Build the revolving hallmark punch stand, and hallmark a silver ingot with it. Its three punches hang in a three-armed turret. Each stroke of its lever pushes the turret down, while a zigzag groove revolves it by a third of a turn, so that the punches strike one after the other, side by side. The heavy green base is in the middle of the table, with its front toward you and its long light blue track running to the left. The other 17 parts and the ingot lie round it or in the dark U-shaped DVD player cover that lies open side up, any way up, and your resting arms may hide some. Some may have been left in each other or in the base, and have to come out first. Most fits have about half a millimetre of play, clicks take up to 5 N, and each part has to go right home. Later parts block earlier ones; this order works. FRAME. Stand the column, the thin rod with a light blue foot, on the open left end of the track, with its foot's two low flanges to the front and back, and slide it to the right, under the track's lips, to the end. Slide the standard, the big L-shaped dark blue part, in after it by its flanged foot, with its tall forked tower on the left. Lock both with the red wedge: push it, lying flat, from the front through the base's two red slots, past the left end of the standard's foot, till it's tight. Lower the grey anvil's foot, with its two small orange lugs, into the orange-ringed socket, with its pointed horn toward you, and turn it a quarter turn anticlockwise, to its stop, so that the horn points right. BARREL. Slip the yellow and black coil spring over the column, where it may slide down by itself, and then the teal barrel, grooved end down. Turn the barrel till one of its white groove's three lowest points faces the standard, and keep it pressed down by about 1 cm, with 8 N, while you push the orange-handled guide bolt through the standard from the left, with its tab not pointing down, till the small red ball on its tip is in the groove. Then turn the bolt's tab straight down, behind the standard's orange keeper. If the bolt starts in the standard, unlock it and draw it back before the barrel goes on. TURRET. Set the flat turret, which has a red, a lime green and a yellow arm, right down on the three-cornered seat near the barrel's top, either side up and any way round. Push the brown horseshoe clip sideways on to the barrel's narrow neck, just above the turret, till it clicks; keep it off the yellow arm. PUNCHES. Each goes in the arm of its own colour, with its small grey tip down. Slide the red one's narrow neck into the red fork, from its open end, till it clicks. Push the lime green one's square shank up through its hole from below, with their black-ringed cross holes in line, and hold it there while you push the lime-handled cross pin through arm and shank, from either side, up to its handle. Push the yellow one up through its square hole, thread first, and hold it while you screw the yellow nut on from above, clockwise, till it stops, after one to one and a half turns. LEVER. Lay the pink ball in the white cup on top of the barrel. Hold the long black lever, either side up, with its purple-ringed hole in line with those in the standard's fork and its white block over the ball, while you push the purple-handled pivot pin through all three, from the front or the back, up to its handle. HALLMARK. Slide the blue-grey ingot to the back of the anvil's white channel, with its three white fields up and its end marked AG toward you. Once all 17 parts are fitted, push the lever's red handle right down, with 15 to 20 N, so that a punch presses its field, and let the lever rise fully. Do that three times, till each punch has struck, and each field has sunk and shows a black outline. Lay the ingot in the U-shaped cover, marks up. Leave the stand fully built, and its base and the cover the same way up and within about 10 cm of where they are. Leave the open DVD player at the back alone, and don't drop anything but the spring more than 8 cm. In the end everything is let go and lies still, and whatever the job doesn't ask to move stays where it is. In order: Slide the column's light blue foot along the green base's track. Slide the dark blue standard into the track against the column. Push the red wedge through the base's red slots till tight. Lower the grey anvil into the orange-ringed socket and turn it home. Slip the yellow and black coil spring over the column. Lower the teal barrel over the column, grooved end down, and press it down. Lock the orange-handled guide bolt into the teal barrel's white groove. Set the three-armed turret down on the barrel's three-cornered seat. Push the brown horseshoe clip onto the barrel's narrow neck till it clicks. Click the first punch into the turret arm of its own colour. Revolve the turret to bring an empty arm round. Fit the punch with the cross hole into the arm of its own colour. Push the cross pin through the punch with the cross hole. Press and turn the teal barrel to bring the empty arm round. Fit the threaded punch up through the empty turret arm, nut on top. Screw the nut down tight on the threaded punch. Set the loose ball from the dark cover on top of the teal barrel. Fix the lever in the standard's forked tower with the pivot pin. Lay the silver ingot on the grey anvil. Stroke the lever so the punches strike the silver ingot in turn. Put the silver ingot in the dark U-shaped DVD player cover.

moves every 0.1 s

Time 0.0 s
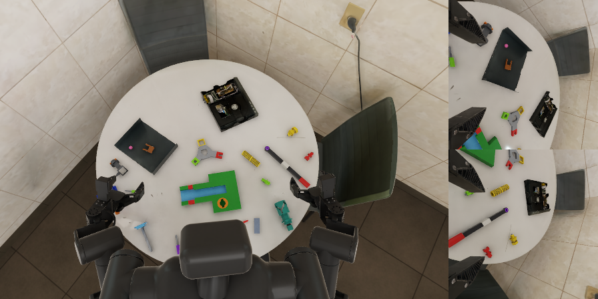C570 R576777334480559578597499526108e570763210 L409781329521561576597496476109e417765210

L501502497501502504460
L501503494501504508460
L504510483501509517460
L506512477503513525460
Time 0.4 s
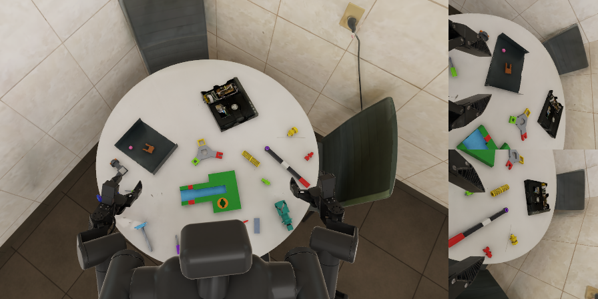C570 R576777334480559578597499526108e570763210 L408781326515561578593517468067e415758199

L510521467501517531460
L511523462500520536465e468434443
L514525459498522538478e461429456
L515526458496522538491
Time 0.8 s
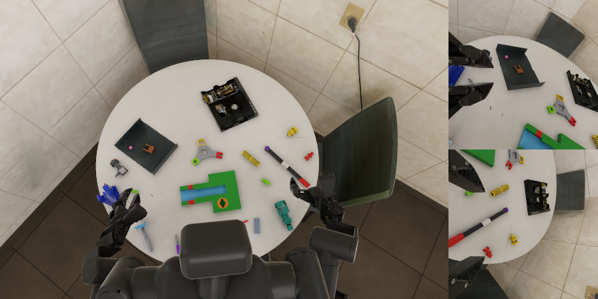C570 R576777334480559578597499526108e570763210 L409788313501563578558563448029e404735180

L516525459496522536500
L516525459495522536500
L514526459493522536500
L515525460492521536500
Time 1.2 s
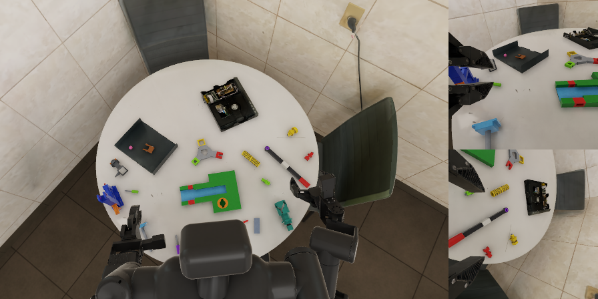C570 R576777334480559578597499526108e570763210 L413795299489563577496577437027e394720178

L513524460491520536500e503492495
L513525459490521536500e510495492
L511525460489521537500
L509524461488519536500
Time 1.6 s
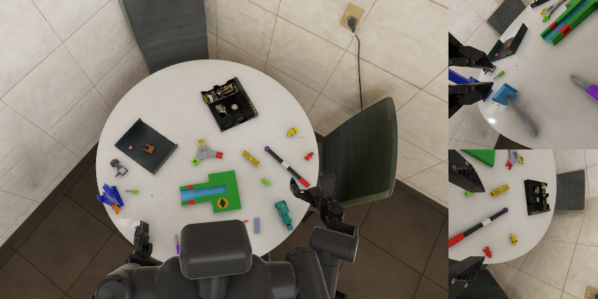C570 R576777334480559578597499526108e570763210 L416803284476562575438550440027e396718175

L508523464488518535500
L507522466487518534500
L504520475489514527500
L502517485492511520500
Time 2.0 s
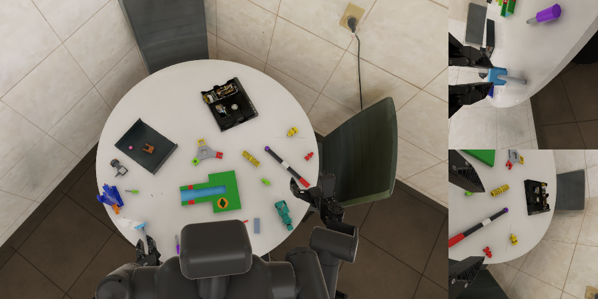C570 R576777334480559578597499526108e570763210 L418810273467560573413510452027e400718173

L500511495496506511500
L499507500498502505500
L499503502
hold
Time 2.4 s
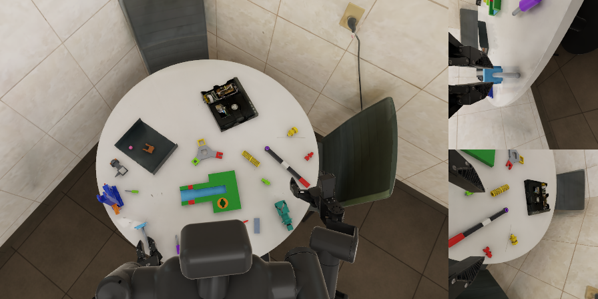C570 R576777334480559578597499526108e570763210 L417813272464559572410498457027e400721174

hold
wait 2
L499504503500501499500
L497508506501501499500
L494508509
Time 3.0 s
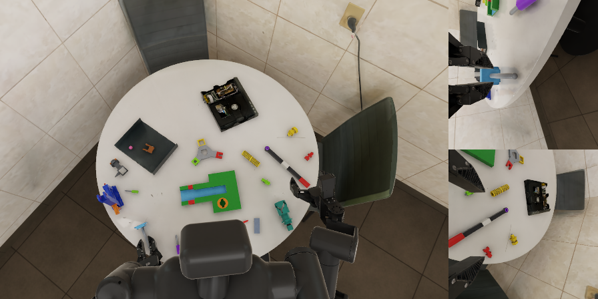C570 R576777334480559578597499526108e570763210 L417815273465559573409499458027e400722175

L494508509502501501500
L494508510
L494508510
L494506511
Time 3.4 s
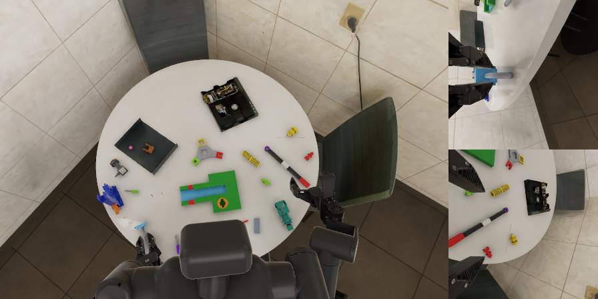C570 R576777334480559578597499526108e570763210 L415819277466558574409499459027e400726176

L495505509
L496504507
L497502505
L497502504
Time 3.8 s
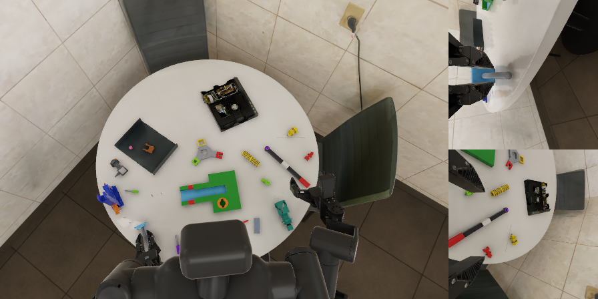C570 R576777334480559578597499526108e570763210 L414820279466558574409499459027e400728178

L497503505
L497503505
L497503505
L497503504
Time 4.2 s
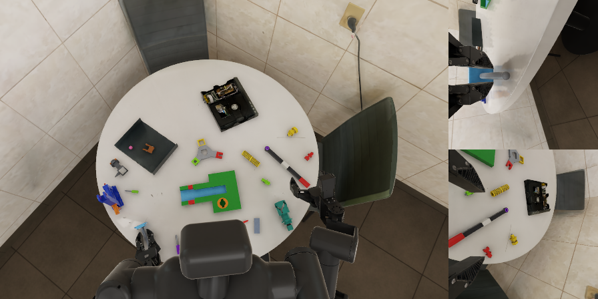C570 R576777334480559578597499526108e570763210 L414821280466558574409499459027e400729178

L497501503
L498500502
hold
hold
L499500501500500500473
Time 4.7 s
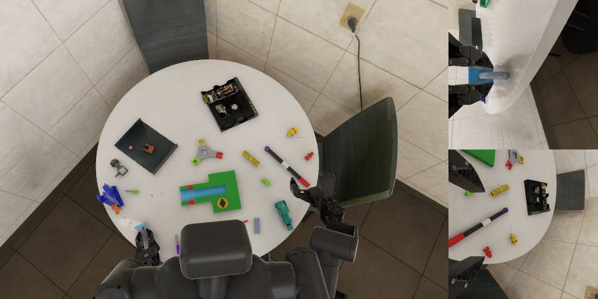C570 R576777334480559578597499526108e570763210 L413822281466558574409499459023e400730179

L499500501500500500473
L499499501500500500483
L500499501500500500489
L500499500500500500489
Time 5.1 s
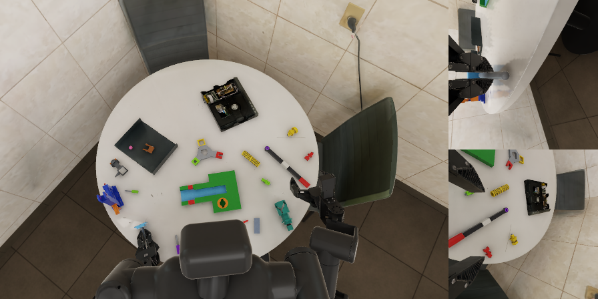C570 R576777334480559578597499526108e570763210 L413822281466558574409499459012e400730179

L500499500500500500489
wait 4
L500497500
L500493500
L503484502500499496490
L505478504499498493490
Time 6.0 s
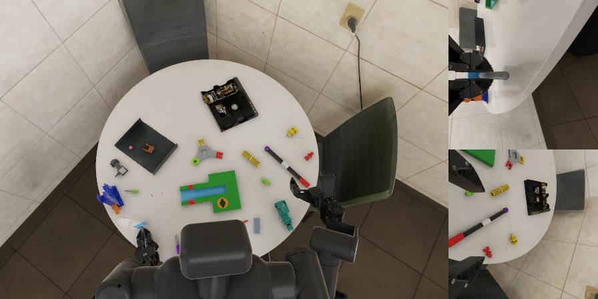C570 R576777334480559578597499526108e570763210 L414817282467560573410502457012e398727179

L512473512498497485490
L518472517497495477490
L524471525496493471490
L528474528494491467490
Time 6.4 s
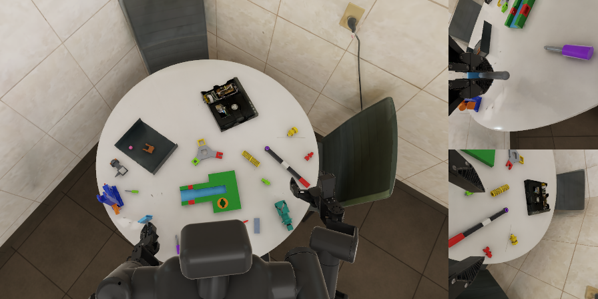C570 R576777334480559578597499526108e570763210 L423809287486576564421530446012e390723182

L529472533494489466490
L528472535493488467490
L526478536491488468490e485527532
L526484537489488469490e491534535
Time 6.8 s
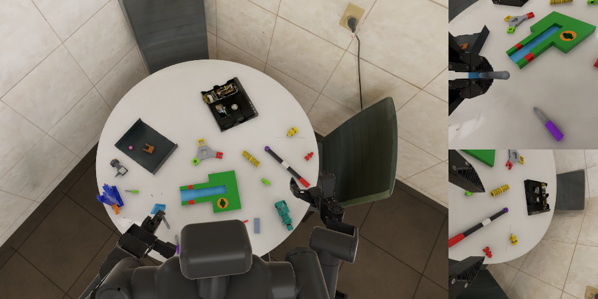C570 R576777334480559578597499526108e570763210 L437801297517586549455551426012e385731193

L525493537487487470490
L526499537486486470490
L527504535483486470490
L528506535482487471490
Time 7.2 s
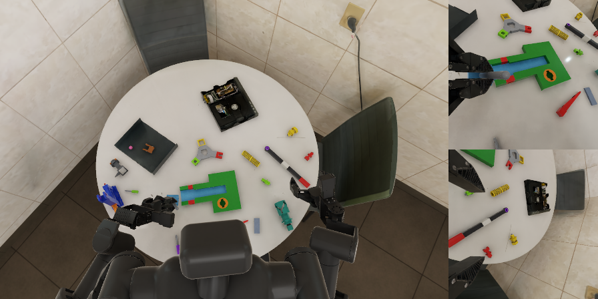C570 R576777334480559578597499526108e570763210 L449802309547582532494539408012e389748207

L526509533482488474490
L525512529482489477490
L519514522486493483490
L514515516490496488490
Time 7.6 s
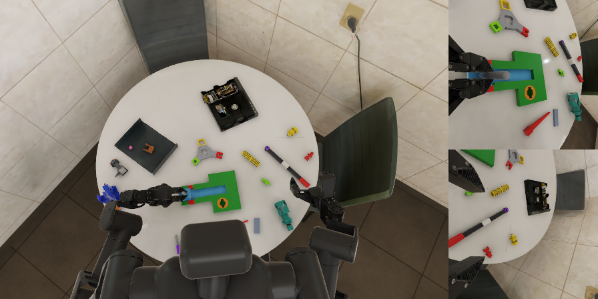C570 R576777334480559578597499526108e570763210 L458808318566572520514514402012e397759220

L507513508495498494490
L504510503
L502505501
L502502501
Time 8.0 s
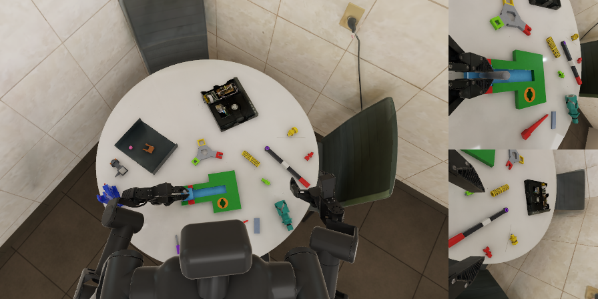C570 R576777334480559578597499526108e570763210 L459811319568571519516511402012e399761222

L502500501
L502499501
L502499501
L502499501
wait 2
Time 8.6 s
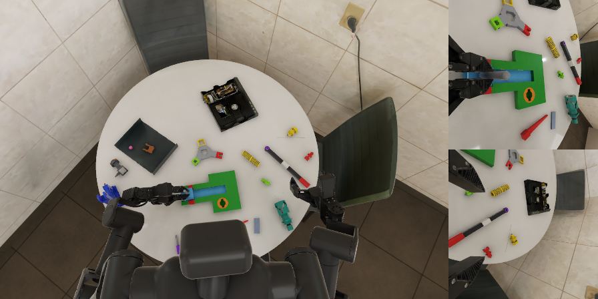C570 R576777334480559578597499526108e570763210 L459811319568570519516511402012e399761223

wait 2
L499501500
L499502499
L498505499
L499506499
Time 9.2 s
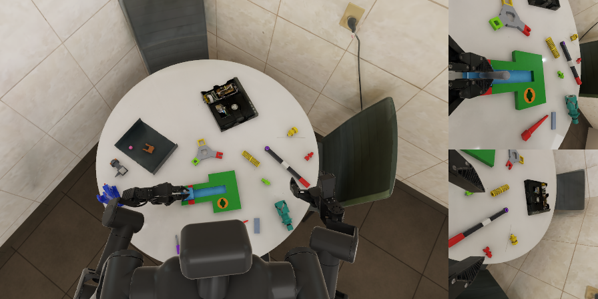C570 R576777334480559578597499526108e570763210 L459812319569570519516512402012e399761223

L499505499
L500503497
L500502496
L500504497496500499490
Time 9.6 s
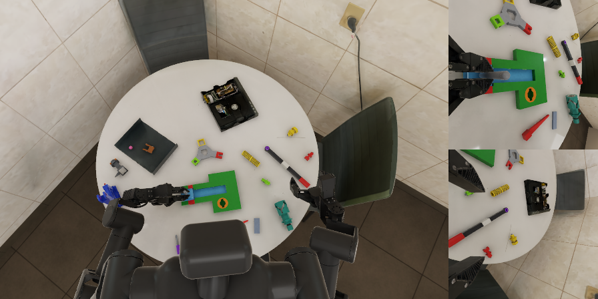C570 R576777334480559578597499526108e570763210 L459813319569570519516510402012e399761223

L499505500493500499490
L499505500494501499490
L500505500496501499490
L500506500496500499490
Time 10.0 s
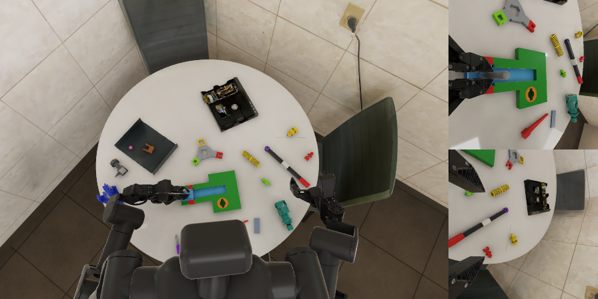C570 R576777334480559578597499526108e570763210 L459815319570570513515503401012e399762226

L500507501496500500490
L500505501
L500504500
L499505499
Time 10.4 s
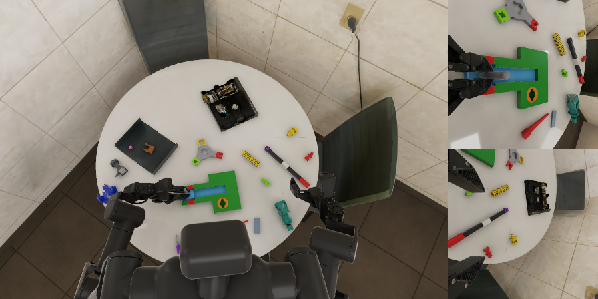C570 R576777334480559578597499526108e570763210 L459816320570571511515501401012e400762228

L499504499
L500500500
L500500500500500500490
hold
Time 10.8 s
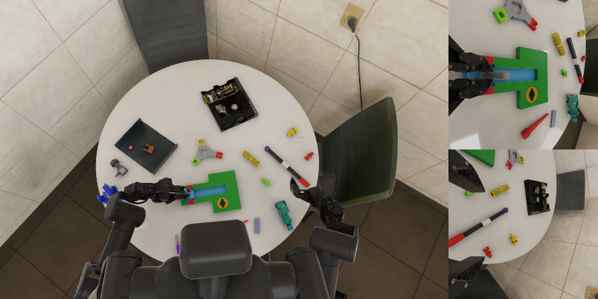C570 R576777334480559578597499526108e570763210 L459816320570570511515501401012e400763228

hold
L499500500500499500509
hold
L501500500
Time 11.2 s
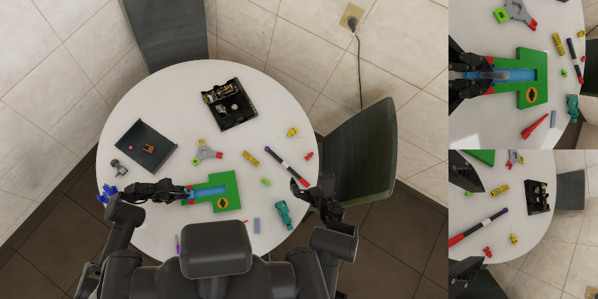C570 R576777334480559578597499526108e570763210 L459816320570570512515501401012e400763228

L503500501
L506500501
L507500501
L507500501
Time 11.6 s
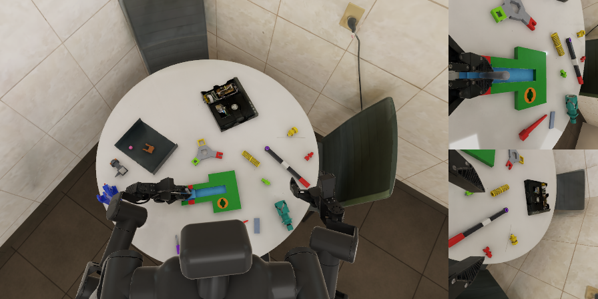C570 R576777334480559578597499526108e570763210 L461816320570570512516501401012e401763228

L504500501
L502500500
hold
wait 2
L503500501
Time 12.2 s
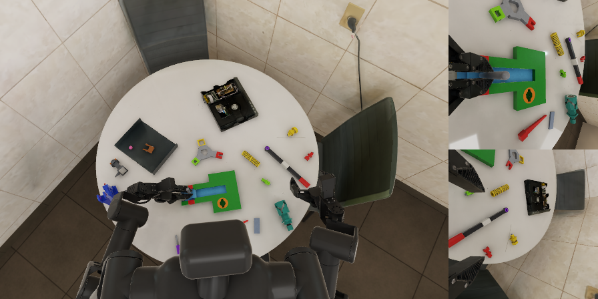C570 R576777334480559578597499526108e570763210 L462816320570570512516501401012e401763228

L506500501
L508500501
L510500502
L512500502
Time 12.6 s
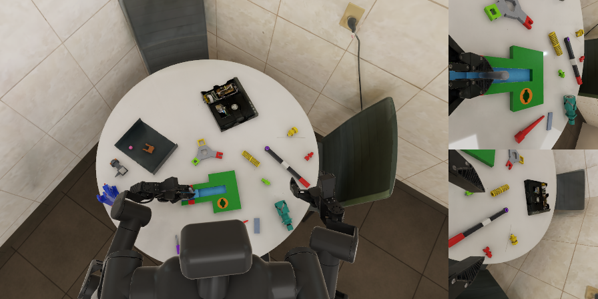C570 R576777334480559578597499526108e570763210 L465816321570570512516501401012e403764229

L514500503
L515500503
L516500503
L515500503
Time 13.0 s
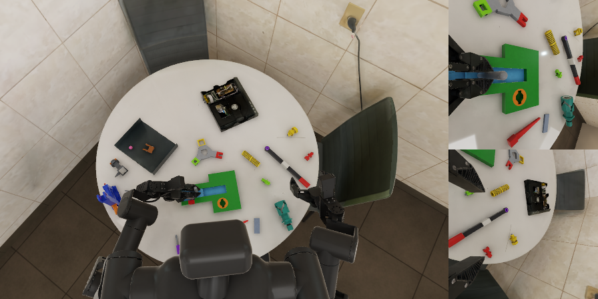C570 R576777334480559578597499526108e570763210 L471816322570570512516501401012e406766231

L515500503
L515500503
L515500503
L515500503
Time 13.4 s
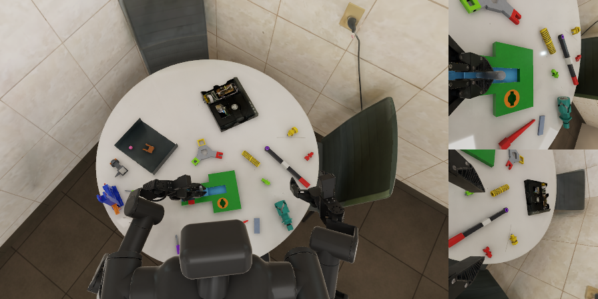C570 R576777334480559578597499526108e570763210 L477816323570570512516501401012e409767233

L515500503
L515500503
L514501503
L514501503
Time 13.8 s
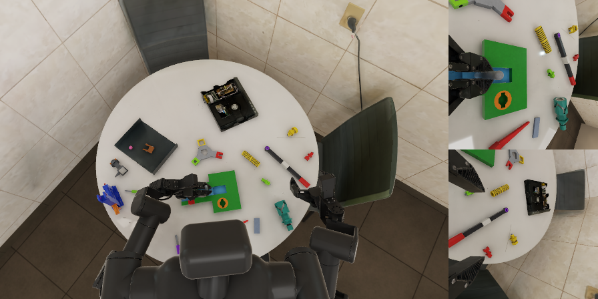C570 R576777334480559578597499526108e570763210 L483816324570570512516501401012e412768235

L515501503
L515501503
L514501503e501500510
L513501502e499500510
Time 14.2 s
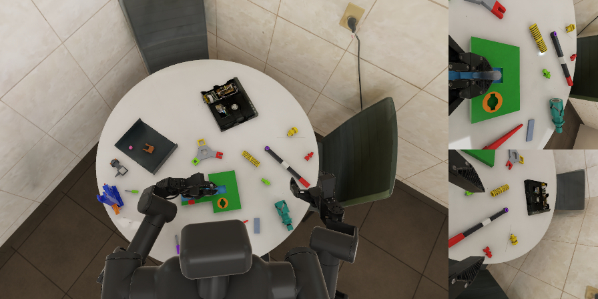C570 R576777334480559578597499526108e570763210 L489816325570570512516501401012e414769237

L510501502
L509501502
L505501501
L503501501
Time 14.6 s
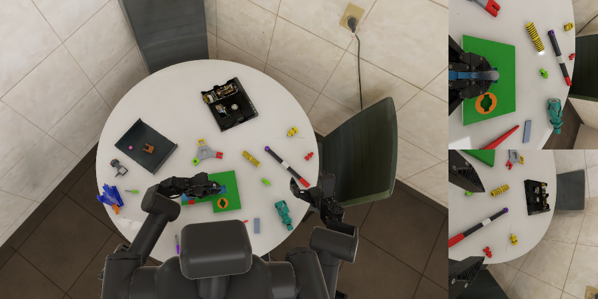C570 R576777334480559578597499526108e570763210 L492816325570570512515501401012e415769239

L504501501
L506501501e497499507
L506502501e496499507
L504502501
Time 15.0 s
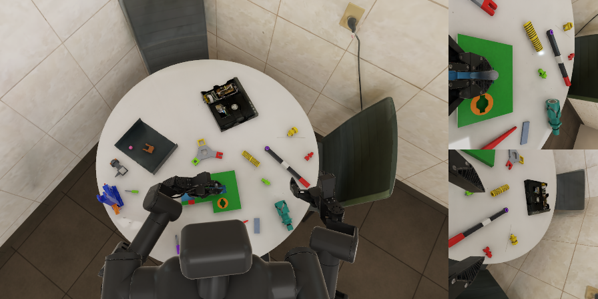C570 R576777334480559578597499526108e570763210 L495816326570570512516501401013e415769241

L503501500
hold
hold
hold
hold
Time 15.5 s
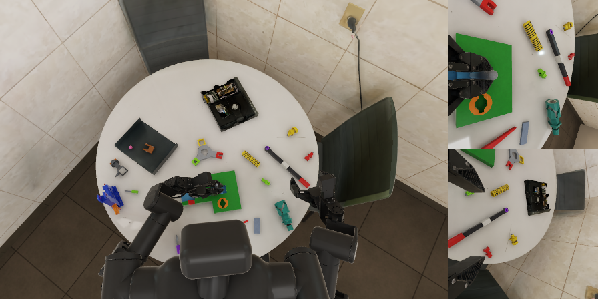C570 R576777334480559578597499526108e570763210 L495816326570570512516501401012e415769241

L500501500499500500524
L500501500499500500524
L500500500500500500518
L500500500500500500507
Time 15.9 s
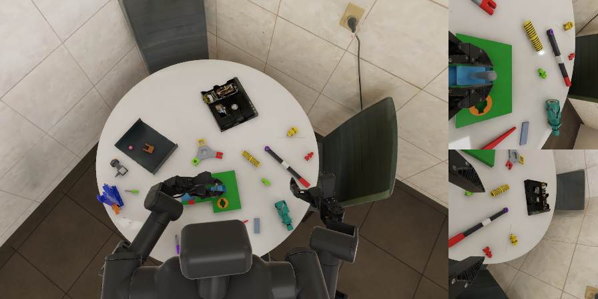C570 R576777334480559578597499526108e570763210 L495816326570570512516501401035e415769241

hold
hold
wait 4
L497497499
L494494499
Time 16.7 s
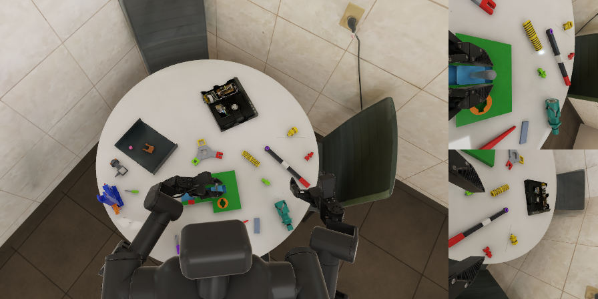C570 R576777334480559578597499526108e570763210 L495815325570570511515501401036e414769241

L484487498
L476481496501500501500
L465477494505502505500
L458476491507504509500
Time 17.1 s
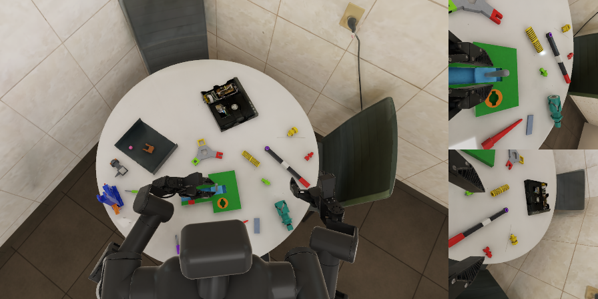C570 R576777334480559578597499526108e570763210 L484807323567573512512505401036e406765238

L449480488511508514500
L445483486515510517500
L442486484515512520500
L442487482515514522500
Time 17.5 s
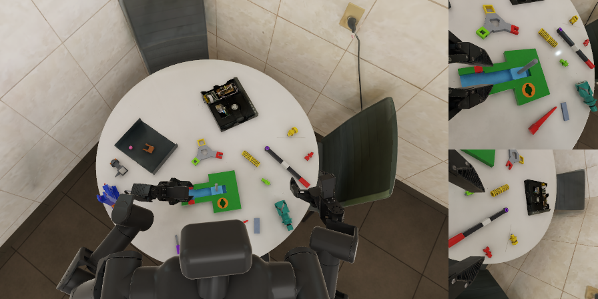C570 R576777334480559578597499526108e570763210 L461800318549585520492527404036e387753232

L441486483514514523500
L441486481512514523500
L441486482511515523500
L441487481510516523500e468434478
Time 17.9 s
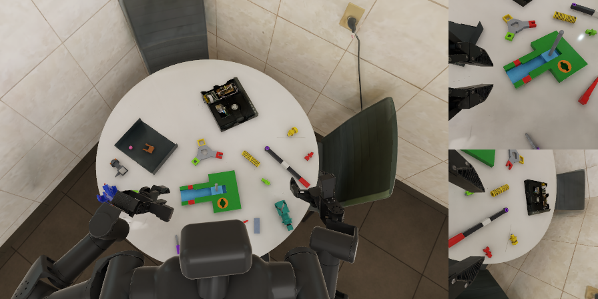C570 R576777334480559578597499526108e570763210 L436794312525592529462537416036e371732224

L440487481508516524500e485450468
L440488479507516525500
L440487480506515525500
L439487481505514524500
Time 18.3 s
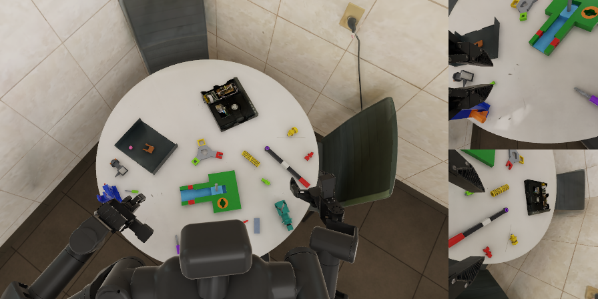C570 R576777334480559578597499526108e570763210 L412789305500593537430527433036e369719209

L441486484504514524500
L441488484503513524500
L452492489502510520500
L461497493500507515500
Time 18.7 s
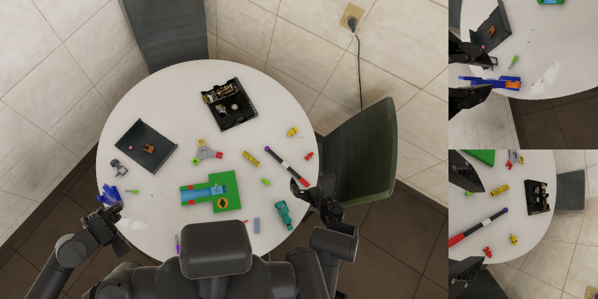C570 R576777334480559578597499526108e570763210 L391785300479588543415505448036e374715197

L477501498500504508500
L487504500500502504500
L496503500
hold
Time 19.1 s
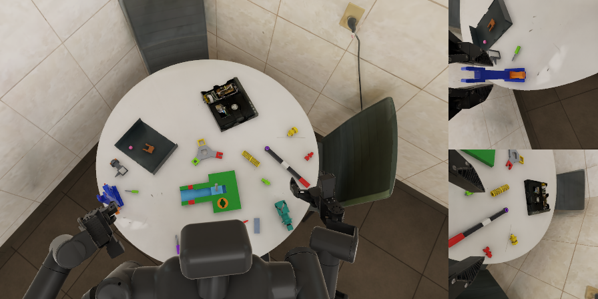C570 R576777334480559578597499526108e570763210 L386785301475586544413500451036e374714197

hold
hold
L499506501
L498511504
L497513505
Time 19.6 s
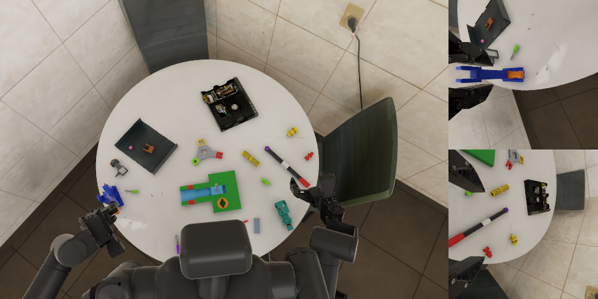C570 R576777334480559578597499526108e570763210 L385788301475586544413500451036e373714198

L497512506
L497512506
L497512507
L497513507
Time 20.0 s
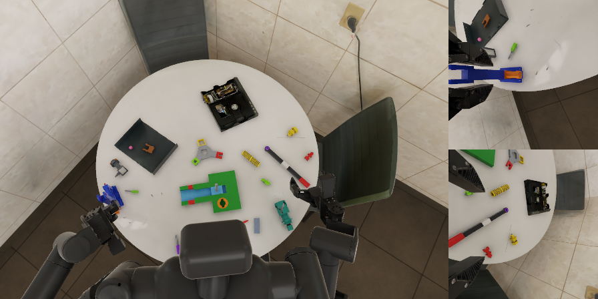C570 R576777334480559578597499526108e570763210 L384794303475586544413500451036e372715201

L496513508
L496513508
L496513508
L496513507
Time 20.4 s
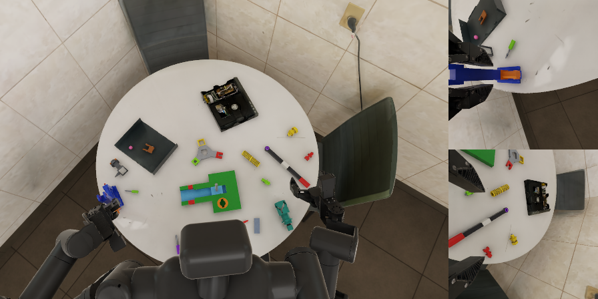C570 R576777334480559578597499526108e570763210 L382799306475586544413500451036e370715205

L497511506
L497508506
L498504504
L498503504
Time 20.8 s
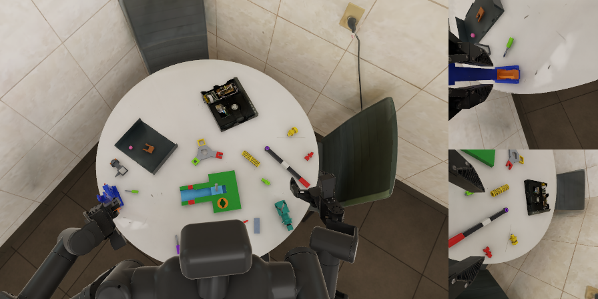C570 R576777334480559578597499526108e570763210 L381803308475587544413500451036e369716207

L499503504
L498504504
L498504504
L498504504
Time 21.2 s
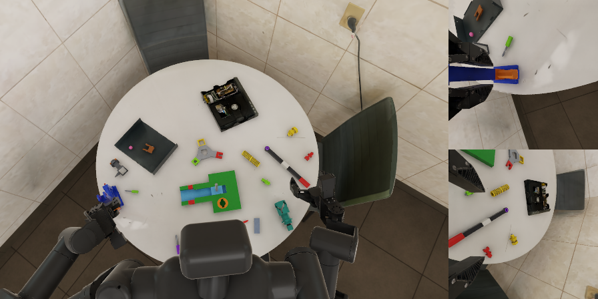C570 R576777334480559578597499526108e570763210 L381805308475587544413500451036e368716209

L499503504
L499501503
L500499502
L500498502
L500498502
L500499502
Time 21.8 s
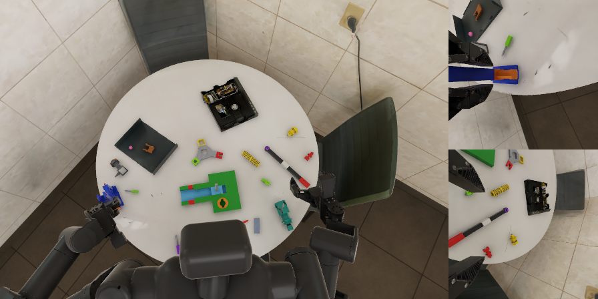C570 R576777334480559578597499526108e570763210 L381805309475587544413500451036e368716209

L500499502
hold
hold
L500500500499500500464
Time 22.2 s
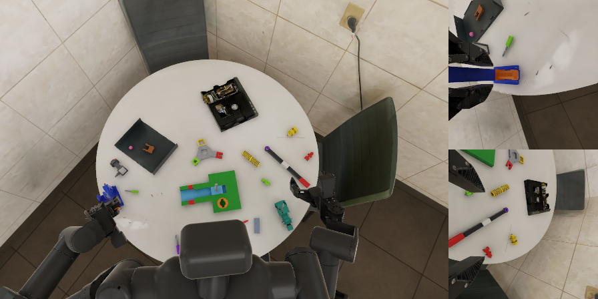C570 R576777334480559578597499526108e570763210 L381805309475586544413500451031e368716210

L500500500499500500464
L499500500500500500475
L499500500500499500479
L499500500500499500479
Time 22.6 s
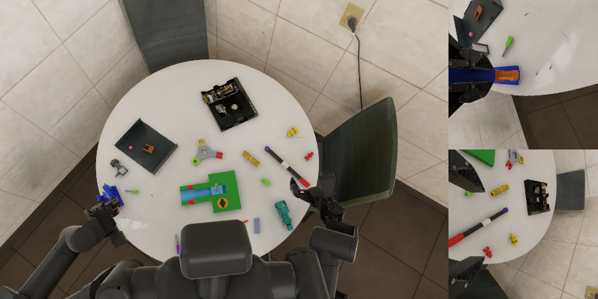C570 R576777334480559578597499526108e570763210 L381805309475587543413500451022e368716210

L499500500500500500479
hold
hold
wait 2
L500496500
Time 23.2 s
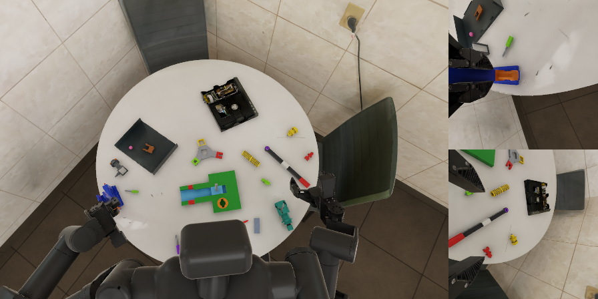C570 R576777334480559578597499526108e570763210 L381805309475587543413500451022e368716210

L500492500
L504484502499503500490
L509479502498507500490
L518479505496515501490
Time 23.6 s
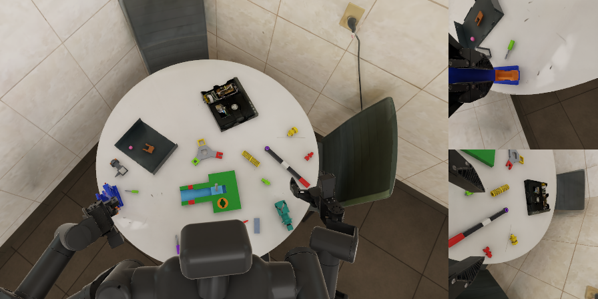C570 R576777334480559578597499526108e570763210 L383800309479588542410498457022e367714211

L526482506493522502490
L535487508492530501490
L539492509492535500490
L539494508494537500490
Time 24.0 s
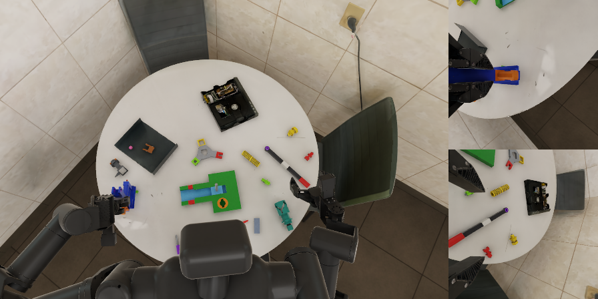C570 R576777334480559578597499526108e570763210 L399796310497593536400495502022e362707225

L539493509496537500490
L540493509498537500490
L540494509499537499490
L542494507501537498490
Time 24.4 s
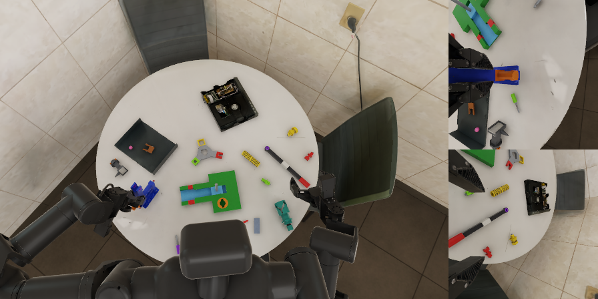C570 R576777334480559578597499526108e570763210 L416794313517594529416498554022e361701240

L542494507503537497490
L543495505505537496490
L543495504507537496490
L541500500507533495490
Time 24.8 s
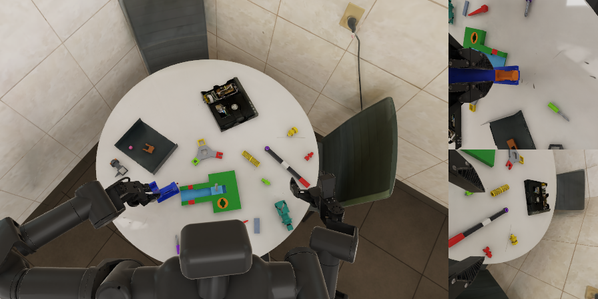C570 R576777334480559578597499526108e570763210 L431792316534591524451495587022e361698248

L539504499507530495490
L528510497505522496490
L518514497503515497490
L508514497501507499490
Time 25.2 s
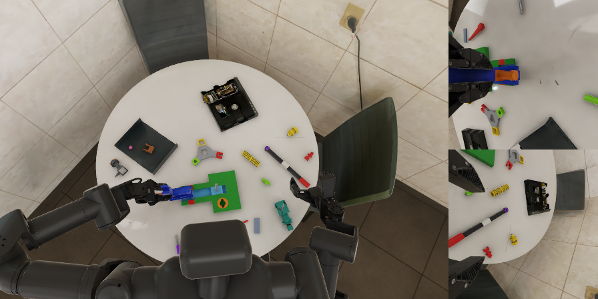C570 R576777334480559578597499526108e570763210 L443796316547586518483489598022e362698253

L503511497
L502506498
L502502499
hold
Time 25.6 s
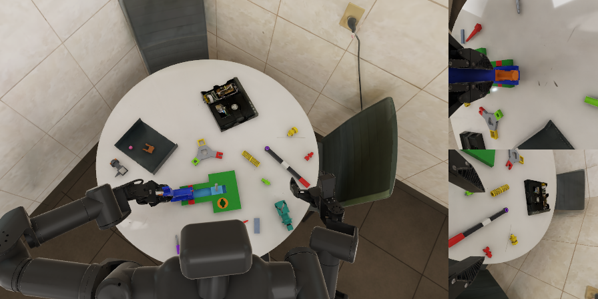C570 R576777334480559578597499526108e570763210 L443798316547587517484489598022e362698254

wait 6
L500502499
L498504498500500501490
L497505498
L498506499
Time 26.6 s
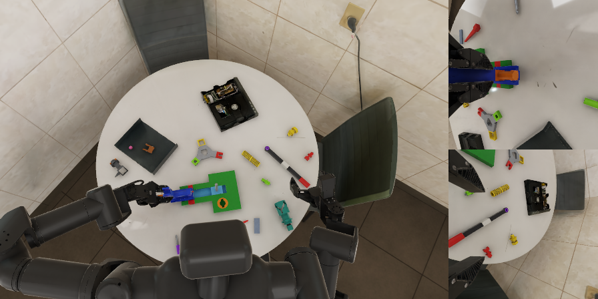C570 R576777334480559578597499526108e570763210 L443799315547587517484489598022e363699254

L499506500
L499504501
L499502499
L499502498
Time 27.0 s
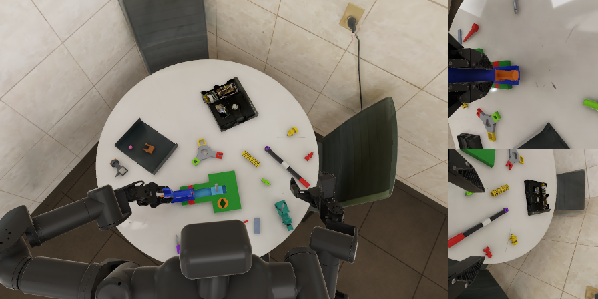C570 R576777334480559578597499526108e570763210 L443800315546587517484489598022e363699256

L499503500497500500490
L499504502495500500490
L499504503494500500490
L499503502495500499490
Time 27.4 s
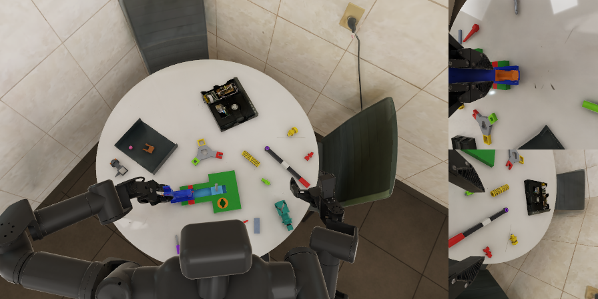C570 R576777334480559578597499526108e570763210 L443802316547588512484495599022e364698259

L499504501497500499490
L499505501497500500490
L499505502497500500490
L500504502497500500490
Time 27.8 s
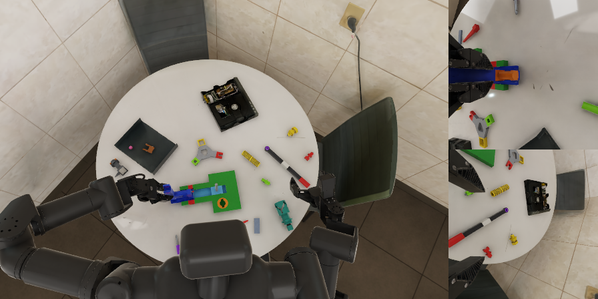C570 R576777334480559578597499526108e570763210 L443803317547588509484499599022e365697262

L499504501
L499505500
L499505499
L500500500
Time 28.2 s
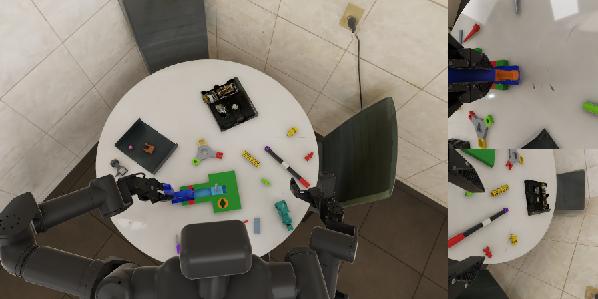C570 R576777334480559578597499526108e570763210 L443804317548588508484500599022e365697264

L500500500
hold
L499500500
L498499499
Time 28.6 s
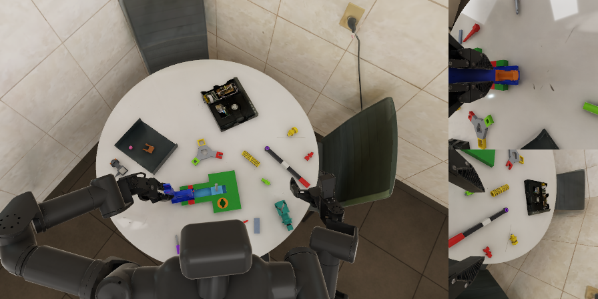C570 R576777334480559578597499526108e570763210 L443804317547588508484500599022e366697264

L498499499
L501499500
L504500501
L506499501
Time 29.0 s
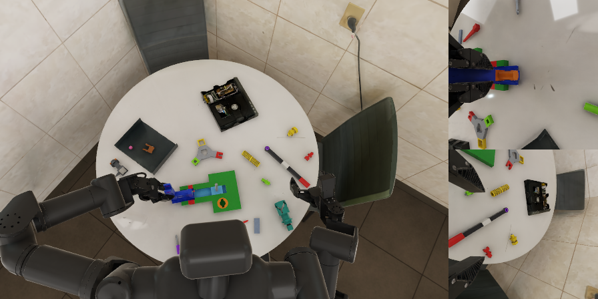C570 R576777334480559578597499526108e570763210 L444804317547588508484500599022e366697265

L506499501
L506499501
L506499502
L504499501
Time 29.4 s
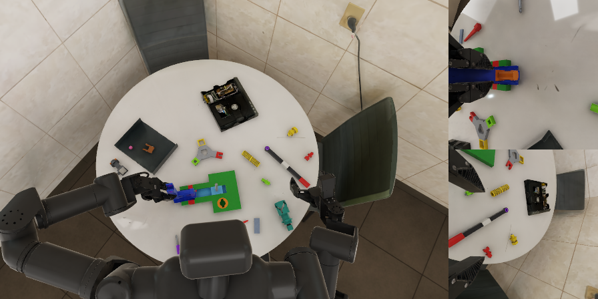C570 R576777334480559578597499526108e570763210 L446804318547588508484500599022e367696267

L502500501
hold
hold
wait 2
L500499500501500500514
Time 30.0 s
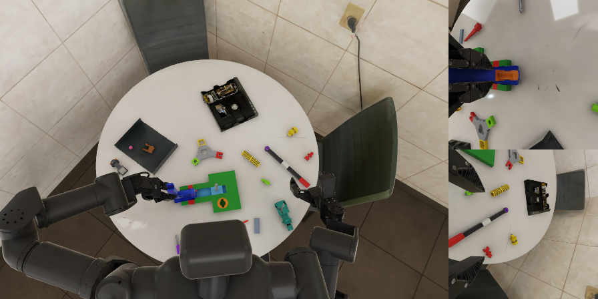C570 R576777334480559578597499526108e570763210 L446804318547588508484500599023e367696267

L500499500501500500510
L500500500500500500508
hold
hold
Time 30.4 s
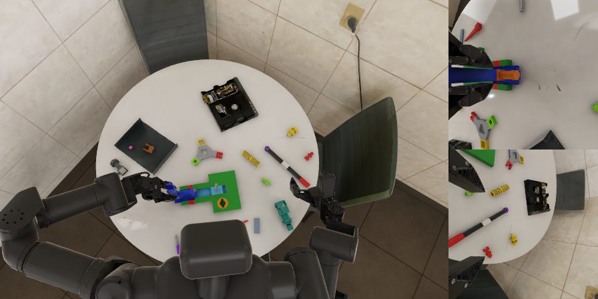C570 R576777334480559578597499526108e570763210 L447803318547588508484499599031e367696267

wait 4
L497496499
L496493499
L492484499
L488477498
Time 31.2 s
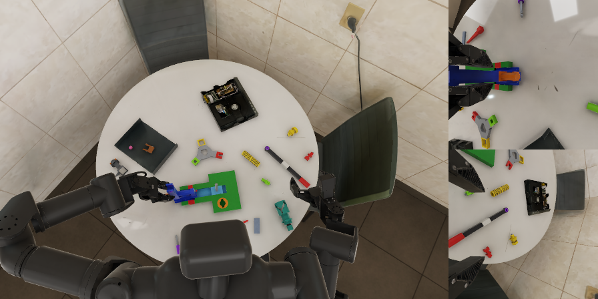C570 R576777334480559578597499526108e570763210 L444799317547588507484500599031e365696262

L484469499
L482464499
L478470500503499500500
L474477501505498501500
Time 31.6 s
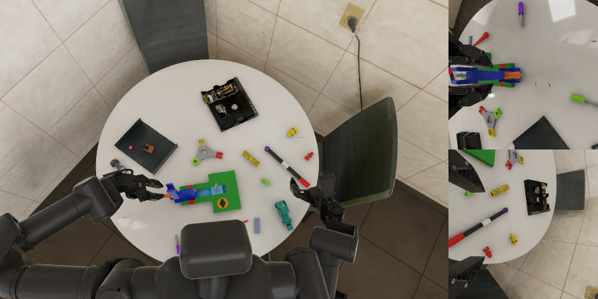C570 R576777334480559578597499526108e570763210 L435787316546588509484498599031e361698248

L470493501506496502500
L468505502508495502500
L473509498506496502500
L476515496506495502500
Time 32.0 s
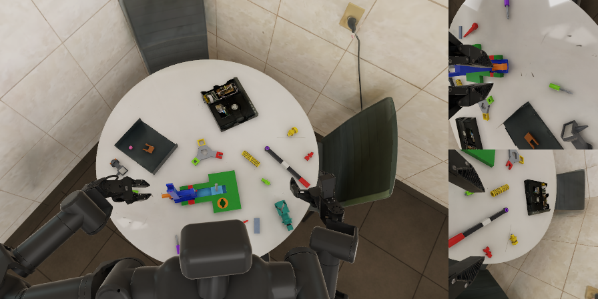C570 R576777334480559578597499526108e570763210 L422788317542588522478487597031e361706231

L474520498508495503500
L473523496507494503500
L486529497509492503500
L499534499512491504500
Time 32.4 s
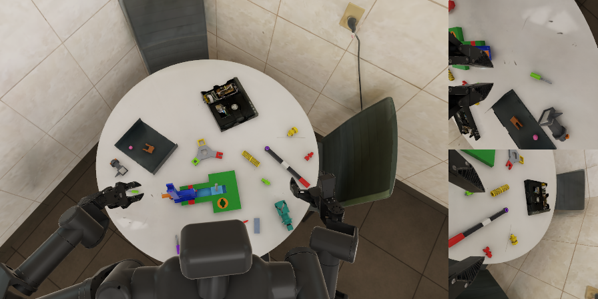C570 R576777334480559578597499526108e570763210 L413797320533585540469469590031e363710222

L518532495510494503500
L528527495508496502500
L530522496506497501500e492488540
L521516496504498501500e493486539
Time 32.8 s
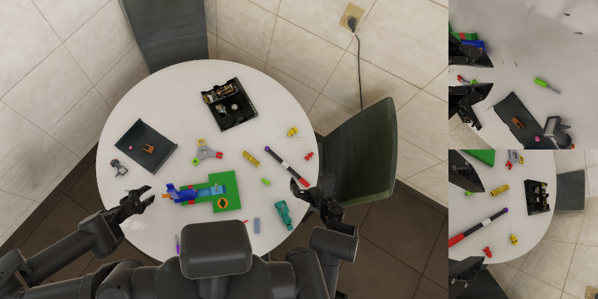C570 R576777334480559578597499526108e570763210 L422807320527579554463457582031e362708232

L517514496502499502500
L515514496502499501500
L512511499502500501500e502485546
L509512496501499501500
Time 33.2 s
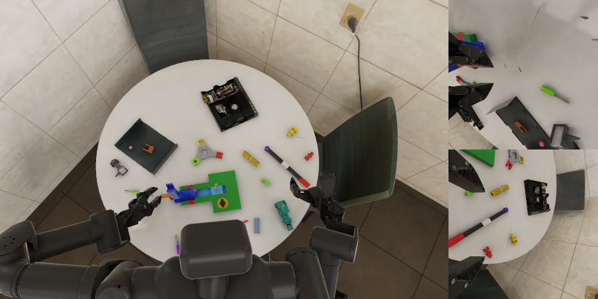C570 R576777334480559578597499526108e570763210 L427811320525577558461453579031e362702249

L508509497
L507507498501500500500
L505505500
L504506498
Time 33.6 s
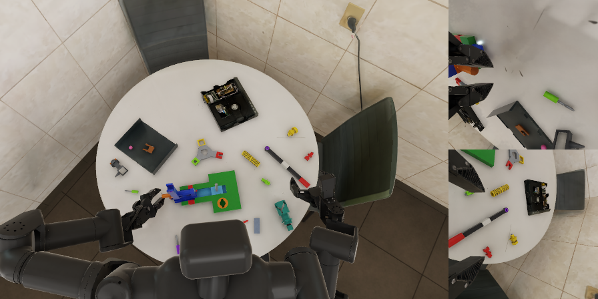C570 R576777334480559578597499526108e570763210 L430813319524576560461451578031e363701257

L504505500
L504505500501500501500
L504505500
L503504499
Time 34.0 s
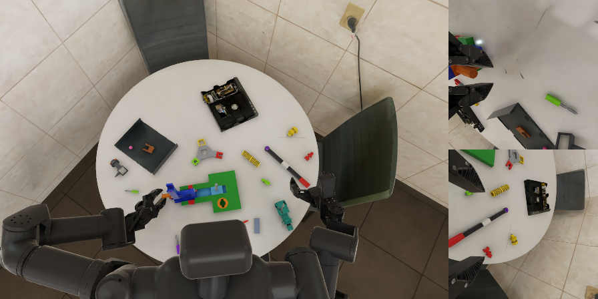C570 R576777334480559578597499526108e570763210 L431815319524576560461450578031e365702261

hold
hold
hold
L504500500
L508501500500499500500
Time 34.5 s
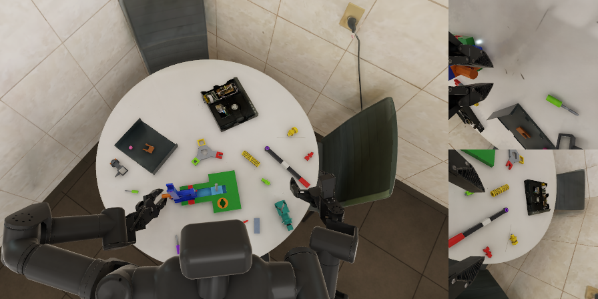C570 R576777334480559578597499526108e570763210 L432815320523576561461450577031e365702263

L509501500
L508500499
L508500500
L510500501
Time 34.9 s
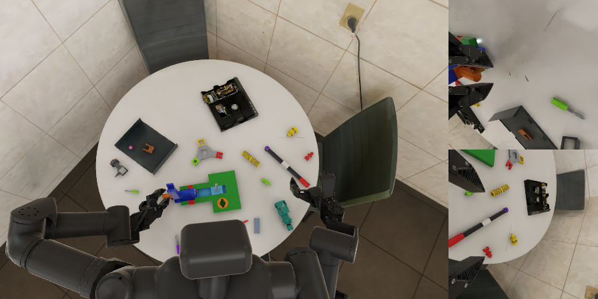C570 R576777334480559578597499526108e570763210 L435815320523576561460450577031e367703267

L515500502
L518499503
L520499504
L500500500500500500500
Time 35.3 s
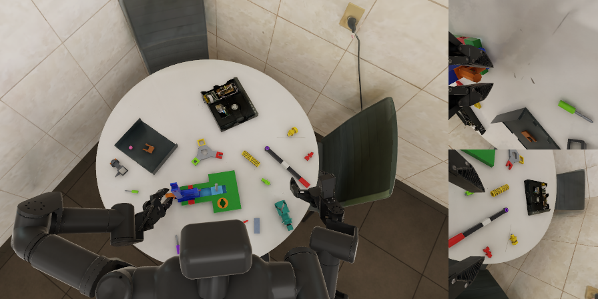C570 R576777334480559578597499526108e570763210 L437815320521577561460450577031e369703271

L500500500
L504500501
hold
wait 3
L502500500
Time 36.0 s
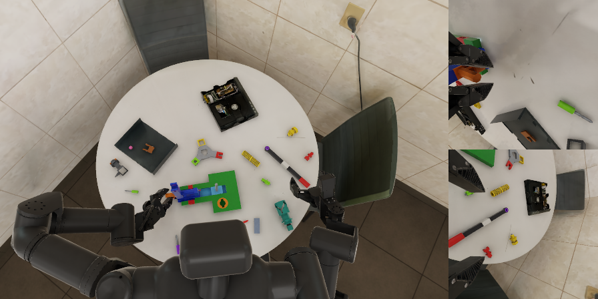C570 R576777334480559578597499526108e570763210 L438815320521577561460450577031e369703271

L505500501
L506500501
L500500500
L500500500500500500500
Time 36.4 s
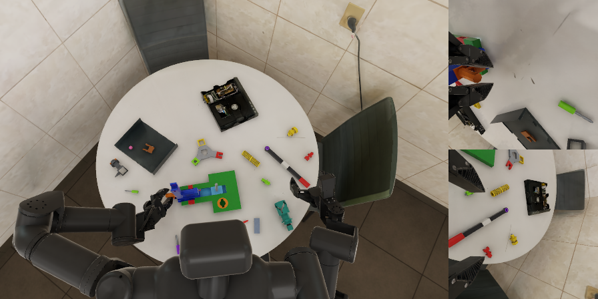C570 R576777334480559578597499526108e570763210 L438816320521577561460450577031e370704272

L500499500
hold
hold
hold
L495500499500502499500
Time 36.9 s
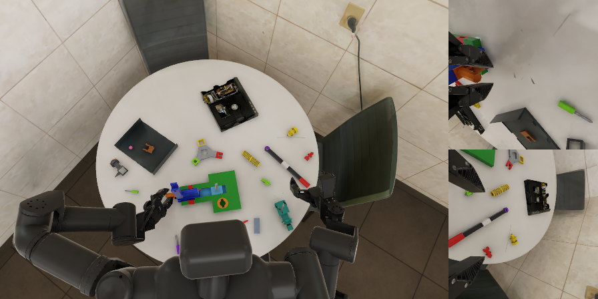C570 R576777334480559578597499526108e570763210 L438815320521577561461450577031e369703269

L489500499500503498500
L469500498499507495500
L455500499499512492500
L449501501500513488500
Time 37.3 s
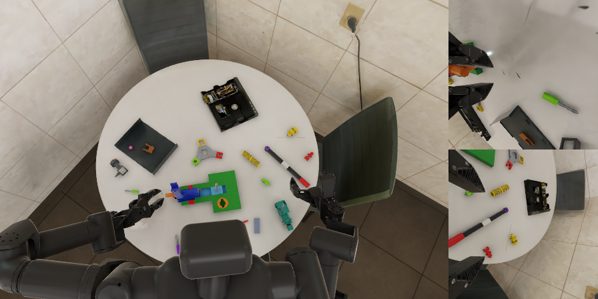C570 R576777334480559578597499526108e570763210 L427815319539575553469456584031e362702251

L457500504501516485500
L486500507504518484500
L512500506505520484500
L540506498502521484500e522507588
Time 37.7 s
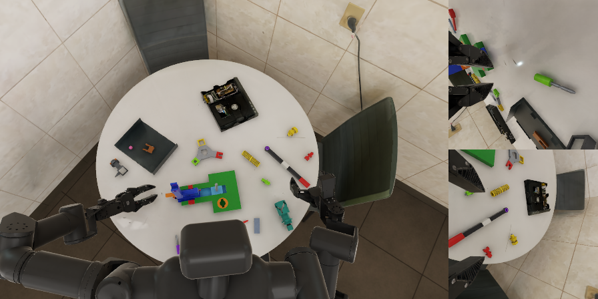C570 R576777334480559578597499526108e570763210 L427813322568558544481456588031e364702258

L548511494502516487500e524526560
L535508495501509492500
L520506496500505496500
L507503499
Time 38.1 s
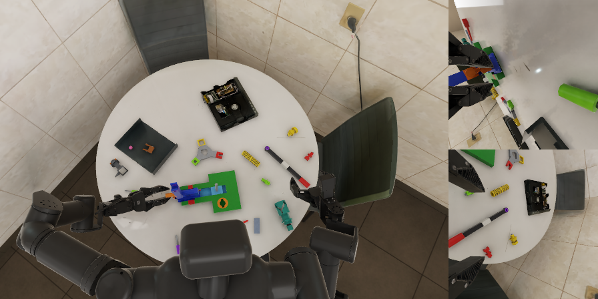C570 R576777334480559578597499526108e570763210 L439815321579550536486456589031e371709272

L502501499
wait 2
L502501499
L505501500
L507500500
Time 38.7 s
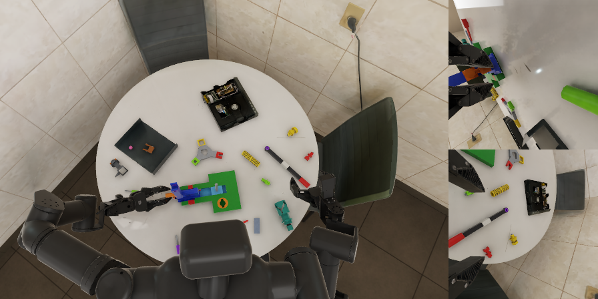C570 R576777334480559578597499526108e570763210 L440815321579550536487456589031e371709273

L507499501
L506499502
L507498502
L508498502
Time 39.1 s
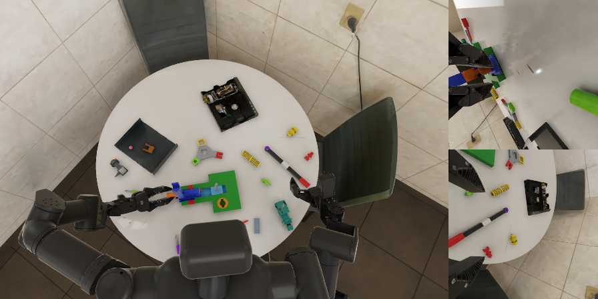C570 R576777334480559578597499526108e570763210 L442815321579550536487457589031e371709274

L507498502
L506498502
L507498503
L508498503
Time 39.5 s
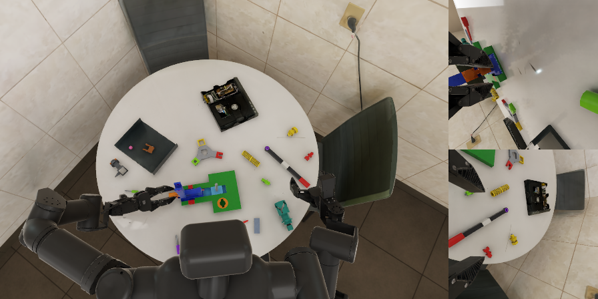C570 R576777334480559578597499526108e570763210 L444815321579550536487457589031e372709274

L508497503
L507498502
L507498502
L508498502
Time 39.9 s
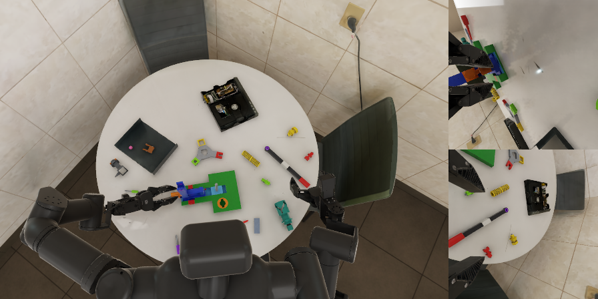C570 R576777334480559578597499526108e570763210 L447815322579550536487457589031e372709275

L506498502
L506498502
L507498503
L508498503
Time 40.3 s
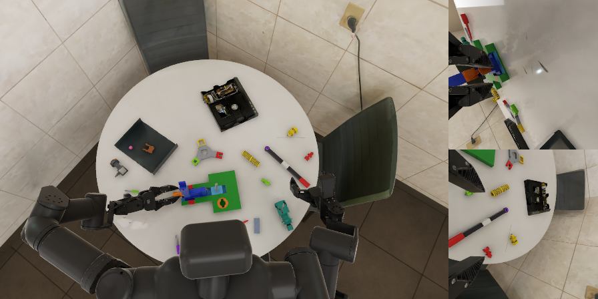C570 R576777334480559578597499526108e570763210 L449815322579550536487457589031e373709276

L508498503
L507498502
L507498502
L508499502e504499507
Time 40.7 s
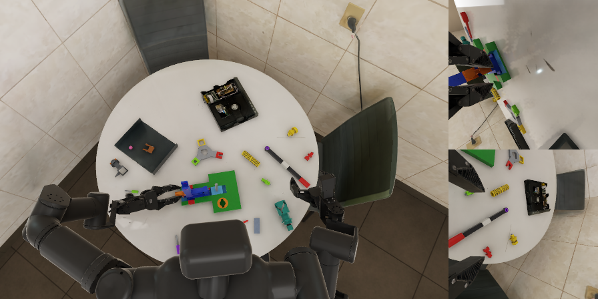C570 R576777334480559578597499526108e570763210 L451815323579550536487457589031e374709277

L508498502e505499507
L507499501
L506500501
L506500501
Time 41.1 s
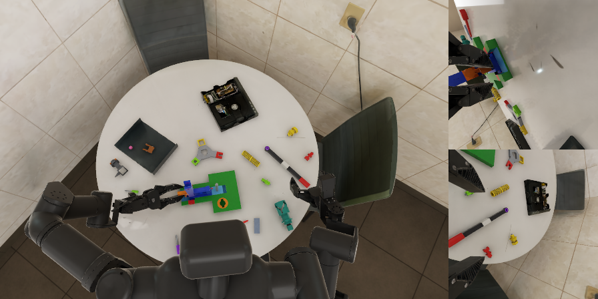C570 R576777334480559578597499526108e570763210 L453815323579550536487456589031e375709279

L507499500
L508499500
L508499501
L508499501
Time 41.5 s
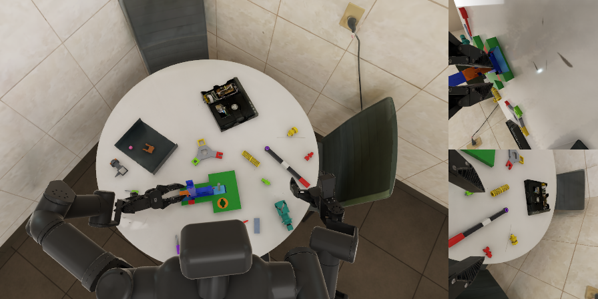C570 R576777334480559578597499526108e570763210 L456815324579550536487456589031e376709280

L508499500
L506499500
L503499500
hold
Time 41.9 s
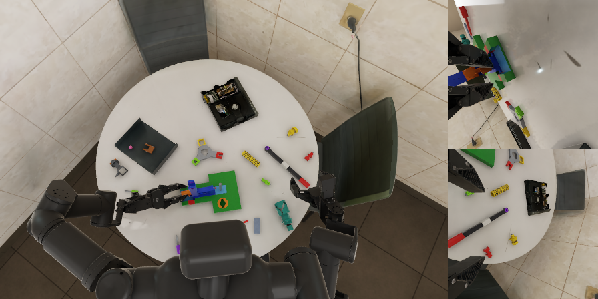C570 R576777334480559578597499526108e570763210 L457815324579550536487456589031e376709281

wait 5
L497499499
L492499498
L482497494499500501500
L474497490497499503500
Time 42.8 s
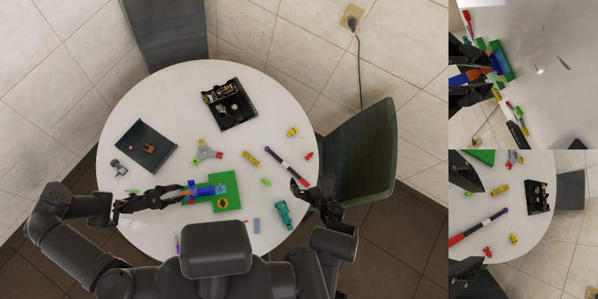C570 R576777334480559578597499526108e570763210 L453814322579551535487458590031e374707278

L476496481491496508500
L481496473486494512500
L494493465482491515500
L502495462480489519500
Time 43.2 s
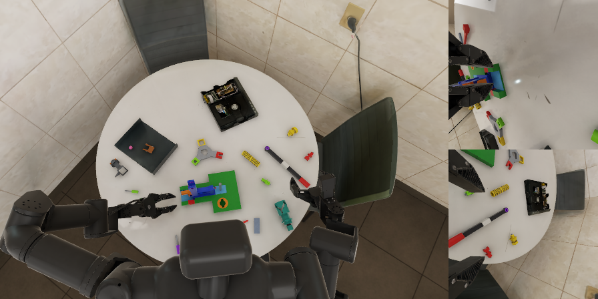C570 R576777334480559578597499526108e570763210 L446815310562573529483477596031e369695272

L521492462482491517500
L531494466485492516500
L547496470487493514500
L558498471488494512500
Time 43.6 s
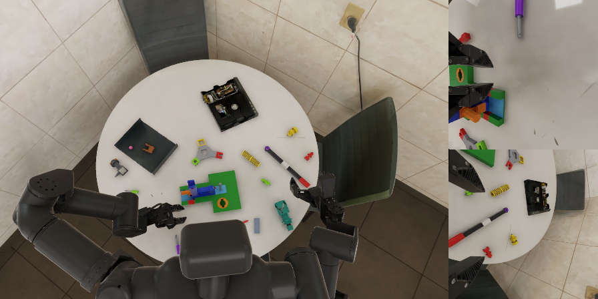C570 R576777334480559578597499526108e570763210 L458814297537591518471493595031e382689287

L564498473490495511500
L563499475491495511500
L562501478492495511500
L560502480492494511500
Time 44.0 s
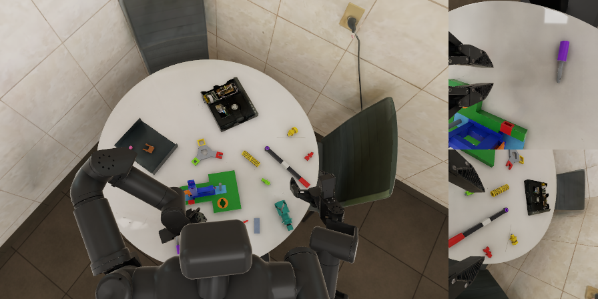C570 R576777334480559578597499526108e570763210 L482814286518598508461500592031e412696308

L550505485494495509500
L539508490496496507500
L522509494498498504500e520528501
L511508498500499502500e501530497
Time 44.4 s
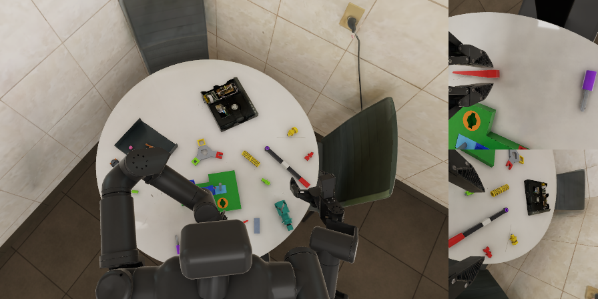C570 R576777334480559578597499526108e570763210 L495816282509600504457500590031e431704311

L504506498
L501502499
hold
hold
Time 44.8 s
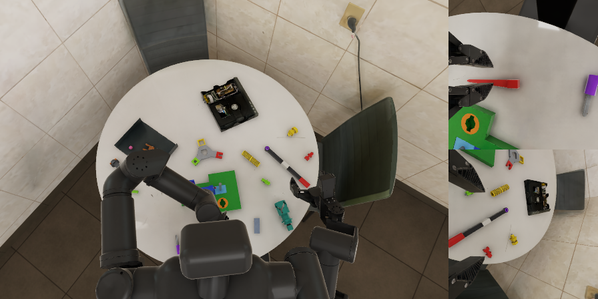C570 R576777334480559578597499526108e570763210 L496817281508600504456501590031e430707311

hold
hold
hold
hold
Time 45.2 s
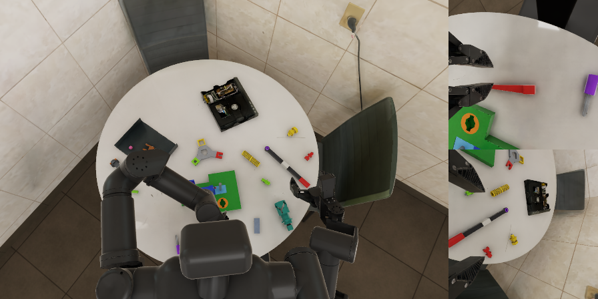C570 R576777334480559578597499526108e570763210 L496817281508600504456500590031e430707311

hold
L495501500
L491501499
L480501496501500500500e476509495
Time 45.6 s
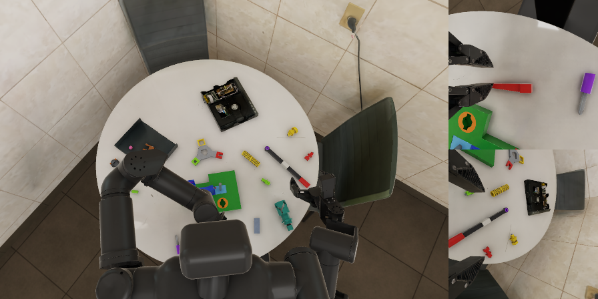C570 R576777334480559578597499526108e570763210 L493818281508600505456500590031e427708311

L474500496e470511493
L481500493500500500500
L486500496
L485501496501500500500
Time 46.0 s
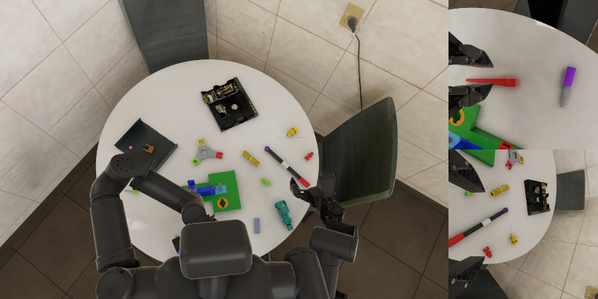C570 R576777334480559578597499526108e570763210 L485818280508599506456498590031e418710309

L485501498
L489500498
L491500500501500501500e490505496
L493500500e491506496
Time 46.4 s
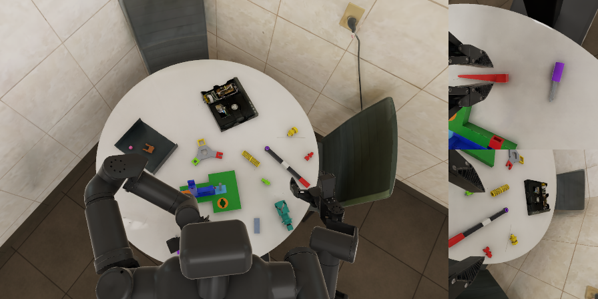C570 R576777334480559578597499526108e570763210 L480818279507600507456497590031e414711307

L498500498
L498499499
L496499500
L494500500
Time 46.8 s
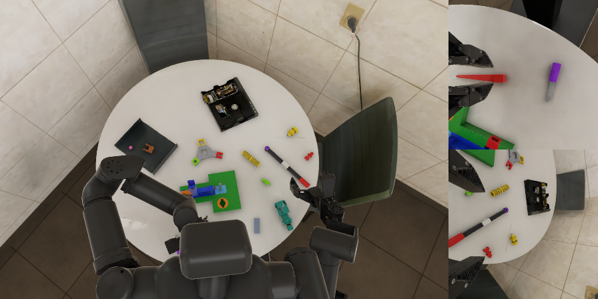C570 R576777334480559578597499526108e570763210 L479818279507600507456497590031e412711306

L494500500501500500500
L496500500
hold
hold
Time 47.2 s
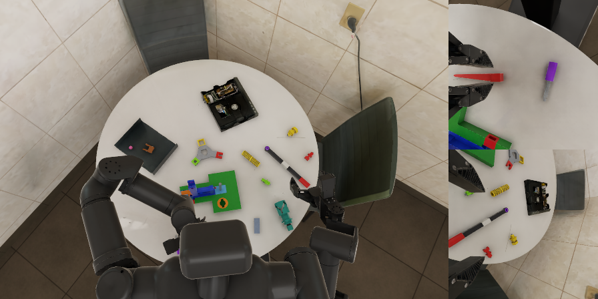C570 R576777334480559578597499526108e570763210 L477818278507599507456497590031e410711306

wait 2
L497502501
L494505501
L492507499499499500500
L492507498
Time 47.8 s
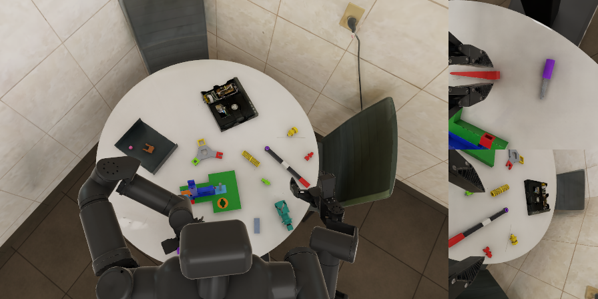C570 R576777334480559578597499526108e570763210 L475820279508599508455497589031e409712305

L495508499
L498508499
L500507499
L501507499
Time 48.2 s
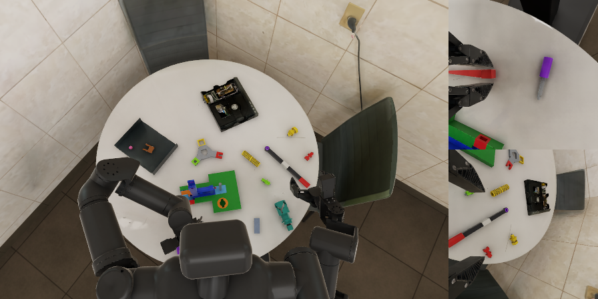C570 R576777334480559578597499526108e570763210 L474822279507599507455497589031e408713305

L501507499
L501507498
L501506498
L501503499
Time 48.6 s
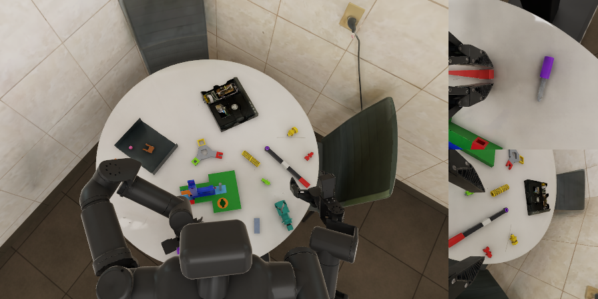C570 R576777334480559578597499526108e570763210 L475825279507599507455497589031e409714305

hold
hold
hold
L500501499500500500469
L500500499500500500469
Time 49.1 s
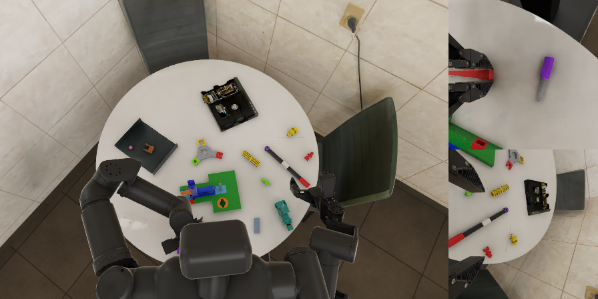C570 R576777334480559578597499526108e570763210 L475825279507599507455497589020e409715305

L500500499500500500479
L500500499500500500483
L500500500500500500483
L500500500500500500483
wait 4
R498501499500497496460 L500496500
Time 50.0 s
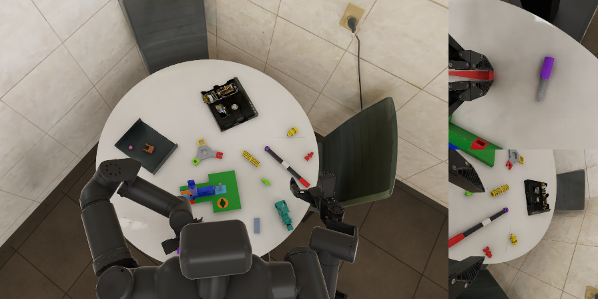C570 R575777334480559578596498526106e571762209 L475825279507599507455497589018e408714304

R497502498500494493460 L500492500
R493505496500487485460 L499484501500492500490
R490507494501481479460 L498479502500485499490
R486511490500474474460 L496478502501476499490
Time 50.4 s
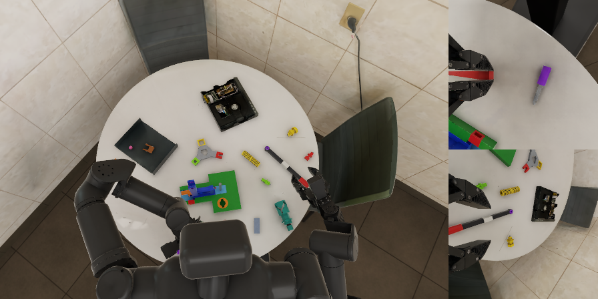C570 R573777333478562575585474546053e583753205 L473818279506600508441497581018e404714302

R485514488500471471460e558450490 L494477501501468500490
R483515488500469471460 L493486496500462499490
R482516486500468471468 L492495496501459498490
R477514486500468473482 L491508493501458498490
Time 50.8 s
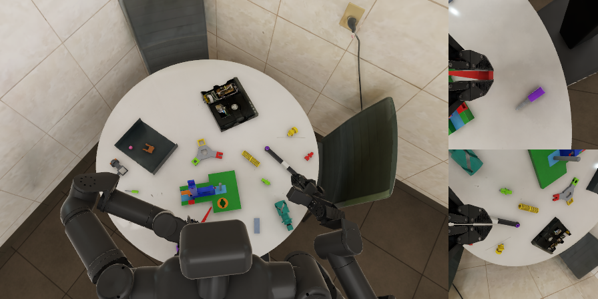C570 R565780330475571566540445573002e604734205 L470814280501599513407496536018e392721293

R472514485500467474500 L492517493501459497490e487532473
R466513485501466475500 L492521493500466498490e494528478
R461513483501465476500 L491521494500472499490
R457511482502464478500 L494516497500482499490
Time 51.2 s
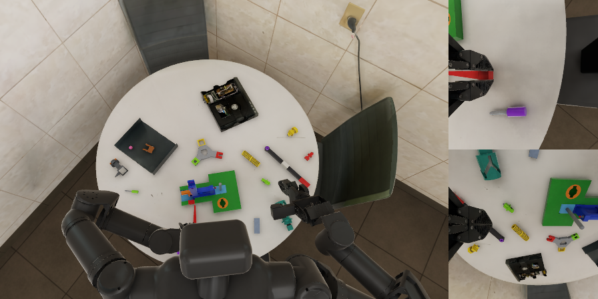C570 R551784325473579555479439576000e617717220 L467822278497599515401499490018e389732284

R455510483502463479500 L497510499500491500490
R455511483502463480500 L500503503501496500490
R455508485504462481500e504453586
R457508485504461483500e488442595 L500500502
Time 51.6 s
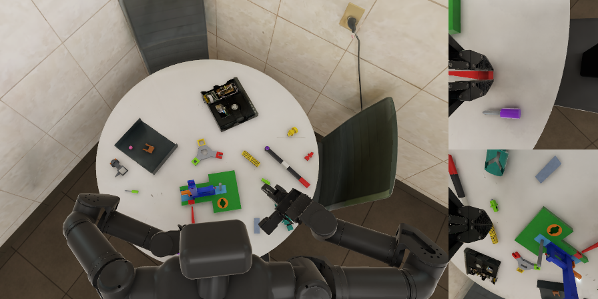C570 R532788320469585543428450548000e621700250 L466823278496599514401499484018e389734282

R454511481503459484500 L500500502
R464509488506460483500 L500500502
R459508488506459486500
R462511488506459488500
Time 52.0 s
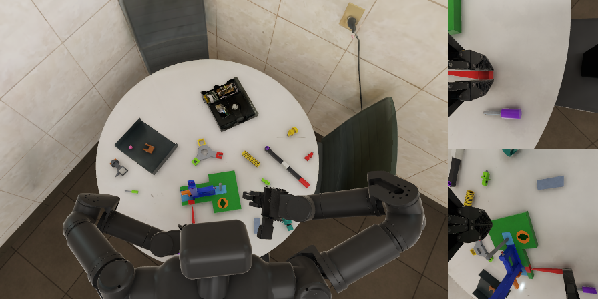C570 R515792314466589530406466493000e606682284 L466823278496599515401499484018e389734282

R466512491507459490500
R473516493507460491500
R477518496507460492500
R480519497508460494500
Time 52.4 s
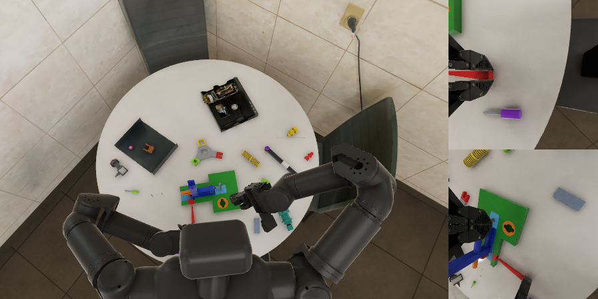C570 R503798311462591518424481437000e586675300 L466823278496599515401499484018e389734282

R481519498509459496500
R482520496508460497500
R482520496509460498500
R482523496509464500500
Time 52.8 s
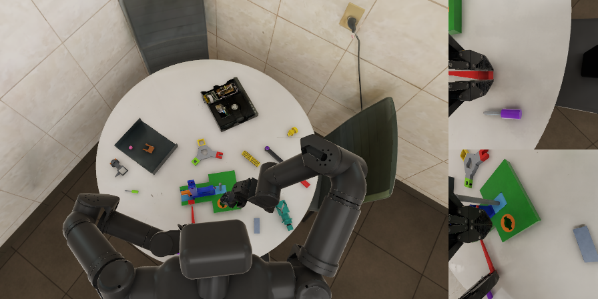C570 R495806310457590506474494404000e570675308 L466823278496599515401499484018e389734282

R482525496507469500500
R484526496504479500500
R485525498503487501500e489527508
R490519497501494501500e500526505
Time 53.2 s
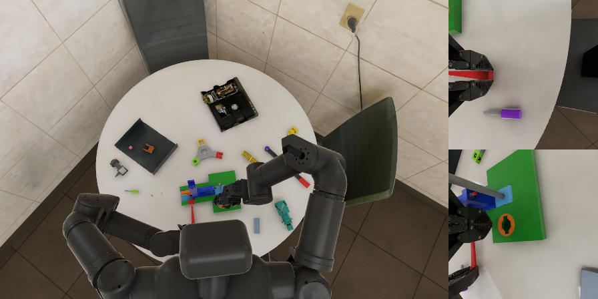C570 R489815309456590500502501400000e561682312 L466823278496599515401499484018e389734282

R493513497
R496506499
R498503499
hold
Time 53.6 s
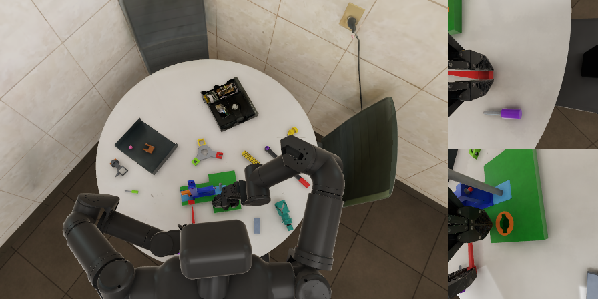C570 R488817308456590499502500400000e561686312 L466823278496599515401499484018e389734282

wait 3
R500503500
R500507500
R500508500
R500506499e505510500
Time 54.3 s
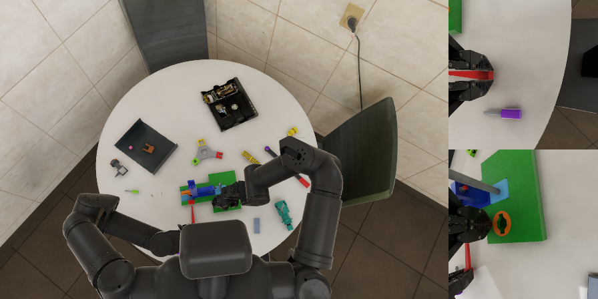C570 R487819309456590499502501400000e560688313 L466823278496599515401499484018e389734282

R501505500e506509500
R502505499
R503504499
R503504498
R504503498
R504503498
R504502498
R504503498
R504503498
R504504498
R504505498
R504505498
R504504498
R504502498
R504501498
R504501498
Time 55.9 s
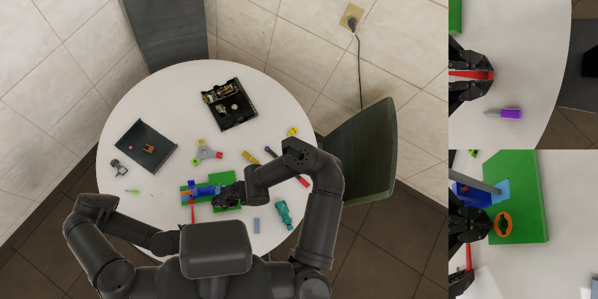C570 R487819309455589500502501400000e562689313 L466823278496599515401499484018e389734282

R504502498
R503504499
R503505499
R503506499 L502500502499500501504
R503504499 L503500504499499501500
R503502499 L503499506499499501500
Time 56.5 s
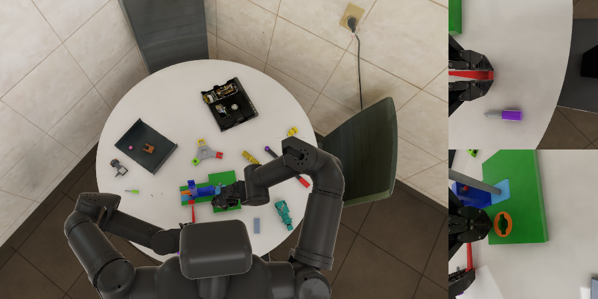C570 R487819309455589499502500400000e562689313 L467824279495599513401498483018e390734283

R503501499 L501500506
R503500499 L500499508
R503501499 L499499507
R503502499 L499499507
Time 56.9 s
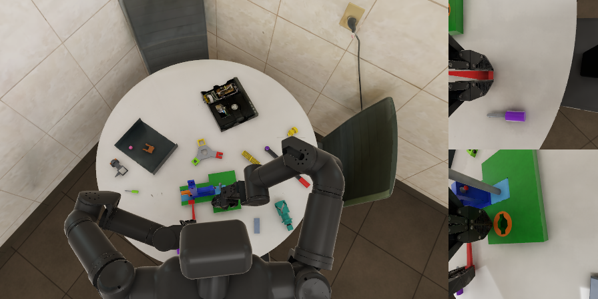C570 R487819309455590499502500400000e562689313 L467824281495599512401497483018e390733284

R502504499 L499500509
R502505499 L498500510
R502505499 L498499507
R503503499 L499499507
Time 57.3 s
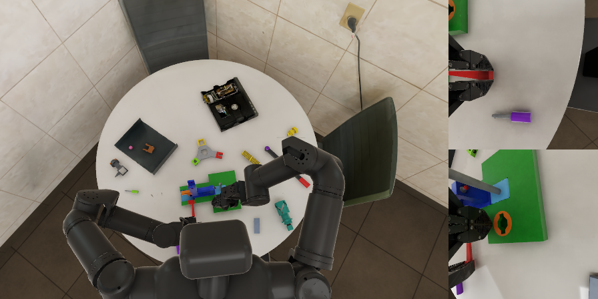C570 R487819309456590499502500400000e562689312 L466824283495599513401497483018e390732284

R502506500e498502500 L499500507
R501505500 L499500506
R500506500e497504501 L499499506
R500508500e497504501 L499499507
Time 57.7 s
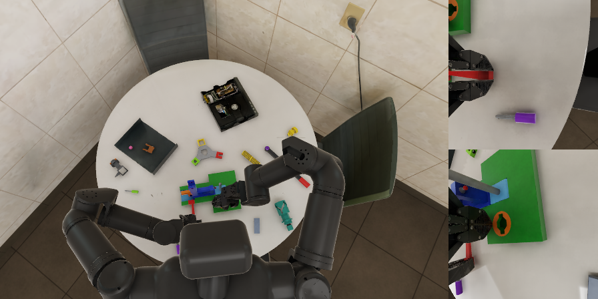C570 R487819309455589499502500400000e562689312 L466824286495599513401497483018e390731285

R500508499 L498500508
R504508498 L498500507
R503512499e497507501 L499499507
R503510498 L499499507
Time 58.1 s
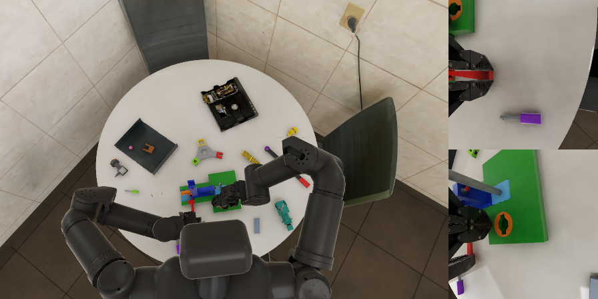C570 R487819309455589499502500400000e562689312 L466824288495599513401497483018e389730285

R502515498e496510501 L499499507
R503512497 L498500507
R500500500500500500500e495512502 L498500507
R501497498e501497500 L499499506
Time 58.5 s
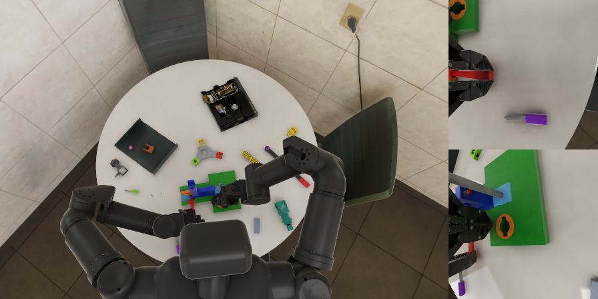C570 R487818310455589500502501400000e562688312 L465824290495599513402497483018e389729286

R501502498e499501500 L499499506
R500502498 L499499507
L499500507
L499500507
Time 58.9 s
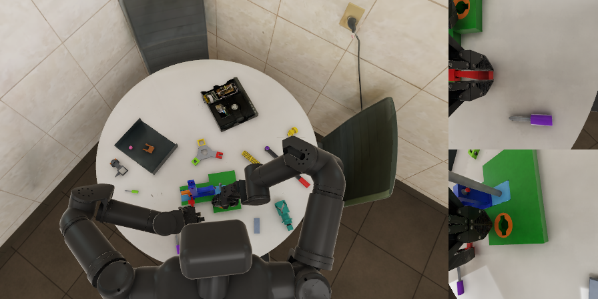C570 R487819309455589499502501400000e562689312 L465824292495599513401497483018e389728286

L499499507
L498499508
L498499508
L499499507
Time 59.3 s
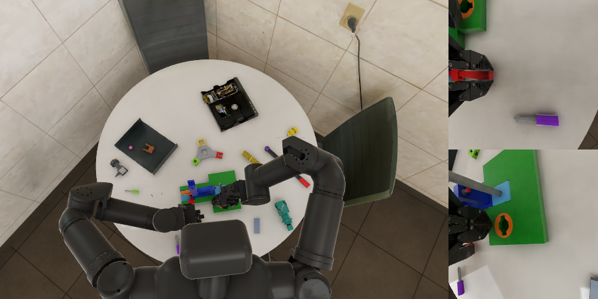C570 R487819309455589499502501400000e562689312 L464824295495599513402497483018e389727287

L499499507
L499500506
L499500506
L499499506e502495505
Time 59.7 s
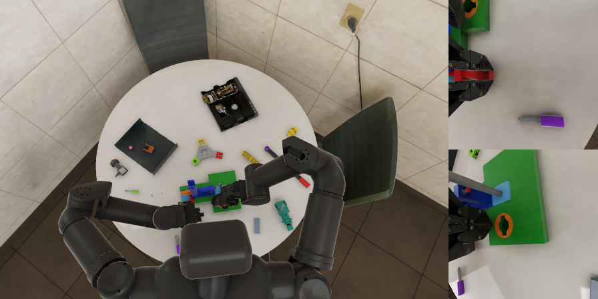C570 R487819309455589500502501400000e562689312 L464824297495599513402497483018e389726287

L499499507e502495505
L498500507
L499500507
L499499507
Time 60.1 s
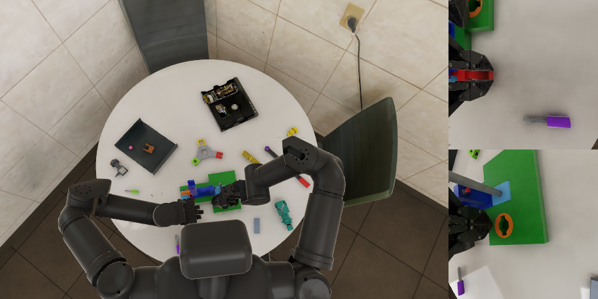C570 R487819309455589500502501400000e562689312 L464824299495599513402497483018e389725288

L499499507
L499499507
L499499507
L499499506
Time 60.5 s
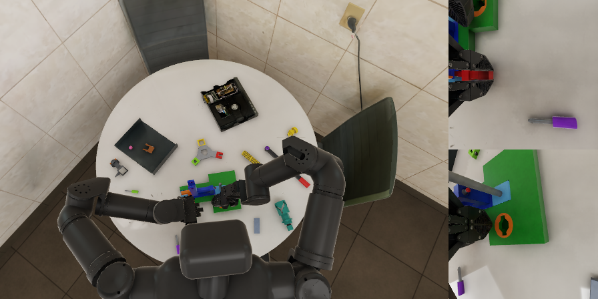C570 R487819309455589500502501400000e562689312 L463824301495599513401497483018e389724289

L499500506
L499500507
L499499508
L498499509
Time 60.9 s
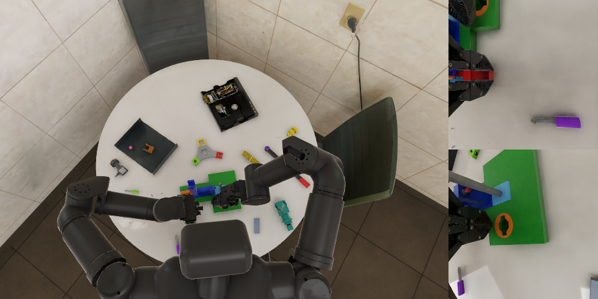C570 R487819309455589500502501400000e562689312 L463824303495599512401497484018e389724289

L498499511
L498499512
L498499513
L500500500500500500500
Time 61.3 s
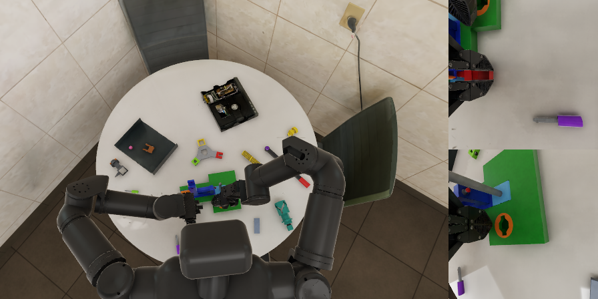C570 R487819309455589500502501400000e562689312 L463824303495599511401497484018e389723289

hold
hold
hold
hold
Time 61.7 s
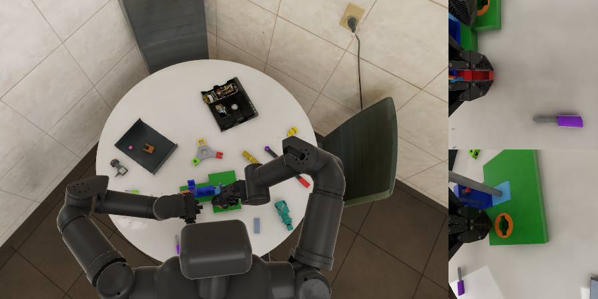C570 R487819309455589500502501400000e562689312 L463824303495599511401497484018e389723289

L500500501500500500535
L500500501500500500535
L500500500500500500527
L500500500500500500510
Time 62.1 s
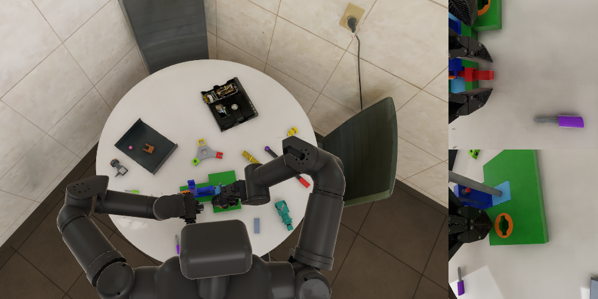C570 R487819309455589500502501400000e562689312 L463824303495599511401497484051e389723289

hold
hold
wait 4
R500495499 L500495499
R500490499 L501490499
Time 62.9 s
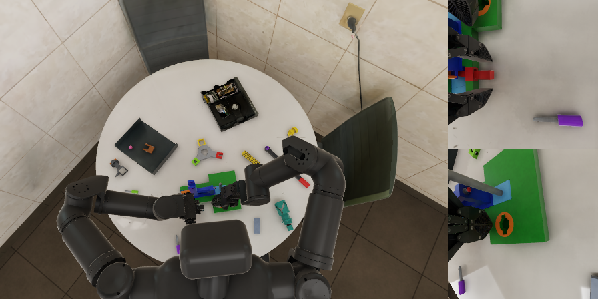C570 R487818309455589499502500400000e563688312 L463823303495599511401497484052e388722289

R504480500499504500500 L496481498499496500500
R508473501497508499500 L490474496500491499500
R518473504494517499500 L478472494500481499500
R525474505491524499500e540487486 L467472490499473499500
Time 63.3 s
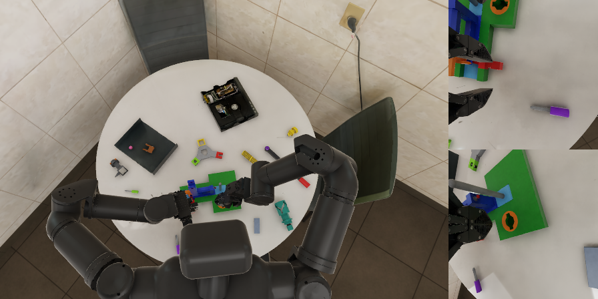C570 R492809309456590501483492402000e571682309 L456812302493599510407497464052e381719282

R536480505488532499500e550493480 L457476486499464498500
R539483507487538500500 L451479483499459498500
R544487506486540500500 L447481482499458500500
R544487505486540500500 L447481483500458501500
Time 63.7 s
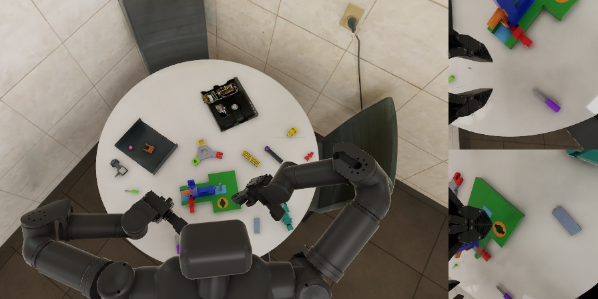C570 R509803311459591506434475430000e592680298 L434803297490599505444498417052e369714264

R544487505486540501500 L447482484501458499500
R543487506487540502500 L447483486502459497500
R543487506487540503500 L446485492505460495500
R541486506487540504500 L446486498508461493500
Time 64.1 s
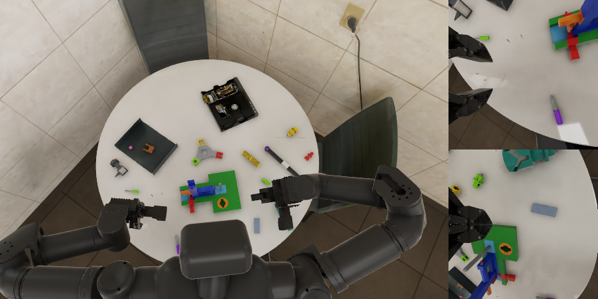C570 R528798312462592511408463486000e611685277 L413798292494600503500503400052e362705245

R541485506487541504500 L450488509511461493500
R540485506488541505500 L453489520514458493500e501484456
R536485508491537506500 L457491531517455493500e502499469
R517488507495523506500 L474494524512470496500e502504483
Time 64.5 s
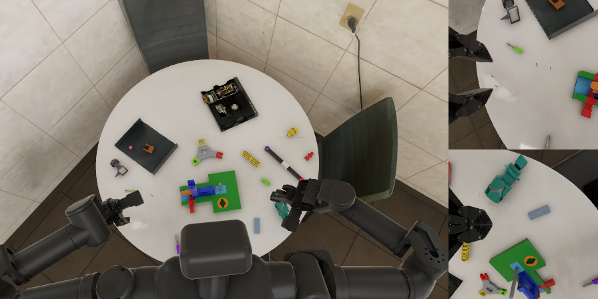C570 R545794313465593514417463541000e622705245 L398796298499599517548515414052e361699230

R519487510495527508500 L477495528512470496500
R536486509491537506500 L476499529515466494500
R540487506489542508500 L473500530518464494500
R541486506490541508500 L475505521519467495500
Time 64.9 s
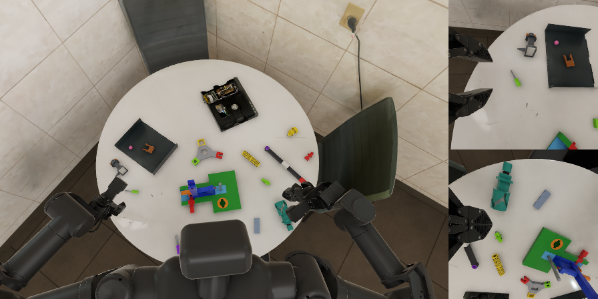C570 R559789315466592520454465582000e617723224 L389795310493592539583527452052e362703222

R542486506490541508500 L477508515521470496500
R537488504491536508500 L480511506522472495500
R532489504493531507500 L482513502523473494500
R522491504496521505500e490514491 L484515502523475494500
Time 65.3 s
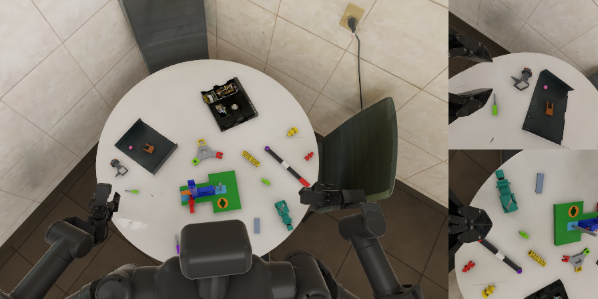C570 R574786316467591524503475597000e611729214 L380797316478574564596529500052e367710208

R512493504498512503500e493511497 L487516504523477493500
R505495504500506501500 L496517511520477494500e517544493
R501496503 L504518517517477495500e520559505
R500497502 L518515531517478497500
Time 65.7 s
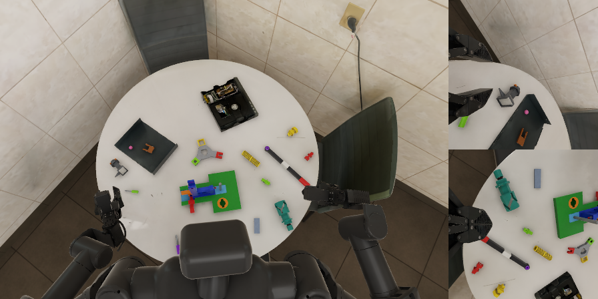C570 R576785317468591526511477597000e610731213 L377803322457555571590518540052e376729206

R500498502 L524516535515477499500
R500498502 L530515541516479500500
L529514542518480501500
L521514536515484500500
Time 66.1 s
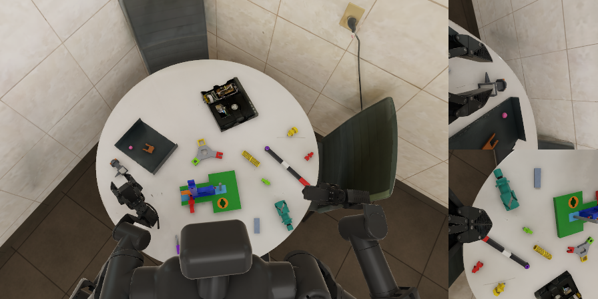C570 R576784317468591526511476597000e610731213 L386809336434538565572506569052e397758217

L514514530511489500500
L504508520507493501500
L501507512503497500500e519510512
L499503505
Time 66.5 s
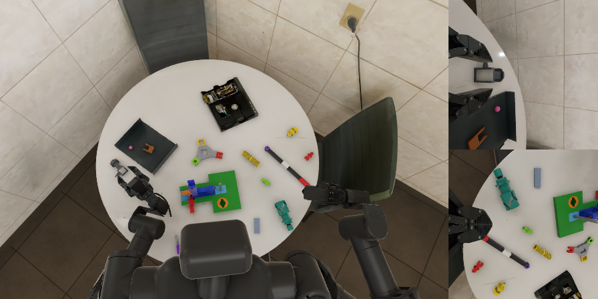C570 R576784317468591526511476596000e610731213 L388812343429532563566500575052e409766225

hold
hold
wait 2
L496502504500500501500
L493503506501501502500
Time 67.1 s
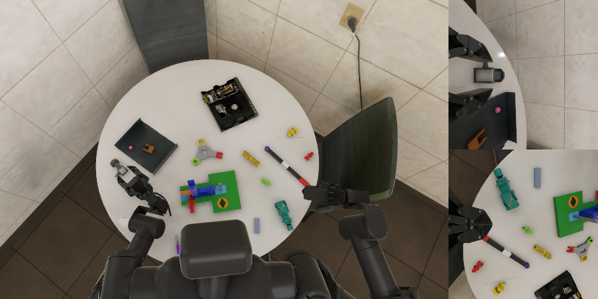C570 R576784317468591526511476596000e610731213 L387813344429531563566500575052e410767226

L495501505
L495502504
L495501505
L495501504
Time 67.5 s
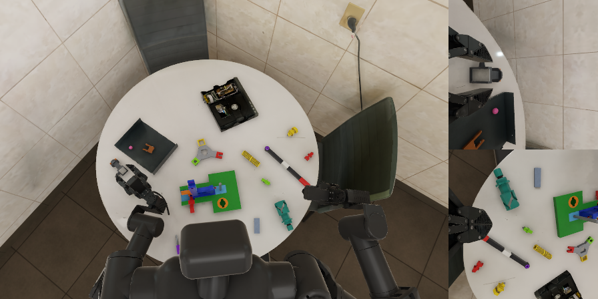C570 R576784317468591526511476596000e610731213 L385813346429530564567500575052e410767227

L495501504
L495501504
L495501504
L496501503
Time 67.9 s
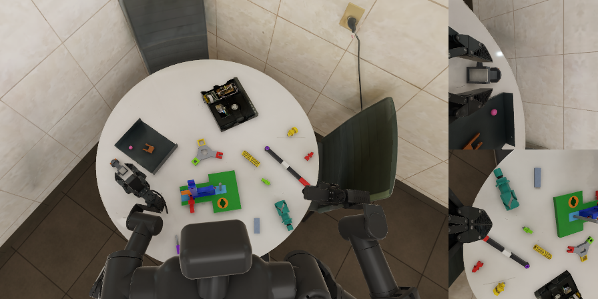C570 R576784317468591526511476596000e610731213 L383814347429530564567500575052e410767228

L498500502
hold
hold
hold
L499500500500500500460
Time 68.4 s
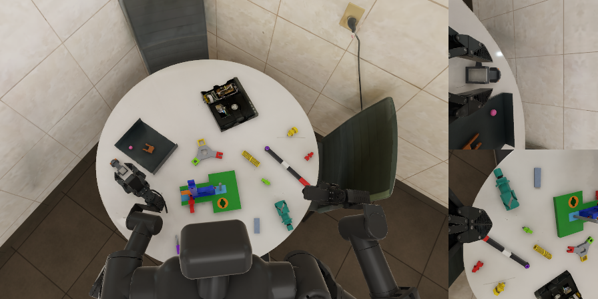C570 R576784317468591526511476596000e610731213 L383814348429530563567500575047e410767229

L499500500500500500460
L500500500500500500460
L500500500500500500467
L500500500500500500467
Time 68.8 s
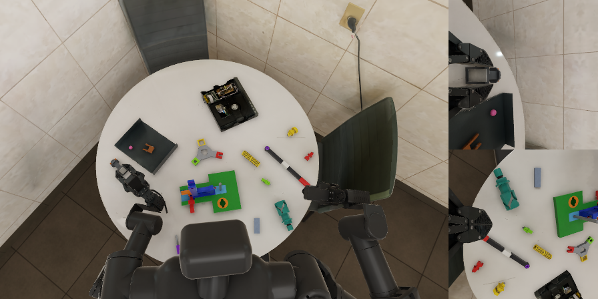C570 R576784317468591526511476596000e610731213 L383814348429530563567500575034e410767229

L500500500500500500467
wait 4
L500496500
L500491500
L501483498496501501490
L502480495493503502490
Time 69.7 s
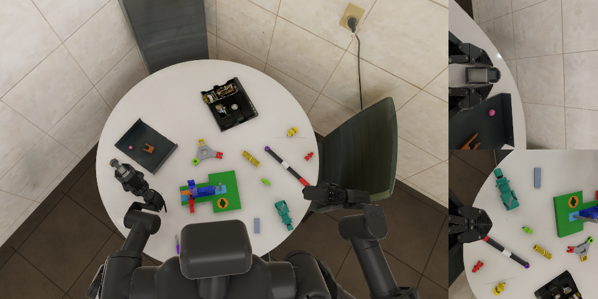C570 R576784317468591526511476596000e610731213 L383810347429532563567504574034e406765228

L504477492487508503490
L505481487480512504490
L506481485477517506490
L508485482474521507490e461471494
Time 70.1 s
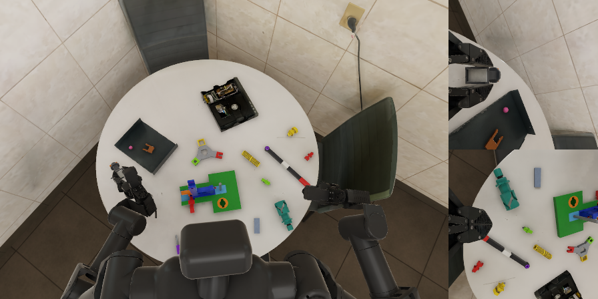C570 R576784317468591526511476596000e610731213 L386805341440548563579530553034e390755225

L508486481474524508490e463468497
L507485482477525508490
L505486482479526508490
L506488482479527507490
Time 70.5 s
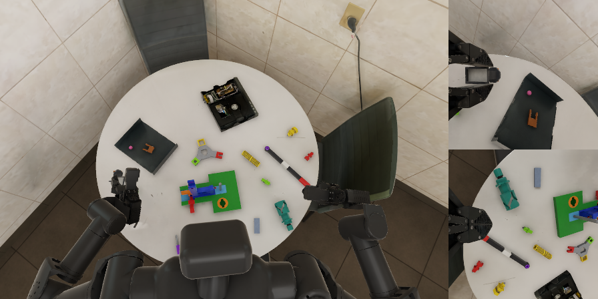C570 R576784317468591526511476596000e610731213 L390801333458566563587549506034e375739227

L506488482481529508490
L506487482484530508490
L508488480484531508490e477439507
L510488480484532509490e487455502
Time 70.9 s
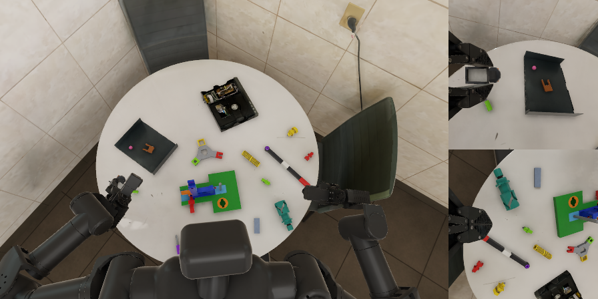C570 R576784317468591526511476596000e610731213 L393796326479578559572553456034e363716232

L514485481483533509490
L518483481482533509490
L520480482483534510490
L524479480481537510490
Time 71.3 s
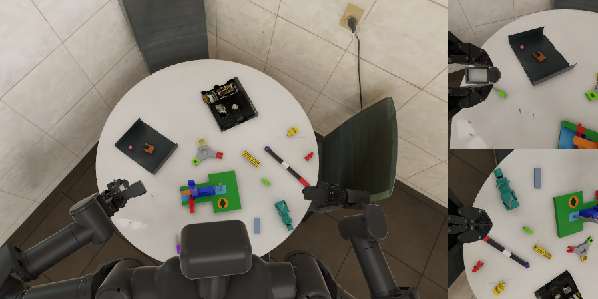C570 R576784317468591526511476596000e610731213 L399789321492587548539547421034e361706231

L527478476480542509490
L528476474479547509490e501486480
L526477471480550510490e501489482
L522479473483550510490e500492493
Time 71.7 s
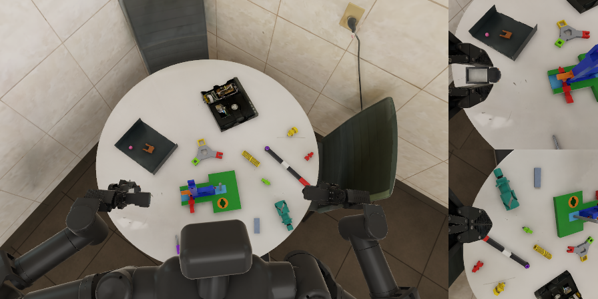C570 R576784317468591526511476596000e610731213 L412781313508596527484528405034e361702229

L528487483489546508490
L537493493494543505490
L550502495496542504490
L555507497497541504490
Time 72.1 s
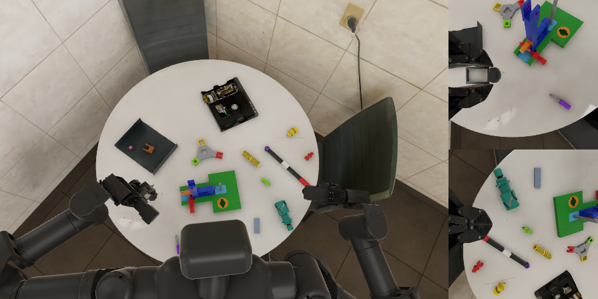C570 R576784317468591526511476596000e610731213 L426779309512599512433517427034e360700239

L556513491498542504490
L553518487500542504490
L550523479501543504490
L548526475503543504490
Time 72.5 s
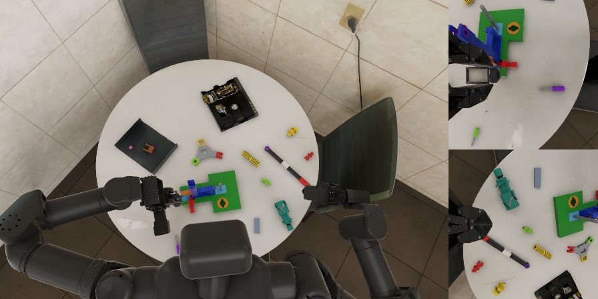C570 R576784317468591526511476596000e610731213 L452787303510599506401511489034e369700270

L546528473503543504490
L545527473502543504490e545501564
L543521485502543503490e553494561
L539515498503544503490
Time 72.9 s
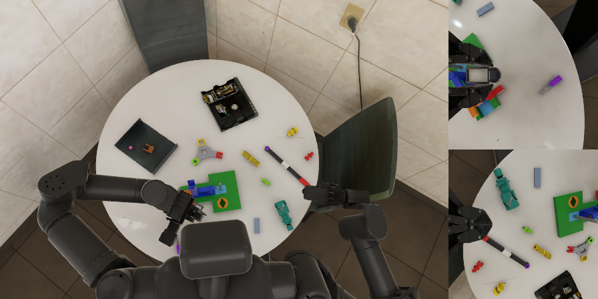C570 R576784317468591526511476596000e610731213 L470796294510599504415506552034e387700294

L536507517505543501490
L536500528505543498490
L533499536506539497490
L531500535506536498490
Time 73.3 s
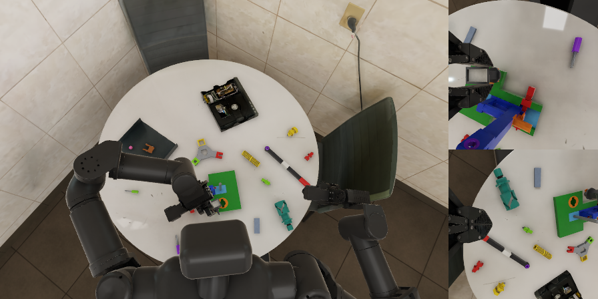C570 R576784317468591526511476596000e610731213 L485798304514599503461503592034e408695307

L524505525504526499490e532495512
L518509518503518499490e522499507
L507511509502510499490
L502511501
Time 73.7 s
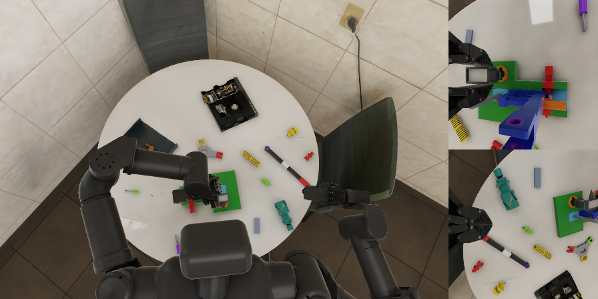C570 R576784317468591526511476596000e610731213 L491801311517599504484499599034e417695309

L500508497
L500504498
hold
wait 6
L499502500
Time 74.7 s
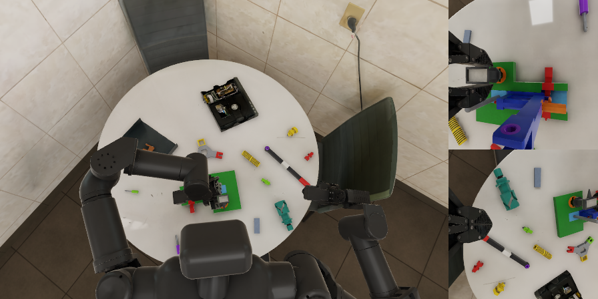C570 R576784317468591526511476596000e610731213 L491802310517598503484500599034e417696309

L498504499501500500490
L498504499
L499502499
L500501500
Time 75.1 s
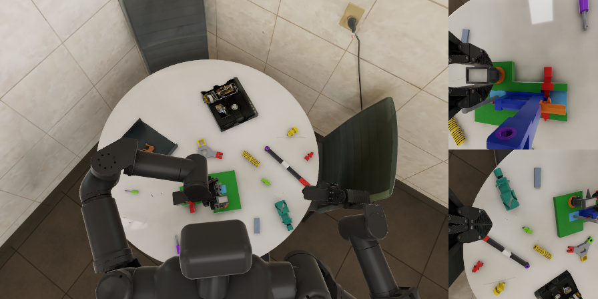C570 R576784317468591526511476596000e610731213 L491803310517598504484499599034e416697309

L500501501
L499501501
L500501499
L500501497
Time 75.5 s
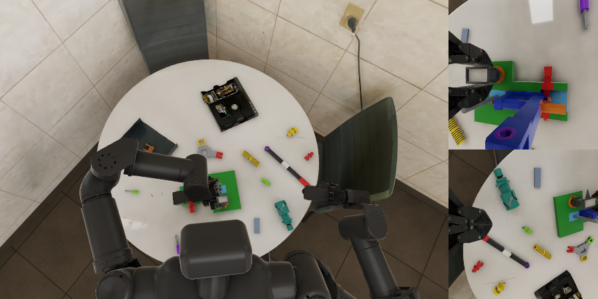C570 R576784317468591526511476596000e610731213 L491804310517598504484499599034e416697309

L500501498
L501501500
L499502500
L497502500e497507499
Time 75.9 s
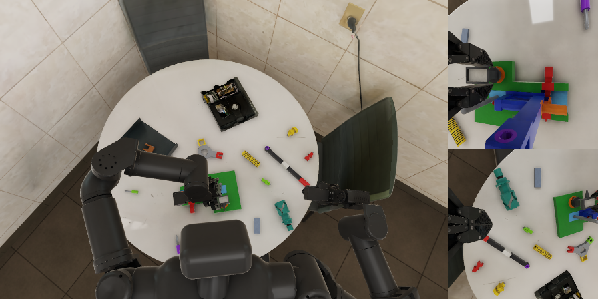C570 R576784317468591526511476596000e610731213 L491804310517598504484499599034e416698309

L498501500e498507499
L498501501
L499501499
L499501498
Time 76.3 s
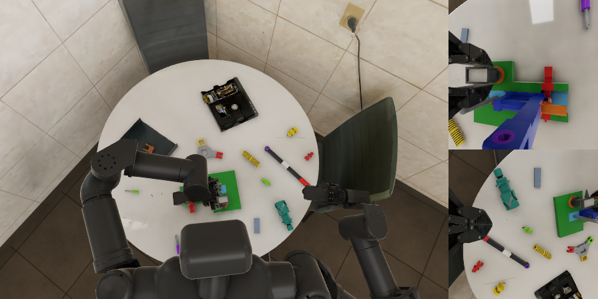C570 R576784317468591526511476596000e610731213 L491805310517598504484499599034e416700309

L499502499
L499502500
L499504500
L499506500
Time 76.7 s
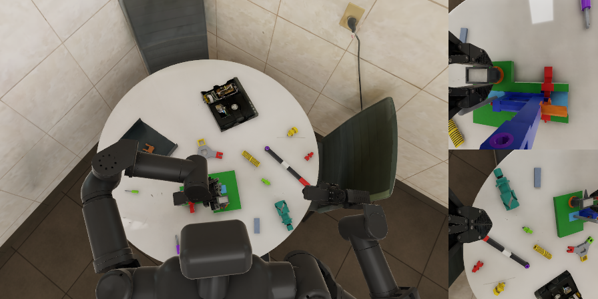C570 R576784317468591526511476596000e610731213 L491806310517598504484499599034e416700309

L499507500
L499506500
L499504500
L499502500
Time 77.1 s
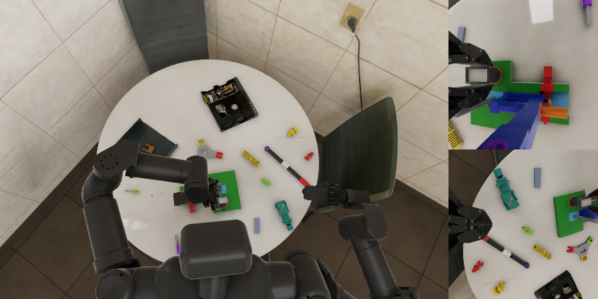C570 R576784317468591526511476596000e610731213 L491807310517598504484499599034e416702309

L500500500
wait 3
L500500499500495500490
L500500498500490500490
L501500497500482500490
L501500497500476500490
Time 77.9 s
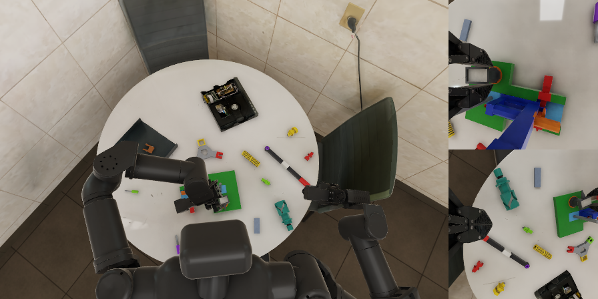C570 R576784317468591526511476596000e610731213 L491807309516598508464498593034e415704309

L501500497500475499490
L502500497500475499490
L502500497500474500490
L503500497500474500490
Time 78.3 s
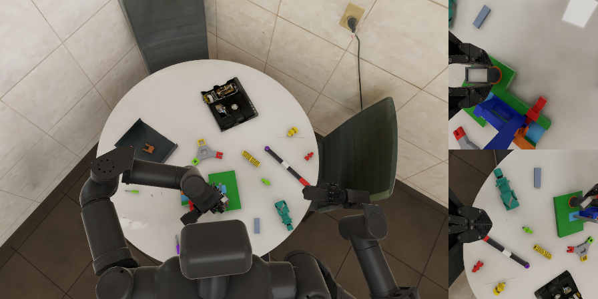C570 R576784317468591526511476596000e610731213 L492807307512598513432499573034e411710307

L503500498501475500490
L503500498501475500490e496513495
L503500499500474500490e498513496
L503500499500474500490
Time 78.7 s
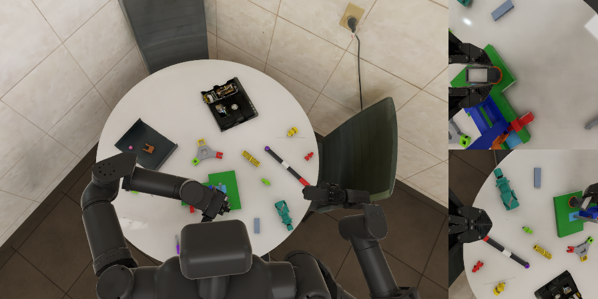C570 R576784317468591526511476596000e610731213 L494807306506598517410498543034e410716305

L503500499500474500490
L503500499500474500490
L503501499500474500490
L503501500500474500490
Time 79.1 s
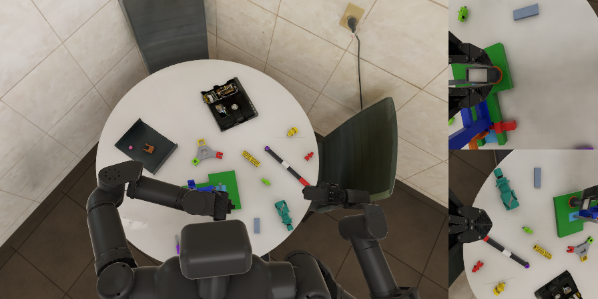C570 R576784317468591526511476596000e610731213 L495807306500598518400499505034e412724302

L502500500500480500490e510509500
L501500500500486500490e509502502
L500500501501491501490
L500500501500493501490
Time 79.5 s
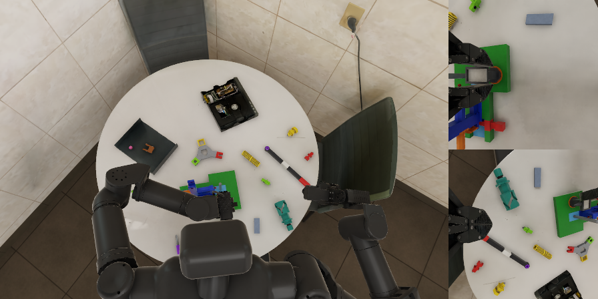C570 R576784317468591526511476596000e610731213 L496807306496598518401499486034e415727302

L500500501500493501490
L500500501500493500490
L499500501500496500490
L500500500500500500490
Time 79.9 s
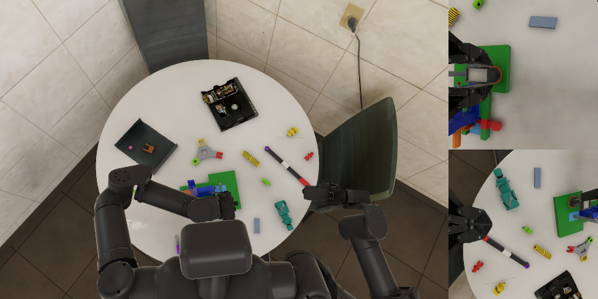C570 R576784317468591526511476596000e610731213 L497807306495598518402499480034e416729302

hold
hold
hold
R500500500500500500539 L500500500500499500514
R500500500500500500539 L500500500500499500510
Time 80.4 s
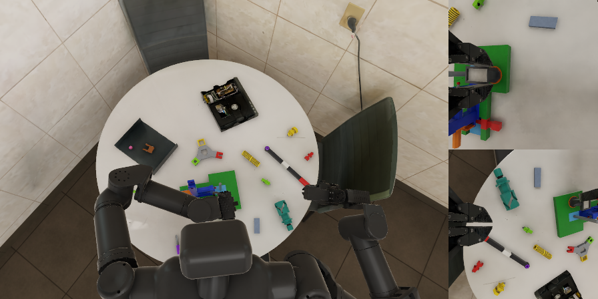C570 R576784317468591526511476596017e610731213 L497808306495598518402499480038e417729302

R500500500500500500532 L500500500500500500508
R500500500500500500513
hold
hold
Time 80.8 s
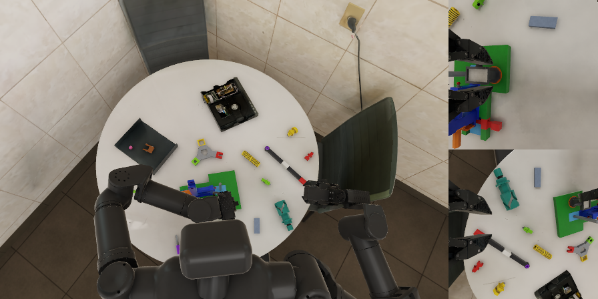C570 R576784317468591526511476596039e610731213 L497808306495598518402499480043e416729302

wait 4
R497502502502495500500 L500496499
R495504504504491499500 L500491499
R491510509508482496500 L496484497500499498500
R486514513512474494500 L492480497501498496500e486483503
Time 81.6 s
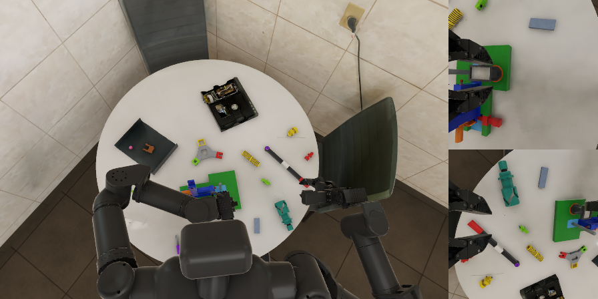C570 R573786321466589529490466593039e612729216 L496804304497598517402501478043e412728301

R483518515515468493500 L479484495502496492500e465483493
R481520517518464492500 L466490493503494488500
R481522517519463490500 L451500491501489486500
R480521518520463490500 L443506490499485485500
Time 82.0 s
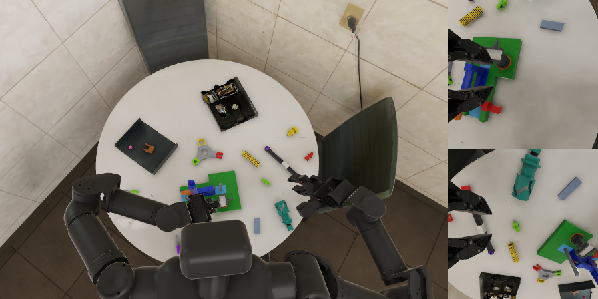C570 R564794329460585535441447561039e617724228 L481801303513597521408520466043e391722290

R479520519520464489500 L438505494496480488500
R481520519521465488500 L438501497494476490500e445475435
R479518519522464488500 L440495503494473491500
R479517520523465487500 L439493506493471494500
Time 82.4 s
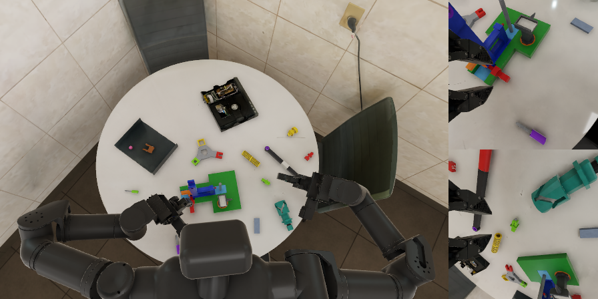C570 R556803336456581539413451503039e619720244 L455801302520596518430527434043e368713263

R477515523524466487500 L440491509494471494500
R474514523524467488500 L440491510494471494500
R473514522524468488500 L439492510493471494500
R472516520524469488500 L438491512494471494500
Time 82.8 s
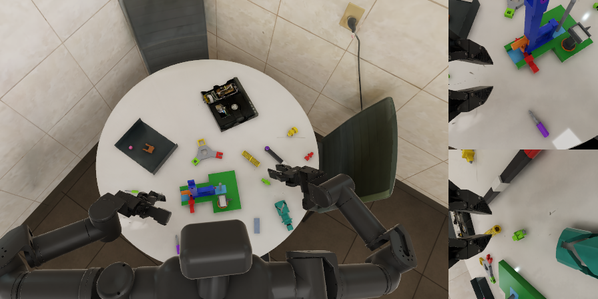C570 R547810346451575545418479446039e614729251 L431799305522596515467522408043e361703241

R474516516520475491500 L439488513496473494500
R478517513515481493500 L440485513498476494500
R486514509509489495500 L442480514501480494500
R490509506504495498500 L443475514504483494500
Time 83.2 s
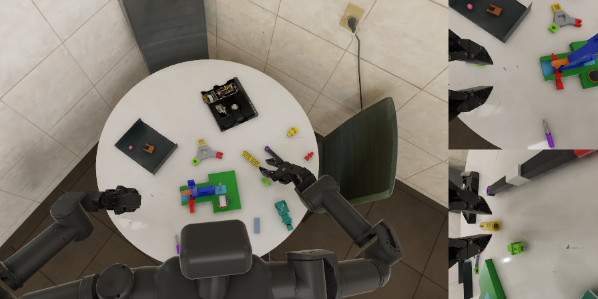C570 R540816351448571547433499426039e611735255 L408793309527594519500520402043e361697225

R496504503 L450475513505488494500
L457477511505491494500e507503474
L471484508503493496500e505506483
L482490506502495498500
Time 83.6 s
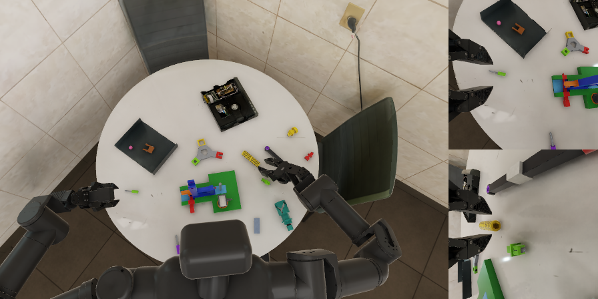C570 R539816352447571547433500425039e610736255 L393786312530591527514524404043e363697215

L494495503
L498498502
L501498501
L501498501
L501498501
L501498501
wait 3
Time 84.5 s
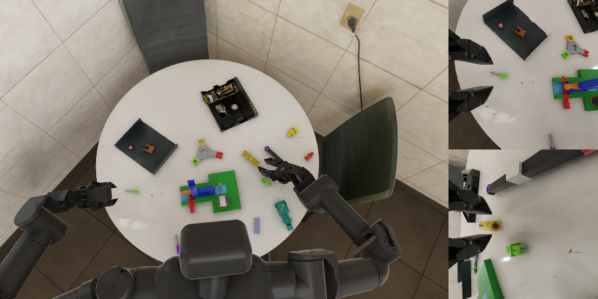C570 R539816352447571547433500425039e610736255 L392785313530591528515524404043e364697215

R497503503
R494506505
R492507506
R492507506
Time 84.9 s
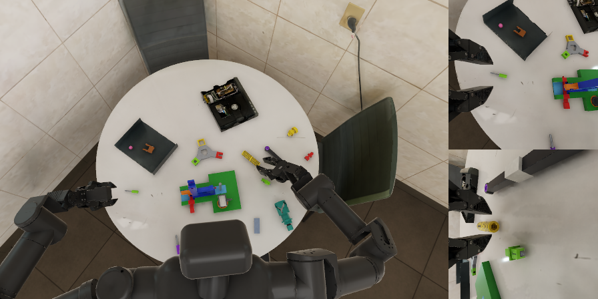C570 R537818354447571547433500425039e608738257 L392784313530591528515524404043e364697214

R492507506
R493508504
R495507503
R496504502
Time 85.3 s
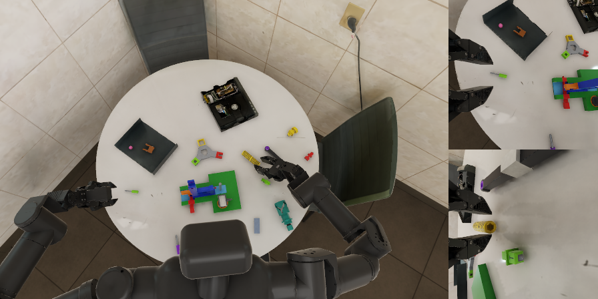C570 R535821356448571547433500425039e605741259 L392784313530591528515524404043e364697214

R496502502
R496503503
R495505503
R495505503
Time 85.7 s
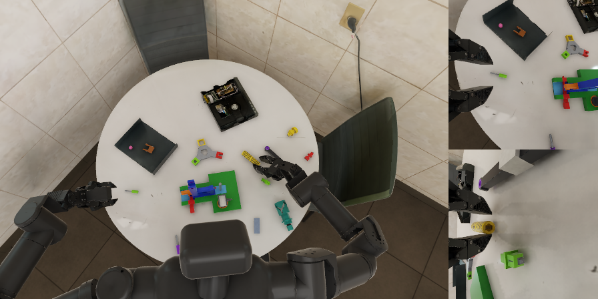C570 R534823357448571547433500426039e604742260 L392784313530591528515524404043e364697214

R496504502
R497501501
hold
hold
hold
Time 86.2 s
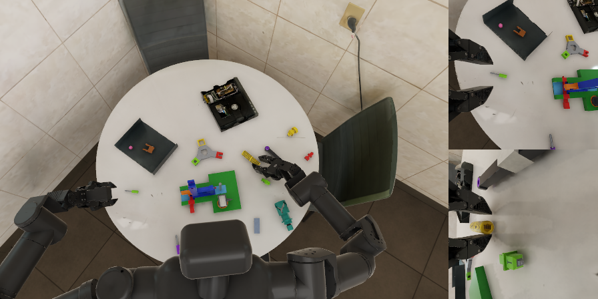C570 R533823357447571547433500425039e603743260 L392784313530591528515524404043e364697214

R499500500500499500461
R499500500500499500461
R500500500500500500473
R500500500500500500476
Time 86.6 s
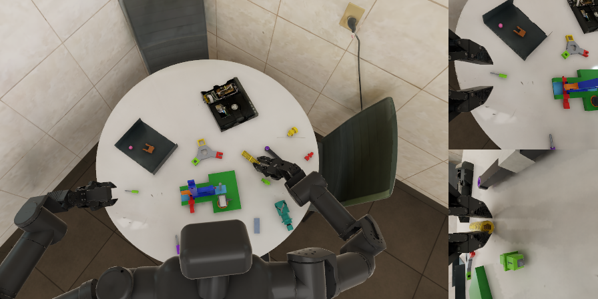C570 R533823358447571547434500425025e603743260 L392784313530591528515524404043e364697214

R500500499500500500476
R500500499500500500476
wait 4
R500496500
R500492500
R498482499496502502490
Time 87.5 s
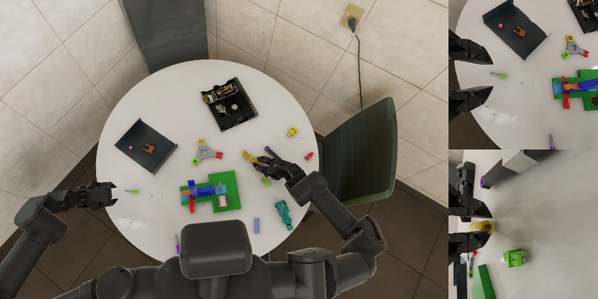C570 R533821356447571546433498426025e603742261 L392784313530591528515524404043e364697214

R495475497493504504490
R489465496487510507490
R484463490479514510490
R477459489473518512490
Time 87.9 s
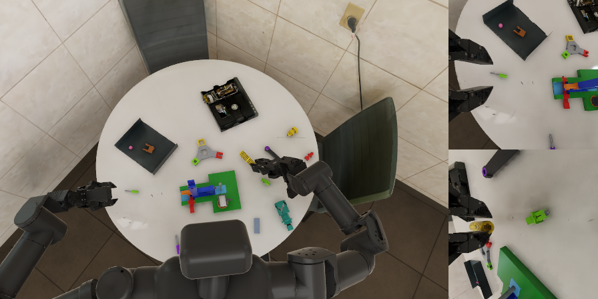C570 R528810350445576534423471443025e602742264 L392784313530591528515524404043e364697214

R475461488469522512490
R472460488467523512490
R472462486465525511490
R471461482462526510490e499492513
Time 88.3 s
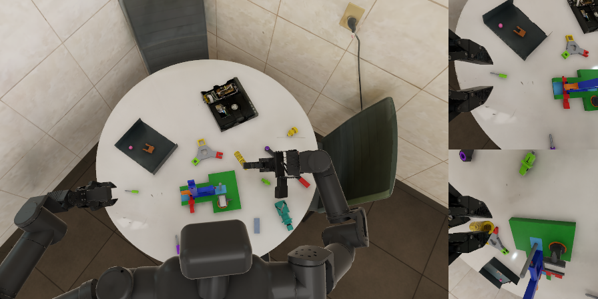C570 R517797346441578521419444481025e593748271 L392784313530591528515524404043e364697214

R480472482467520506490e506489509
R482473475460523504490e507491503
R478470473456526503490
R472468469456525502490
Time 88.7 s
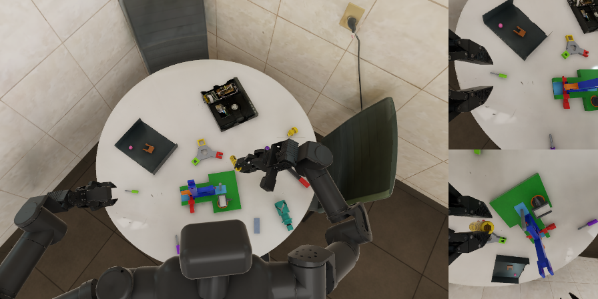C570 R509784339438579501428443539025e594746272 L392784313530591528515524404043e364697214

R470468469458523500490
R470467472460523498490
R471469475463522497490
R471471476465521496490
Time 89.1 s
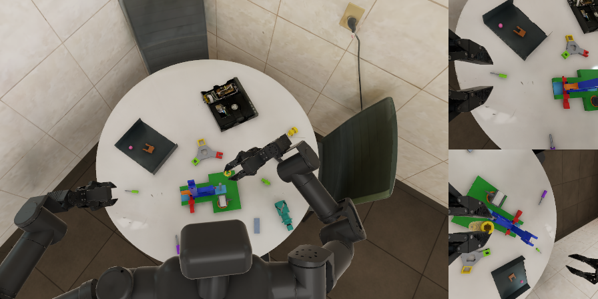C570 R499774329437574479448479583025e590748273 L392784313530591528515524404043e364697214

R477482482474515496490e494490520
R483492488482509497490e500486518
R495503496492504497490
R497507499
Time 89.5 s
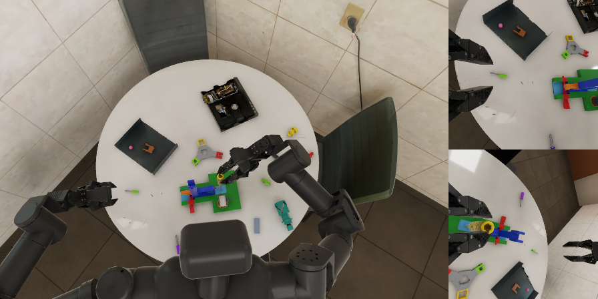C570 R493771325436571470458500591025e589745278 L392784313530591528515524404043e364697214

R499505500
R500503500e503496502
Re503496502
hold
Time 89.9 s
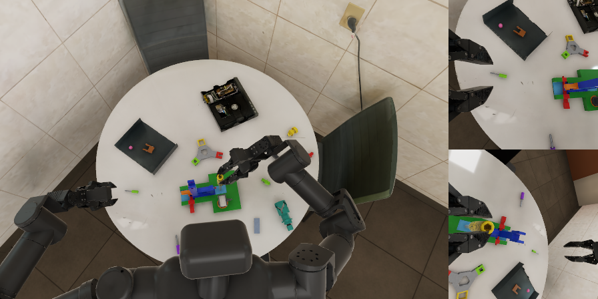C570 R493772325436570470458501591025e589745278 L392784313530591528515524404043e364697214

hold
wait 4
R498502500499500500490
R497504500498500501490
R498503500
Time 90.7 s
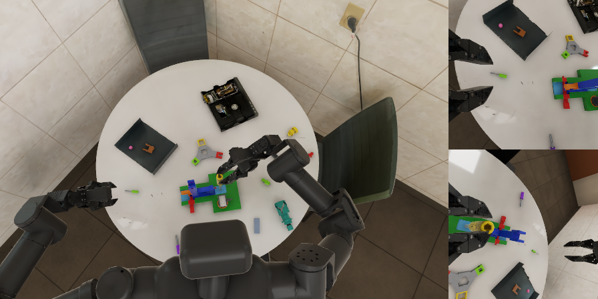C570 R493773325435570469458501591025e589745279 L392784313530591528515524404043e364697214

R500505499e506495500
R500506499e507494500
R502507500
R500506500
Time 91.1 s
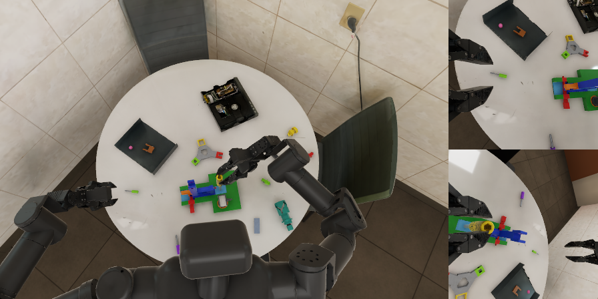C570 R493775325435569469458501591025e590744279 L392784313530591528515524404043e364697214

R500507500
R501507499
R500507498
R500508499e504497499
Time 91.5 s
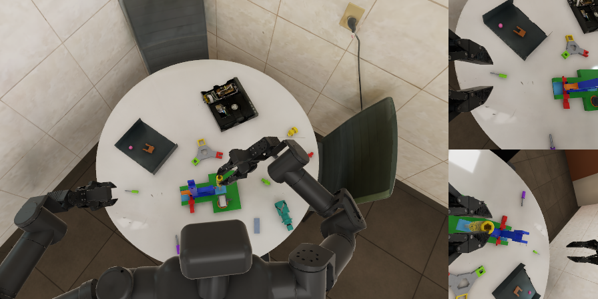C570 R493777325435569469458501591025e590744279 L392784313530591528515524404043e364697214

R500508499e504497499
R501507499
R501507500
R501507500
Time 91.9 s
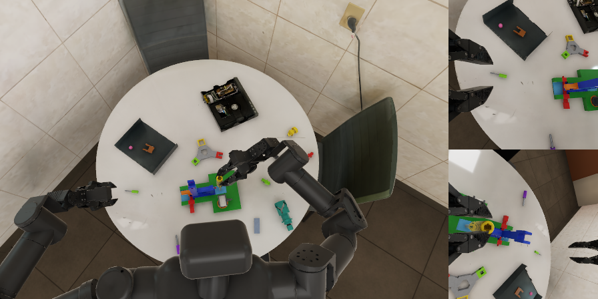C570 R493780325435569469458501591025e591744278 L392784313530591528515524404043e364697214

R501505499
R500502499
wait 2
R500515499
R500529499
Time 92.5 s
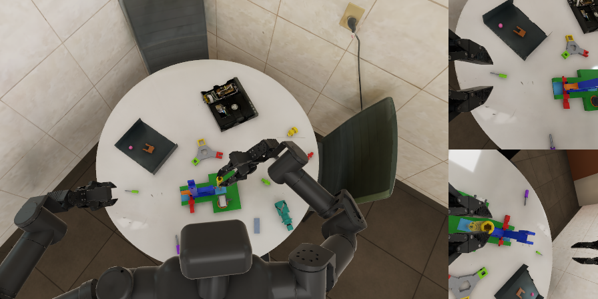C570 R493784326435570469458501591025e591745278 L392784313530591528515524404043e364697214

R500522498
R500518498
R499520500
R500523499
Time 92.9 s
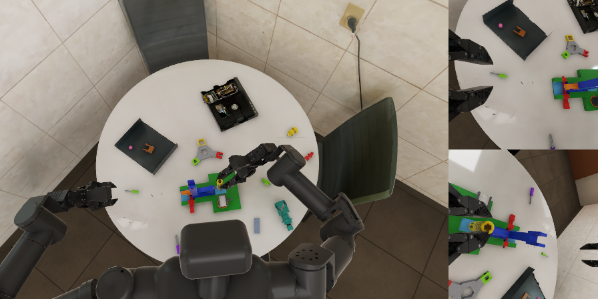C570 R493792325435570469458501591025e589747276 L392784313530591528515524404043e364697214

R500512499
R500510499
R499511499
R500512499
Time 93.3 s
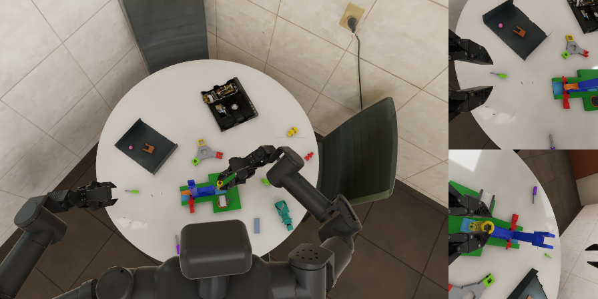C570 R493797325435570469458501591025e589748275 L392784313530591528515524404043e364697214

R500508499
R500507499
R499507499
R499507499
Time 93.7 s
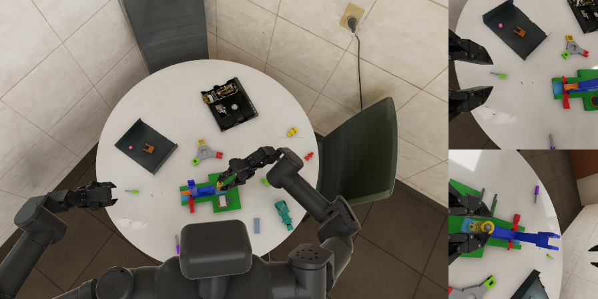C570 R493800325435570469458501591025e588749275 L392784313530591528515524404043e364697214

R499507499
R500505499
R500503499
hold
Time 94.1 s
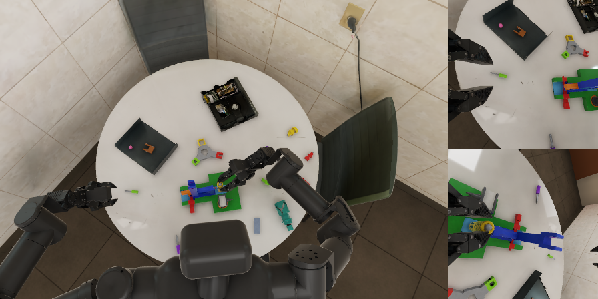C570 R493801325435570469458501591025e588749275 L392784313530591528515524404043e364697214

hold
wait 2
R499500500500500500537
R499500500500500500537
R500500500500500500532
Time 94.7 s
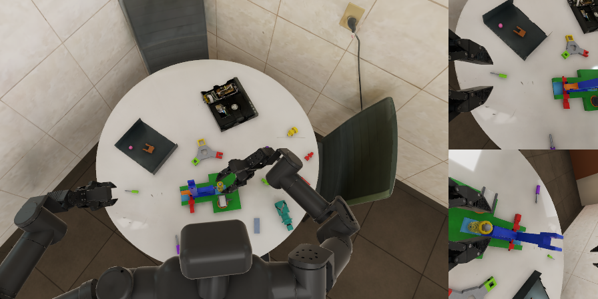C570 R492802325435569469458501591052e588749275 L392784313530591528515524404043e364697214

R501500500500500500514
hold
hold
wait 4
R503496502
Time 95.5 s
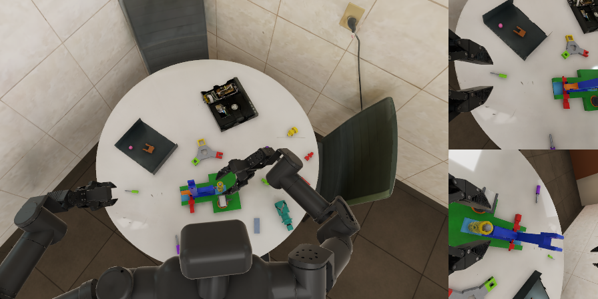C570 R493801325435569469458502591060e588749274 L392784313530591528515524404043e364697214

R506493503
R516487505504499500500
R525481506507497500500
R539486497517492500500
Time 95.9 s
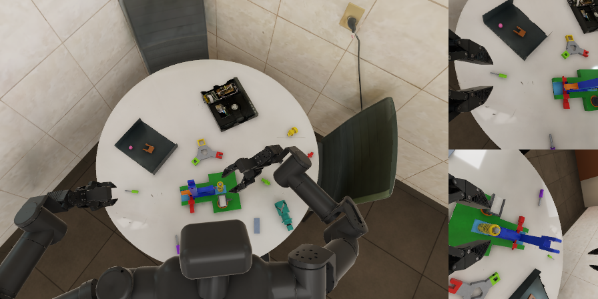C570 R501796326436572473454493589060e595744272 L392784313530591528515524404043e364697214

R547493489525487500500
R556504477531482497500
R559509472536479495500
R561512466535477492500
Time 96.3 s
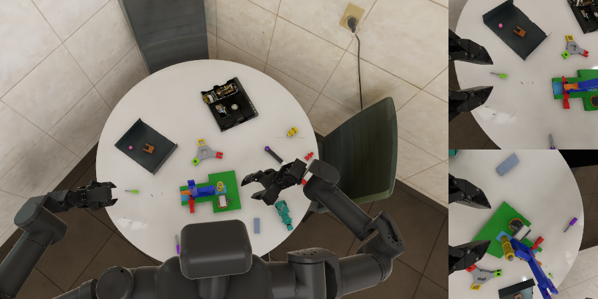C570 R523797319444583496432457560060e613727258 L392784313530591528515524404043e364697214

R560513465534476490500
R559515465533475487500e527407479
R560517463531474485500
R559518463529475483500
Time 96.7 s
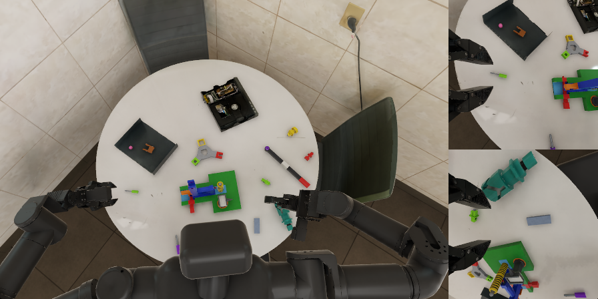C570 R547802308458588524410456505060e622693250 L392784313530591528515524404043e364697214

R557519462528476482500e489428511
R543520466521480485500e490460514
R533523466514484486500
R518518480507492492500
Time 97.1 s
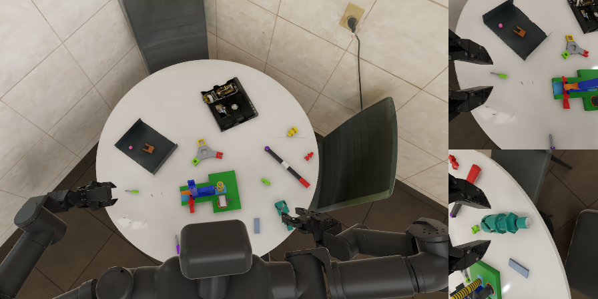C570 R563809298469586541407480470060e620678252 L392784313530591528515524404043e364697214

R508512492502498497500
R501505500
hold
hold
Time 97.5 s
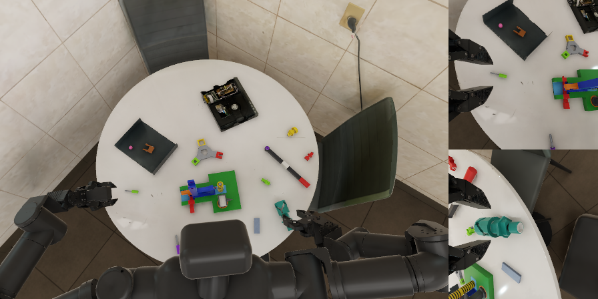C570 R565811297470585542407482468060e621680252 L392784313530591528515524404043e364697214

hold
R499502502496499499500
R498504503491497499500
R496502509490497499500
R497501511490497498500
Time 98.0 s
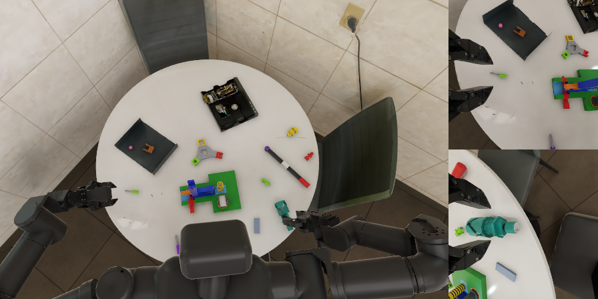C570 R564814296470591528407480468060e621682252 L392784313530591528515524404043e364697214

R495501512490497498500
R495501512491497498500
R495502511491497499500
R495502510490498499500
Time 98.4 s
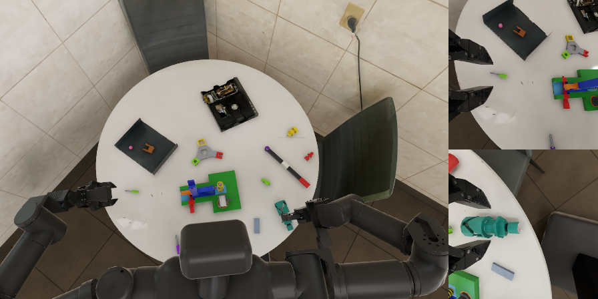C570 R564816298473596510408478467060e622696252 L392784313530591528515524404043e364697214

R495502511490499499500
R492500514491499500500
R490499518492499501500
R491499517491498501500
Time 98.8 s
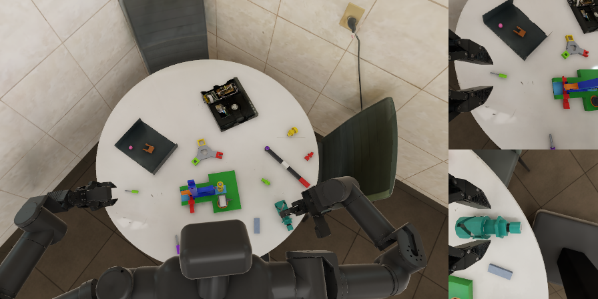C570 R563817299475597493409474469060e618722251 L392784313530591528515524404043e364697214

R493503511495498500500
R493506509
R497508501e502494504
R498504500e504489504
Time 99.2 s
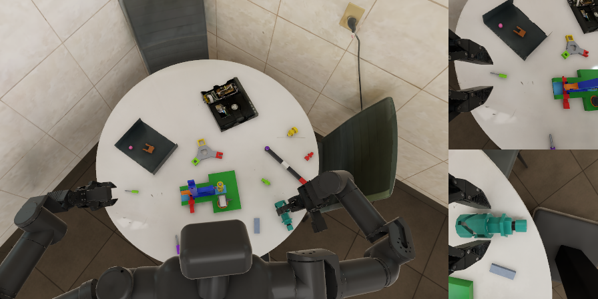C570 R561820301475596490409473469060e614727256 L392784313530591528515524404043e364697214

R501502501
R498503501
R497505501
R497506500
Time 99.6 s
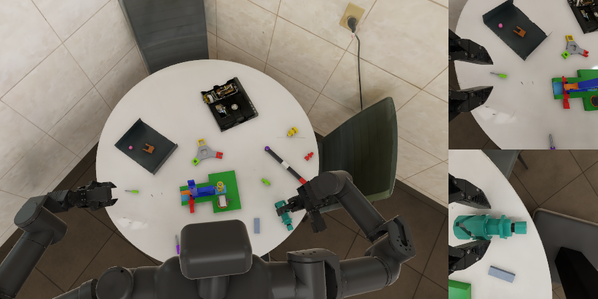C570 R561822302475596491409473468060e615726257 L392784313530591528515524404043e364697214

R498505499e502496502
R499503499e502494502
hold
R499499502
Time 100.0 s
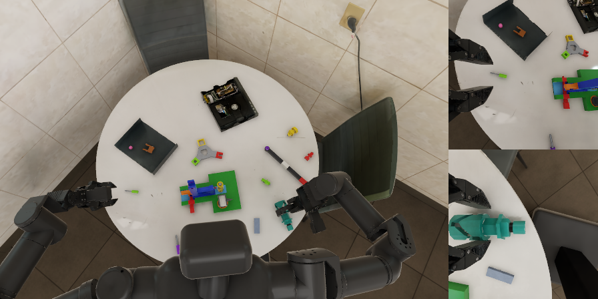C570 R560823301475596490409473469060e615726258 L392784313530591528515524404043e364697214

R499499502
R499499502
hold
hold
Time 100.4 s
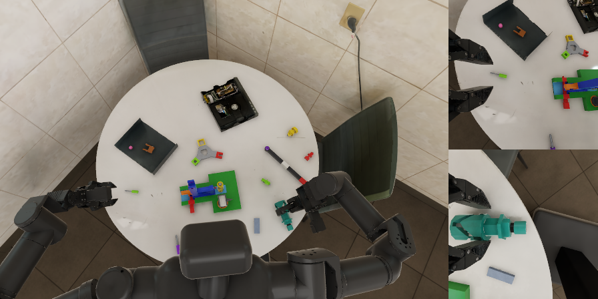C570 R560823301475596490409473469060e615725258 L392784313530591528515524404043e364697214

R499499500500500500460
R500499500500500500460
R500500500500500501460
R500500500500500501460
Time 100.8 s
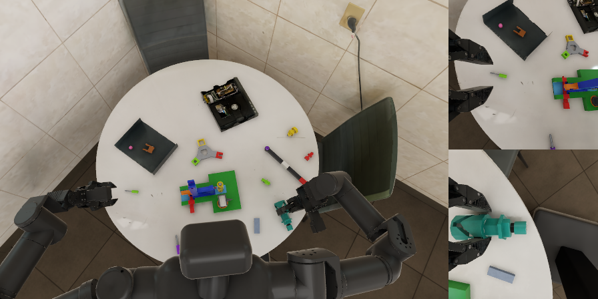C570 R560823301474596490409473468049e615725258 L392784313530591528515524404043e364697214

R501500500500501500460
R501500500500500500460
hold
hold
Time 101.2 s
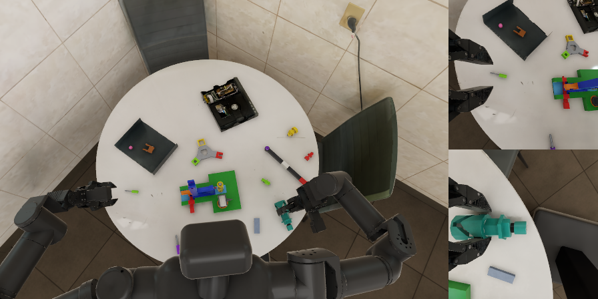C570 R560823301474596491409473469049e615725258 L392784313530591528515524404043e364697215

hold
hold
R500495500 L505502501500501498487
R499490500 L510504501500501496487
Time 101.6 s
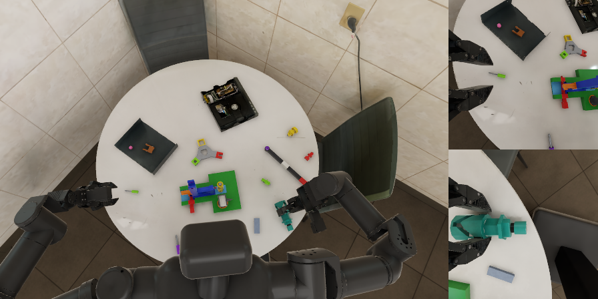C570 R560822301475596490409473469049e616724257 L393785313532590528515524404037e363697216

R494481503501505501490 L524510502499501490491
R491475505502510503490 L536514504498501486500
R484474507502519507490 L546519504496502483500
R477476508501526509490 L553521504496503480500
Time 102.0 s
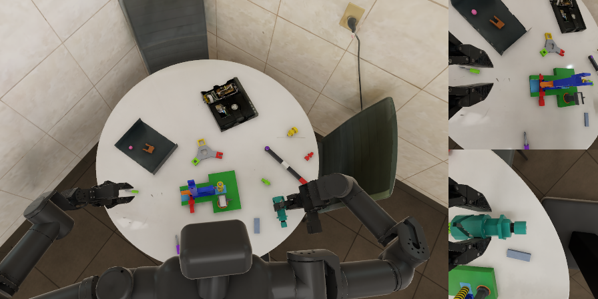C570 R554811305465594500407466488049e619715254 L410790315553582524517518403031e362700224

R473480506498530513490 L555523504496503479500
R470483505497532516490 L554525502495502479500
R470485505495532516490 L553526501495503480500
R468486503493530518490 L552527500495503481500
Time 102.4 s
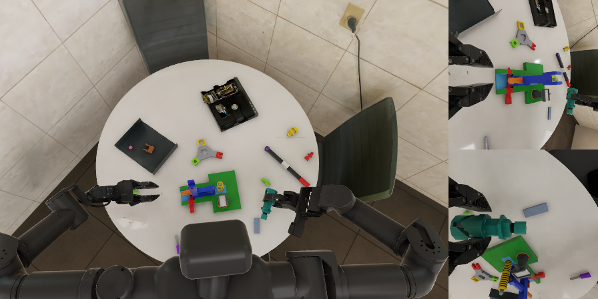C570 R540802311447583518424444532050e623702249 L434797318576562519518508402031e361705244

R467485504491529521490 L544525499496502485500
R467484505490528522490 L537523498496502489500
R466484507489526524490 L524516498497502494500
R465483507488525526490 L513511497498501497500
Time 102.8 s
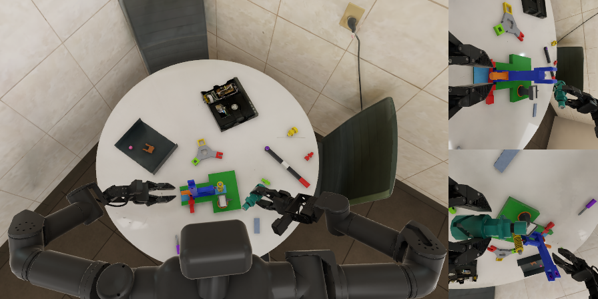C570 R526794315431565533467431565050e622703248 L447804318585551514516502401031e365711258

R465483509487523527490 L504505499
R464482509486521528490 L502504498e501498506
R464482510485519529490 L500502499e501497505
R465482510485517531490
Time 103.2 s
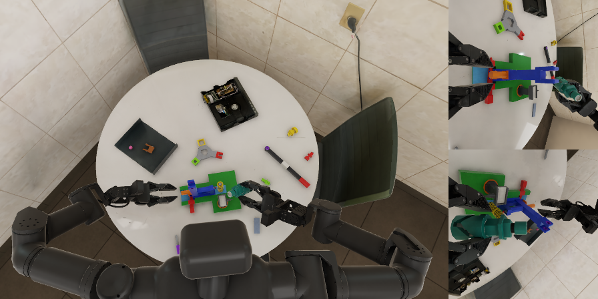C570 R511786320421541546517443581050e620717245 L448805318585550514516501401031e366712260

R464481511484515532490
R465482511483513532490
R466483511484509532490
R468487510485507531490e465556482
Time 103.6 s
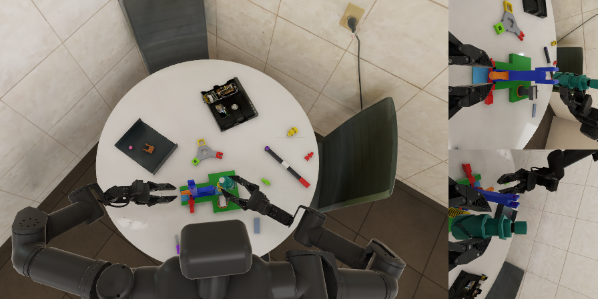C570 R497779325416513553550480584050e611737241 L448805318585550514516501401031e366712260

R476495509489505524490e467546484
R483502507491503518490
R491508505495501509490
R495508502499501504490
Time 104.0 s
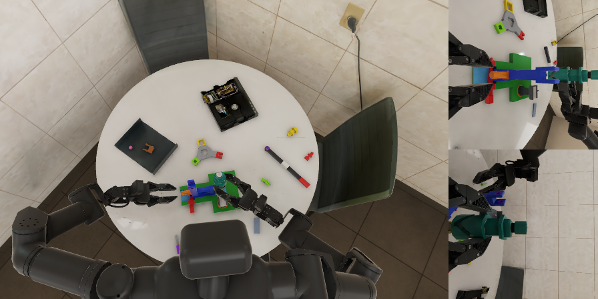C570 R491781327416501555555500584050e601749237 L448805318585551514516500401031e366712260

R499503502
hold
R499498500
R499498500
R499498500
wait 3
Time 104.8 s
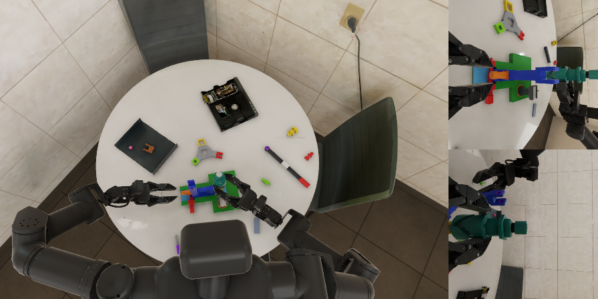C570 R491781327417500555555500583050e600751237 L448805318585550514516501401031e366712261

hold
L504502501
L508504501
L510505500500500499500
L509506499
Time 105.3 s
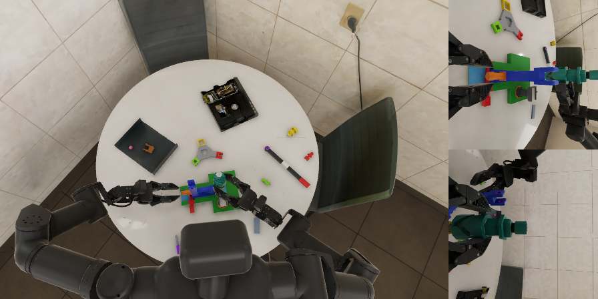C570 R491781327417500555555500583050e600751237 L451806319586550515516501401031e367713262

L509507500
L509507500
L508506500
L504504500
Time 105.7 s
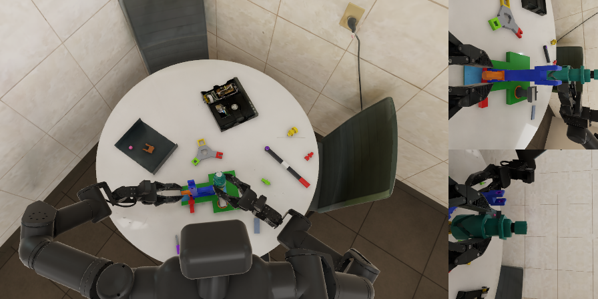C570 R491781327417500555555500583050e600751237 L454808319586550514516501401031e368714265

L504503500
L504503501
L505503500
L505503500
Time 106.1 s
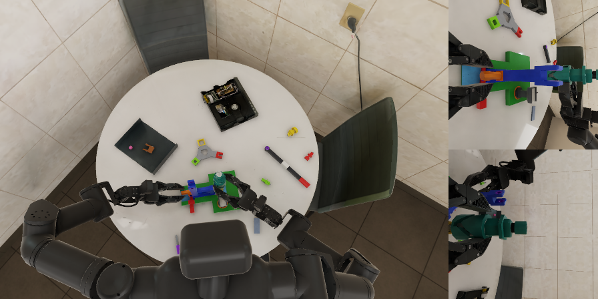C570 R491781327417500555555500583050e600751237 L456809319586550515516501401031e369715266

L505504500
L504502500
hold
hold
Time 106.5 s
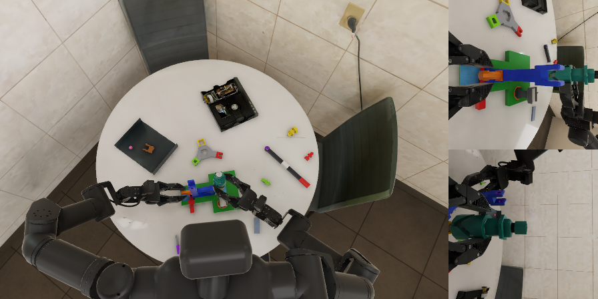C570 R491781327417500555555500583050e600751237 L457810319586550514516501401031e369715267

hold
hold
L500500499500500499469
L500501500500500500469
L499501500500500500480
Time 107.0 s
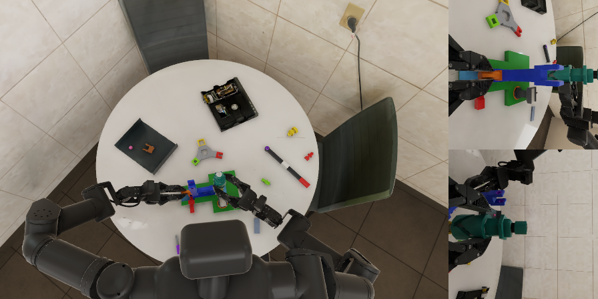C570 R491781327417500555555500583050e600751237 L457810319586549515516501401016e369716267

L500501500500500500485
L499501500500500500485
L499501500500500500485
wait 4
L500501500507500502490
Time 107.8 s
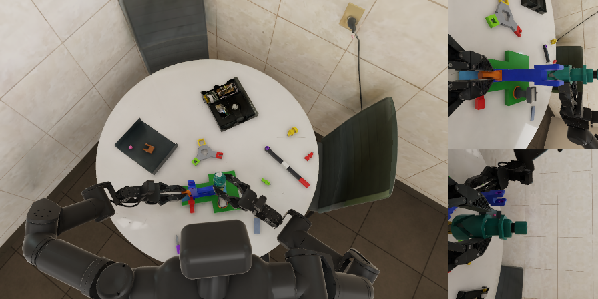C570 R491781327417500555555500583050e600751237 L457810319586549515516503401016e369716267

L500501500514500503490
L499500500515499503490
L499500501515499503490
L499500501515500503490
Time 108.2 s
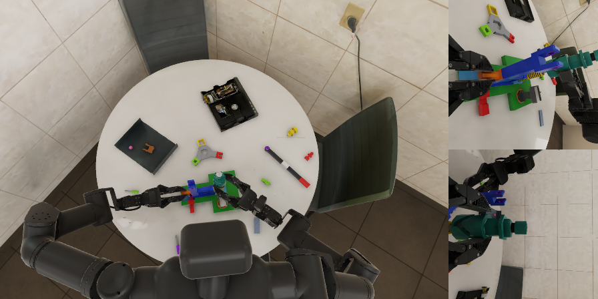C570 R491781327417500555555500583050e600751237 L457810320584548527515526405016e369716264

L499500501515500503490
L499500501515499503490
L499500501515499503490
L499500501515500503490
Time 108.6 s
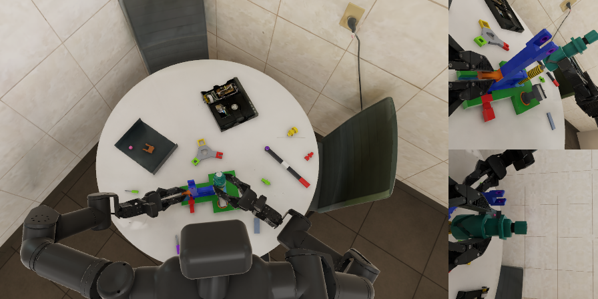C570 R491781327417500555555500583050e600751237 L457810320582543537514548414016e368717263

L499500501515500503490
L499500501515499503490
L499500501516499503490
L499500501516500503490
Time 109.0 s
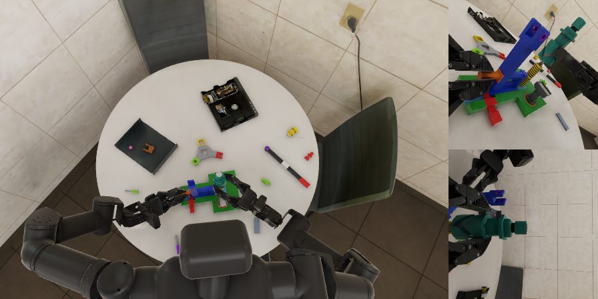C570 R491781327417500555555500583050e600751237 L457810320581536547512568428016e368718262

L500500502515500503490
L500500502515499503490
L500499502515499503490
L500500502508500501490
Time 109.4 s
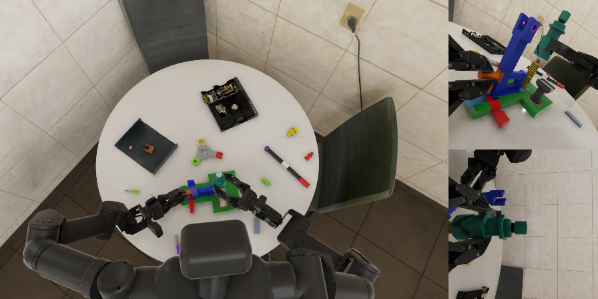C570 R491781327417500555555500583050e600751237 L457810320579528554510582443016e369720262

hold
hold
hold
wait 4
L499498500500499502490
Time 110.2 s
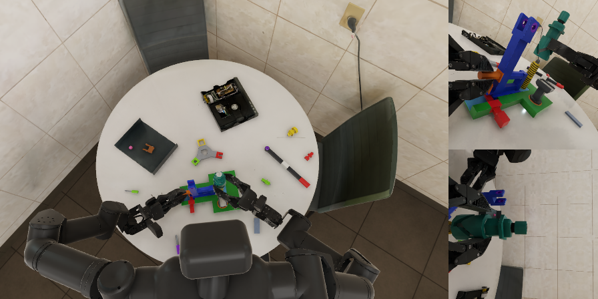C570 R491781327417500555555500583050e600751237 L457810320579528554510582444016e369720262

L498496499500498504490
L500500500500500500490
L500500500500500500490
hold
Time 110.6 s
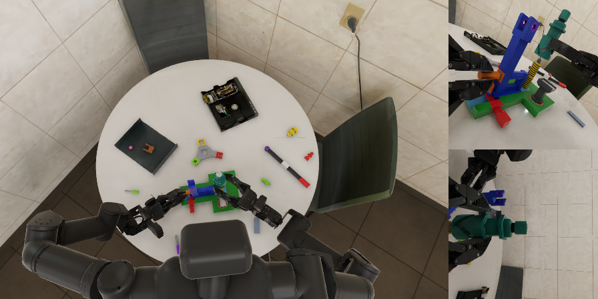C570 R491781327417500555555500583050e600751237 L456809320578529555509582444016e368720261

L500498499
hold
L501500499500499499490
L502501499500498497490
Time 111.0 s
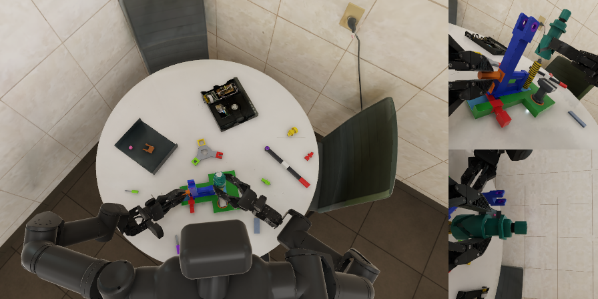C570 R491781327417500555555500583050e600751237 L456810320577529556510582444016e368719260

L503500498
L500500500500500500490
hold
L500499500
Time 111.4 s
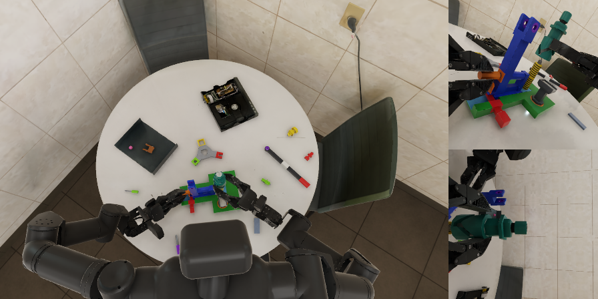C570 R491781327417500555555500583050e600751237 L456810320577528557511582444016e368720260

hold
hold
L501497500500500502490
L501496500499500504490
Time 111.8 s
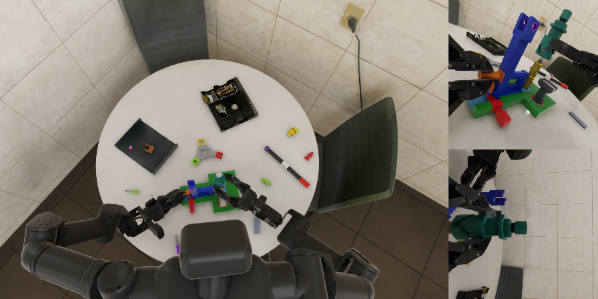C570 R491781327417500555555500583050e600751237 L456809320576530557509582444016e368719260

L502496500
L502497500
L501497500
L500497499
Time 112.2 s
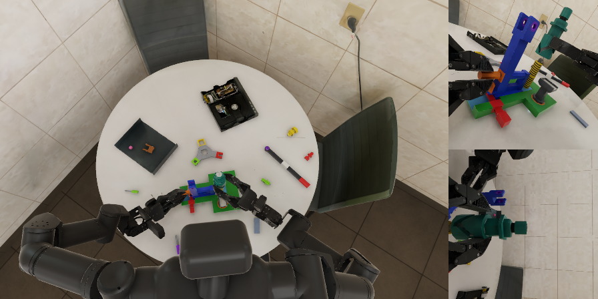C570 R491781327417500555555500583050e600751237 L456809320576532557508582444016e367718259

L498497499
L500500500
L500500500
hold
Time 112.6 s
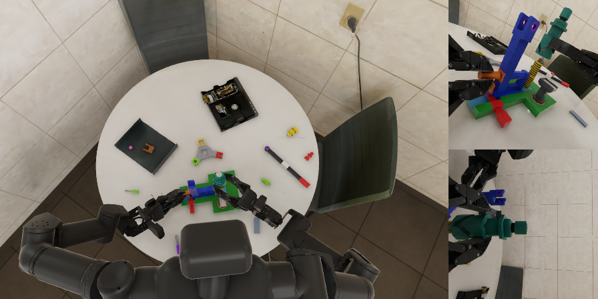C570 R491781327417500555555500583050e600751237 L456809320576532557508582444016e367718259

hold
L501501499500499499490
L502502498500497497490
L503502498
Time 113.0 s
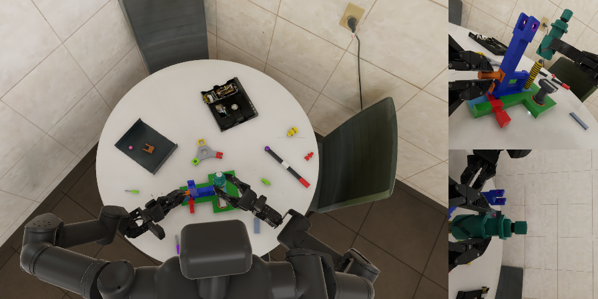C570 R491781327417500555555500583050e600751237 L456810319575530559511582444016e367719259

L504501499
L500500500
hold
hold
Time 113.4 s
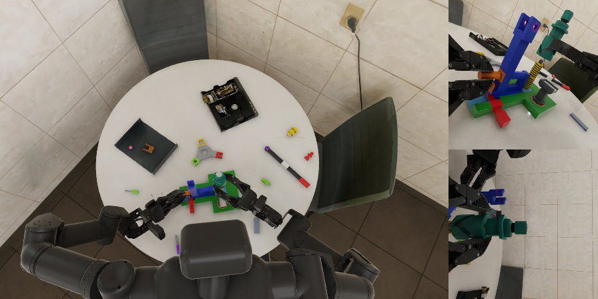C570 R491781327417500555555500583050e600751237 L456810319575530559512582444016e368719259

hold
L501499501500501502490
L502497501500501504490
L503497502
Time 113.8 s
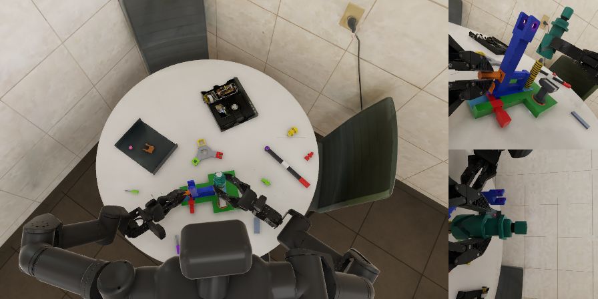C570 R491781327417500555555500583050e600751237 L456809320575532558509582444016e367718259

L504498501
L502499501
L501499500
L498499500
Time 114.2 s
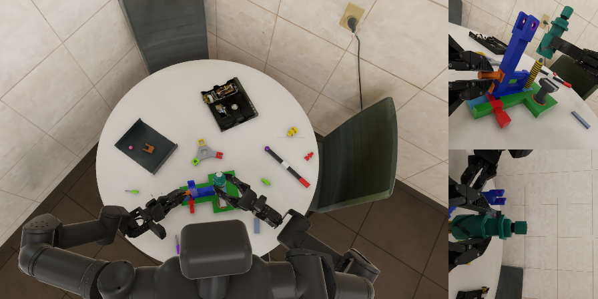C570 R491781327417500555555500583050e600751237 L456809320574532558508582444016e367718258

L497499499
L495499499
L493499499
L500500500
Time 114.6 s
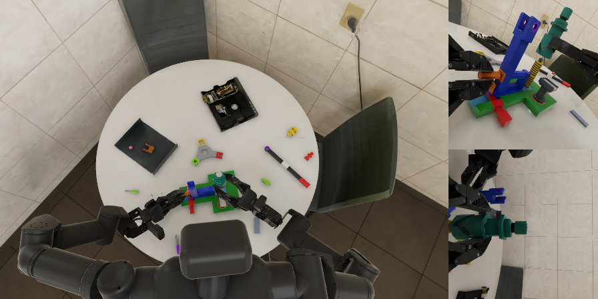C570 R491781327417500555555500583050e600751237 L455809319575532558508582444016e367718258

L500500500
hold
hold
L501500498500499498490
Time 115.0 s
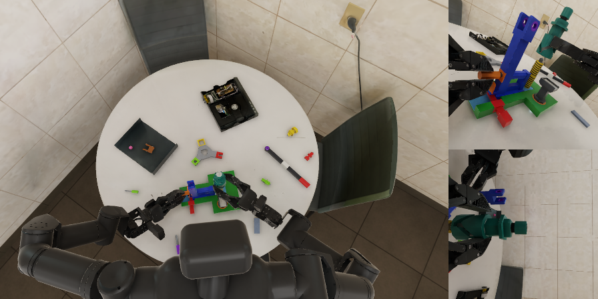C570 R491781327417500555555500583050e600751237 L455809319575532558509582444016e367718258

L502501497500497497490
L503501498
L503501499
L502500498
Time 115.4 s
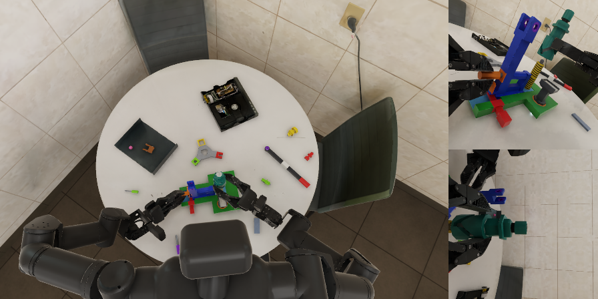C570 R491781327417500555555500583050e600751237 L455810319574530560512582444016e367719258

L501500498
L499500498
L497500497
L495500497
L500500500
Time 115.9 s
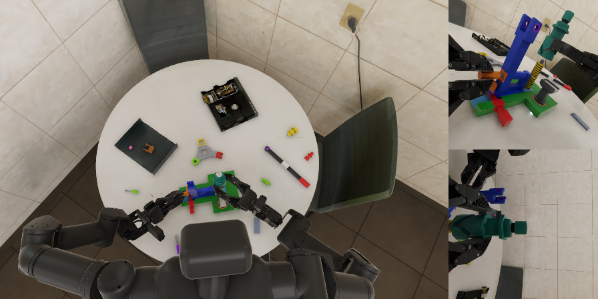C570 R491781327417500555555500583050e600751237 L454810318574530560512582444016e367719258

L500500500
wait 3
L501500500
hold
L502500500
L500500500
L499500500
L498500499
L497500499
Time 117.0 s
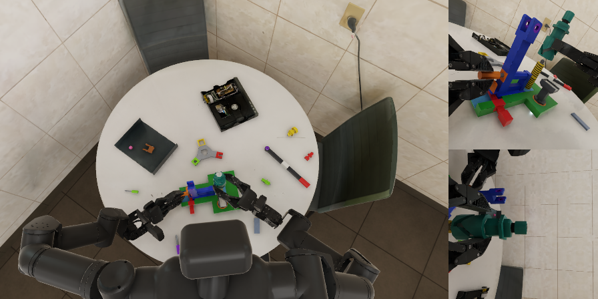C570 R491781327417500555555500583050e600751237 L454810318574530560512582444016e367719258

L497500499
L498500500
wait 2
R500502499
R499503497500499500490
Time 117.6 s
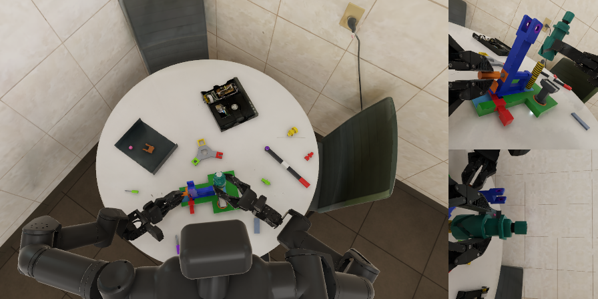C570 R491782327417500555555500583050e600751237 L454810318574530560512582444016e367718257

R498504497
R499505498
R500506499
R500506500
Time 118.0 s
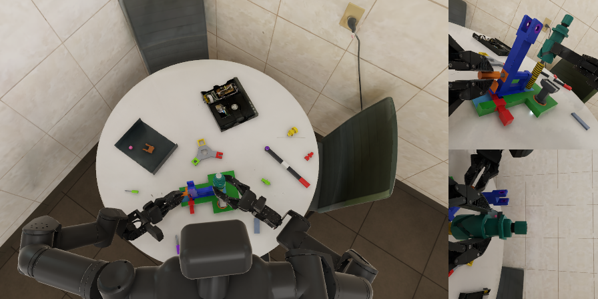C570 R490784326416500555555500584050e599752236 L453810318574530560512582444016e367718257

R500506500
R500506500
R500507500
R500506500
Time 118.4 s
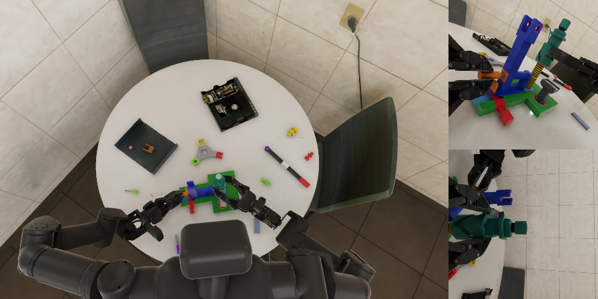C570 R491786327416500555555500584050e598753236 L453810318574530560512582444016e367718257

R500505500
R500505500
R500506500
R500507499
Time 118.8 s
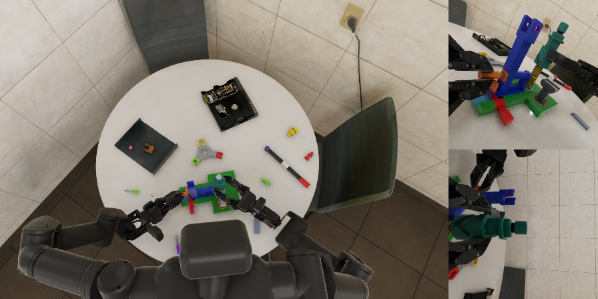C570 R491788327416500555555500584050e597754236 L453810318574530560512582444016e367718257

R499507499
R499506500
R500506500
R500507499
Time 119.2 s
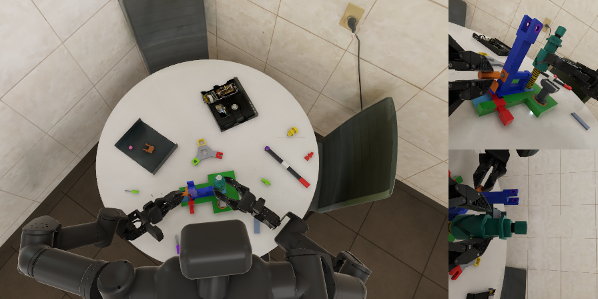C570 R491791327416500555555500584050e595755236 L453810318574530560512582444016e367718257

R500506499
R499505500
R499506500
R500507499
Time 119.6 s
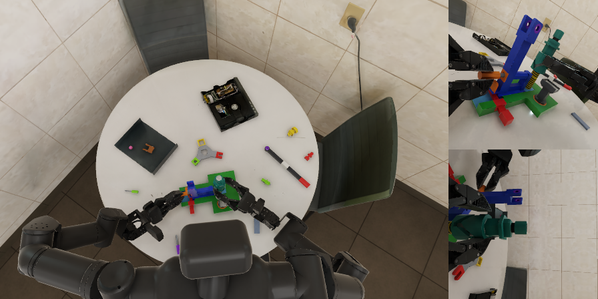C570 R491793327416500555555500584050e594756236 L453810318574530560512582444016e367718257

R500507499
R500506499
R499506499
R499507500
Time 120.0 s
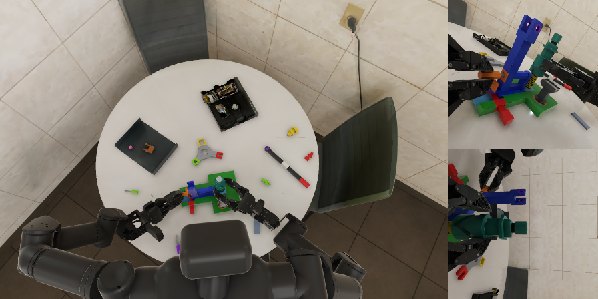C570 R491796327416500555555500584050e593757236 L453810318574530560512582444016e367718257

R499506500
R500506499
R500506499
R500507499
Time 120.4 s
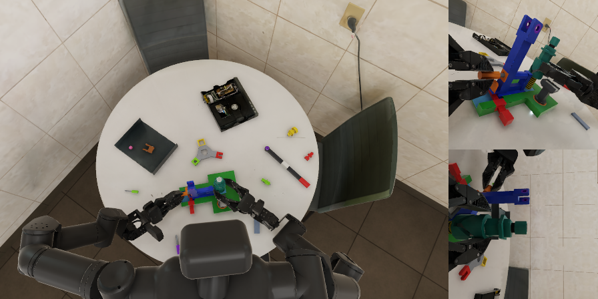C570 R491798327416500555555500584050e591758236 L453810318574530560512582444016e367718257

R499507499
R499507499
R499506499
R499509499
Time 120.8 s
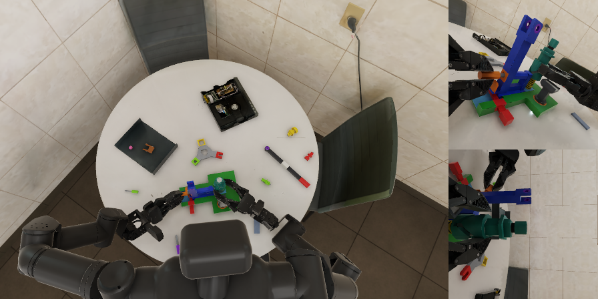C570 R491799327416499555555500584050e590759237 L453810318574530560512582444016e367718257

R499510499e493504497
R500509499e495503496
R500500500500500500490
hold
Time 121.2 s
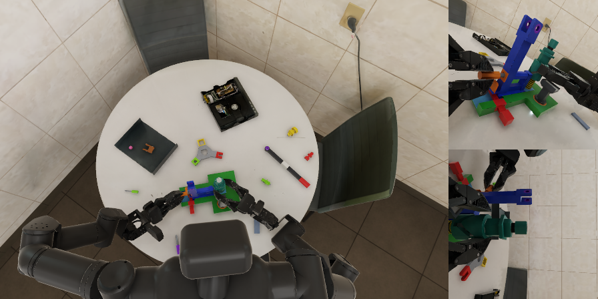C570 R491799327416498554554499584050e588760236 L453810318574530560512582444016e367718257

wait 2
R500503500
R501506499
R501506499
R501505499
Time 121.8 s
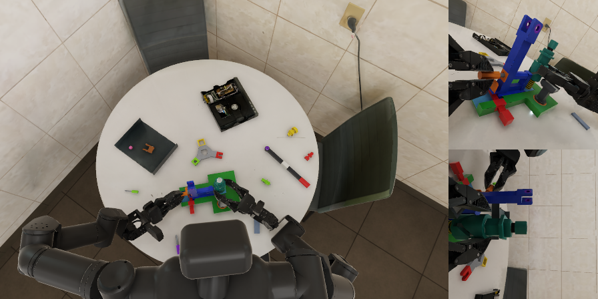C570 R491800327416497554554499584050e588760236 L453810318574530560512582444016e367718257

R500503500
R500503499
R500503499
R500503499
R500503500
R500502500
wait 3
L501500500500501501504
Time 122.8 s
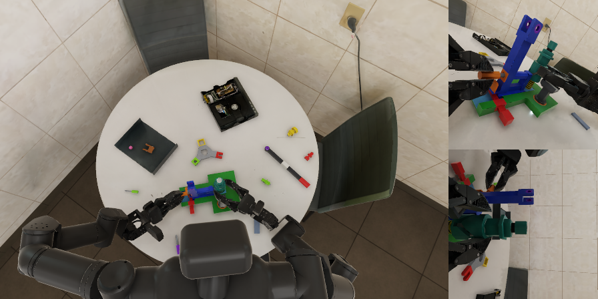C570 R491801327416498554554499584050e588760236 L453810318574531560511582444016e367718257

L501499501
L503499501
L505499500
L507499500
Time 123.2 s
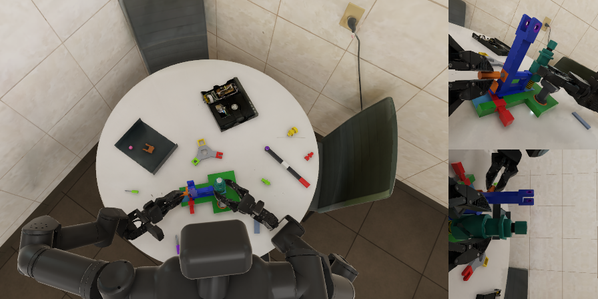C570 R491801327416498554554499584050e588760236 L454810319574531560510582444016e367718258

L508499501
L508499501
L509499501
L508499500
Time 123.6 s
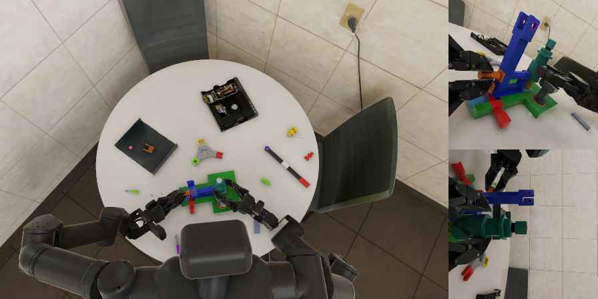C570 R491801327416498554554499584050e588760236 L456810319574531560510582444016e367719258

L506499500
L500500500
L500500500
hold
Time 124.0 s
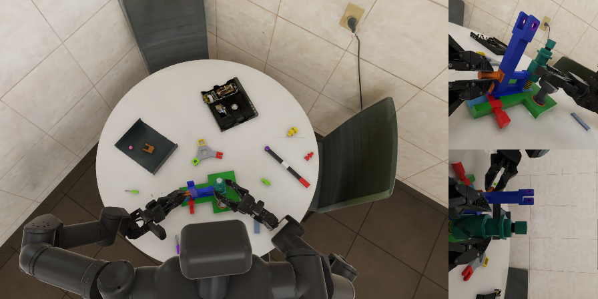C570 R491801327416498554554499584050e588760236 L456810319574531560510582444016e367719258

hold
hold
L502500500496500500500
L503500501492500499500
L503500501490500498500
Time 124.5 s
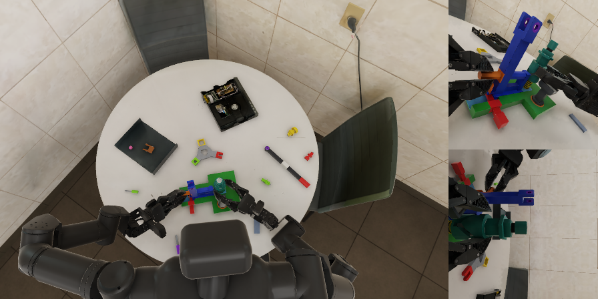C570 R491801327416498554554499584050e588760236 L456810319574535557512577438016e367718258

L503500500489500498500
L503500500494500499500
L502500500
L502500500
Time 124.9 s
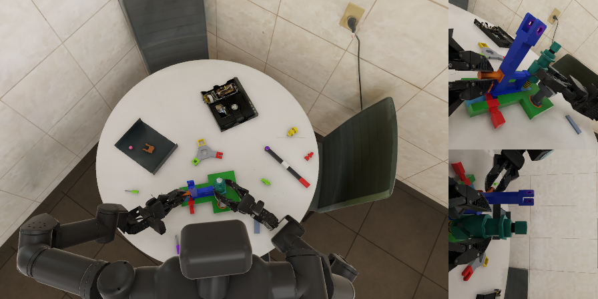C570 R491801327416498554554499584050e587760236 L457810319574538555513573432016e366717258

L502500499
L502500499
L502500500
L502500500
L502500499
L502500499493501498508
L502500499485501497500
L502499500483501497500
L501499499484500497500
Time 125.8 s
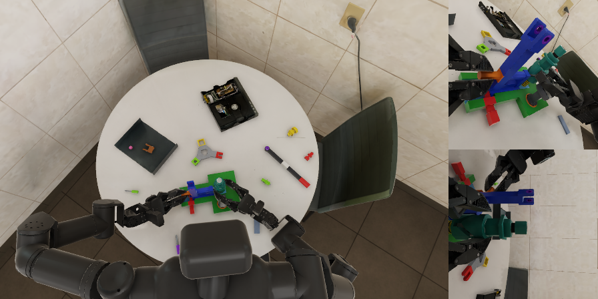C570 R491801327416498554554499584050e587760236 L457810319576545547515559420016e366716258

L501499499484500497500
L501499499484500496500
L501499499484501496500
L501499500484501496500
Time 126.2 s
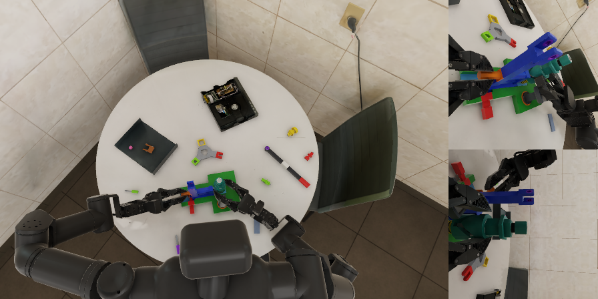C570 R491801327416498554554499584050e587760236 L457810319578552534518533407016e366714259

L501499500484501497500
L501499499484500497500
L502499500484500497500
L502499500484501496500
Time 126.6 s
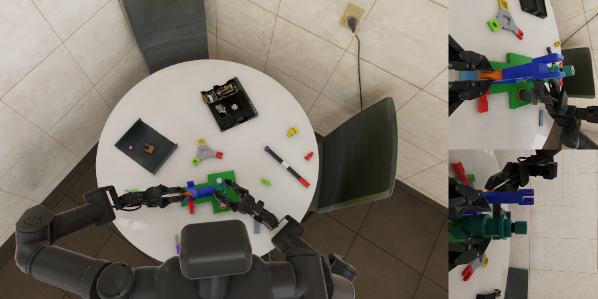C570 R491801327416498554554499584050e587760236 L457810318581556520519508402016e367713262

L501498500491501498500
hold
hold
hold
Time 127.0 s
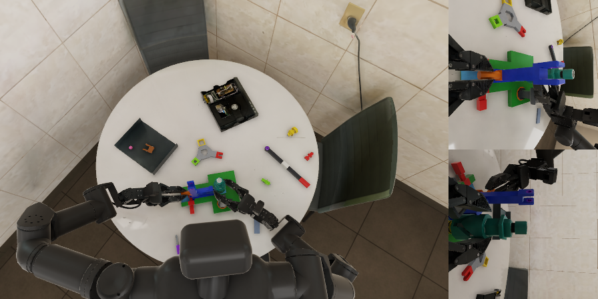C570 R491801327416498554554499584050e587760236 L457810318581556517518503402016e367713263

hold
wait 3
R500500500500501500514 L501500500500500500525
R500500500500501500510 L501500500500500500525
R500500499500500500508 L500501499500500500519
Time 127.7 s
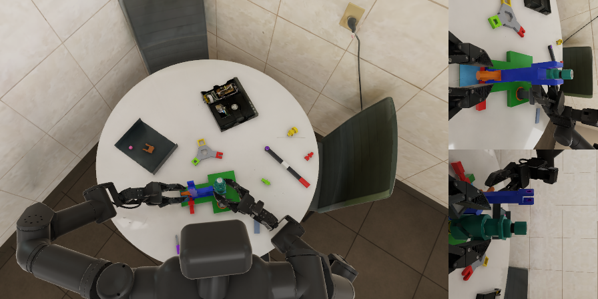C570 R491801327416498555555499584057e587760236 L457809318581556517518503402037e367713263

L500501499500500500507
hold
hold
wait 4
R505500497 L496498499
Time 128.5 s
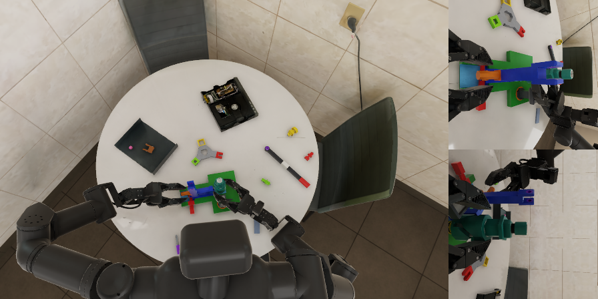C570 R491801326416498555555499584058e588760235 L457810318581556517518503402041e367713262

R509500495 L493496498
R520500490499501498500 L484490500499499501500
R529499487499500496500 L477486502498498502500
R542497487498500489500 L468489514495494507500
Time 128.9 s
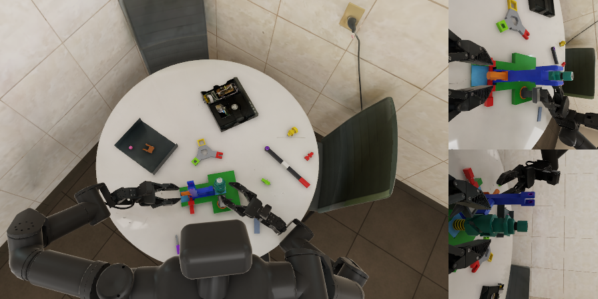C570 R500800322417504555555497583058e596752233 L449808318578560516521500402041e365710258

R551493489498500483500 L464493524492491511500
R558488491497498477500 L468496538490488515500
R560488494496497472500e555408518 L471502545488485518500
R560485495496495471500e543391539 L491502546490485517500
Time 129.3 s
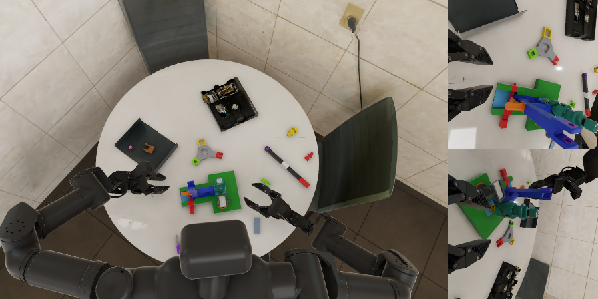C570 R525796320423534554551483584058e617721239 L436810332558580518541490409041e366706263

R559485493495494471500 L507502544492485516500
R560488493494492470500 L529503539494486515500
R559489492493491470500 L543503538495487514500
R563489494492491470500 L551504534495488512500
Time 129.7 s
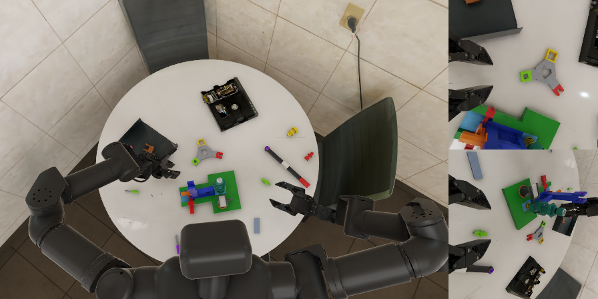C570 R550791318440569541533474591058e615674263 L447813347534592520563494422041e380705285

R564485497493491471500 L549507534496487512500
R558485500495492475500 L540510527497490510500
R551487501495494478500 L533510522498492507500
R536491501496496485500 L518510513499495504500
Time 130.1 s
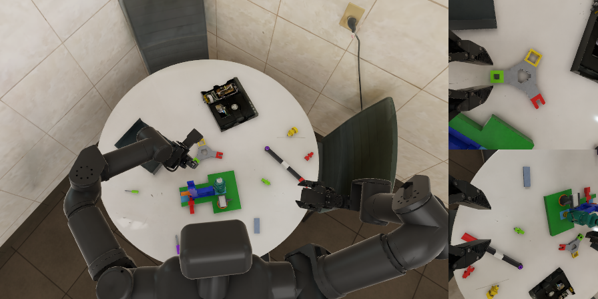C570 R572786316463588528514476596058e601651268 L462817357518596520573501432041e400709301

R522493502497497491500 L510508507500498501500
R512497501499499496500 L502504503
R505498503
R502499501
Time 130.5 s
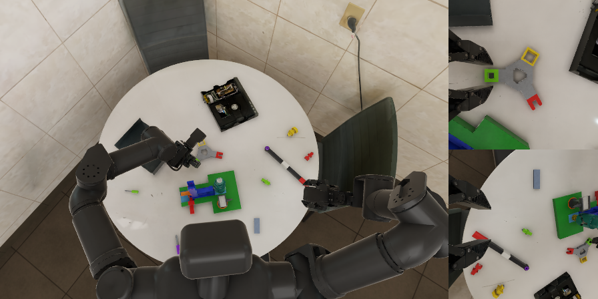C570 R576785316467591526511477597058e598648269 L464819358517596521574501433041e403711303

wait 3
L501502501
L501504501
L501506500
L501507500
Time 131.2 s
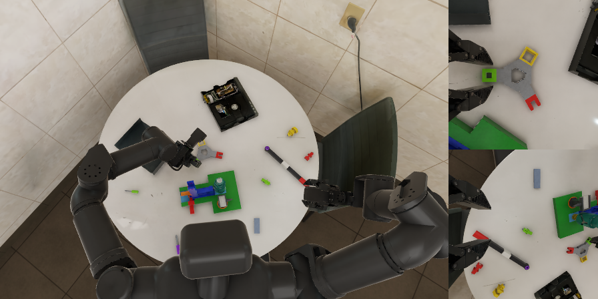C570 R576785316467591526511476597058e598648269 L465820359517596521575501433041e403711303

L500507500
L500506500
L500506500
L500507500
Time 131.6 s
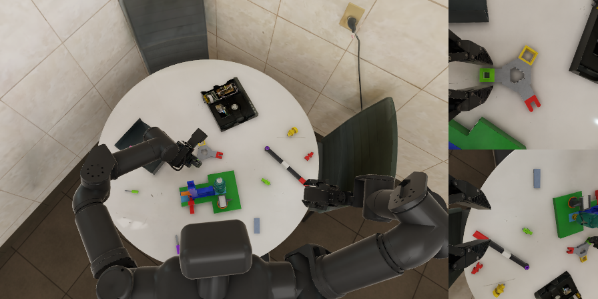C570 R576785316467591526511476597058e598648269 L465822359517596521575501433041e405712303

L500508500
L500507500
L500507500
L499506500
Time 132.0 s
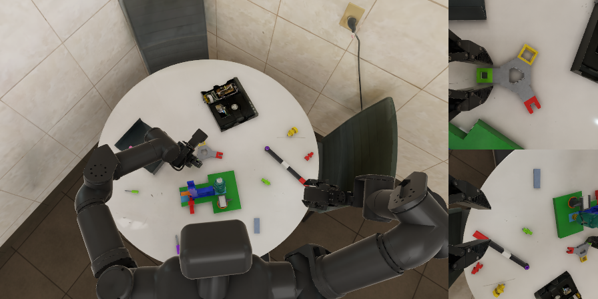C570 R576785316467591526511476597058e598648269 L465824360517596521575501433041e406714304

L499506499
L499506499
L499506499
L499504499
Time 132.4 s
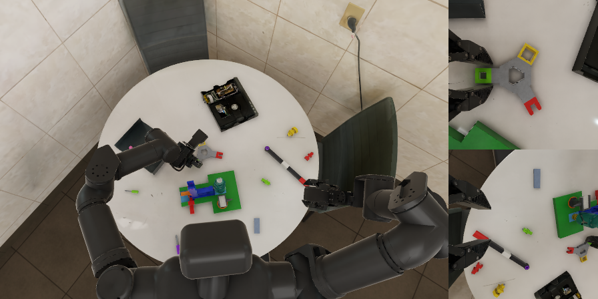C570 R576785316467591526511476597058e598648269 L465825360518596521575501433041e406714304

L500500500
hold
hold
hold
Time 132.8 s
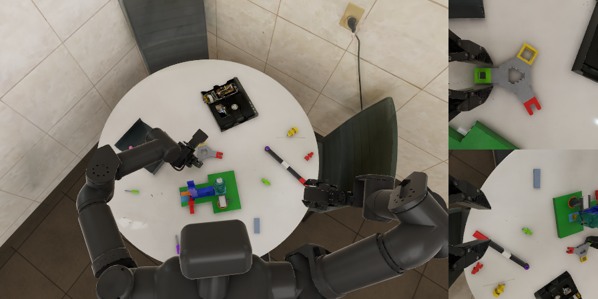C570 R576785316467591526511476597058e598648269 L466825360517596521575501433041e407714304

L499500500500500500460
L499499500500500500460
L498500500500500500470
L498500500500500500473
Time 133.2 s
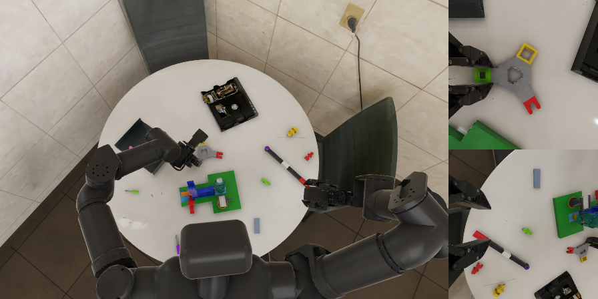C570 R576785316467591526511476597058e598648269 L466825360518596521575501433028e407714304

L499500500500500500473
L499500500500500500473
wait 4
L500496500
L500491500
L501478502500504501490
L502467504501508501490
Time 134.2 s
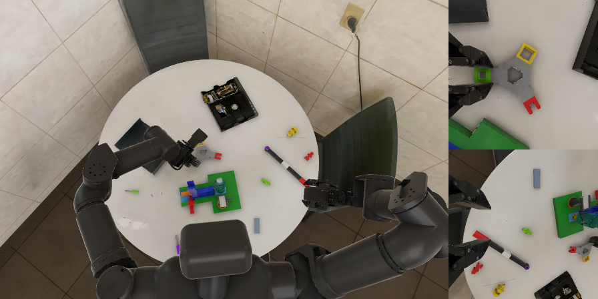C570 R576785316467591526511476597058e598648269 L464820359517597519572501430028e406710304

L501454509501518503490
L497448509500527506490
L497441514501534506490
L496441513500539506490
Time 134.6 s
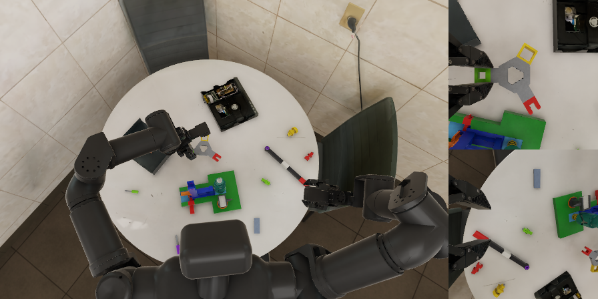C570 R576785316467591526511476597058e598648269 L463801362516598510536504407028e407694306

L495442512500541506490
L495443510499541505490
L501452502499541504490
L509460496499540502490
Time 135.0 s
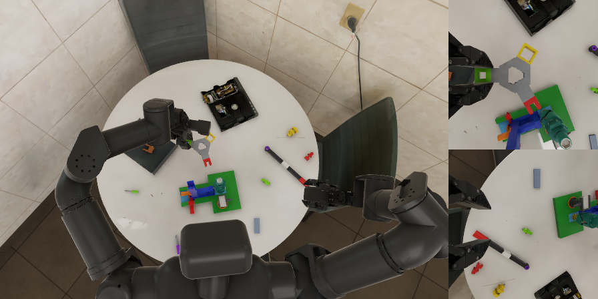C570 R576785316467591526511476597058e598648269 L462780363513599498474502403028e408678304

L523473483498541500490
L532481476498541499490
L539487467496541498490
L543488467496541496490e515510509
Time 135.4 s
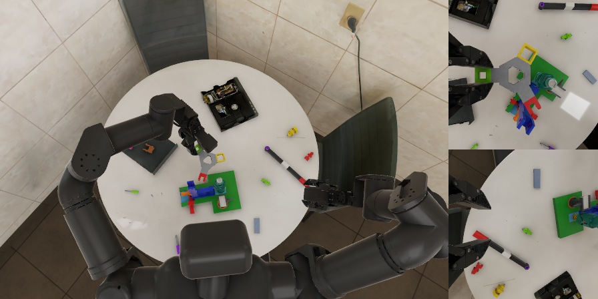C570 R576785316467591526511476597058e598648269 L474773352509599487423498437028e412676305

L542494468496538494490e517517511
L541498469495535493490
L531504477497526495490
L524508484498518496490
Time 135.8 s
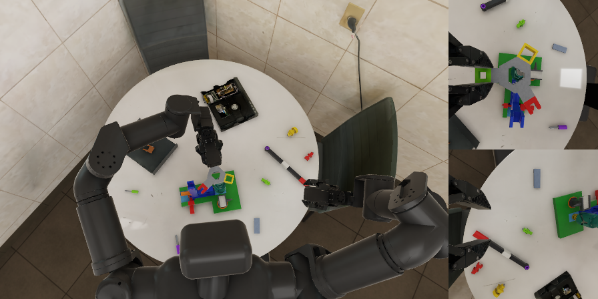C570 R576785316467591526511476597058e598648269 L487774340507597478403502477028e419683309

L513509491498509497490
L508508497499503498490e502515503
L504504500e499511501
L505500498
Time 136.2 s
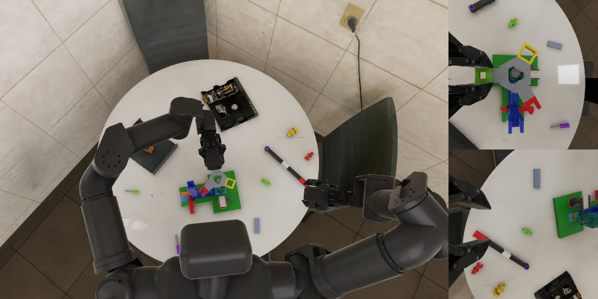C570 R576785316467591526511476597058e598648269 L489777339507597476402503482028e421687310

L504498500
L503498500
L503498500
L503498499
L503498499
L502499499
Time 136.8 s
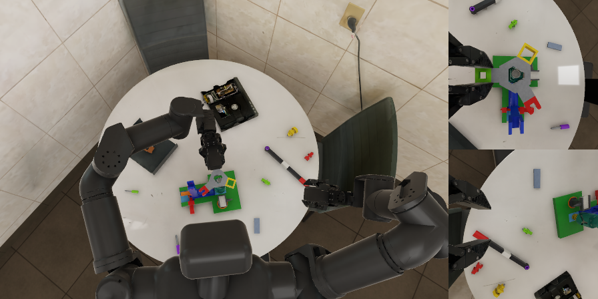C570 R576785316467591526511476597058e598648269 L489776339508597476402504482028e421687310

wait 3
L501502499499500501490
L502504498498500502490
L502506499497500502490
L500504500
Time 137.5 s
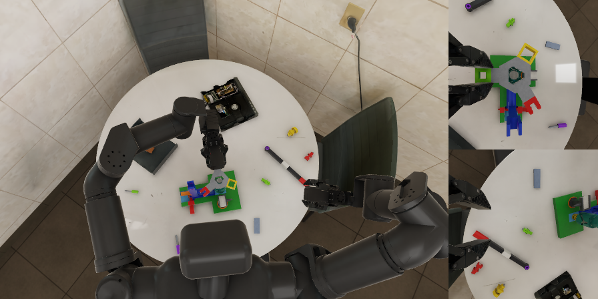C570 R576785316467591526511476597058e598648269 L490777338506596474402501482028e423688310

L499504501
L499505500e496510500
L499507500e496512500
L501507499
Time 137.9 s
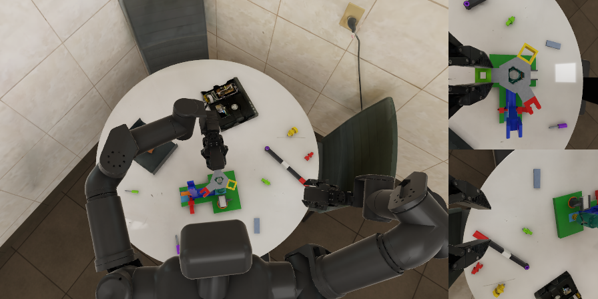C570 R576785316467591526511476597058e598648269 L490780338505596473402501482028e423692311

L500506501
L500506502
L500506501
L499506500
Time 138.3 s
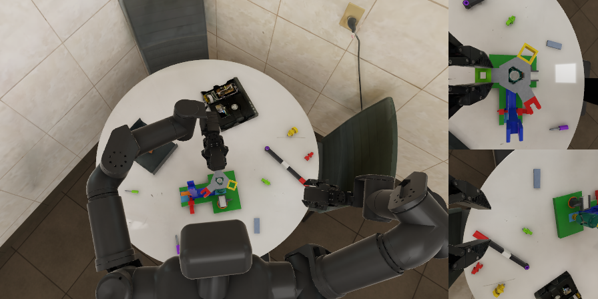C570 R576785316467591526511476597058e598648269 L491782338506596473402501482028e423694311

L498507500e497510500
L498507500e497512500
L500506500
L500506501
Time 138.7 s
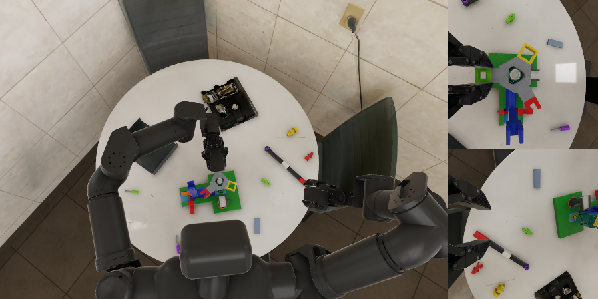C570 R576785316467591526511476597058e598648269 L490784338506596473402501482028e423697311

L500506501
L500506500
L499507501
L498507500
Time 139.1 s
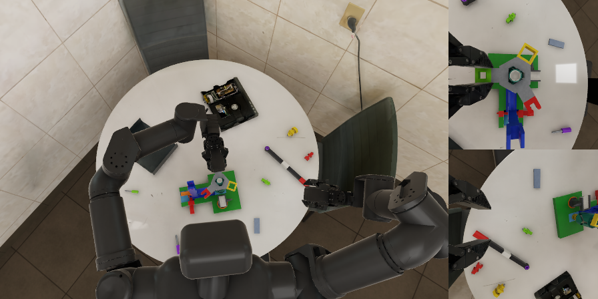C570 R576785316467591526511476597058e598648269 L491786338506596473402501482028e423698311

L498508500e498510499
L499507500e498511499
L500507500
L499506501
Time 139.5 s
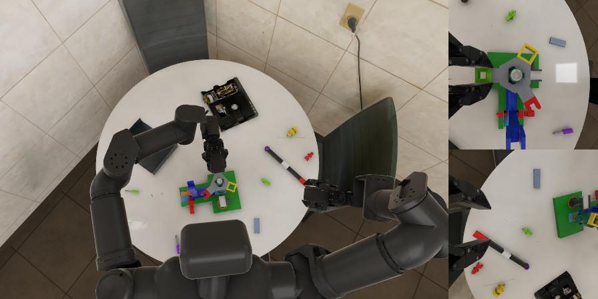C570 R576785316467591526511476597058e598648269 L490789338506596473402501482028e423701311

L499504501
hold
hold
hold
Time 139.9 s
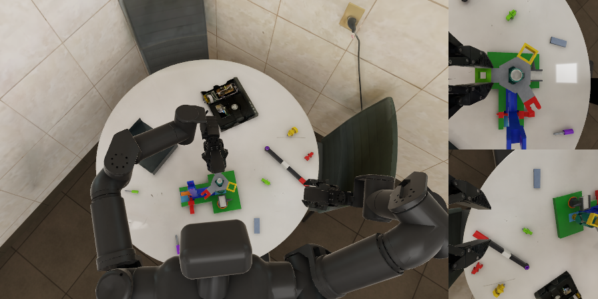C570 R576785316467591526511476597058e598648269 L490789338506596473402501482028e423701311

L500501500501500500517
L500500500500500500517
L498500500500500501515
L499500501500500501507
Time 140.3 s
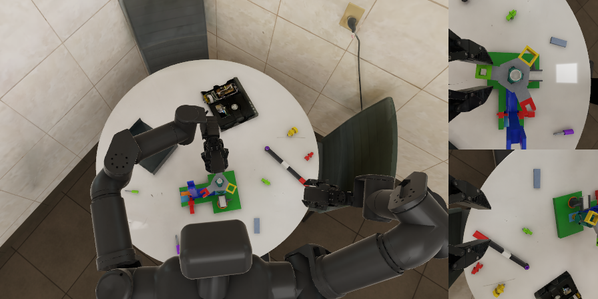C570 R576785316467591526511476597058e598648269 L490790338506596473402501482043e423701311

hold
hold
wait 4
L499495501
L499491503
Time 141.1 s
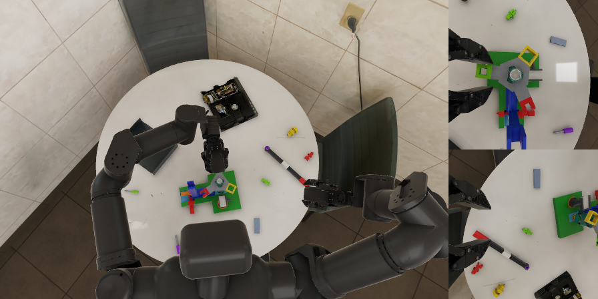C570 R576785316467591526511476597058e598648269 L490789338505596473402500482045e423701311

L495483507501498500500
L491477511501497500500
L477486517503493502500
L466498520504488503500
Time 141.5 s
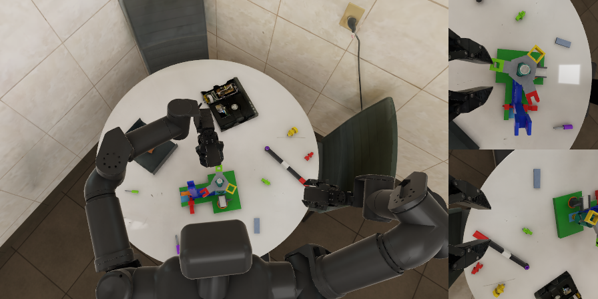C570 R576785316467591526511476597058e598648269 L483783344505597476403499474045e418697310

L452513520504484505500
L446523520504482505500
L442527520504481505500
L443527519504481505500
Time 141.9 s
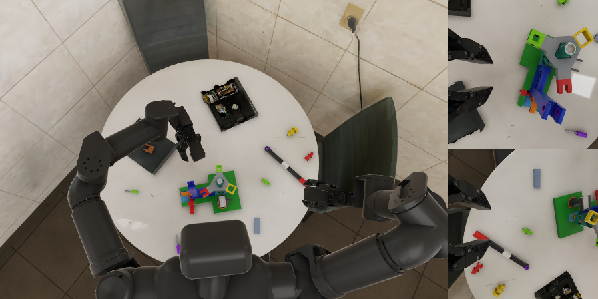C570 R576785316467591526511476597058e598648268 L461791354504599484414495449045e406698306

L444528518504481504500
L443528518504481504500
L441529519504480504500
L443529520505480503500
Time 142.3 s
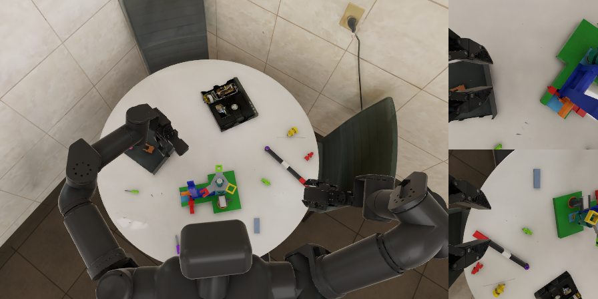C570 R576785316467591526511476597058e598648268 L438802363502600492432496427045e399701302

L443529519505480503500
L443529518504481503500
L452528515503484502500
L462528511503487501500
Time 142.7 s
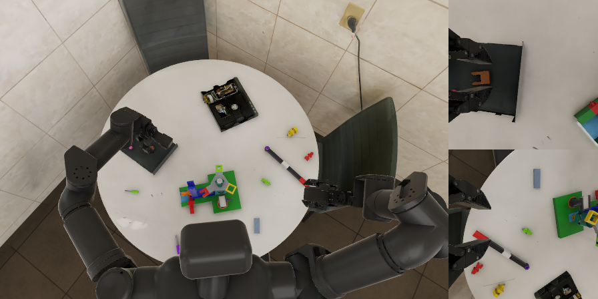C570 R576785316467591526511476597058e598648268 L418812372500600499452500412045e396707300

L479522505501492500500
L491515501500497500500
L499507501
L500503500
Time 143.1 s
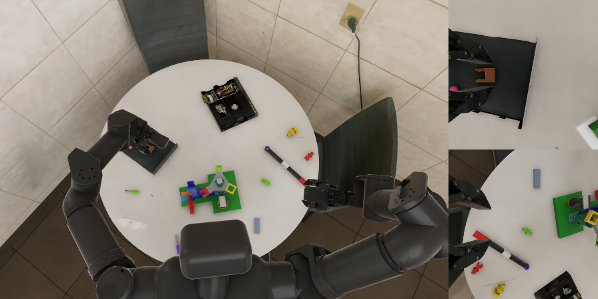C570 R576785316467591526511476597058e598648268 L413817373500600500457500410045e398711300

hold
hold
L501501499
L501501499
hold
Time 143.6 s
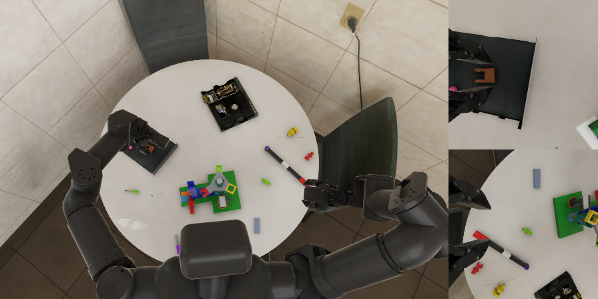C570 R576785316467591526511476597058e598648268 L414817372500600500456500410045e398711300

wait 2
L501506500500498500500
L501511501500496500500
L502510500499497500500
L501507500
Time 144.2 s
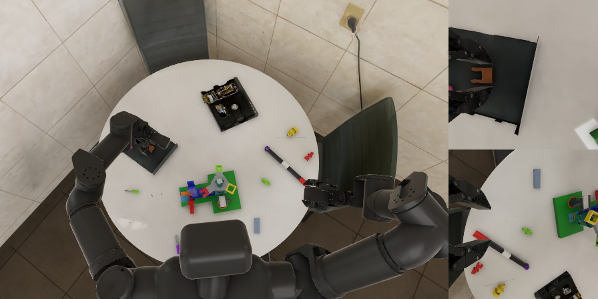C570 R576785316467591526511476597058e598648268 L414820373500600500460500408045e399713300

L501506500
L501507500
L501506500
L501506500
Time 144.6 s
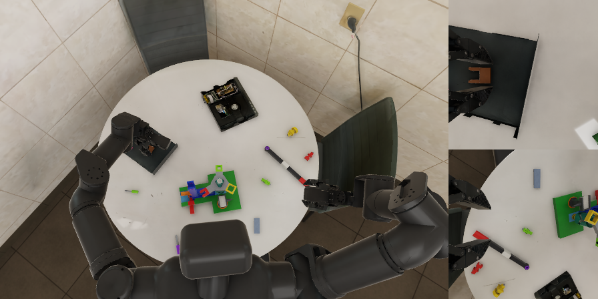C570 R576785316467591526511476597058e598648268 L413823373500600500460500408045e401715301

L501506500
L501505500
L501502500
hold
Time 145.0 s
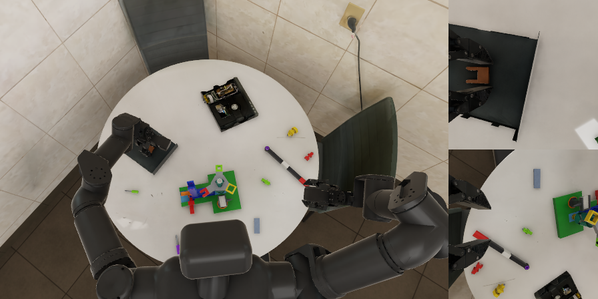C570 R576785316467591526511476597058e598648268 L413825373500600499460499408045e402716301

hold
hold
L501500500501500500460
L501500500501500500460
L499499500500500500466
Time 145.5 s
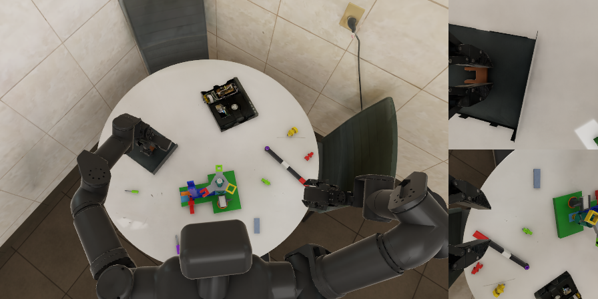C570 R576785316467591526511476597058e598648268 L414825372500600500460500408031e402716301

L499499501500500500470
L500499501500500500470
L501500500500500500470
hold
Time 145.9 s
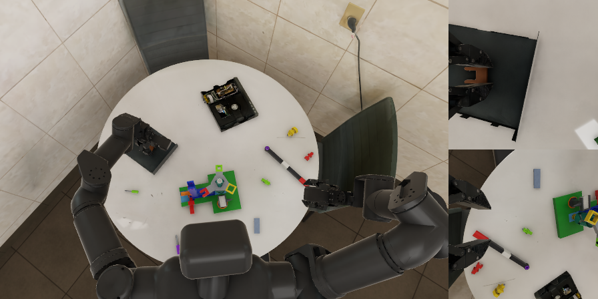C570 R576785316467591526511476597058e598648269 L414825373500600500460500408031e402716301

hold
hold
hold
R494503500499499500460 L499495500
R488506499498499501460 L499491500
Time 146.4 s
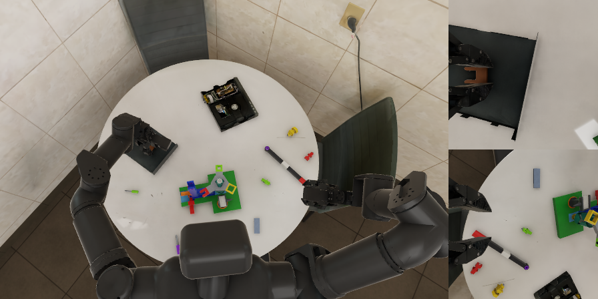C570 R575785317467591526511477597039e598648270 L414823373500600500460500408031e400715300

R472513495496498504460 L498480495500501500490
R460518493495497505471 L498471489500502500490
R448522491494496506483 L495461478500506500490
R442525490493495507495e512533519 L494457467500509500490
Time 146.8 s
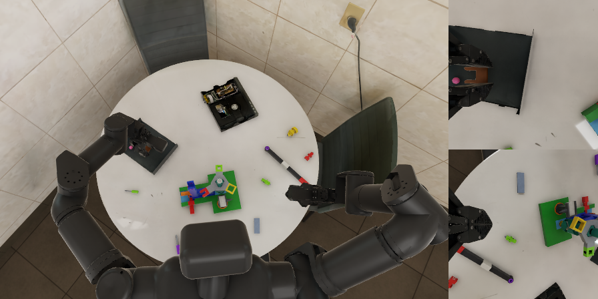C570 R558793315460590518508484598000e599656276 L412811365500600499455499411031e389705294

R439527489493495508500e513540520 L492456459501510500490
R437526491493495509500 L493457455501512499490
R438526490493495509500 L503460455500515499490
R440527490493495508500 L513463457500517500490
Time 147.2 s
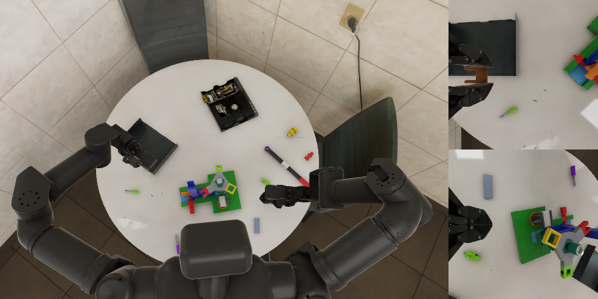C570 R533803313448585507503493600000e601671286 L411794347500600499439499421031e374695280

R444529489493496507500e489545530 L530468460501522500490
R448530490494496506500e485546527 L540472462501525499490
R458528491496497504500 L546474462500526499490
R468526493497498503500 L547474464501527500490
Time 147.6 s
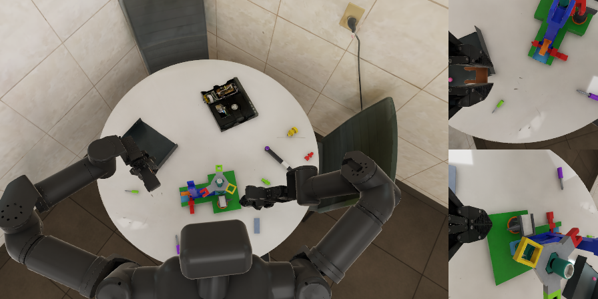C570 R515813311442581500499499600000e595686297 L426783330500600499415500447031e370691274

R480519494 L549473465501527500490
R490514496 L549474465501527499490
R495507498 L549474465501528499490
R498502499 L548474464501528500490e516479520
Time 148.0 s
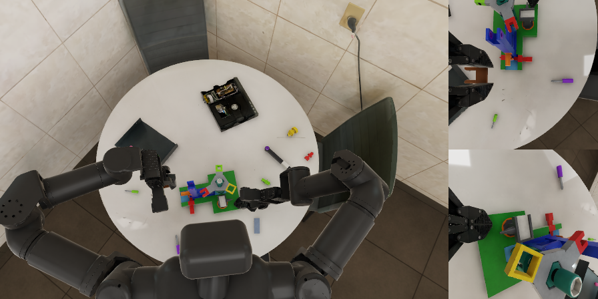C570 R511818310441581498498501600000e591692300 L446773315501600500401501484031e374686278

L549479470501526500490e523478527
L549485476501524500490
L552498491500520500490
L555508503500518500490
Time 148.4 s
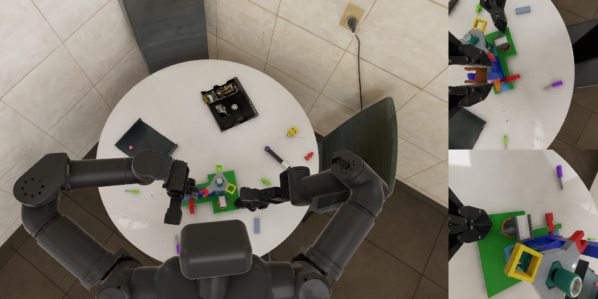C570 R511818310441581498498501600000e591692300 L467769307501600500401501517031e388680292

L554519511500515500490
L552525515500513500490
L540527512500509500490
L529527508500506500490
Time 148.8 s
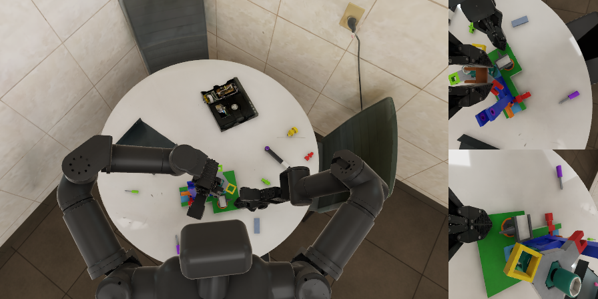C570 R511818310441581498498501600000e591692300 L486778312501600501406501533031e407683305

L514520503
L504515500
L501508500
L500503500
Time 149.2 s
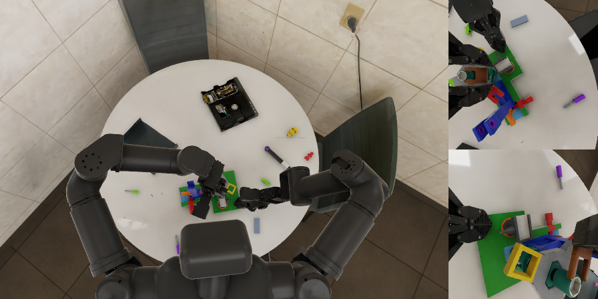C570 R510818310441581498498501600000e591692300 L489783313501600500406501534031e411686307

hold
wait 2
R500502499
R500506500
R500507500
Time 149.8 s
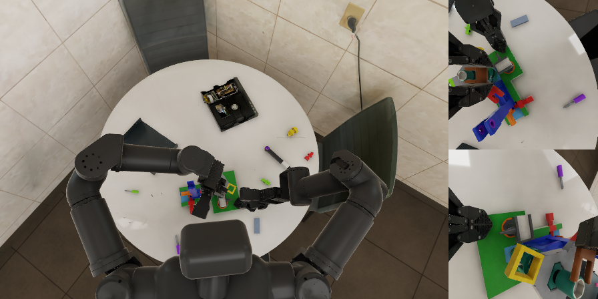C570 R510819310441581498498501600000e591693301 L489783313501600500406501534031e412686307

R500505500
R501503499
R503503499
R503502499
R503503499
R503503499
R503504499
R503504499
R504504499
R504504499
R504504499
R504504499
R504504499
R504503499
R504503499
R504503499
R504503499
R504503499 L500504500
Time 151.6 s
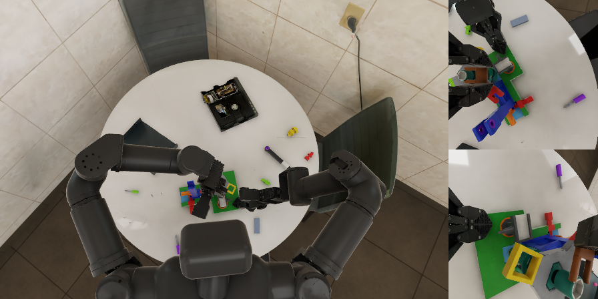C570 R509819310440580498498501600000e591694301 L489783313501600500406501534031e411687307

R504503499 L500508500499500499490
R504503499 L500510499
R504503499 L499508500
R504503499 L499506500
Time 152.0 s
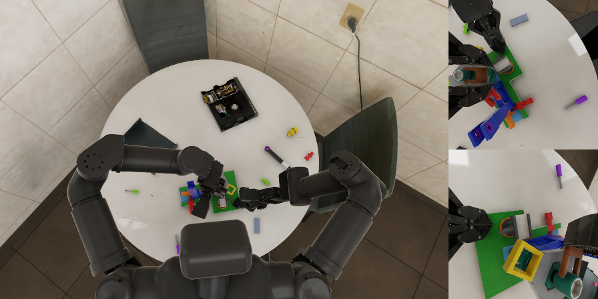C570 R509819310440580498498501600000e591694301 L489786313502600499406502534031e411688307

R504503499 L500506500
R504503499 L500506499
R504503499 L500506499
R504503499 L500505499
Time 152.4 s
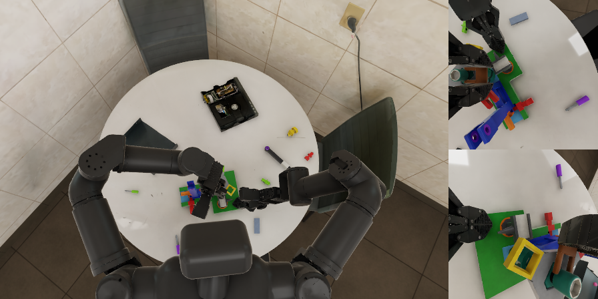C570 R509819310440580498498501600000e591694301 L489789313502600499406502534031e412689308

R504503499 L500505500
R504503499 L500503500
R504503499
R504503499
R504503499
R504504499
R504504499
R504504499
R504504499
R504504499 L501500503500500500506
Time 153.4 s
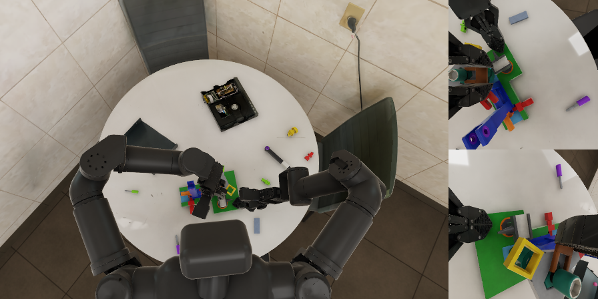C570 R509819310440580498498501600000e591694301 L489790313502600499406502534031e412690308

R504503499 L503500507
R504503499 L504501509
R504503499 L504500508
R504503499 L503500507501500500500
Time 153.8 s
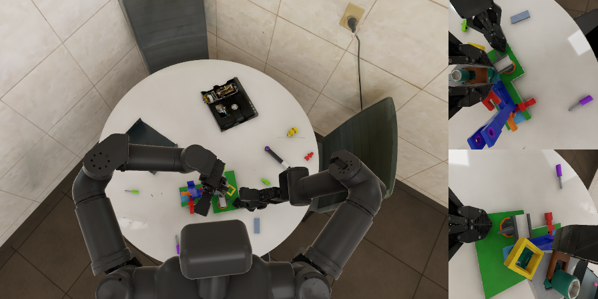C570 R509819310440580498498501600000e591694301 L489790315501600499406501535032e414690308

R504503499 L504499508
R504503499 L504499510
R504503499 L505500512
R504503499 L505499512503499499500
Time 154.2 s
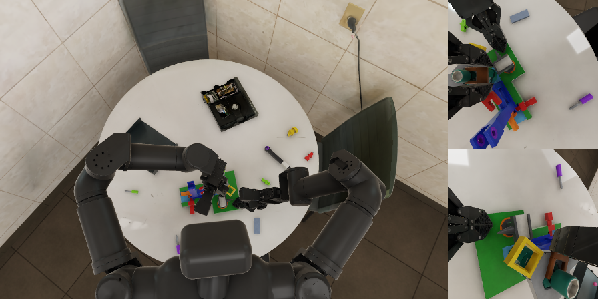C570 R509819310440580498498501600000e591694301 L490790316500600498407501536032e415690309

R504503499 L504499511503499498500
R504503499 L503498508
R504503499 L502498504
R504503499 L502498504
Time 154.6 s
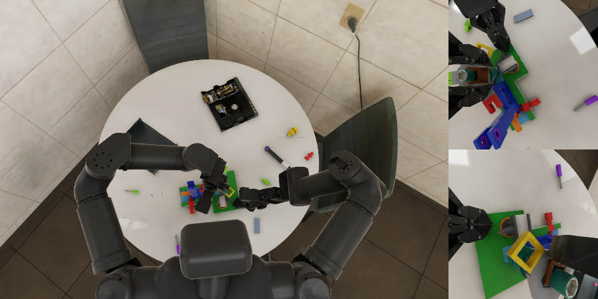C570 R509819310440580498498501600000e591694301 L490790318501600500406501535032e415690309

R504503499 L502498503
R504503499 L502498502
R504503499 L501498502
R504503499 L501499501
R504503499
R504504499
R504504499
R504504499
R504504499 L501499502500499500490
R504503499 L501500503
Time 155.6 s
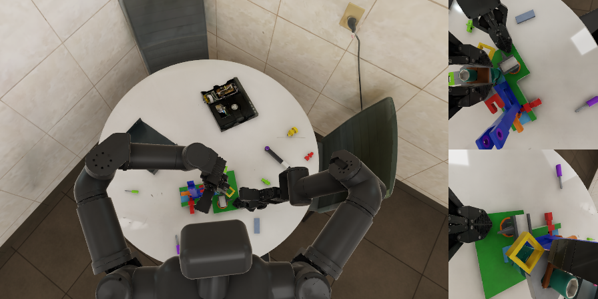C570 R509819310440580498498501600000e591694301 L491790319502600500406502535031e415690309

R504503499 L501500504
R504503499 L501500504
R504503499 L501500504
R504503499 L501500504
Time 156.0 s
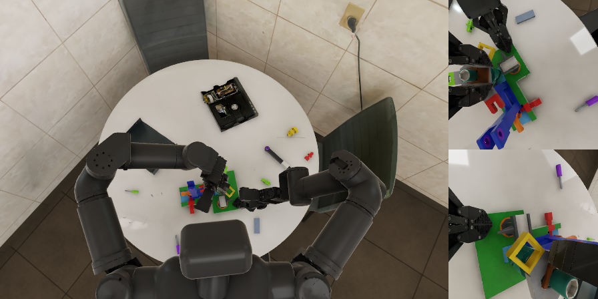C570 R509819310440580498498501600000e591694301 L491790319502600500406502535031e416690309

R504503499 L501500504
R504503499 L501500504
R504503499 L501500504
R504503499 L501500504
R504503499 L501500504
R504503499 L501500504
R504503499 L501500502
R504503499 L500500500
R504503499 L500498500
R504503499 L500496501
R504503499 L500494501
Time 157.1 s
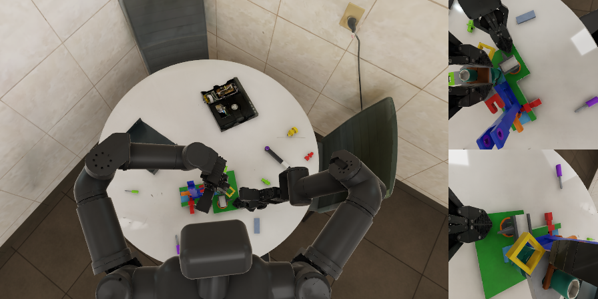C570 R509819310440580498498501600000e591694301 L491790319502600500406502534031e415690309

R504503499 L500493501
R504503499 L500492501
R504503499 L500500500
R504503499 L500500500
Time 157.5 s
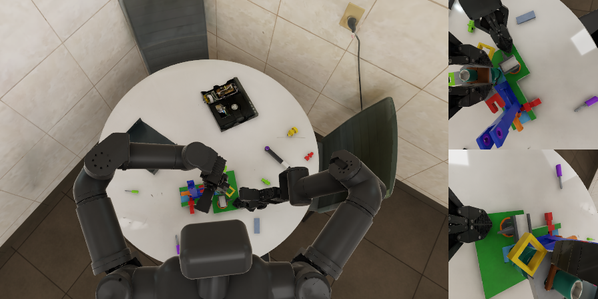C570 R509819310440580498498501600000e591694301 L491789319502600501406502534031e415690309

R504503499
R504504499
R504504499
R504504499 L501499499499496500490
R504504499 L502499499499492500490
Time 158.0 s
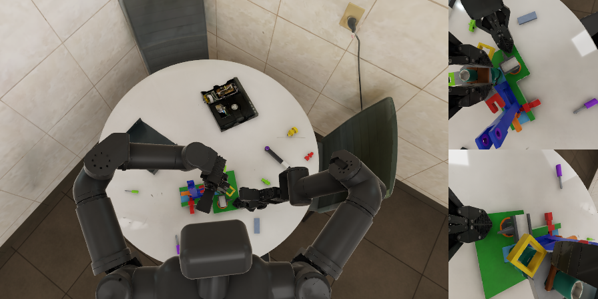C570 R509819310440580498498501600000e591694301 L491789319502600500405502530031e415690309

R504504499 L503499499500489500490
R504504499 L504498499500487500490
R504503499 L504497499500486500490
R504503499 L504497499500486500490
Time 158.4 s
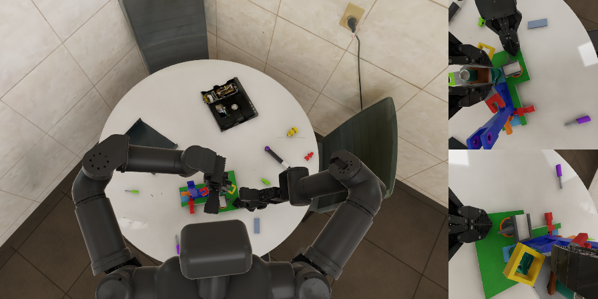C570 R509819310440580498498501600000e591694301 L492788318501600501401501511031e414691308

R504503499 L504497499500487500490
R504503499 L503497499500488500490
R504503499 L503498499500490500490
R504503499 L503499499500492500490
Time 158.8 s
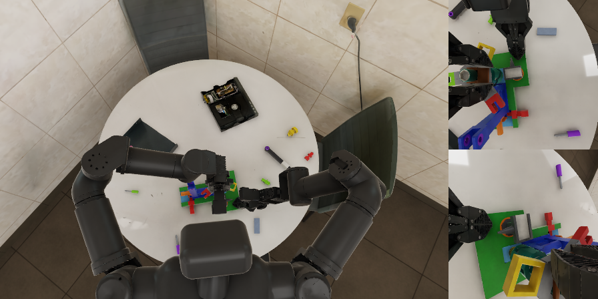C570 R509819310440580498498501600000e591694301 L493787318501600501400501496031e413691308

R504503499 L502500499500496500490
R504503499
R504503499
R504503499
R504503499
R504503499
R504503499
R504503499
R504504499 L500501499
R504504499 L500502499
R504504499 L500503499
R504504499 L499503500
R504504499 L499503500
R504504499 L499503500
R504503499 L499502500
R504503499 L499502500
R504503499 L499502500
R504503499 L499502500
R504503499 L499502500
R504503499 L499502500
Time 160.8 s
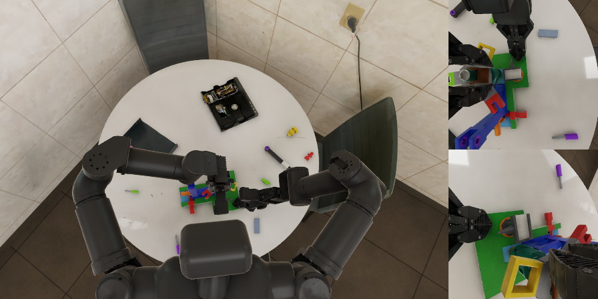C570 R509819310440580498498501600000e591693301 L494787318501600501400501492031e413692308

R504503499500500498536 L499502500500500500514
R504503499500500498536 L499502500500500500510
R504503497500500499529 L498502499499500501507
R504503496500500499511 L498502498
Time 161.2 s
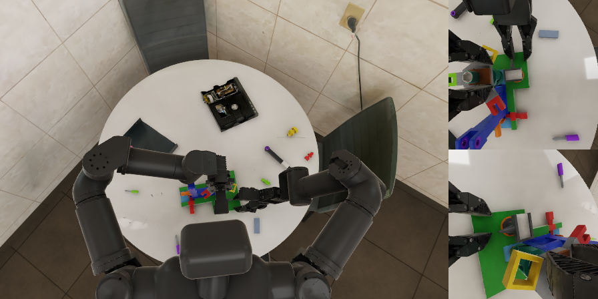C570 R510819311441581499498500600034e591693301 L494787319502600501400502492040e414692308

R502502497 L498501498
R502502498 L498501499
R502502498
R502502498
R502502499
R502502499
R502502498 L500496500
R502502498 L500491500
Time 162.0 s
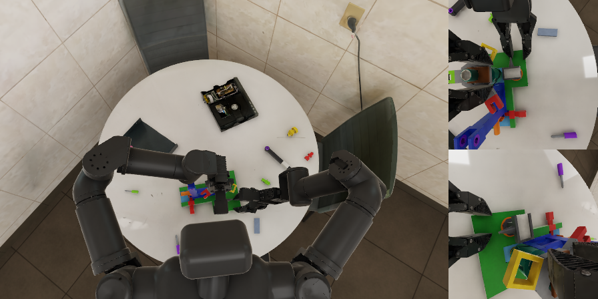C570 R510819311441581499499500600035e591693301 L493787318500600500400500492040e413692308

R502502499 L500488500
R502502499 L500488499500500499500
R502502498 L499489499499500499500
R502502498 L499491500
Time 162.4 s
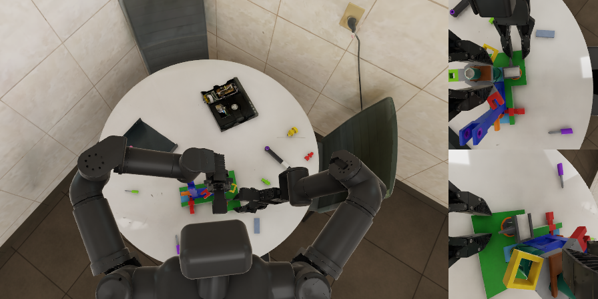C570 R510819311441581499499500600035e591693301 L493784317501600499400501492040e412690308

R502502499 L500492500500500499500
R502502499 L500492499499500499500
R502502498 L500492499
R502502498 L500492501500499499500
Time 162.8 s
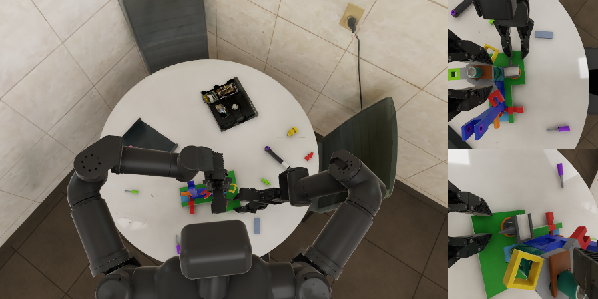C570 R510819311441581499499500600035e591693301 L492781316502600497400501491040e410689307

R502502499 L500494500
R502502499 L501496501
R502502498 L501498501
R502502498 L501498501
R502502499 L501498501
R502502498 L501498501
R502502498 L501498501
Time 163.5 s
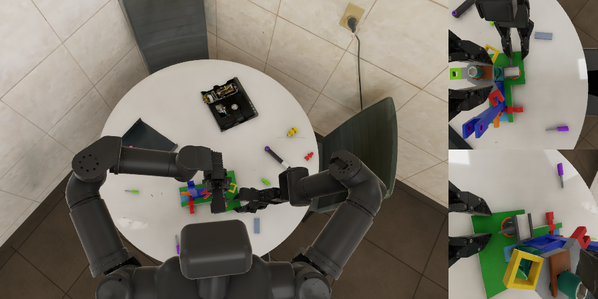C570 R510819311441581499499500600035e591693301 L492780316502600497400502491040e409689307

R502502499
R502502498
R502497498 L489490490494499497460
R502492499 L477481480488498494460
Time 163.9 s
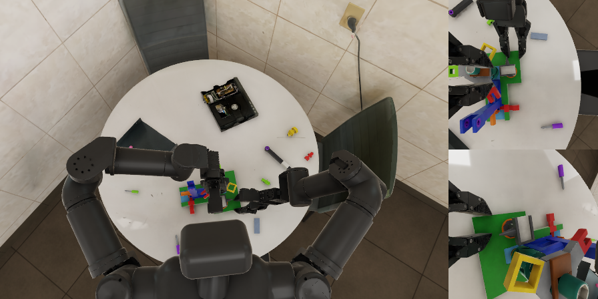C570 R510819309442581498498501600035e591692301 L489778313505599491401504490020e404689304

R505481505501499498500 L466487478491499489471
R508472510502498496500 L461498476496501486490
R521475520505495490500 L457511476501501489500
R534482528507492484500 L459519478504500491500
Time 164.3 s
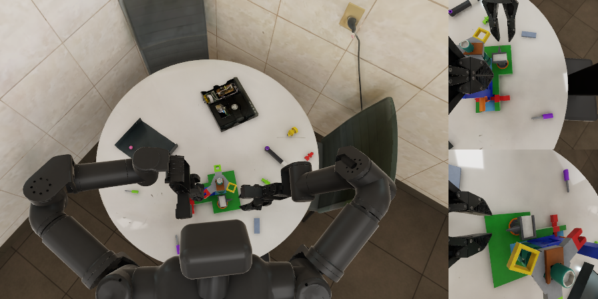C570 R518812313452588497493499600035e590682299 L473777306522597489403521491000e383692290

R545492536508488479500 L465529485505502497500
R552498540508486476500e480475504 L470536494506503502500
R556501543508486474500e478483506 L475545502510504509500
R552500543507486475500 L477552507513504514500
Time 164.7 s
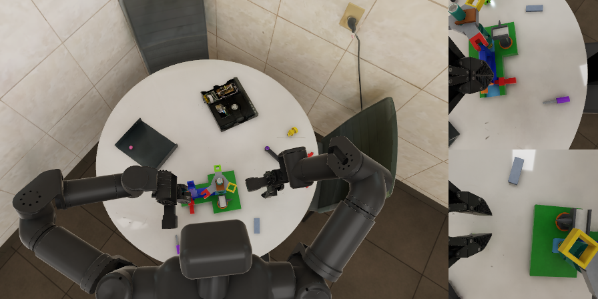C570 R541812326487599498472498596035e582672302 L461793308515599504401515498000e376698282

R552500542508485478500 L482553502513502513500
R555501541509485479500 L484554497512499512500
R557502539511486480500 L489547491507499509500e513523513
R555503539512485482500e492507505 L494540489503499505500
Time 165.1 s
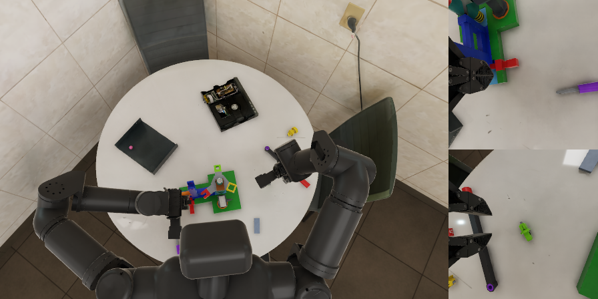C570 R564813343516598513450497587035e572670305 L455812310501598522400501499000e380706286

R556505535511486482500e497513506 L496527495
R555505534511487482500 L498518493
R546508529509489484500 L499509497
R539510524506491487500 L499505498
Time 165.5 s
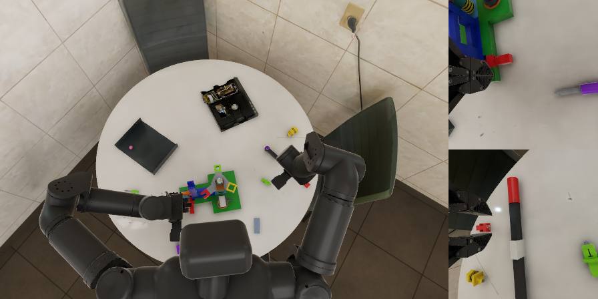C570 R586815356536588530435500576035e569676308 L454817309499597523400500498000e382710288

R523510515503495492500e505519503 L500502498
R513508509502498496500e510514500 L500502498
R502506504 L500502498
R499502502 L500502498
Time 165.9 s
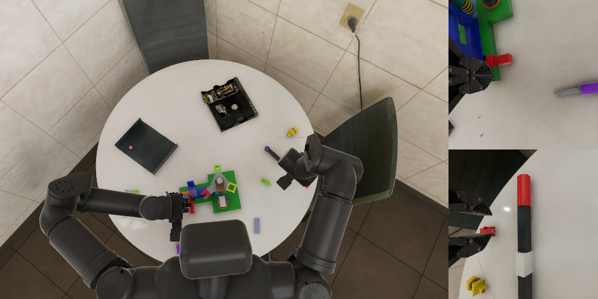C570 R591818359540585533433503574035e570682309 L454817309499597523400500498000e382710288

R497499503 L499501498
R497499503
R498499502
R498499502
R498499502
R499499501
hold
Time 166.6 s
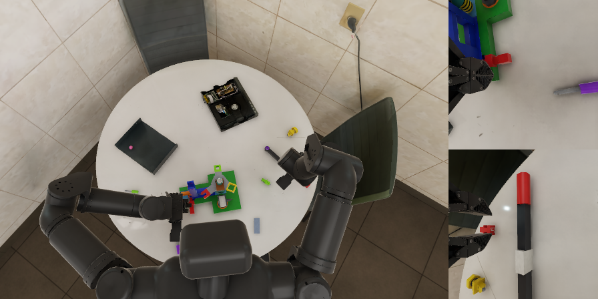C570 R591818359540585534433502574035e570682309 L454818309499597522400500498000e382710288

hold
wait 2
R500502502
R500504503500500501500
R499506503
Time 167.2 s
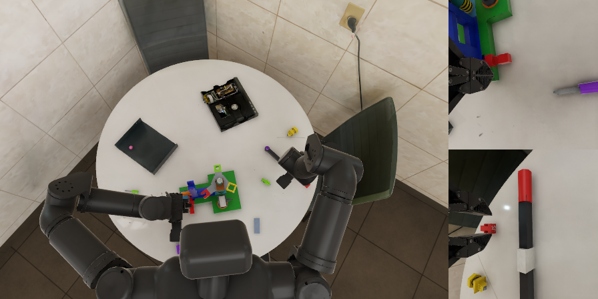C570 R591818360539586534433501574035e571682309 L454818309499598522400500498000e382710288

R499507503499500502500
R498507503
R500505502
R500506500e506506499
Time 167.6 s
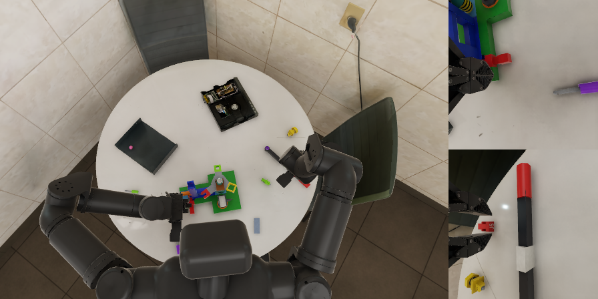C570 R591820362538586534432501574035e571684309 L454818309499598522400500498000e382710288

R501506501e507506499
R503507501
R502507502
R502507501
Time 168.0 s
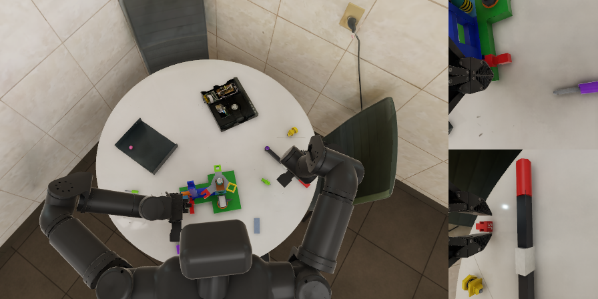C570 R592822363538586534432501574035e573686309 L454818309499598522400500498000e382710288

R502507501
R501507500
R499508499
R499507498
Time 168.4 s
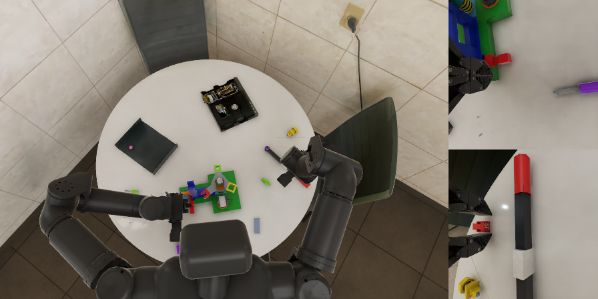C570 R592824363538586534433501574035e573688309 L454818309499598522400500498000e382710288

R499505498
R500500500
hold
hold
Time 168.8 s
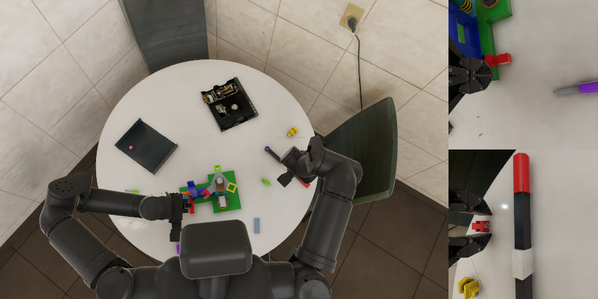C570 R592824363538586534432501574035e573689309 L454818309499598522400500498000e382710288

hold
R501499500500500500465
R500499500500500500465
R500500500500500500476
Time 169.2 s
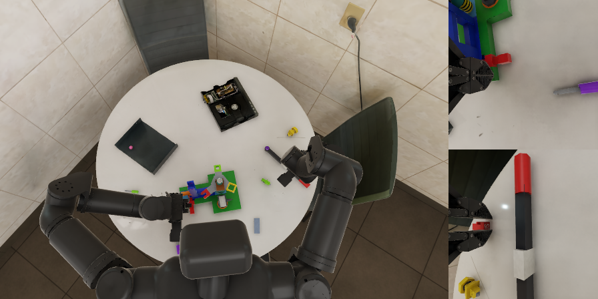C570 R592824363538586534432501574021e573688309 L454818309499598522400500498000e382710288

R499500500500500500480
R500500500500500500480
R500500500500500500480
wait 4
R500495500
R500491500
R500480496500500501490
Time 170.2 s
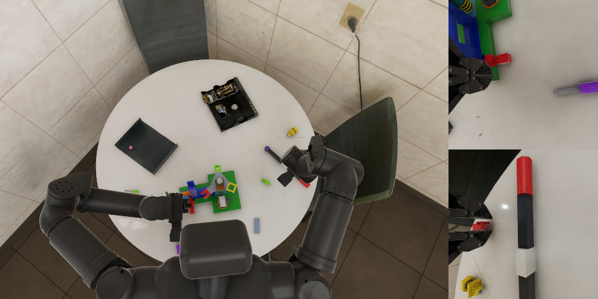C570 R592822363537587533432501574021e574685309 L454818309499598522400500498000e382710288

R501472491499500502490
R502462481497500504490
R502456473495501506490
R502453465494501508490
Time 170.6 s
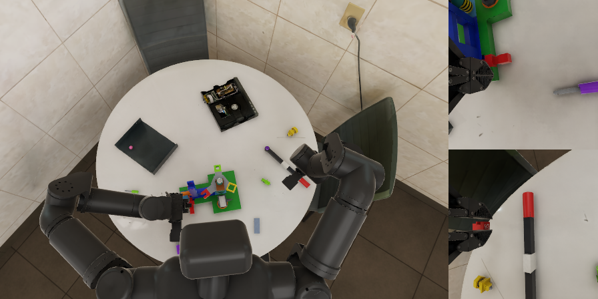C570 R592808352531591527432501574021e579669301 L454818309499598522400500498000e382710288

R501452461494501509490e531450458
R492457461492502510490e529458456
R481462465492502512490
R467467472491501514490
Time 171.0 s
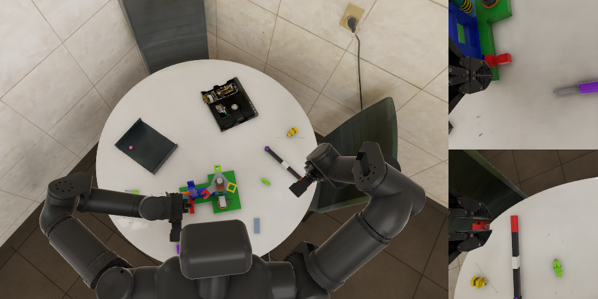C570 R585792335515598513433500575021e588653287 L454818309499598522400500498000e382710288

R458473474489501515490
R450476478488501516490
R447478480488501516490
R446479480488501516490e517508491
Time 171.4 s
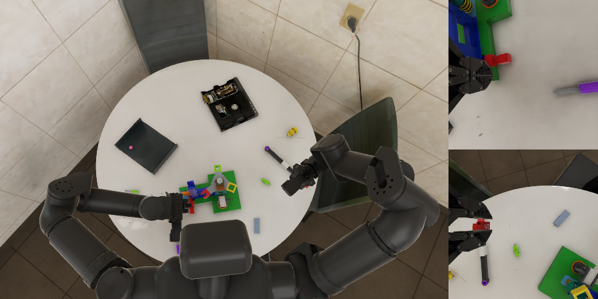C570 R564783324492600494435500576021e591650280 L454818309499598522400500498000e382710288

R445479479488501516490e518512494
R443479479488501516490
R444480477487500516490
R445482475486500516490e509517506
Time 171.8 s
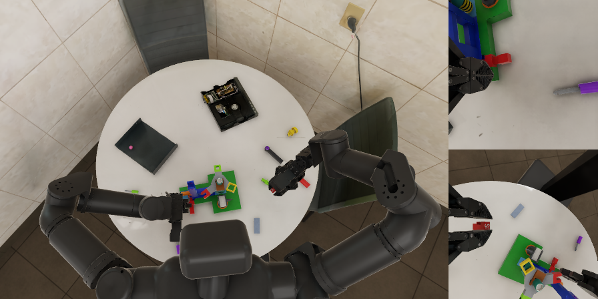C570 R540774314469592475436499577021e596655280 L454818309499598522400500498000e382710288

R446482475486500515490e509520508
R445481475487501516490
R445482474486500516490
R445488479486500514490
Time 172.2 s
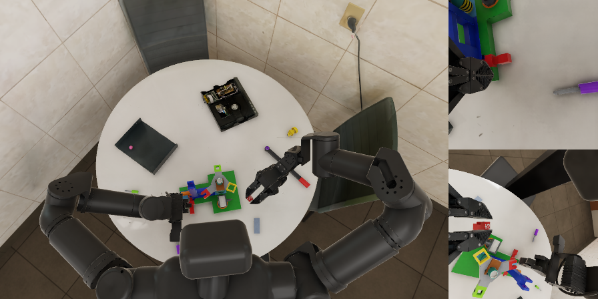C570 R517766305449576459437500578021e596663286 L454818309499598522400500498000e382710288

R445495486488500513490
R443505495490500511490e481534534
R443512502490500510490e475540537
R442517508491500509490
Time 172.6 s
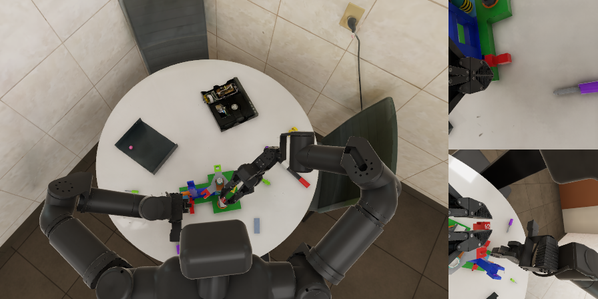C570 R494767305437560450438500578021e588675299 L454818309499598522400500498000e382710288

R443521510492499508490
R452526509493499506490
R462530507494500505490
R478531504496500503490e483542510
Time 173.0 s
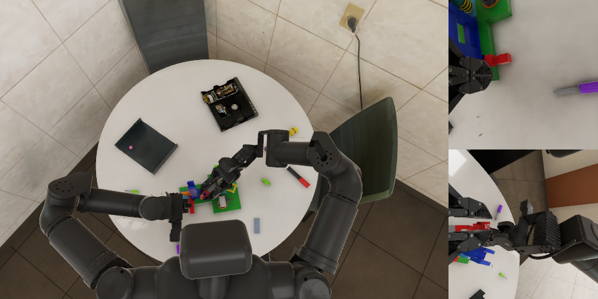C570 R476777309433550445437501578021e574691309 L454818309499598522400500498000e382710288

R490531502e490536504
R496523502
R499514500
R500506500
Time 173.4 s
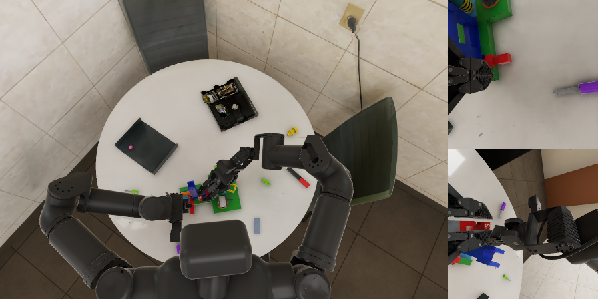C570 R475785310433549445437502578021e572699310 L454818309499598522400500498000e382710288

R500502500
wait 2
L500503500
L500507500
L500508500
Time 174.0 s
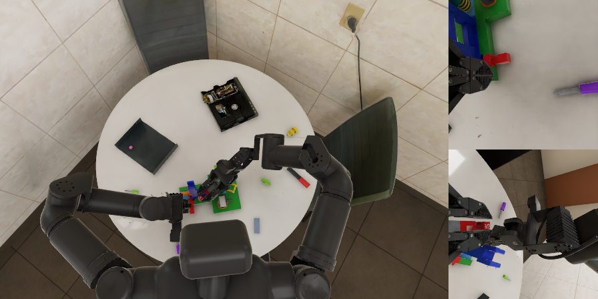C570 R475786310433549445437502578021e572700310 L454819309499597522400500498000e382710288

L500506500
L500505500
L500505500
L500505500
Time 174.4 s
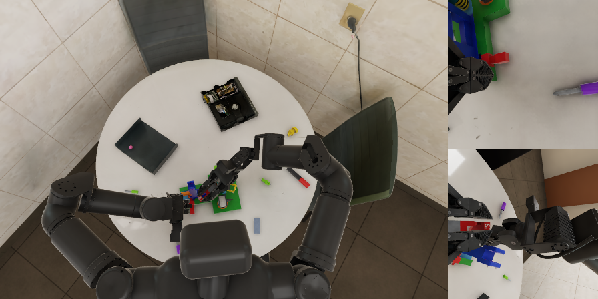C570 R475786310433549445437502578021e572700310 L454820309499597522400499498000e383711288

L500503500
L500501500
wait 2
L500500500
hold
L500501500
L500502500
L500503500
L500503500
L500503500
L500503500
L500503500
L500502500
R500502502500501501490
R500504503500502502490 L500501500
R502503502
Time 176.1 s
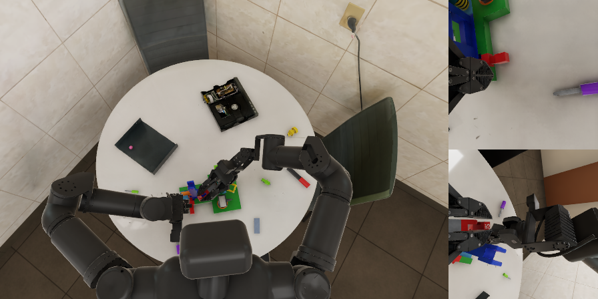C570 R474786310431548446438501579021e572701310 L454820309499597522400499498000e383711288

R503501502 L500500500
R503500503
R504500503
R505500504 L500502500
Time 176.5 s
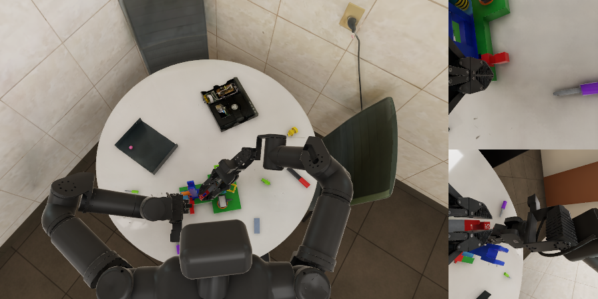C570 R476786311431548446438501579021e572701310 L454820309499597522400499498000e383711288

R505500504 L500503500
R505501504 L500503500
R505500505 L500503500
R506500505 L500503500
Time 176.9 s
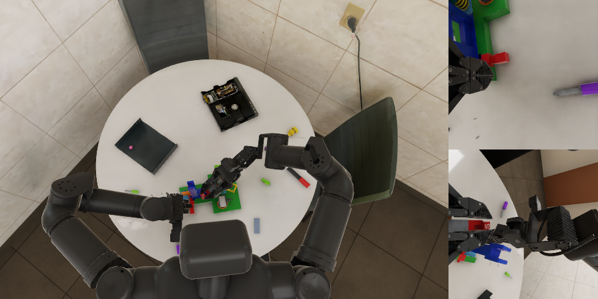C570 R477786312431548445438501578021e573702310 L454820309499597522400499498000e383711288

R506501506 L500503500
R507501508 L500502500
R508502509
R500500500500500500490 L500501500
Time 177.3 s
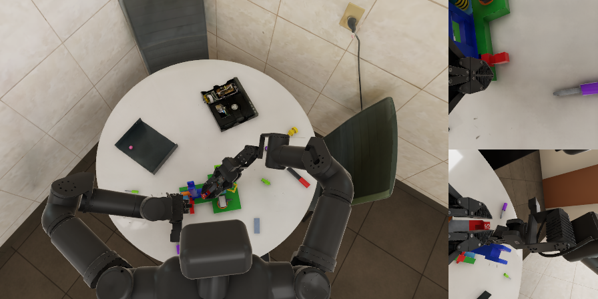C570 R478786312431547444437501578022e573702309 L454820309499597522400499498000e383711288

R500500500 L500500500
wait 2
L500501500
R503500502 L500502500
R505500504501499498490 L500503500
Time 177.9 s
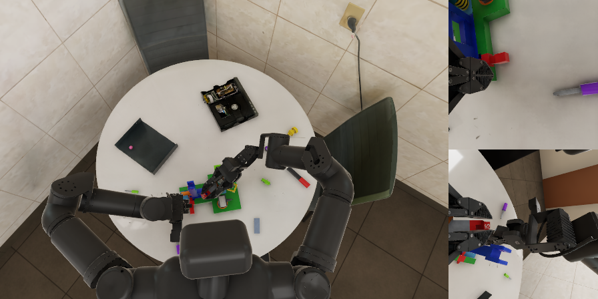C570 R478786312432547444437501578022e573702309 L454820309499597522400499498000e383711288

R505500506501500497490 L500504500
R506500508502500497490 L500504500
R507500509502500497490 L500503500
R505500508 L500501500
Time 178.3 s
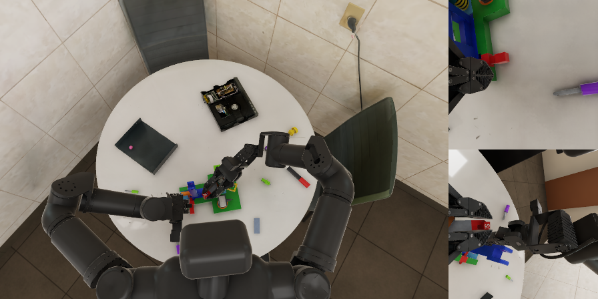C570 R479786312434549443436502577022e573701310 L454820309499597522400499498000e383711288

R504500507 L500500500
R504500507 L500499500
R504500507
R504500507 L500501500
R503500507 L500503501
R503500507 L500504501
R503500507 L500504501
R505501508 L500503501
R507501510 L500502501
R507501510 L500500501
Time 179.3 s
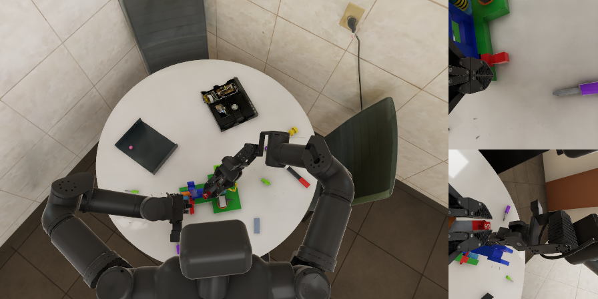C570 R480786312434549443435502576021e573701310 L454820309499598522400499498000e383711288

R506501509 L500499501
R505501509
R505501509
R505501509 L500501501
R505501508 L500503501
R504501508 L500504501
R504501508 L500504501
R506501510 L500503501
R508501512 L500501501
R508501512 L500500501
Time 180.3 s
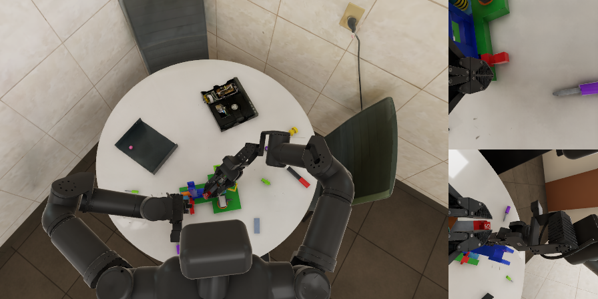C570 R480786313435549442435502576021e573701310 L454820309499598522400499499000e383711288

R508501512 L500499501
R507501512501503499490
R506501512501503499490 L498501502
R506501512501503499490 L498502502
R506501512501503499490 L498503502
R506501512502503499490 L498503502
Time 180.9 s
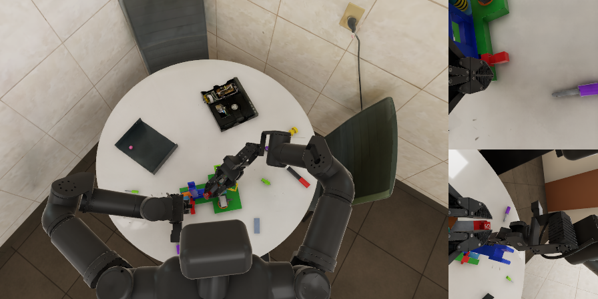C570 R481786313434549442435502576021e573701309 L455820308500598522400500499000e383711288

R506501512502503499490 L498504502
R506501512 L498504502
R508501513 L498503502
R510501515 L497501502
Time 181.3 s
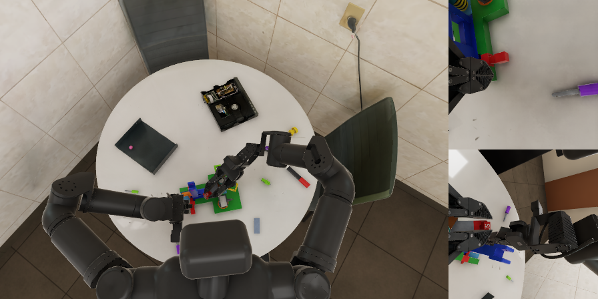C570 R481786313434549443435502576021e574701309 L455820308500598522400500499000e383711288

R510501515 L498500502
R509502515 L497500502
R507502514501503499490 L497501502
R507502514501503499490 L497502501
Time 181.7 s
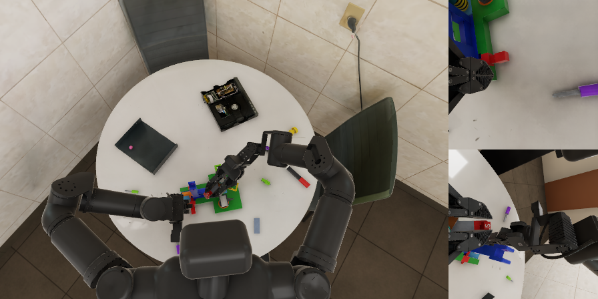C570 R482785313434548442435502576021e574701309 L455820308500598522400500499000e383711288

R507502514502503499490 L497503501
R507502514502503498490 L497504501
R507502514502503498490 L497504501
R507502513502502498490 L497504501
R507502513502502498490 L497504501
R504502511502503498490 L497504501
R501502509502503498490 L497503501
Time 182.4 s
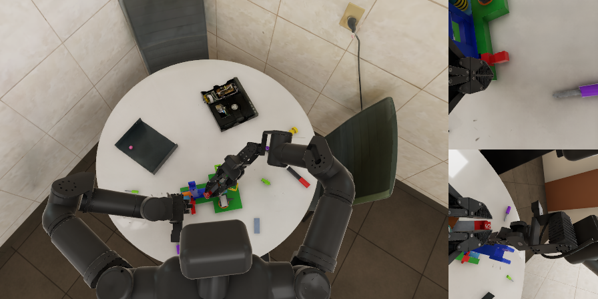C570 R481786313434549443435502576021e574701309 L455820309500597522400500499000e383711288

R500501507 L497502501
R499501505 L497501501
R499501503 L497501501
R498501501 L497501501
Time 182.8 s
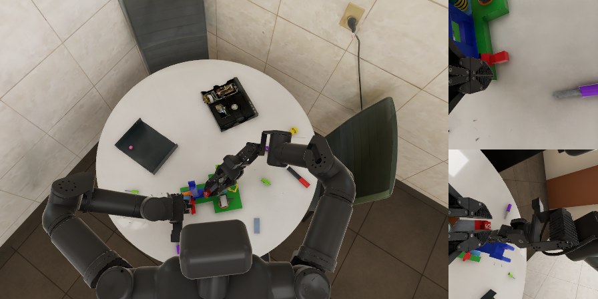C570 R481786314433550445437502578021e574700309 L455820309500597522400500499000e383711288

R497501498 L497501501
R497500497 L497502501
R498500498 L497503501
R499499498 L497503501
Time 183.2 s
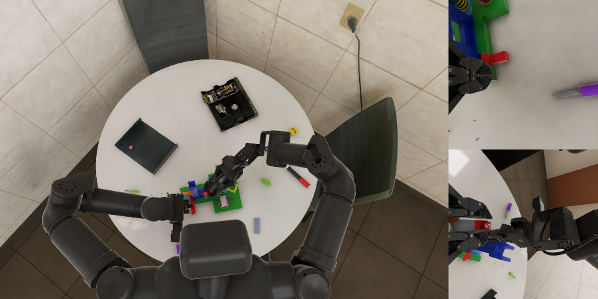C570 R480786314434551445437502578021e574699309 L455820309500598522400500499000e383711288

R499499498 L497504501
R499499498 L497504501
R499499498 L497504501
L497503501
L497502501
L497501501
L497501501
L497501501
L497501501
L497502501
L497502501
R500500500502500498490 L497503501
R500500500504500495490 L497504501
R501499501505499494490 L497504501
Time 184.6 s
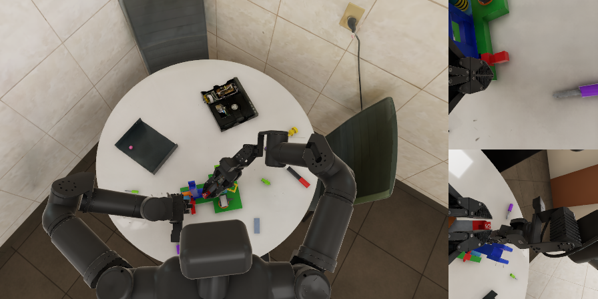C570 R479786313436555446437502578021e573696310 L455820309500598522400500499000e383711288

R502500502506500493490 L497504501
R504501504504500495490 L497503501
R507501506 L497502501
R507503508 L497502501
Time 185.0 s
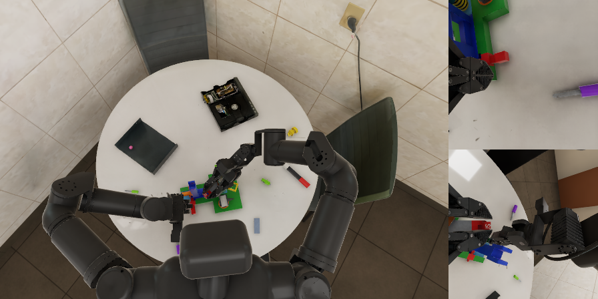C570 R480785313440560447436502577021e572692310 L455820309500598522400500499000e383711288

R505503507 L497501501
R505504507 L497500501
R505504507 L497501501
R504503507 L497502501
R504504507 L497503501
R505504507 L497504501
R500500500500500500490 L497505501
L497504501
L497503501
L497502501
R501501501500500500514 L497501501
R501501501500500500512 L497500501
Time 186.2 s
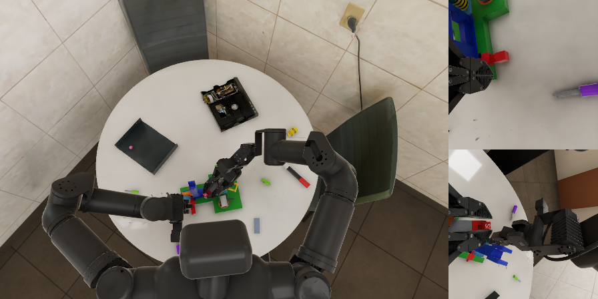C570 R480785313439560447436502576026e572692310 L455820309500598522400500499000e383711288

R500501501500500500510 L497500501
L498502501
L498503501
L498504501
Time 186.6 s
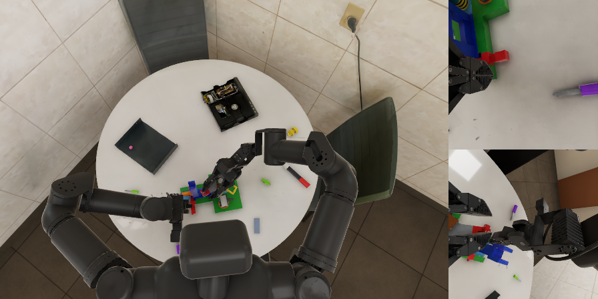C570 R480785313439560447436502577032e572692310 L455820309500598522400500499000e383711288

L498505501
L498504501
L498502501
R500500499504500495500 L498501501
R500500499508500491500 L498500501
R500497499510499489500 L498499501
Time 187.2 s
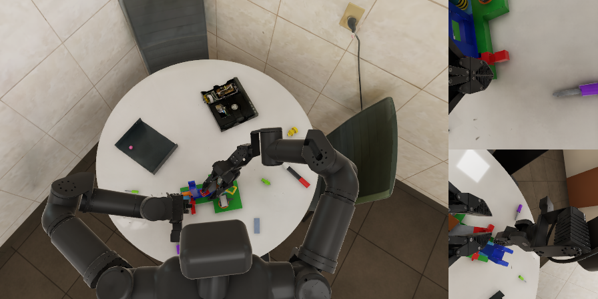C570 R480786313445568452436503577032e570686310 L455820309500598522400500499000e383711288

R500498500510499489500 L498500501
R500498500510498489500 L499502500
R501498499510498488500 L500504500
R500499499510499488500 L500505500
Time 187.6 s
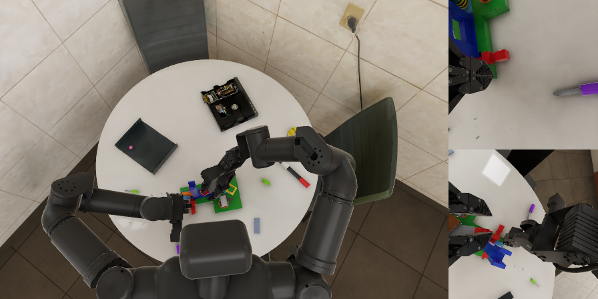C570 R480786313458582462436503577032e564674309 L454820309499597522400499498000e383711288

R500499499510499489500e487480496 L500504500
R500499499510499489500e488485496 L499503500
R498499499509499490500 L500501500
R498499498509498490500 L500499500
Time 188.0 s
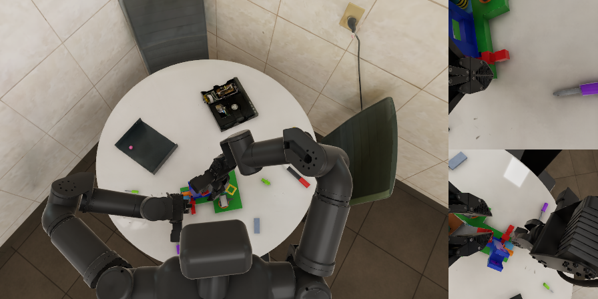C570 R480787313473592473436503577032e557667308 L454820309499597522400499498000e383711288

R499500499510498489500
R499499498506499493500e491497499 L500500500
R499499498e504505502 L500502500
L500503500
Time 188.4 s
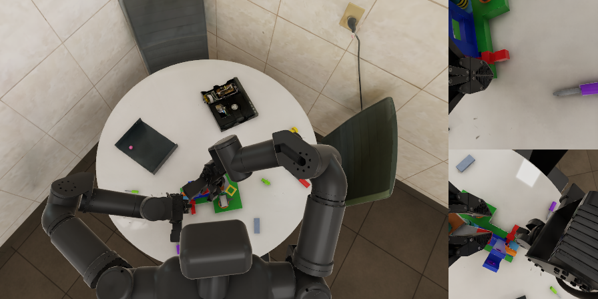C570 R479787313481596480435503576032e552664307 L454820309499598522400499498000e383711288

L500504500
L500504500
L500503500
L500502500
L500501500
R501498500 L500500500
R501496500 L500499500
R498497504501505500500e508506502 L500500500
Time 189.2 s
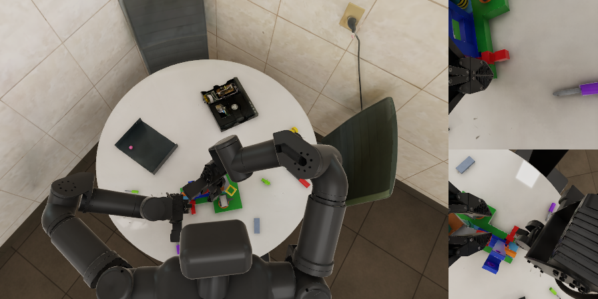C570 R480786313481596480436503577032e553664307 L454820309499598522400500498000e383711288

R495498508501510499500e508510504 L500501500
R495499502500507500500 L500503500
R495499503501506500500 L499505500
R496500505501508499500 L499505500
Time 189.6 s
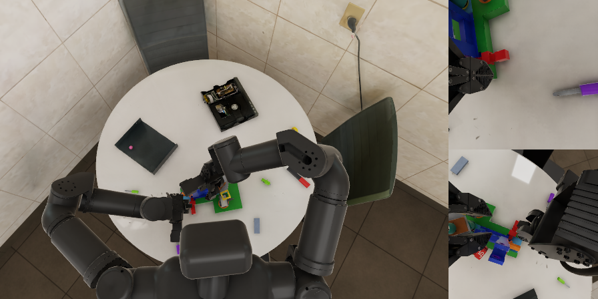C570 R479786315480596483446503584032e555667308 L454820309499597522400500498000e383711288

R496500505500507499500e503510504 L499504500
R496500506501508499500e505513505 L499502500
R494500506501509500500 L499500500
R494499505500508500500 L499498501
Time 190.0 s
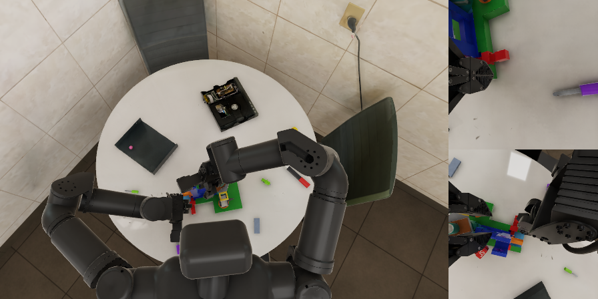C570 R478786317480597486456504590032e555670309 L454820309499598522400500498000e383711288

R497499504500504500500 L499499501
R498500502 L500501501
L500503500
L500504500
L500505499
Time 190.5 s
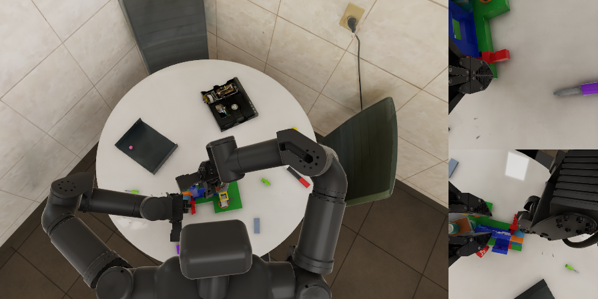C570 R477786317480597487458504591032e555670309 L454820309499597522400499498000e382711288

L500504499
L500502499
L500500500
L500498500
L500499500e494509490
L500501500e490520481
L501504499e493519484
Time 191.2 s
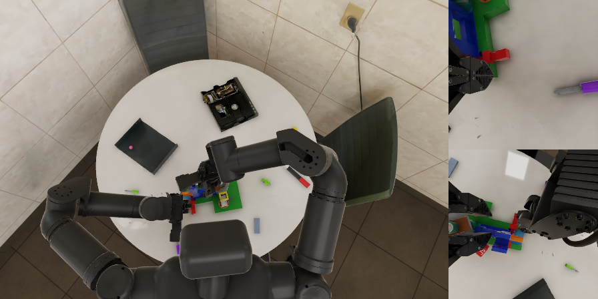C570 R477786317479597487458503591032e554670309 L454820309499597522400499499000e381715284

L501505499
L501505500
L500504500
L500502500
L500500500
R501495500 L500495500500500500530
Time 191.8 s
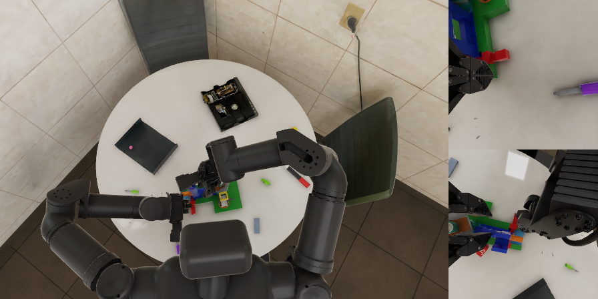C570 R477786318479597487458503591032e555670309 L454820309499598522400499498003e380716283

R502490499 L500490500500500500530
R512483496500505500500 L498477504499500499524
R522478494500510499500e529491493 L495466508498499498509
R516485497500506499500e521496495 L497475510
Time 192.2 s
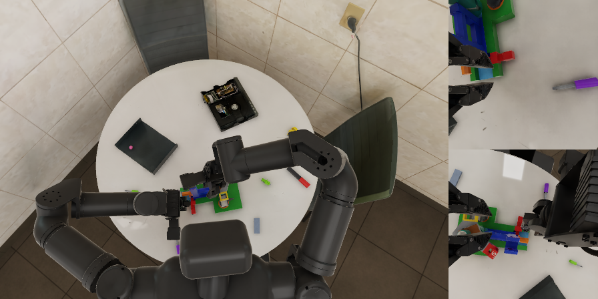C570 R482780316479597488466504594032e560667307 L453812309500598519400501498029e377712281

R503494498 L500490507
hold
hold
R522491493500510500468 L489481511497497498500
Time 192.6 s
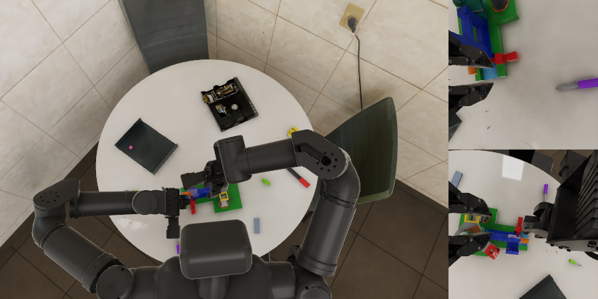C570 R484779315479597489469504595027e564667306 L452809309501598518400501497030e376710280

R544483487499519500468 L479463521493495496500
R556484488498525500479 L474452540496494497500
R558489489497530500500 L474451546497495499500
R553502495494534500500 L488454545498499501500
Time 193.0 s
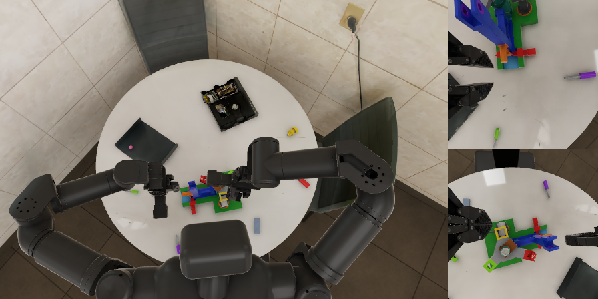C570 R505774310475597494508508599000e585666297 L444792322503600508400504491030e374700279

R545511501493536501500 L502457542499502502500
R530528511491536503500 L526471530497507499500
R515539519489536505500 L542483522496511496500
R502550523488533506500 L554498510498517498500
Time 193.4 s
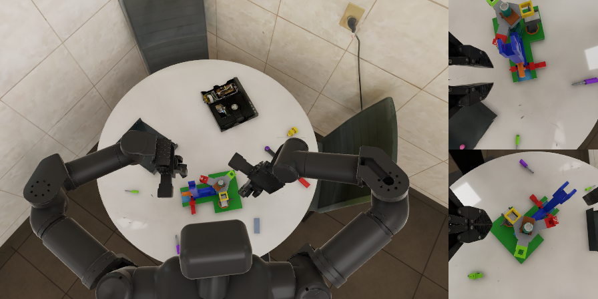C570 R514785316466594498555522581000e596676293 L456782332505600502400505504030e384695291

R493555526489529506500 L558506506502521501500
R489557523491524505500 L548515498504519503500
R488557520492519505500 L535518498505515504500
R491550511494513504500 L519516496503508502500
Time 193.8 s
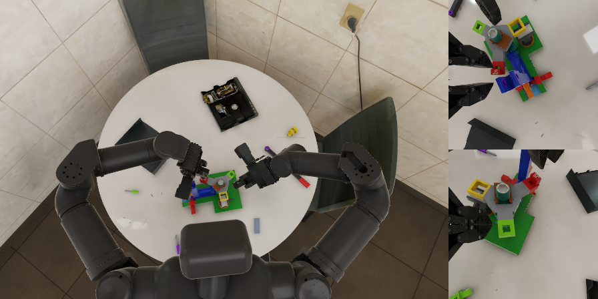C570 R509806327457590500575535556000e592690300 L473787332503600507404501528030e399696302

R495544506496508502500 L508514497
R498530500497503501500 L501509498
R501520498 L501504499
R501510499
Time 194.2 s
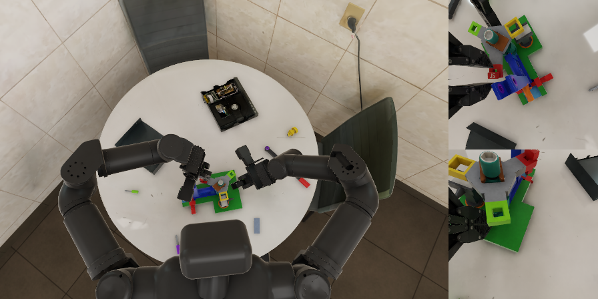C570 R508816328456590500577538552000e589697302 L475789332503600508404500529030e400698303

R501504498
hold
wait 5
R500503500
R500506500
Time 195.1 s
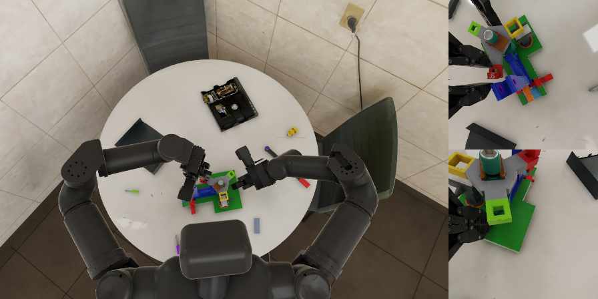C570 R508817328456590500577538551000e588698302 L475789332503600508404500529030e400698303

R500506500
R500505500
R500505500
R500505500
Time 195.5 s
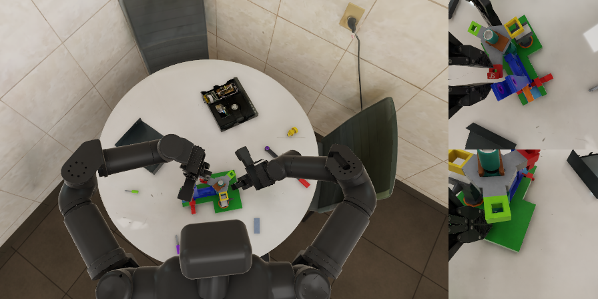C570 R508819328455590500577538551000e588699303 L475789332503600508404500529030e400698303

R501506500
R502506499
R502508499e498504501
R502507499
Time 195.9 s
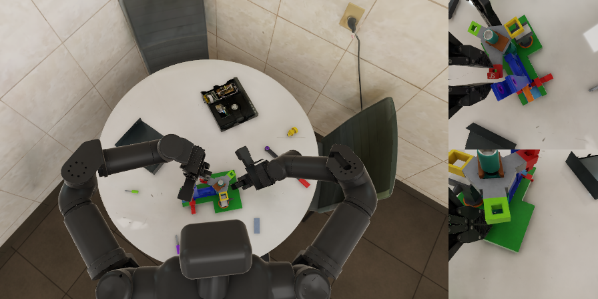C570 R508818329455589500577539552000e588699302 L475789332503600508404500529030e400698303

R502512499e497505502
R502509498
R502516498e497505502
R502513497
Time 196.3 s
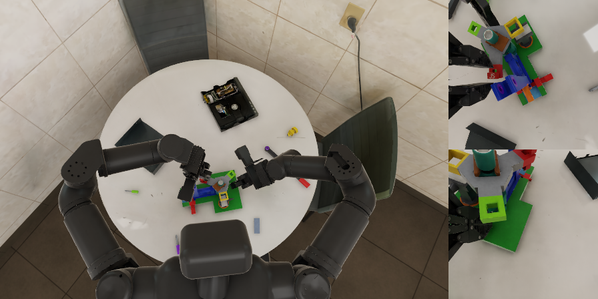C570 R507819330455589501576539552000e588699303 L475789332503600508404500529030e400698303

R500500500500500500500
hold
R500502500
hold
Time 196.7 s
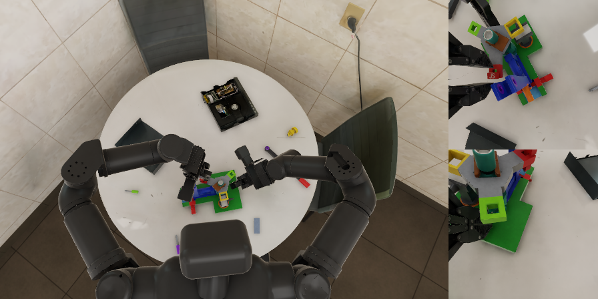C570 R507818330454589500576539552000e588699303 L475789332503600508404500529030e400698303

hold
L499502499
L499505499501500500500
L499506498502500500500
L499506497
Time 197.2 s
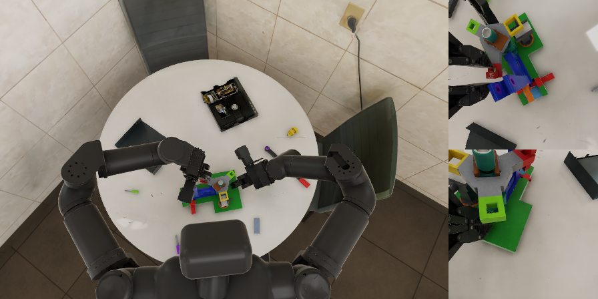C570 R507818330454589501576539552000e588699303 L474791332503600510404500529030e400699303

L499506497
L500507498
L500506499
L500505499
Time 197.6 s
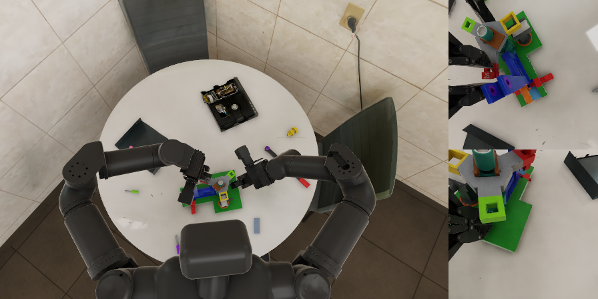C570 R507818330455589501576539552000e588699303 L474794331503600510404500529030e400700303

L500505500
L500506500
L500504500
hold
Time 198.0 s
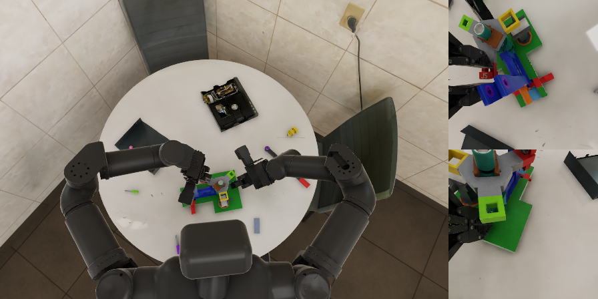C570 R507818330455589501576539552000e588699303 L474795331503600509404500529030e400701303

hold
hold
L500500500501500500470
L500500500501500500470
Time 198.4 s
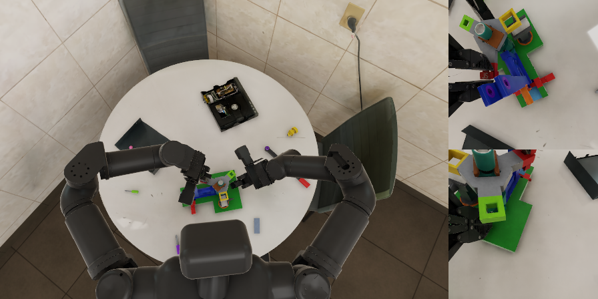C570 R507818330454589501576539552000e587699303 L474795331503599510404500529017e400701303

L499500498500500500480
L499500499500500500487
L499500500500500500487
L499500500500500500487
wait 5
R500502500
R500503500
R500504500
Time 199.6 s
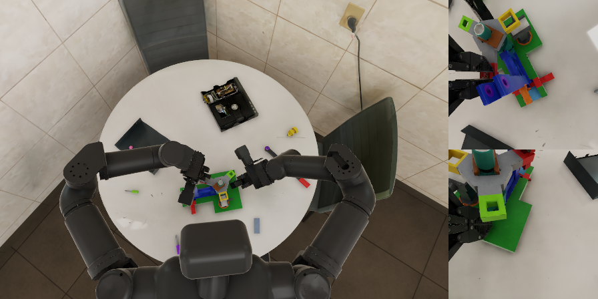C570 R507819330454589501576539552000e587699303 L474795331503599510404500529014e400701302

R500505500
R501504499
R501507500
R501506499
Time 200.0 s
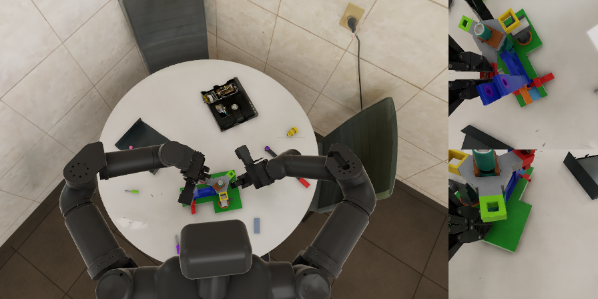C570 R507818330454589501576539552000e588699303 L474795331503599510404500529014e400701302

R500508500e498505501
R501507498
R503508497
R502507497
R503508496
R503508497
R500500500500500500500
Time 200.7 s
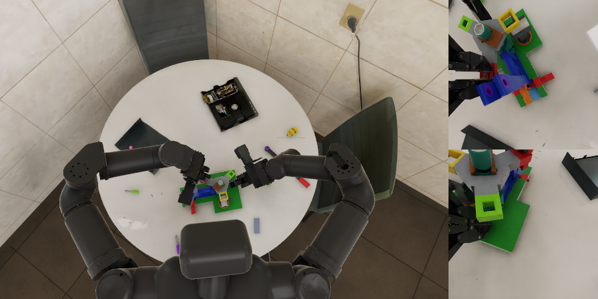C570 R506819331454589501576539552000e587700303 L474795331503599510404500529014e399701302

R500500500
hold
hold
hold
hold
hold
R501502499
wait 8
L501500500499500499490
L502501499499501498490
L503501499
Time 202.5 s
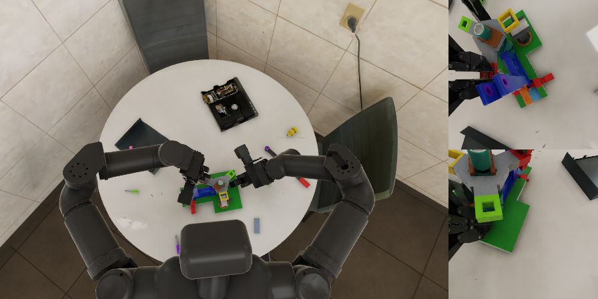C570 R506819331454589501576539552000e587700303 L474796331504599509404501529014e399701302

L505500498499500498490
L508500498
L509500497
L508500497
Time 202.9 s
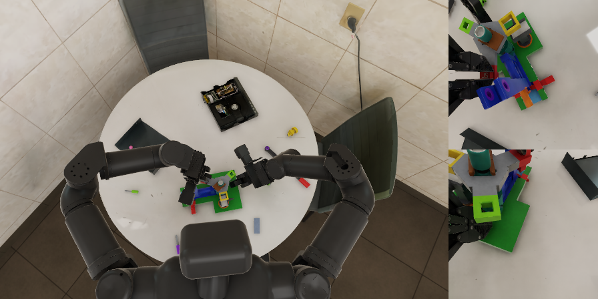C570 R506819331454589501576539552000e587700303 L476796331505599509404502529014e400701303

L505500497
L504500498
L503500498
L503500498
L503500498
L503500498
L502500498
L502500498
L501500499
L499499500500501501490
L499497500
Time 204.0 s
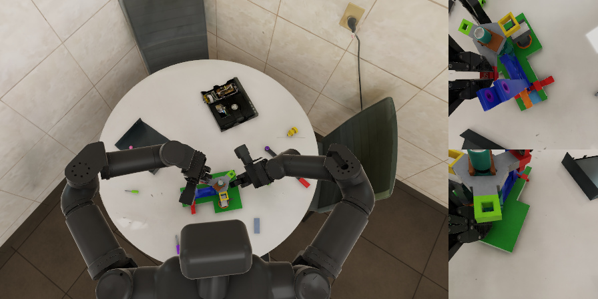C570 R506819331454589501576539552000e587700303 L476796331505599509404502530014e400701303

L500494500
L500493501
L500492501
L500492502
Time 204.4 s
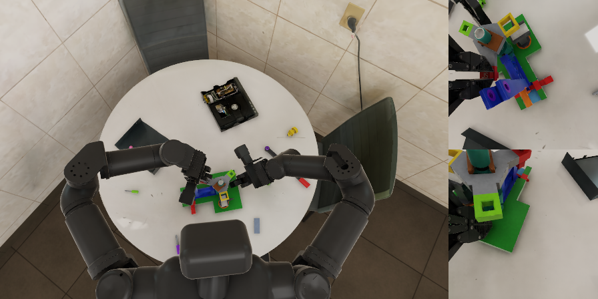C570 R506819331454589501576539552000e587700303 L476794330504600509405501530014e400700303

L500492502
L500493502
L501494504500504500490
L502495506500508500490
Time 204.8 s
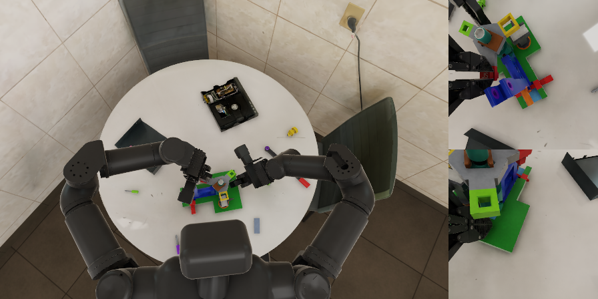C570 R506819331454589501576539552000e587700303 L476792331505600508406502534014e401699303

L502496508501509500490
L501497507501507500490
L502496507500507500490
L503496507500508500490
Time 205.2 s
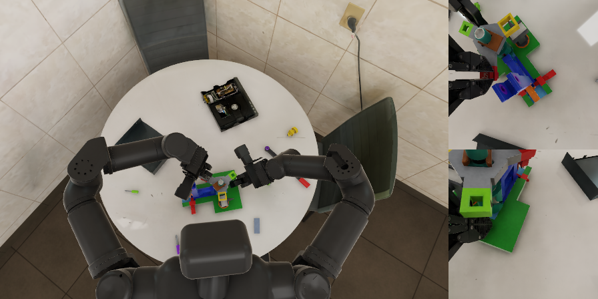C570 R506819331454589501576539552000e587700303 L477792333505600507410502544014e404698305

L503496508501508500490
L503495508501508500490
L503495507501508499490
L503495508501508499490
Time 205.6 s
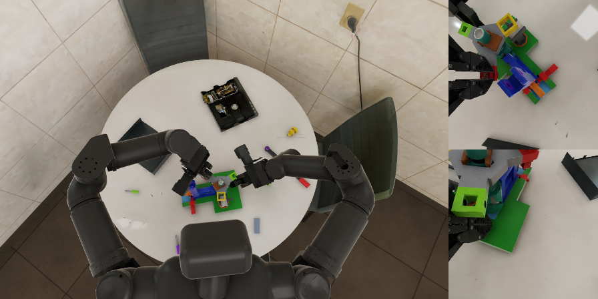C570 R506819331454589501576539552000e587700303 L478792334507600506416502555014e407697306

L504494509501508500490
L505493510501508500490
L506493510502507499490
L507492512502506499490
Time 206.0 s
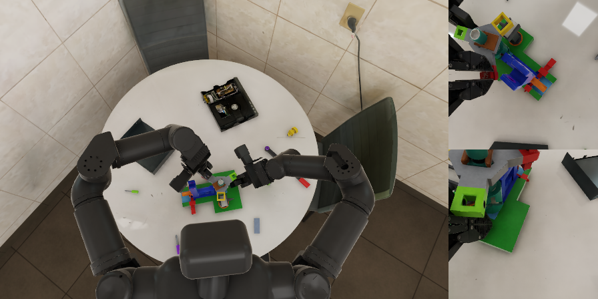C570 R506819331454589501576539552000e587700303 L478792334506600503424503564016e410696307

L500500500500500500490
L500500500500500500490
hold
L501499502
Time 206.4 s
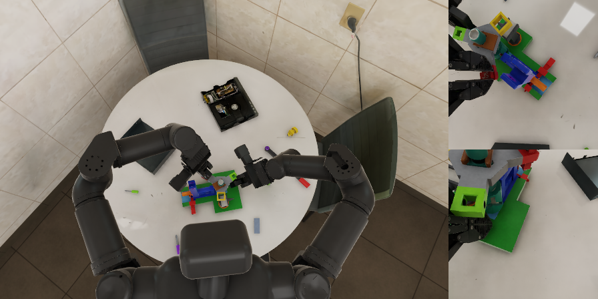C570 R506819331454589501576539552000e587700303 L478792334506600503424503565016e411696308

L501499501
hold
L500497502501494499490
L500495502502489499490
L500494503502486499490
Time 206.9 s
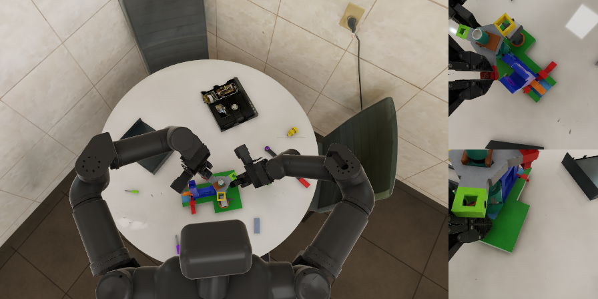C570 R506819331454589501576539552000e587700303 L478791334506600504418503557015e408696307

L500493503502486499490
L500492505502494499490
L501492506502501499490
L501493505501502499490
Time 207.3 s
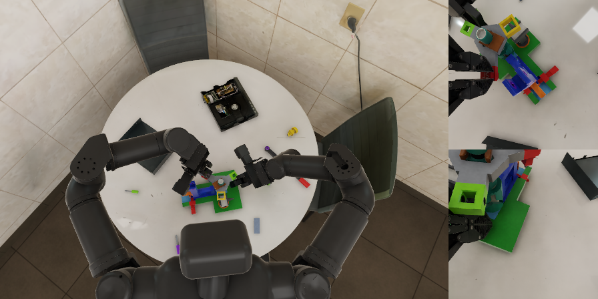C570 R506819331454589501576539552000e587700303 L478790335507600506414503551014e406696306

L502495506501505500490
L503495508501507500490
L504495508501508500490
L503495508501508500490
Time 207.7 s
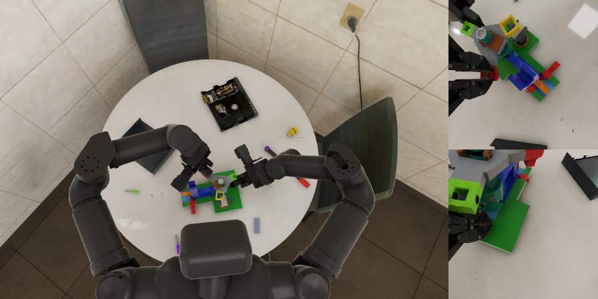C570 R506819331454589501576539552000e587700303 L479789336508600505420503560014e409695307

L503495507501506499490
L503495507500506499490
L504495507500508500490
L505495507501508500490
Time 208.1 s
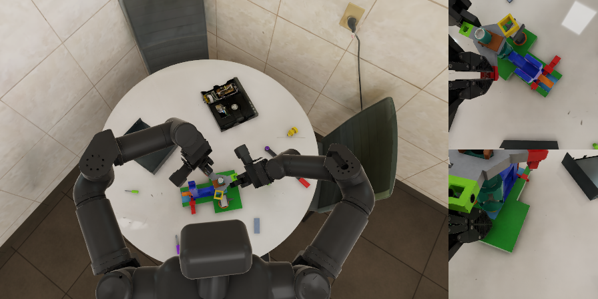C570 R506819331454589501576539552000e587700303 L480789338508600504427503568014e413695308

L506495507501508499490
L506495507501506499490
L506495506
L506494505
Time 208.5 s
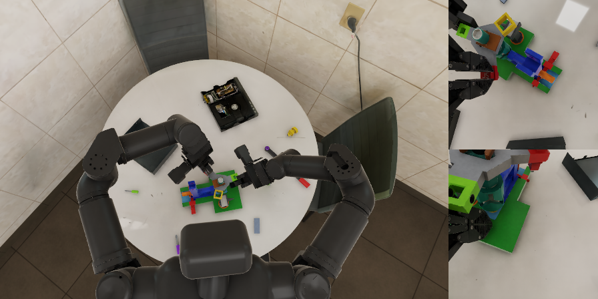C570 R506819331453589501576539552000e587700303 L480789338508600503432503573014e415695309

L505494505
L505495505
L505495505
L505495505
L505495505
L505495505
R504499499 L505495505
R508498498 L505495505
R516493500 L504495504
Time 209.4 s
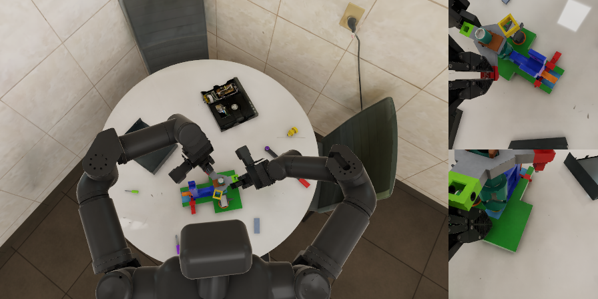C570 R508818330454589500576539552000e589699302 L481788339509600504432503573014e415695309

R520489502 L502497502
R515490502 L501498502
R512493503500499498500 L500498501
R512494503500498497500 L500498501
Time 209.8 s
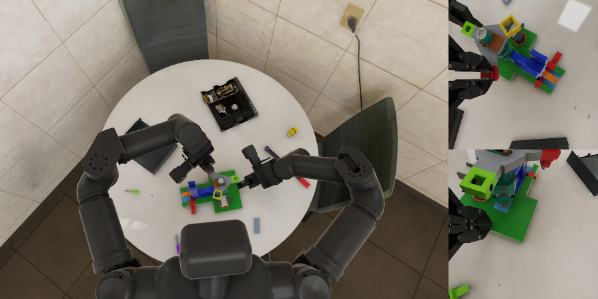C570 R515816329455590500576538552000e593696300 L481787339509600504432503573014e415694309

R510494505
R509495504501499498500
R508496502
R506495503501499499500
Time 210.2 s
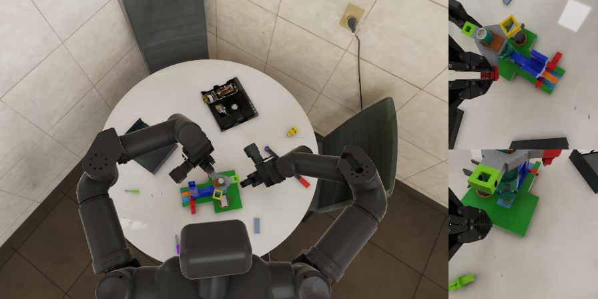C570 R518814330458591500576536554000e593694299 L481787339509600504432503573014e415694309

R506496502500499499500
R505496502500499499500
R506497503501499498500
R504497503
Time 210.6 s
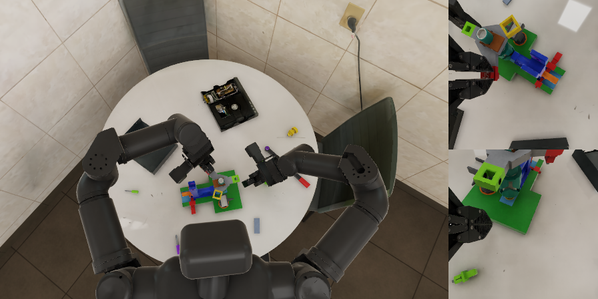C570 R520813331460592499576534555000e593693299 L481787339509600504432503573014e415694309

R501498502
hold
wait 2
R515497504500494492532
R529495506499489483532
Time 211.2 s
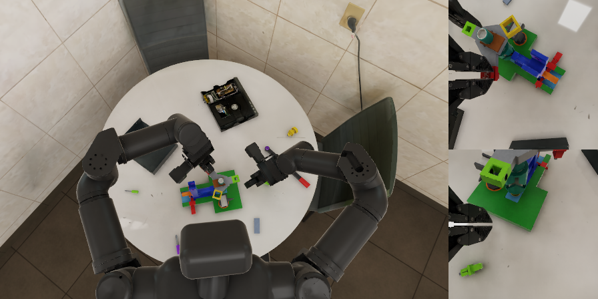C570 R525813330468595496576528559015e590691301 L481787339509600504432503573014e415694309

R532493512499485478525
R532495510498482475509
R531498510497482476500
R530500508495483477500
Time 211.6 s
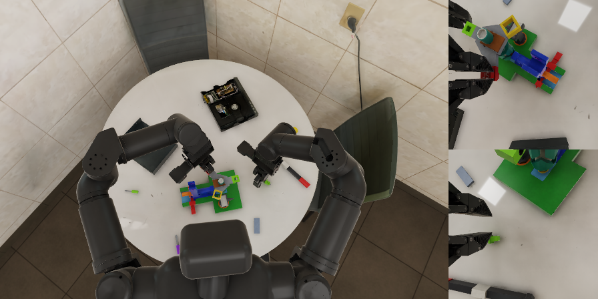C570 R539812333504599487565508576031e573685309 L481787339509600504432503573014e415694309

R525503506496487482500
R518506503496490486500
R513508499497495491500
R505508499498497496500e496514502
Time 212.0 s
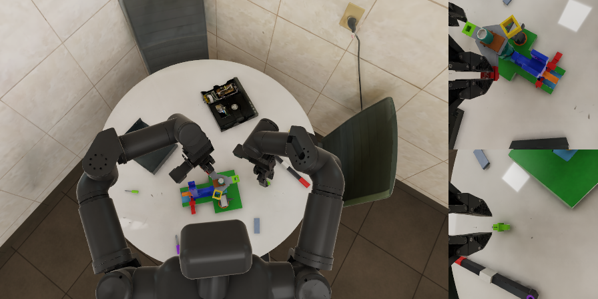C570 R547814334523596484555501583031e560687313 L481787339509600504432503573014e415694309

R503505499e504510501
R497503498
hold
hold
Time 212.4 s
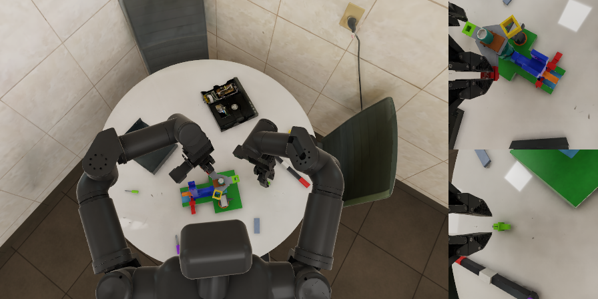C570 R547814334524596483555501584031e561689313 L481787339509600504432503573014e415694309

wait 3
R501504499
R501508499501501501500
R501510499
R502510497
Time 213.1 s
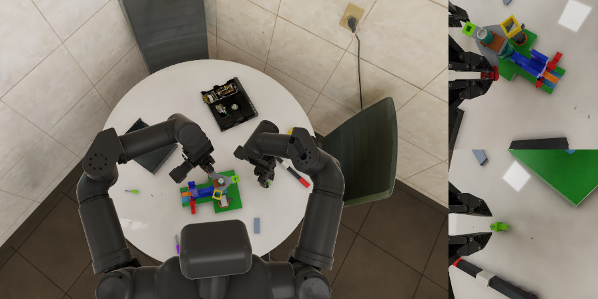C570 R547817333523596483556501583031e562691313 L481787339509600504432503573014e415694309

R502511498
R503511499e505513500
R502509498e506513499
R500506497
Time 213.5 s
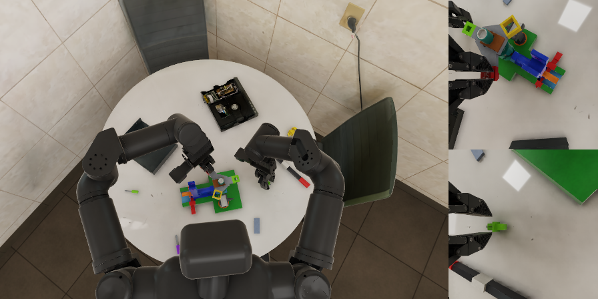C570 R548821333523596483556501583031e563695312 L481787339509600504432503573014e415694309

R500505499
R501505500
R501506499
R501507499
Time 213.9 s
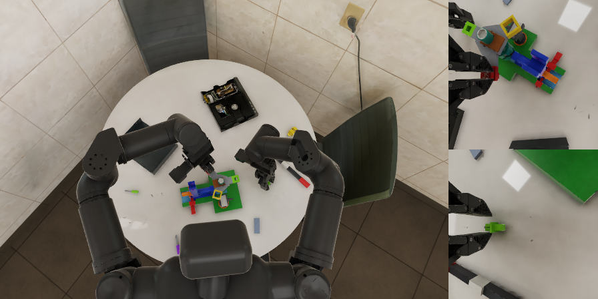C570 R548823333523596483556501583031e564696312 L481787339509600504432503573014e415694309

R501506499
R501503500
Re503504499
Re503504499
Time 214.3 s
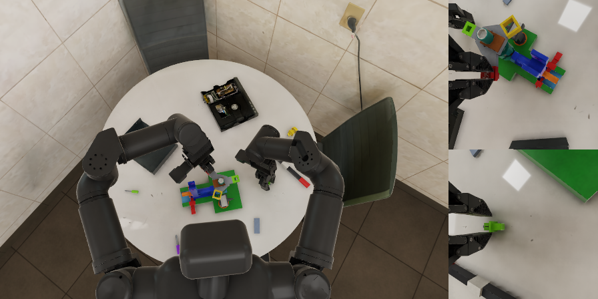C570 R549824333523596483556501583031e564698312 L481787339509600504432503573014e415694309

hold
hold
R499500500500500500469
R499500500500500500469
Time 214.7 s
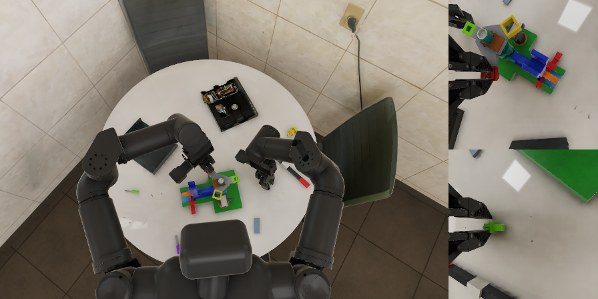C570 R549824332523596483556501583018e564698312 L481787339509600504432503573014e415694309

R500500500500500500479
R500500500500500500487
R500500500500500500487
R500500500500500500487
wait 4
R500497500 L500501501
R500493500 L500502501
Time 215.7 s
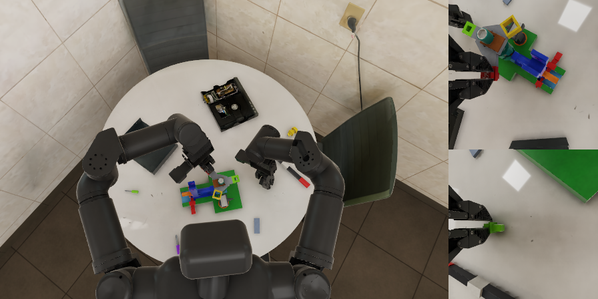C570 R549824332523596483556501583014e565697312 L481787339509600504432503573014e415694309

R497485500500499503490 L500503501
R495479501499497506490 L500504501
R490478502498494513490 L500504500
R484480502497492520490 L500504500
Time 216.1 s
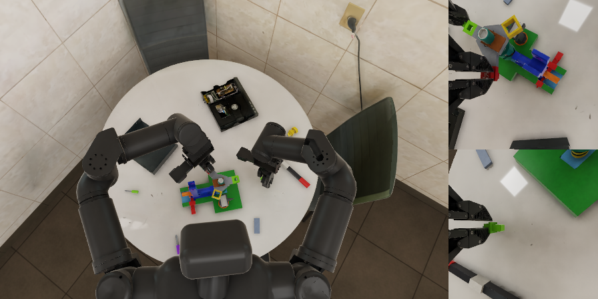C570 R547818332514597482551509586014e571692310 L482787340509599504432503573014e415694309

R481485500497490526490 L499504499
R479490499498488530490 L499504499
R481493495499489531490 L499504499
R481493496500489531490 L499504499
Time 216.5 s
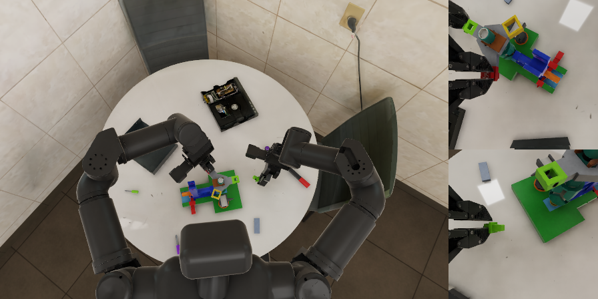C570 R536812333471593479523528593014e591691300 L482787340509599505432503573014e415694309

R481494496501489531490 L499504498
R482496496502490531490 L499503497
R483497495503491532490e520538480 L499503497
R483497496505492532490e510544485 L500503497
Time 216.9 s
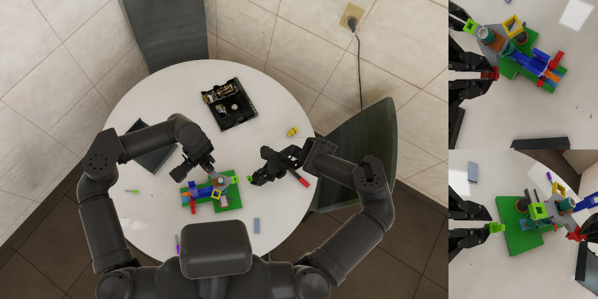C570 R527808332434572476493526596014e600703292 L481788340509599505432503573014e415695309

R483498496506494531490 L500502497
R482499495507494531490 L499501498
R478500494506495528490
R476503492505497524490
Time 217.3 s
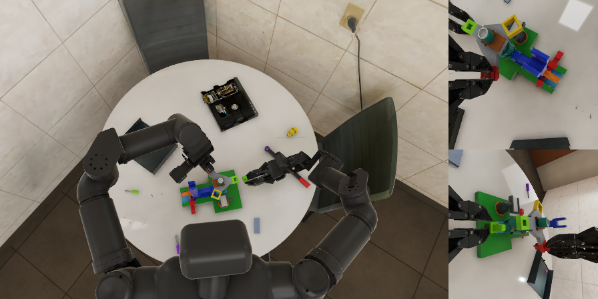C570 R518805332412540476477508597014e596723290 L481788340509599505432503573014e415695309

R475502492504498517490
R476503491503499510490
R481499495502500505490
R487499497
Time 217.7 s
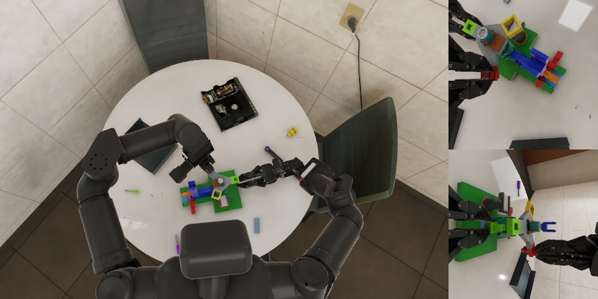C570 R510806330407530477476501597014e590732289 L481788340509599505432503573014e415695309

R494498497
R497498499
hold
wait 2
R498496500500501501490
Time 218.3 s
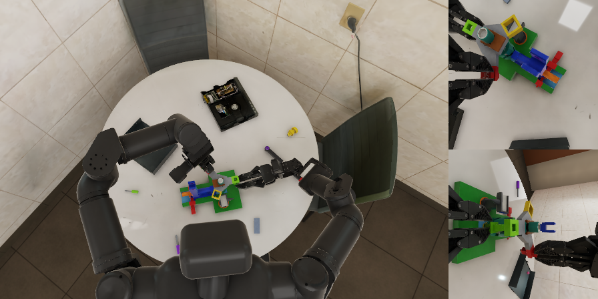C570 R509805329407529477476501597014e590732289 L481788340509599505432503573014e415695309

R497494500501503502490
R499495500
R500495499
R499495500
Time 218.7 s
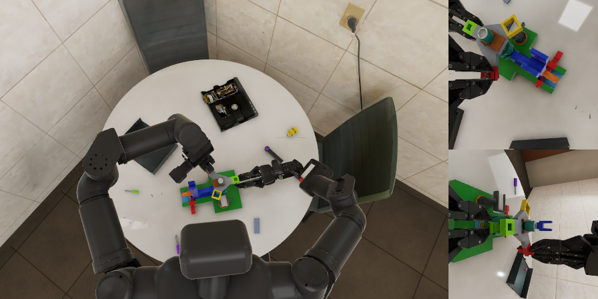C570 R508804329406528480479500598014e592731289 L481788340509599505432503573014e415695309

R500497501
R500498499
R501498498
R500498499
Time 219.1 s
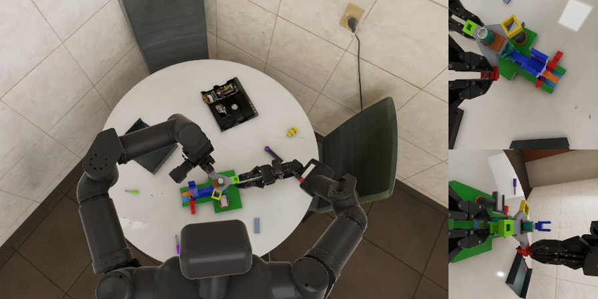C570 R509803329406528479479500598014e593730289 L481788340509599504432503573014e415695309

R499498500
R499498501
R501498501
R500498501
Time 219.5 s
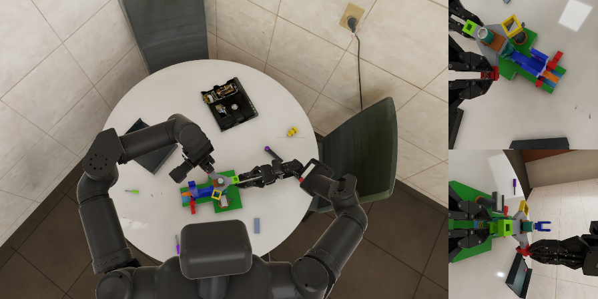C570 R509803329406528479478500598014e593730289 L481788340509599504432503573014e415695309

R499498501
R499498500
R500497499
R500497500
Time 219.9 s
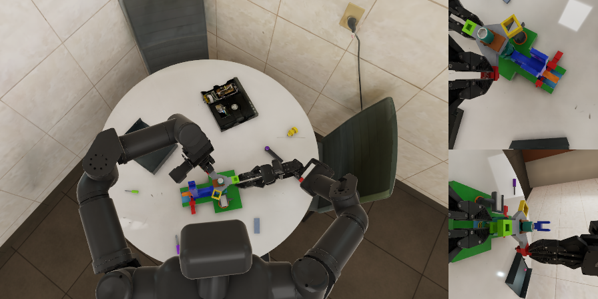C570 R509802329406528480479500598014e593729289 L481788340509599504432503573014e415695309

R499497501
R499495500
R500493500
R500492500
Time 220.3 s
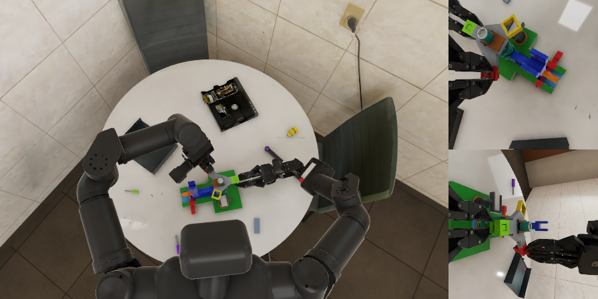C570 R509801329406528479478500598014e594728289 L481788340509599504432503573014e415695309

R500492500
R500492500
R500493500
R500496500
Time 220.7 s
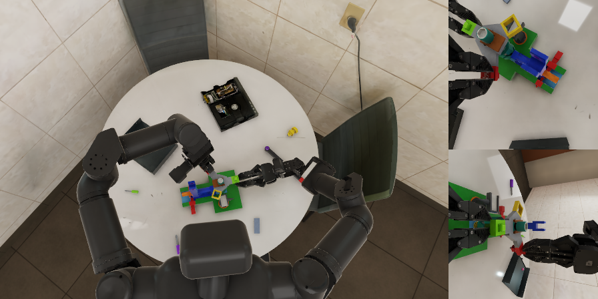C570 R509798329406528479478500598014e596726289 L481788340509599504432503573014e415695309

R499498500
hold
hold
L501500500500500500514
L500500500500500500513
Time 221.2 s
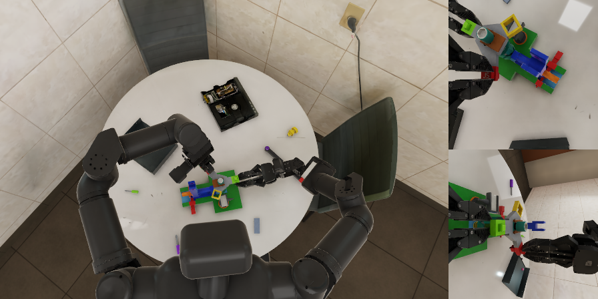C570 R509798329406528479478500598014e596726289 L481788340509599504432503573018e415695309

L500500500500500500511
hold
hold
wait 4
R501500500 L500496500
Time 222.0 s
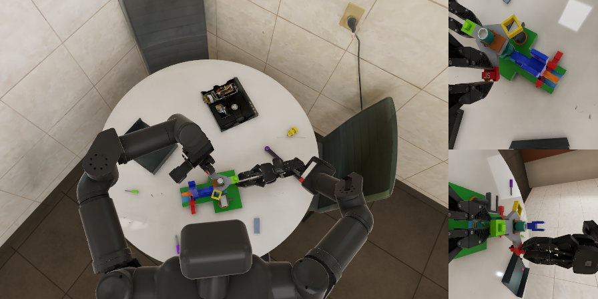C570 R509798329406528479478500598014e596726289 L481788339509599504432503573026e415694309

R501500500500500498490 L499491500
R501500500501500497490 L489484501500502501500
R501499501501500497490 L481479502500504502500
R501499501501500497490 L465482506501507503500
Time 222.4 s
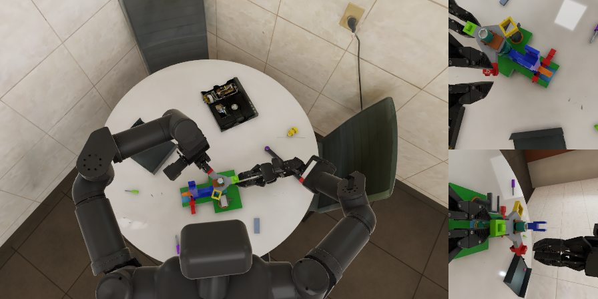C570 R509798329407532480478499598014e597724289 L475782340507600504435502576026e412691308

R501499501501500497490 L452488508501510504500
L442494508501511505500
L440498507500513505500e472492486
L439501505499513505500e471485483
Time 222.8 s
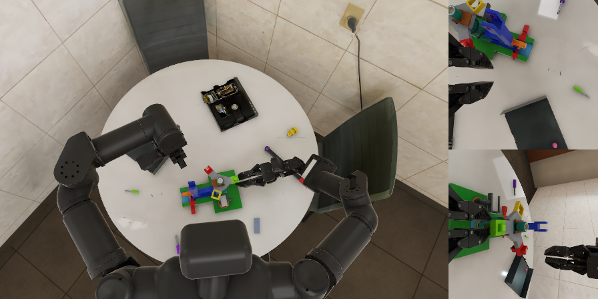C570 R509798329408533480478499598014e598722289 L451780344501600504450497586026e401689303

L433499508500514507500
L436503503499514508500
L441508498499514507500
L448521487498515507500e480484480
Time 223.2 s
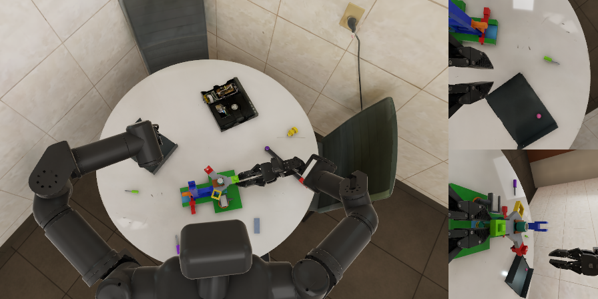C570 R509798329408534480478499598014e598722289 L427782347493600505470493595026e390683295

L454531478497515508500e484492484
L462540468496515509500
L468547462496515508500
L471551459495515507500
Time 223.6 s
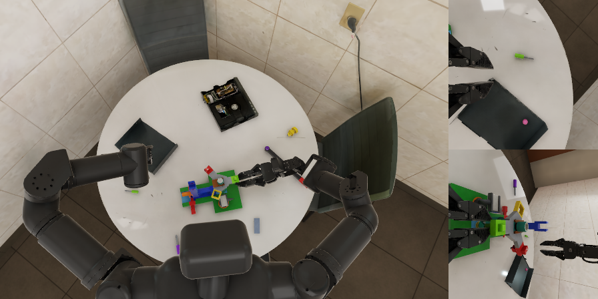C570 R509798329408534480478499598014e598722289 L412798337482598505493493600026e384684290

L470552458494515507500
L475546464495512506500
L479541470495509505500
L486529482497506503500e504509506
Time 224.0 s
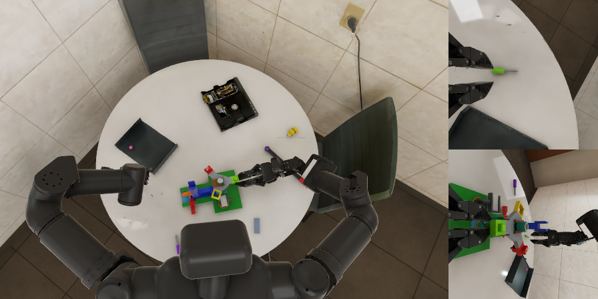C570 R509798329408534480478499598013e598722289 L403815325475597504510498600026e383689290

L491518489498503502500
L496508496
L498504497
L499501499
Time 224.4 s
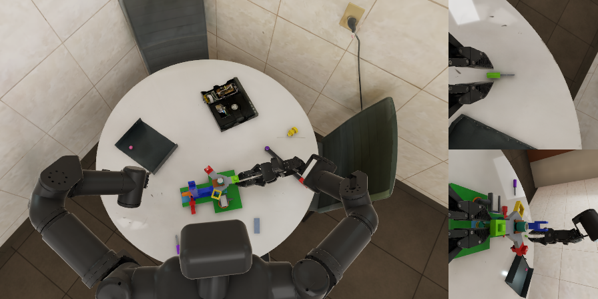C570 R509798329408534480478499598013e598722289 L401818324474597503511500599026e384690291

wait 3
L499503499
L499506500500499500500
L499507500
L501506500500498500500
L501505500
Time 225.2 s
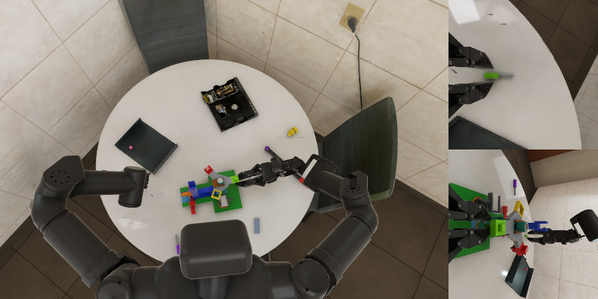C570 R509798329408534480478499598013e598722289 L400821324474596503510500600026e385692292

L500505500
L499506500
L500506501
L500506501
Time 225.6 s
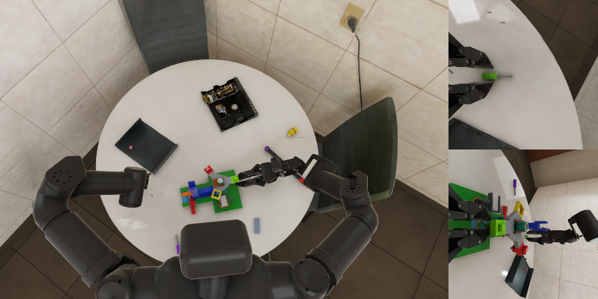C570 R509798329408534480478499598013e598722289 L400823324474596502509500600026e385694292

L500506501
L499506500
L500504501
L500504501
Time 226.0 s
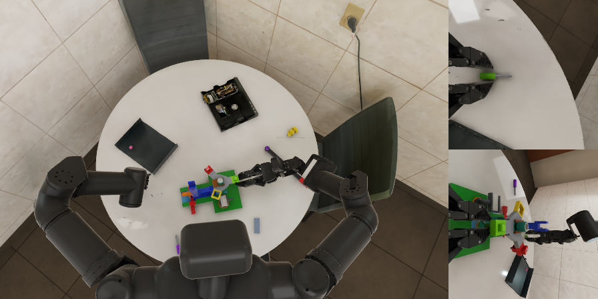C570 R509798329408534480478499598013e598722289 L399825324474596502509500600026e385695292

L501506501
L501506500
L500500500
L500500500
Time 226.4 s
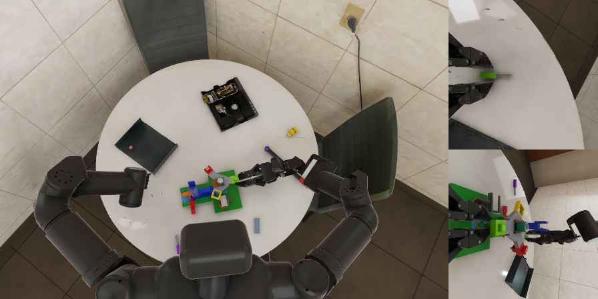C570 R509798329408534480478499598014e598722289 L399824324474596503509500600026e385695292

L499502500
hold
L500500499500500500474
L500500499500500500474
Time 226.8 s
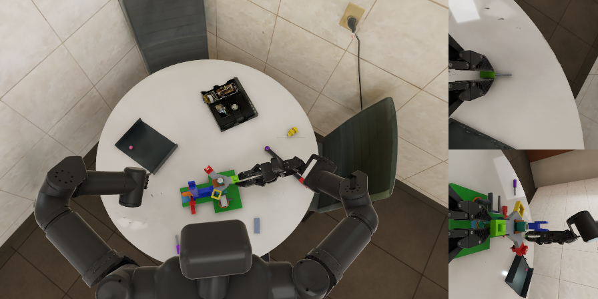C570 R509798329408534480478499598014e598722289 L399824324474597503509500600014e385695292

L500500499500500500484
L500500499500500500490
L500500499500500500490
L500500500500500500490
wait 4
L500496500
L500491500
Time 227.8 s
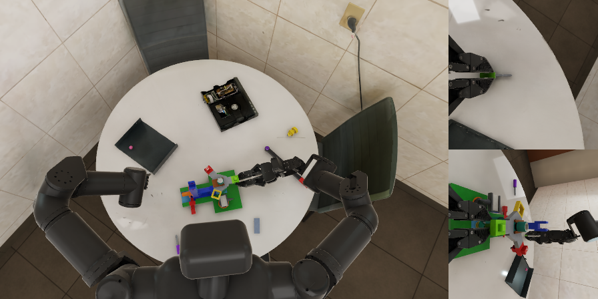C570 R509798329408534480478499598014e598722289 L399824324474597502509500600012e385694292

L502479502500499500490
L505469504501497499490
L512457507502494497490
L518449509502492496490
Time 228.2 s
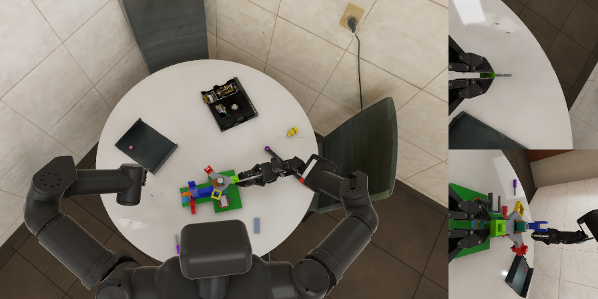C570 R509798329408534480478499598014e598722289 L401813323475597500504501600012e383688289

L524443514504491495490
L527441515504489494490
L529440515503489493490e501471491
L529440515503489493490e504471493
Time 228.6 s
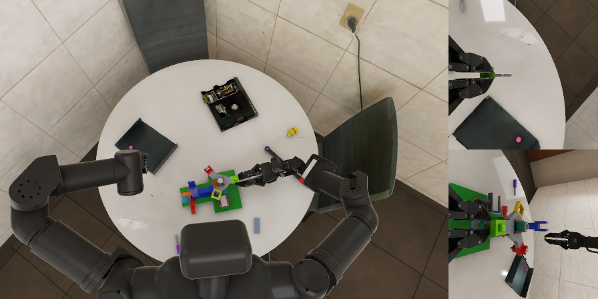C570 R509798329408534480478499598014e598722289 L412788326484599498485500599012e382677285

L531445517503486493490
L535452518503484492490
L544467521502480491490
L551480521501476489490
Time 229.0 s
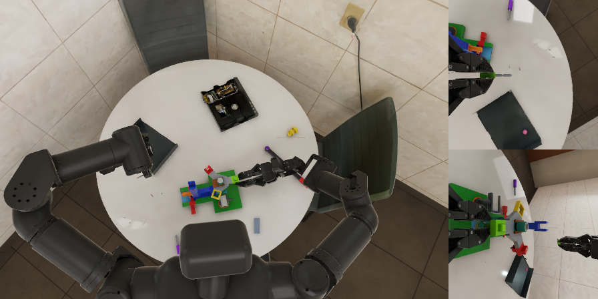C570 R509798329408534480478499598014e598722289 L428772331497600497459502591012e387672288

L558492521498474488490e529499526
L560497522496472487490e533495525
L556499524495471489490
L555500523494471489490
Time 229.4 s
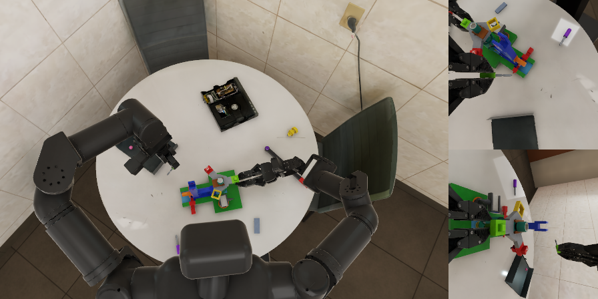C570 R509798329408534480478499598014e598722289 L454770338518598492427519566012e399672298

L556501521492471490490
L555502521490472490490
L553508521489474491490
L550514519488475491490
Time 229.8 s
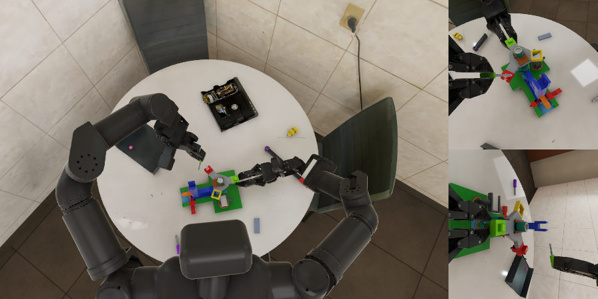C570 R509798329408534480478499598014e598722289 L479771345537592488412539528012e411677305

L547525516488477492490
L543534515488479493490
L540539509488482494490
L536540505489484495490e515546508
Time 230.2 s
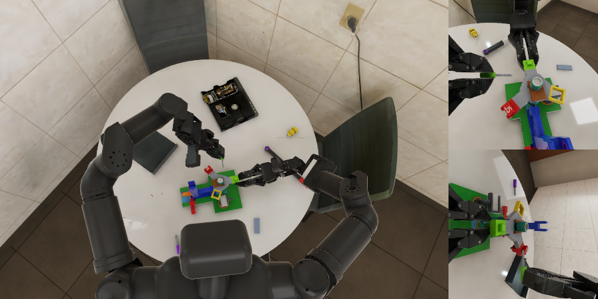C570 R509798329408534480478499598014e598722289 L497784351550586486413549494012e421689310

L528531497492489496490e505536503
L525520491494492496490
L516507490497496498490
L508502489
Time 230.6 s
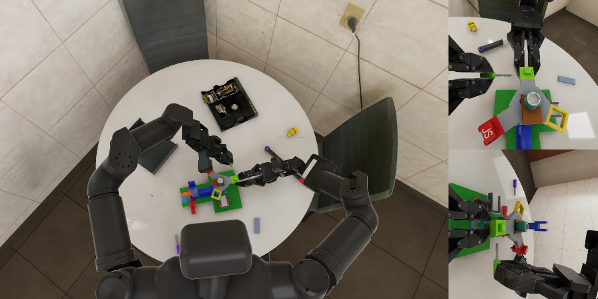C570 R509798329408534480478499598014e598722289 L504792347554583485416551482012e421698311

L504498495e494503499
L501497500e496504499
L503497500
L502498500
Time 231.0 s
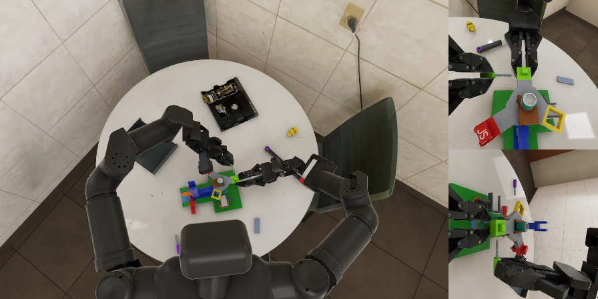C570 R509798329408534480478499598014e598722289 L505791347554583485416551482012e420698310

L502498501
L502499501
hold
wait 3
L500499497498500499506
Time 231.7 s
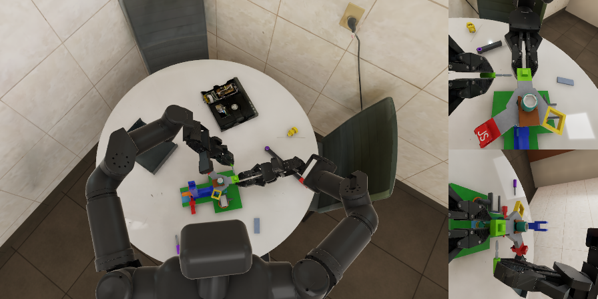C570 R509798329408534480478499598014e598722289 L505791346554583485416552482012e420698310

L501498495497500498500
L500500497
L500500497
L501500496
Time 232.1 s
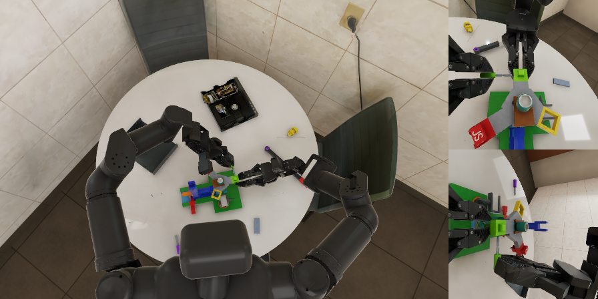C570 R509798329408534480478499598014e598722289 L506791345555581483417552480012e419699310

L501499495e492503498
L500499496e491504497
L502499494
L502500492
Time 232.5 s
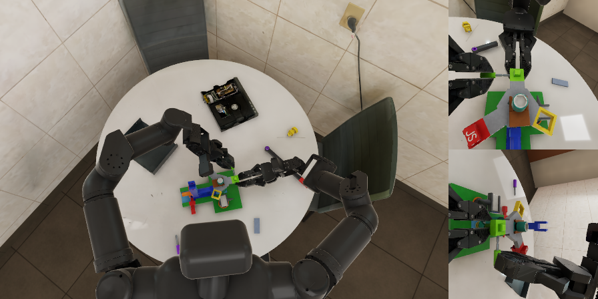C570 R509798329408534480478499598014e598722289 L506791342555582483417552480012e417700309

L502499493
L501498496
L501498496
L501498494
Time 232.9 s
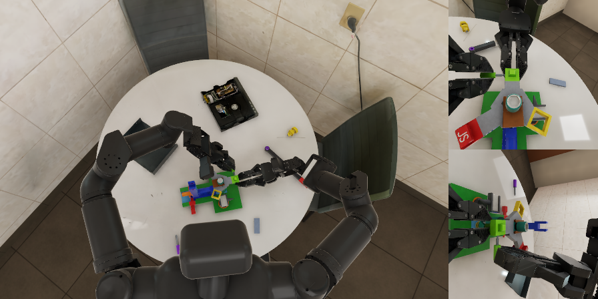C570 R509798329408534480478499598014e598722289 L506791341555582483417552480012e416699309

L501499493
L502499493
L502499492e494503498
L502499492e494503498
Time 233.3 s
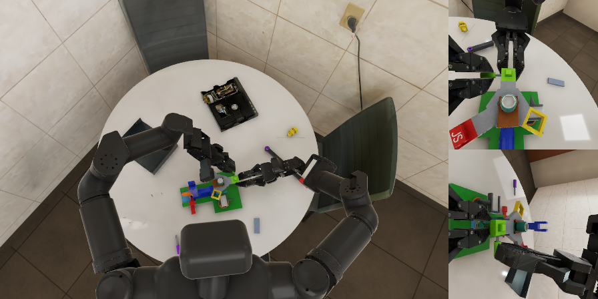C570 R509798329408534480478499598014e598722289 L507791339555582484417552480012e414699309

L503499492
L503499491
L502499491
L502499490
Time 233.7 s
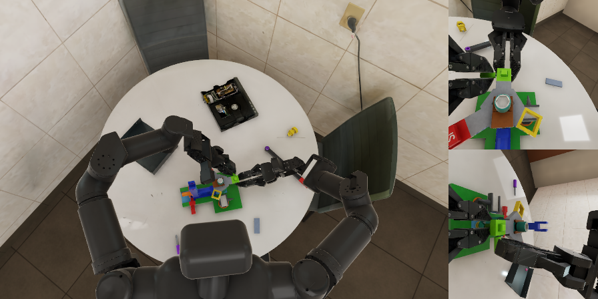C570 R509798329408534480478499598014e598722289 L507791336555582484417552480012e412699308

L502499493
L501499496
L501499496
L501499496
L501499496
L501499496
L501499496
L501499497
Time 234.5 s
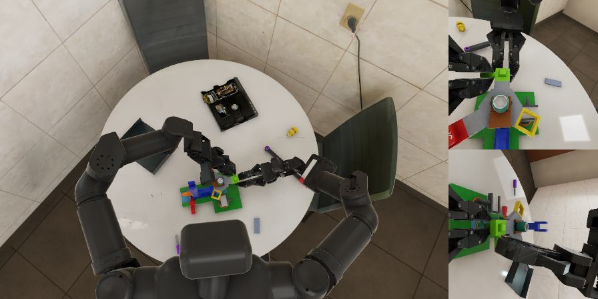C570 R509798329408534480478499598014e598722289 L507791336555582484417552480012e412698308

L501499497500501500514
L501499496500501500510
L500500499500500500507
L499502499
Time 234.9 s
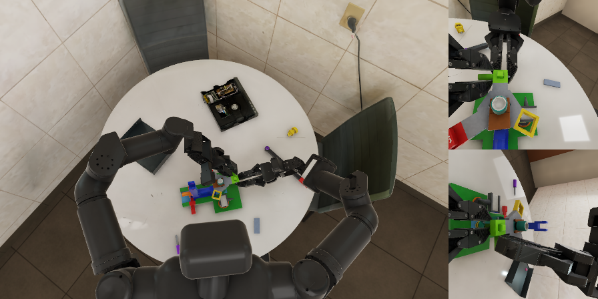C570 R509798329408534480478499598014e598722289 L508790335556581484417553481021e412698308

L499502499
L499502499
L499502499
L499502499
L497500500
L496497501
L492491501
L490486502501502500500
L489484501506508501500
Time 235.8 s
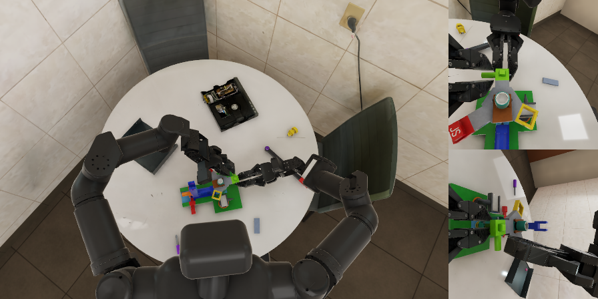C570 R509798329408534480478499598014e598722289 L504787335555582483416552484021e410696307

L489484501510513502500
L492485498516522502500
L495486501521528502500
L501488501512517501500
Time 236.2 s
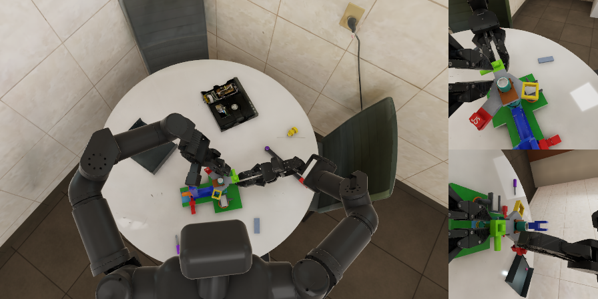C570 R509798329408534480479499598014e598722289 L500783333546587484415549521021e411691307

L504491504504503499500
L502496506
L502496505
L502496506
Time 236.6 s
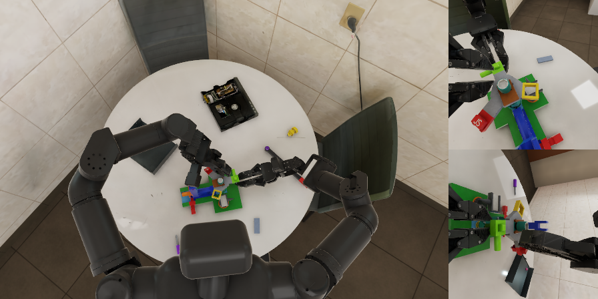C570 R509798329408534480479499598014e598722289 L500783333546587485416549523021e411690307

L502496506
L501497505
L501498503
L500499502
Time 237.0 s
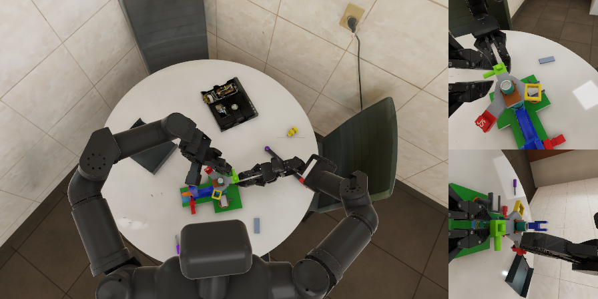C570 R509798329408534480478499598014e598722289 L501782334547587486416549523021e411689307

hold
L497497497509516502519
L495495493518531504519
L498490490519537505514
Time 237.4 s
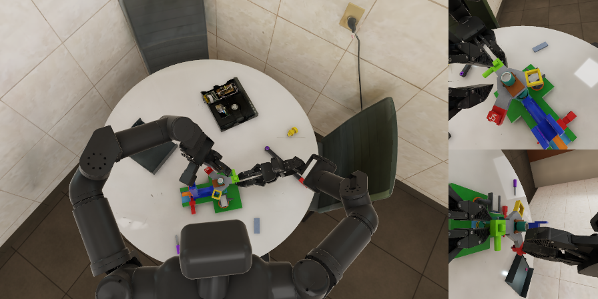C570 R509798329408534480478499598014e598722289 L499781333540591489426539555037e414686308

L497491488517538506505
L497491489516539506500
L497492489515539506500
L497492488513540507500
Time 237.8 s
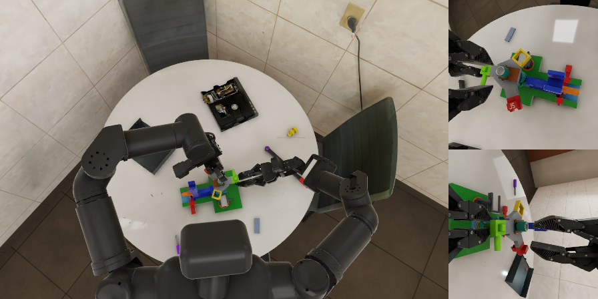C570 R509798329408534480478499598014e598722289 L496778330525596492468516593040e419680308

L496492487512540508500
L497496488510536507500e508490499
L496500489507532507500e506492499
L497509490504522505500
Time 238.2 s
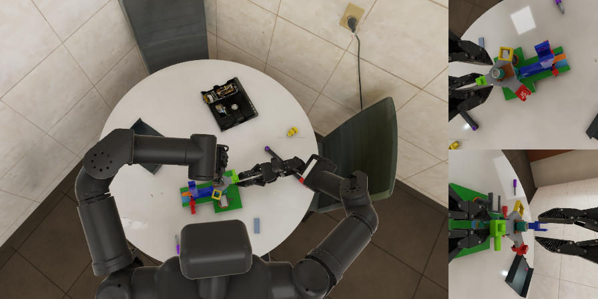C570 R509798329408534480478499598014e598722289 L495777327514599496516501599040e423676308

L497516493502514503500
L496520495500507502500
L498521496
L498517497
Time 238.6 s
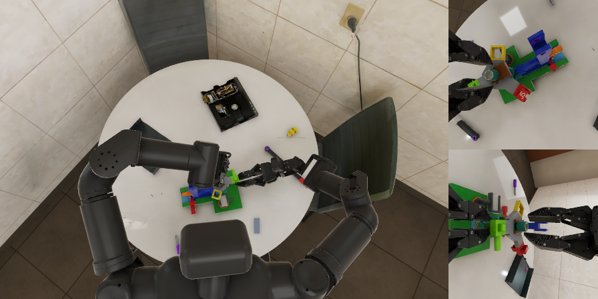C570 R509798329408534480478499598014e598722289 L495784326511599497525500597040e424678309

L498512498
L499507499e498511502
L499504498e498509502
L501502497
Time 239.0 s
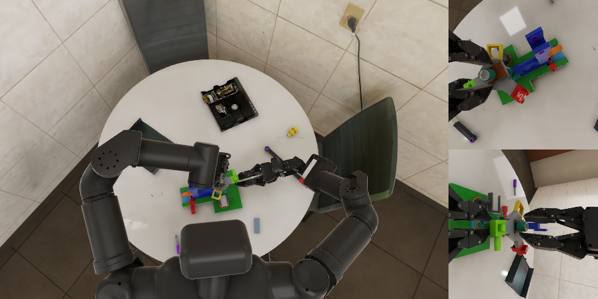C570 R509798329408534480478499598014e598722289 L494786326511599497525500597040e424680309

L500501498
L500502498
L500502498
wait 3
L499501501501499501495
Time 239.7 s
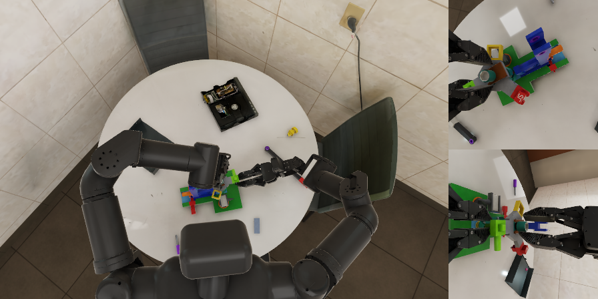C570 R509798329408534480478499598014e598722289 L494786325511599497525501597039e424681309

L499501502501499502495
L500500501500500501494
L500500500500500500494
L500500501500500500494
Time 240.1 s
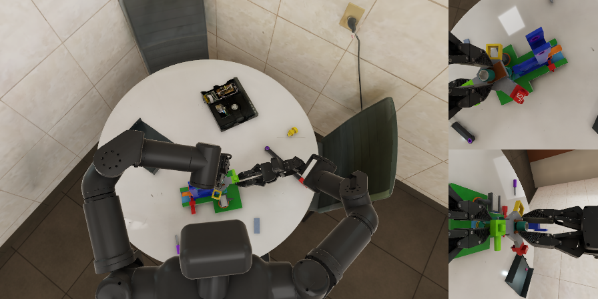C570 R509798329408534480478499598014e598722289 L494786326510600497525500597033e425681310

L499500500500500500494
L499500500500500500494
L500500500500500500494
L500500500500500500494
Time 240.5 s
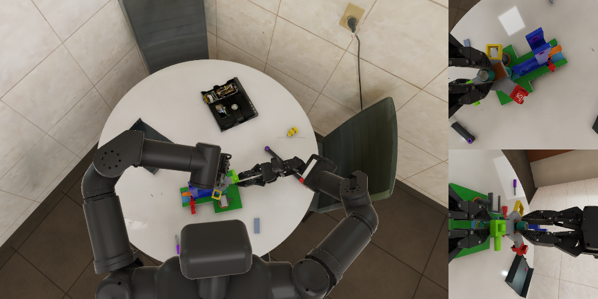C570 R509798329408534480478499598014e598722289 L494786326510599497525500597025e425681310

L500500500500500500494
L500500500500500500494
L500500500500500500495
R500500500500500500525 L500500500500500500495
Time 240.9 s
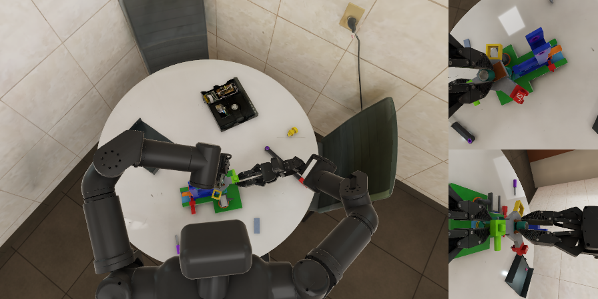C570 R509798329408534480478499598015e598722289 L494786326510599497525500597024e425681310

R500500500500500500525 L500500500500500500507
R500501500500500500521
R501502499499500500508
R501502499
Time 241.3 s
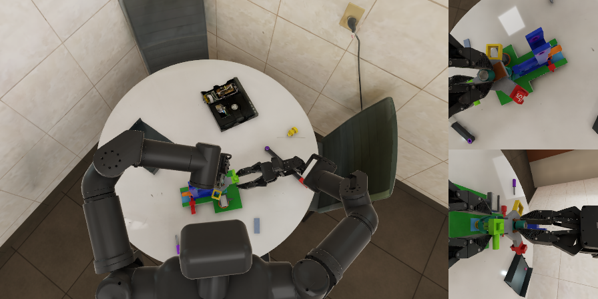C570 R509797330408533480478499598037e598722289 L494786326510599497525500597024e425681310

R500502498
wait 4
R505499501
R510497502
R520495508499501497500
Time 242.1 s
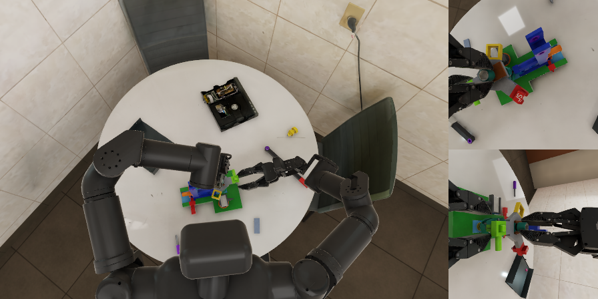C570 R512797329408534479478501598037e599721288 L494786326510599497525500597024e425681310

R526493512497503495500
R529493519492507490500 L500502500500490500500
R529497522487510484500 L500504500500480500500e498525504
R526499527484514480500 L501506500500476500500e499530504
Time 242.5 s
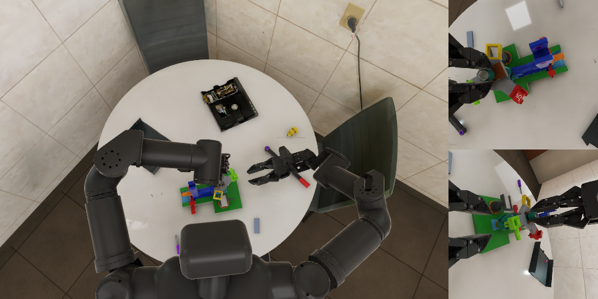C570 R524798336414548483492521597037e604712287 L494787326509600500506499600024e425686310

R522501529481517477500 L502506499499474499500
R520501529482520476500 L502506500499476499500
R519500530484522477500 L501508500499478499500
R519501529485524478500 L500507500500483500500
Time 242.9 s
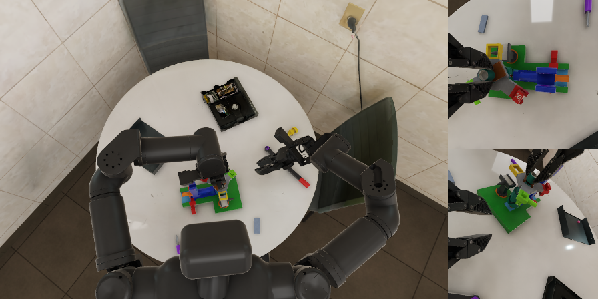C570 R534802347430571491534544583037e603700290 L494789326509600503472500596024e425693311

R520503529486525478500 L500505500500487500500e499499500
R520503530488527479500 L500503500500488500500e498497500
R520503532491529479500 L499500500500488500500
R521504530493530481500 L499498500499483500500
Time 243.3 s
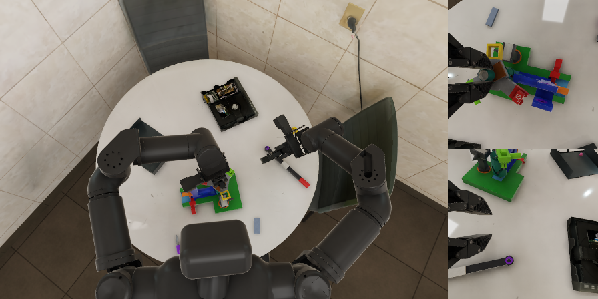C570 R543805358454589501577539550037e595695297 L494790326509599505454499589024e424692311

R520505530494531482500 L498496500499477500500
R522507529496533483500 L498496500500474500500
R521508528498533484500 L498495500500475500500
R523509527501534485500 L498495499500475500500
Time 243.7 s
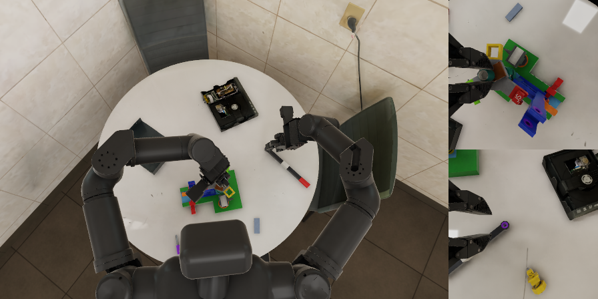C570 R553807369482598512598518503037e589697302 L494787326506599508424500565024e419692310

R522509527503535485500 L499495500500475500500
R521509524505534487500 L499495500500475500500e486509497
R518509524508534489500 L499495499500475500500e487511496
R518511523510533490500 L500495498500478500500
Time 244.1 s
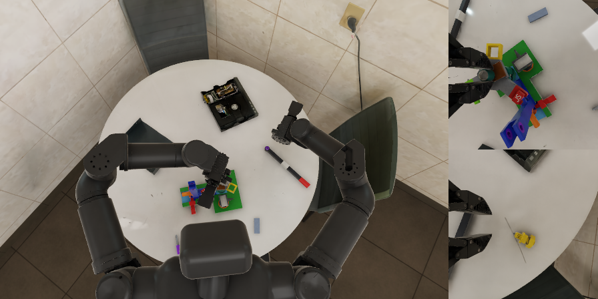C570 R564810381511596524588502452037e587702303 L494785326502599510406499533024e414694309

R517512522511532491500 L500494499501481500500
R515513518510525493500e485529503 L501496499500485500500
R513514516509519494500e485530502 L501498499500488500500
R509514509506513498500 L500499500500494499500
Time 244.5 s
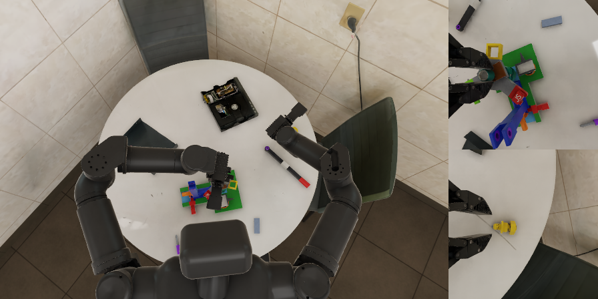C570 R570815389530590530567502426037e581711305 L494784326500599511401499513024e413695308

R503511505503506499500
R504504503
R501501502
hold
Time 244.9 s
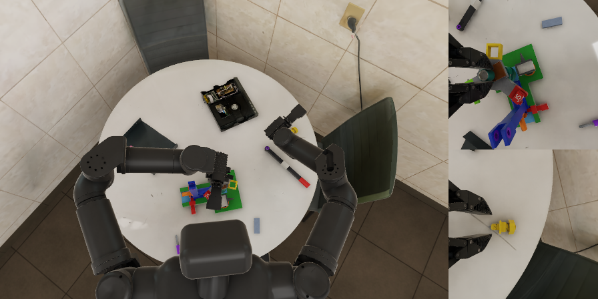C570 R571817390532589531565503424037e579714305 L493784326501599510401499513024e412696308

hold
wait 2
L501500499500494500500
L502501498500488500500
L502504497500481500500
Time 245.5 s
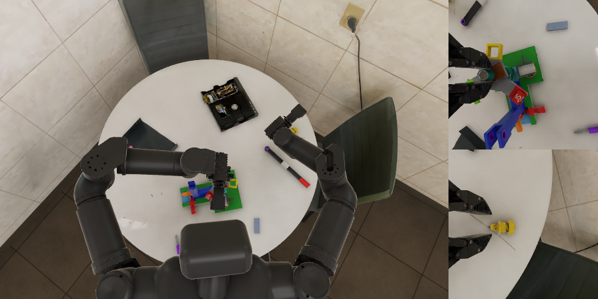C570 R571817390532589531564503424037e579714305 L494784326499599511400499499024e412697308

L501506497500476500500
L501507497499474500500
L501507497499473500500
L501507497500473500500
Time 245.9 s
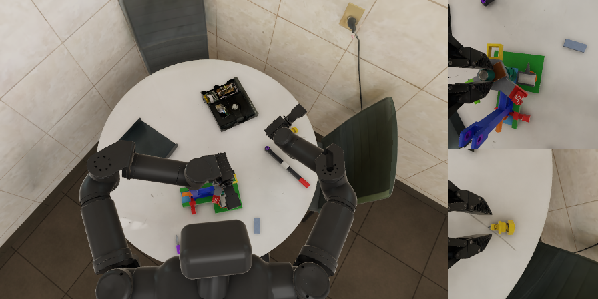C570 R571817390532589531564503423037e579714305 L494786326495599510408499460024e415702309

Re503505497 L501508497500473500500
R500502500e500507498 L501508497499476500500
R501507500499501501500 L501508497499479500500
R502507501499501500500 L501508497499485500500
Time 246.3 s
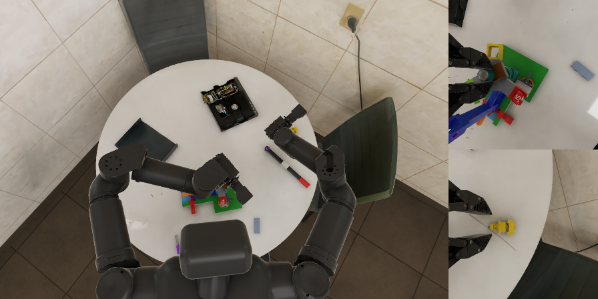C570 R571818390532590530564503423037e578716305 L494789325492599508426500432024e420707309

R501506502500501499500 L501509498499490500500
R501508502 L500509498500495500500
R503509503 L500510498
R504510503 L500508498
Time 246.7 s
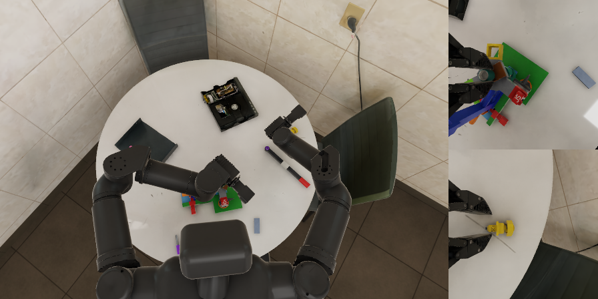C570 R572821392533589530563503422037e576718305 L494792325492599508431500427024e421709309

R504510502 L500505499
R502507500 L500503499
R502503499 L500503499
L500502499
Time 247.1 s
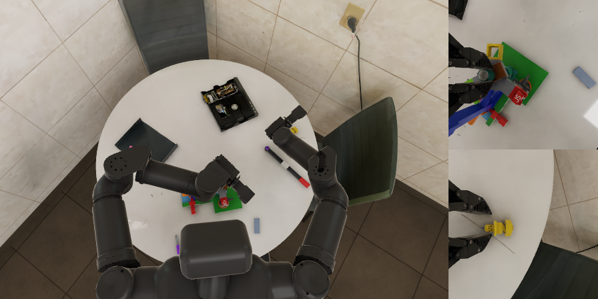C570 R573824392533589530563503422037e574720305 L494792325492599507431500427024e421710309

L500502499
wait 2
R500500500500500500463
R500500500500500500463
R500500500500500500474
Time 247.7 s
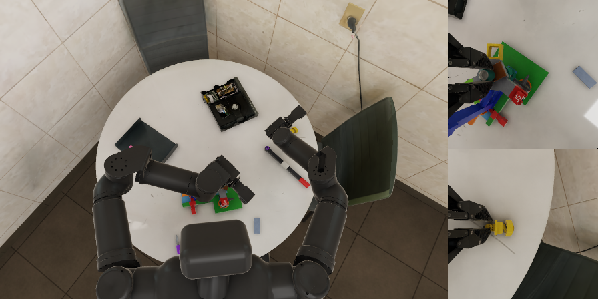C570 R573824392533590530563503422014e574720305 L494793325492599508431500427024e422710309

R501500500500500500487
R500500500500500500487
R500500500500500500487
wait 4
Le503486503
Le508471505
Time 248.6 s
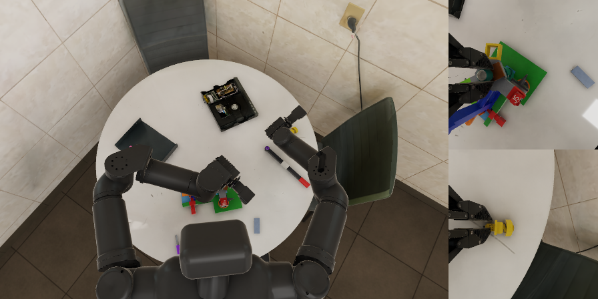C570 R573824392533590530563503422014e574720305 L494793325492599507431500427024e422708310

L498497502e509468505
L498497502
L498498502
L499499502
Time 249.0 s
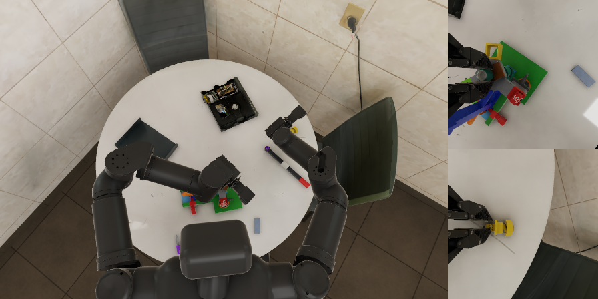C570 R573824392533590530563503422014e574720305 L494793325492599507431499428024e424702311

L499499502
hold
hold
L500500501500500500520
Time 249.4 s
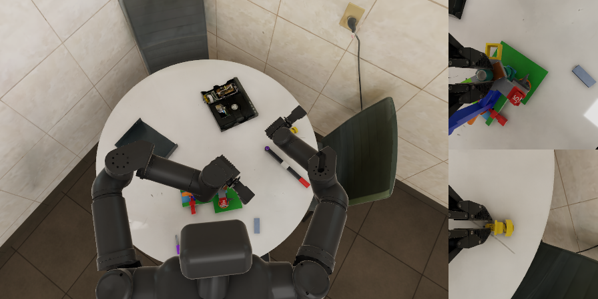C570 R573824392533590530563503422014e574720305 L494793325492599507431499428026e424701311

L500500501500500500520
L501500502500500500516
L501499502501500500506
hold
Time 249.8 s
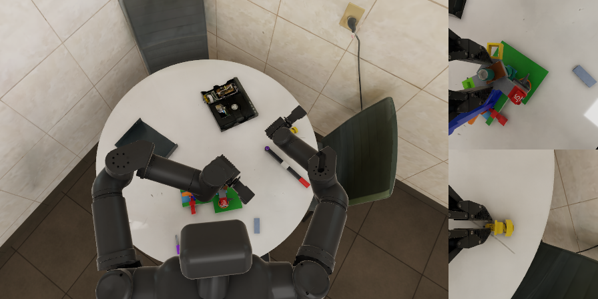C570 R573824392533590530563503422014e574720305 L494793325491599507431499428044e425700311

hold
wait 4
R500496500 L501496500
R500493500 L501491500
R500485500499499501490 L503481499499504499500
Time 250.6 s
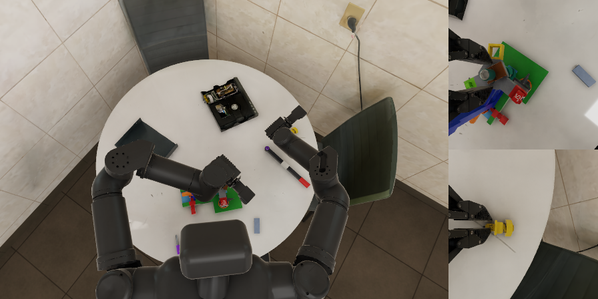C570 R573822391533590529563502423014e576718305 L494790325491599507430499429044e424698311

R499479500499498501490 L504473499499508498500
R495476495496491504490 L506469501500518497500
R490477489493484507490 L508470501499527497500
R490479484492476509490 L508472504500534496500
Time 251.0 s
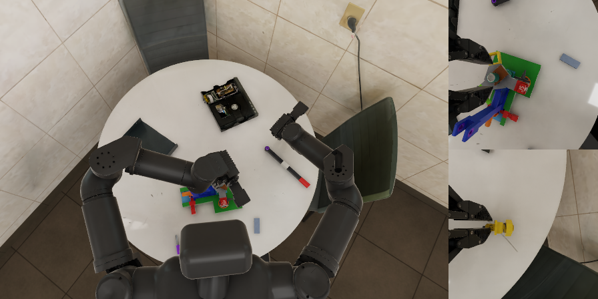C570 R569815387520594526577502436014e584711303 L497779324498600507411501455044e419691310

R487484478491470511490 L509475506501539495500e481489494
R488486475492469513490 L508477506502540495500e487492495
R488485476494468513490 L509477505502539496500
R490485475497468513490 L509476506504539496500
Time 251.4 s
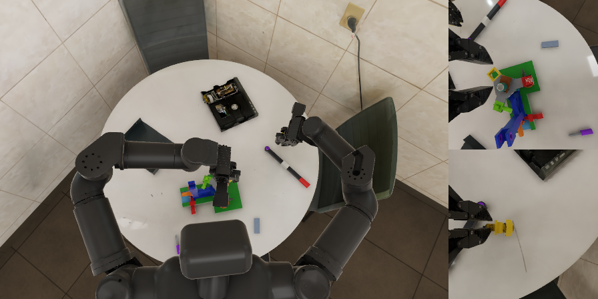C570 R561810375489598519597515479014e591704300 L501770324508599507401507515044e415686308

R488486475499468515490 L510476506505540495500
R487487474501468516490 L510477505506540495500
R486486474503469516490 L511476506507540495500
R484486472506469517490 L511478505508540495500
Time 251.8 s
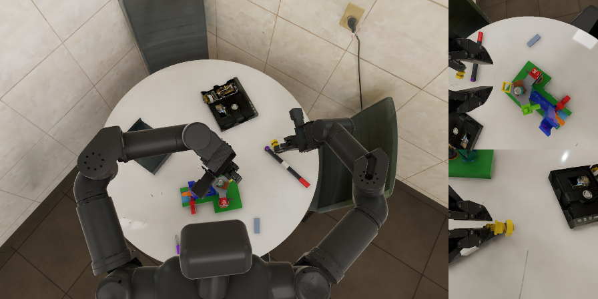C570 R555805364459591509589537527014e597700295 L505762326520598507430510570044e419683309

R483487472508470519490 L512480505509539495500
R484488471511471520490 L513489502510539495500
R484489471513472520490 L514496500510539495500
R484491468514474521490 L514503496510539495500
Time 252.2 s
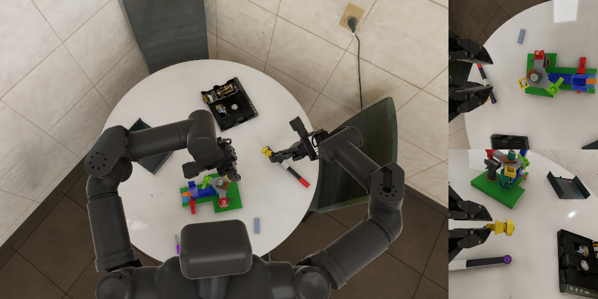C570 R547799354432573501554549568014e606701286 L509759328529595508478499598044e423689310

R484492467516476521490 L516507495512541494500
R486493467517478522490 L515510497516546493500e468487491
R485493467518480523490 L513511499520553494500e459470487
R488495468520483523490 L506514495524558497500e460468485
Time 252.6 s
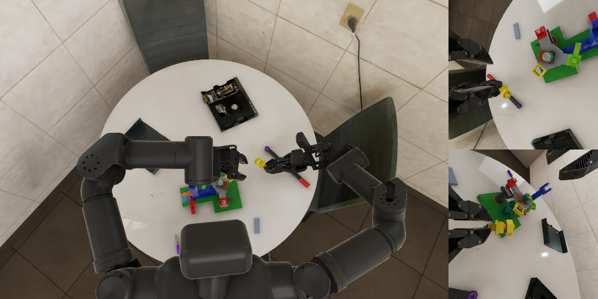C570 R539794342412548493512535593014e610709279 L517761330543590509521480596044e417691309

R488494468522484524490 L502519489525559499500e465476486
R488497471520488521490 L498523487525555501500e473485488
R488499475517492518490 L498523490523547500500e482493492
R492500483512495513490 L502521496519536499500
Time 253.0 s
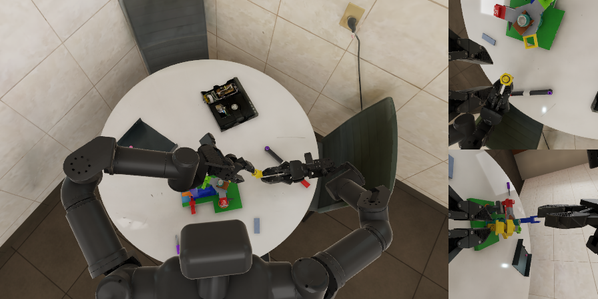C570 R534790332404524488490506599014e607722278 L520767327552585506574452546044e408685306

R495501489507497508490 L506519502519530497500
R498500495503499504490 L509519502514523497500
L509520501509516499500e521484506
L508515501505508500500e524478505
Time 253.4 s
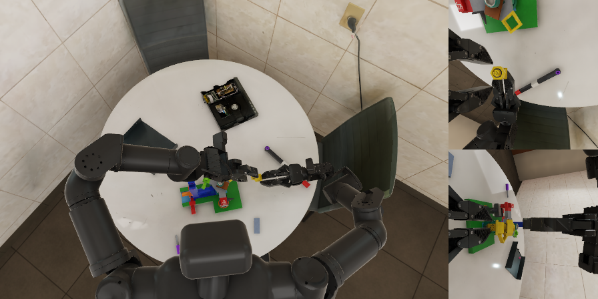C570 R533791330403520488488502599014e605726278 L525774327557582505581442511044e412684307

L502511504503502502500
L501506502
L501502500e505495500
Le504495500
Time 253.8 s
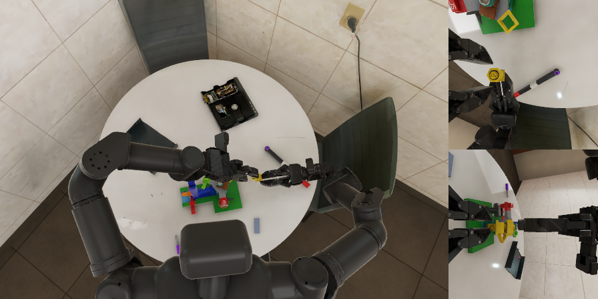C570 R533791330403519488488501599014e605726278 L525776328557582506582443510044e416681307

hold
hold
hold
L502503503498501498500
L503507506497501497500
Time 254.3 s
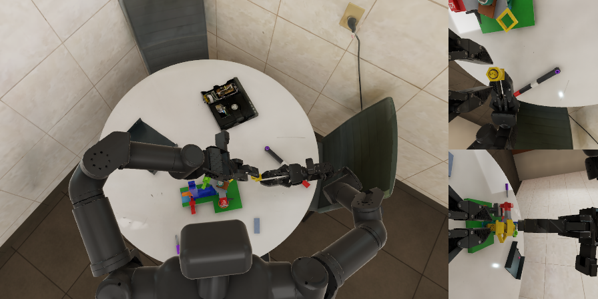C570 R533790330403519488488501599014e605726278 L526776329558581504581442510044e416681308

L502507506e510495502
L503506501e514489501
L503505501
L502506501
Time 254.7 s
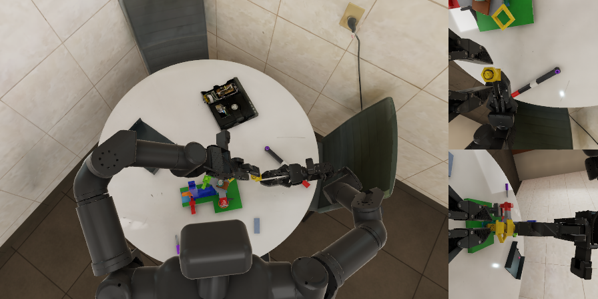C570 R533790330403519488488501599014e605726278 L527779329559581503580441510044e420679308

L502504500
L502504500e510493501
L503505500e512493501
L502505501
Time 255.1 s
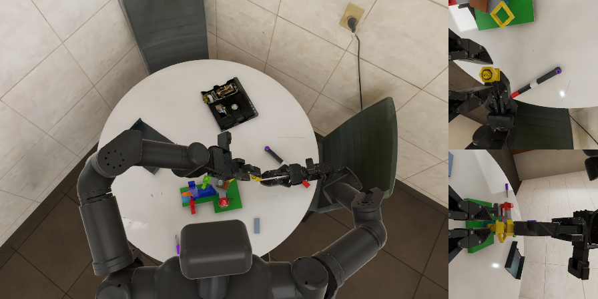C570 R533790330403519488488501599014e605726278 L528780329559581503580441510044e423678309

L502505501
L502503500
L501502499
hold
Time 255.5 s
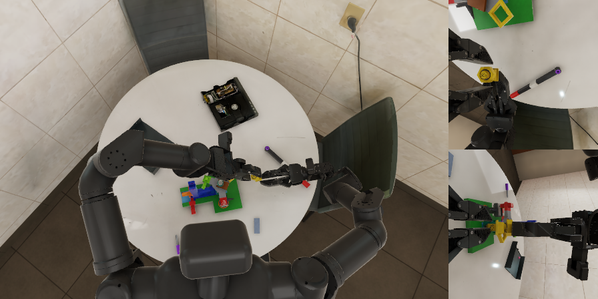C570 R533790330403519488488501599014e605726278 L529781330559581503580441510044e424679309

hold
L500501500499500500460
L500501500499500500460
L500500500500500500467
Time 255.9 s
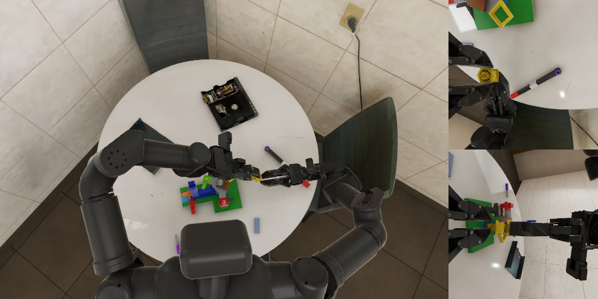C570 R533791330403519488488501599014e605726278 L528781330558581503580442511030e424679309

L501499500500500500471
L500499499500500500471
L500499500500500500471
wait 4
R500500500500500500514
R500500500500500500511
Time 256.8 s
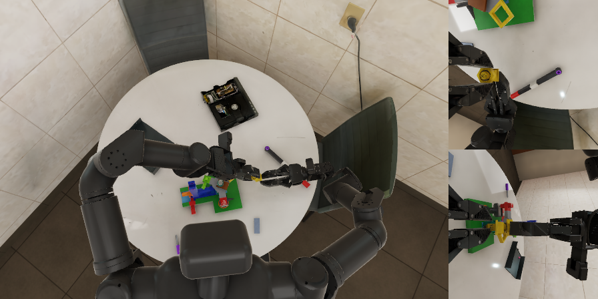C570 R533791330403519488488501599018e605726278 L529781329558581503580442511030e424679309

R500500500500500500509
hold
hold
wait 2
R500500500501500492500
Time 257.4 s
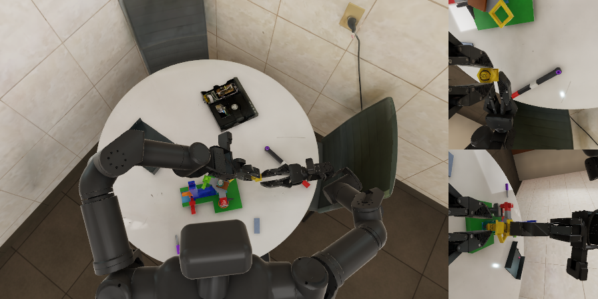C570 R533791329403522487488502599023e606724278 L529781329559581503580442511030e424679309

R500500500502500485500
R503494504503500483500
R503494503502499483500
R502493503502500483500
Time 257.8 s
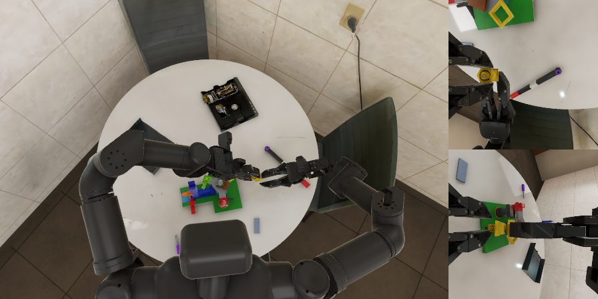C570 R534792329412546487488504599023e612711275 L528781330559581503580442511030e424679309

R501494502503500483500
R501493501503499483500
R501493502503500483500
R500494503503500483500
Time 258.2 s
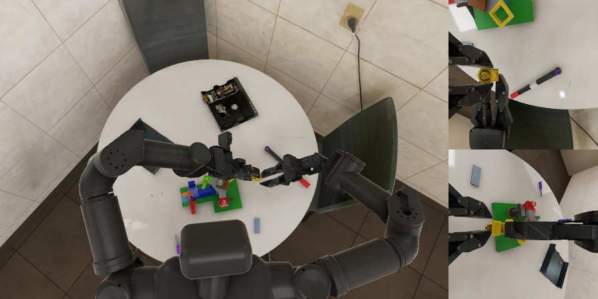C570 R535791329427567488489505599023e616703271 L528781330559581503580442511030e424679309

R500495502502500483500
R499494502502500490500
R499495502
R502500501
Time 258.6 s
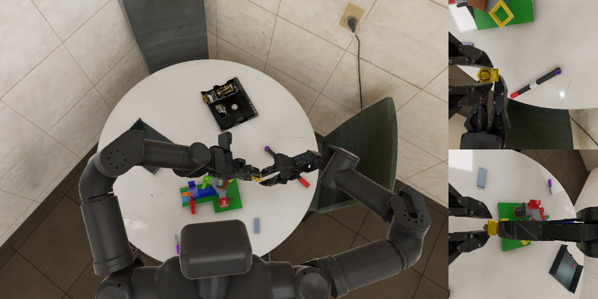C570 R534790330436576489489504599023e617700270 L528781330559581503580442511030e424679309

hold
hold
hold
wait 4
R500500500500501502477
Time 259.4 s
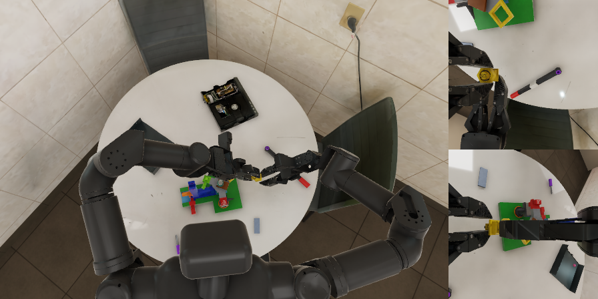C570 R534790330435576490489504599019e617700270 L528781330559581503580442511030e424679309

R499500500501503504477
R500502499501503503486
R501502498500501501487
R501501498499500500487
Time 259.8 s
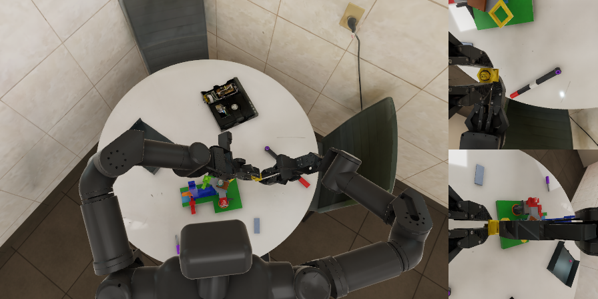C570 R534790330433574493492502600014e617700268 L529781330559581503580442511030e424679309

R501501498499500500487
R501501499
hold
L500500500491488499490
L500500500482475498490
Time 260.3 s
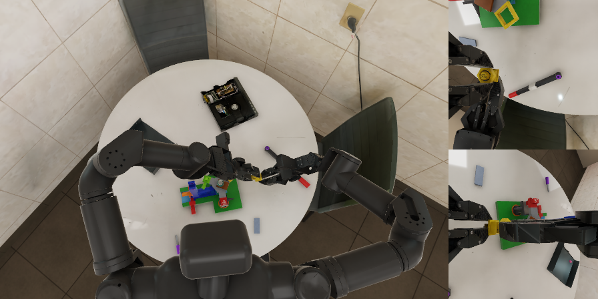C570 R534789330433574492492503600014e617700268 L528781330559581503578443527030e423680309

L500500499476467498490
L500500499473463498490
L501499500473462498490
L501499500473462497490
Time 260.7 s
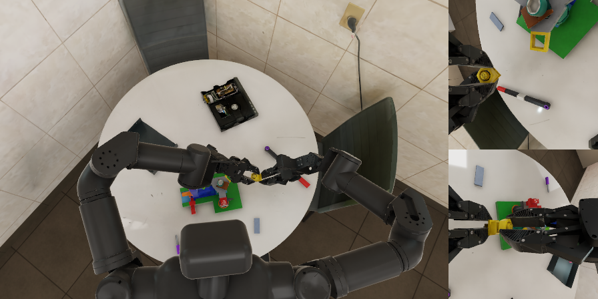C570 R534790330433574492491503600014e617700268 L528781330558581503545465582030e420686309

L501499500473461497490
L501499501472461497490
L501498502472462497490
L501498502472462497490
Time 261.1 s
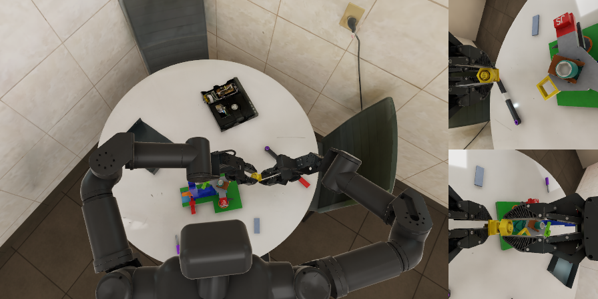C570 R534790329433574492491503600014e617700268 L528781329559581503488505599030e418694310

L501499503473462497490
L501499503473461497490
L501499502472461498490
L501500502472461497490
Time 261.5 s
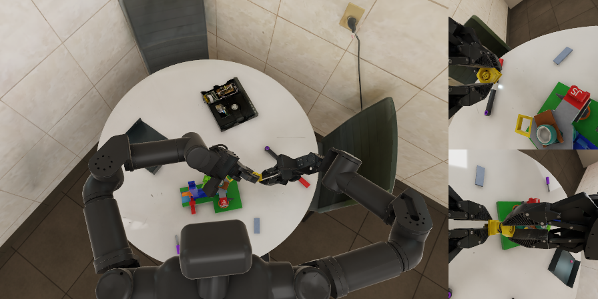C570 R535790330433574492492503600014e617700268 L528780330558581504438542566030e415703309

L500501502472461497490
R497499499 L500501501472461497490
R497499499 L500501501472461497490
R497499499 L500501500472461497490
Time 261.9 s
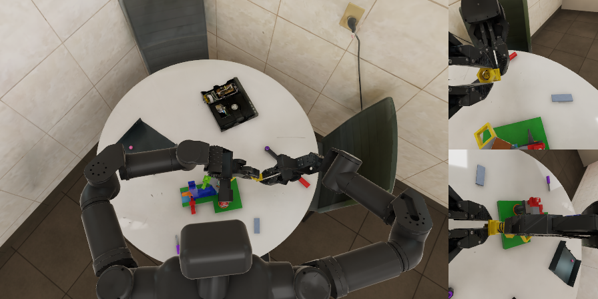C570 R535790330433574493492503600014e617700268 L527780330558581503419558500030e410713305

R497499499 L500501501473461497490
R498499499 L500500501473461498490
R498499499 L499500500472461498490
R499499499 L499500501472461497490
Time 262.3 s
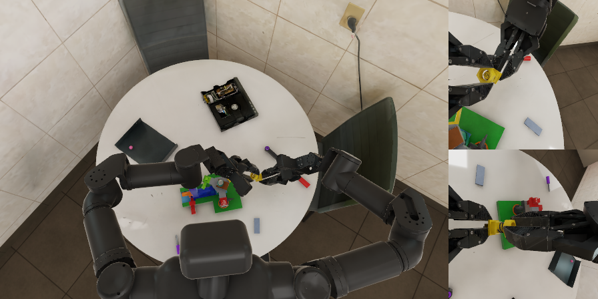C570 R535790330433574492492503600014e617700269 L527780329558581503440545434030e409723302

L500500501472461497490
L500500501472461498490e520527495
L500500501475465498490e524527494
L500500501479469498490
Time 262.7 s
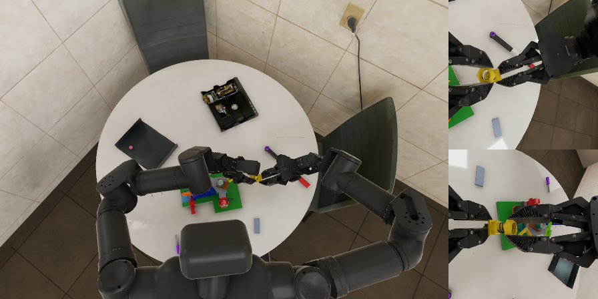C570 R534790330433574492492503600014e617700268 L527780329558582503487513402030e416733300

L501500501488482498490
L501501501496495499490
hold
hold
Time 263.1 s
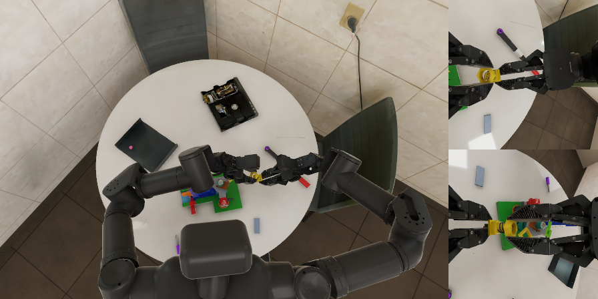C570 R534790330433574492492503600014e617700268 L527780329558581503496506400030e420737298

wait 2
L500500501
L499499500
L498498500
L498497500
L497496500
L496495500
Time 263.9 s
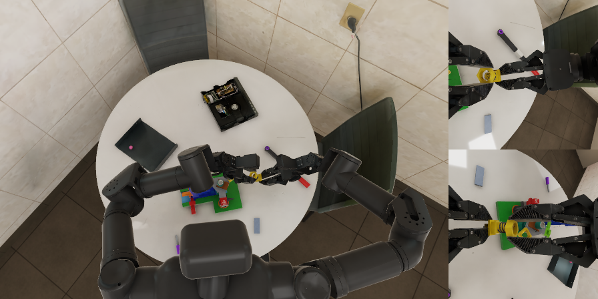C570 R534790330433574492492503600014e617700268 L526779330558581503497506400030e420737298

L496495500e493492503
L496494499e493491504
L496495501
L497496499
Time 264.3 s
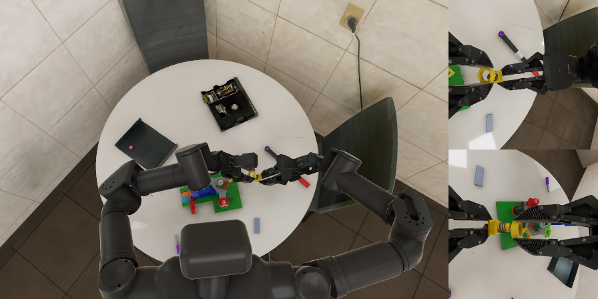C570 R534790330433574492492503600014e617700268 L525777330558581503497506400030e418734299

L497496498
L497495498
L498496498
L500498499e496494502
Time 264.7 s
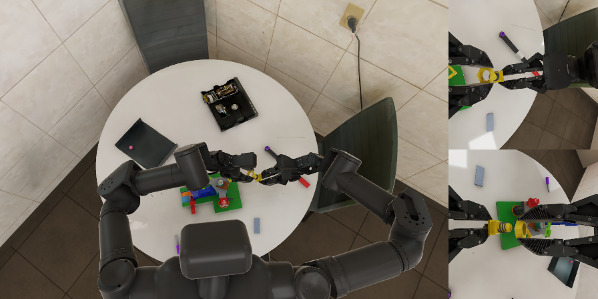C570 R534790330433574492492503600014e617700268 L524776329558581503497506400030e417734299

Le497495502
hold
hold
hold
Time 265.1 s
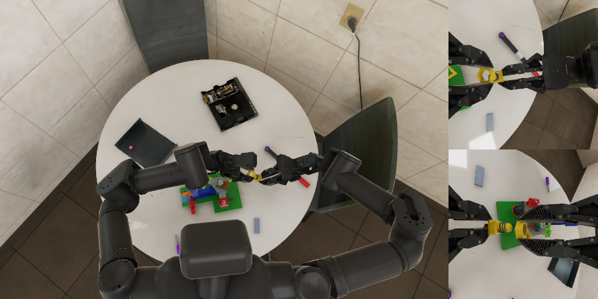C570 R534790330433574492492503600014e617700268 L524775330558581503497506400030e417732300

L499501498
hold
hold
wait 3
L497497498498497497490
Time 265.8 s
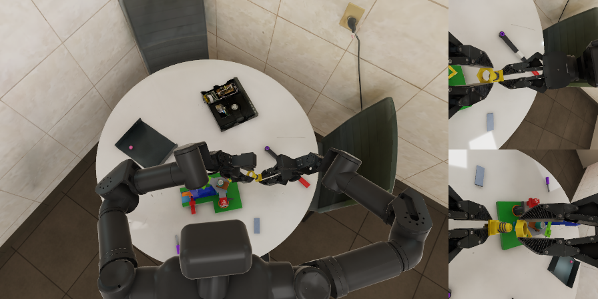C570 R534790330433574492492503600014e617700268 L524775329559581503497506400030e416734299

L493495496496495495490
L484488493490489489490
L478482490485485484490
R497502501501503500490 L473479490480481482490e484537460
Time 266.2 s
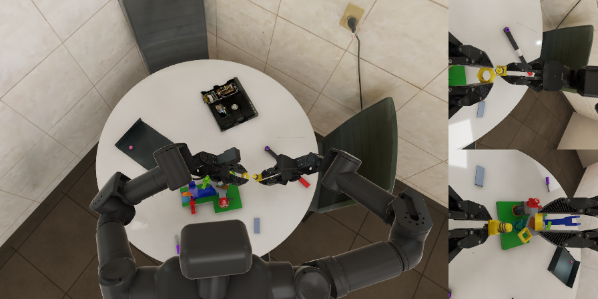C570 R534790330433574493493503600014e617700268 L517770325571571500513487402030e410743290

R495505502502506500490 L472477488476479482490e494535461
R489511501504511502490 L479478494475478492490
R485517502505517504490 L488481498474479500490
R481522499504521507490 L496479500470476512490e475442538
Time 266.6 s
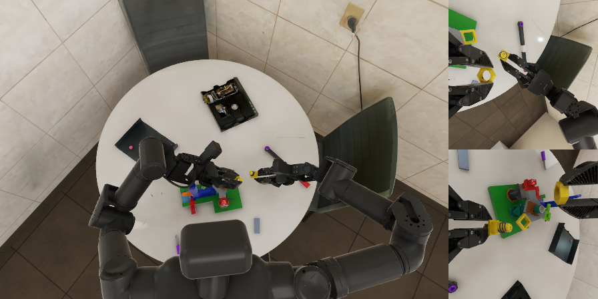C570 R530795335431571515514494599014e618702266 L512765320578563499530461413030e408747285

R479525501505524509490 L499475502465470520490e476424548
R477528498505523511490 L496480506460462530490e484416552
R475529497505522513490 L490489510455455540490e497414552
R477530497504521516490 L479509514455450547490e505421546
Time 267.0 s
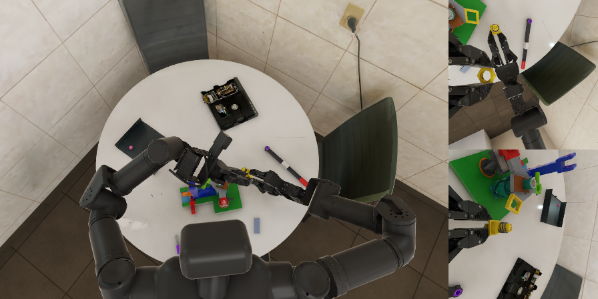C570 R521803339431554548550488586014e615711269 L520754320571570500554445436030e406732295

R477532497504519518490 L470527515456448552490e514431540
R478532496504517517490 L461548516464450550490e518448530
R477530494504514517490 L461557516474454544490e523466521
R477522490503510514490 L466558518485459536490e525481515
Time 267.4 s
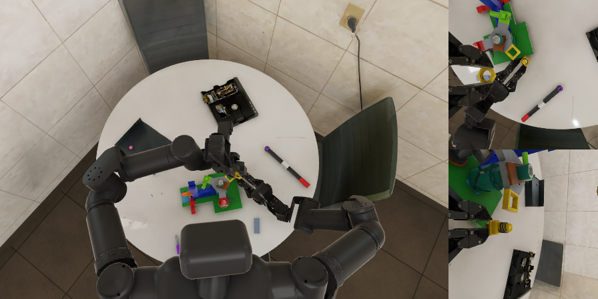C570 R512812341434532568571496570014e604730276 L510769328525597497597475503030e412718305

R478518486502507510490 L475553518494465528490
R481508486501503506490 L485540514499477518490
R484503485 L492531510500484511490e518495506
R490499490 L495521506500491506490e511491505
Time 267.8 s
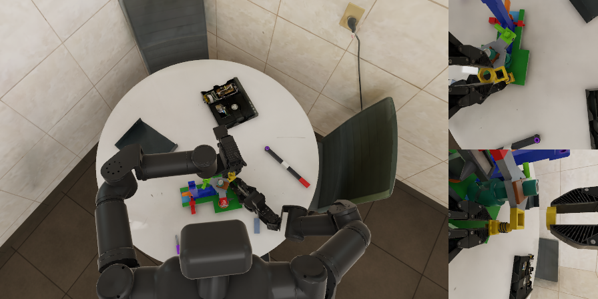C570 R506815336435526572574500567014e598739276 L504785333501600498594499535030e421716308

R492499492 L497510505501497503490
R496501495 L499503504
R498501497
R499501498
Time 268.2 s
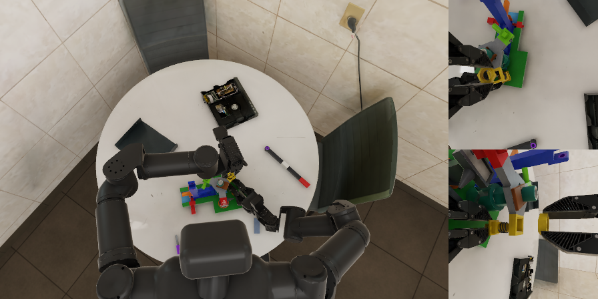C570 R504815335435526572574500567014e597739276 L504787334500600499593501536030e422715308

R499501498
R499501498
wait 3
R500498498500501500490
R500496496501502501490
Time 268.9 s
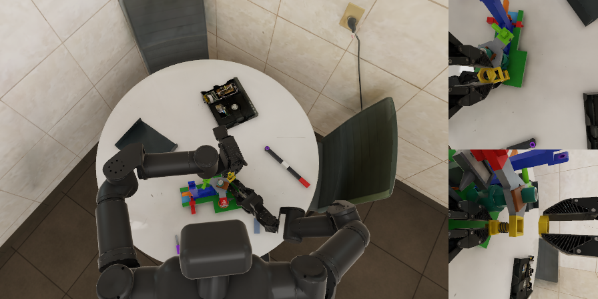C570 R504815334436526572575500566014e597740276 L504787334500600499593500537030e422715308

R500495495
R501497497
R501496500
R501495500
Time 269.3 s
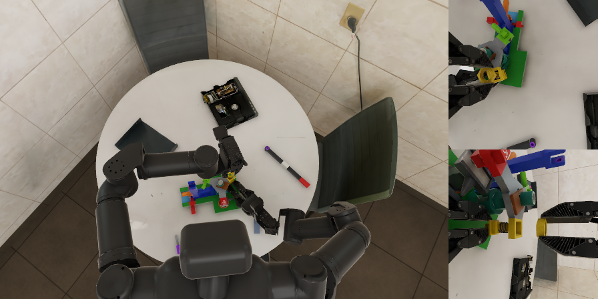C570 R504813333436525573575501566014e598739275 L504787334500600499593500537030e422715308

R500493501
R501492502
R501494502
R501495501
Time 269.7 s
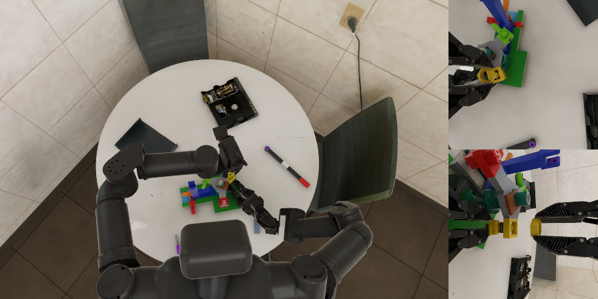C570 R504811333436525573575501566014e599738275 L504787334500600499593500537030e422715308

R500494501
R500492501
R501492502
R501495501
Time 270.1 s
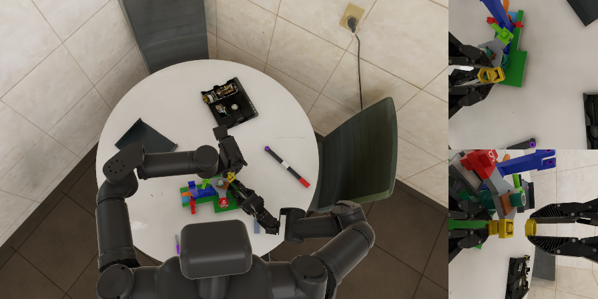C570 R504809333436525573575501566014e600736275 L504787334500600499593500537030e422715308

R501496501
R500495501
R500495502
R501495502
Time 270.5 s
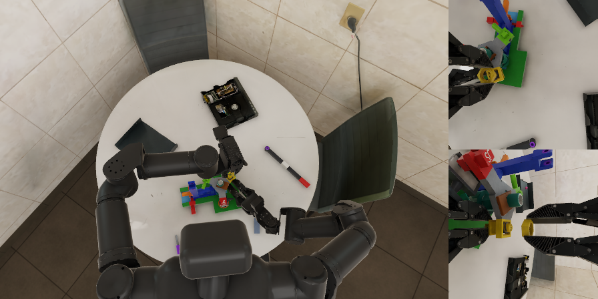C570 R504808333436525573575501566014e601736275 L504787334500600499593500537030e422715308

R501496501
R501496501
R500495501
R501494501
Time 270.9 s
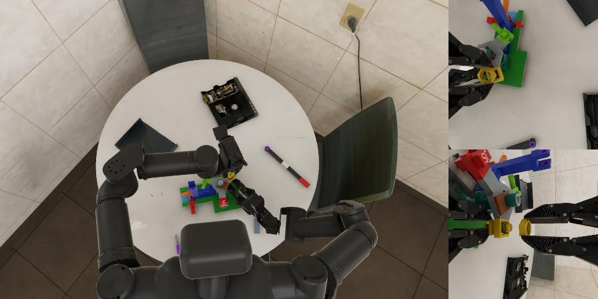C570 R504806333436525573575500566014e602735275 L504787334500600499593500537030e422715308

R500493501
R500492501
R499493502
R500500500500500500490
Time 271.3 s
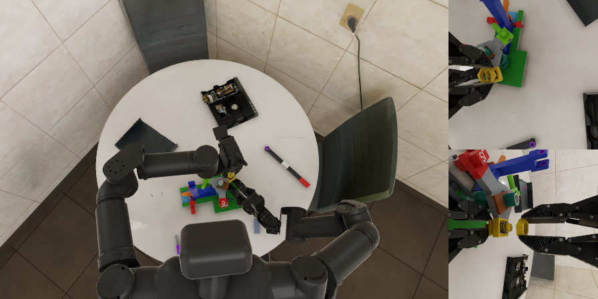C570 R504805333436526573575500566014e602734275 L504787334500600499593500537030e422715308

R500500500
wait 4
R501499501501502499490
R501499501503504499490
R500499501502504500490
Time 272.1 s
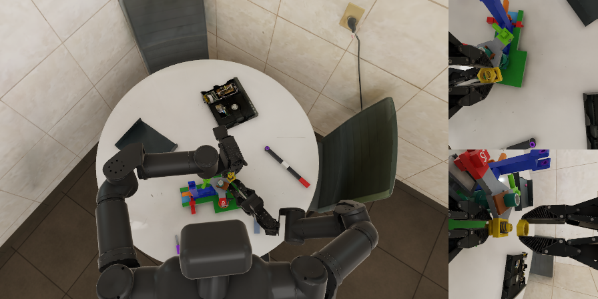C570 R505805333439525575577498563014e602734275 L504787334500600499593500537030e422715308

R500499501501504500490
R500498500500500500490
R500498500500497500490
R501497501501499499490
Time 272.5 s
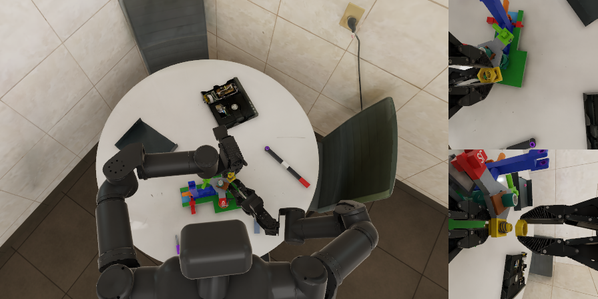C570 R504805333439525575577498564014e602734275 L504787334500600499593500537030e422715308

R501497501500502500490
R500497500
R500497500500500500490
R501497501
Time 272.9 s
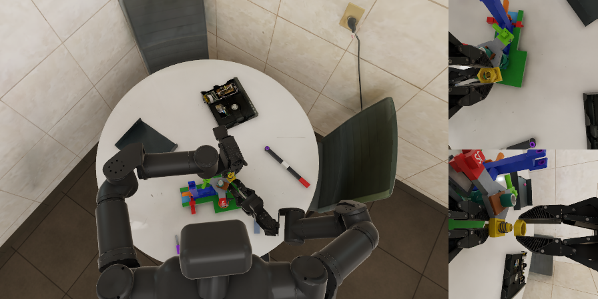C570 R505804333439525575578498563014e602734275 L504787334500600499593500537030e422715308

R500498501
R500498501
R500498501
R500498501
hold
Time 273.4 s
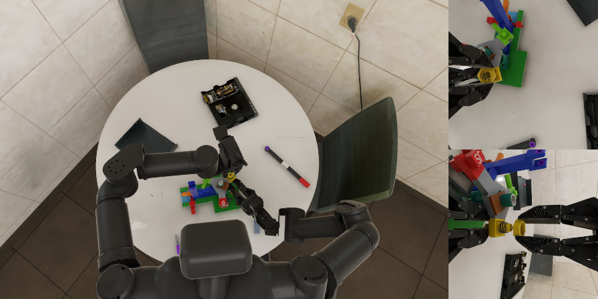C570 R505804333439525575578498563014e602733275 L504787334500600499593500537030e422715308

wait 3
L501502498501501499490
L502503496501503498490
L501505494500504497490
L500504495500503498490
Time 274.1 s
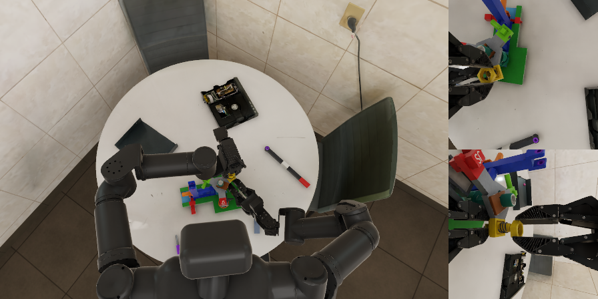C570 R505803333439525575578498563014e602733275 L505787333503600501594497533030e421715308

L499505497e498495501
L499507498499502500490e500495501
L498506500
L499506499500501501490
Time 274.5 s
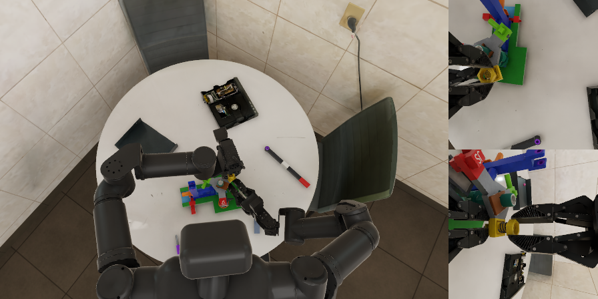C570 R505803333439525575578498563014e602733275 L504789333503600501595497531030e420714308

L500506498500502500490
L500506498
L499506499499502500490
L498507499499502501490
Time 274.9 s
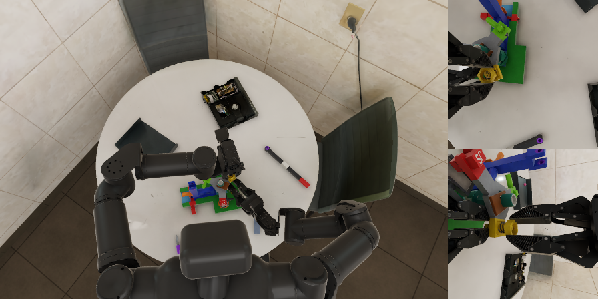C570 R505804333440526576578498563014e602733275 L505790333504600501596496528030e421715308

L500500500500500500490
L500500500
hold
L499500499
L499499499
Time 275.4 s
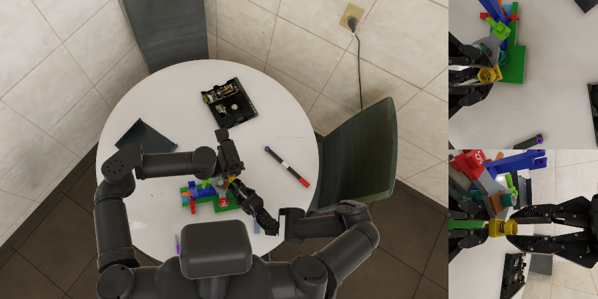C570 R505804333440525576578498563014e602733275 L505790333504600501596496529030e421714308

hold
hold
hold
L498500499499500501490
L497500499
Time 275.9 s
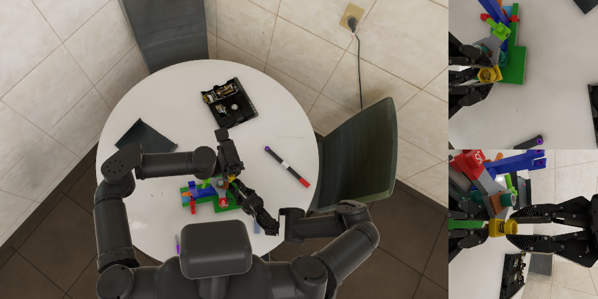C570 R505803333439525576578498563014e602733275 L504790333503600500596497529030e421714308

L499502499
L499503499
L499505499
L499507499499502501490
L499506499
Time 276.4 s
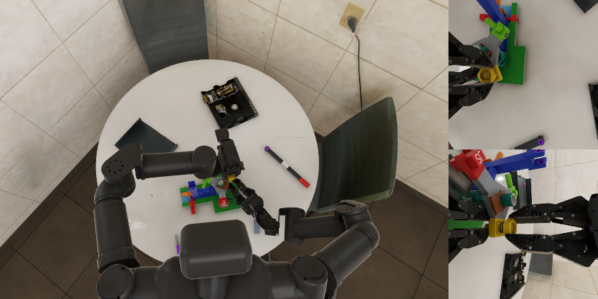C570 R505803333440525576578498563014e602733275 L504791333503600500596497527030e421715308

L500500500500500500490
L500500500
hold
hold
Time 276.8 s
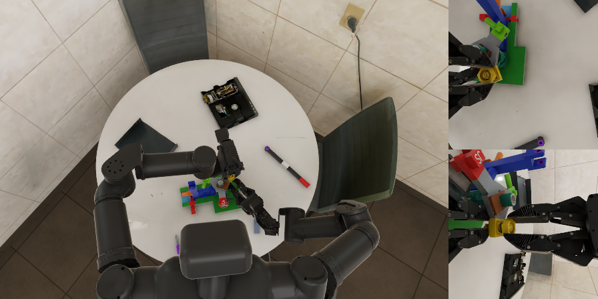C570 R505803333439525576578498563014e602733275 L504791333503600500596497527030e421714308

hold
L500501500500522501490
L500502500500544501490
L499501502500552501490
L499501501501554501490
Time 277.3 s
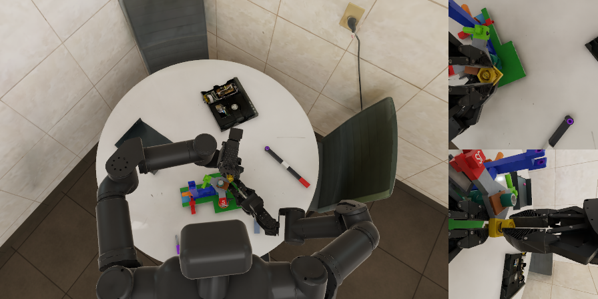C570 R505803333440525576578498563014e602733275 L504792333502600499596497472030e426710310

L499501501502553501490e533482507
L499501501503550501490e533486505
L498500501502541500490
L499499501501532500490
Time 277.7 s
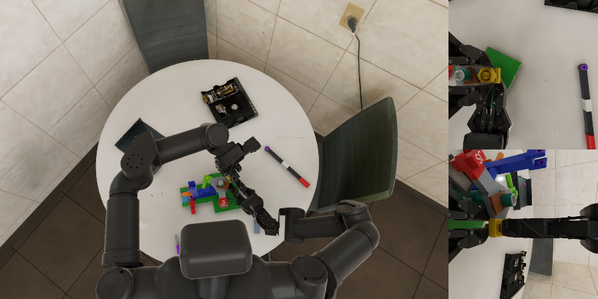C570 R505803333439525575578498563014e602733275 L504792333503600501557499418030e437706311

L500500501501527500490
L501501501501525499490e508500500
L501501501500524499490e500487502
L499499501501527500490
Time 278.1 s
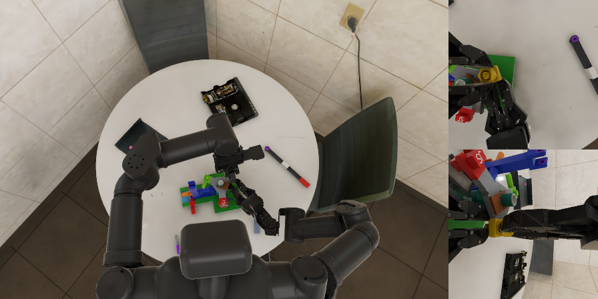C570 R505804333440526576578498563014e602733275 L504792333505600499527498404030e440704311

L499499501501530501490
L499499501501532502490e498457501
L499500501502533502490e501458500
L498500501502529502490
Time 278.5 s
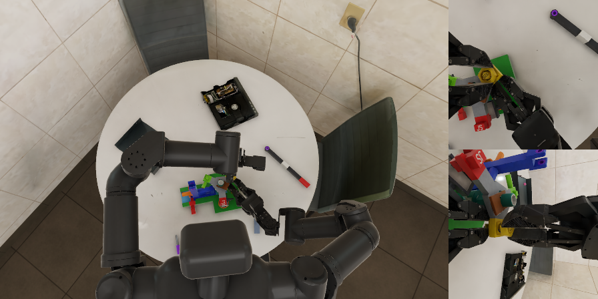C570 R505804333440525576578498563014e602733275 L504792333503600497485498401030e439692312

L498500501502529503490
L499500501502531503490
L499501501502536503490e497489499
L499501501502539504490e494495499
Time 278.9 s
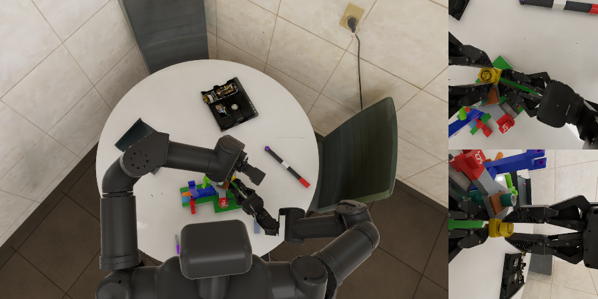C570 R505803333440525576578498563014e602733275 L504792333498600499445498417030e439685311

L499502501502544503490
L499502500502549502490
L499502501501550502490e490505501
L499502501500550501490e490514502
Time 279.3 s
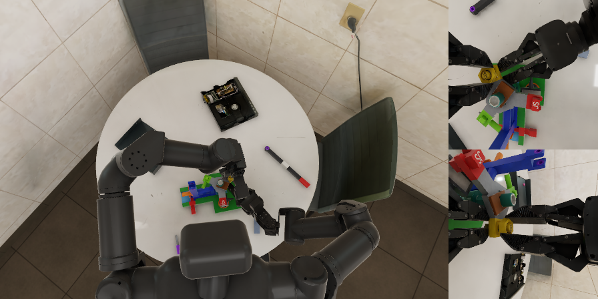C570 R505803333439525576578498563014e602733275 L504792333495600504403496474030e436683311

L500503501499548500490
L500502501499548501490
L500502501500546501490e511515502
L499502501500542501490e510518502
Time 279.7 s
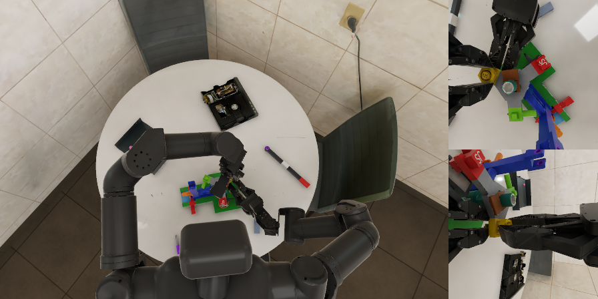C570 R504803333439525575578498563014e602733275 L504793333499600507416495553030e439687311

R502502500 L501502501499522500490
L501501501500504500490
hold
hold
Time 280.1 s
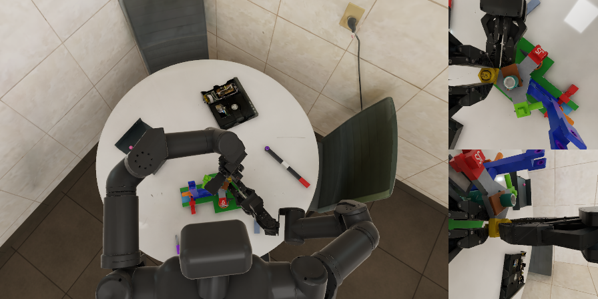C570 R504803333439525575578498563014e602733275 L504793333499600506422495563030e440689312

hold
hold
L500501501500500500514
L500501501500500500508
L500500500500500500506
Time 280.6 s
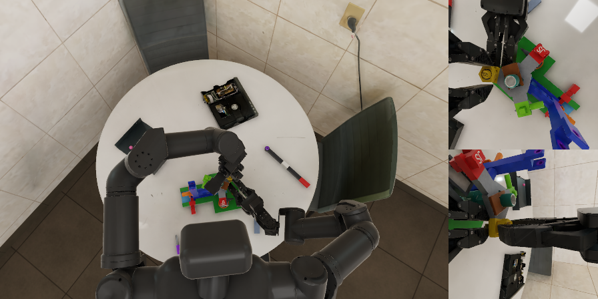C570 R504803333439525575578498563014e602733275 L504793334499600507422495562037e440689312

L500500498
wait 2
L500499499
hold
L500493500
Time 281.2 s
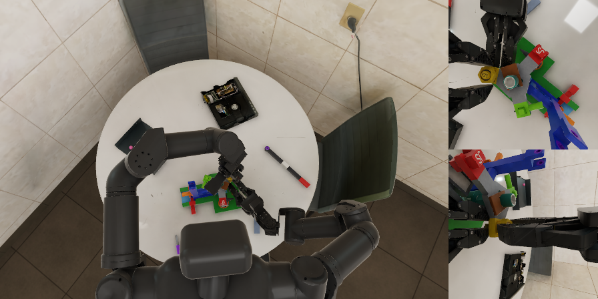C570 R504803333439525575578498563014e602733275 L504793333499600506422496563037e440690312

L500488500e493508501
L500486502498494500500e489512501
L503488500495488498500
L502493501498469497500
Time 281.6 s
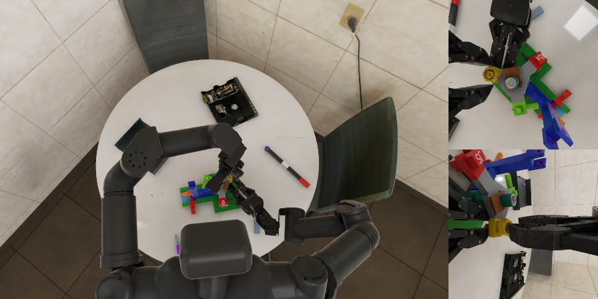C570 R505803333439525575578498563014e602733275 L504788334499600503413498549037e435692312

L501497502501452498500
L497500497500446499500e467516497
L499501494499444499500e476521497
L502501493497443497500
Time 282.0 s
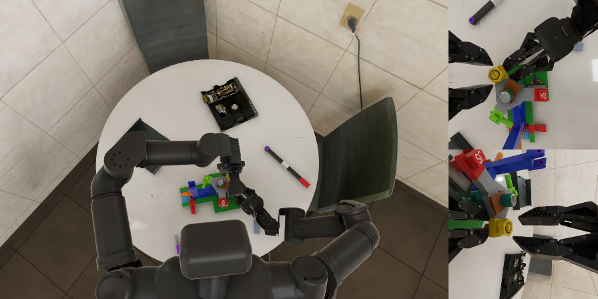C570 R505803333439525575578498563014e602733275 L503788335499600503402500479037e426696311

L501500494496442497500
L499500495497450497500
L500500495497458497500e502521499
L502500495498480498500
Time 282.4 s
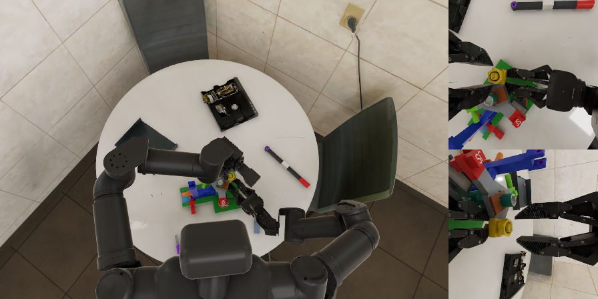C570 R505803333439525575578498563014e602733275 L503788334502600500433501425037e425702311

L504500495499496499500
L502499498
L502499499
L502499499
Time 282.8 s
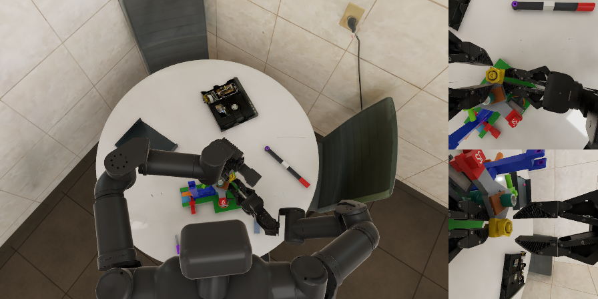C570 R505803333439525575578498563014e602733275 L503788333502600500435501424037e425703311

L502499499
hold
Le502486501
Le506472502
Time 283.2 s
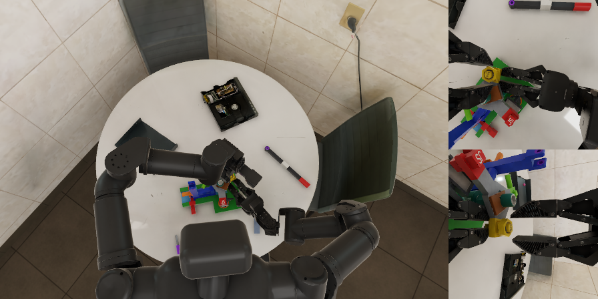C570 R505803333439525575578498563014e602733275 L504788332503600499435501424037e426700311

L498498505e509464502
L497499504e511462500
L498499505e514459499
L498498507e517457497
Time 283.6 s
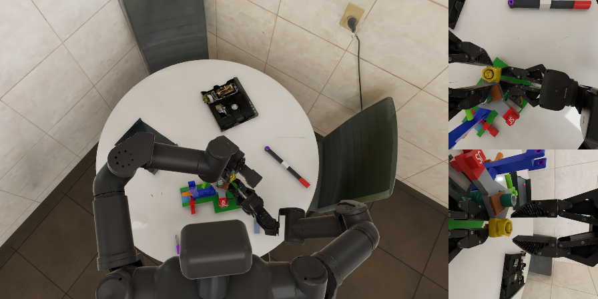C570 R505803333439525575578498563014e602733275 L504788332502600498434500425037e430689311

L498498506e519456495
L498498505e520458493
L498498505
L499498504
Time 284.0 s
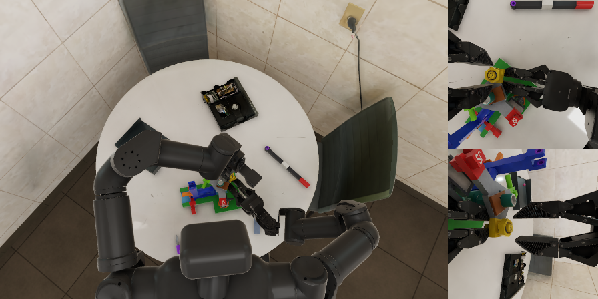C570 R505803333439525575578498563014e602733275 L503788333501600500434501425037e435680310

hold
hold
hold
hold
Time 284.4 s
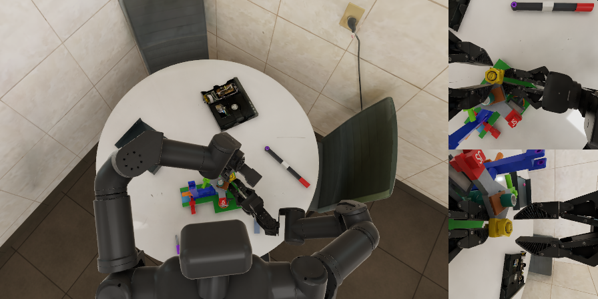C570 R505803333439525575578498563014e602733275 L503787333502600500435501424037e436678310

hold
hold
hold
hold
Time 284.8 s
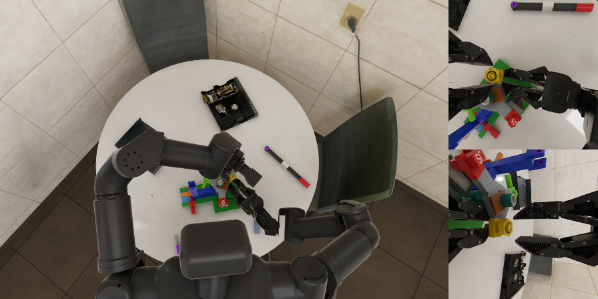C570 R505803333439525576578498563014e602733275 L503787333502600500435501424037e435677310

hold
L500500499499490496500
L500499498498480493500
L500498497497474491500
L502497496496470488500e468532502
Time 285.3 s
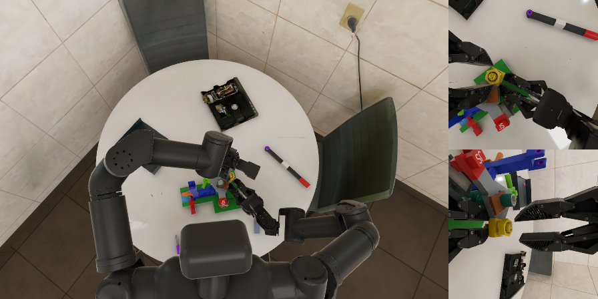C570 R505803333439525576578498563014e602733275 L503787334512599500462505408037e429682310

L501498497496469488500e468539501
L503500494495470489500
L504500495494472492500
L503500498494473495500
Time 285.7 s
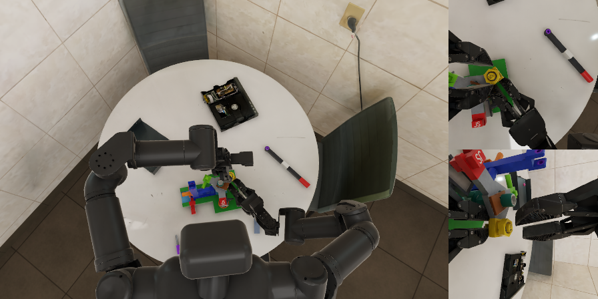C570 R505803333439525576578498563014e602733275 L503786333524597503506502400037e420696310

L502500499494472498500
L502500498494471499500
L503501499494467501500e506503501
L502503500493464504500e506492502
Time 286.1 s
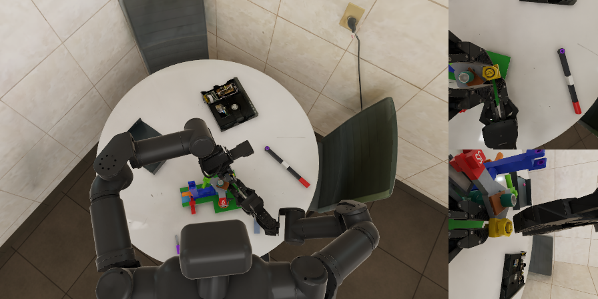C570 R505803333439525576578498563014e602733275 L505786332522597505549493413037e421703310

L496504504492456509500
L495504503491450510500
L495505501492447510500
L498505498493447509500
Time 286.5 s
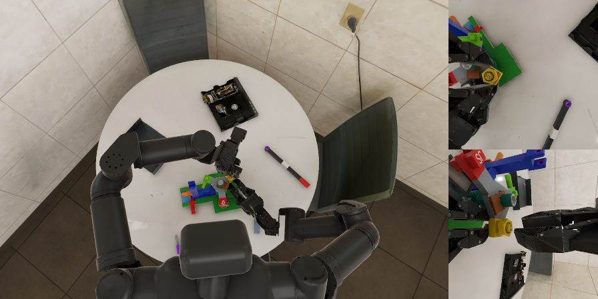C570 R505803333439525576578498563014e602733275 L504787334505600504596497472037e423702311

L500505495494448505500
L501504494496449502500
L501505494498465500500
L502508494499481499500e499521497
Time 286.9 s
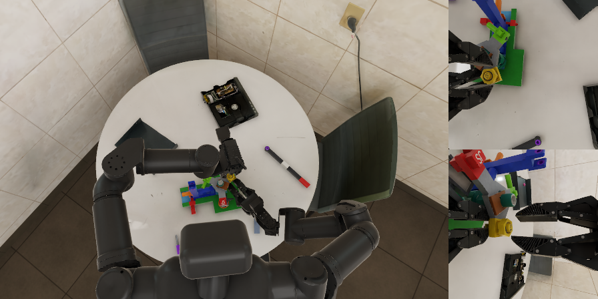C570 R505803333439525576578498563014e602733275 L504788334499600502595500530037e423707310

L501510496499493499500e499520496
L502511496
L501508499
L501506500
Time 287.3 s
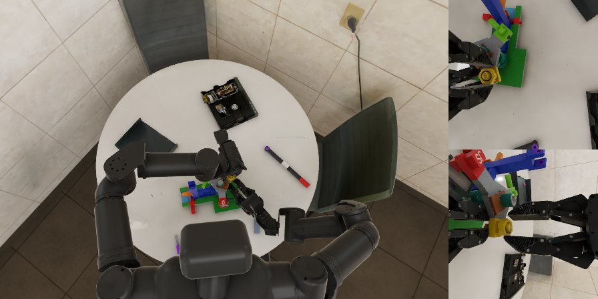C570 R505803333439525576578498563014e602733275 L504792333500600501594499534037e422712309

L501504499
L500502499
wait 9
L501500500500500501493
L501500500501500502493
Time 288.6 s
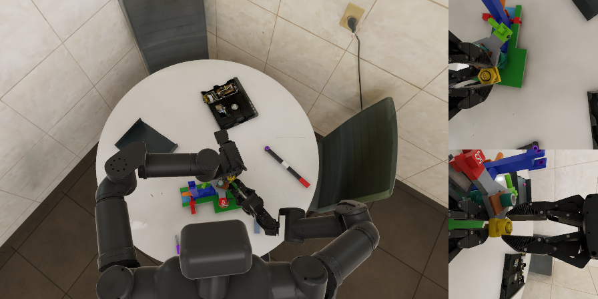C570 R505803333439525576578498563014e602733275 L504793333500600501594500534034e423712309

L501499501501500502486
L501498501501500501486
L500499501500500500486
L500499501500500500493
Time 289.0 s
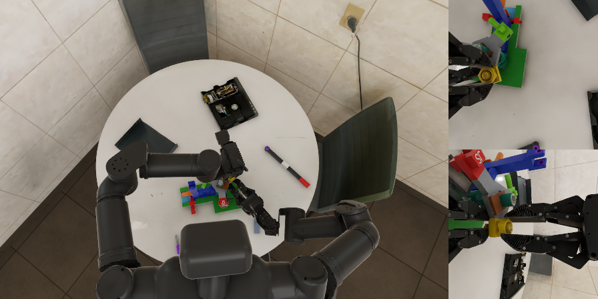C570 R505803333439525575578498563014e602733275 L504793333499600502594500534030e424712309

L500499502500500500493
L500499501500500500493
hold
L500499501500522501490
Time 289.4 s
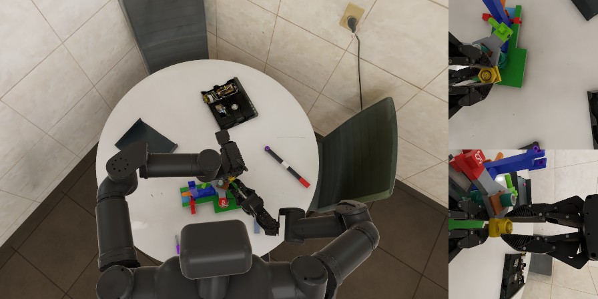C570 R505803333439525575578498563014e602733275 L504793333499600501594501533030e424712309

L500500501500544501490
L500500502500552501490
L500500502501553501490
L499500502502552501490
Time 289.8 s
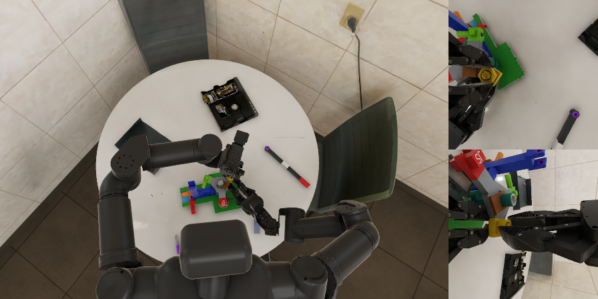C570 R505803333439525576578498563014e602733275 L504793333499600503591502459030e429706311

L499500501502550500490
L499499501501541500490
L500499501501534499490
L500499501501529499490
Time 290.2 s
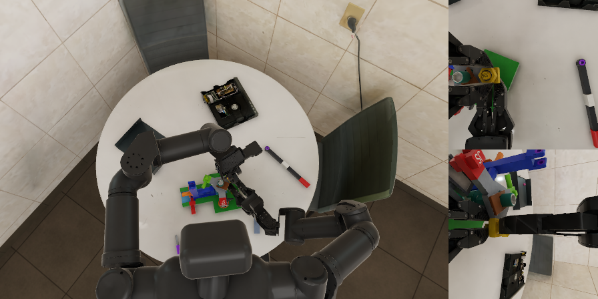C570 R505803333439525576578498563014e602733275 L504793333503600505551503414030e437703312

L501499501500526499490
L501500501500525500490e504495500
L501499500500525500490e499483502
R499498500 L499498500501526501490
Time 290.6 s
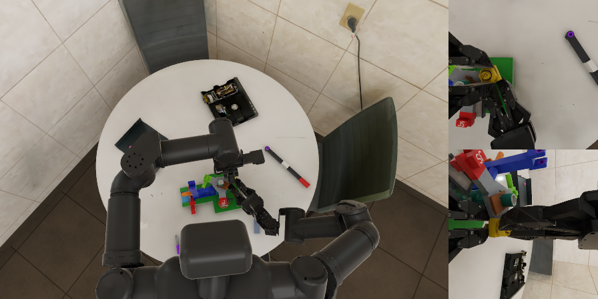C570 R505804333440525576578498563014e602733275 L504793333505600502517502401030e438701312

R499499500 L499499500501527501490
L499499500500527501490e498466500
L499499500500526502490e500469499
L499499501501528502490
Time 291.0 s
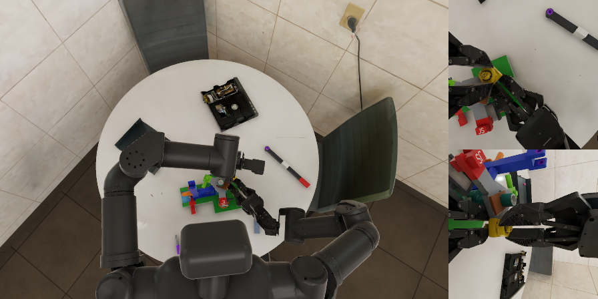C570 R505803333440525576578498563014e602733275 L504793333504600500478501403030e437690312

L499500500501530502490
L499499500501534503490
L499500500502537504490
L499500500502530503490e495499500
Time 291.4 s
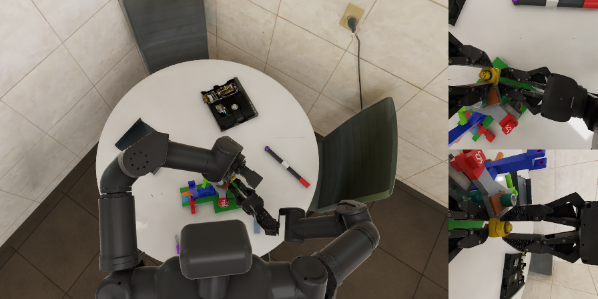C570 R505803333439525576578498563014e602733275 L504793333500600501434501425030e438682311

L499500500501521502490e491507501
L501501499500517501490
L501501499500518501490
L500500499500519501490e492507501
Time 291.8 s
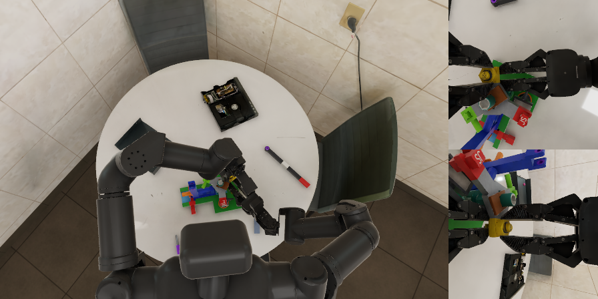C570 R505803333439525576578498563014e602733275 L503794333498600503415500447030e436683311

L500500499500519501490e490511501
L501501499499517500490
L501500499499517500490
L500500499499518500490
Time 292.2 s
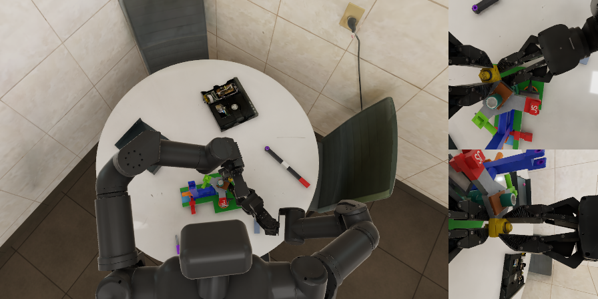C570 R505803333439525575578498563014e602733275 L504794333499600503404499472030e433686311

L500500500500518501490e493513501
L500500500500518501490e493517502
L502501498498517500490
L501500499499518500490
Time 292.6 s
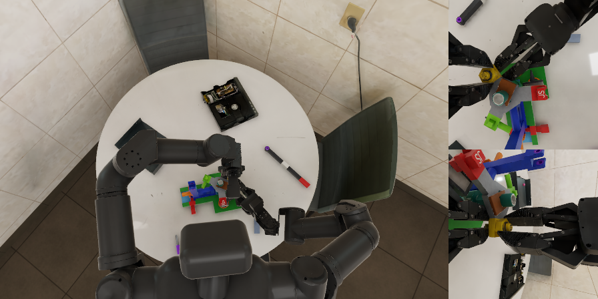C570 R504803333439525575578498563014e602733275 L504793333498600503400498500030e432690312

L501500499500518500490
L500500499499518500490e500513501
L500500500499519501490e501516501
L501501500499518500490
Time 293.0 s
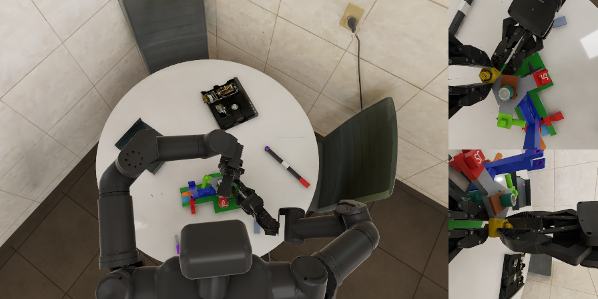C570 R504803333439525575578498563014e602733275 L504793333499600502404498528030e433693312

L500500500500518501490
L500500500500500500490
L500500500500500500490
L500500500500504500490
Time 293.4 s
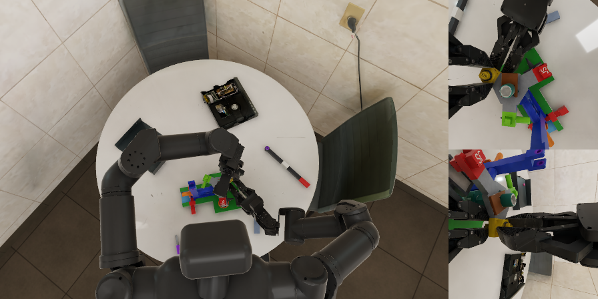C570 R504803333439525575578498563014e602733275 L504794333499600502407499536030e435693312

hold
hold
hold
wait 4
L500500500500499500514
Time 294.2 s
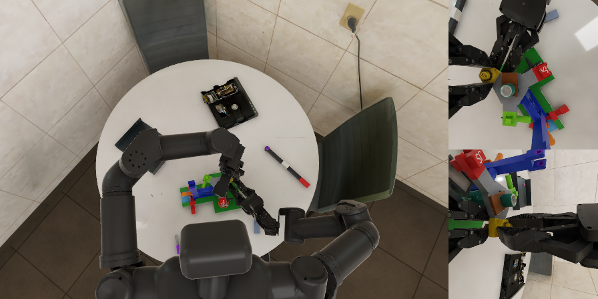C570 R504803333439525575578498563014e602733275 L504794333499600503407498537031e435693312

L500500500500497500505
hold
Le495508500
L500497499e494508500
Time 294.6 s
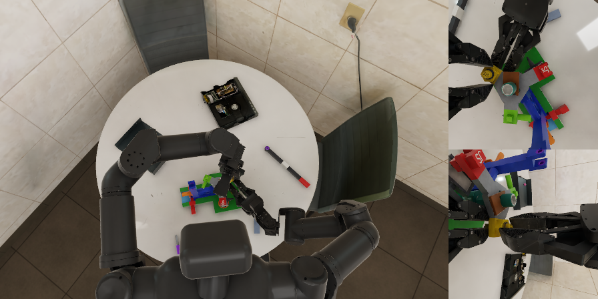C570 R505804333439525575578498563014e602733275 L504793334498600503407497535035e434694312

L501494498
L500489499
R499500500 L500488500
R499500501 L500489502e493506500
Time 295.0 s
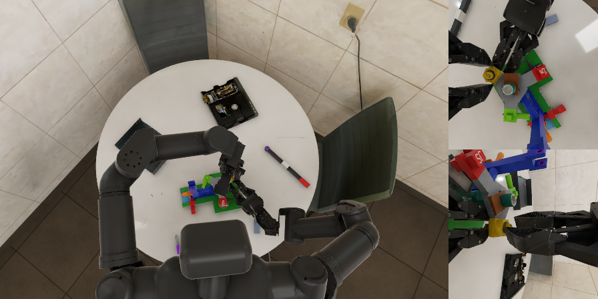C570 R505804333439525575578498563014e602734275 L504789333498600503406498535035e433694312

L500493502e493511500
R499500501 L501496499
R499501501 L500495500
L499494500
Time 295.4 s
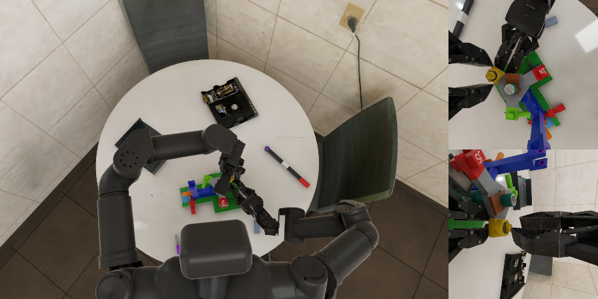C570 R504804333439525576578498563014e602734275 L504787333499600502406498535035e431696312

R499501500 L499494501
R499501500 L499494501e495507500
R499501500 L500495501e495510500
L501499499
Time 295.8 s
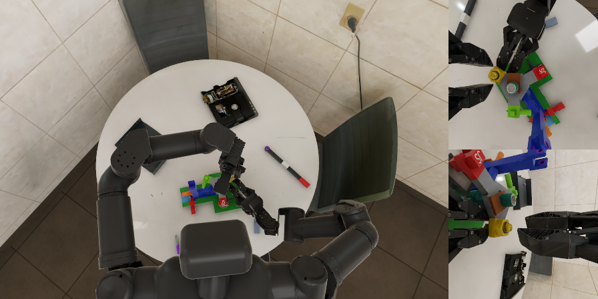C570 R504804333439525576578498563014e602734275 L504785333499600503406498535035e430697312

hold
hold
hold
hold
hold
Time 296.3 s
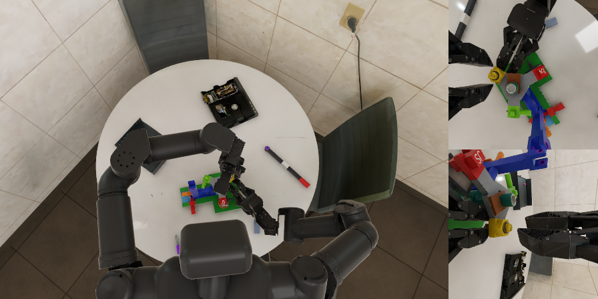C570 R504804333439525576578498563014e602734275 L504785333499600502406498535035e430697312

hold
hold
R500501500500500499514
R500501500500500499506
hold
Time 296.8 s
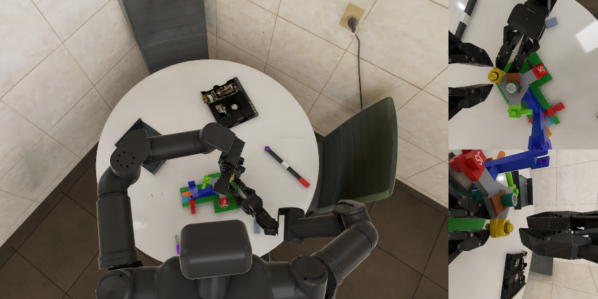C570 R504805333440526576578498563020e602734276 L504785333499600503406498535035e430697312

hold
hold
hold
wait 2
R504499496 L494501502500498500500
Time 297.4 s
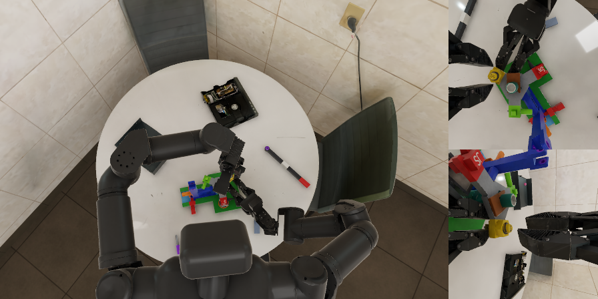C570 R504804333440525576578498563020e602734275 L503785333499600503406498534035e429697312

R507498493 L489503504500496500500
R511498492 L484504505500495501500
R511498493 L484505504500495501500
R510499494 L486505503500495501500
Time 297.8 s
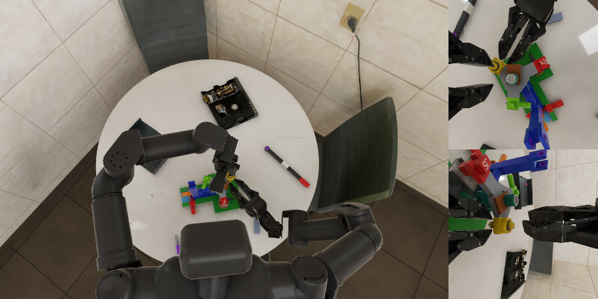C570 R508803330440525576578497563020e605732273 L498786336498600503404497528035e425698311

R508499495 L489504502500496501500
R507500495499499500500 L491503502e492508498
R505500496 L492503501500498501500e493509498
R505499498 L496503500
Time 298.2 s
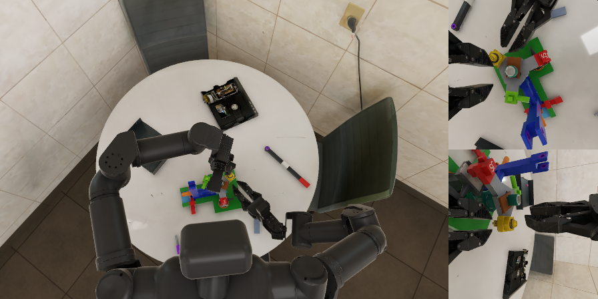C570 R511803329439526575577497564020e606730272 L494787337497600503403496524035e422700311

R504499498 L496501501500498500500
R504499497 L495501502
R504499497 L495501502500498500500
R502500498 L497501501
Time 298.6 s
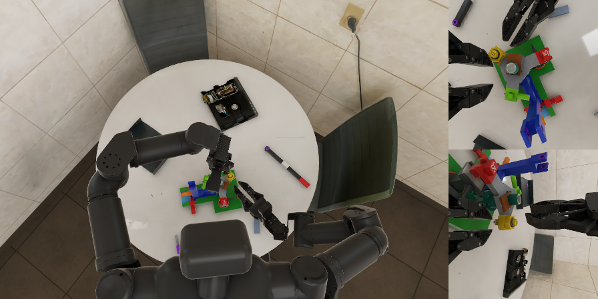C570 R512803328439526575577497564020e607730271 L493788338497600503402496521035e421700310

hold
hold
hold
hold
R523501498496500497510 L475507507501491501500
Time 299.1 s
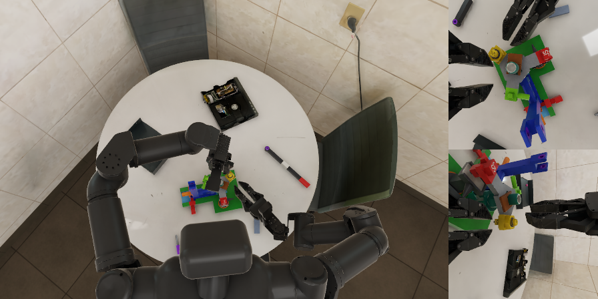C570 R513803327439527574577498564021e609728270 L491788338497600504402496519035e419701310

R546502497493499494510 L451513515502483502500
R564504506492500491508 L440516519502480503500
R566505512492499491500 L442515518502480503500
R568504516492499491500 L442515518503480503500
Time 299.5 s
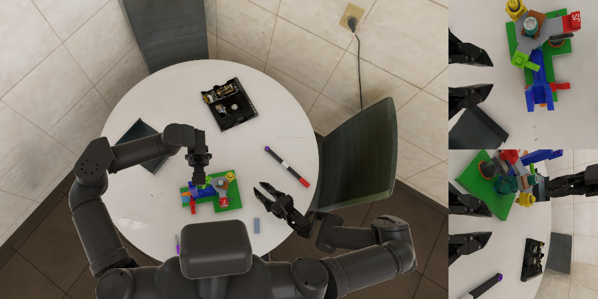C570 R537806327440544567574499567029e618714259 L468794347492599506401492490035e404702305

R568504517492499491500 L442516518503480503500
R569504517492500491500 L443516517503480502500
R569503518492500491500 L442515518503480502500e478499486
R567503518492499491500 L441515519503480502500e482499487
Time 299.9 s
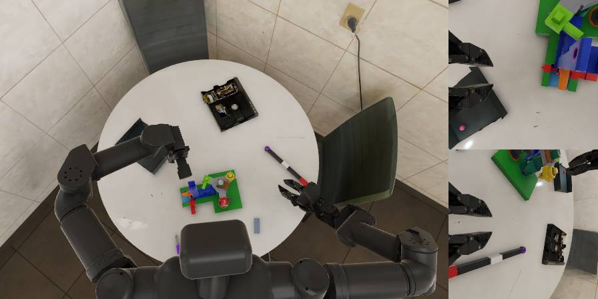C570 R564810331444560557572501570029e623704248 L445800355487599507408491461035e394704299

R567503519493499491500 L440513521504480502500
R553505518494499492500 L440514521505479502500
R541507518495499494500 L440516518504479502500
R521505514498499497500 L441516518504480502500
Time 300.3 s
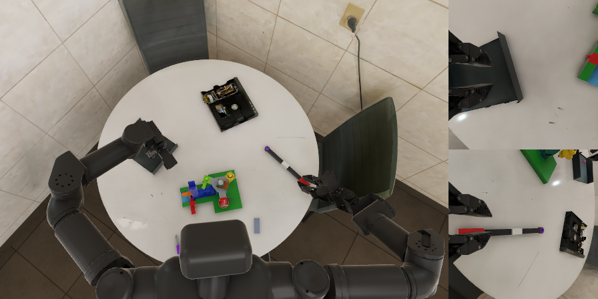C570 R583813336449570549570501572029e623703247 L420806364482598510424493436035e388706294

R509504510 L441515519504480502500
R501502504 L442516518505480502500
R501502501 L442516518505480502500
L453517514504484501500
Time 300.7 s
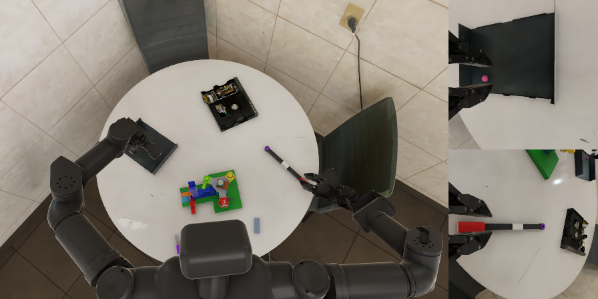C570 R584813338449570550570500572029e623703249 L397813372477597511445496417035e388710293

L464516513503488500500
L480513507502493500500
L488509504501497501500
L497504503e505499504
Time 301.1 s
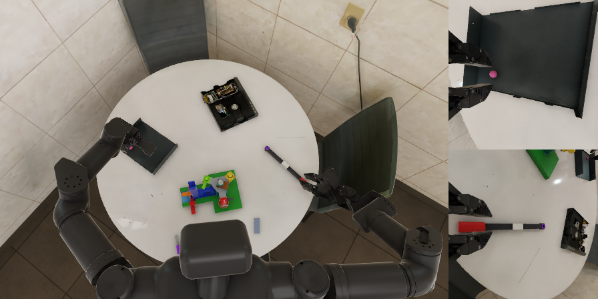C570 R584813338449570550570500572029e622703249 L389818374476596511452498412035e390713294

hold
L499498502
L500498502
L500498502
L500498502
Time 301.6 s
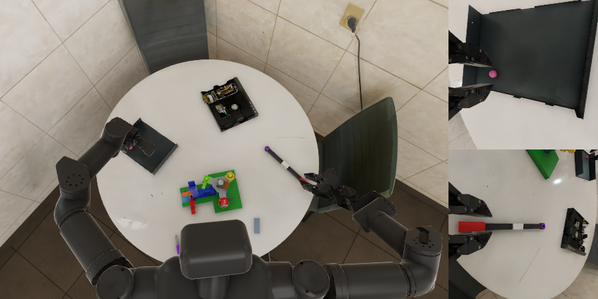C570 R584814338449570550570500571029e622703249 L389818374476596511452498412035e391713295

hold
hold
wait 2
L500506500
L500510501
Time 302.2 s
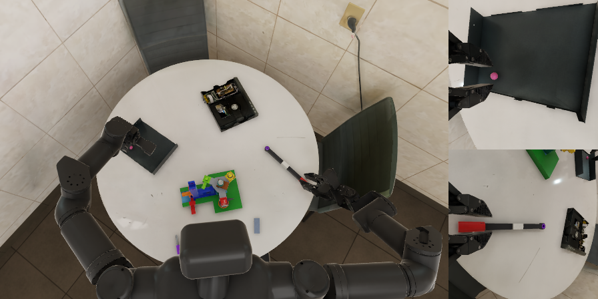C570 R584814338449570550570500571029e622703249 L389818376476596512452499412035e391713295

L500510498
L498509498
L498509499
L498509498
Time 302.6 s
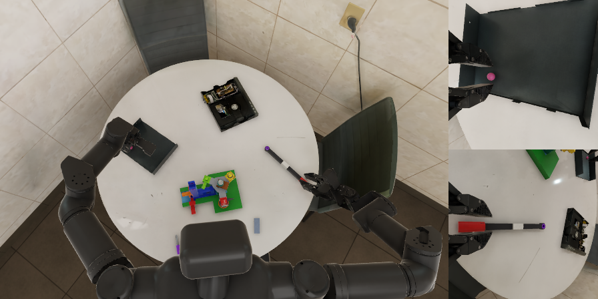C570 R584814338449570550570500571029e622703249 L389821376476596512452499412035e393715296

L499509498
L499508498
L499508498
L498507498
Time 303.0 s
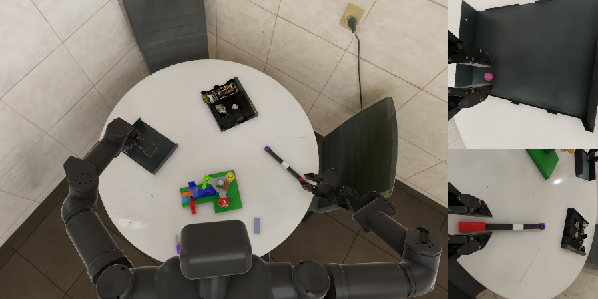C570 R584814338449570550570500571029e622703249 L388823376476596512452499412035e395716297

L499505498
L500503498
L500503498
L500503498
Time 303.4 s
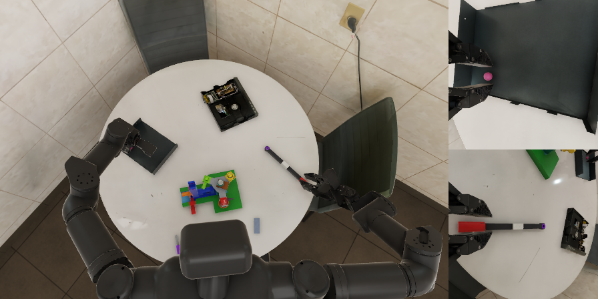C570 R584814338449570550570500571029e622703249 L388824376476596512452498412035e395717297

L500502498
hold
L500501499500500499466
L500501499500500499466
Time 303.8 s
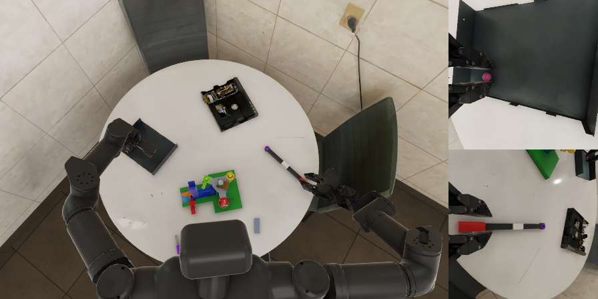C570 R584814338449570550570500571029e622703249 L388824376476596512452499412020e395717297

L499501498500499500476
L499501498500500500486
L500501498499500500486
L500501499499500500486
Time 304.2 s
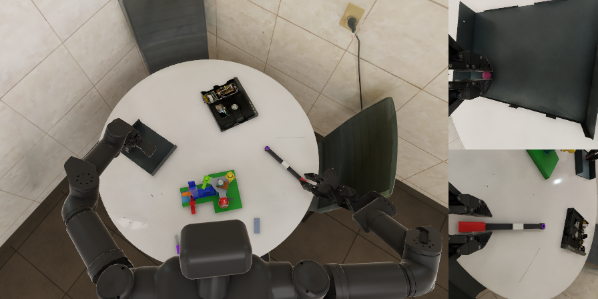C570 R584814338449570550570500571029e622703249 L388824376476596511452499412015e395717296

hold
hold
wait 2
L501497499
L501492499
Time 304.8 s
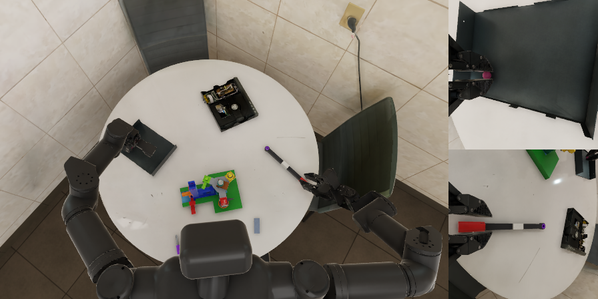C570 R584814338449570550570500571029e622703249 L388824375476597511452498412015e394716296

L507482499
L511472501501501500490
L527468498500503498490
L539467495499504498490
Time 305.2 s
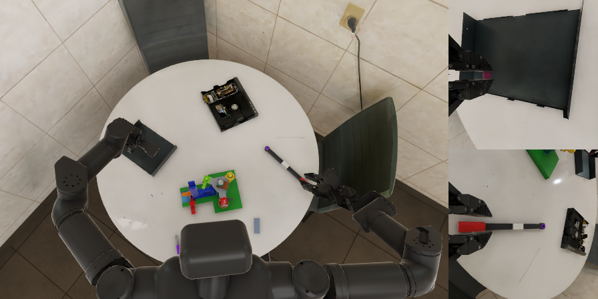C570 R584814338449570550570500571029e622703249 L395815372477597509451496413015e389711294

L553469492499505497490
L559471490499506497490
L560473489498506497490
L560473489498506497490
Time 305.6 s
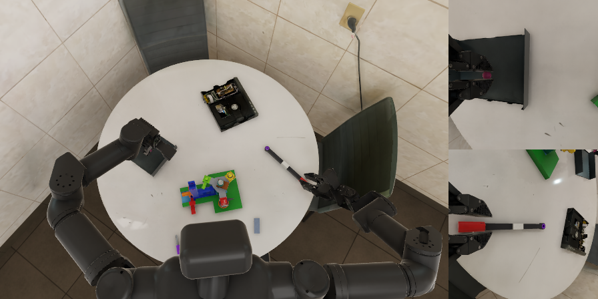C570 R584814338449570550570500571029e622703249 L418805365481598506444494417015e389706295

L561473489498506497490
L561473488498506496490
L561473489499506496490e516485513
L560473489499506497490e519484515
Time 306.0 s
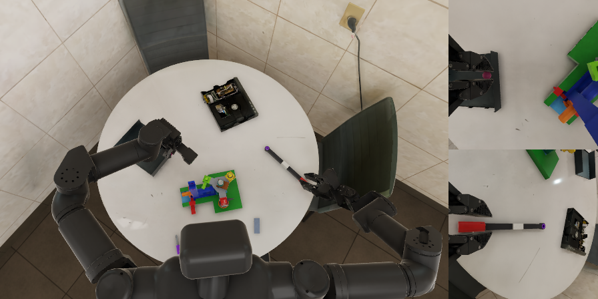C570 R584814338449570550570500571029e622703249 L443796357486599503438494422015e394702299

L558473487499507498490
L558474485498507497490
L557475481498508495490
L555477477498509495490
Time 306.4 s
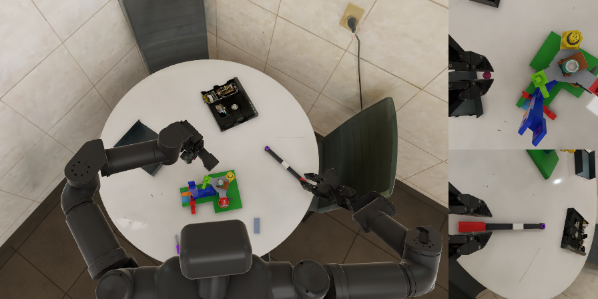C570 R584814338449570550570500571029e622703249 L466788348491600500430494429015e402699304

L552479470497511494490
L551479465496512493490
L546483466496512493490
L544488467497511493490
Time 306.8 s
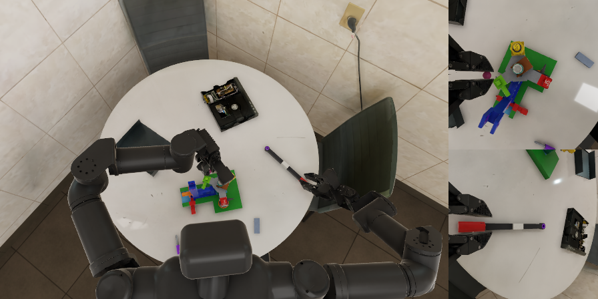C570 R584814338449570550570500571029e622703249 L485782333500600494418496442015e407698306

L533497474498508495490e512498505
L524503482498506496490e511500504
L511506493500503499490
L504508498
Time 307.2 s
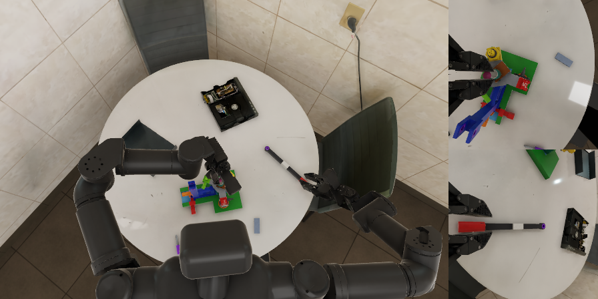C570 R584814338449570550570500571029e622703249 L493783326504600492414499448015e411699308

L501505501
L501501502
L501499503
L501499503
L501499503
L501499503
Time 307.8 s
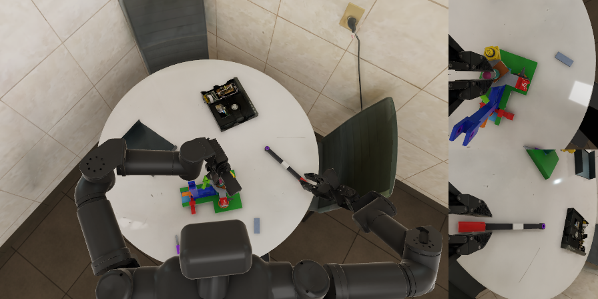C570 R584814338449570550570500571029e622703249 L493785325503600492414499448015e411700308

L500498502
L500498502
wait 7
L501503499
L501505499
L502507499
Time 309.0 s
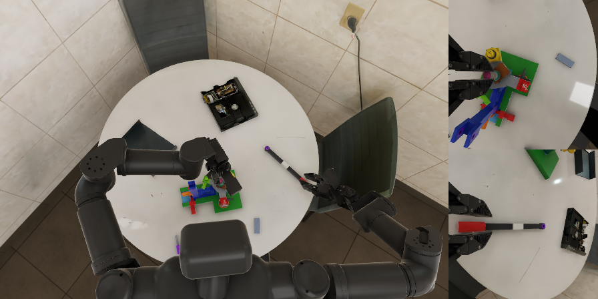C570 R584814338449570550570500571029e622703249 L494785326504600493414499448015e411700308

L501508498
L501508497
L500508498
L500509498
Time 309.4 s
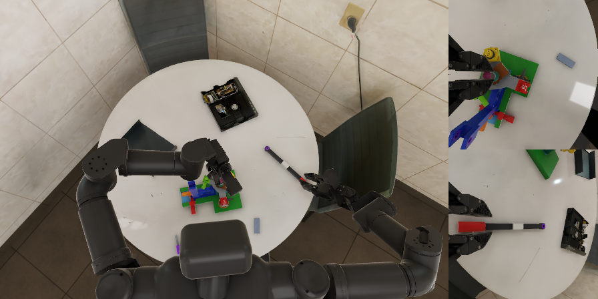C570 R584814338449570550570500571029e622703249 L494787326504600493415499448015e412701308

L500509498
L500509497
L500506498
L500505498
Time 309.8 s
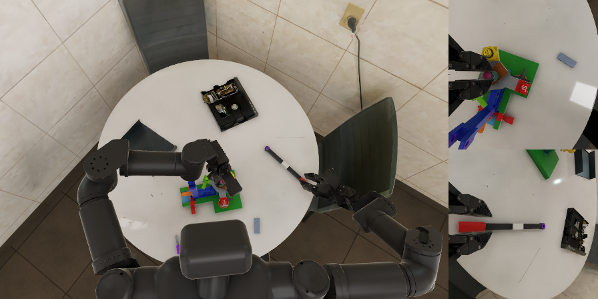C570 R584814338449570550570500571029e622703249 L494789326504600493415499448015e412702308

L500505498
L500504497
L500503497
L500503498
L500503498
L500503497
L500500500
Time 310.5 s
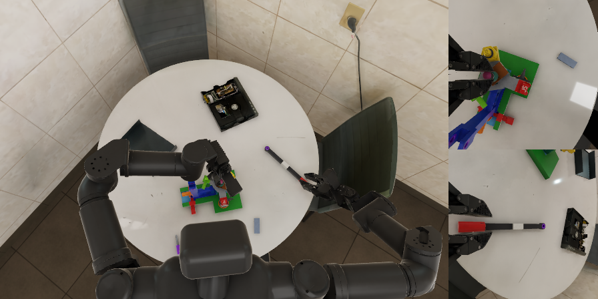C570 R584814338449570550570500571029e622703249 L494789326504600493414499448015e412702308

hold
L500499500
L500498499
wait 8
L500500501501500500516
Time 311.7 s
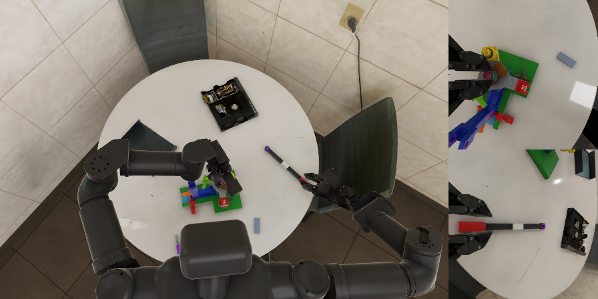C570 R584814338449570550570500571029e622703249 L494789326503600492414499448016e413702308

L500500501501500500516
L500500500500500500513
L500501500500500500505
hold
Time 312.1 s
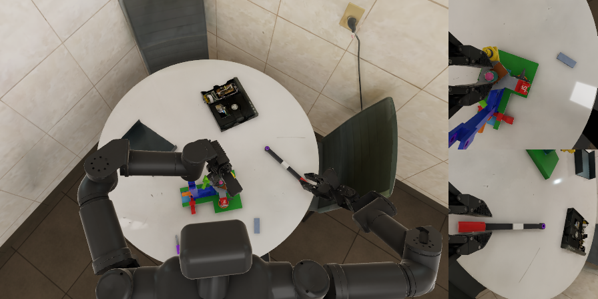C570 R584814338449570550570500571029e622703249 L494789326503600493414499448029e413702308

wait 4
L499496500
L499492501
L496486496500500501500
L493483490500501502500
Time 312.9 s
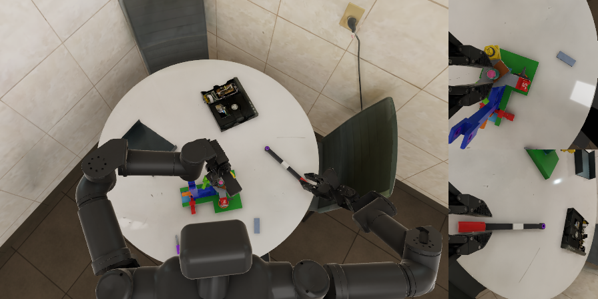C570 R584814338449570550570500571029e622703249 L492786325502600492414498448030e411700308

L486489478499502505500
L479496468498503508500
L473510458497504508500
L470520455497503506500
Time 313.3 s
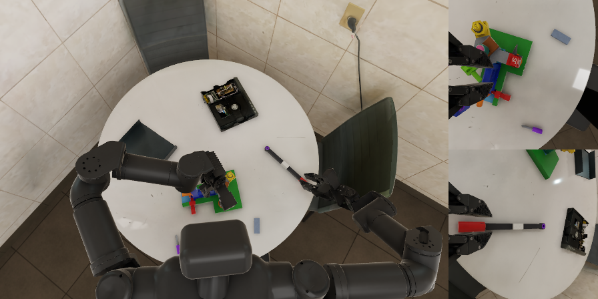C570 R584814338449570550570500571029e622703249 L483786312492599490413488452030e407698306

L467528454496503501500
L467532455496504497500
L466534455496503496500
L467534454495504495500
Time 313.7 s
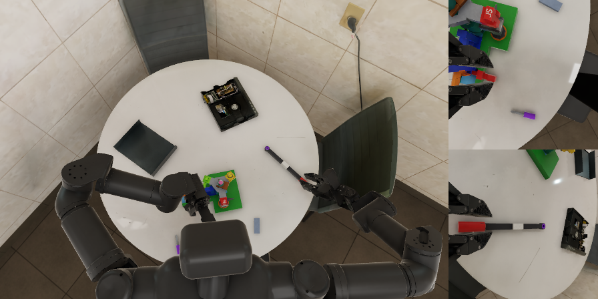C570 R584814338449570550570500571029e622703249 L472797298495599488411490456030e396702300

L467532452494505494500e467505474
L467528451494506495500e469502473
L468523451494509496500
L471521448493511495500
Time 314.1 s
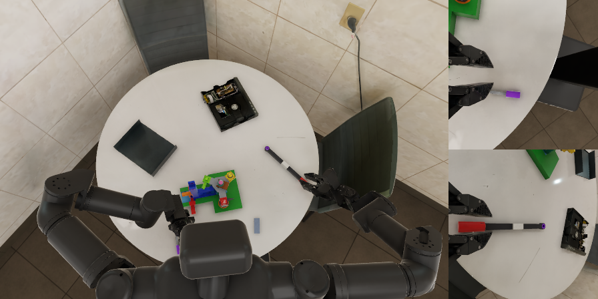C570 R584814338449570550570500571029e622703249 L457811276503598479405496468030e382704289

L477518457494509496500
L482516465496507497500
L490513479498504498500
L494510486
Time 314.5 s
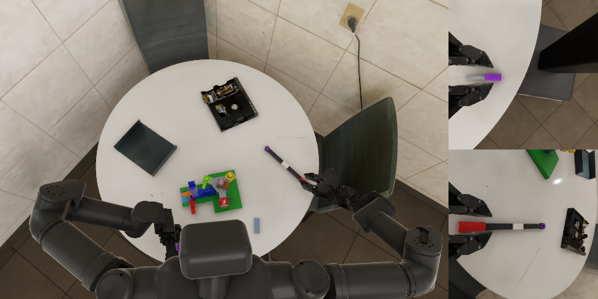C570 R584814338449570550570500571029e622703249 L451817265505597475403499477030e377706283

L498505495
L499501497
hold
hold
L500506499
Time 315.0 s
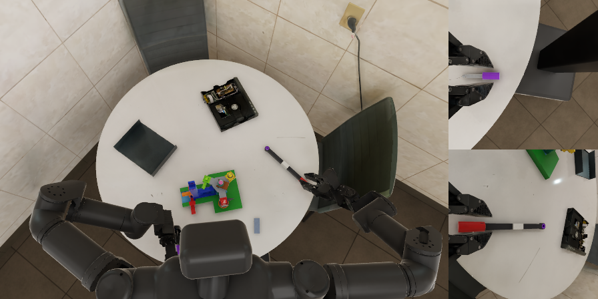C570 R584814338449570550570500571029e622703249 L451817264505597474403499477030e377706283

L500510497501500501500
L499509496
L500507495
L500507498
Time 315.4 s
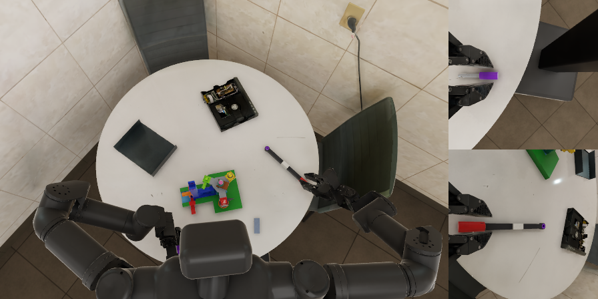C570 R584814338449570550570500571029e622703249 L451821263504597475403498477030e378709284

L500506498
L500506498
L500506498
L500506497
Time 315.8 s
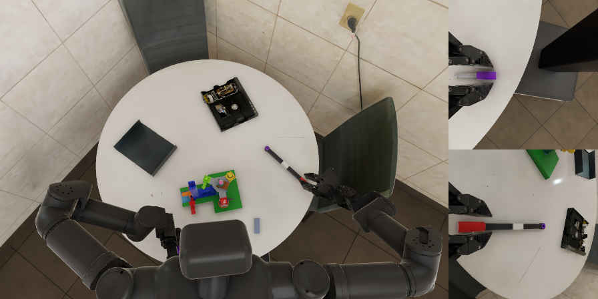C570 R584814338449570550570500571029e622703249 L451823263504597475403498477030e379710285

L500505498
L500503498
hold
hold
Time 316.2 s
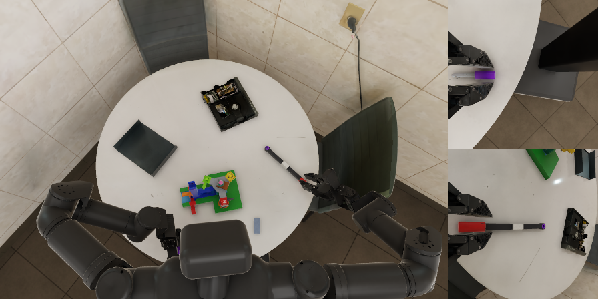C570 R584814338449570550570500571029e622703249 L451824262504597475403498477030e380711285

hold
L500500500500500500471
L500500500500500500471
L500500500500500500480
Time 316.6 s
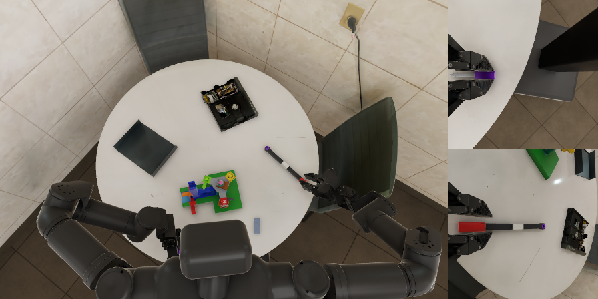C570 R584814338449570550570500571029e622703249 L451824262504597475403498477016e380711285

L500500500500500500485
L500500500500500500485
L500500500500500500485
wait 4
R497504503
R494508506
R492510506
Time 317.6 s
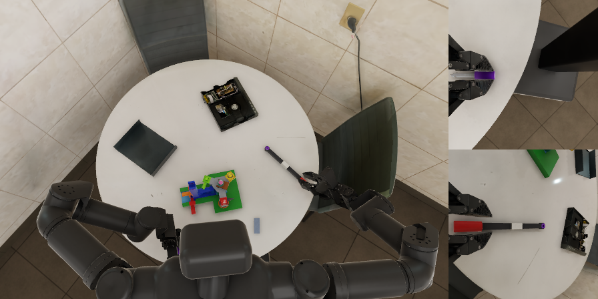C570 R583815340449570550570500571029e622705251 L451824262504597475403498477016e380711285

R492510506
R492510506
R493510506
R494509505
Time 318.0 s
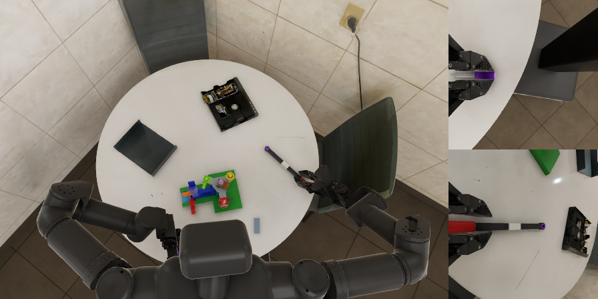C570 R580819342449570550570500571029e621707256 L451824262504597475403498477016e380711285

R495508504
R496507503
R498504501
R499504501
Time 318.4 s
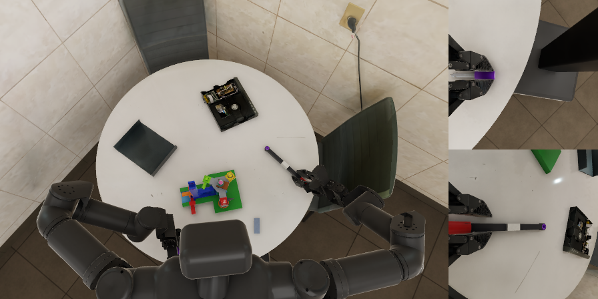C570 R578821344449570550570500572029e620708259 L451824262504597475403498477016e380711285

R498504502
R497505502
R497505503
R498504502
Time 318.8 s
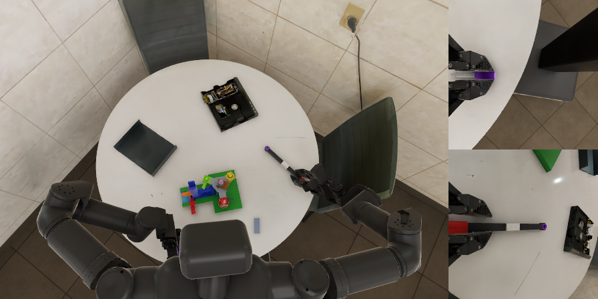C570 R577823345449570550570500572029e619710261 L451824262504597475403498477016e380711285

hold
hold
hold
hold
R501500500500500500471
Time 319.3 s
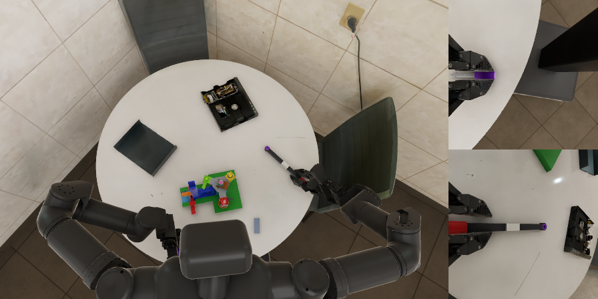C570 R577823345449570550570500572024e619710261 L451824262504597475403498477016e380711285

R500500500500500500471
R500500499500500500481
R500500499500500500485
R500500499500500500485
R500500499500500500485
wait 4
R500496500 L500495500
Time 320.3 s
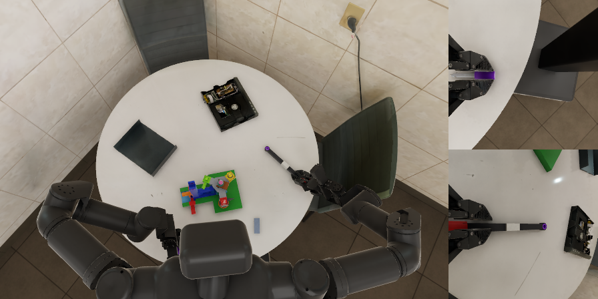C570 R577823344449570550570500571016e619709260 L451824262504597475403498477016e379710284

R500491500 L500491500
R494479501503497500490 L503480504501500496490
R488470502507494500490 L506472508501500493490
R476463500514488499490 L512465518503500485490
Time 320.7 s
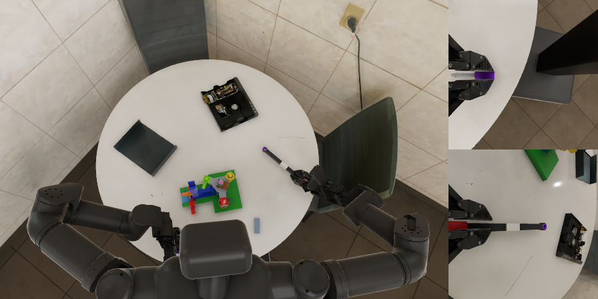C570 R573815343446568550564494577016e621707256 L453816263512596475403506477016e374706279

R465460497520483499490 L517460526505501478490
R455460492525480499490 L519459534507500473490
R451462489529478497490 L521460540508500469490
R448465486530479497490 L520460542509500468490
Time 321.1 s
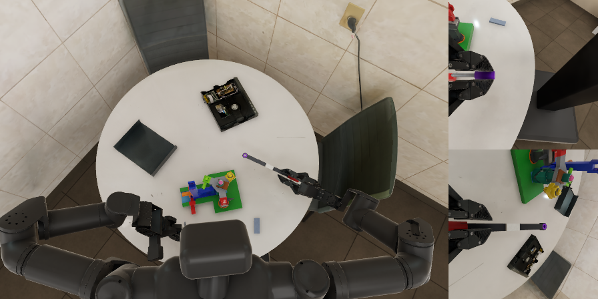C570 R555799340433550555538459583016e621706254 L463799275552583481415549481016e365699263

R448465487531481497490 L519460542509499469490
R446464486532483497490 L517463540508499471490
R446462488534485497490 L516466540508499473490
R447463488535487497490 L510476534506500481490
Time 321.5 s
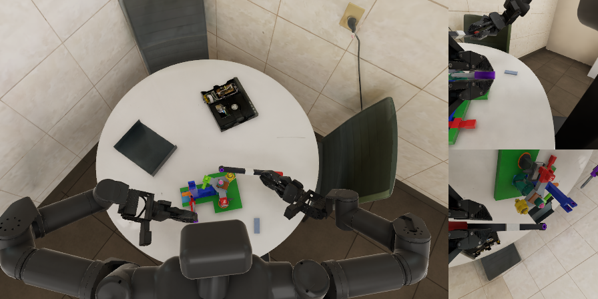C570 R533784334422527557515420558016e620707257 L472783291582556489443581487016e365699262

R447462488536489497490 L505484529504500487490
R449467488534492497490 L502492521503500493490
R451471488532494497490 L499498513
R463485489524496498490 L500499506
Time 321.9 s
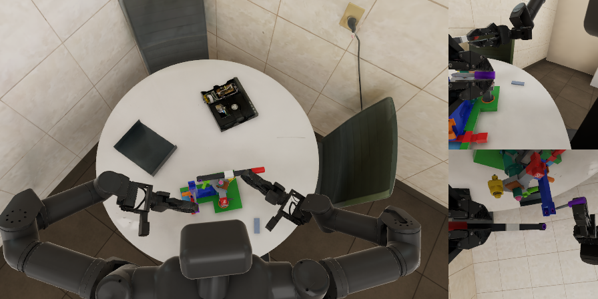C570 R514772331417504556504401514016e618710262 L472781298587549491451586490016e367698267

R473496491516498500490 L500498503
R487505496508499499490 L501498501
R493508497 L501498501
R500505501 L501498501
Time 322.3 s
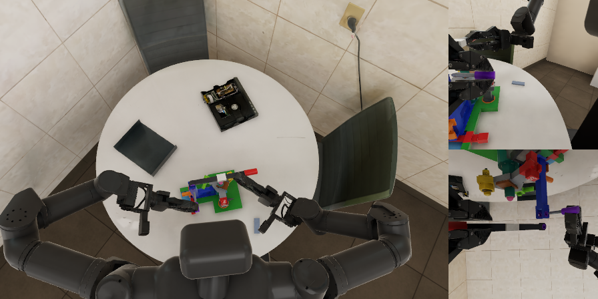C570 R508773329416499555503400504016e616714267 L472780298587549491451586490016e367698267

R500502501
Re498499505
hold
R499498503
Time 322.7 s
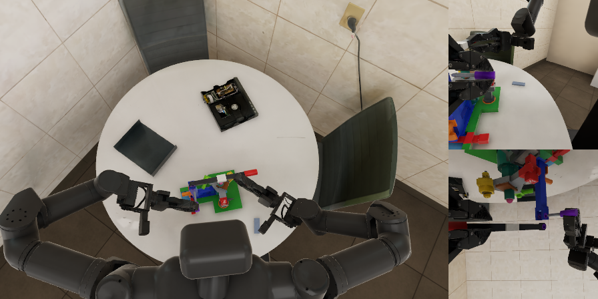C570 R509774328416500555503400504016e615714268 L473780299587548491451587490016e367698267

R499498503
hold
hold
hold
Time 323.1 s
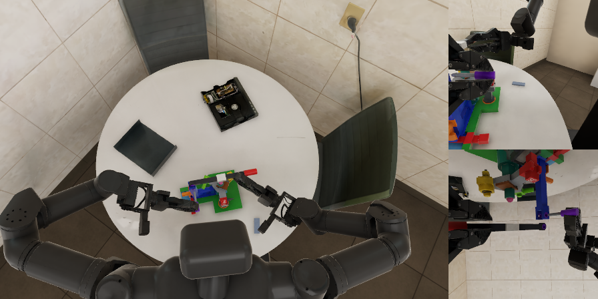C570 R508774329416499555503400504016e615714268 L473780298587548491451587490016e367698267

hold
hold
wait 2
R500502500500500501490
R499504499500501502490
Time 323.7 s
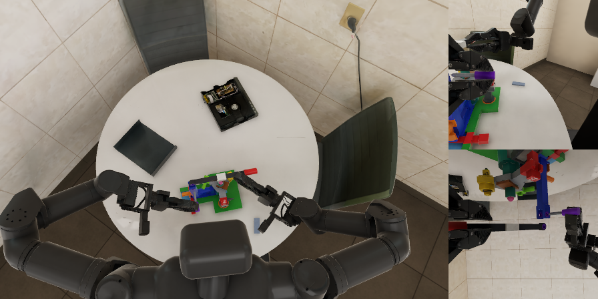C570 R508774329417498555505400503016e615714269 L473780298587548491451587490016e367698267

R498507498499501502490
R498508496498500502490
R499508497
R499508498
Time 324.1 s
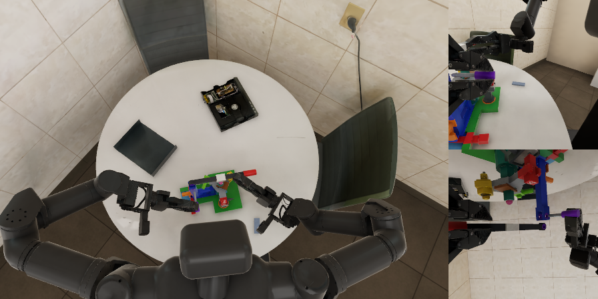C570 R508776329417497556507400504016e614716270 L473780298587548491451587490016e367698267

R499508498
R500508498
R500508498
R500508499
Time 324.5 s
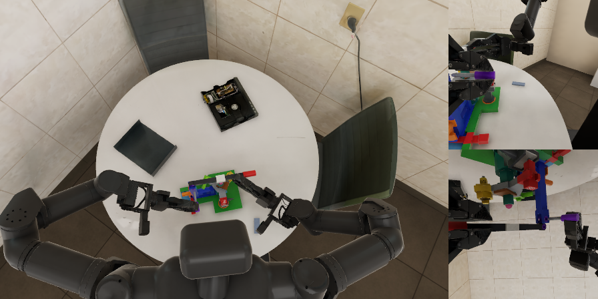C570 R508778329417496555507400504016e613717271 L473780298587548491451587490016e367698267

R500508499
R501508499
R501508499
R500508500
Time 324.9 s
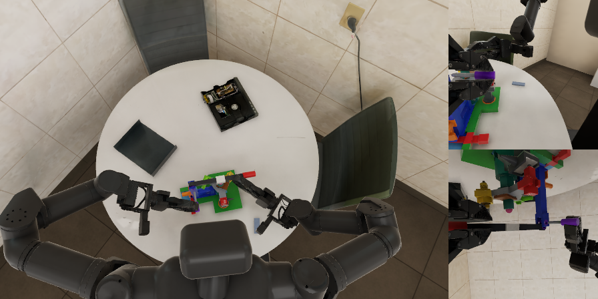C570 R508781329417496555507400504016e612719272 L473780298587548491451587490016e367698267

R500508499
R501508499
R501507499
R500505499
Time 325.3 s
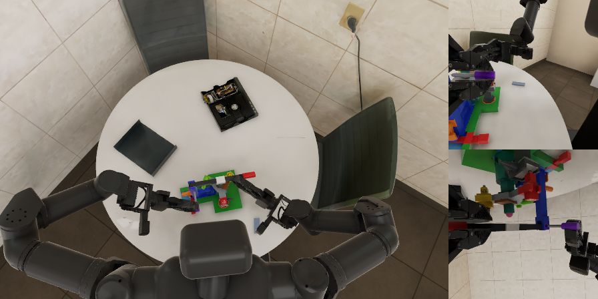C570 R508783329417497555507400504016e611720273 L473780298587548491451587490016e367698267

R500502499
hold
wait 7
R501501500 L499500502
R501502501 L498501503501499500490
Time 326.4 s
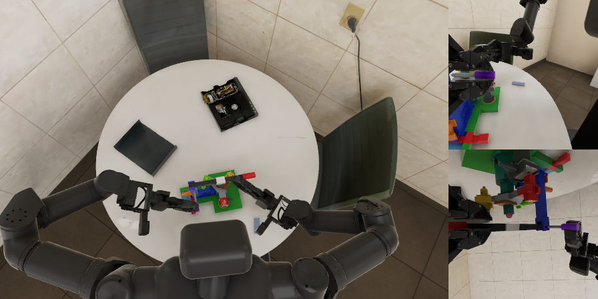C570 R508784328417497556507400504016e611720273 L472780299587548491451587490016e367698267

L498501505501498500490
L498501505501498500490
L499501503
hold
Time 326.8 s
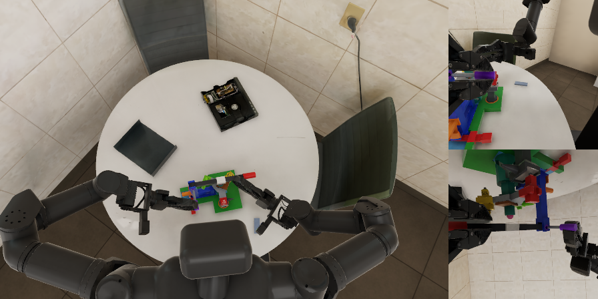C570 R508784329417497556507400504016e611720273 L472780300587548493451587490016e366699266

hold
hold
hold
hold
R500499500
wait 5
R500499500500500501490
R500499499500500502490
R500500500
hold
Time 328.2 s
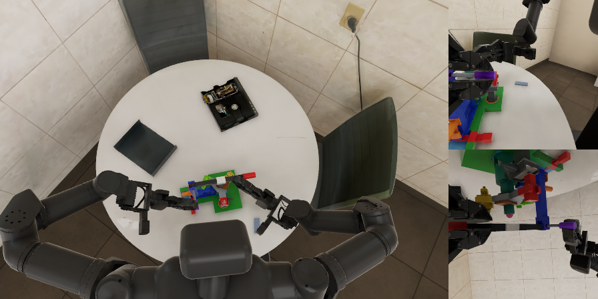C570 R508784328417496556508400504016e610720273 L472780300587548494451587490016e366699266

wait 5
L499499501500500500506
L499499502
L499499504
L499499506
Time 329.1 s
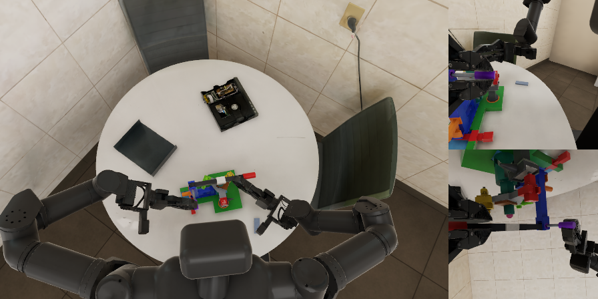C570 R508784328417496556508400504016e610721273 L471781301587548493451587490016e367699267

L500499505
L499499506
L499499507
L499499507
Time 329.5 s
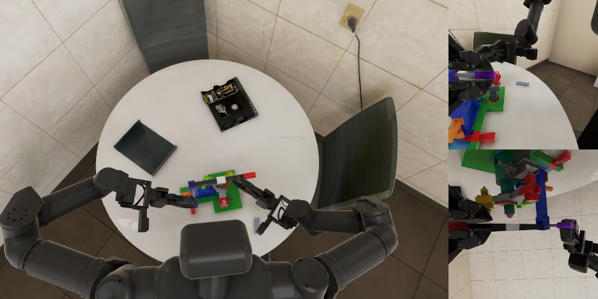C570 R508784329417496556508400504016e610721273 L471780302587548493451587490016e367698268

L498500507
L498500508
L498500509
L497500511
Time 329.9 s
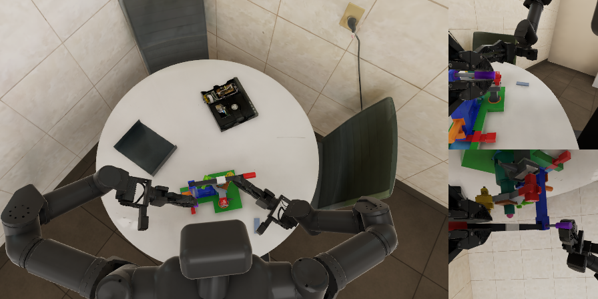C570 R508784329417495556508400504016e610721273 L471780303587548492452587489016e368698269

L497500513
L500500500500500500500
hold
hold
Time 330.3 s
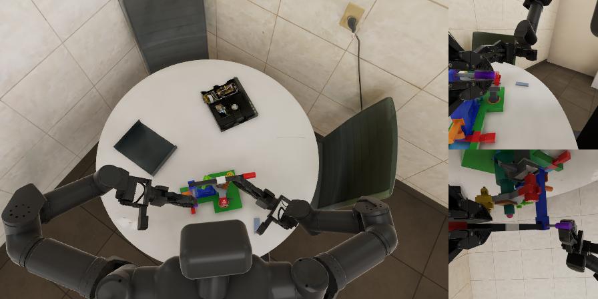C570 R508784329417495556508400504016e610721273 L471780303588547491452587489016e368698270

hold
hold
R499500500
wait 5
L500500501500501500500
R500500499
hold
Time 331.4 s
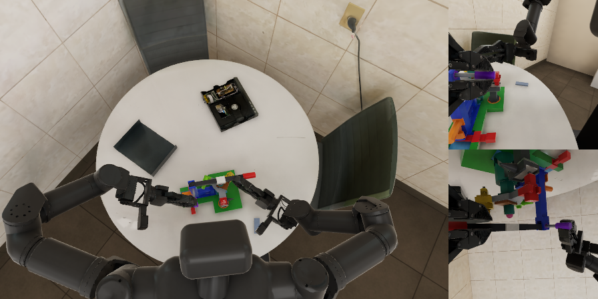C570 R508784329417496556508400504016e610721273 L471780303587548491452587490016e368698270

R500501499
hold
L500500501
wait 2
L499500502
L499500502
L499500503
L499500503
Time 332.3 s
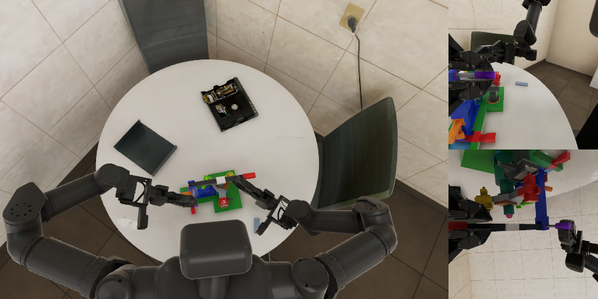C570 R508784328417495556508400504016e610721273 L471780303587548490452587490016e369698271

L499500504
L499500506
L498500508
L498500510
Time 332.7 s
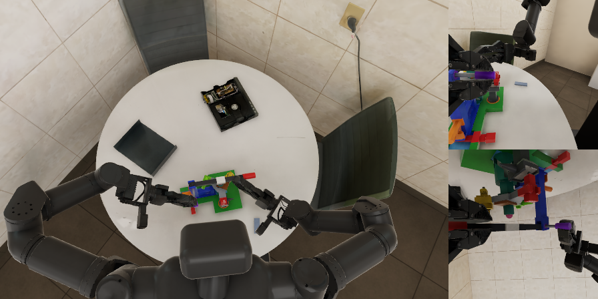C570 R508784328417495556508400504016e610721273 L471780303587547489452587490016e369698272

L497500512
L500500500500500500500
L500500500
L501500497
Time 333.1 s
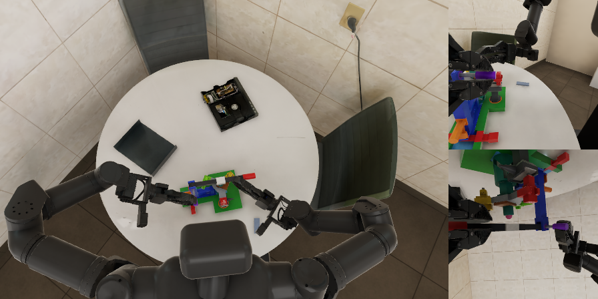C570 R508784328417496555508400505016e610721273 L471780305587548490451587490016e369698272

L501500497
L501500497
L501499497
L501500497
R500499502 L501500497500499500500
R500499502 L501500498
R500499502 L501499498
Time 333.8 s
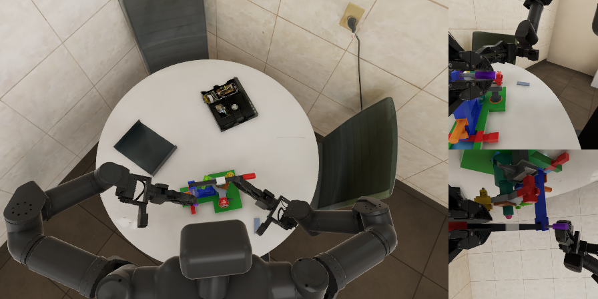C570 R508784328417496555508400505016e610721273 L471780305587548491451587490016e369698271

R501499502 L500499500
R501499502 L500500501
R500499502 L499500504
L499500505
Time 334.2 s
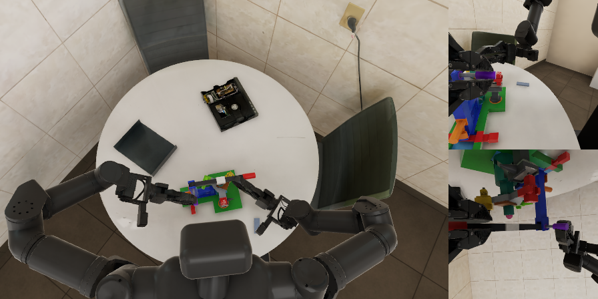C570 R508784328417496556508400505016e610721274 L471780305587547490452587489016e369698272

L499500506
L498500508
L498500509
L498501511
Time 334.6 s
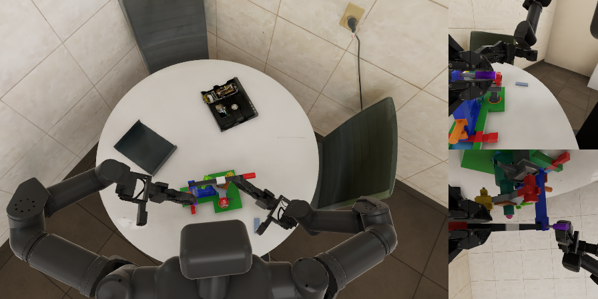C570 R508784328417496556508400505016e610721274 L471780305587547488452587489016e370697274

L497501513
L497500514
L498500510
L498500508
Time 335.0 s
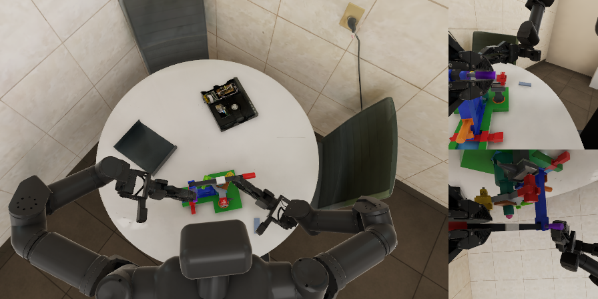C570 R508784328417496556508400505016e610721274 L470780308587547489452587489016e371697275

L498500508
L498500508
L498500508
L498501509
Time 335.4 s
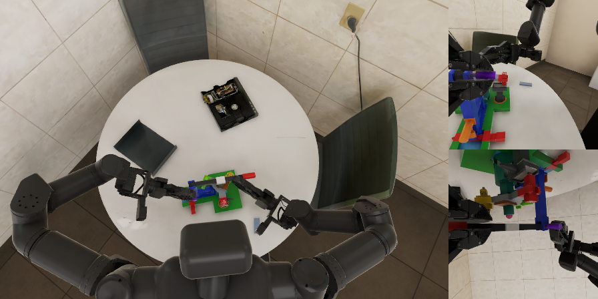C570 R508784328417496556508400505016e610721274 L470780309587547488452587489016e372697276

L498501509
L498501508
L498500508
L498500508
L498501508
L498501508
L498500508
L498500508
L498500508
R500499501 L498500508501498500500
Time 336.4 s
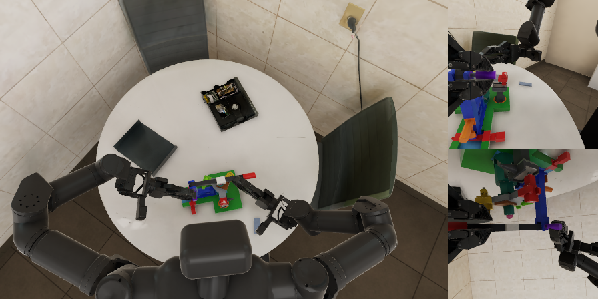C570 R508784329417496556508400505016e610721274 L470780309588547488452587489016e372697277

R500500501 L498500508
R500501501500500502490 L498500508
R500502500 L498500508
R500503500 L498500509
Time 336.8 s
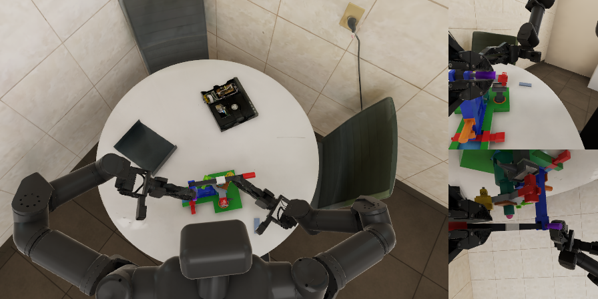C570 R508784329417494555510401504016e609722274 L470780309588547488452587488016e372697277

R500503500499500502490 L498501510
R500504499 L498501511
R500503499500500502490 L498501511
R500503499 L497500512
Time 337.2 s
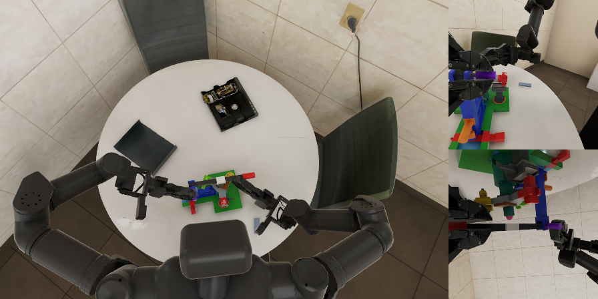C570 R508785329417492555512401504016e608723275 L470780310588546487452587488016e373697278

R500502499 L497500512
L498500511502498501500
L498500509
L498500509
L498500509
L498500509
L498500509
L498500509
R500501500499500500514 L498500509
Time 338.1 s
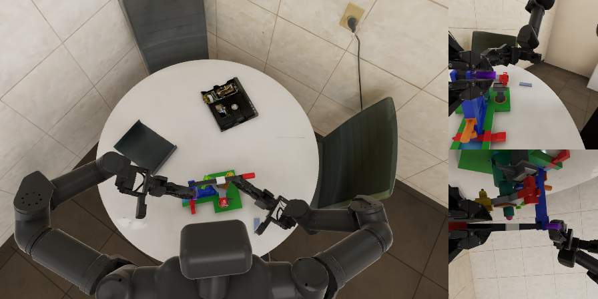C570 R508785329417492556513401505017e608723275 L470780310588547487452587488016e373697278

R500501500499500500506 L498500509
L498500509
R499502499 L498500507
R499502499 L499500506
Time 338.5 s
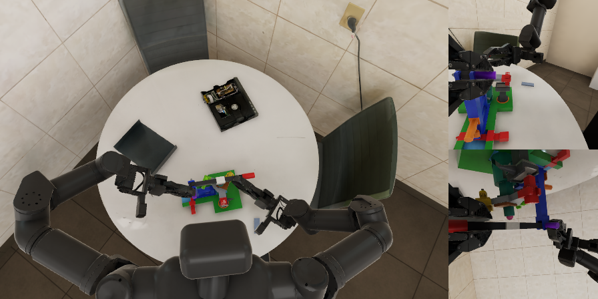C570 R508785329417492556513401505022e608723275 L469780312588547489452587488016e373697278

L499500503
L499500503
L499500503
L499500503
L499500503
L499500503
L499500504
L499500504
L499500504
L499500504
L499500504
L499500504
L499500504
L499500504
L499500504
R502500498 L500500501
R505500497 L501500498
R507502496 L501500498
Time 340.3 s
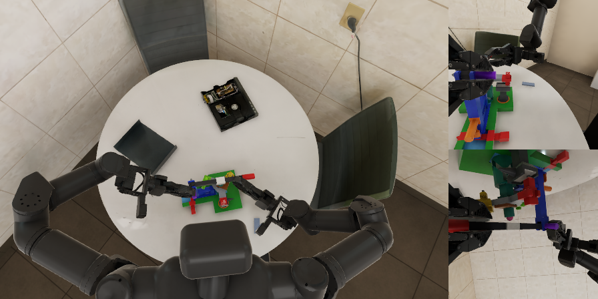C570 R508786328417492556513401505022e609723275 L469780312587547490452587489016e372697277

R506503496 L500499498
R504503497
R504503498
R504504498
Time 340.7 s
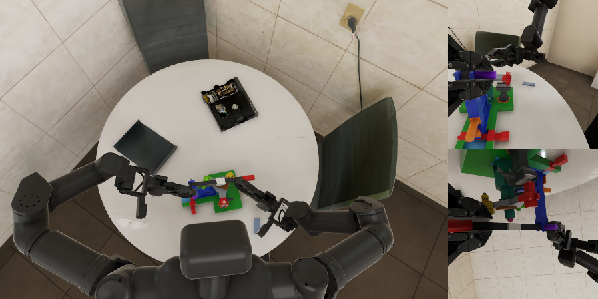C570 R510787327417492556513401505022e609723274 L469780312587547490452587489016e372697277

R504504498
R504504498
R504503497
R502502498
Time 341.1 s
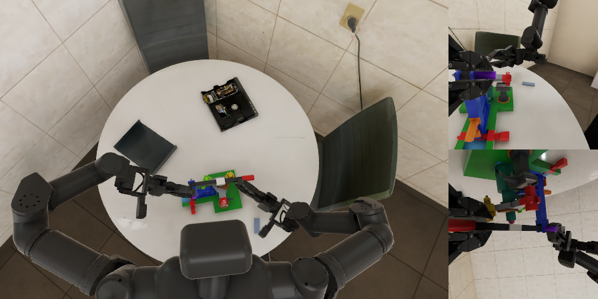C570 R511788326417492556513401505022e609723274 L469780312587547490452587489016e372697277

R501501499
hold
hold
hold
R501501500500500500516 L501500499500500500514
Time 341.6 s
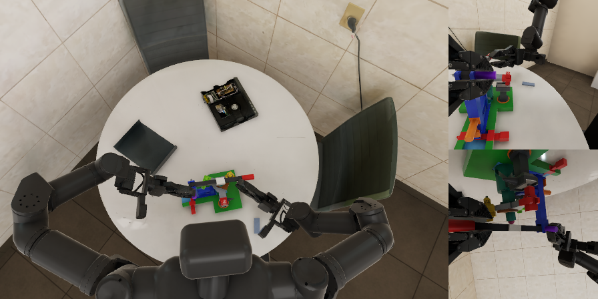C570 R511788326417492556513401505024e609724274 L469780311587547490452587489017e372697277

R501501500500500500516 L501500500500500500514
R500500500500500500512 L500501501500500500511
R500500500500500501505 L500501501500500500505
hold
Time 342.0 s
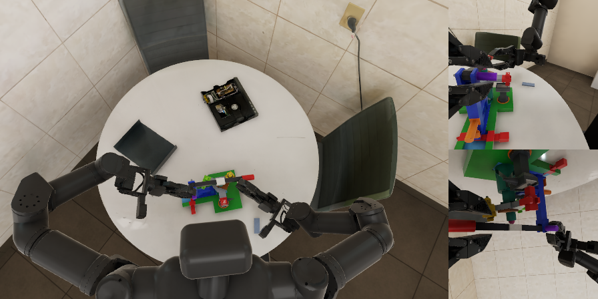C570 R512788326417492556513401505037e609724274 L469780312588547490452587489030e372697277

hold
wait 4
R503500497 L496498500
R507500495 L493496501
R513504489499500496500 L487491501498498499500
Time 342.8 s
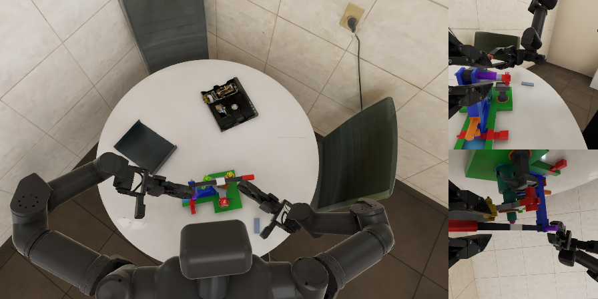C570 R513789325417493556512401505038e610723272 L467779311588547489452587488030e371697276

R518506485499500493500 L483488500495496499500
R519508482498501485500 L485487495487492498500
R518511481496500479500 L490487490481489496500
R511502489498500489500 L494494492489493498500
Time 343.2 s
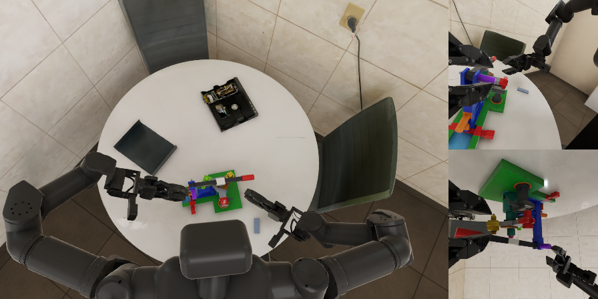C570 R520793317417513555491401510038e616716264 L463774309590542491457584467030e369696271

R504496500 L497500497497498500500
R499498501
hold
R503506492498499486500 L504496490486492497508
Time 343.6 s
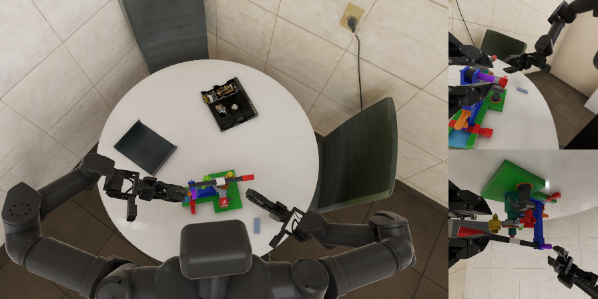C570 R520794316418518554486402511038e618713261 L463773308591541492459583461031e368697270

R507513483495498473500 L508492481472485494508
R511510482495497471500 L508495474466485492506
R509509483495495471500 L509495475465486492500
R508510483494494472500 L510503473464488492500
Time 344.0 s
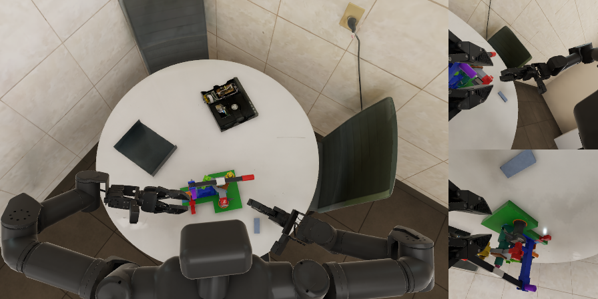C570 R524802307432558545443420518038e622705250 L467770300596528496480556420038e366700266

R507508484494493473500 L510508473465489491500
R507509484493491472500 L510519471464491491500
R506509483492490473500 L510526471463492491500
R504509483491489474500 L510531470462494491500
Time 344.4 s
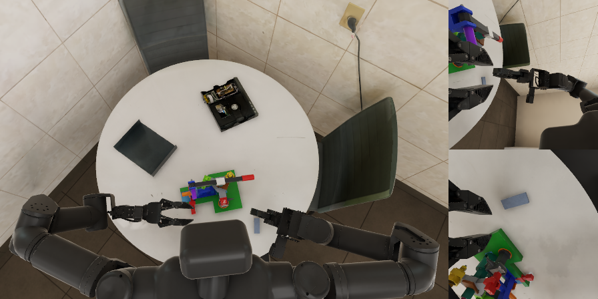C570 R529808298460587527413454518038e621704252 L471776291599513499498509400038e369707270

R504510482490488474500 L510532469462495490500
R503511483490487476500 L509530472467497492500
R502513483489487478500 L508526474471499493500
R503515488490490482500 L505517483481499495500
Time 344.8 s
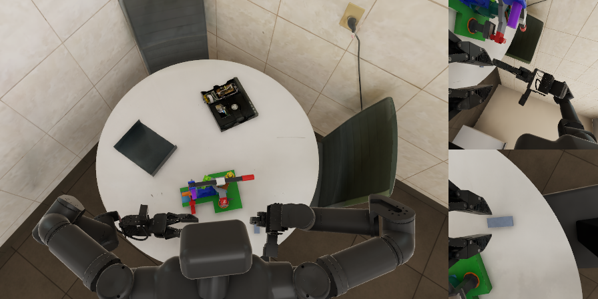C570 R532814290490599506401490508038e615708272 L474786282600502500501465406038e376719277

R502515492492492486500e472505544 L503511487489500497500
R501512496496495492500e481502528 L501505495495500499500
R501509500499497497500 L500502497
R502505500
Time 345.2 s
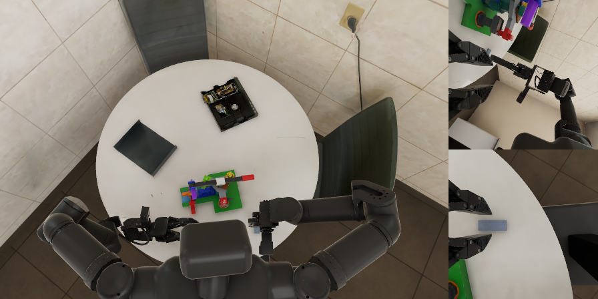C570 R532818288500600500400500501038e608709282 L475788280600500500501459409038e378722277

R501502500
hold
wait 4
R500503499
R501505500500501500500
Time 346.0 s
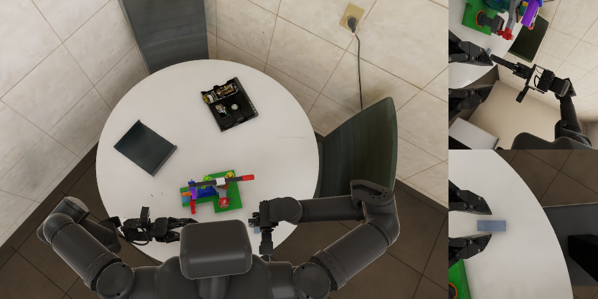C570 R532819288500600499400500501038e608710283 L475788279600500500501459409038e377722277

R502506501
R501506501
R501505500
R501505500
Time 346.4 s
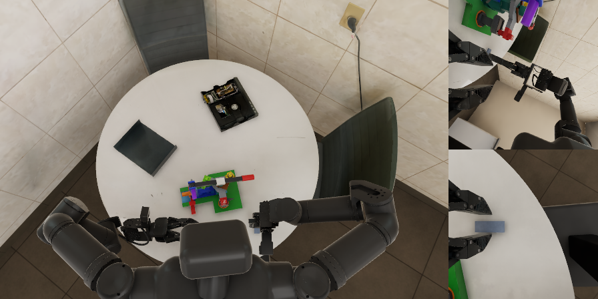C570 R533822288500600499400500502038e607711283 L475788279600500500501459409038e377722277

R500506501
R500507501
R500507501
R500506500
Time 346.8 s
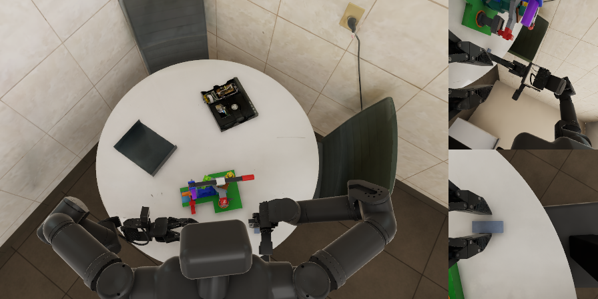C570 R533824288500600499400500502038e607712284 L475788279600500500501459409038e377722277

R500505500
R500506501
R501507501
R501506501
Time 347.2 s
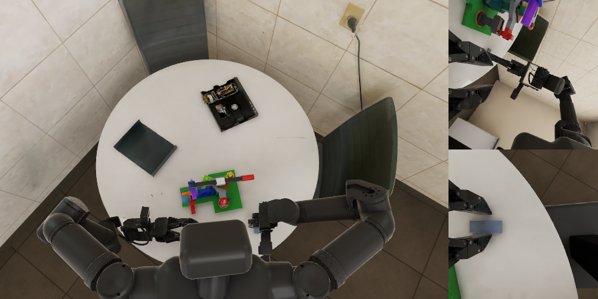C570 R532826288500600499400500502039e606713284 L475788279600500500501459409038e377722277

R500500500
hold
R500499500
hold
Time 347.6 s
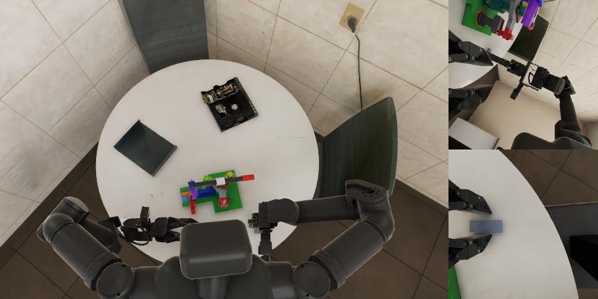C570 R532826288500600499400500502040e606713284 L475788279600500500501459409038e377722277

R500498500500500500461
R500497500500500500461
R500497500500500501472
R500498500500500500477
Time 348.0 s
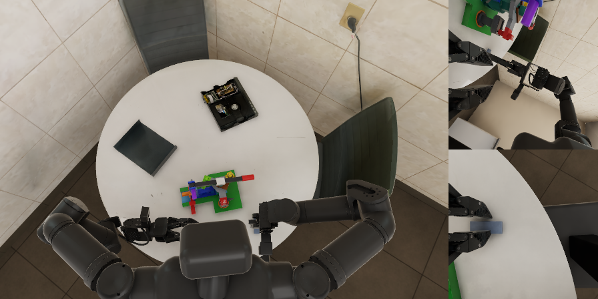C570 R533825288500600499400500502024e606712284 L475788279600500500501459409038e377722277

R500499501500500500477
R499499501500500500477
R499499502
R499499503
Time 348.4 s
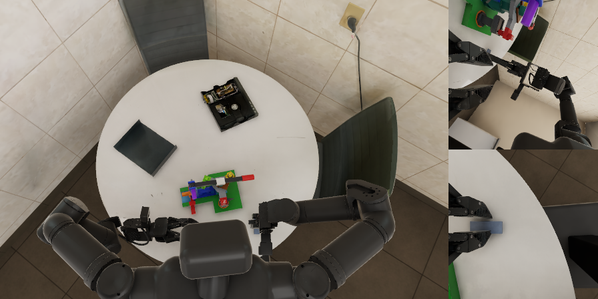C570 R533825287500600499400500501024e606712284 L475788279600500500501459409038e377722277

R500499502
hold
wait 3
R499496500
R499492500
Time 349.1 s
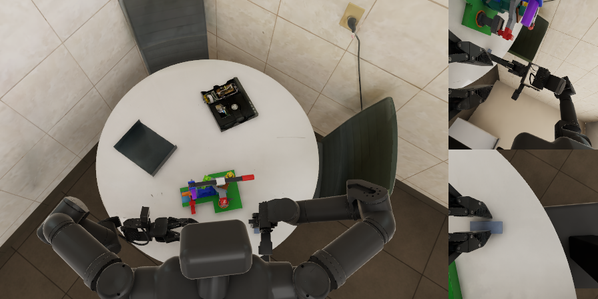C570 R533824288500600499400500502024e607711283 L475788279600500500501459409038e377722277

R497485500500500503490
R496479499500500506490
R490475499500500513490
R484474498500500519490
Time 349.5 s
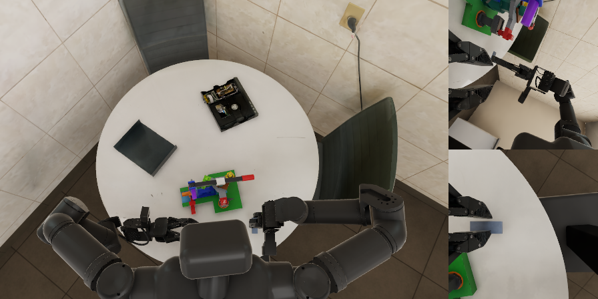C570 R529816287486599499401486501024e612707276 L475788279600500500501459409038e377722277

R481478497499500524490
R478481496499500528490
R480483498499501529490
R481484496499500529490
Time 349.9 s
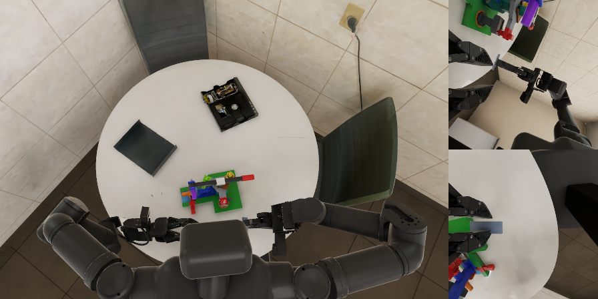C570 R517806286445583499417445500024e619705264 L475788279600500500501459409038e377722277

R481486494498500529490
R481486492497500529490
R481487491498500528490
R480487490498500528490
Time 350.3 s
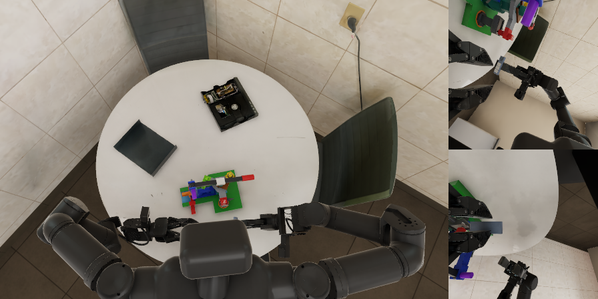C570 R508797285414550499450414499024e618707263 L475788279600500500501459409038e377722277

R479488490497500529490
R478488490497500529490
R481491489498499525490
R484493489498499521490
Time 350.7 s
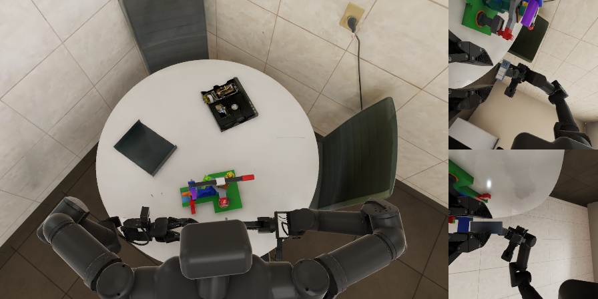C570 R499790283401511498489401500024e613716271 L475788279600500500501459409038e377722277

R489497493498500514490
R493499494499500508490e488512512
R497500497499500503490e494504508
R499502498
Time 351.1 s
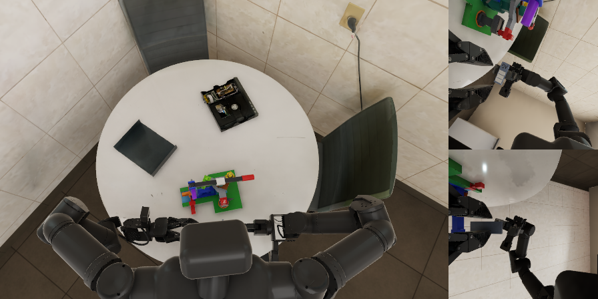C570 R496789281400501498499400501024e609721276 L475788279600500500501459409038e377722277

hold
hold
hold
R500500499495499500490
R500499499490499500490
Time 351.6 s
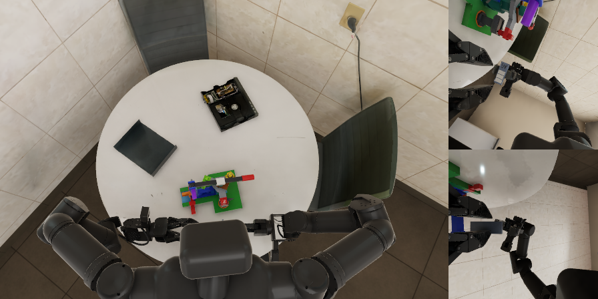C570 R496790281400501498499400506024e608721277 L475788279600500500501459409038e377722277

R500498501480500499490
R500498501471500499490
R499498501464499499490
R499498501459499498490
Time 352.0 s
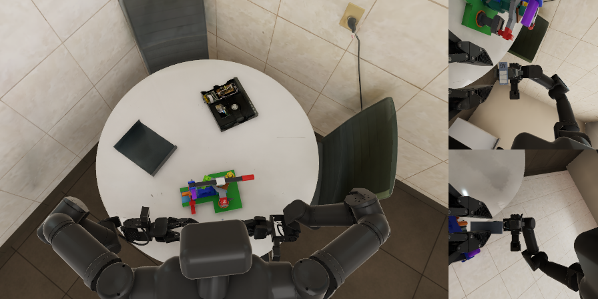C570 R496788282400500498499415552024e605721281 L475788279600500500501459409038e378722277

R500498501457499498490
R501499500457499498490
R500500500457499497490 L505502500
R500500499457499498490 L509504500
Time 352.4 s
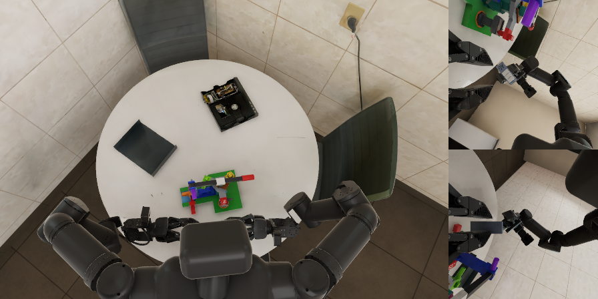C570 R495787283400499498499465594024e597724288 L476789280600501501501459409038e378723277

R501500498457499498490 L520506499
R502501496457498497490 L527508500
R502501495462498498490 L530507499
R502502494467497498490 L529507499
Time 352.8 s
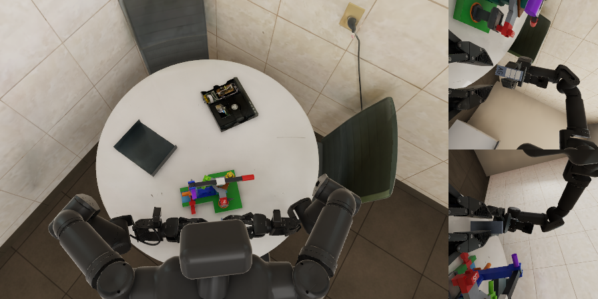C570 R495785285400498500499524597024e585725297 L486792280600501501501459409038e383728280

R502502493477497498490e477500513 L521504499
R502502491485497498490e495496504 L513501499
R502500497492500499490 L506500499
R500498498 L503499499
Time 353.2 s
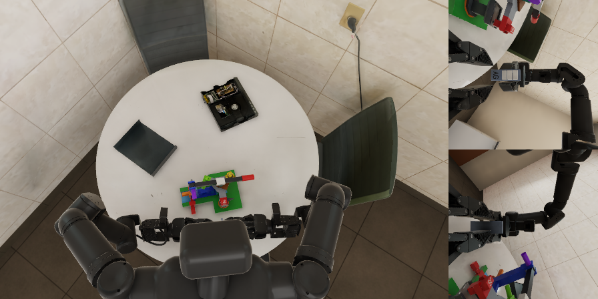C570 R496786283400500497497541591024e580725301 L491792280600501501501459409038e385730282

hold
hold
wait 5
L505499501500499499500
L510498502
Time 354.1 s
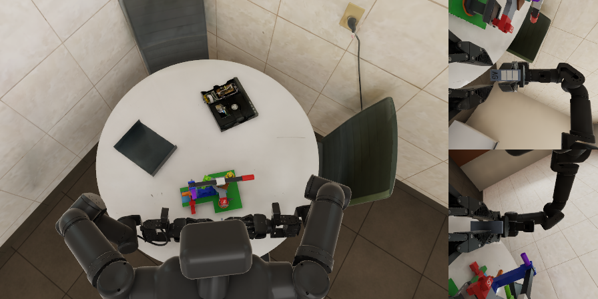C570 R496786283400500497497542591024e579725301 L492792280600500501501459409038e386730282

L508498501499499499500
L506498501
L506500501
L507499501
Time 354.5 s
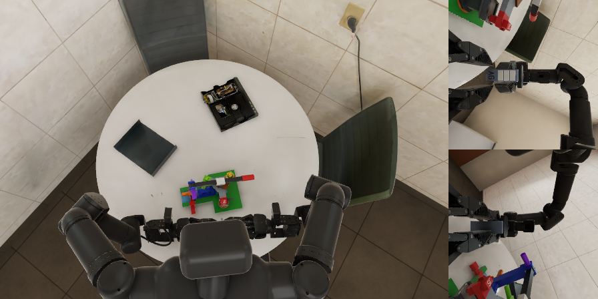C570 R496786283400500497497542591024e579725301 L495792280600499502502458409038e387731282

L506500500
L506500500
L506500500
L504500500
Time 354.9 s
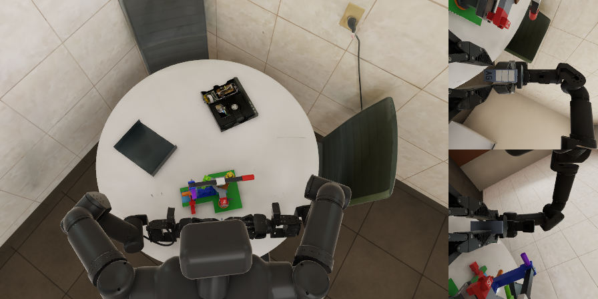C570 R496786283400500497497542591024e579725301 L498792280600499502502458409038e388732283

L502500500
hold
hold
hold
L500500501500500500463
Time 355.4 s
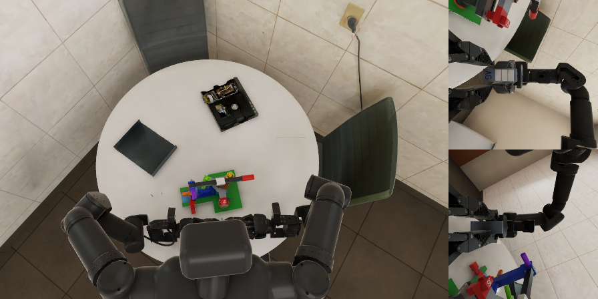C570 R496786283400500497497542591024e579725301 L498792280600499502501458409033e388732283

L500500501500500500463
L500500500500500500473
L500500500500500500477
L500500500500500500477
L500500500500500500477
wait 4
R500500500500500500514
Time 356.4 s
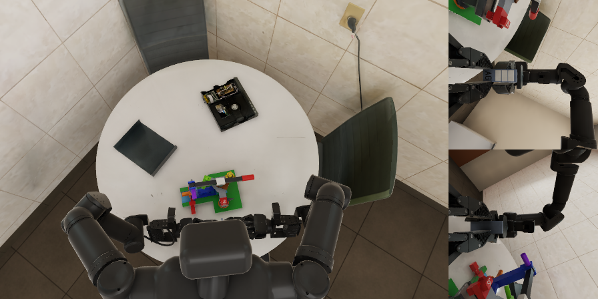C570 R496786283400500497497542591024e579725301 L498792280600499502502458409024e388732283

R500500500500500500507
R500500500500500500505
hold
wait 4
R504501500
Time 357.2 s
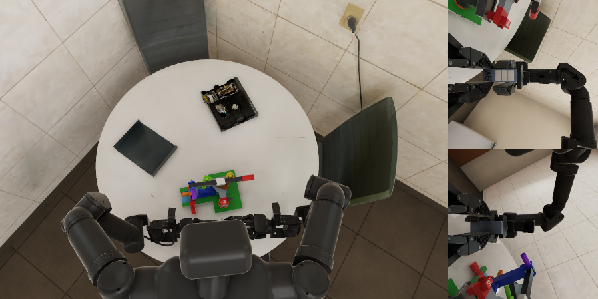C570 R496786283400499497497542591030e580725300 L498792280600499502502458409024e388732283

R507501500
R515502502501502498500e524494490
R521503505501503497500e533491486
R522505516502508495500
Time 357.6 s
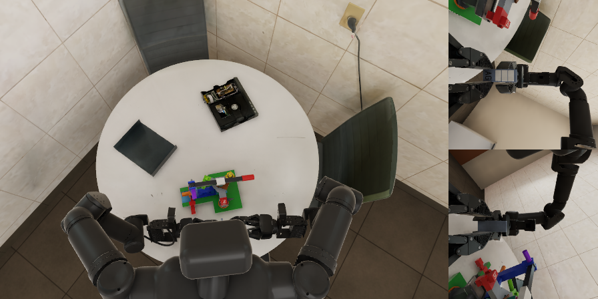C570 R502787284400503500501541591030e588722297 L498792280600499502502458409024e388732283

R519508522504511492500
R515511527506515490500e539483476 L500501501498500502490
R511512532508518489500e539485472 L500503502495500504490
R510509537509520490500 L500506504488500510490
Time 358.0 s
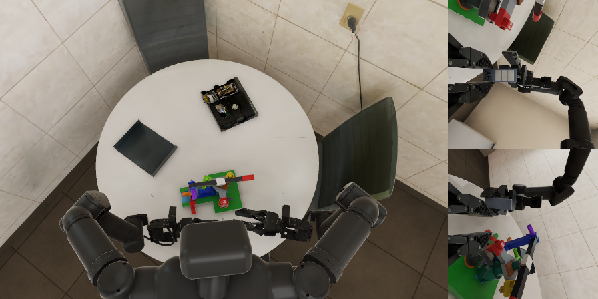C570 R508792293403516520524532592030e600717289 L498792280600502502503455411024e388731284

R509509535509520491500 L502509505482500515490
R509511533509520493500 L509501507478499519490
R509513530509520495500 L516497508476498523490
R509514530510520496500 L524484506476498524490
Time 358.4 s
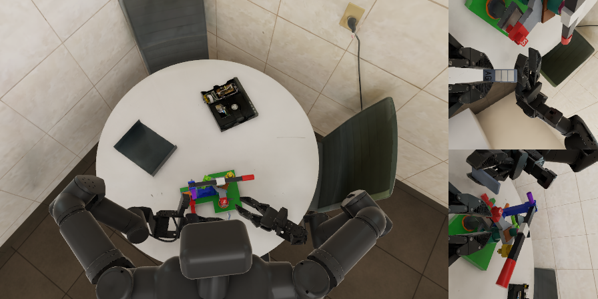C570 R513797310418521554557513581030e604721282 L502797284593537500528430434024e389711293

R509515529510519496500 L529478505477498524490
R504514528509516498500e492527491 L526478503479495524490
R498513527508513499500e488527495 L520483501481493524490
R493511523505508499500 L508493495483489524490
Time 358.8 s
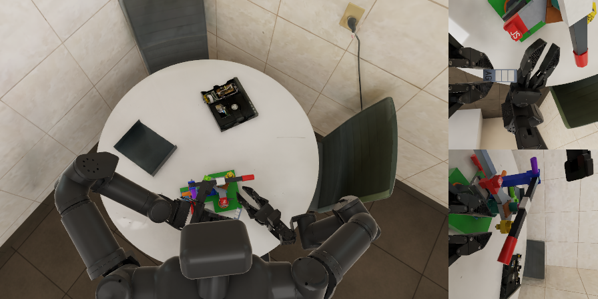C570 R514801323433515572574501568030e601731280 L510793286572569494562431464024e400693303

R488508518503504500500 L500500494486486524490
R491505513 L493506488487483524490
R493504507 L493507489489481523490
R497503503 L492510487490481523490
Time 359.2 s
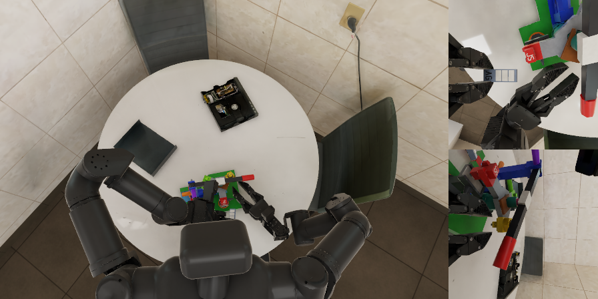C570 R511803328435514575575500566030e597734282 L505797285543590497590457497024e409693307

L493510489492481522490
L497508493494485518490e522536507
L499508496496490514490e517537503
L502507500497494508490
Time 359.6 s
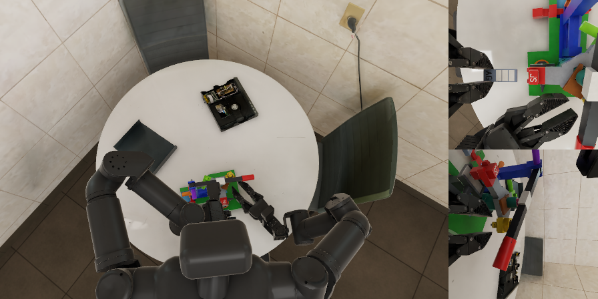C570 R510803328435514575575500566030e597734282 L503800285520598499596480518024e418704310

L502503500498498504490
Le499510498
Le496509498
L500501496
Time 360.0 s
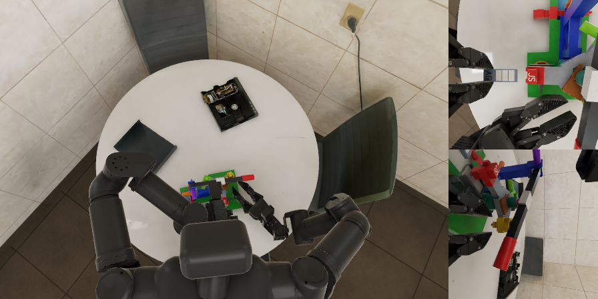C570 R510803328435514575575500566030e597734282 L503801285517599498597484521024e419707309

L500500498
L500500498
hold
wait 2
R498500501500500500490
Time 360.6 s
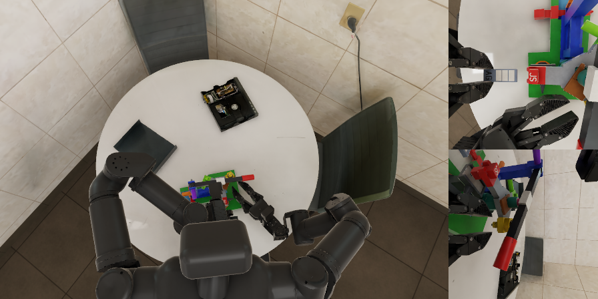C570 R510803328435514575575500566029e597734282 L503801285517599497597484520024e419707309

R496500503500500500490
R495500504500499500493
R495500504
R495499505
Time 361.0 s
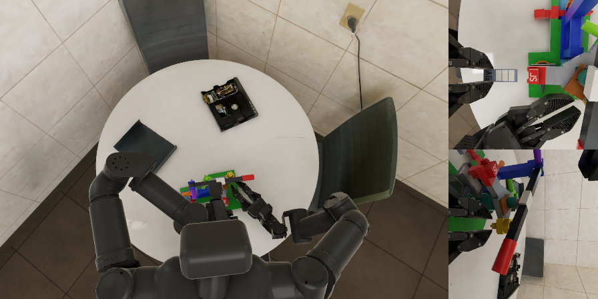C570 R509804329434514574575500566021e596735283 L503801285517599497597484520024e419707309

R495499503
R496499504
R496500505
R496499506
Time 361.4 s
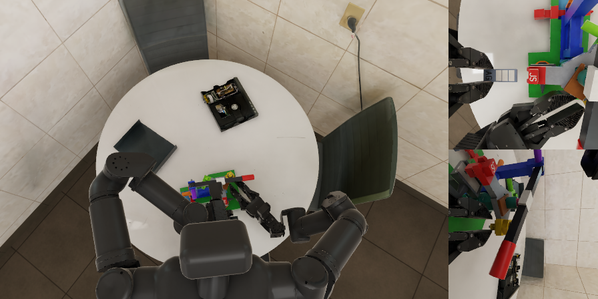C570 R507804330434514574575500566021e594735283 L503801285517599497597484520024e419707309

R495499506
R496499506
R497499504
R497499504
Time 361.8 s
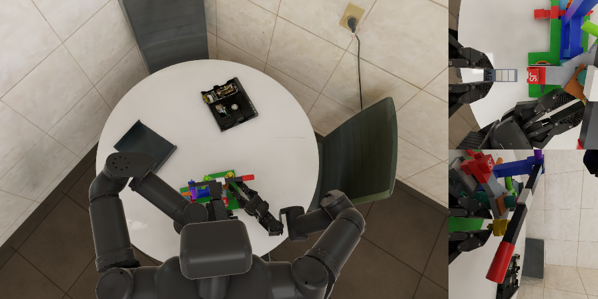C570 R506804332434514574575500566021e593735284 L503801285517599497597484520024e419707309

R496499505
R495499506
R496499507
R496499506
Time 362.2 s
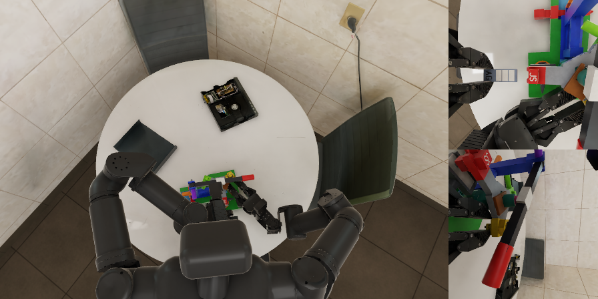C570 R504805334434515574575500566021e592736285 L503801285517599497597484520024e419707309

R497499504
R498499502
R500499502
hold
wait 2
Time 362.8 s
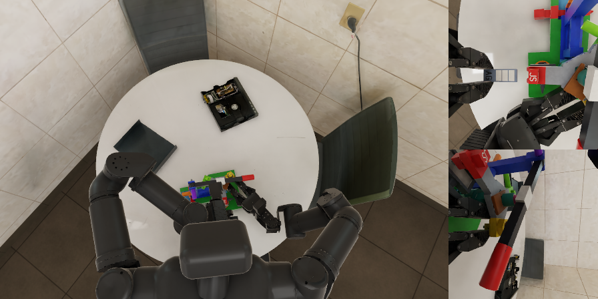C570 R503805334434514574575500566021e592736285 L503801285517599497597484520024e419707309

R500499500500500501479
R499499499500500501479
R499500499500501500487
R499500499500500500488
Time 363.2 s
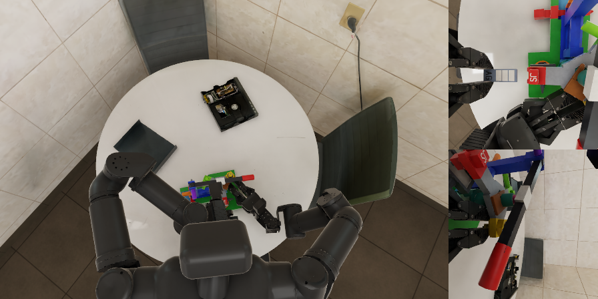C570 R503804334435514574575500566014e591736285 L503801285517599497597484520024e419707309

R499500499500500500488
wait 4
R500498500
R500495500
R500494500
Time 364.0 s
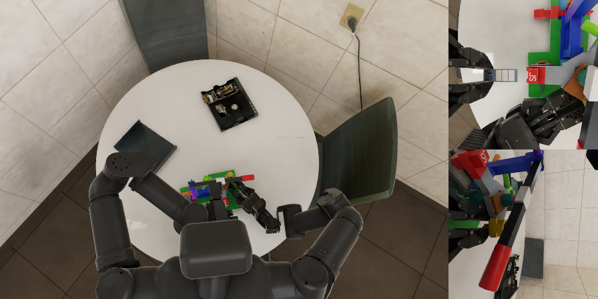C570 R503804334435514574575500566014e592736286 L503801285517599497597484520024e419707309

R500493501
R500492501
R499492501
R498493502500496501490
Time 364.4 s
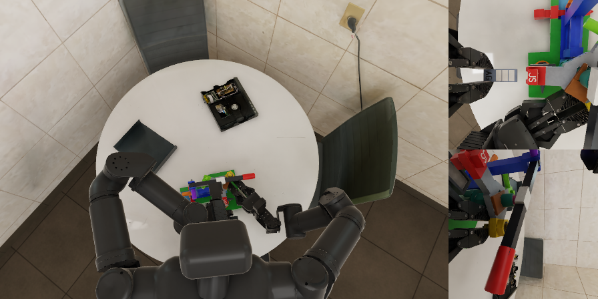C570 R503802334434515574575500567014e593734286 L503801285517599497597484520024e419707309

R497494503500492501490
R497494505501489501490
R496495505501487501490
R498496503501491500490
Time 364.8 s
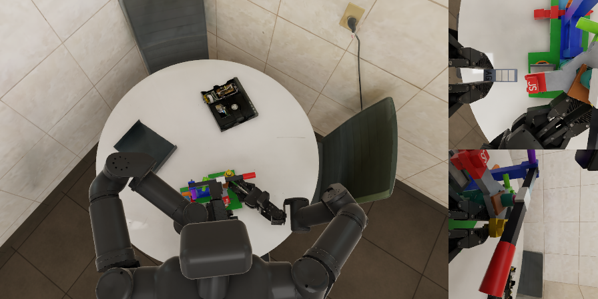C570 R502801335424514563564501577014e593731288 L503801285517599497597484520024e419707309

R497496503501492500490
R495495503501489501490
R496495503501491500490
R496495503501491500490
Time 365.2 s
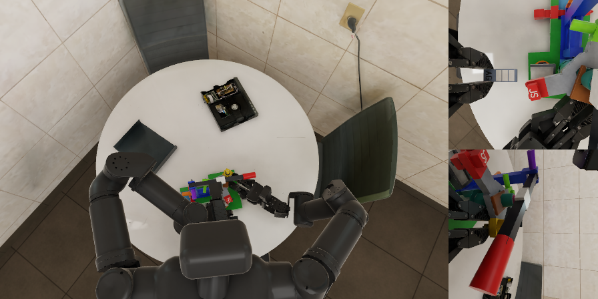C570 R501801336417514554555501584014e593729289 L503801285517599497597484520024e419707309

R495495502501488501490
R496495502501491501490
R496495502501491500490
R495495502500489500490
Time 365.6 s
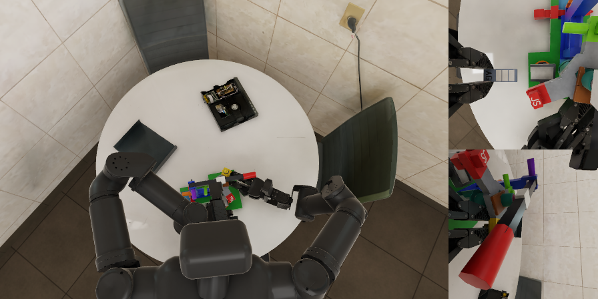C570 R499800337409514540540501591014e592728291 L503801285517599497597484520024e419707309

R496495502501491500490
R498496501501496501490
R499496501e502501497
R499497500
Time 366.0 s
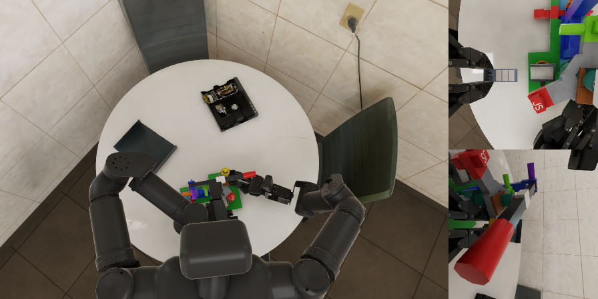C570 R498800337407514535535501594014e591727292 L503801285517599497597484520024e419707309

R500497500
R500497500
R499497500
R499498500
R499498500
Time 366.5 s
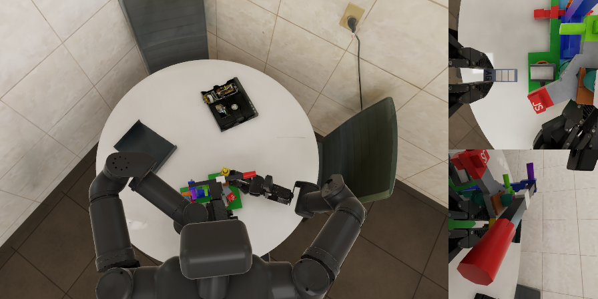C570 R498799337407514535535501594014e591727292 L503801285517599497597484520024e419707309

hold
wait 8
L499500502
R500500500500499500490 L499500504
R500500501500498500490 L498501507e487513494
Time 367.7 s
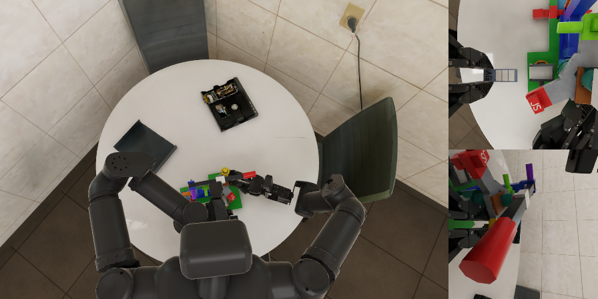C570 R498799337407513534534501594014e591727292 L503801286516599498597484519024e418708309

R500500501 L498501507e484518492
R499500501500498500490 L499502502498499498490
L500501503
R499499501501498500490 L499501505
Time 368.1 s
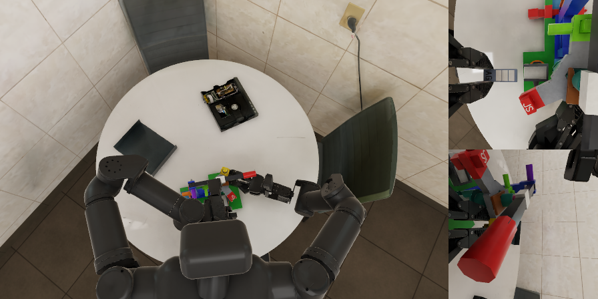C570 R498799337406513532533501595014e591727292 L503801288518598497597483520024e414712307

R499499500500497500490 L499501505e489518491
R499499500500497500490 L498502506e487522490
L499504502499498498490
R499500501500497500490 L499502503
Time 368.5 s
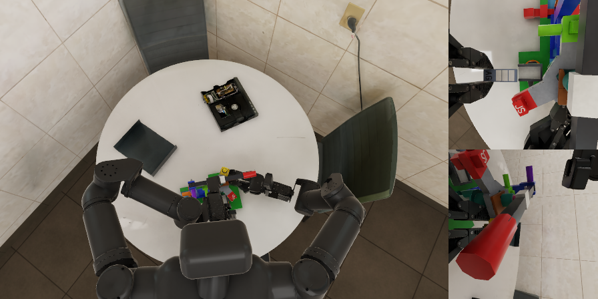C570 R497799337405513530530501595014e591727292 L502802291519598498596482520024e410717304

R499500501500497500490 L499502503
R499499501500498499490 L499502504e493510494
L499502504e492511493
R499499500500497500490 L499504502
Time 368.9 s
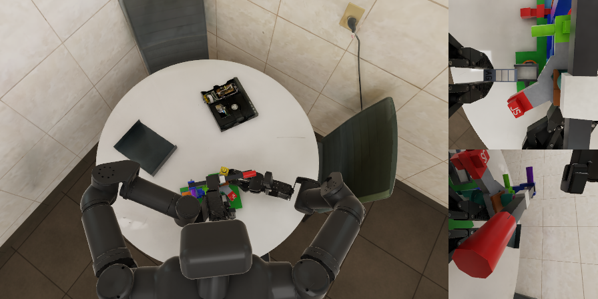C570 R497798338405514527528500596014e590727293 L502803293519598498596482520024e408719303

R499499500500496500490 L499504503
R499499501500496500490 L499504504
L499504502
L499503500e496507496
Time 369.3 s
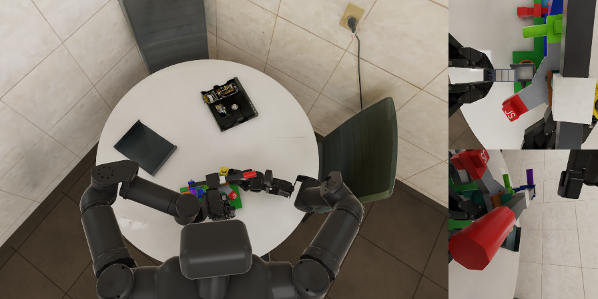C570 R497798338404514524525501597014e590727293 L502804294519598498596482520024e408719303

L499502499e496507496
L500501498
hold
hold
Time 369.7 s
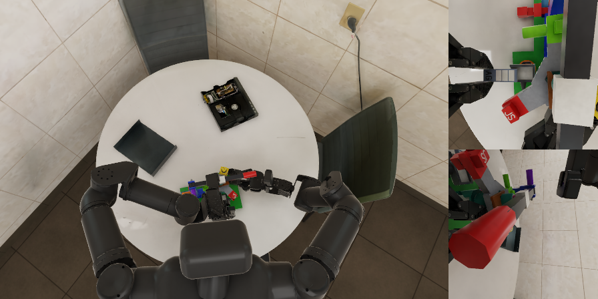C570 R497798338404514524524501597014e590727293 L502804294519598498596482520024e407721302

hold
hold
hold
L500502500500500499490
L499504500500500498490
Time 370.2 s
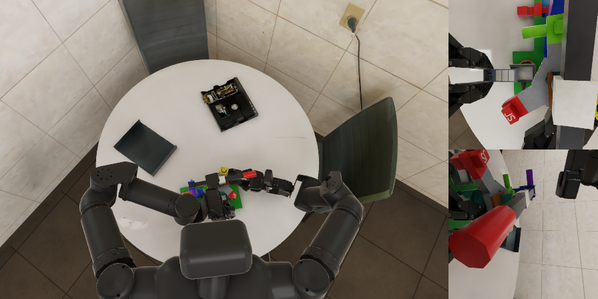C570 R497798338404514523524501597014e590727293 L502804294520598498596480521024e407721302

L498504499
L498504498
L499503499
L498502500
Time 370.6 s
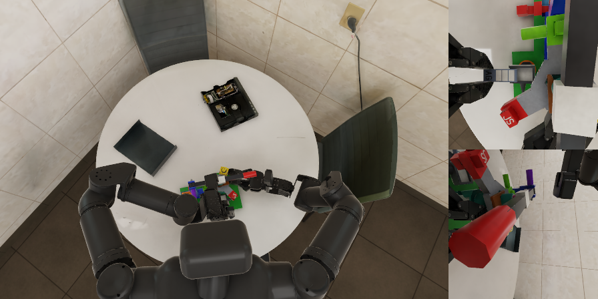C570 R497798338404514523524501597014e590727293 L501805294521598498596480521024e406722301

L498502500
Le498504497
Le499504498
hold
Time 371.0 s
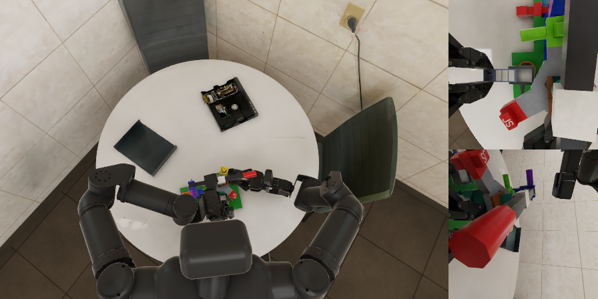C570 R497798338404514523524501597014e590727293 L501805294521598498596480521024e406722301

hold
hold
L499501499499500505490
L498502499498501510490
L499502500498501513490
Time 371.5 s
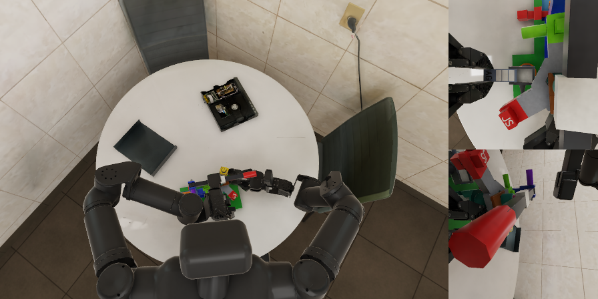C570 R497798338404514523524501597014e590727293 L500806294512599496597489520024e410722303

L499502501498501513490
L499501503498500507490
L499500506
L498500507
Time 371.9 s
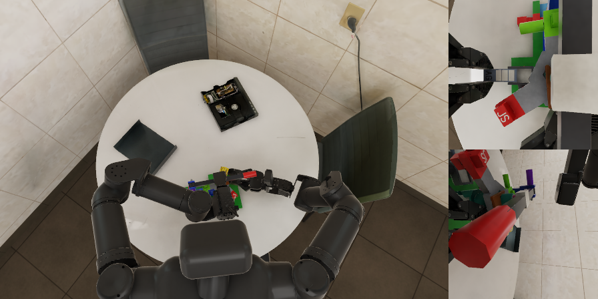C570 R497798338404514523524501597014e590727293 L500806294503600494598498520024e416722305

L498500507
L498500507
L498500507
L498500508
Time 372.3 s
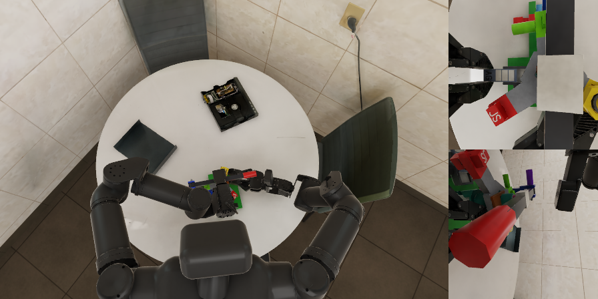C570 R497798338404514523524501597014e590727293 L500806297503600494598498520024e416721305

L498500508
L500500500
L500500500
hold
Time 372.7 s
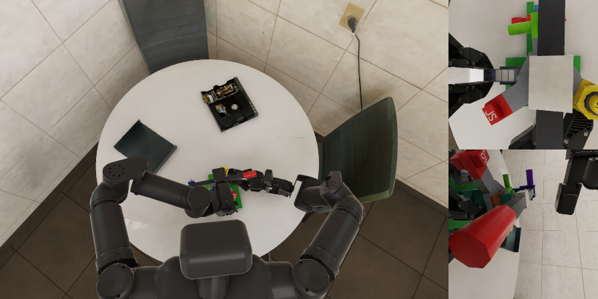C570 R497798338404514523524501597014e590727293 L500806298503600494598498520024e415721305

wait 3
L499501502
L499501504500500498490
L500500504
L500500500
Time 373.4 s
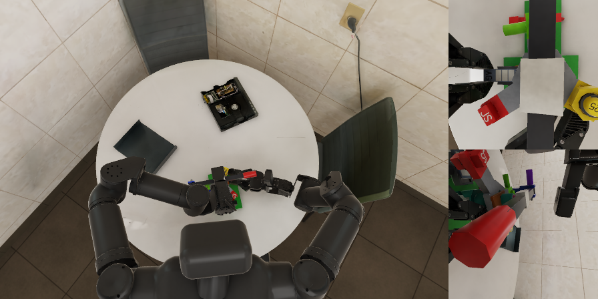C570 R497798338404514523524501597014e590727293 L499807299505600494598497520024e414720305

L500500500
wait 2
L500500502
L500500503
L499500504
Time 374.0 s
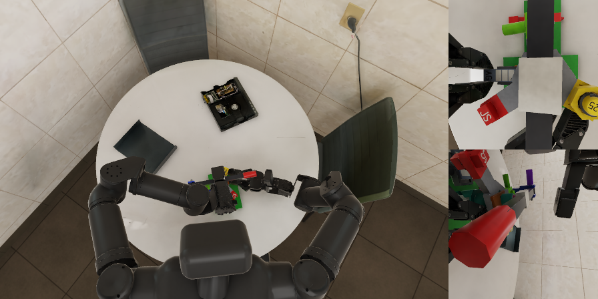C570 R497798338404514523524501597014e590727293 L499806300505600494598496520024e414720305

L499500505
L499500505
L500500500
L500500500
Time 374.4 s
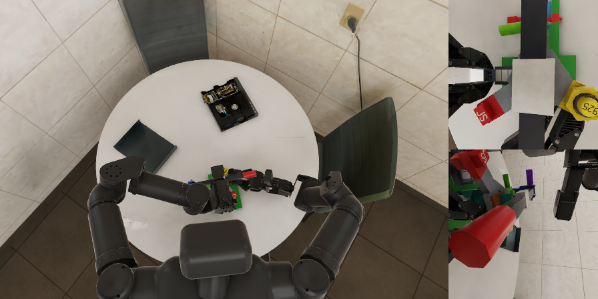C570 R497798338404514523524501597014e590727293 L499807301505600494598496520024e414720305

hold
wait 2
L500500500500501500514
L500500500500501500511
L500500501500500500509
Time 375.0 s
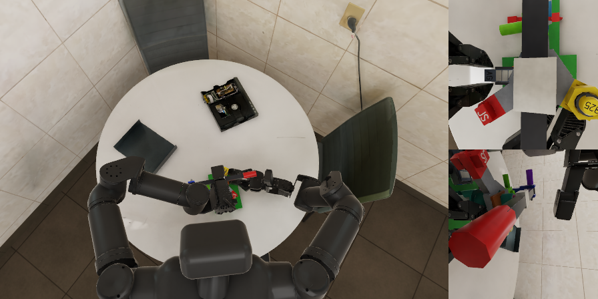C570 R497798338404514523524501597014e590727293 L499807300505600494598496520033e414720305

hold
hold
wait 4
L500496498
L501492497
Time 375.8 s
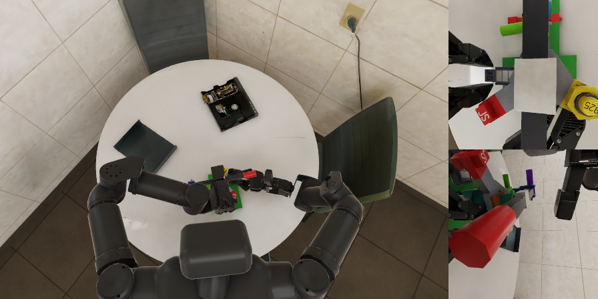C570 R497798338404514523524501597014e590727293 L499806300505600494598497520034e414720305

L502485492500502500500
L504481487500504499500
L506480482501506499500
L505480480501507500500
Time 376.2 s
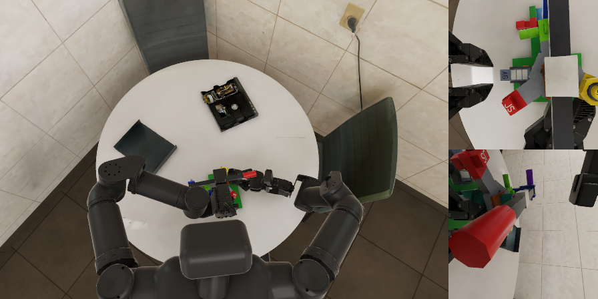C570 R497798338404514523524501597014e590727293 L500799294504600494599497513034e414718306

L505485484500505499500
L504489489500503499500
L502494495
L502497498
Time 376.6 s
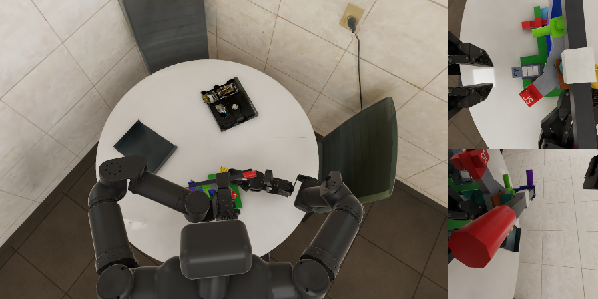C570 R497798338404514523524501597014e590727293 L501796290505600494599496509034e415717306

hold
hold
L500508505504495500475
L499515510506491501475
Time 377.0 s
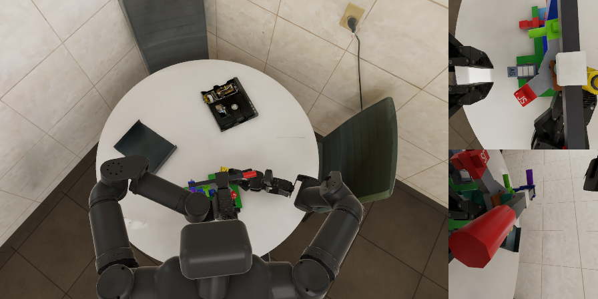C570 R497798338404514523524501597014e590727293 L501797293505600498599495514021e416717306

L498518504504492501481
L499515503502496501494
L498513501e504497502
L499511503e502495502
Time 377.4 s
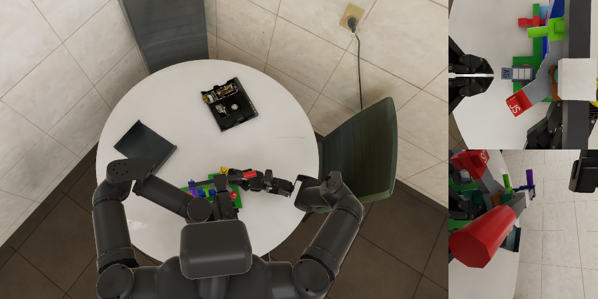C570 R497798338404514523524501597014e590727293 L501803294504600501598496519007e418719306

L498508504
L498507503
L499506502
L499506502
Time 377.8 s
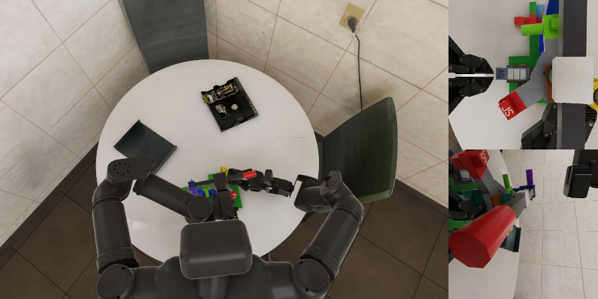C570 R497798338404514523524501597014e590727293 L501805296504600501598496519007e418718307

L499506502
L499505502
L499503501
L499502499
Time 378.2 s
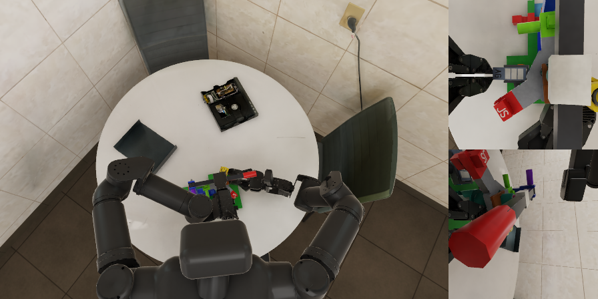C570 R497798338404514523524501597014e590727293 L501806297504600501598496519007e418719306

L499502498
L499502499
hold
L500501501
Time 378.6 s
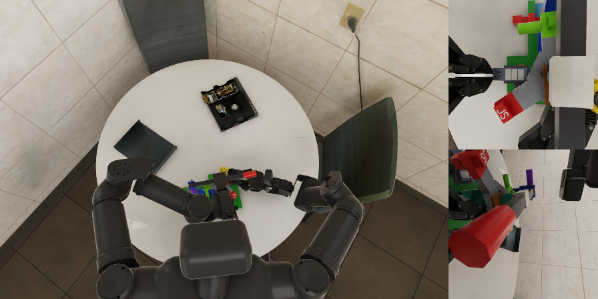C570 R497798338404514523524501597014e590727293 L501806297504600501598496519007e418719306

L499500502
L499500502
L500500503
L500500503
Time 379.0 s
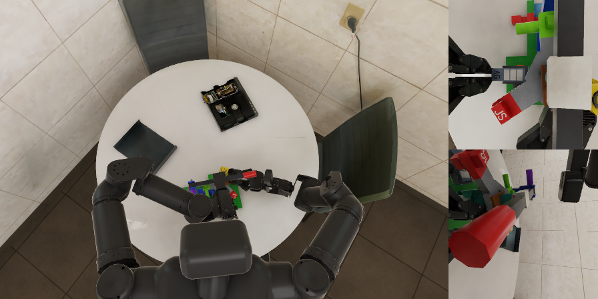C570 R497798338404514523524501597014e590727293 L500807297504600501598496519007e418719306

L500499503
L500499503
L500498503
L500498504
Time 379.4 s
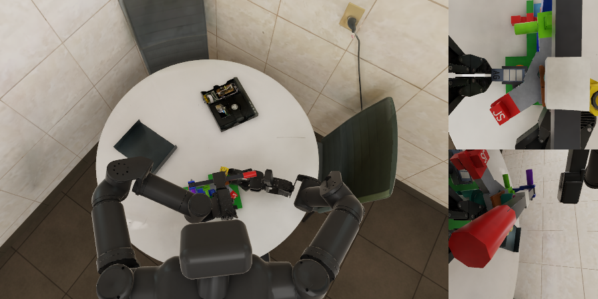C570 R497798338404514523524501597014e590727293 L500807297504600501598496519007e418719306

L500498504
L500499503
L501499503
L501499503
L501499502
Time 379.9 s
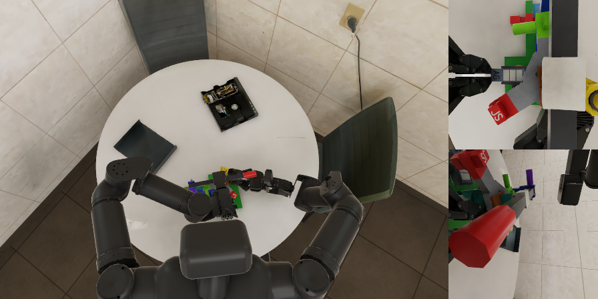C570 R497798338404514523524501597014e590727293 L500807298504600501598496519007e417719306

L501498502
L501499501
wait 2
L500498498500500500511
L501496495500500500511
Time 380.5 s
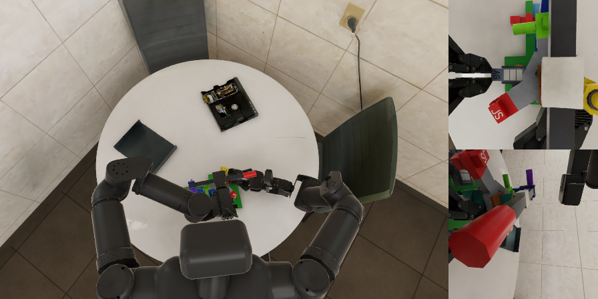C570 R497798338404514523524501597014e590727293 L500806298504600501598496520012e418718306

L502485490500503500509
L503476486500505500500
L504468486501507499500
L504463485501509500500
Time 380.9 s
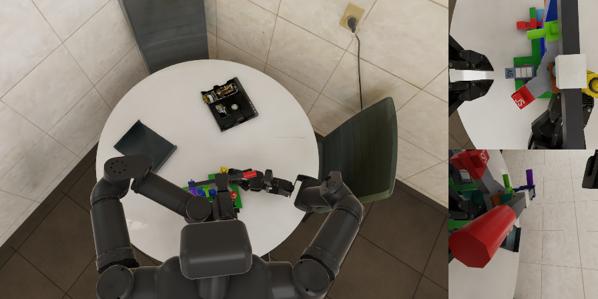C570 R497798338404514523524501597014e590727293 L501796293504600501599496512018e418714308

L502468490500508500500
L503475494500506499500
L500488497
L500496498e501494501
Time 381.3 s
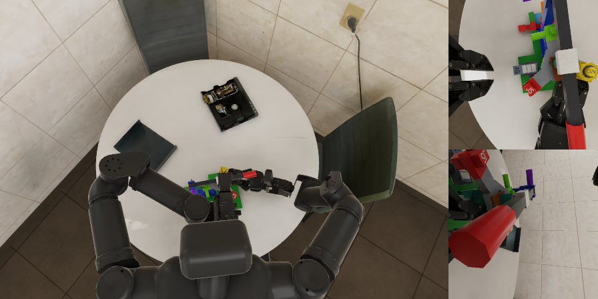C570 R497798338404514523524501597014e590727293 L502788291505600502600495506018e418710309

L498500498e501495501
L498501498
L498502497
L499501498
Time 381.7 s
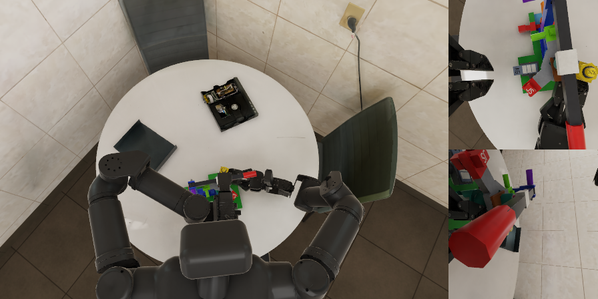C570 R497798338404514523524501597014e590727293 L502788291505600502600495506018e418709309

L499501498
hold
hold
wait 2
R502501500500505500490
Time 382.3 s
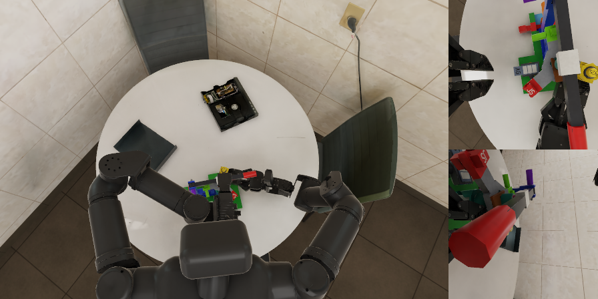C570 R497798338404514525525500597014e590727293 L502788290504600501600496506018e418709309

R504502499500510500490
R505503498499511501490
R505503498499511501490
R505503497500512500490
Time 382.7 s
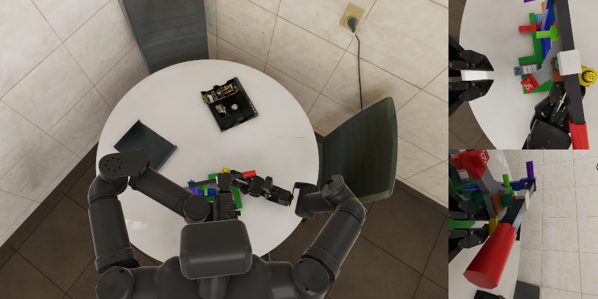C570 R499799337409513540540500592014e592728291 L502788290504600501600496505018e418709309

R504503497500510500490
R504503497499510500490
R505504497499512500490
R504503497499511500490
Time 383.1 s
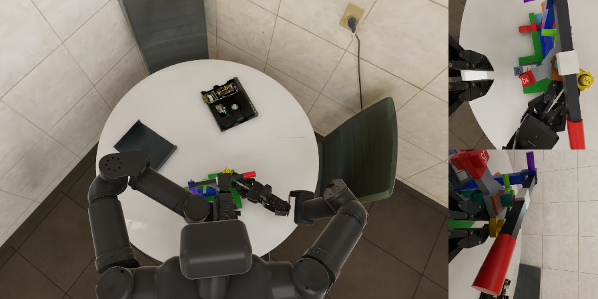C570 R501800336417514554554500584014e593729289 L502788290504600501600496505018e418709309

R504503497499511500490
R504503496499512500490
R503503497499509500490
R503503496499508500490
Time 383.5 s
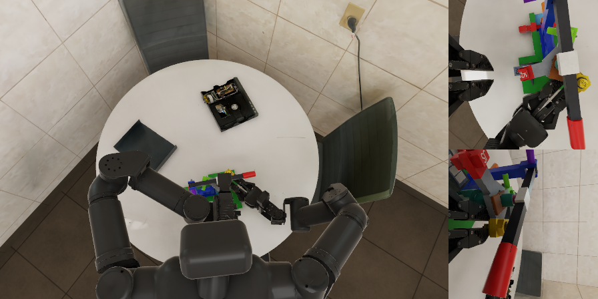C570 R502800336426514565566500575014e594731287 L502788290504600501600496505018e418709309

R504503496500510500490
R503503496500510500490
R502504496499508500490
R501505497499504500490
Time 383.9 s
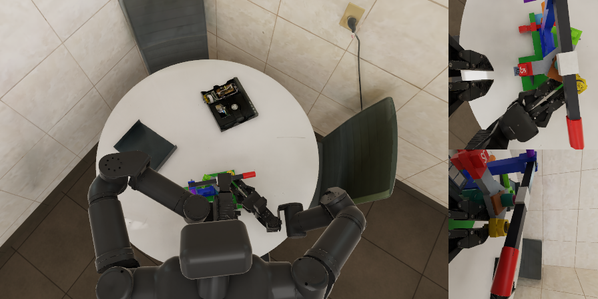C570 R503801334434513574575501566014e593734286 L502788290504600501600496505018e418709309

R500506498
R500505499
R500504499
R500502499e503502496
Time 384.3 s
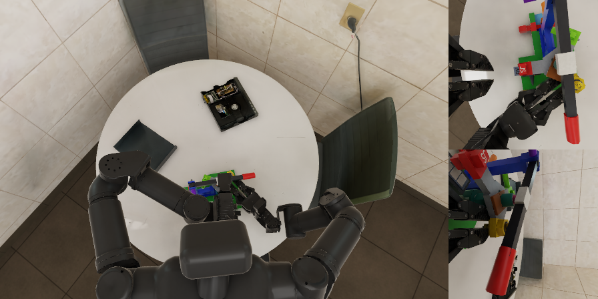C570 R503802334434513574575501566014e593735285 L502788290504600501600496505018e418709309

R500502499e503502496
R501502499
hold
hold
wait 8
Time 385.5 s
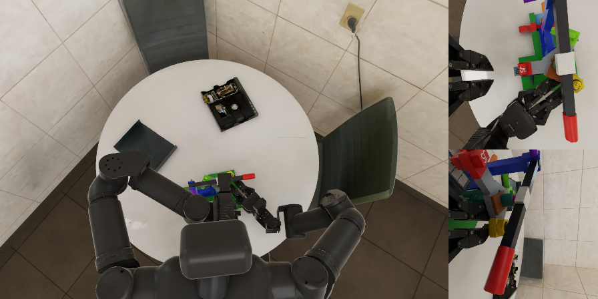C570 R503803334435514574575501566014e593735284 L502788290504600501600496505018e418709309

R501501500500500500514
R501502501500500500507
R501501501500500500505
hold
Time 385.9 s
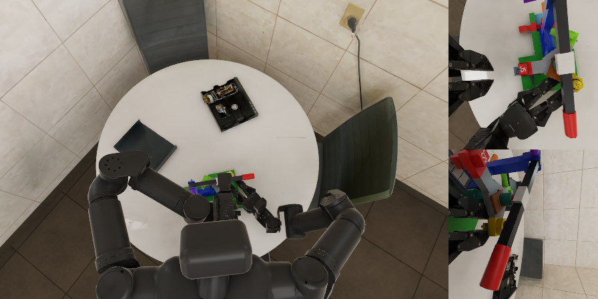C570 R504803334434514574575500566020e593735284 L502788290504600501600496505018e417709309

hold
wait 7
R502500497 L499495504500501497500
R505500495 L497490508500502494500
R512499489 L492478520502504486500
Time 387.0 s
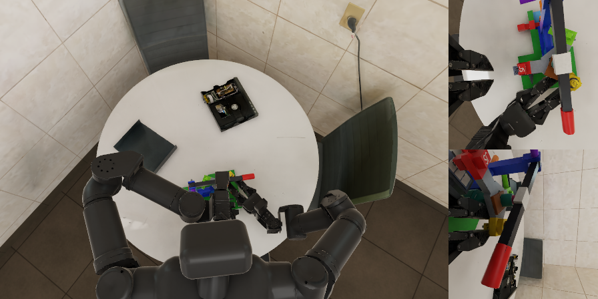C570 R505803333434513574575500566020e595735283 L501785292512599500599488502018e410707306

R519498484 L489468528503506480500
R531497485499499498500 L484458538504506475500
R539496487498498496500 L482452542505507472500
R527497495499499497500 L486471531504503484500
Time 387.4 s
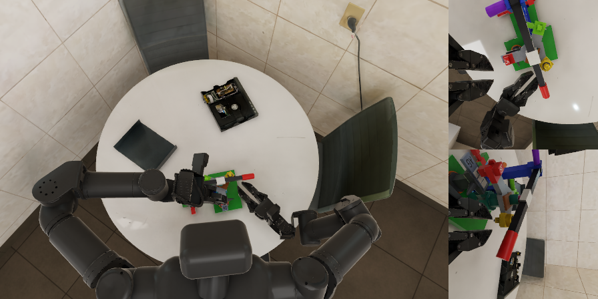C570 R516802327433517572573499568020e602730279 L496770304545589500589455491018e384702291

R509498500 L492491515502499497500e490502490
L500498502e499504499
L500499502
L499499502
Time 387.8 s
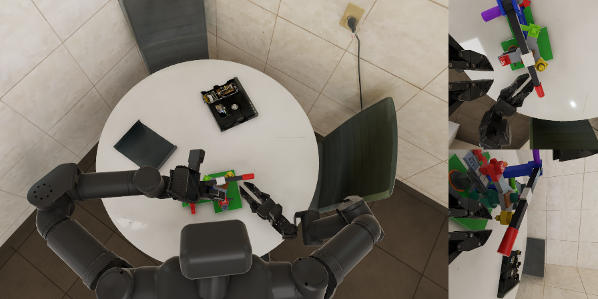C570 R517801327433517572573499568020e603729278 L495769306547588501588454491018e382703289

L499499502
L500499502
hold
R524498501499497496522 L492490517502504495500
R548496501497495493522 L485480532504507491500
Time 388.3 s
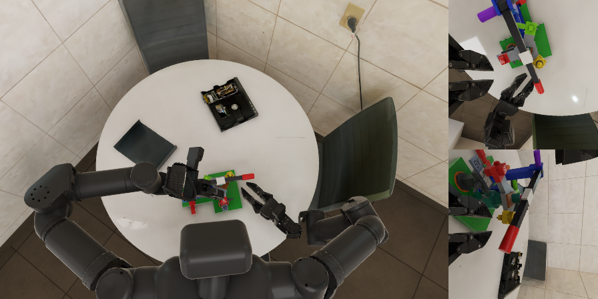C570 R523801326431520569570498571031e607724276 L494766309551586499585449486018e382702289

R557493507497493490516 L478491545504506502500
R548490507496490489506 L479505542503507514500
R537486511497487487500 L482517538501508524500
R527483512497484486500 L482524538500508530500
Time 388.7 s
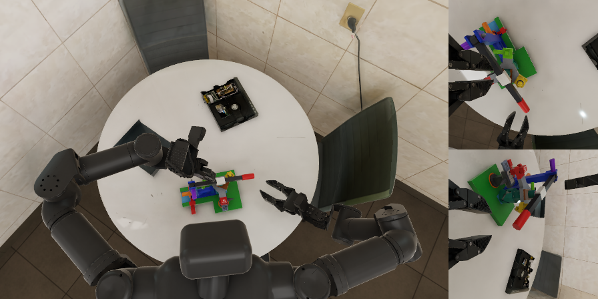C570 R540799326424539552554494584042e618707265 L485770326528596498592472474018e391697297

R519479515497482488500e517475461 L486527532499508527500
R515477517498480490500e510487472 L487529527499506523500
R513477518499479492500 L490528517499504516500
R514479517499478493500 L495525508499503509500
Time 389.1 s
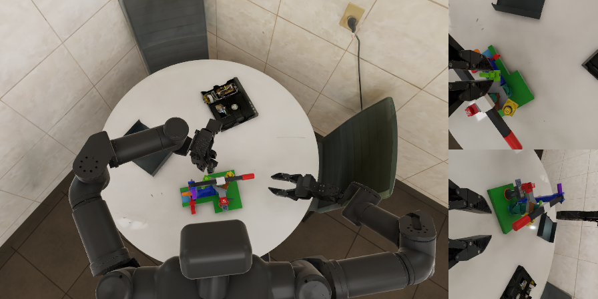C570 R545792328418552522523495597042e620700259 L481780336500600497594499466018e409695307

R508484514498478495500 L496519502499501505500
R500486512498478497500 L498514498e506498502
R482491506497480499500 L499507498e503495501
R467494504497482500500 L498501500
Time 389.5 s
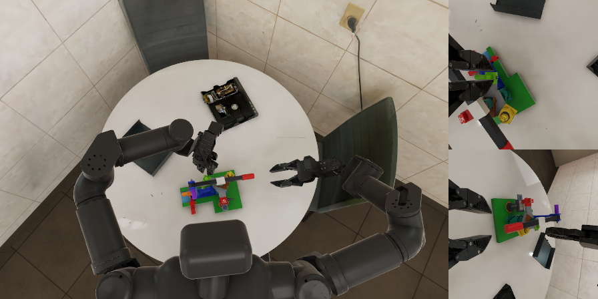C570 R542786332416554495493499600042e614696275 L480785335497600496594501466018e412696308

R455498499498486501500
R450502498499490501500
R459507494498493501500
R468509494499495501500
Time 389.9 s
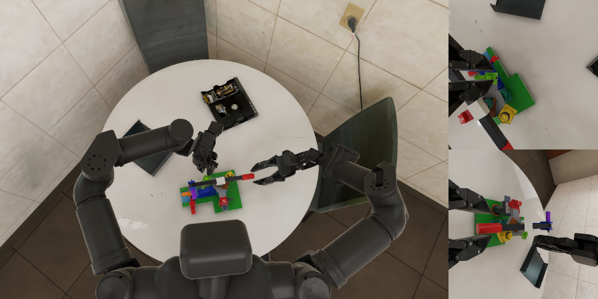C570 R524787331417553483480500598042e606697287 L480785335497600496594502466018e412695308

R481510495
R489507497
R495504499
R498502499
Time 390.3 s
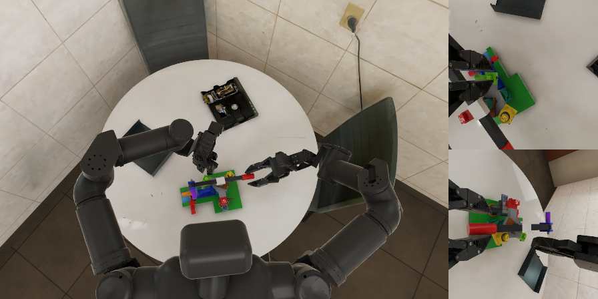C570 R520789331417552481478500598042e603698290 L480785335497600496594502466018e412695308

hold
hold
R500503500499500501460
R499506501499501502460
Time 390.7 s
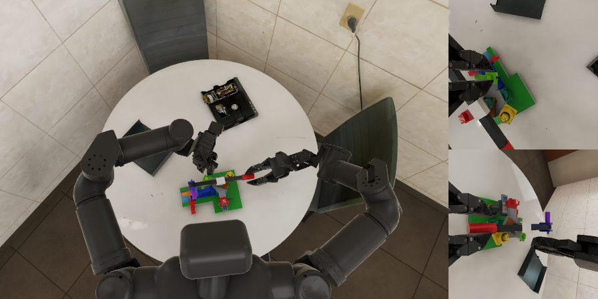C570 R520789331416551481479500598027e603699290 L480785335497600496594502466018e412695308

R500505501500501501469
R500503499500500500479
R500502499500500499479
R501502499500500499479
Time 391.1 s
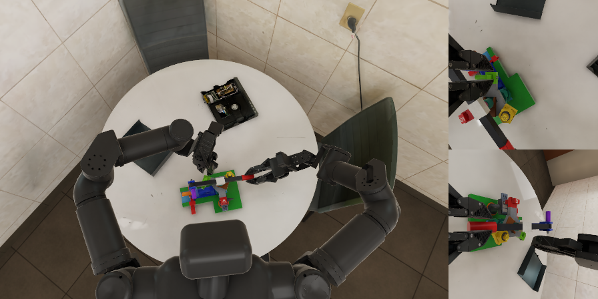C570 R520790331416551482479500598022e603700290 L480785335497600496594502466018e412695308

R501502499
R501502499
R501502499
R501502499
hold
R500503499499500501490
R500505499
R499506499499500502490
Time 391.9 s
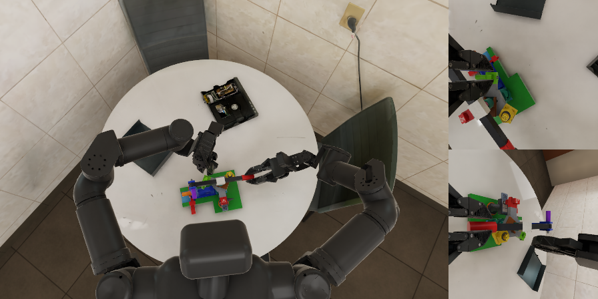C570 R520790331415550482479500598022e603701290 L480785335497600496594502466018e412695308

R499506499
R499507498499500501490
R499508498499500502490
R499509497
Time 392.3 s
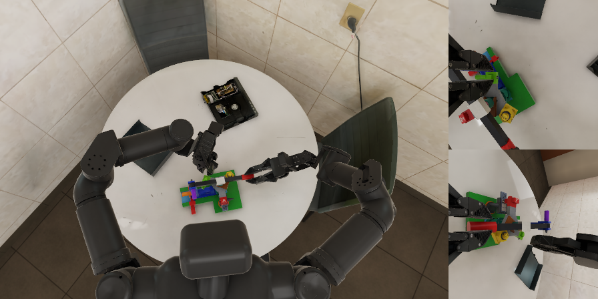C570 R520790332413546482479499598022e602703291 L480785335497600496594502466018e412695308

R499511496498500501490
R500500500500500500490
R500500500500500500490
R501500500
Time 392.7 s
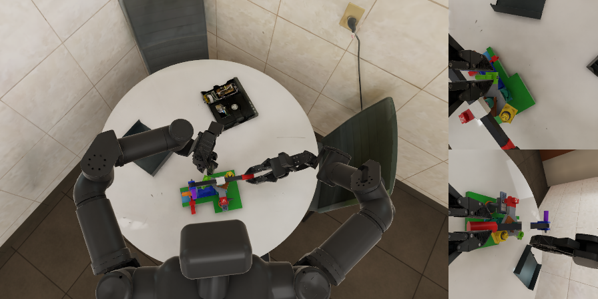C570 R520790332413546482479498598022e602704291 L480785335497600496594502466018e412695308

hold
R501495501500500497490
R503490501501500495490
R504481503503500492490
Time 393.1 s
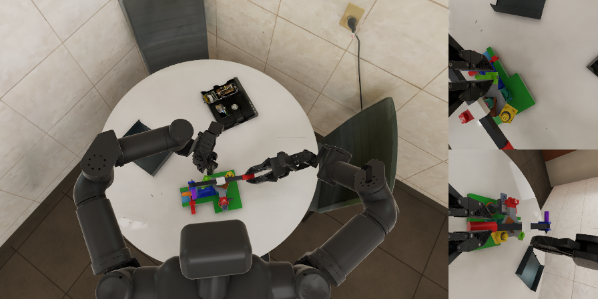C570 R520789331416550482479500598022e603699290 L480785335497600496594502466018e412695308

R505475503504500489490
R504473504504500489490
R504474504504500490490
R503477504503500492490
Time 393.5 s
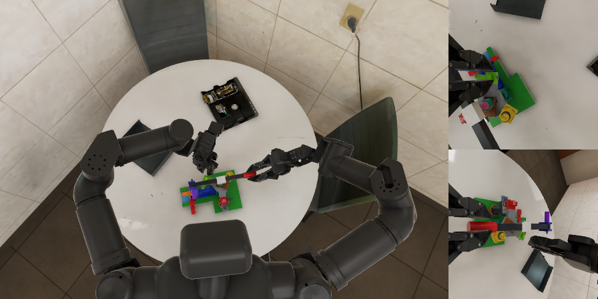C570 R521780331424563483478500598022e607686285 L480785335497600496594502466018e412695308

R503479505503500492490
R503483504503500493490
R503484504503500493490
R503486503502500494490
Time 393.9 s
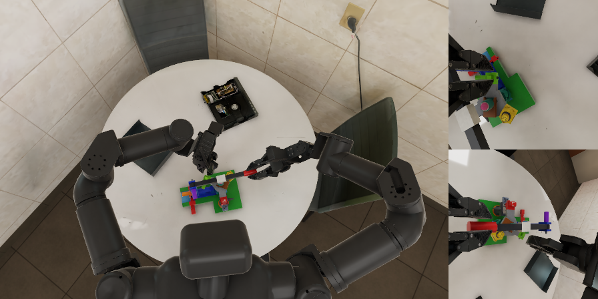C570 R521773331431571485478499598022e607679282 L480785335497600496594502466018e412695308

R503488504502500494490
R503491503502501496490
R503494503501501497490e502497495
R503497503
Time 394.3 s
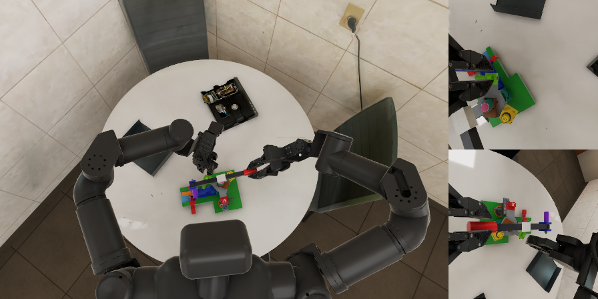C570 R521770331435574486478499598022e607676281 L480785335497600496594502466018e412695308

R502498504
R503499504
R503500504
R503500504
R503500504
R503499504
R503499504
R502500503
R500500503
R501500503
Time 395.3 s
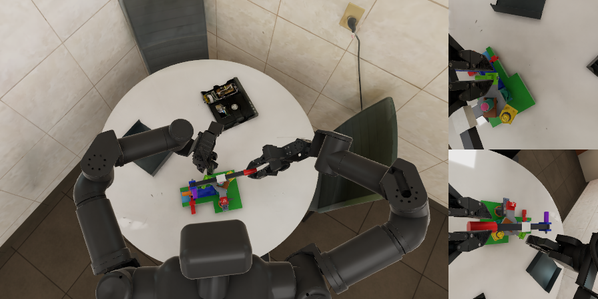C570 R521770331435575486478499598022e607676281 L480785335497600496594502466018e412695308

R501500503
R502500503
R502499503
R502499503
R502499504
R502499504
R502499503
R502500503
R502500503501501498490
R501501503
R502501504500501497490
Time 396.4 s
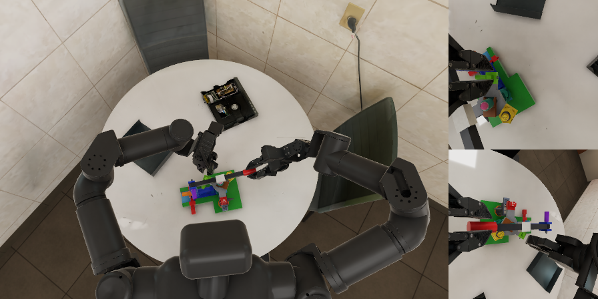C570 R520771331436575486478500598022e607675281 L480785335497600496594502466018e412695308

R502501503
R502501503500501497490
R502500503
R501499503
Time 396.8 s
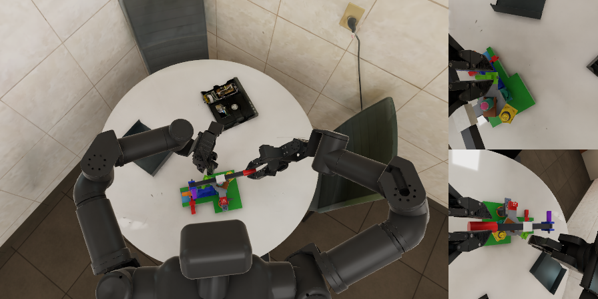C570 R521771331438577486479501598022e606674282 L480785335497600496594502466018e412695308

R501499503
R501499503
R501499503
R501499503
R501499503
R501499503
R501499503 L500502499
R501499503 L500504498
R501499503 L500506497499500500500
R501499503 L499508496
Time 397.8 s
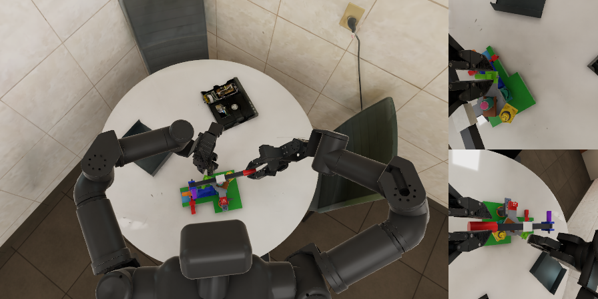C570 R521771331438577486479501598022e606674282 L480786335497600496594501466018e412696308

R501499503 L499508496
R501499503 L499507496499501500500
R501499503 L499506496
R501499503 L499506498
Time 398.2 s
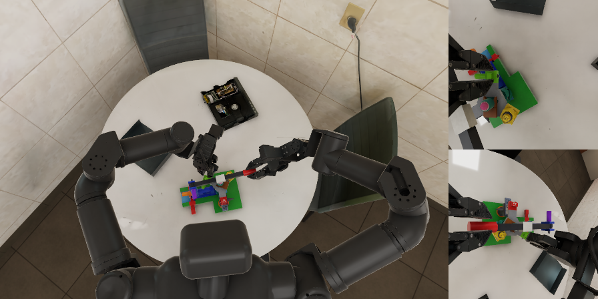C570 R521771331438577486479501598022e606674282 L480788334497600495594501465018e412697308

R501499503 L500507498
R501499503 L500508498
R501499503 L500508497
R501499503 L500507497
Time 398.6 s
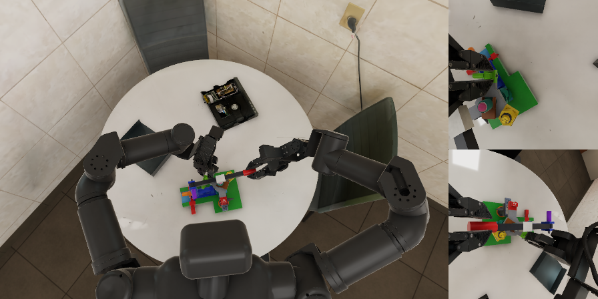C570 R521771331438577486479501598022e606674282 L480790333497600495594501465018e413698308

R501499503 L500507497
R501499503 L500507498
R501499503 L499507498
R501499503 L499507498
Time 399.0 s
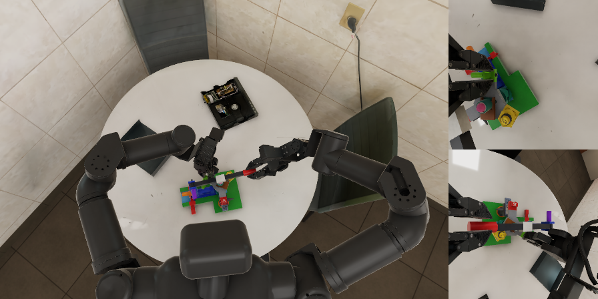C570 R521771331438577486479501598022e606674282 L480792333497600495594501465018e413699308

R501499503 L499508499
R501499503 L499508499
R501499503 L499506499
R501499503 L500504499
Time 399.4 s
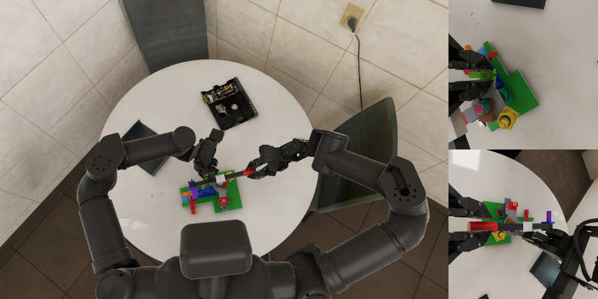C570 R521771331438577486479501598022e606674282 L480794332497600495594501465018e413700308

R501499503 L500504499
R501499503 L499505499
R501499503 L499505500
R501499503 L499505500
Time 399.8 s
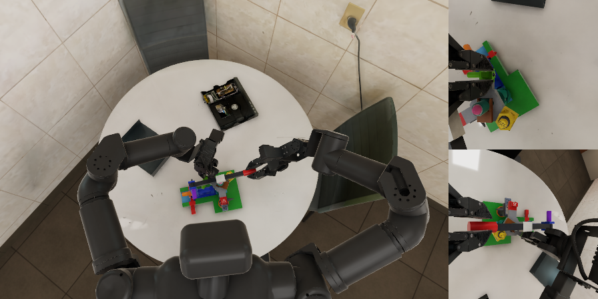C570 R521771331438577486479501598022e606674282 L480795332497600495594501465018e413701308

R501499503 L499504499e499508499
R501499503 L499504499e499509499
R501499503 L500503499
R501499503 L499503499
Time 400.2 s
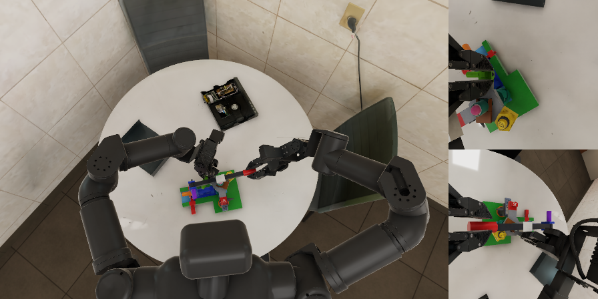C570 R521771331438577486479501598022e606674282 L481796332497600495594501465018e413703308

R501499503 L500500500
R501499503
R501499503
R501499503
R501499503
R501499503
R501499503
R501499503 L499500499500500500482
R501499503 L498500499500500500482
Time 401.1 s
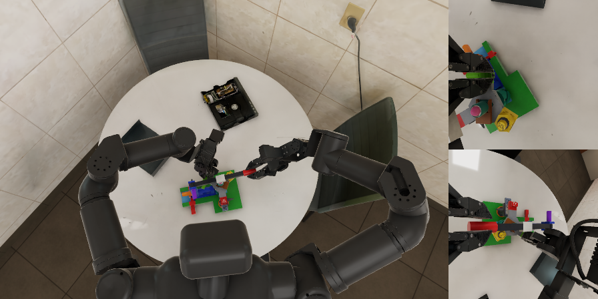C570 R521771331438577486479501598022e606674282 L480796332497600495594501465012e413703308

R501499503 L499500499500500499489
R501499503 L500500499500500500490
R501499503 L500500499500500500490
R501499503
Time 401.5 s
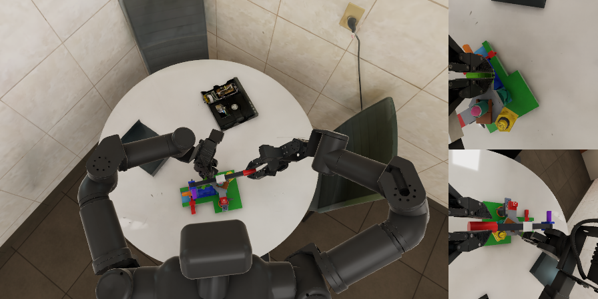C570 R521771331438577486479501598022e606674282 L480796332497600495594501465012e412703308

R501499503
R501499503
R501499503
R501499503
R501499503 L500498500
R501499503 L501495499
R501499503 L501493499
R501499503 L501494500
R501499503 L501495501
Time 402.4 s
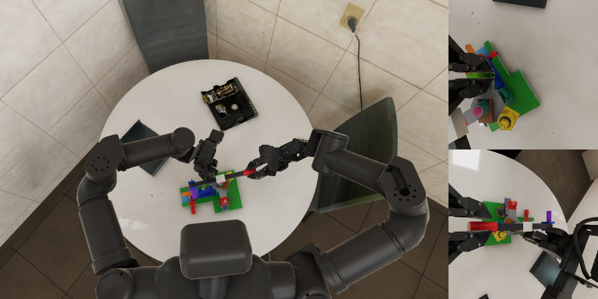C570 R521771331438577486479501598022e606674282 L480794332497600495594501465012e412702308

R501499503 L501494501
R501499503 L501492503501503500490
R501499503 L502492504501506499490
R501499503 L502493505501505499490
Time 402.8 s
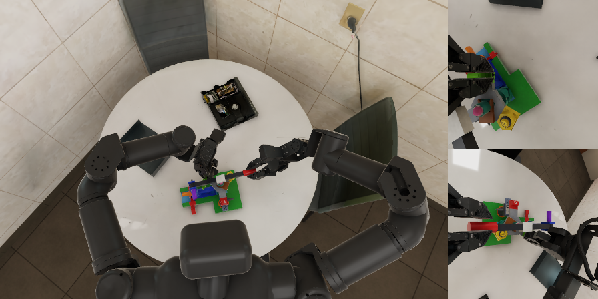C570 R521771331438577486479501598022e606674282 L480793332497600495592500460012e412701308

R501499503 L502494506503506499490
R501499503 L503494507504508499490
R501499503 L503495505503506499490
R501499503 L503495506504506498490
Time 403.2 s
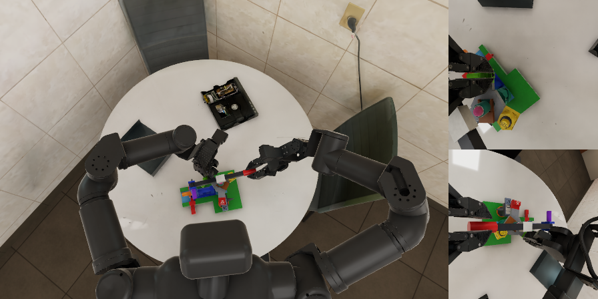C570 R521771331438577486479501598022e606674282 L481792333499600499588501452012e413701308

R501499503 L504494507505508498490
R501499502 L503494506504506498490
R501499502 L504493507504507497490
R501499502 L505492509506509496490
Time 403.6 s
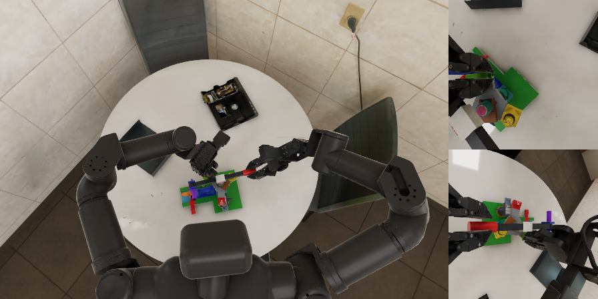C570 R521771331438577486479501598022e606674282 L482792334502600503582500442012e412700308

R501499502 L500500500500500500490
R501499503 L500500500500500500490
R501499503 L501499502501503499490
R501499503
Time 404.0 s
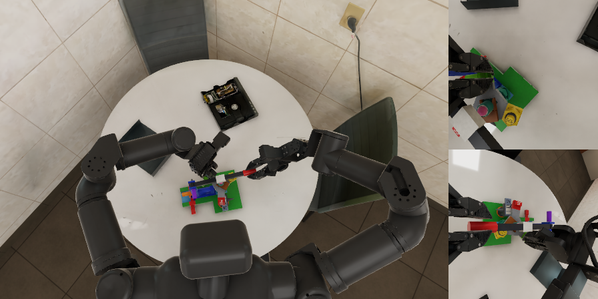C570 R521771331438577486479501598022e606674282 L482792334503600503580500441012e411701308

R501499503
R501499503
R501499503 L501498503501499501490
R501499503 L502497505501498501490
R501499503 L503496506501497501490
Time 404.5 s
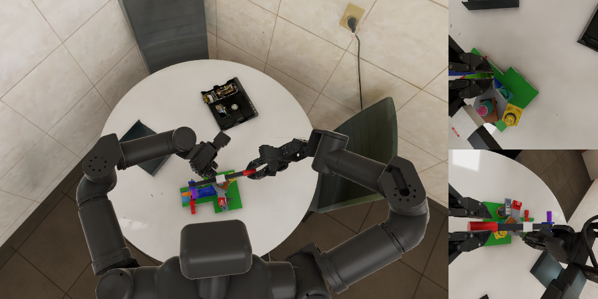C570 R521772331438577486479501598022e606674282 L482792334502600503581500441012e412701308

R501499503 L503496506
R501499503 L505495508502502500490
R501499503 L506494510502507499490
R501499503 L500500500500500500490
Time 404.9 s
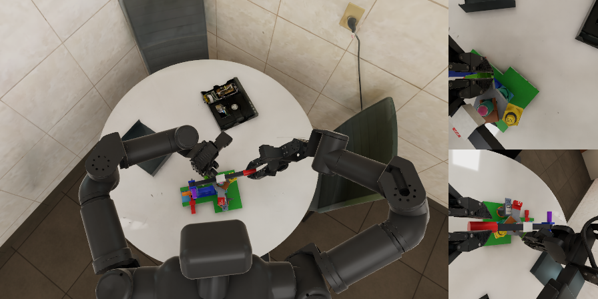C570 R521772331438577486479501598022e606674282 L482792334501600503579501438012e414700309

R500499502 L500500500500500500490
R500499503
R500499503
R500499503
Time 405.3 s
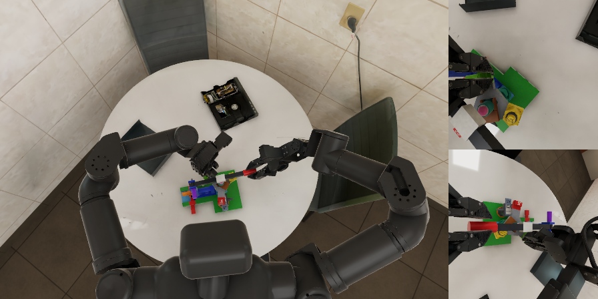C570 R521772331438577486479501598022e606674282 L482792334501600503578501438012e414700308

R500499502
R500499502 L500499500500496500506
R500499503 L499499500500492501500
R500499503 L499499499499490500500
R500499502 L499499499499489500500
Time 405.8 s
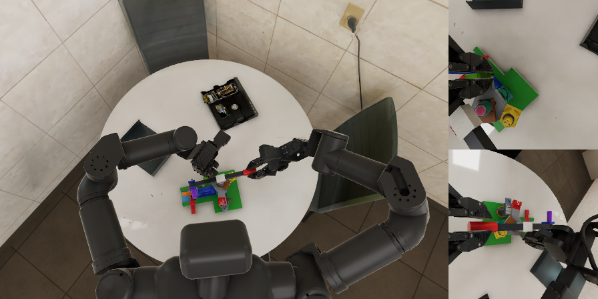C570 R521771331438577486479501598022e606674282 L482792334500600502585501447012e413701308

L498499499499489500500
L498500498498490500500
L498500498499494500500
L499500498
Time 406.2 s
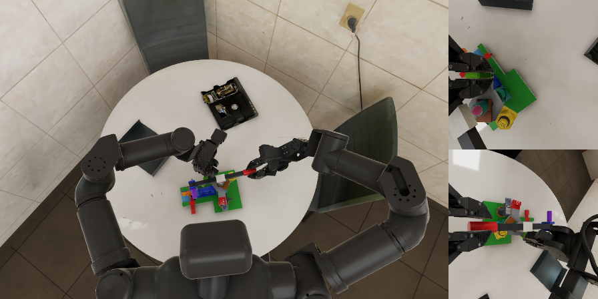C570 R521771331438577486479501598022e606674282 L482791334500600501590501456012e411701308

hold
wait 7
L500499500
R500499502 L500498501500501500500
L500497501
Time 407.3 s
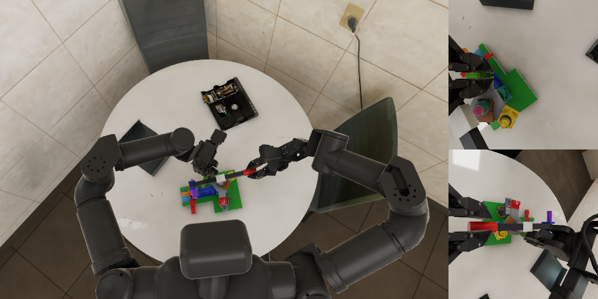C570 R521771331438577486479501598022e606674282 L481791333500600501590500456012e411701307

L500495502500501500500
L500496502
L501497503
L501498503
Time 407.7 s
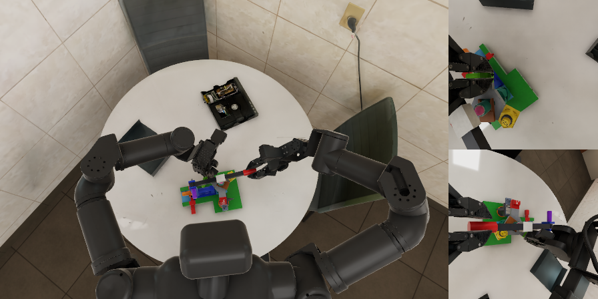C570 R521771331438577486479501598022e606674282 L481791333500600500589500455012e411700308

L501498503
L500498503
L500497503
L500498502
L500498502
L500499502
hold
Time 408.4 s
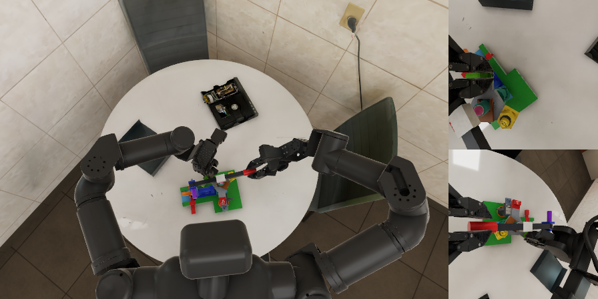C570 R521771331438577486479501598022e606674282 L481790333500600501589500455012e411700308

hold
hold
hold
L501500502500503501500
L502500503500506501500
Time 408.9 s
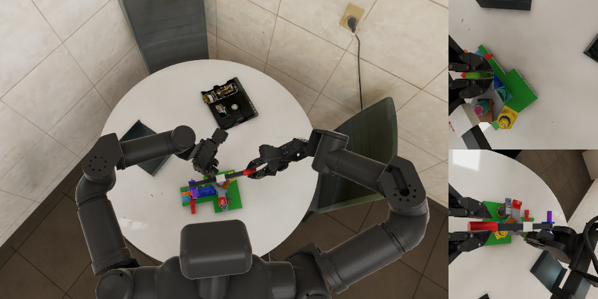C570 R521771331438577486479501598022e606674282 L482790334499600501588501452012e412700308

L503499505500508500500
L503498505501509499500
L503498504501507499500
L503498503500507500500
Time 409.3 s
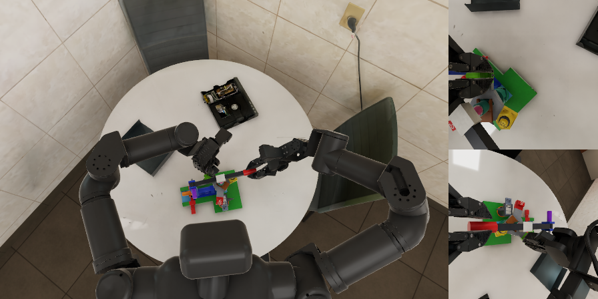C570 R521771331438577486479501598022e606674282 L483789336500600501581501442012e415699309

L503498504501509500500
L503498504501507500500
L503498503500507500500
L503498504501508499500
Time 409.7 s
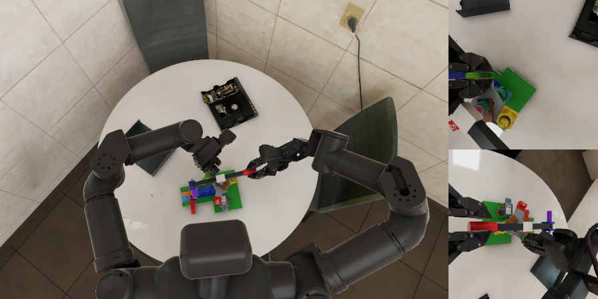C570 R521771331438577486479501598022e606674282 L484789337501600502574501433012e418699310

L503498504501506499500
L501500502
hold
hold
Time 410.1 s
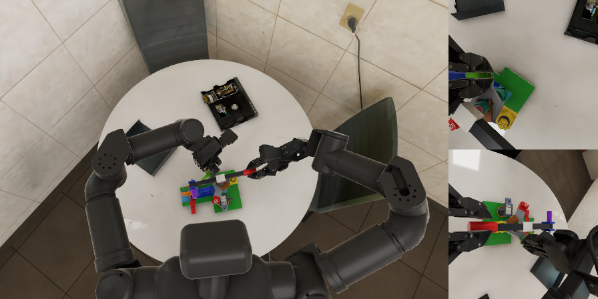C570 R521771331438577486479501598022e606674282 L485788337502600503571501430012e418699310

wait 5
L500500500503502497500
L501500501506504494500
L502499500507504492500
L502498499508503492500
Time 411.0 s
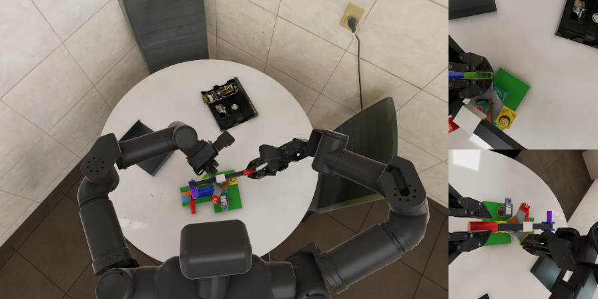C570 R521771331438577486479501598022e606674282 L485788338510599511568501427012e411702307

L502498499508502491500
L502498499508502491500
L502499499506502493500
L502499499504503496500
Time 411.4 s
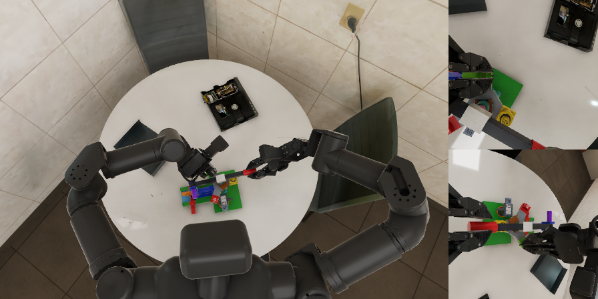C570 R521771331438577486479501598022e606674282 L486788339521595520566501425012e402706303

L503499499500505500500
L504498500498506502500
L503498501499504502500
hold
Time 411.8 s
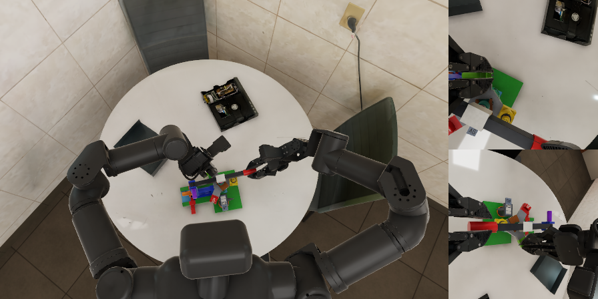C570 R521771331438577486479501598022e606674282 L486787339521596518561501421012e404705304

hold
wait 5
L502499501499504499500
L504498502499507499500
L505497503499507499500
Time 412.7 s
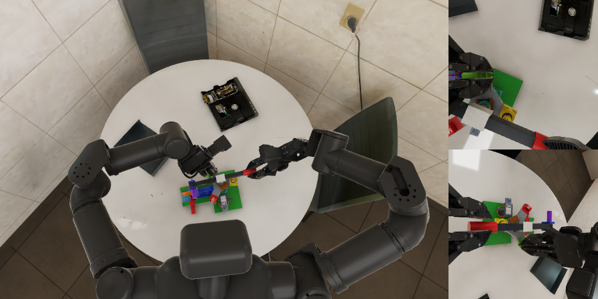C570 R521771331438577486479501598022e606674282 L487787339523596515555500417012e405705305

L506496503499508500500
L506496503500509500500
L506496503500509500500
L506496503500509500500e505487503
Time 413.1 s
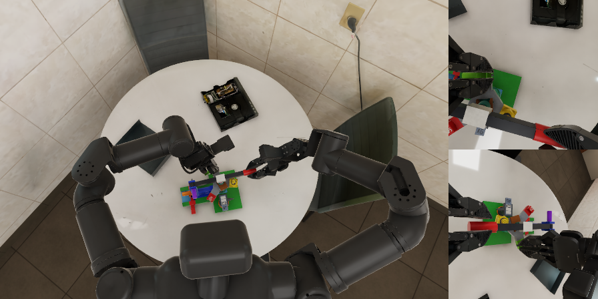C570 R521771331438577486479501598022e606674282 L489786340524596511544499410012e408703306

L506496503500510499500e505484503
L505497503501510500500
L505498503501509500500
L506498502501510500500
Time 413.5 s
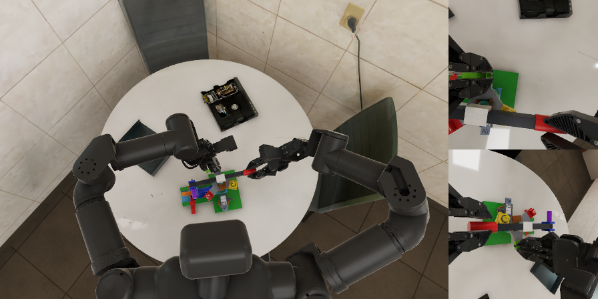C570 R521771331438577486479501598022e606674282 L491785341526596508531499405012e410699307

L504499501501507500500
L504500501501507500500e505488502
L506501501500509500500e506487502
L504501501500507501500
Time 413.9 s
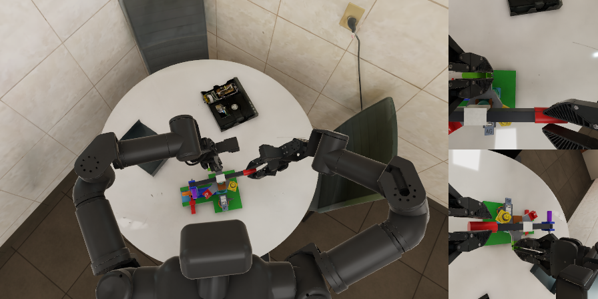C570 R521771331438577486479501598022e606674282 L493785341527596505520500402012e412695308

L503502500500507500500
L504503500500509500500
L505504500500509501500
L503503500500505501500
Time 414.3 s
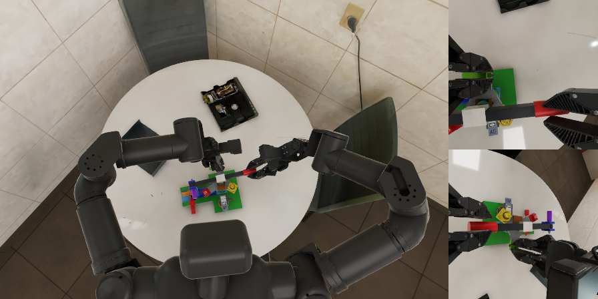C570 R521771331438577486479501598022e606674282 L495786341527596502508500400012e414693308

L502502500500505500500
L504503499500508500500
L505503499501510500500
L503503499500508500500
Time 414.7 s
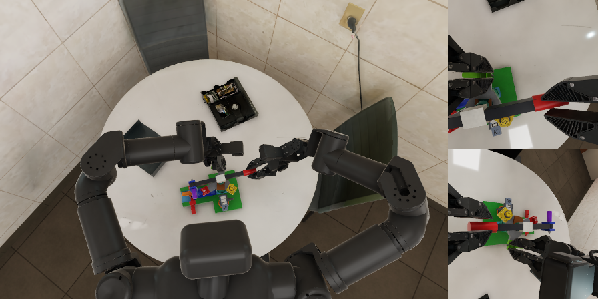C570 R521771331438577486479501598022e606674282 L497787341527596499497500400012e415692309

L503503499500507501500
L504503499500509501500
L505503499500510500500
L502503499500507500500
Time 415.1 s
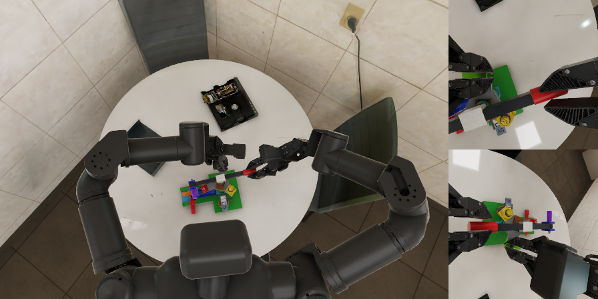C570 R521771331438577486479501598022e606674282 L499788341527596496484500401012e417690309

L503504499500507500500
L504503498500508500500
L504503498500509501500
L503503499500507501500
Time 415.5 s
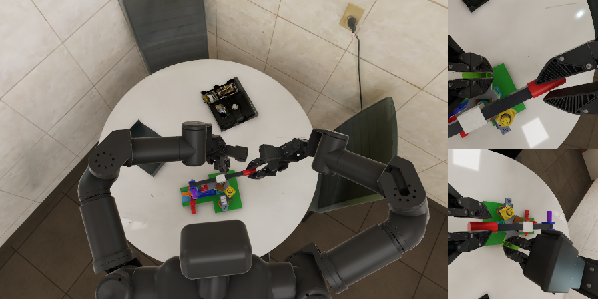C570 R521771331438577486479501598022e606674282 L500788340526596493474500403012e418690310

L501502500500503500500
hold
hold
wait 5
L501502499499504500500
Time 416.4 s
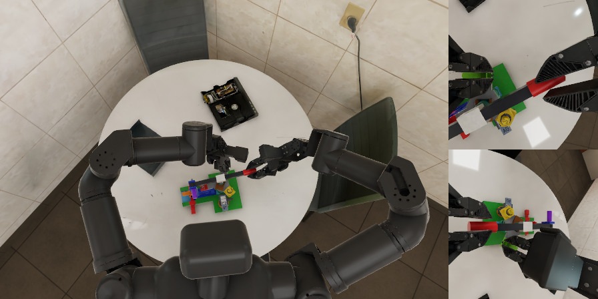C570 R521771331438577486479501598022e606674282 L500789340526596492470500405012e419690310

L503503498499508500500
L505504497500509501500
L504503497500506501500
L504502497500507500500
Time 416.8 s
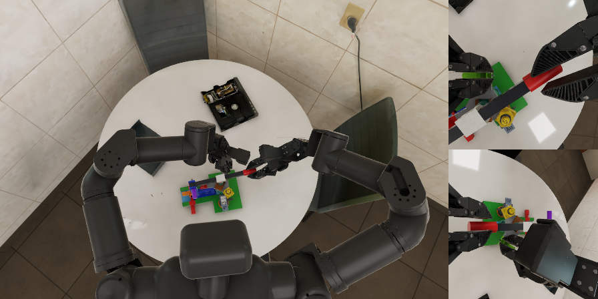C570 R521771331438577486479501598022e606674282 L502790339524596489461500408012e421690310

L504502497500509499500
L504503496499510499500e501507501
L503503497499507500500e501508501
L505503496499506500500
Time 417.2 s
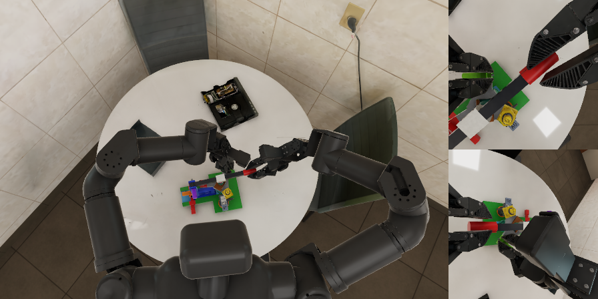C570 R521771331438577486479501598022e606674282 L503790338523596486449499414012e421692310

L505503495500509499500
L505504495500510499500
L503504496499507500500
L504503496499507500500
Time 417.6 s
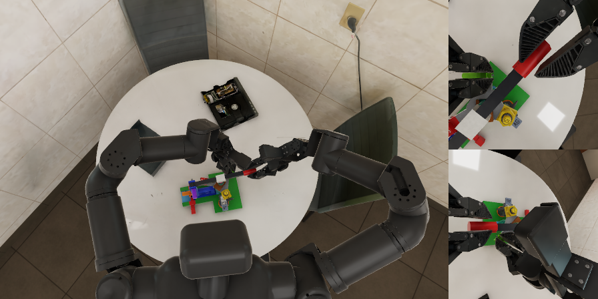C570 R521771331438577486479501598022e606674282 L505791337522596483438500421012e423693311

L504503495499509500500e502511501
L504503495499509499500e502512501
L506503494498508498500
L504502494499509499500
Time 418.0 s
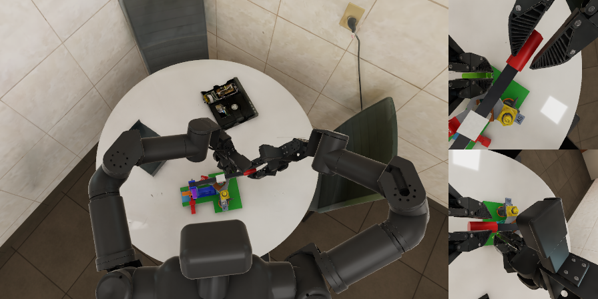C570 R521771331438577486479501598022e606674282 L506792336521596479428500430012e424696311

L504502495499507500500
L503502496499505500500
L503502496499504500500e500510500
L502504497e498511500
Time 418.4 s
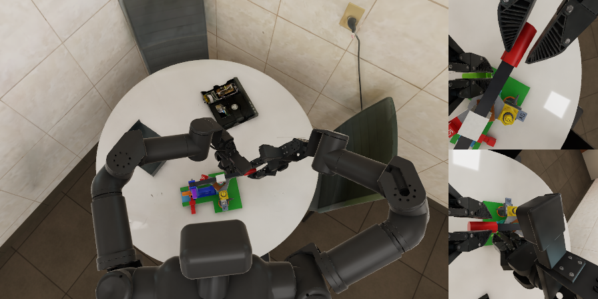C570 R521771331438577486479501598022e606674282 L507792335518596477423499436012e425697311

L503504497
L502502498
L502500498
L502500497
L502500497
L502500497
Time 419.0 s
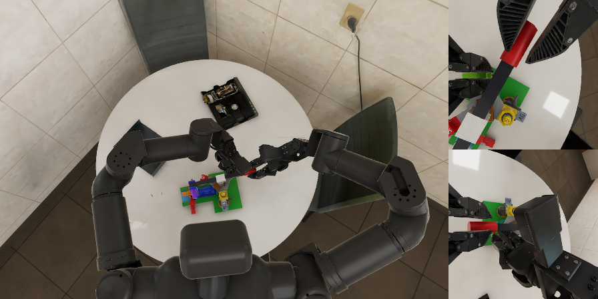C570 R521771331438577486479501598022e606674282 L507793335519595477424499435012e425699311

L502500498
hold
hold
hold
L500500499500500500514
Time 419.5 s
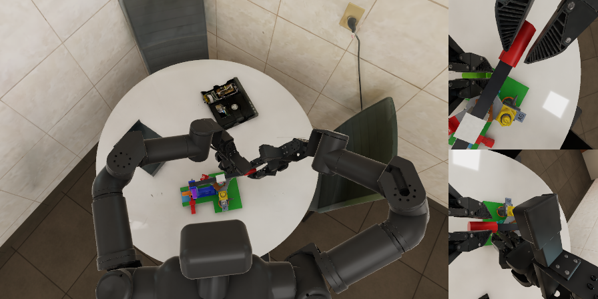C570 R521771331438577486479501598022e606674282 L507793334519595477424499436013e425699311

L500500499500500500510
L500500500500500500507
hold
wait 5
L499497503
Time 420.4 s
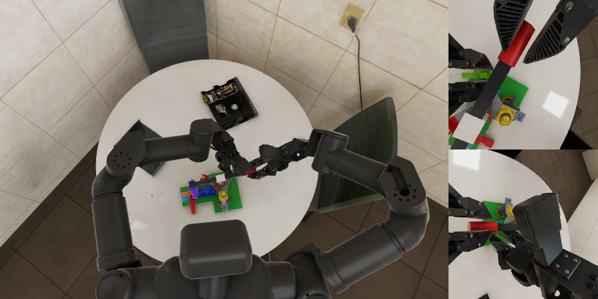C570 R521771331438577486479501598022e606674282 L507793334519595476424499436021e425699311

L499494505
L499487510500491499500
L499481514500482497500e484498497
R501501501500500501490 L493483516500475497500e477500495
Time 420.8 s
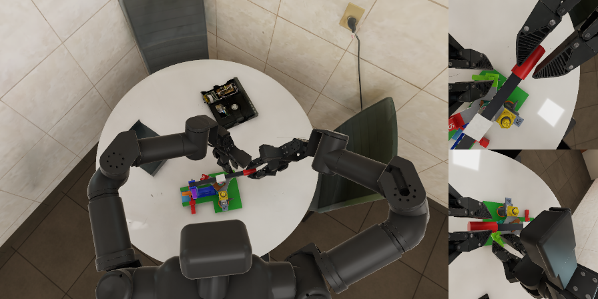C570 R521771331438577486479501598022e606674282 L506788339525595481437500422021e421698310

R501502502500500502490 L490489514499471497500
R501505501500501503490 L485496510499471498500
R502506501499501504490 L483498508499471498500
R502508501499500505490 L481500504499471497500
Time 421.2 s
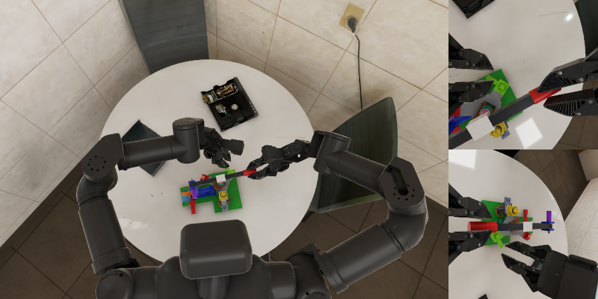C570 R521773332435574486479500598022e607677282 L500786345534594493478501403021e412700308

R502509502499500505490 L481501502499471497500
R502511501498501505490 L481501498499471498500
R502512501498501505490 L482501496500471499500
R502512501499501506490 L482500493499471500500
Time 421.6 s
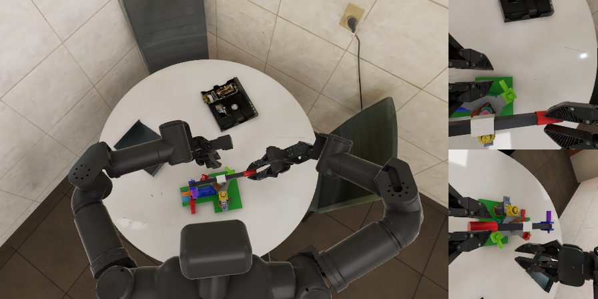C570 R521777332430570485479500598022e607681283 L492787346535593508517502402021e404707304

R502513501499500506490 L482500491498471500500
R502513501498501506490 L484499490497471502500e498516495
R501513501498501505490 L482500489495469505500e496494500
R501512501498501505490 L477499491492463510500
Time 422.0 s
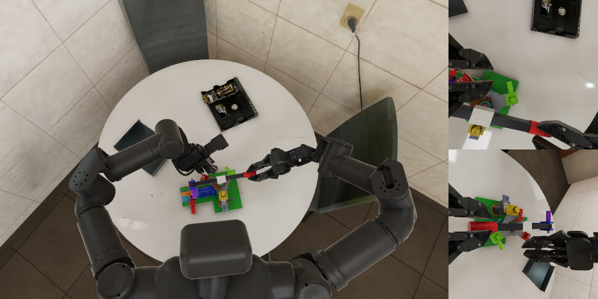C570 R521782332424563484479500598022e607688286 L486786341527595518556500417021e403715302

R501512501498500505490 L473500489489459513500
R501511501499500505490 L473501487485459515500e503479506
R501510501499501504490 L474503485483462515500e505478507
R501509500499501503490 L482503490487472511500
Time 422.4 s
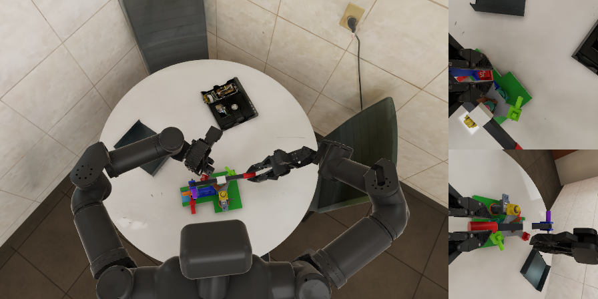C570 R521786332420557483479500598022e605693288 L479786336504600506590499455021e404709304

R501508501499501503490 L490503493491481506500
R501505501 L496502496495490502500e501489502
R502503501 L498501499e501489502
R502501501 L498499502
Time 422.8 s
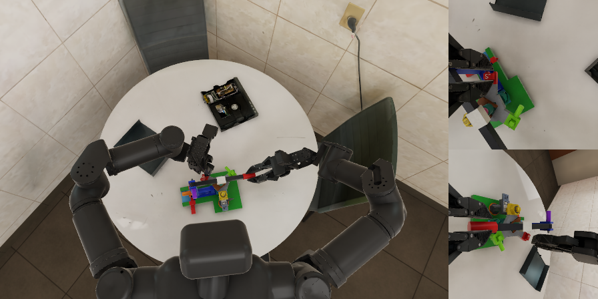C570 R521787332418555483479500598022e605696288 L477786335500600500595500467021e404705305

R502501501
R502501501
R502501501
R502501501
R502501501
R500504501499500501490
R499508500499500503490
R499509499499501504490
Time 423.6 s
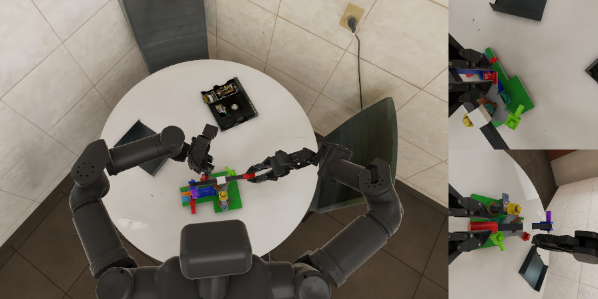C570 R521789332417553482479500598022e604698289 L477787335500600500595500467021e405705305

R500507499499501503490
R500505500
R500505500499500502490
R500506500
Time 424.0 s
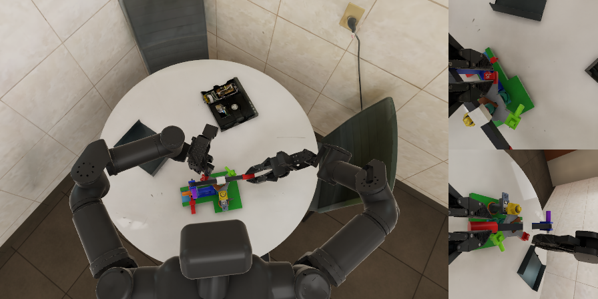C570 R520790332415550482479499598022e603701290 L477787335500600500595500467021e405705305

R500506499499501502490
R500507499
R500508498498501502490
R500500500500500500490
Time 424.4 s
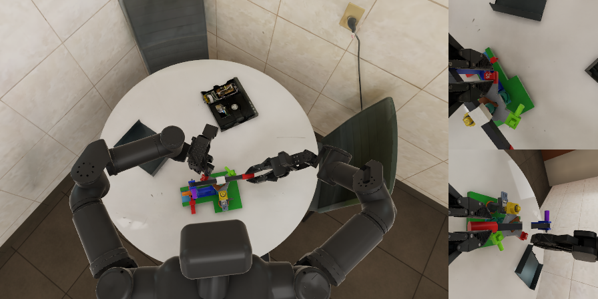C570 R520790332414547482479498598022e602703290 L477787335500600500595500467021e405705305

R500500500500500500490
R500500500
hold
R501496500500500498490
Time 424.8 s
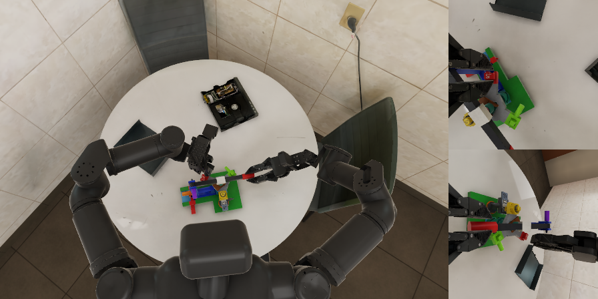C570 R520790332414548482478498598022e603702290 L477787335500600500595500467021e405705305

R502493500500500496490
R502490501501500496490
R502489501502501496490
R502492501
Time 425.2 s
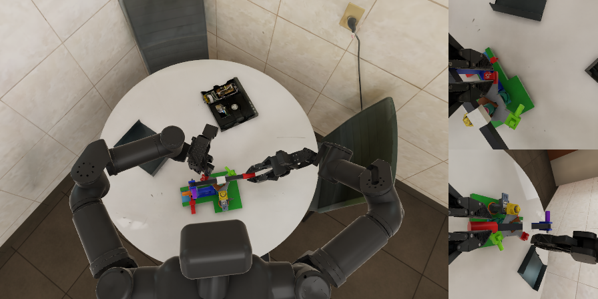C570 R521787332417553483478498598022e605697289 L477787335500600500595500467021e405705305

R501496501
R501498501
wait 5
R500494499499501496490
R499490496499501492490
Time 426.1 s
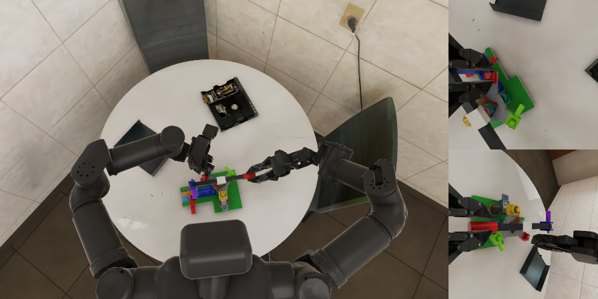C570 R521786332419556483479500598022e605695288 L477787335500600500595500467021e405705305

R499483498501500491490
R499479500502500492490
R499477501503500492490
R498477500503500492490
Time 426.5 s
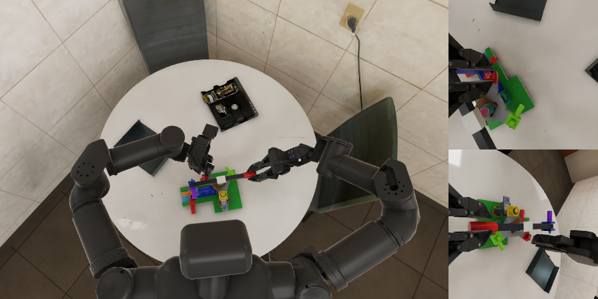C570 R522779331428568484480502598022e607684284 L477787335500600500595500467021e405705305

R497478500503499492490
R496479500503499493490
R496482500502499494490
R496485499501499495490
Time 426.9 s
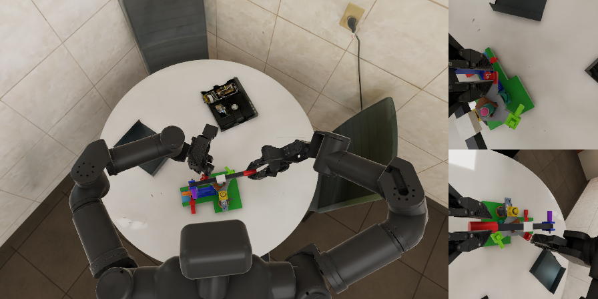C570 R521773331436576486480501598022e607676282 L477787335500600500595500467021e405705305

R496491499
R497495499e502501498
R497497499e503503498
R497498499
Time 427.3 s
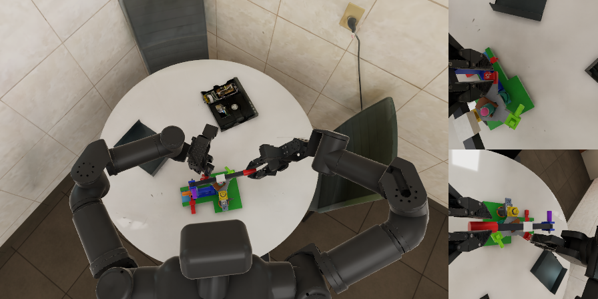C570 R521772331438577486480501598022e607675281 L477787335500600500595500467021e405705305

R498499499
R498498499
R498498499
R498499499
R498499499
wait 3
L500502499
L500504498
L499506498500501501500
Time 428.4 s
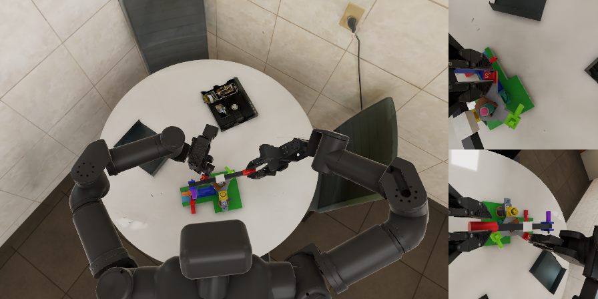C570 R520771331438577486479501598022e607675282 L477787335500600501594500467021e405705305

L499508497e504490503
L500508497e504488503
L497505500
L499505499
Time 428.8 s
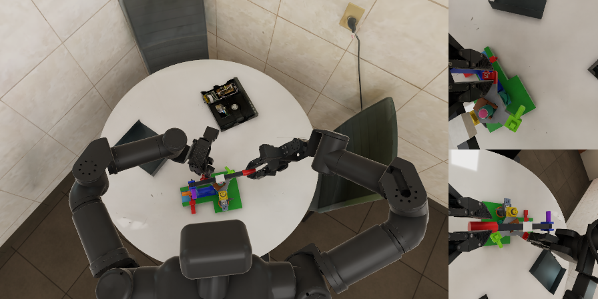C570 R520771331437577486479501598022e607675282 L477790334499600501594501467021e406703305

L500504498
L500506498
L500507498e504497502
L500508498e504496502
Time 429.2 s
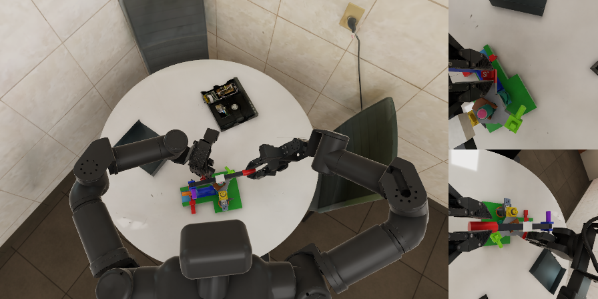C570 R520771331437577486479501598022e607675282 L478792333500600500594500467021e406703305

L498505500
L499505500
L499506500
L499507499
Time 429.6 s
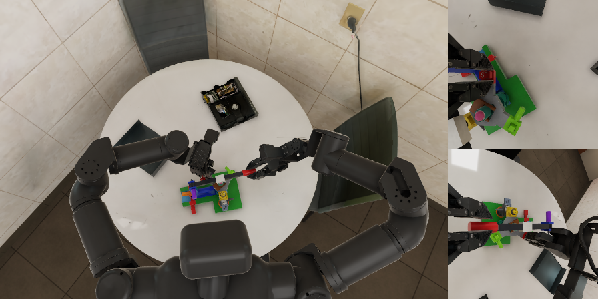C570 R520771331437577486479501598022e607675282 L477793333499600501594501466021e406702306

L499505499
L500503499
L500502499
L500502499
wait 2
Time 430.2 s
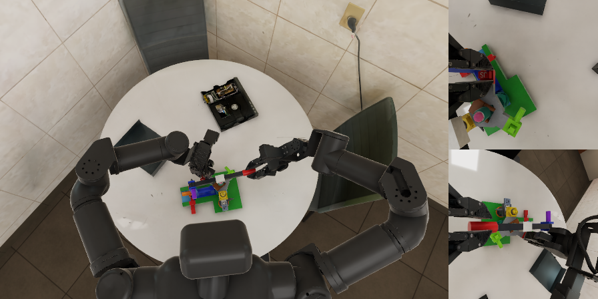C570 R520771331437577486479501598022e607675282 L477794333499600501594501466021e407703306

hold
L499501500499500501495
L500501500499500501495
L500500500499500500492
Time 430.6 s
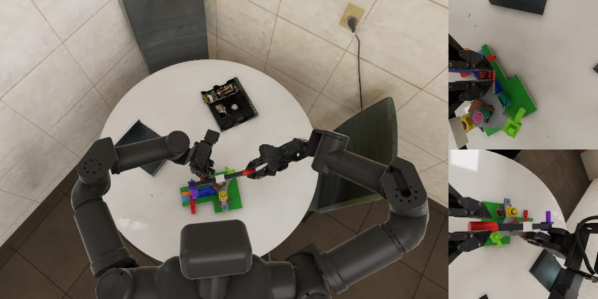C570 R520771331437577486479501598022e607675282 L477795333499600500594501466017e407703306

L499500500499500500492
L500500500500500500493
L500500500500500500494
L500500500500500500495
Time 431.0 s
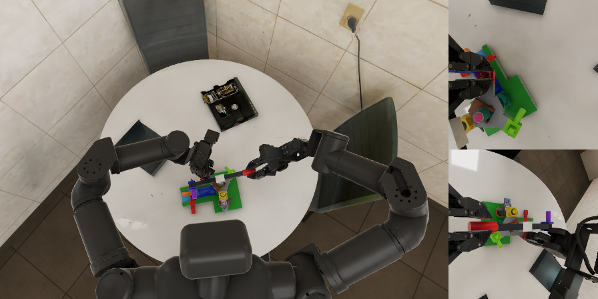C570 R520771331437577486479501598022e607675282 L477795333499600500594501466014e407703306

L500500500500500500495
L500497500500500500506
L500495500
L501493501
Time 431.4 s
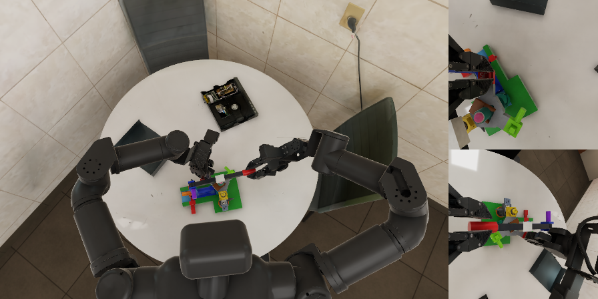C570 R520771331437577486479501598022e607675282 L477794333499600499594501467014e407703306

L501494501
L501493502
L502492502500501500500
L502491503501502500500
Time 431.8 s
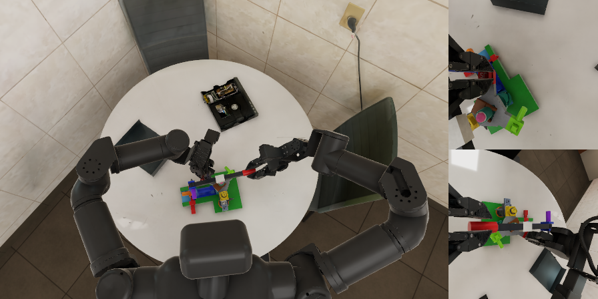C570 R520771331437577486479501598022e607675282 L477793332498600498594501466014e407702306

L502491506501504500500
L500500500500500500500
L500500500500500500500
hold
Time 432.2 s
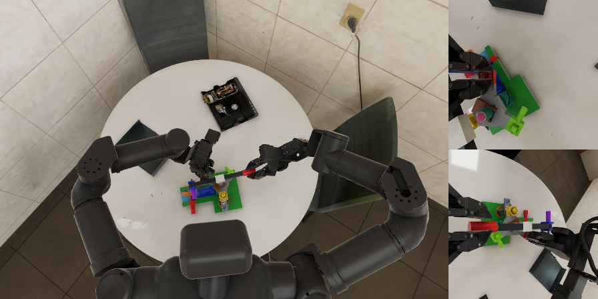C570 R520771331437577486479501598022e607675282 L477792332498600498593501464014e408702306

hold
hold
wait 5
L501498502501498498500
L502498504501496496500
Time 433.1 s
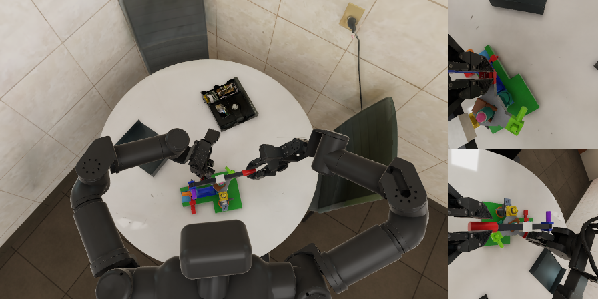C570 R520771331437577486479501598022e607675282 L477792332500600498594500465014e407702306

L502496504500498496500
L502495503500501497500
L502495504500502498500
L502495504500502499500
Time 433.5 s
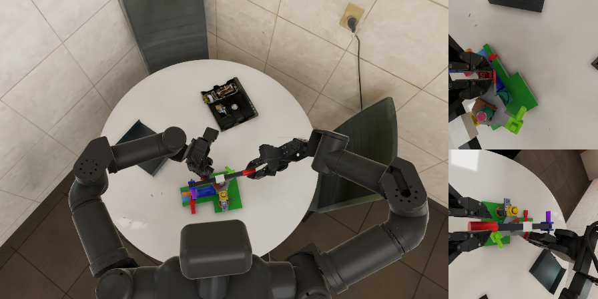C570 R520771331437577486479501598022e607675282 L478791333503600498593497463014e406701306

L502495504501503500500
L503495504501504499500
L503496504
L502498503
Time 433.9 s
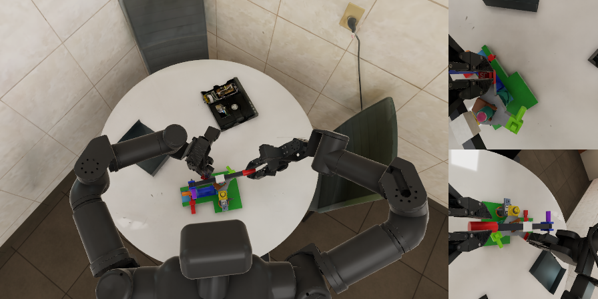C570 R520771331437577486479501598022e607675282 L478790334503600498591496459014e407701306

L501499502
L501499502
L501499502
L501499502
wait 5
L502499502501503500500
L503498504502507500500
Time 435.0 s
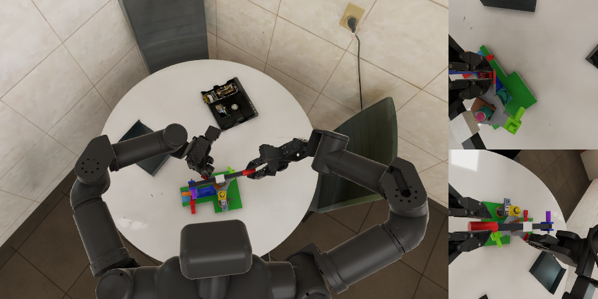C570 R520771331437577486479501598022e607675282 L479789335504600499590496457014e408701306

L503498504502508500500
L503498504502508499500
L503497504502508499500
L503497504502507499500
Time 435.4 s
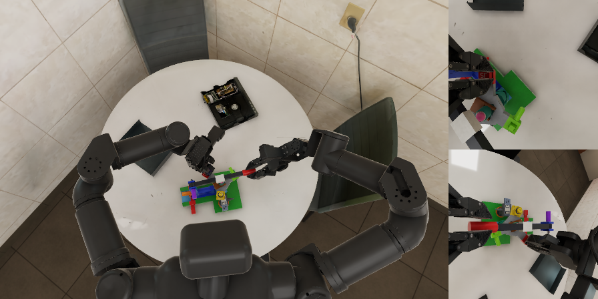C570 R520771331437577486479501598022e607675282 L480789337505600501585497447014e409700307

L504497504503508498500
L504497505504509498500
L503497503504507498500
L504497503506507496500
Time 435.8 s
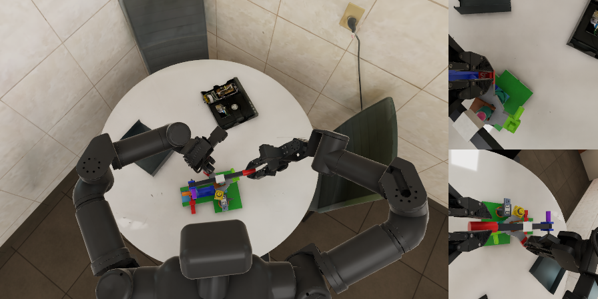C570 R520771331437577486479501598022e607675282 L481788338509599507578497437014e409700307

L504497504507509494500
L502498501504506497500
L502498501505505496500
L504498503507508494500
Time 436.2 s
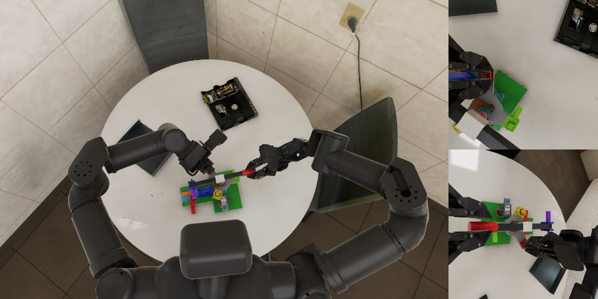C570 R520771331437577486479501598022e607675282 L483787340517598514570498429014e404702305

L503499501504505496500
L502499501504504496500
L503499501505506494500
L503499501502507497500
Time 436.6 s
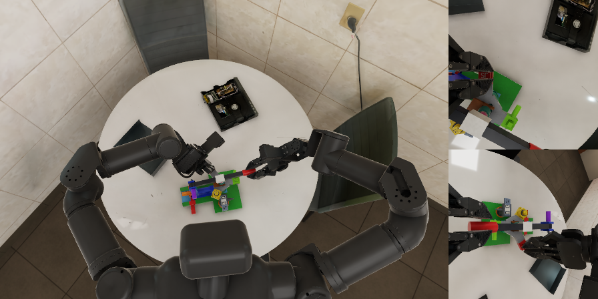C570 R520771331437577486479501598022e607675282 L484786341525595518564497423014e400705302

L504499502499508501500
L504499502499506502500
hold
hold
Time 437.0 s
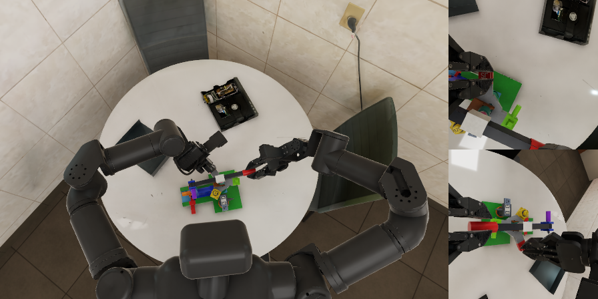C570 R520771331437577486479501598022e607675282 L485786341525596515559497419014e403704304

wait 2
L501499501500504501500
L503498502500508501500
L504497502501508500500
L505496503501507500500
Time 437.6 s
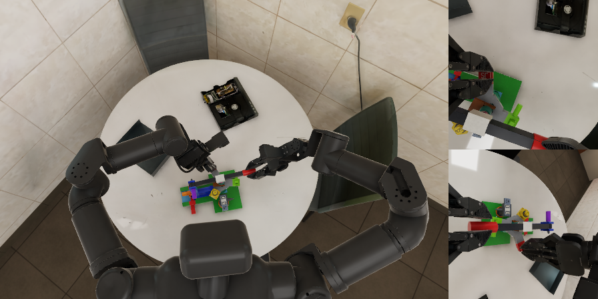C570 R520771331437577486479501598022e607675282 L486786342526596513551498414014e404703305

L505496503501508500500
L506496503500508500500
L504497503500505500500e504488503
L505496503501505500500e504486502
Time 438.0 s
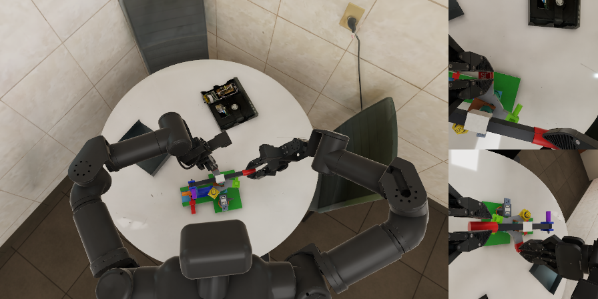C570 R520771331437577486479501598022e607675282 L488785342527596510542498409014e407700306

L505497503501508500500
L506497503501509500500
L506498503501508500500
L506498503501508500500
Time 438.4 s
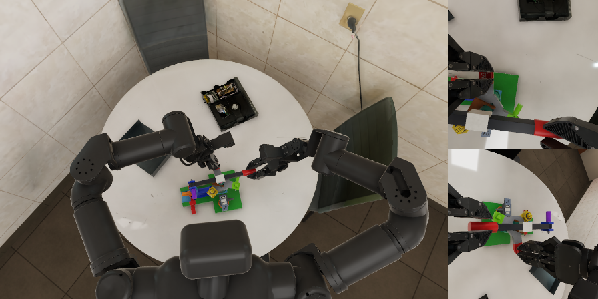C570 R520771331437577486479501598022e607675282 L490785343528596507531498405014e409697307

L505499502501507500500
L505500502501508500500
L506500502500508500500e506489502
L505501502501507500500e506490502
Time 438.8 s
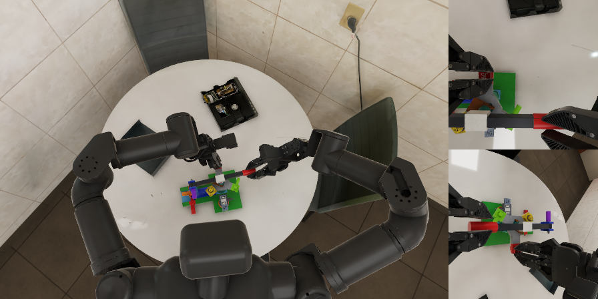C570 R520771331437577486479501598022e607675282 L492785343529596504520498402014e411695308

L504502502501508500500
L504503502500508501500
L503503501500508501500
L502503501501506500500
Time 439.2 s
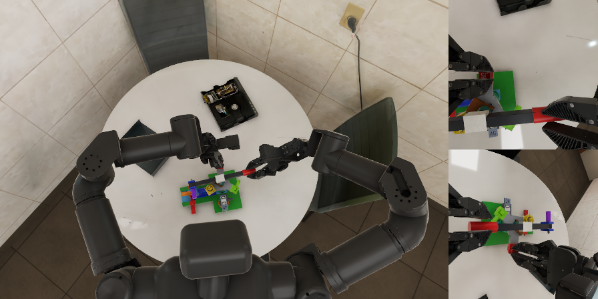C570 R520771331437577486479501598022e607675282 L494785344529596501509498400014e413692308

L503503501501506500500
L504504501500508501500
L504504501500508501500
L503504501501507501500
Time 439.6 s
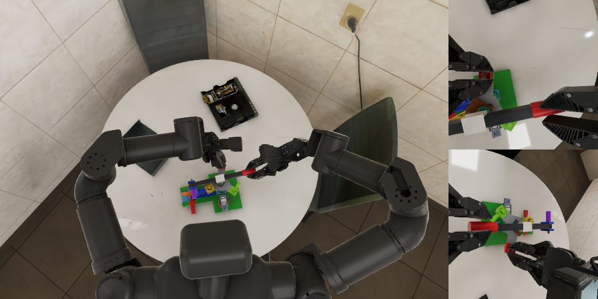C570 R520771331437577486479501598022e607675282 L497786344529596498497498400014e415691309

L503504500501508501500
L503504500500508500500
L503504500500508500500
L503504500500508501500
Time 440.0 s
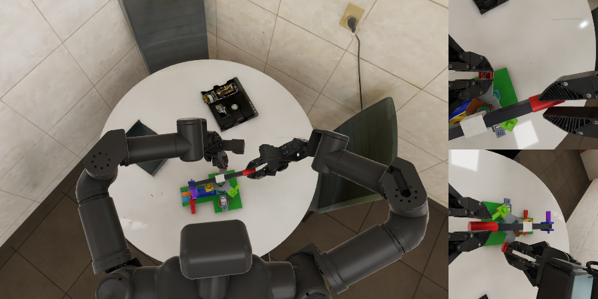C570 R520771331437577486479501598022e607675282 L499786343528596494485499401014e417690309

L503504500500508501500
L503504500500507501500
L503505500501507501500
L503504499501508500500
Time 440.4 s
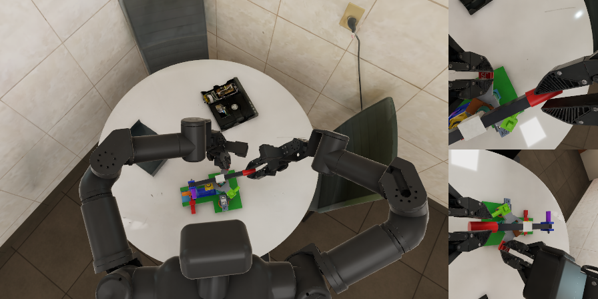C570 R520771331437577486479501598022e607675282 L501787343527596491473499404014e419690310

L503504499500508500500
L502504499500508501500
L503504499500508501500e503507501
L503504499500507500500e502508501
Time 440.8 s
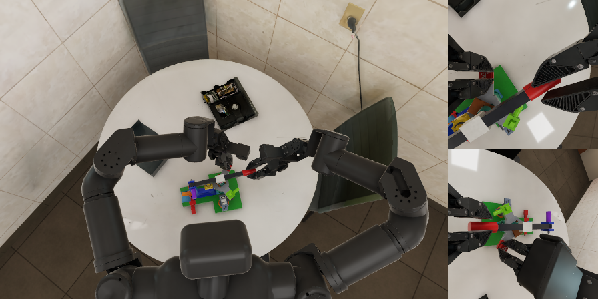C570 R520771331437577486479501598022e607675282 L503788342525596488461499408014e421690310

L505505497500507499500
L504505497500508500500
L503505498500508501500
L503505498500508501500
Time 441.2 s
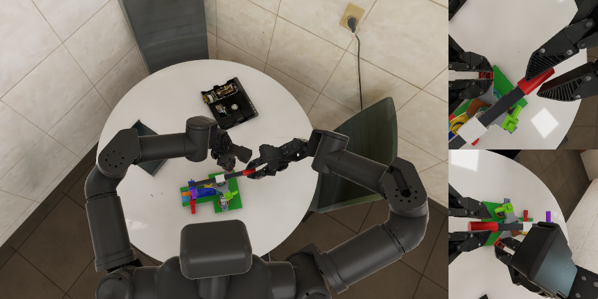C570 R520771331437577486479501598022e607675282 L505788341524596485450499413014e423692311

L503505498500508500500
L503505498500507500500e502510501
L503505497500507500500e502511501
L505505495500508500500
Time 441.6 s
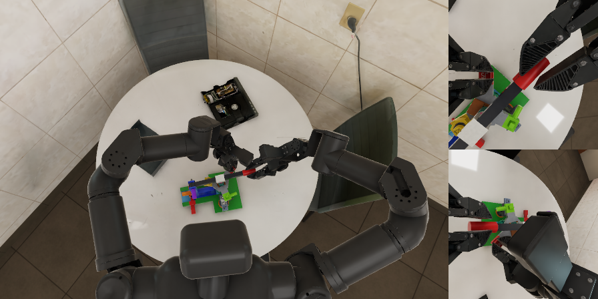C570 R520771331437577486479501598022e607675282 L506789340522596483440499420014e424694311

L504505496500508500500
L503505496500508500500
L502505496500508500500
L502505497499505501500e502511500
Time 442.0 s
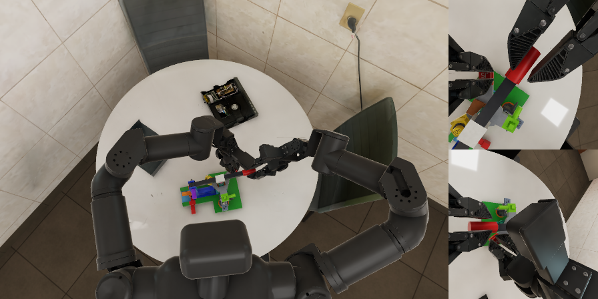C570 R520771331437577486479501598022e607675282 L508790338520596481431500428014e426695311

L501505497499505501500e501512500
L504505494499507499500
L503504495500505500500
L501504497500503500500
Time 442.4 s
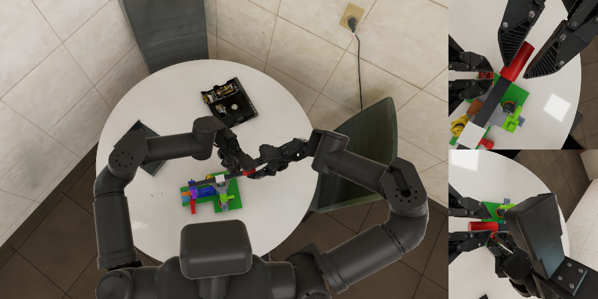C570 R520771331437577486479501598022e607675282 L509790337518596479426500433014e427697311

L500505498
L499506499
L498508498e499512499
L498507498e498512499
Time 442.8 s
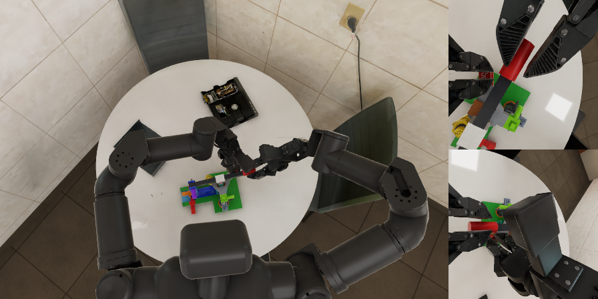C570 R520771331437577486479501598022e607675282 L509791337518596480425500434014e427699311

L500504497
L500503498
L499503498
L499503498
L499502498
L499502499
hold
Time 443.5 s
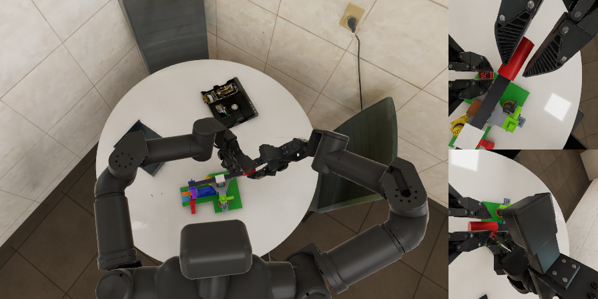C570 R520771331437577486479501598022e607675281 L509792337518596479425500434014e427700311

hold
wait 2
R500500499 L500501500500501501519
R500501499501501500490 L500502500500501501519
L500502500500500500514
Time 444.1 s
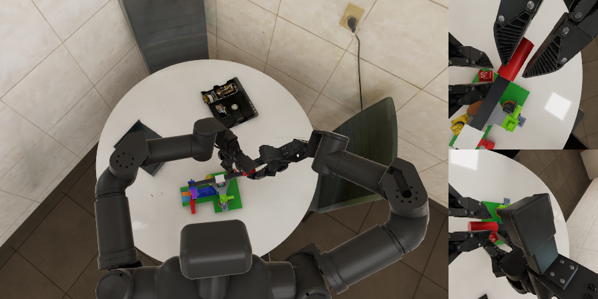C570 R520771331437577486480501598022e607675281 L509792337518596479425499434029e427700311

L500501501500500500505
L499497502
L498493503
R500501500500500501490 L495481508499501498500
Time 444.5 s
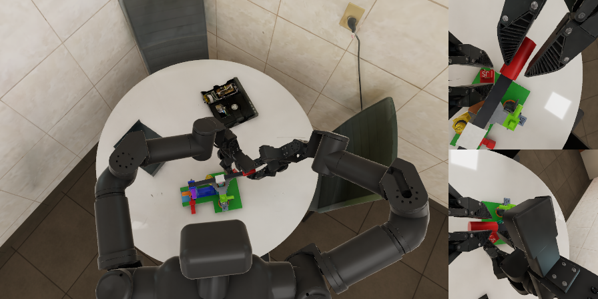C570 R520771331437577487480501598022e607676281 L508791337518596477424499435032e426700311

R501503500 L493470511499502496500e487496498
R501507500499500504490 L491459512498505491500e478496496
R501511500499500506490 L492453505496509487500
R502515500498500507490 L490460492496510485500
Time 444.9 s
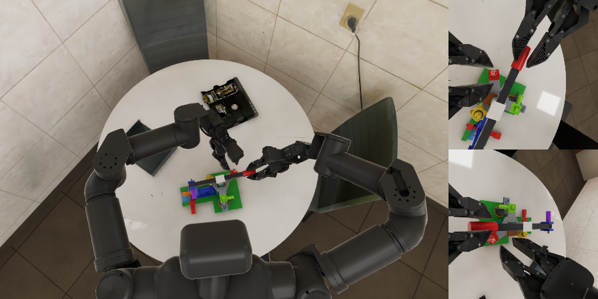C570 R521774331433573486480500598022e608679282 L504775338528591470418507443032e418699310

R501516500498500508490 L492466480496512483500
R501517499497500508490 L493481461496513486500
R501518499497501508490 L494494450496511489500
R500517499498501508490 L495505444500512494500
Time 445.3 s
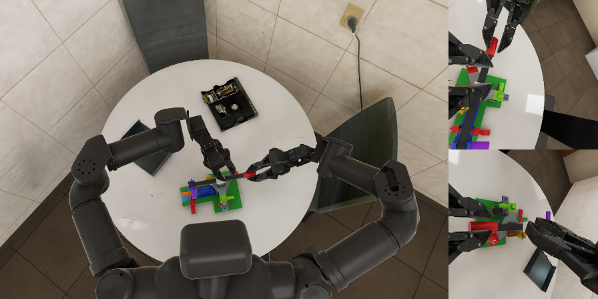C570 R521781331425564484480500598022e608687284 L501769322538584460412520457032e406700306

R499516499498500508490 L495512446504511498500
R499514500498500506490 L497523450510511506500
R499513500498500505490 L498530457515510512500
R499510499499500504490 L500535464519510516500
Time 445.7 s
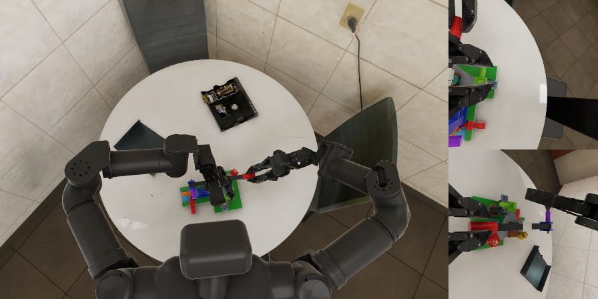C570 R521786331420557483480500598022e606694287 L500780305524593472405516473032e404698305

R499508499499500503490 L499540473521508518500
R499505500 L499536483519506516500
R500503500 L499531490517504513500
L499521496512502509500
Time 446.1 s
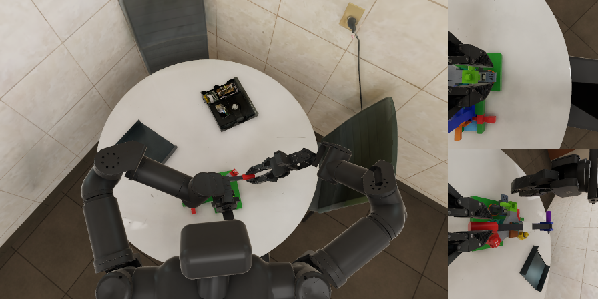C570 R520787331418555483480501598022e605696288 L500794299503600497402502481032e419695310

L499513496506501505500
L499506501503500502500
hold
hold
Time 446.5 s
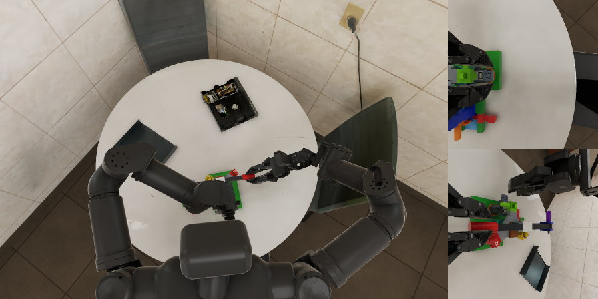C570 R520787331418555483480501598022e605696288 L499796299500600501402500481032e423696311

hold
R500503499500500502490
R499505499500500503490
R499505499
R499504500499500502490
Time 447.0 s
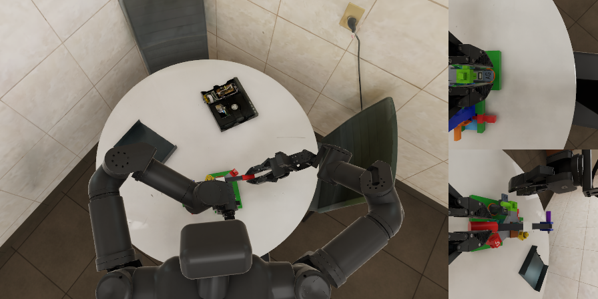C570 R520789331417553483480500598022e605698288 L499796299500600501402500481032e424696311

R499504500499500503490
R499503500
hold
hold
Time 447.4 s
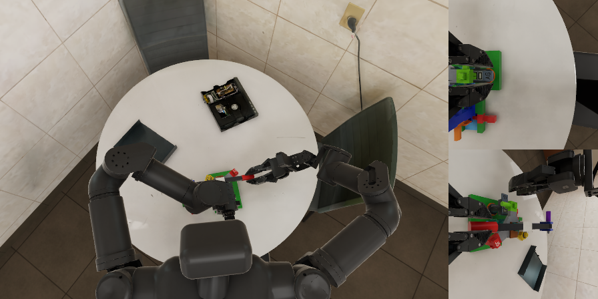C570 R520790331416551482480500598022e604700289 L499796299500600501402500481032e424696311

hold
R500500500500500500540
R500500500500500500540
R500500500500500500539
R500500500500500500521
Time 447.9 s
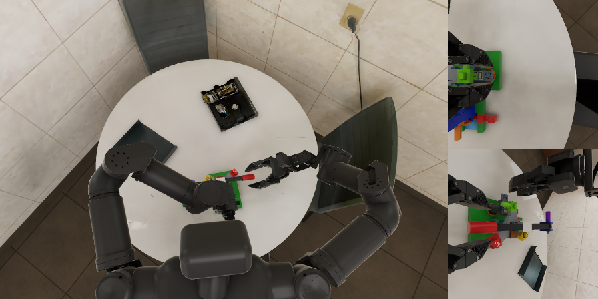C570 R520790331416551482480500598058e604700289 L499796299500600501402500481032e424696311

R500500500500500500508
hold
hold
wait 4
R496506501
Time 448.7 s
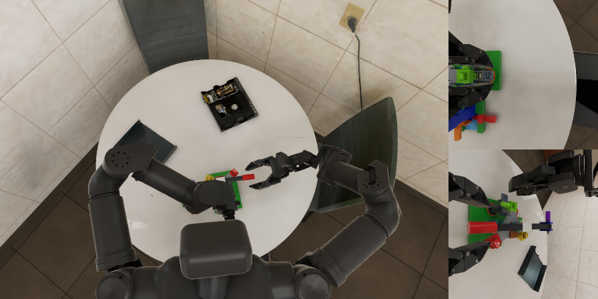C570 R520790331416551482480500598065e604701289 L499796299500600501402500481032e424696311

R492512502
R491515502
R492514502
R494510502
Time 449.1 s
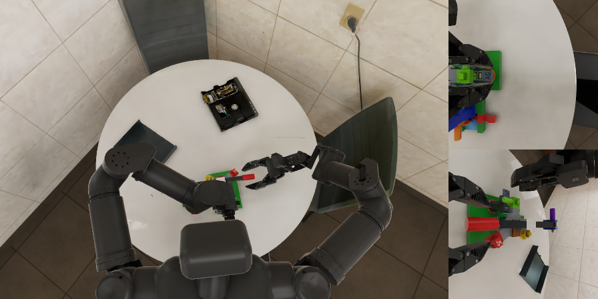C570 R517795332416551482479500598065e600704292 L499796299500600501402500481032e424696311

R495508502
R496507502
R496506501
R497506502
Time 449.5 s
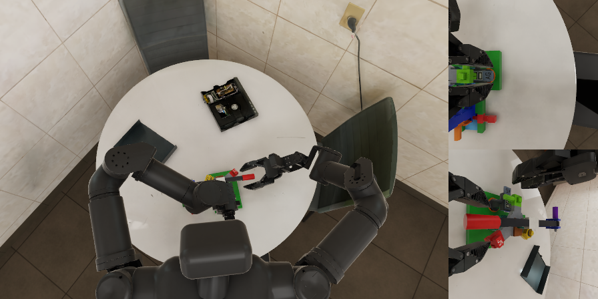C570 R515798332416551482479500598065e599706294 L499796299500600501402500481032e424696311

R497505502
R496504499
R496503498
R497503497
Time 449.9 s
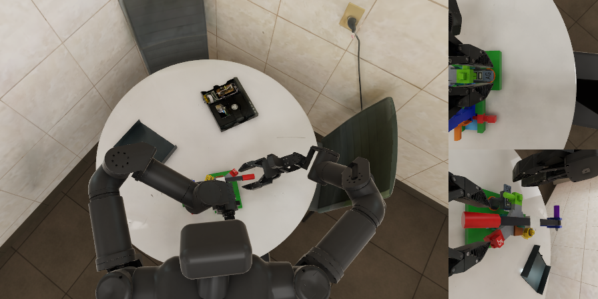C570 R514799332416551482480500598065e598707294 L499796299500600501402500481032e424696311

R499502498
hold
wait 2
R498501497
R496502496
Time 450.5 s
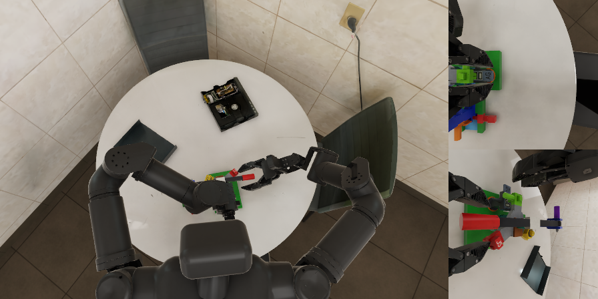C570 R513800332416551482480500598065e597707294 L499796299500600501402500481032e424696311

R498502497
R499501498
R499501498
R499501498
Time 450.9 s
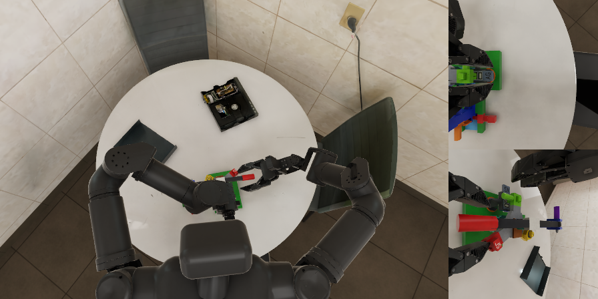C570 R512800331416551482480500598066e597707295 L499796299500600501402500481032e424696311

R499500498
R499500499
hold
R499500499
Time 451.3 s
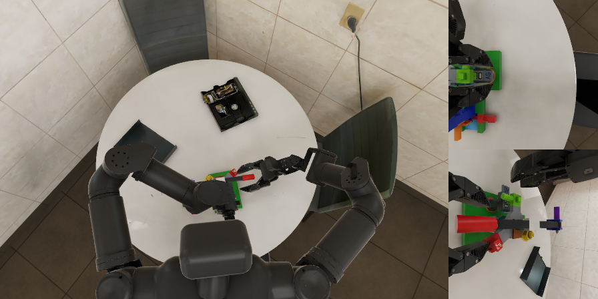C570 R512800331416551482480500598066e597707295 L499796299500600501402500481032e424696311

R499500498
R499500498
R500500500
hold
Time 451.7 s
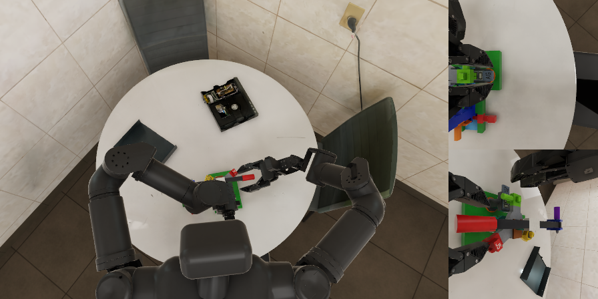C570 R512800331416551482480500598066e597707295 L499796299500600501402500481032e424696311

hold
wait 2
R501498502
R503497503
R508491503
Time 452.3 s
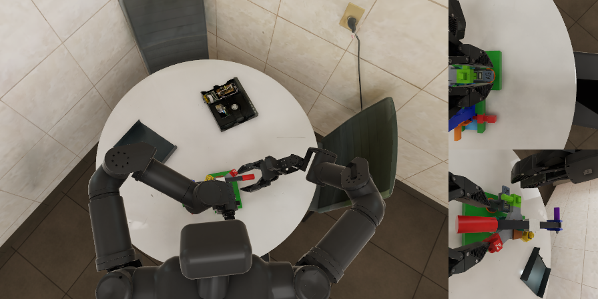C570 R512799330416551481479501598066e598707294 L499796299500600501402500481032e424696311

R512485503
R514483502
R514484502
R514484502
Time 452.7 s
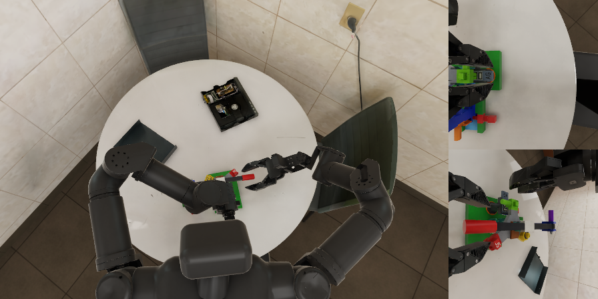C570 R517793331416550482479501598066e602703291 L499796299500600501402500481032e424696311

R514484501
R509490501
R504497502
hold
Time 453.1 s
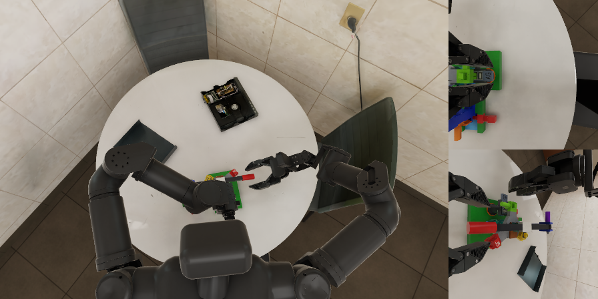C570 R520790331416550482479500598066e604701289 L499796299500600501402500481032e424696311

hold
R501500501500501500460
R501500501500501500460
R501500500500500500460
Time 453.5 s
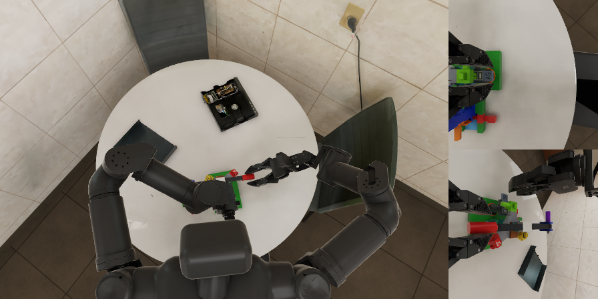C570 R520790331416551482480500598032e604701289 L499796299500600501402500481032e424696311

R500500500500500500463
R500500501500500500474
R500500501500500500479
R500500500500500500479
R500500500500500500479
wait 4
R500501500
R499503499500500501490
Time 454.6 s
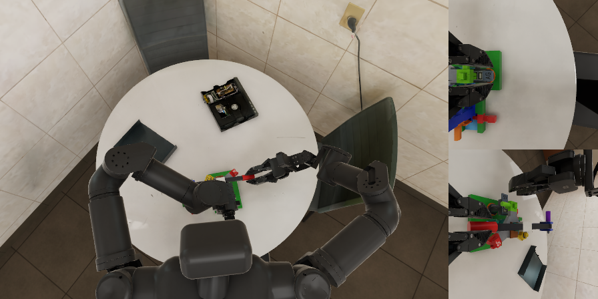C570 R520790331415550482480500598022e604701289 L499796299500600501402500481032e424696311

R499504499500500502490
R499505499499500502490
R499506498499500502490
R499507498
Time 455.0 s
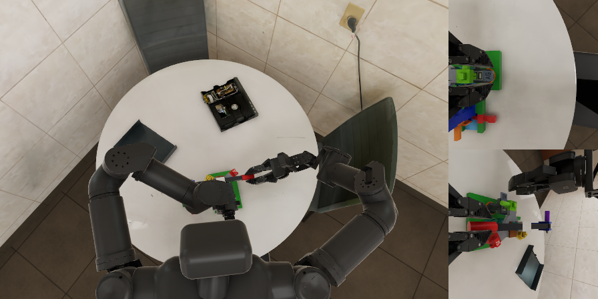C570 R520791331414547482480499598022e603703290 L499796299500600501402500481032e424696311

R499508498498500501490
R499509497498500501490
R499510497498501501490
R500500500500500500490
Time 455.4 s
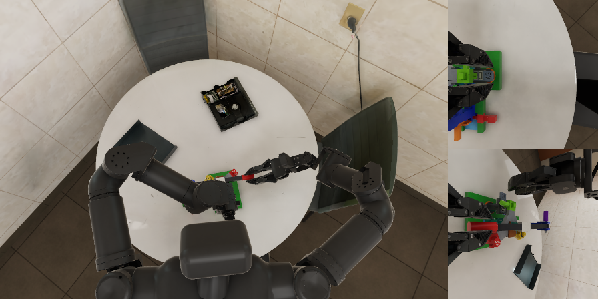C570 R520791331412545482479499598022e602705290 L499796299500600501402500481032e424696311

R500500500500500500490
R501500500
hold
R501497500500500498490
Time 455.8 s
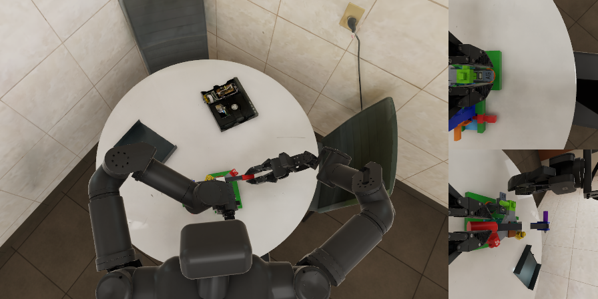C570 R520790331413545482479499598022e603705290 L499796299500600501402500481032e424696311

R502493500501500496490
R502491501501500495490
R503490501501500495490
R502494501
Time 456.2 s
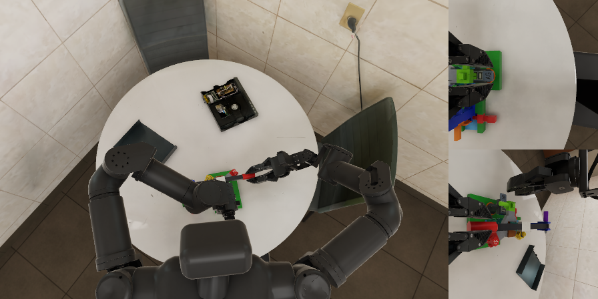C570 R520787332416551482479499598022e605699288 L499796299500600501402500481032e424696311

R501498500
hold
hold
hold
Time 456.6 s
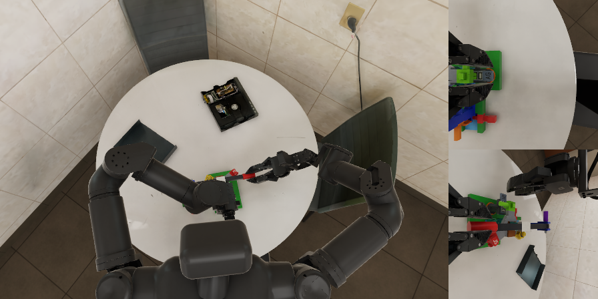C570 R520787332416551483479499598022e605698288 L499796299500600501402500481032e424696311

R502493499501501494490
R503487498501501488490
R502477501503500487490
R501473501504499487490
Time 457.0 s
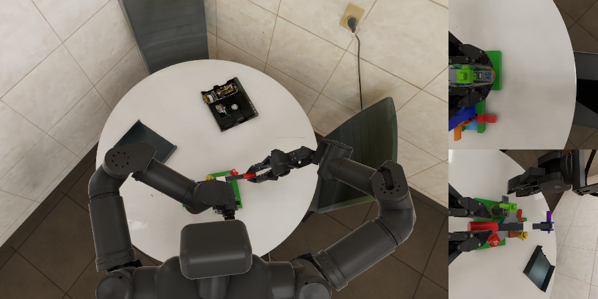C570 R521782331425564484480501598022e608688284 L499796299500600501402500481032e424696311

R500473501504499488490
R498474501503500488490
R498478500503500490490
R498482501503499493490
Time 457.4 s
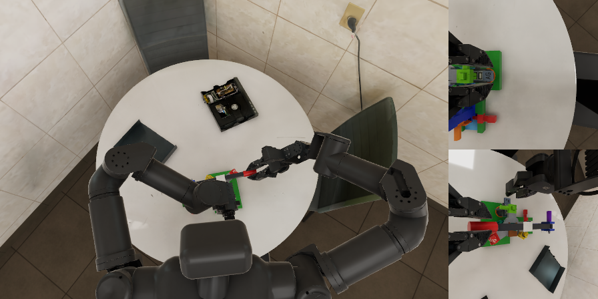C570 R521774331435575486481501598022e608678281 L499796299500600501402500481032e424696311

R498490500501499497490
R498496500
R500505500499500503490
R501512500499500506490
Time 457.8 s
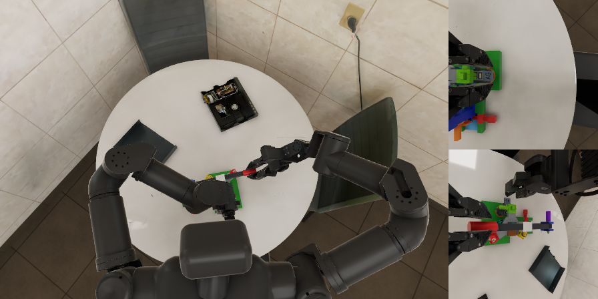C570 R521773331435575486480500598022e608678281 L499796299500600501402500481032e424696311

R502520500497500510490
R502525500496500512490
R501527499496501512490e500534508
R500524498497501510490e499530507
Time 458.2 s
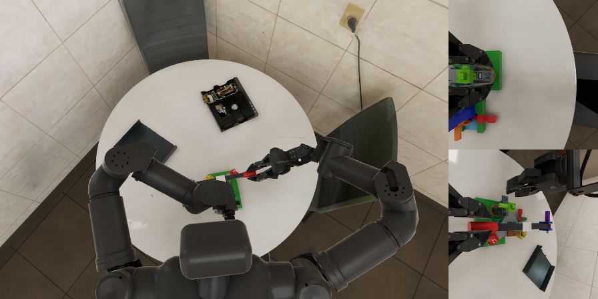C570 R521781331424563484479500598022e608688284 L499796299500600501402500481032e424696311

R500519498498501508490
R500516499498500506490
R499513499498500505490
R499511499498500504490
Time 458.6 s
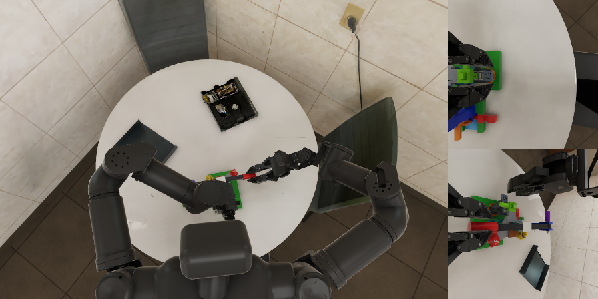C570 R521786331418555483480500598022e606696286 L499796299500600501402500481032e424696311

R500509499499500503490
R500506499
R500506499499500501490
R499507499499500502490
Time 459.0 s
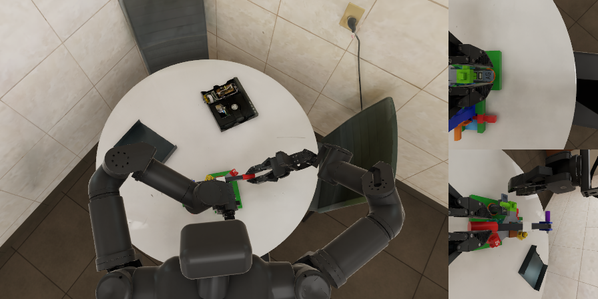C570 R521788331417552483480500598022e605699288 L499796299500600501402500481032e424696311

R499507499
R500506499499500502490
R500505499
R499504499
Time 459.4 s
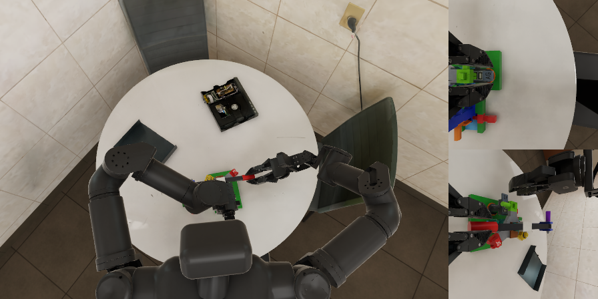C570 R520790331415550482480500598022e605701288 L499796299500600501402500481032e424696311

hold
hold
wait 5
R501500500500500500514
R501500500500500500513
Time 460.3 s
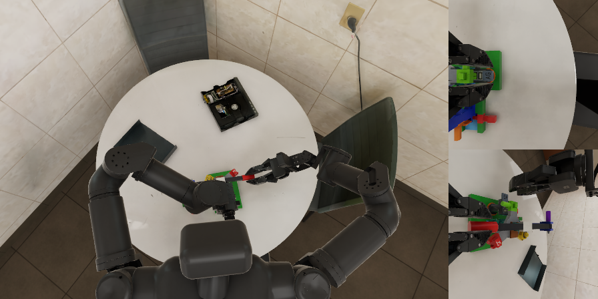C570 R520790331415550482480500598026e604701289 L499796299500600501402500481032e424696311

R500500500500500500511
hold
hold
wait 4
R503498500
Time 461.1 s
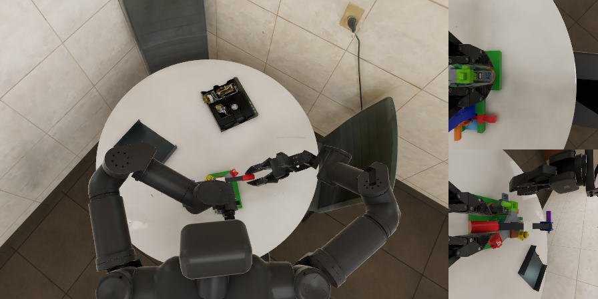C570 R520790331415550482480500598033e605701288 L499796299500600501402500481032e424696311

R506496501
R515490504
R521486507
R524486508501504500500 Le496509499
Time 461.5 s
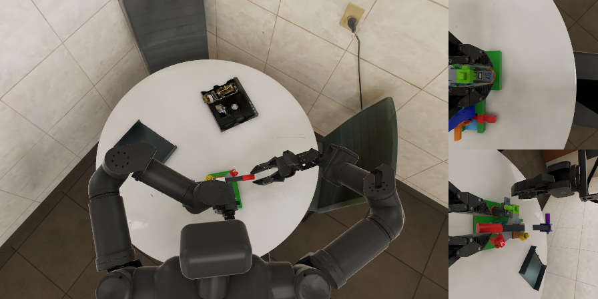C570 R527787332415550482480501598033e607700285 L499796299500600502402500482032e423696311

R524488506501507499500 Le495511499
R517495498502513498500
R509501495504518498500
R503505487503522500500
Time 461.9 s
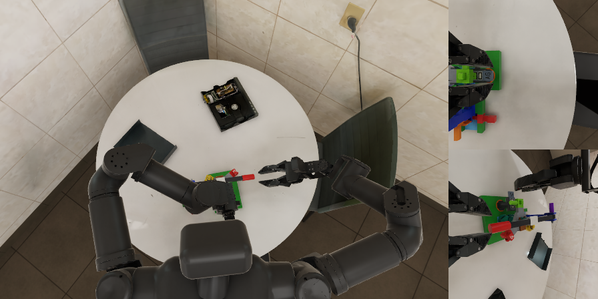C570 R533787331416554503502497600033e616698271 L499796299500600501402500481032e422698311

R499507486504525501500
R497508483504525504500 L499501501e496512499
R497507484504525507500 L499503502e496513499
R495513485504524510500 L500507502
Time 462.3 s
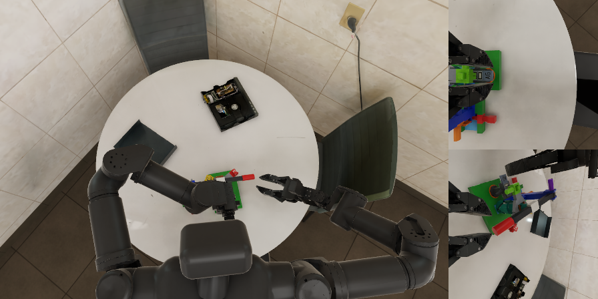C570 R533790327420546540540490591033e621703256 L499797299500600501402500481032e421701310

R490516486504523512500 L499508504
R482524488502520513500 L497511504
R475529491502518515500 L497513504500501501500
R468529497503514515500 L498513504
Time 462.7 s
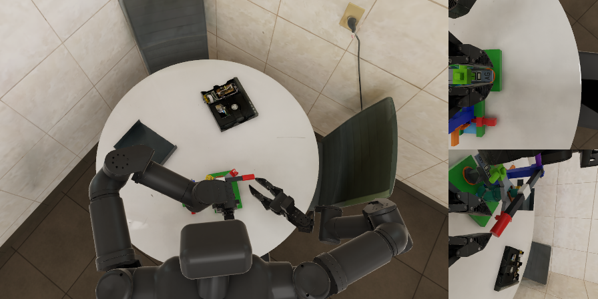C570 R526796328430525567568494573033e612714273 L499801301500600501402500482032e421703310

R466528501503511514500 L498513502e498516498
R469520507502507510500 L498511501e497517497
R473514510501504506500 L499509499
R484506511501502503500 L500505501
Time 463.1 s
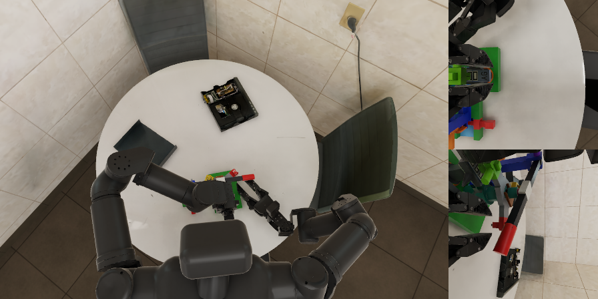C570 R515803332435514574575500566033e600732280 L499805301500600501402500482032e421707310

R490503507 L499504501
R498502504 L499503500
R499500502
hold
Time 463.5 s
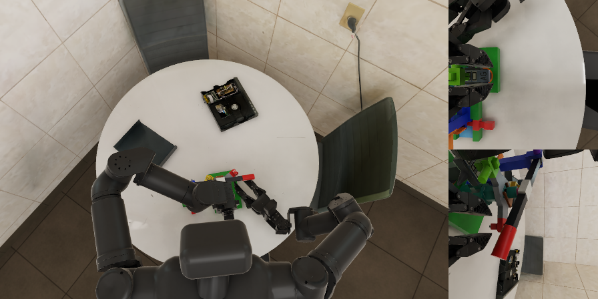C570 R513803333435514574575500566033e598733281 L499805301500600501402500482032e421707310

hold
hold
hold
hold
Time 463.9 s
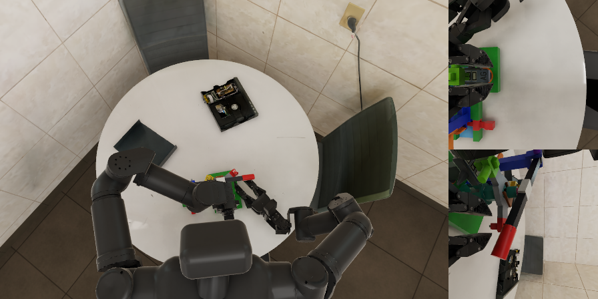C570 R513803333435514574575500566033e598733281 L499805301500600501402500482032e421707310

hold
R498500502
R497501503
R496501503 L499500500
R496501503
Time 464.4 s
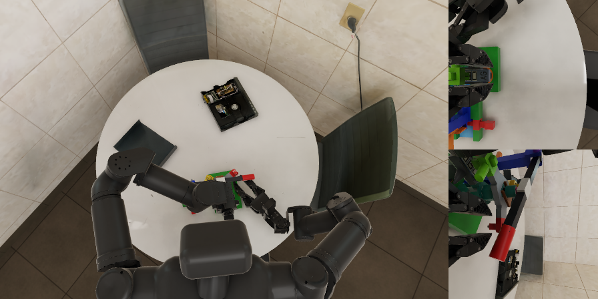C570 R512803334435514574575501566033e597734282 L499806301500600501402500482032e421708310

R495501503 Le496507498
R496501504 L499500500e496509498
R496501504
R496501505
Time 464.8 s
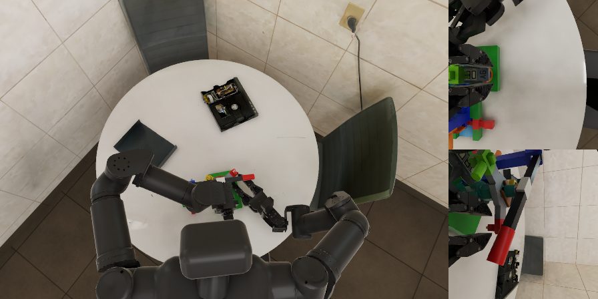C570 R510804335435514574575501566033e596734282 L498806301499600501402500482032e420709309

R496500505
R497500504
R497500505
R497501505 Le497509497
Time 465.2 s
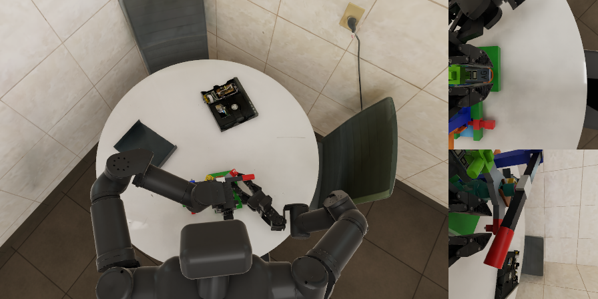C570 R509804337435514574575501566033e595735283 L498805302499600501402500482032e420710309

R496500505 Le497510497
R497500504 L501501498
R499500503
R500500502
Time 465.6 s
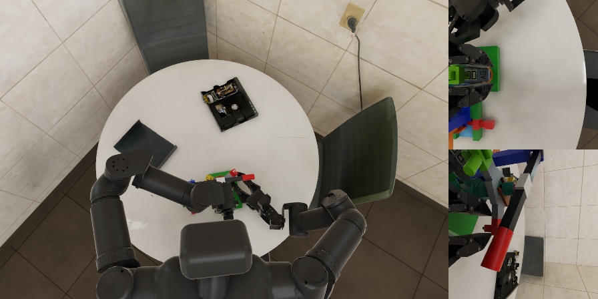C570 R508804338435514574575501566033e594735284 L498806301500600501402500482032e419711309

hold
hold
hold
hold
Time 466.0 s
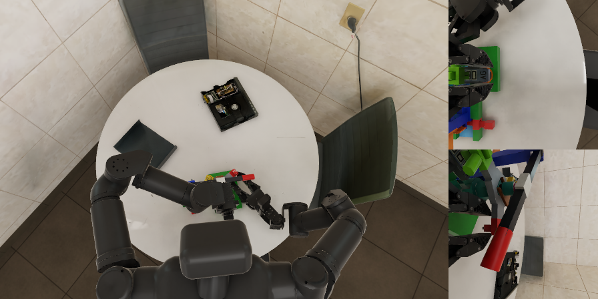C570 R508804338435514574575501566033e594735284 L498806301500600501402500482032e419712308

hold
hold
R500500500500500500467 L500500500500499500469
R500500500500500500467 L500500500500499500469
R500500500500500500477 L500500500500500500477
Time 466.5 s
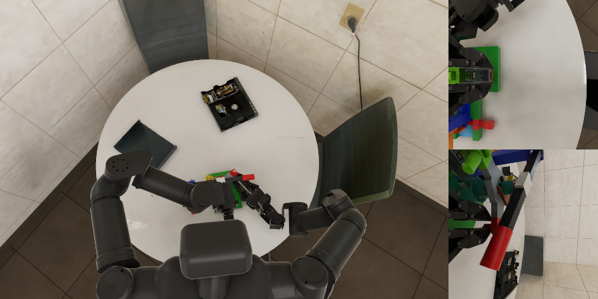C570 R508804338435514575575501566014e594735284 L499806301500600501402500481024e419712308

R500500499500500500487 L500500500500500500477
R500500499500500500487 L500500500500500500477
R500500500500500500487
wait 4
R500497500
R500495500
R500493500
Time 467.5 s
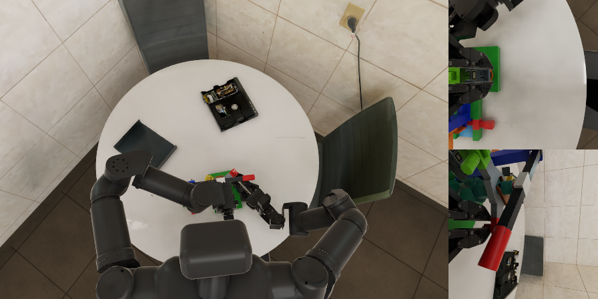C570 R508803338435514575575500566014e595734284 L499806301500600501402500482024e419712308

R500493500
R500494501
R500496501
R500496501
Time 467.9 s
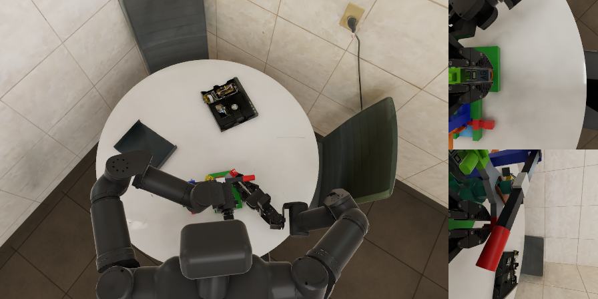C570 R508803338435515574575500566014e595733284 L499806301500600501402500482024e419712308

R500496501
R500496501
R500496502
R500497502
R500497501
R500496501
R500495501
R500494501
R499494502
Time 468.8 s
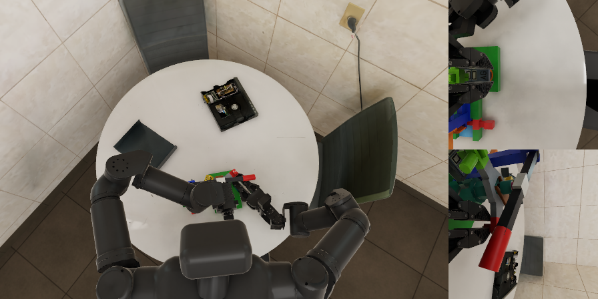C570 R508802338435515574575500566014e596733284 L499806301500600501402500482024e419712308

R499495502
R499496502
R500500500
hold
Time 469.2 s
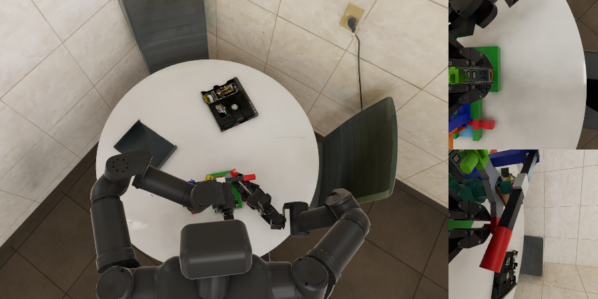C570 R508802338435514574575500566014e596732284 L499806301500600501402500482024e419712308

hold
hold
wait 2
L500500498
L501499496
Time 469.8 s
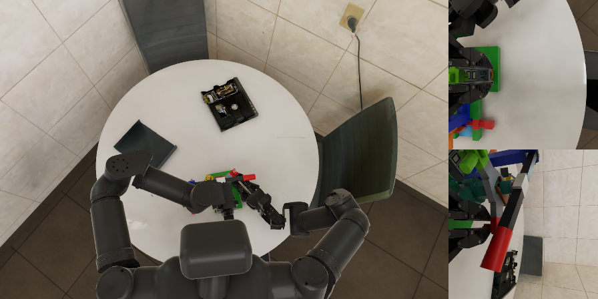C570 R508801338435514575575500566014e596733284 L499805301500600501402500481024e419712308

L502499494
L501499494
L501500494
L501500493
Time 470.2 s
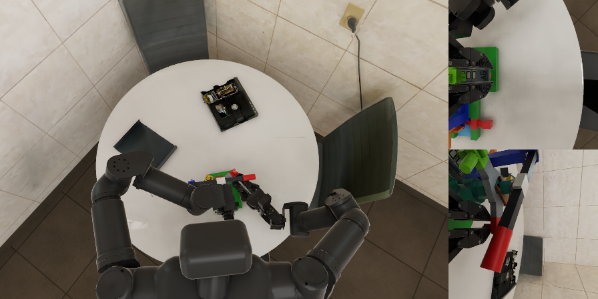C570 R508801338435514575575500566014e596733284 L499805299500600501402500481024e420712308

L501501492e500509498
L501501492e500510497
L502500492
L502499494
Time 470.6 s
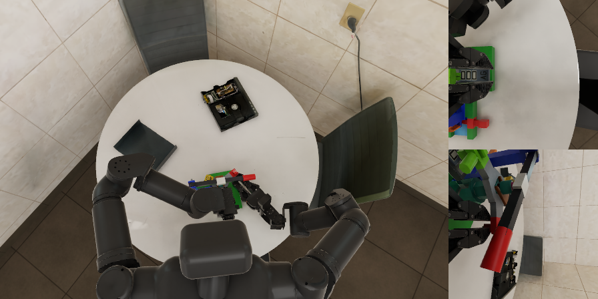C570 R508801338435514575575500566014e596733284 L499805297499600501402500481024e420714308

L502499493
L502500493
L502501492
L501501493e501510498
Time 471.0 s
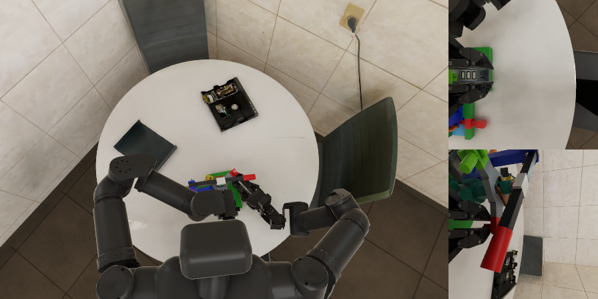C570 R508801338435514575575500566014e596733284 L500805295500600502402500481024e420715308

L501500492e500510497
L503500492
L503500493
L502500493
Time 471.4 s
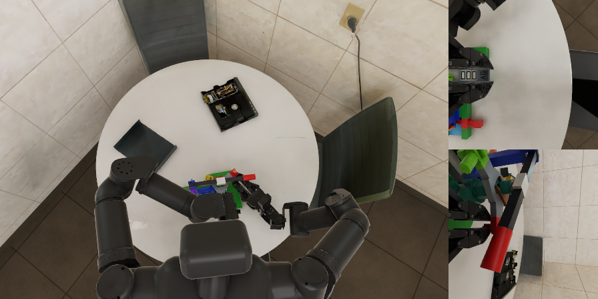C570 R508801338435514575575500566014e596733284 L500805293500600501402500481024e421718307

L501500493
L501500493
L502499492e501509497
L501499493e500510497
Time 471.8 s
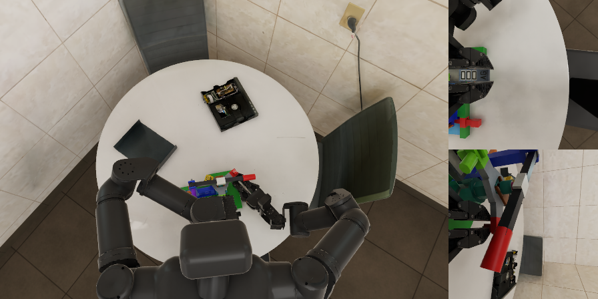C570 R508801338435514575575500566014e596733284 L501805290499600502402500482024e421719307

L502500495
hold
hold
hold
R500502500
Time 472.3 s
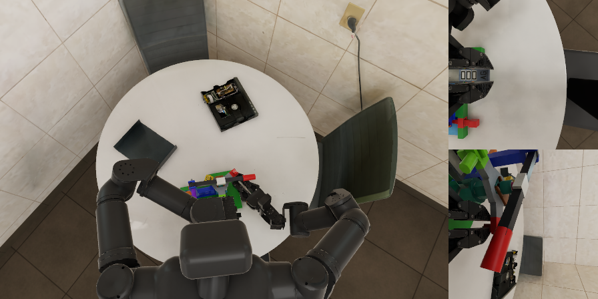C570 R508801338435514575575500566014e596733284 L501805290500600501402500482024e421720307

R500505500
R499507501
R500509500
R500510499
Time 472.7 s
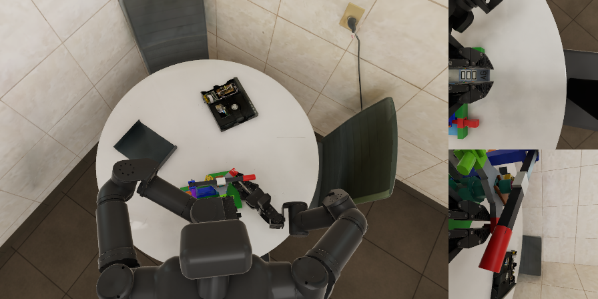C570 R507802339435513575575501566014e594734284 L501805290500600501402500482024e421720307

R501512498
R501509498
R501507498
R501505498
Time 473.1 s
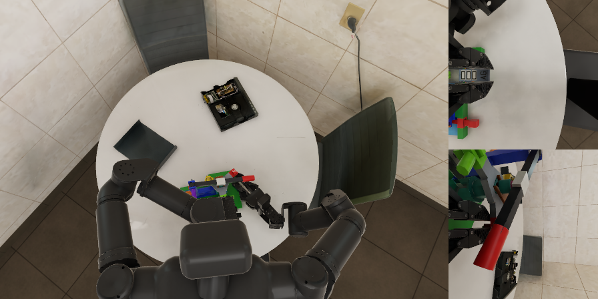C570 R507804339435513575575501566014e594736284 L501805290500600501402500482024e421720307

R501505498
R501505498
R501505498
R501505498
R501504498
R500503498
R500502498
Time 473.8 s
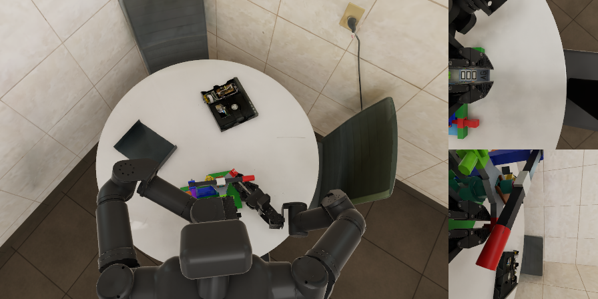C570 R508804339435513575576500566014e594736284 L501805290500600501402500482024e421720307

R500502499
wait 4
R500501499499500499520 L495496499500499501490
R500500499499500499520 L491493497500498503490
R500499500500500500517 L476489500500497506490
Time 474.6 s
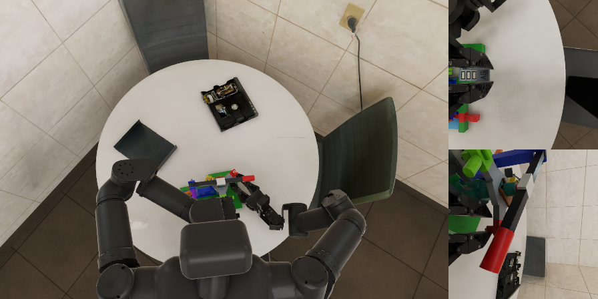C570 R507806337435515574575500566029e594735284 L497803289496600501402496479024e420719307

R501497504501500501506 L462487503501495508490
R502497502 L448485505501493511490
R503498499 L440485504501492513490
R505497495 L438483505501491513490
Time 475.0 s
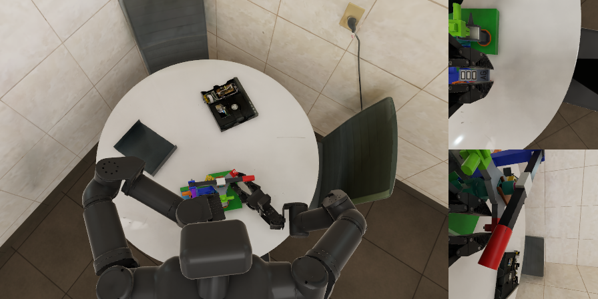C570 R508805338435514574575500566032e594735284 L479798291482598501406483470024e412713306

R507497493 L439482504502492513490e478459498
R510497490 L440485507503490511490e478456495
R512497489 L440488514505489510490
R511498489 L441496519505486506490
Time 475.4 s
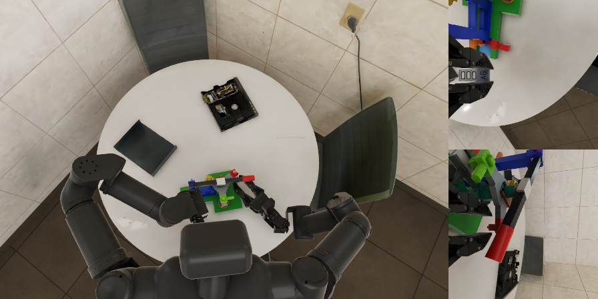C570 R512803334435514574575500566032e597734281 L452792295466594501417470454024e399699302

R510499490 L444501523506485504490
R507499492 L451507531505485501490e466481474
R505499495 L458511538505486497490e469486474
R502499497 L466513548505489495490
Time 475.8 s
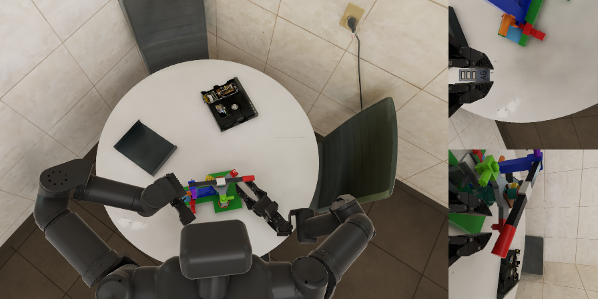C570 R514803331435514574575500566032e599733280 L434796309468595501426476437024e385693292

L473518550503491493490
L477519555502491491490
L478520555502492490490
L478521556502492491490
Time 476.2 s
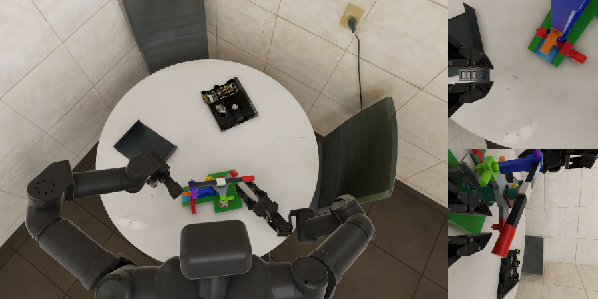C570 R514803331435514574575500566032e599733280 L426804332481598501431487429024e380696288

L478521555501491491490
L479521555501492491490
L479521554501492491490
L482521544501493492490
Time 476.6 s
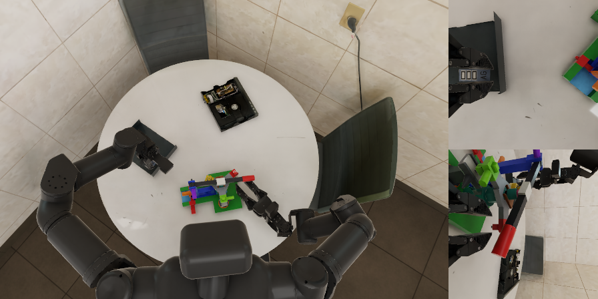C570 R514803331435514574575500566032e599733280 L419813354495600500438497422024e385702292

L485519535501495494490
L491515520500497497490
L495510511
L500505504
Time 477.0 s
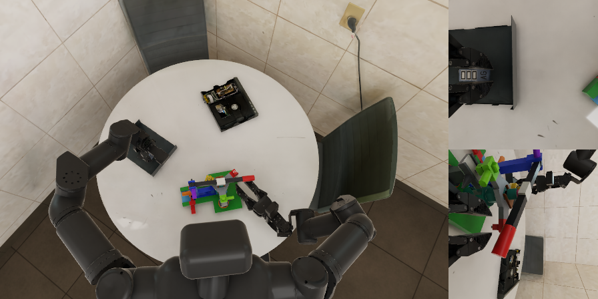C570 R514803331435514574575500566032e599733280 L416818362498600501441500420024e390706295

L501501501
hold
hold
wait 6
L500502501
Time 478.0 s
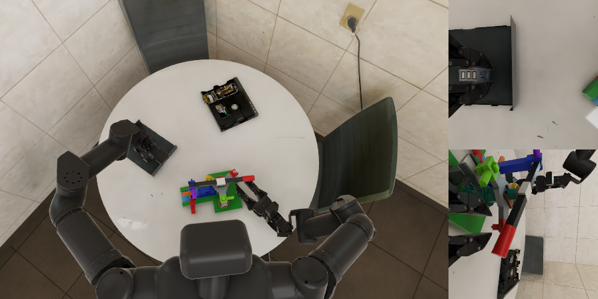C570 R514803331435514574575500566032e599733280 L416818362499600500441500419024e390707296

L500505501
L500507500
L500507498
L500507499500500499490
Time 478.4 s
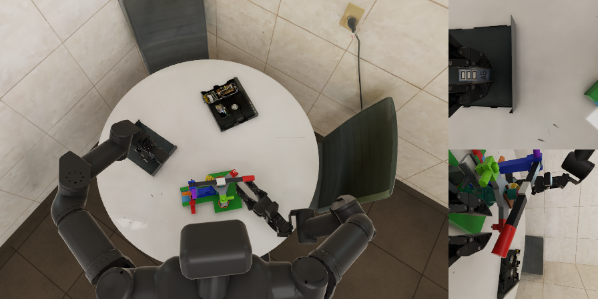C570 R514803331435514574575500566032e599733280 L416820362499600501441501419024e391708296

L500508499
L500506498
L501506498
L500507499
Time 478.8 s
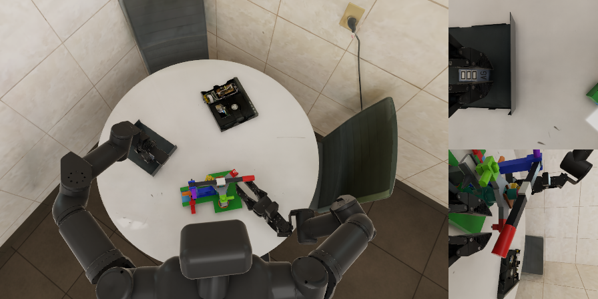C570 R514803331435514574575500566032e599733280 L416822362500600501441501419024e391709296

L500508499
L500507499
L500507498
L499508498
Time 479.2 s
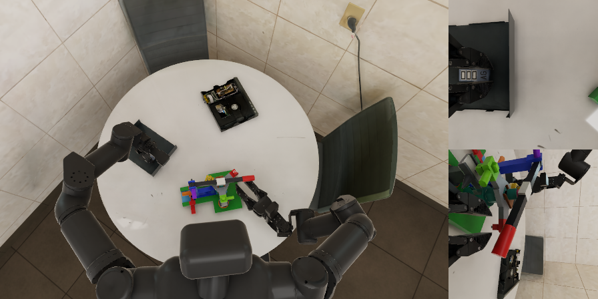C570 R514803331435514574575500566032e599733280 L416824362500600502441501419024e392710296

L499507498
L500500500500500500490
L500500500
hold
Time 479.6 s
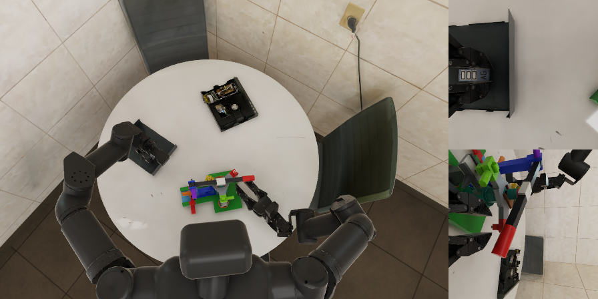C570 R514803331435514574575500566032e599733280 L416824363500600502441502419024e392710297

hold
hold
hold
L500501499500500500515
L500501499500500500515
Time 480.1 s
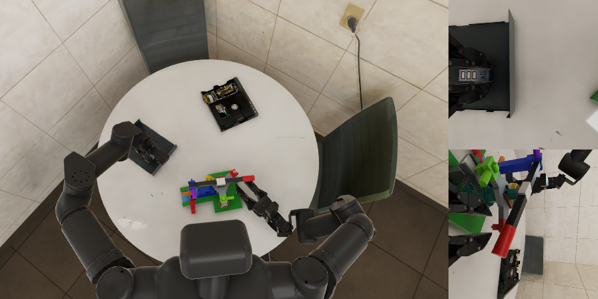C570 R514803331435514574575500566032e599733280 L416824363500600502441502419029e393711297

L500501499500500500513
L500500500500500500506
hold
hold
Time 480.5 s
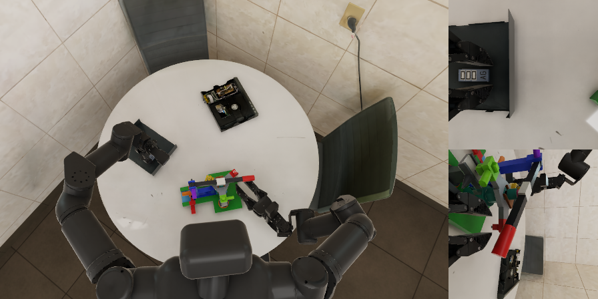C570 R514803331435514574575500566032e600733279 L416824363500600502441502419038e392710297

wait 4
R502500498 L500497500
R504499496 L500494500
R513498489499500496500 L498484499501499500500
R520496483498499493500 L497476497501498499500
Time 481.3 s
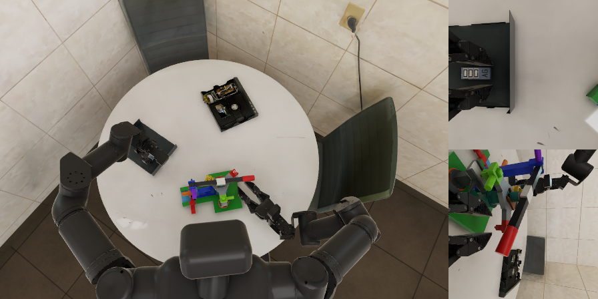C570 R518803327435518574575499567032e604728276 L416821362500600502442502418038e389708294

R534492485497498486500 L493470486503494497500
R543488487496496479500 L489467476505489495500
R553480495495494474500 L484466462505485492500
R551476502496493474500 L482466453506482489500
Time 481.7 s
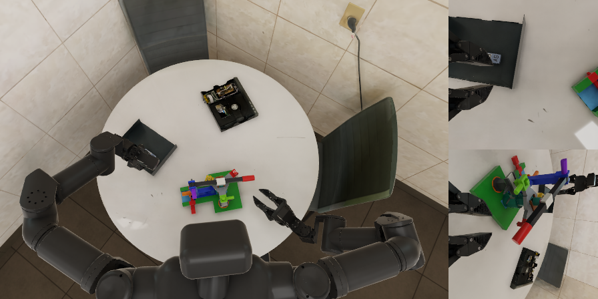C570 R535801318437546563563483576032e619708257 L409808350508599509459512410038e374701278

R535475510499498484500 L489480470504489493500
R537472513498496483500 L489481469503489493500
R527481509499495487500 L493485480502492495500
R540475512499495484500 L485481471503488493500
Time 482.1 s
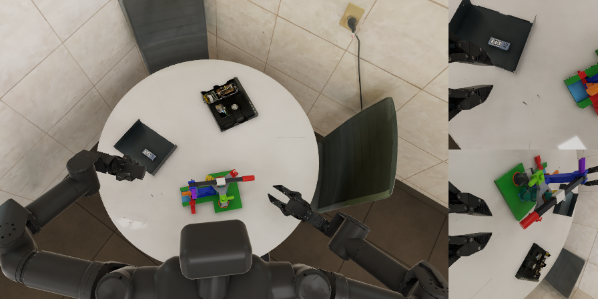C570 R548794319445563554551474582032e622704224 L404801338516598515475519405038e364700256

R549482499492486476500 L484472458504484489500
R560474505493485473500 L476468449504479487500
R553478504493486477500 L481468456504482487500
R545481502493487481500 L483472461503485488500
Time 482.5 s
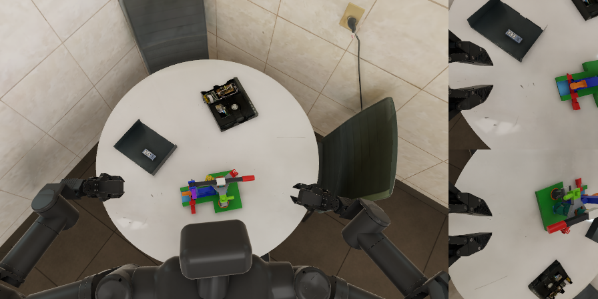C570 R569787317460586532521474594032e621699219 L395789319528593524504524403038e362704224

R532488501495491487500 L488480475502490492500
R520492503497494492500 L493488486502494496500
R509497501498497497500 L498493495501497498500
R503498503 L500497499
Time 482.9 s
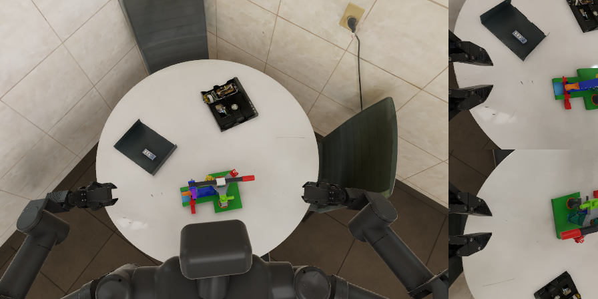C570 R576784317467591525511477597032e621698220 L392785313531591528514525404038e365706212

L501499501
hold
hold
hold
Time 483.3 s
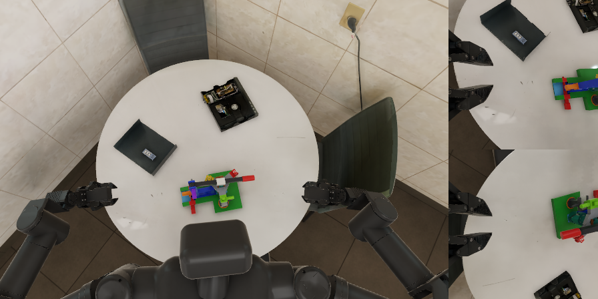C570 R576784317467591525511477597032e621698220 L392785313531591528514525404038e365706212

hold
hold
hold
hold
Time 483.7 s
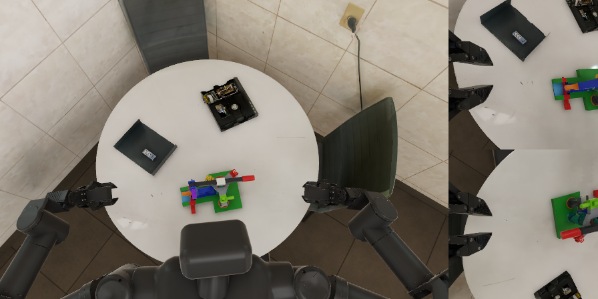C570 R576784317467591525511477597032e621698220 L392785313531591528514525404038e365706212

hold
hold
hold
hold
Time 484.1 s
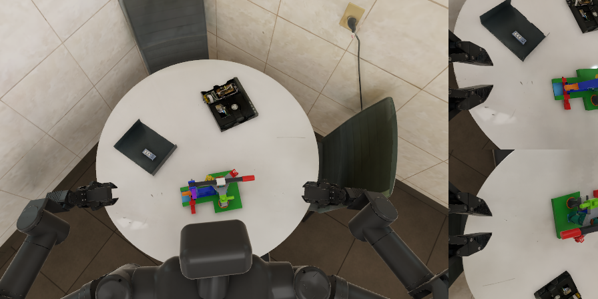C570 R576784317467591525511477597032e621698220 L392785313531591528514525404038e365706212

done
